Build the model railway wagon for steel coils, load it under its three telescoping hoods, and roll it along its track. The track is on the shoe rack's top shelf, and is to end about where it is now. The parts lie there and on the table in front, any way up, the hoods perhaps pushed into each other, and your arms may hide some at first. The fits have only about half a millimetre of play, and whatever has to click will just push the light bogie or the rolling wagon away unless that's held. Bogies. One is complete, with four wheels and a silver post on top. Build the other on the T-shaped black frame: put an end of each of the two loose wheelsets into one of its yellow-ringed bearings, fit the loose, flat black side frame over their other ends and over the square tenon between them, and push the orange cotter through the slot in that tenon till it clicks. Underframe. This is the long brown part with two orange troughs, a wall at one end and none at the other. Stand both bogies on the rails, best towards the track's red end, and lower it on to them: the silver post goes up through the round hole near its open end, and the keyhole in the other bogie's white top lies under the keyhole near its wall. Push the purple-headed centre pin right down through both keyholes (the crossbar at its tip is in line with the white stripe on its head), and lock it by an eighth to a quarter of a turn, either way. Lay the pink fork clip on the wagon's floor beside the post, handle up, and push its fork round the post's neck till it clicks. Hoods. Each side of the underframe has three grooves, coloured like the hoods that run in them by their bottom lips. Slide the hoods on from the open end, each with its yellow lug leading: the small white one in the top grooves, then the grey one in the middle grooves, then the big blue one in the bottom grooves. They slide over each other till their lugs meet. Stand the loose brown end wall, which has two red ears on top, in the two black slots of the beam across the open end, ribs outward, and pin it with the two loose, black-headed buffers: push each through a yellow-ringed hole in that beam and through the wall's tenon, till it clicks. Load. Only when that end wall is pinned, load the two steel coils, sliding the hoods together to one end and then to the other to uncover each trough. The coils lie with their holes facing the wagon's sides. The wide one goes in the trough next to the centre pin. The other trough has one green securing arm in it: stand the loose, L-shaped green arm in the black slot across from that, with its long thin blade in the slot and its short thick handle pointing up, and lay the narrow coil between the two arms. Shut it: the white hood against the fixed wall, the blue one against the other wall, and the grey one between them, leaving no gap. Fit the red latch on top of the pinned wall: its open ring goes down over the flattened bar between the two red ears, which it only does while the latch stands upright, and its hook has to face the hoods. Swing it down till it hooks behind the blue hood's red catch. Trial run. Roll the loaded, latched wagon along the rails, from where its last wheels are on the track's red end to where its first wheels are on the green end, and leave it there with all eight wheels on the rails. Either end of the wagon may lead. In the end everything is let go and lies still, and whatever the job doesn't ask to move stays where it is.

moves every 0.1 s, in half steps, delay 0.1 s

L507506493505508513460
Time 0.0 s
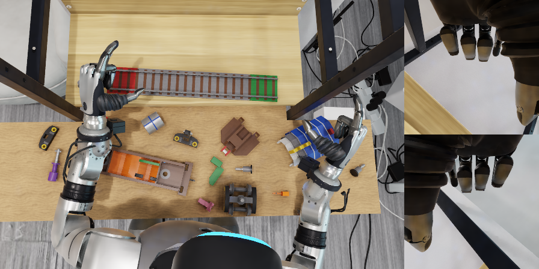C580 R568637285453497588432565466087e561662203 L470634307578517560468428562091e439654227

L514510485511514526460
L519516480515518536462
L520516478515520536480
L520516478515520536494
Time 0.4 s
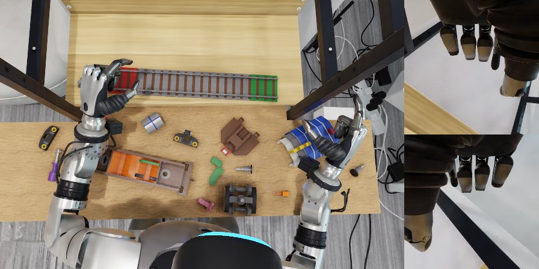C580 R568637285453497588432565466087e561662203 L472635305580525555484421560033e437651228

L518516478515520536500
L518516478515520538500
L519514480517520537500
L521512480517520537500
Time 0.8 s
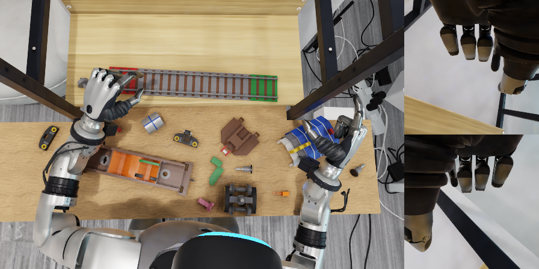C580 R568637285453497588432565466087e561662203 L476638301579539548510416553029e433647230

L519512480517520536500
L519512480515520536500
L517514481515518536500
L517512481517518536500
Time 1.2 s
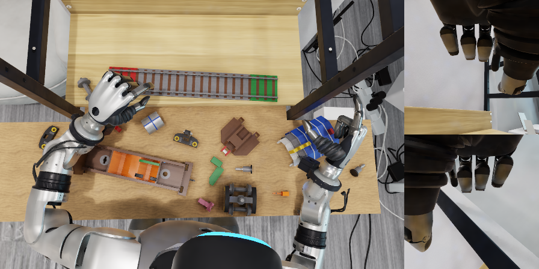C580 R568637285453497588432565466087e561662203 L480641297574552542535416542029e431644232

L519510480517520536500
L519508482517520536500
L519510482517520536500
L519512480517520536500
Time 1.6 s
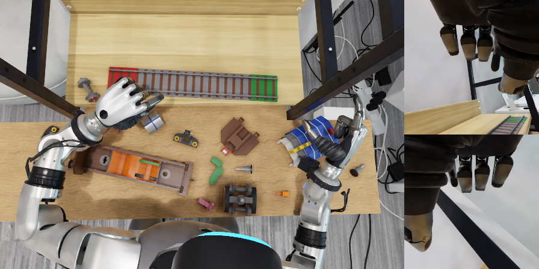C580 R568637285453497588432565466087e561662203 L483644293567564538557423530029e429640234

L519512480517520537500
L519512480517520537500
L519512482517520537500
L519512482517518536500
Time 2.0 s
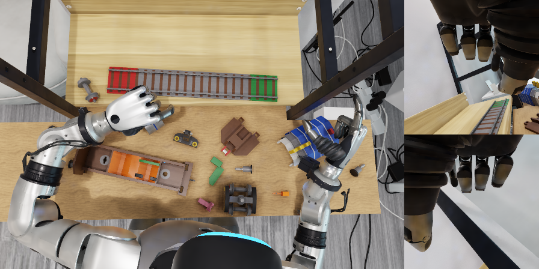C580 R568637285453497588432565466087e561662203 L486646290557573537574434516029e428637236

L517512483515518536500
L517512483515518536500
L517512483515520536500
L517514483517520536500
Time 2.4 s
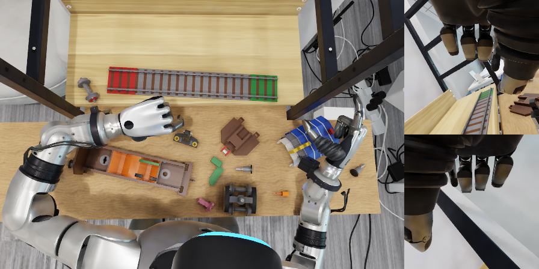C580 R568637285453497588432565466087e561662203 L491649285543582538589454499029e428633240

L517516483517518537500
L517518483515518538500
L517516483515518536500
L515516485515516534500
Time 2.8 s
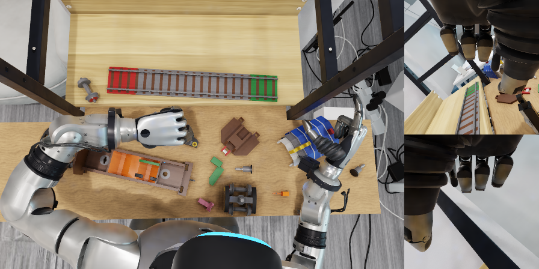C580 R568637285453497588432565466087e561662203 L494652282529586542595475483029e429630245

L512516488512514530500
L508514490509512525500
L505514493505508515500
L506514497502504510500
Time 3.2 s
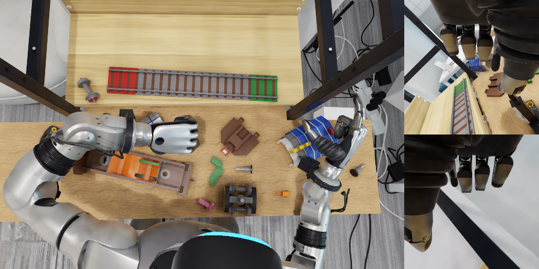C580 R568637285453497588432565466087e561662203 L497655279518587546596494473028e431628249

L505512503503502507500
L505512507506502509500
L503510506505502507500
L501504506
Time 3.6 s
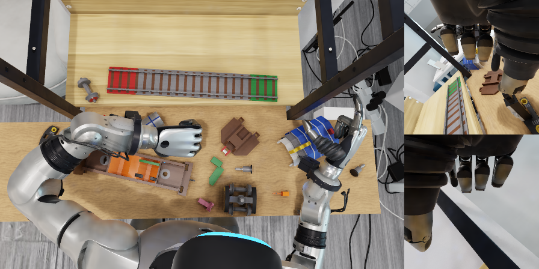C580 R568637285453497588432565466087e561662203 L498658278515587546595500470028e432629251

L500500508
L500496508
L500494508
L500494508
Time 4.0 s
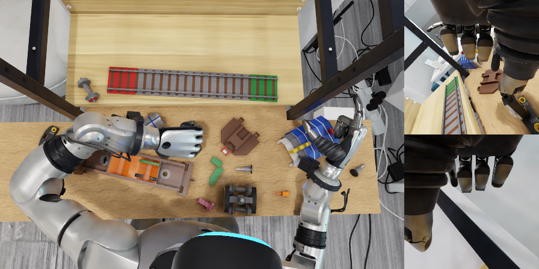C580 R568637285453497588432565466087e561662203 L498659278514587546595501469028e432629251

L500494508
L500494508
L499496506
L499496504
hold
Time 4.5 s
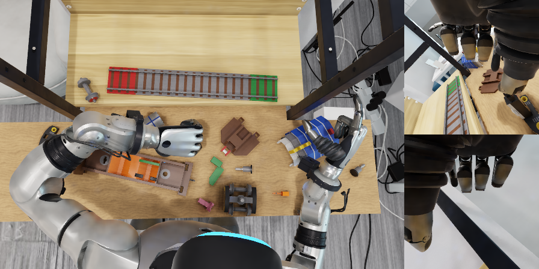C580 R568637285453497588432565466087e561662203 L498658279514587547595501469028e432629251

hold
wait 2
L500516502
L499530504498500500500
L497536507
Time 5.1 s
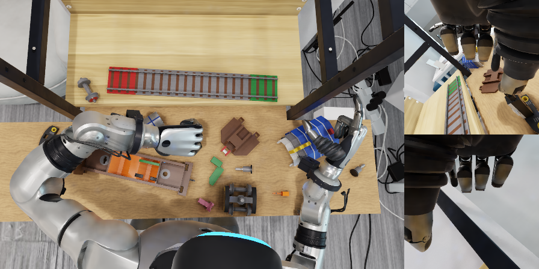C580 R568637285453497588432565466087e561662203 L498659279515587547595501470028e433630251

L497534505
L498528502
L500524502
L502522502
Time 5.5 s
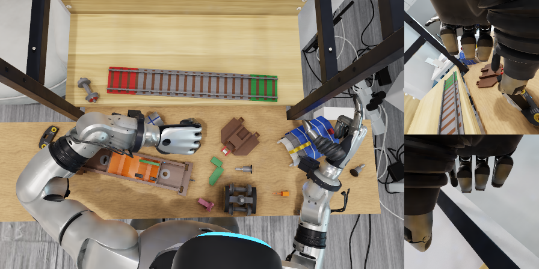C580 R568637285453497588432565466087e561662203 L497663280514587547595501470028e433633251

L502522502
L502520502
L500518502
L502512500498502500491
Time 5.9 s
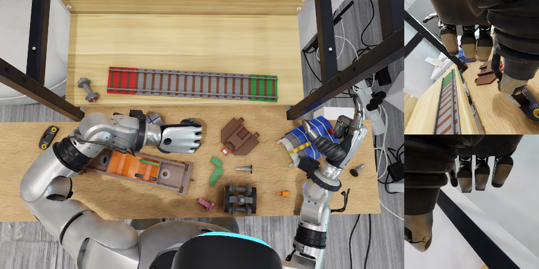C580 R568637285453497588432565466087e561662203 L498666281514587547595501470028e434634251

L502508498498502500491
L502506498
L501504496
L501504496
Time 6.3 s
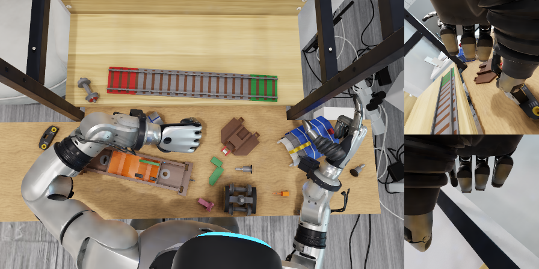C580 R568637285453497588432565466087e561662203 L497667281514587547595501470021e434635251

L503504495
L501502496500502500481
L502502498500500500481
L502500498500500500494
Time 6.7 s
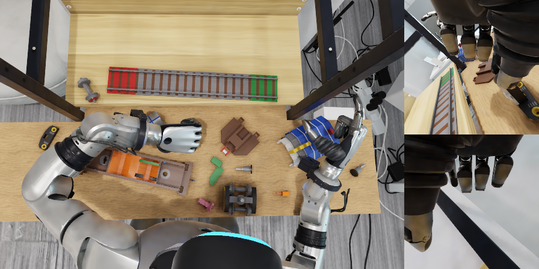C580 R568637285453497588432565466087e561662203 L498668281514587546595501469009e434635251

L500500500500500500494
L500500500500500500494
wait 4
L500478500
L500456502
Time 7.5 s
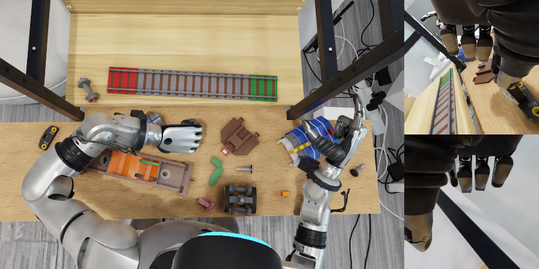C580 R568637285453497588432565466087e561662203 L498668281514587547595501470009e434634251

L499428518500498498494
L496412535500494498494
L502416563500488498494
L509426582498484498494
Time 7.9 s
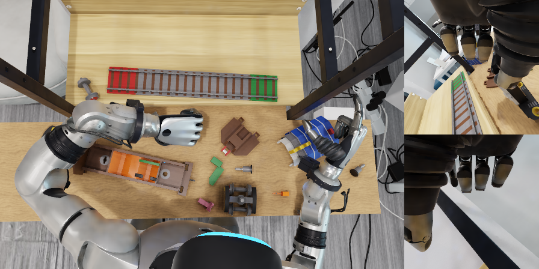C580 R568637285453497588432565466087e561662203 L498655286513586549596502471009e435628255

L514452585496482499494
L511472579494482501494
L508482574496484501494
L503492571498486502494
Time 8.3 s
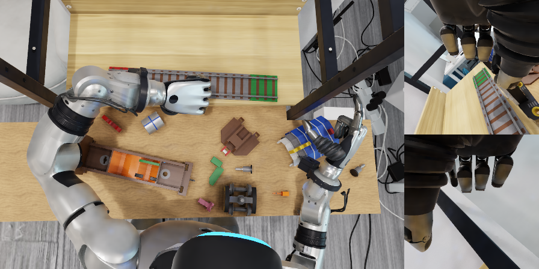C580 R568637285453497588432565466087e561662203 L501646299510586549598501479009e443622264

L500502563498488502494
L498506553500490502494
L498504545500490502494
L498500535502492502494
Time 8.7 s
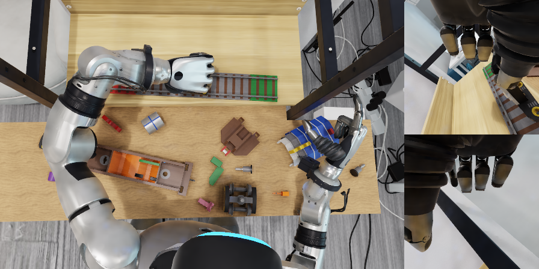C580 R568637285453497588432565466087e561662203 L502646309507587548599501485009e449620268

L500504524
L499508516
L502508512
L502510510
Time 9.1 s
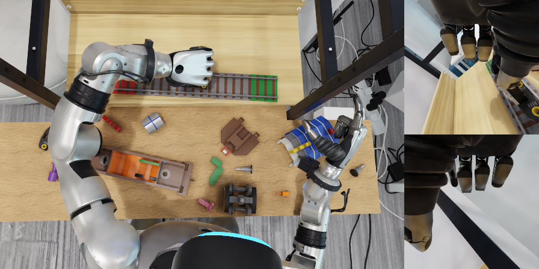C580 R568637285453497588432565466087e561662203 L502648313505587549599502487009e451620269

L501510508
L501510508
L501504508
L501500506
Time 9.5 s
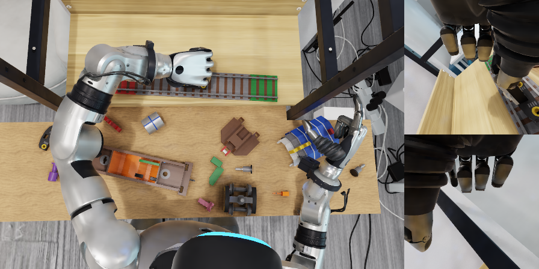C580 R568637285453497588432565466087e561662203 L502651313505587549599502487009e451621269

L501496506
L503494504
L503494504
L503494504
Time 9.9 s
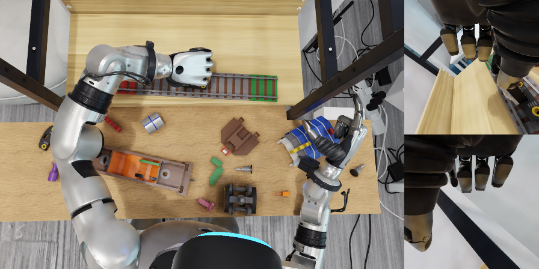C580 R568637285453497588432565466087e561662203 L502651314505587549599502487009e451621269

L503494504
L501494504
L500496502
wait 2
L500506500
L500516500498498502494
L498518500
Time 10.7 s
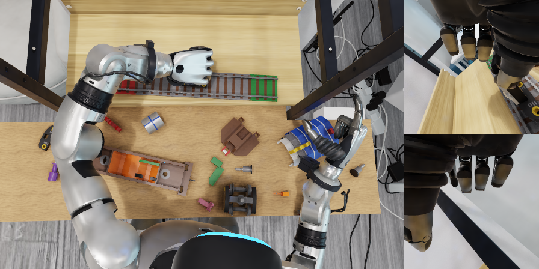C580 R568637285453497588432565466087e561662203 L502651314505587550599502488009e451621269

L498518498
L496514499
L498510498
L498508498498500500517
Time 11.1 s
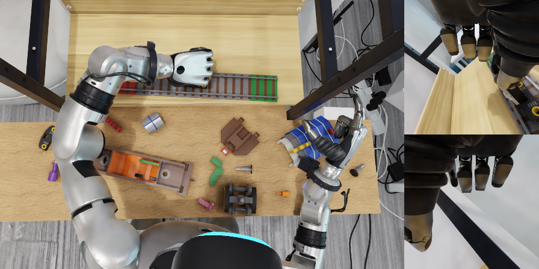C580 R568637285453497588432565466087e561662203 L502653314504587549599502489009e452622269

L498508498498500500517
L498506498500500500510
L498504498
hold
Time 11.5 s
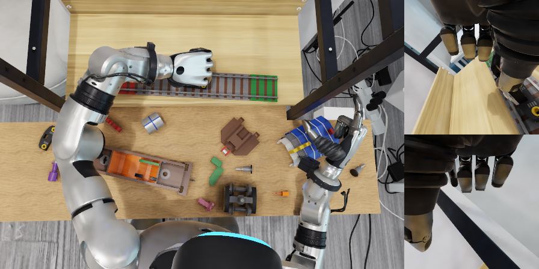C580 R568637285453497588432565466087e561662203 L502653314504587549599502488018e451622269

hold
hold
L499486496
L501474494
L502460487
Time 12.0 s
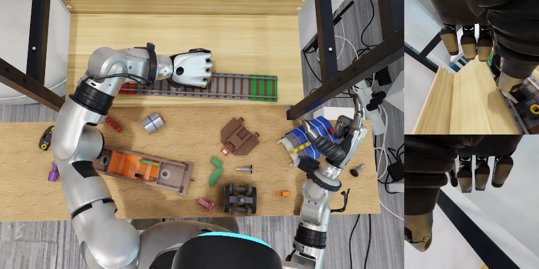C580 R568637285453497588432565466087e561662203 L501653314503587550599503489018e451622269

L503452485
L504464489
L505480493
L503492495
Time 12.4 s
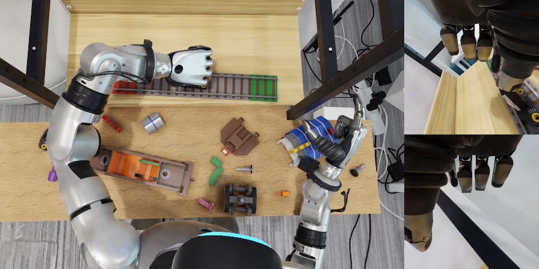C580 R568637285453497588432565466087e561662203 L501647313503587550599503489018e450620269

L504494497
L504494497
L504496497
L504496497
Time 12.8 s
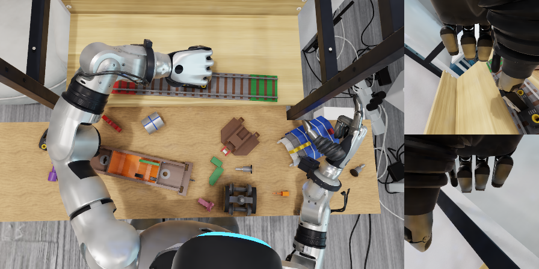C580 R568637285453497588432565466087e561662203 L501647312503587549599503489018e450620269

hold
hold
hold
hold
L497498505507486497540
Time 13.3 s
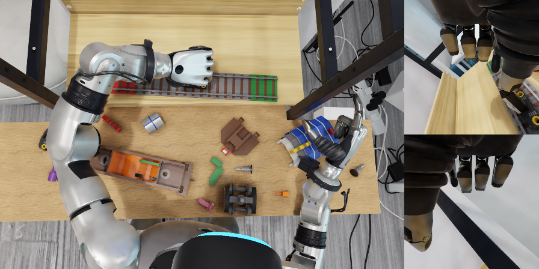C580 R568637285453497588432565466087e561662203 L501646312504587549599502489018e450620269

L495496507515472495540
L495492507519464490531
L496484509522462490516
L489484508519458490508
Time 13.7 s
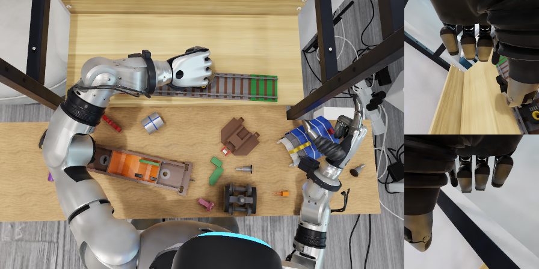C580 R568637285453497588432565466087e561662203 L500647313497583556600501504065e446625266

L485484505517456493500
L478486500511454494500
L475488495507454493500
L472492491503454493500
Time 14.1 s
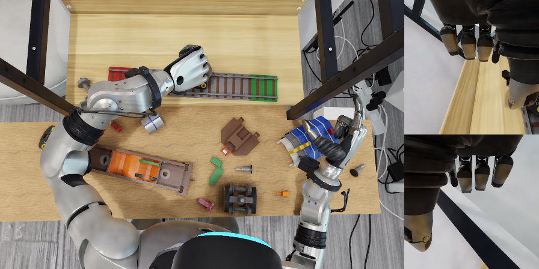C580 R568637285453497588432565466087e561662203 L497646313483578560595497530068e443631261

L470494489501454494500
L465494486501454494500
L463496485499452494500
L461496485497452496500
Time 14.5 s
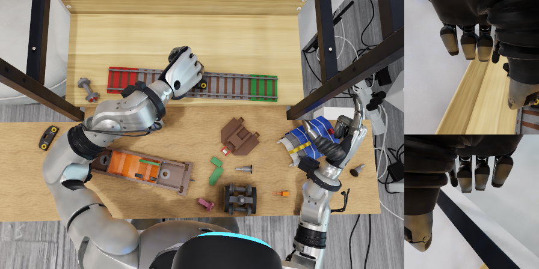C580 R568637285453497588432565466087e561662203 L492645311472579554586495552068e442635259

L457498486497452496500
L454500484495452497500
L454500482495452497500
L456500482495452497500
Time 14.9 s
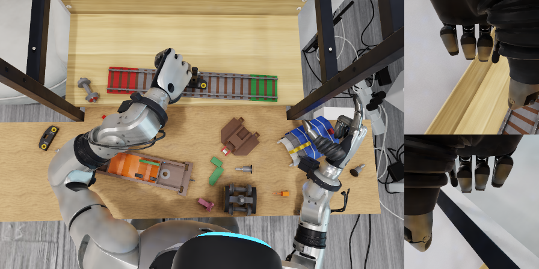C580 R568637285453497588432565466087e561662203 L485644307460582541566495575068e443639257

L454504482495452497500
L452506485495450497500
L452508485496450499500
L453510486496452499500
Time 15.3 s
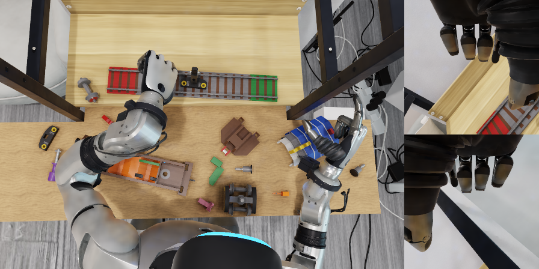C580 R568637285453497588432565466087e561662203 L478644304453584525542497591068e445641258

L455510488496452499500
L454510492496452499500e469448510
L452514495496452499500e448366524
L450526495493450495500e462344525
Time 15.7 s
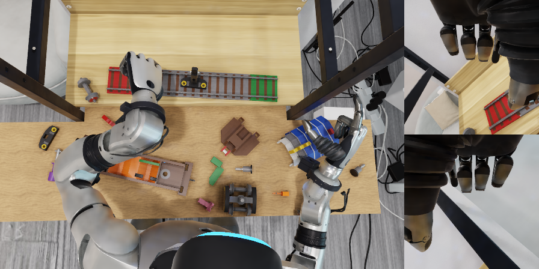C580 R568637285453497588432565466087e561662203 L470643303448585512516496599068e444636259

L456554492486452490500
L445562498485450495500
L436558506487448498500
L435550520494448501500
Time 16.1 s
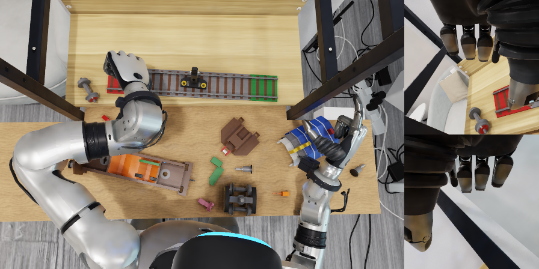C580 R568637285453497588432565466087e561662203 L463647303451587495489500599068e442616263

L437544532498452502500
L454530525500468502500
L457522522503472504500e512502508
L464520523503474504500e514502510
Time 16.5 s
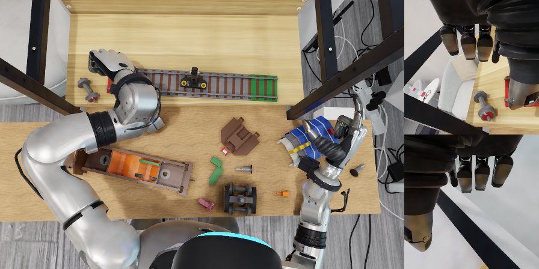C580 R568637285453497588432565466087e561662203 L455653307455587480465503594068e444617265

L461522522503474504500
L461520518501478504500
L472512511503486504500
L477510508503490504500
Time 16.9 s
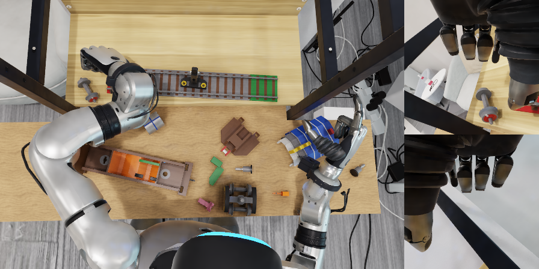C580 R568637285453497588432565466087e561662203 L450657310458587474453504588068e446618267

L478510504503494504500
L478510502503494504500
L478508502503494504500e500498500
L476508504503494504500e500496500
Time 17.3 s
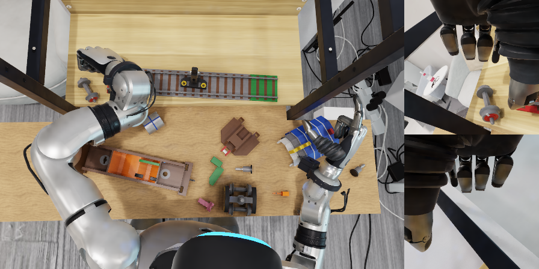C580 R568637285453497588432565466087e561662203 L448659310459587473450504587068e446619267

L474510501503492506500
L478508500503494506500
L484502501503496506500
L488502502
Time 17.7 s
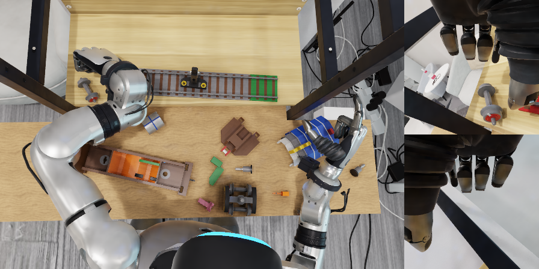C580 R568637285453497588432565466087e561662203 L447660311460587472448504585068e447618267

L488500502
L488500502
L490500502
L492500501
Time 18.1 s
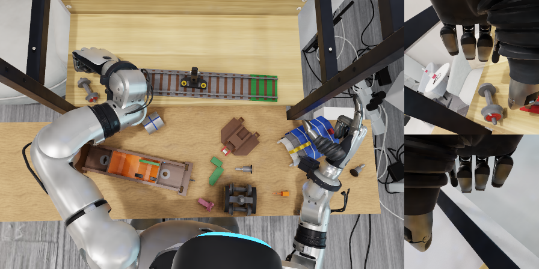C580 R568637285453497588432565466087e561662203 L446660310460587472447504585068e447618267

L494500501
L496500501
hold
hold
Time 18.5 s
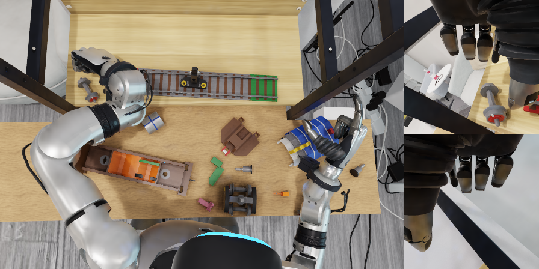C580 R568637285453497588432565466087e561662203 L445660311458587472447502585068e446619266

hold
L491506494
L481514487
L479518486
L484516489
L488512490
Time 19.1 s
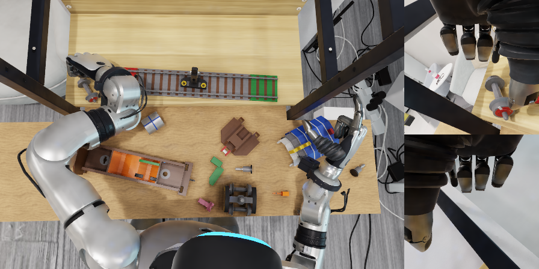C580 R568637285453497588432565466087e561662203 L441663308457586472447502585068e444620265

L495506493
L495506495
L493506495
L490508492
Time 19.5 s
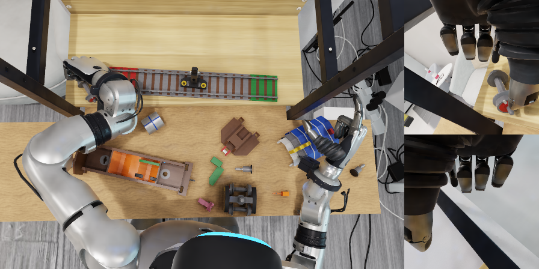C580 R568637285453497588432565466087e561662203 L439664307457586473447501585068e442621264

L495506493
L495508493
L495508493
L497506494500498498493
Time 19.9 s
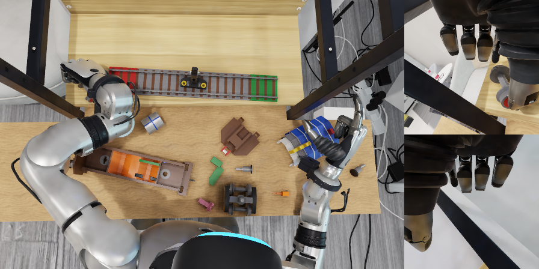C580 R568637285453497588432565466087e561662203 L437665306457586473447501585068e441621263

L500502498500498498493
hold
hold
L502502498
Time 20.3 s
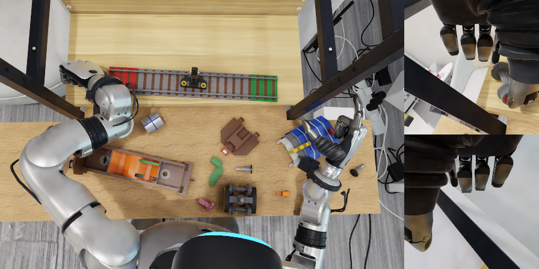C580 R568637285453497588432565466087e561662203 L437666306457586473447501585066e441622262

L504502497
L502502498498500498474
L502502498498500498474
L502500500500500498487
L502500500500500500487
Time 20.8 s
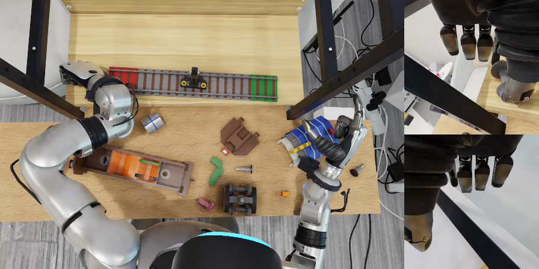C580 R568637285453497588432565466087e561662203 L437666306458586472447501585054e441621262

L502500500500500500487
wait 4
L505482503500502498490
L511464506501502496490
L537468515503502485490
L561482521504504477490
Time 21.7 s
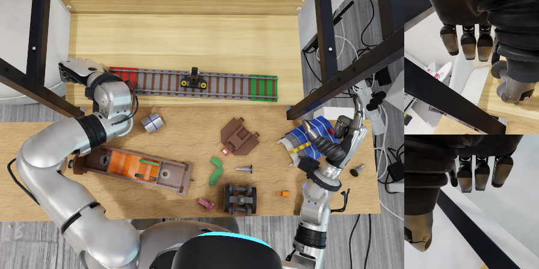C580 R568637285453497588432565466087e561662203 L439662307460587473447502585054e441620263

L557494520504502477490
L557494522506500477490
L564496527507500472490
L566498528507502472490
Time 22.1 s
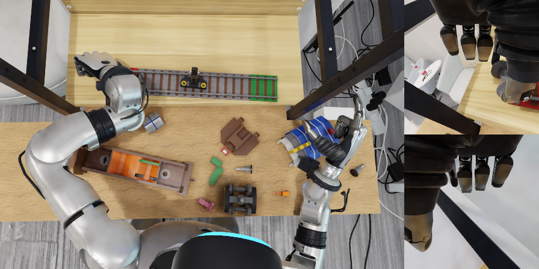C580 R568637285453497588432565466087e561662203 L450662310471593475450508586054e445620265

L567498530509500470490
L571496531509502470490
L567496530509502472490
L565494535511500471490
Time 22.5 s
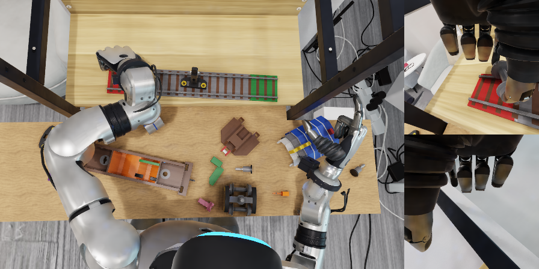C580 R568637285453497588432565466087e561662203 L463663314487597479454513588054e450623268

L567496540511500470490
L560496538511498471490
L527490548518492476490
L501488559523486481490
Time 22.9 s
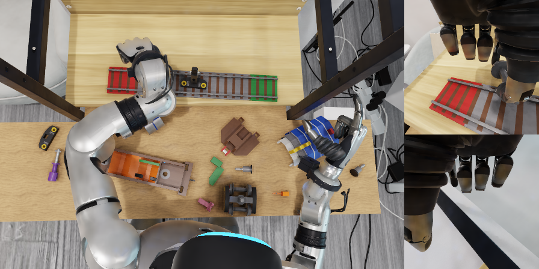C580 R568637285453497588432565466087e561662203 L475663320503599485457515589054e457627270

L468496555523482494490
L449504542521482502490
L458504524513488504490
L482512514509496502490
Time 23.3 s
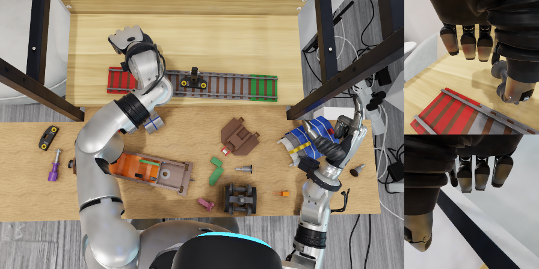C580 R568637285453497588432565466087e561662203 L471663328508600496449507586054e459630270

L500522508
L501522504
L501510504
hold
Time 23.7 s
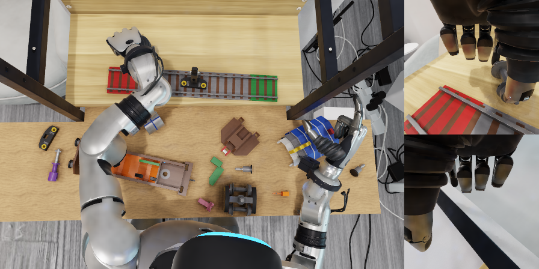C580 R568637285453497588432565466087e561662203 L468667329506600499447504585054e460633269

hold
L502502502500502498517
L502502502500502498517
L502500500500502498509
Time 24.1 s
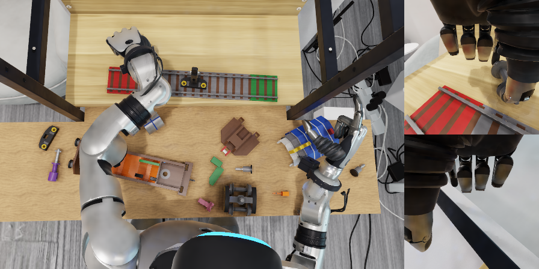C580 R568637285453497588432565466087e561662203 L468667329507600500447504585059e460633269

hold
hold
hold
L498486500
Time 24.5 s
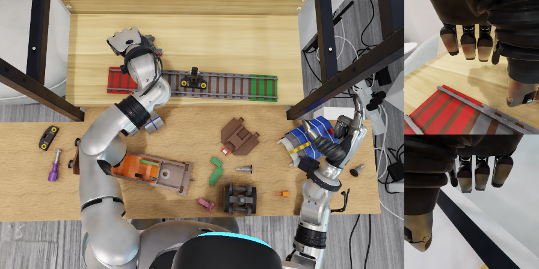C580 R568637285453497588432565466087e561662203 L469667329507600500448504585063e459633269

L498474500
L500460500
L502454500
L500468500
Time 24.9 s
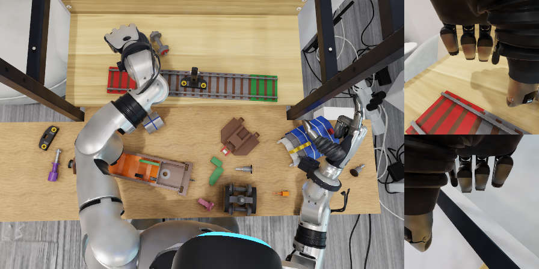C580 R568637285453497588432565466087e561662203 L468663329508600499448505585063e458630269

L500484500
L500494502
L500494502
L501494504
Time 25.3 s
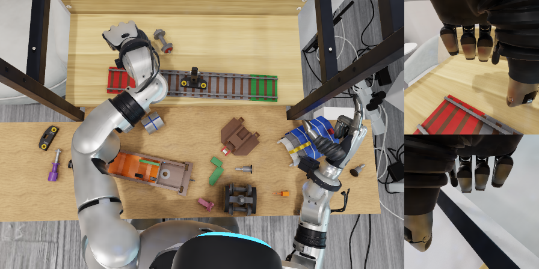C580 R568637285453497588432565466087e561662203 L468661329508600499448506585063e458629270

L501494504
L500496502
hold
hold
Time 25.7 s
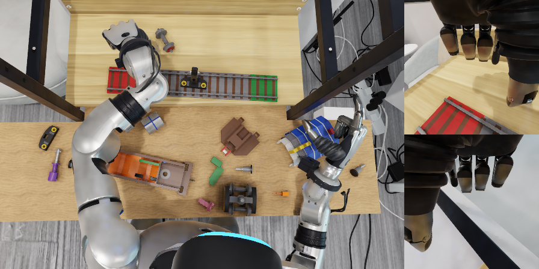C580 R568637285453497588432565466087e561662203 L468660330508600499448504585063e458628270

hold
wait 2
L504498501502514510463
L511496504505528517463
L515498505506538523487
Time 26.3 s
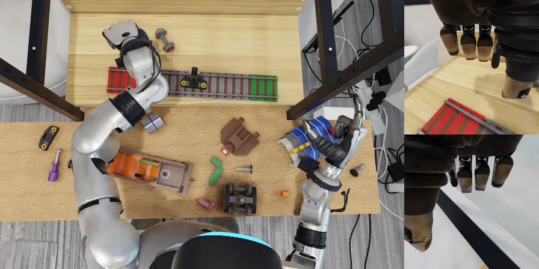C580 R568637285453497588432565466087e561662203 L469659330505600500451502587036e457628270

L515500505506540523500
L515500505504540524500
L517500505504540524500
L517502503505540526500
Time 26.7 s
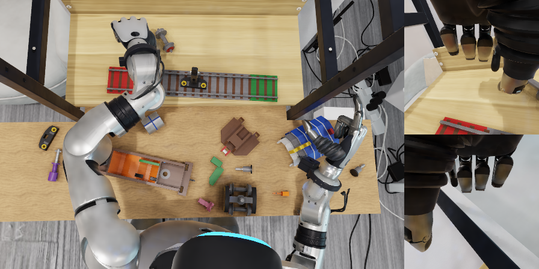C580 R568637285453497588432565466087e561662203 L471658331491600505473493596027e454628269

L515502503507540525500
L515502503506540523500
L515502503504540524500
L517502505504540524500
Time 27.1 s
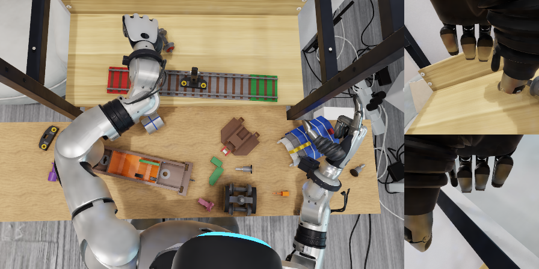C580 R568637285453497588432565466087e561662203 L474658332478597513498487599027e451627268

L517502505504540524500
L517502505506540523500
L515498505506540523500
L517498505506540521500
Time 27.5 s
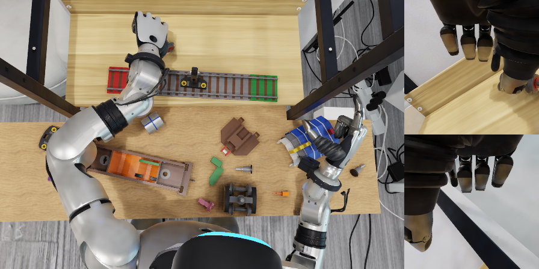C580 R568637285453497588432565466087e561662203 L476658333469593521521485597027e449626267

L517498505504540522500
L515498505504540522500
L513498506506538523500
L511498506506538521500
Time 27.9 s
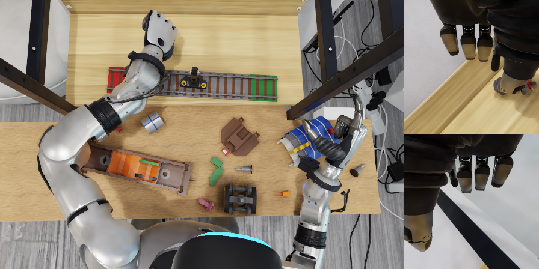C580 R568637285453497588432565466087e561662203 L480658334463586535549487586027e447623266

L513498506506538521500
L512498508504538522500
L512500508504538522500
L508502509504536522500
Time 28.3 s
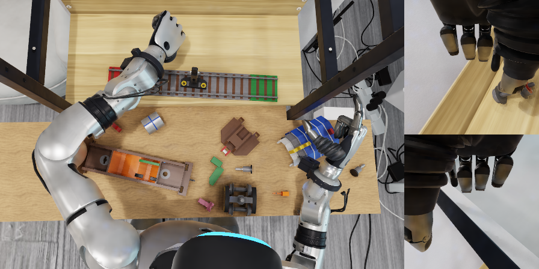C580 R568637285453497588432565466087e561662203 L483657335461579548570492571027e447621267

L505504507504536522500
L501508508503526516500
L500514508502516510500
L498514509501510506500
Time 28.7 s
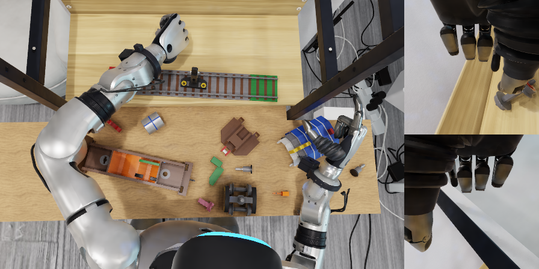C580 R568637285453497588432565466087e561662203 L485658336462572558583500555027e448619267

L498510509501508504500
L497504507
hold
hold
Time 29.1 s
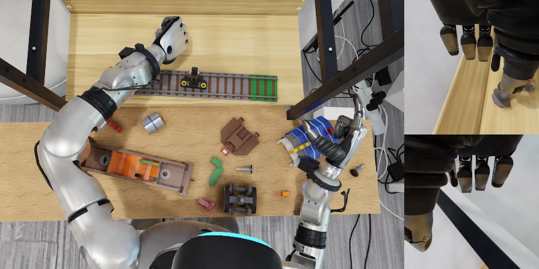C580 R568637285453497588432565466087e561662203 L484660337462570560586503551027e449619268

L500496502
L500496502
L500496502
L500496502
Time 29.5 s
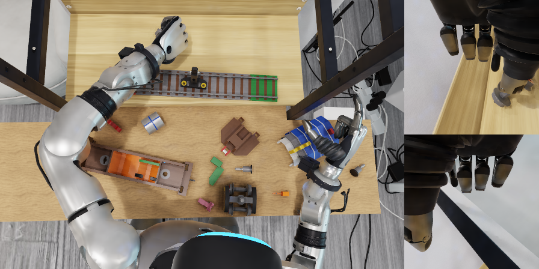C580 R568637285453497588432565466087e561662203 L484660337462570560586503551027e449620268

hold
hold
hold
hold
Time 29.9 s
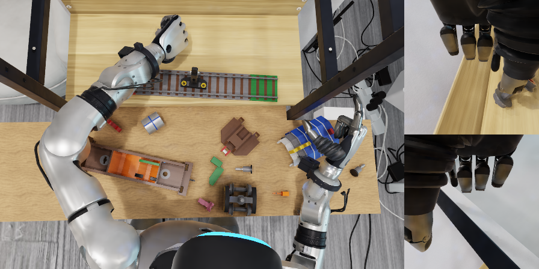C580 R568637285453497588432565466087e561662203 L484660338463571560586502551027e449620268

hold
L498512502
L495524507
L490532512
L486534513
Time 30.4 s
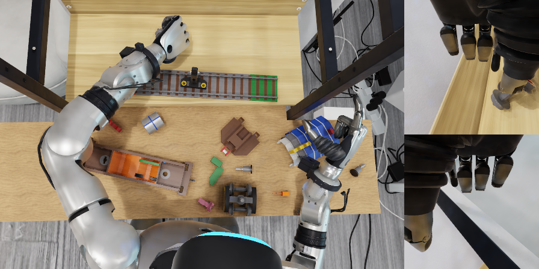C580 R568637285453497588432565466087e561662203 L485661338464571560586501551027e450620268

L484530511
L487520505
L487516505
L491518504
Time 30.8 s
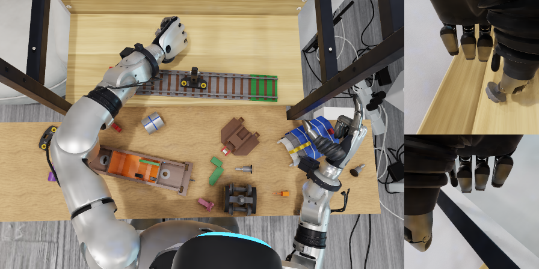C580 R568637285453497588432565466087e561662203 L484665340464572560586500551027e452623269

L489522506
L489520504
L488518502
L488520502
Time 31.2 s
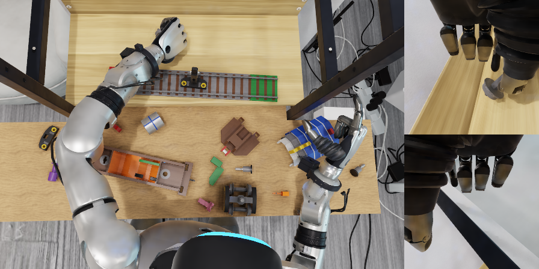C580 R568637285453497588432565466087e561662203 L484667341464572560586500551027e454624269

L492516501500500502491
L492512501501500504491
L492508500
L493508497
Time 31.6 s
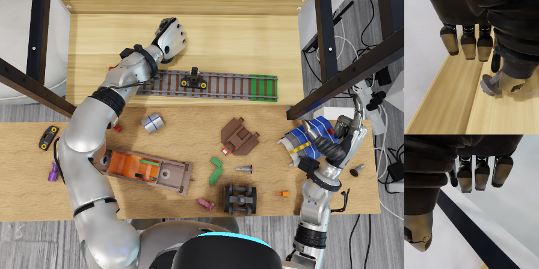C580 R568637285453497588432565466087e561662203 L483669341465572560586500551021e454625269

L493506497
L493506497
L494506499498500502481
L496504499498500502481
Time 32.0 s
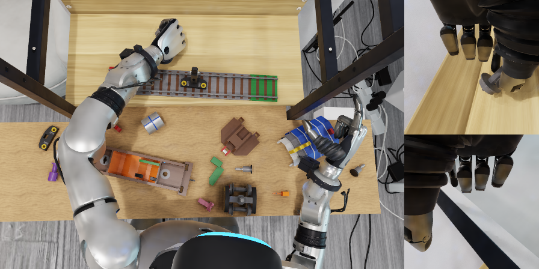C580 R568637285453497588432565466087e561662203 L483669341464571560586500551015e454625269

L498502500500500500494
L500502498500500500494
L500502498500500500494
hold
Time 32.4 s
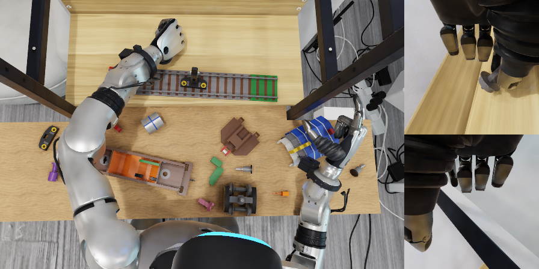C580 R568637285453497588432565466087e561662203 L482669341464571560586501551009e454625269

hold
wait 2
L502480498497498496494
L503460495497498494494
L512458486488492482494
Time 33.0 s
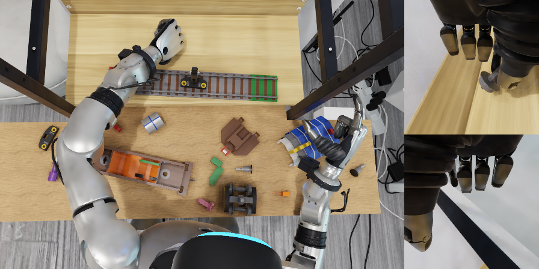C580 R568637285453497588432565466087e561662203 L482669341463571560586501552009e454625269

L523462481484488468494
L526472477480484461494
L524476477478484459494
L522480476478482459494
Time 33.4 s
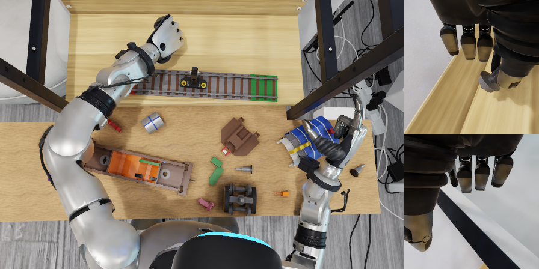C580 R568637285453497588432565466087e561662203 L482664338468580551582497558009e450622268

L522478478480482459494
L522480478480482459494
L523476479480482459494
L521478480480482459494
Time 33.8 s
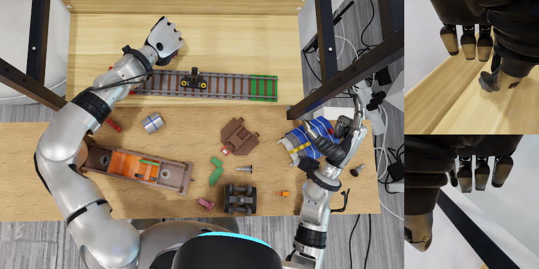C580 R568637285453497588432565466087e561662203 L485664332483593534572489569009e446622266

L521478480480482459494
L521478480480480459494
L521476480480480459494
L519476480480480459494
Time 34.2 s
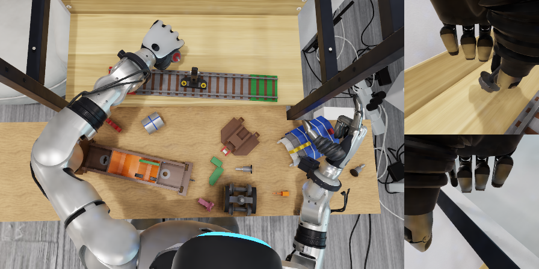C580 R568637285453497588432565466087e561662203 L487663328500598519560485578009e444624264

L519478480480482459494
L519478480480482459494
L519478480480482459494
L519476480482480461494
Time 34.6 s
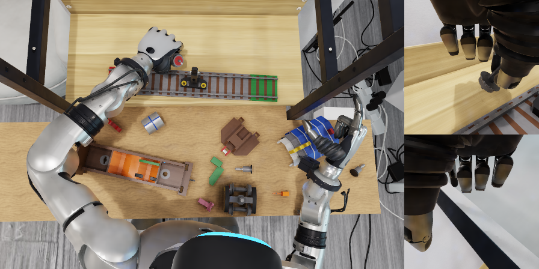C580 R568637285453497588432565466087e561662203 L489662323520598506548485587009e441625262

L519476480482480461494
L518476478482480461494
L517476481482482461494
L517478481480482461494e491522483
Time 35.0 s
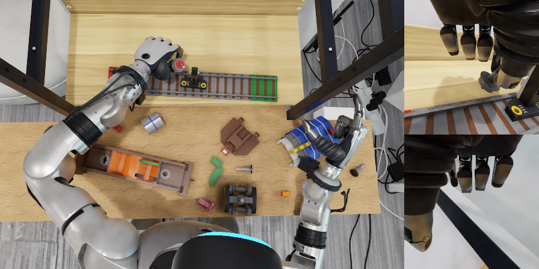C580 R568637285453497588432565466087e561662203 L492662318540592497533489594009e439628259

L517478481480482461494e493524483
L517476483483482463494
L515476485487484466494
L514480489491486471494
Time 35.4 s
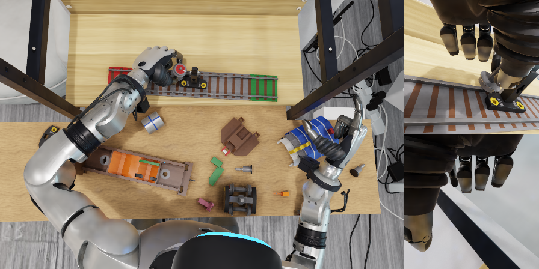C580 R568637285453497588432565466087e561662203 L494661314558581491521496598009e437631256

L513488493494490479494
L511492496497494482494
L509498496497494486494
L507498497497494486494
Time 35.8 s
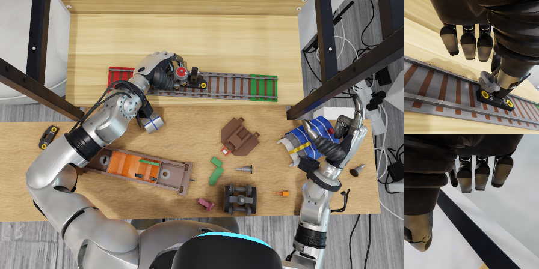C580 R568637285453497588432565466087e561662203 L495662312567574490515500599009e437634255

L508494499500498490494
L504490501501498494494
L505488503
L505488503
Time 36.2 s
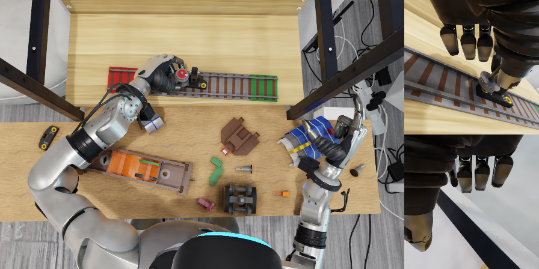C580 R568637285453497588432565466087e561662203 L496663312569571489513502599009e437635254

L505488503
L505488503
L504488501
L502492502
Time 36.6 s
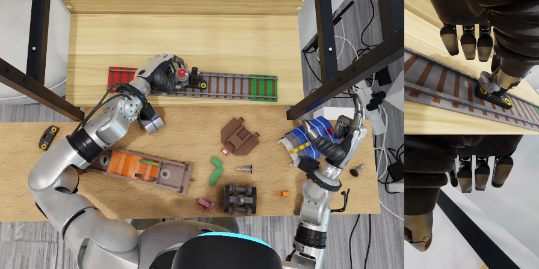C580 R568637285453497588432565466087e561662203 L496662312570571490513501599009e437635254

L502496500
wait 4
L502500500
L504502497496500501494
L504502499
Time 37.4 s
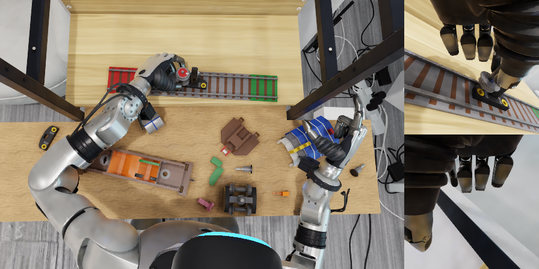C580 R568637285453497588432565466087e561662203 L496661312571570491513500599009e437635254

L502504498
L502506498
L500508498
L500512498
L500514498
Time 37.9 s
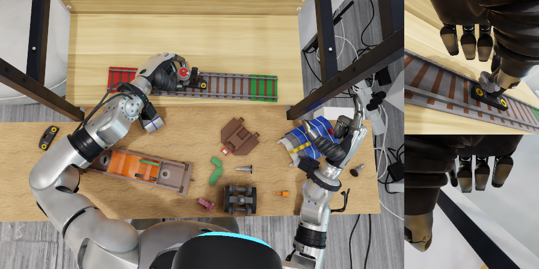C580 R568637285453497588432565466087e561662203 L497661312571570490512501599009e438635255

L500516498
L498516498
L498516498
L498516498
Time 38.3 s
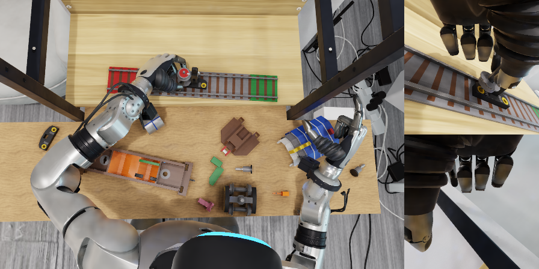C580 R568637285453497588432565466087e561662203 L497662312571569489513502599009e438636255

L498514498
L497514496
L497514496
L497512496
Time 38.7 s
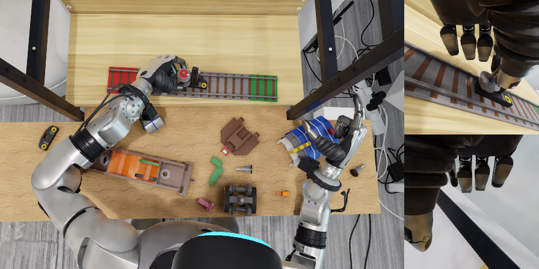C580 R568637285453497588432565466087e561662203 L497663312571569490512502599009e438636254

L498510498
L498510498
L498508498
L500508498
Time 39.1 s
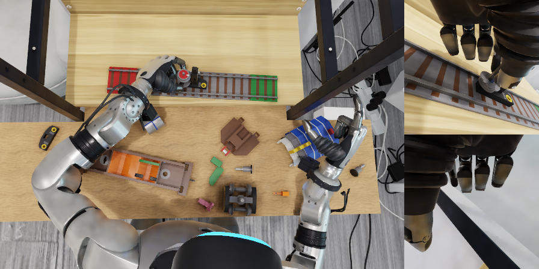C580 R568637285453497588432565466087e561662203 L497664312571569490512502599009e438636254

L500506498
L498504498
hold
hold
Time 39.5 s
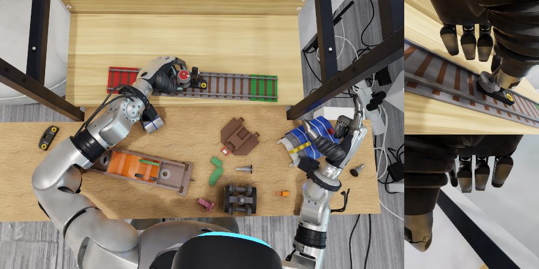C580 R568637285453497588432565466087e561662203 L497664312571570490513502599009e438636254

R517498485493506497460 L498502500500500502517
R533496469487514494460 L498502500500500502517
R550494452481518487466 L498502500500500500510
R554492443480518481483
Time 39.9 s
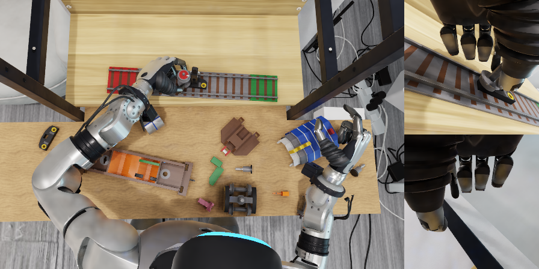C580 R571638282457505590433565465041e561660199 L497665311570570489513502599018e438637254

R539492458485512486494
R522498463492504477500 L502496500
R513508461492496469500 L502496500
R506520456490490457500
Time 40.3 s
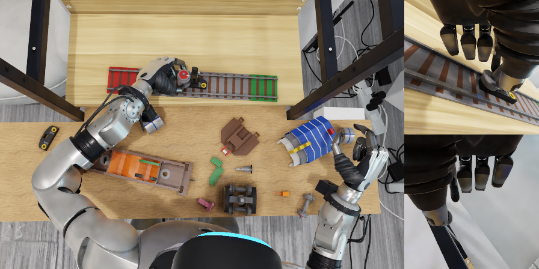C580 R577638275463516592436568463029e563656191 L496665311570570489513502599019e438637254

R502520457492486455500
R497522460494484456500 L488490502
R497524460494484456500 L472484505
R495526460494484456500 L464484505
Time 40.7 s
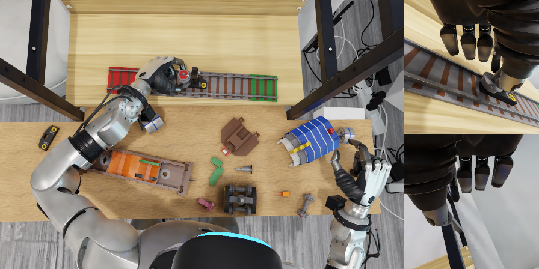C580 R577642268462530587458579454029e565651185 L496665312570570490513502599019e438636254

R495526462494484456500 L464486505
R493526463494484456500 L478492502
R493526463492482457500 L492496501
R493528463492482457500
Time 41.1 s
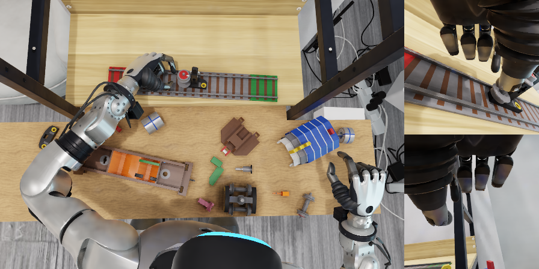C580 R575646262462543582485585449029e567647183 L490662312570571490513501599019e435634252

R493528465492482457500
R491530465492484459500
R491528465492484457500
R492528467492484457500
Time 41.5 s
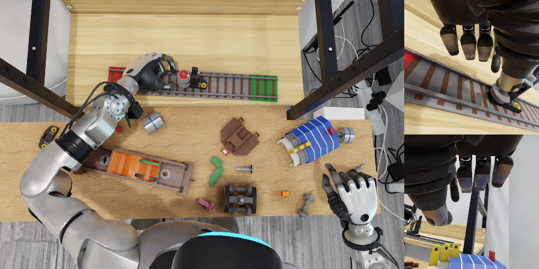C580 R572652255466557574517582445029e568645182 L490662312570570490513501599019e435634252

R490528467492482457500
R490528467492482457500
R492528467492482457500
R492526467492482457500
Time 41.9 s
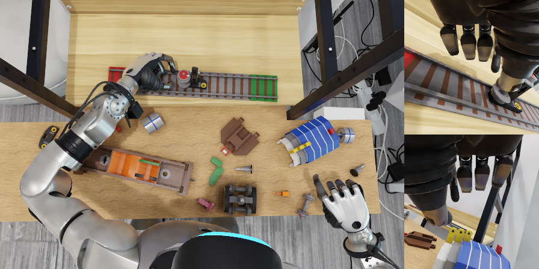C580 R569657250473568568543572445029e567643181 L490662312571570490513502599019e435634252

R492526467492484457500
R492526467494484456500
R494526469494484456500
R494526469494484456500
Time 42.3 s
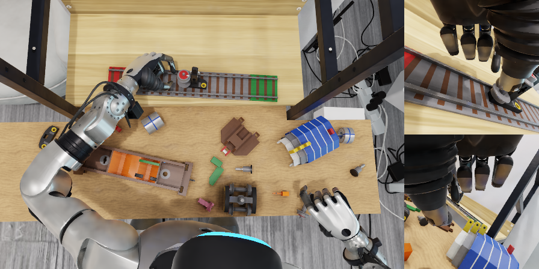C580 R567661244484577562566555449029e566641178 L490662312571570490513502599019e435634252

R494526471494484456500
R496524470494486456500
R496524470492486455500e493452473
R500524469492486455500e495444474
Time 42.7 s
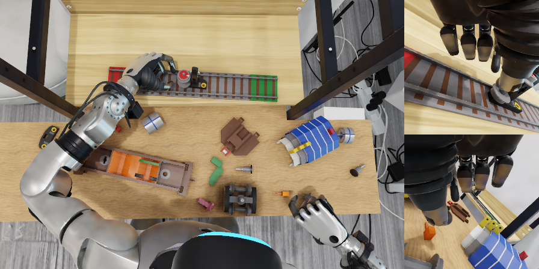C580 R565666239498582557583533455029e565637174 L490662312571570490513502599019e435634252

R501524471492486457500
R517514483491494465500
R528508489489502474500
R537502493488506480500e515456503
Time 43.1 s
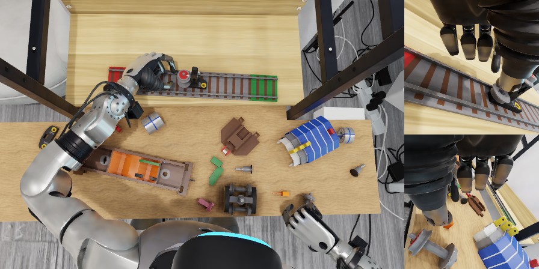C580 R565669235513584553591510460029e564629171 L490662312571570490513502599019e435634252

R529504492492508487500e513454504
R522502500497508494500
R522504506502510500500
R519510503498508500500
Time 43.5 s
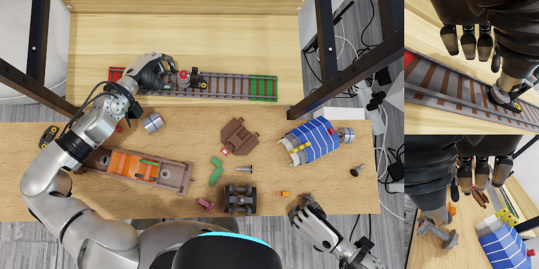C580 R568670234521585548591501459029e566624171 L490662312571570490513502599019e435634252

R519512503496508501500e514476512
R518512501496508501500e517470513
R516510501496510503500
R516504501500510502500
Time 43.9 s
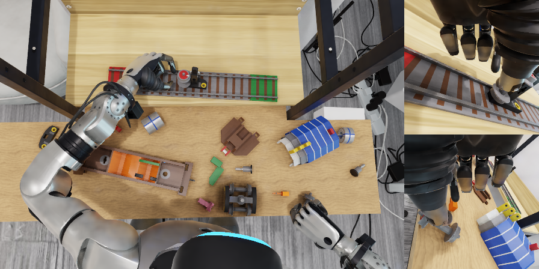C580 R570672235522586546591500458029e569621174 L490662312571570490513502599019e435634252

R512502498498506500500
R509500496
R507500497
R507500497
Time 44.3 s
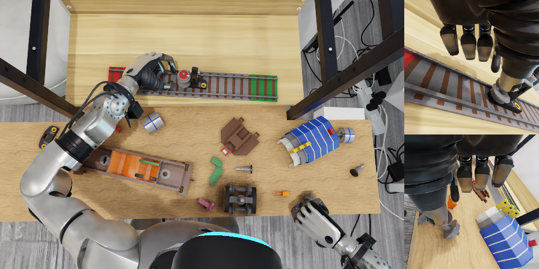C580 R571672235522586546590500457029e570621174 L490662312571570490513502599019e435634252

R507500497
R508500499
R506500499
R504500499
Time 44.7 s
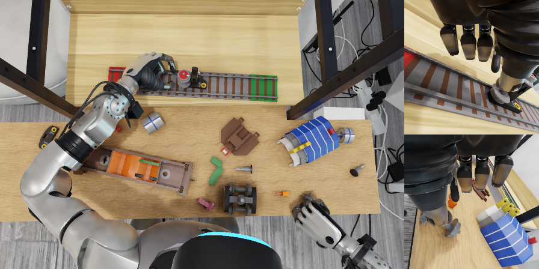C580 R572672235523586545589500455029e569621174 L490662312571570490513502599019e435634252

hold
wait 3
R500516502
R502530502
R502536500
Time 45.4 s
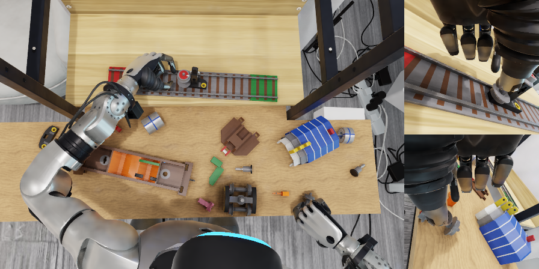C580 R572673236523586546589501454029e570621175 L490662312571570490513502599019e435634252

R502536498e517492517
R500530500e520484521
R500524502
R499518504
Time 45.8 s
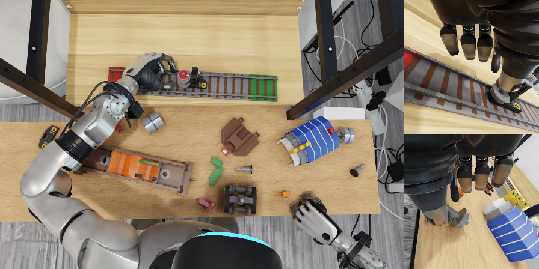C580 R573678236524586545589499455029e572621177 L490662312571570490513502599019e435634252

R498518502
R498518500e516490521
R498518500e519486525
R498512500500500502491
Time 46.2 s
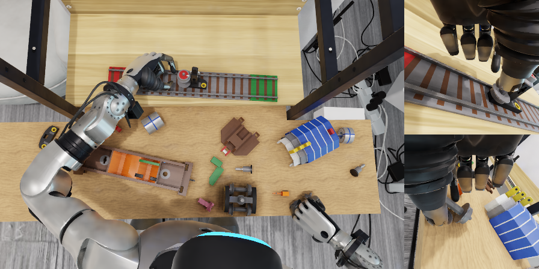C580 R573681236524586545589499455029e574621179 L490662312571570490513502599019e435634252

R498506502503502504491
R498504500
R496502499
R496502499
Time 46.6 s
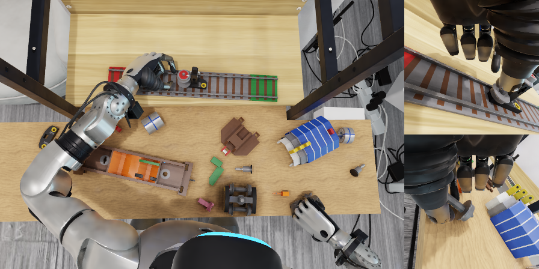C580 R573682236524586546589500454021e575620181 L490662312571570490513502599019e435634252

R496502499
R496502499498498500481
R498500500500498500481
R498500500500498500494
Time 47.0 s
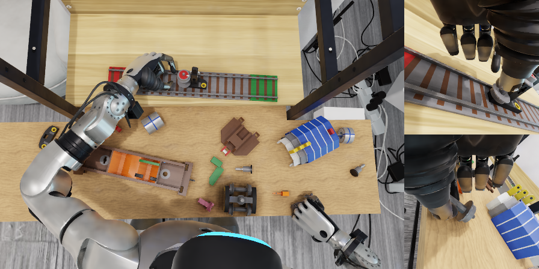C580 R573682236523586546589500455009e575620181 L490662312571570490513502599019e435634252

R498500500500500500494
R500500500500500500494
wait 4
R496480503500502502494
R493460507501504504494
R475450529505512513494
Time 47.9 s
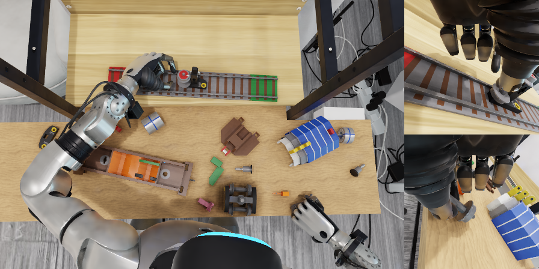C580 R573681236522587545589501454008e575619181 L490662312571570490513502599019e435634252

R459452551510518519494
R458466547508518519494
R452472546506522521494
R446476549506524523494
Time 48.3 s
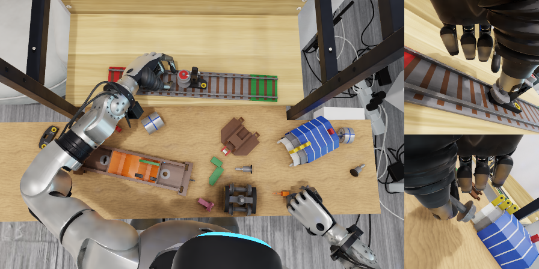C580 R567674242519587546584510446008e574618180 L490662312571570490513502599019e435634252

R449480542504520524494e508508513
R449482540504520524494e512512518
R446482547505524526494
R451482542504522524494
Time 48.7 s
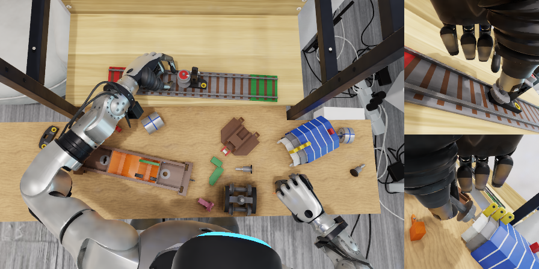C580 R558671251514587547574522437008e576620182 L490662312571570490513502599019e435634252

R448486538501522526494
R445488541499524527494
R450488536500520524494
R449492534495520527494
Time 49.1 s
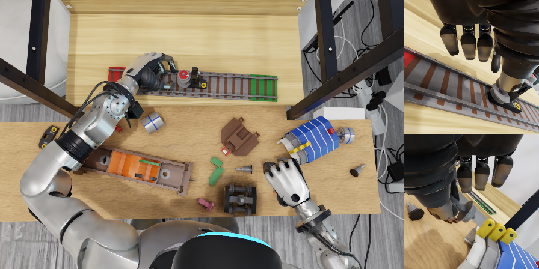C580 R550667260508587549561535429008e578628187 L490662312571570490513502599019e435634252

R446492539493520530494
R451492532495514525494
R448498528487514527494
R446496537486516531494
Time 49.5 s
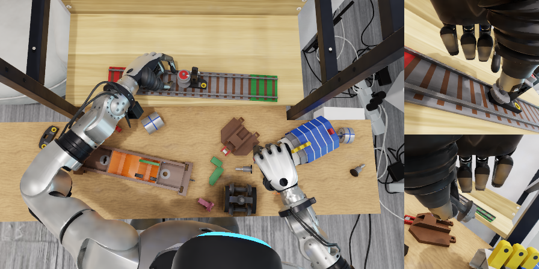C580 R543665267501587549547543423008e577638192 L490662312571570490513502599019e435634252

R455490531493510526494
R458496528486508525494
R459494540485510527494
R451484554485510537494e449564575
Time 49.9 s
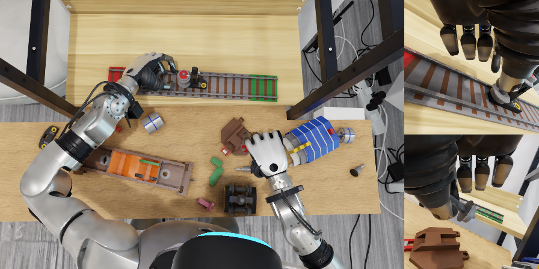C580 R534663275488590543531544416008e572652202 L490662312571570490513502599019e435634252

R454492549479510539494e446550571
R458492547478508537494
R462490548478506537494
R464490545478504537494
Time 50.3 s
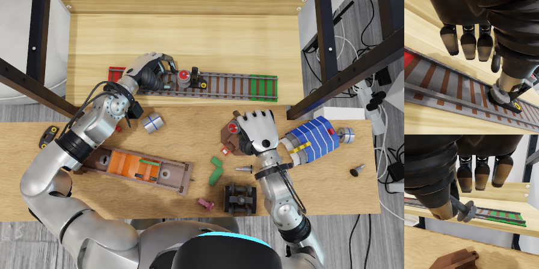C580 R526661284469589534514540410008e563661215 L490662312571570490513502599019e435634252

R464490545479502539494
R468488545479502539494
R470486544479502539494
R472484546479502539494
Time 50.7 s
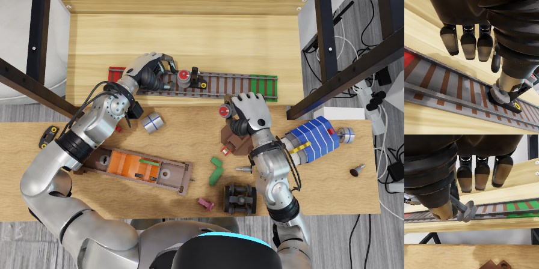C580 R520660292448583523504529404008e556662225 L490662312571570490513502599019e435634252

R470484546481502538494
R470484546481504540494
R470482544483504538494
R479484530490502524494
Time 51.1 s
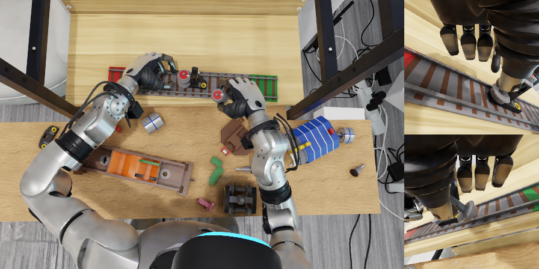C580 R515659300430570513496515401008e550661233 L490662312571570490513502599019e435634252

R483484528492502520494
R480482526493500520494
R479478528496500521494
R482482522497500517494
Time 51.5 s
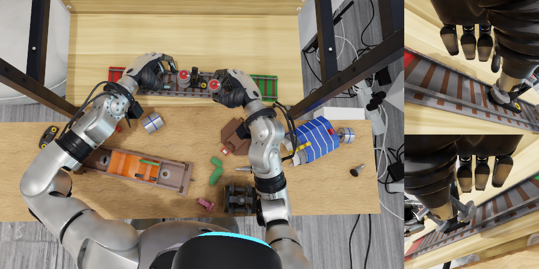C580 R512659305421561509492505400008e546660237 L490662312571570490513502599019e435634252

R483484517500500512494
R482486514502498510494
R482488514502498510494
R482486514503498507494
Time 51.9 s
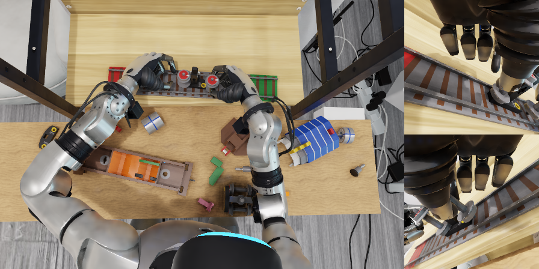C580 R511661307416554508490499401008e544659238 L490662312571570490513502599019e435634252

R482486514505498507494
R485482509507496503494
R487478507506496501494
R489478504506496499494
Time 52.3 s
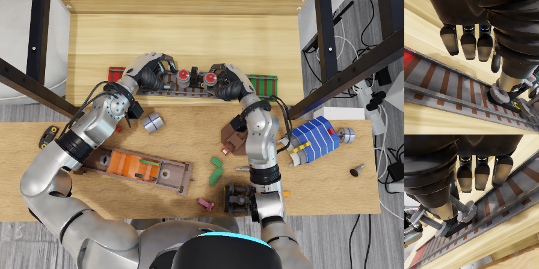C580 R510662309414551508489497401008e543659239 L490662312571570490513502599019e435634252

R490478502508496500494
R488478502508496500494
R488478502508496499494
R490480502506496499494
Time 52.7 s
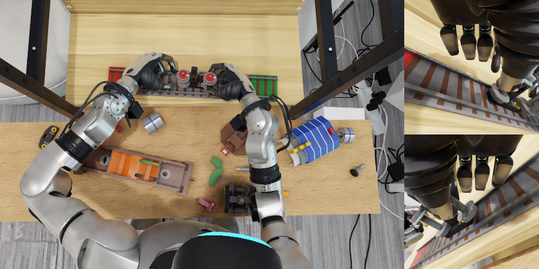C580 R510661309414551508489498401008e543659239 L490662312571570490513502599019e435634252

R494488499
R496496499
R498498500
hold
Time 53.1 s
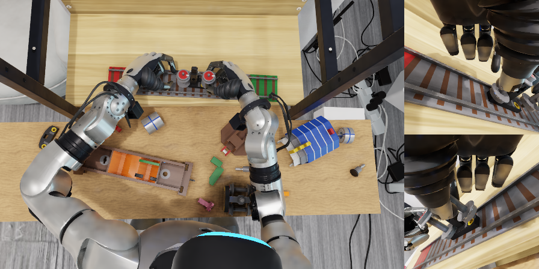C580 R509659309414551508490500400008e543658240 L490662312571570490513502599019e435634252

hold
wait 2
R494500499500500502494
R488498500503498504494
R486498501
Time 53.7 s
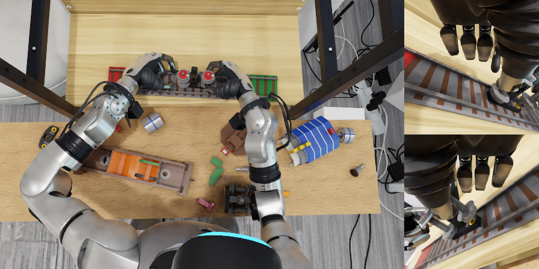C580 R508659309414550508491500400008e543658240 L490662312571570490513502599019e435634252

R490500500
R496500499
hold
hold
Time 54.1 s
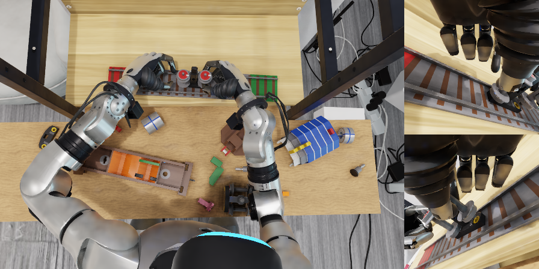C580 R507659309414550507492501400008e542658240 L490662312571570490513502599019e435634252

hold
R498502500498498502494
hold
R498502500
R500500502
R500502502
hold
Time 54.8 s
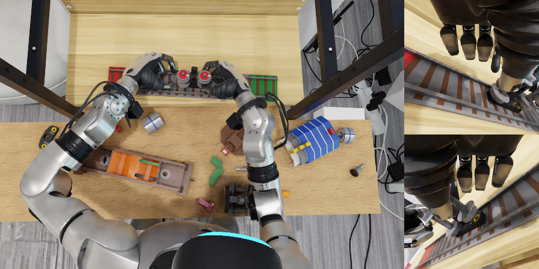C580 R506659309413549506493500400008e542658240 L490662312571570490513502599019e435634252

R500504502
R500506500
R500508500
R500510500
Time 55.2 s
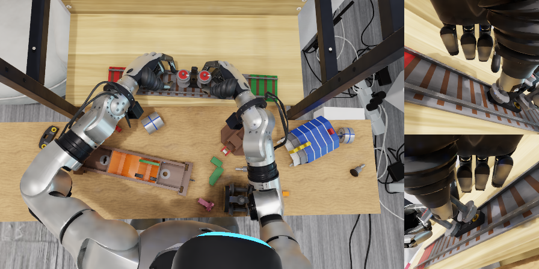C580 R506660309413549507493501400008e542658240 L490662312571570490513502599019e435634252

R500512500
R500512500
R500510498
R500510498
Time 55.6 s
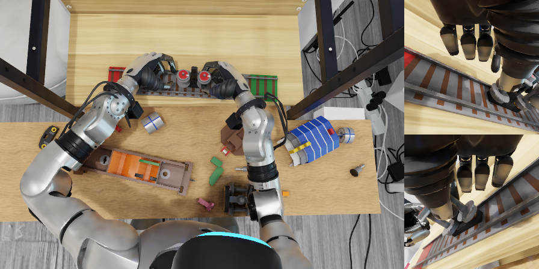C580 R506661310413549507493501400008e542658240 L490662312571570490513502599019e435634252

R500510498
R500508498
R500508498
R500506500
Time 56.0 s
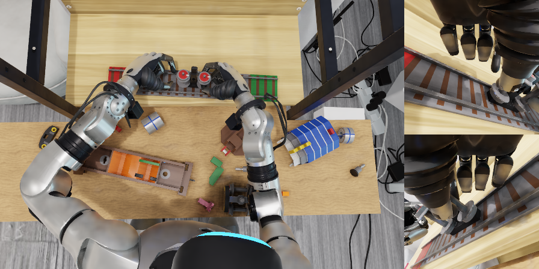C580 R506662309413549507493501400008e542659239 L490662312571570490513502599019e435634252

R500506500
R502506498
R502506498
R502504498
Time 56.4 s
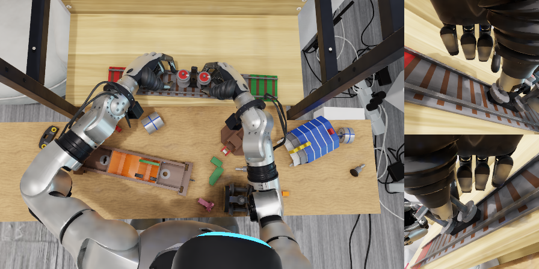C580 R506662310413549507493501400008e542659239 L490662312571570490513502599019e434633252

R502504498
R502504498
R502504498
R502504500
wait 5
R500502500 L485494485501496504522
R500500500 L471488467501494506522
R500498502 L462480448502490510511
L461474442502490510500
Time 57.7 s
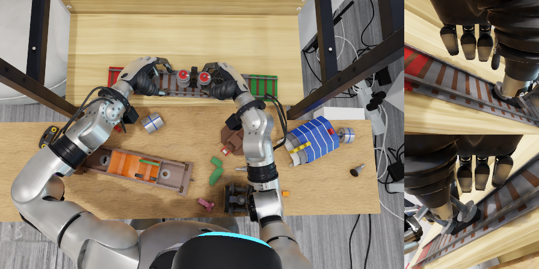C580 R506662309413548507493501400008e542659239 L487662310569572491511502599037e432632249

L466476447501492508500
R500498500500500500517 L466474449501492508500
R500498500500500500517 L461472446503490507500
R500498502500500500511 L461472444504490509500
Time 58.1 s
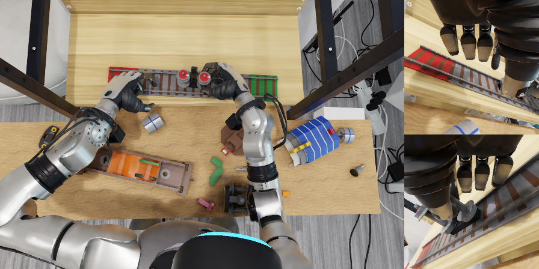C580 R506662309413549506493499400013e542659239 L477659299563578496503503600038e425621239

R498488502 L466466447505490505500
R496488503 L467458453507492505500
R498490502 L467450464513492506500
R498490502 L456448470517490513500
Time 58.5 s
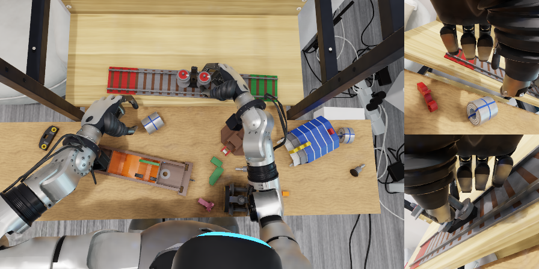C580 R507663309413549506493498400018e542659239 L468657287560580498494507600038e423611227

R498492500 L442468462507486517500
R500496500 L437480459501486516500
L434486462499484516500
L428492463497480515500
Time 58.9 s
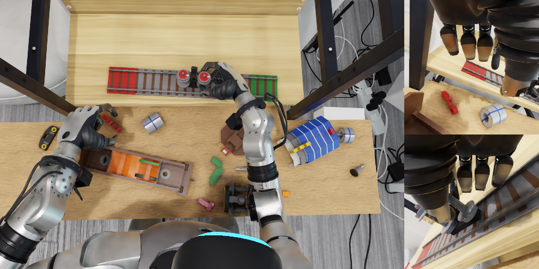C580 R506662309413549506493500400018e542659239 L459651280555583507485502599038e424615211

L430496464494478513500
R514502499 L425500469492476512500e522476453
R528502497 L420506474490474510500e518472466
R529502494502500502500 L421506478489472508500
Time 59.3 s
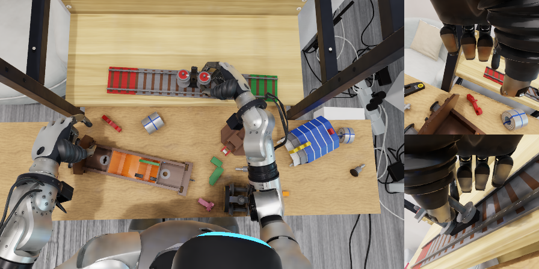C580 R508662310413549506493500400018e543659239 L447650275548587511472503596038e427614200

R531500494 L418510485489468504500
R534498496 L416516485487466505500
R530498496 L422518486487468505500
R515500495 L422524486487464507500
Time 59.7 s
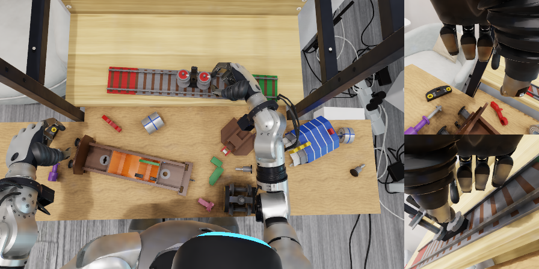C580 R514661309413549507492501400018e546659238 L434650274543589515456505590038e429612198

R503502495 L417530489487460508500
R501502496 L435526488489466506500
L437534491489464506500
L434542496488460510500
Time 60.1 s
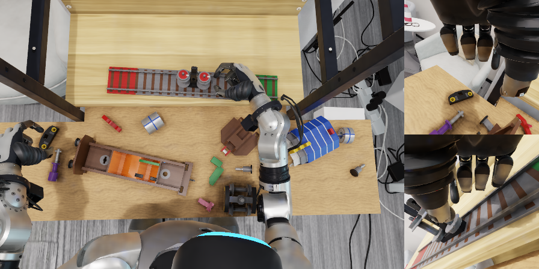C580 R515661309413549507493502400018e547659238 L423653274537591519441507580038e427612201

L433558502488454514500
L437566502488450514500
L456554492488464510500
L461552487486468511500
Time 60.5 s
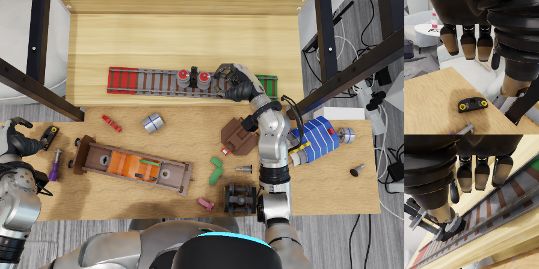C580 R515661309413548507493501400018e547659238 L415660278527593526424504565038e424616209

L467550488488472510500
L470550493490474510500
L471548487487476508500
L477534484487484507500
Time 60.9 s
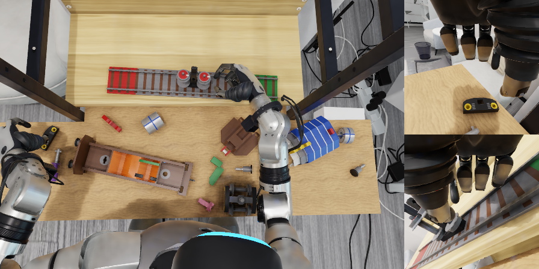C580 R515661309413548507493501400018e547659238 L412667280520594527415502553038e423621215

L480530481489488506500
L485526485491492506500
L488526490493494505500
L488528488493494505500
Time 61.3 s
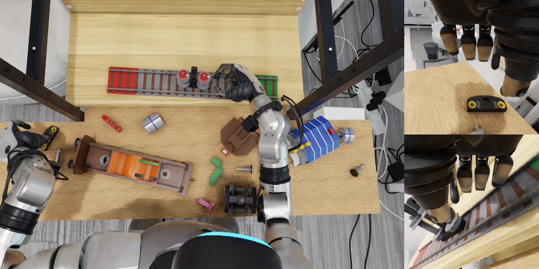C580 R515661309413548507493501400018e547659238 L410670280517595526412502548038e423624218

L488528488493492505500
L488526488493492505500
L487520486493494505500
L489516484493496503500
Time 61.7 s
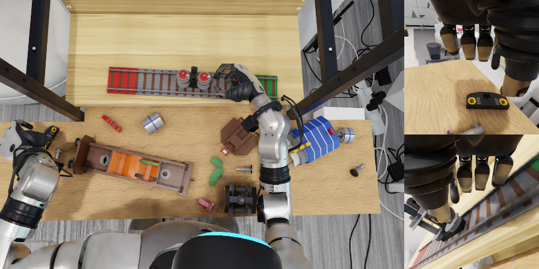C580 R515661309413548507493501400018e547659238 L410673281515596526411502546038e423626220

L489510486494498503500
L490506488
L492506489
L492506489
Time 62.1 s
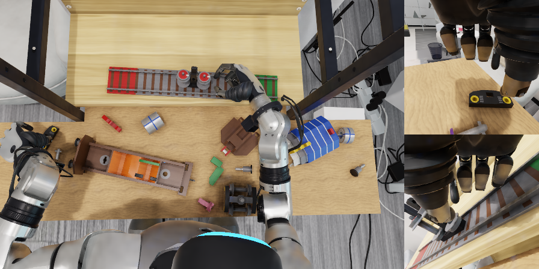C580 R515661309413548507493501400018e547659238 L409674280515596525411502545038e423626220

L492504491
L495502493
L497502496
hold
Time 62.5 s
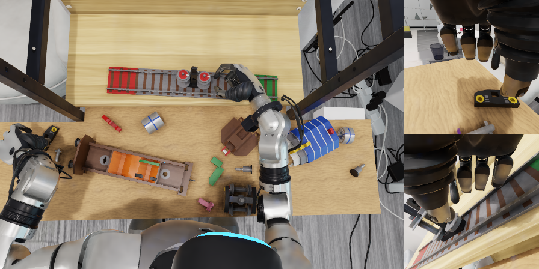C580 R515661309413548507493501400018e547659238 L409675279513596523410502544038e423626219

hold
hold
hold
L500512502
L501528504
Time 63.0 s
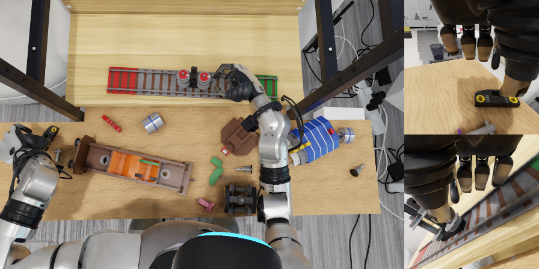C580 R515661309413548507493501400018e547659238 L409675279513596523410502544038e423626219

L501536504
L500534502
L500528502
L500518502
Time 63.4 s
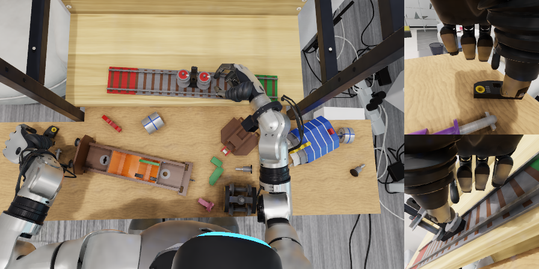C580 R515661309413548507493501400018e547659238 L409680279513596523410502544038e424629220

L502516502
L502516502
L502516502
L500514502
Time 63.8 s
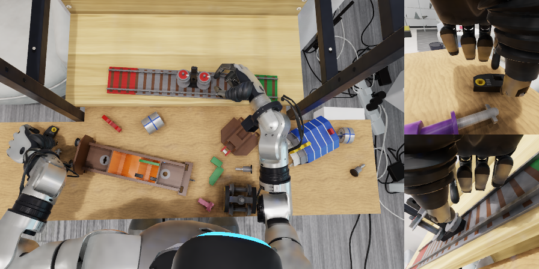C580 R515661309413548507493501400018e547659238 L409683280513596523410502544038e424631221

L500512502
L503514504
L502510502500502500494
L502506502500502500494
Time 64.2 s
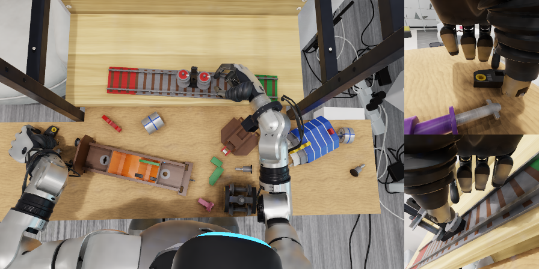C580 R515661309413548507493501400018e547659238 L409685280512596523410501544038e425632221

L504506497
L503506495
L503506495
L503506495
L503506495497500496474
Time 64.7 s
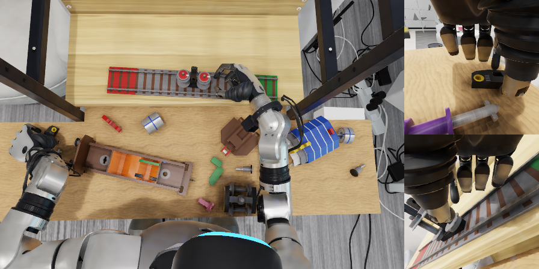C580 R515661309413548507493501400018e547659238 L409685281512596524411500545037e425632222

L503506495497500496474
L502504498500498498488
L502504498500498498488
L502504498500498498488
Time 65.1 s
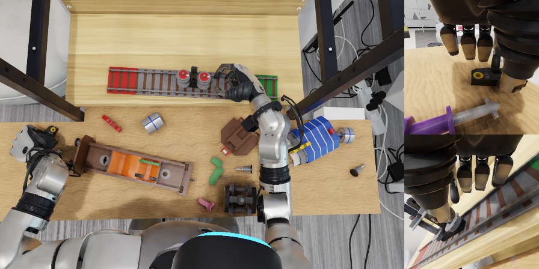C580 R515661309413548507493501400018e547659238 L409685280513596524411501545024e425632222

L502504498
L502502498
L502502498
L502504498
L502504498
L502504498
L502502498
L502502498
R513496483499500496500
R528494466499498492500
R539488456500498490500
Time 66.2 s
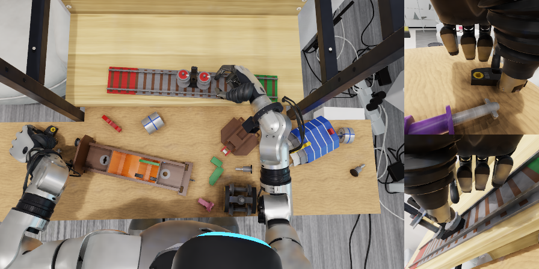C580 R516662307413549506493500400018e548660236 L409685280513596524411501545024e425633221

R535486459500498492500
R530486464501498494500
R525488471501500494500
R519492480
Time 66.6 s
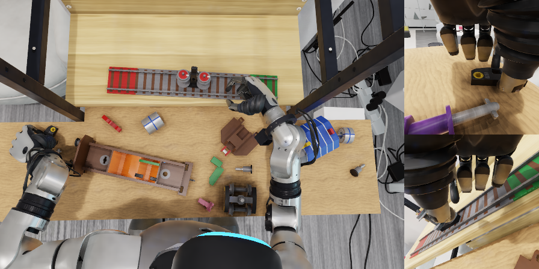C580 R522660300416554505495501400018e552661232 L409685280513596524411501545024e425633221

R514494485
R514498487500500498500
R516498487
R514498487497500496500
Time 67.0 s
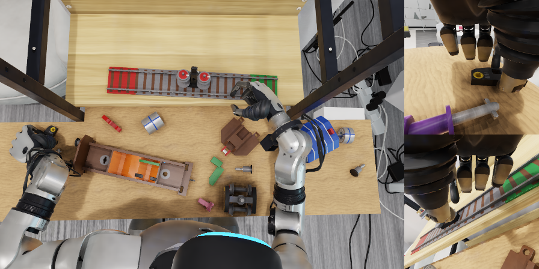C580 R525659297417556505496501400018e554661230 L409685280513596524411501545024e425633221

R514496487
R514498487
R512500490
R507500495
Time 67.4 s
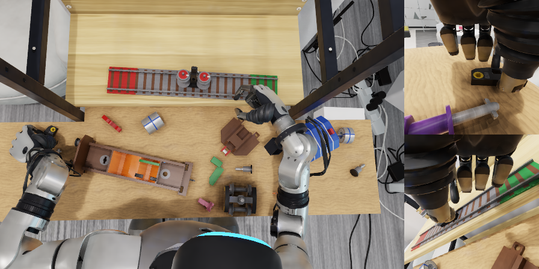C580 R526658294418557504496501400018e555661228 L409685280513596524411501545024e425633221

R506500499
R504502499
R504502499
R504502501
R504502501
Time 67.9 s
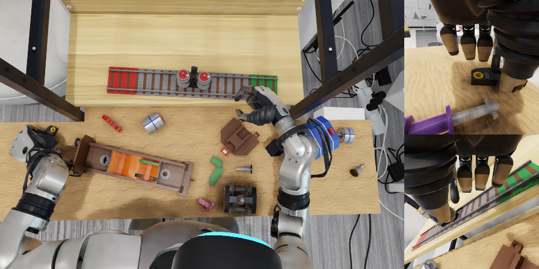C580 R527658294418557504496501400019e555661228 L409685280513596524411501545024e425633221

hold
hold
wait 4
Le510526490
Le523550479
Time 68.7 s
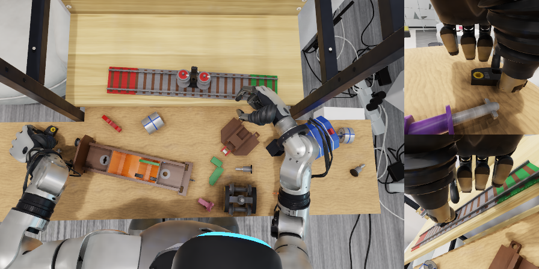C580 R527658294418557504495500400019e556661228 L409685280513596524411501545024e425634221

Le530562478
hold
hold
hold
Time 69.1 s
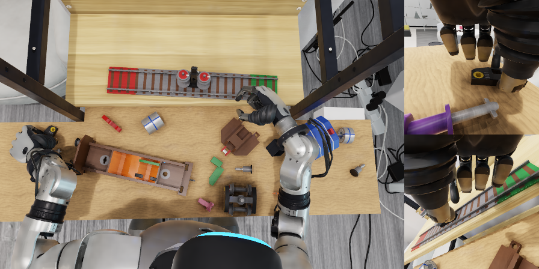C580 R527658294418557504495500400019e556661228 L409685280513596525410501544024e429641218

hold
hold
hold
hold
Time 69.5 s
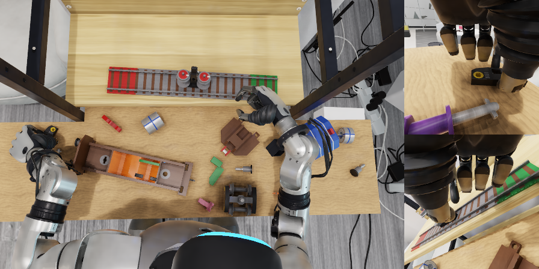C580 R527658294418557504495500400019e556661228 L409685280513596524411501545024e429641218

L500480500
L500458500
L506428499503506495490
L508406500511512494490
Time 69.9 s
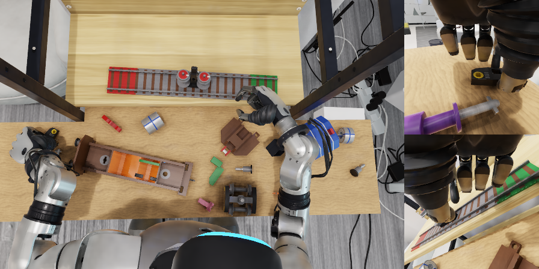C580 R527658294418557504495500400019e556661228 L410683279516597521411505545024e428639217

L522418498515522485490
L530436496518528478490
L534448498523536479490
L538452499523540481490
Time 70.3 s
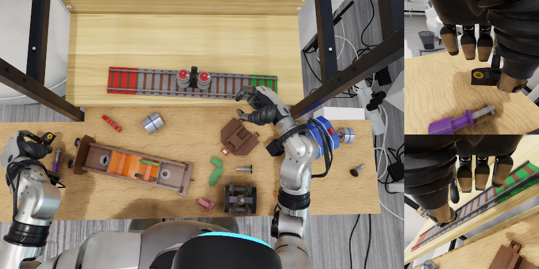C580 R527658294418557504495500400019e556661228 L413674274530593521417514554024e427632209

L543452502525542493490
L546450506527544501490
L546452506527544511490
L542452506526542520490
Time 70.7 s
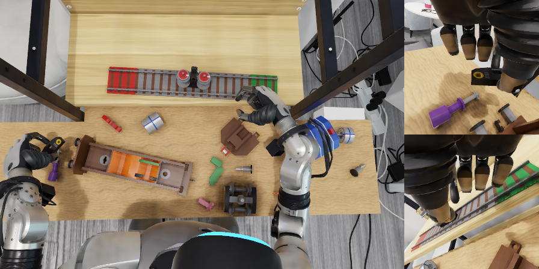C580 R527658294418557504495500400019e556661228 L420669272542588522431515571024e430629200

L540454509527540525490
L538454509528538527490
L541456511526536530490
L545456512524536530490
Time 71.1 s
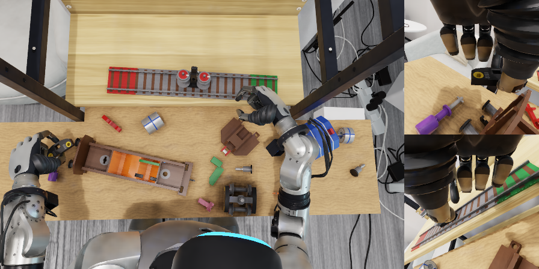C580 R527658294418557504495500400019e556661228 L428663271536590524450497587024e433627194

L557456520522536528490
L568456526519536525490
L553466523515526517490
L554472527510520512490
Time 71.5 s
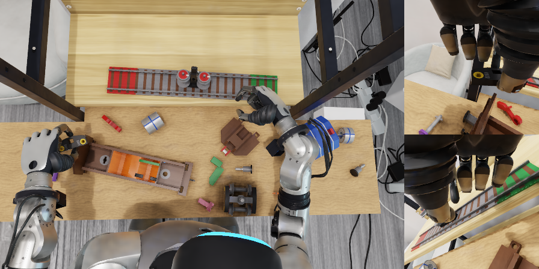C580 R527658294418557504495500400019e556661228 L438657274528592526471482594024e432625194

L559474532508518511490
L565474535506520511490
L562478535504518509490
L541484523501508506490
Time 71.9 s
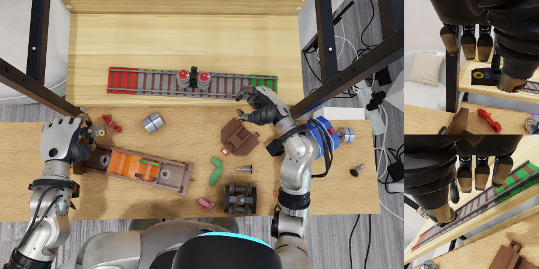C580 R527658294418557504495500400019e556661228 L448653279526593525484479596024e430629201

L545484524501506506490e584700570
L553482525501508508490e610714587
L565486535499510514490
L558500526484514525490
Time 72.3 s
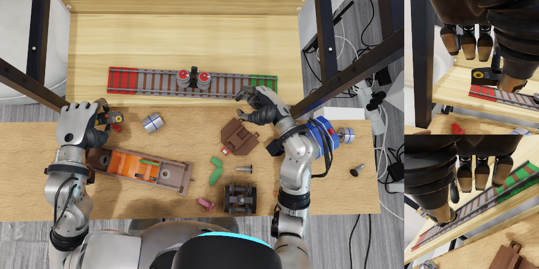C580 R527658294418557504495500400019e556661228 L458649285530592526488477597024e440653215

L561488533494510509490
L564488537495510505490
L565492541492508501490
L563492541493508503490
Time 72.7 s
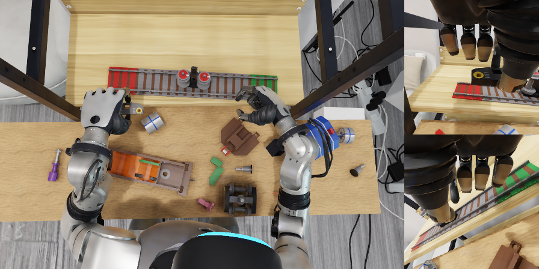C580 R527658294418557504495500400019e556661228 L469648291526595517496483599024e443655233

L563492541493506503490
L565492543493508503490
L563490543494508501490
L565490543494508501490
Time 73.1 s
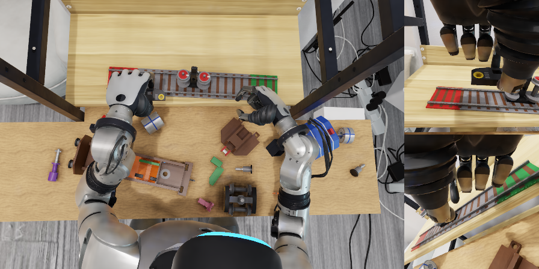C580 R527658294418557504495500400019e556661228 L480647298526596510501490599024e450653248

L568488546496508501490
L566486547496508503490e535466555
L556490540498506502490e527466546
L549490535500506502490
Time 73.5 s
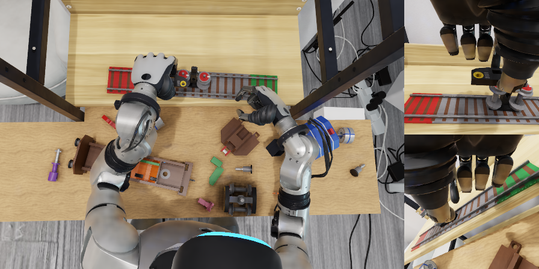C580 R527658294418557504495500400019e556661228 L491646305527596503505495600024e458650257

L544492528500506500490
L535486526502506500490
L531486523504506499490
L524484518506506499490
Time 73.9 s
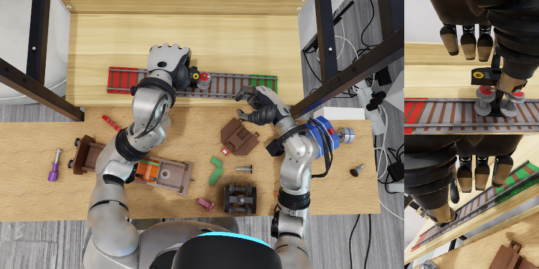C580 R527658294418557504495500400019e556661228 L497647309526596498507500600024e461647261

L519488513506504501490
L518490511508504500490
L519492513508504500490
L519492515510504500490e500490508
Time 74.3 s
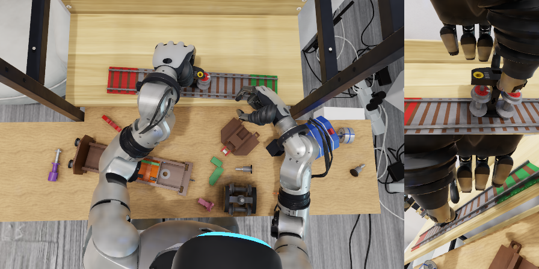C580 R527658294418557504495500400019e556661228 L499648311527596496508502600024e463646262

L517492513510504500490e498490509
L516492507508506499490
L513490504506504499490
L511490502
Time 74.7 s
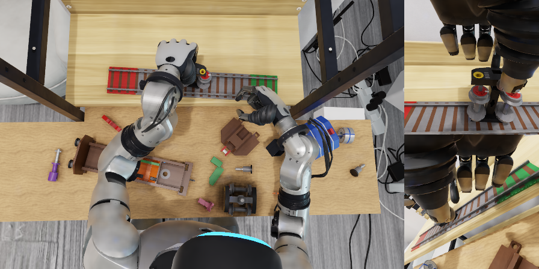C580 R527658294418557504495500400019e556661228 L500648312527596499508499600024e463646262

L509490502
L509490502
L509492502
L507492503
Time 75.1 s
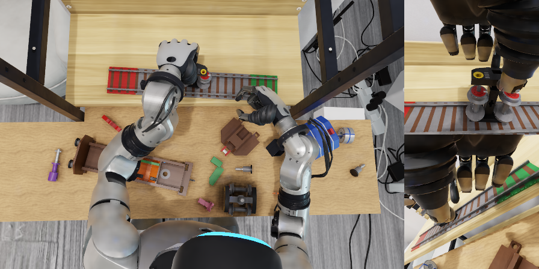C580 R527658294418557504495500400019e556661228 L501648312527596498508499600024e463645262

L505492503
L503490504
L501492504
L500494502
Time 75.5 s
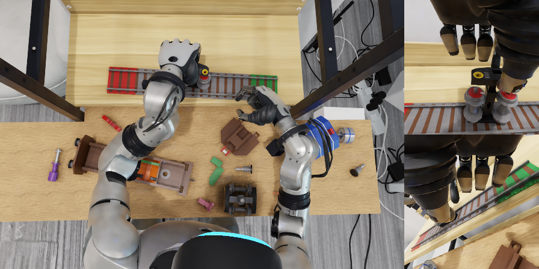C580 R527658294418557504495500400019e556661228 L502648312527596499510499600024e463645263

L500496502
hold
hold
hold
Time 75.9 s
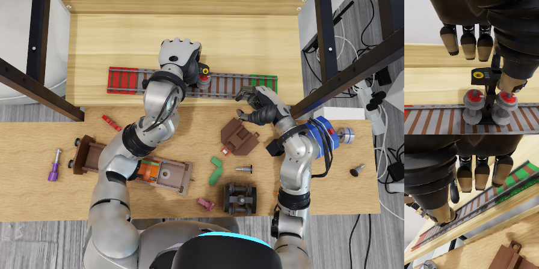C580 R527658294418557504495500400019e556661228 L502648312527596499510498600024e463645263

hold
L498500500500502498490
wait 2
L498506498
L498508498
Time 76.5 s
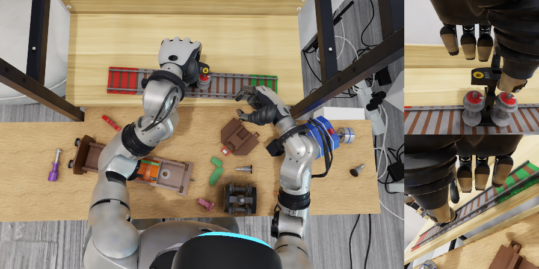C580 R527658294418557504495500400019e556661228 L502647313528596499510498599024e463645263

L498508500
L500508500
L500510500
L502514498
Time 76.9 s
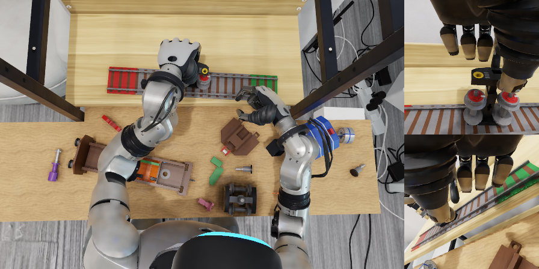C580 R527658294418557504495500400019e556661228 L502648313528596500510497599024e463646262

L502518498
L502520498
L502520498
L502520498
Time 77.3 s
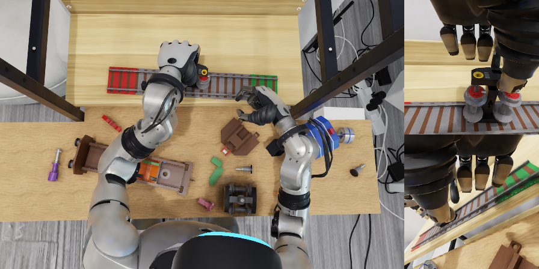C580 R527658294418557504495500400019e556661228 L501650313528596500510497599024e463647261

L504520499
L504518497
L502516498
L501514496
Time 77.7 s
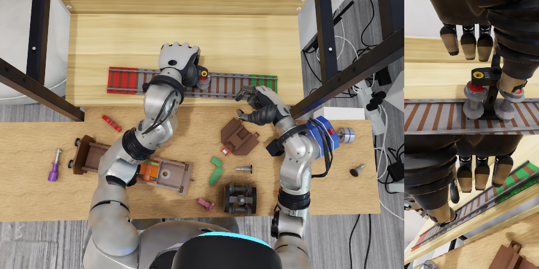C580 R527658294418557504495500400019e556661228 L501653313528596500510497599024e462648260

L503512495
L503508495
L504506497
L502504498
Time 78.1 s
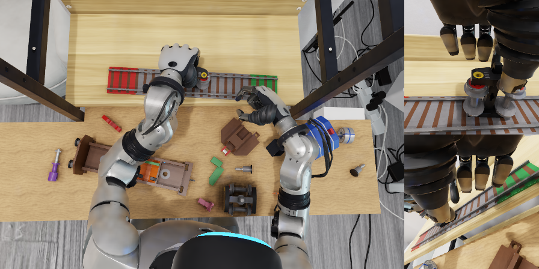C580 R527658294418557504495500400019e556661228 L501654313528596500510497599024e462649259

L502504498
L502504498
L502504498
L502504498
L502504498
R508496480504498497508 L502502498
R515492463507496495508
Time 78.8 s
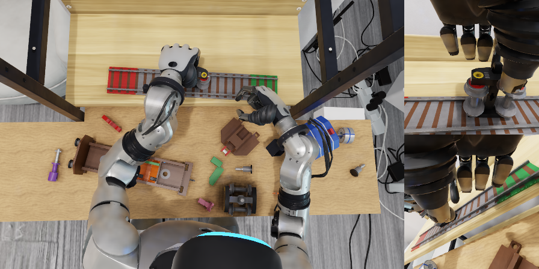C580 R528658294418557504495500400020e556662227 L501654313528596500510497599024e462649259

R521482441513494492505 L500500498
R524474430519492490500
R520476441517494491500
R523480441515494491500 L500500500500500500517
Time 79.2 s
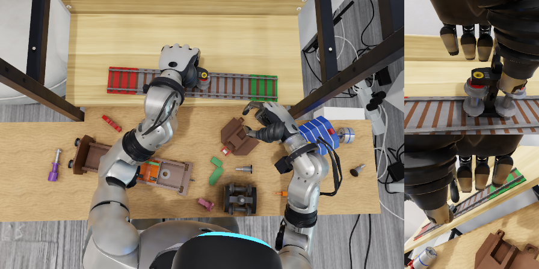C580 R532657284421561505498506400024e559663218 L502654313528596500510497599024e462649259

R531488437510496488500 L500500500500500500517
R533492435508496488500 L498500500500500500510
R535496438508496486500 L498496502
R542504439503498485500 L498496502
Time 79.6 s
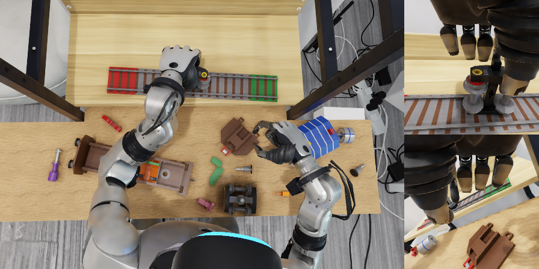C580 R537656273425566507501511401024e561662207 L502655312528596498511498599033e462649259

R544508443501500484500 L498496502
R547514444499502482500 L498496502
R549520444497502482500 L498496502
R547522448495502483500 L498496502
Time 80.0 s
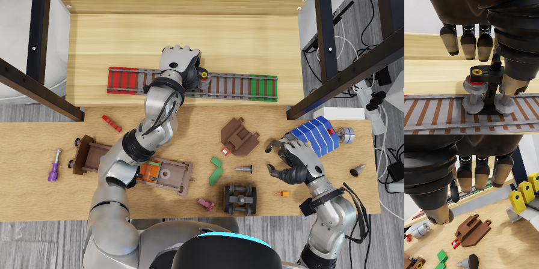C580 R544658263431572506501510401024e561660197 L502655312528596498511498599033e462649259

R552524450493504483500
R553528447492506481500
R552528450493506483500
R552530450493506483500 L496482501
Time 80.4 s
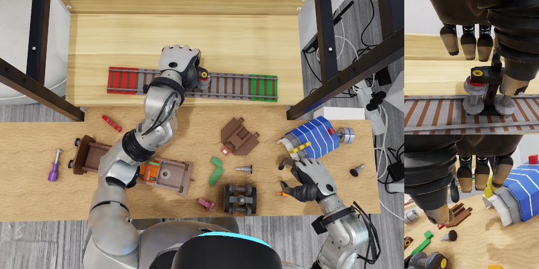C580 R553664253441581504500505400024e560656188 L502654312528596499511498599033e462649260

R551534448491506483500 L492464501
R543528457492504487500 L494464501
R529530470494504491500 L468476494501504508500
R518534478497504493500 L442486484501510514500
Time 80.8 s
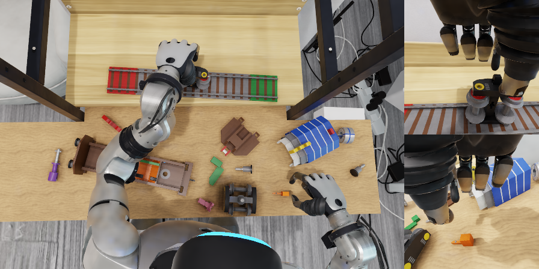C580 R560669246448586502498502400024e558654183 L500649313527596500510497599033e461646261

R513530481497504494500 L450490485500510512500
R508518488 L454504482498512511500
R506508491 L444516482498512513500
R505506493 L438518483500512512500
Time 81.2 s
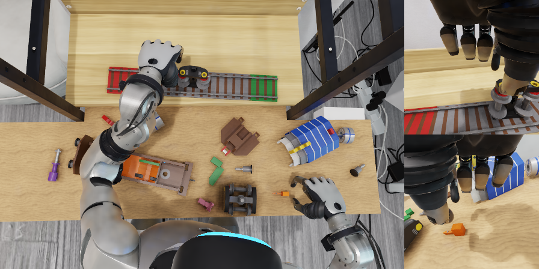C580 R562672244451587503498502400024e557654182 L489648310519598500515497599033e453646259

R503504493 L461524489500506500500
R503504493 L478532494499498492500
R503504493 L487538496498494488500
R503502495 L489532498500496490500
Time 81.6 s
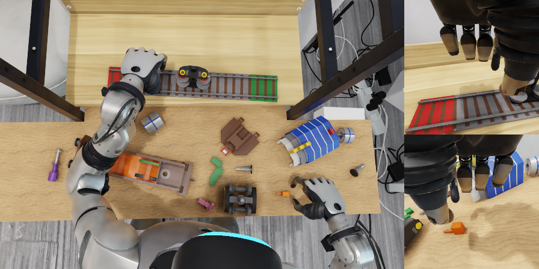C580 R562673244451587502497501400024e557654182 L482653309518598500516497599033e447648253

R504502497 L494522499500498492500
L498518498499496494500
L500518500497496493500
L498522498497494493500e496506489
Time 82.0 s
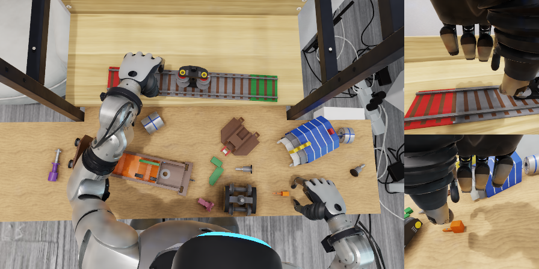C580 R562673243451587502497500400024e557654181 L481657309522598501515496599033e446650250

L498524500497494493500
L500524498497496493500
L502524498495496493500
L499518496495498497500
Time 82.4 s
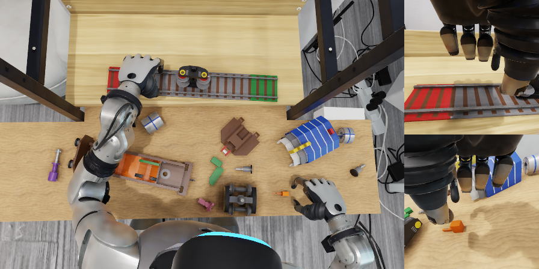C580 R562673243451587502497500400024e557654181 L481659309526597502511495599033e446651248

L500512498
L499510496
L499510496
L499510496
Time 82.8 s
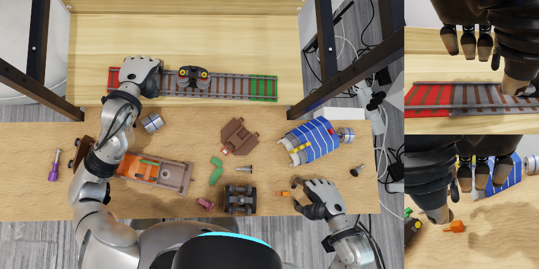C580 R562673243451587502497500400024e557654181 L481660309527596502510495599033e447652247

L501510496
L500508498
L500504498
hold
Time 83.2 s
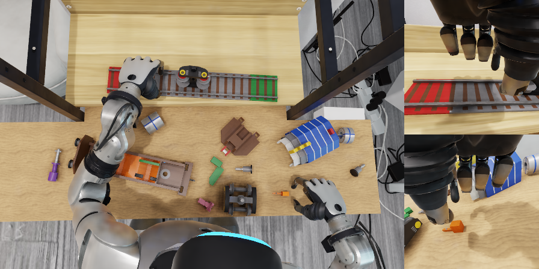C580 R562673243451587502497500400024e557654181 L481661309527596501510496599034e447652247

hold
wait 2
R494516499
R490530500498500502500
R487536498
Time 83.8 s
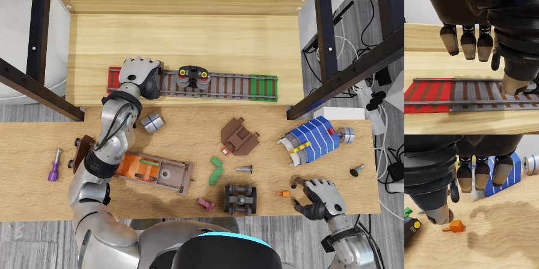C580 R562674243451587502496500400024e556654181 L481661309527596501510497599034e447652247

R488532500
R488526500
R490522502
R490518502
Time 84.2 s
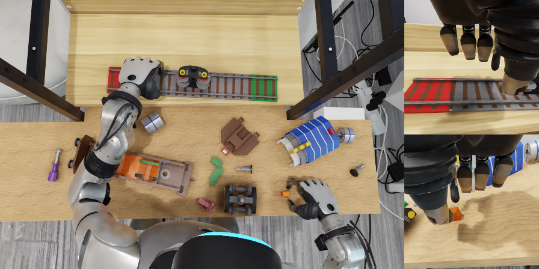C580 R561679243450587501495499400024e554656182 L481661309527596501510497599034e447652247

R490518502
R490512502
R490512502
R490512502
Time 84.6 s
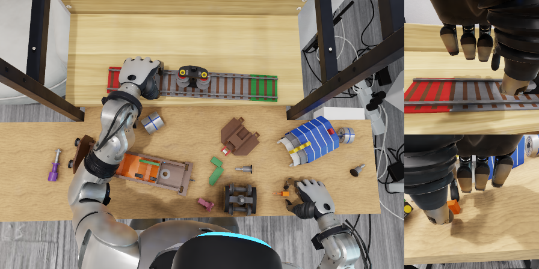C580 R561682243451587501495499400024e553656182 L481661309527596501510497599034e447652247

R492508501500500502494
R492504501500500500494
R493500503
R495500505
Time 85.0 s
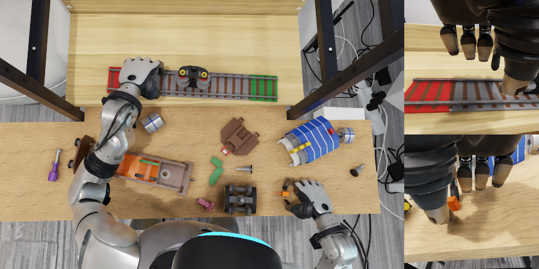C580 R560683243451587501495499400023e552657182 L481661309527596501510497599034e447652247

R494500503
R494500503
R494500501500498502479
R496500503500498502479
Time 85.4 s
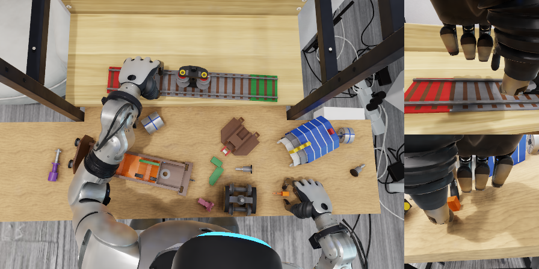C580 R560683243451587501495499400016e552657182 L481661309527596501510497599034e447652247

R498500500500498502493
R500500500500500500493
R500498500500500500493
hold
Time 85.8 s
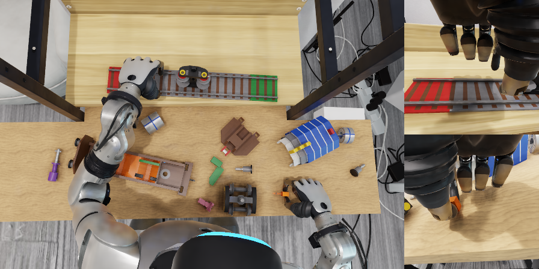C580 R559683243450587501496499400010e552657182 L481661309527596501510497599034e447652247

hold
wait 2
R498480502 L509488502497500484500
R496460503 L515478505496502468500
R488444521 L518472509495502460500
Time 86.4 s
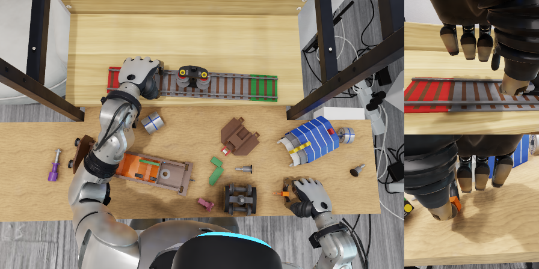C580 R559681243450587501496499400010e553657183 L482661309532595500510497599034e447652247

R481440538 L518472511495502462500
R481452538498504500493 L516476509496502470500
R475456539 L516478507497502472500
R472454546 L516478507497502472500
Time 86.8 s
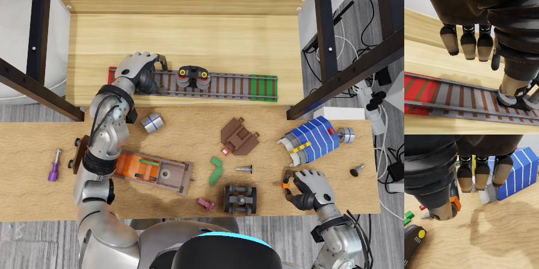C580 R556672249451587501496499400010e556657186 L484656310551586496510499600034e449653248

R472454548 L518478509499502472500
R474458548494504499493 L518478509498504470500
R475460550494506499493 L518476509496504468500
R477462549496506499493 L518476507496504470500
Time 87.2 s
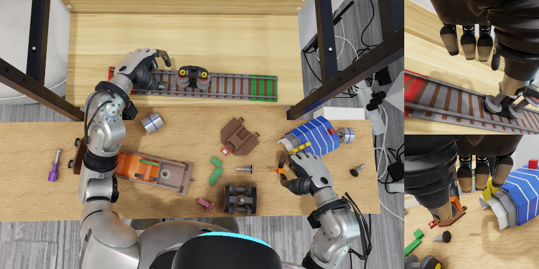C580 R551662258450587501497499400010e561659196 L487653311565576494510499600034e451654249

R475464550494508501493 L520478507496504470500
R473462554494506501493 L520478507496504470500
R473464554496506501493 L520478507498504470500
R473470554496508499493e527464580 L522484506499504474500
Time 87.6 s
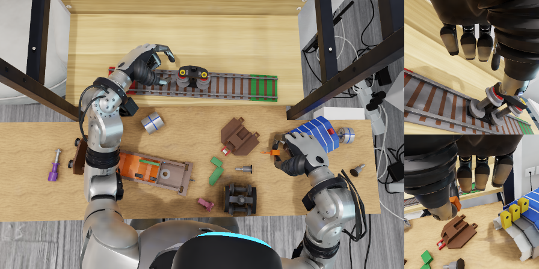C580 R546655266450586500496498400010e566659210 L489650312576564492510500599034e453654249

R472472558496508499493e523456581 L523492504498504478500
R472474558496508499493 L523494504498504480500
R467478563498508502493 L518496501500502488500
R466482567498508500493 L512494500501502494500
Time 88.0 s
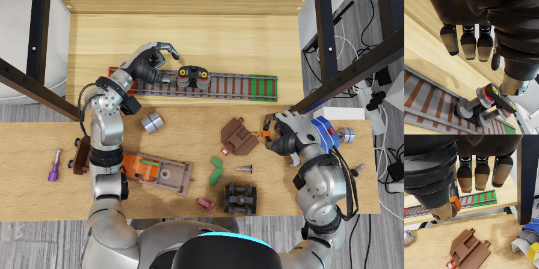C580 R539648276450586499496497400010e570652226 L491649313585552491511501599034e456655249

R467482565500508498493e488462567 L510494500
R466488567501508496493e485462560 L510496498
R462494570502508498493 L510496498
R460498567 L510496498
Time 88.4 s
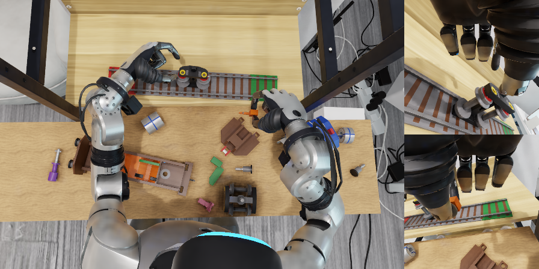C580 R531645288450586499494496400010e567645239 L492649313586550491510501599034e456655249

R460500569504506497493 L510496498
R460500571507506495493 L508496499
R462500568509506494493 L504498499
R467500563509506494493
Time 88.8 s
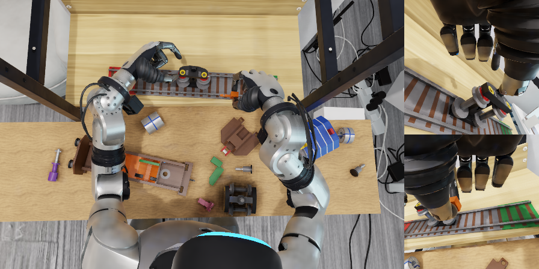C580 R522647298449586498494494400010e559644247 L493648313586550490511500599034e457655250

R474496556511506494493
R479492549511504494493
R483490540509504494493
R486488533509502496493
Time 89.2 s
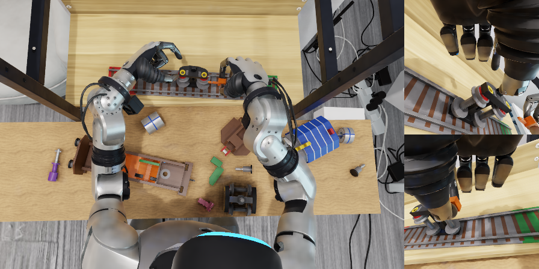C580 R516649305450586499493495400010e553643251 L493648313586550490511500599034e457655250

R485486527507502497493
R486484523508500499493
R486482521507502497493
R487484519507502497493
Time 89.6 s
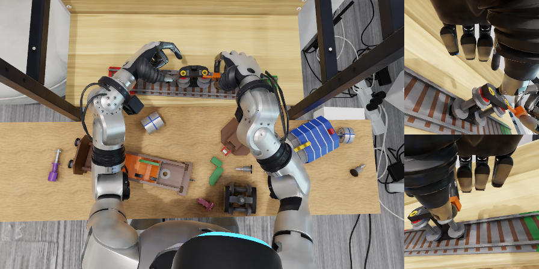C580 R513650308450587500493495400010e550642252 L493648313586550490511500599034e457655250

R487482519509502496493
R487484519509502496493
R491480516509500496493
R496480513509500496493
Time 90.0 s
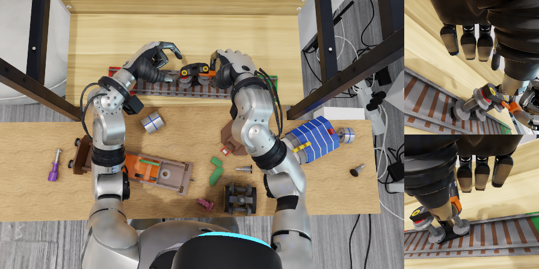C580 R511651310450587500492495400010e548642253 L493648313586550490512500599034e457655250

R498478511510500498493
R498478511510500498493
R498480511508500499493
R498480509508500499493
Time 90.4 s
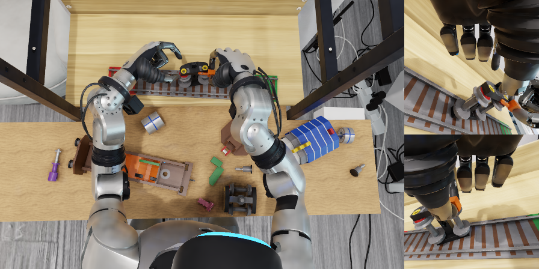C580 R511651310450587500493496400010e547642253 L493648313586550490512500599034e457655250

R500484508506502499493
R501488506
R503490506
R503496504
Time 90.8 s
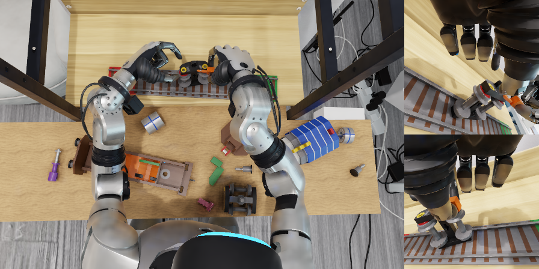C580 R510649311451587502493498400010e547641254 L493648313586550490512500599034e457655250

hold
hold
hold
hold
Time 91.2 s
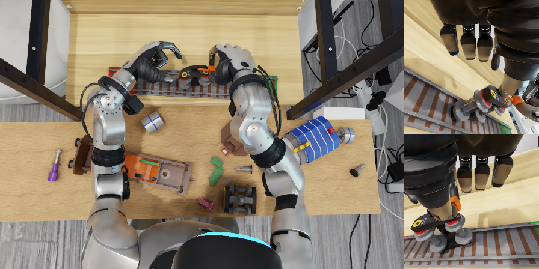C580 R511649311451587503492499400010e547641254 L493648313586550490512500599034e457655250

hold
hold
hold
L506510499
L510518498498500498500
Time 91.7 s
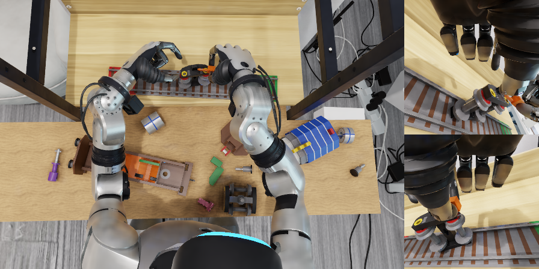C580 R511649311451587503492499400010e547641254 L493648313586550490512500599034e457655250

L512524500
L510524498
L508522499
L508520499
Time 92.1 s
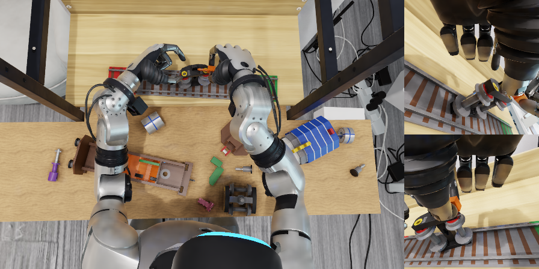C580 R511649311451587503492499400010e547641254 L495651313587549489512500599034e458656249

L508520499
L506518499498498502495
L506516497498498502495
L504512497
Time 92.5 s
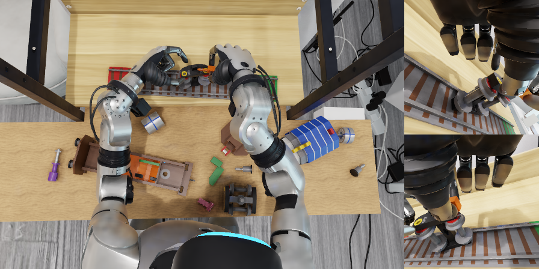C580 R511649311451587503492499400010e547641254 L496653313587549490512500599034e458657248

L502510498
L500506500498500500477
L500506498498500500477
L500506498498500500488
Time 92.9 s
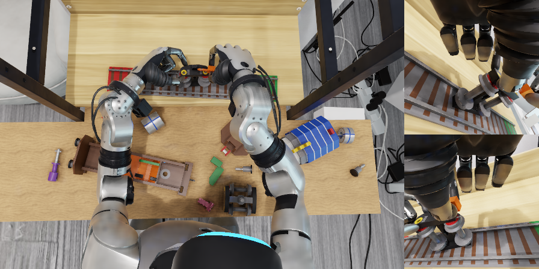C580 R511649311451587503492499400010e547641254 L497653313587549490511501599022e459657248

L500506498498500500488
L500506498498500500488
L500504498
L500504498
L500504498
L500504498
L500504500
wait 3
R501502504500492500493
R501504508500484500493
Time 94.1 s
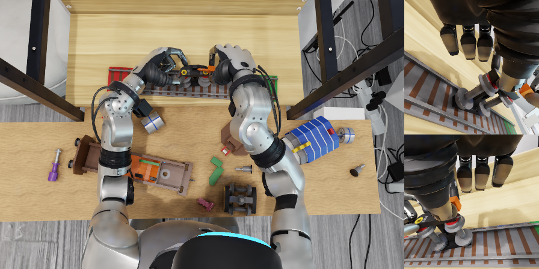C580 R511649311451587503492499400010e547641254 L497653313587549490511500599022e459657248

R500506508500478500493
R498506509500476500493
R497502505500484502493
R498502500498492502493
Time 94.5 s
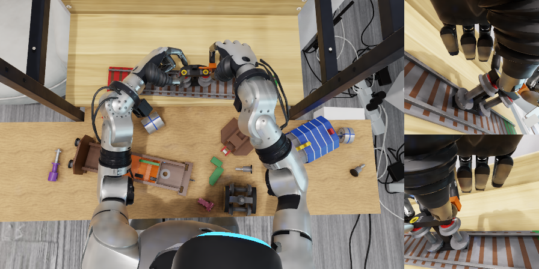C580 R511649313452588499503501400010e548640254 L497653313587549490511500599022e459657248

hold
hold
hold
R498502498496498503493
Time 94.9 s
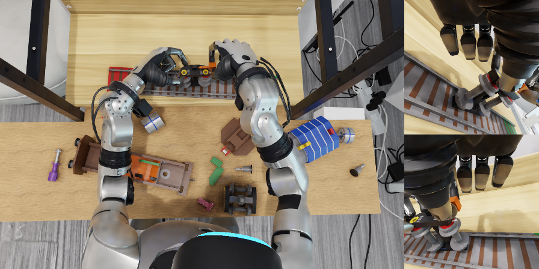C580 R511649314452588499504501400010e548640254 L497653313587549490511500599022e459657248

R498504498494496501493
R498504498
R497502496
R495502497
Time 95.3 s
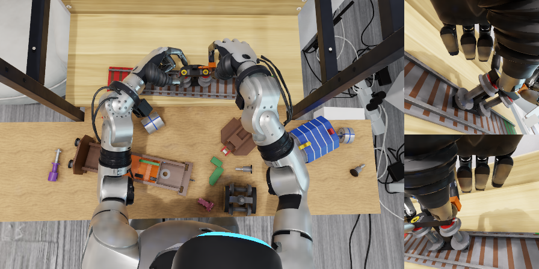C580 R511650314452587497505499400010e548639254 L497653313587549490511500599022e459657248

R495502497
R493502497
R491502498
R489502498
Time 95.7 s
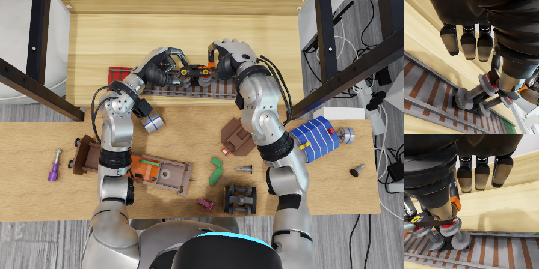C580 R511650314451587496506499400010e548639254 L497653313587549490511500599022e459657248

R487502498
R486502499
R486502499
R485502497
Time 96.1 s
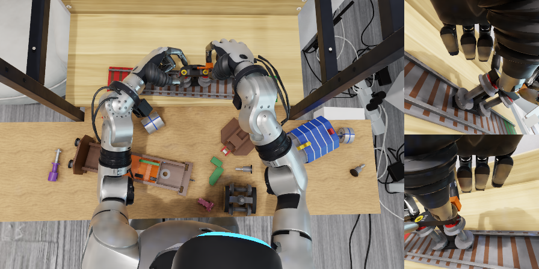C580 R510650314451587496505498400010e547639254 L497653313587549490511500599022e459657248

R483502497
R483502497
R483502497
R479502496 L502502498
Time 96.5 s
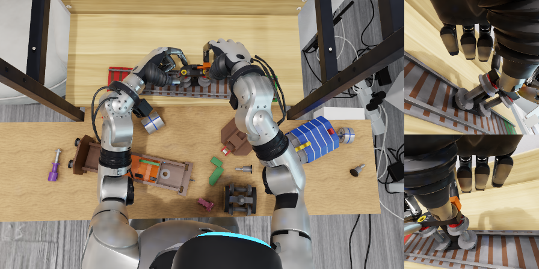C580 R508650314451587496505498400010e547639255 L497653313587549490511500599022e459657248

R480502493500496498493 L504500497500502500490
R482502493 L506500497
R482502491500494500493 L507500497
R478502492500492500493 L507502497500504498490
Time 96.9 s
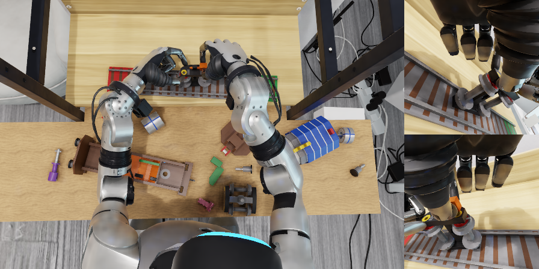C580 R506650313451587496505498400010e545639255 L497653313587549490511500599022e459657248

R476502490500492500493 L509502496
R476502490500492500493 L509502496
R475502488498492498493 L509502494
R475502488498490498493 L509502494
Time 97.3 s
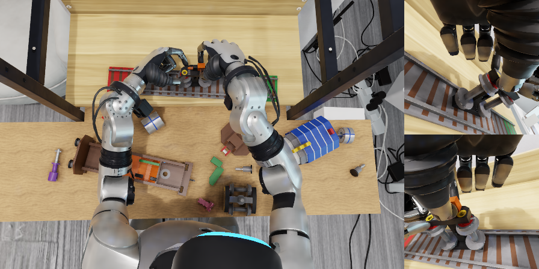C580 R505650313450587496505498400010e545639255 L497653313587549490512500599022e459657247

R477502488500490498493 L509502494
R478502490500490500493 L509502494
R478502490500492500493 L509502494
R478502490500492500493 L509502494
R478502490500492500493 L509502494
R478502490500490500493 L509502494
R478502490500490500493 L509502494
R478502490500492500493 L509502494
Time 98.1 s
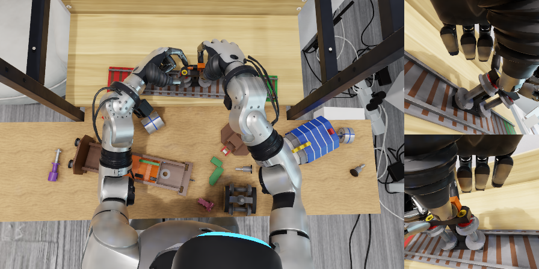C580 R505650313451587496505498400010e545639255 L497653313587549490511500599022e459657247

R477502488500492500493 L509502494
R484502493500494500493 L507500497
R491502496500496500493 L504500497500502500490
R493502497 L502500498
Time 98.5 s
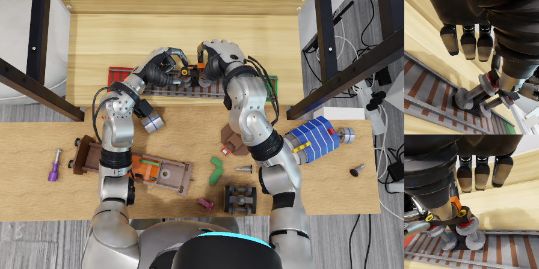C580 R505650313450587496505498400010e545639255 L497653313587549490511500599022e459657247

R498500498500498500493 L500498500500500500490
R498500498500500500517
R498500498500500500517
R496500499500500500510
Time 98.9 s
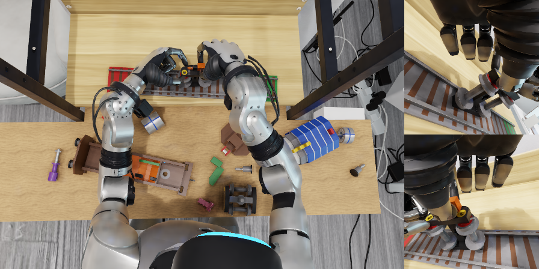C580 R505650313451587496506498400015e545639255 L497653313587549490511500599022e459657247

R495500497
R496500499
hold
R502486500 L500494500
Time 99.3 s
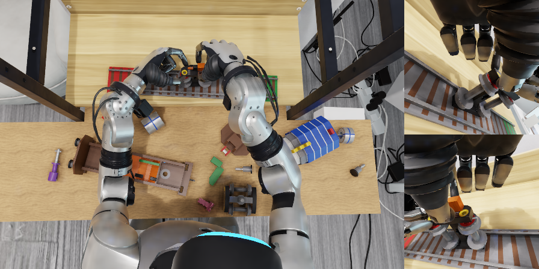C580 R505649313450587495506498400019e545639255 L497653313587549490511500599022e459657247

R508470500 L500490500
R527458505 L500484500
R546454508 L502478500
R559464509 L502472502
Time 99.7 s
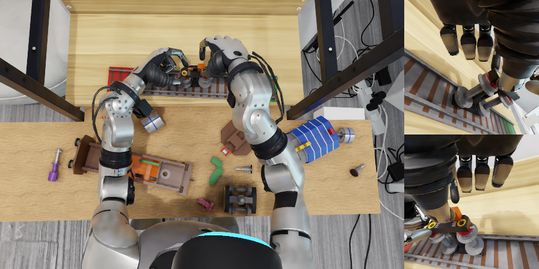C580 R508645314451587496505498400019e546636256 L497653312587549489511503599022e459657248

R561476511 L503466504508500499490
R553484510 L503462504510500498490
R542486508 L501462504510500498490
R523488504 L499456496508498500490
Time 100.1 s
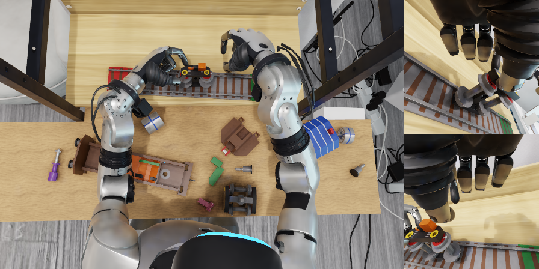C580 R518642315451587496505498400019e552634255 L497651312587549488512504599022e459657249

R511490502 L497448486508496500490
R502492502 L495446460510492498490
R502492502 L493450440510490498490
R502492502 L495462450508492499490
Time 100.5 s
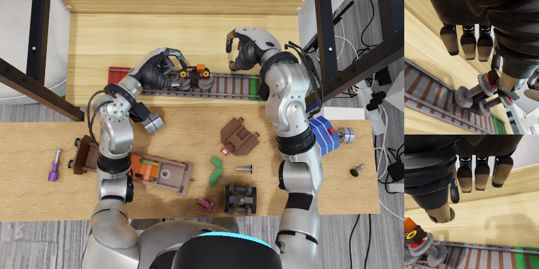C580 R520641316451587495506498400019e553633255 L496645307587549491509504600022e458657248

R502494502 L494484448508492500490
R500496502 L493506440506490501490
L491510443508490500490
L494516448510492500490
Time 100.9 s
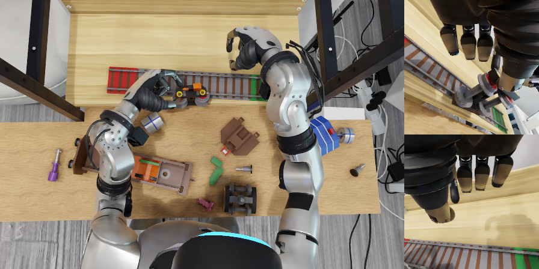C580 R521641316451587495506498400019e553633255 L495646298587549494504504600022e457660241

L493530452510492500490
L496530458510496500490
L499530462512498500490
L500538459512498500490
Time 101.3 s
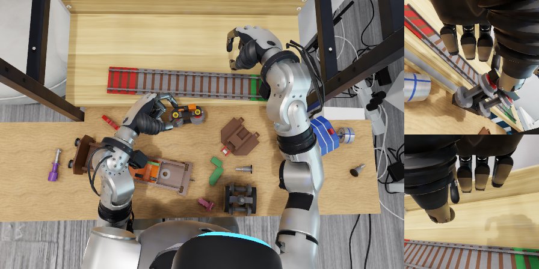C580 R521640316451587495506498400019e553633255 L492654288587550500497505600022e458663224

L503534463512498498490
L507532470512500498490
L506534477511500496490
L507522482509502496490
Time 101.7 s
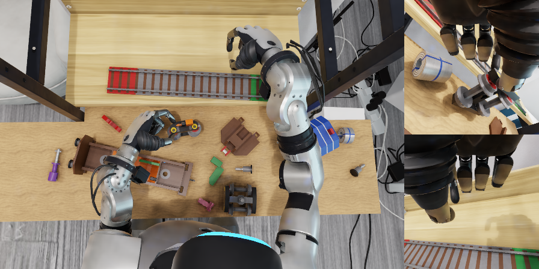C580 R521640316451587496506498400019e553633255 L491663281586551503494503600022e459661210

L507514495509502496490
L508512500507502497490
L506512499506502497490
L506506499506502497490
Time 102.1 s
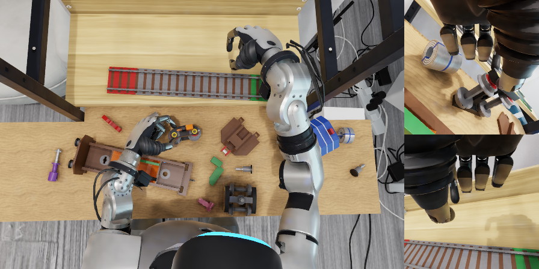C580 R521640316451587496506498400019e553633255 L491668280586551504494501600022e459660206

L504504497
L503502495
L501502496498500498516
L503502495498500498516
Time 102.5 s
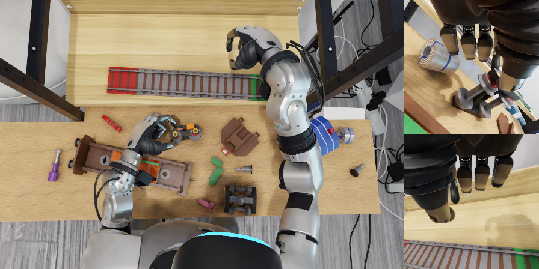C580 R521640316451587496506498400019e553633255 L491668281586550505495498600022e459660206

L503502495500500498510
L502496500
L500494502
L500496500
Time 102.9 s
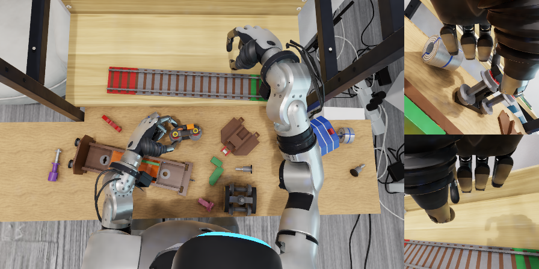C580 R521640316451587496506498400019e553633255 L492669280586550504495500600031e459660206

L500496500
L496486499
L490478500
L488478500
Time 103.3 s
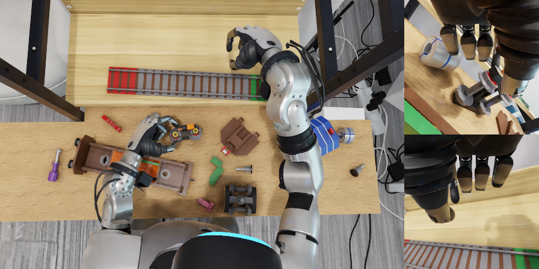C580 R521640316451587496506498400019e553633255 L492668280587550505495499600031e459660205

L486482501
L488484500
L488484500
L488484502
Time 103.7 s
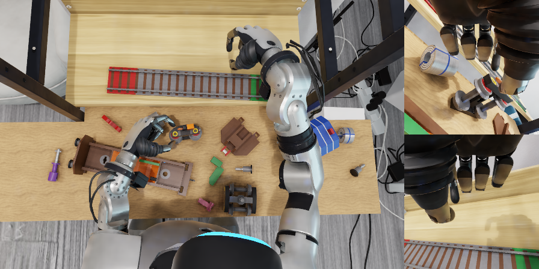C580 R521640316451587496506498400019e553633255 L490665279587549504495499600031e458659206

L488482502
L490486502
L494492501
L496496501
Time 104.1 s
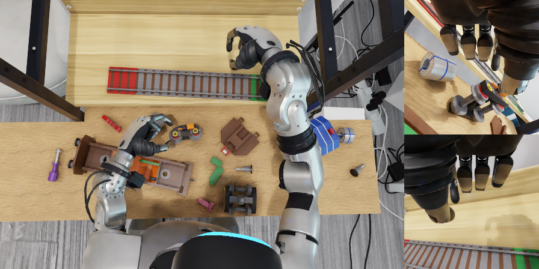C580 R521640316451587496506498400020e553633255 L489663280587549505495499600031e458660206

L496498501
L496498501
L496498501
hold
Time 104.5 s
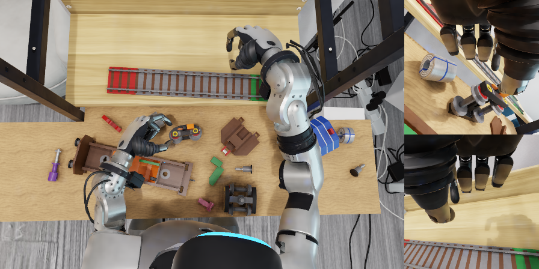C580 R521640316451587496506498400020e553633255 L488662279587549505495499600031e458659206

hold
hold
hold
L507496495508514500540
L516492487516528501540
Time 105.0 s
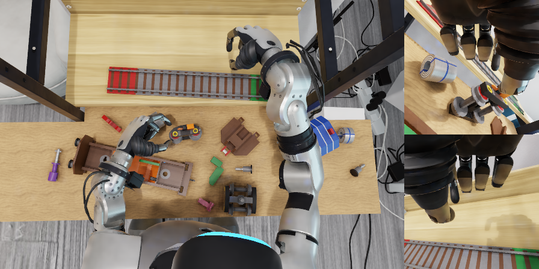C580 R521640316451587496506498400020e553633255 L488662279587550504496499600041e457659206

L521492482522538500525
L523492479522540500510
L523490479522540500505
L523490479522540500500
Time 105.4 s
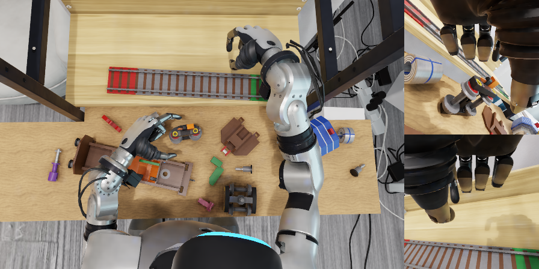C580 R521640316451587496506498400020e553633255 L492660277586551492518486597075e452659209

L523492481522540500500
L521492482522540500500
L521492482520540500500
L519492484519540503500
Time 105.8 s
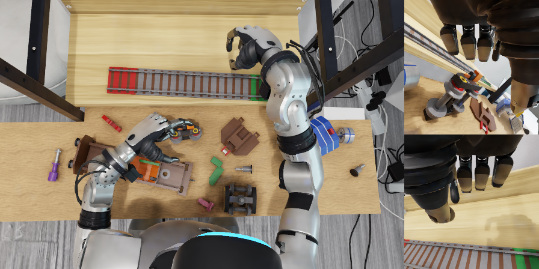C580 R521640316451587496506498400020e553633255 L496658274581554478541473587075e448658215

L516494489517540505500
L513496493516540507500
L510496500514540512500
L507496505513540514500
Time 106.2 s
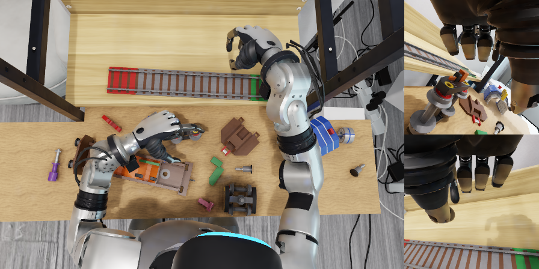C580 R521640316451587496506498400020e553633255 L499657272571562466563466570075e445657225

L502496512511538516500
L497498517508536519500
L492498524506534523500
L489498530505532526500
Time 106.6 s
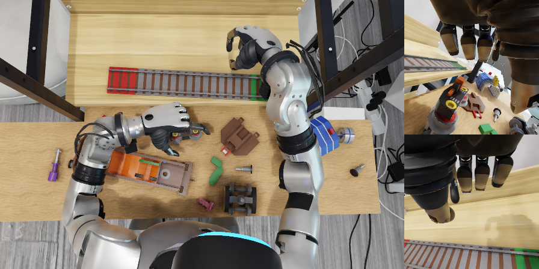C580 R521640316451587496506498400020e553633255 L500656274553573456582470549075e443654239

L487500537503530528500
L483500540502528530500
L487502527500516520500
L486502525501514516500
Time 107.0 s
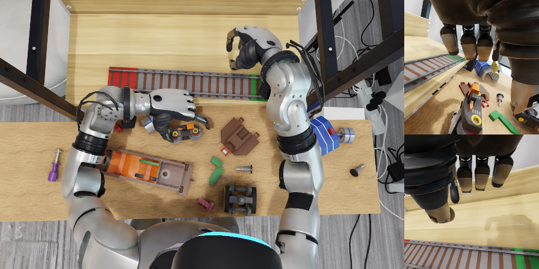C580 R521640316451587496506498400020e553633255 L498656279530582451594485531075e445647253

L488500525503514514500
L489496529505516515500
L492498520502510510500
L495502515501508506500
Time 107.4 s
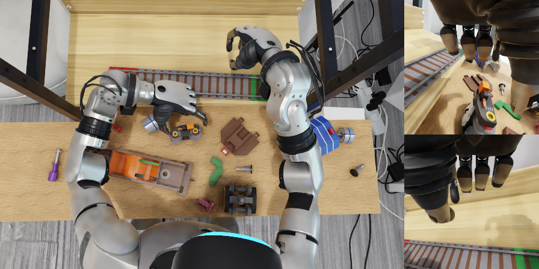C580 R521640316451587496506498400020e553633255 L496657283515585449598495521075e448642259

L496506513501506504500e505478517
L498506513503506506500e505476517
L498508513503506506500
L502502510
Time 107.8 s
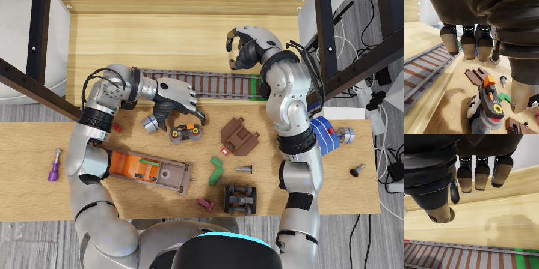C580 R521640316451587496506498400020e553633255 L495659284508586449599500517075e449639262

L500496510
L500492508
L501490508
L503488507
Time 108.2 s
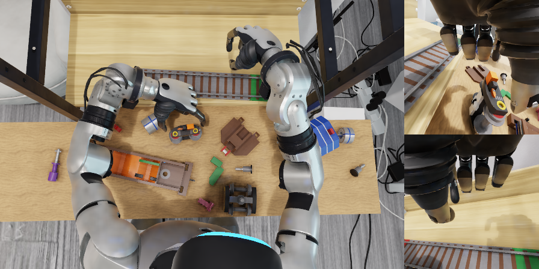C580 R521640316451587496506498400020e553633255 L495661284506586449599502514076e451639263

L504488509
L501490508
L501492506
L500496502
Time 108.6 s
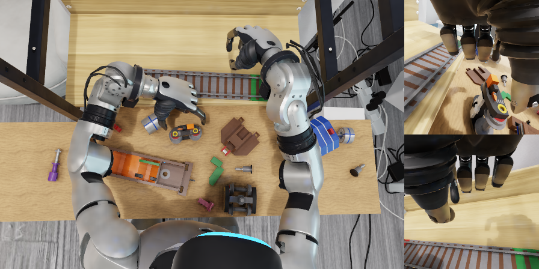C580 R521640316451587496506498400020e553633255 L496660285507586449599501515076e451639263

hold
hold
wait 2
L501516496
L501530494
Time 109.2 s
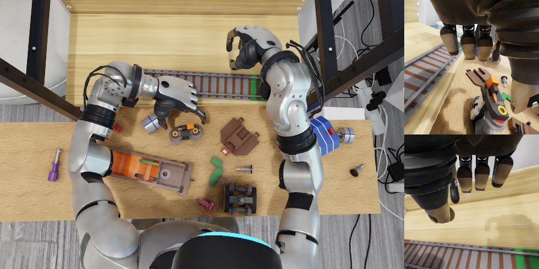C580 R521640316451587496506498400020e553633255 L496659285508586450599500515076e451639263

L500536492
L499534492
L499528492
L499526494
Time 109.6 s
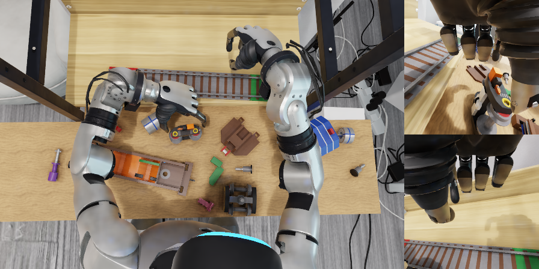C580 R521640316451587496506498400020e553633255 L496663284508586450599500515076e451641262

L499524494
L499524494
L499518494
L499516494
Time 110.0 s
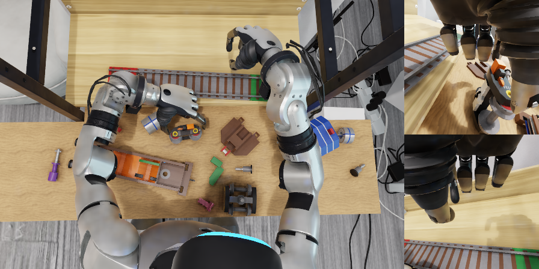C580 R521640316451587496506498400020e553633255 L496667283508586450599500515076e452642261

L499518494
L499516494498500502496
L499510496
L499508496
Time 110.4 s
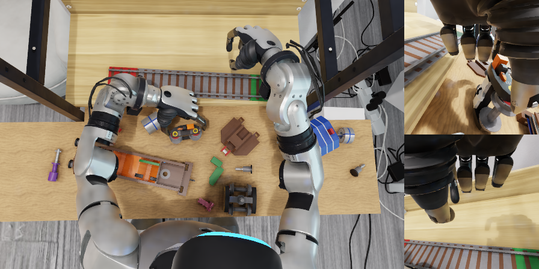C580 R521640316451587496506498400020e553633255 L496668283508586450599500516076e453643261

L499506496
L499506496
L499506496
L499504496498500500473
L500502498498500500473
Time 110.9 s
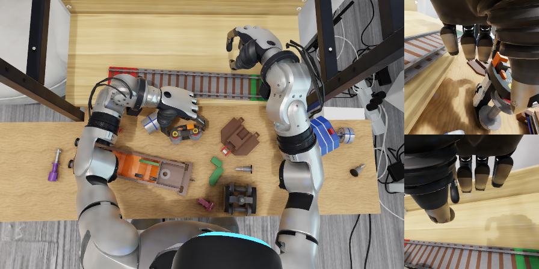C580 R521640316451587496506498400020e553633255 L496669283508586450599500516069e452643261

L497500496498502500487
L500500498498502500487
L500500498500502500487
hold
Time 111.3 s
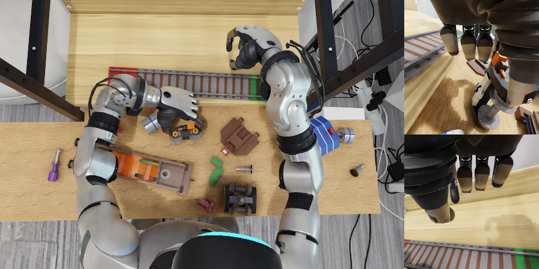C580 R521640316451587496506498400020e553633255 L496669282508586449599500516063e452643261

hold
hold
hold
L498476498502500500490
L496452499504500499490
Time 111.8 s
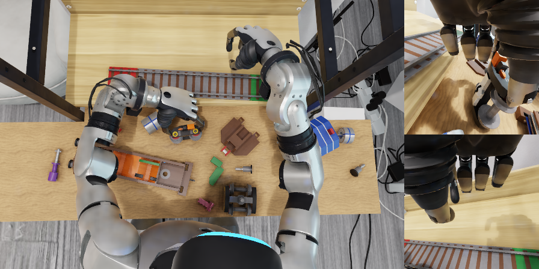C580 R521640316451587496506498400020e553633255 L496669282507586450599501515063e452643260

L488442492518502499490
L483450485532502498490
L478460482542504498490
L479466484547504499490
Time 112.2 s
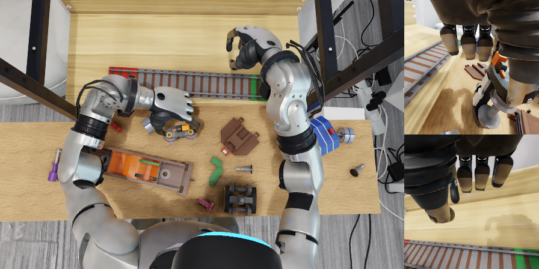C580 R521640316451587496506498400020e553633255 L493661280505592460599500513063e445641258

L477474488547504499490
L474480493549502499490
L471486497549502501490
L469488500551502501490
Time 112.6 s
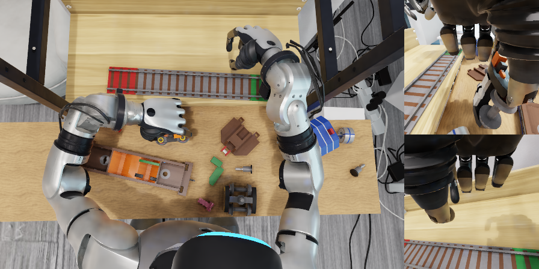C580 R521640316451587496506498400020e553633255 L488658278504599486599497510063e439641251

L468492502549502501490
L468496504549502501490
L467500506549502501490
L465504507549502503490
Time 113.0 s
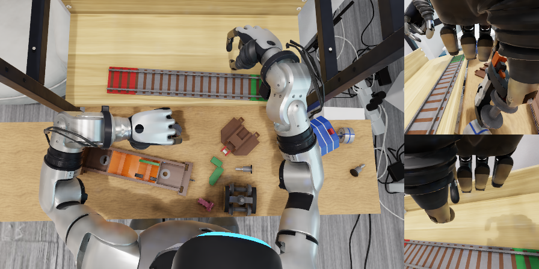C580 R521640316451587496506498400020e553633255 L484657277503599510600496506063e437644246

L464506513549502503490
L463506517547502503490
L462504527545502504490e480494469
L460508534546500508490
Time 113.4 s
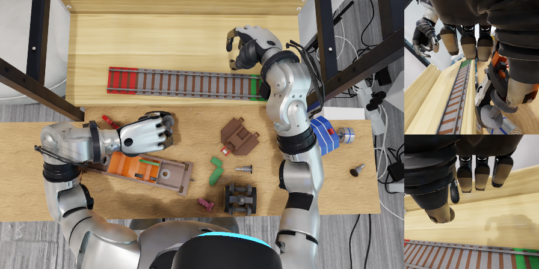C580 R521640316451587496506498400020e553633255 L479657279507591542600493500063e438649241

L453510556547498512490
L455504565548496507490
L452502578546494508490
L461496583546498506490e443434466
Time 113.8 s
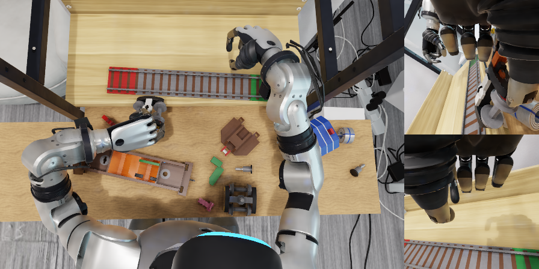C580 R521640316451587496506498400020e553633255 L473658287505577563600496497063e435647236

L479494563535502502490
L486498556528500497490
L485500550526500497490
L479502549525498501490
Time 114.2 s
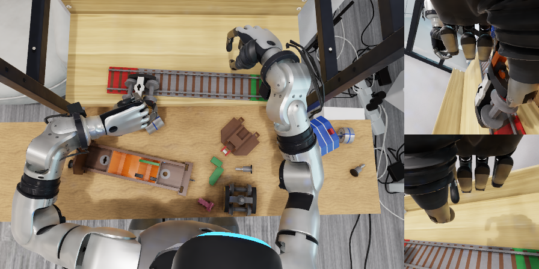C580 R521640316451587496506498400020e553633255 L470658298505564577600498496063e428639233

L483504538520498500490
L485502529516498501490
L488504521513500502490
L488508514511500502490
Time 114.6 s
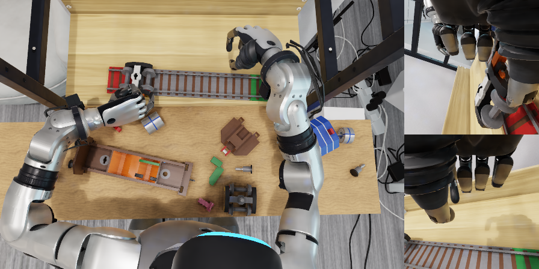C580 R521640316451587496506498400020e553633255 L468659303505556583600498496063e427634235

L490510512509498502490
L490510512509498502490
L490508512509498502490
L488508512507498503490
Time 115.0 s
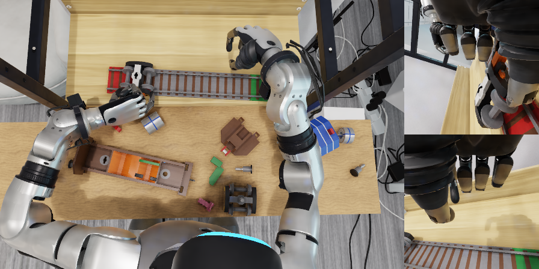C580 R521640316451587496506498400020e553633255 L468662305505554584600498495063e427633236

L489502508507498503490
L491498506505500503490e496486503
L493494505505500503490e496486503
L493494505
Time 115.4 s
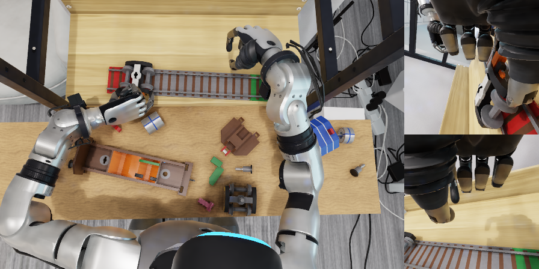C580 R521640316451587496506498400020e553633255 L467663305505553585600499495063e427633236

L493492505
L491492506506498501490
L493492505
L494494503
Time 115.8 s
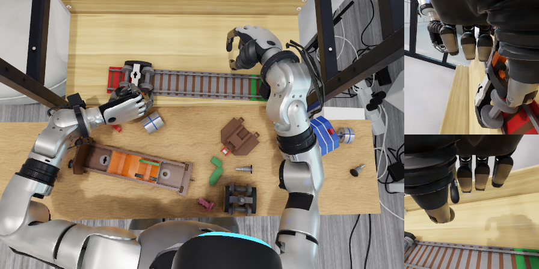C580 R521640316451587496506498400020e553633255 L467663306504552585600499495063e426632237

hold
hold
hold
hold
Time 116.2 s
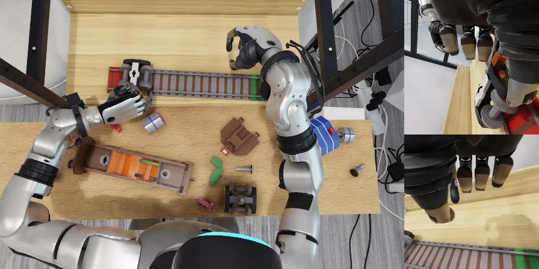C580 R521640316451587496506498400020e553633255 L466662306504551586600500496063e426632236

L500506500509498502490
L502508500519498503490
L504510499514498501490
L507510497506500501490
L504510499e498484509
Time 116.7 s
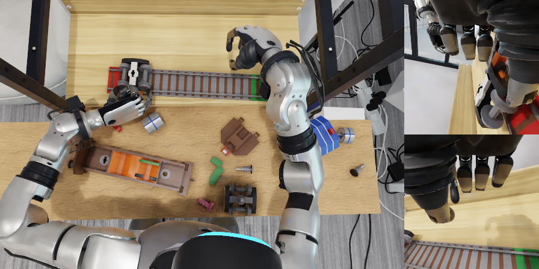C580 R521640316451587496506498400020e553633255 L466663306502544590600501497063e426631236

L504510499e498482511
L502510500
L504512497
L502508500
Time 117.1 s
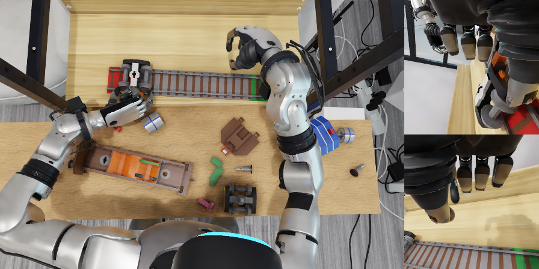C580 R521640316451587496506498400020e553633255 L466664306502544590600503497063e426629237

L504506499e500486510
L502504500e501482514
L502506500
L502508498
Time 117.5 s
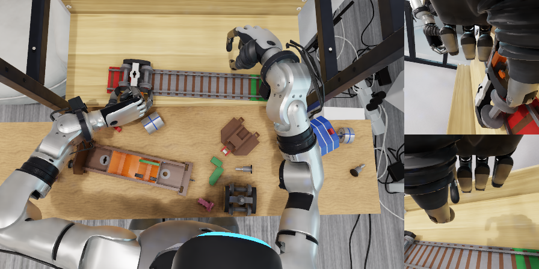C580 R521640316451587496506498400020e553633255 L466665306502544590600503496063e426627238

L500504500
L500502500500500498518
L500502500500500498518
L502502500498500498510
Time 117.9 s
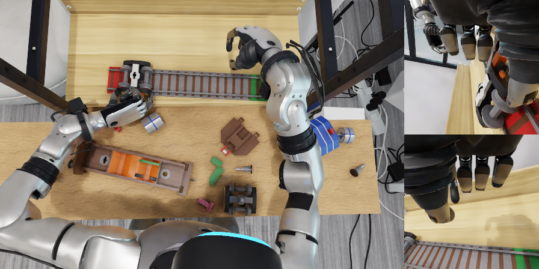C580 R521640316451587496506498400020e553633255 L466665306502543590600502497068e426627238

L502504498
L502504498
hold
L500498488
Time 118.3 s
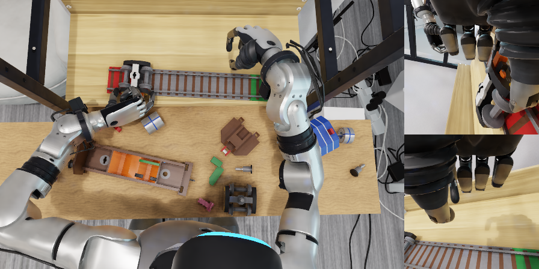C580 R521640316451587496506498400020e553633255 L466665306502544590600502497073e426627238

L500492480
L501488482
L502482487e496468501
L500484488e496466503
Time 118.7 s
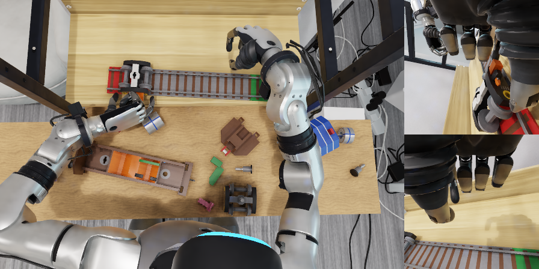C580 R521640316451587496506498400020e553633255 L466665303502545589600502496073e425625237

L499490484
L501494484
L499494484
L500494488
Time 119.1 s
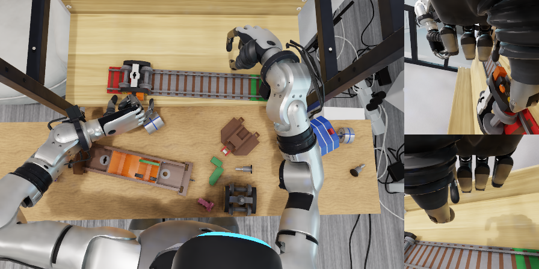C580 R521640316451587496506498400020e553633255 L466663300503545589600502496073e424620237

L501494494
L500494500
L498496500
hold
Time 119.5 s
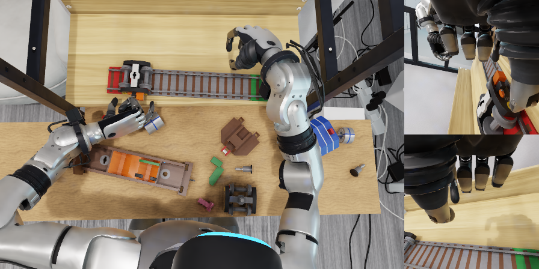C580 R521640316451587496506498400020e553633255 L466662299503545589600501496073e424619236

hold
hold
hold
hold
R505488481498506500500 L498480488498502490460
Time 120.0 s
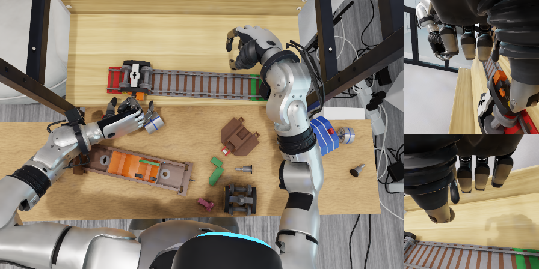C580 R521640316451587496506498400020e553633255 L466662299502545589600502496073e424618236

R509476462496512501500 L498460476495502483460
R512462445496520501500 L517454470486506480472
R517460438494524501500 L540456474480506481489
R514464442494522501500 L545468477479506484500
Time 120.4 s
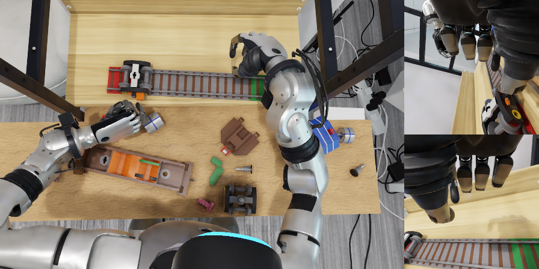C580 R522635309450586497499496400020e555632254 L467656295507549587600495495026e425611235

R517468440496520501500 L547488479472506491500
R522472433496520501500 L552498482469506498500
R524476430496518501500 L554502484468506502500
R526492432498510500500e554468472 L554508482466506504500
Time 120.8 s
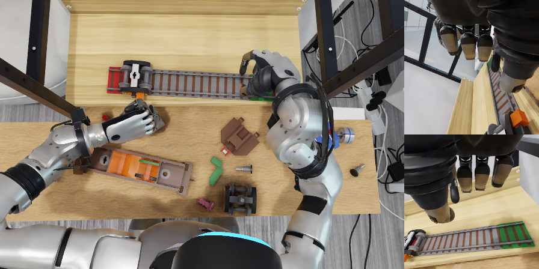C580 R525629298450586500488493401020e561629252 L476652293513560579599489492023e426607237

R532510431e561482458 L554512484466506504500
R531524429496498501500 L552514484467508506500
R528536434498488500500 L550520483465508509500
R536542440500486502500 L548524483463506511500
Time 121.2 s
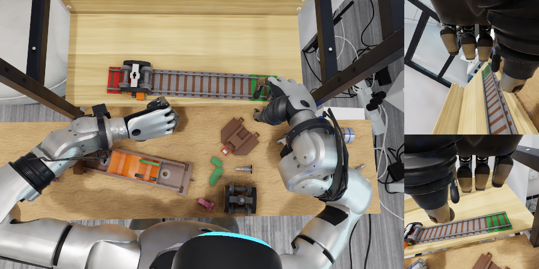C580 R531630285451587501485493401020e570627245 L487652291516572567599488489023e426613241

R539540446506484499500e542554421 L548524485463506511500
R542534451510482498500e538552409 L549524481463508511500
R544534451510480498500 L549524477463508511500
R542532455510478500500 L550522474465508511500
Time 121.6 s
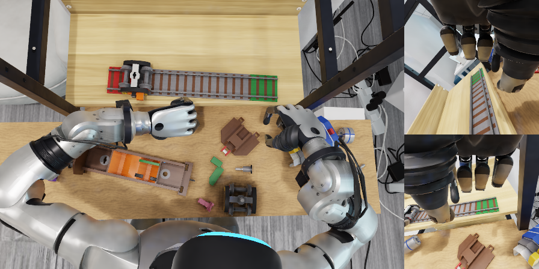C580 R538638276451587497493492401020e577635233 L496653289516583554599490487023e430620249

R556516473512484498500 L557520467468512512500
R567506487511486496500 L562518460468514512500
R568504495507490497500 L557518459470514512500
R557502501504494497500e508494466 L552516450476514511500
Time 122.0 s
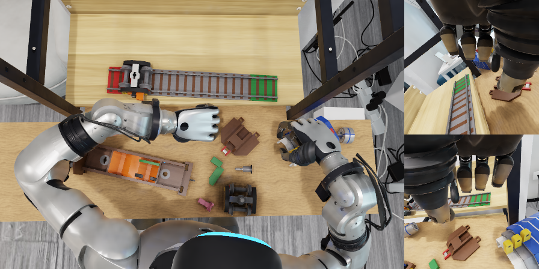C580 R546644270452588495504497400020e577645218 L507656284514592537598492482023e437624259

R548496507e511484482 L550514442481516510500
R540496509 L551510437485518507500
R525500505 L548506432491520506500
R514502501 L541504425495522505500
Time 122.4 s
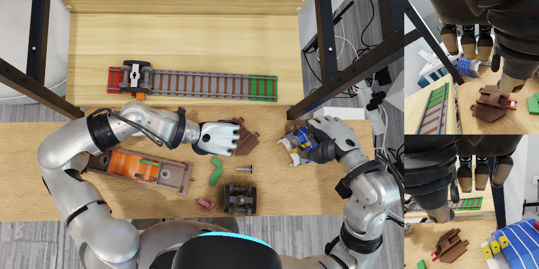C580 R555643272453588496507499400020e578644215 L517659273511597522596495473023e445627264

R508504499 L537502424499522504500
R507504497 L532502421503522504500
R506506497 L530504419505522503500
R506506497 L528504420507522503500
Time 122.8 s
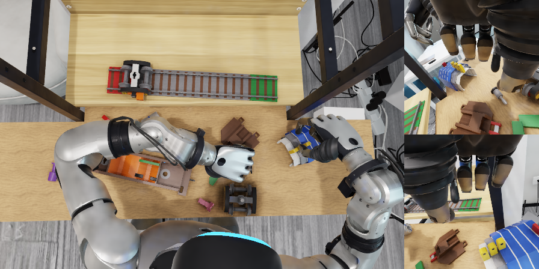C580 R556643272453588496508500400020e578644215 L522660262511597520593497463023e450630266

R504504497e506490489 L517502450506514501500
R504502497e506490489 L514504457506512501500
L515506459506514501500
L517506452504516501500
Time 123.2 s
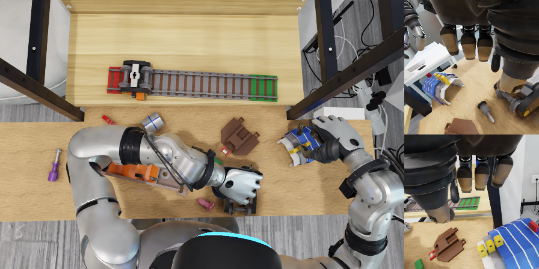C580 R556643272453588495507498400020e579642214 L526661250512597520589499454023e455633267

L513506461507512503500
L512504467506510501500
L508502478504508501500
L507506484504508501500
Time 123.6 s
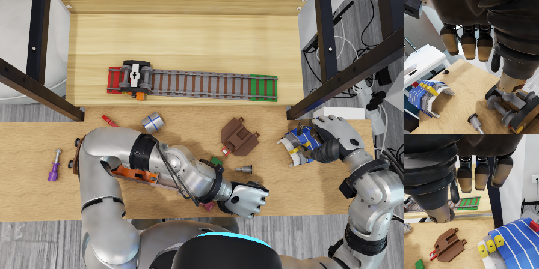C580 R556643272453588495507498400020e579643214 L528662244512597521586500449023e460635268

L505510485504508499500
L507512484504506499500
L508514486504506499500
L507512484502506500500
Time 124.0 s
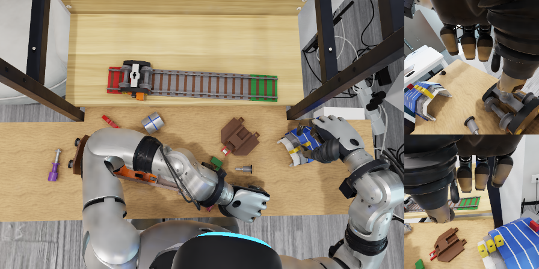C580 R556643272453588495507498400020e579642213 L529663243512597521585501448023e461636268

L506512489502506500500
L504508491
L503504493
L502502491
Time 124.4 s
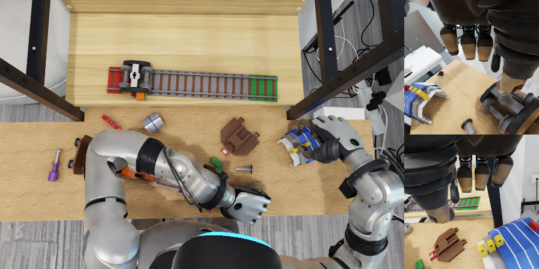C580 R557643272453588495507498400020e579642213 L529664241512597521585501447023e462637267

L503500493
L503500493
L501500494
L501500496
hold
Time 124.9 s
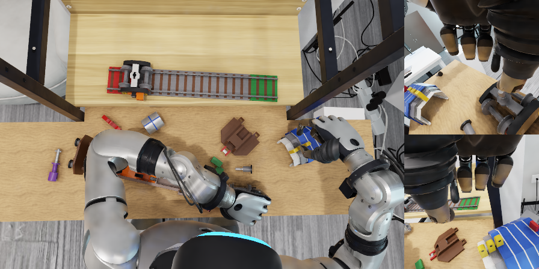C580 R557643272453588495507498400020e579642213 L530665241512597521584501446023e463637267

hold
hold
hold
L502512500
L504524499
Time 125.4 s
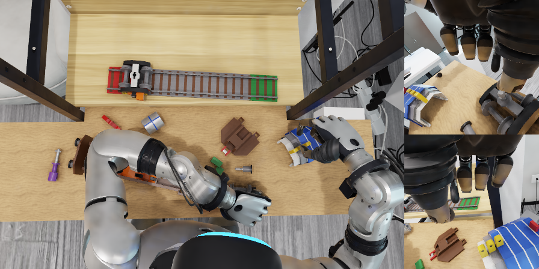C580 R557643272453588495507498400020e579642213 L530665240513597522584501445023e463638267

L505534503
L503534504
L503530504
L500520502
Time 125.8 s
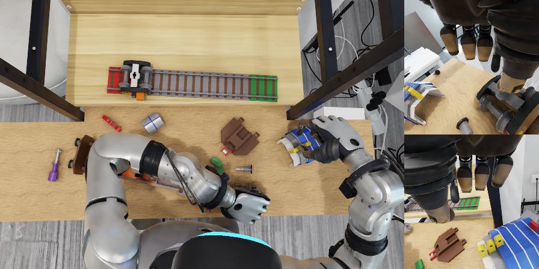C580 R557643272453588495507498400020e579642213 L530670241513597522584501445023e463640266

L500516502
L500516500
L500518502
L500514500
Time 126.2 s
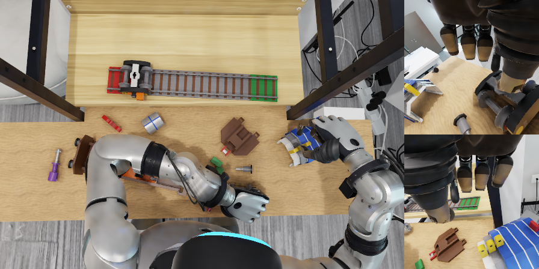C580 R557643272453588495507498400020e579642213 L531672241513597522584502445023e463641266

L500514500
L500514500
L500512500
L498506498
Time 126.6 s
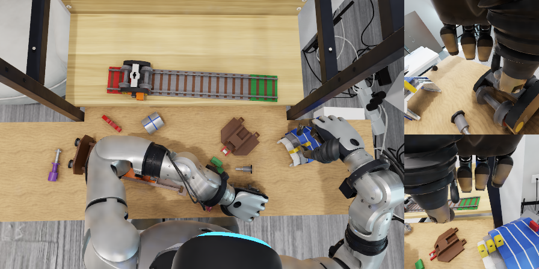C580 R557643272453588495507498400020e579642213 L531675242513597522584502445023e463641265

L498502498
hold
hold
L500502498500500500478
L500502498500500500478
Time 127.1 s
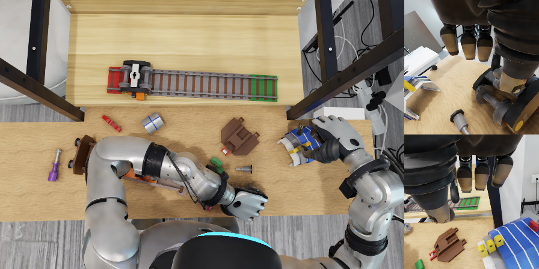C580 R557643272453588495507498400020e579642213 L531675242513597522584502445016e462642265

L500500498500500500494
L500500498500500500494
L500500500500500500494
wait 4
L499480504500496500494
L498460509500494500494
L489452530500480498494
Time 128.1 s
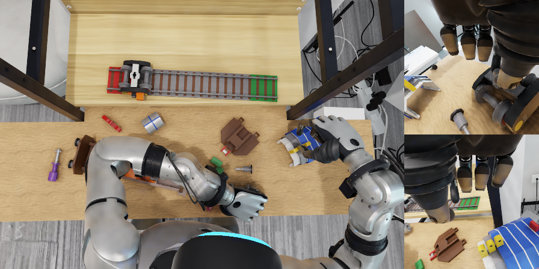C580 R557643272453588495507498400020e579642213 L531675242512597523584503445009e462642265

L485454552497466496494
L480464565499456496494
L480466567497456496494
L480470567499456496494
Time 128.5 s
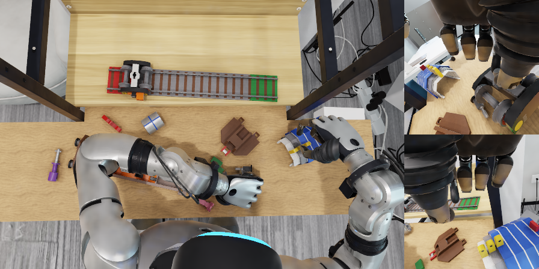C580 R557643272453588495507498400020e579642213 L527669249508596525592503460009e457639265

L480470569499454496494
L480472569499454496494
L479472573499454496494
L477474573500454498494
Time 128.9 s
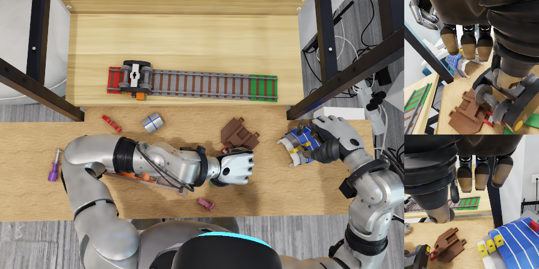C580 R557643272453588495507498400020e579642213 L522664263500596527599503490009e451636264

L477476573502454498494
L477476573502452498494
L476478576501452496494
L474476580501452496494
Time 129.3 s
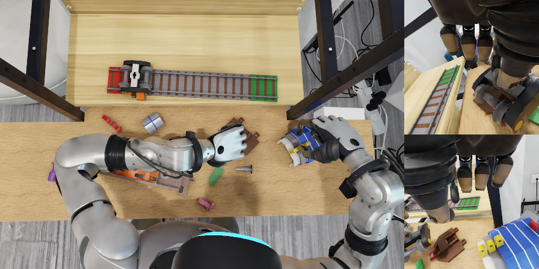C580 R557643272453588495507498400020e579642213 L518661274493596526599503516009e448635263

L472478580502452498494
L474478580502450498494
L475476582502450498494
L475474582504452497494
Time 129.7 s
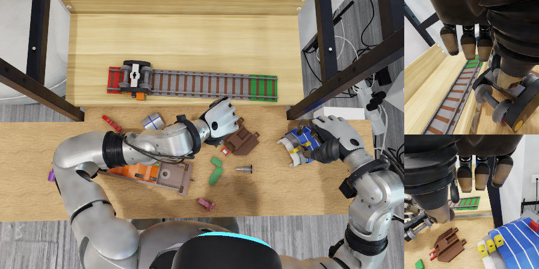C580 R557643272453588495507498400020e579642213 L514659285487597522592503539009e448635263

L473472584506452497494
L473474584506450497494
L472474580506452497494
L479478559506466499494
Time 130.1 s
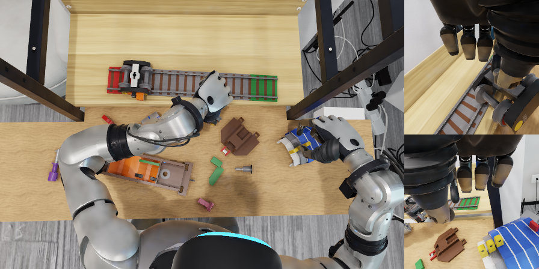C580 R557643272453588495507498400020e579642213 L509657298481597516576504565009e450634265

L481480552506472499494
L485482548506474499494
L485482548507474497494
L486484543508476499494
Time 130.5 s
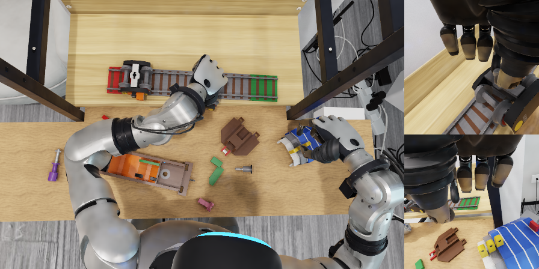C580 R557643272453588495507498400020e579642213 L507656305478597513564504576009e453633267

L490484532506484499494
L493490526506488499494
L493496520506492499494
L493500520506492499494
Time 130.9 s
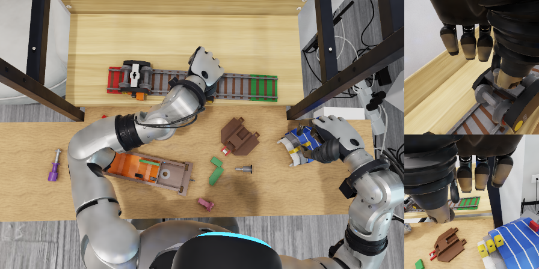C580 R557643272453588495507498400021e579642213 L505656309477597511558504582010e454633267

L493502520506492499494
L493504520506492499494
L495498517506494499494
L497494515506496499494
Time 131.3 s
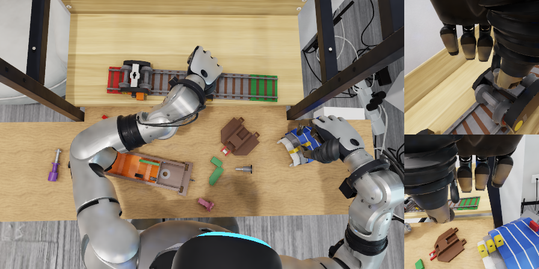C580 R557643272453588495507498400021e579642213 L505658310477597511555504583010e455634267

L496490513506496499494
L498488511506496499494
L498488511506498499494
L498490511
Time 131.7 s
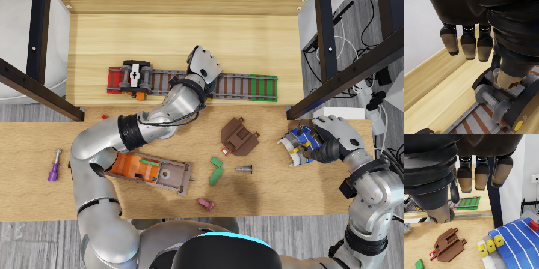C580 R557643272453588495507498400021e579642213 L505659311477597511554503584010e455634267

L498490509
L499490506
L501492504
L501494504
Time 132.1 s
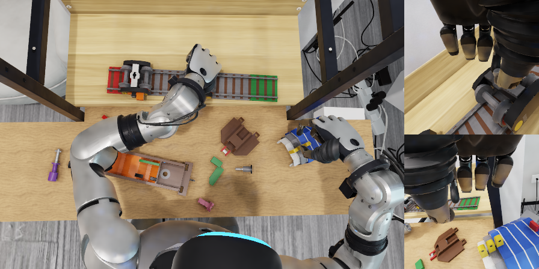C580 R557643272453588495507498400021e579642213 L504658312477597512554502584010e455634267

L500496502
hold
hold
hold
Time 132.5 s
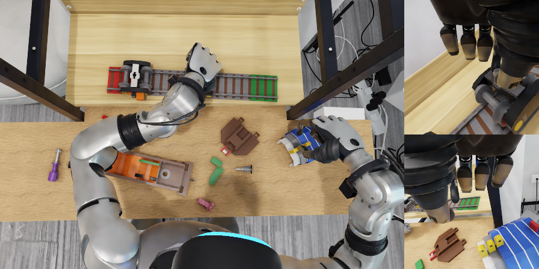C580 R557643272453588495507498400021e579642213 L504658312477596513554501584010e455634267

L500504500
L500508500
L498510500
L498512500
L500514498
L500514498
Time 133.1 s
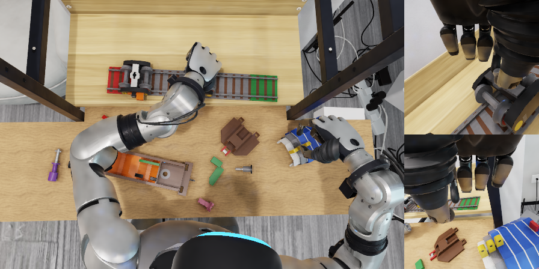C580 R557643272453588495507498400021e579642213 L504658313478597514554500584010e455634267

L499516496
L499516496
L499516496
L499514496
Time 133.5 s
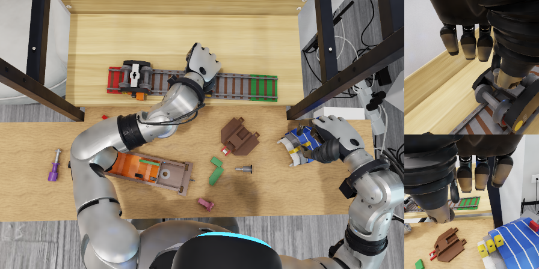C580 R557643272453588495507498400021e579642213 L504659313478597514554500584010e455634267

L499514496
L499512496
L499510496
L499510496
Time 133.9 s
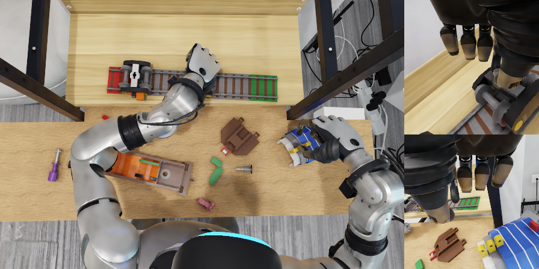C580 R557643272453588495507498400021e579642213 L504659313478596514554500584010e455635267

L499510496496500503516
L500506498498500500516
L500504498498500500510
hold
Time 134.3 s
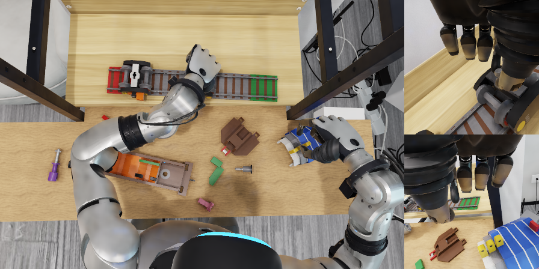C580 R557643272453588495507498400021e579642213 L504660313477596513554501584018e455635267

hold
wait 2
L502488498
L503476495
L505460495
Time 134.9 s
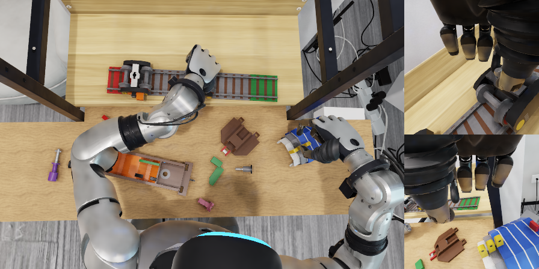C580 R557643272453588495507498400021e579642213 L504660312477596512554502584019e455635267

L506450499
L504464499
L502482500
L500492500
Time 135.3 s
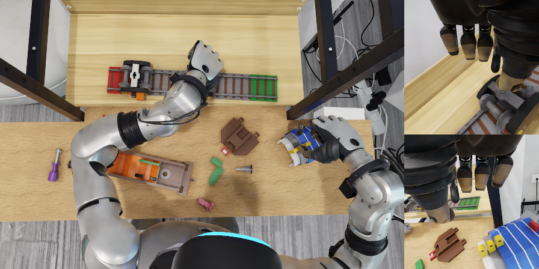C580 R557643272453588495507498400021e579642213 L505654311477597512554502584019e456632268

L500492502
L500492502
L500494502
hold
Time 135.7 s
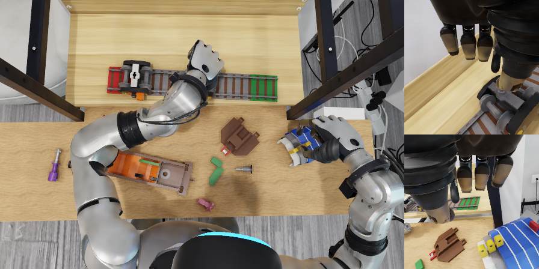C580 R557643272453588495507498400021e579642213 L505654311477597512554502584019e456632268

hold
hold
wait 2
L480498490497500496540
L459496477497502494540
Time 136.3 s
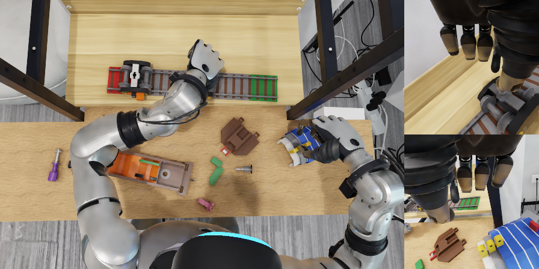C580 R557643272453588495507498400021e579642213 L505653311477597512554502584029e455632268

L444496462494504491540
L442496454493506487527
L451494456493506487513
L452498452493502485500
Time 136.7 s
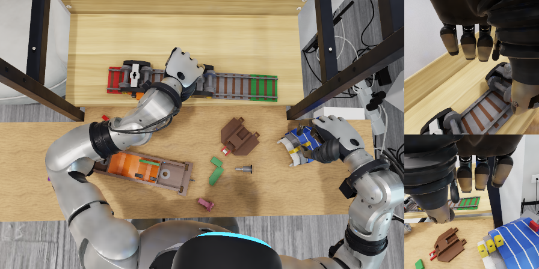C580 R557643272453588495507498400021e579642213 L494653306481598509554503584078e444632262

L452500448493500485500
L447504447493496483500
L451502446495494483500
L453506444494492481500
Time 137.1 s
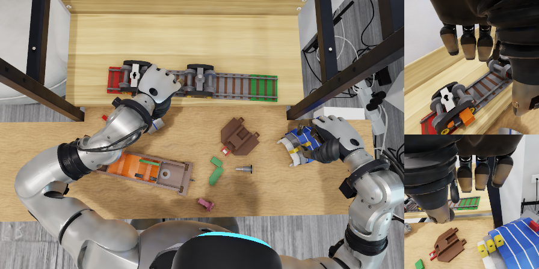C580 R557643272453588495507498400021e579642213 L483655297488599503553503585079e433630250

L453504444497492482500
L455504445496490480500
L457504445497490482500
L456504447499488482500
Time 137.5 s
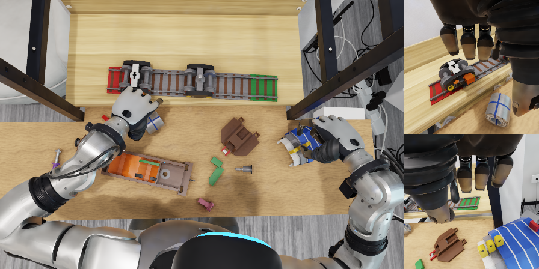C580 R557643272453588495507498400021e579642213 L475657287497600498548504588079e425628236

L457506447499486482500
L457512443497486482500
L458516441497486484500
L465522443495486485500
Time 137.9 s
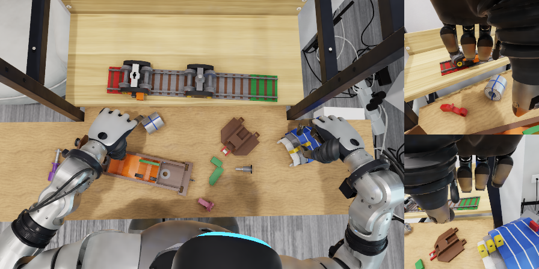C580 R557643272453588495507498400021e579642213 L465660275510599495537501593079e425630215

L474524450495486487500
L482524457493486487500
L484524460494488489500
L488522468493490493500e525502459
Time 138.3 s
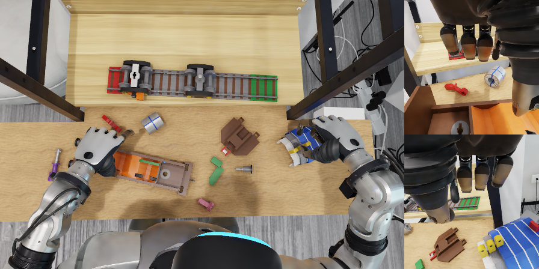C580 R557643272453588495507498400021e579642213 L461663268520598496529498596079e429630201

L491524473493494495500e521506472
L494524477493496497500
L496528478491496498500
L498528478491496498500
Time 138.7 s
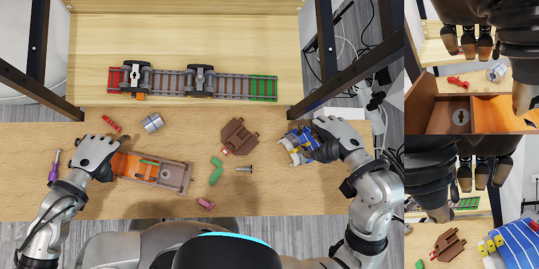C580 R557643272453588495507498400021e579642213 L459665266522597497526497596079e432632197

L498528478491496496500
L498528478491496496500
L500524480491496496500
L501518482491496498500
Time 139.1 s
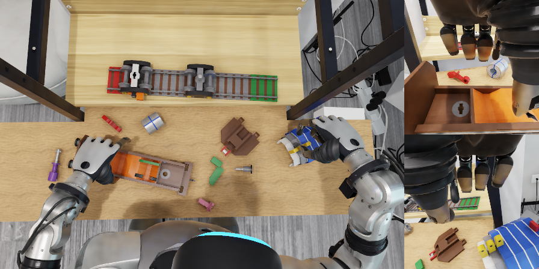C580 R557643272453588495507498400021e579642213 L459668265523597497525497597080e434632195

L501512482491498498500
L501512484492498500500
L501510484493498497500
L501510484493498497500
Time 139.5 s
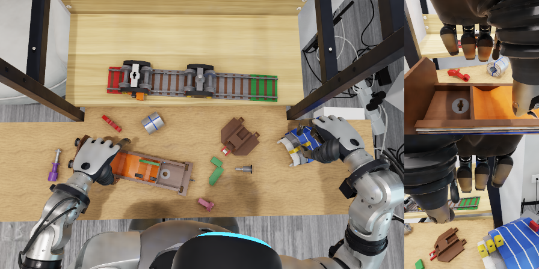C580 R557643272453588495507498400021e579642213 L459669264524597496524498597080e434632195

L502506489
L501504494
L499504496
hold
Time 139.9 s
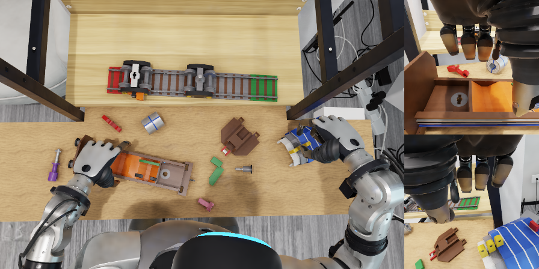C580 R557643272453588495507498400021e579642213 L459670263524597494524500597080e434632194

hold
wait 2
L502512500
L504526499
L504534499
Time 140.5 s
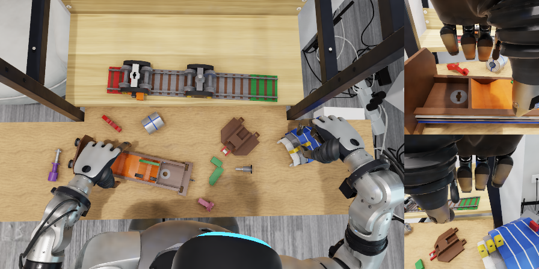C580 R557643272453588495507498400021e579642213 L459671262525597494523500597080e435632194

L504532499
L504528499
L504516501
L504514501
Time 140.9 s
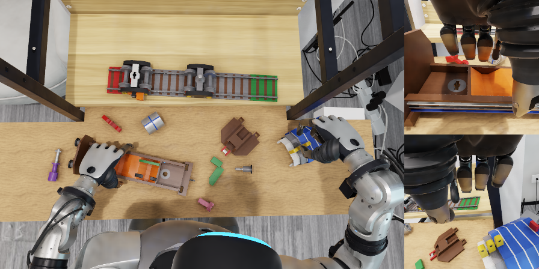C580 R557643272453588495507498400021e579642213 L460676262525597493523501597080e436634194

L504514501
L502516502
L502512502
L502510502
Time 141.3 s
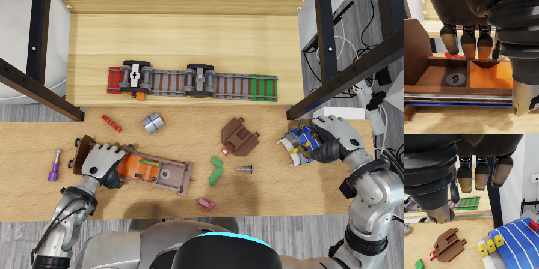C580 R557643272453588495507498400021e579642213 L460679262525597493523501597080e436636195

L504512501
L504508501500500500496
L504504501
L503500504
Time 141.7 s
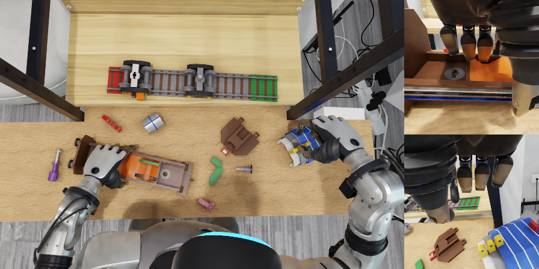C580 R557643272453588495507498400021e579642213 L460681262525597493523501597080e436637195

L503498504
hold
hold
L502498502500502500474
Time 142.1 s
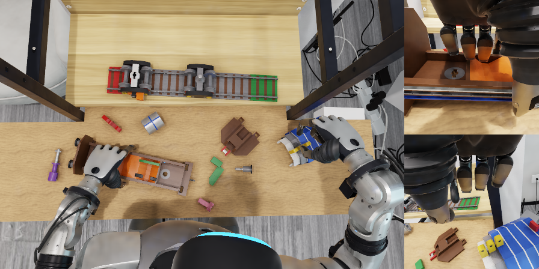C580 R557643272453588495507498400021e579642213 L460681262525597493523501597079e436637195

L502498502500502500474
L500498502500502500487
L500498500500502500487
L500500500500500500487
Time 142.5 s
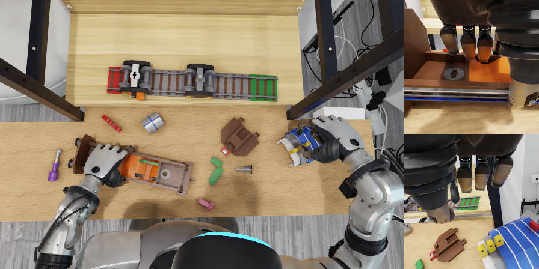C580 R557643272453588495507498400021e579642213 L460681262524597493523501597068e436637195

hold
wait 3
L500478500
L500458500
L513444506492500501490
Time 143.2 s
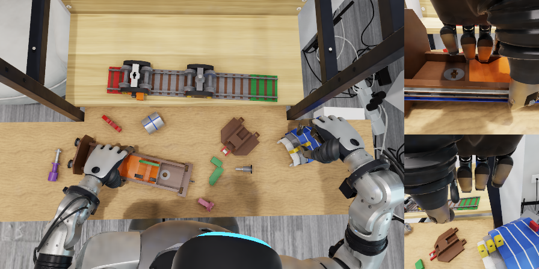C580 R557643272453588495507498400021e579642213 L460680262524597491524503597068e436637196

L529442511484500501490
L542454531480496500490
L548464550479492498490
L534482540483492497490
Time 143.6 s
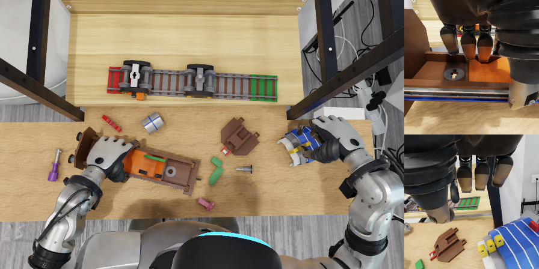C580 R557643272453588495507498400021e579642213 L466670266522596483525511596068e432637202

L523476547487490496490
L518462564493486495490
L519442588503484493490
L512446587502482491490
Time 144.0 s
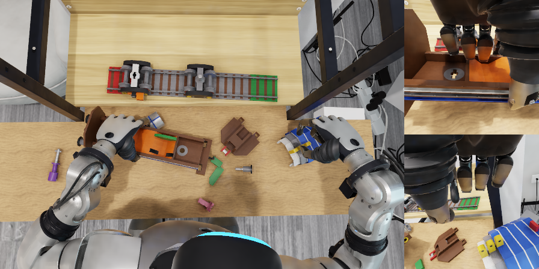C580 R557643272453588495507498400021e579642213 L472663277526595481521514597068e430643222

L509448590505482493490e518494605
L510448596507482495490
L509456592508482500490
L506466586509484502490
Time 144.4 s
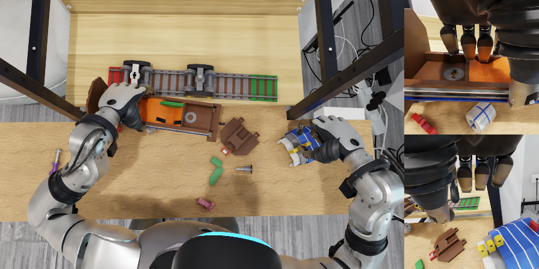C580 R557643272453588495507498400021e579642213 L476653292532594485515510598068e433642241

L506476574507486505490
L507488568509486506490
L508494562512488508490
L506498556512490510490
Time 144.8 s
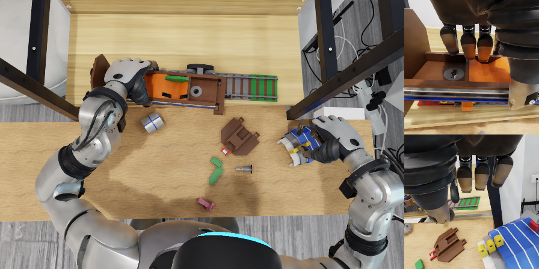C580 R557643272453588495507498400021e579642213 L479651303531594489510508599068e437639251

L505494550512492510490
L504490542512492508490
L502492532511494504490
L499494525511494502490
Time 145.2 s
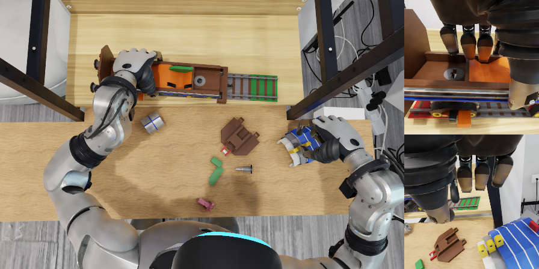C580 R557643272453588495507498400021e579642213 L480653309527596491507508599068e441639255

L498494523511496502490
L498496521511496502490
L498496521511496502490
L497494519511496502490
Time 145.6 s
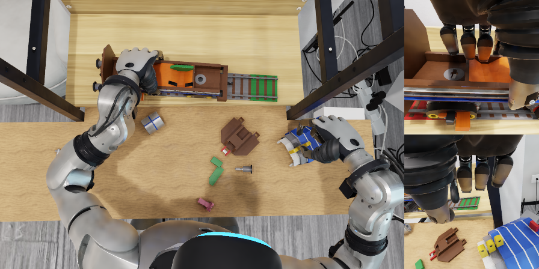C580 R557643272453588495507498400021e579642213 L481655310526596491506507600068e442640255

L497490517511496502490
L497488515509498502490
L494488513509498502490
L494486513507496503490
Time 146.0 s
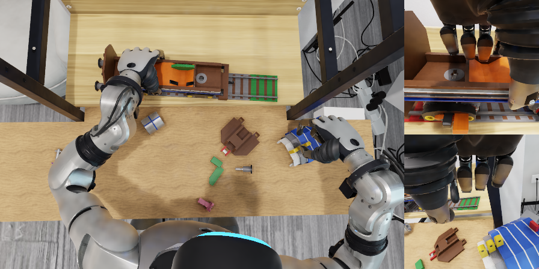C580 R557643272453588495507498400021e579642213 L481656311526596493506505600068e442641255

L494486511506496501490
L494486511506496501490
L496486511506498501490
L496486509506498501490
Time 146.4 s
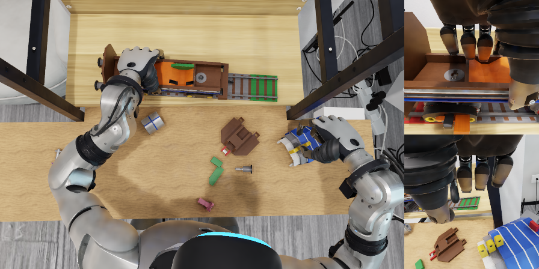C580 R557643272453588495507498400021e579642213 L481656311525597494506505600068e442641255

L499488506
L501490504
L503492504
L502496502
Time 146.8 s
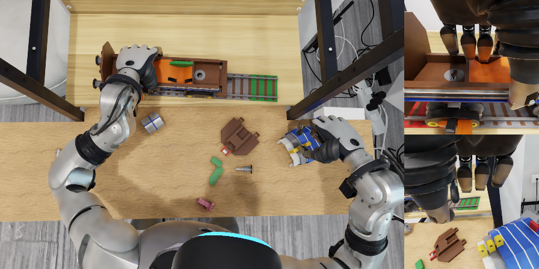C580 R557643272453588495507498400021e579642213 L480655312525597496504503600068e442640256

hold
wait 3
L500504500
L502508502500500502490
L500508502
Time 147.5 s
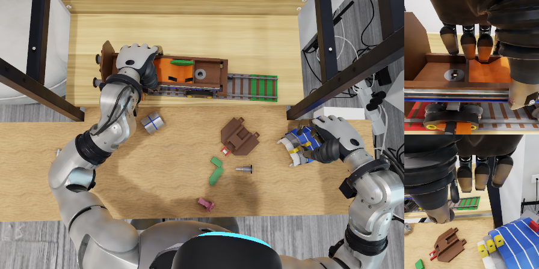C580 R557643272453588495507498400021e579642213 L481655313525597497505502600068e442640256

L500512500
L500512498
L500512498
L502514498
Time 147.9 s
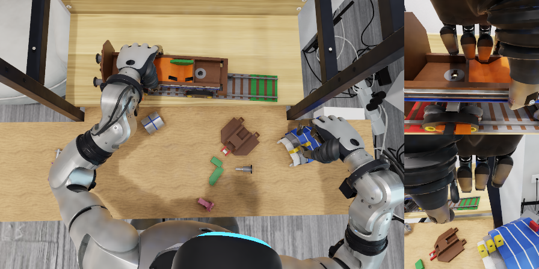C580 R557643272453588495507498400021e579642213 L481655313525597498504501600068e442640256

L502514498
L500516498
L500516498
L500518498
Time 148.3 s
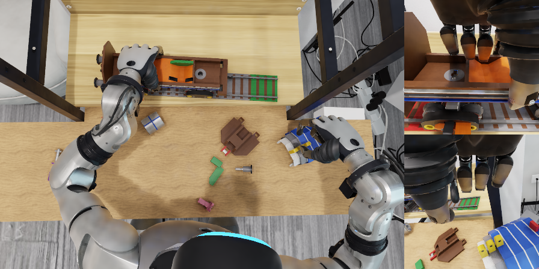C580 R557643272453588495507498400021e579642213 L481656313525597498504501600068e443641255

L501520496
L499520496
L502518498
L500518498
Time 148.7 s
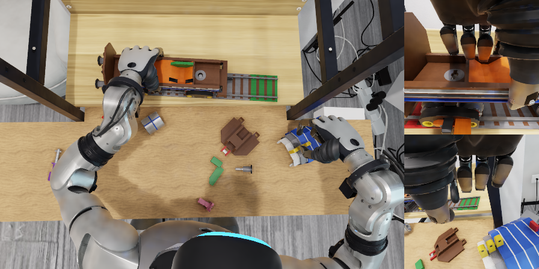C580 R557643272453588495507498400021e579642213 L481658313525597498504501600068e443642255

L499522496
L497522496
L499516496
L500512498
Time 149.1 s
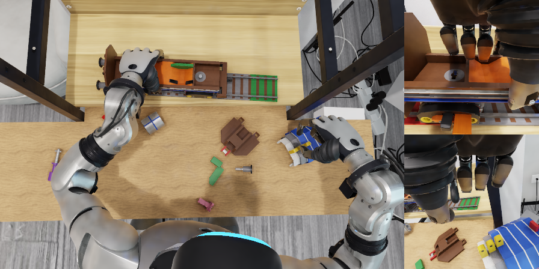C580 R557643272453588495507498400021e579642213 L481660313525597498504501600068e443643254

L499512496
L499512496
L499512496
L499512496
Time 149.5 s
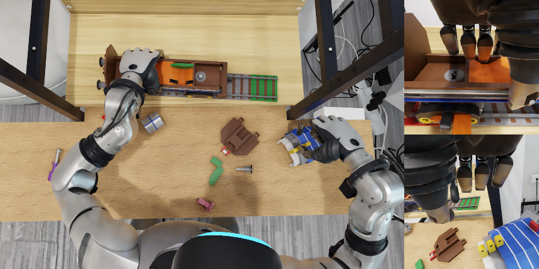C580 R557643272453588495507498400021e579642213 L481660313525597498504500600068e443643254

L499512496
L497510496
L497510496
L497508496
L497508496
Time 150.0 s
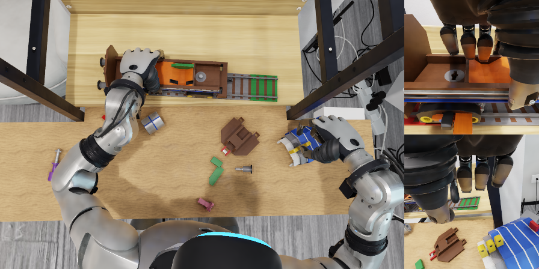C580 R557643272453588495507498400021e579642213 L481660313525597498505500600068e443643254

L499508496
L500506498494498503490
L500504498495498507490
L500506498495498505490
L498506498
L497508496
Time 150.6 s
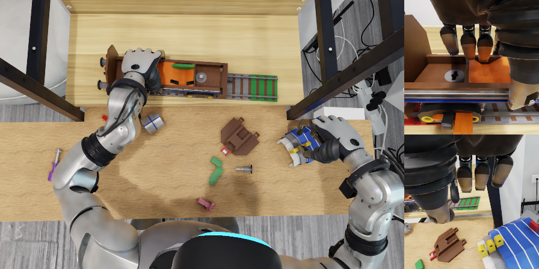C580 R557643272453588495507498400021e579642213 L481661313522598497504502600068e443643255

L497508496
L497508496
L497508496
L497508496
L497508496
L497508496
L497508496
L497508496
L497508496
L499504494
L499500492
L498498490
L498496490
L501496494498502500520
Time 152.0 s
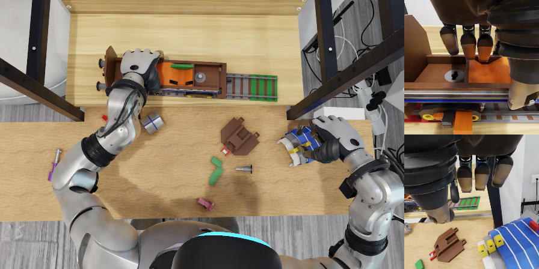C580 R557643272453588495507498400021e579642213 L480661312522598497503502600068e443643255

L501496496498502500520
L504496497498502500512
L504496497
L504494499
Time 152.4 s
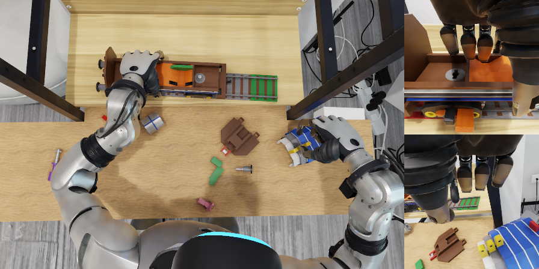C580 R557643272453588495507498400021e579642213 L480661312521598496503504600081e443642255

L504492501
L504494499
L501476504504502497500
L500458510506500497500
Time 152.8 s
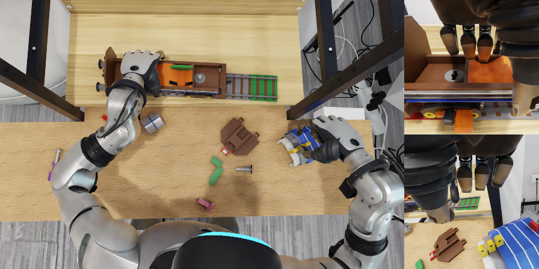C580 R557643272453588495507498400021e579642213 L480660312521598496503504600081e443642255

L488438490507496497460
L480428467507492497460
L469450445511484494479
L467480433513480492500
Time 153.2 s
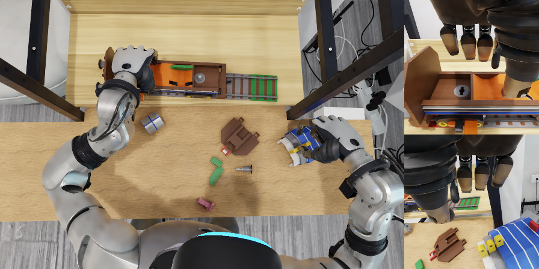C580 R557643272453588495507498400021e579642213 L478650309521598500501499600041e440639255

L467498431515480491500
L466502437517474493500
L462512440515470493500
L468520449511472494500
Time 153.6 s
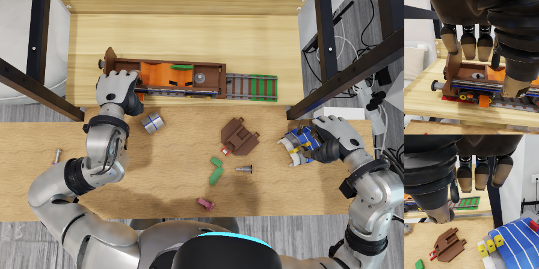C580 R557643272453588495507498400021e579642213 L472651297524596510487493599039e435640246

L464528452509470494500
L461536452509466494500e511554429
L469532463507472495500e517556430
L465530466507470497500
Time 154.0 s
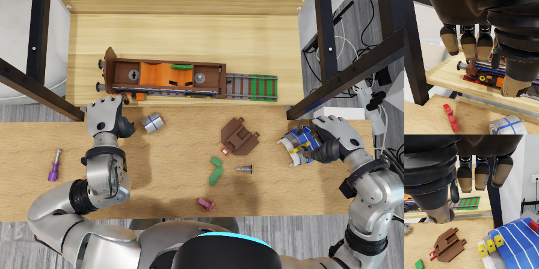C580 R557643272453588495507498400021e579642213 L466656289526595518471490595039e433644238

L457532465510466500500
L468530469506474499500
L468534471504472497500e531528429
L463544466504466497500e538528420
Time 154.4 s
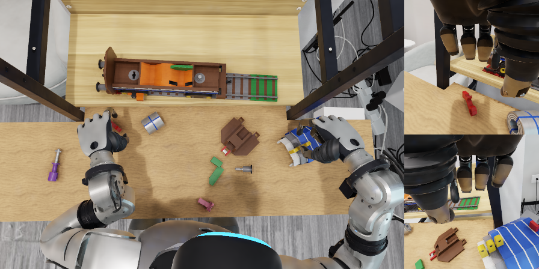C580 R557643272453588495507498400021e579642213 L459662283524593528452487587039e437652225

L470538471500474498500
L469536473502474500500
L465548466501468494500
L454562452498458490500e537502426
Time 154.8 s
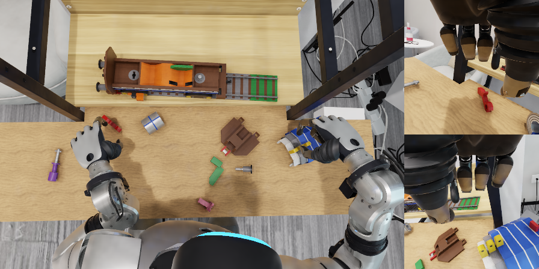C580 R557643272453588495507498400021e579642213 L453667279520591535436484576039e442655215

L452562448496458491500e552502417
L448552449498458490500
L442540454503462493500
L440530450502462489500
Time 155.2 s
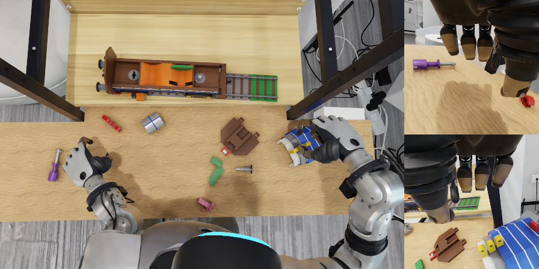C580 R557643272453588495507498400021e579642213 L443676270515590541417488555039e450655203

L436520451502462489500
L453510464503474493500e537492471
L453496464502478491500e528490474
L446486459500480492500
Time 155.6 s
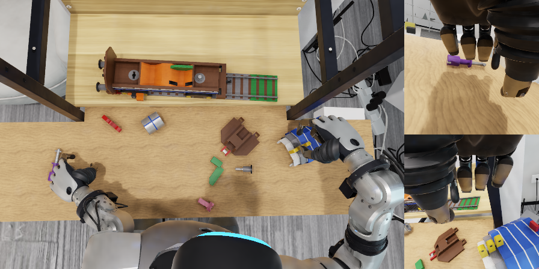C580 R557643272453588495507498400021e579642213 L433679264510588546407492536039e456653196

L441480458500478490500
L448480461500480492500
L457484465500484492500
L464488468499488494500
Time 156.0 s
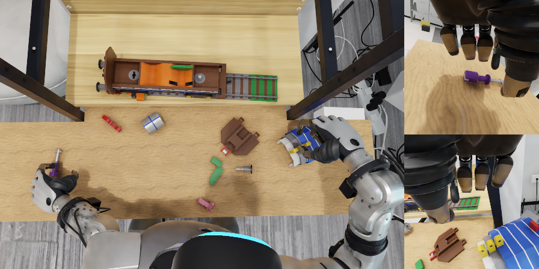C580 R557643272453588495507498400021e579642213 L424675258509587549403496525039e457652194

L471490475499492494500
L478492478497492496500
L482494479497494496500e507498495
L488498482496496499500e513500495
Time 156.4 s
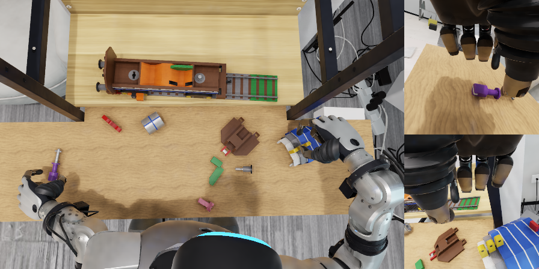C580 R557643272453588495507498400021e579642213 L418673256509586551402499520039e456651193

L489502484496496501500
L485506485496496501500
L485512485496494499500
L487514486497494496500
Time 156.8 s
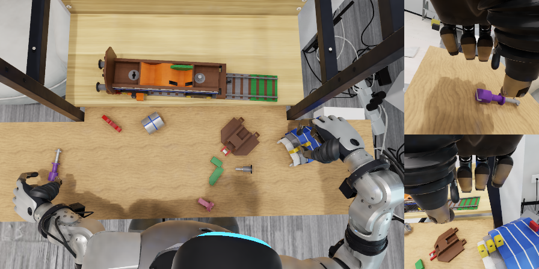C580 R557643272453588495507498400021e579642213 L416673255508586551401499517039e457652193

L492512487
L496508489
L498506490
L500506490
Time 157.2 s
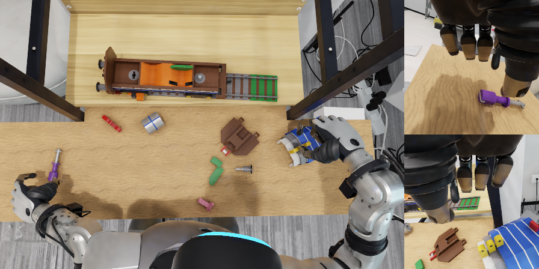C580 R557643272453588495507498400021e579642213 L415674254508585551401500515039e458652194

L500506490
L500504490
L500504492
L501504494
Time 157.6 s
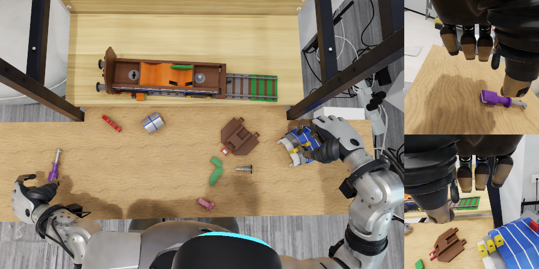C580 R557643272453588495507498400021e579642213 L415674254508586551401500515039e458652194

L501502496
hold
hold
hold
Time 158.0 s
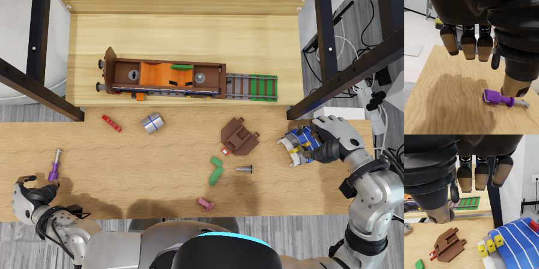C580 R557643272453588495507498400021e579642213 L415675253508586550401501515039e457651193

hold
Le476484492
Le452466485
Le438454485
L506506501e441452491
L504506497
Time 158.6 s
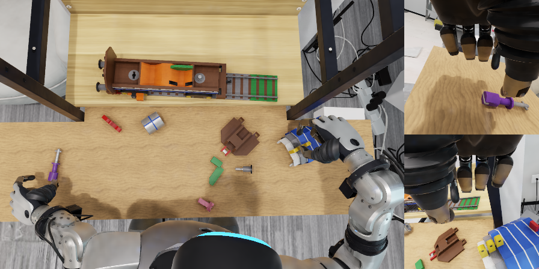C580 R557643272453588495507498400021e579642213 L414674253507586551401499515039e452647191

L501504496
L495498493495500505500
L495496495495500505500
L497498496
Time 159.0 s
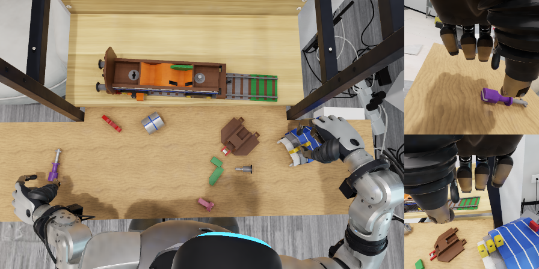C580 R557643272453588495507498400021e579642213 L415675253509585551401501515039e448644190

hold
hold
hold
hold
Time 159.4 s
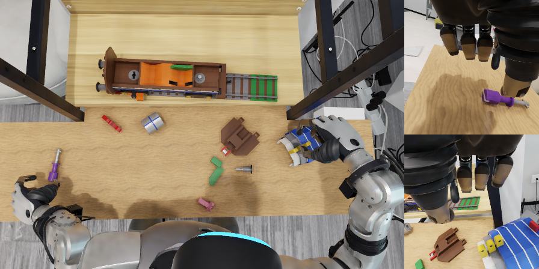C580 R557643272453588495507498400021e579642213 L415675253508586550401501515039e447643190

hold
L501514504506502501500
L499528506514502501500
L502538510514502501500
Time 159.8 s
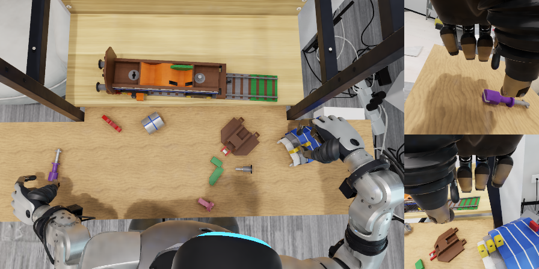C580 R557643272453588495507498400021e579642213 L415676253508585552401500515039e448643190

L500534512513504504500
L500528512509504502500
L502518510506504501500
L504514509
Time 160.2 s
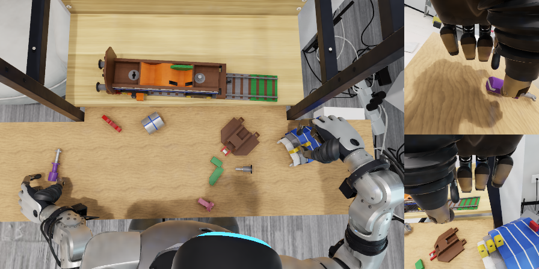C580 R557643272453588495507498400021e579642213 L414681254508582557401498515039e451645189

L503514507
L503518507
L503516507
L503516507
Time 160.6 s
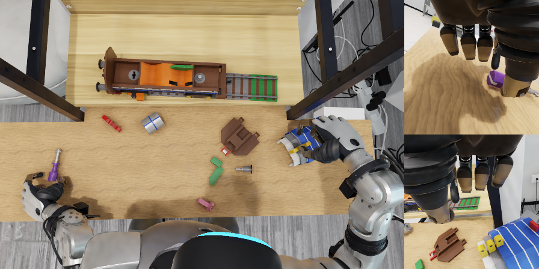C580 R557643272453588495507498400021e579642213 L414684255508581558401498516039e452646190

L503516507
L503512506500500500491
L503506506500500500491
L504504501
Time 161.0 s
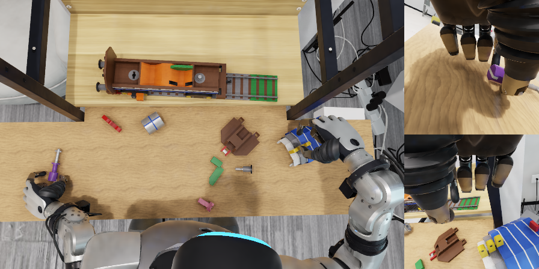C580 R557643272453588495507498400021e579642213 L414685256507581558401498516032e452647191

L504504499
L504504501
L504504501
L504504501500500500478
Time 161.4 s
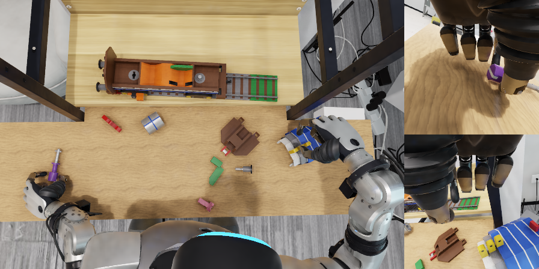C580 R557643272453588495507498400021e579642213 L414685256507581558401497516030e452647191

L504504501500502498478
L500502500500500500491
L500502500500500500491
L500502500500500500491
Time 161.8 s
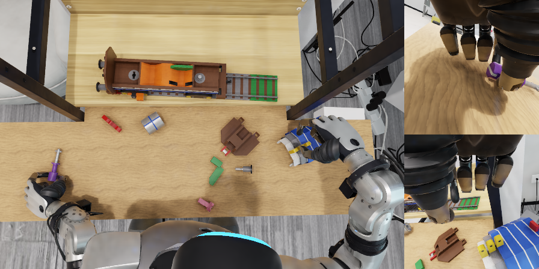C580 R557643272453588495507498400021e579642213 L415686256507581558401497516018e452647191

hold
hold
hold
hold
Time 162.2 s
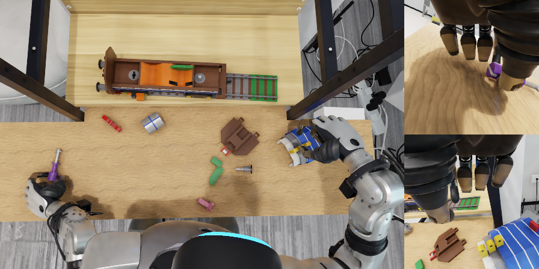C580 R557643272453588495507498400021e579642213 L415686256507581558401497516018e452647191

L504480501500502500490
L507460505500504502490
L526442521506516509490
L540432537514528518490
L553438545514536522490
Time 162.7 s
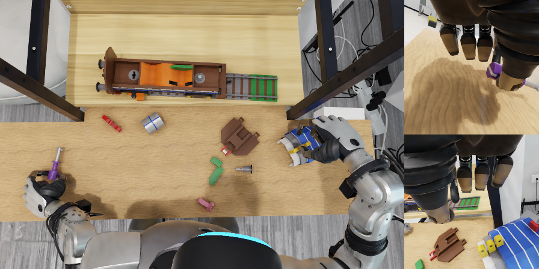C580 R557643272453588495507498400021e579642213 L418680258509581558402496521018e451646190

L558440550516540521490
L561444552516540521490
L560446550516540521490
L560448548516540521490
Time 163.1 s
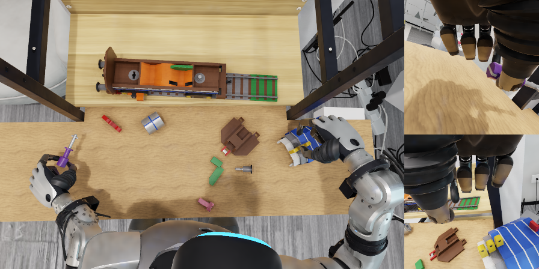C580 R557643272453588495507498400021e579642213 L427672266513578561411482542018e447643190

L560448548516540521490
L560448550516540521490
L562448549518540519490
L562448547516540521490
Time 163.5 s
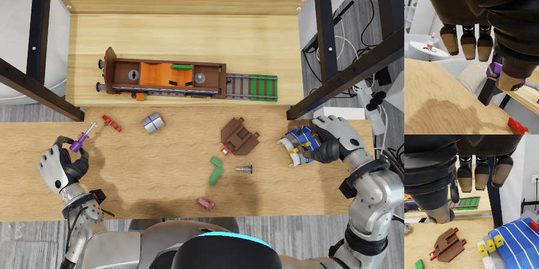C580 R557643272453588495507498400021e579642213 L437664274518576563426468560018e441641193

L561450545512538522490
L560450548511538524490e491528540
L558446548509536527490
L560444548506534531490
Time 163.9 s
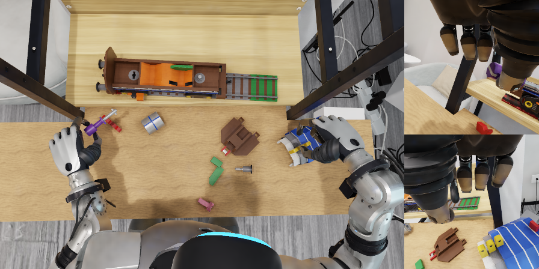C580 R557643272453588495507498400021e579642213 L447658283522576561446457573018e437644201

L558446546502532534490
L549448544498526535490
L545452542495522538490
L538458538493516536490
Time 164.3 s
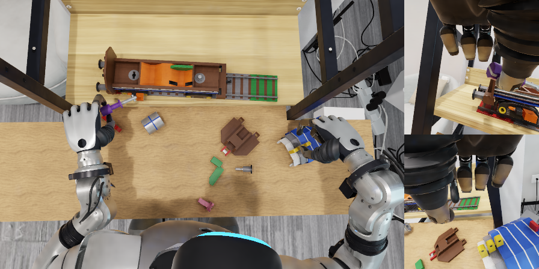C580 R557643272453588495507498400021e579642213 L455651291519580557469450581018e435647212

L531466535489510539490
L520476533485504539490
L516478532485502541490
L509482527483498542490
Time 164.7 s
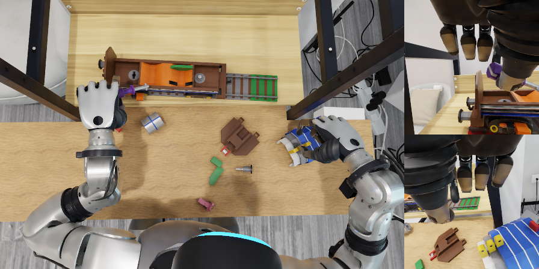C580 R557643272453588495507498400021e579642213 L462644298503588548489452587018e432644234

L509484527481496542490
L505484526481494542490
L500486522481492542490
L498488521483492542490
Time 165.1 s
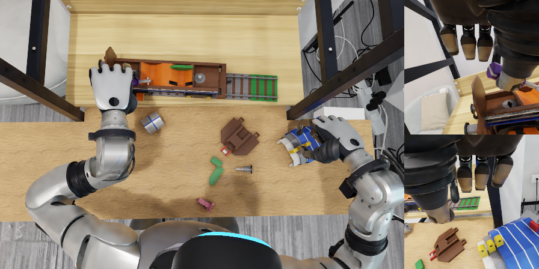C580 R557643272453588495507498400021e579642213 L465642303481591536499463593018e434639247

L498486521483492542490
L496486523483492542490
L496484523483492542490
L498486523483494542490
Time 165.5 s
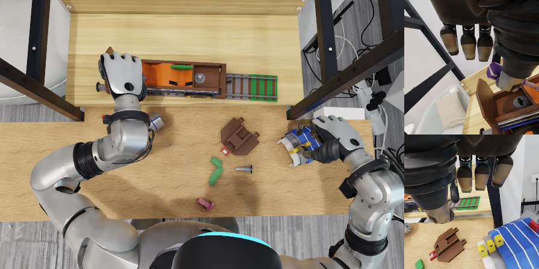C580 R557643272453588495507498400021e579642213 L465641306458587525502474597018e438635255

L500488522481494540490
L500490522481496540490
L500488522481496540490
L500488522481496540490
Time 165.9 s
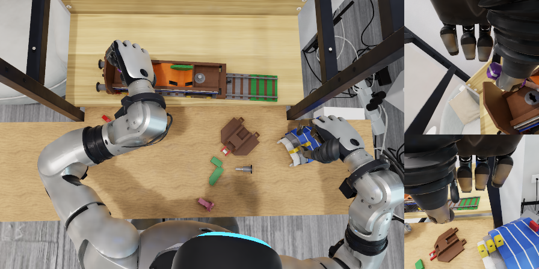C580 R557643272453588495507498400021e579642213 L465640309437576513505487599018e443631262

L500488522481498538490
L499490516488498525490
L498498511492498514490
L500502508498498509490
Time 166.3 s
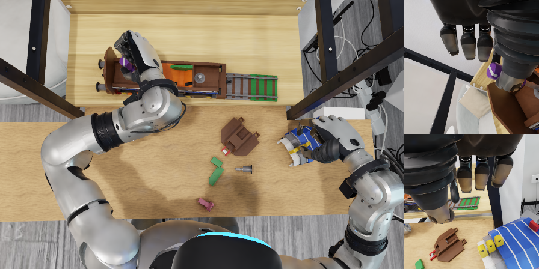C580 R557643272453588495507498400021e579642213 L465641312422563505505499600018e446626266

L502500510501500506490
L504496511503500506490e507486507
L504490511505500503490e505482507
L504486509
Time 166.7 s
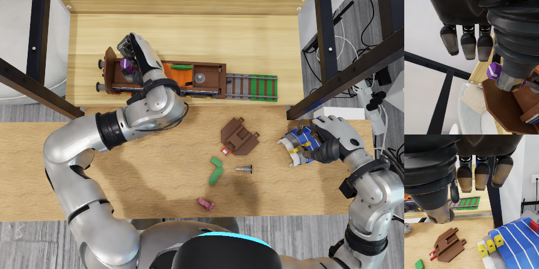C580 R557643272453588495507498400021e579642213 L464644312419559502504503600018e447626266

L503486507
L503486506
L503486507
L503486507
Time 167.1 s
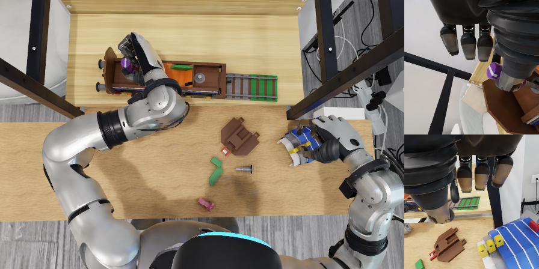C580 R557643272453588495507498400021e579642213 L465644312419558502504503600018e448625267

L503486506
L503488504
L500492502
L500494502
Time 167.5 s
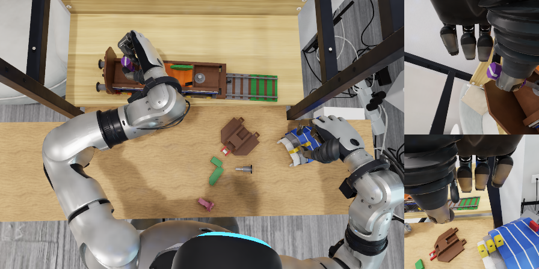C580 R557643272453588495507498400021e579642213 L465643313419559502504502600018e448624267

L500496502
hold
hold
hold
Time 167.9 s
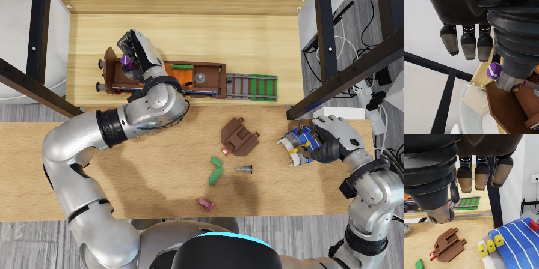C580 R557643272453588495507498400021e579642213 L465642313420559503504501600018e448624267

L502502500
L502502502498498502490
L502506502
L500510500
L500512498
L500512498
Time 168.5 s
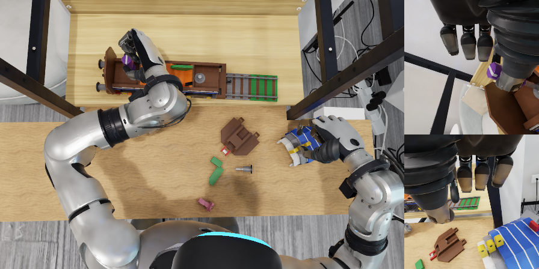C580 R557643272453588495507498400021e579642213 L465642313419559502504501600018e448624267

L498514498
L498514498
L500518498
L500520500
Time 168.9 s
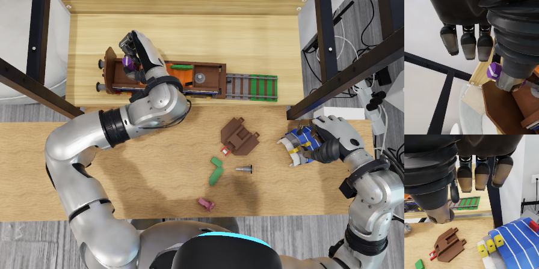C580 R557643272453588495507498400021e579642213 L465644313419559502503501600018e449625267

L500520500
L498520500e500500500
L498522498e500500500
L500522498
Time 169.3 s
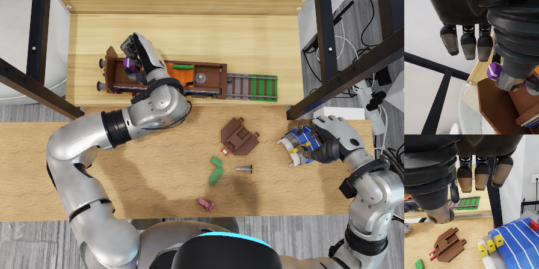C580 R557643272453588495507498400021e579642213 L465646313419559502503501600018e449626267

L500520498
L500522498
L498520498
L498520498
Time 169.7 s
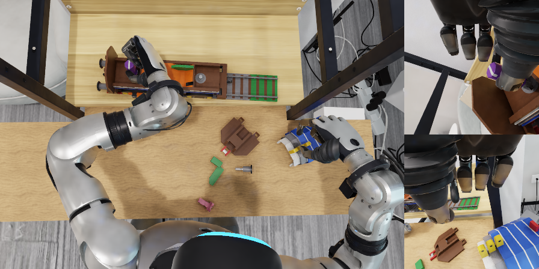C580 R557643272453588495507498400021e579642213 L465648313419559502503501600018e449626267

L498520498
L500520498
L500518498
L498516498
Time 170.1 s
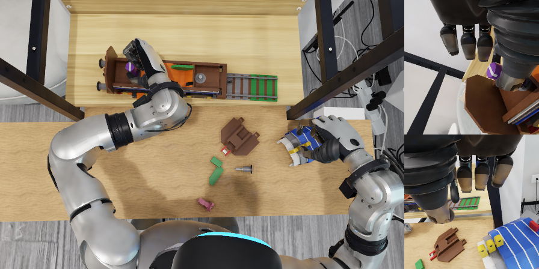C580 R557643272453588495507498400021e579642213 L465651313419559502503501600018e449628267

L498514498
L498512498
L500508498
L500506498
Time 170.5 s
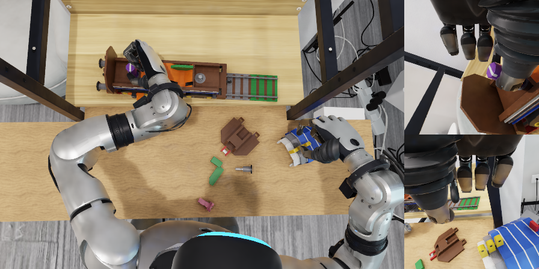C580 R557643272453588495507498400021e579642213 L465652313419559502503501600018e449628266

L500506498
L500506498
L500506498
L499506496
L500506498
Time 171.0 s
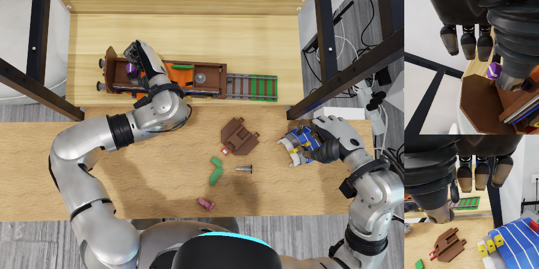C580 R557643272453588495507498400021e579642213 L465653313419559502503501600018e449629266

L500500500
L500500500500500500490
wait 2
L500498500500508500490
L500496500500516500490
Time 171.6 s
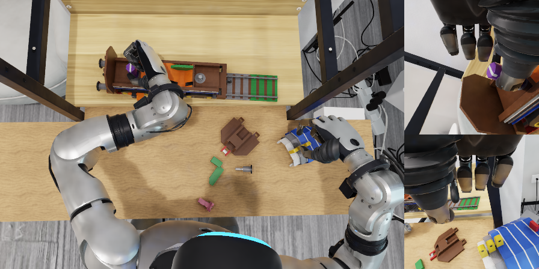C580 R557643272453588495507498400022e579642213 L465652313419559503504500600018e449628266

L502496500500526498490
L504496499498530498490
L506496501498532498490
L508496500500532498490
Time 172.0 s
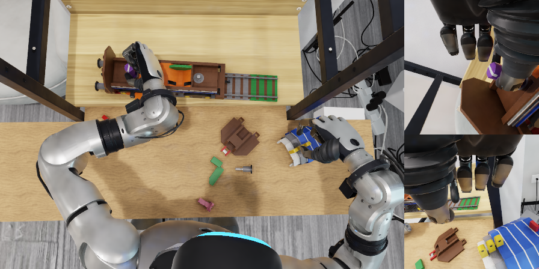C580 R557643272453588495507498400022e579642213 L464652313420558514517501598018e444627264

L508496500500534498490
L506496501500536498490
L506496501500536498490
L509496502500538498490
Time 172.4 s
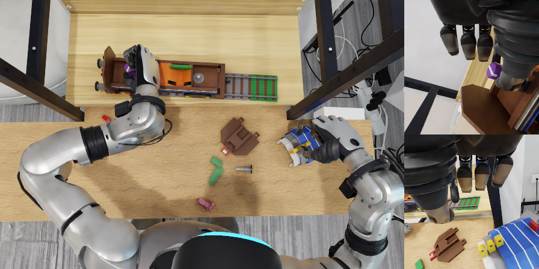C580 R557643272453588495507498400022e579642213 L464653314423558527534501594018e439625260

L509496502500538498490
L508496500500538498490
L508496500499540496490
L510496500500540498490
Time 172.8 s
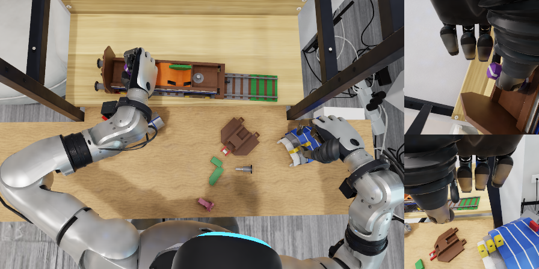C580 R557643272453588495507498400022e579642213 L465653314432558545556501583018e433620255

L511496502498540498490
L511496502500540498490
L504496501500540498490
L502496502500540498490
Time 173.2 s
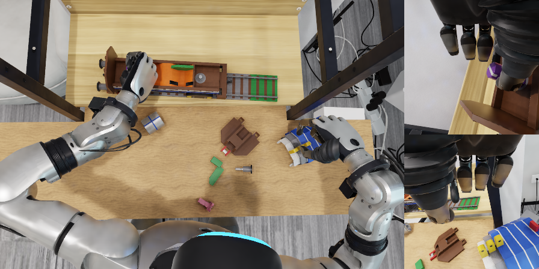C580 R557643272453588495507498400022e579642213 L466652314444559558573502568018e430615250

L503496504500542498490
L503496504500542498490
L500496502500540498490
L498496502500540500490
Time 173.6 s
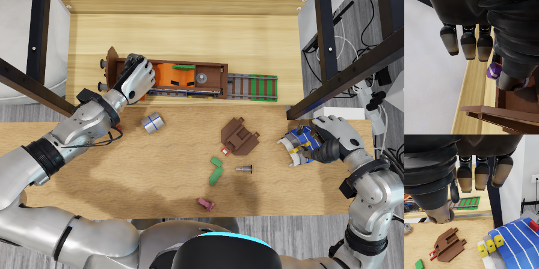C580 R557643272453588495507498400022e579642213 L467652315464559572590501544018e429611247

L496496503500526500490
L494496503500512500490
L494496503
L494496503
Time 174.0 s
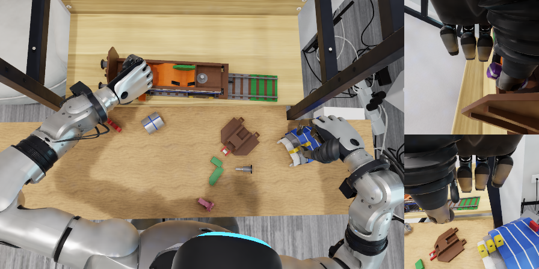C580 R557643272453588495507498400022e579642213 L468653315475560576595500530018e428610246

L494496501
L494494503
L496496503
L498496502
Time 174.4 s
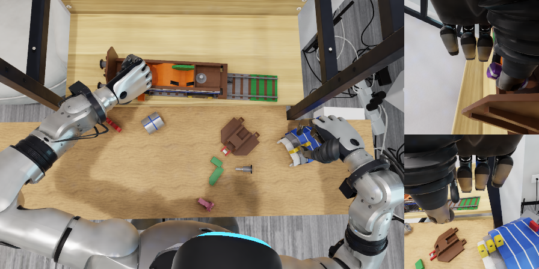C580 R557643272453588495507498400022e579642213 L467653315475560576595501530018e428610246

L500496502
L500496502
L500496502
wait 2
L500498500500498500518
L500498500500498500518
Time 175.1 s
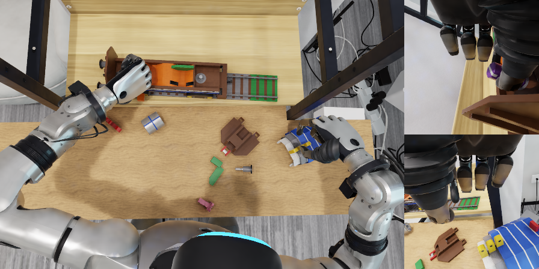C580 R557643272453588495507498400022e579642213 L467652315475559576595501530018e428610246

L502498500500500500511
hold
hold
hold
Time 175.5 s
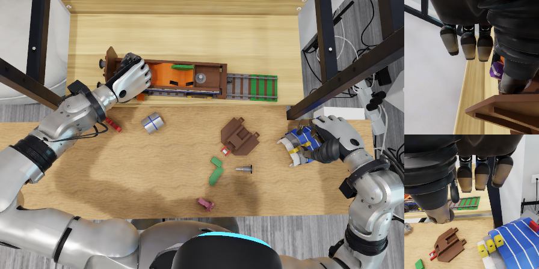C580 R557643272453588495507498400022e579642213 L467652315474559576595501531028e428609246

hold
L507490482
L512478465498502500500
L526482444486508501525
L538496434472512503525
L529508450476510502512
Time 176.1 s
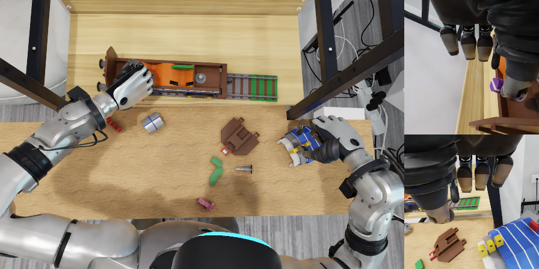C580 R557643272453588495507498400022e579642213 L469648309476562575596503529045e428606243

L527516450472512503500
L528520446468514504500
L537522436460516505500
L536526434459516508500
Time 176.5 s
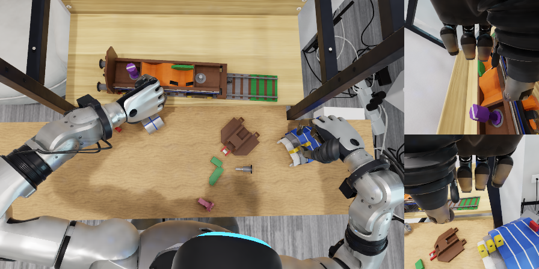C580 R557643272453588495507498400022e579642213 L476650300481573565598509519050e428604242

L536526434457518508500
L536528432456518506500
L533528435456516506500
L533528437456516506500
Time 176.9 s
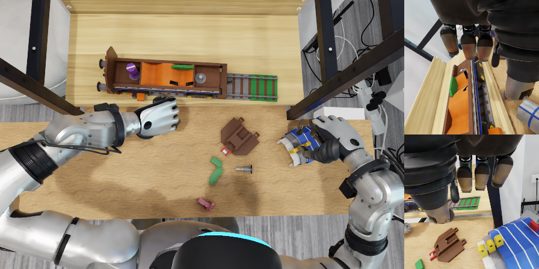C580 R557643272453588495507498400022e579642213 L482653290484585551599515506050e429605245

L533526437456516506500
L531528435457516508500
L529528436457516508500
L531528437457516508500
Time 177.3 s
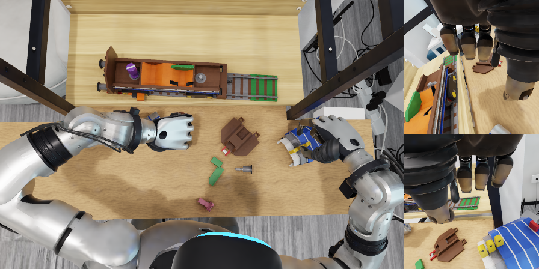C580 R557643272453588495507498400022e579642213 L490658278486595529598518489050e432609253

L531528437457516508500
L531526437456516506500
L531526435456516506500e533542536
L531526437457516508500e539544533
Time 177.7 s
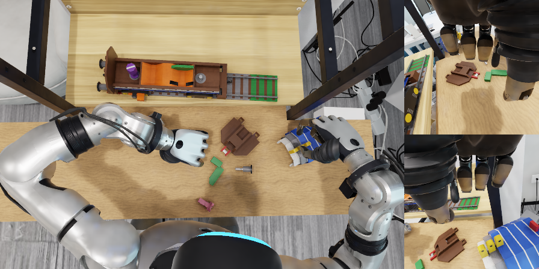C580 R557643272453588495507498400022e579642213 L497662267485599507595516474050e438615260

L533524437457516508500
L531522439459516508500
L531526437459516508500
L529524440461516507500
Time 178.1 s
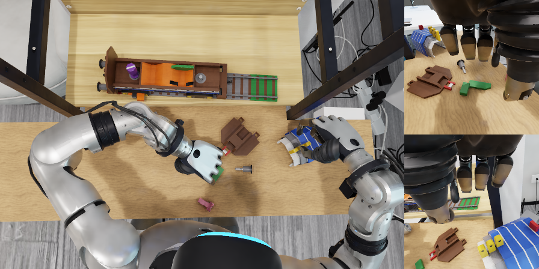C580 R557643272453588495507498400022e579642213 L503666256481597484591511461050e445622265

L519516460472512505500
L514514467476510504500
L514514467478510504500
L516514464476510504500
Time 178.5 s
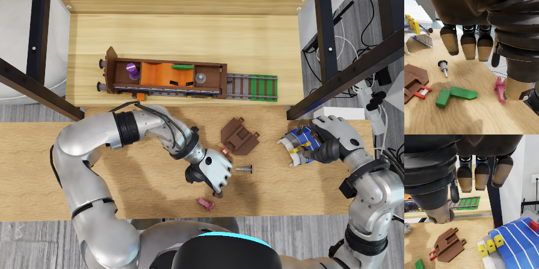C580 R557643272453588495507498400022e579642213 L508669249478593470588506453050e452627268

L511512470480508504500
L506508478484506503500
L503508481488504502500
L501510482490504502500
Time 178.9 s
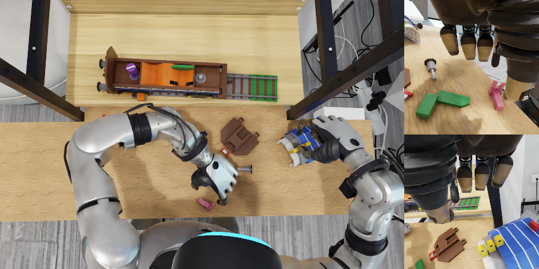C580 R557643272453588495507498400022e579642213 L510671245475590463586503449050e457630269

L502512479490504502500
L501514482492506501500
L501516482492506501500
L499514484494504501500
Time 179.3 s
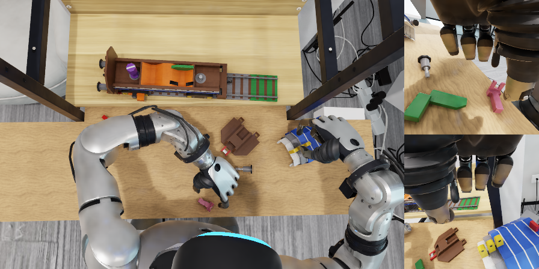C580 R557643272453588495507498400022e579642213 L511673243474588460585501448050e458632269

L498508488494504501500
L496504491
L498502490
L498502490
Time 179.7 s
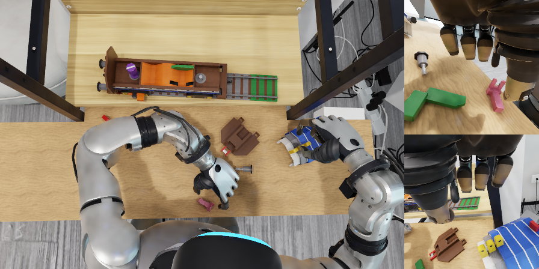C580 R557643272453588495507498400022e579642213 L511674242474587458585500447050e459633268

L498502490
L497500493
L497500496
hold
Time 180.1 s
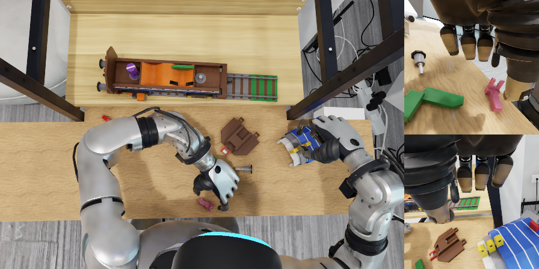C580 R557643272453588495507498400022e579642213 L511675242473587458585500447050e460634268

hold
hold
hold
L499512494
L496526491
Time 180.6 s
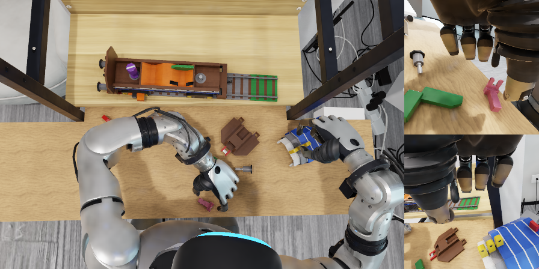C580 R557643272453588495507498400022e579642213 L511675241473586457584500446050e460634268

L495536493
L496534499
L496528501
L498518502
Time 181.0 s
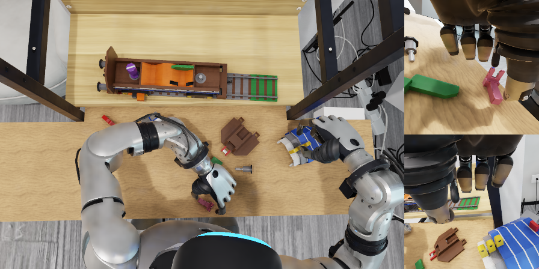C580 R557643272453588495507498400022e579642213 L510680239473586456584499446050e460638267

L498514502
L498514502
L498518500
L498516500
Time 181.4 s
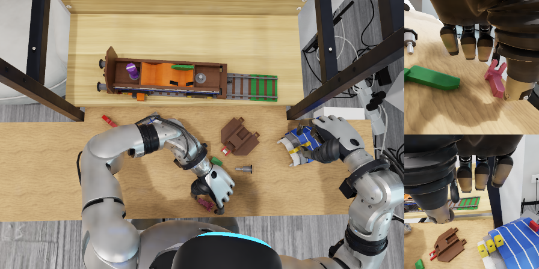C580 R557643272453588495507498400022e579642213 L510683239473586457584500446050e460639266

L498514500
L498514500
L498510500504500501494
L500506502504500501494
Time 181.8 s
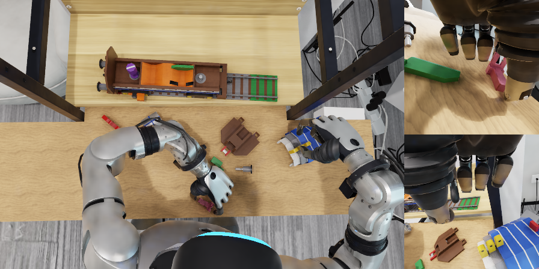C580 R557643272453588495507498400022e579642213 L509685238473586457584499446050e460641265

L500504502
L498504502
L498504502
L498504502
L498504502502500502473
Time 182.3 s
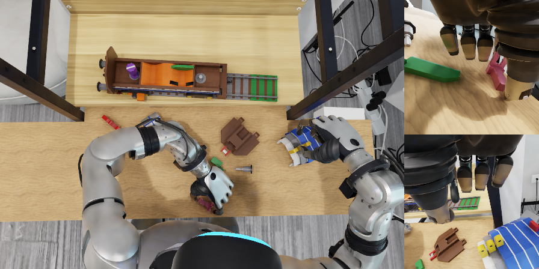C580 R557643272453588495507498400022e579642213 L509685238473586457584500446049e460641265

L498504502502500502473
L500502502500500500488
L500502502500500500488
L500502502500500500488
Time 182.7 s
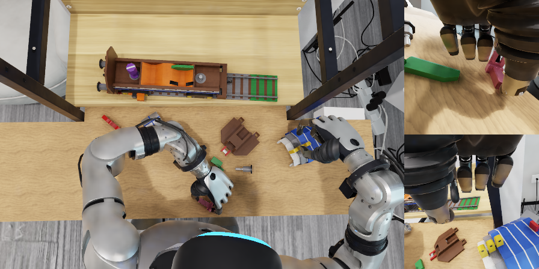C580 R557643272453588495507498400022e579642213 L509685238473586458584500446035e460641265

hold
hold
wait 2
L500478502498498500490
L500456502496496499490
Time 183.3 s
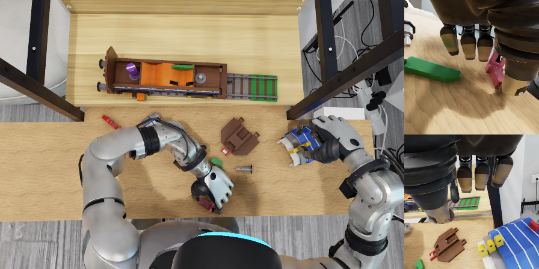C580 R557643272453588495507498400022e579642213 L509685238473586458584500446035e459640265

L502444510483484497490
L505438513472476491490
L504446524468470490490
L508448529465468488490
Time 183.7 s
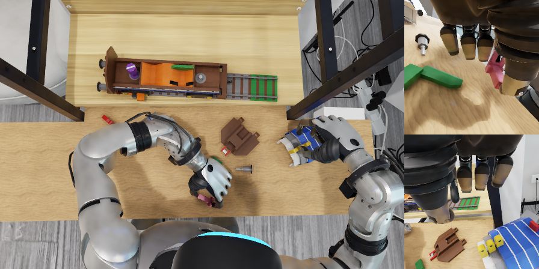C580 R557643272453588495507498400022e579642213 L508678242477583449590497456035e456637266

L510450531465468486490
L508454533465466488490
L504456532465466488490
L504458532465466488490
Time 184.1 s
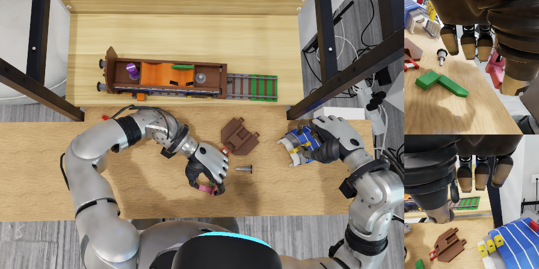C580 R557643272453588495507498400022e579642213 L509672248493573432596487476035e453636265

L504458532465466488490
L504458534467466488490
L505458536467466488490
L505460536467466488490
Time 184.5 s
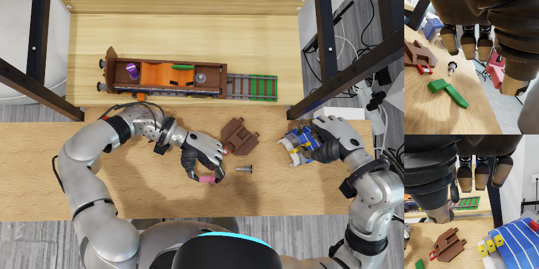C580 R557643272453588495507498400022e579642213 L509667253508561421598482496035e450635264

L505460538467464488490
L503462538467464488490
L503464538468464490490
L505464538467464488490
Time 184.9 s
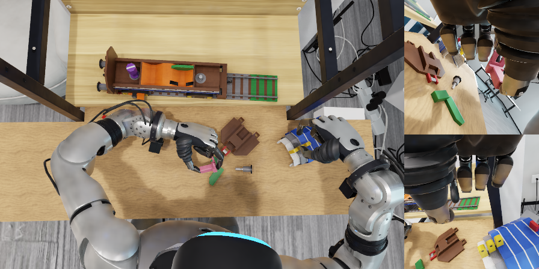C580 R557643272453588495507498400022e579642213 L510662260530543415595479523035e447634263

L503466538467464488490
L503466538467464488490
R483500505516500507500 L501466538468464490490
R467500510529500513500 L501468538470466489490
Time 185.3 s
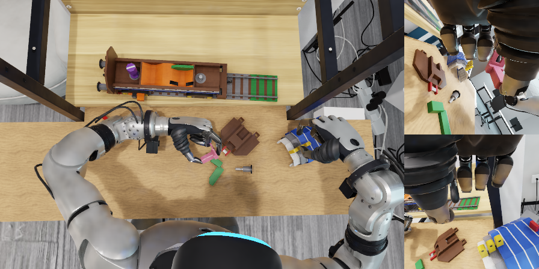C580 R556643272452588496507499400022e579643213 L510657266549526417587481546035e444634261

R458496514540500517500 L503470538470466489490e478500482
R458490516543500514500 L501472538468464490490e478500482
R456490516545500514500 L501468540470464489490
R456490516545500514500 L502466542471464487490
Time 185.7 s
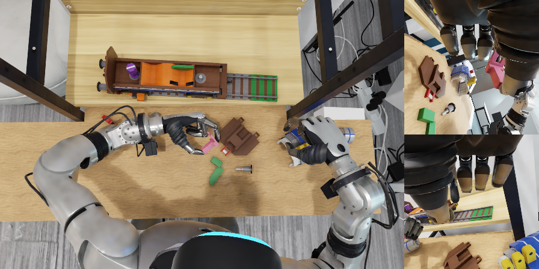C580 R549644274442580514505521402022e573652210 L510654271566509425575490565035e440633258

R452494515543500514500 L501470540471464487490
R450496514543498514500 L500472541470464489490
R448496514543498514500 L499472539470464489490
R445494512543496514500 L499474539470464489490
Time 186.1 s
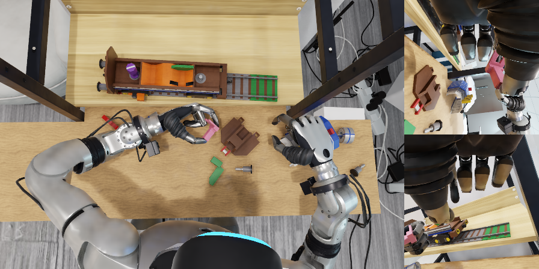C580 R542643277434567535499546411022e564660207 L511650278580493440560499580035e438632257

R445496512543496514500 L499476537470466489490
R443498513544496516500 L497476537470466489490
R441498511542496517500 L497476537470464489490
R439498511542494517500 L497476537470464489490
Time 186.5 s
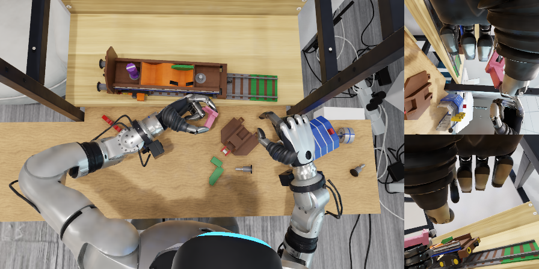C580 R536642280429550550493565425022e556664205 L511647284589482457545511589035e436630256

R437498510542494517500 L497478537470464491490
R435498510542494517500 L497476537470466491490
R435496510540494517500 L498476535474468491490e497500496
R441496509535494514500 L497478529478472492490e498502498
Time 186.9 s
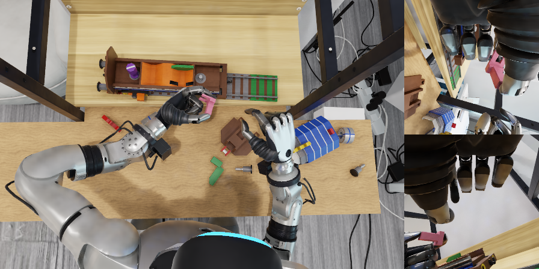C580 R527642284426525562483582446022e547667207 L510645291595472484524529593035e436629255

R446496506529492511500 L499480525482476493490
R460496501520492507500 L499482516491486494490
R464496501511492504500 L500484508497494494490
R467494500509494502500 L499486504
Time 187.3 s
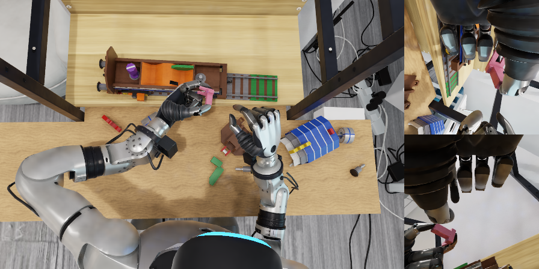C580 R522643286425512565479588458022e543668211 L510644294595468499514539591035e436629255

R466492502507494503500 L500488502
R468492502507494503500 L500488502
R468492504507494505500 L500488502
R468492504507494505500 L500488502
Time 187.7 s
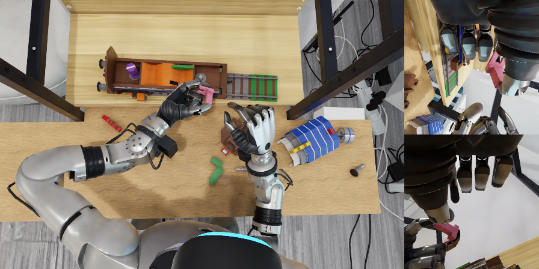C580 R519643288425510565478589461022e542668213 L510643295595468499514539591035e436629255

R472492501507494503500 L500492502
R477492496504494501500 L498494500
R481492495504494501500
R482490493503494504500
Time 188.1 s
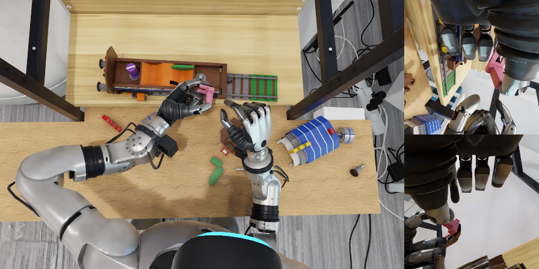C580 R517643289425509565478590462022e541668215 L510642295594467499514538592035e436629255

R482490493503494504500
R482488493504494501500
R487492494
R491494496
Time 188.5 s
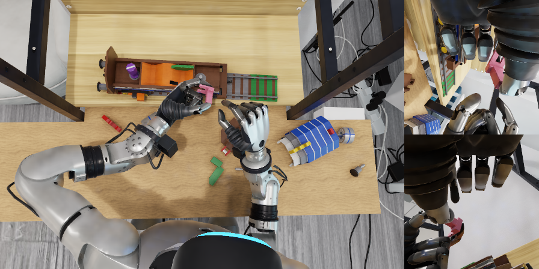C580 R516643288423508564478590462022e541668215 L510642295594467499514538592035e436629255

R495496497
hold
hold
hold
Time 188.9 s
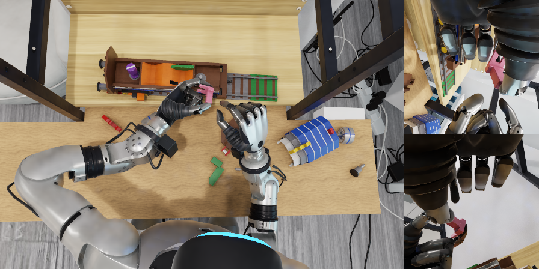C580 R515642288423507563478590463022e540668215 L510642295594467499514538592035e436629255

R489500508
R482500514
R479504518
R488506512
R490506510
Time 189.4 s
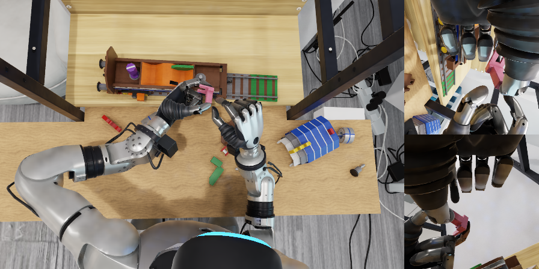C580 R512642290423506563478590464022e539668217 L510642295594467499514538592035e436629255

R488504510
R486502513
R486502513498500500500
R490502510
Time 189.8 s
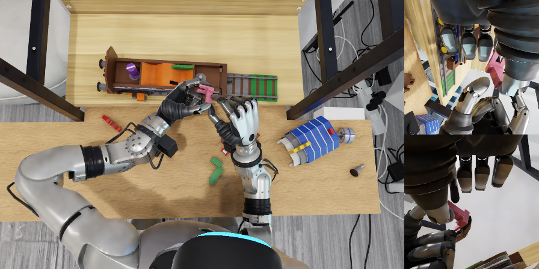C580 R510642291423507563478590463022e538668218 L510642295594467499514538592035e436629255

R491504508
R493502507
R495502505
R498500502
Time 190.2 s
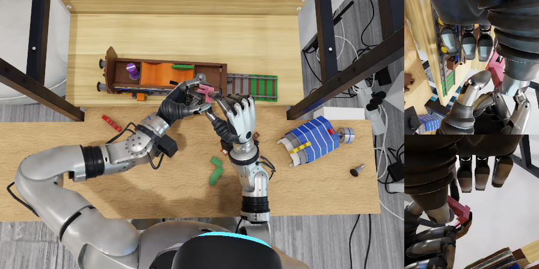C580 R509642293423507563478590463022e537667219 L510642295594467499514538592035e436629255

R498502502498500500477
R498500502498500500477
R498500502498500500491
R500502502500500500491
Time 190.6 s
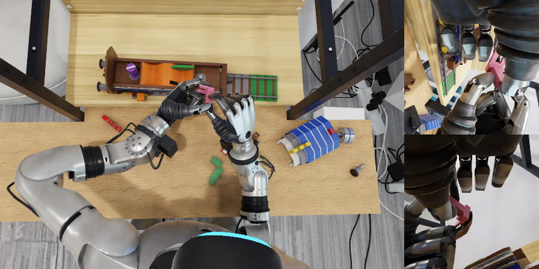C580 R509642293423507563478590463011e537667219 L510642295594467499514538592035e436629255

R500502500500500500491
hold
hold
hold
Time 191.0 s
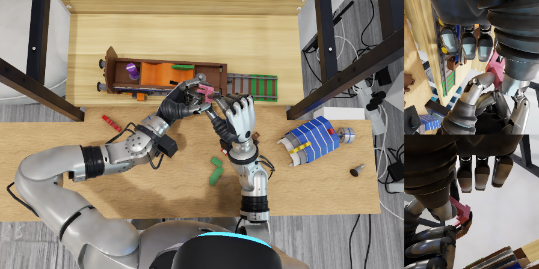C580 R509642293423507563478590462011e537667220 L510642295594467500514538592035e436629255

hold
L502500500500500500518
L502500500500500500518
L502500500500500500510
hold
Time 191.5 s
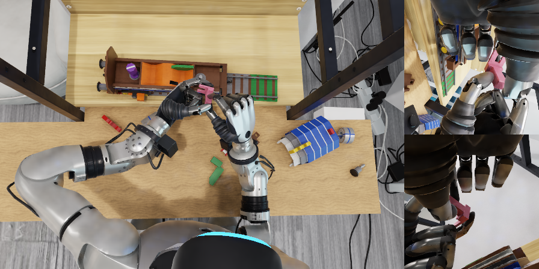C580 R509643293423507563478590462011e537667220 L510642295594467500514538592045e435629255

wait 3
L488504500
L476510500
L460514501
L450518503
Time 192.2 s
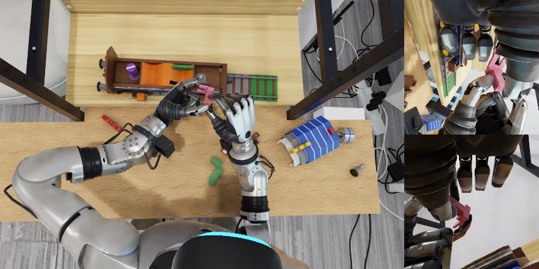C580 R509643293423507563478590462011e537667219 L507643295594467499514537592045e434628254

R516494507485500495491 L452520485498498502500
R532488516470498491491 L459520465
R544482520464500494491 L463518442
R543484521463500497491 L461518432500502502500
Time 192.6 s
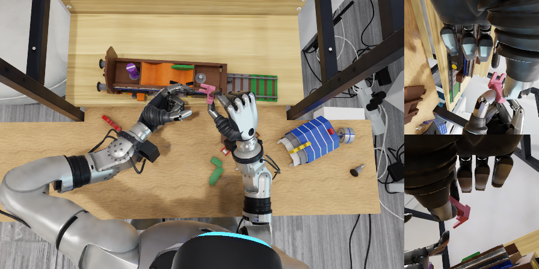C580 R511643294422518560483586452011e538667219 L499646291595468500513538592045e431626249

R529486515473498499491 L470514447
R521490516470498502491 L475510454
R516496521464496501491 L475512454500502502500
R511498524458494504491 L486514458496486509496
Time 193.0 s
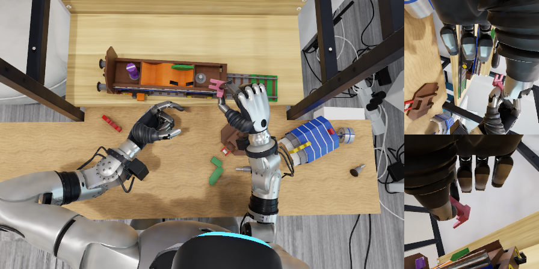C580 R515642297422532554486575435011e539667222 L494648282595469499513537592045e428625244

R506500523456494504491 L502510465492472512500
R502506524454494507491 L499506472490462514500
R499506525454494507491 L485504476491460516500
R494510523454494507491 L468498484495458517500
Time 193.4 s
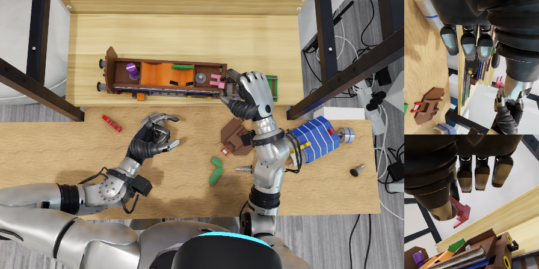C580 R516642301420544541488555417011e539665228 L492649278596476517494540592045e426626241

R494514523454494507491 L459496487495458517500e490498469
R495516525454494507491 L448494492497458517500e490492467
R495518525452494507491 L442490495499458516500
R493520526452494507491 L440488497501460516500
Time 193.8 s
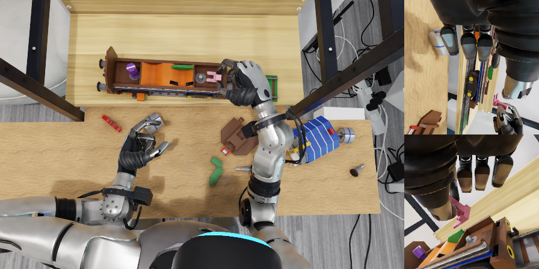C580 R514643305418550526491534407011e538662235 L485649277590485540469540586045e425626237

R493522526452494507491 L436490496499458514500
R496532521462496505491 L433492500499458514500
R497542515472498503491 L433492502499458514500e489496443
R500528508486498503491 L432492515499458516500
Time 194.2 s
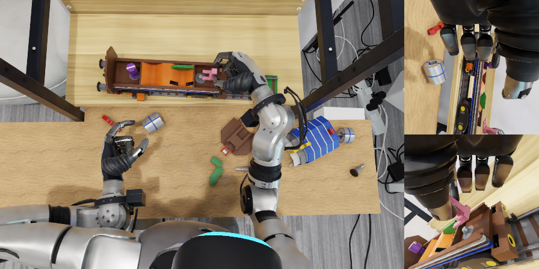C580 R512648309415552508494506400011e538656243 L472646277576492564441535573045e424623232

R499506504 L432486529503458516500
R498492502 L444490551503464514500e503528473
R500488502 L453502562500470512500e505536495
R500488502 L463510562496478511500
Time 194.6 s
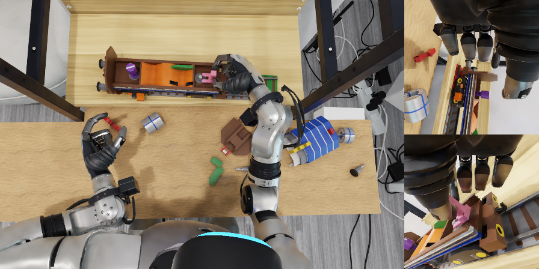C580 R512652309415552505494501400011e538656243 L461643283558495581423528557045e423626224

R500488502 L474520558492486510500
R500492502 L483526552491490506500
R500494502 L488528547491494504500e514542510
L491528538490496502500e513540502
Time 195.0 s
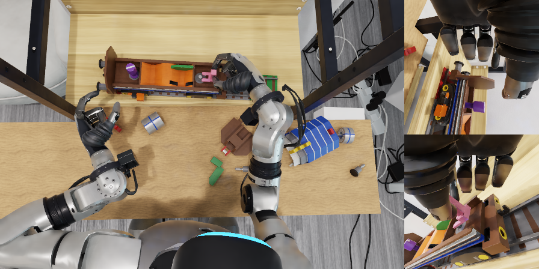C580 R512650310414552505495502400011e538656243 L458644295552496585418524551045e425631229

L493520526493496503500
L498518521495498505500
L503522514494498503500
L504524511494500503500
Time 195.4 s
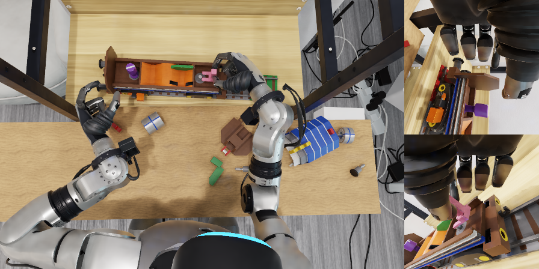C580 R512650310414551505495502400011e538656243 L457645300550497587416525549045e427636230

L506524509494500503500e513530495
L504522509e515532493
L501514508
L501508504
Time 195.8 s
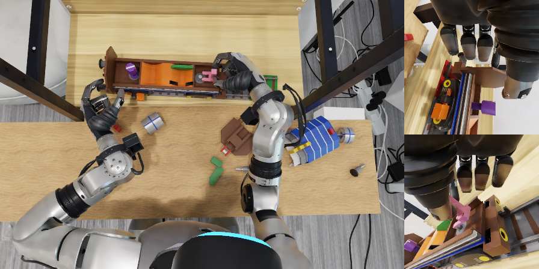C580 R512650310414551505495502400011e539656243 L458648302549498587416526548045e429641230

L506506499
L507506497
L507508497e512522490
L507508495e512520488
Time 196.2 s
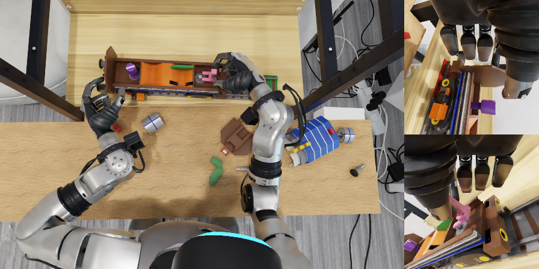C580 R512650310414551505495502400011e539656243 L459648303549498587416525548045e430642231

L504504497
hold
L501506496
L501504496
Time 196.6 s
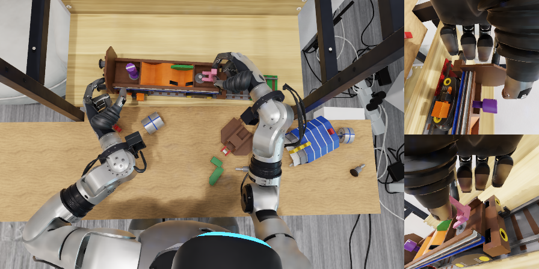C580 R512650310414551505495502400011e539656243 L459649303549499587416525548045e431645230

L502504498
hold
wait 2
R500508500496500499491
R502514500492500500491
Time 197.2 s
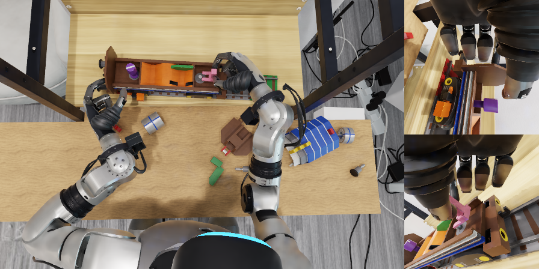C580 R512650310414552505495502400011e539656243 L459649302550499587416525548045e431645230

R502520500494500499491
R502520500
R500514500
R500508500
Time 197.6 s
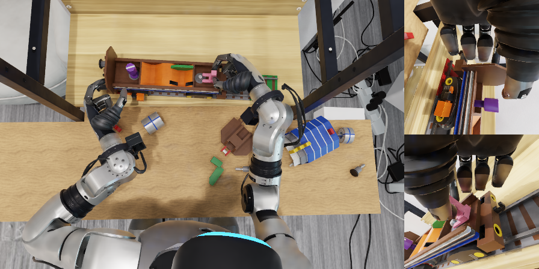C580 R513652310415552504495499400011e539656243 L459649302550499587416525548045e431645229

R500506500498500500516
R500506498498500500516
R500504500498500500511
hold
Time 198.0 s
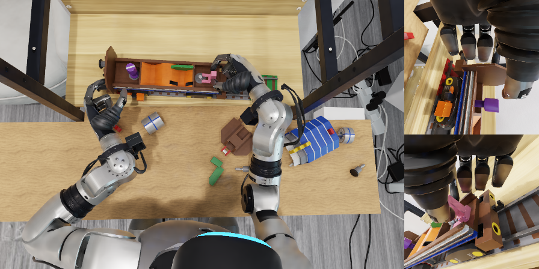C580 R513653310415552503495499400019e539656243 L459649302550500587416525548045e431645229

hold
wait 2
R518496497502500500500
R536490495504500497500
R549468491509500494540
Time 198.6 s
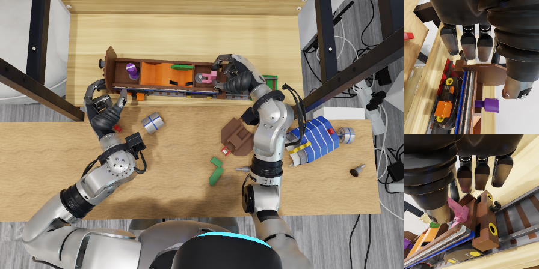C580 R514653310415552503495499400021e540656243 L459649302550500587416525548045e431645229

R553448488513500493540
R532464510504494501527
R511494535494488511512
R496526543490488510506
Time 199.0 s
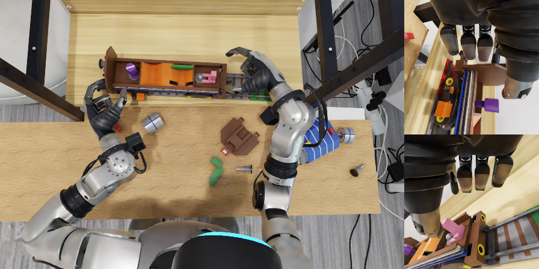C580 R522647310416554504497503400064e545654244 L459649302550500587416525548045e431645229

R494538536493494507500
R495534527
R496522521
R497512517502498502500
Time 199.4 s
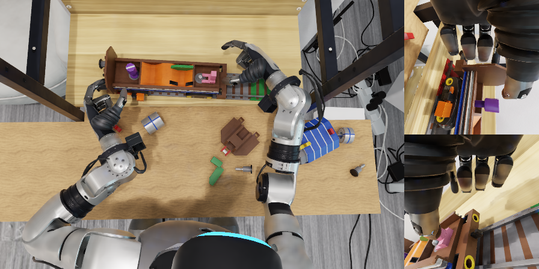C580 R521654316414551498501498400066e546650248 L459649302550500587416525548045e431645229

R496508513
R496508511
R496508509
R494506509
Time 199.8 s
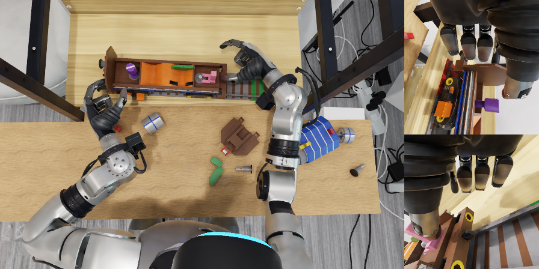C580 R520657318414551498501498400066e546649249 L459649302550500587416525548045e431645229

R491506508
R493502505
R495498505
R494494503
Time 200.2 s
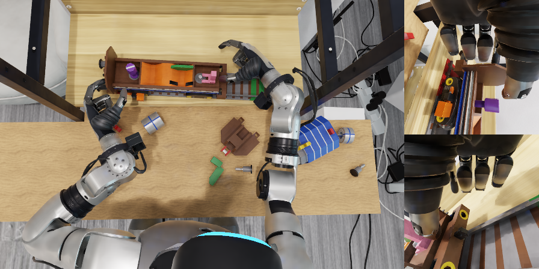C580 R520659319414550498501498400066e545648249 L459649302550500587416525548045e431645229

R496492503
R496492503
R496492503
R498494502
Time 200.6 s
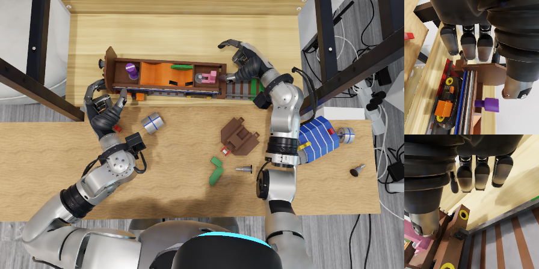C580 R520659319414550498501498400066e545648250 L459649302550500587416525548045e431645229

R498496500
hold
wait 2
R494496501
R488496500
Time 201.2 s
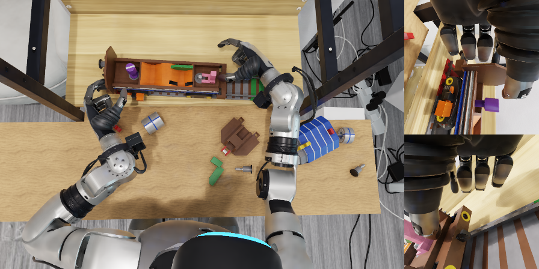C580 R519658319414550498501499400066e545648250 L459649302550500587416525548045e431645229

R490498500
R492500500
R492504501 Le510516490
R488506500 Le514520487
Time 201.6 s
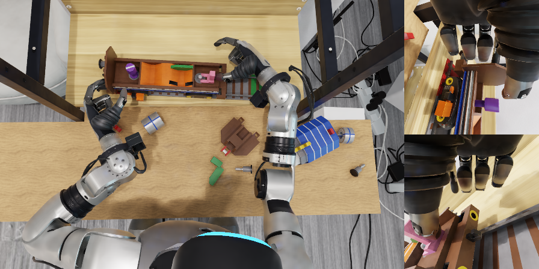C580 R517657319413549498502500400066e544648250 L459649302550500587416525548045e431645229

R490510500 L498496500
R492508500 L500494500
R494510499497500496500 L504498499
R493510497 L506500499
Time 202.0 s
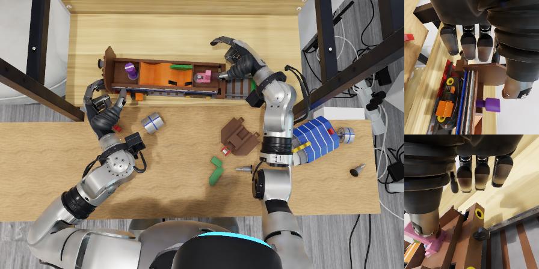C580 R515656320413549499502500400066e543648250 L459649302549500587416524548045e433647228

R491510496 L506500499e515518491
R489510496498498498500 L508500500500504498500e514518489
R487508496 L508500500
R489510496 L504502501
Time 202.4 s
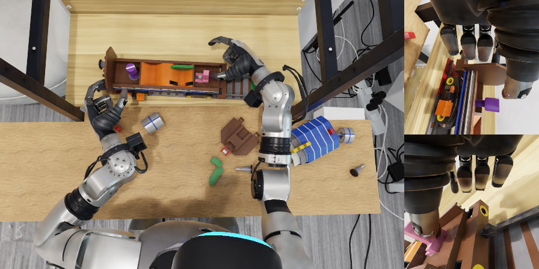C580 R514656320413549498502500400066e543648250 L460649302549500587416525548045e434649227

R487510496498496498500 L506502499
R489510496 L508502499
R491510496 L508502500
R493510495 L510502500
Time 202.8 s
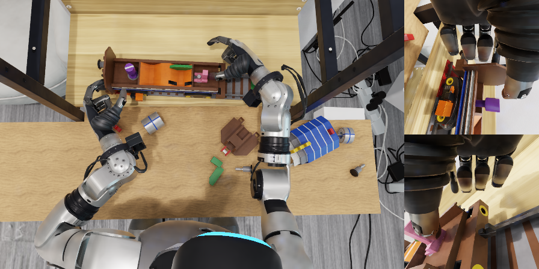C580 R513657320413549498502500400066e542648250 L459649302549500587415524547045e435649227

R493510495 L510502500e507508495
R493510495 L508502500
R491510494 L508502500
R491510494 L506502499
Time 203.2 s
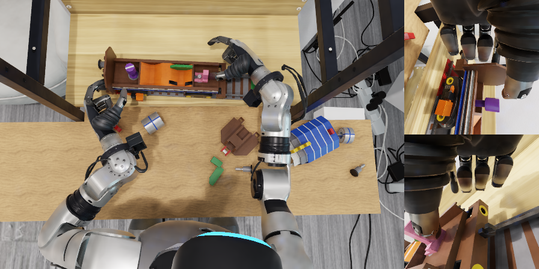C580 R513657320413549498502500400066e542648250 L459649302549499587415525547045e435650226

R491510494 L506502499
R491510494 L506502499
R491510494 L506502499
R493508495 L504502499
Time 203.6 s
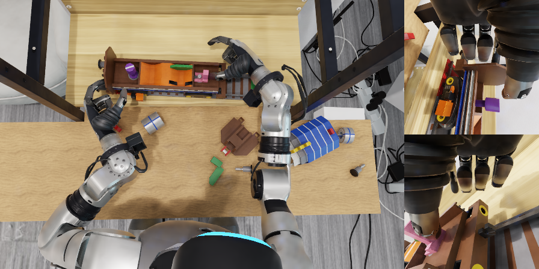C580 R513657320413549498502500400066e542648250 L459649302549500587416525548045e435650226

R495504497498498500500 L502500500498502500500
R498502498
R498500498500500500500 L500500500500498500500
R508488490 Le511512494
R517474483502498498500 Le513514493
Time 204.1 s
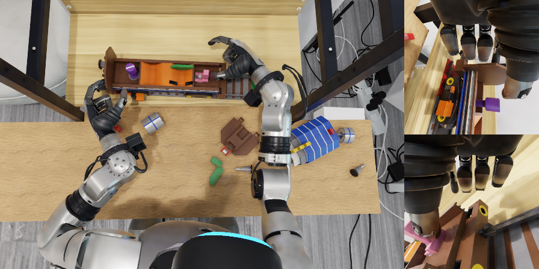C580 R514657320413550498502500400066e543648250 L460649302550500587416524548045e435650226

R522468457501496494460
R529468440500496492460 L494500499
R528476446500498492482 L492500500
R526476444502498489500 L494500499
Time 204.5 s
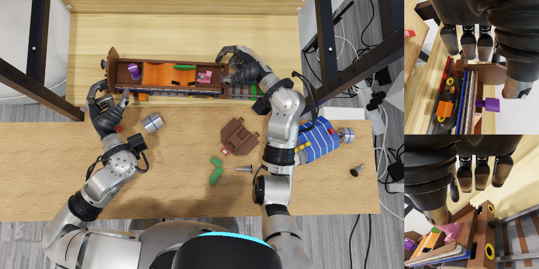C580 R516652313414551496505500400028e544651247 L461649302551500586417525549045e437651226

R527480438500498488500 L496500499
R529482436500498488500
R530480433500498488500 Le513512492
R529482429500498488500 Le513512492
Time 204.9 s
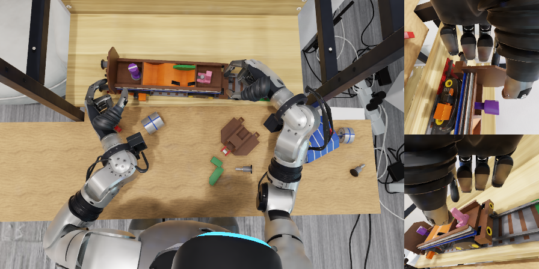C580 R521646301418556494509502400028e547655242 L460649302549499587416525548045e437652226

R530484433500500490500
R535484435500500490500
R538484432500498488500
R535486435500498488500e555496469
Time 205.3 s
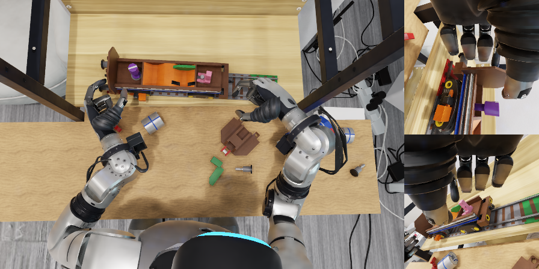C580 R525642289422563492513503401028e552657238 L460649302549500587415524547045e438653225

R536486434500496488500e565490465
R538490430498492488500
R535490435498490490500
R550494442499488484500
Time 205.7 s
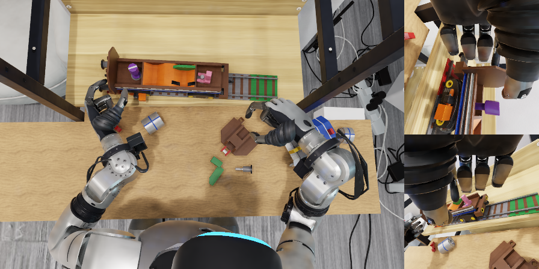C580 R531638277429570490518504402028e561655233 L460649302549500587416525548045e439653225

R561500444500484478500e559478454 Le509508494
R553504457501488482500e556476451 Le511510494
R553510468500486480500
R559514477502482477500
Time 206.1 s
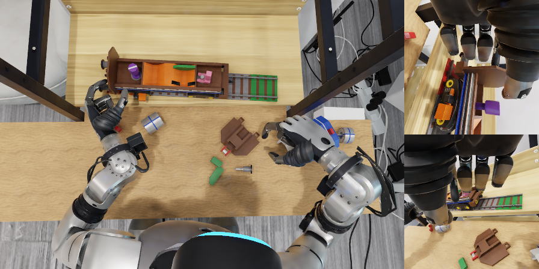C580 R539638268441579484529502404028e570652227 L460649302549500587416525547045e440654224

R569530477502488469500
R569542475504494465500e531486435
R563554486507502464500e525490426
R557558499512506467500
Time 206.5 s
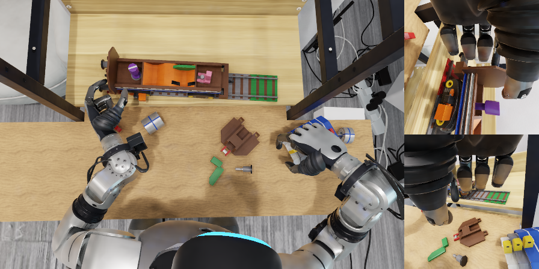C580 R549643264459589481537498407028e573650221 L460649302549500587416525548045e440654224

R538538507513508481500
R546526518509504484500e513484473
R549520523506498489500e523468483
R549524521502494491500
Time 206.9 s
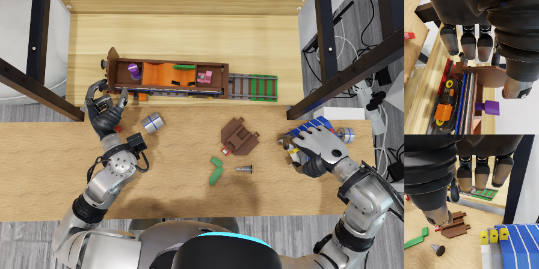C580 R555649265472595488538500408028e575649214 L460649302549500587416525548045e440654224

R538520517501492496500
R535516514501494496500
R528518507e511482494
R523520502500502498500e510486486
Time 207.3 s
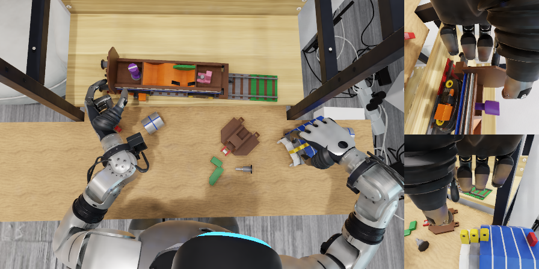C580 R560652269476596489544501410027e577646215 L460649302549500587416525548045e440654224

R518520501
R517518503500502498500
R521520502
R519518503
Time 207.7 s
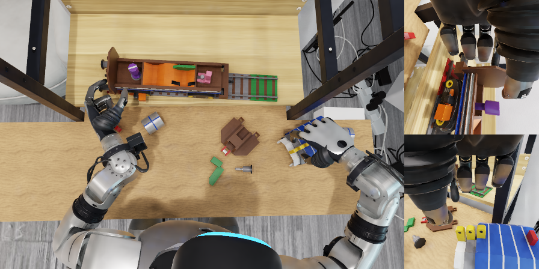C580 R560655269477597489547501412027e578645214 L460649302549500587416525548045e440654224

R516510501
R516506499 Le507506497
R516504499 Le507506497
R516502499500506498500
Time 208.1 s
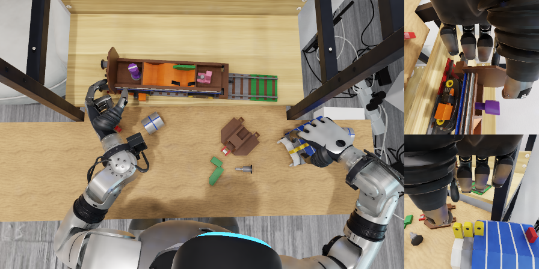C580 R561656270477597489547501412027e578645214 L460649302549500587416525548045e441655224

R516502499500506498500
R512502498
R508500499
R506500499
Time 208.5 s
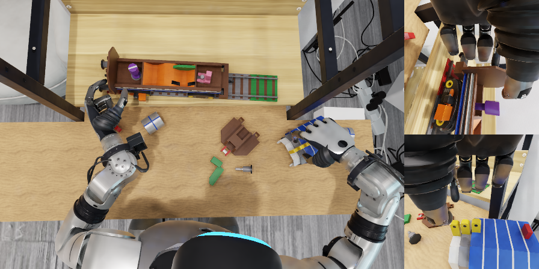C580 R562657270477597489546500411027e578645214 L460649302549500587416525547045e441655224

hold
hold
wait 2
R498516500
R498530498
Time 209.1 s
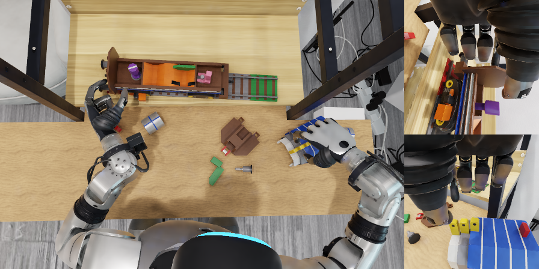C580 R563657269478597489545501411027e578646213 L460649302549500587416525548045e441655224

R498534498
R496530499
R496524499
R496522499
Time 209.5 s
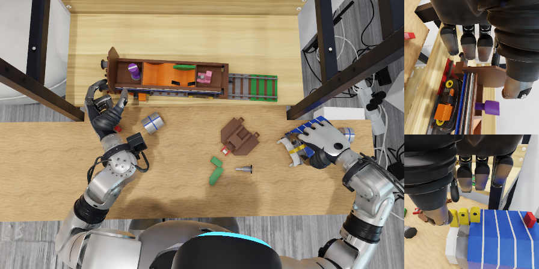C580 R563662269478597489544500410027e576648212 L460649302549500587416525548045e441655224

R496520499
R496518499
R494518499
R494516499
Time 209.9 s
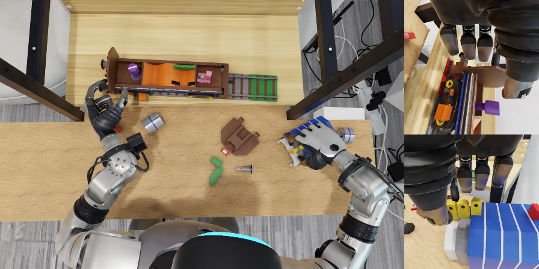C580 R562665269478597490544500410027e575649212 L460649302549500587416525548045e441655224

R494510499498498502490
R496506499498498502490
R496504499
R494500501
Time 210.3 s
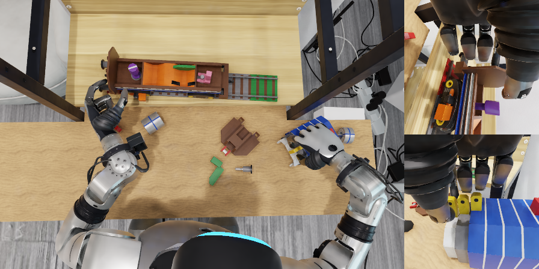C580 R562667269478597489544500410018e575650212 L460649302549500587416525548045e441655224

R494500501
R494500501
R494500501500498500483
R496500501500498500483
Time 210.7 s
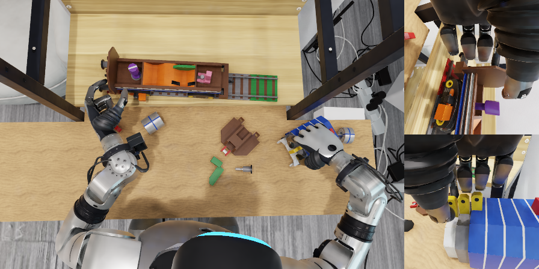C580 R562667269478597489545500410013e575650212 L460649302549500587416525548045e441655224

R498498500500500500495
R498498500500500500495
R498498500500500500495
hold
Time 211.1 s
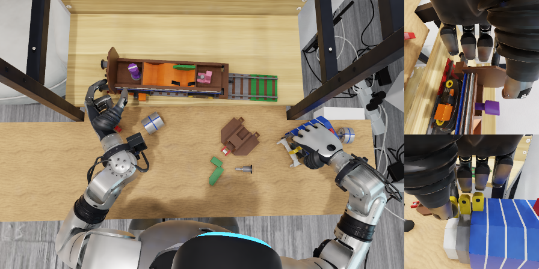C580 R562667269478597488545500411008e575650212 L460649302549500587416525548045e441655224

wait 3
R491498494
R482498489
R468498482
R462498481
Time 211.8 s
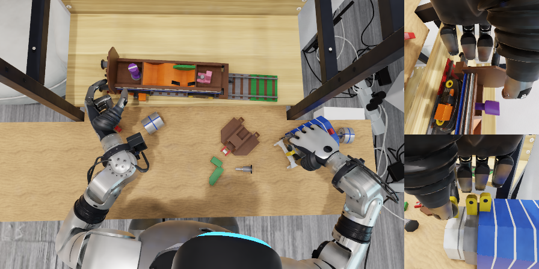C580 R559667267478597488546499411008e574651210 L460649302549500587416525548045e441655224

R459498477
R461500479
R477500486
R481502487
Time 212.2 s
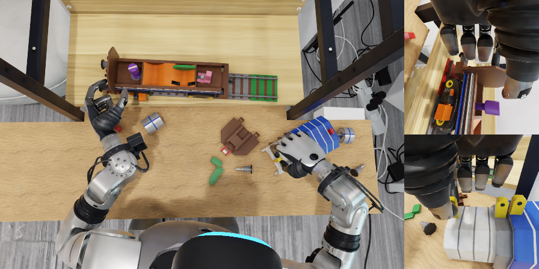C580 R551667264477597488546500411008e571654207 L460649302549500587416525548045e441655224

R481504487
R479504486
R486504490
R488506490
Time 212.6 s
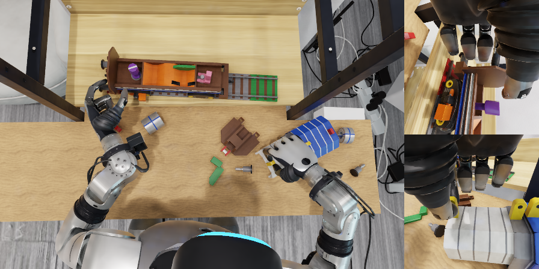C580 R547666262477597489546501411008e570655205 L460649302549500587416525548045e441655224

R488506490
R488506490
R488506490
R488508490
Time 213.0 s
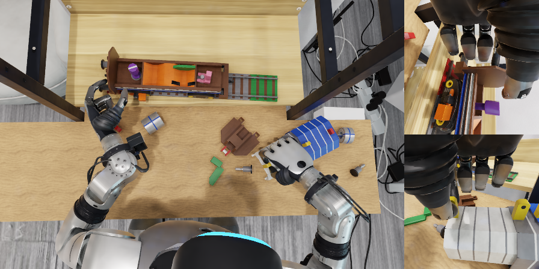C580 R545666260477597489545501411008e569656204 L460649302549500587416525548045e441655224

R490508492
R495508495
R499508496
R502508498
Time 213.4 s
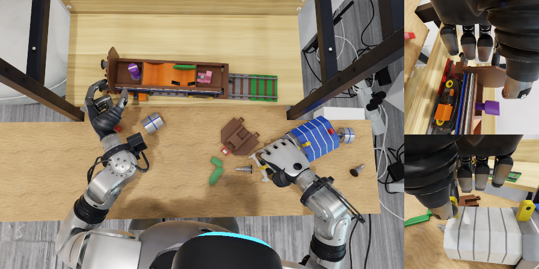C580 R543666259477597490546501411008e568657203 L460649302549500587416525548045e441655224

R502508498
R502508498
R502506498
hold
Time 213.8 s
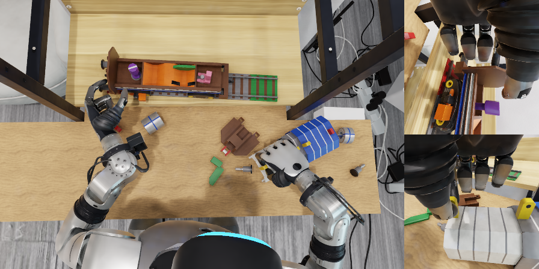C580 R543667259478597489545500411008e568657203 L460649302549500587416525548045e441655224

hold
hold
R491500496
R482498491
R470496483
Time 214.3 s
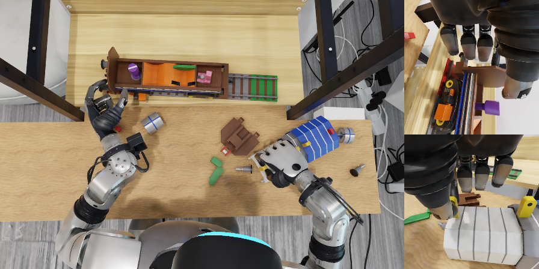C580 R543667259478597489545500411008e567657203 L460649302549500587416525548045e441655224

R466498480
R475498484
R477498486
R477500486
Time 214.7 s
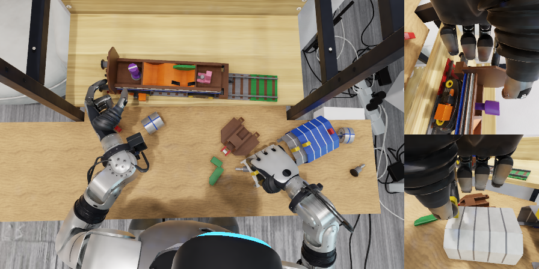C580 R538666256477597489545500411008e565659201 L460649302549500587416525548045e441655224

R475500486
R482500489
R484500491
R484502491
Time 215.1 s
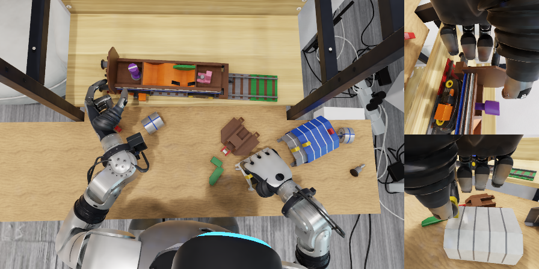C580 R534666254478597489545500411008e563660200 L460649302549500587416525548045e441655224

R484502491
R484502491
R484500491
R489500494
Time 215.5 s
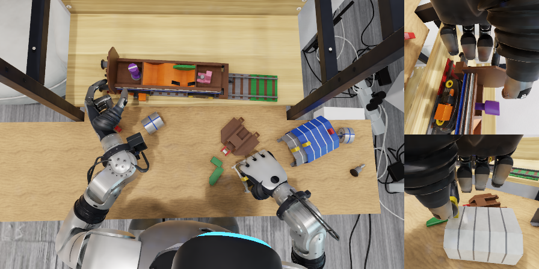C580 R532666253478597489545500411008e561660199 L460649302549500587416525548045e441655224

R495500495
R497500496
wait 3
R488500492
R479500488
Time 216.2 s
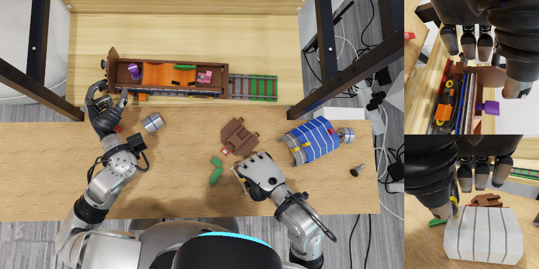C580 R530666252478597489545500411008e558662200 L460649302549500587416525548045e441655224

R466498482
R462500481504496501495
R481502487507496495495
R504508487503496485495
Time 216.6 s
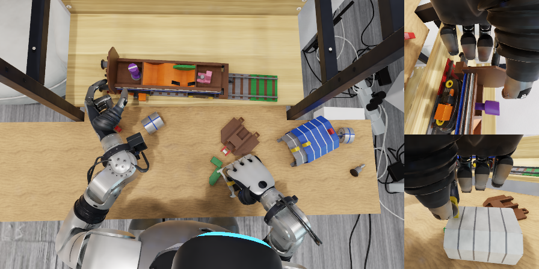C580 R524667250472595488544502410008e540668203 L460649302549500587416525548045e441655224

R500496498505496493495
R500496498
R498494498
R498494498
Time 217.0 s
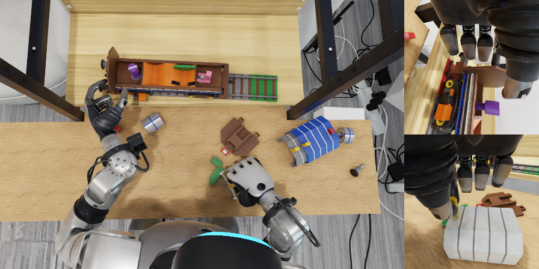C580 R525667249476596488545500411008e539668202 L460649302549500587416525548045e441655224

R498494498
R498494498
R500494498
R500494498
R500494498
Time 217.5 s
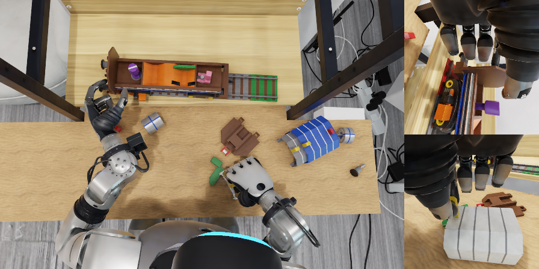C580 R525667249476596488546500411008e539668202 L460649302549500587416525548045e441655224

R500496500
R500496500
R500496500
R500494498
R500494498
R500496500
R500496500
R500496500
R500496500
R500496500
R500494500
R500494500
R500494500
R500496500
R500496500
R501484508
R503474518505500503495
R501476516505500503495
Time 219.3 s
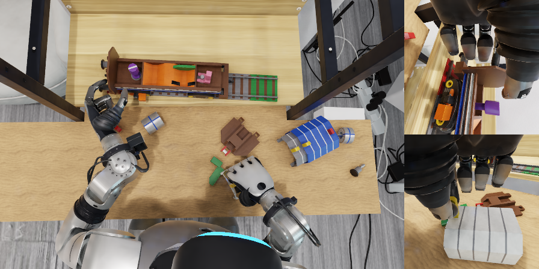C580 R526667250478597487546499411007e541668203 L460649302549500587416525548044e441655224

R495484505505500505495
R492490500505498503495
R494490501507498503495
R494490501507498503495
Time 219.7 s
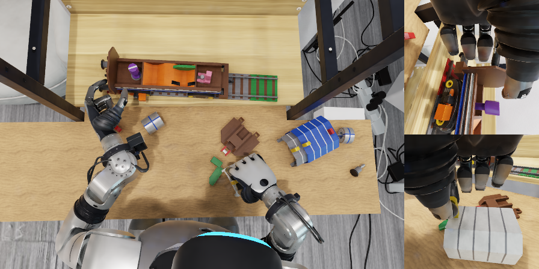C580 R526666251476596487545499411007e543668205 L460649302549500587416525548044e441655224

R494490501506498501495
R496490501506498501495
R496492501
R498492500
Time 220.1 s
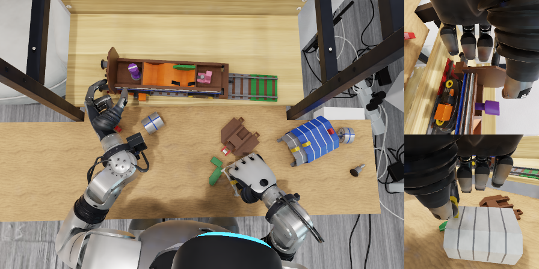C580 R526665251476596487546500411007e543668205 L460649302549500587416525548044e441655224

R498492502
R500494500
R500494500
R500496500
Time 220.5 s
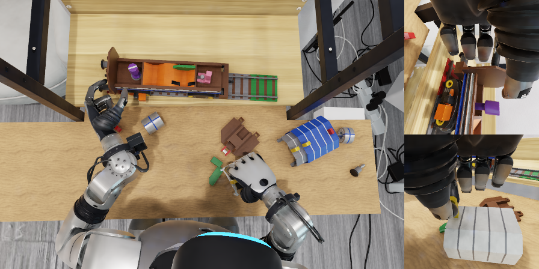C580 R525665251475596488546501411007e543668206 L460649302549500587416525548044e441655224

R498494498
R500496498
R500496500
R500494500
R500494500
R500496500
R498496498
R498496498
R500496498
R500496500
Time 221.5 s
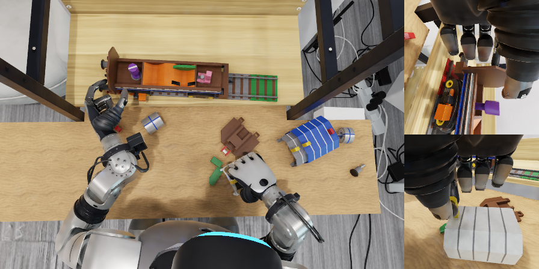C580 R525665251475596488546501411007e543668206 L460649302549500587416525548044e441655224

R500496500
R500496498
R500496500
R507488507
R515482514504500501495
R520476521
R525476524501498508495e564484525
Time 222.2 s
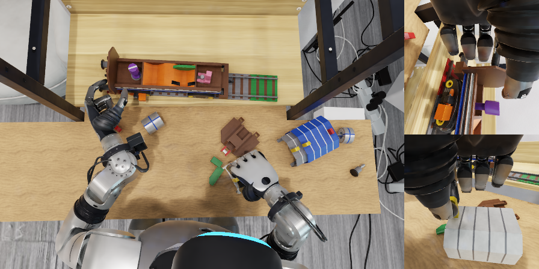C580 R527663253477597490547502412007e547667208 L460649302549500587416525548044e441655224

R530478529498500509495e572478523
R530482531492502512495
R524478542486508513495
R524478550480514512495
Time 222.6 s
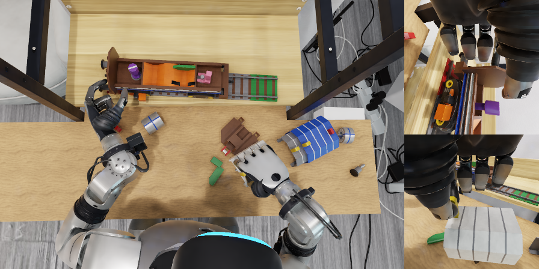C580 R530656256478598497551509414007e557663214 L460649302549500587416525548044e441655224

R529470568469526508495e554450581
R534464583463538507495e564424592
R544458602456550506495
R546454614451558511495
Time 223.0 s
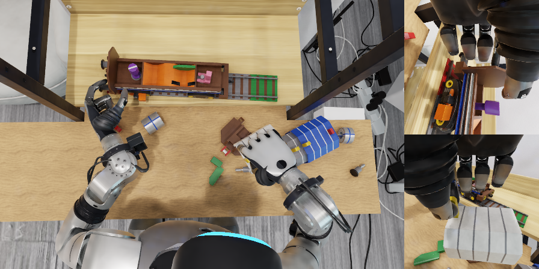C580 R530644264483599502548510413007e566654229 L460649302549500587416525548044e441655224

R553454622449562510495e529380578
R556454626453566511495
R554474626464562517495
R554490624475558521495
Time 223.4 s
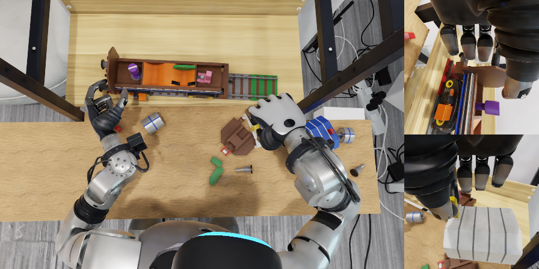C580 R531632278486599495532500405007e570635243 L460649302549500587416525548044e441655224

R554500614482554522495e495462517
R538514607489550518495e491472516
R521534600492546520495
R512542597494544522495
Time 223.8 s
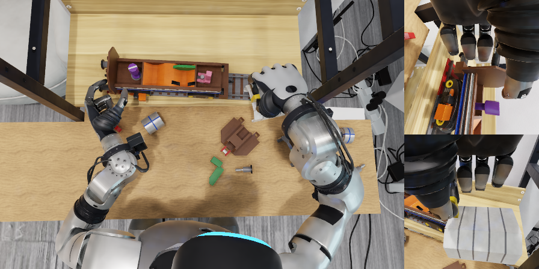C580 R529631291481598497521501402007e567630248 L460649302549500587416525548044e441655224

R520534594494550513495
R524530585489550508495
R529528578487548505495
R538526572486546503495
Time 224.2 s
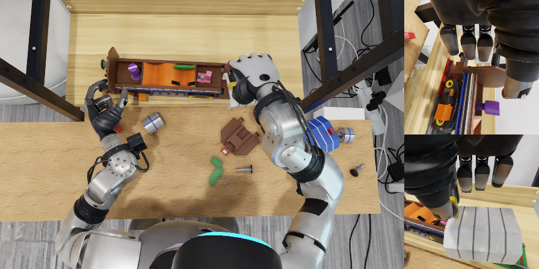C580 R520635299476597502516506401007e560632252 L460649302549500587416525548044e441655224

R545524565486544503495
R548520560488544502495
R549518556488542502495
R551516554488540500495
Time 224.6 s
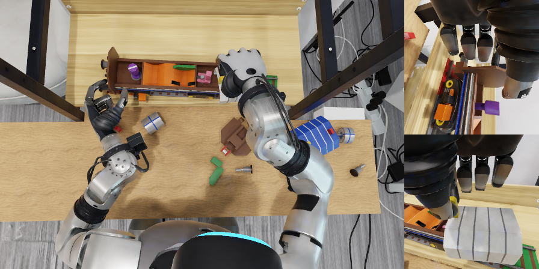C580 R515637302476597503512506401007e556631254 L460649302549500587416525548044e441655224

R553516553486540501495
R553518553486540501495
R553518553488540502495
R557518552488540502495
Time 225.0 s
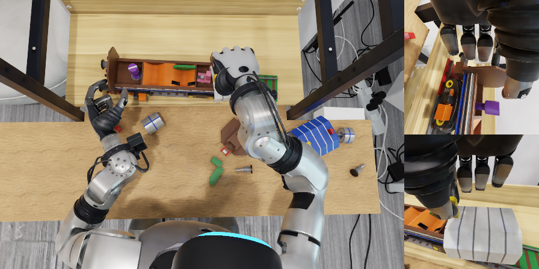C580 R513638303476597503511505401007e553631255 L460649302549500587416525548044e441655224

R560514550488540500495
R564514549488538500495
R566514547488538500495
R566516547486536501495
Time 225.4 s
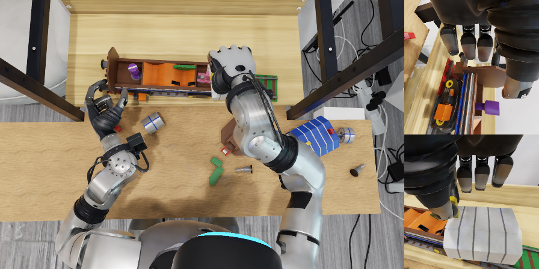C580 R512638304476597503510506401007e552631256 L460649302549500587416525548044e441655224

R568516546486538501495
R566516547486538501495
R560516540488534502495
R553520533486530501495
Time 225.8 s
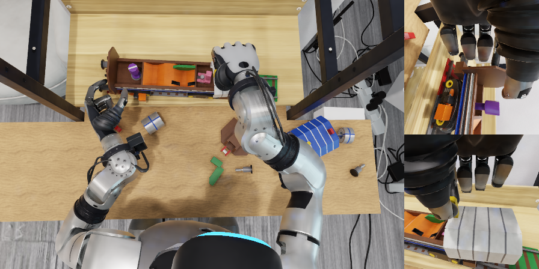C580 R514637306476597504506506400007e552630256 L460649302549500587416525548044e441655224

R546522526488524500495
R541524523488520500495
R532522516490516500495
R525520514490514500495
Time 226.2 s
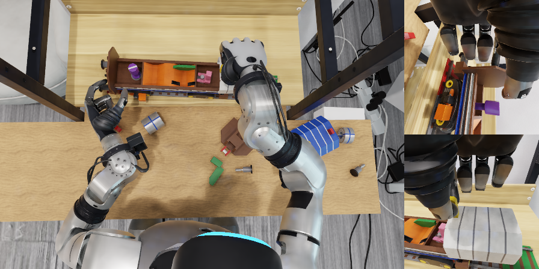C580 R517637308475597504499504400007e552630256 L460649302549500587416525548044e441655224

R518516507492510500495
R511510504496506499495
R504506501
R504504501
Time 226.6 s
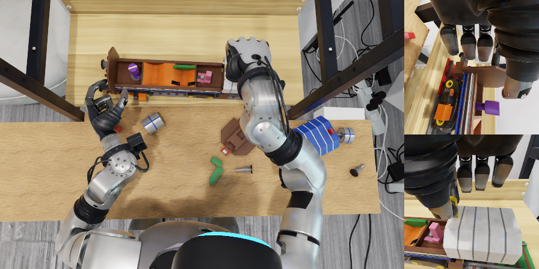C580 R519639309476597502494501400007e552630256 L460649302549500587416525548044e441655224

hold
hold
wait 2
R500506500496500499495
R500512502493498497495
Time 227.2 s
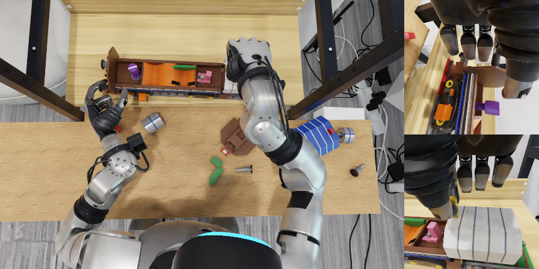C580 R520639309476597502494501400007e552630256 L460649302549500587416525548044e441655224

R500510502494498499495
R496504499
R493500497
R494498499
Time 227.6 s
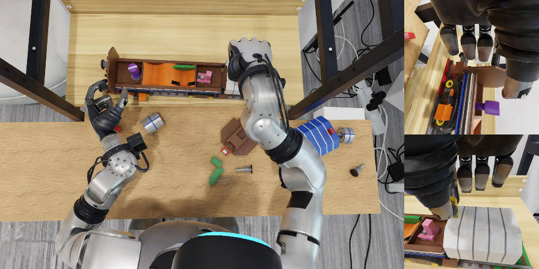C580 R521641310478597499493498400007e552630256 L460649302549500587416525548044e441655224

R494498499
R494498499
R494498499
R496498499
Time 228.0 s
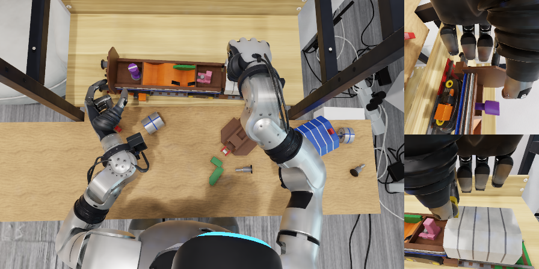C580 R520641310477597499494497400007e552630256 L460649302549500587416525548044e441655224

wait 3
R498496500
R498494500
R496496501
hold
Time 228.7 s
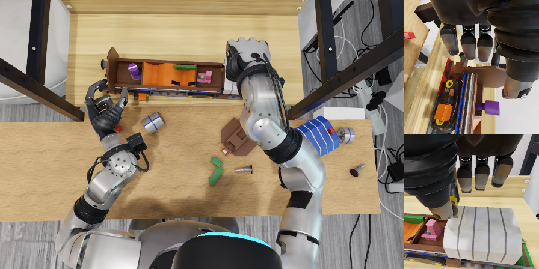C580 R520641310477597499495498400007e552630256 L460649302549500587416525548044e441655224

R498500500
R498500500
R496500501
R494502501
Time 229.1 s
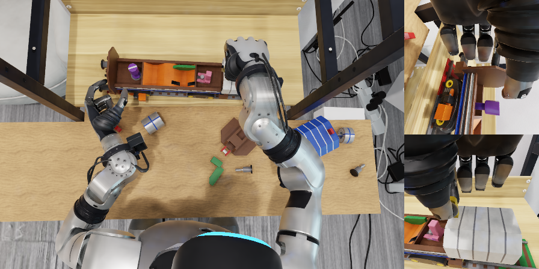C580 R519640310476597499495498400007e551630257 L460649302549500587416525548044e441655224

R492502501
R492502501
R492502501
R490500502
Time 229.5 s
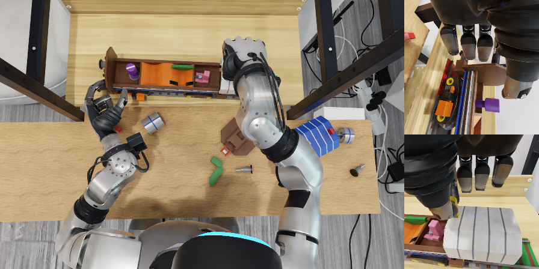C580 R518640310475597499494497400007e550629257 L460649302549500587415525547044e441655224

R488500500
R488500500
R490500500
R492500500
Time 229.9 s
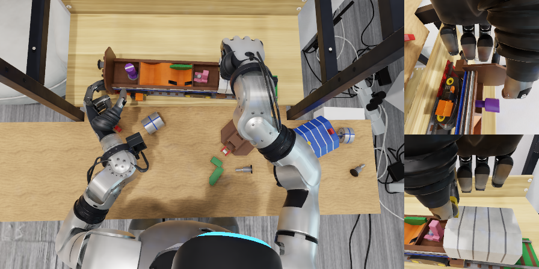C580 R517640310476597499493497400007e549629257 L459649302548500588415524546044e441655224

R493500497
R493500497
R491500498
R494500499
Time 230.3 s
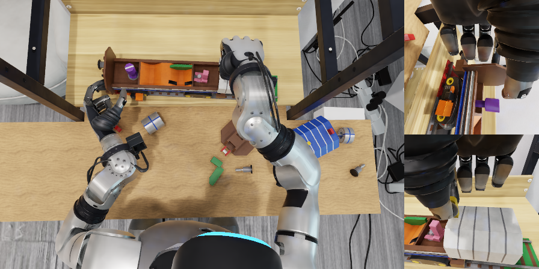C580 R517640310476597499493497400007e549629257 L459649302548500588415524547044e441655224

R496500499
R496500499
hold
hold
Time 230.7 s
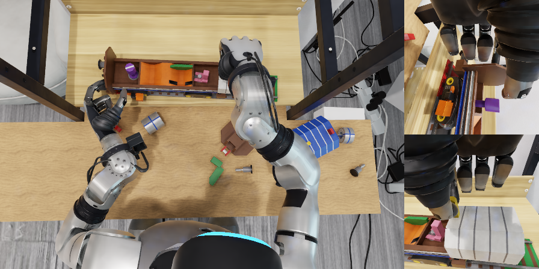C580 R516640310477597499493497400007e549629257 L459649302548500587415525547044e441655224

hold
hold
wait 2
R506500499
R512500500
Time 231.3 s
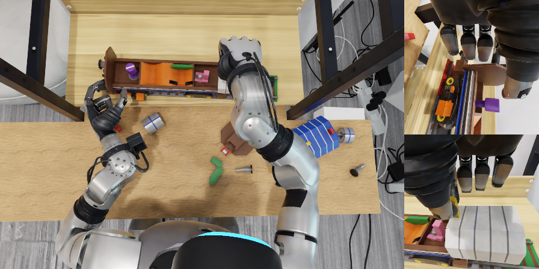C580 R516640310477597499494497400007e549629257 L459649302549500587415525547044e441655224

R512500500
R516502499
R518500501499502504495
R517500503498500511495 L496500501
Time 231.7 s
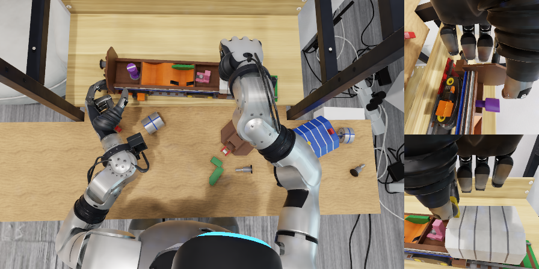C580 R517640310478598499495498400007e549629257 L460649302549500587416525548044e441655224

R511502504497498517495 L494500499
R509502504498500513495 L494500499
R507500505500502508495 L496500501
R507502503
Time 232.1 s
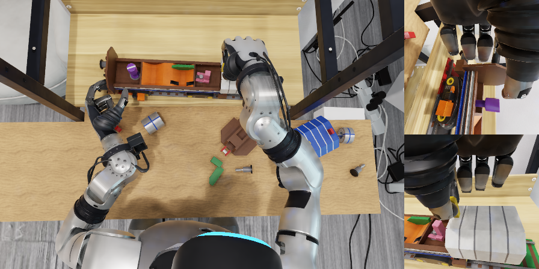C580 R518640310472596498497497400007e551630256 L460649302549500587416525548044e441655224

R509502502
R509502502
R509500502
R507502503
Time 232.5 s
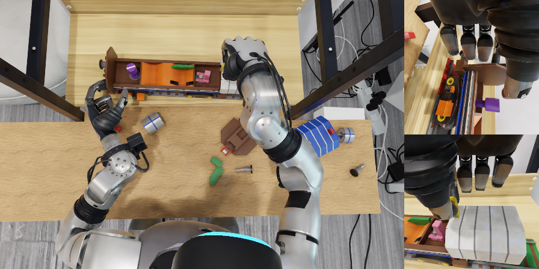C580 R518640310471596498497497400007e551630256 L460649302549500587416525548044e441655224

R507502503
R504502501
R504502501
R504502501
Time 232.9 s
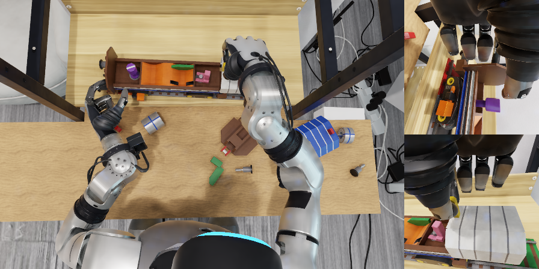C580 R518640310470595498497497400007e551630256 L460649302549500587416525548044e441655224

hold
hold
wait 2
R504502499
R506502499
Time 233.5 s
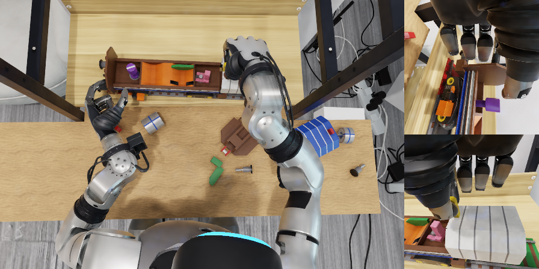C580 R518641310470595498496497400007e551631256 L460649302549500587416525548044e441655224

hold
R498498500
R494498499
R492500500
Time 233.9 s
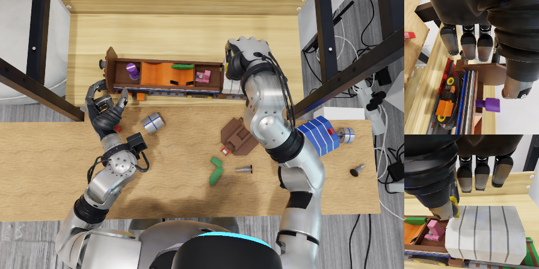C580 R519641310470595498496496400007e552631256 L460649302549500587416525548044e441655224

R492500500
R492498500
R490498502
R488500502
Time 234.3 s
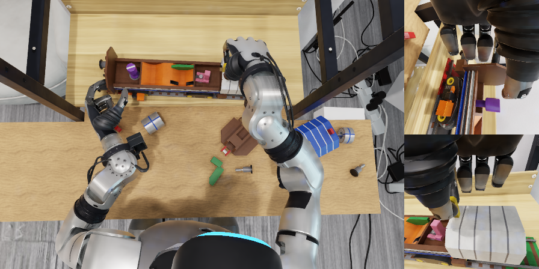C580 R518641310469595497496496400007e551631256 L460649302549500587416525548044e441655224

R488498502
R488498500
R488498500
R488498500
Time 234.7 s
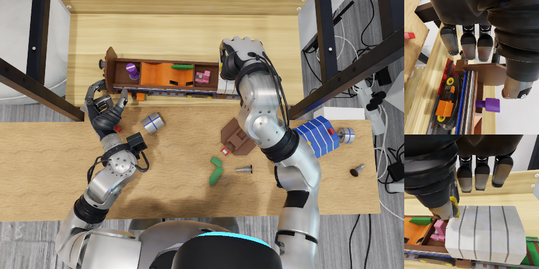C580 R516641310469595497496496400007e550631257 L460649302549500587416525547044e441655224

R492498500
hold
hold
hold
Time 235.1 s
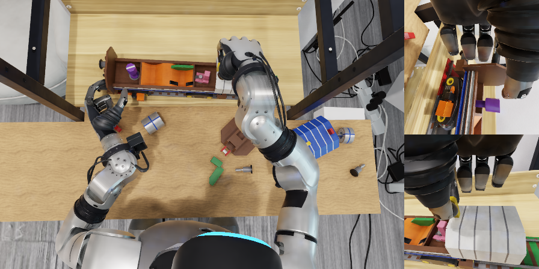C580 R515641310469595498496496400007e549631257 L460649302549500587416525547044e441655224

R492498501
R488500500500500500495
R486500501
R486498501
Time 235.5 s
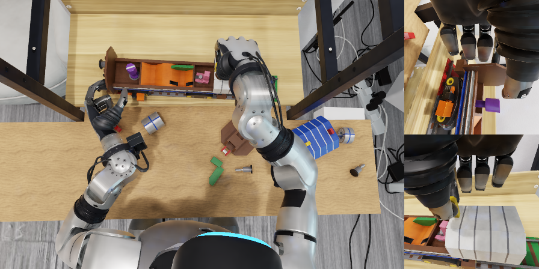C580 R514641310470595497497496400007e548630257 L460649302549500587415525547044e441655224

R484498501
R486498501
R484498501
R484498501
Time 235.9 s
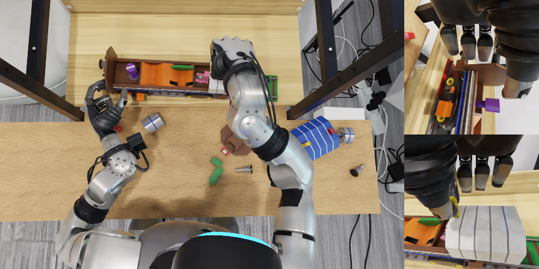C580 R511641310469595497496496400007e546630258 L460649302549500587415525547044e441655224

R486498503
R484496501
R484496501
R486496503
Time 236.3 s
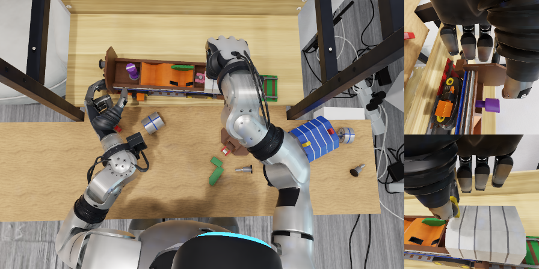C580 R509641310469595497496496400007e544629258 L460649302549500587415525547044e441655224

R484496503
R484496501
R484496501
R484496501
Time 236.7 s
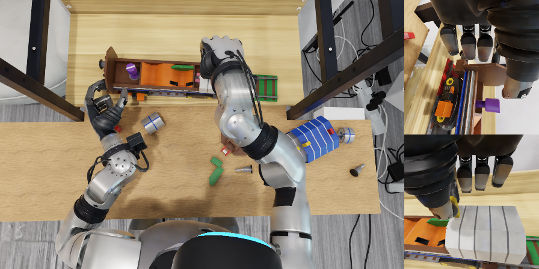C580 R507641310469595497496495400007e542629259 L460649302549500587415525547044e441655224

R484496503
R484496503
R486496503
R484496501
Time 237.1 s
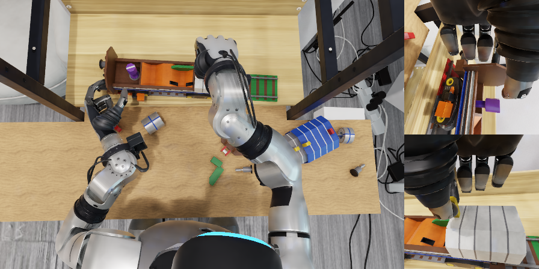C580 R504641310469595497496495400007e540628259 L460649302549500587415525547044e441655224

R486496501
R484498503
R484498503
R484496503
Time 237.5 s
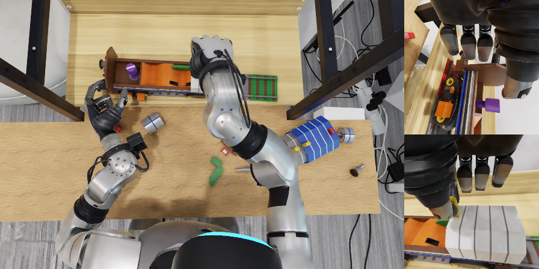C580 R502641311469595497496495400007e538628259 L459649302549500587415525547044e441655224

R482496501
R480496500
R480496500 L506500499
R476496500 L508500499
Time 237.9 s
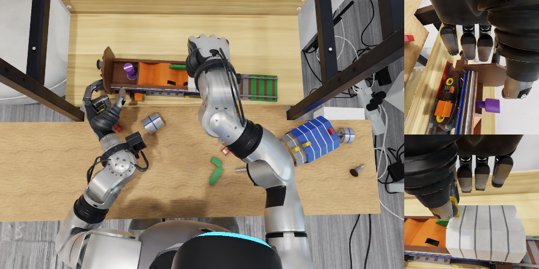C580 R500641311470595497495495400007e536627259 L458649302547500588414524545044e441655224

R473496499504496501495 L508500500500506498500
R500500500500500500495 L512500500500508498500
R500500500 L514500501500508498500
R494500499 L514500499500508498500
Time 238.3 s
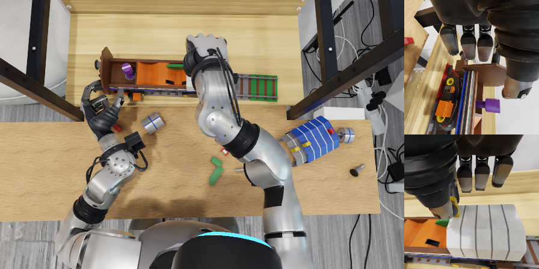C580 R500641311470595497494495400007e535627259 L458649302547500589414524545044e441655224

R492500500 L508500500
R491500498 L508500500
R491500498 L508500500
R497498496 L508500500
R503498495 L508500500
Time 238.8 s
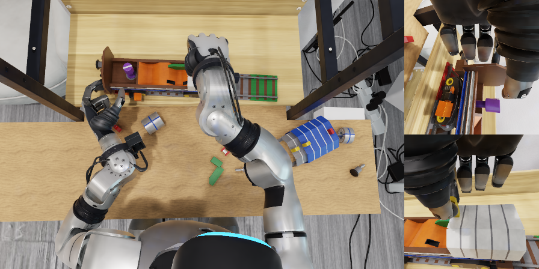C580 R500641312470595497493494400007e535627259 L458649302547500588414524546044e441655224

R503496493 L508500499
R503496493
R504498497 L492498500
R500498498 L492500500
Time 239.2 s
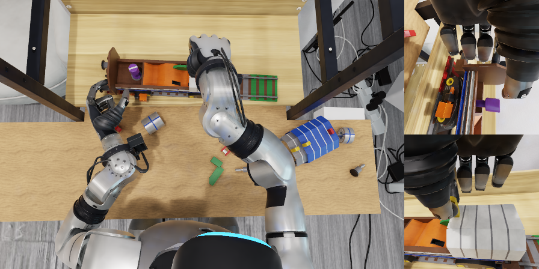C580 R501641311469595496494494400007e537627259 L461649302551499586417526550044e441655224

L492500501
L494500501
L496500501
L496498501
hold
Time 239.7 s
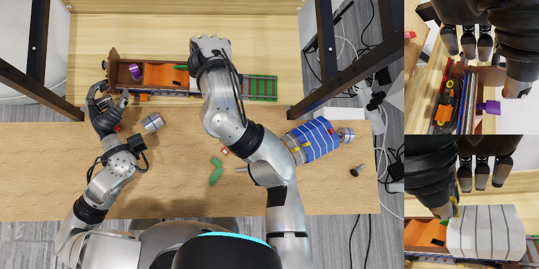C580 R501641311469595496494494400007e537627259 L460649302550500587416525549044e441655224

hold
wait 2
R494500501
R488498502
R488498502500498500495
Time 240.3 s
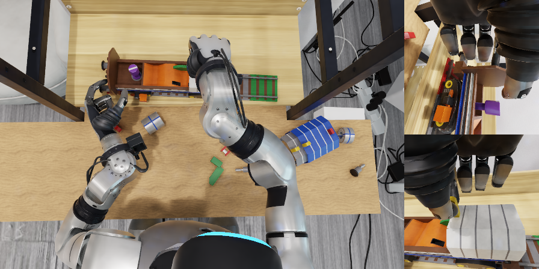C580 R500641311469595497495495400007e537627259 L460649302550500587416525548044e441655224

R486498503
R484498501
R484498501
R484498499
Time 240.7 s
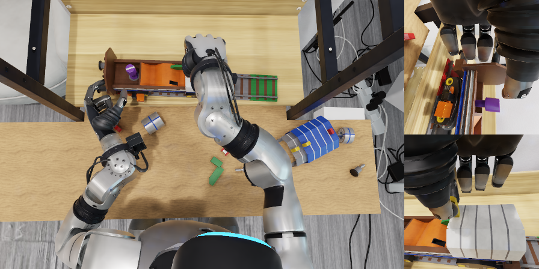C580 R499641311470595497495495400007e535627259 L459649302549500587416525548044e441655224

R482498499
R486498499
R492498500
R494498499
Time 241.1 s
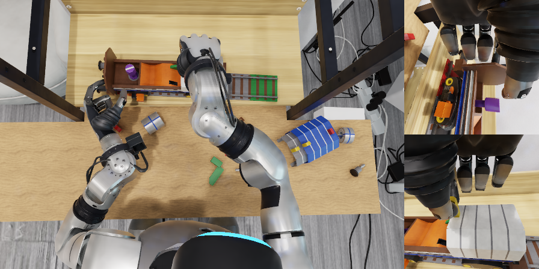C580 R496641311470595497495495400007e533626259 L459649302549500587416525547044e441655224

R496498499
R496498499
R496498499
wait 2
R494500499
R488500500
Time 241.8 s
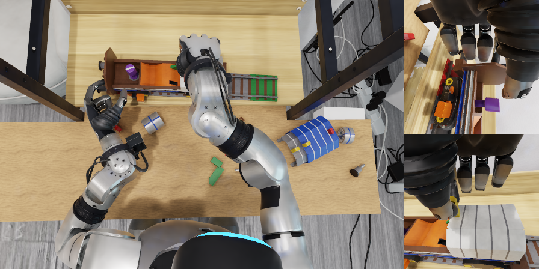C580 R496641311470595496495495400007e532626259 L459649302549500587416525548044e441655224

R488500500500498500495
R490500500
R494500499
R496500499
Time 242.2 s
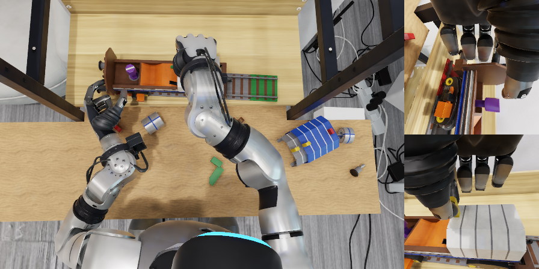C580 R494641311469595496495495400007e531625259 L459649302549500587416525548044e441655224

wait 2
R498502498
R498504498
R498504498500498500516
R498504500500498500516
R498504500500498500510
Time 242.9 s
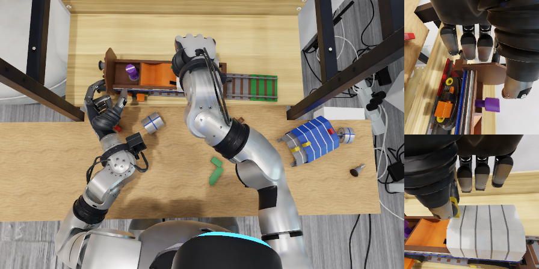C580 R493640311470595496497495400012e531625259 L460649302550500587416525548044e441655224

R504506501
R509506502
R506506501
R506506501
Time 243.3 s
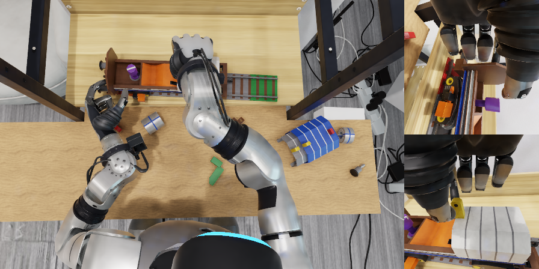C580 R493640310470595497498496400016e531625259 L460649302550500587416525548044e441655224

R510482498
R513458493
R535450493500496490508
R555456492501490482508
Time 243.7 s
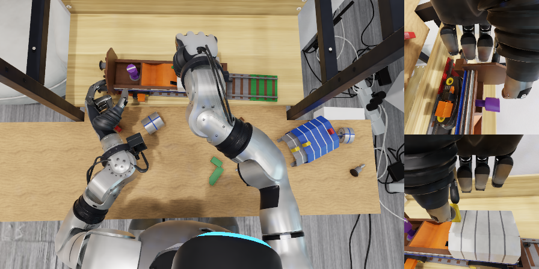C580 R495637310470595496497495400018e532623259 L460649302550500587416525548044e441655224

R551470492500488480500
R550480486500484480500
R560484485498482478500
R564486484498482478500
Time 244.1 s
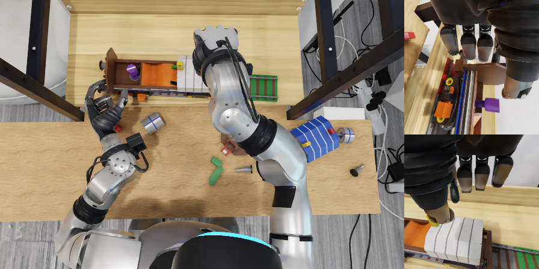C580 R506631309481598495501495400022e541620259 L460649302550500587416525548044e441655224

R558498471494476489500
R558506461492472500500
R553504459493472505500
R537506448494472511500e571516468
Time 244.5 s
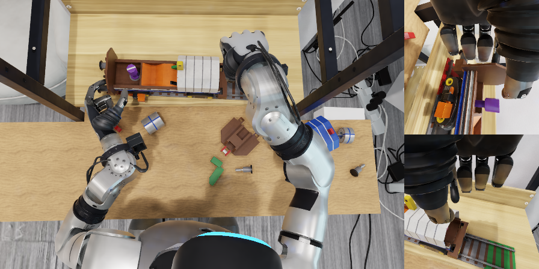C580 R520632305489599489512491401022e553621257 L460649302550500587416525548044e441655224

R531512439495472517500e572522460
R523514441495476517500
R506516434499478516500
R501514431503484514500
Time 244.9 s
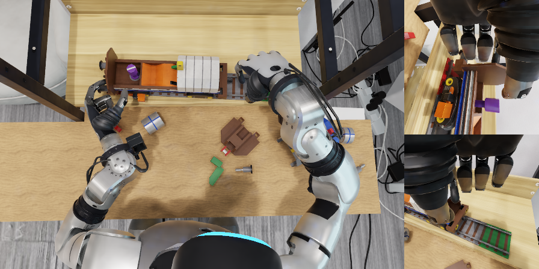C580 R527635295483597483526488404022e565626250 L460649302550500587416525548044e441655224

R499514429505490513500
R495512428508494511500e538518454
R494516426510498508500e537516450
R493520428509498506500
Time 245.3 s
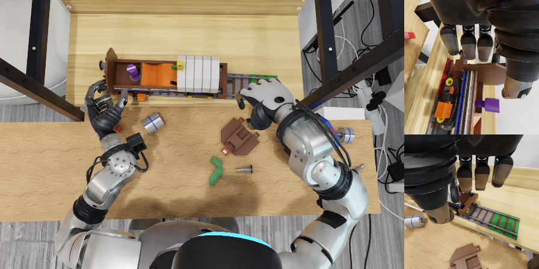C580 R528639283479596485531492405022e572632242 L460649302550500587416525548044e441655224

R510524435507496507500
R534524445509496506500
R542522455509496504500
R550512474511490502500
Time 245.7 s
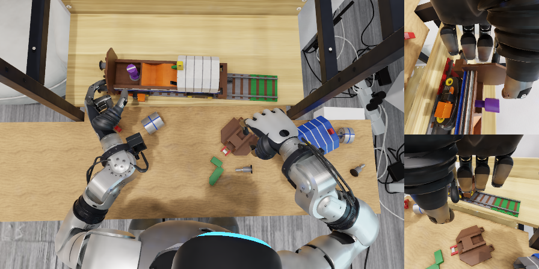C580 R531646271476596486532494406022e578636230 L460649302550500587416525548044e441655224

R563506490511488502500
R571506497508490500500
R574502504508490500500
R579504510508490500500
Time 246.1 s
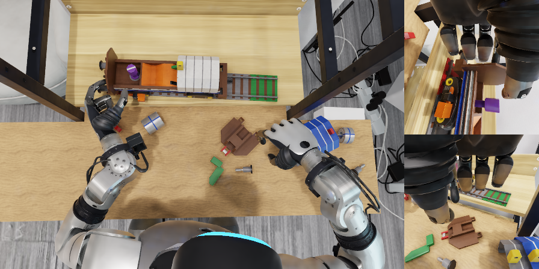C580 R542649268476596487538497407022e581639216 L460649302550500587416525548044e441655224

R577506510504490501500
R568510506502492502500
R558510503502494502500
R547510501500494500500
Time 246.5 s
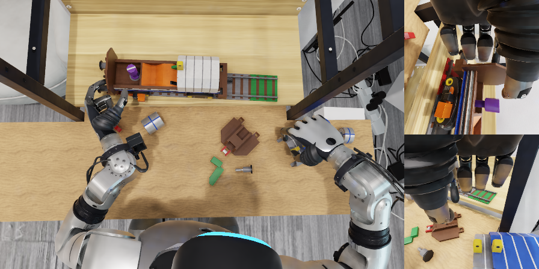C580 R555651270477597489542500409022e581640213 L460649302550500587416525548044e441655224

R538508499
R530506498
R518506497
R512506498500498502500
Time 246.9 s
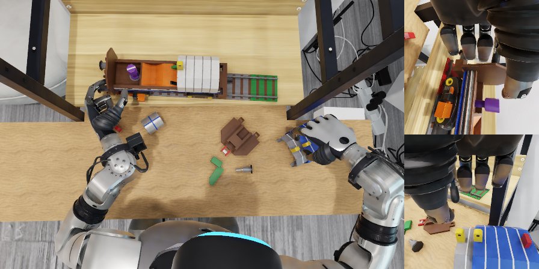C580 R561653271477597489544500410022e581639213 L460649302550500587416525548044e441655224

R509510496
R510512498
R510514498498498500500
R512516498
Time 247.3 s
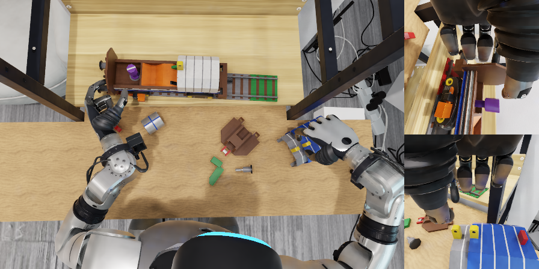C580 R563654271477597489545501411022e581640213 L460649302550500587416525548044e441655224

R508514499
R506508497
hold
hold
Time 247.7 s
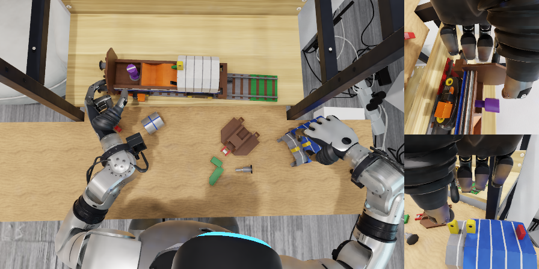C580 R564656271478597488546500411022e580640213 L460649302550500587416525548044e441655224

hold
R499516496
R497528494
R495532497
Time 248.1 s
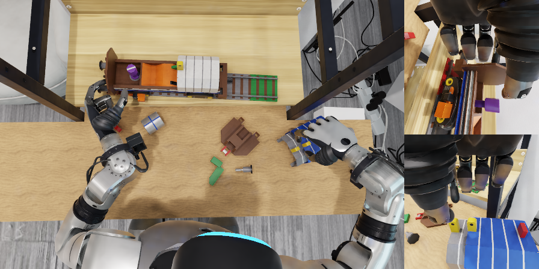C580 R563658270477596488546500411022e580641213 L460649302550500587416525548044e441655224

R498526498
R498522498
R498518498
R500516498
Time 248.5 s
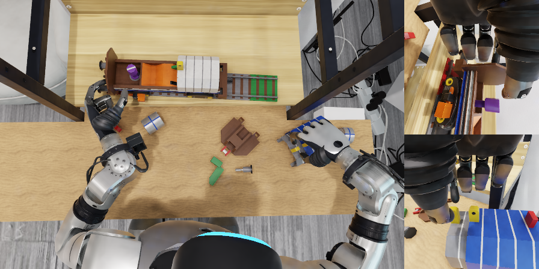C580 R563663270477597488546500411022e579644212 L460649302550500587416525548044e441655224

R500516498
R500512498
R500510498
R500512498
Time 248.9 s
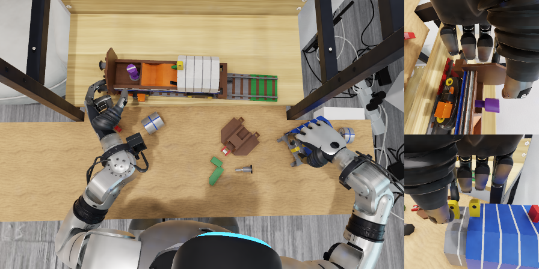C580 R562665270477597488545500411022e578645211 L460649302550500587416525548044e441655224

R500510498500500500493
R500506498500500500493
hold
hold
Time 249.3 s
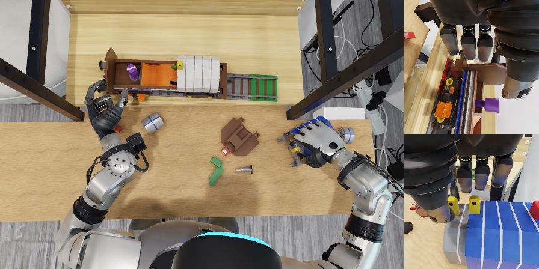C580 R562666270477597488545500411020e578646211 L460649302550500587416525548044e441655224

hold
hold
R500500498500500500482
R500498500500500500482
R498498500500500500495
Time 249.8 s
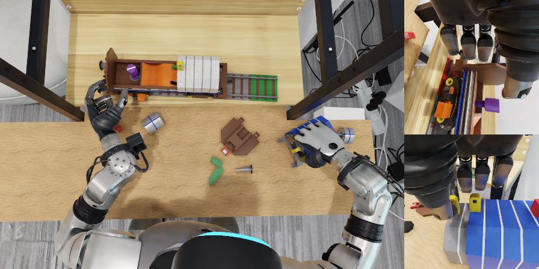C580 R562667269477597488545499411008e578646211 L460649302550500587416525548044e441655224

R498498500502500500495
R500498500502500500495
hold
hold
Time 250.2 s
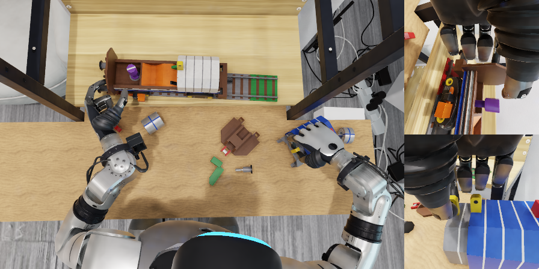C580 R562667269477597488545500411008e578646211 L460649302550500587416525548044e441655224

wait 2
R491500494
R479498486500500502495
R463498478
R455496478
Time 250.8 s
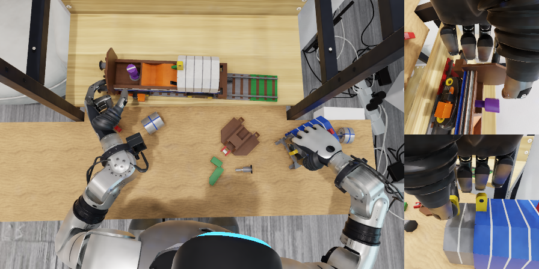C580 R560667268477597488545500411008e577646209 L460649302550500587416525548044e441655224

R469496486
R473496489
R475500486
R471502485
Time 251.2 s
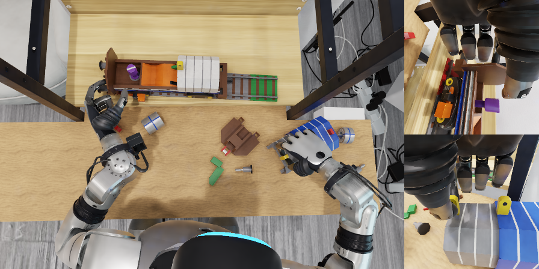C580 R555666265476597489545501411008e576648206 L460649302550500587416525548044e441655224

R480500490
R482500491
R484502491
R484502489
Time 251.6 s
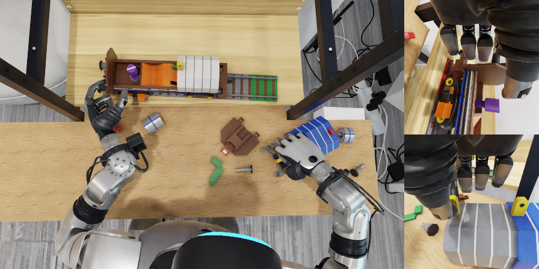C580 R551666263476597489545501411008e575649204 L460649302550500587416525548044e441655224

R484502489
R484502491
R486502492
R491504494
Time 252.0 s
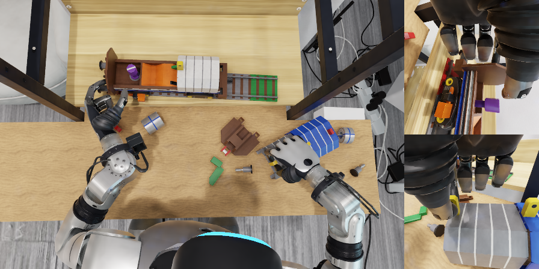C580 R548666262476597490546502411008e574650202 L460649302550500587416525548044e441655224

R495506495
R497506496
R497504496
R497504496
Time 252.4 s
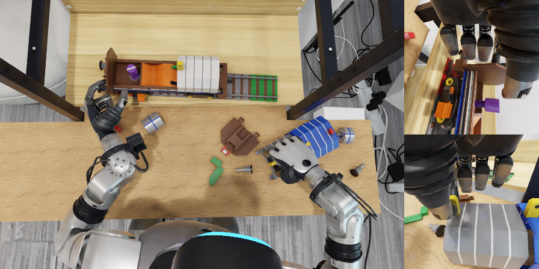C580 R548666261477597490545502411008e574650202 L460649302550500587416525548044e441655224

R497504496
R497504496
R498502498
hold
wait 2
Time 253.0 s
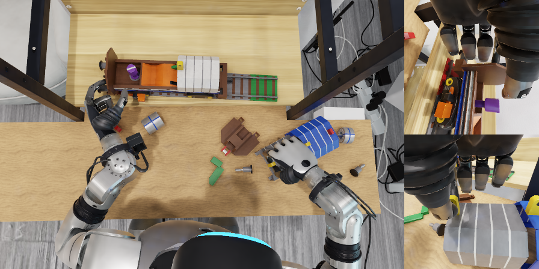C580 R547666261476597489545501411008e573651202 L460649302550500587416525548044e441655224

hold
R496480499
R492458500
R476438525502506502495
R465430551503510504495
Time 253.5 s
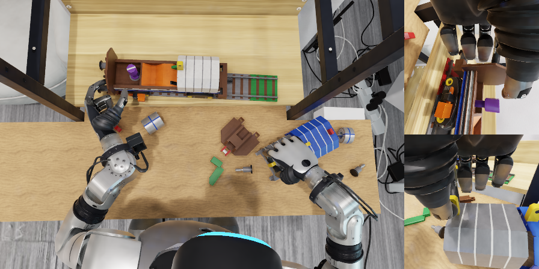C580 R547662262478597489545501411008e574649205 L460649302550500587416525548044e441655224

R459444563499516504495
R464464560494518503495
R470476557494520499495
R479476563496524499495
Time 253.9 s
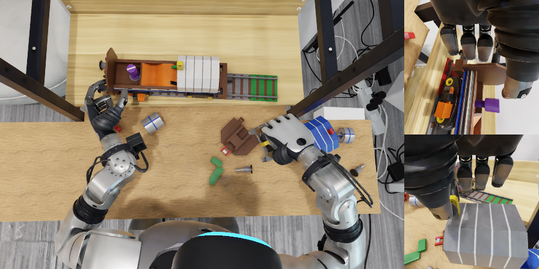C580 R539651272476597494539504408008e576646220 L460649302550500587416525548044e441655224

R484474568496530499495
R492476567494534499495
R496474568494538499495
R501472573494542499495
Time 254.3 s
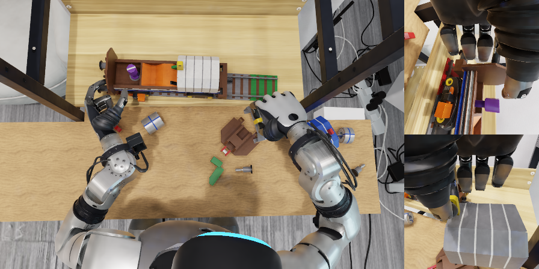C580 R535645282475597496528503404008e573643233 L460649302550500587416525548044e441655224

R503478558496534499495
R507478560495538497495
R506472566497542496495e473446550
R506474554500534498495e481450538
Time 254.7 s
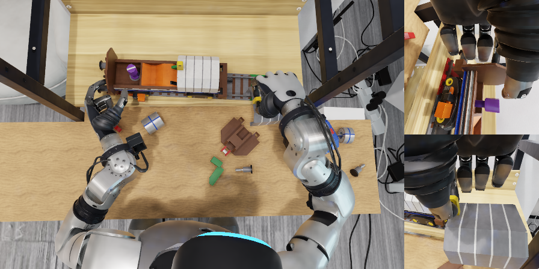C580 R533640294475597497506499400008e568636245 L460649302550500587416525548044e441655224

R500484555498532498495
R488482565498530500495
R487474570502530500495
R485494548504514499495
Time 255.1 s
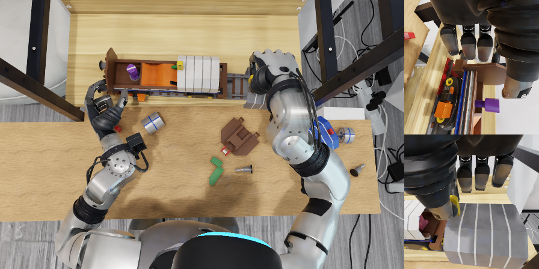C580 R530637304475597499489496401008e561629252 L460649302550500587416525548044e441655224

R475506529506500499495
R467506520506490501495
R468504516506490501495
R478502512504492501495
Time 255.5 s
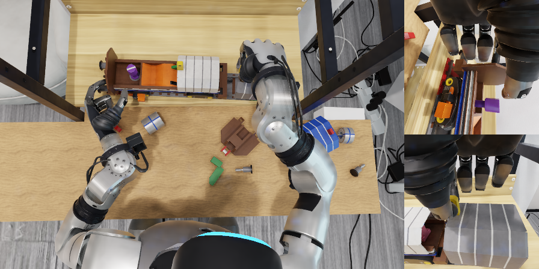C580 R525639309475597499489496401008e556629255 L460649302550500587416525548044e441655224

R481498508504494501495
R483496505504496501495
R481496506504496501495
R483494505504496501495
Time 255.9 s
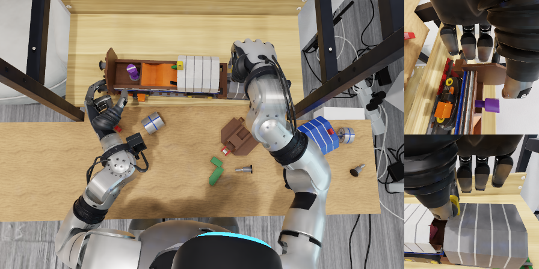C580 R522641309474596499493497400008e554630256 L460649302550500587416525548044e441655224

R485496505504496499495
R485496505504496499495
R487494505
R493492505
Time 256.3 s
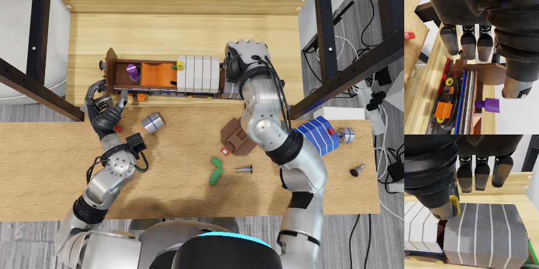C580 R519642309473596499495497400008e553630256 L460649302550500587416525548044e441655224

R499492504
R499490504
R499490504
R499488504
R499490504
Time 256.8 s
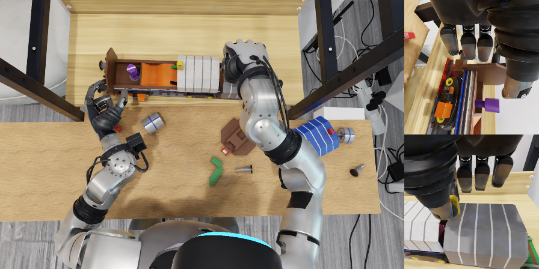C580 R519642309473596498495497400008e552631256 L460649302550500587416525548044e441655224

R499492504
R500494502
R500496502
hold
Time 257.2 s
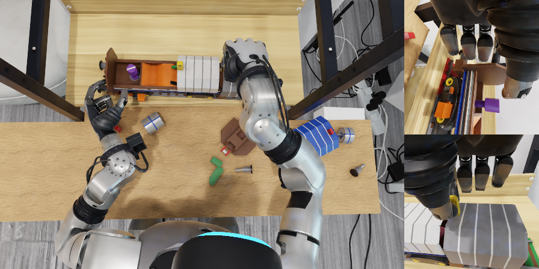C580 R518641310474596500496498400008e552630256 L460649302550500587416525548044e441655224

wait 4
R502498500
R502498502502500498495
R500496500
hold
R498502498
R496504499
R494504499
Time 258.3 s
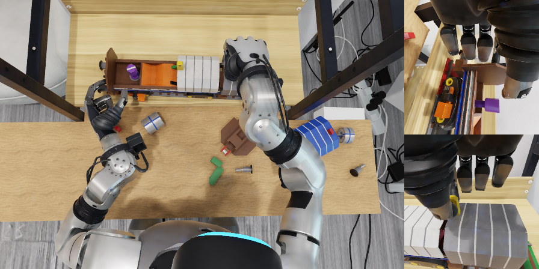C580 R518641310474597501495500400008e552630256 L460649302550500587416525548044e441655224

R492504500
R492502500
R490504500
R487504498
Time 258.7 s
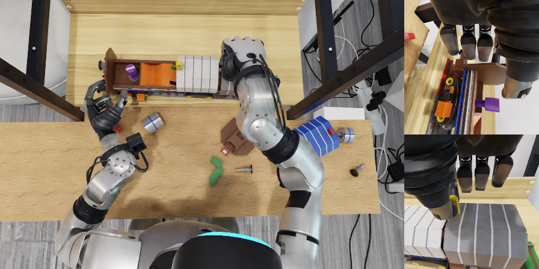C580 R517640310475597501496500400008e551630257 L460649302549500587416525548044e441655224

R486504499
R486502499
R486504499
R487504496 L504500499
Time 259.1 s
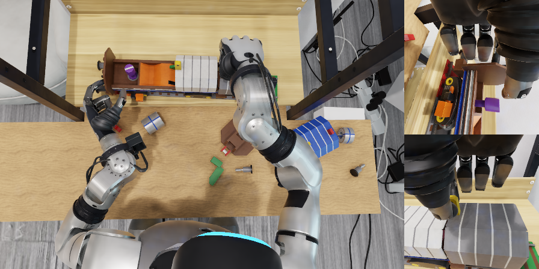C580 R516641311475597501494500400008e550629257 L459649302548500587415525547044e441655224

R489504496 L504500499
R491504496
R491502496
R491502496
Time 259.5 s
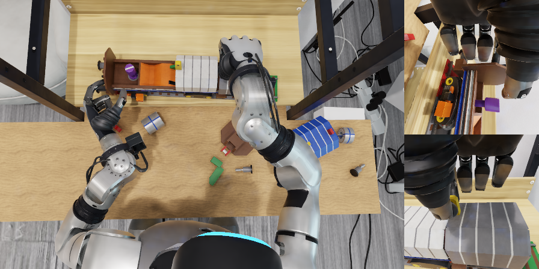C580 R516641311475597502494500400008e549629257 L459649302549500587415525547044e441655224

R493502497
R493502497
R495502497
R498502498
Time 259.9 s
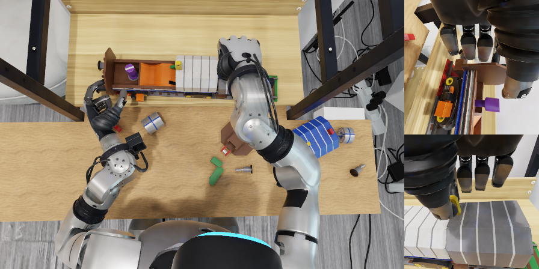C580 R515641310475597502495500400008e549629257 L459649302549500587416525547044e441655224

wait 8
R506500499
R512500498
R514498497
R516500499499500506495
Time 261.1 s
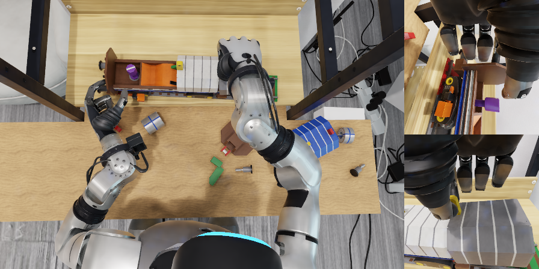C580 R516641310475597501495500400008e550629257 L460649302550500587416525548044e441655224

R516500501500500512495 L496500501
R516500501501502516495 L496500501
R513498502499502518495 L496500501
R511498502501502514495 L496500501
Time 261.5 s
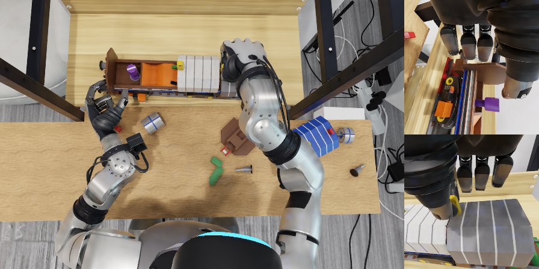C580 R517641310469595499496498400008e552631256 L460649302550500586416525549044e441655224

R509496502501502508495
R507496503
R506498501
R506498501
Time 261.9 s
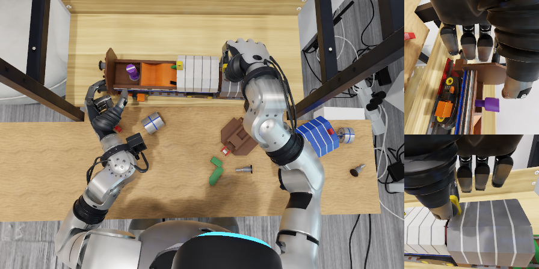C580 R518641310464593499496498400008e552632255 L460649302550500587416525548044e441655224

R507498503
R505498503
R505500503
R504500501
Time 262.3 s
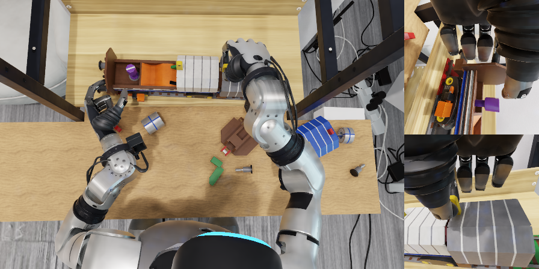C580 R518641310463593500496498400008e553632255 L460649302550500587416525548044e441655224

R504500501
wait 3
R505502503
R509502504
R507502503
R500500500
R494502499
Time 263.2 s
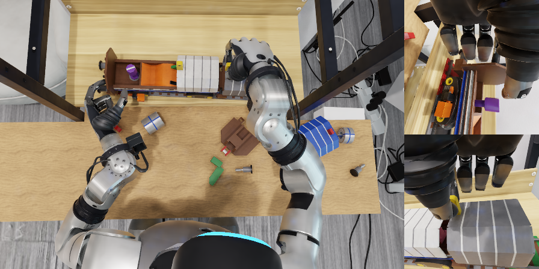C580 R519641310464593500495498400008e553632255 L460649302550500587416525548044e441655224

R492500500
R490500500
R490500500
R488500500
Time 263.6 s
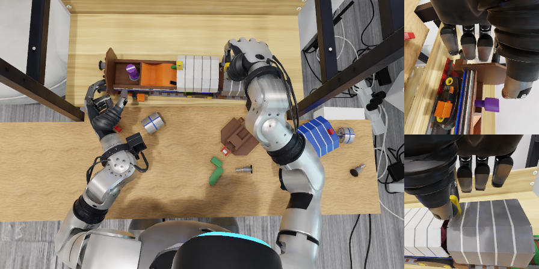C580 R519641310463593500495498400008e553633255 L460649302550500587416525548044e441655224

R486498501
R486498501
R486496501
R488498500
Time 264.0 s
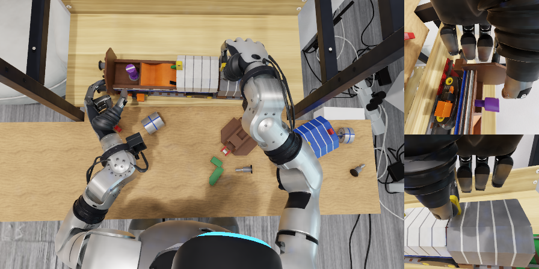C580 R517641310462593499495497400008e552632256 L460649302549500587416525548044e441655224

R488498500
R492498500
R494498499
R496500499
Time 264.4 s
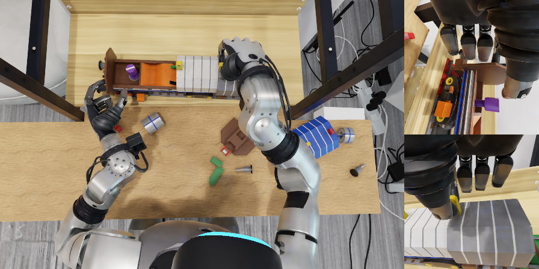C580 R515641310463593500495498400008e551632256 L460649302549500587416525548044e441655224

R496500499
R496498499
R496498499
hold
hold
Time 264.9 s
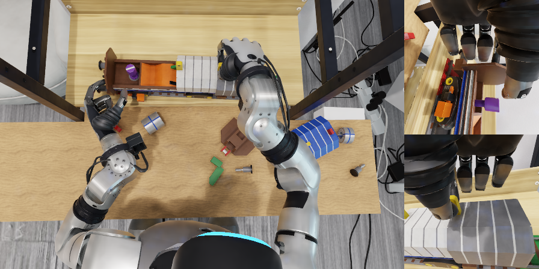C580 R515641310463593500495498400007e550632256 L460649302549500587416525548044e441655224

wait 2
R494500501
R488500500
R486500501
R486500503
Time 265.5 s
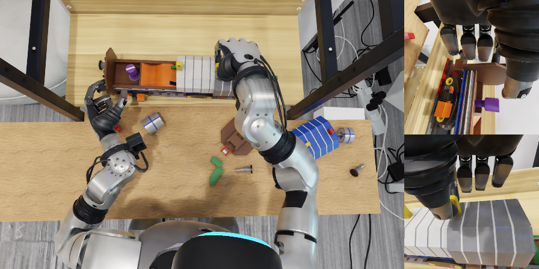C580 R513641310463593500496498400007e549632256 L460649302549500587416525548044e441655224

R486500503
R490500502
R491498504
R489498504
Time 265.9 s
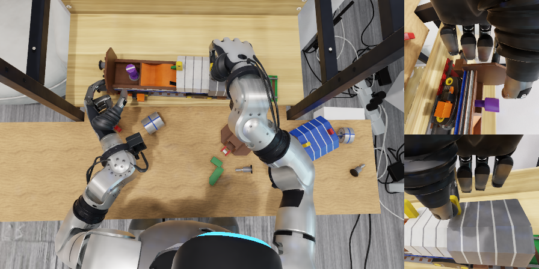C580 R511641310463593499496498400007e547632257 L460649302549500587416525548044e441655224

R489498504
R488498502
R486496503
R489496504
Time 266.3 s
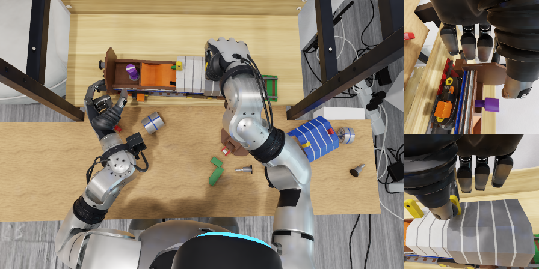C580 R508641310463593499496497400007e545631258 L460649302549500587416525548044e441655224

R489498504
R486498503
R486496503
R487496505
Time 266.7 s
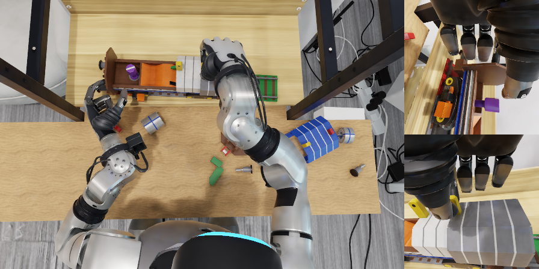C580 R506641310463593499496497400007e543630258 L460649302549500587416525548044e441655224

R486496503
R487496505
R486498503
R484498503
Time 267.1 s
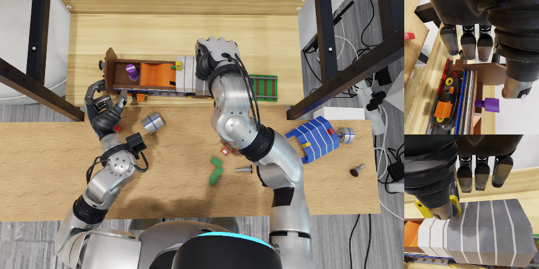C580 R503641310463593499496497400007e541630258 L460649302549500587416525548044e441655224

R486496503
R486496503
R484496503
R486498503
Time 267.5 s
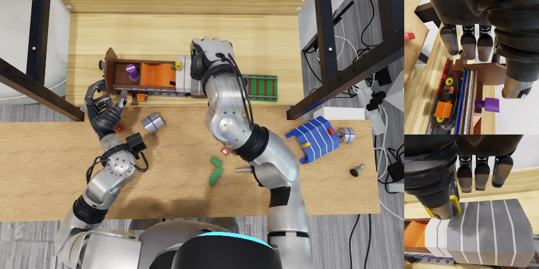C580 R501641310463593499495497400007e539629259 L460649302549500587416525548044e441655224

R486498503
R484498503
R486496503
R486496503
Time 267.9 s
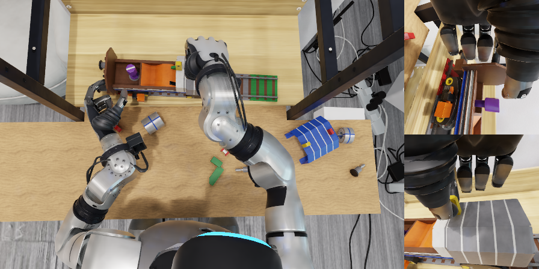C580 R498641310463593499495497400007e537629259 L460649302549500587416525548044e441655224

R484496503
R487498505
R486498503
R484498501
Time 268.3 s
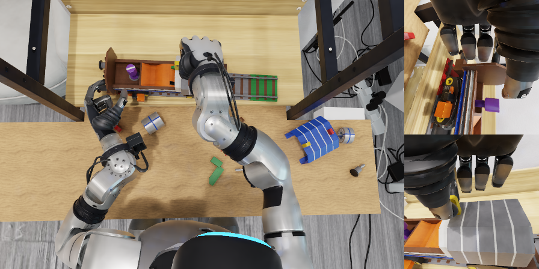C580 R496641311463593499495497400007e535628259 L460649302549500587416525548044e441655224

R488498502
R494496503
R496496503
hold
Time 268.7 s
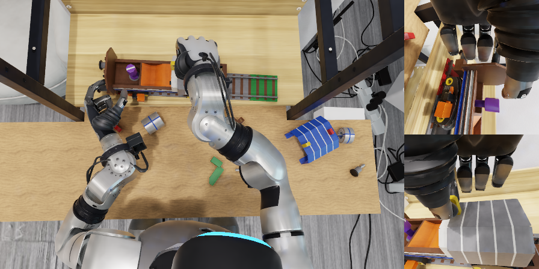C580 R494641311463593499495497400007e533628259 L460649302549500587416525548044e441655224

hold
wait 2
R498500500
R498502500
R500502500500498502516
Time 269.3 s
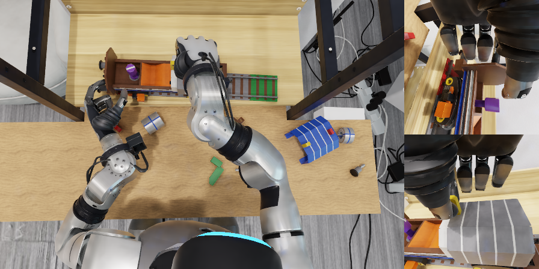C580 R494641311464593499495497400007e533628259 L460649302549500587416525548044e441655224

R500502500500498502516
R500502498500498502510
R502508498
R502508498
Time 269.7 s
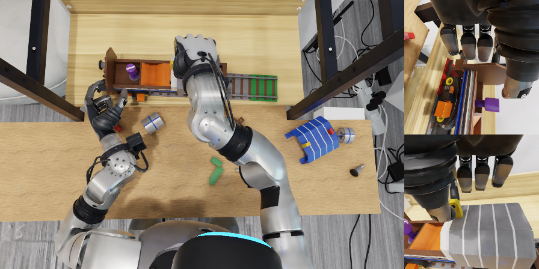C580 R493640311463593501497500400016e533628259 L460649302549500587416525548044e441655224

R504508497
R504508497
R507486497496502499500
R509462496
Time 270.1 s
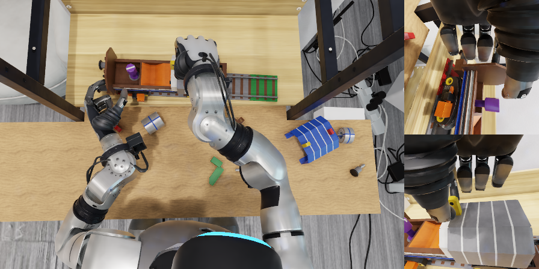C580 R494641311463593500496499400016e533628259 L460649302549500587416525548044e441655224

R519432484494498501507
R525420473489496504507
R530412456485490505505
R530414443481486506500
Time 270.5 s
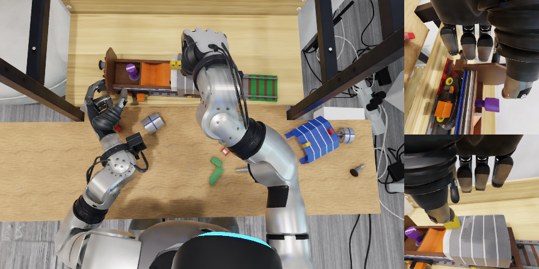C580 R498629308463593496497494400021e537621260 L460649302549500587416525548044e441655224

R544442441487484507500
R550468442494484509500
R549486446500486508500e577500486
R549494446503486507500e579504477
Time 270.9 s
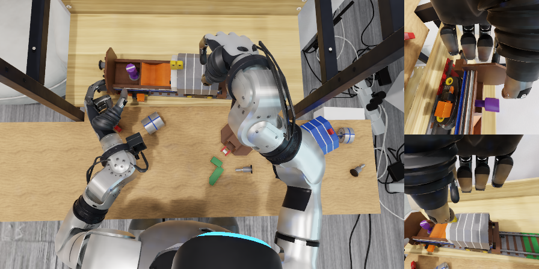C580 R507619299459591487504488401021e547616258 L460649302549500587416525548044e441655224

R553508445501486508500
R547514448503486507500
R550508450506488509500
R554508451510488508500e570528452
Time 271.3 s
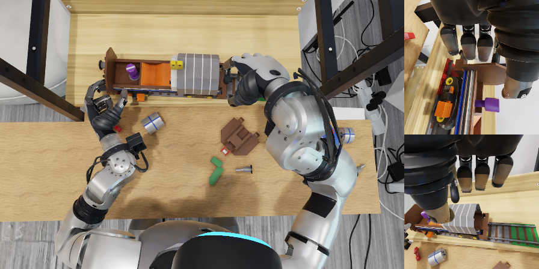C580 R518621290456589486511489401021e561619253 L460649302549500587416525548044e441655224

R555510455510488508500e569526444
R552514454508486509500
R550516454508486511500
R553512457512488510500
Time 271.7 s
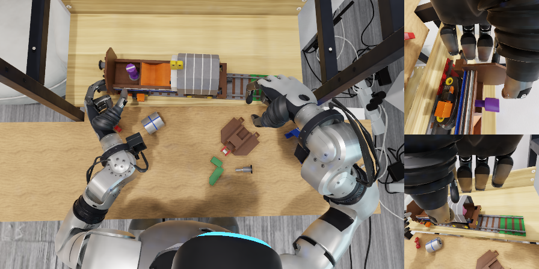C580 R529625282453587486516493402021e572626243 L460649302549500587416525548044e441655224

R555508459514490510500
R559508458516490509500e535536414
R558508461514490508500e529532415
R557508459516488507500
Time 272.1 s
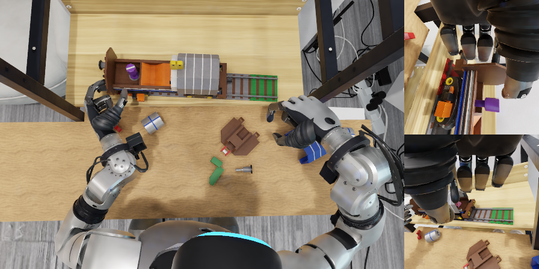C580 R538629276449585487520497402021e578634232 L460649302549500587416525548044e441655224

R558510461516488509500
R562512462514492510500
R564512462516492507500
R568518461513490506500e497518442
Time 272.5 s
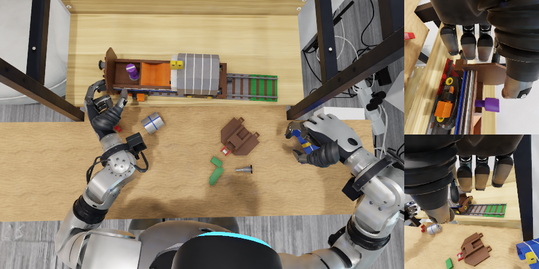C580 R548633269445583489526504404021e579642219 L460649302549500587416525548044e441655224

R564522462511490506500e501506443
R564522462511488506500
R564520463514488508500
R563524466509490506500
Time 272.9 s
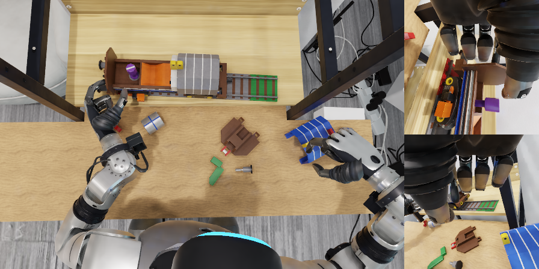C580 R560638262443581491531511405021e578645210 L460649302549500587416525548044e441655224

R565532469507490505500e507486484
R566538473505488503500e515474491
R563538478505486503500
R535536514499488496500
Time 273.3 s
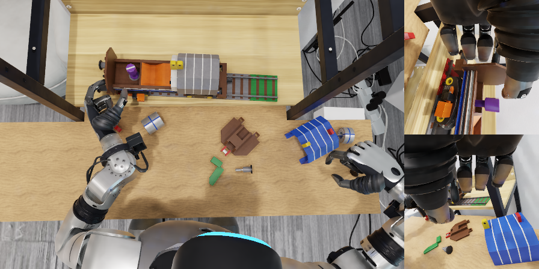C580 R573644257441580491537516408021e579644210 L460649302550500587416525548044e441655224

R515536546492490487500
R499534551487492484500
R494538542481496483500e504476534
R488532535483498485500e506478519
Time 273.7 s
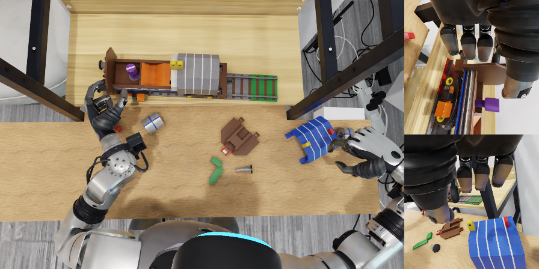C580 R575648265447584487543514411021e580639218 L460649302550500587416525548044e441655224

R488524533485498486500
R487518529488500492500
R492514522491500494500
R496512511493502495500
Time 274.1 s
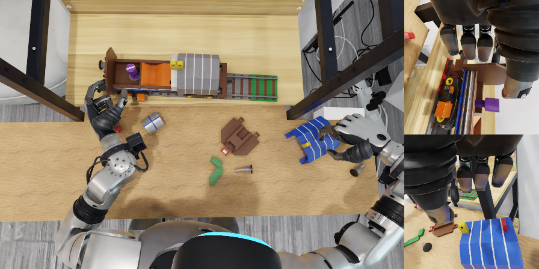C580 R573651271454586481545504411021e580637222 L460649302550500587416525548044e441655224

R497512507e506484497
R497514505495500497500e507484495
R495516505
R491512508
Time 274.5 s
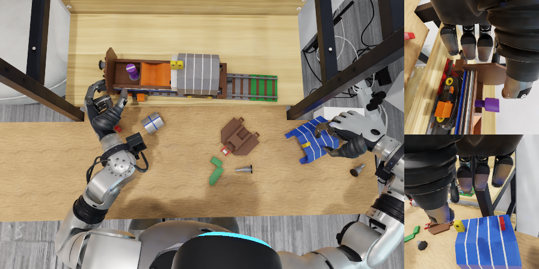C580 R573653272457587478545500411022e581635223 L460649302550500587416525548044e441655224

R493512505500500500500
R497512505
R498506502
hold
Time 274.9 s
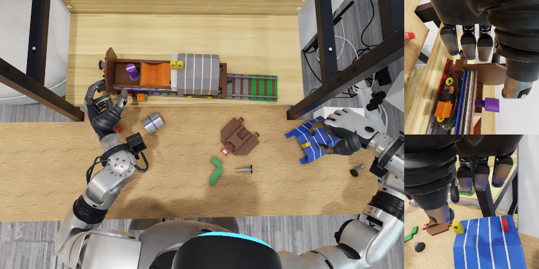C580 R571655274457587478546500411022e580636224 L460649302550500587416525548044e441655224

hold
hold
R499516496
R495528493
R495532493
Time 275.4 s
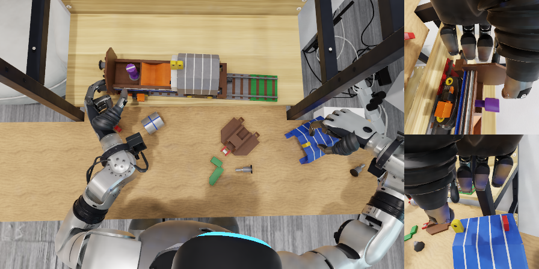C580 R571657274456587477545500411022e580636224 L460649302550500587416525548044e441655224

R493524495
R496518499
R497518496
R498516498
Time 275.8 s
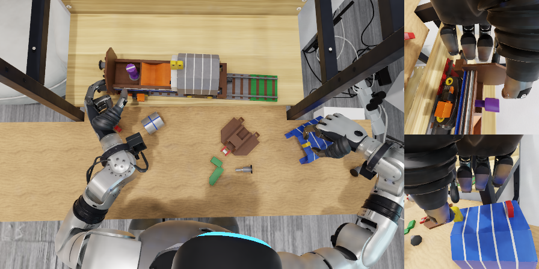C580 R569662273457587477546499411022e580639222 L460649302550500587416525548044e441655224

R497516496
R498514498
R500512498
R500508498500500500493
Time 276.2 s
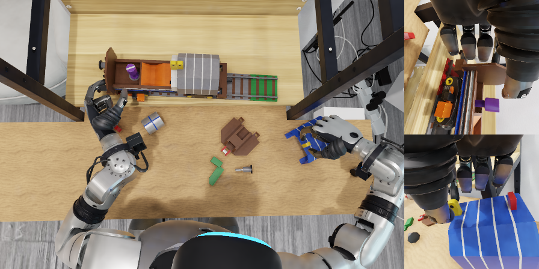C580 R569665272457587477546499411022e579640222 L460649302550500587416525548044e441655224

R502504498498502500493
hold
hold
hold
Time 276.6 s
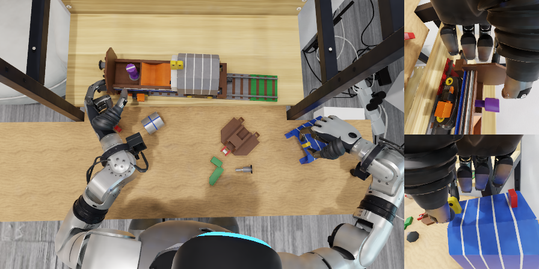C580 R569665272457587477545499411019e579640222 L460649302550500587416525548044e441655224

hold
R500498500500500500483
R500498500500500500483
R500498500500500500495
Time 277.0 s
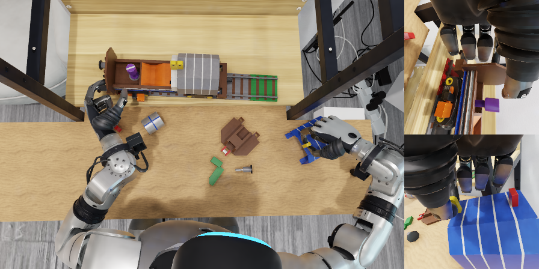C580 R569666272457587477545499411008e579640222 L460649302550500587416525548044e441655224

R500498500502500500495
R502498500502500500495
hold
hold
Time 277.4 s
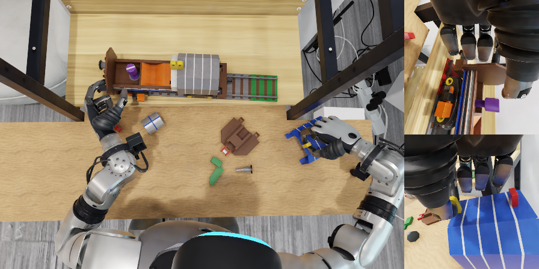C580 R569665272457587477545499411008e579640221 L460649302550500587416525548044e441655224

hold
hold
R495480495
R490458490
R463460474496506513495
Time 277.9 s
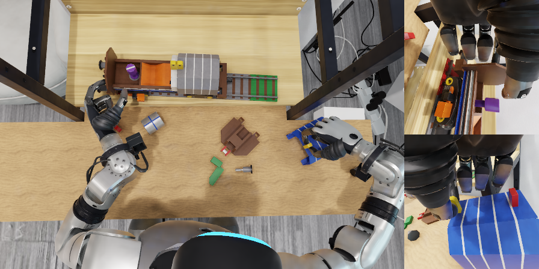C580 R569664271458588477545498411008e580640219 L460649302550500587416525548044e441655224

R440472462493512526495
R445484470494510523495
R442468484500514520495
R437462489498520521495
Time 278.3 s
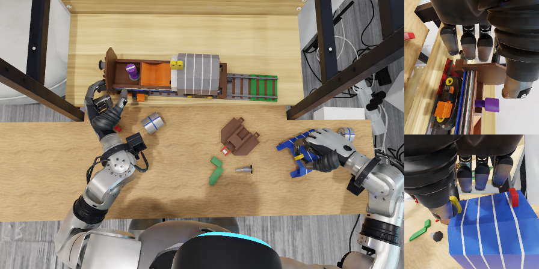C580 R561661265448581475540497408008e581637209 L460649302550500587416525548044e441655224

R434466484493520520495
R428444509500522512495
R424428529503526504495
R426424549505524493495
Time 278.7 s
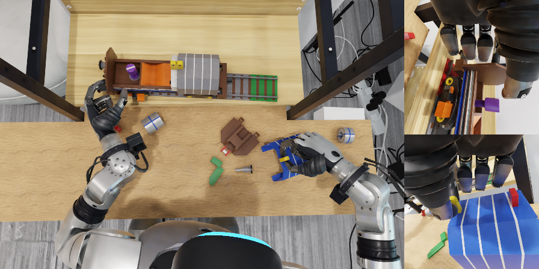C580 R550654264439576480529498404008e582633204 L460649302550500587416525548044e441655224

R434428561506522489495
R446442571503522485495
R452464572495524485495
R462494570489522486495
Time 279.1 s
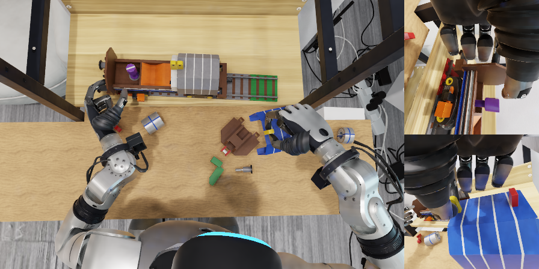C580 R536634276443582496520509402008e583623216 L460649302550500587416525548044e441655224

R477512572488524482495
R485512572493522485495
R486512576496522489495
R485520580495522493495
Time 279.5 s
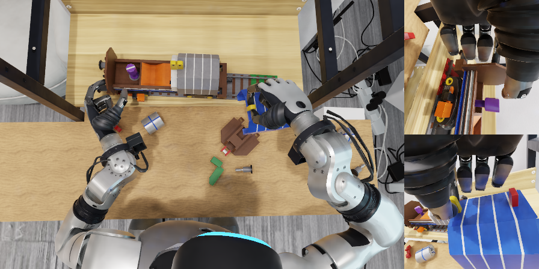C580 R528633287449586497513505401008e578623236 L460649302550500587416525548044e441655224

R482520579497520494495
R485520574497518496495
R492518565499516496495
R494516554502514498495
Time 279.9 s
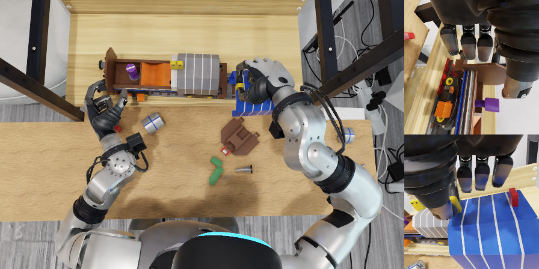C580 R523637299450587497504499400008e571623246 L460649302550500587416525548044e441655224

R494510544504510497495
R493504536504508497495
R491500530504506497495
R490498524504504497495
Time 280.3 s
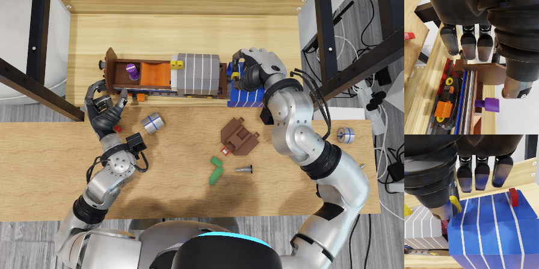C580 R522640305450587498498497400008e566624250 L460649302550500587416525548044e441655224

R490496520506504499495
R487494519506504499495
R487494519506504497495
R489496518506504497495
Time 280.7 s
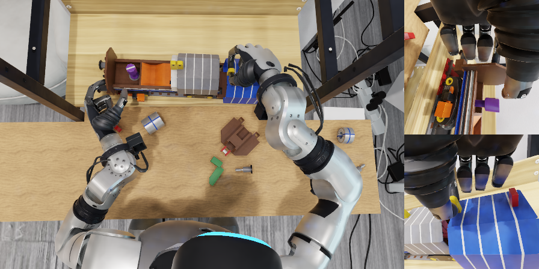C580 R520641308450586499497497400008e564624251 L460649302550500587416525548044e441655224

R495494515506502497495
R498494511
R499494506
R497494505
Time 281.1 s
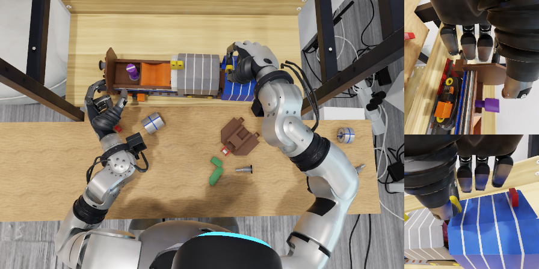C580 R519641309450586500496497400008e562624252 L460649302549500587416525548044e441655224

R497494505
R497494505
R499494504
R501494504
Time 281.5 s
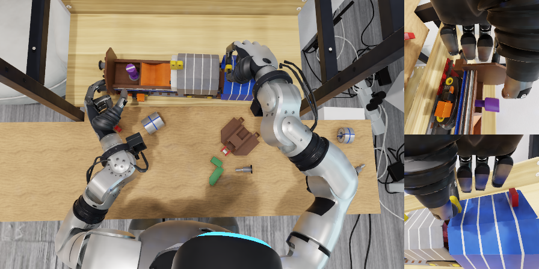C580 R519641309450587500496498400008e562624253 L460649302549500587416525548044e441655224

R498496502
hold
hold
hold
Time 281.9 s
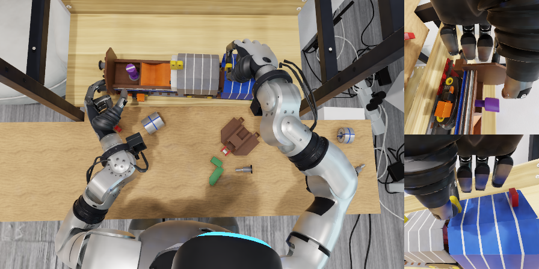C580 R519641310451587501496499400008e562624253 L460649302549500587416525548044e441655224

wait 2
R498500502498500498495
hold
R498502502
R496504501
R494502501
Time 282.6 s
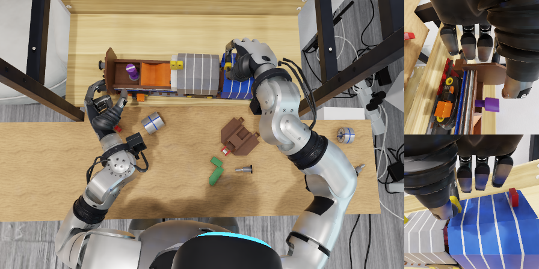C580 R518641310451587500496498400008e561623253 L460649302549500587416525548044e441655224

R494502499
R496500501
R492500501
R490498500
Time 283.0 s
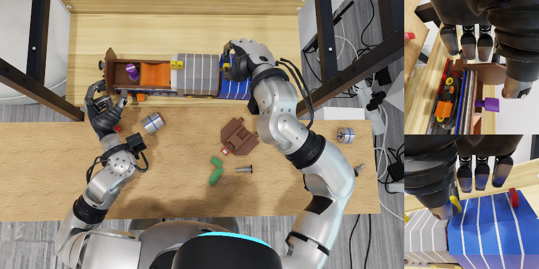C580 R517641310451587500496498400008e560623254 L460649302549500587416525548044e441655224

R490498502
R490500502
R488500500
R490498500
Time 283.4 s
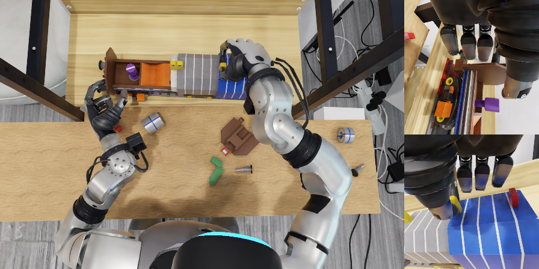C580 R516641310451587500496498400008e559623254 L460649302549500587416525548044e441655224

R492498500
R496498501
hold
hold
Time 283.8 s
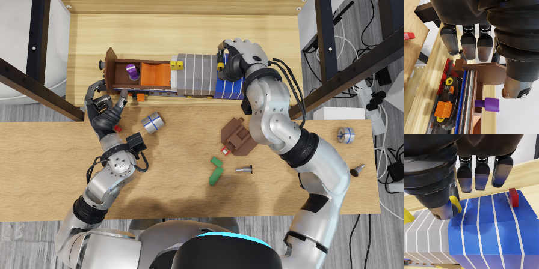C580 R515641310451587500496498400008e558623255 L460649302549500587416525548044e441655224

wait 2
R492498500
R486498499
R484498499
R486498501
R484498503
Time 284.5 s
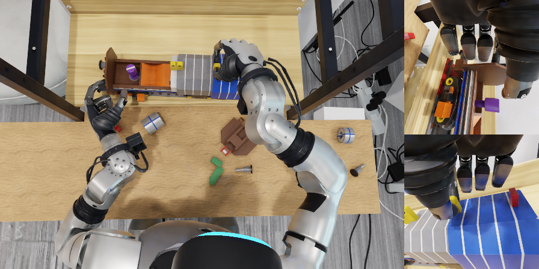C580 R512641310451587500496497400008e557623255 L460649302549500587416525548044e441655224

R486498503
R486498503
R486498501
R486496501
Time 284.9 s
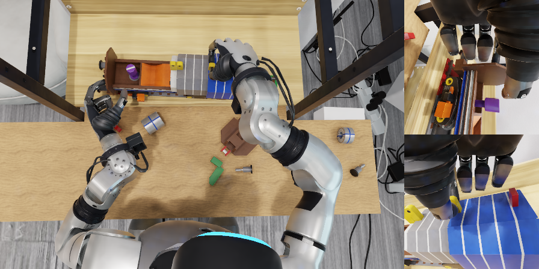C580 R510641310451587499496497400008e555623256 L460649302549500587416525548044e441655224

R486496503
R486496503
R486498503
R486498501
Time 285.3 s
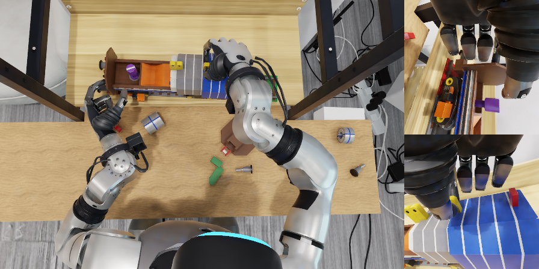C580 R507641310451587499496497400008e553623257 L460649302549500587416525548044e441655224

R484496501
R486496501
R486498503
R484498503
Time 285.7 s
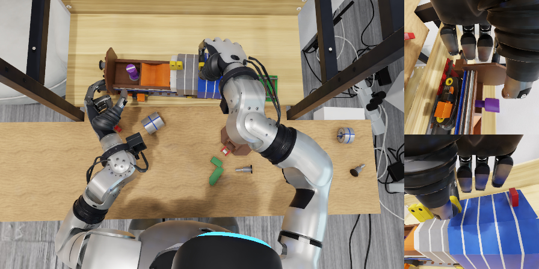C580 R505641310451587500496497400008e550622258 L460649302549500587416525548044e441655224

R486496501
R486496501
R486498501
R486498503
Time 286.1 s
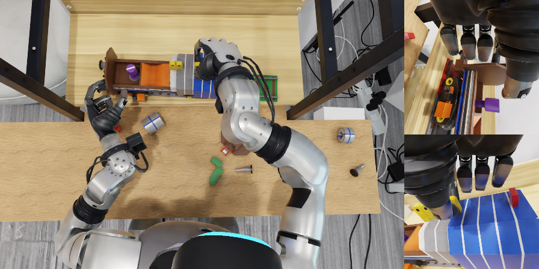C580 R502641310451587500495497400008e548622258 L460649302549500587416525548044e441655224

R484496503
R484496501
R486496501
R486496501
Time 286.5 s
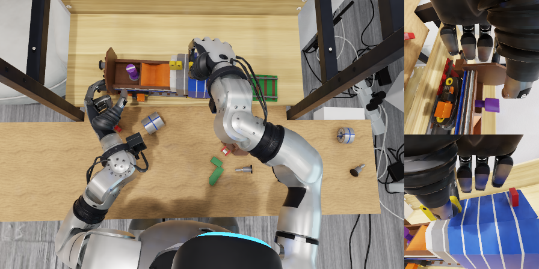C580 R500641310451587499495497400008e546622259 L460649302549500587416525548044e441655224

R484498501
R484498501
R484496501
R484496501
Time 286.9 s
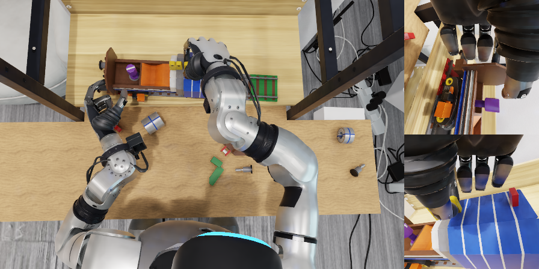C580 R497641310451587500495497400008e544622259 L460649302549500587416525548044e441655224

R484496501
R484498501
R482498501
R486496501
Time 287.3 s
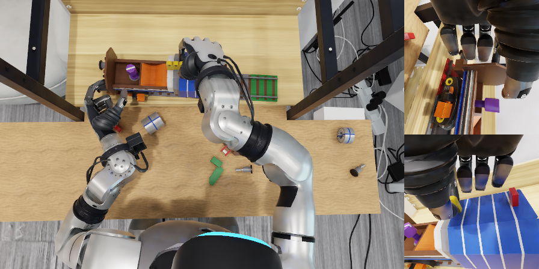C580 R495641311451587500495497400008e542622260 L460649302549500587416525548044e441655224

R492496500
R496498501
R498498500
R498496500
R498496500
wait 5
R498500500
R498504500
R498504500500498502516
R498504500500498502516
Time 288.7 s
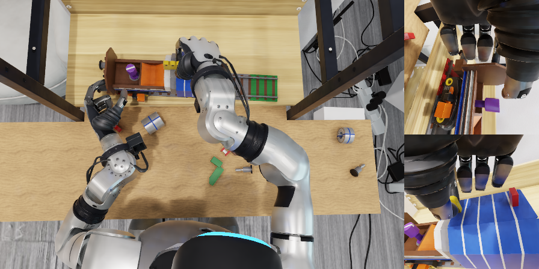C580 R493641311452588500495498400008e540621260 L460649302549500587416525548044e441655224

R500504498498498500510
R506510497494502501500
R506512497494504501500
R508512499494504501500
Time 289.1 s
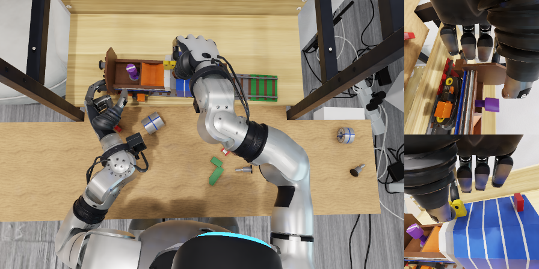C580 R492640311451587501498500400016e540621260 L460649302550500587416525548044e441655224

R508512499494504501500
R512490498496502499500
R519468494498502498500
R531460480512494490533
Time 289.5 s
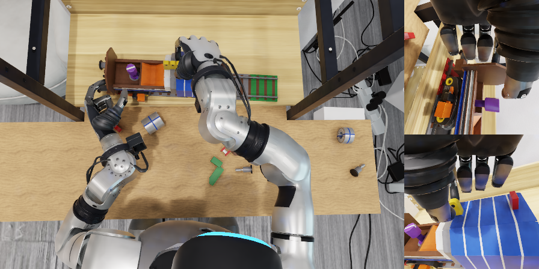C580 R494639311452588501496499400017e542621259 L460649302550500587416525548044e441655224

R534466465522484486533
R536476455530478478516
R532484451532478478500
R532490451532478478500
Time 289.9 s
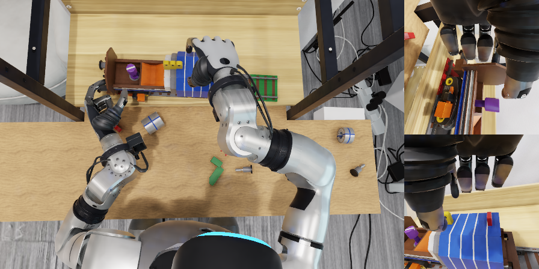C580 R501632306459591510504512401047e551618258 L460649302550500587416525548044e441655224

R532490453532478478500
R530492456532476478500
R530494454532476478500
R530498456532476476500
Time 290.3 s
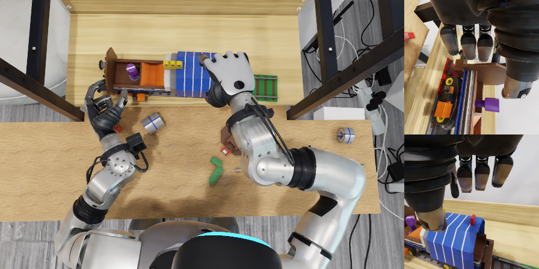C580 R509631298470592524518530406047e562617252 L460649302550500587416525548044e441655224

R528500456530476474500
R529510458527478471500
R529516458525478469500
R527528460522480465500
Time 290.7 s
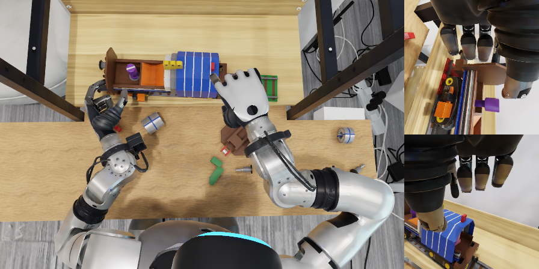C580 R515630292480591536533541415047e571616245 L460649302550500587416525548044e441655224

R525536461520482464500
R522548465515484461500
R524556467511488459500
R521566472506492458500
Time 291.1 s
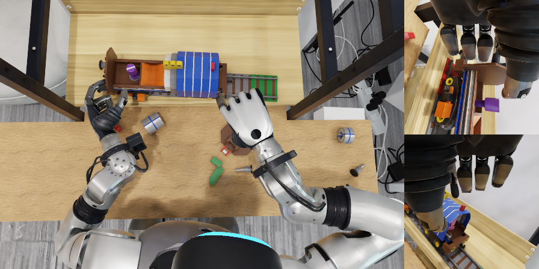C580 R521636285498588547552541426047e577616237 L460649302550500587416525548044e441655224

R522572476504496457500
R518576478502496455500
R516578479500498455500
R517582483500500455500e487552517
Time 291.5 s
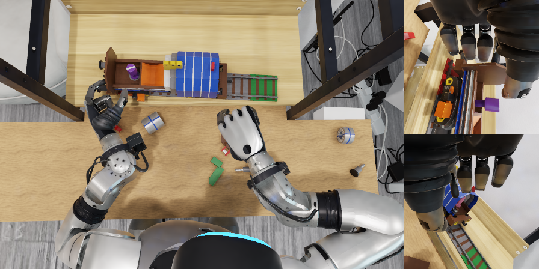C580 R525646281516585550563530428047e577618237 L460649302550500587416525548044e441655224

R519580484500502457500e486556513
R517552491503502471500
R513540493503500475500
R511544492500500476500
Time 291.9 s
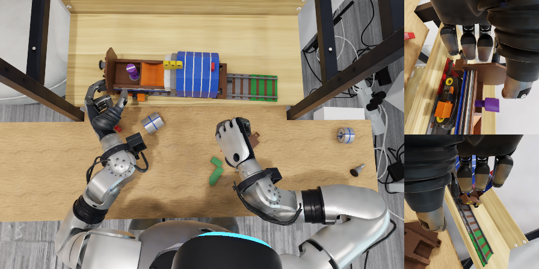C580 R527659279537578550568514428047e575627240 L460649302550500587416525548044e441655224

R508548490498500476500
R508542490498500480500
R507528493500500488500
R507524493499500492500
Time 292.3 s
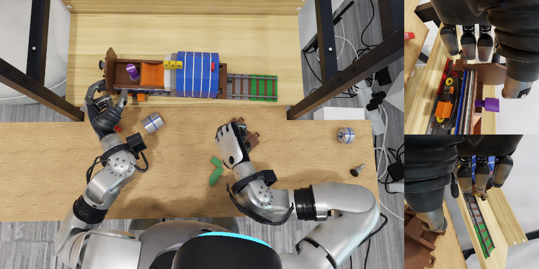C580 R529665278547573550569506428047e573630241 L460649302550500587416525548044e441655224

R505524495497500494500
R503526493497500494500
R503526493497498494500
R503526493
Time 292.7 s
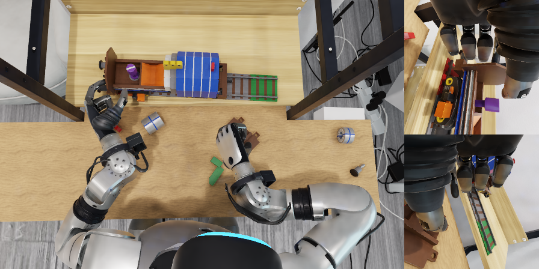C580 R530667278549571551569504428047e573632241 L460649302550500587416525548044e441655224

R503526495497498494500
R503520495
R501514494
R499510492
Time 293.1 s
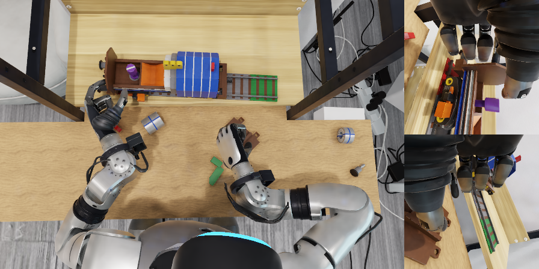C580 R530670278551569551569502428047e572633241 L460649302550500587416525548044e441655224

R500510492
R500510492
R499508492
R499506494
R499504496
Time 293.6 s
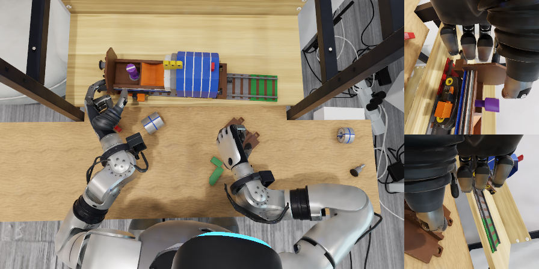C580 R530671278551569551569501428047e572633241 L460649302550500587416525548044e441655224

hold
hold
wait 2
R505516503
R508528509
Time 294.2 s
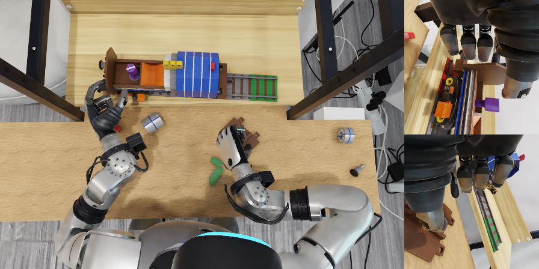C580 R530672277551570550570501428047e572634241 L460649302550500587416525548044e441655224

R512532512
R512526512
R510524508
R509522506
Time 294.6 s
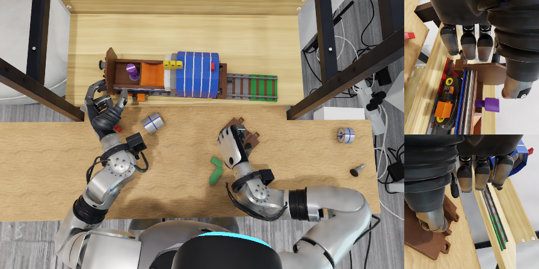C580 R531676279550570551570501429047e573636240 L460649302550500587416525548044e441655224

R509520506
R509518506
R507514505
R507512505
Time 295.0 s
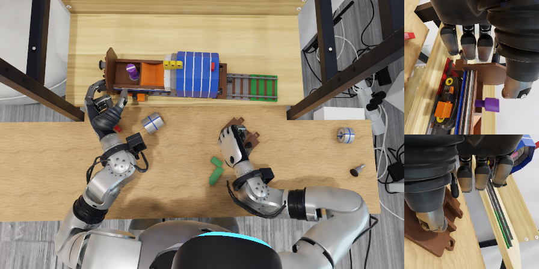C580 R532679280550569551570501429047e572637239 L460649302550500587416525548044e441655224

R507514505
R507510503498502500493
R505506503498502500493
R504504501
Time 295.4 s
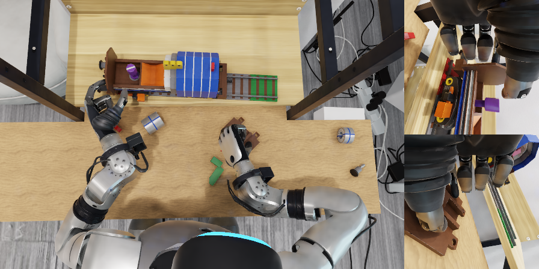C580 R533681280550570551571501429047e572638239 L460649302550500587416525548044e441655224

R506502501
R504502501
R504502501
R504502501498502500474
R504502501498502500474
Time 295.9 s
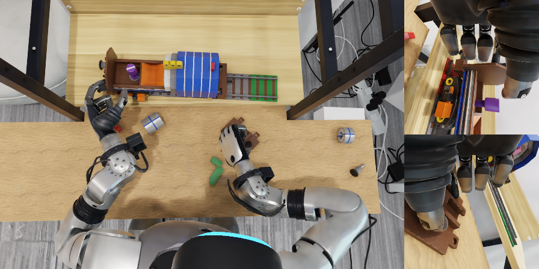C580 R533681280550570550570501429039e572638239 L460649302550500587416525548044e441655224

R502500502500502500487
R502500502500502500487
R502498502500502500487
hold
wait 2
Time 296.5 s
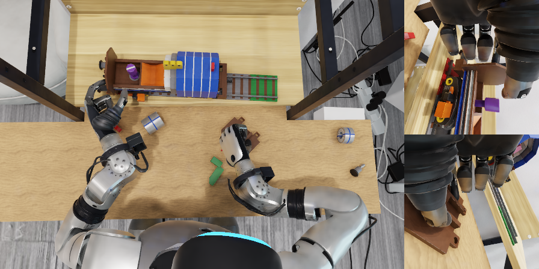C580 R533681280551570550570501428033e572637239 L460649302550500587416525548044e441655224

hold
R500478500
R500458498499502504490
R501444496497510517490
R503444493493518528490
R507450495492522534490
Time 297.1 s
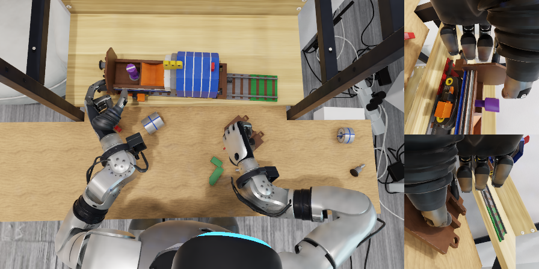C580 R535675280550573546566502425032e574633238 L460649302550500587416525548044e441655224

R506454499493524538490
R506458509493526538490
R505458517493526536490
R507458527491526536490
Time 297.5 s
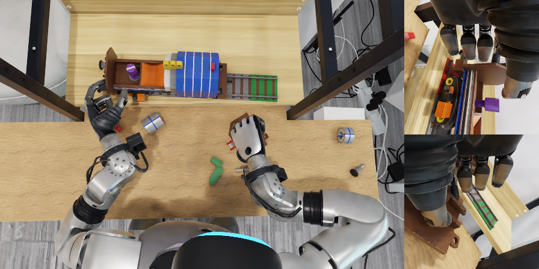C580 R537667280541585534552510415032e577629237 L460649302550500587416525548044e441655224

R508460533488528535490
R505458540488528535490
R507458546488528535490
R508458551488528535490
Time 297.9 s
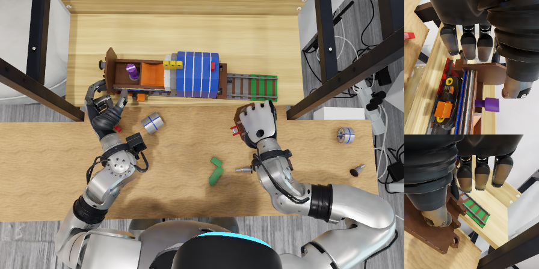C580 R538661285528594521534511407032e577625238 L460649302550500587416525548044e441655224

R506456556488528533490
R502454557488528535490
R502454557488528535490e484500523
R500458555491524536490
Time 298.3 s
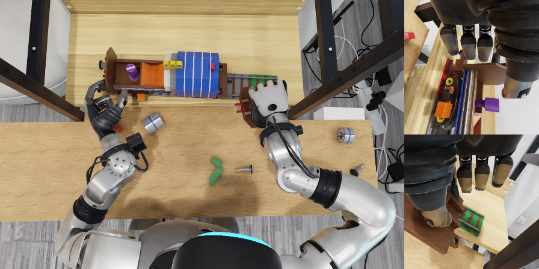C580 R539654294511599509516507402032e575623241 L460649302550500587416525548044e441655224

R500456553493522538490
R494462546494520542490
R488464543494518544490
R481466538498514545490
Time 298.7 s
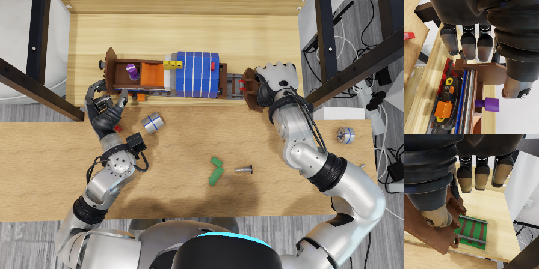C580 R537649301489599501503501400032e572624244 L460649302550500587416525548044e441655224

R476470533498510545490
R470476526501506547490
R465478521503502546490
R463482517505502548490
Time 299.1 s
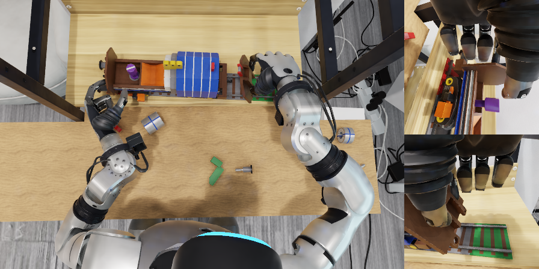C580 R533647306464593499497498400032e569627246 L460649302550500587416525548044e441655224

R459482518507502548490
R460486516507502546490
R466488515507502539490
R474490513506502531490
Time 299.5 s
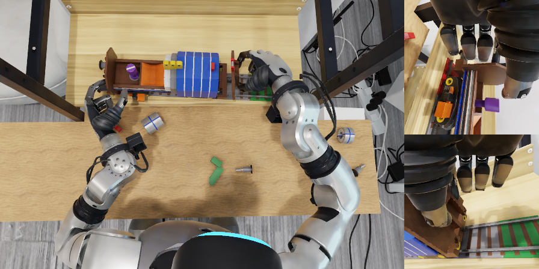C580 R526647308440580500497497400032e567633247 L460649302550500587416525548044e441655224

R482494512506500519490
R492500510504500511490
R495504507505500505490
R495506505505500505490
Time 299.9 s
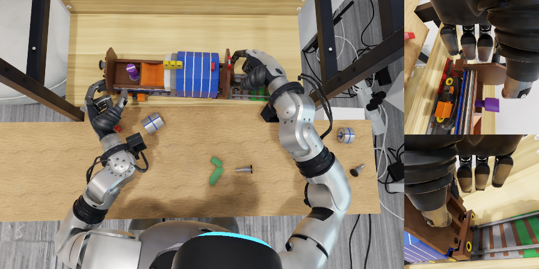C580 R523648309432574500497498400032e566636246 L460649302550500587416525548044e441655224

R493506505
R493506505
R495500505
R496496503
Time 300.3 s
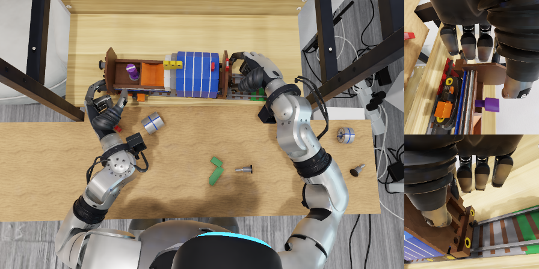C580 R522651309431572501497498400032e566638246 L460649302550500587416525548044e441655224

R496494503
R496494503
R498494502
R498494502
R498494502
R498496502
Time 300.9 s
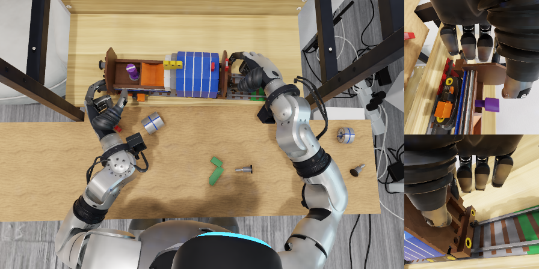C580 R522651309431572501497499400032e565638246 L460649302550500587416525548044e441655224

R500496502
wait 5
R496500503500502500490
R495502505
R495502505
hold
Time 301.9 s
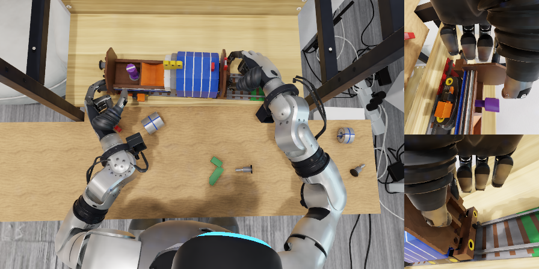C580 R521650309430572502497500400032e565638246 L460649302550500587416525548044e441655224

hold
R500504500
R500506500
R500506498
R500508500
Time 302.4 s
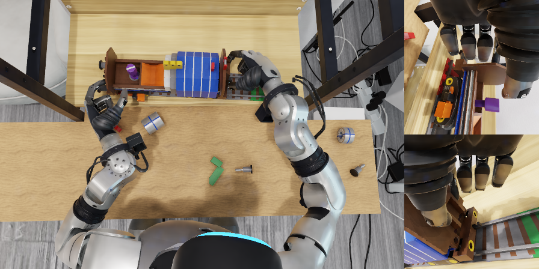C580 R521650310430572502497500400032e565638246 L460649302550500587416525548044e441655224

R500508500
R500510498
R500514498
R498516498
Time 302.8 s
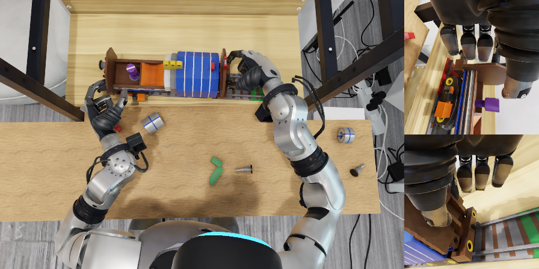C580 R521651310430572503496500400032e565639246 L460649302550500587416525548044e441655224

R498516498
R500518498
R500518498
R500514498
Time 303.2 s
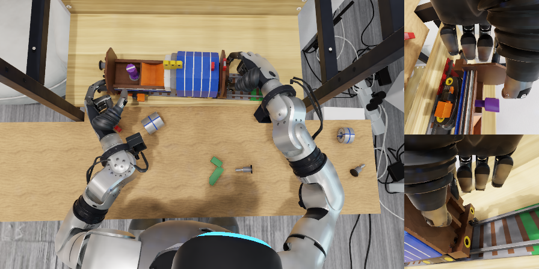C580 R521653310430572503496500400032e564640246 L460649302550500587416525548044e441655224

R499514496
R499512496
R499510496
R499508496
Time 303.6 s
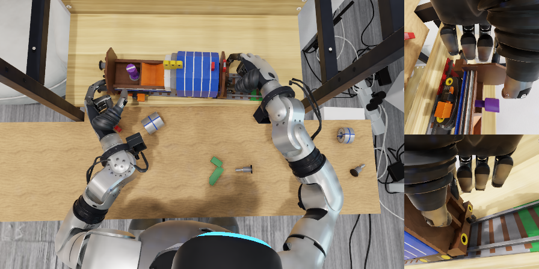C580 R521654310430572503496500400032e564640245 L460649302550500587416525548044e441655224

R499506496
R499506496
R499506496
R500506498
R500504498
R500504498
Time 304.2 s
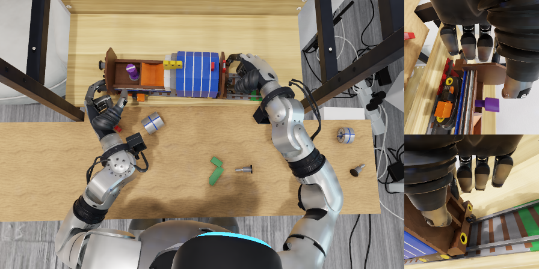C580 R521655310430572503496500400032e564640245 L460649302550500587416525548044e441655224

R500504498
R500504498
R500504498
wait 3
R500500500
hold
R500498502
hold
R502498502500502500517
R500498502500502500517
R500496502500502500510
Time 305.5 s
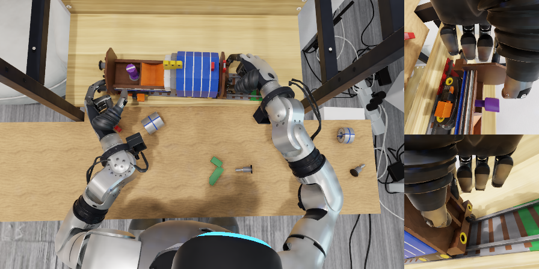C580 R521655310431572502496499400037e564640245 L460649302550500587416525548044e441655224

R501490504
R499488504
R499490504
R501490504
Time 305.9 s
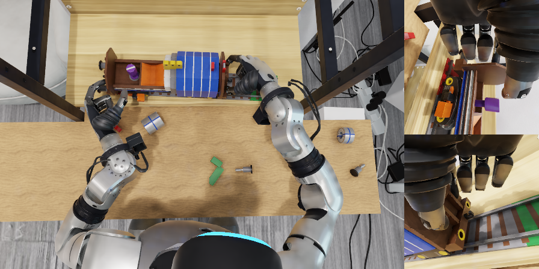C580 R521656309431572501496498400042e564641245 L460649302550500587416525548044e441655224

R520486498
R538480495
R541458468502498500488
R532444445500496500488
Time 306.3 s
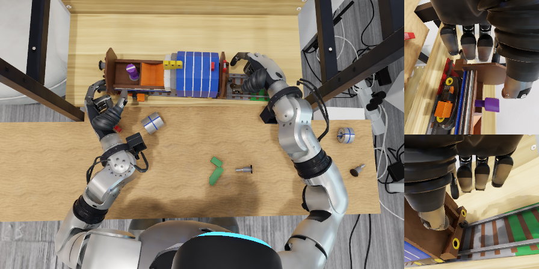C580 R526652309432573504495501400041e567639244 L460649302550500587416525548044e441655224

R516432422499496496494
R506428411499498492500
R492446416505496481500
R484464428509494470500
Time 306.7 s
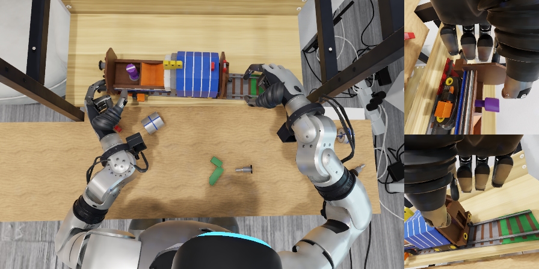C580 R529640297435576505497503400034e574633239 L460649302550500587416525548044e441655224

R480492449511492463500
R483514464513494461500
R487532472513496459500
R487538474513496459500
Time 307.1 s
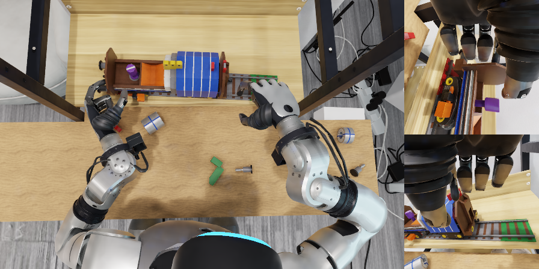C580 R525637287452587508505512401034e575627239 L460649302550500587416525548044e441655224

R502554465507500464500
R514566455501504473500
R520564456498506480500
R525552459500508490500
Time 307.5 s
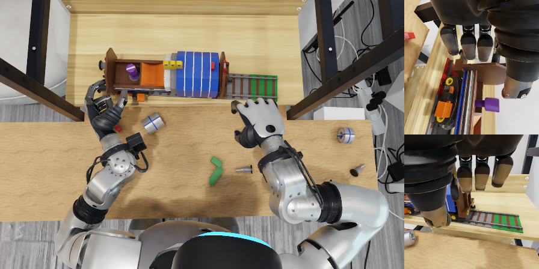C580 R524646280470595509510513401034e574628239 L460649302550500587416525548044e441655224

R530544454501506494500
R534538455502506498500
R540530462504510497500
R548530463501512496500
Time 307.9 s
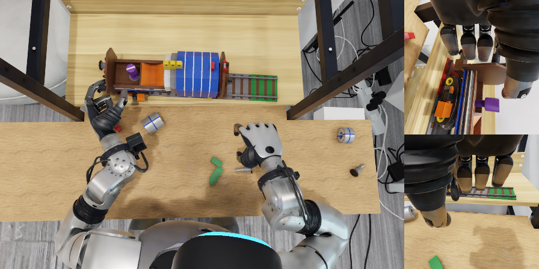C580 R527657272470595503507506400034e571649229 L460649302550500587416525548044e441655224

R552536462497512494500
R550540460497508493500
R531536462495500495500
R514530467496498501500
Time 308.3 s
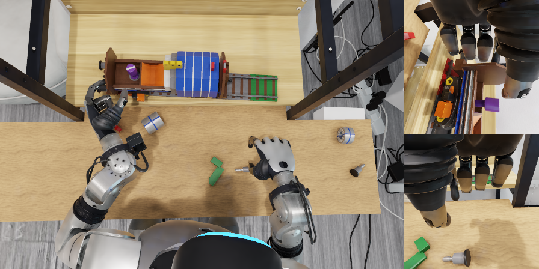C580 R536664265469595504497503400034e553666208 L460649302550500587416525548044e441655224

R505524471494496503500
R497520474495496505500
R492520479495496505500
R489522484497496505500
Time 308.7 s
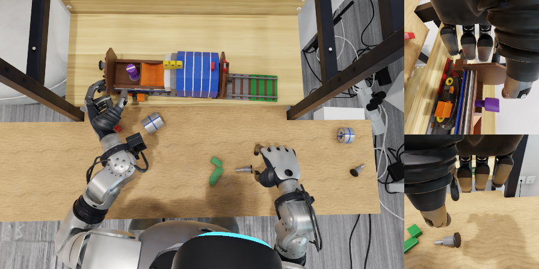C580 R539668261469595503495502400034e552665200 L460649302550500587416525548044e441655224

R489522486494494503500
R489524486494494503500
R489524484493494505500e482500479
R488526482493496505500e478500478
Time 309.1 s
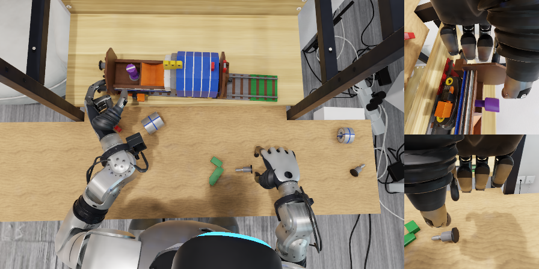C580 R540670260469595504495502400034e551664196 L460649302550500587416525548044e441655224

R487520486494496503500
R487514486494494503500
R486510488494494503500
R488510488494496503500
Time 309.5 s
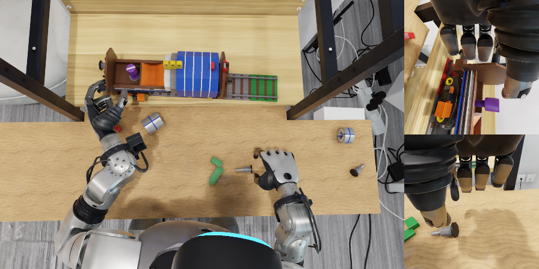C580 R540672260469595503495502400034e549664195 L460649302550500587416525548044e441655224

R486510488494496503500
R486510488494496503500
R486506492496496503500
R491502496
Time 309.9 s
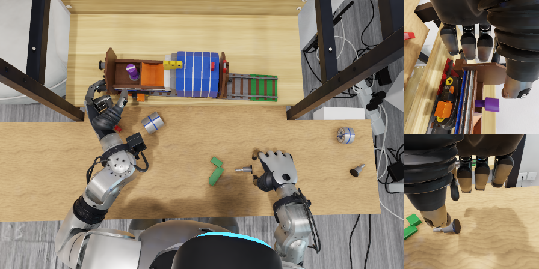C580 R539673259468595501496500400034e549664194 L460649302550500587416525548044e441655224

R495502497
hold
hold
hold
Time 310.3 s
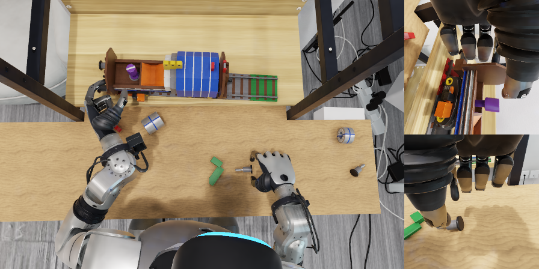C580 R538673258467594500496499400034e549664193 L460649302550500587416525548044e441655224

hold
R500512502
R498526502
R496538501
R494536501
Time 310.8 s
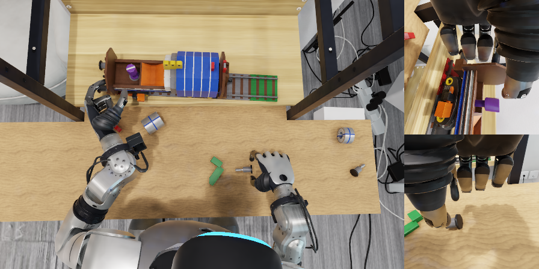C580 R538675259467594501496500400034e548664192 L460649302550500587416525548044e441655224

R496530501498498500500
R496518501
R498516498
R498516498
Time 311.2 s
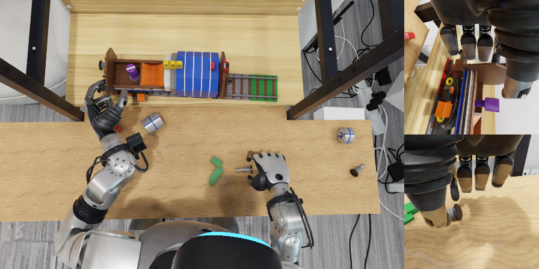C580 R537680259467594501496500400034e547663191 L460649302550500587416525548044e441655224

R498520498
R496516501
R496516499e486502499
R496516499
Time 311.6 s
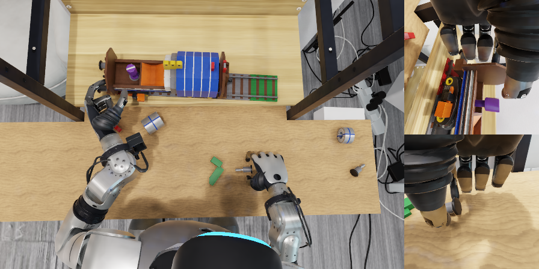C580 R537682259467594501496499400034e546663190 L460649302550500587416525548044e441655224

R500512498498500500491
R504508499498500498491
R506508499
R506506499
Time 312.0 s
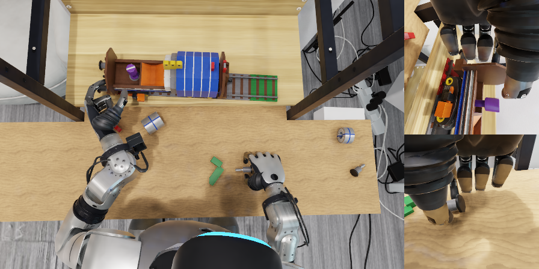C580 R536683259466594501498500400025e545663190 L460649302550500587416525548044e441655224

R506506499
R506506497
R506506497498502498476
R506506497498502498476
R504504499498502500489
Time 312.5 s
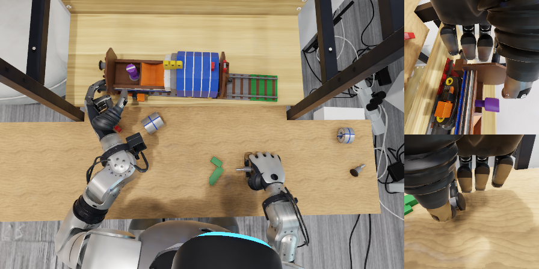C580 R536684259467594500498500400013e545663190 L460649302550500587416525548044e441655224

R504504499498502500489
R504504499498502500489
R504504499
R502502498
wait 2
R500480500
R501456504
R494432532498502502490
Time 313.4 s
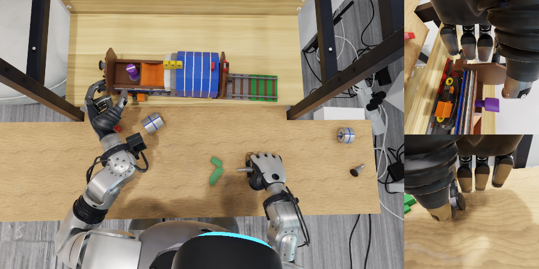C580 R537684259467594499496498400013e545663190 L460649302550500587416525548044e441655224

R486420558495502507490
R485436570490504510490
R490458565483506509490
R493474560483506507490
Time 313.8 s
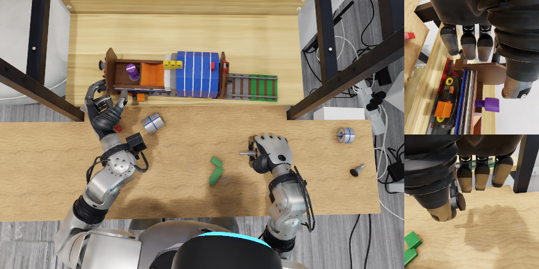C580 R536671268464593498494496400013e546668208 L460649302550500587416525548044e441655224

R494474566485506505490
R495474572485506505490
R495476572485506505490e520462586
R497478572485506507490e523454577
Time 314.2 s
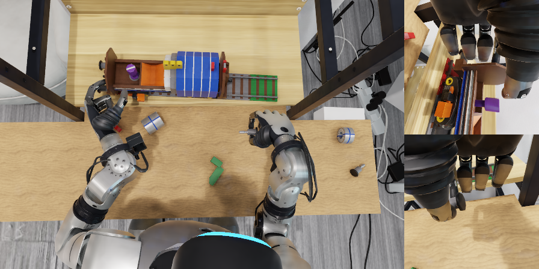C580 R535665281459591489490484402013e547664229 L460649302550500587416525548044e441655224

R494476574485506507490
R490476575487504508490
R492480579489504506490
R493482581489500506490
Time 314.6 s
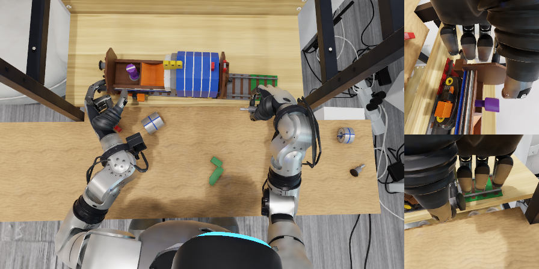C580 R535661294455588482486473405013e549655242 L460649302550500587416525548044e441655224

R493482581489500508490e503428558
R491492571491496508490e503432548
R489504559493494505490
R487506549499492504490
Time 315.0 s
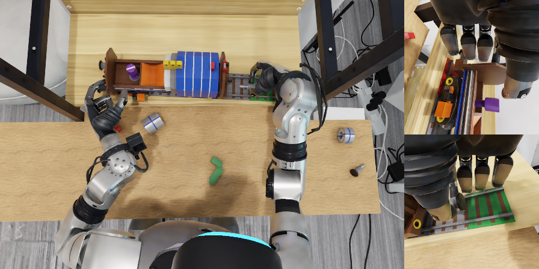C580 R535661307451584475487465407013e549644251 L460649302550500587416525548044e441655224

R488500543501490504490
R489492537503492504490
R491486526505494503490
R486486521506494501490
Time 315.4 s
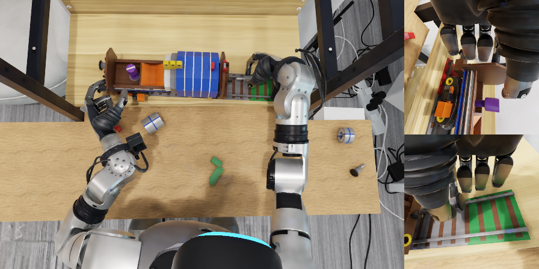C580 R534664312450581470490460409013e547638255 L460649302550500587416525548044e441655224

R482480522510494500490
R480478524510494500490
R480478524510494500490
R480478524508494500490
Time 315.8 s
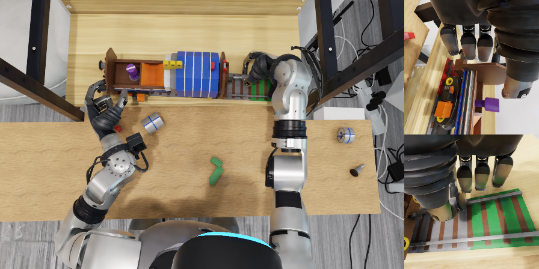C580 R532666314450581468492459409013e546635256 L460649302550500587416525548044e441655224

R482478522509496502490
R487478517509496502490
R490476514510496500490
R491470516510496500490
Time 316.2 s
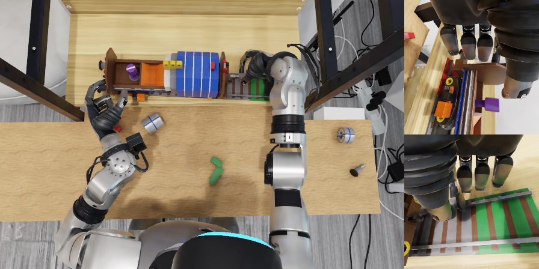C580 R531667315450580467493458410013e545632258 L460649302550500587416525548044e441655224

R493470516510498500490
R492472514510498500490
R494480511508498500490
R495486507
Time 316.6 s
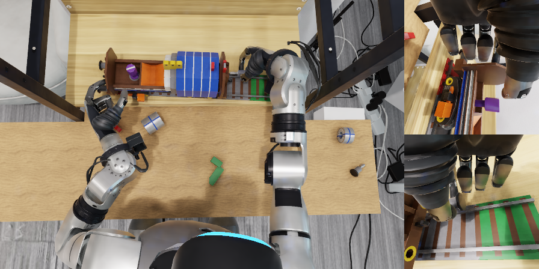C580 R530664316450581469494461408013e545630258 L460649302550500587416525548044e441655224

R498494502
hold
hold
hold
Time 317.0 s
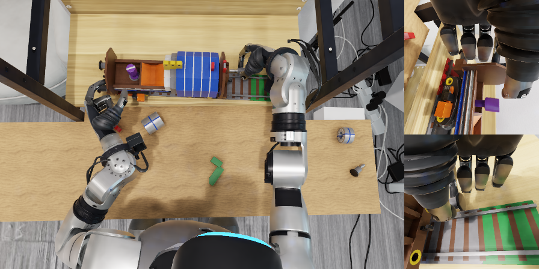C580 R530663317450581470494462408013e544630258 L460649302550500587416525548044e441655224

hold
R498500500502500498490
R496498501
R494500501
R494504499
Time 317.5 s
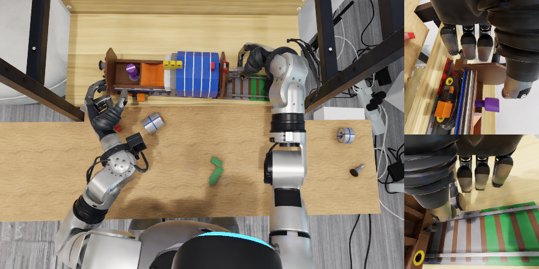C580 R529662317450581471494463407013e544630258 L460649302550500587416525548044e441655224

R494504499
R496504499
R496504499
R492504500
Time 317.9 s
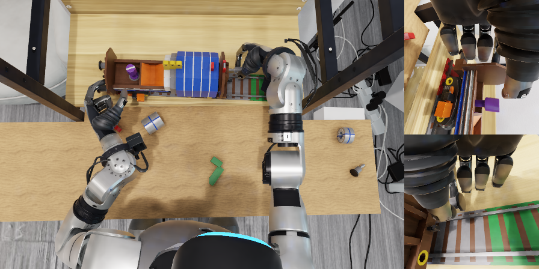C580 R528662317449581471494463407013e544631258 L460649302549500587416525548044e441655224

R490504500
R488504500
R487502498
R487500498 L502500500
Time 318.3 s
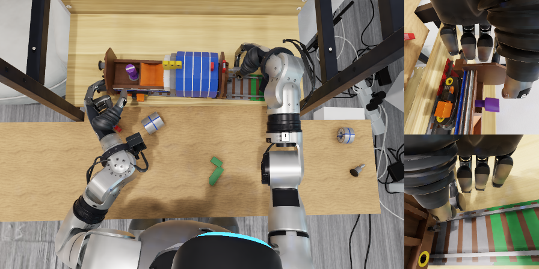C580 R527663317449581471493463407013e543631258 L459649302549500587416525548044e441655224

R492500500
R492500500 L502502500
R492500500
R490500500502496500490 L504502499
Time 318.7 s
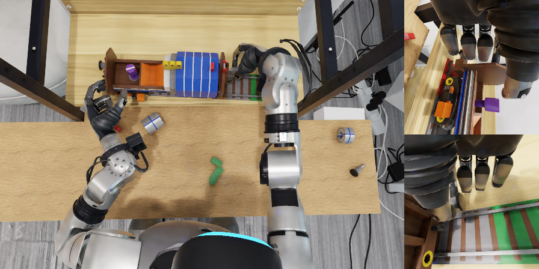C580 R526663317449581471493463408013e542631258 L460649302549500587416525548044e441655224

R489500498 L504502499
R489500498 L504502499
R491500498
R494500499
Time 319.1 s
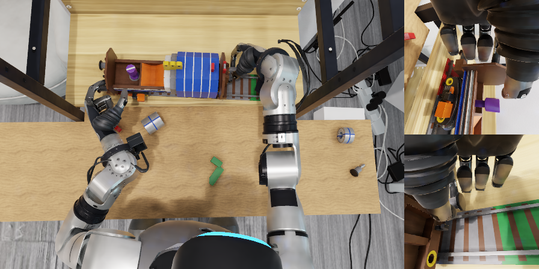C580 R525663317449581471494463407013e542632258 L460649302549500587416525548044e441655224

R496500499
R496502499
R496500499
hold
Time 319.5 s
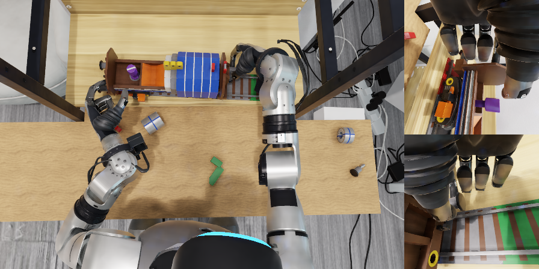C580 R525663317449581471494463407013e542632258 L460649302549500587416525548044e441655224

hold
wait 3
R500500502
hold
R502500502
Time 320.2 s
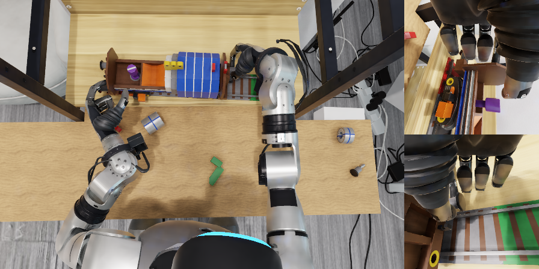C580 R524663317450582471495463407013e542632258 L460649302549500587416525548044e441655224

R502500502500500500517
R502500500500500500517
R502502502500502500511
R505500503
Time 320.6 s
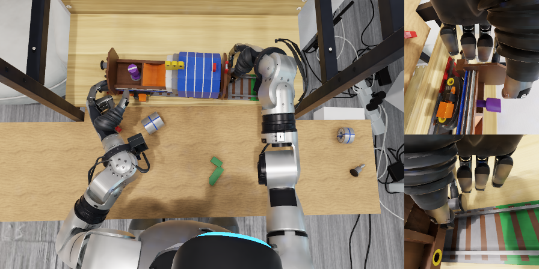C580 R524663317451582470496463407022e542631258 L461650302550500587416525548044e441655224

R504502501
hold
hold
R511486502504504501500
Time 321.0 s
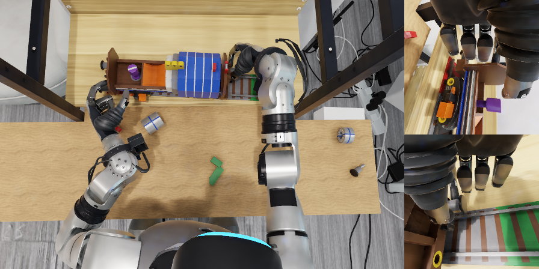C580 R524662317450582471495464407022e542632258 L461650302550500587416525548044e441655224

R519470505507508503500
R530464507517518505520
R538470507523524506520
R542474508530528507510
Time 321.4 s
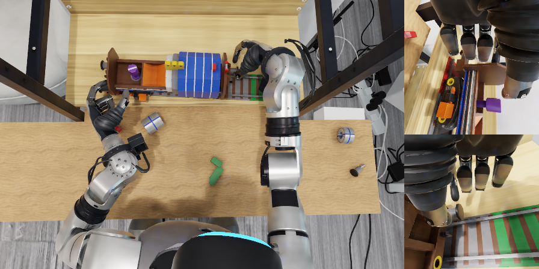C580 R528659318447582479489468406036e544635257 L461650302550500587416525548044e441655224

R543470510534530506500
R536476499530530511500
R535480489525530516500
R514490477512516520500
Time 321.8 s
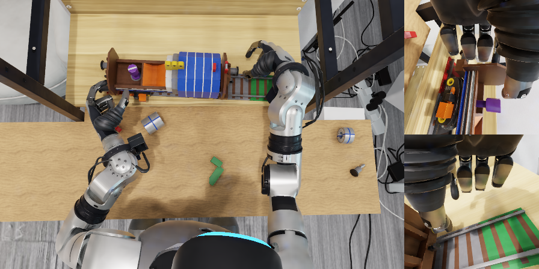C580 R534657318440580502474483405040e546644252 L460650302550500587416525548044e441655224

R495500472499504518500
R485508472491496518500
R483512475490496514500
R488510482494498509500
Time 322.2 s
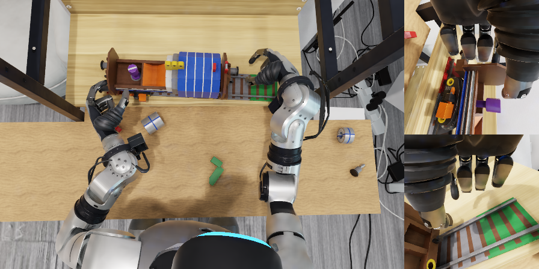C580 R534656313433574505472481406040e546649249 L460650302550500587416525548044e441655224

R489510486495498507500
R490512490495498507500
R488516490495496507500
R486516490495496505500
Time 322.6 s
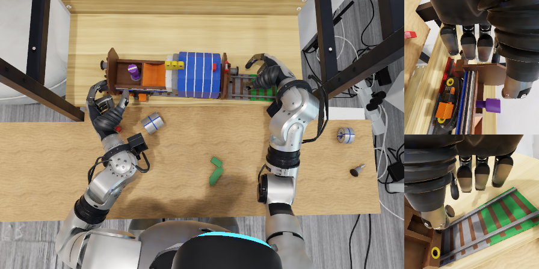C580 R533658311430571502474477406040e546650248 L460650302550500587416525548044e441655224

R486516488495496505500
R488514490495496505500
R490510492
R493506495
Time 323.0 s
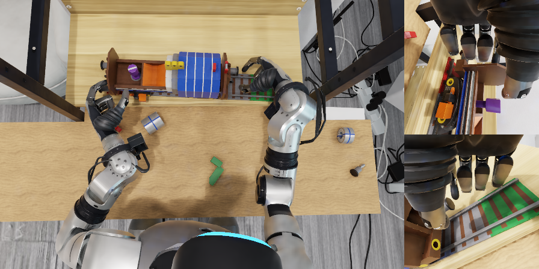C580 R531659310428570500476475406040e545651247 L460650302550500587416525548044e441655224

R495506495
R497506496
R497506496
R497506496
R497504496
hold
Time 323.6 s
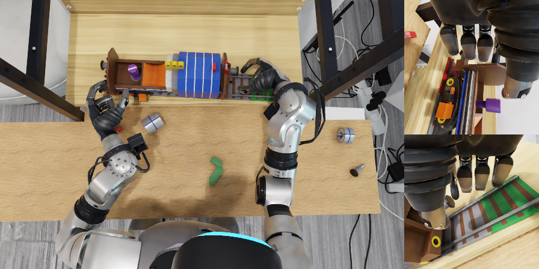C580 R531660310428569499476474406040e545651247 L460650302550500587416525548044e441655224

hold
hold
hold
R494502501
R490502502
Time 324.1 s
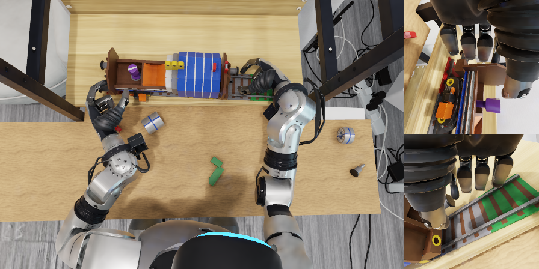C580 R531660310427569499477474406040e545652247 L460650302550500587416525548044e441655224

R492502501
hold
R498502500
R496502499 L502500500
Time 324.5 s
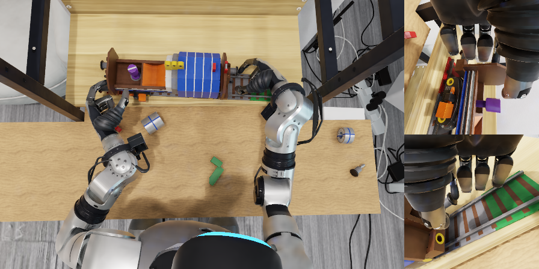C580 R529660310427568498477473406040e544652247 L460650302550500587416525548044e441655224

R494500499500498500500 L504500499
R494500499 L506502499
R492502500 L508502499500504500500
R492502500500496498500 L508502499
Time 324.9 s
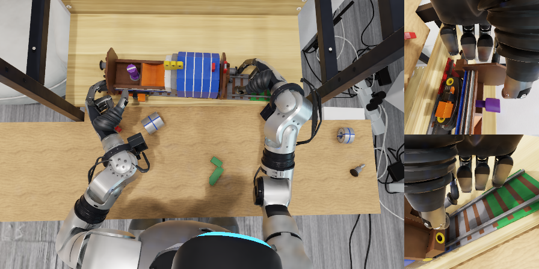C580 R529660310426568499477473406040e544652247 L460649302549500587416525547044e441655224

R491502498 L510502500
R489502498498496500500 L510504500498504498500
R489500498 L510504500
R491502498 L510504500498506498500
R492500500 L510502500
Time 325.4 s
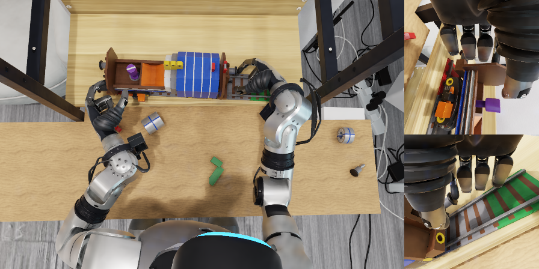C580 R528660310426568499477473406040e544652247 L460649302549500587415524547044e441655224

R492500500 L510504500
R492502500 L510504498
R494500499 L510504498
R493500497 L510502498
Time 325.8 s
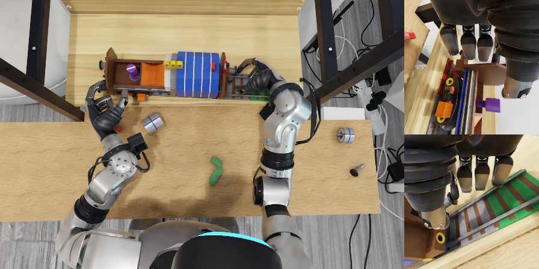C580 R528660310426568499477473406040e544652247 L460649302549500587415524547044e441655224

R493500497 L510502500
R493500497 L510502500
R493500497 L510504500
R493500497 L510504500
R496500499 L506502499500502498500
R498500498 L504500499
R498500498500500500500 L502500500500500500500
R500500500 L500500500
R506490487
R512482475500498498500
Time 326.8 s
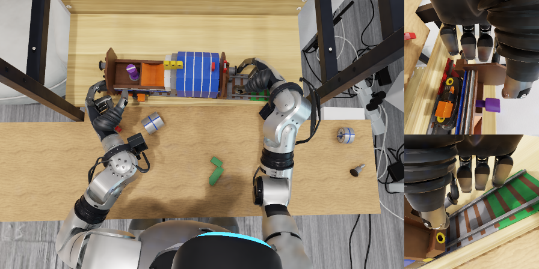C580 R528660310427568499477473406040e544652247 L460649302549500587415525547044e441655224

R505486450499496494484
R497496431498494490484
R499500441500498490492
R499500441500498490500
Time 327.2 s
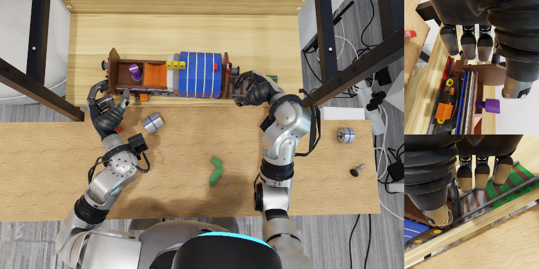C580 R527659300428569492482471406028e545655243 L461649302550500586416525549044e441655224

R498506435500498490500
R499510431500498490500e529522460
R507506429502496487500e543516457
R510508425503492485500
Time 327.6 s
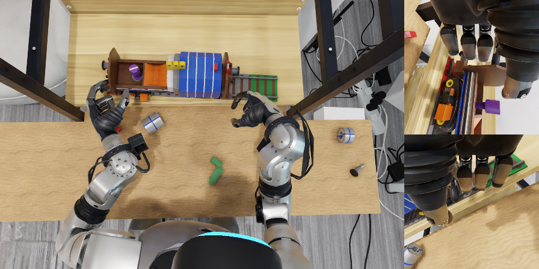C580 R525661288433573489484471406028e547660236 L461649302550500587416525548044e441655224

R509508429502490487500
R533506439507490482500
R557504447510490478500e571492444
R562504452510488478500e578482441
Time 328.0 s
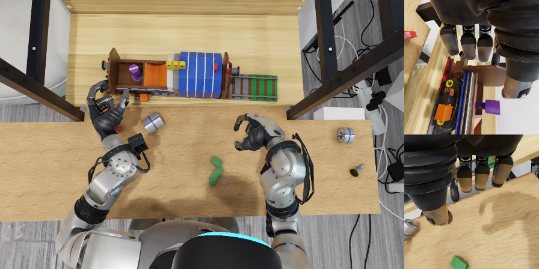C580 R528663276442580484489473404028e554661228 L461649302550500587416525548044e441655224

R564500462511486482500
R568498471513486483500
R575494478515486481500
R581492485516486479500e549466434
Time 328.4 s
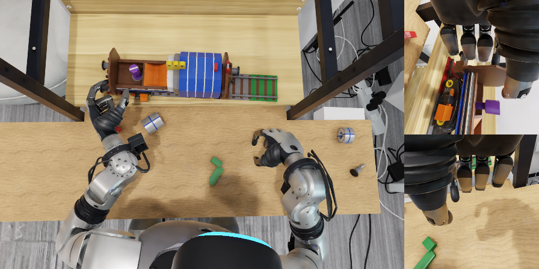C580 R539664268454587482496478402028e566658217 L461649302550500587416525548044e441655224

R587492488516488477500e545460437 Le508506499
R586492490514490479500 Le508506499
R586488494517488481500
R593488495517488481500
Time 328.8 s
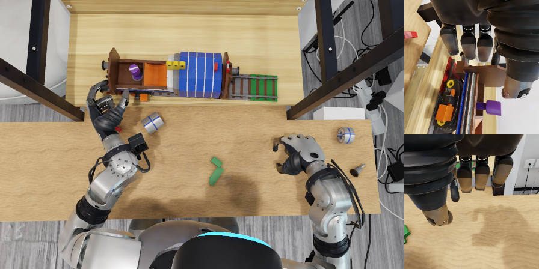C580 R552665265467593485504485401028e572653207 L460650302549500587416525547044e442656223

R591490495516490479500
R591488497516490479500
R595488498516488479500
R593488497514488479500
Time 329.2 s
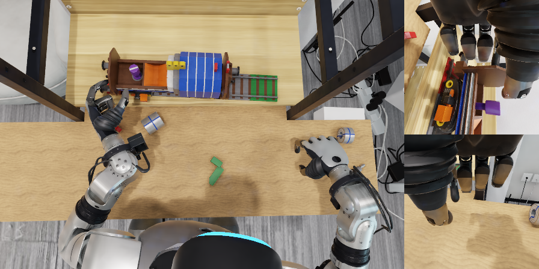C580 R566665264480597490512492401028e575649202 L460649302549500587416525548044e442656223

R593486495517488481500
R593484497516488479500
R591484495516488479500
R593484497516488477500
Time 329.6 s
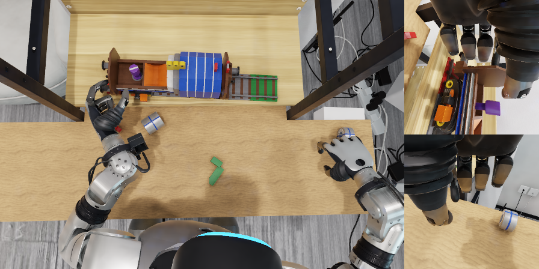C580 R579664264491600496521498402028e578644202 L460649302549500587416525548044e442656223

R597484496516486477500
R589482498514486479500
R587484496510484480500
R587486496510480478500
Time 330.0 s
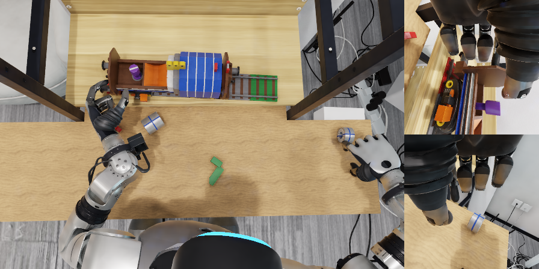C580 R594662265505600507532505405028e581638208 L460649302549500587416525548044e442656223

R571496487503484483500
R554502484493482487500e511416528
R547486501495476485500
R515490514492472487500
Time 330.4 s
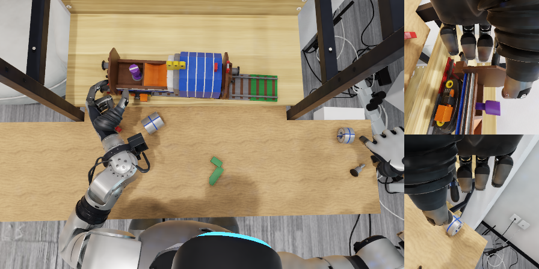C580 R602657270513598517547509412028e583627218 L460649302549500587416525548044e442656223

R487506508480470492500
R499538474481486495500
R527552450489502496500
R536554442498510500500
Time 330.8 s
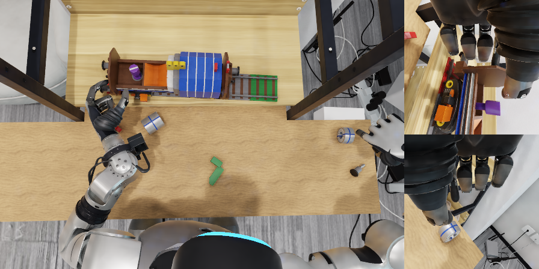C580 R602659271517598511561498421028e582618225 L460649302549500587416525548044e442656223

R531528468510508500500
R530518474512508500500
R530512476512510498500
R529506480512510498500
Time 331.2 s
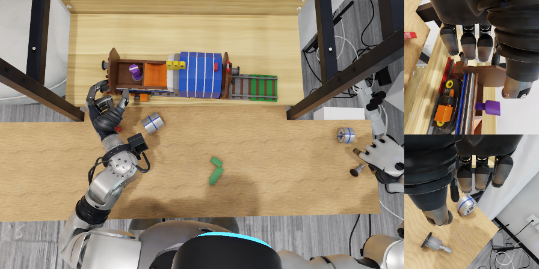C580 R606668263516598508559496420028e583622221 L460649302549500587416525548044e442656223

R526498487512510498500
R521496494512508498500e500492490
R517498493508508499500
R517502491506508497500
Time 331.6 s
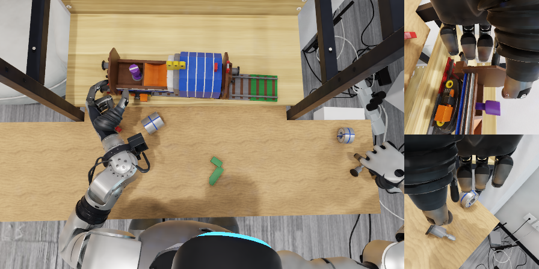C580 R607671261517598510558498419028e584623219 L460649302549500587416525548044e442656223

R516502489506508497500
R517500491506508497500
R517498493507506497500
R518492497507506497500
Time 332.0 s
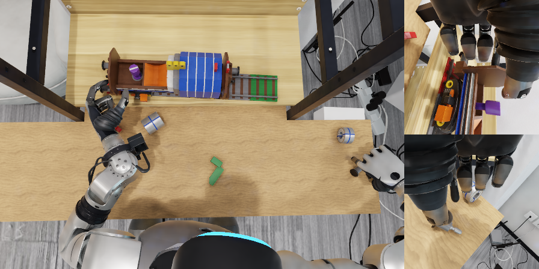C580 R607674259517598509557497418028e584623218 L460649302549500587416525548044e442656223

R516488499508506499500
R514484499508506499500
R518486497506506497500
R517486495506506497500
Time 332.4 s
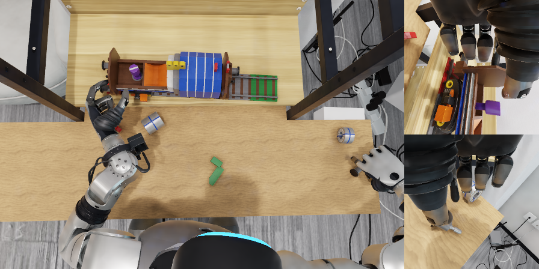C580 R607675259517598510557499418028e584624218 L460649302549500587416525548044e442656223

R518484497506506497500
R513490495504506497500
R508492499
R504496499
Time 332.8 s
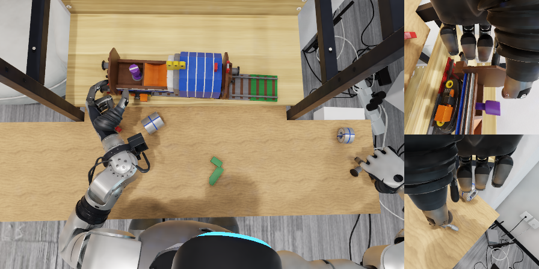C580 R609674259518598511555499417027e584623217 L460649302549500587416525548044e442656223

R501494504
hold
hold
hold
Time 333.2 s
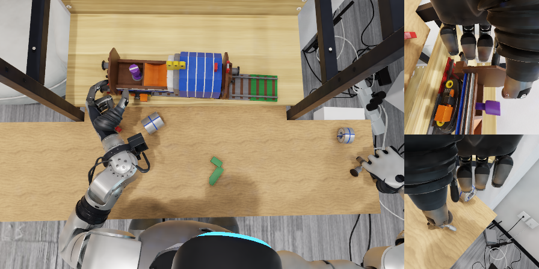C580 R610673259518598512555500416027e584623217 L460649302549500587416525548044e442656223

hold
R497516496
R497530494
R493534497
R492530501
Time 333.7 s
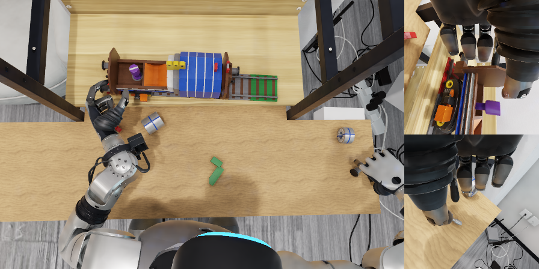C580 R609676257519598510554498416027e584624216 L460649302549500587416525548044e442656223

R494524503502498502500
R495512507
R500514498
R500518492
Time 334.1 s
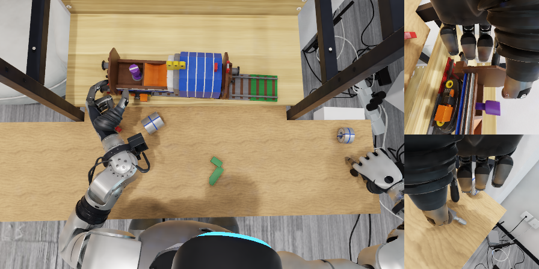C580 R608680258517598513555501416027e583627217 L460649302549500587416525548044e442656223

R499518494
R497516496
R497516496
R494514501
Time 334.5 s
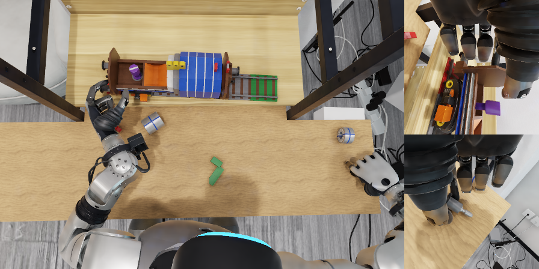C580 R608683257518598511555499417027e583628216 L460649302549500587416525548044e442656223

R496512503
R496510503
R494510501
R495512497
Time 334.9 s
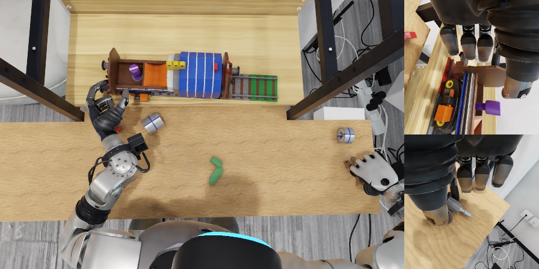C580 R608683257518598513555501416027e583628216 L460649302549500587416525548044e442656223

R495510497
R495510497496500501474
R495510497496500501474
R496506499498500500490
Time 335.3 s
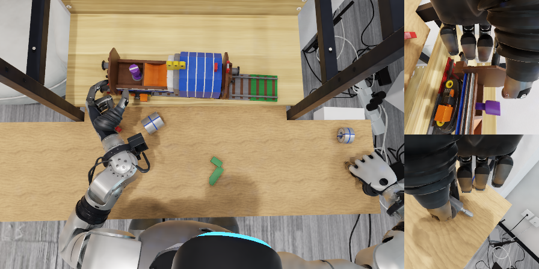C580 R608684257518598512555500416013e583629216 L460649302549500587416525548044e442656223

R496506499498500500490
R498504498498500500490
R498504498
R498504498
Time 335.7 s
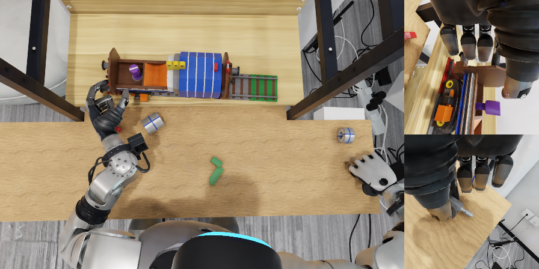C580 R608684257518598512555500416013e583629216 L460649302549500587416525548044e442656223

R498504498
R498504498
R498504498
R498504498
R498504498
R498504498
R496484499
R494464499
R465458511501492506490
R443454523504484509490
R447466522504486509490
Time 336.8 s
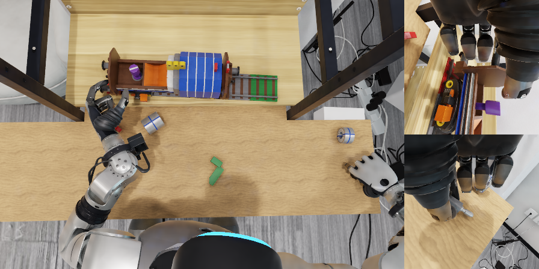C580 R606681256518598508556497417013e584625214 L460649302549500587416525548044e442656223

R442474529505484507490
R440480536505482505490
R440480538505480505490
R453484554506480499490
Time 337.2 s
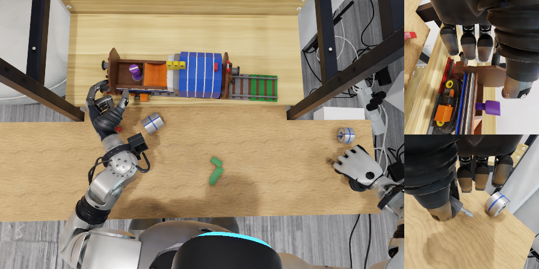C580 R594678260511599509566500425013e584622212 L460649302549500587416525548044e442656223

R460490569507478493490
R475494564506482489490
R492508552503486485490
R497520549503488485490
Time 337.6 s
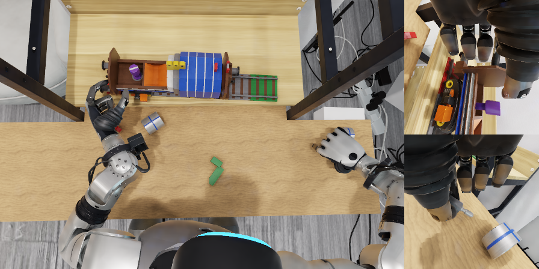C580 R585678271511599513575501434013e583626218 L460649302549500587416525548044e442656223

R502516534504492489490
R509516515503498493490
R512518508
R506514509
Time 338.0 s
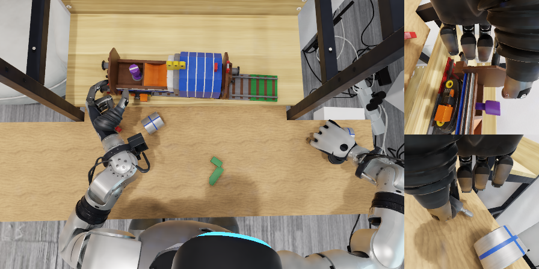C580 R584683275515598513578497437013e582629223 L460649302549500587416525548044e442656223

R509506506
R509502502
R508502500
R506500501499500496517
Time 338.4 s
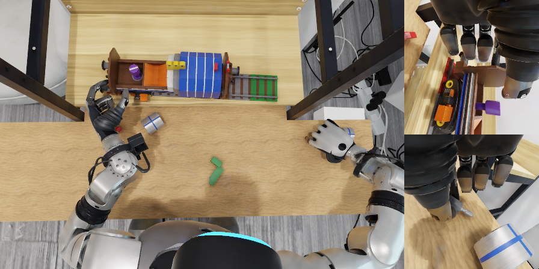C580 R584684276513598515578499438013e582631224 L460649302549500587416525548044e442656223

R506500501499500496517
R506500501499500496511
R502502502502500498505
R500504502
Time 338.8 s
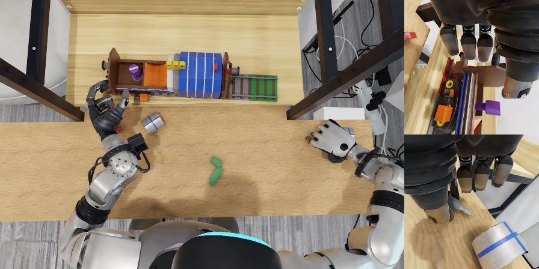C580 R585683276514598515578499437021e582630224 L460649302549500587416525548044e442656223

R500504502
R500504502
R498492500
R498478500
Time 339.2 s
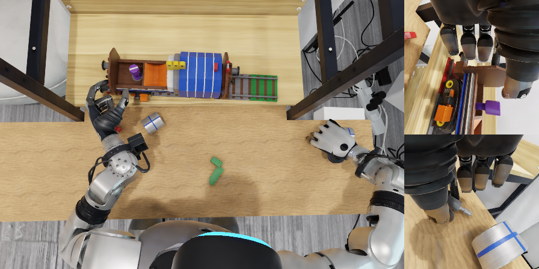C580 R585683276514598516578499437022e582630224 L460649302549500587416525548044e442656223

R496464499
R496450499
R493456507505500503500
R492470512507500503500
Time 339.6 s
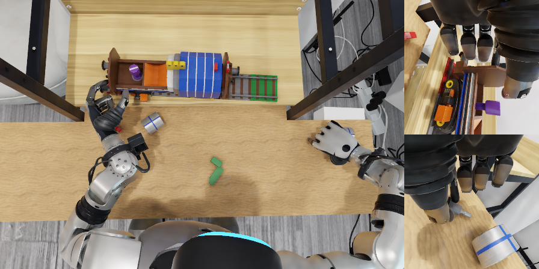C580 R586680274517598512578494437023e583628222 L460649302549500587416525548044e442656223

R496480511507500503500
R496480511509500502500
R500482510507500503500
R500482510507500503500
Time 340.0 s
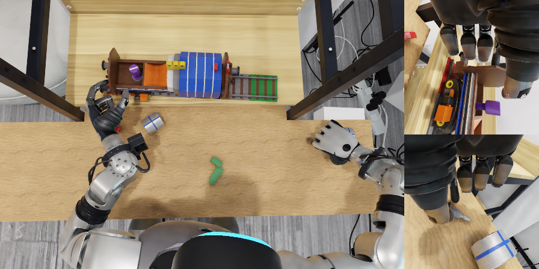C580 R585679274517598512578494437023e583627222 L460649302549500587416525548044e442656223

R501488508
R500494502
R502496502
hold
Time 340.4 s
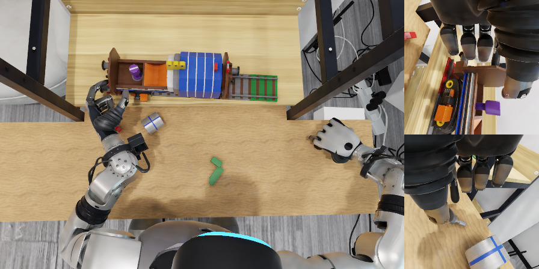C580 R585677276516598514578497437023e583627222 L460649302549500587416525548044e442656223

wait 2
R505482505502496502500
R510464512503492504500
R509478506501492504500
R509506494494494503500
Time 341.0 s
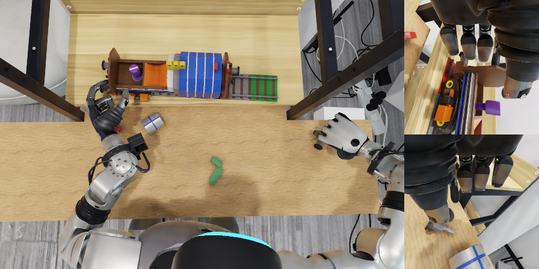C580 R585672278514597519579501439023e583625223 L460649302549500587416525548044e442656223

R504516491494496501500
R503510495
R499506496
R498506498
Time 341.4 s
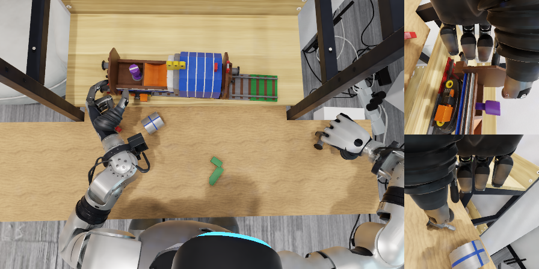C580 R586672278512598518581501441023e582625226 L460649302549500587416525548044e442656223

R498506498
R500506498
R498504498
hold
hold
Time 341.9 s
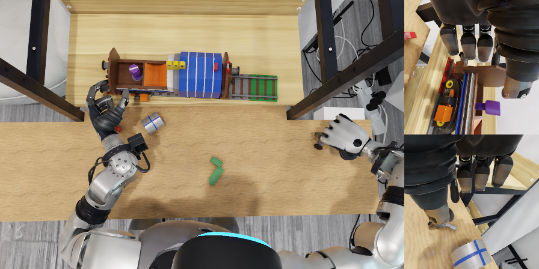C580 R586673277512598517581500441023e582625226 L460649302549500587416525548044e442656223

hold
hold
R498514498
R497528496
R495532497
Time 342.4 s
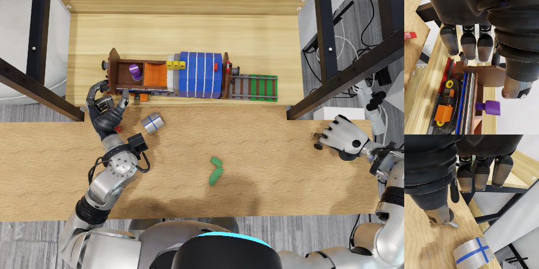C580 R587675277513598516581499441023e582626226 L460649302549500587416525548044e442656223

R494528499502500500500
R494522501
R494510503
R495508505
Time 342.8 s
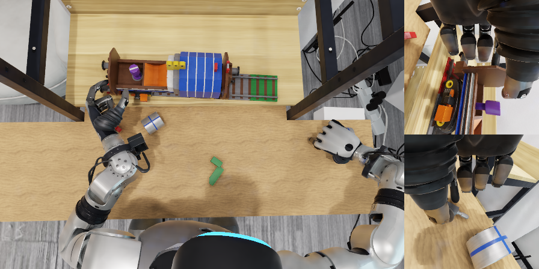C580 R586680275514598515581497441023e582629225 L460649302549500587416525548044e442656223

R494508503
R496512501
R496510501
R494508503
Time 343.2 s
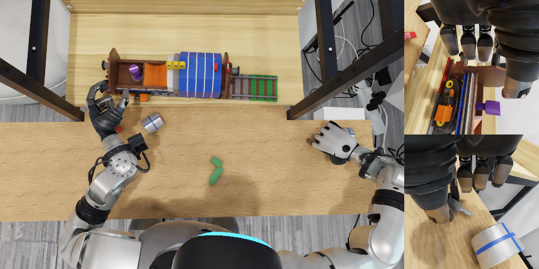C580 R586683275514598515581497441023e582630225 L460649302549500587416525548044e442656223

R494510503
R494508501
R496508501
R494508499
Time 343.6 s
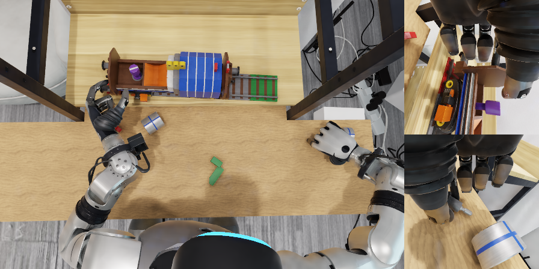C580 R586683275514598517581499441023e582630224 L460649302549500587416525548044e442656223

R496508499
R496508499
R494508499498500500475
R496508499498500500475
R496504499498500502490
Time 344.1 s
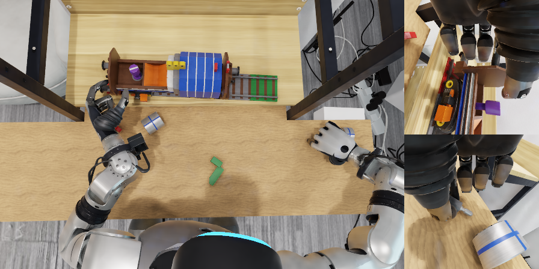C580 R586684275514598517581499441013e582630224 L460649302549500587416525548044e442656223

R496504499498500502490
R498504498498500500490
R498502498
R498502498
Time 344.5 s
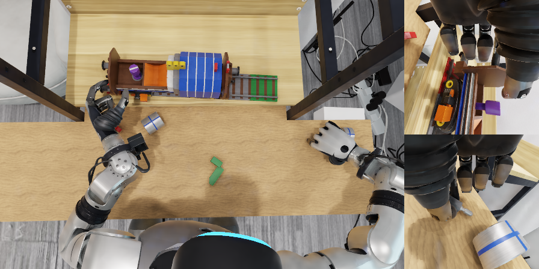C580 R585684275514598517581499441013e582630224 L460649302549500587416525548044e442656223

R498502498
R498502498
R498504498
R498502498
R498502498
R498502498
R498498502500504500490
R501492506500510500490
R501494508500512500490
R501496508500512500490
R501500506502508500490
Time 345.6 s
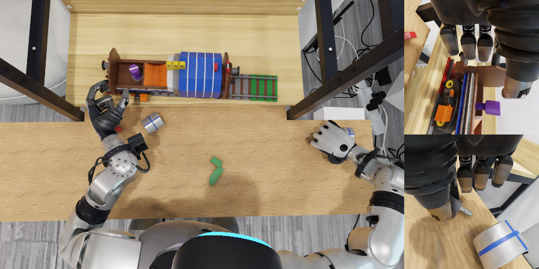C580 R585684276515598515578498437013e582630224 L460649302549500587416525548044e442656223

R503502504
hold
hold
R502502500500500500517
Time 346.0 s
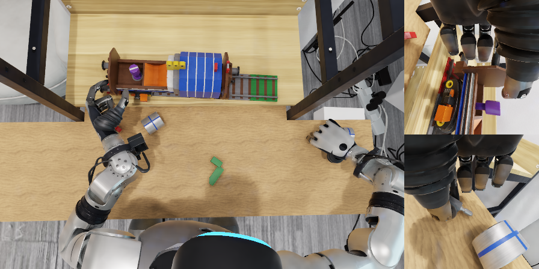C580 R585684277515598516577499436013e582631223 L460649302549500587416525548044e442656223

R502502500500500500517
R502502498500500500511
R498504498
R498504498
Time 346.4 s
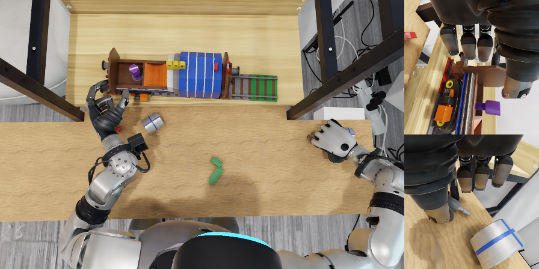C580 R586683277514598517576500435021e582631223 L460649302549500587416525548044e442656223

R498504498
R498504498
R497492496
R495478497
R493464495
R494450499
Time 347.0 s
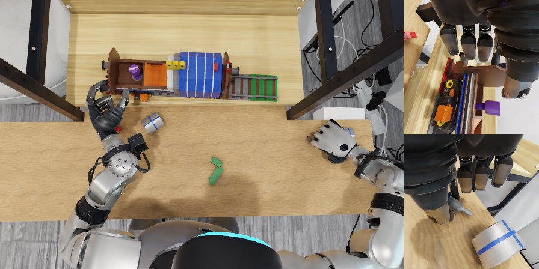C580 R585682276516598515576498435022e582630222 L460649302549500587416525548044e442656223

R496460503
R497474505
R499484506
R501486506
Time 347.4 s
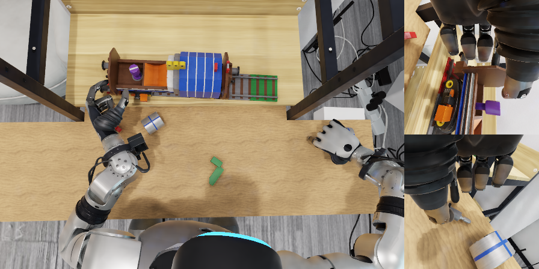C580 R585678275515598514576497436023e583628221 L460649302549500587416525548044e442656223

R501486508
R501486508
R501490506
R500494502
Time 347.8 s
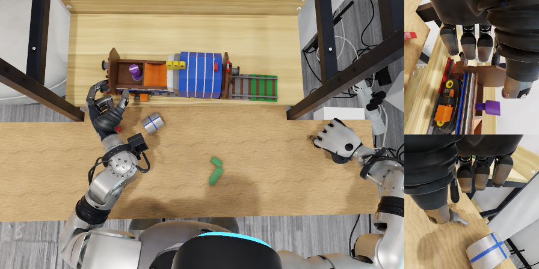C580 R585677276515598515576498435023e583627221 L460649302549500587416525548044e442656223

R500496502
hold
hold
hold
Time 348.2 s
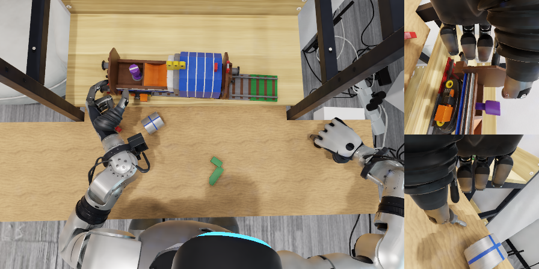C580 R585677276515598516576499435023e583627221 L460649302549500587416525548044e442656223

hold
R508488511511510506507
R516476521521520512507
R522466530530526517505
R525462534532528518500
R527460536534530518500
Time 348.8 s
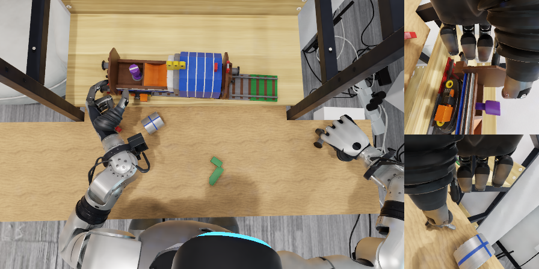C580 R587673279510596525569512428027e583627219 L460649302549500587416525548044e442656223

R527460536534530518500
R527460536534530518500
R529460535532530518500
R527460536532532520500
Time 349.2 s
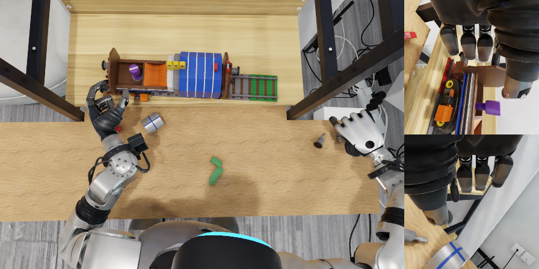C580 R591667284505590542553534422028e583629217 L460649302549500587416525548044e442656223

R527462534532532520500
R527462534532530518500
R525460536532530518500
R525462534530530519500
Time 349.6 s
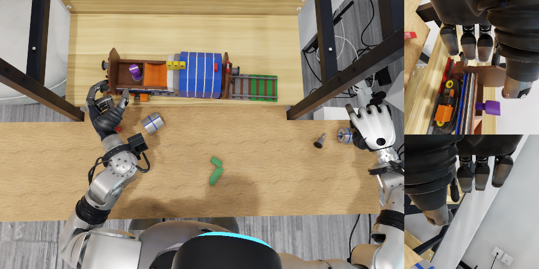C580 R595661290504582558533553422028e583632216 L460649302549500587416525548044e442656223

R524464532530530521500
R524462530530530519500
R524464528530530519500
R524466528530532519500
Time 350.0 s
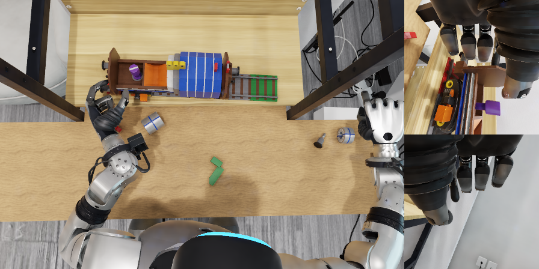C580 R599656296506570571512570429028e582636216 L460649302549500587416525548044e442656223

R523468526528532519500
R523470524526532520500
R521470523526532518500
R518472521526532520500
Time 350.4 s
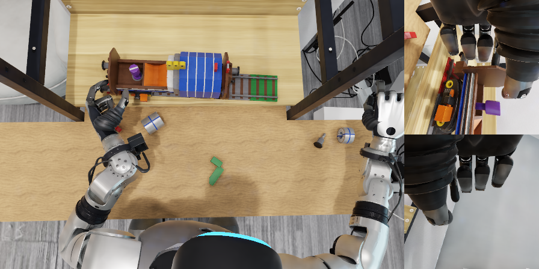C580 R603651301513559580490581442028e579641218 L460649302549500587416525548044e442656223

R515472517526532518500
R513474514524534518500
R510476512522534518500
R508482509522534520500
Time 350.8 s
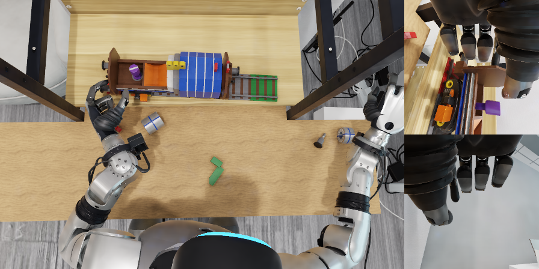C580 R605647304523549584469586459028e576646222 L460649302549500587416525548044e442656223

R505484505520534521500
R497492496516534521500
R494494491514534520500
R484506481510534521500
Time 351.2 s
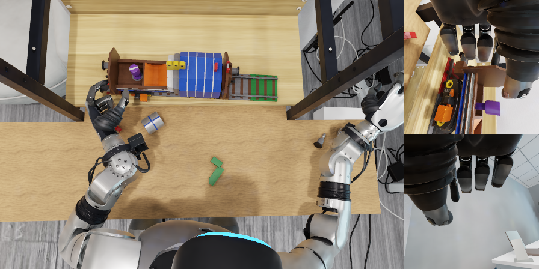C580 R606647305533544584451584475028e571650227 L460649302549500587416525548044e442656223

R478512472506534521500
R473516464504534522500
R472520460502534522500
R470522461500534520500
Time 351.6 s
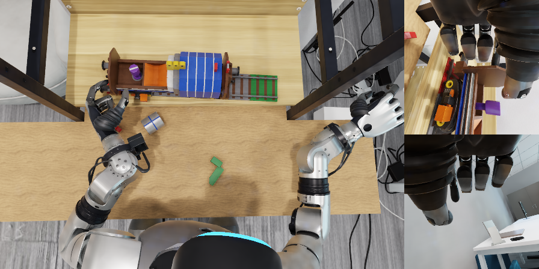C580 R603651300543549576431572492028e564655230 L460649302549500587416525548044e442656223

R471522463498534521500
R471520467496534521500
R470518469496532521500
R470518471494532522500
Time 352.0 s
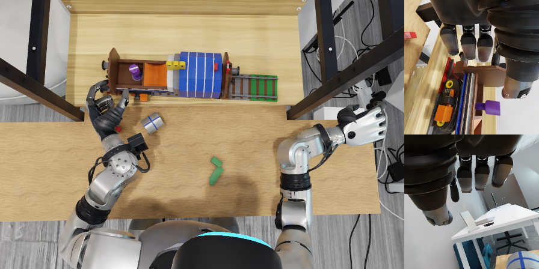C580 R599658294549559565419559507028e556658234 L460649302549500587416525548044e442656223

R471520473492532522500
R473520475490532522500
R472520473490530522500
R472518473490528524500
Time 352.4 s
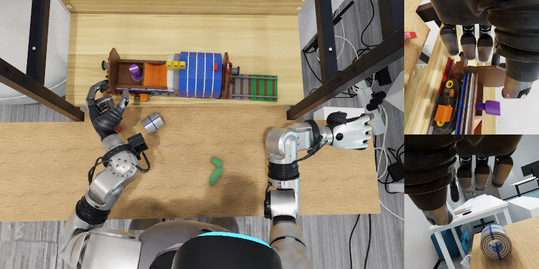C580 R594664290548571552412543521028e549656240 L460649302549500587416525548044e442656223

R476514470490528522500
R480508469492528522500
R478508470494526522500
R478508472494526523500
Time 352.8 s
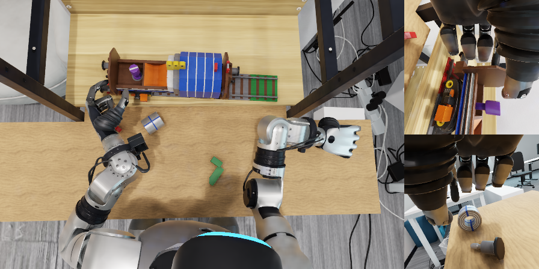C580 R589670284538584539410525535028e539653246 L460649302549500587416525548044e442656223

R479508473494524523500
R486498482496516511500
R489496486498514509500
R488492490500512508500
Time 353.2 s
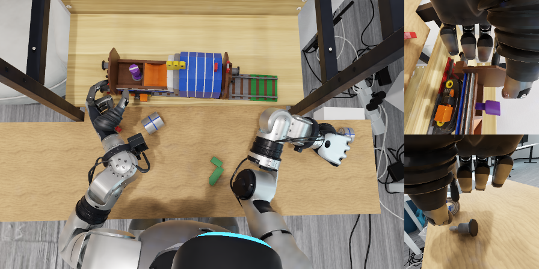C580 R585675280527591531413510548028e534649250 L460649302549500587416525548044e442656223

R486492490500512508500
R491488494498508502500
R496488499500506498500
R498486500499504496500
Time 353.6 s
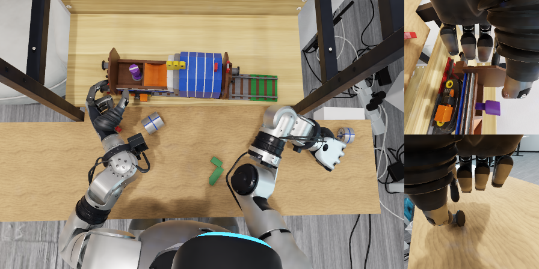C580 R583677277520594528417502555028e532646252 L460649302549500587416525548044e442656223

R495490505502504500500
R495490505502504500500
R495490507502502500500
R498488509
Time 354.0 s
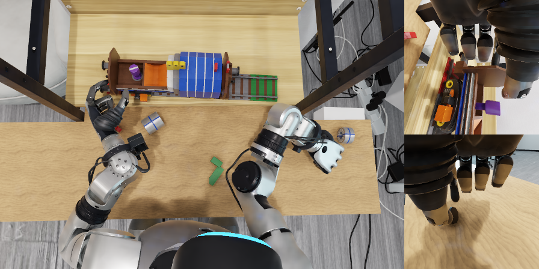C580 R582679275517595526420498560028e532644253 L460649302549500587416525548044e442656223

R500482510503498493500
R502476512502496491500e489488504
R505474515502496489500e489488504
R510470512501496486500
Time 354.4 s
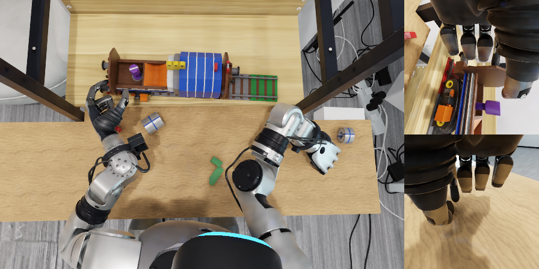C580 R581681275514596526421495561028e532643253 L460649302549500587416525548044e442656223

R510472510501496486500
R505476513504494489500
R504484509501496494500
R505488503499498494500
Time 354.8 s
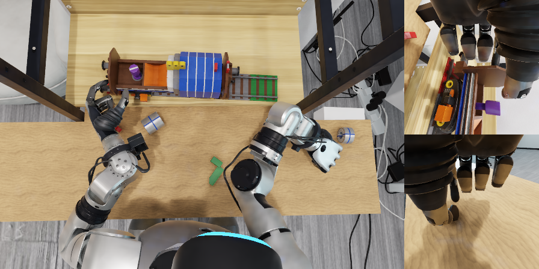C580 R581678276517595527420497560028e531642253 L460649302549500587416525548044e442656223

R502494502
R500496502
hold
hold
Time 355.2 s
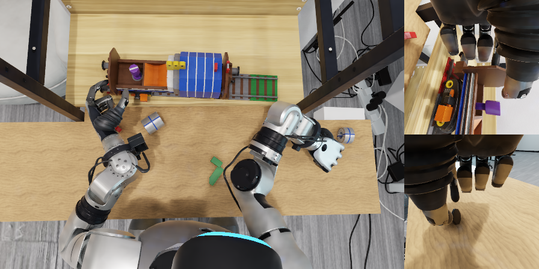C580 R582677276519595526420500560028e531642253 L460649302549500587416525548044e442656223

hold
hold
hold
hold
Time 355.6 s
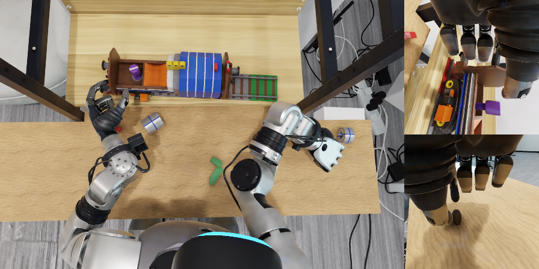C580 R582677276519594526420500559028e531642253 L460649302549500587416525548044e442656223

hold
hold
R503512504
R505520507
R504526509
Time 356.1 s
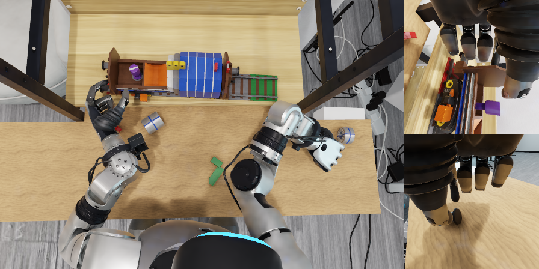C580 R582678277520594526420500560028e531642254 L460649302549500587416525548044e442656223

R503520507
R503516504
R504516501
R504518501e497490505
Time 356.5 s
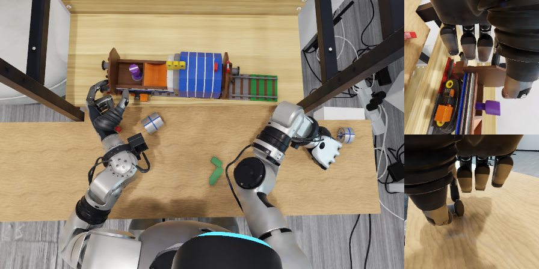C580 R583681278519594527420499559028e532641254 L460649302549500587416525548044e442656223

R505518503e497488505
R504512499
R505512495
R503512495
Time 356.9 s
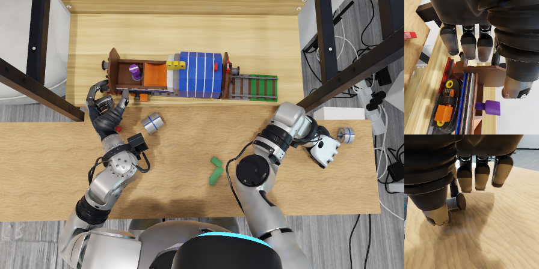C580 R583683279519594528420499559028e532640255 L460649302549500587416525548044e442656223

R501510496498500502493
R501510496500500502493
R501510496
R501510494
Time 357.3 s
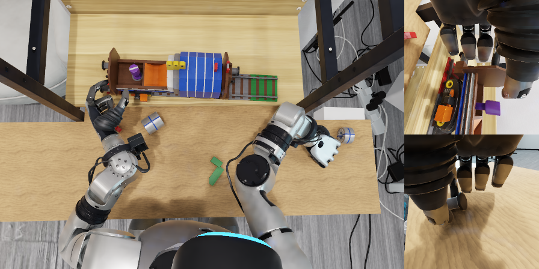C580 R583683279520594528419499559025e532640255 L460649302549500587416525548044e442656223

R501510494
R501510494
R501510494496500503476
R501510494496500503476
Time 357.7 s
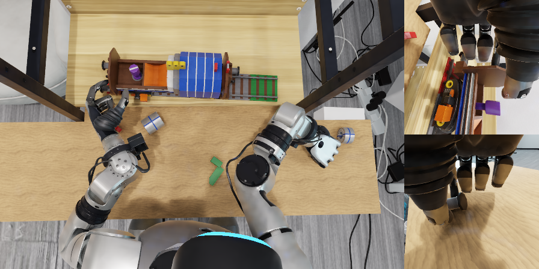C580 R583683279519594528419499559019e532640255 L460649302549500587416525548044e442656223

R499506494496500503490
R497506494498500502490
R497506494498500502490
R499504494
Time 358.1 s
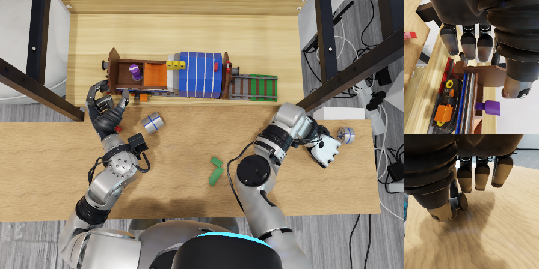C580 R584684279519594528419499559013e532640255 L460649302549500587416525548044e442656223

R499504494
R499504494
R499504494
R499504494
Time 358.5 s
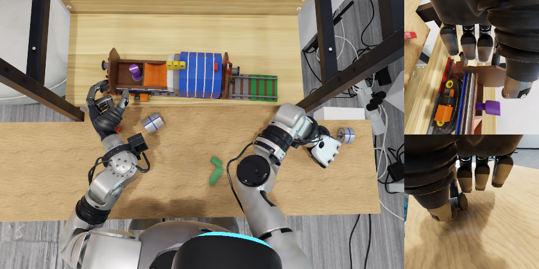C580 R584684279519594528419499559013e532640255 L460649302549500587416525548044e442656223

R499504494
R499504494
R499504496
R497504496e516524489
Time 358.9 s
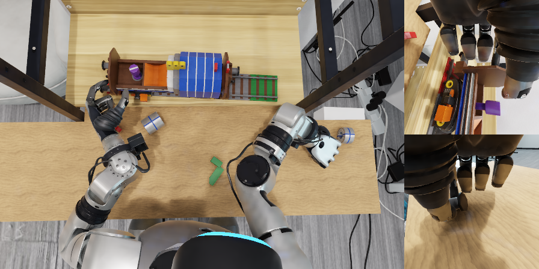C580 R584684279519594528419499559013e532640255 L460649302549500587416525548044e442656223

R497506496e535542479
R496504499
R492506500
R492506500
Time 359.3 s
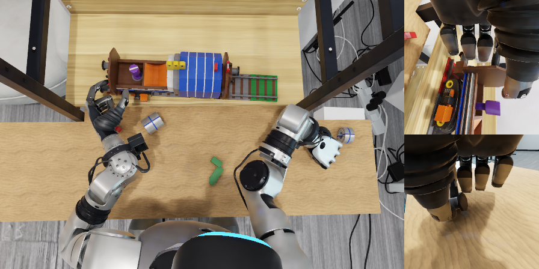C580 R584684278520594527420500560013e536645253 L460649302549500587416525548044e442656223

R494504499
R496504499
R496504499
R498504498
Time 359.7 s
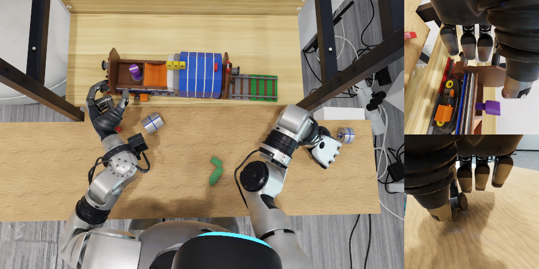C580 R584684279520594527419500559013e537645252 L460649302549500587416525548044e442656223

R497504496
R502482500502498500490
R505460503504496497490
R520440510508486488490
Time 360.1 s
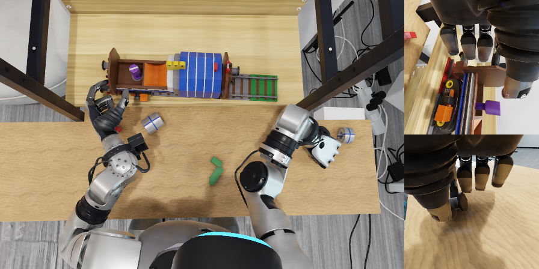C580 R583684279516594529419496558013e537646252 L460649302549500587416525548044e442656223

R542422519516478477490
R555418524521472472490
R555418530525470471490
R545426532525466471490
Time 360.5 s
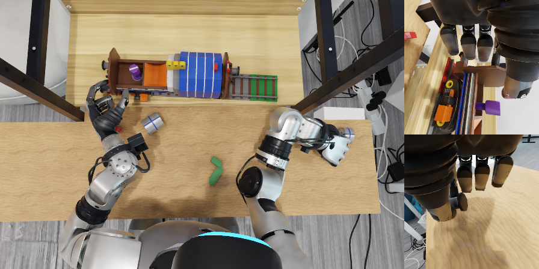C580 R587676281515590540412494547013e537649250 L460649302549500587416525548044e442656223

R540434529523464473490e508528476
R533444522518462476490e513530471
R529452515514460479490
R520466507507460482490
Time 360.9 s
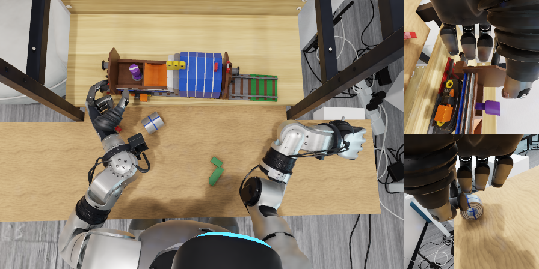C580 R592670285512583554403498525013e540655244 L460649302549500587416525548044e442656223

R507470507503456483490
R498482502497456486490
R496488499495458487490e543524449
R491494496494458489490e547520446
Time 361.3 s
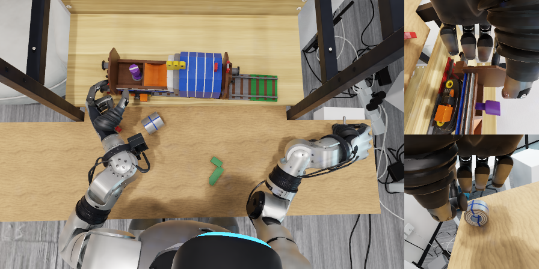C580 R592669285502583556400503500013e544661236 L460649302549500587416525548044e442656223

R485500495490458492490
R478506494489458494490
R484506489488460490490
R485508486488460490490
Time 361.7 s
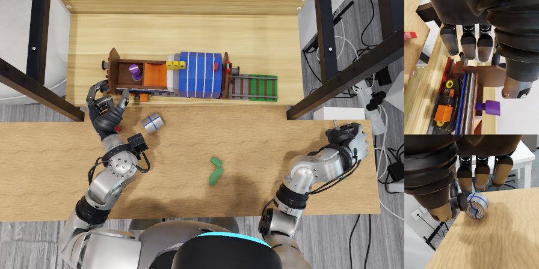C580 R588672283490587548404503474013e550664227 L460649302549500587416525548044e442656223

R487508486490462490490
R487508486490462490490
R487510486490460490490
R489516486490460490490
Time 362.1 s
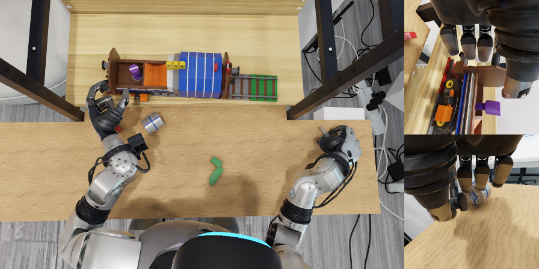C580 R584676280482591537412502453013e553665219 L460649302549500587416525548044e442656223

R491524485490462492490
R500524492497478493490
R512522498503492493490
R518512501505502493490
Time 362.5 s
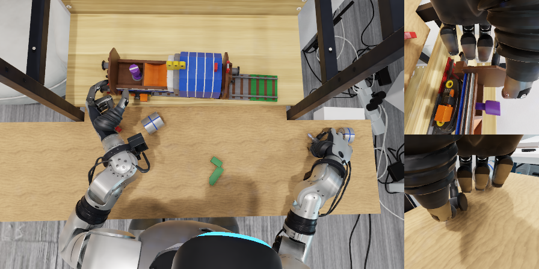C580 R580683277476594524425498433013e555665212 L460649302549500587416525548044e442656223

R520504498505504493490
R517502495
R517502493
R515502491500504498517
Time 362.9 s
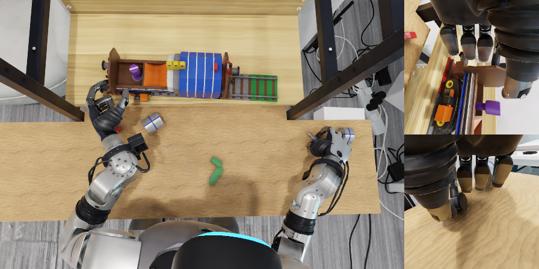C580 R580684278478594526426502433013e555665212 L460649302549500587416525548044e442656223

R515502491500504498517
R515502491500504498511
R510504490
R510504490
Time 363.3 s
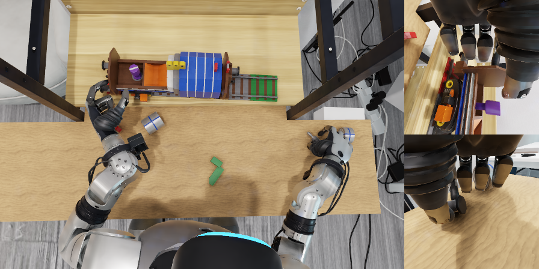C580 R581683279480594528425504434022e555665212 L460649302549500587416525548044e442656223

R510504490
R510504490
R512492488
R514478485
R515462485
R522448488503504495500
R525454493505506493500
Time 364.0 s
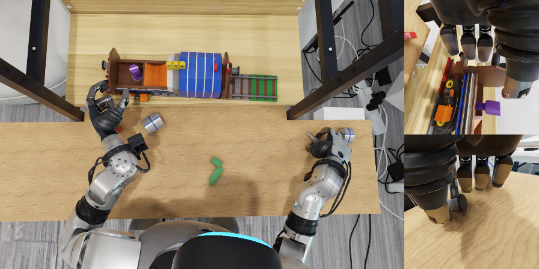C580 R580682277475594523427498432022e556665212 L460649302549500587416525548044e442656223

R526468495505506493500
R526480495505506493500
R526480497506506491500
R524482498506506491500
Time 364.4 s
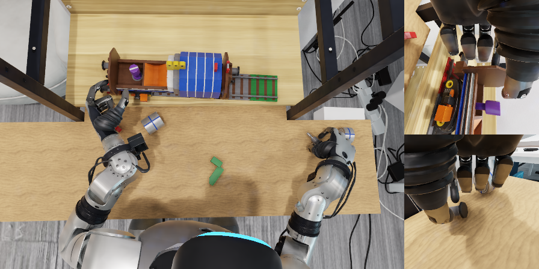C580 R580679277474594523427497432022e557664212 L460649302549500587416525548044e442656223

R524482498506506491500
R520486496505504493500
R512492498
R506496499
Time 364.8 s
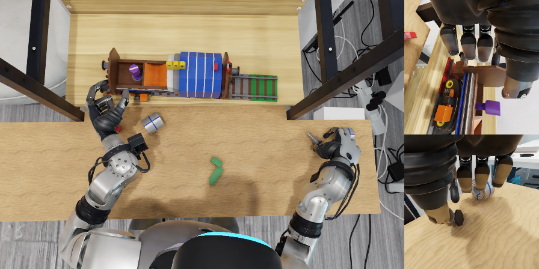C580 R582677276478594526425501434022e558664212 L460649302549500587416525548044e442656223

hold
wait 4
R495494505488500492500
R488488512479500484500
R481484518471500477500
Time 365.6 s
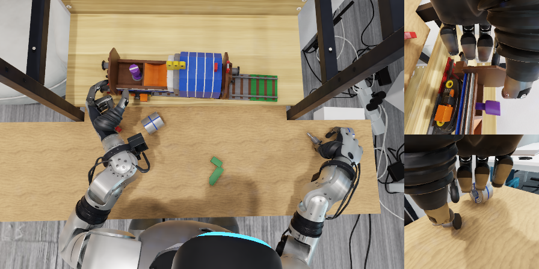C580 R583675277481595524425502434023e558663214 L460649302549500587416525548044e442656223

R479490516469500475500
R480492512469500477500
R483496509474502480500
R485498509477502484500
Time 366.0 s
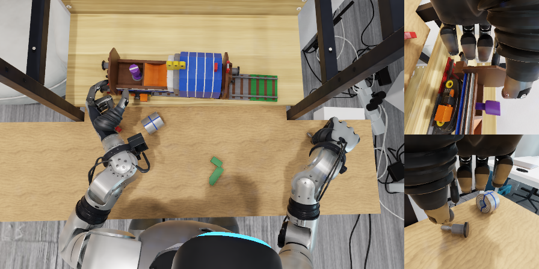C580 R579672280495600507426501433023e560661222 L460649302549500587416525548044e442656223

R491500506484500491500
R494508501489500494500
R498514498491500496500
R500516498491500494500e514492499
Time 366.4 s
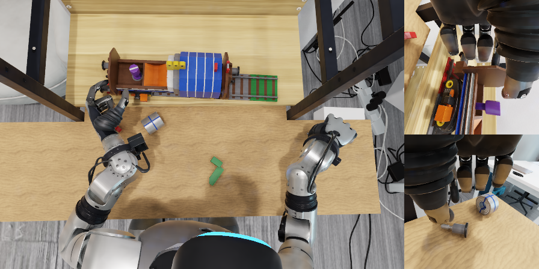C580 R578672281501600499425500433023e560660225 L460649302549500587416525548044e442656223

R496514501493498497500e514492499
R494508501
R489506504
R493502503
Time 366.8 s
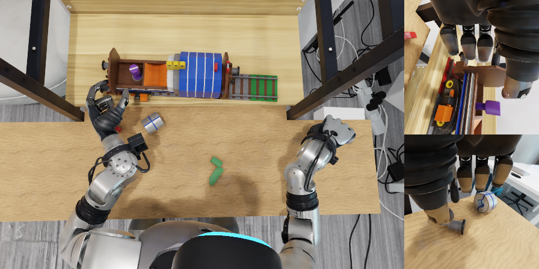C580 R579674280505600495426500433023e561659225 L460649302549500587416525548044e442656223

R494502503
R494502503
R496502503
hold
hold
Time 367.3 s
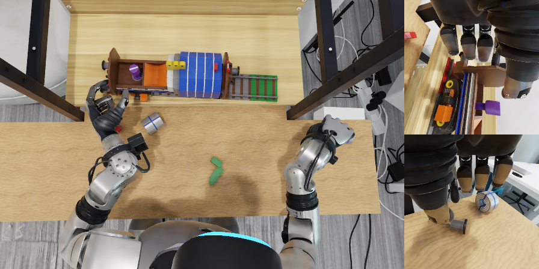C580 R578674280504600495426499433023e561659225 L460649302549500587416525548044e442656223

hold
hold
R502512498
R505526493
R508534488500502500500
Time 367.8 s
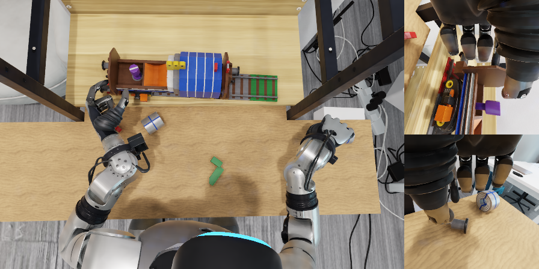C580 R578675281503600495426499433023e561659225 L460649302549500587416525548044e442656223

R510532488
R511524492
R509514494e511496492
R507512495e513494492
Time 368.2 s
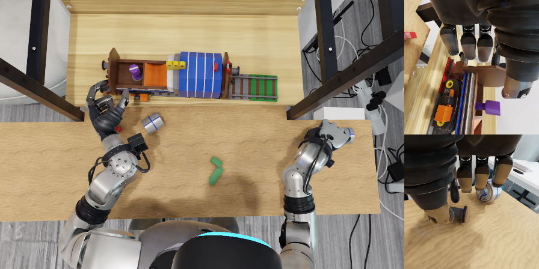C580 R580680279503600495426499433023e560661222 L460649302549500587416525548044e442656223

R507514493
R504518491
R506514491
R509512492
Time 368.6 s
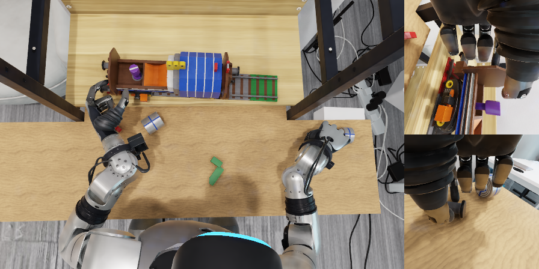C580 R580683278503600495426499433023e562660221 L460649302549500587416525548044e442656223

R509512492
R507510493
R507508493
R504508491
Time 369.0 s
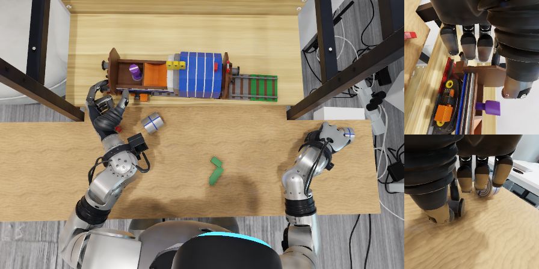C580 R581683278504600497426501433023e562661220 L460649302549500587416525548044e442656223

R504508491
R504508491
R504508491496502501475
R504508491496502501475
R503504493498502498490
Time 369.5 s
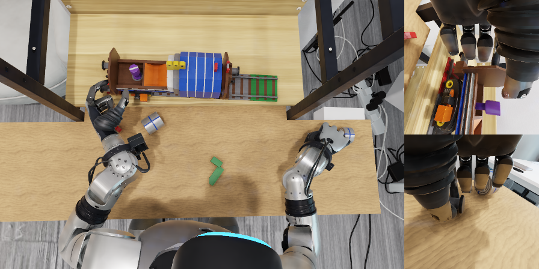C580 R581684278503600496426500433013e562661219 L460649302549500587416525548044e442656223

R503504495498502500490
R501502496498502500490
R501504496
R501502496
R501502496
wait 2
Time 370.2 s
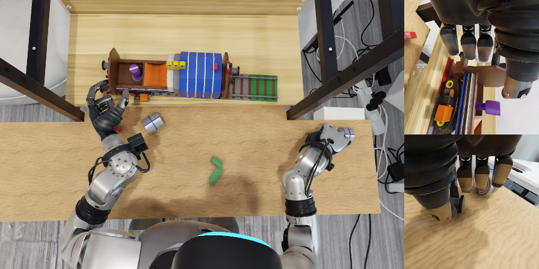C580 R581684278504600496425500433013e562661219 L460649302549500587416525548044e442656223

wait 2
R496480499502498500490 L504496497
R492458500504496499490 L507494495498502498500
R472446503517486495490 L507494497
R455440510533478490490 L506496499
R441446511541472488490
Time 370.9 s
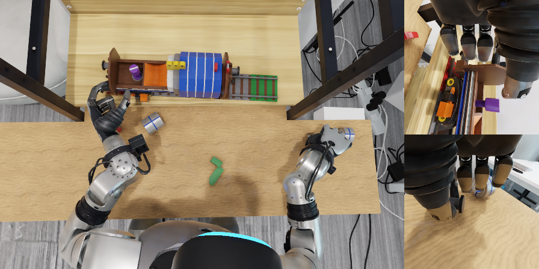C580 R579680276503600498427501431013e562661217 L461649301550501586416526548044e442656224

R437448514544472488490
R435452512544470488490
R435454512544470488490e493504465
R435456512543470488490e494502467
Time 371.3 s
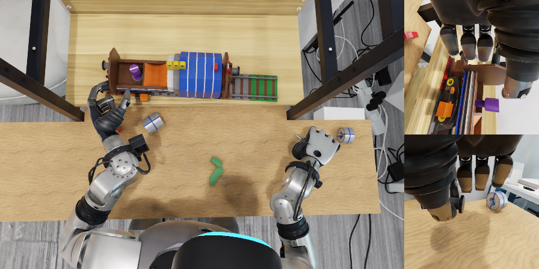C580 R569674276508598520439521423013e560663210 L461649301550501586416526548044e442656224

R434458515543470490490
R434460518543470490490
R433462523541470490490
R430468527539468493490
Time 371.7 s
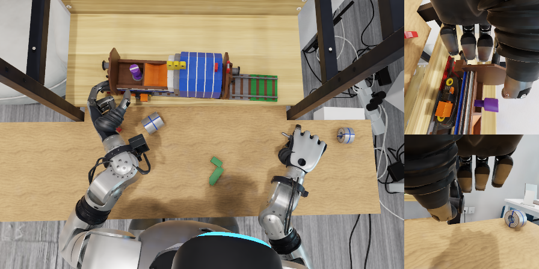C580 R559670277510590543454542422013e558663204 L461649301550501586416526548044e442656224

R429472532537466493490
R430480542535464491490
R430484550533464492490
R434486561531466492490
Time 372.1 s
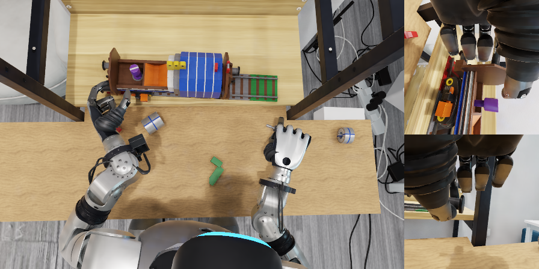C580 R551666282506580560469559425013e557663203 L461649301550500586416526548044e442656224

R437490567527466493490
R453494552519474494490
R458496545516476497490
R461494540516480497490
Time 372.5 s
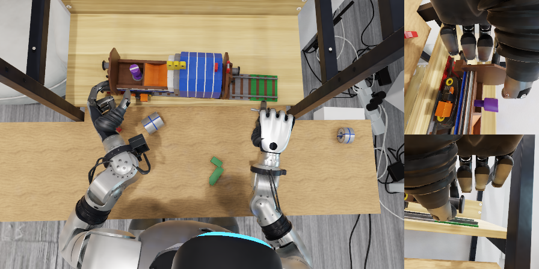C580 R542666293499569572487572431013e557664211 L461649301550500586416526548044e442656224

R461492540516480497490
R465492531512484498490
R472490524510486500490
R473488517508490500490
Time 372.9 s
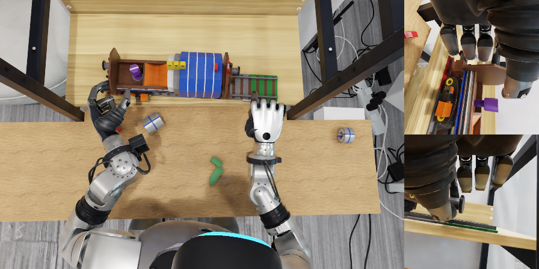C580 R537666299494565576495576435013e556664216 L461649301550500586416526548044e442656224

R474488513509492502490
R474486513509492502490
R474484511510492500490
R474484511508492500490
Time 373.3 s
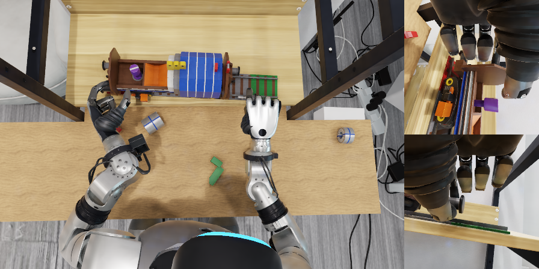C580 R535667301492563577497577436013e555664218 L461649301550500586416526548044e442656224

R474484511508492500490
R479482508508494500490
R483482505508494500490
R486482503508496500490
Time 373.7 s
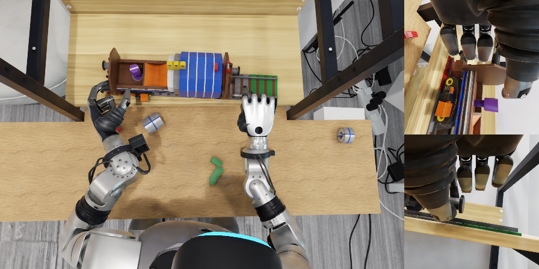C580 R533667303491563577499577437013e554664219 L461649301550500586416526548044e442656224

R488482502506496501490
R489480504506496501490
R489480504506496501490
R490484502506496501490
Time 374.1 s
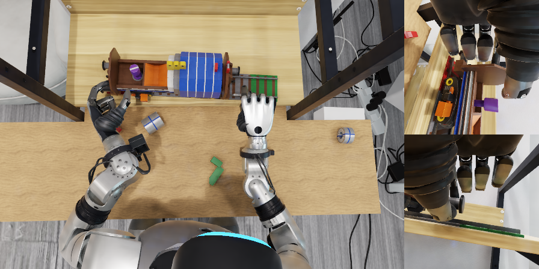C580 R532666303490562578499578437013e554664220 L461649301550500586416526548044e442656224

R494490499
R496494501
hold
hold
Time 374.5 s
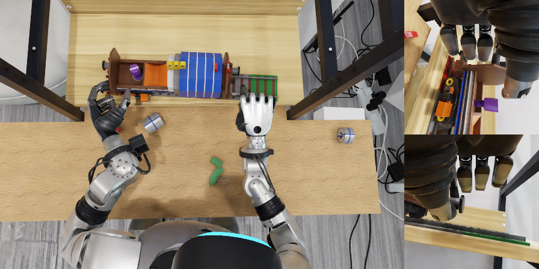C580 R531665303489560579500579439013e554664220 L461649301550500586416526548044e442656224

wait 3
R500500500
R498500500
R496500501
R494500501
R494500501
R494500501
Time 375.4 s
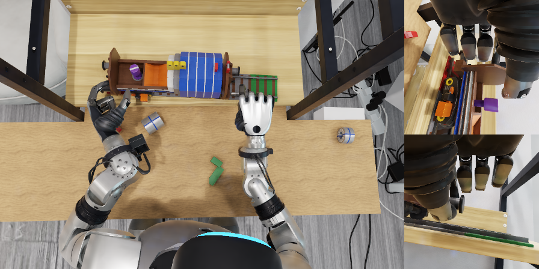C580 R530665303488560579500579439013e554664220 L461649301550500586416526548044e442656224

R494500499
R490500500
R486500501
R484500501
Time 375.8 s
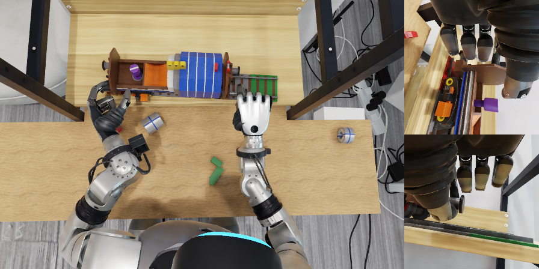C580 R529664303489560579499580439013e553665221 L461649301550500586416526548044e442656224

R482502499
R484502499 L502500500
R485502497 L504502499
R483504497500496498490 L506502499
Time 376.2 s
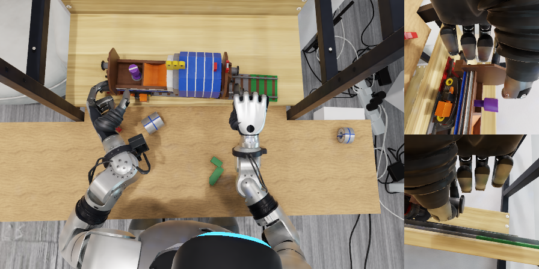C580 R528664304490560579498580440013e551665222 L461649301550501587416526548044e442656224

R483502497 L508502499500504500500
R483502497 L508502499
R483502497500494498490 L508502499
R483502497 L506502499500502498500
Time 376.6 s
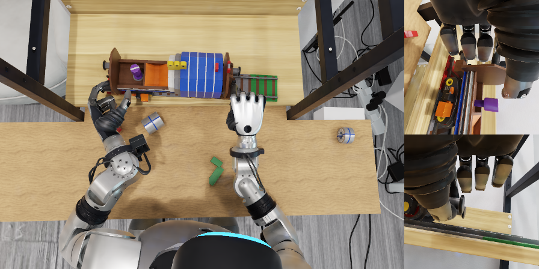C580 R526664303489560579499580440013e551665222 L462649301551500586417526549044e442656224

R483502497 L506502499
R485502497 L506502499
R487502498 L506502499
R487502498 L506502501
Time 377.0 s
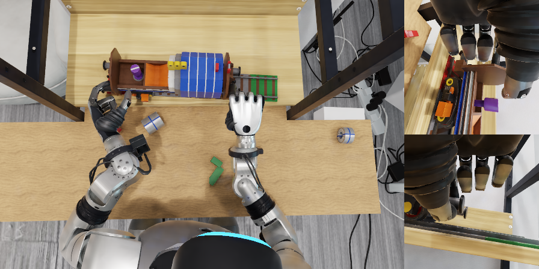C580 R525664303489560579499580440013e550665222 L462649301550500586417526549044e442656224

R489502498 L506502501
R489502498 L506502499
R487502498 L506502499
R489502498 L504502499
R489502498 L504502499
R489502498 L504502501
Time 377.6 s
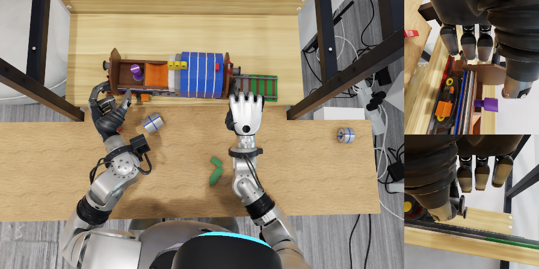C580 R525664303489560580500580440013e550665222 L462649301550500587417526548044e443656224

R489502498 L504502499
R493502497 L502500500
R496502499500498500490
R498500500 L502500500498500500500
R500500500500500500490 L500500500
R498502500500500500517
R498502500500500500517
R498502500500500500511
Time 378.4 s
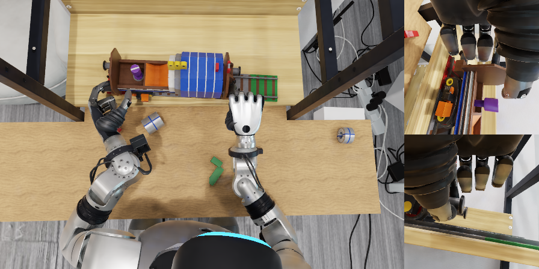C580 R525664303489559580500580440013e550665222 L462649301550501587416526548044e443656224

hold
hold
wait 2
R508490488 L486490488501500506500
R518482478 L474480479502502510500
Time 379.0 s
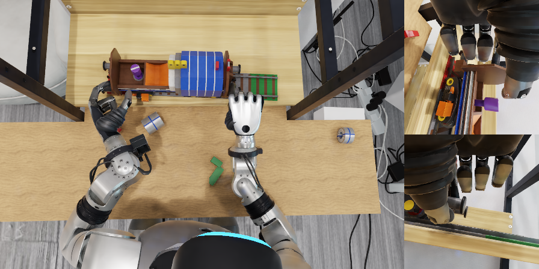C580 R525665304490560579500580440022e550665222 L462649301550501586417527548044e443656224

R523476471 L470480479504508522500
R534476473 L471486485506512531500
R530482484500508502500 L478492492507514539500
R524490496500508502500 L480492493510514541500
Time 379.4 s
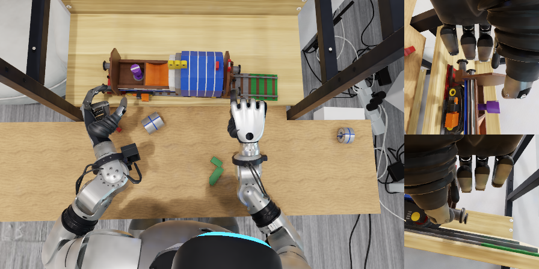C580 R526662298486560579502580440022e553665218 L460648297559509580420516557044e436650219

R520498500498508500500 L483496497510514543500
R521500502498508500500 L485500495510514543500
R521500502500508500500 L491500496510514543500
R521502502500508500500 L495500495508516543500
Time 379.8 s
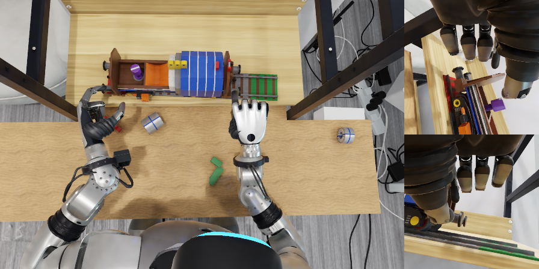C580 R526661298487560579501580440022e554665217 L459648296565521573426495567044e431644216

R516502501 L499500494508516545500
R510502500 L500502492508516545500
R504502501 L502502491508516543521
L504502491508516543521
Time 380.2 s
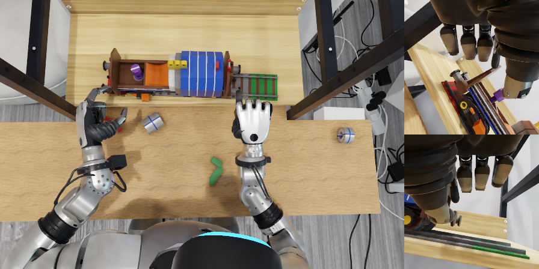C580 R528661298489559580500580440022e554665217 L461650295567537565439477576047e427637216

L506500491508516545511
L508500490508516545500
L510500490508516545500
L511500492508516543500
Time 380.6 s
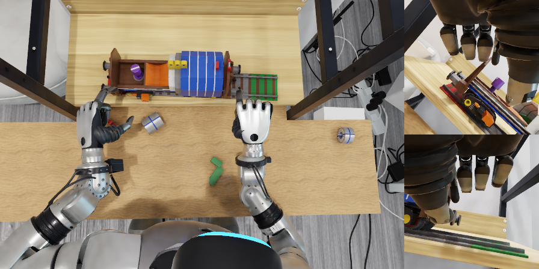C580 R528661298489560580500580440022e554665217 L464651293563552557457462582060e425631218

L513502492506518544500
L512502490507518546500
L512502490508518545500
L515500491508518543500
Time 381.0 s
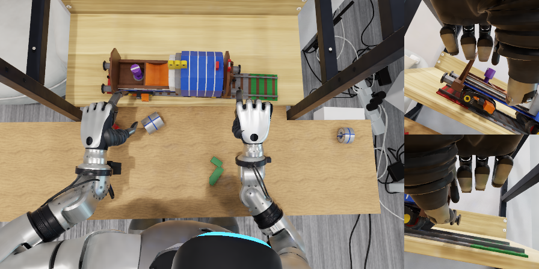C580 R528661298489560579500580440022e554665217 L467652290555567550479454586060e423625222

L515500491508518543500
L515500493508518543500
L515500493508518543500
L515500493508520543500
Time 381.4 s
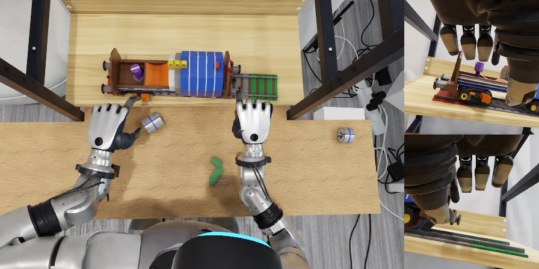C580 R528661298489560579500580440022e554665217 L471654288542579544502450587060e423620227

L513502493508520543500
L515502493508522541500
L521498492507524539500
L527494491509526537500
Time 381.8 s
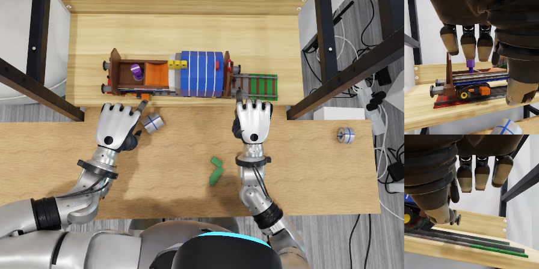C580 R528661298489560580500580440022e554665217 L472656287524589540525455586060e423617231

L527492493509528537500
L527494493507530537500
L525498491505530538500
L523502492505530538500
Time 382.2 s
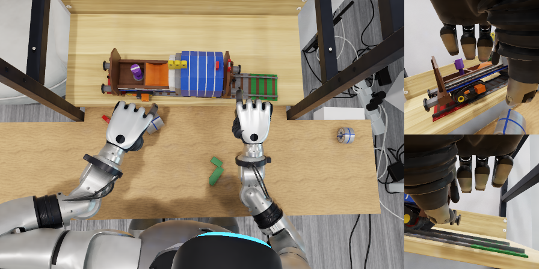C580 R528661298489560580500580440022e554665217 L475658286507592538547463580060e423617232

L519506492503530538500
L511510496501528538500
L504514501501528540500e501500508
L499518506501526540500e501506508
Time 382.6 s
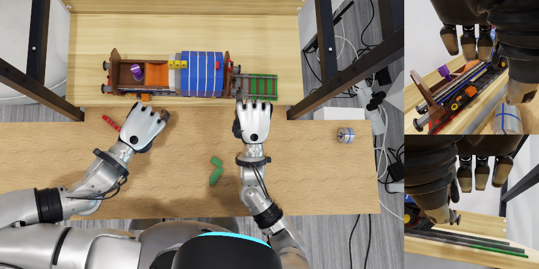C580 R528661298489560580500580440022e554665217 L478659285493593536566477572060e424615236

L498516513504526542500
L497516515506526542500
L494516509503518528500
L491516508501510518500
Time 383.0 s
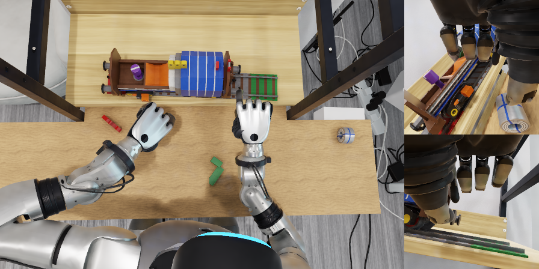C580 R528661298489560580500580440022e554665217 L478662285477590538579494561060e425617238

L494512509504506509500
L496512513506506509500
L494512513506506509500
L495512515506506509500
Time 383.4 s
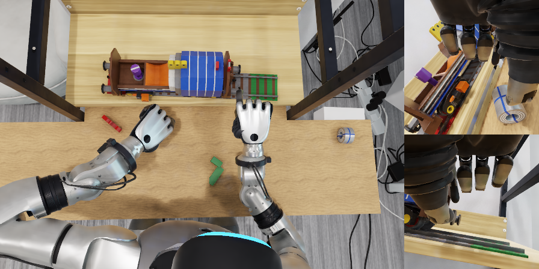C580 R528661298489560580500580440022e554665217 L477666285473589537582500558060e425618239

L494508513505504507500
L496502511505504505500
L496498511505502503500
L498496511506502501500
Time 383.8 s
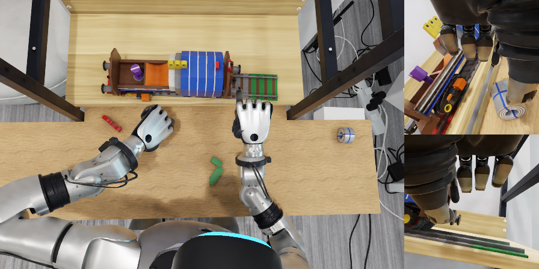C580 R528661298489560580500580440022e554665217 L477668286471588538583503556060e425620239

L498494511
L498494511
L500494508
L499496506
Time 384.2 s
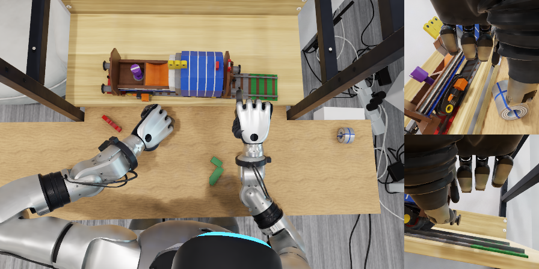C580 R528661298489560580500580440023e554665217 L477667286471587539583503556060e425620239

L499498504
hold
hold
hold
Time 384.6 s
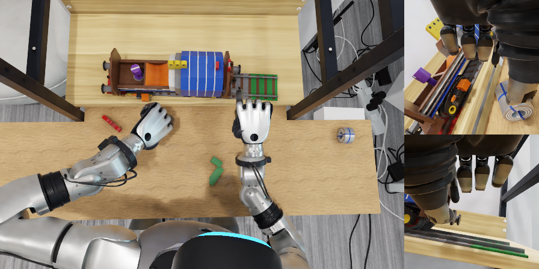C580 R528661298489560580500580440023e554665217 L477667287471587540583502556060e425620239

hold
L496516503
L495530507
L493536507
L495532505
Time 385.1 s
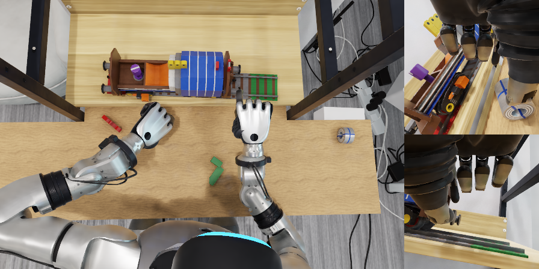C580 R528661298489560580500580440023e554665217 L476670288471587541583501556060e425622239

L494526503
L496522503
L498520502
L498520500
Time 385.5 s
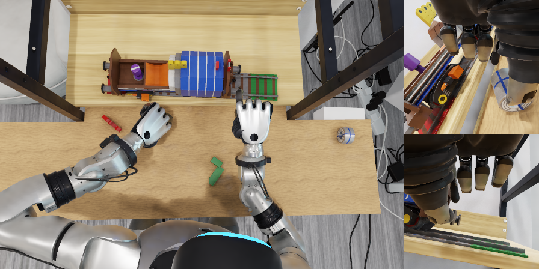C580 R528661298489560580500580440023e554665217 L475674289471587540583502556060e426625239

L500512500
L500512500
L500514500
L500510500500500500493
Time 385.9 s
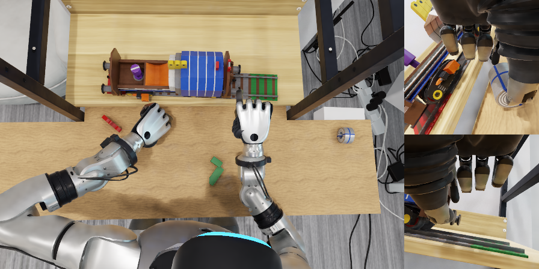C580 R528661298489560580500580440023e554665217 L475676289471587540583502556060e426627239

L502504500500500502493
hold
hold
hold
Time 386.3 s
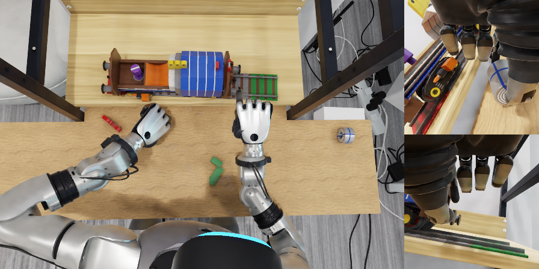C580 R528661298489560580500580440023e554665217 L475677290470586540582503557058e426628239

hold
L504500499500502498473
L502500500500502498473
L500500500500500500487
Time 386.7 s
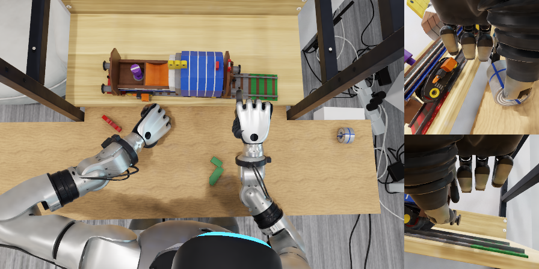C580 R528661298489560580500580440023e554665217 L475677289470586540583502556046e426628239

L500500500500500500487
L498500500500500500487
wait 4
L500480500
L500458498
L510432488507488497490
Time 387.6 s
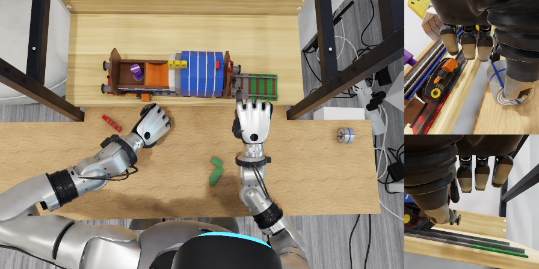C580 R528661298489560580500580440023e554665217 L475676289469586541583503556046e426627239

L519418480515476493490
L522414478519466490490
L519412484522462490490
L513416502514462485490
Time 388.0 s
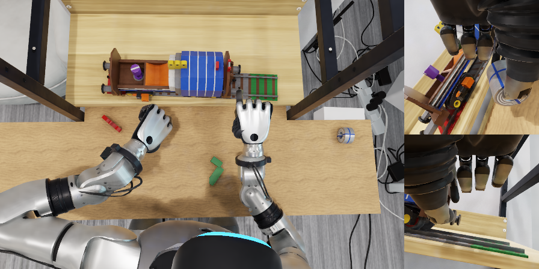C580 R528661298489560580500580440023e554665217 L477664286465585540574498568046e426626239

L504416522507462482490
L491420540499466482490
L488428547490472481490
L484446556481472475490
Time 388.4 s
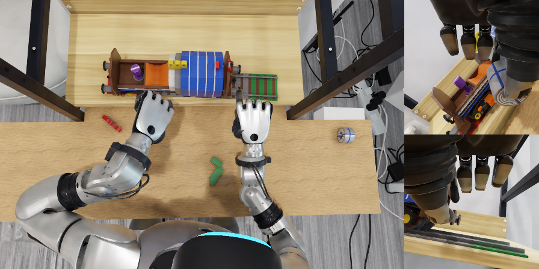C580 R528661298489560580500580440023e554665217 L478650290467588535556489582046e431638243

L481452563476470472490
L482458565474470470490
L484460564476472470490
L487466559476470470490
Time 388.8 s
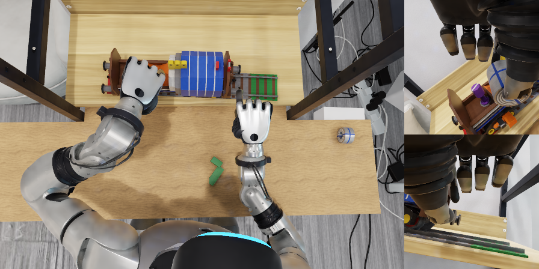C580 R528661298489560580500580440023e554665217 L476641301477596519541492591046e435633252

L488470555478470472490
L494484546481468473490
L499498537481466475490
L506516523486468480490
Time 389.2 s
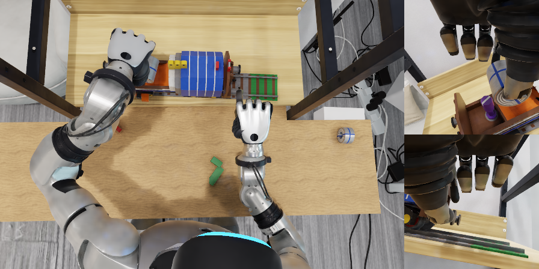C580 R528661298489560580500580440023e554665217 L475637309490599505526497597046e439630259

L505524517491470485490
L506526511496476489490
L504512509499484494490
L501510506502492498490e498494500
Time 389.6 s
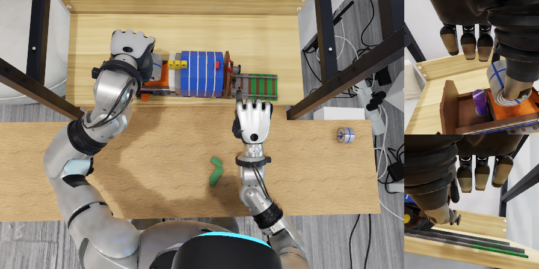C580 R528661298489560580500580440023e554665217 L477642312502600495508505600046e443632261

L501510504e493492497
L505510503
L508512500
L507510503
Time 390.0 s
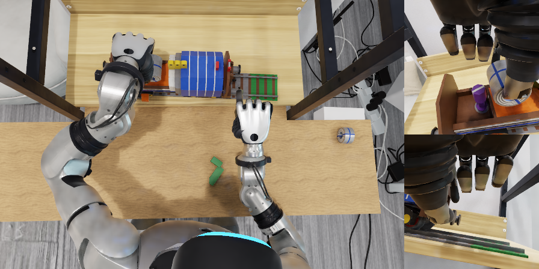C580 R528661298489560580500580440023e554665217 L476645312502600495505505600046e443632261

L507508503
L505502503
L503496504
L503492506
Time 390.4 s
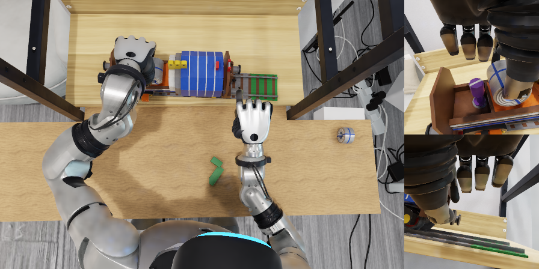C580 R528661298489560580500580440023e554665217 L477647312503600494506506600046e443633260

L503492506
L503492504
L503492504
L501492504
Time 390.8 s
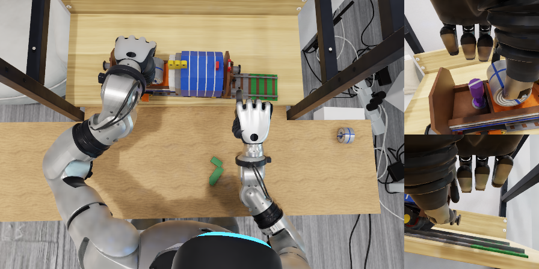C580 R528661298489560580500580440023e554665217 L477647312503600494506505600046e443633260

L502494502
L502496502
L500496502
hold
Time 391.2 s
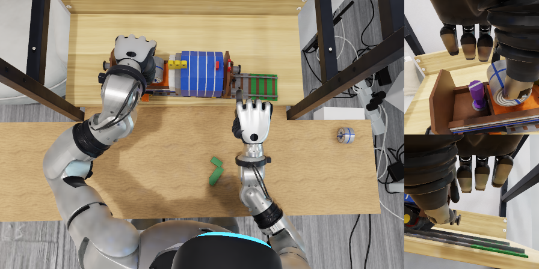C580 R528661298489560580500580440023e554665217 L477647312502600496506504600046e443633261

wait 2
L502498502500498500490
L505498503
L502502502
L498506498
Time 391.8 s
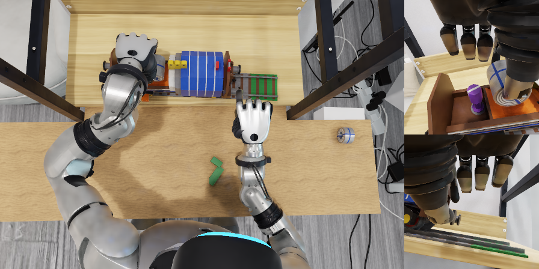C580 R528661298489560580500580440023e554665217 L478646313503600497506503600046e444633261

L498508498
L498508498
L498510498
L498512498
L498514498
L498516498
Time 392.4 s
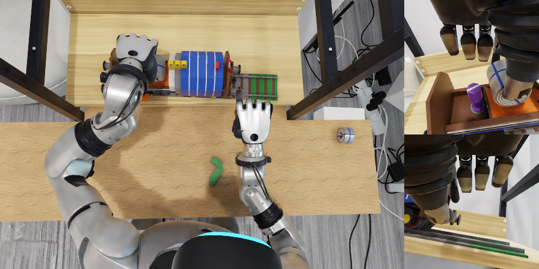C580 R528661298489560580500580440023e554665217 L478646313503600497506503600046e444634261

L498518498
L498520498
L498516498
L500518498
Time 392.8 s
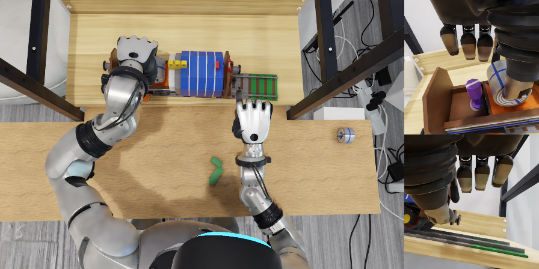C580 R528661298489560580500580440023e554665217 L478648313503600497505503600046e444635260

L500520500
L500518498
L498514498
L498512498
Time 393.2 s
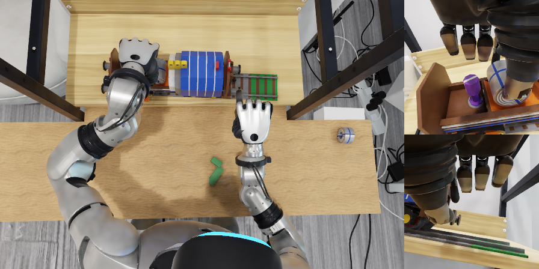C580 R528661298489560580500580440023e554665217 L478650313503600497506503600046e444636260

L497512496
L497512496
L497510496
L500506498
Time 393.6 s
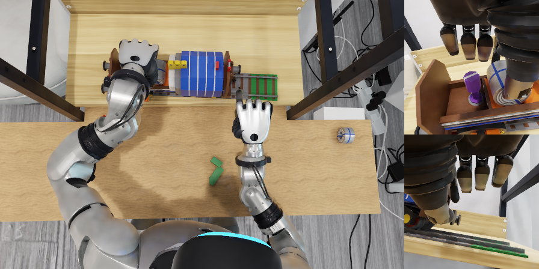C580 R528661298489560580500580440023e554665217 L478651312503600496505503600046e444636259

L500506498
L498506498
L498506498
L500506498
L500504498
hold
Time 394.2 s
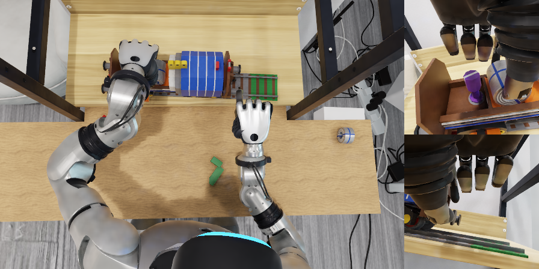C580 R528661298489560580500580440023e554665217 L478652312503600497505503600046e443636259

R509500494490496510521 L500504498498498500517
R519500490479492518521 L500502498498498500517
R524498487470488526511 L500502498498500500509
R526498487469486528500
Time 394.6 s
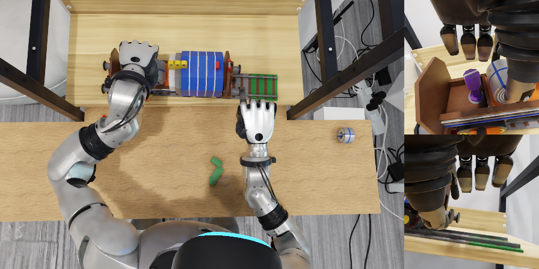C580 R531661297484565575497575434041e557664216 L478652312503600496504504600054e444637259

R524496487469486530500
R521496490469486530500
R516492497467486529500
R511488504466488527500
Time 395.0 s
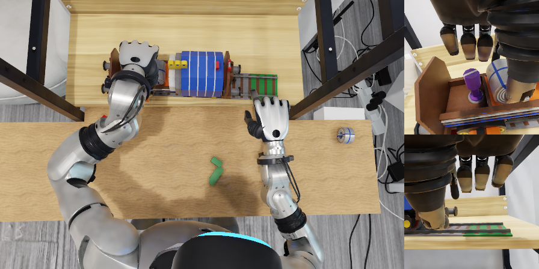C580 R534660296469573561492562422042e562661215 L478652312503600496504504600054e444637259

R504480511466488527500 L500478502
R501480516466488525500 L501456504502500500500
R498480521466490523500 L511436504509502496464
R497482525464490523500 L521430504513504493464
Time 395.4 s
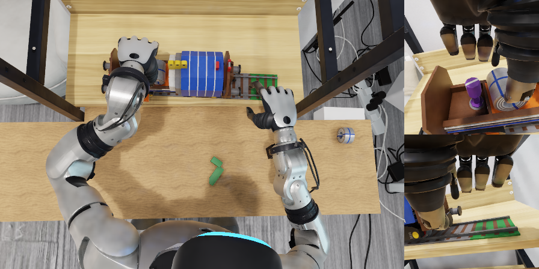C580 R534657298452578541492542410042e565657222 L478647313503600497505502600045e444634261

R499490518475496517500 L518450501511504494487
R498490521474496515500 L529456501510502490500
R494486523474496515500 L539458501510502486500
R493482526476496515500 L545454502511502484500
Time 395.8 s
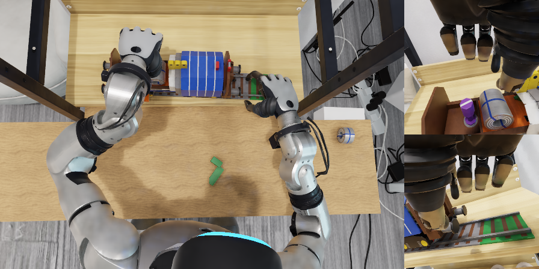C580 R532653302443578525493526404042e565654231 L483638313508600504508496600020e446631264

R492488522476496515500 L540478499501498484500
R492488522478496514500 L538492497493494485500e522482518
R493488520480496514500 L535500500490492488500e519480517
R495492517482496512500 L526504499488494490500
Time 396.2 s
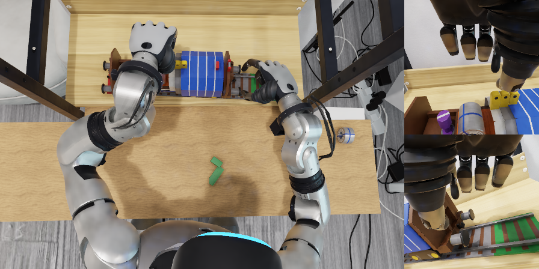C580 R530650306436576514495514401042e563650238 L490633313518598505506493600020e450629267

R498492513487498508500 L520508498490496492500
R496492511489498508500 L516508497493498493500
R492492510491498508500 L514510497495498495500
R490492512489496508500 L514510499495498495500
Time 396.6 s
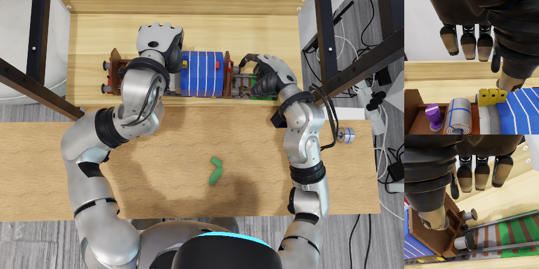C580 R529650308433574507496505400042e562648242 L494634312523597500504499600020e453628268

R490492512489496506500 L514510499495498497500e505490503
R490492512489496506500 L513510502497496496500e503488504
R493494507495498505500 L510508500
R499496504 L508506499
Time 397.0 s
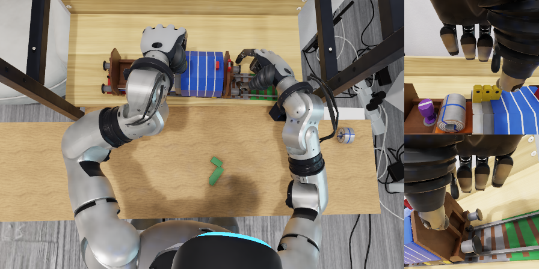C580 R527649310431572501498499400042e560645245 L495635312525597498502501600020e453627269

R500494502 L504500499
R500494502 L504498499
R500492502 L504498499
R500492502 L504498501
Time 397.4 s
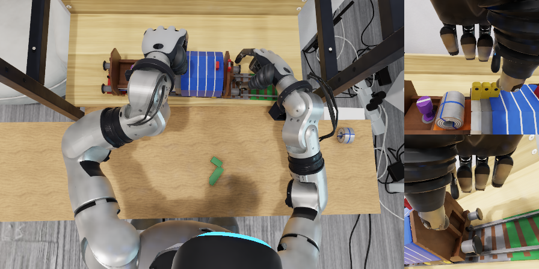C580 R527649310430572500498498400042e560645245 L496636312526597498502502600020e454627269

R500492502
R500494502
R500494502
R502496502
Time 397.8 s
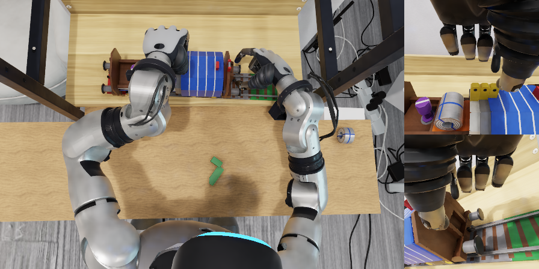C580 R527649310430571500498499400042e560645246 L496636312526597498502501600020e454627269

hold
hold
hold
R492508500 L502510500
R484516499 L502520500
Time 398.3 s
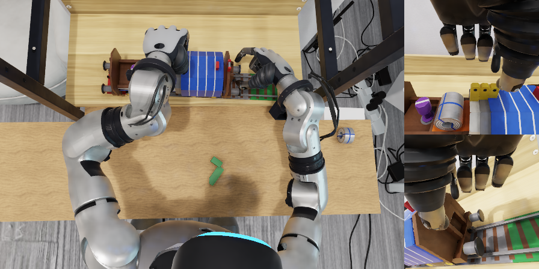C580 R527649310430571500498499400042e560645246 L496636312526597498502501600020e454627269

R482520499 L500524498
R486518499 L500516498
R494512499 L500512500
R498510498 L500514500
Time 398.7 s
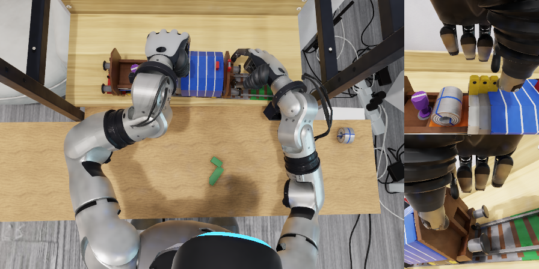C580 R524650310429570500499499400042e559646246 L497639312526597498502502600020e454629268

R498510498 L500518500
R496510499 L500514500
R498510498 L500510500
R500508498 L498510500
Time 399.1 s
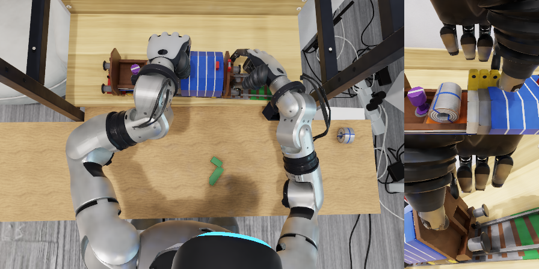C580 R524651310429570500499499400042e558646246 L497641312526597498502502600020e454630268

R500506498500500498473 L498508500
R500504498500500498473 L498504500
R500504498500500498487
R500504498500500500487
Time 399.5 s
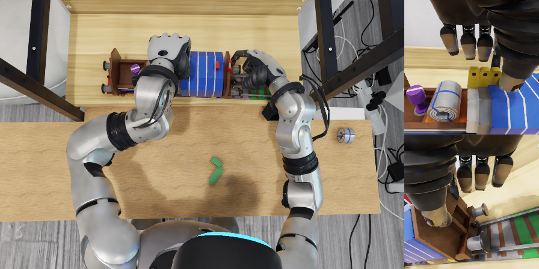C580 R524651310429571500499499400033e558646245 L497642312526596498502502600020e454631268

R500504500500500500487
L498502500502500500480
L500500500502500500480
hold
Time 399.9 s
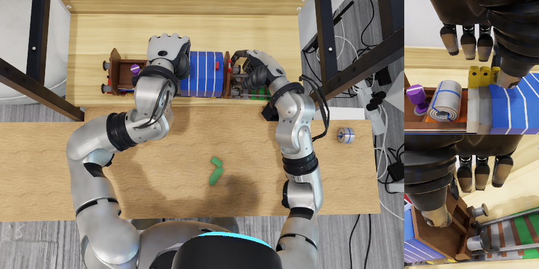C580 R524651310429571501499500400032e558647245 L497643312526597498502501600007e454631268

hold
hold
L500498500
L500496500
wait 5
L494496499
L488494500
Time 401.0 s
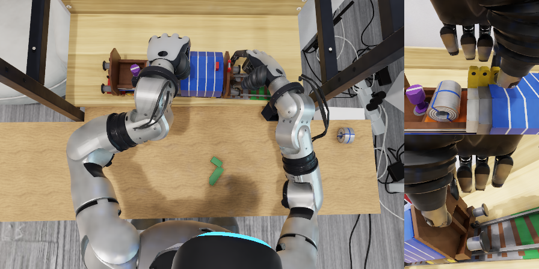C580 R524651310429571501499500400032e558647245 L497643312526597498502501600007e454631268

L486494501
R504502499 L484494501
R504502499 L482494503
R504502499 L484494503
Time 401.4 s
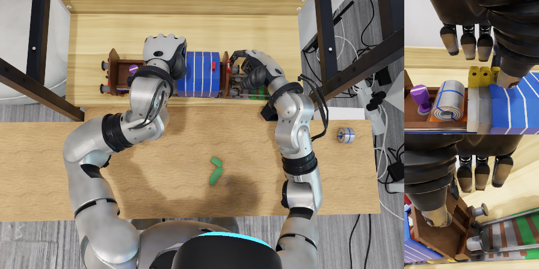C580 R523651310429571501499500400032e558647245 L495642312526597497502502600007e452631267

R504502499 L484494503
L482494503
L482494503
L484494503
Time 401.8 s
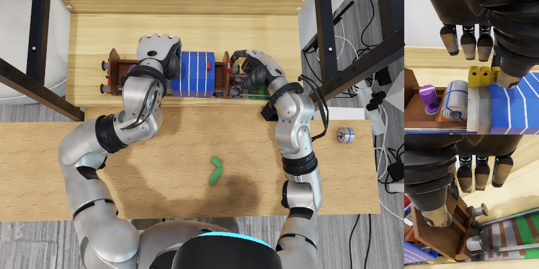C580 R523651310429571501499500400032e558647245 L492642312526597497502502600007e450632266

L484494503
L484494503
L482494503
L482494503
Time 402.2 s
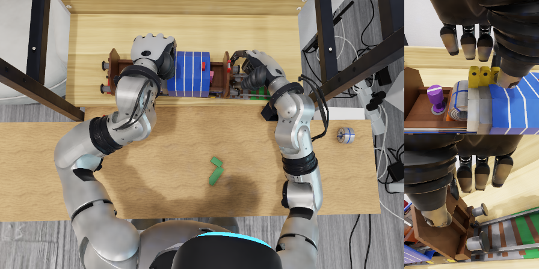C580 R523651310429571501499500400032e558647245 L490643312526597497502502600007e448632265

L484494503
L484494503
L482494503
L482494503
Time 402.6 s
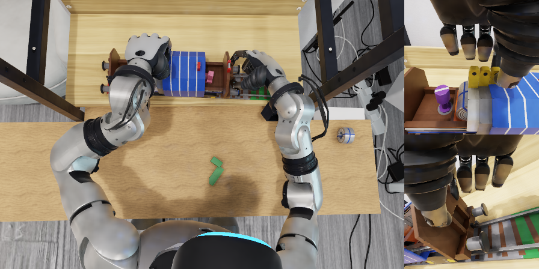C580 R523651310429571501499500400032e558647245 L487643312526597497502502600007e446632263

L482494503
L482494503
L484494503
L484494503
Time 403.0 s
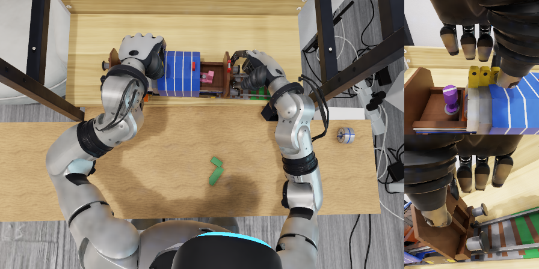C580 R523651310429571501499500400032e558647245 L485643312526597497502502600007e445632262

L482494503
L482494503
L500500500500500500496
L500500500
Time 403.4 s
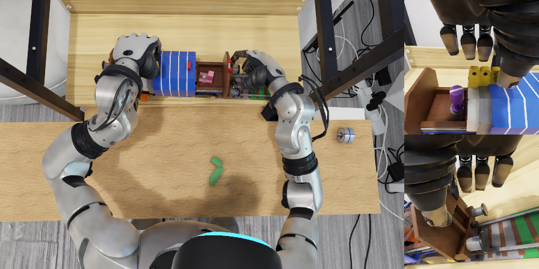C580 R524651310429571501499500400032e558647245 L482643312526597497503502600007e443633261

hold
hold
hold
L492500501
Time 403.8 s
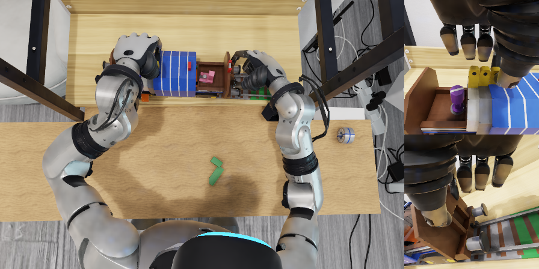C580 R524651310430571501499500400032e558647245 L483642312526597497503502600007e443633261

L486500503
L482502503
L480502502
L478500502
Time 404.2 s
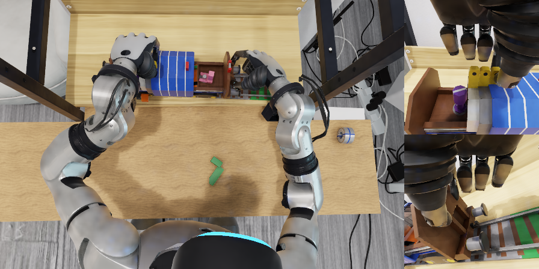C580 R524651310430571501499500400032e558647245 L481643312526596497503502600007e442633260

L478500502
L478500502
L480500502
L480500502
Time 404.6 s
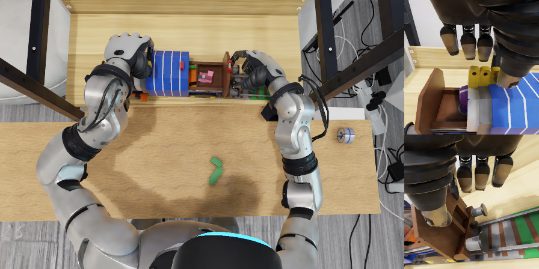C580 R523651310429571501499500400032e558647245 L478643312526596497503502600007e440633259

L482500501
L480500502
L478500502
L476500502
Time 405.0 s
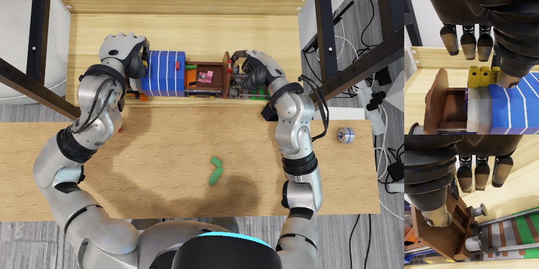C580 R523651310429571501499500400032e558647245 L476643312526596497503502600007e439633257

L478500502
L480500502
L480500502
L480500502
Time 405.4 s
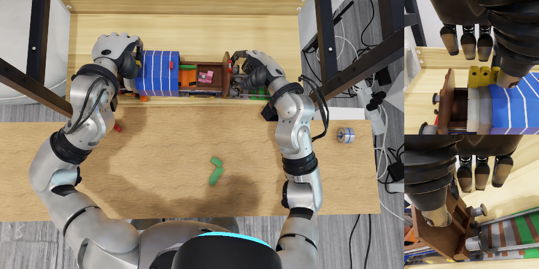C580 R523651310429571501499500400032e558647245 L473643312526596497503502600007e437633256

L478500502
L478500502
L478500502498498500496
L480500502
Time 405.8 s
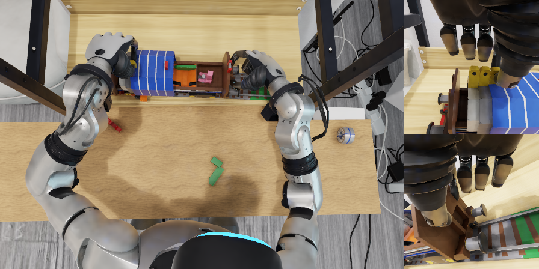C580 R523651310429571501499500400032e558647245 L470643312526597497503502600007e436633254

L482500503
L482502503500496500496
L486502503
L490500502
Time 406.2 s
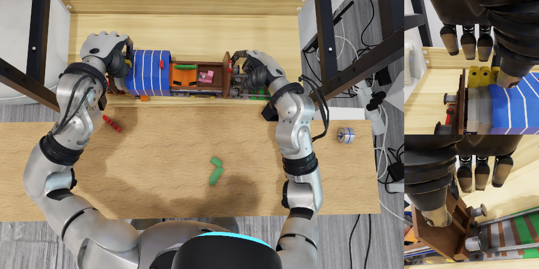C580 R524651310430571501499500400032e558647245 L468643312526597497503502600007e435632253

L492500501
L492500501
L492500501
L492500501
L492500501
L494500501
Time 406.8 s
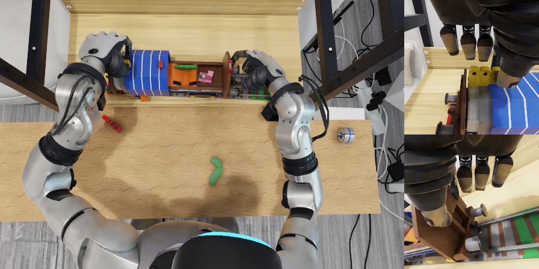C580 R524651310430571501499500400032e558647245 L468643312526597497503502600007e435632253

L496500501
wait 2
L500500502
L502500502
L504500501
L508500500
L508502500
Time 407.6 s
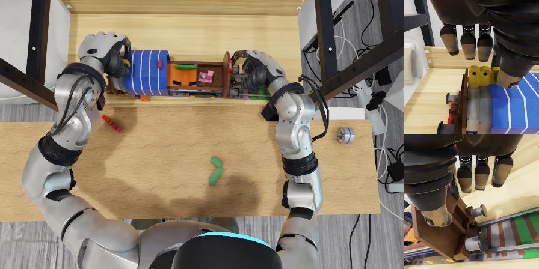C580 R524651310430571501499500400032e558647245 L467643312526597497502503600007e435632253

L506504501
L506502501500502500517
L506502501500502500517
L508504500500502500510
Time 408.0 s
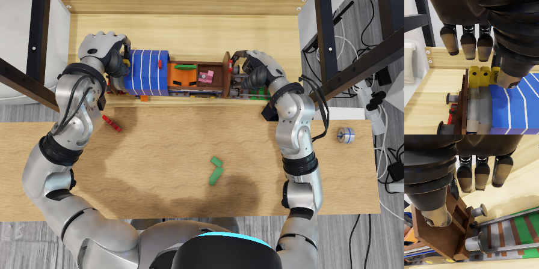C580 R524651310430571501499500400032e558647245 L467642313526597498500502600012e435632253

L511506496
L509506496
L507504497
L506502497
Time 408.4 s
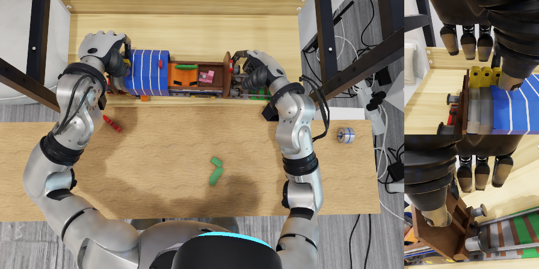C580 R524651310430571501499500400032e558647245 L467643313526597498500502600017e435632254

R498500500500498500517 L501482496
R496500501500498500517 L497464496500504500500
R496500501498498500510 L512456475497514496514
R488486502504496501500 L526460452497524493514
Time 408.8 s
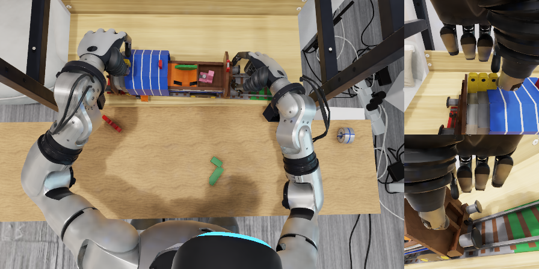C580 R525653310430571499497497400041e559647245 L468640313525597498502502600017e435631254

R490486502506496501500 L526472456497522493508
R492488501504498501500 L532484451496524491500
R494490501 L538494444494528489500
R496494501 L537498448496526491500
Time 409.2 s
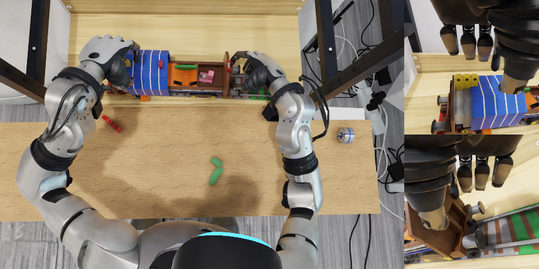C580 R524652310430571500498498400042e558647245 L473635304528596492517503599029e434630253

R498496500 L541512449496526491500
L543526449496524489500
L545532449494524489500
R506484499 L544536455496520489500
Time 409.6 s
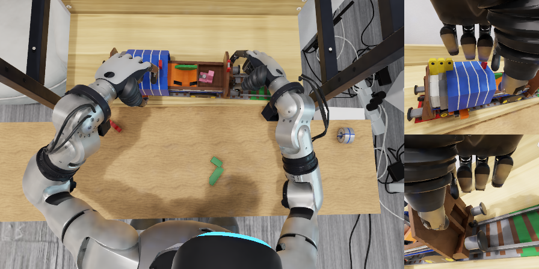C580 R524652310430571500499499400042e558646246 L481638295532593485532504595029e434635251

R512470498 L547544457496520491500
R516464497502500500500 L545550459496518491500
R518464499 L544552461499516492500
R518464499 L544554461499516492500
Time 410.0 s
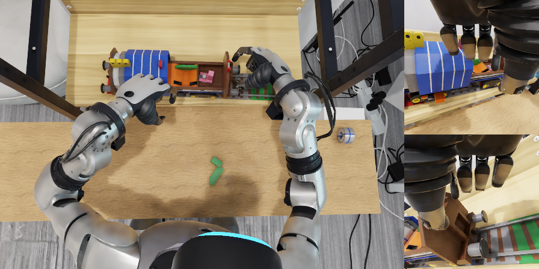C580 R526647310430572501498500400042e559644246 L489645288536591479543503590029e436642247

R516466499 L544552461497516493500
R512480498 L546554461497514494500
R508494499 L547556459497514494500
R506500499 L545556459499514494500
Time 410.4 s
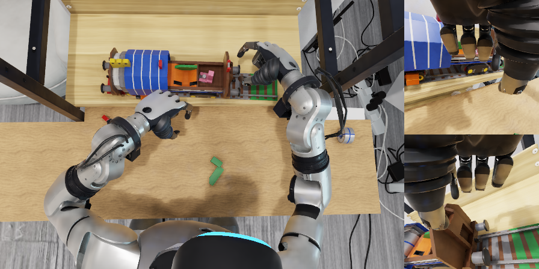C580 R527642310431572501499501400042e560642247 L496654281539589475551502586029e438648242

L545556459499512494500
R504500499 L549556456497512496500
R504500499 L545554459497510496500
L540552462497508496500
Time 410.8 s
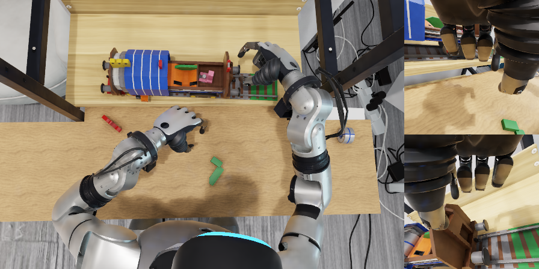C580 R528642310430572501499500400042e560642247 L504662275540588473556500583029e441652238

L534546465496506499500
L531538470496506499500
L525532473
L518526476
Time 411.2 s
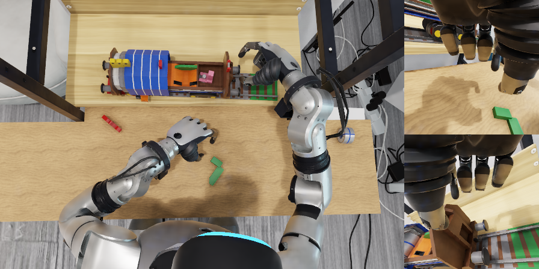C580 R528642310430571501498500400042e561642247 L510669271540587471559500581029e443655235

L514524479
L511522484
L511520484
L511518484
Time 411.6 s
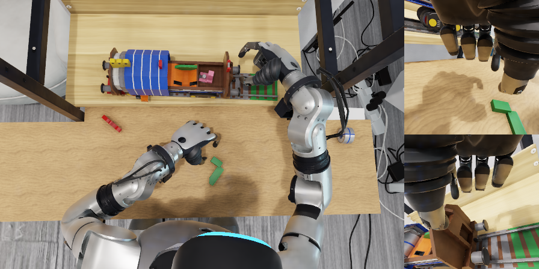C580 R528642310430571501498500400042e561642247 L511673270539587471559500581029e444656234

L511518482
L511520482497504496500
L509514484
L508508486e508506486
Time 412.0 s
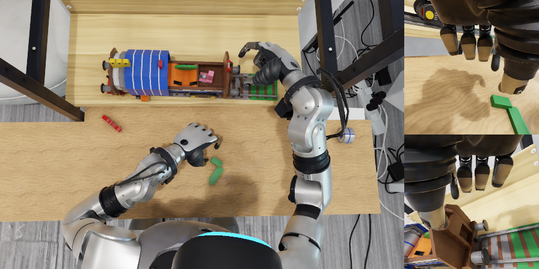C580 R528642310430571501498500400042e561642247 L513675269539587471559500581029e445657233

L506504487e508506488
L502502489
L500502490
L502502489
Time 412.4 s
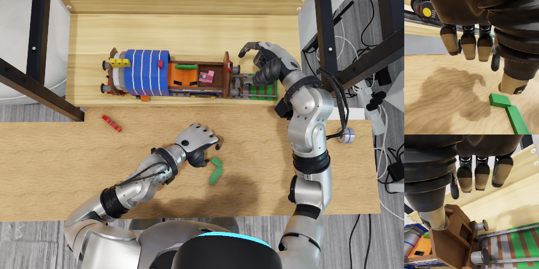C580 R528642310430571501498500400042e561642247 L513676268540587471560500580029e445657232

L502502491
L503500493
L503500493
L503498495
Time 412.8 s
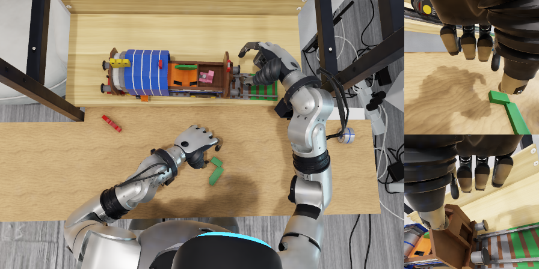C580 R528642310430571501498500400042e561642247 L513676268540587470560501580029e445657231

hold
hold
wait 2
L505516495
L510528490498502500500
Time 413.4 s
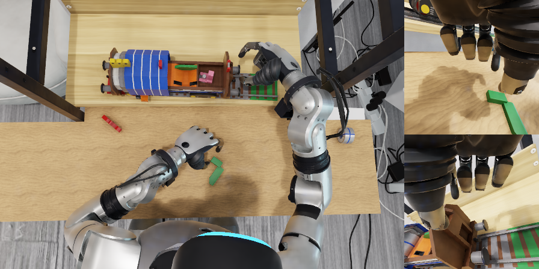C580 R528642310430571501498500400042e561642247 L513676267540586469560500580029e445657231

L510534490
L505522493
L503520495
L504520497
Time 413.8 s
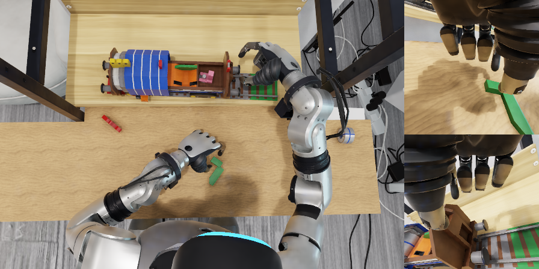C580 R528642310430571501498500400042e561642247 L515680265540586468561501579029e446658230

L504522497
L504520497
L504520497
L502514500
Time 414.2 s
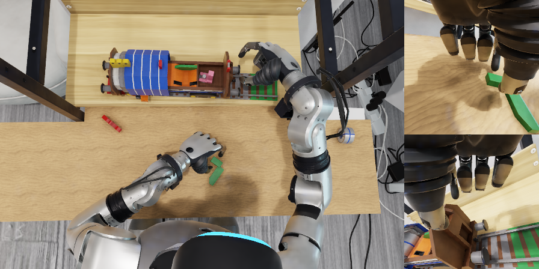C580 R528642310430571501498500400042e561642247 L516683265540586468561501579029e446658229

L502512500
L502512498
L502510500498500500493
L500506500498500500493
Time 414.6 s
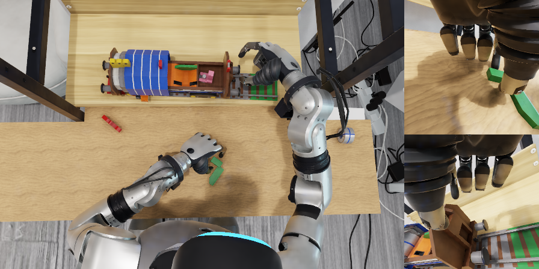C580 R528642310430571501498500400042e561642247 L516685265540586468561501579029e447658229

L498506498
L498506498
L498506498
L498506498
L498506498498500502475
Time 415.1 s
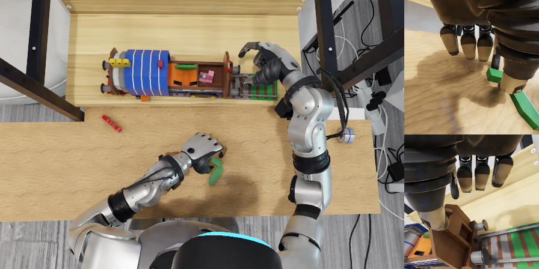C580 R528642310430571501498500400042e561642247 L516685265540586469561501579027e447659229

L498506498498500502475
L498502500500500502488
L498502500500500502488
L498502500500500500488
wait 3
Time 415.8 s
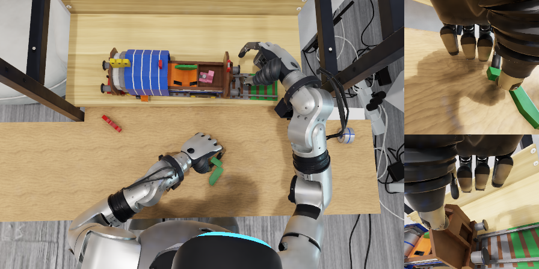C580 R528642310430571501498500400042e561642247 L516686265540586468561501579015e447659229

hold
L500480498500502502490
L502458498502502502490
L503442514517508505490
L502436532532514508490
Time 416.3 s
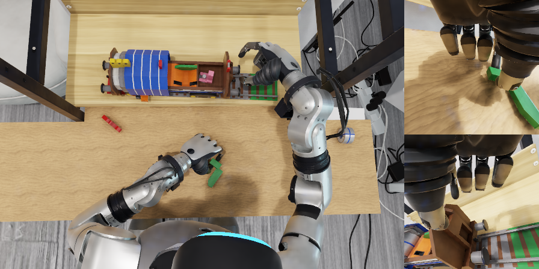C580 R528642310430571501498500400042e561642247 L516683264537587466562504578015e447658230

L500444543539516513490
L498452543541516513490
L498456543541516513490
L498458543541518513490
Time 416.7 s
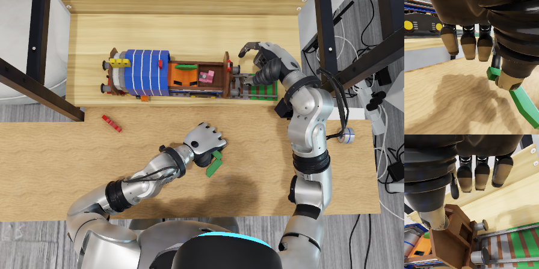C580 R528642310430571501498500400042e561642247 L515676270526595481570495571015e446656238

L500456543541518513490
L498458543541518513490
L496458543541516513490
L496460543541516515490
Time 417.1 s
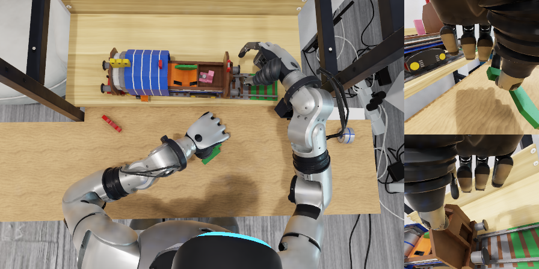C580 R528642310430571501498500400042e561642247 L514670277515599501579488561015e445652245

L496458545543516514490
L496458545541518515490
L494456546541518513490
L494454546541518513490
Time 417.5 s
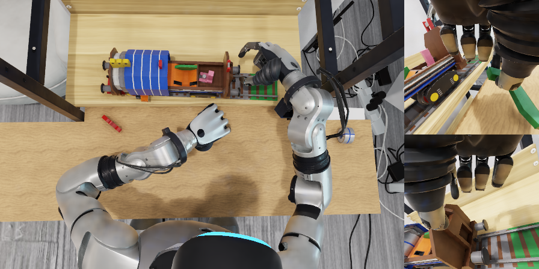C580 R528642310430571501498500400042e561642247 L513665283505598521586485548015e444647251

L494454544541518513490
L494452544543518512490
L492452544541518513490
L492450546541518513490
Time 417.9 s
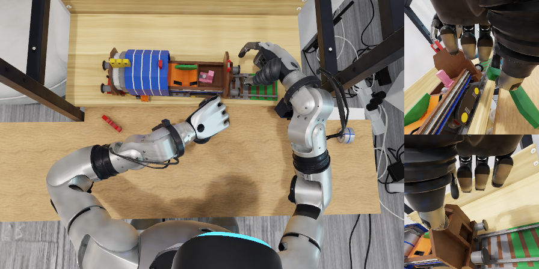C580 R528642310430571501498500400042e561642247 L511660290499591542593486534015e442640255

L492448544541520515490
L490448545541520515490
L490448543541520515490
L490448545541518513490
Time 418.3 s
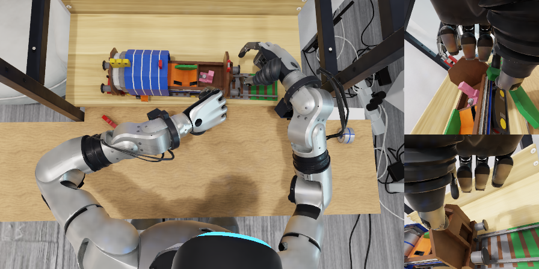C580 R528642310430571501498500400042e561642247 L508654296495579561597491520015e440634258

L490448543543518512490
L488450545543518514490
L488454543541518515490
L489462541539518513490
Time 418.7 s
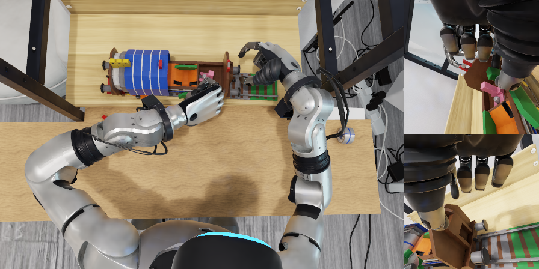C580 R528642310430571501498500400042e561642247 L506649302496564577600498508015e438629258

L494470532530514509490
L498482521519508505490
L501490514512502500490
L502494512510500498490
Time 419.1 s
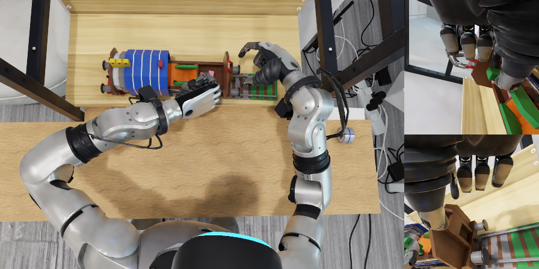C580 R528642310430571501498500400042e561642247 L504648306498553585600504500015e438627258

L504496509507500497490
L504494509507502497490
L502494510507502495490
L502494510506500497490
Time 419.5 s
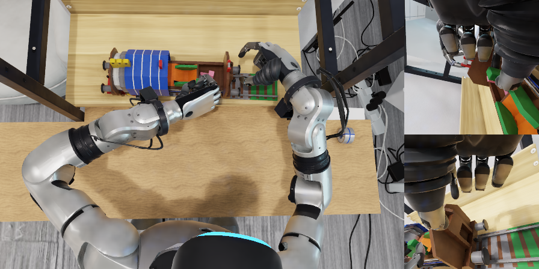C580 R528642310430571501498500400042e561642247 L505650306498552586600504500015e438628258

L500492508
L500492508
L499492506
L497492507
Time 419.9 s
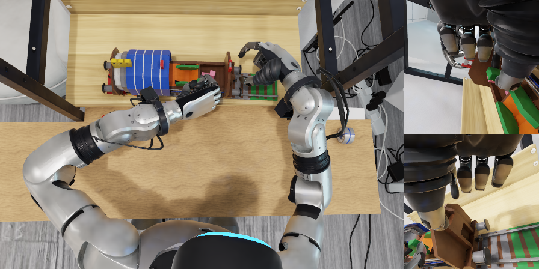C580 R528642310430571501498500400042e561642247 L505650306499551586600503499015e438629258

L497492507
L499492506
L499492506
L501494504
L500494502
L502494502
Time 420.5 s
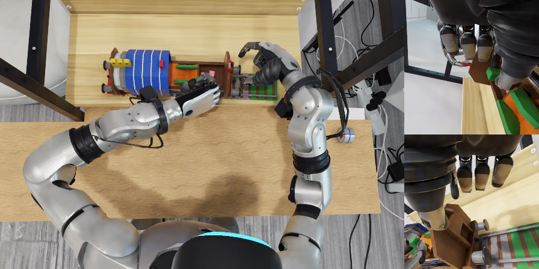C580 R528642310430571501498500400042e561642247 L505650307498551586600504500015e438629258

L502494502
L502494500
L502494500
L502496500
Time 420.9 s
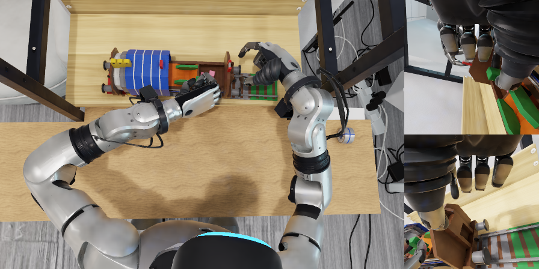C580 R528642310430571501498500400042e561642247 L504650307498551586600504500015e438629258

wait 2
L502498502
L504498501
L502498502
hold
L498504502
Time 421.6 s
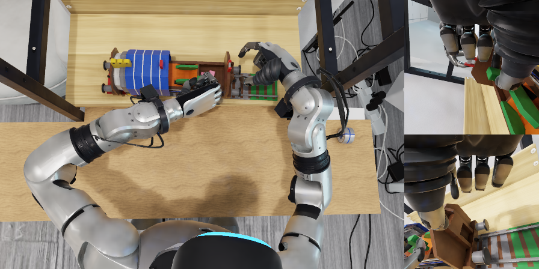C580 R528642310430571501498500400042e561642247 L505649307499550587600503500015e438629258

L498504502
L500506502
L500506500
L500510500
L500512500
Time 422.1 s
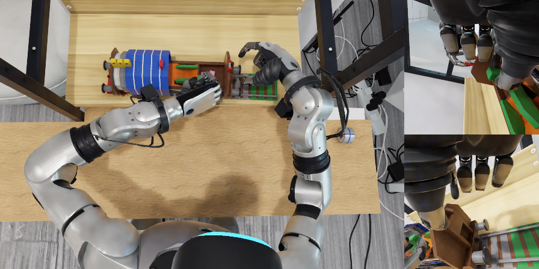C580 R528642310430571501498500400042e561642247 L505649308498550587600503500015e438629258

L500514500
L500516498
L498516498
L497518496
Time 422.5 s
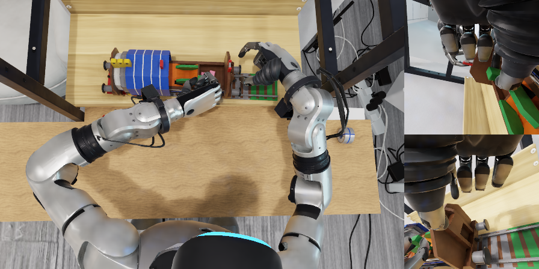C580 R528642310430571501498500400042e561642247 L505650308499549587600503500015e439630258

L495520497
L495520497
L495520495495500505490
L495520495495500505490
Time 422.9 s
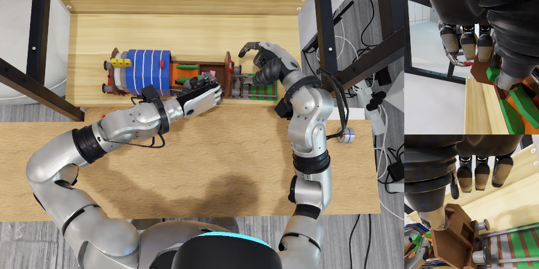C580 R528642310430571501498500400042e561642247 L506650308499548588600501500015e439630258

L495520495495500505490
L495520495495500505490
L495520495495500505490
L495518495495500505490
L495518495495500505490
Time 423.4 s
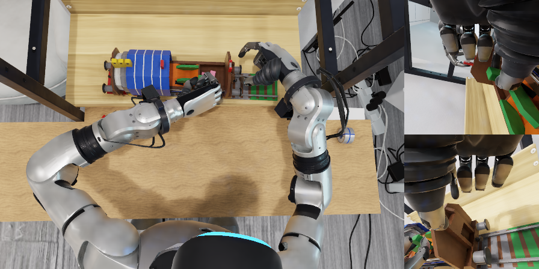C580 R528642310430571501498500400042e561642247 L506650308500548588600501500015e439630258

L495518495495498505490
L499506496496500503490
L504492497500502498490
L501494496496500503490
L497494494491500508490
L499494496493500505490
L501496496
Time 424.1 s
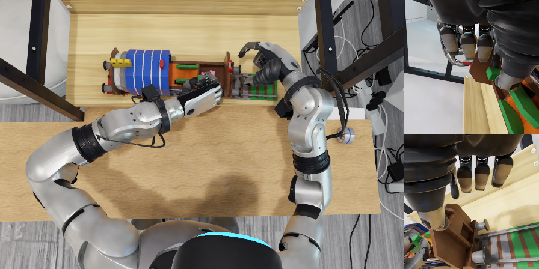C580 R528642310430571501498500400042e561642247 L505650308498550587600505500015e439629259

L502492500
L502492500
L504492499
L502492500
L502494500
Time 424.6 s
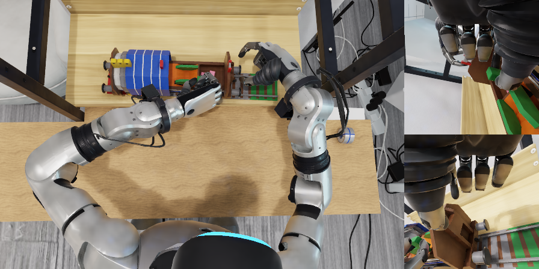C580 R528642310430571501498500400042e561642247 L505650307497551586600505500015e439629259

L502494500
L502494500
L502496500
hold
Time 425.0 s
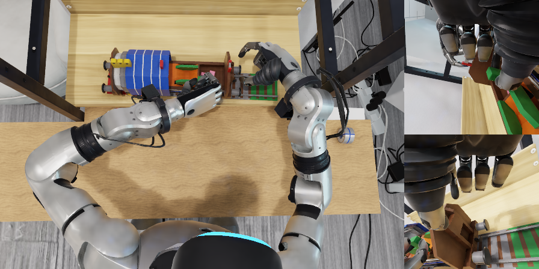C580 R528642310430571501498500400042e561642247 L505650307498551586600505500015e439629259

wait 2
L498498502
L497498505
L497500505
L497500505
hold
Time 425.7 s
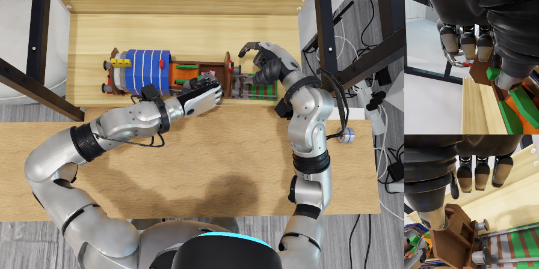C580 R528642310430571501498500400043e561642247 L505649307498551586600504499015e439629259

hold
L498502502
L498506502
L500508500
L500510500
L500514498
L500518498
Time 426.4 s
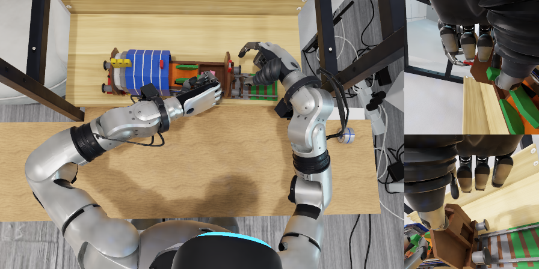C580 R528642310430571501498500400043e561642247 L505649308498550586600504500015e439629259

L499518496
L501518496
L499516496
L499516496500500502490
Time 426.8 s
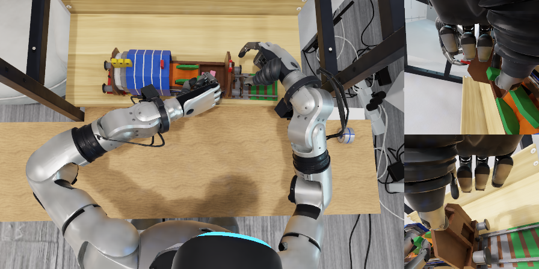C580 R528642310430571501498500400043e561642247 L505651308498550586600504500015e439630258

L499514496
L499510496
L501508496
L501508496
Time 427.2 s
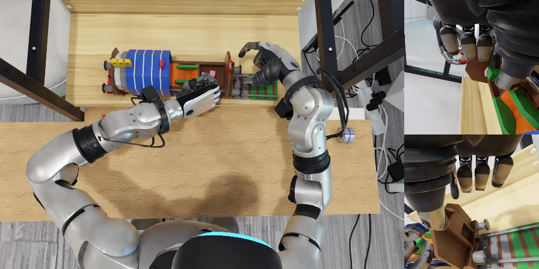C580 R528642310430571501498500400043e561642247 L505652308498550587600504500015e439630258

L501508496
L500506498
L502504498
L502504498
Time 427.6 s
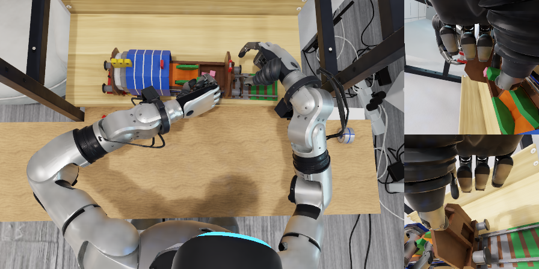C580 R528642310430571501498500400043e561642247 L505652308498550587600504500015e439630258

L500504498
L500504498
L500504498
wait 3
R507494480493504497500 L500502498
R513488459488510492500 L500500498
R515498438488510492500
R517512428493510495500 L500498500
R513516430496506499500
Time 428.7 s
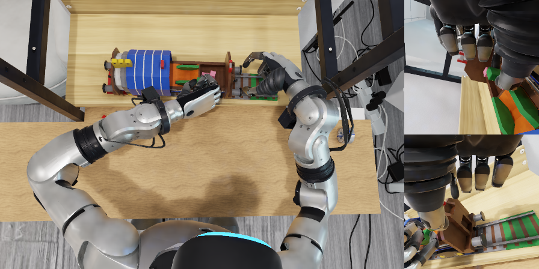C580 R529640304432573499495494400043e563641246 L505652308498550587600504500015e439630258

R512514433502506502500 L500498500500500500516
R514520432505506503500 L500498500500500498516
R513524430505506505500 L500498500500500500512
R520520433507508505500 L501490504
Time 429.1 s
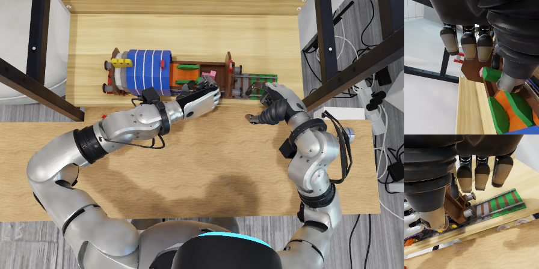C580 R532647289431573499492491401043e567649235 L505654307498551586600506500023e439631258

R526522434507510505500 L501488506
R529522438509514504500 L501490504
R541518446511522502500 L501492504
R552516452510528500500 L501494504
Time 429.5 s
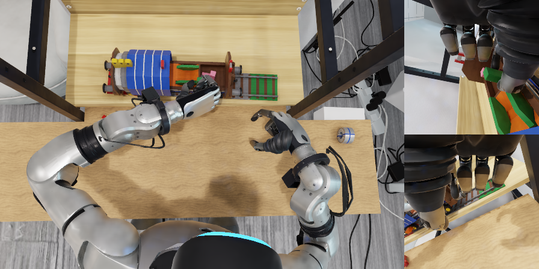C580 R536653276428570504486491401043e568655220 L505653307498550586600505500024e439630258

R554514461508528499500 L500496502
R562510470508534499500
R570510473507540497500
R552508482506530497500
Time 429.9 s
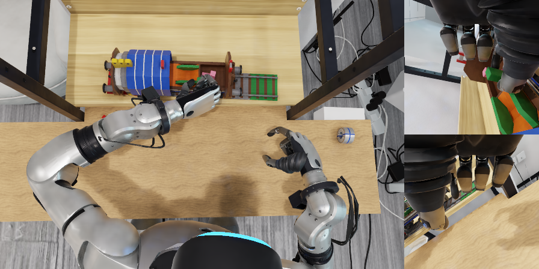C580 R545656269429568519468493405043e566659206 L505652308498550587600505500024e439630258

R552504486505530495500 L500480492
R559504487505536495500 L501462482502500498500e489472498
R566506485503540495500 L497446464500506492500
R565504488503540495500 L495442452497510486500
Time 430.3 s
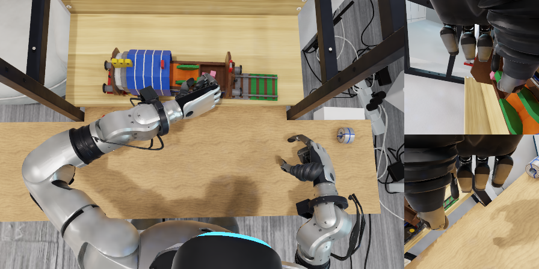C580 R555658267435568535449495414043e562660199 L504647306498548588600504500024e437627258

R551502490501532496500 L497452454495512487500
R551506490499532496500 L481458455495510485500
R553506492499532496500 L461464454493508485500
R551508492499532496500 L458468459493506487500
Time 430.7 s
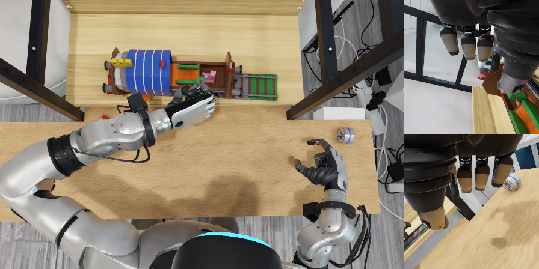C580 R563658266443568547434497425043e560661197 L502640300505549587600498495024e432621253

R551510492498532498500e489508508 L456476470495502493500
R554510494498534498500e488510512 L443490478494494499500
R551512492496532499500 L436498484494490501500
R557514491495536497500 L439494487496490501500
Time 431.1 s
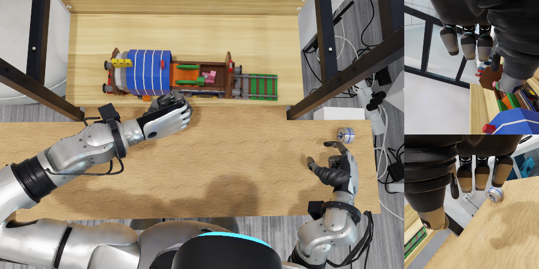C580 R572658266455567559420499440043e558662199 L489638293503554584600499497024e428605240

R558514493496538499500 L436492494500486498500
R550514495496532499500 L435506498493482497500
R555514498496534499500 L430524497488480502500
R561516499495540497500 L430530495487482507500
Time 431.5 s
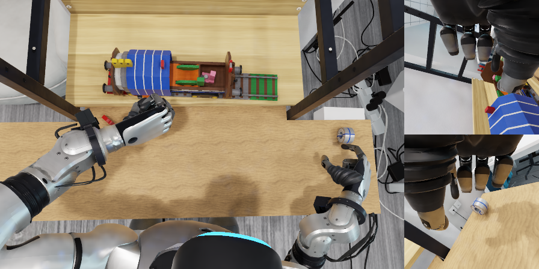C580 R581659266468567566410499457043e559662203 L481635291500552586600499501024e436587233

R568516504495546497500 L442532495487486508500
R568518506493548497500 L460534495487488507500
R547516501493532497500e493504538 L475528497489492504500
R534520510491528498500e486506543 L482518499493494503500
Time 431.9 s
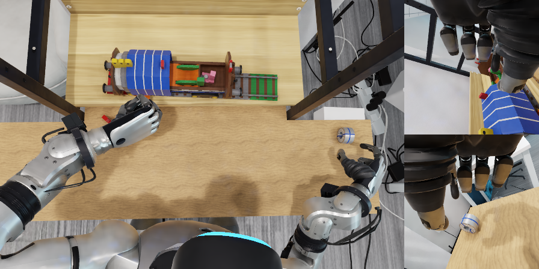C580 R592660269485567573402499481043e560662210 L476636291495554584600501506024e434588229

R528518517491524498500 L484516499494494503500e491512496
R529514523491524496500 L484514501494494503500e489512494
R521518516491522498500 L488514500494496503500
R513520514491514498500 L487514498494496503500
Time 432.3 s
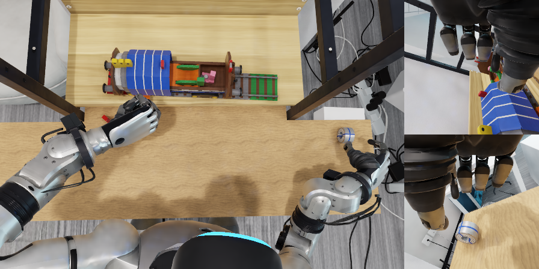C580 R596662273494568573400498494043e559663218 L475637291494554584600501507024e433590229

R508520509493508497500e473508521 L496504501
R503520507493506497500e471508518
R507514507495506495500
R509510506495504493500
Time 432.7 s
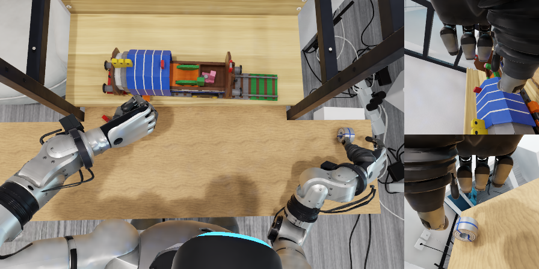C580 R598665276498570572400496501043e555663223 L473639291492557582600502508024e433590229

R506512509497502494500
R500510510 Le491510496
R497506507 Le493510495
R497502505 L498504498
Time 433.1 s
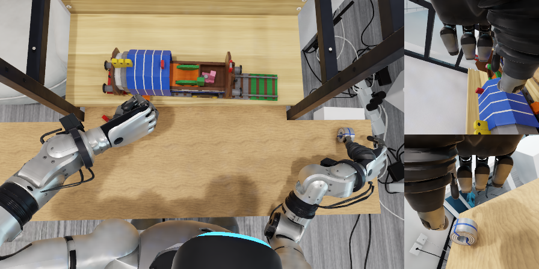C580 R599667276502570571400498504043e553664225 L474638291493555583600502508024e432590229

R496502503 L495508497
R494502503 L502496500
R494502503 L502494502
R494502503
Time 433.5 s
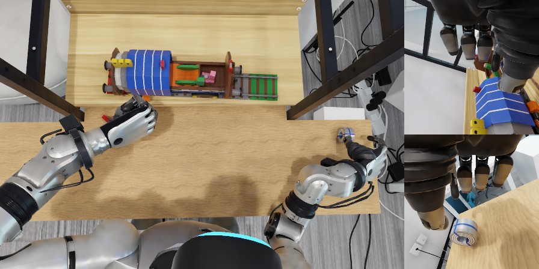C580 R599667277502570571400498504043e553664225 L473639291492557582600502508024e432591229

hold
hold
hold
hold
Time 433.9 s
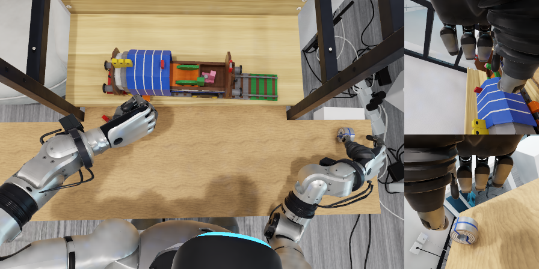C580 R599667277502571571400499503043e553664225 L473638291492556582600502508024e432591228

hold
R501510506
R502524510
R501534516
R503530514
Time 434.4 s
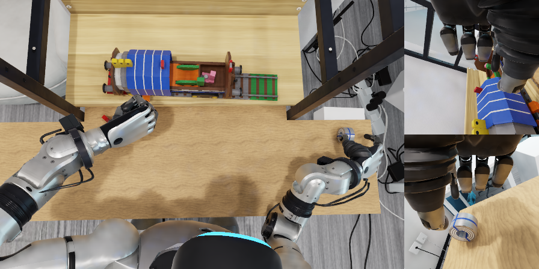C580 R599670278502571570400500503043e551664225 L473638291492556582600502508024e432591228

R502524512
R502512510
R500510508
R500512510
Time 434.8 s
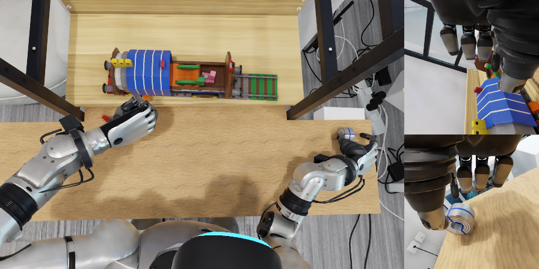C580 R599674279502571570400500503043e549665225 L473638291492556582600502508024e432591228

R500514510
R500512510
R500510508
R500510510
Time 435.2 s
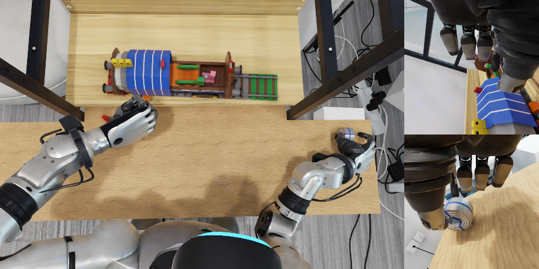C580 R599676280503572570400500504043e548665226 L473638291492556582600502508024e432591228

R500506508500500502489
R499502506500500502489
R499498504500500502495
hold
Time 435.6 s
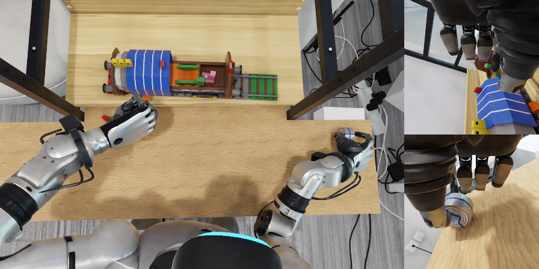C580 R599677281502572570400500504036e548665226 L473638291492556582600502508025e432591228

hold
hold
R500498500500500500475
R500500500500500500475
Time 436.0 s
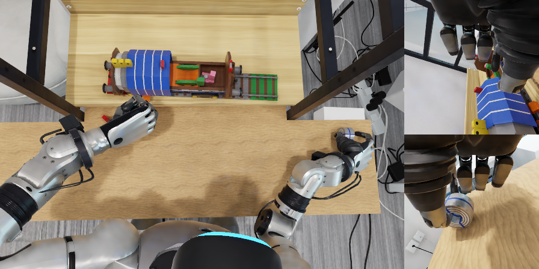C580 R599677281502572570400499504036e548665226 L473638291492556582600502508025e432591228

R500500500500500500487
R500498500500500500487
R500500500500500500487
hold
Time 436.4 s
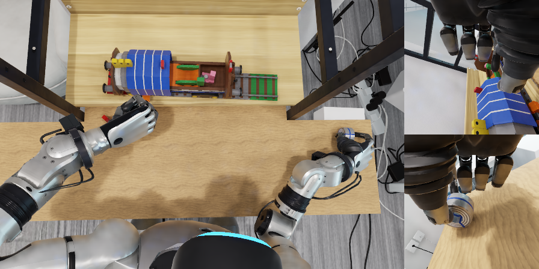C580 R599677281502572570400499504024e548665226 L473638291492556582600502508025e432591228

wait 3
R494480499500498500490 L512508498489498486511
R487462498500496500490 L522516498479496473511
R461460497506484501490 L528520499473494466506
R436470498513472502490 L524520500474492468500
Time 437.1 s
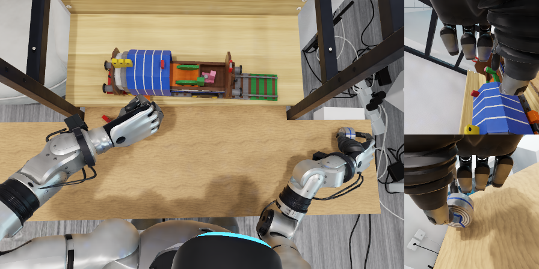C580 R598674281500572570400498502024e549665226 L476640291497563578599494508033e431593231

R441484499511474504490 L516514499479494477500
R436484504513472502490 L516514497479492477500
R428490505513468504490 L520516496477492474500
R435494502511470504490 L518514497479494477500
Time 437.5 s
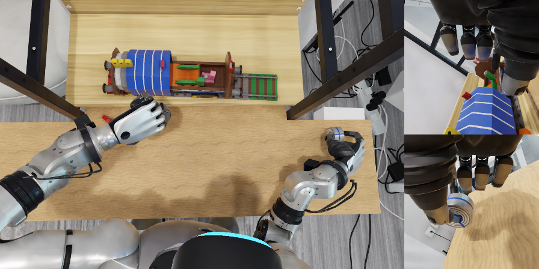C580 R587671280488567573401497487024e547666220 L480643290506572569597480513033e429597234

R432492505513468504490 L518514499481494477500
R423496504513466506490 L520516498479494473500
R434496504513470506490 L518514497481494477500
R432494505515470505490 L516512499481492477500
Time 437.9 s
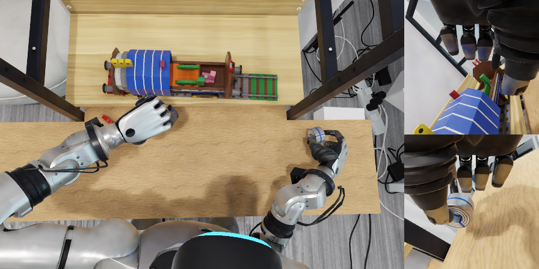C580 R576671279473562573405496469024e542668213 L484646290515579560593468519033e428601238

R425496502515466505490 L520512498479492473500
R433498502511470506490 L518510499481494477500
R431492503513468504490 L516510499481492475500
R423492502515464505490 L520512498478492472500
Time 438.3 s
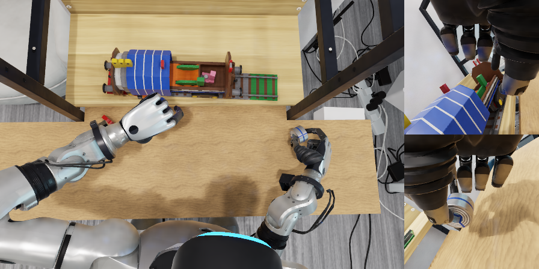C580 R565671279460557572412497453024e539668207 L488648289525582551587458527033e428605241

R439494501513470506490 L516508497483494477500
R440490503516468507490 L514506499481492477500
R431490503516464507490 L518508497478490472500
R423490502516458509490 L522510496475488464500
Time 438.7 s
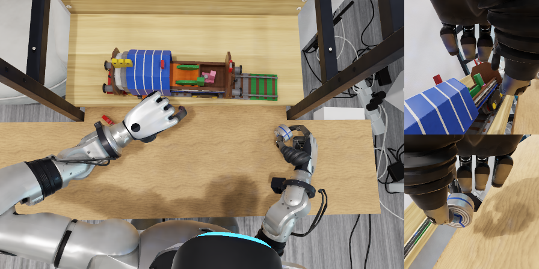C580 R555670280446551567422499437024e538668203 L491650289535583543578449535033e428609243

R423488504516456509490 L522508496475488464500
R427486503516454509490 L520506496475486464500
R431486501516454509490 L520506496475486464500
R437482502516454511490 L517504495475486462500
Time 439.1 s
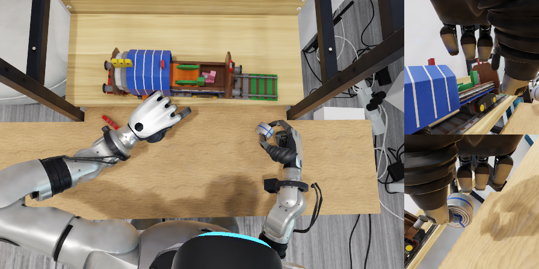C580 R545669281431545557438503422024e539667200 L494652288549581534565441548033e428614246

R440478503518456511490 L517502495477486462500
R448476506516456511490 L515500495477484464500
R454476505516456511490 L517498495477484464500
R458474506516456511490 L517496495477484464500
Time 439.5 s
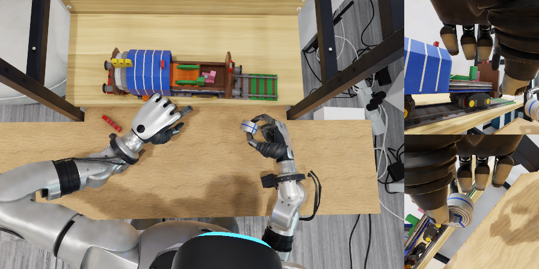C580 R535665282415537538464511408024e544667203 L497654287564572527544437564033e429621247

R462472505517456513490 L517492495477486462500
R466470504515456514490 L515490495478486461500e504542489
R468470504514456512490 L517490493478484461500e504544487
R469470506514458512490 L517486495480484461500
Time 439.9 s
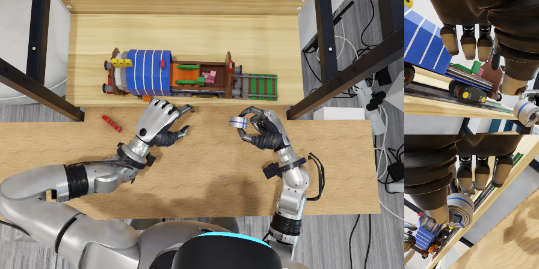C580 R528661284406531517489519402024e549667211 L500656286576560524522441578033e430628247

R471470506515458514490 L518484497481484463500
R471470506515458514490 L517488495478486461500
R474470505514460512490 L517490495479486463500
R484478503510472510490 L511490496487492474500
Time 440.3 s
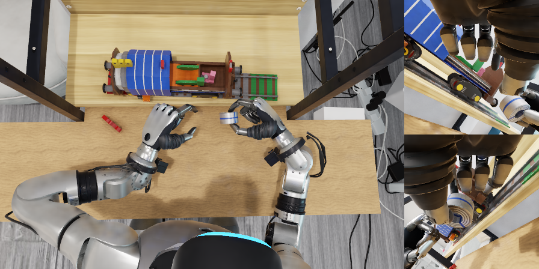C580 R523656287404527494513527405024e552665221 L503655286586545525502450586033e432636245

R496488499506486509490 L513492495485492474500
R502492498501496508490 L517492495482490469500
R502488498503500506490 L522494496485492472500
R502486500503500506490 L516494501493494485500
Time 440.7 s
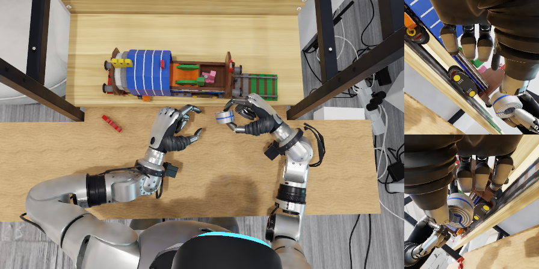C580 R521656287404526486521530407024e553663225 L505655286590535526490459590033e434641244

R502486500503500506490 L517496503499498492500
R504490501501500506490 L517494503499498492500
R502494502 L519494503499498492500
R502496502 L516494499
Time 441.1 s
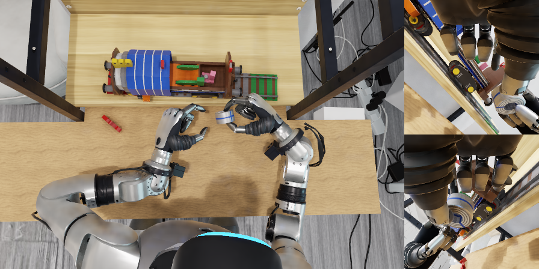C580 R521655287404524486521531407024e553663225 L508656286591530528484464592033e437645244

L510492498
L506490497
L505490495
L505490495
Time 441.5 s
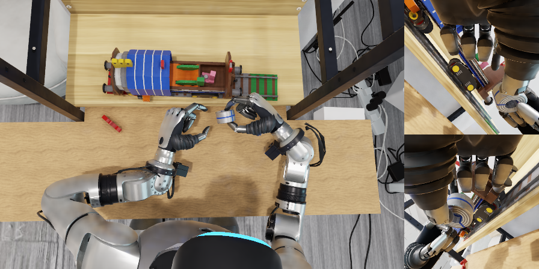C580 R522654287404524486521531407024e553663225 L509657287591530529483464592033e439647245

L505490495
L505490495
L503492495
L502494498
hold
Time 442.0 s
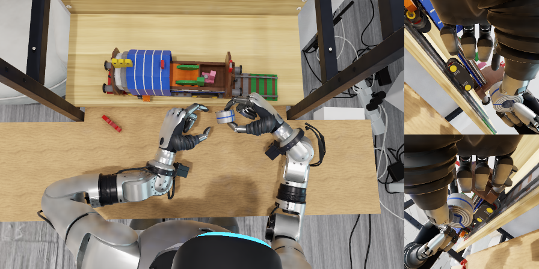C580 R522654287404524486521531407024e553663225 L509656286592528528483464592033e439647245

hold
hold
L511504504
L522508506498500498500
L524512508
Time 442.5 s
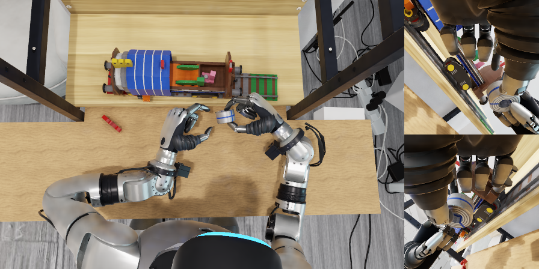C580 R522654287404524486521531407024e553663225 L511655286592527528483464592033e439647245

L513514506
L511514504496498503500
L511512504
L515510505
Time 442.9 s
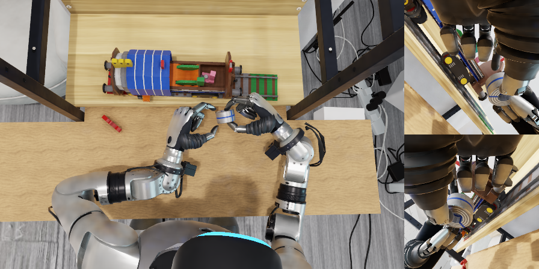C580 R522654287404524486521531407024e553663225 L514656287592527528482465592033e443649246

L514512508
L509510506
L507510505
L507508503
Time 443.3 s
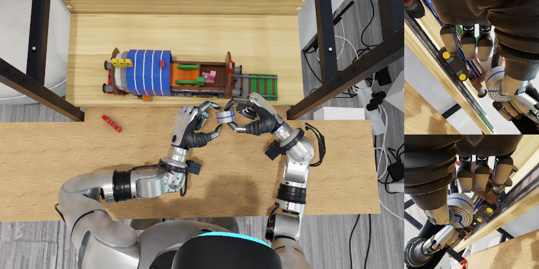C580 R522654287404524486521531407024e553663225 L516657288592527528482465592033e445651247

L506508501
L502508502
L502506500496500501474
L502504500498500500474
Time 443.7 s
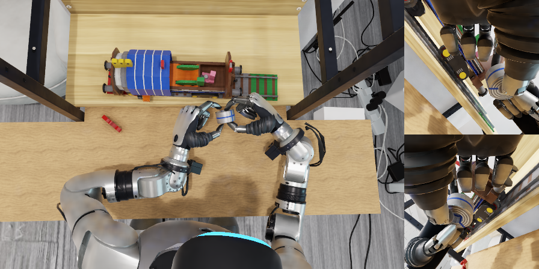C580 R522654287404524486521531407024e553663225 L517658288592527528482465592029e446651247

L500504500498500500488
L500502500498500500488
L500502500498500500488
hold
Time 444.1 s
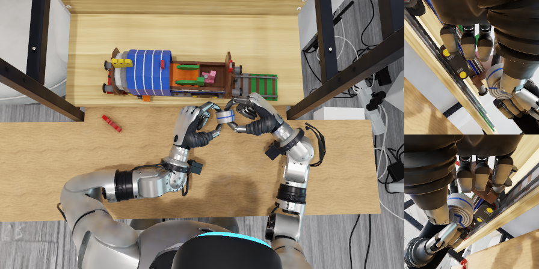C580 R522654287404524486521531407024e553663225 L517658288592527528482465592024e446651247

hold
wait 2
R500500500502500500517
R500500500502500500517
R500500500500500500510
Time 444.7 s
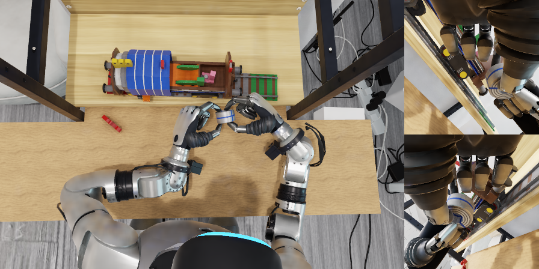C580 R522654287404524486521532407029e553663225 L517658288592528528482466592024e446651247

R500504500 L500496500
R500504500
hold
R512500500
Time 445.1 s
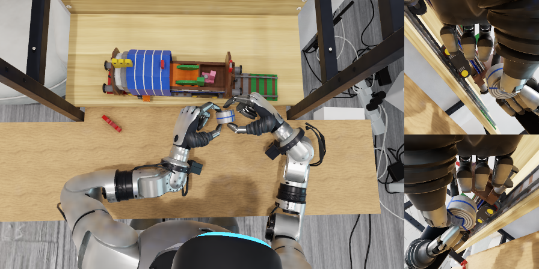C580 R522654287404524487521532407033e553663225 L517658288592529528482467593024e446651247

R523498502
R542494506
R552490506
R544488486
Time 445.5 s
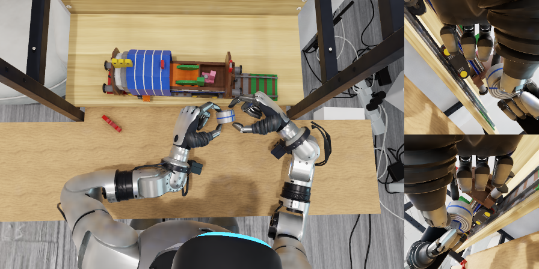C580 R526654287404524486521531407033e555663226 L517658288592528528482466592024e446651247

R532490464500502500500
R530488442500502498500
R534484431
R528482442502502498500
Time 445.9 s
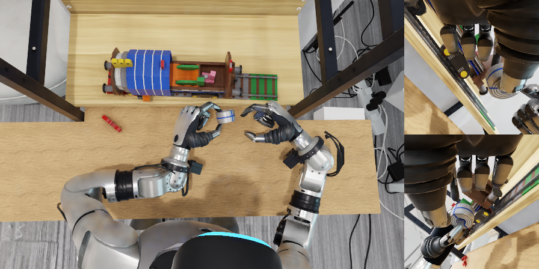C580 R531653282404524486521530407033e558663222 L517658288592528528482466592024e446651247

R539486450503502495500 L492484491498508502490
R554492453503502495500 L484468481497514505490
R552496464 L486466480496514503490
R548496473502502498500 L480456479493520507490
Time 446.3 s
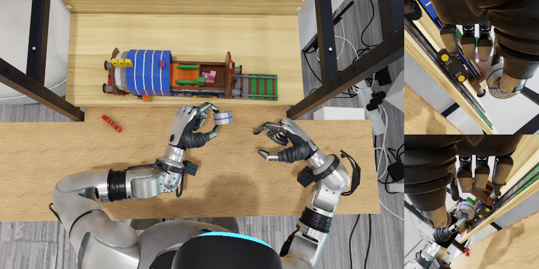C580 R539651271405526486522530407033e561662213 L515655287592530524487465593024e442647248

R549500479 L470444479491524516490
R538502485 L474454482492520514490
R521502492 L485456497491514518490
R511504496 L481462516491510530490
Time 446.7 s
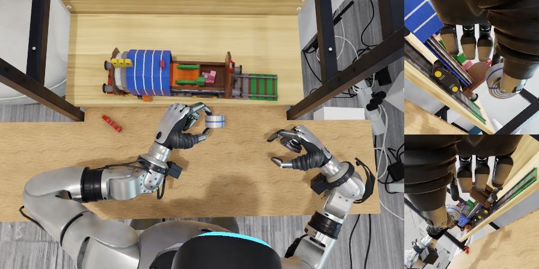C580 R545650268405527486522530407033e563661211 L510648284591539512501469595024e434636248

R508504499 L471460532494506542490
R508504499 L472468536492504544490
R508502499 L471472542492502544490
R506502499 L470476548494498544490
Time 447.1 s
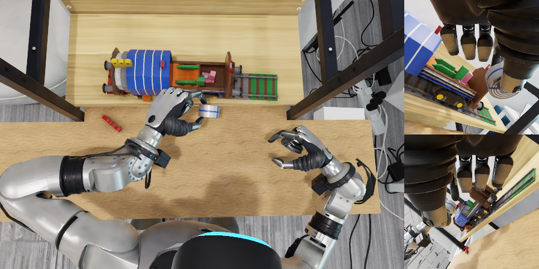C580 R545651267405527487522530407033e563661211 L506642288582557507512472595024e431625251

L468478555494494544490
L466480557494492546490
L464482560494492546490
L463486562494490546490
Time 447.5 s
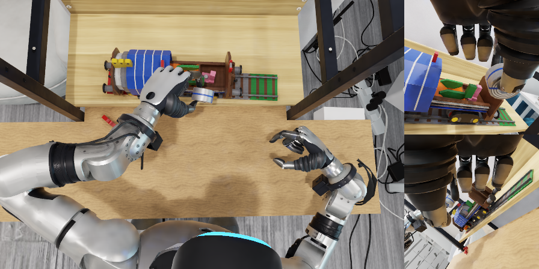C580 R546651267405527487521530407034e564661210 L503636296561579503522479595024e434614255

L461486562496488545490
L463486562496488545490
L464486560498488545490
L466486559498486545490
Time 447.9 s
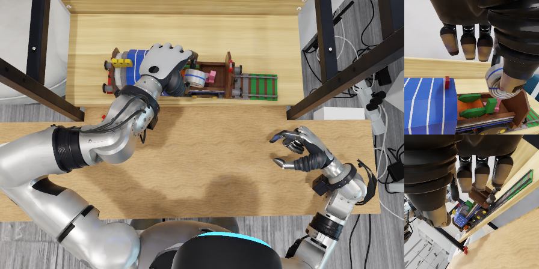C580 R546651267405527487521530407034e564661210 L499634304537593502526488596024e439607259

L468488555498484545490
L469490553498482545490
L479502541498478543490
L489510530499474539490
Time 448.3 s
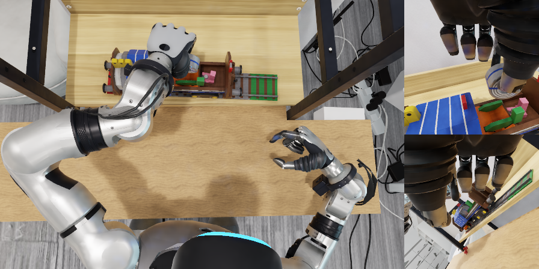C580 R546651267405527487521530407034e564661210 L496633310513599501525495597024e445602264

L499524514502470530490
L498526509506470519490
L497522505507472513490
L497512505508476509490
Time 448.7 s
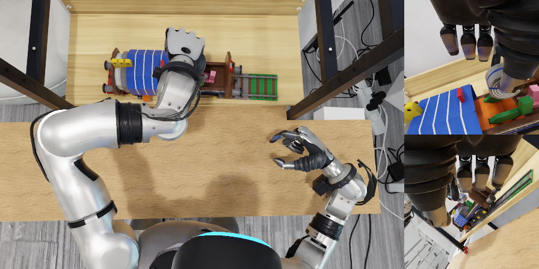C580 R546651267405527487521530407034e564661210 L498641311490600499514502599024e458601269

L495500507507482503490
L492496512506488499490
L492498512506492497490
L494502511506494497490
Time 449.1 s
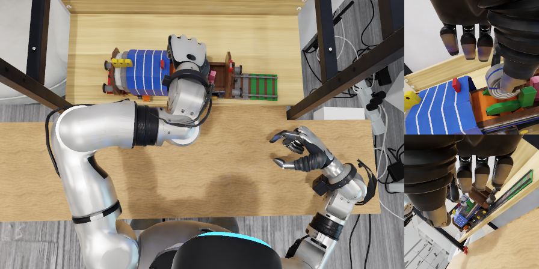C580 R546651267405527487521530407034e564661210 L499644310486599499508502600024e462602271

L496502511506494497490
L498500511506494497490
L498500511506494497490
L495500507504494497490
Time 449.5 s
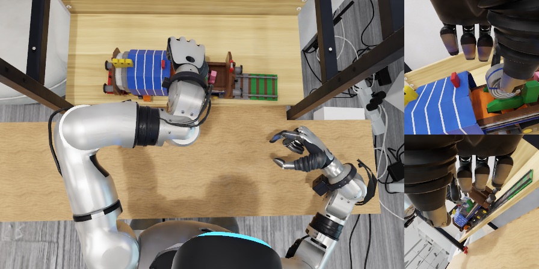C580 R546651267405527487521530407034e564661210 L498646311486599500508501600024e462604271

L495498507502494498490
L497494507
L497494505
L497494505
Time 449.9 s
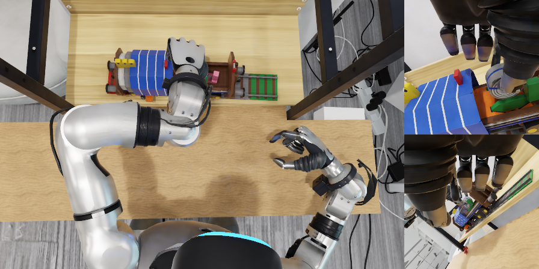C580 R546651267405527487521530407034e564661210 L498647311486599501507500600024e462605271

L497494505
L497494505
L497494505
L499494504
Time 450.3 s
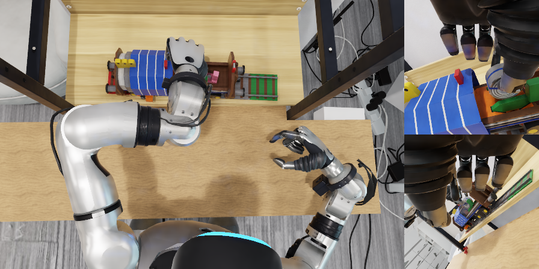C580 R546651267405527487521530407034e564661210 L498647311487599500506501600024e462605271

L500496502
L500496502
hold
hold
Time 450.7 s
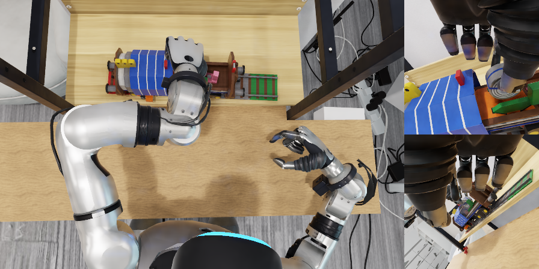C580 R546651267405527487521530407034e564661210 L498647312487599501505500600024e462605271

hold
L504498501
L506500501500500502490
L506502501
hold
L496504499
L498506498
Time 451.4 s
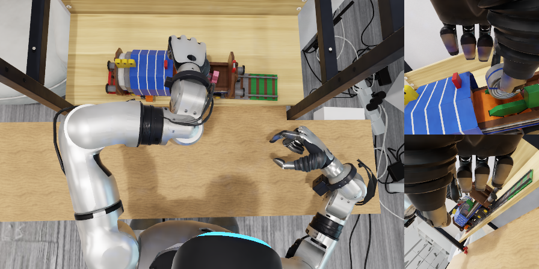C580 R546651267405527487521530407034e564661210 L499646312487599501505500600024e463604272

L498506498
L498506498
L498508498
L500510498
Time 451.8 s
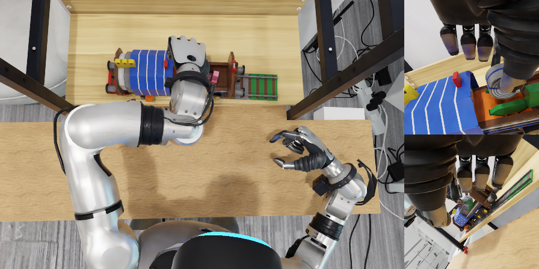C580 R546651267405527487521530407034e564661210 L499647312487599501505500600024e464605272

L500512500
L500512500
L500514502
L500514502
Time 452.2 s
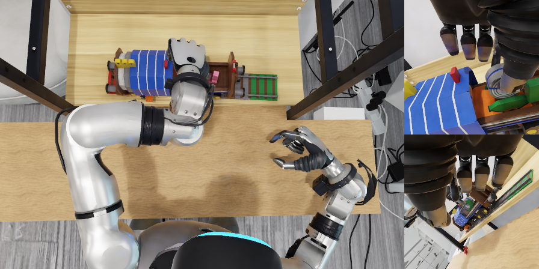C580 R546651267405527487521530407034e564661210 L498649312486599500505501600024e464606272

L500510502
L500510502
L501512504
L503510504
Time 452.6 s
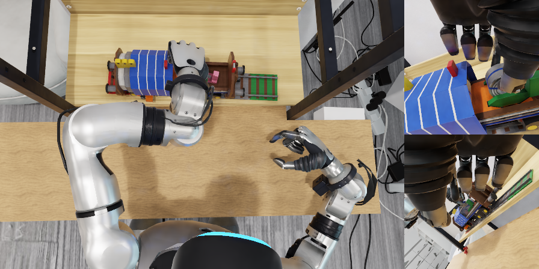C580 R546651267405527487521530407034e564661210 L498651312486599499505501600024e464607272

L503504504
L502504502
L502504500
L502506500
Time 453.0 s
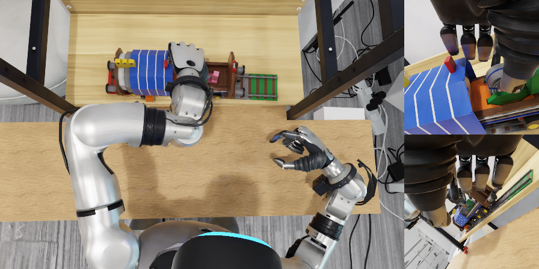C580 R546651267405527487521530407034e564661210 L498652312486599500504500600024e464608272

L502506498
L502504498
L502506498
L502506498
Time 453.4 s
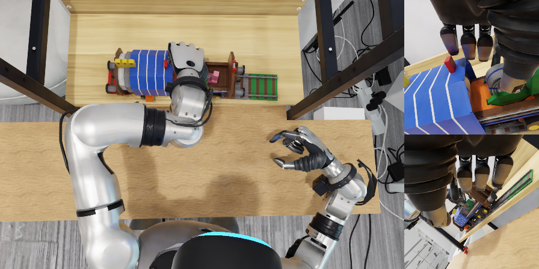C580 R546651267405527487521530407034e564661210 L498652312486599501504500600024e464609272

L502504498
L502504498
L502504498
L500504498
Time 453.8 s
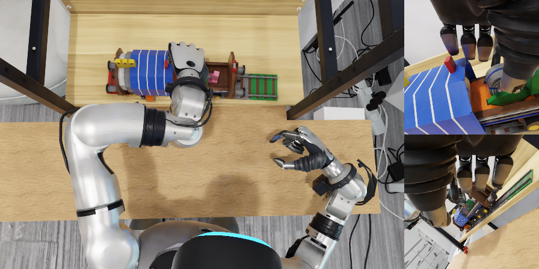C580 R546651267405527487521530407034e564661210 L498652312487599501505499600024e464609272

L500504498
L500504498
L500504498
L500504498
R494492509503506493509 L498502498
R487482517508512488509 L497498496
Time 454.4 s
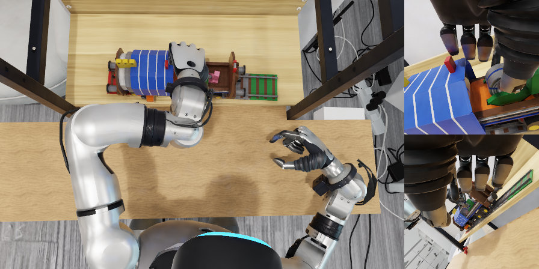C580 R546651267405527488521530407035e563661210 L499652312487599502505499600024e464609272

R475492521512520477506 L497498496
R470506522513524473500 L497496496
R466518523517526470500 L497496496498500500517
R464524523517526470500 L498496498498500500517
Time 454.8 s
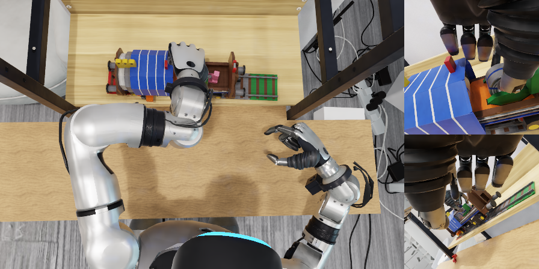C580 R542650271408538501513535407041e561662208 L498652312487599501505499600025e464609272

R462524525518526468500 L500496498498500500510
R460524528518526466500 L498494502
R462518548516524468500 L498494502
R465516565516524468500 L498494502
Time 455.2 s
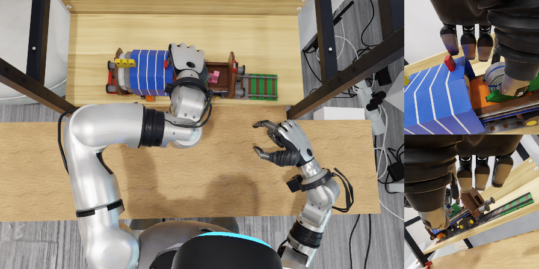C580 R536653275417552520505543410041e555665207 L498652311486599500506501600034e463609272

R477510551510516478500 L500496502
R486504554505510485500
R492494565502506491500
R491494571501504494500
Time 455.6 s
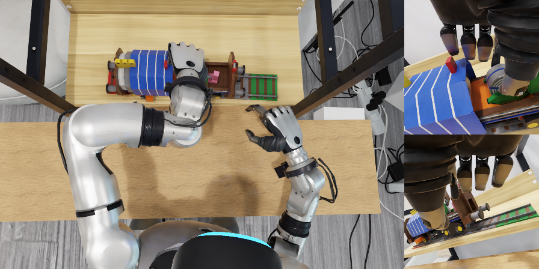C580 R533653285427560532502549413041e552666213 L498652311487599500505501600034e463608272

R493498572 L502484502
R492496577500502498500 L505470503502500500500
R493498560 L505472503
R488510543 L489462494498506490484
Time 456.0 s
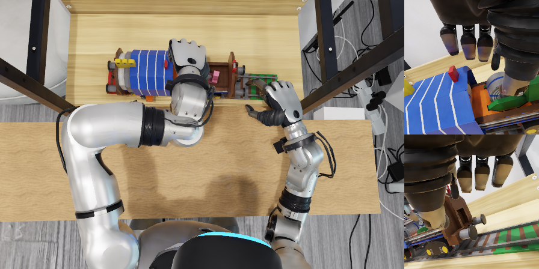C580 R532651297428561534501550413041e553664224 L499649312487599501505500600034e464606272

R478514533 L473446487493512483484
R478508522 L461440479490518478493
R479502510 L461448475489522476500
R482496503 L474468479492518481500
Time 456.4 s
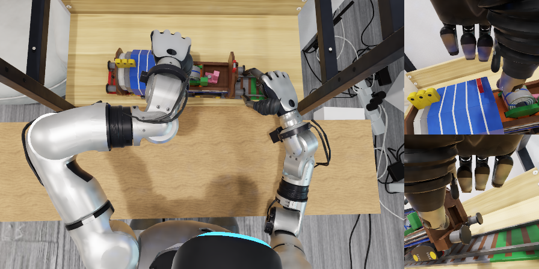C580 R531654304428561534500548412041e552662229 L491639311496600499508502600021e452601267

R484494503 L470480489496510491500
R486492503 L459486500499502496500
R486492503 L444488506502494498500
R486492503 L452494507502494500500
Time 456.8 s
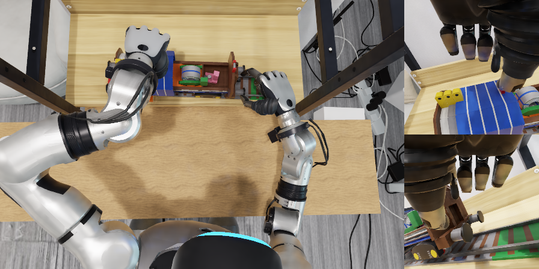C580 R530654304429561533500548412041e552662229 L483635310502600497511502599021e442600260

R488492502 L461498507502494500500
R490492502 L467500508502494502500
R490492502 L473500509
R490492502 L477500508502496502500
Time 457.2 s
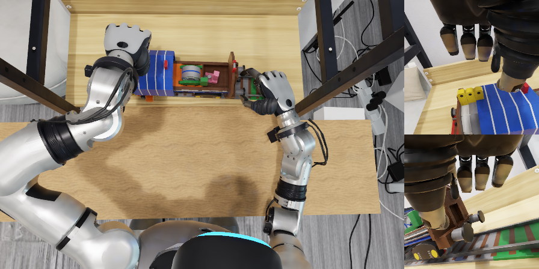C580 R530654304428561533500548412041e552662229 L476634311502600498507502600021e438600256

R492494501 L481502508
R494496501 L485504507502496502500
R496498503 L485508507
L483510505502496502500
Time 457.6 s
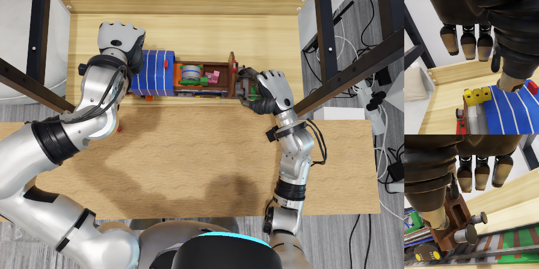C580 R529653304429562534501549413041e551662229 L473634312502600499506501600021e437600255

L481510506
L485508505502496502500
L493506503
L496504503
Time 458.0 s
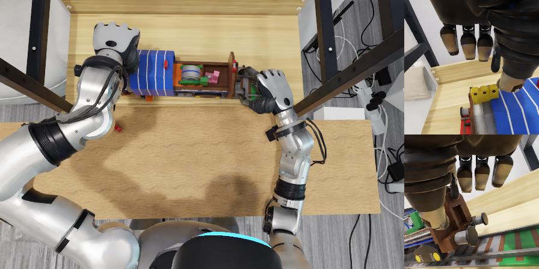C580 R529653304429561534501549413041e551662230 L471635312501600499503501600021e436600254

L496504503
L498504502
hold
hold
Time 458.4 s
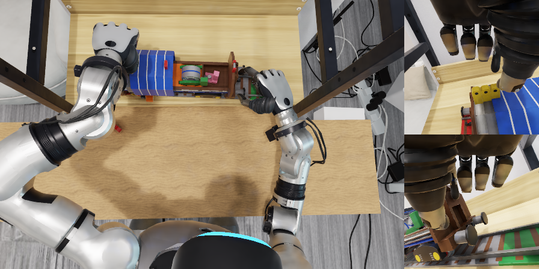C580 R529653304429562534501549413041e551662230 L470636312501600499503500600021e436601254

hold
hold
hold
L498510500
L496518501500502498500
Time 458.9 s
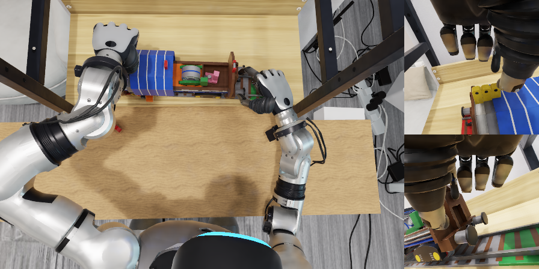C580 R529653304429562534501549413041e551662230 L470636313501600500503500600021e436601255

L496522501
L500512498
L502510498
L502512498
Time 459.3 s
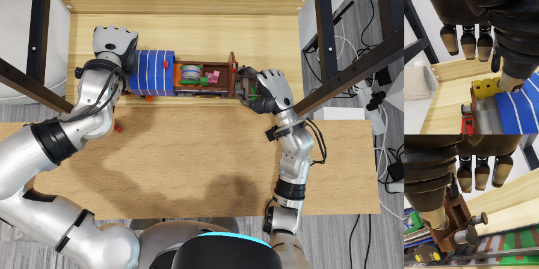C580 R529653304429562534501549413041e551662230 L469639313501600500503500600021e436602254

L502518498
L502516498
L502514498
L501512496
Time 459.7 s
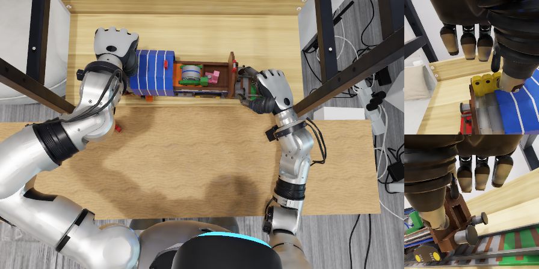C580 R529653304429562534501549413041e551662230 L469641313501600501504499600021e436603255

L501510496
L501506496
L501504496
L501504496
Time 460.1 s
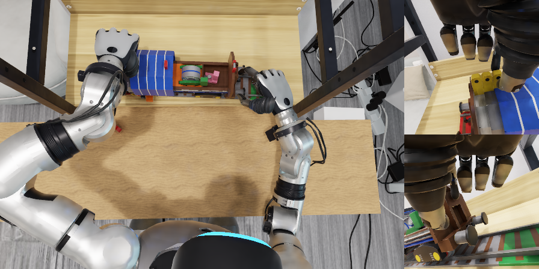C580 R529653304429562534501549413041e551662230 L469642313501600501504499600021e436603255

L501506496
L502504498498500500480
L502502498498500500480
hold
hold
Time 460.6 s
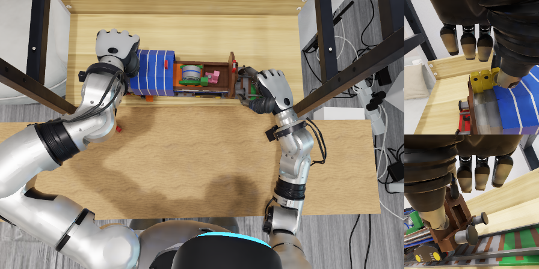C580 R529653304429562534501549413041e551662230 L470643313501600500504500600007e436603255

hold
hold
L500502500
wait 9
L506500499
L510500500
L514500499
L518500499
L522500498
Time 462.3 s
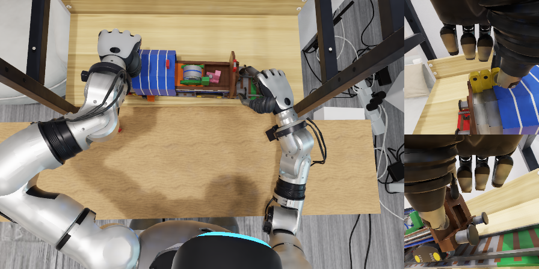C580 R529653304429562535500549413041e551662230 L471643313501600499502501600007e436603256

R497500496 L500500500500500500496
R495500497 L500500500
R493500497
L506500499
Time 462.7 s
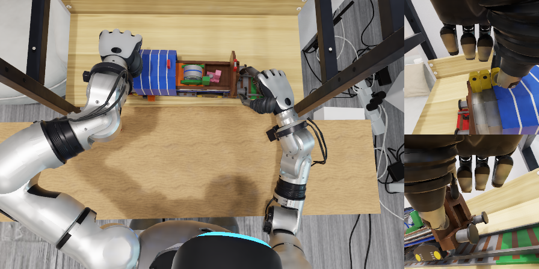C580 R529653304429562534501549413041e551662230 L471643313501600499501501600007e437603256

L506500499
L506500499
L502500498
L499498496
L497496496
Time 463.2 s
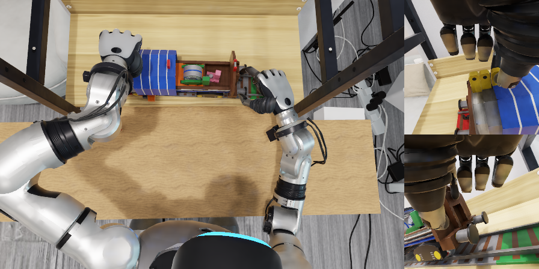C580 R529653304429562534501549413041e551662230 L471643313501600499501501600007e437603256

L497496494
R504500499 L499496496
R504500501 L502496498
R504500501 L502496498
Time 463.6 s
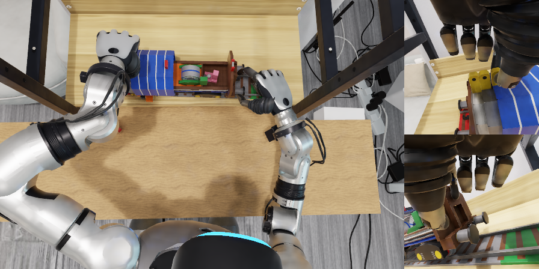C580 R528653304429562534502549413041e551662230 L470642313501600499501501600007e436603256

R504500501 L502496498
R504500501 L504496497
R504500501 L502496500
R504500501 L502496500
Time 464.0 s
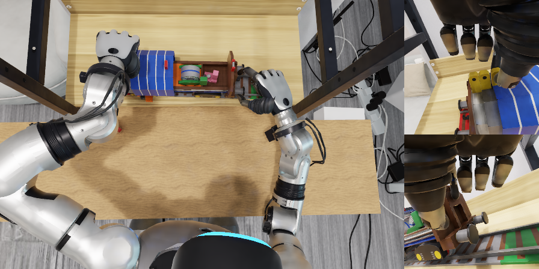C580 R528653304429562534502549413041e551662230 L470642312501600499501501600007e436603255

hold
hold
hold
hold
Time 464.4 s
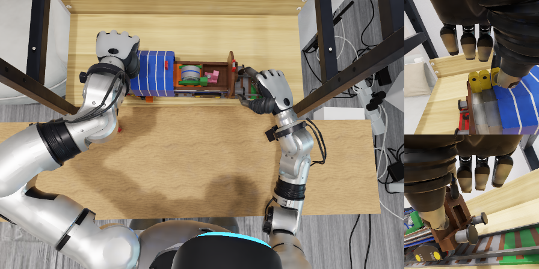C580 R529653304429562534501549413041e551662230 L470642312501600498502502600007e436603255

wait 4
L507500503
L511502504
L515502505500502500496
L509502504
L511502504
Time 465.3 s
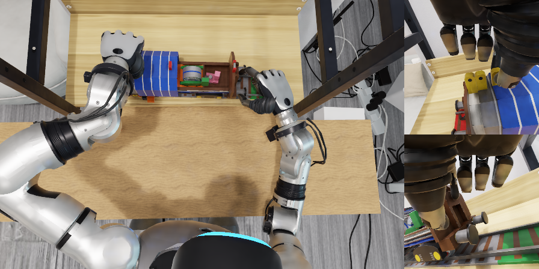C580 R529653304429562534501549413041e551662229 L472643312502600498503502600007e437603256

L513502504
L513502504
L513502502
L514502501
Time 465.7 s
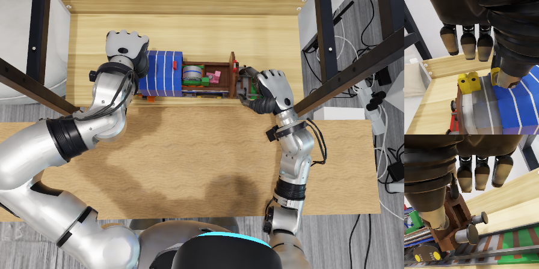C580 R529653304429562534501549413041e551662229 L474643312502600498504502600007e438603258

L514502501
L513502502
L513502502
L513502502
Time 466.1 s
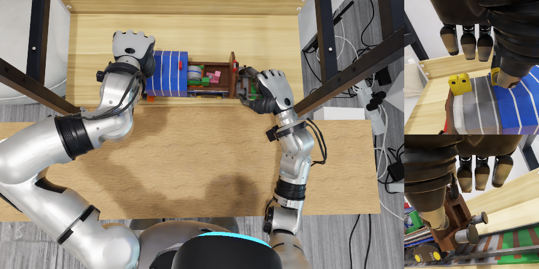C580 R529653304429562534501549413041e551662229 L477642312502600498504502600007e440604260

L513502502
L511502502
L511502502
L511502502
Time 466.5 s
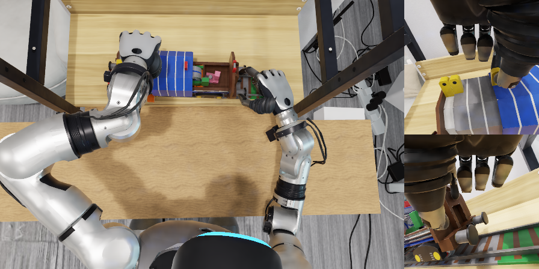C580 R529653304429562534501549413041e551662230 L480642312502600498504502600007e442604262

L511502502
L509502502
L511502502
L513502502
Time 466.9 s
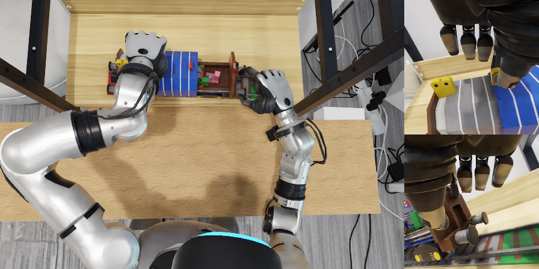C580 R529653304429562534501549413041e551662230 L483642312502600498504502600007e444604263

L511502502
L511502504
L513502504
L511502502
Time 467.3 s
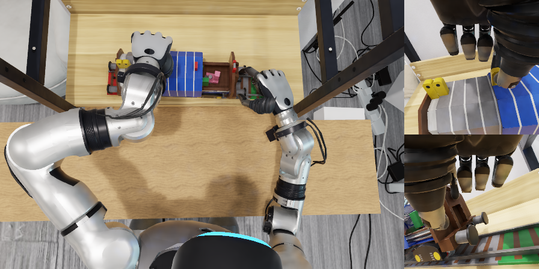C580 R529653304429562534501549413041e551662230 L486642312502600498504502600007e446604265

L509502502
L511502502
L511502504
L511502504
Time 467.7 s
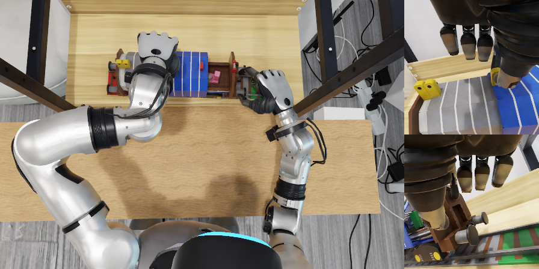C580 R529653304429562534501549413041e551662230 L488642312502600498504502600007e448604266

L511502504
L509502502
L509502502
L511502502
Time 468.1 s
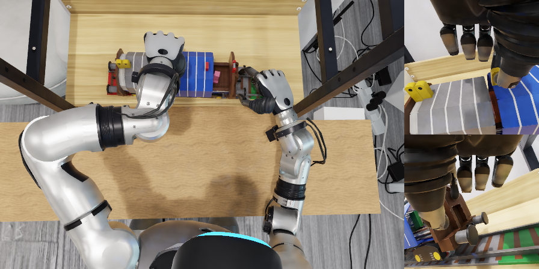C580 R529653304429562534501549413041e551662230 L491642312503600498505502600007e451604267

L511502504
L509502504
L511502504
L509502502
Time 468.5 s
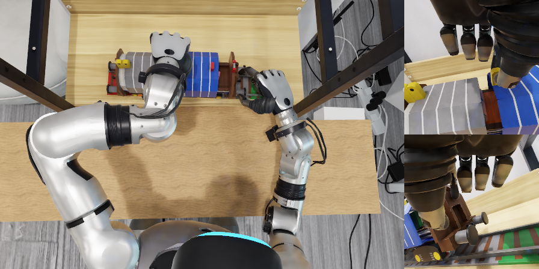C580 R529653304429562534501549413041e551662230 L494642312503600498505502600007e453604269

L509502502
L509502502
L509502502
L511502504
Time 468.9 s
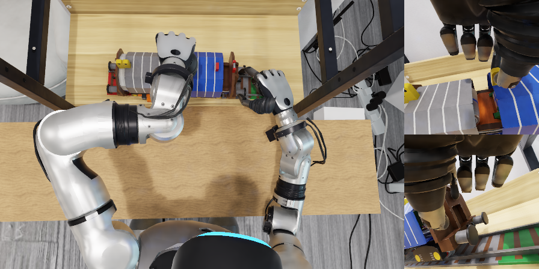C580 R529653304429562534501549413041e551662230 L496642312503600498504502600007e456604270

L511502504
L509502504
L509502502
L511502502
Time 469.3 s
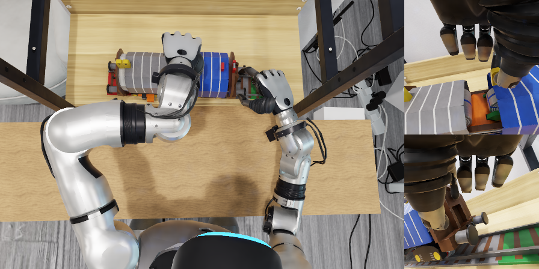C580 R529653304429562534501549413041e551662230 L499642312503600498505502600007e458604270

L509502502
L509502502
L511502502501500504496
L509502502
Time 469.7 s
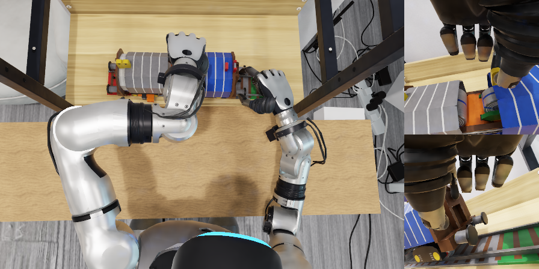C580 R529653304429562534501549413041e551662230 L501642312503600497503502600007e460604271

L504502501
R496500499 L500500500500500500496
R496500499
hold
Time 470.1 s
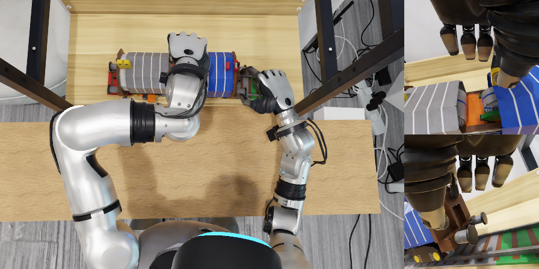C580 R529653304429562534500549413041e552662230 L501642312502600497503503600007e461604271

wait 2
L500500500
L498500500
L498502500
L498504500
L498504500500500500517
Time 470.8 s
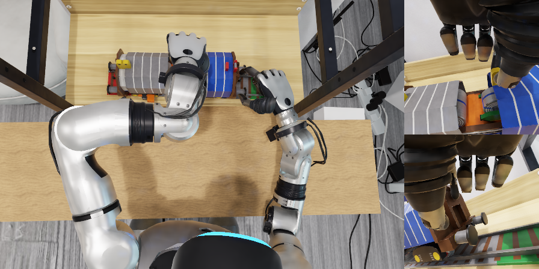C580 R529653304429562534501549413041e552662230 L501642312502600497503503600007e461604271

L498502500500500500517
L498502500500500500510
R504502501 L496504501
R507502503 L494504501
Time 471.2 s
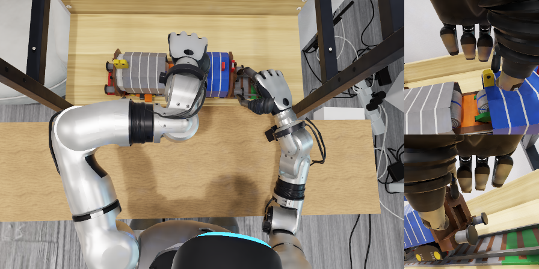C580 R528653304429562533502550413041e551662230 L502642312503600497504502600017e461604271

R506500501 L494504501
R504500501 L496502501
L492482501
L488460502
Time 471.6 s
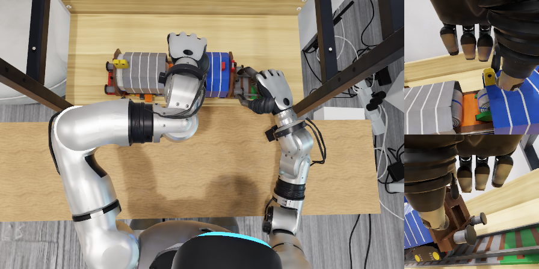C580 R528653304429562534501549413041e551662230 L501642312503600497504503600017e460604271

L463460499501500494500
L439474499500500490500
L438484495500502488500
L446486494499506486500
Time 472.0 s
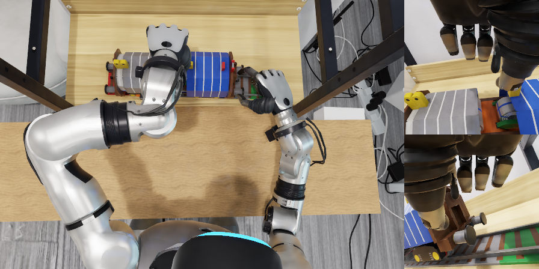C580 R529653304429562534501549413041e551662230 L492636313507600498500502600017e452601267

L442492495499506484500
L436492496501504484500
L469492496502506487500
L475492497502506489500
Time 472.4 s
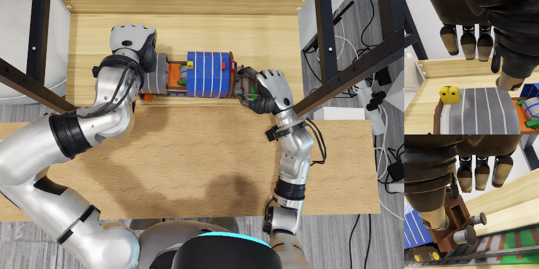C580 R529653304429562534501549413042e551662230 L479635313515599498500502600017e440602259

L471496497502506489500
L459498500500502490500
L471496499500504490500
L478494500500502490500
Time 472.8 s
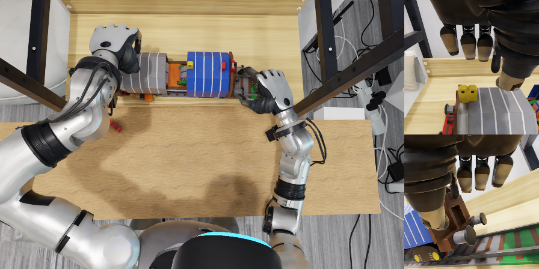C580 R529653304429562534501549413042e551662230 L473635312520598499501501600017e434602253

L486496501501502494500
L490500500501502494500
L488504500
L486504501
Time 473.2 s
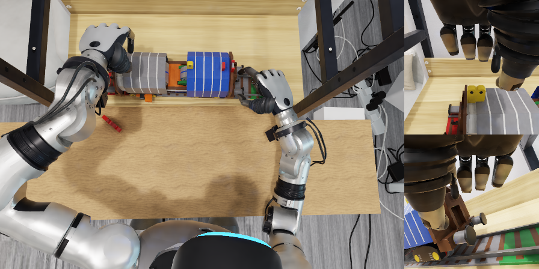C580 R529653304429562534501549413042e551662230 L470635312523597499502501600017e432602250

L488504502501500494500
L486506501501500494500
L488504500
L494500501
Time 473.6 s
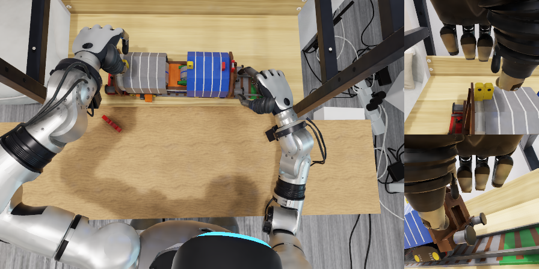C580 R529653304429562534501549413042e551662230 L467636312525597499502500600017e431602248

hold
L496502501
L496502499
L496502499
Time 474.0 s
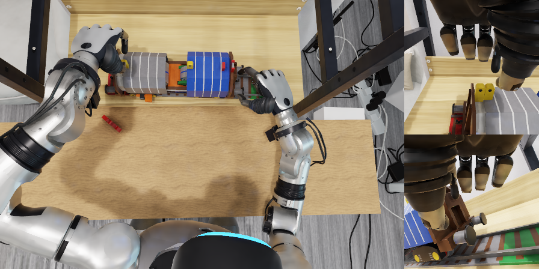C580 R529653304429562534501549413042e551662230 L467636312526597499503500600017e431602247

hold
hold
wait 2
L498510502
L496518503498500498500
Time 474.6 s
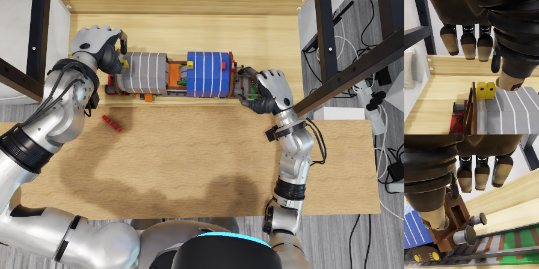C580 R529653304429562534501549413042e551662230 L466636312526597499502500600017e431602247

L494520501
L498522500
L502522500
L502520500
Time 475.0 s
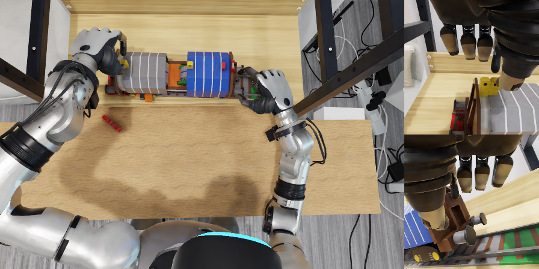C580 R529653304429562534501549413042e551662230 L466639313527596499502501600017e431603247

L502516498
L504516497
L504514497
L504512497
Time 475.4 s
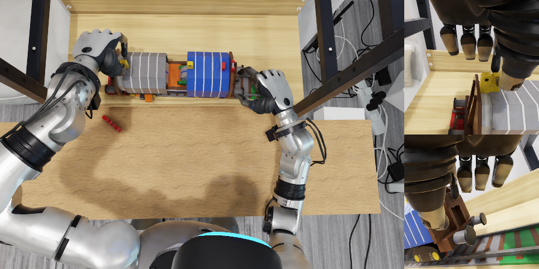C580 R529653304429562534501549413042e551662230 L466641313527596499502500600017e431603247

L502508498
L502506498
L501506496
L501506496
L502506498498500500481
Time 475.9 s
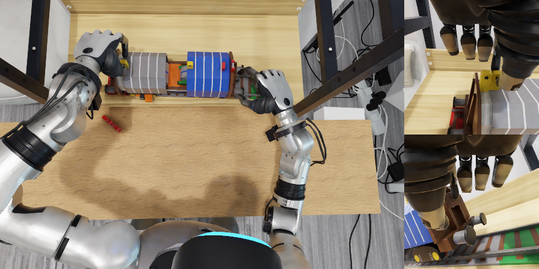C580 R529653304429562534501549413042e551662230 L466642313527596499502501600017e431603248

L500502500500500500481
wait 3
L498502500
hold
hold
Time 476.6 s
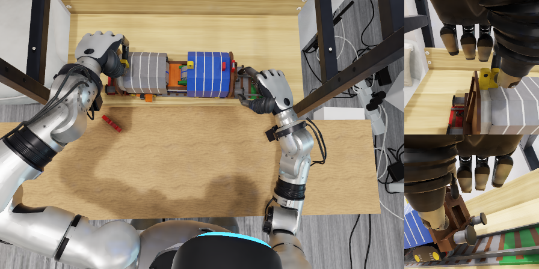C580 R529653304429562534501549413042e551662230 L466642313527596498503501600007e431604248

hold
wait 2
L506500499
L512500498
L516498499
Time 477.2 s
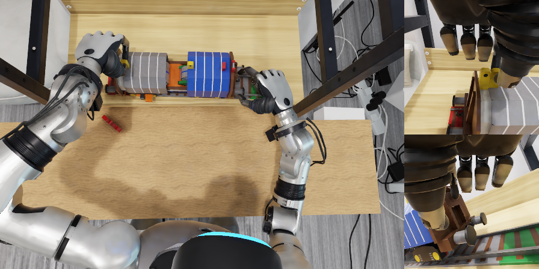C580 R529653304429562534501549413042e551662230 L467642313527596499503500600007e431604248

L512498500
L514498499
L518498499
L522498498
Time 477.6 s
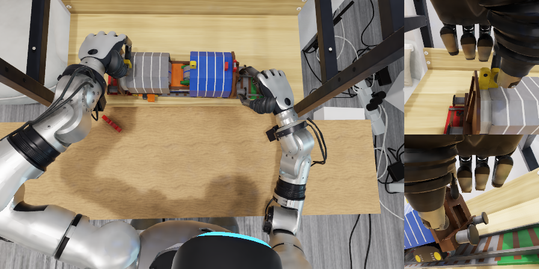C580 R529653304429562534500549413042e551662230 L468642313527596499502501600007e431604249

R495502497 L524498498
R493500497 L526498499
R494500499 L528498499
R496500499 L530498498
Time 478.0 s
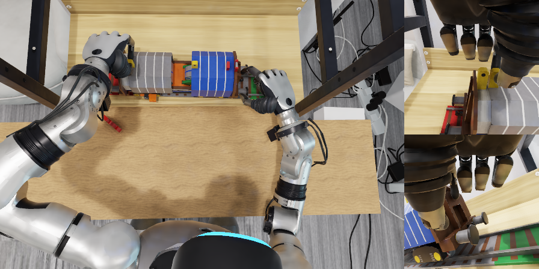C580 R530653304430562535500549413042e552662229 L470642313526596499500501600007e432604250

L526498497
L524498498
L524498498
L524496498
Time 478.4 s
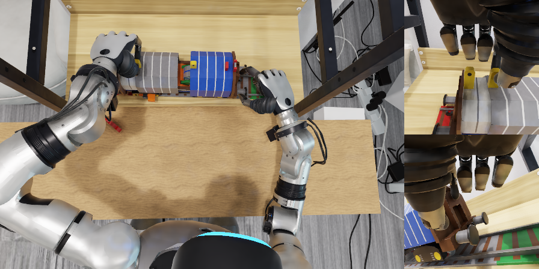C580 R529653304429562534501549413042e551662229 L473642313527596499501501600007e433605252

L524498498
L524498498
L524496498
L522496498
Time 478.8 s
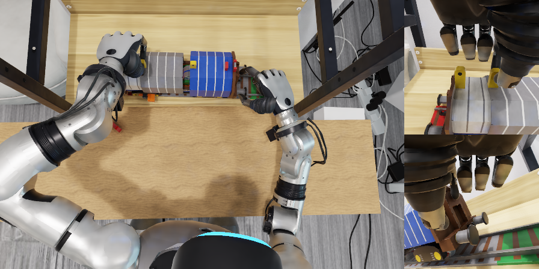C580 R529653304429562534501549413042e551662230 L476642313527596499501501600007e434605254

L524498496
L524496498
L524496498
L524498498
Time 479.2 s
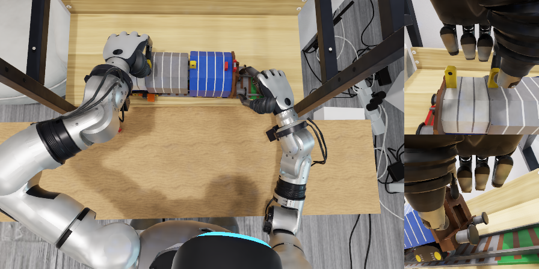C580 R529653304429562534501549413042e551662230 L478642313527596499501501600007e436606256

L524498496
L522496496
L516498497
L512496498
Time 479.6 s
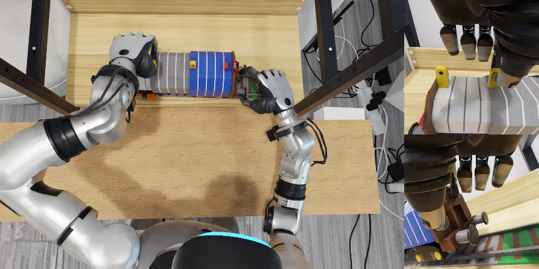C580 R529653304429562534501549413042e551662230 L481642313526596499501501600007e437606258

L509496496
L509498496
L509498496
L509496496
L507498497
L506498497
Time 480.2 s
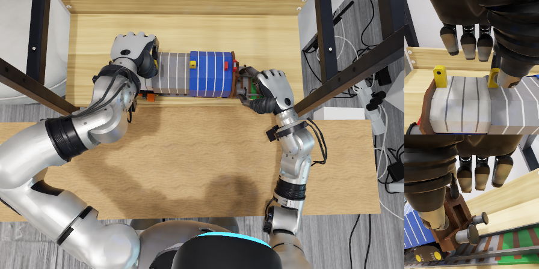C580 R529653304429562534501549413042e551662230 L481642313526596499501501600007e437606258

L506498499
L510498498
L514498499500500500496
L514498499
L512498500
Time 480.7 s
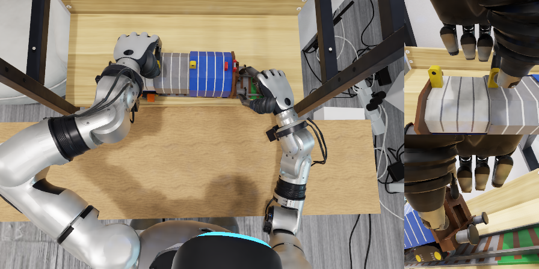C580 R529653304429562534501549413042e552662230 L483642312527596498502501600007e438606259

L504500501
hold
hold
hold
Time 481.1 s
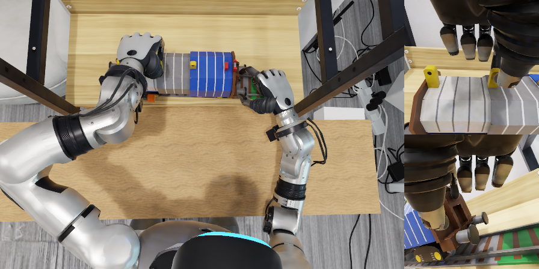C580 R529653304429562534501549413042e552662230 L484642312526596498501501600007e439606260

L500498502
L500496502
L500496502500500500517
L500496502500500500517
L500496502502500500510
L494498503
L494498503
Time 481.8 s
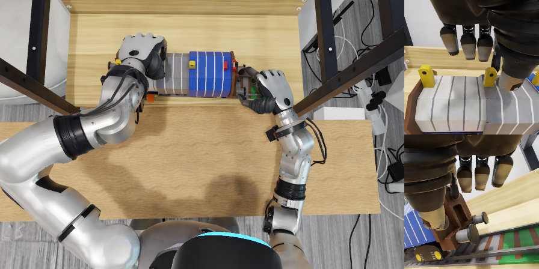C580 R529653304429562534502549413042e552662230 L485642312527596498503502600017e439606260

L494498503
L494500503
L492478501
L492458500498498500500
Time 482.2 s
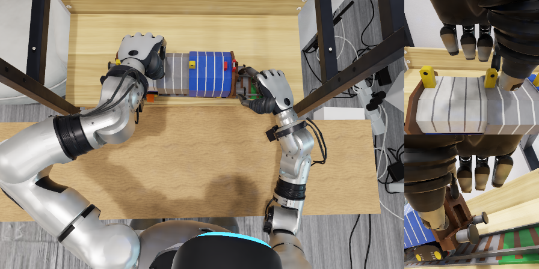C580 R529653304429562534502549413042e552662230 L485642312527596498502501600017e439606260

L497438484496506501509
L502434469496514501509
L502448469498516500505
L511450461496522503500
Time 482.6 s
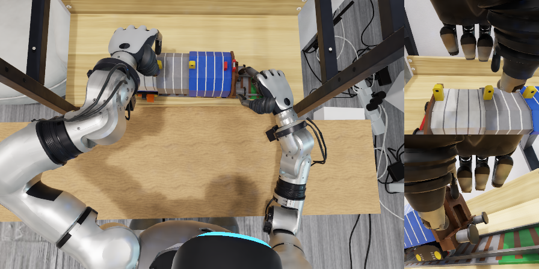C580 R529653304429562534502549413042e552662230 L483631309527596496505503600023e438601256

L514446453496526503500
L512446453496526503500
L509466451500528512500
L507482450504530522500
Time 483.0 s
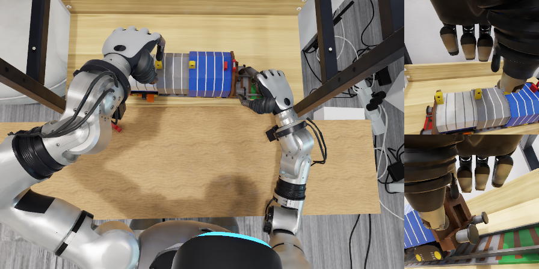C580 R529653304429562534501549413042e551662230 L485622301524597491518504598023e436598252

R496500501 L500504457510530531500
R490500502 L498520466513526534500
R486500503 L493536475515522536500
R482502501 L490546479515520536500
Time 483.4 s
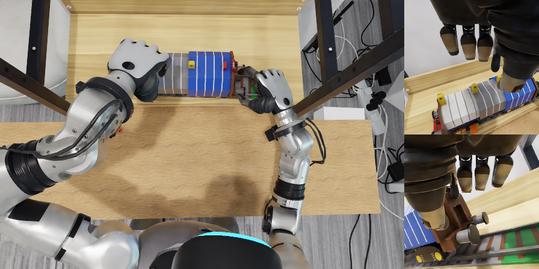C580 R528653304428561534501549413042e551662230 L485622294507600495534503594023e434597249

R482502501 L489554484517518537500
R482502501500498498500 L490558488517518537500
R482502501 L486560490519516537500
R482502501 L484562491519516537500
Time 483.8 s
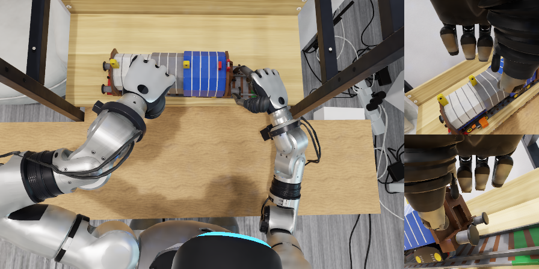C580 R526653305428561534501549413042e549663230 L483630291485599506544502590023e433598248

R486502501 L480566492519516537500
R492502500 L476568490519516537500
R496500499 L468570490519516535500
L470556491528520531500e465648478
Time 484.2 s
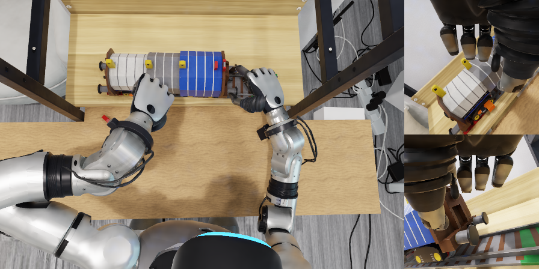C580 R524653305428561533501549413042e549663230 L478646288463592511551510585023e432604250

L482498514542516519500
R498502498 L472486524542514517500
R498502500 L460524505523514514500
L456546494513512514500
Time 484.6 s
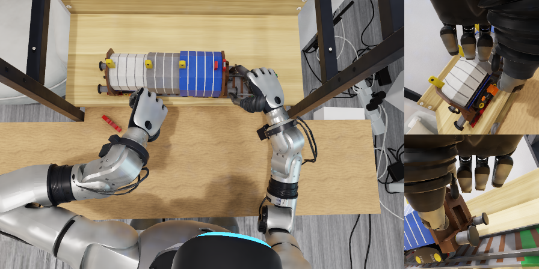C580 R524653305428561533501549413042e549663230 L472653288454584527557505582023e428620245

L459540500512512508500
L451544499509510502500
L446546496504506501500
L455540496504506497500
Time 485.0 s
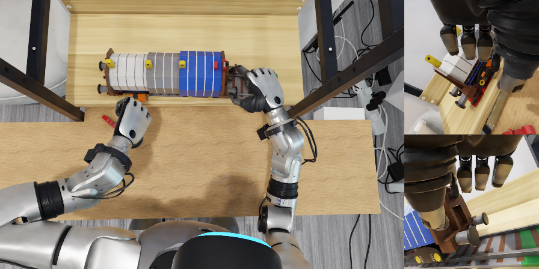C580 R524653305429561533501549413042e549663230 L463660288450580533560504580023e425615237

L463534497504504497500
L464534493
L470532491
L478526490496502499500
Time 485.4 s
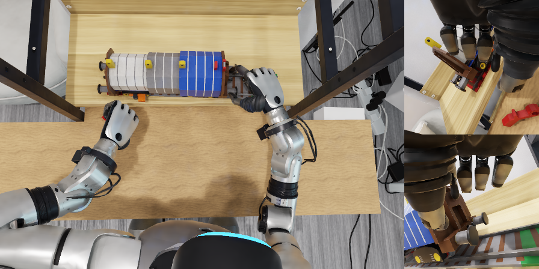C580 R524653305429561533501549413042e549663230 L456666289452579538563501578024e424612235

L482526491
L486526490
L488528490494498501500
L490526488494500501500
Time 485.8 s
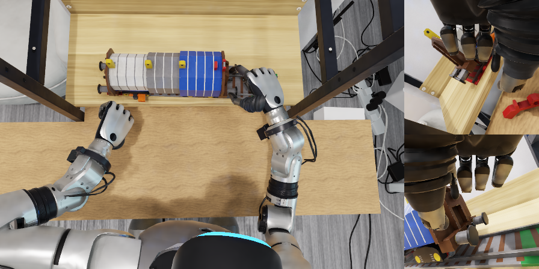C580 R524653305429562533501549413042e549663230 L453668289453579540563499577024e424612234

L490524490
L490524492e496516489
L494520489e496514489
L499512492
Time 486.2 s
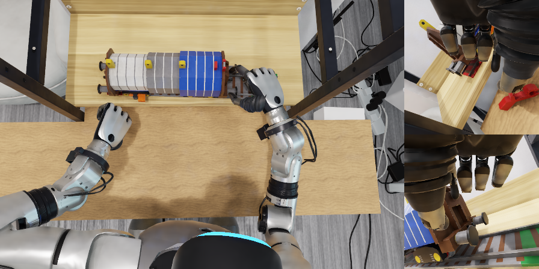C580 R524653305429562533501549413042e549663230 L451672289452579538563501578024e424614233

L501504494
L500508490
L500506490
L500506492
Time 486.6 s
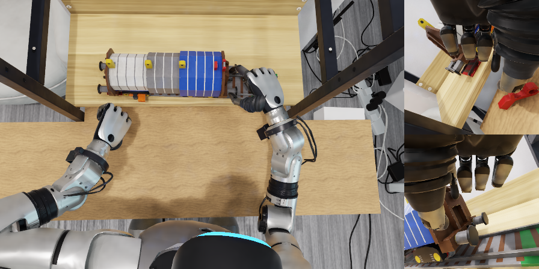C580 R524653305429562533501549413042e549663230 L451672289452579539563500577024e423615232

L500506492
L501504494
L501504496
hold
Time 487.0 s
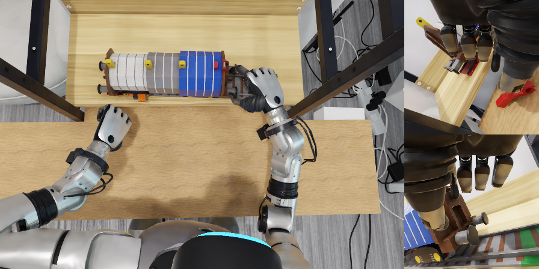C580 R524653305429562533501549413042e549663230 L451673288452579538563501577024e423615232

hold
hold
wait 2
L496516503
L493528507
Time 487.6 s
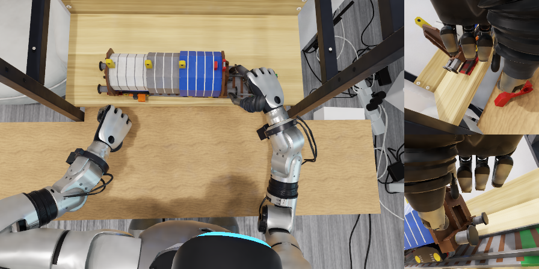C580 R524653305429562533501549413042e549663230 L451674288452580537563502577024e423616232

L487532508
L487528507
L489524504
L493520505
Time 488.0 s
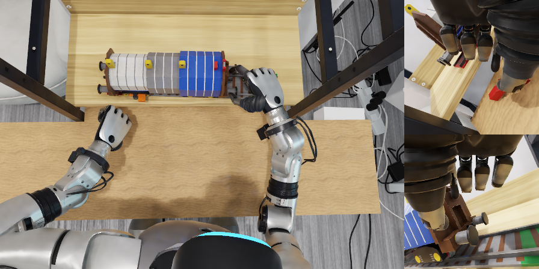C580 R524653305429562533501549413042e549663230 L450679289453580537563502577024e423621231

L493518505
L493516505
L494510503
L494508503
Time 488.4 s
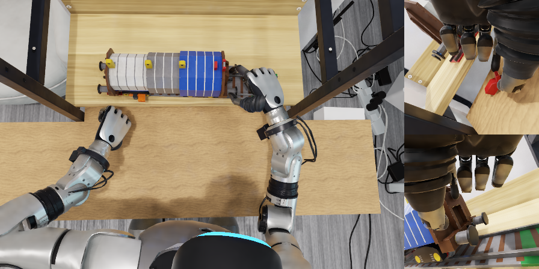C580 R524653305429562533501549413042e549663230 L449682290452580537563502577024e423624231

L496510503
L496508503500500500493
L498502502500500500493
hold
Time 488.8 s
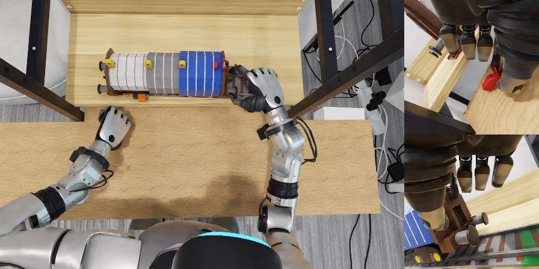C580 R524653305429562533501549413042e549663230 L448683290452580537563502577024e424625231

hold
hold
hold
L498498502502500500481
L498500502502500500481
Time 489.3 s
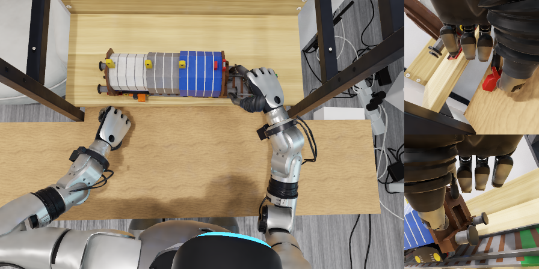C580 R524653305429562533501549413042e549663230 L448683290452580537563502577015e424625231

L498500502500498500494
L498500500500498500494
L500500500500498500494
hold
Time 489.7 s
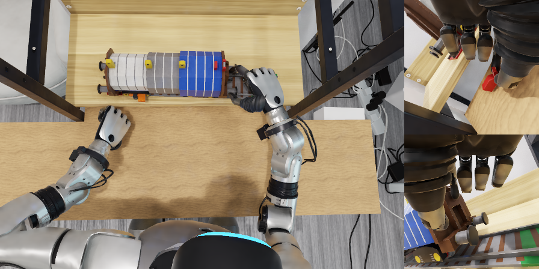C580 R524653305429562533501549413042e549663230 L448683290452579537563502577009e424625231

hold
hold
hold
R510492498 L504480499
R520482496 L508462499500502498494
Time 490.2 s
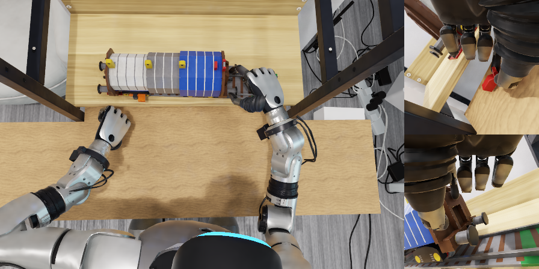C580 R524653305429562533502549413042e549663230 L448683290452579537563502578009e424625231

R524476496 L536462495496510491494
R526472495 L564474492495520483494
R520480496 L561486491495520485494
R512486498 L565492490495522487494
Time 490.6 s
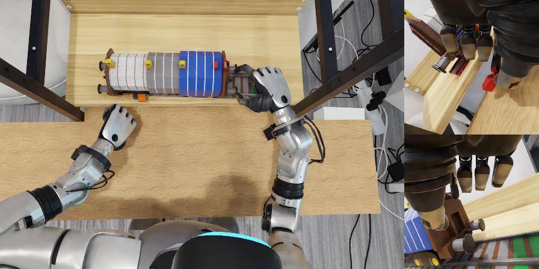C580 R527650304430563533503549413042e551662231 L455677289459582539568499573009e423621232

R506492499 L572496491495524485494
R506494499 L569500489493524485494
R506496499 L568504483491526485494
R504496499 L576502482490528481494
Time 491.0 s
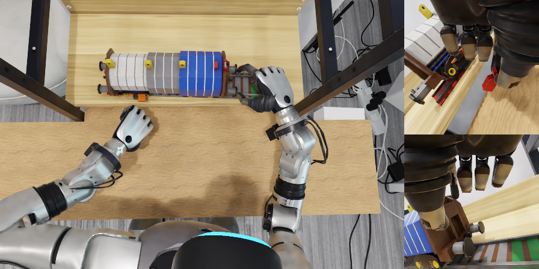C580 R528649304429563533503549413042e551662231 L466676288472586542577494563009e424623234

L560500485491524485494
L558496483489524484494
L562490482488528480494
L566482484485532474494
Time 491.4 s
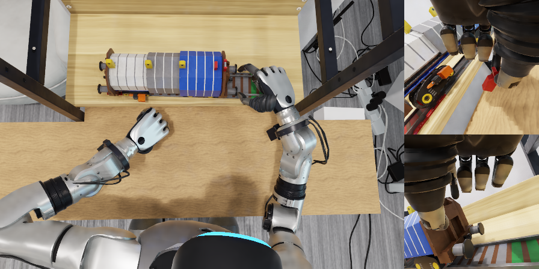C580 R528649304429562533502549413042e551662231 L478675286487590542585488551009e425625236

L560480483485532472494
R495510487495488507500 L552474482483532473494
R491522475490476514500 L548468485483530473494
R488512449485468517481 L540464486483528473494
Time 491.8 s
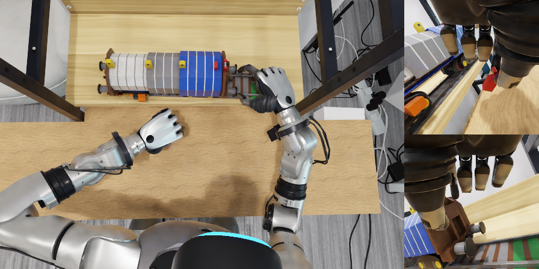C580 R528649303426561530504548412042e552662231 L489671284510593535591477535009e426626240

R491494430483468517481 L534462487485526472494
R493484442488476512491 L523470492488520480494
R491476443490478512500 L519468494488518480494
R490474437486478513500 L521464494488520478494
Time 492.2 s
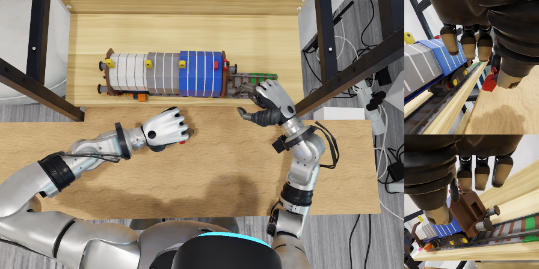C580 R526649293418556511516541410026e554662227 L494666282527593524592467524009e427625243

R492474438488480510500 L521466494488518480494
R481488455490476514500 L523462494487520476494
R471504467489470518500 L527456491485524472494
R460522483492470520500 L525458491485524474494
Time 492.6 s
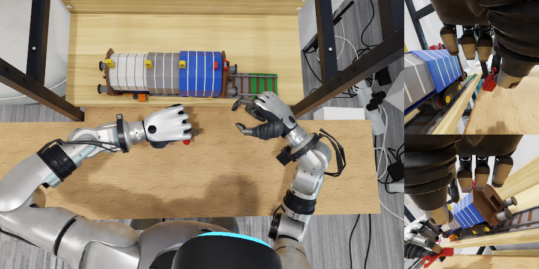C580 R524645284413550496525537410026e555663225 L499660280541590515589457515009e428625246

R458530496493474518500 L519466492486518480494
R464528503498478513500 L513474495489514484494
R470524504498482511500 L511476496491510485494
R480516502499490506500 L508482499494506491494
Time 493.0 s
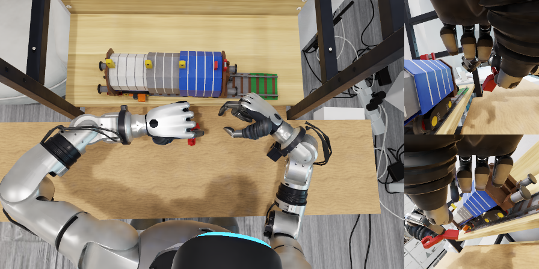C580 R518649283410541482534537414026e552663227 L502655279551586504586449508009e431627250

R481512497499494504500 L504486501495502495494
R483508497 L504488501
R481510497 L504490501
R481514497 L504490501
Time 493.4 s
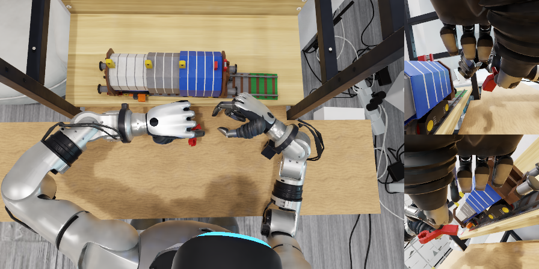C580 R515651283410538478536538415026e551663228 L502654279552585501585448507009e431627250

R481514495 L504490501
R481514495500498500500 L502492502
R485510497 L500494502
R491510498
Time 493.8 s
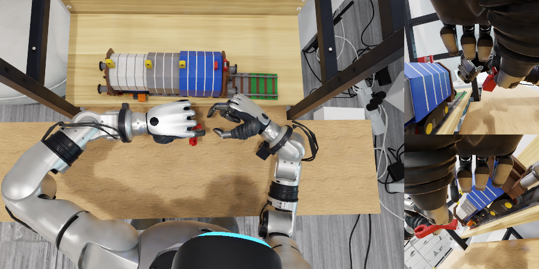C580 R513652283410537478536538415026e549664227 L503653279553585501584447508009e431627251

R496508499
R496508499
R496508499
R496506499
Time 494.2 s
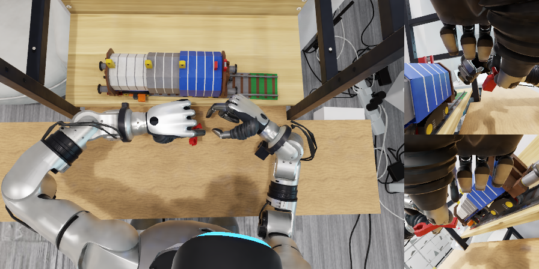C580 R512652282410537478537538415026e549664227 L503653279553585500584447508009e431627251

R496504499
R498504498
hold
hold
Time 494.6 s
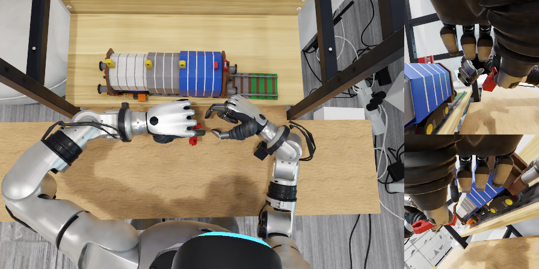C580 R512653282410537477537538415026e549664227 L503653279553585500584447508009e431627251

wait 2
R489504498498500500500
R481506495
R477506496498502498500
R485504497
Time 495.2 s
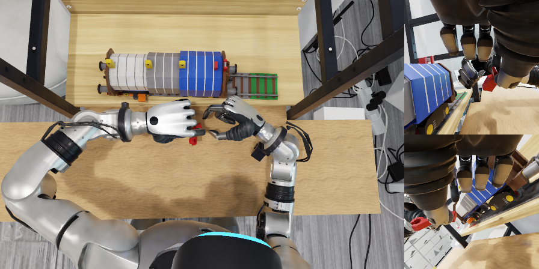C580 R510654282410537477537537415026e548665226 L503653279553584501584447508009e431627251

R487504498
R487504496
R485506497
R485504497498500500500
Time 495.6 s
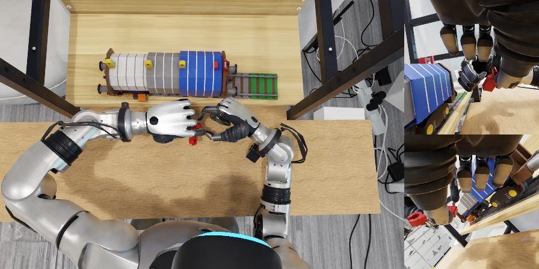C580 R508655281410538478536536414026e546665225 L503653279553584501584447508009e431627251

R487504496
R489502498
R493502497
hold
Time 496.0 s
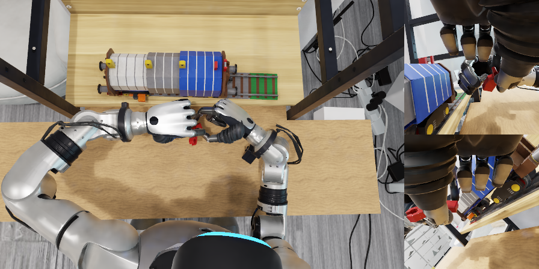C580 R506655281410537478536536414026e545666225 L503653279553584501584447508009e431627251

R498500498500498500475
R498498500500498500475
R498500500500498500489
R500500500500500500489
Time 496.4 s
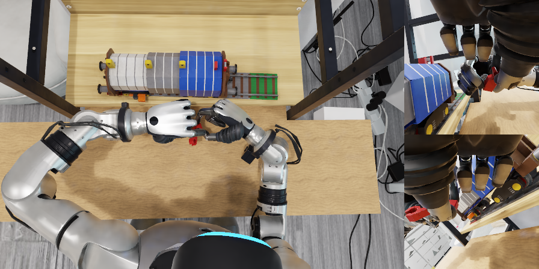C580 R505655281410537478536536414013e545666225 L503653279554584500584447508009e431627251

R500500500500500500489
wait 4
L500500500500500500517
L500500500500500500517
L500500500500500500511
hold
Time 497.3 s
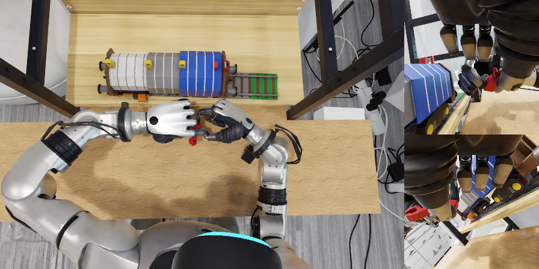C580 R505656281410538477536536414013e545666225 L503653279554584501584447508018e431627251

hold
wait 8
L494490499
L488480500
L480464500
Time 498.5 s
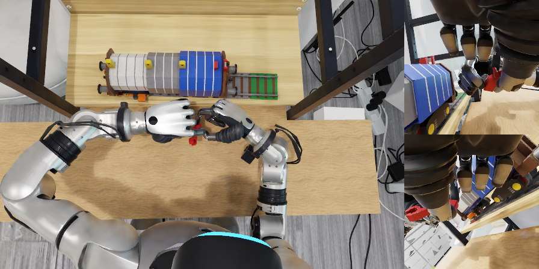C580 R505656281410537478536536414013e545666225 L502652279553585501585447508019e431626250

L475454497
R502496489513506493490 L481462516495488497479
R503492481526510487490 L490472532489476494479
R501488475537514481490 L493480550485464495500
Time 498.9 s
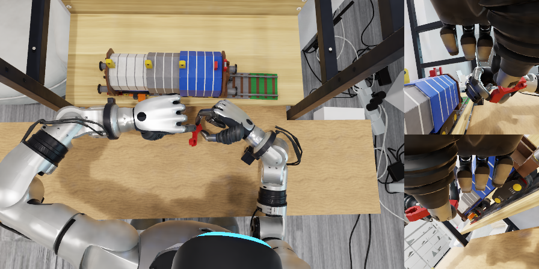C580 R505655280410539480535538414013e545666223 L498646280553585502584447511002e429620249

R501484475541514480490 L491482559485458497500
R503484475541514480490 L489484561483456497500
R504484477541514480490 L489484559483456497500
R509482482541514480490 L487486559481456497500
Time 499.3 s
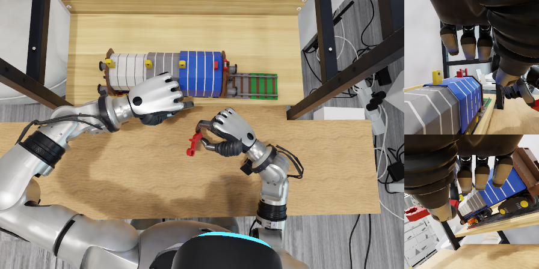C580 R505653275414551498533553422013e544667217 L497642290554584508577447535000e429619248

R512482488539516478490 L486484558481458497500
R517480495539516478490 L486484556481458497500
R520478500539516478490 L484484554480460500500
R527474511539514478490 L481486548476460500500
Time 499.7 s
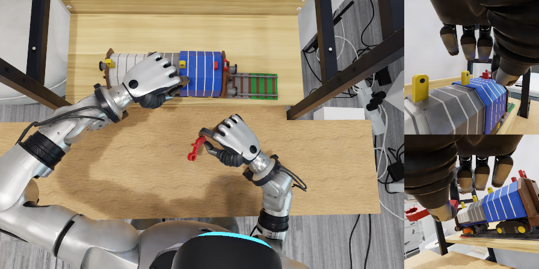C580 R507649273421559519534567433013e544668214 L495640300553584511565451558000e429617248

R530474519537514479490 L478486545474462501500
R539470533537514479490 L474490537472464501500
R542466541537516479490 L472490534470468502500
R546464550534516477490 L468492526466470502500
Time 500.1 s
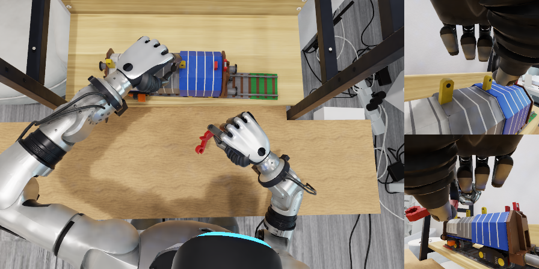C580 R512643277431561539538577448013e547667217 L491637307550586508551463578000e429616249

R547466556532516478490 L468494522466472502500
R543468557532516478490 L463496521464472503500
R539472556533518480490 L463496519464474503500
R531476555533518480490 L461496520464472503500
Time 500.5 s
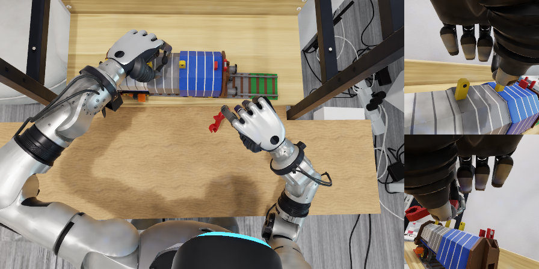C580 R518637285441559555544581461013e552664225 L487637309549587498540479589000e430614250

R527478556532518478490 L461496520464472503500
R520480553532520478490 L472500513476482502500
R518480552532520478490 L483504509488490502500
R512480551532520478490 L491508504494496503500
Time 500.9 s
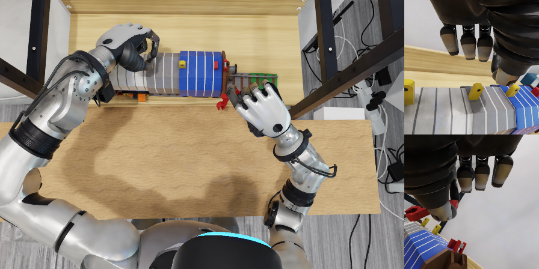C580 R522631295456550574552582476013e552661232 L482635312549586487527499596000e431613252

R508482551532518478490 L495504505
R503484550532518478490 L495502505
R503484546532518478490 L495502505
R502490532521514484490 L496500503
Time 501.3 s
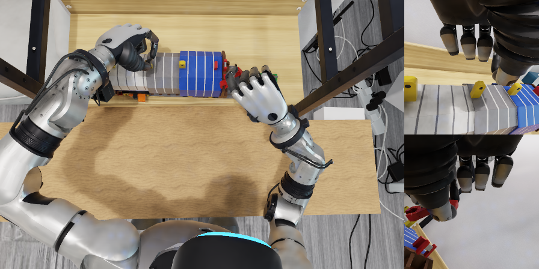C580 R522627303469538587561578488013e552658236 L482636312549586486526501596000e432613252

R501492528518512488490e518488507
R501490528518510488490e523486506
R501490528520510488490
R500490524517510491490
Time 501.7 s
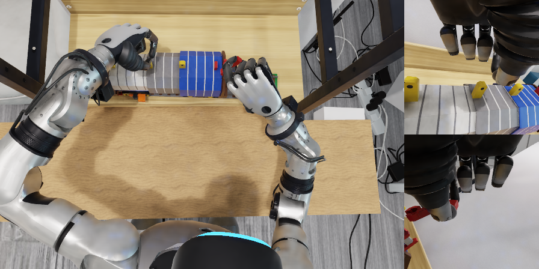C580 R522626307477529593567574494013e554657237 L481636312549586486526501597000e432613252

R506498519513510493490
R505504517511508494490e518490501
R507508517511506494490e522490498
R505510515509506496490
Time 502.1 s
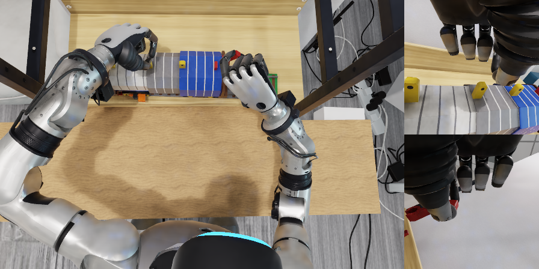C580 R522627310482523596571570496013e555656238 L481636312549586486526501597000e432613252

R502498510507504503490
R507494507504504499490
R509496506e508494500
R509496504
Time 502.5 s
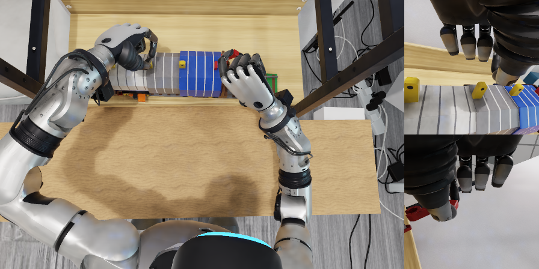C580 R521628311482521596571570498013e556655238 L481636312549586486526501597000e432613252

R509494504
R507492505
R509492504
R509494502
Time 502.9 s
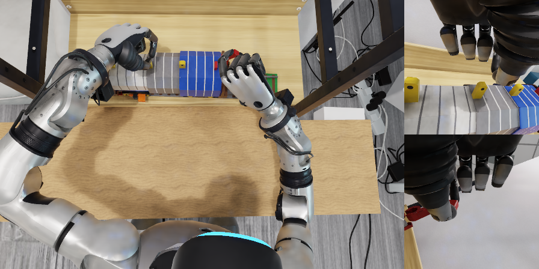C580 R521628311483521596572570498013e557655238 L481636312549586486526501597000e432613252

R504496501
hold
hold
hold
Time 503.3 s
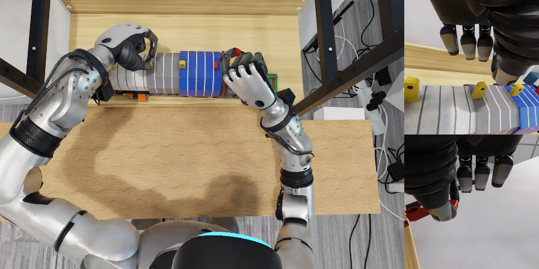C580 R522627312484520597571570497013e557655238 L481636312549586486526501597000e432613252

hold
R502500500500502498490
R504500499499504496490
R502500498
Re522488498
R498506498e526486497
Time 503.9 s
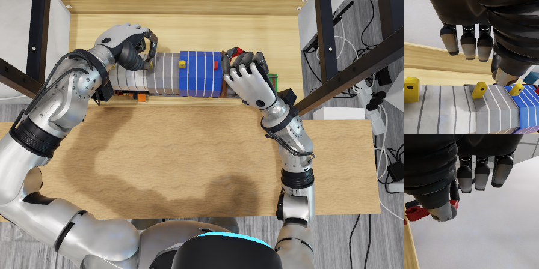C580 R523627312486520597572569496013e558654238 L481636312549586486526501597000e432613252

R493506497
R492510500
R498510500
R500512500e516490497
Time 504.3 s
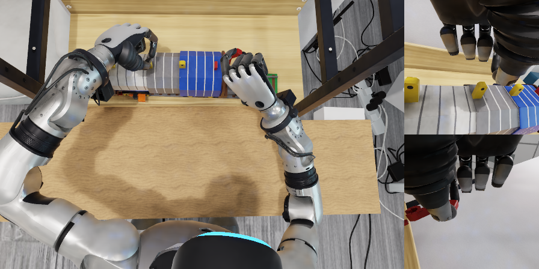C580 R522627311486520597572569496013e560653238 L481636312549586486526501597000e432613252

R500512500e520486496
R498516500
R496516501
R498518500
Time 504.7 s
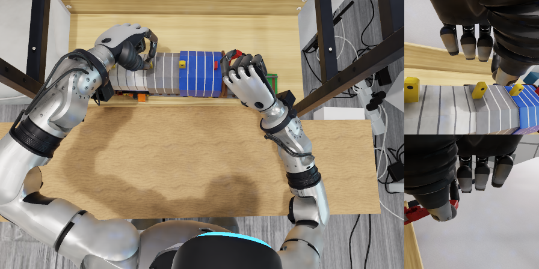C580 R523629311486520597573569496013e563651237 L481636312549586486526501597000e432613252

R500520500
R500518500e514490497
R500516500e516486499
R498514500
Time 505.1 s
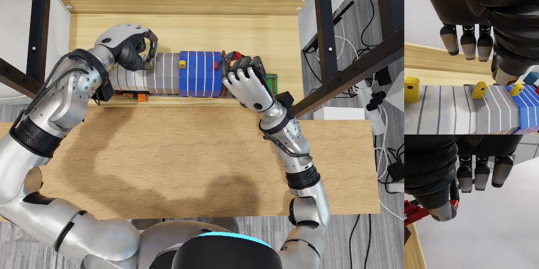C580 R523631311486520597573568496013e563651237 L481636312549586486526501597000e432613252

R498510500
R500506502
R500506502
R502506502
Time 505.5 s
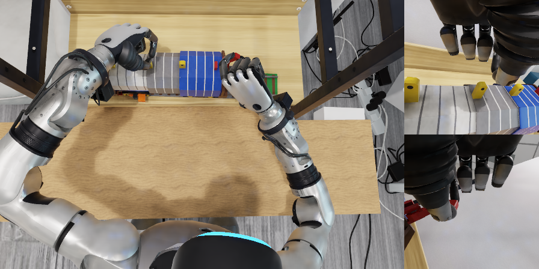C580 R522632311486520597572569497013e565650237 L481636312549586486526501597000e432613252

R502506500
R500506500
R500506500
R502506500
R500504500
R500504500
R500504500
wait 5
R500502500
R500500502
hold
R500498502
R496498501499500484490e516476507
R490496500500500469490e525462512
R484498499499500462490
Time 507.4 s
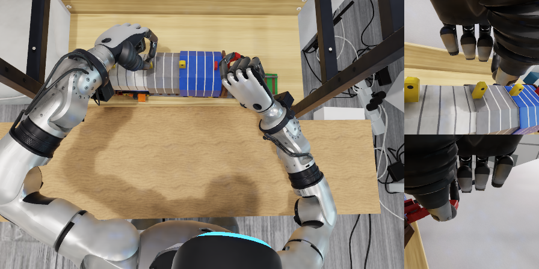C580 R522631311487520597576565497013e566648237 L481636312549586486526501597000e432613252

R480498500499500462490
R482498499500500459490
R482498499500500457490
R482500501500500455490e512448518
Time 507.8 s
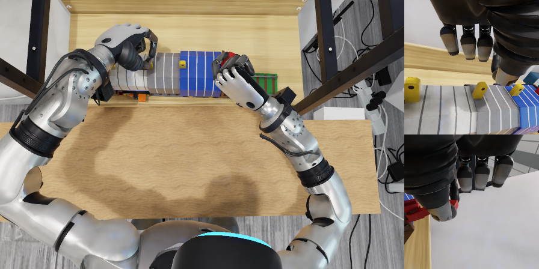C580 R519631311492524597589545496013e569641240 L481636312549586486526501597000e432613252

R482500501500500455490e510444521
R482502501500500457490
R484504501499502462490
R486504501499502460490
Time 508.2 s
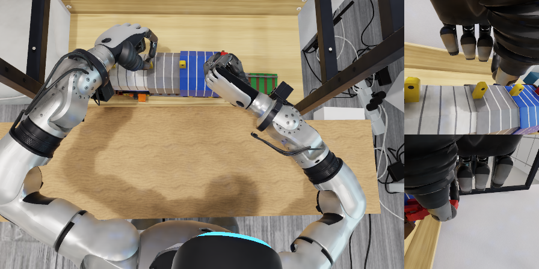C580 R516631311499525597598519496013e570632244 L481636312549586486526501597000e432613252

R486504501500500457490
R486506501500500455490
R484508501500500457490e486446521
R486508503500500457490e483444519
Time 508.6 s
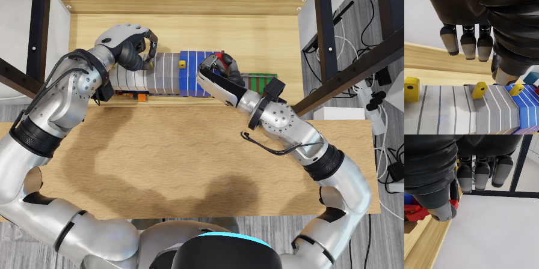C580 R514631311506525597600493496013e569626247 L481636312549586486526501597000e432613252

R486508503500502459490
R488510502499502460490
R488510502497502460490
R491512504496502458490
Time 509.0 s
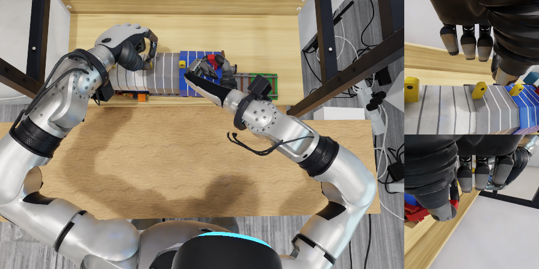C580 R511632311513521597594466495013e565617251 L481636312549586486526501597000e432613252

R491512504499502460490
R496508503499500474490e477462508
R498508502499500474490e476460504
R494512501496500470490
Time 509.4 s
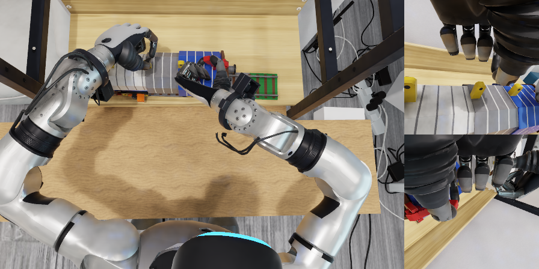C580 R509634311517518597584446495013e559612254 L481636312549586486526501597000e432613252

R494508503498502478490
R501504504496502491490
hold
hold
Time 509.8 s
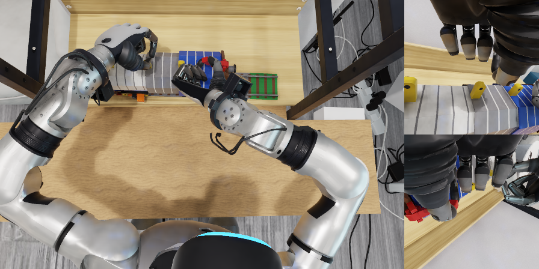C580 R508635311519516597577436495013e556608254 L481636312549586486526501597000e432613252

hold
hold
R498496500
R496494499
R496494499
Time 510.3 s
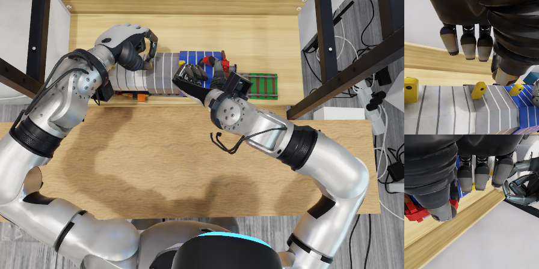C580 R509635311520516597576436495013e556607254 L481636312549586486526501597000e432613252

R495492497
R493492497498498502514
R493492497499498504510
R494492499501498504506
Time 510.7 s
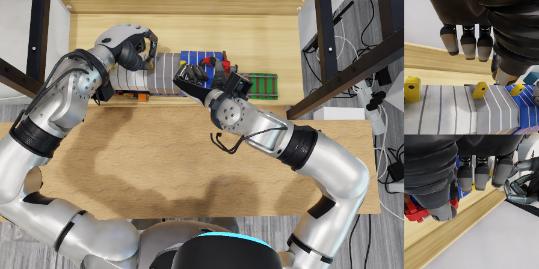C580 R509635311521517596576435495015e556607254 L481636312549586486526501597000e432613252

R492490501
R492490501e496488499
R494492501
R492494481 L512510500
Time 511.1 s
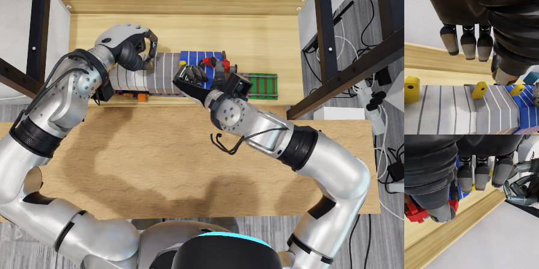C580 R509635311520517596576435496017e556607254 L481636312549586486526501597000e432613253

R497494464502502500500 L524518500
R514496444497504493500 L535524502
R529496436490508488500 L535528502
R530496443488506488500 L529524503
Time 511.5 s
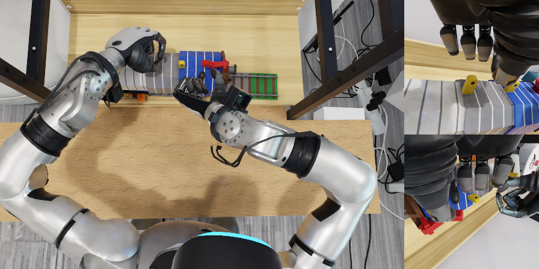C580 R510636304522520596574433497017e558605253 L486639312549586485526501596000e433615255

R537502448481512495500 L525524501
R550506450478518502500 L525524501
R536502467485516505500 L516518501
R523502479488516514500 L509508502
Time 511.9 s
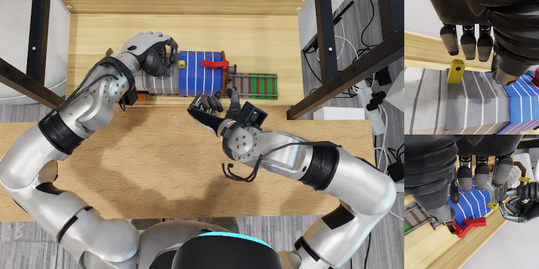C580 R518638295530531590572431499017e563603249 L491643312549586485526502597000e435618257

R521500492491520526500 L504500501
R526500495490526534500 L506500501
R520498498491526538500 L506500501
R515498503493526540500 L506500501
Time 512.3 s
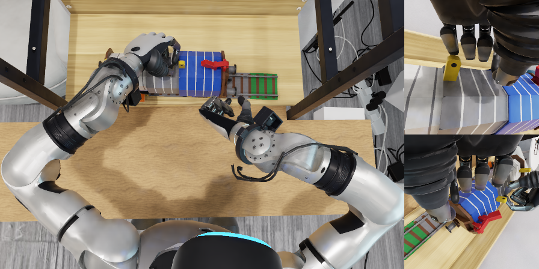C580 R523640292536542583580441495017e568605245 L492644312549586485525502597000e436618258

R515496505495526540500
R514496508495526540500
R512494508497526539500
R510494510497526539500
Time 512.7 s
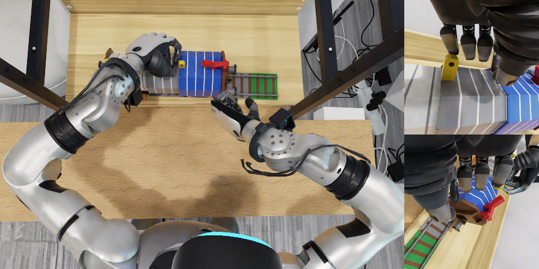C580 R527641292538555574590459484017e573609242 L493644312549586485525502597000e436618258

R512494510497526539500
R512494510496526542500
R512494510496528542500
R511494506495526540500
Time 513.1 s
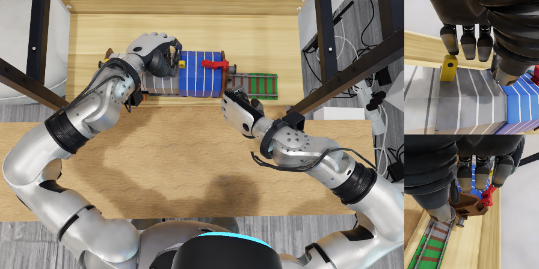C580 R530643293536567565593479471017e576612238 L493644312549586486526501597000e436618258

R513494504495526540500
R514496499495526540500
R513498495493528540500
R514506475491526536500
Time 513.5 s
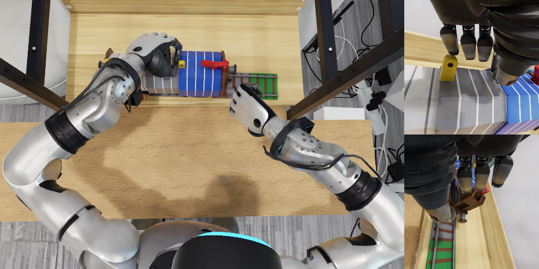C580 R533645293529578556590497456017e579615233 L493644312549586486526501597000e436618258

R514510457488524535500
R506512444491512518500
R496508448495500505500
R493506454497494496500
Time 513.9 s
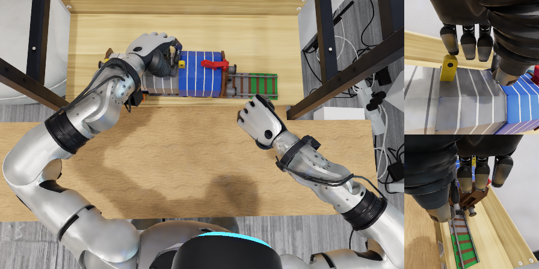C580 R536648285523585547584507446017e582616225 L493644312549586486526501597000e436618258

R497508462495496497500
R497508472495498497500
R500508476
R502506479497500496500
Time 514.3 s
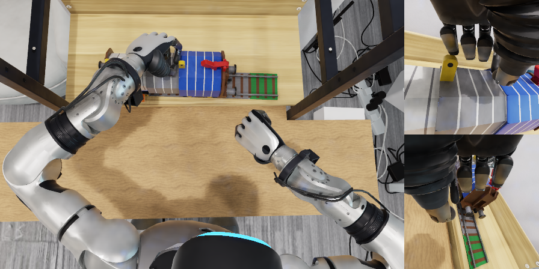C580 R535649278523586546586504449017e583615221 L493644312549586486526501597000e436618258

R503506483
R501506486497500496500
R503508485
R503508483497500496500
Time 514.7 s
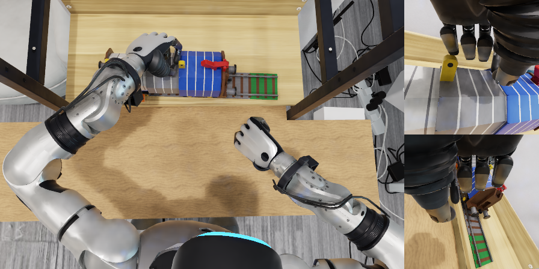C580 R535650275524586545587502450017e583614219 L493644312549586486526501597000e436618258

R503506485
R503504493
R504504497
R502504500
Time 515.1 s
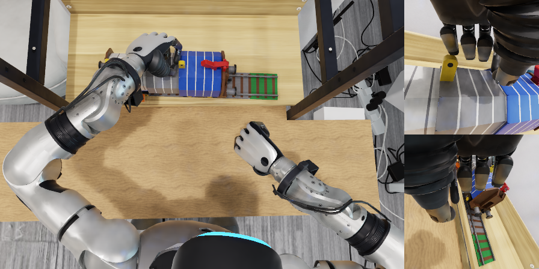C580 R535650273525586545587501451017e583614218 L493644312549586486526501597000e436618258

R502504500
R504504499
R504504501
hold
hold
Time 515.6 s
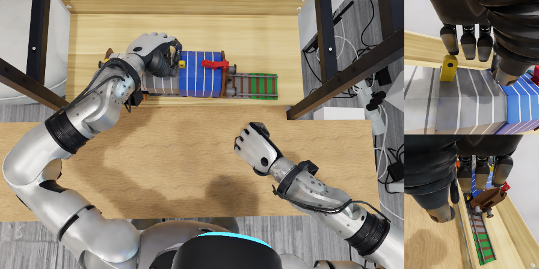C580 R535651273525586544587500451017e583614218 L493644312549586486526501597000e436618258

hold
hold
L510500500
L522500500
L533500500
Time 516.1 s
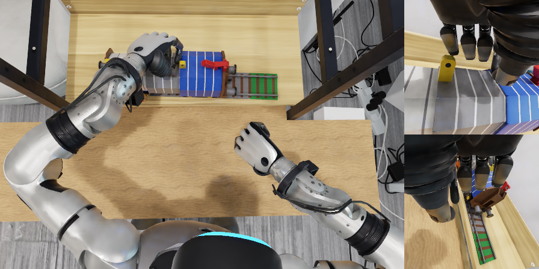C580 R535651273525586544587500450017e583614218 L494644312549586486526501597000e437619259

L534502498
L535502500
L535502500
L536502499
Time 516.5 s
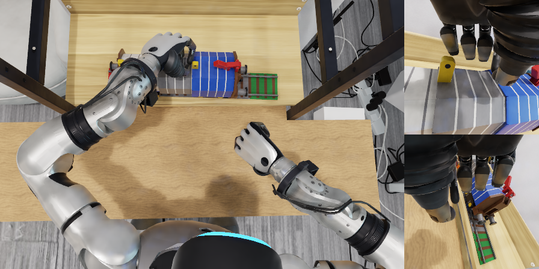C580 R535651273525586544587500450017e583614218 L501643312549586486526501597000e441620263

L536504499
L535504500
L535504500
L533502502
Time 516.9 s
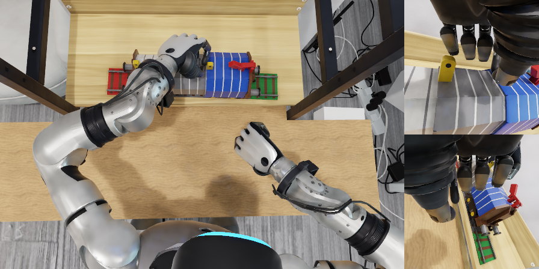C580 R535651273525586544587500450017e583614218 L508643311549586485527501596000e446621266

L533502504
L533502504
L533502504
L521502502
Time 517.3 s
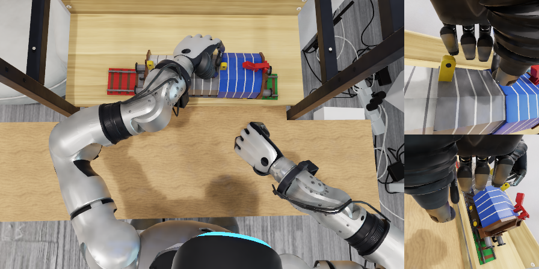C580 R535651273525586544587500450017e583614218 L515643311549586485527501596000e452621269

L517502503
L517500503
L519500503
L513500504
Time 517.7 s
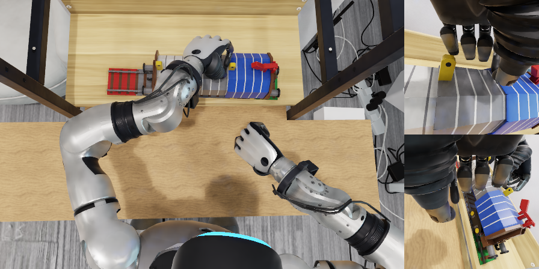C580 R535651273525586544587500450017e583614218 L519643311549586485526502596000e456621271

L514500501
L514500501
L516500501
L513500502
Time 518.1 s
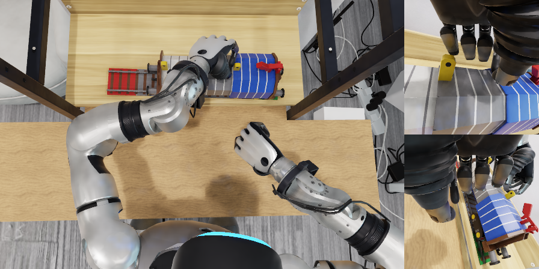C580 R535651273525586544587500450017e583614218 L522644311549586485526502597000e458621271

L507500503
hold
hold
hold
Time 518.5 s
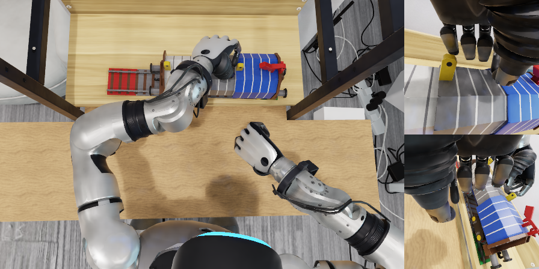C580 R535651273525586544587500450017e583614218 L523644311549586485525502597000e460621272

hold
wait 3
L486484501
L471470499500498498500
L451464487497494493500
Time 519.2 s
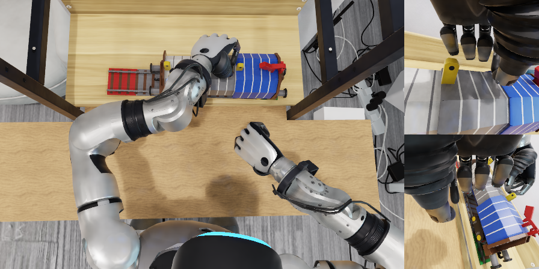C580 R535651273525586544587500450017e583614218 L521642312548587487525501597000e458621271

L442466474492492487500
L450476473490494490500
L449480469492494489500
L442484464492492487500
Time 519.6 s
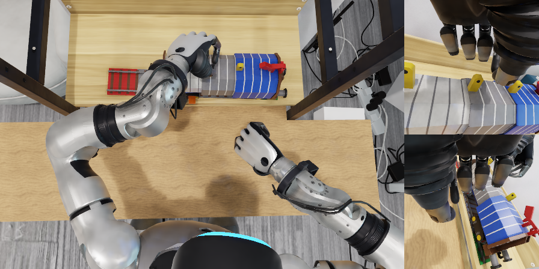C580 R535651273525586544587500450017e583614218 L511637309553584487520502598000e450619268

L438486463492492487500
L443488456494496491500
L440492452497498494500
L444496451
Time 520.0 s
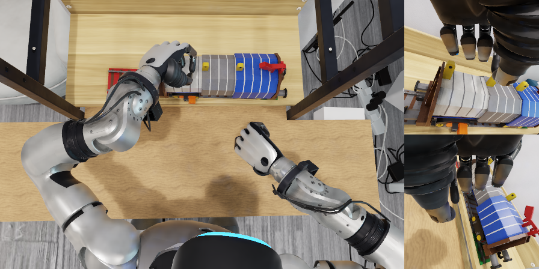C580 R535651273525586544587500450017e583614218 L500635304557581488515505599000e440620261

L450502448500506500500
L451506444503512504500
L456508447505512505500
L464502452509514504500
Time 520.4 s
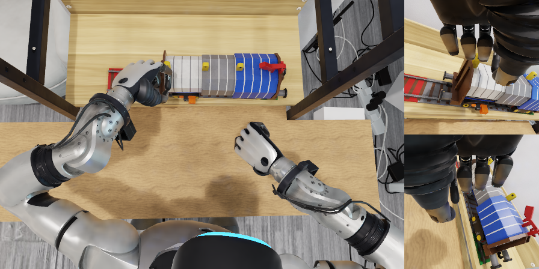C580 R535651273525586544587500450017e583614218 L488638295556582486515506599000e430621250

L472498458509514504500
L473498466509510506500
L479496475511508506500
L485498483507506505500
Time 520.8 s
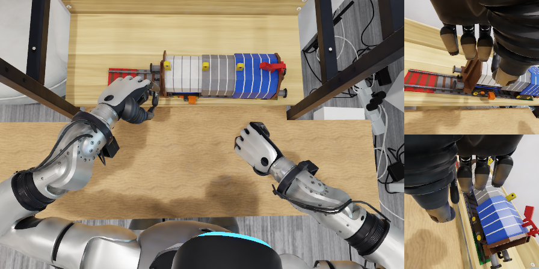C580 R535651273525586544587500450017e583614218 L483640288552584485521504598000e425621239

L485502485505506503500e492498471
L485504486e493496473
L487506486501502504500
L490502488
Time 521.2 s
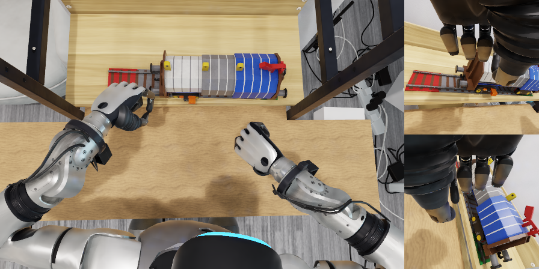C580 R535651273525586544587500450017e583614218 L480640286551585487524501597000e424622233

L487510486499502504500
L485512485
L490508490499502504500
L495506493
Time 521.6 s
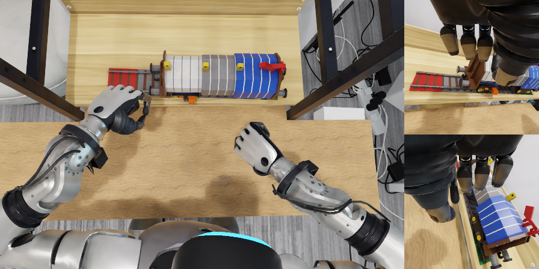C580 R535651273525586544587500450017e583614218 L478640284550586488525499597000e423623231

L497506494
L497508494
L497510494
L497510494
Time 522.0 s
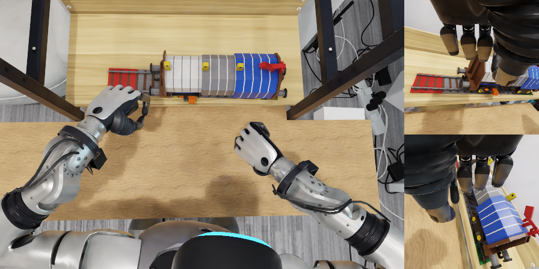C580 R535651273525586544587500450017e583614218 L478640284549586489525499597000e423624230

L497506496
L500504498
hold
hold
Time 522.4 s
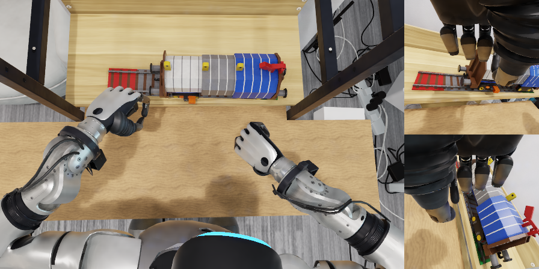C580 R535651273525586544587500450017e583614218 L478641283548587487525500597000e423623230

hold
hold
R500500500500500500521 L500502498498500498540
R500500500500500500521 L500502498498500498540
R500500500500500500511 L500502500500500500523
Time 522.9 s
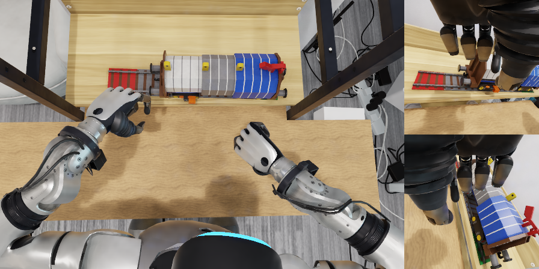C580 R535651273525586544587500450030e583614218 L478641283548587487525501597024e423623230

L500500500500502500505
hold
hold
hold
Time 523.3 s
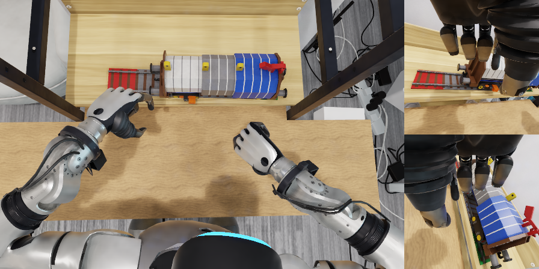C580 R535651273525586544587500450035e583614218 L478641283548586486526501597035e423623230

hold
hold
hold
hold
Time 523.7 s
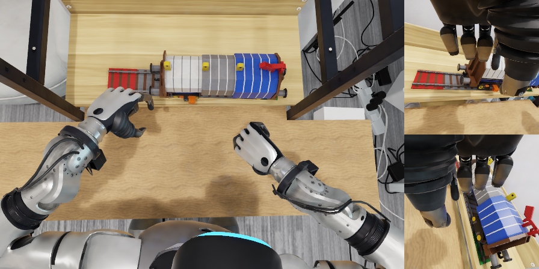C580 R535651273525586544587500450035e583614218 L478641283548586486526501597035e423623230

hold
hold
hold
hold
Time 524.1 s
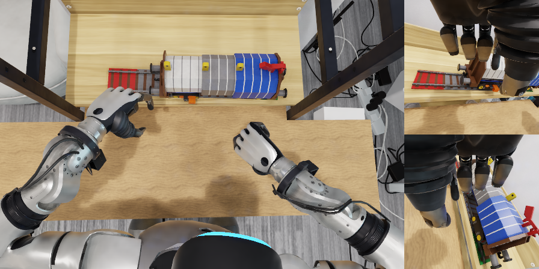C580 R535651273525586544587500450035e583614218 L478641283548586486526501597035e423623230

hold
hold
hold
hold
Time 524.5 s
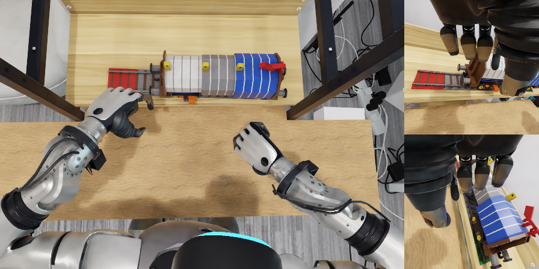C580 R535651273525586544587500450035e583614218 L478641283548586486526501597036e423623230

done
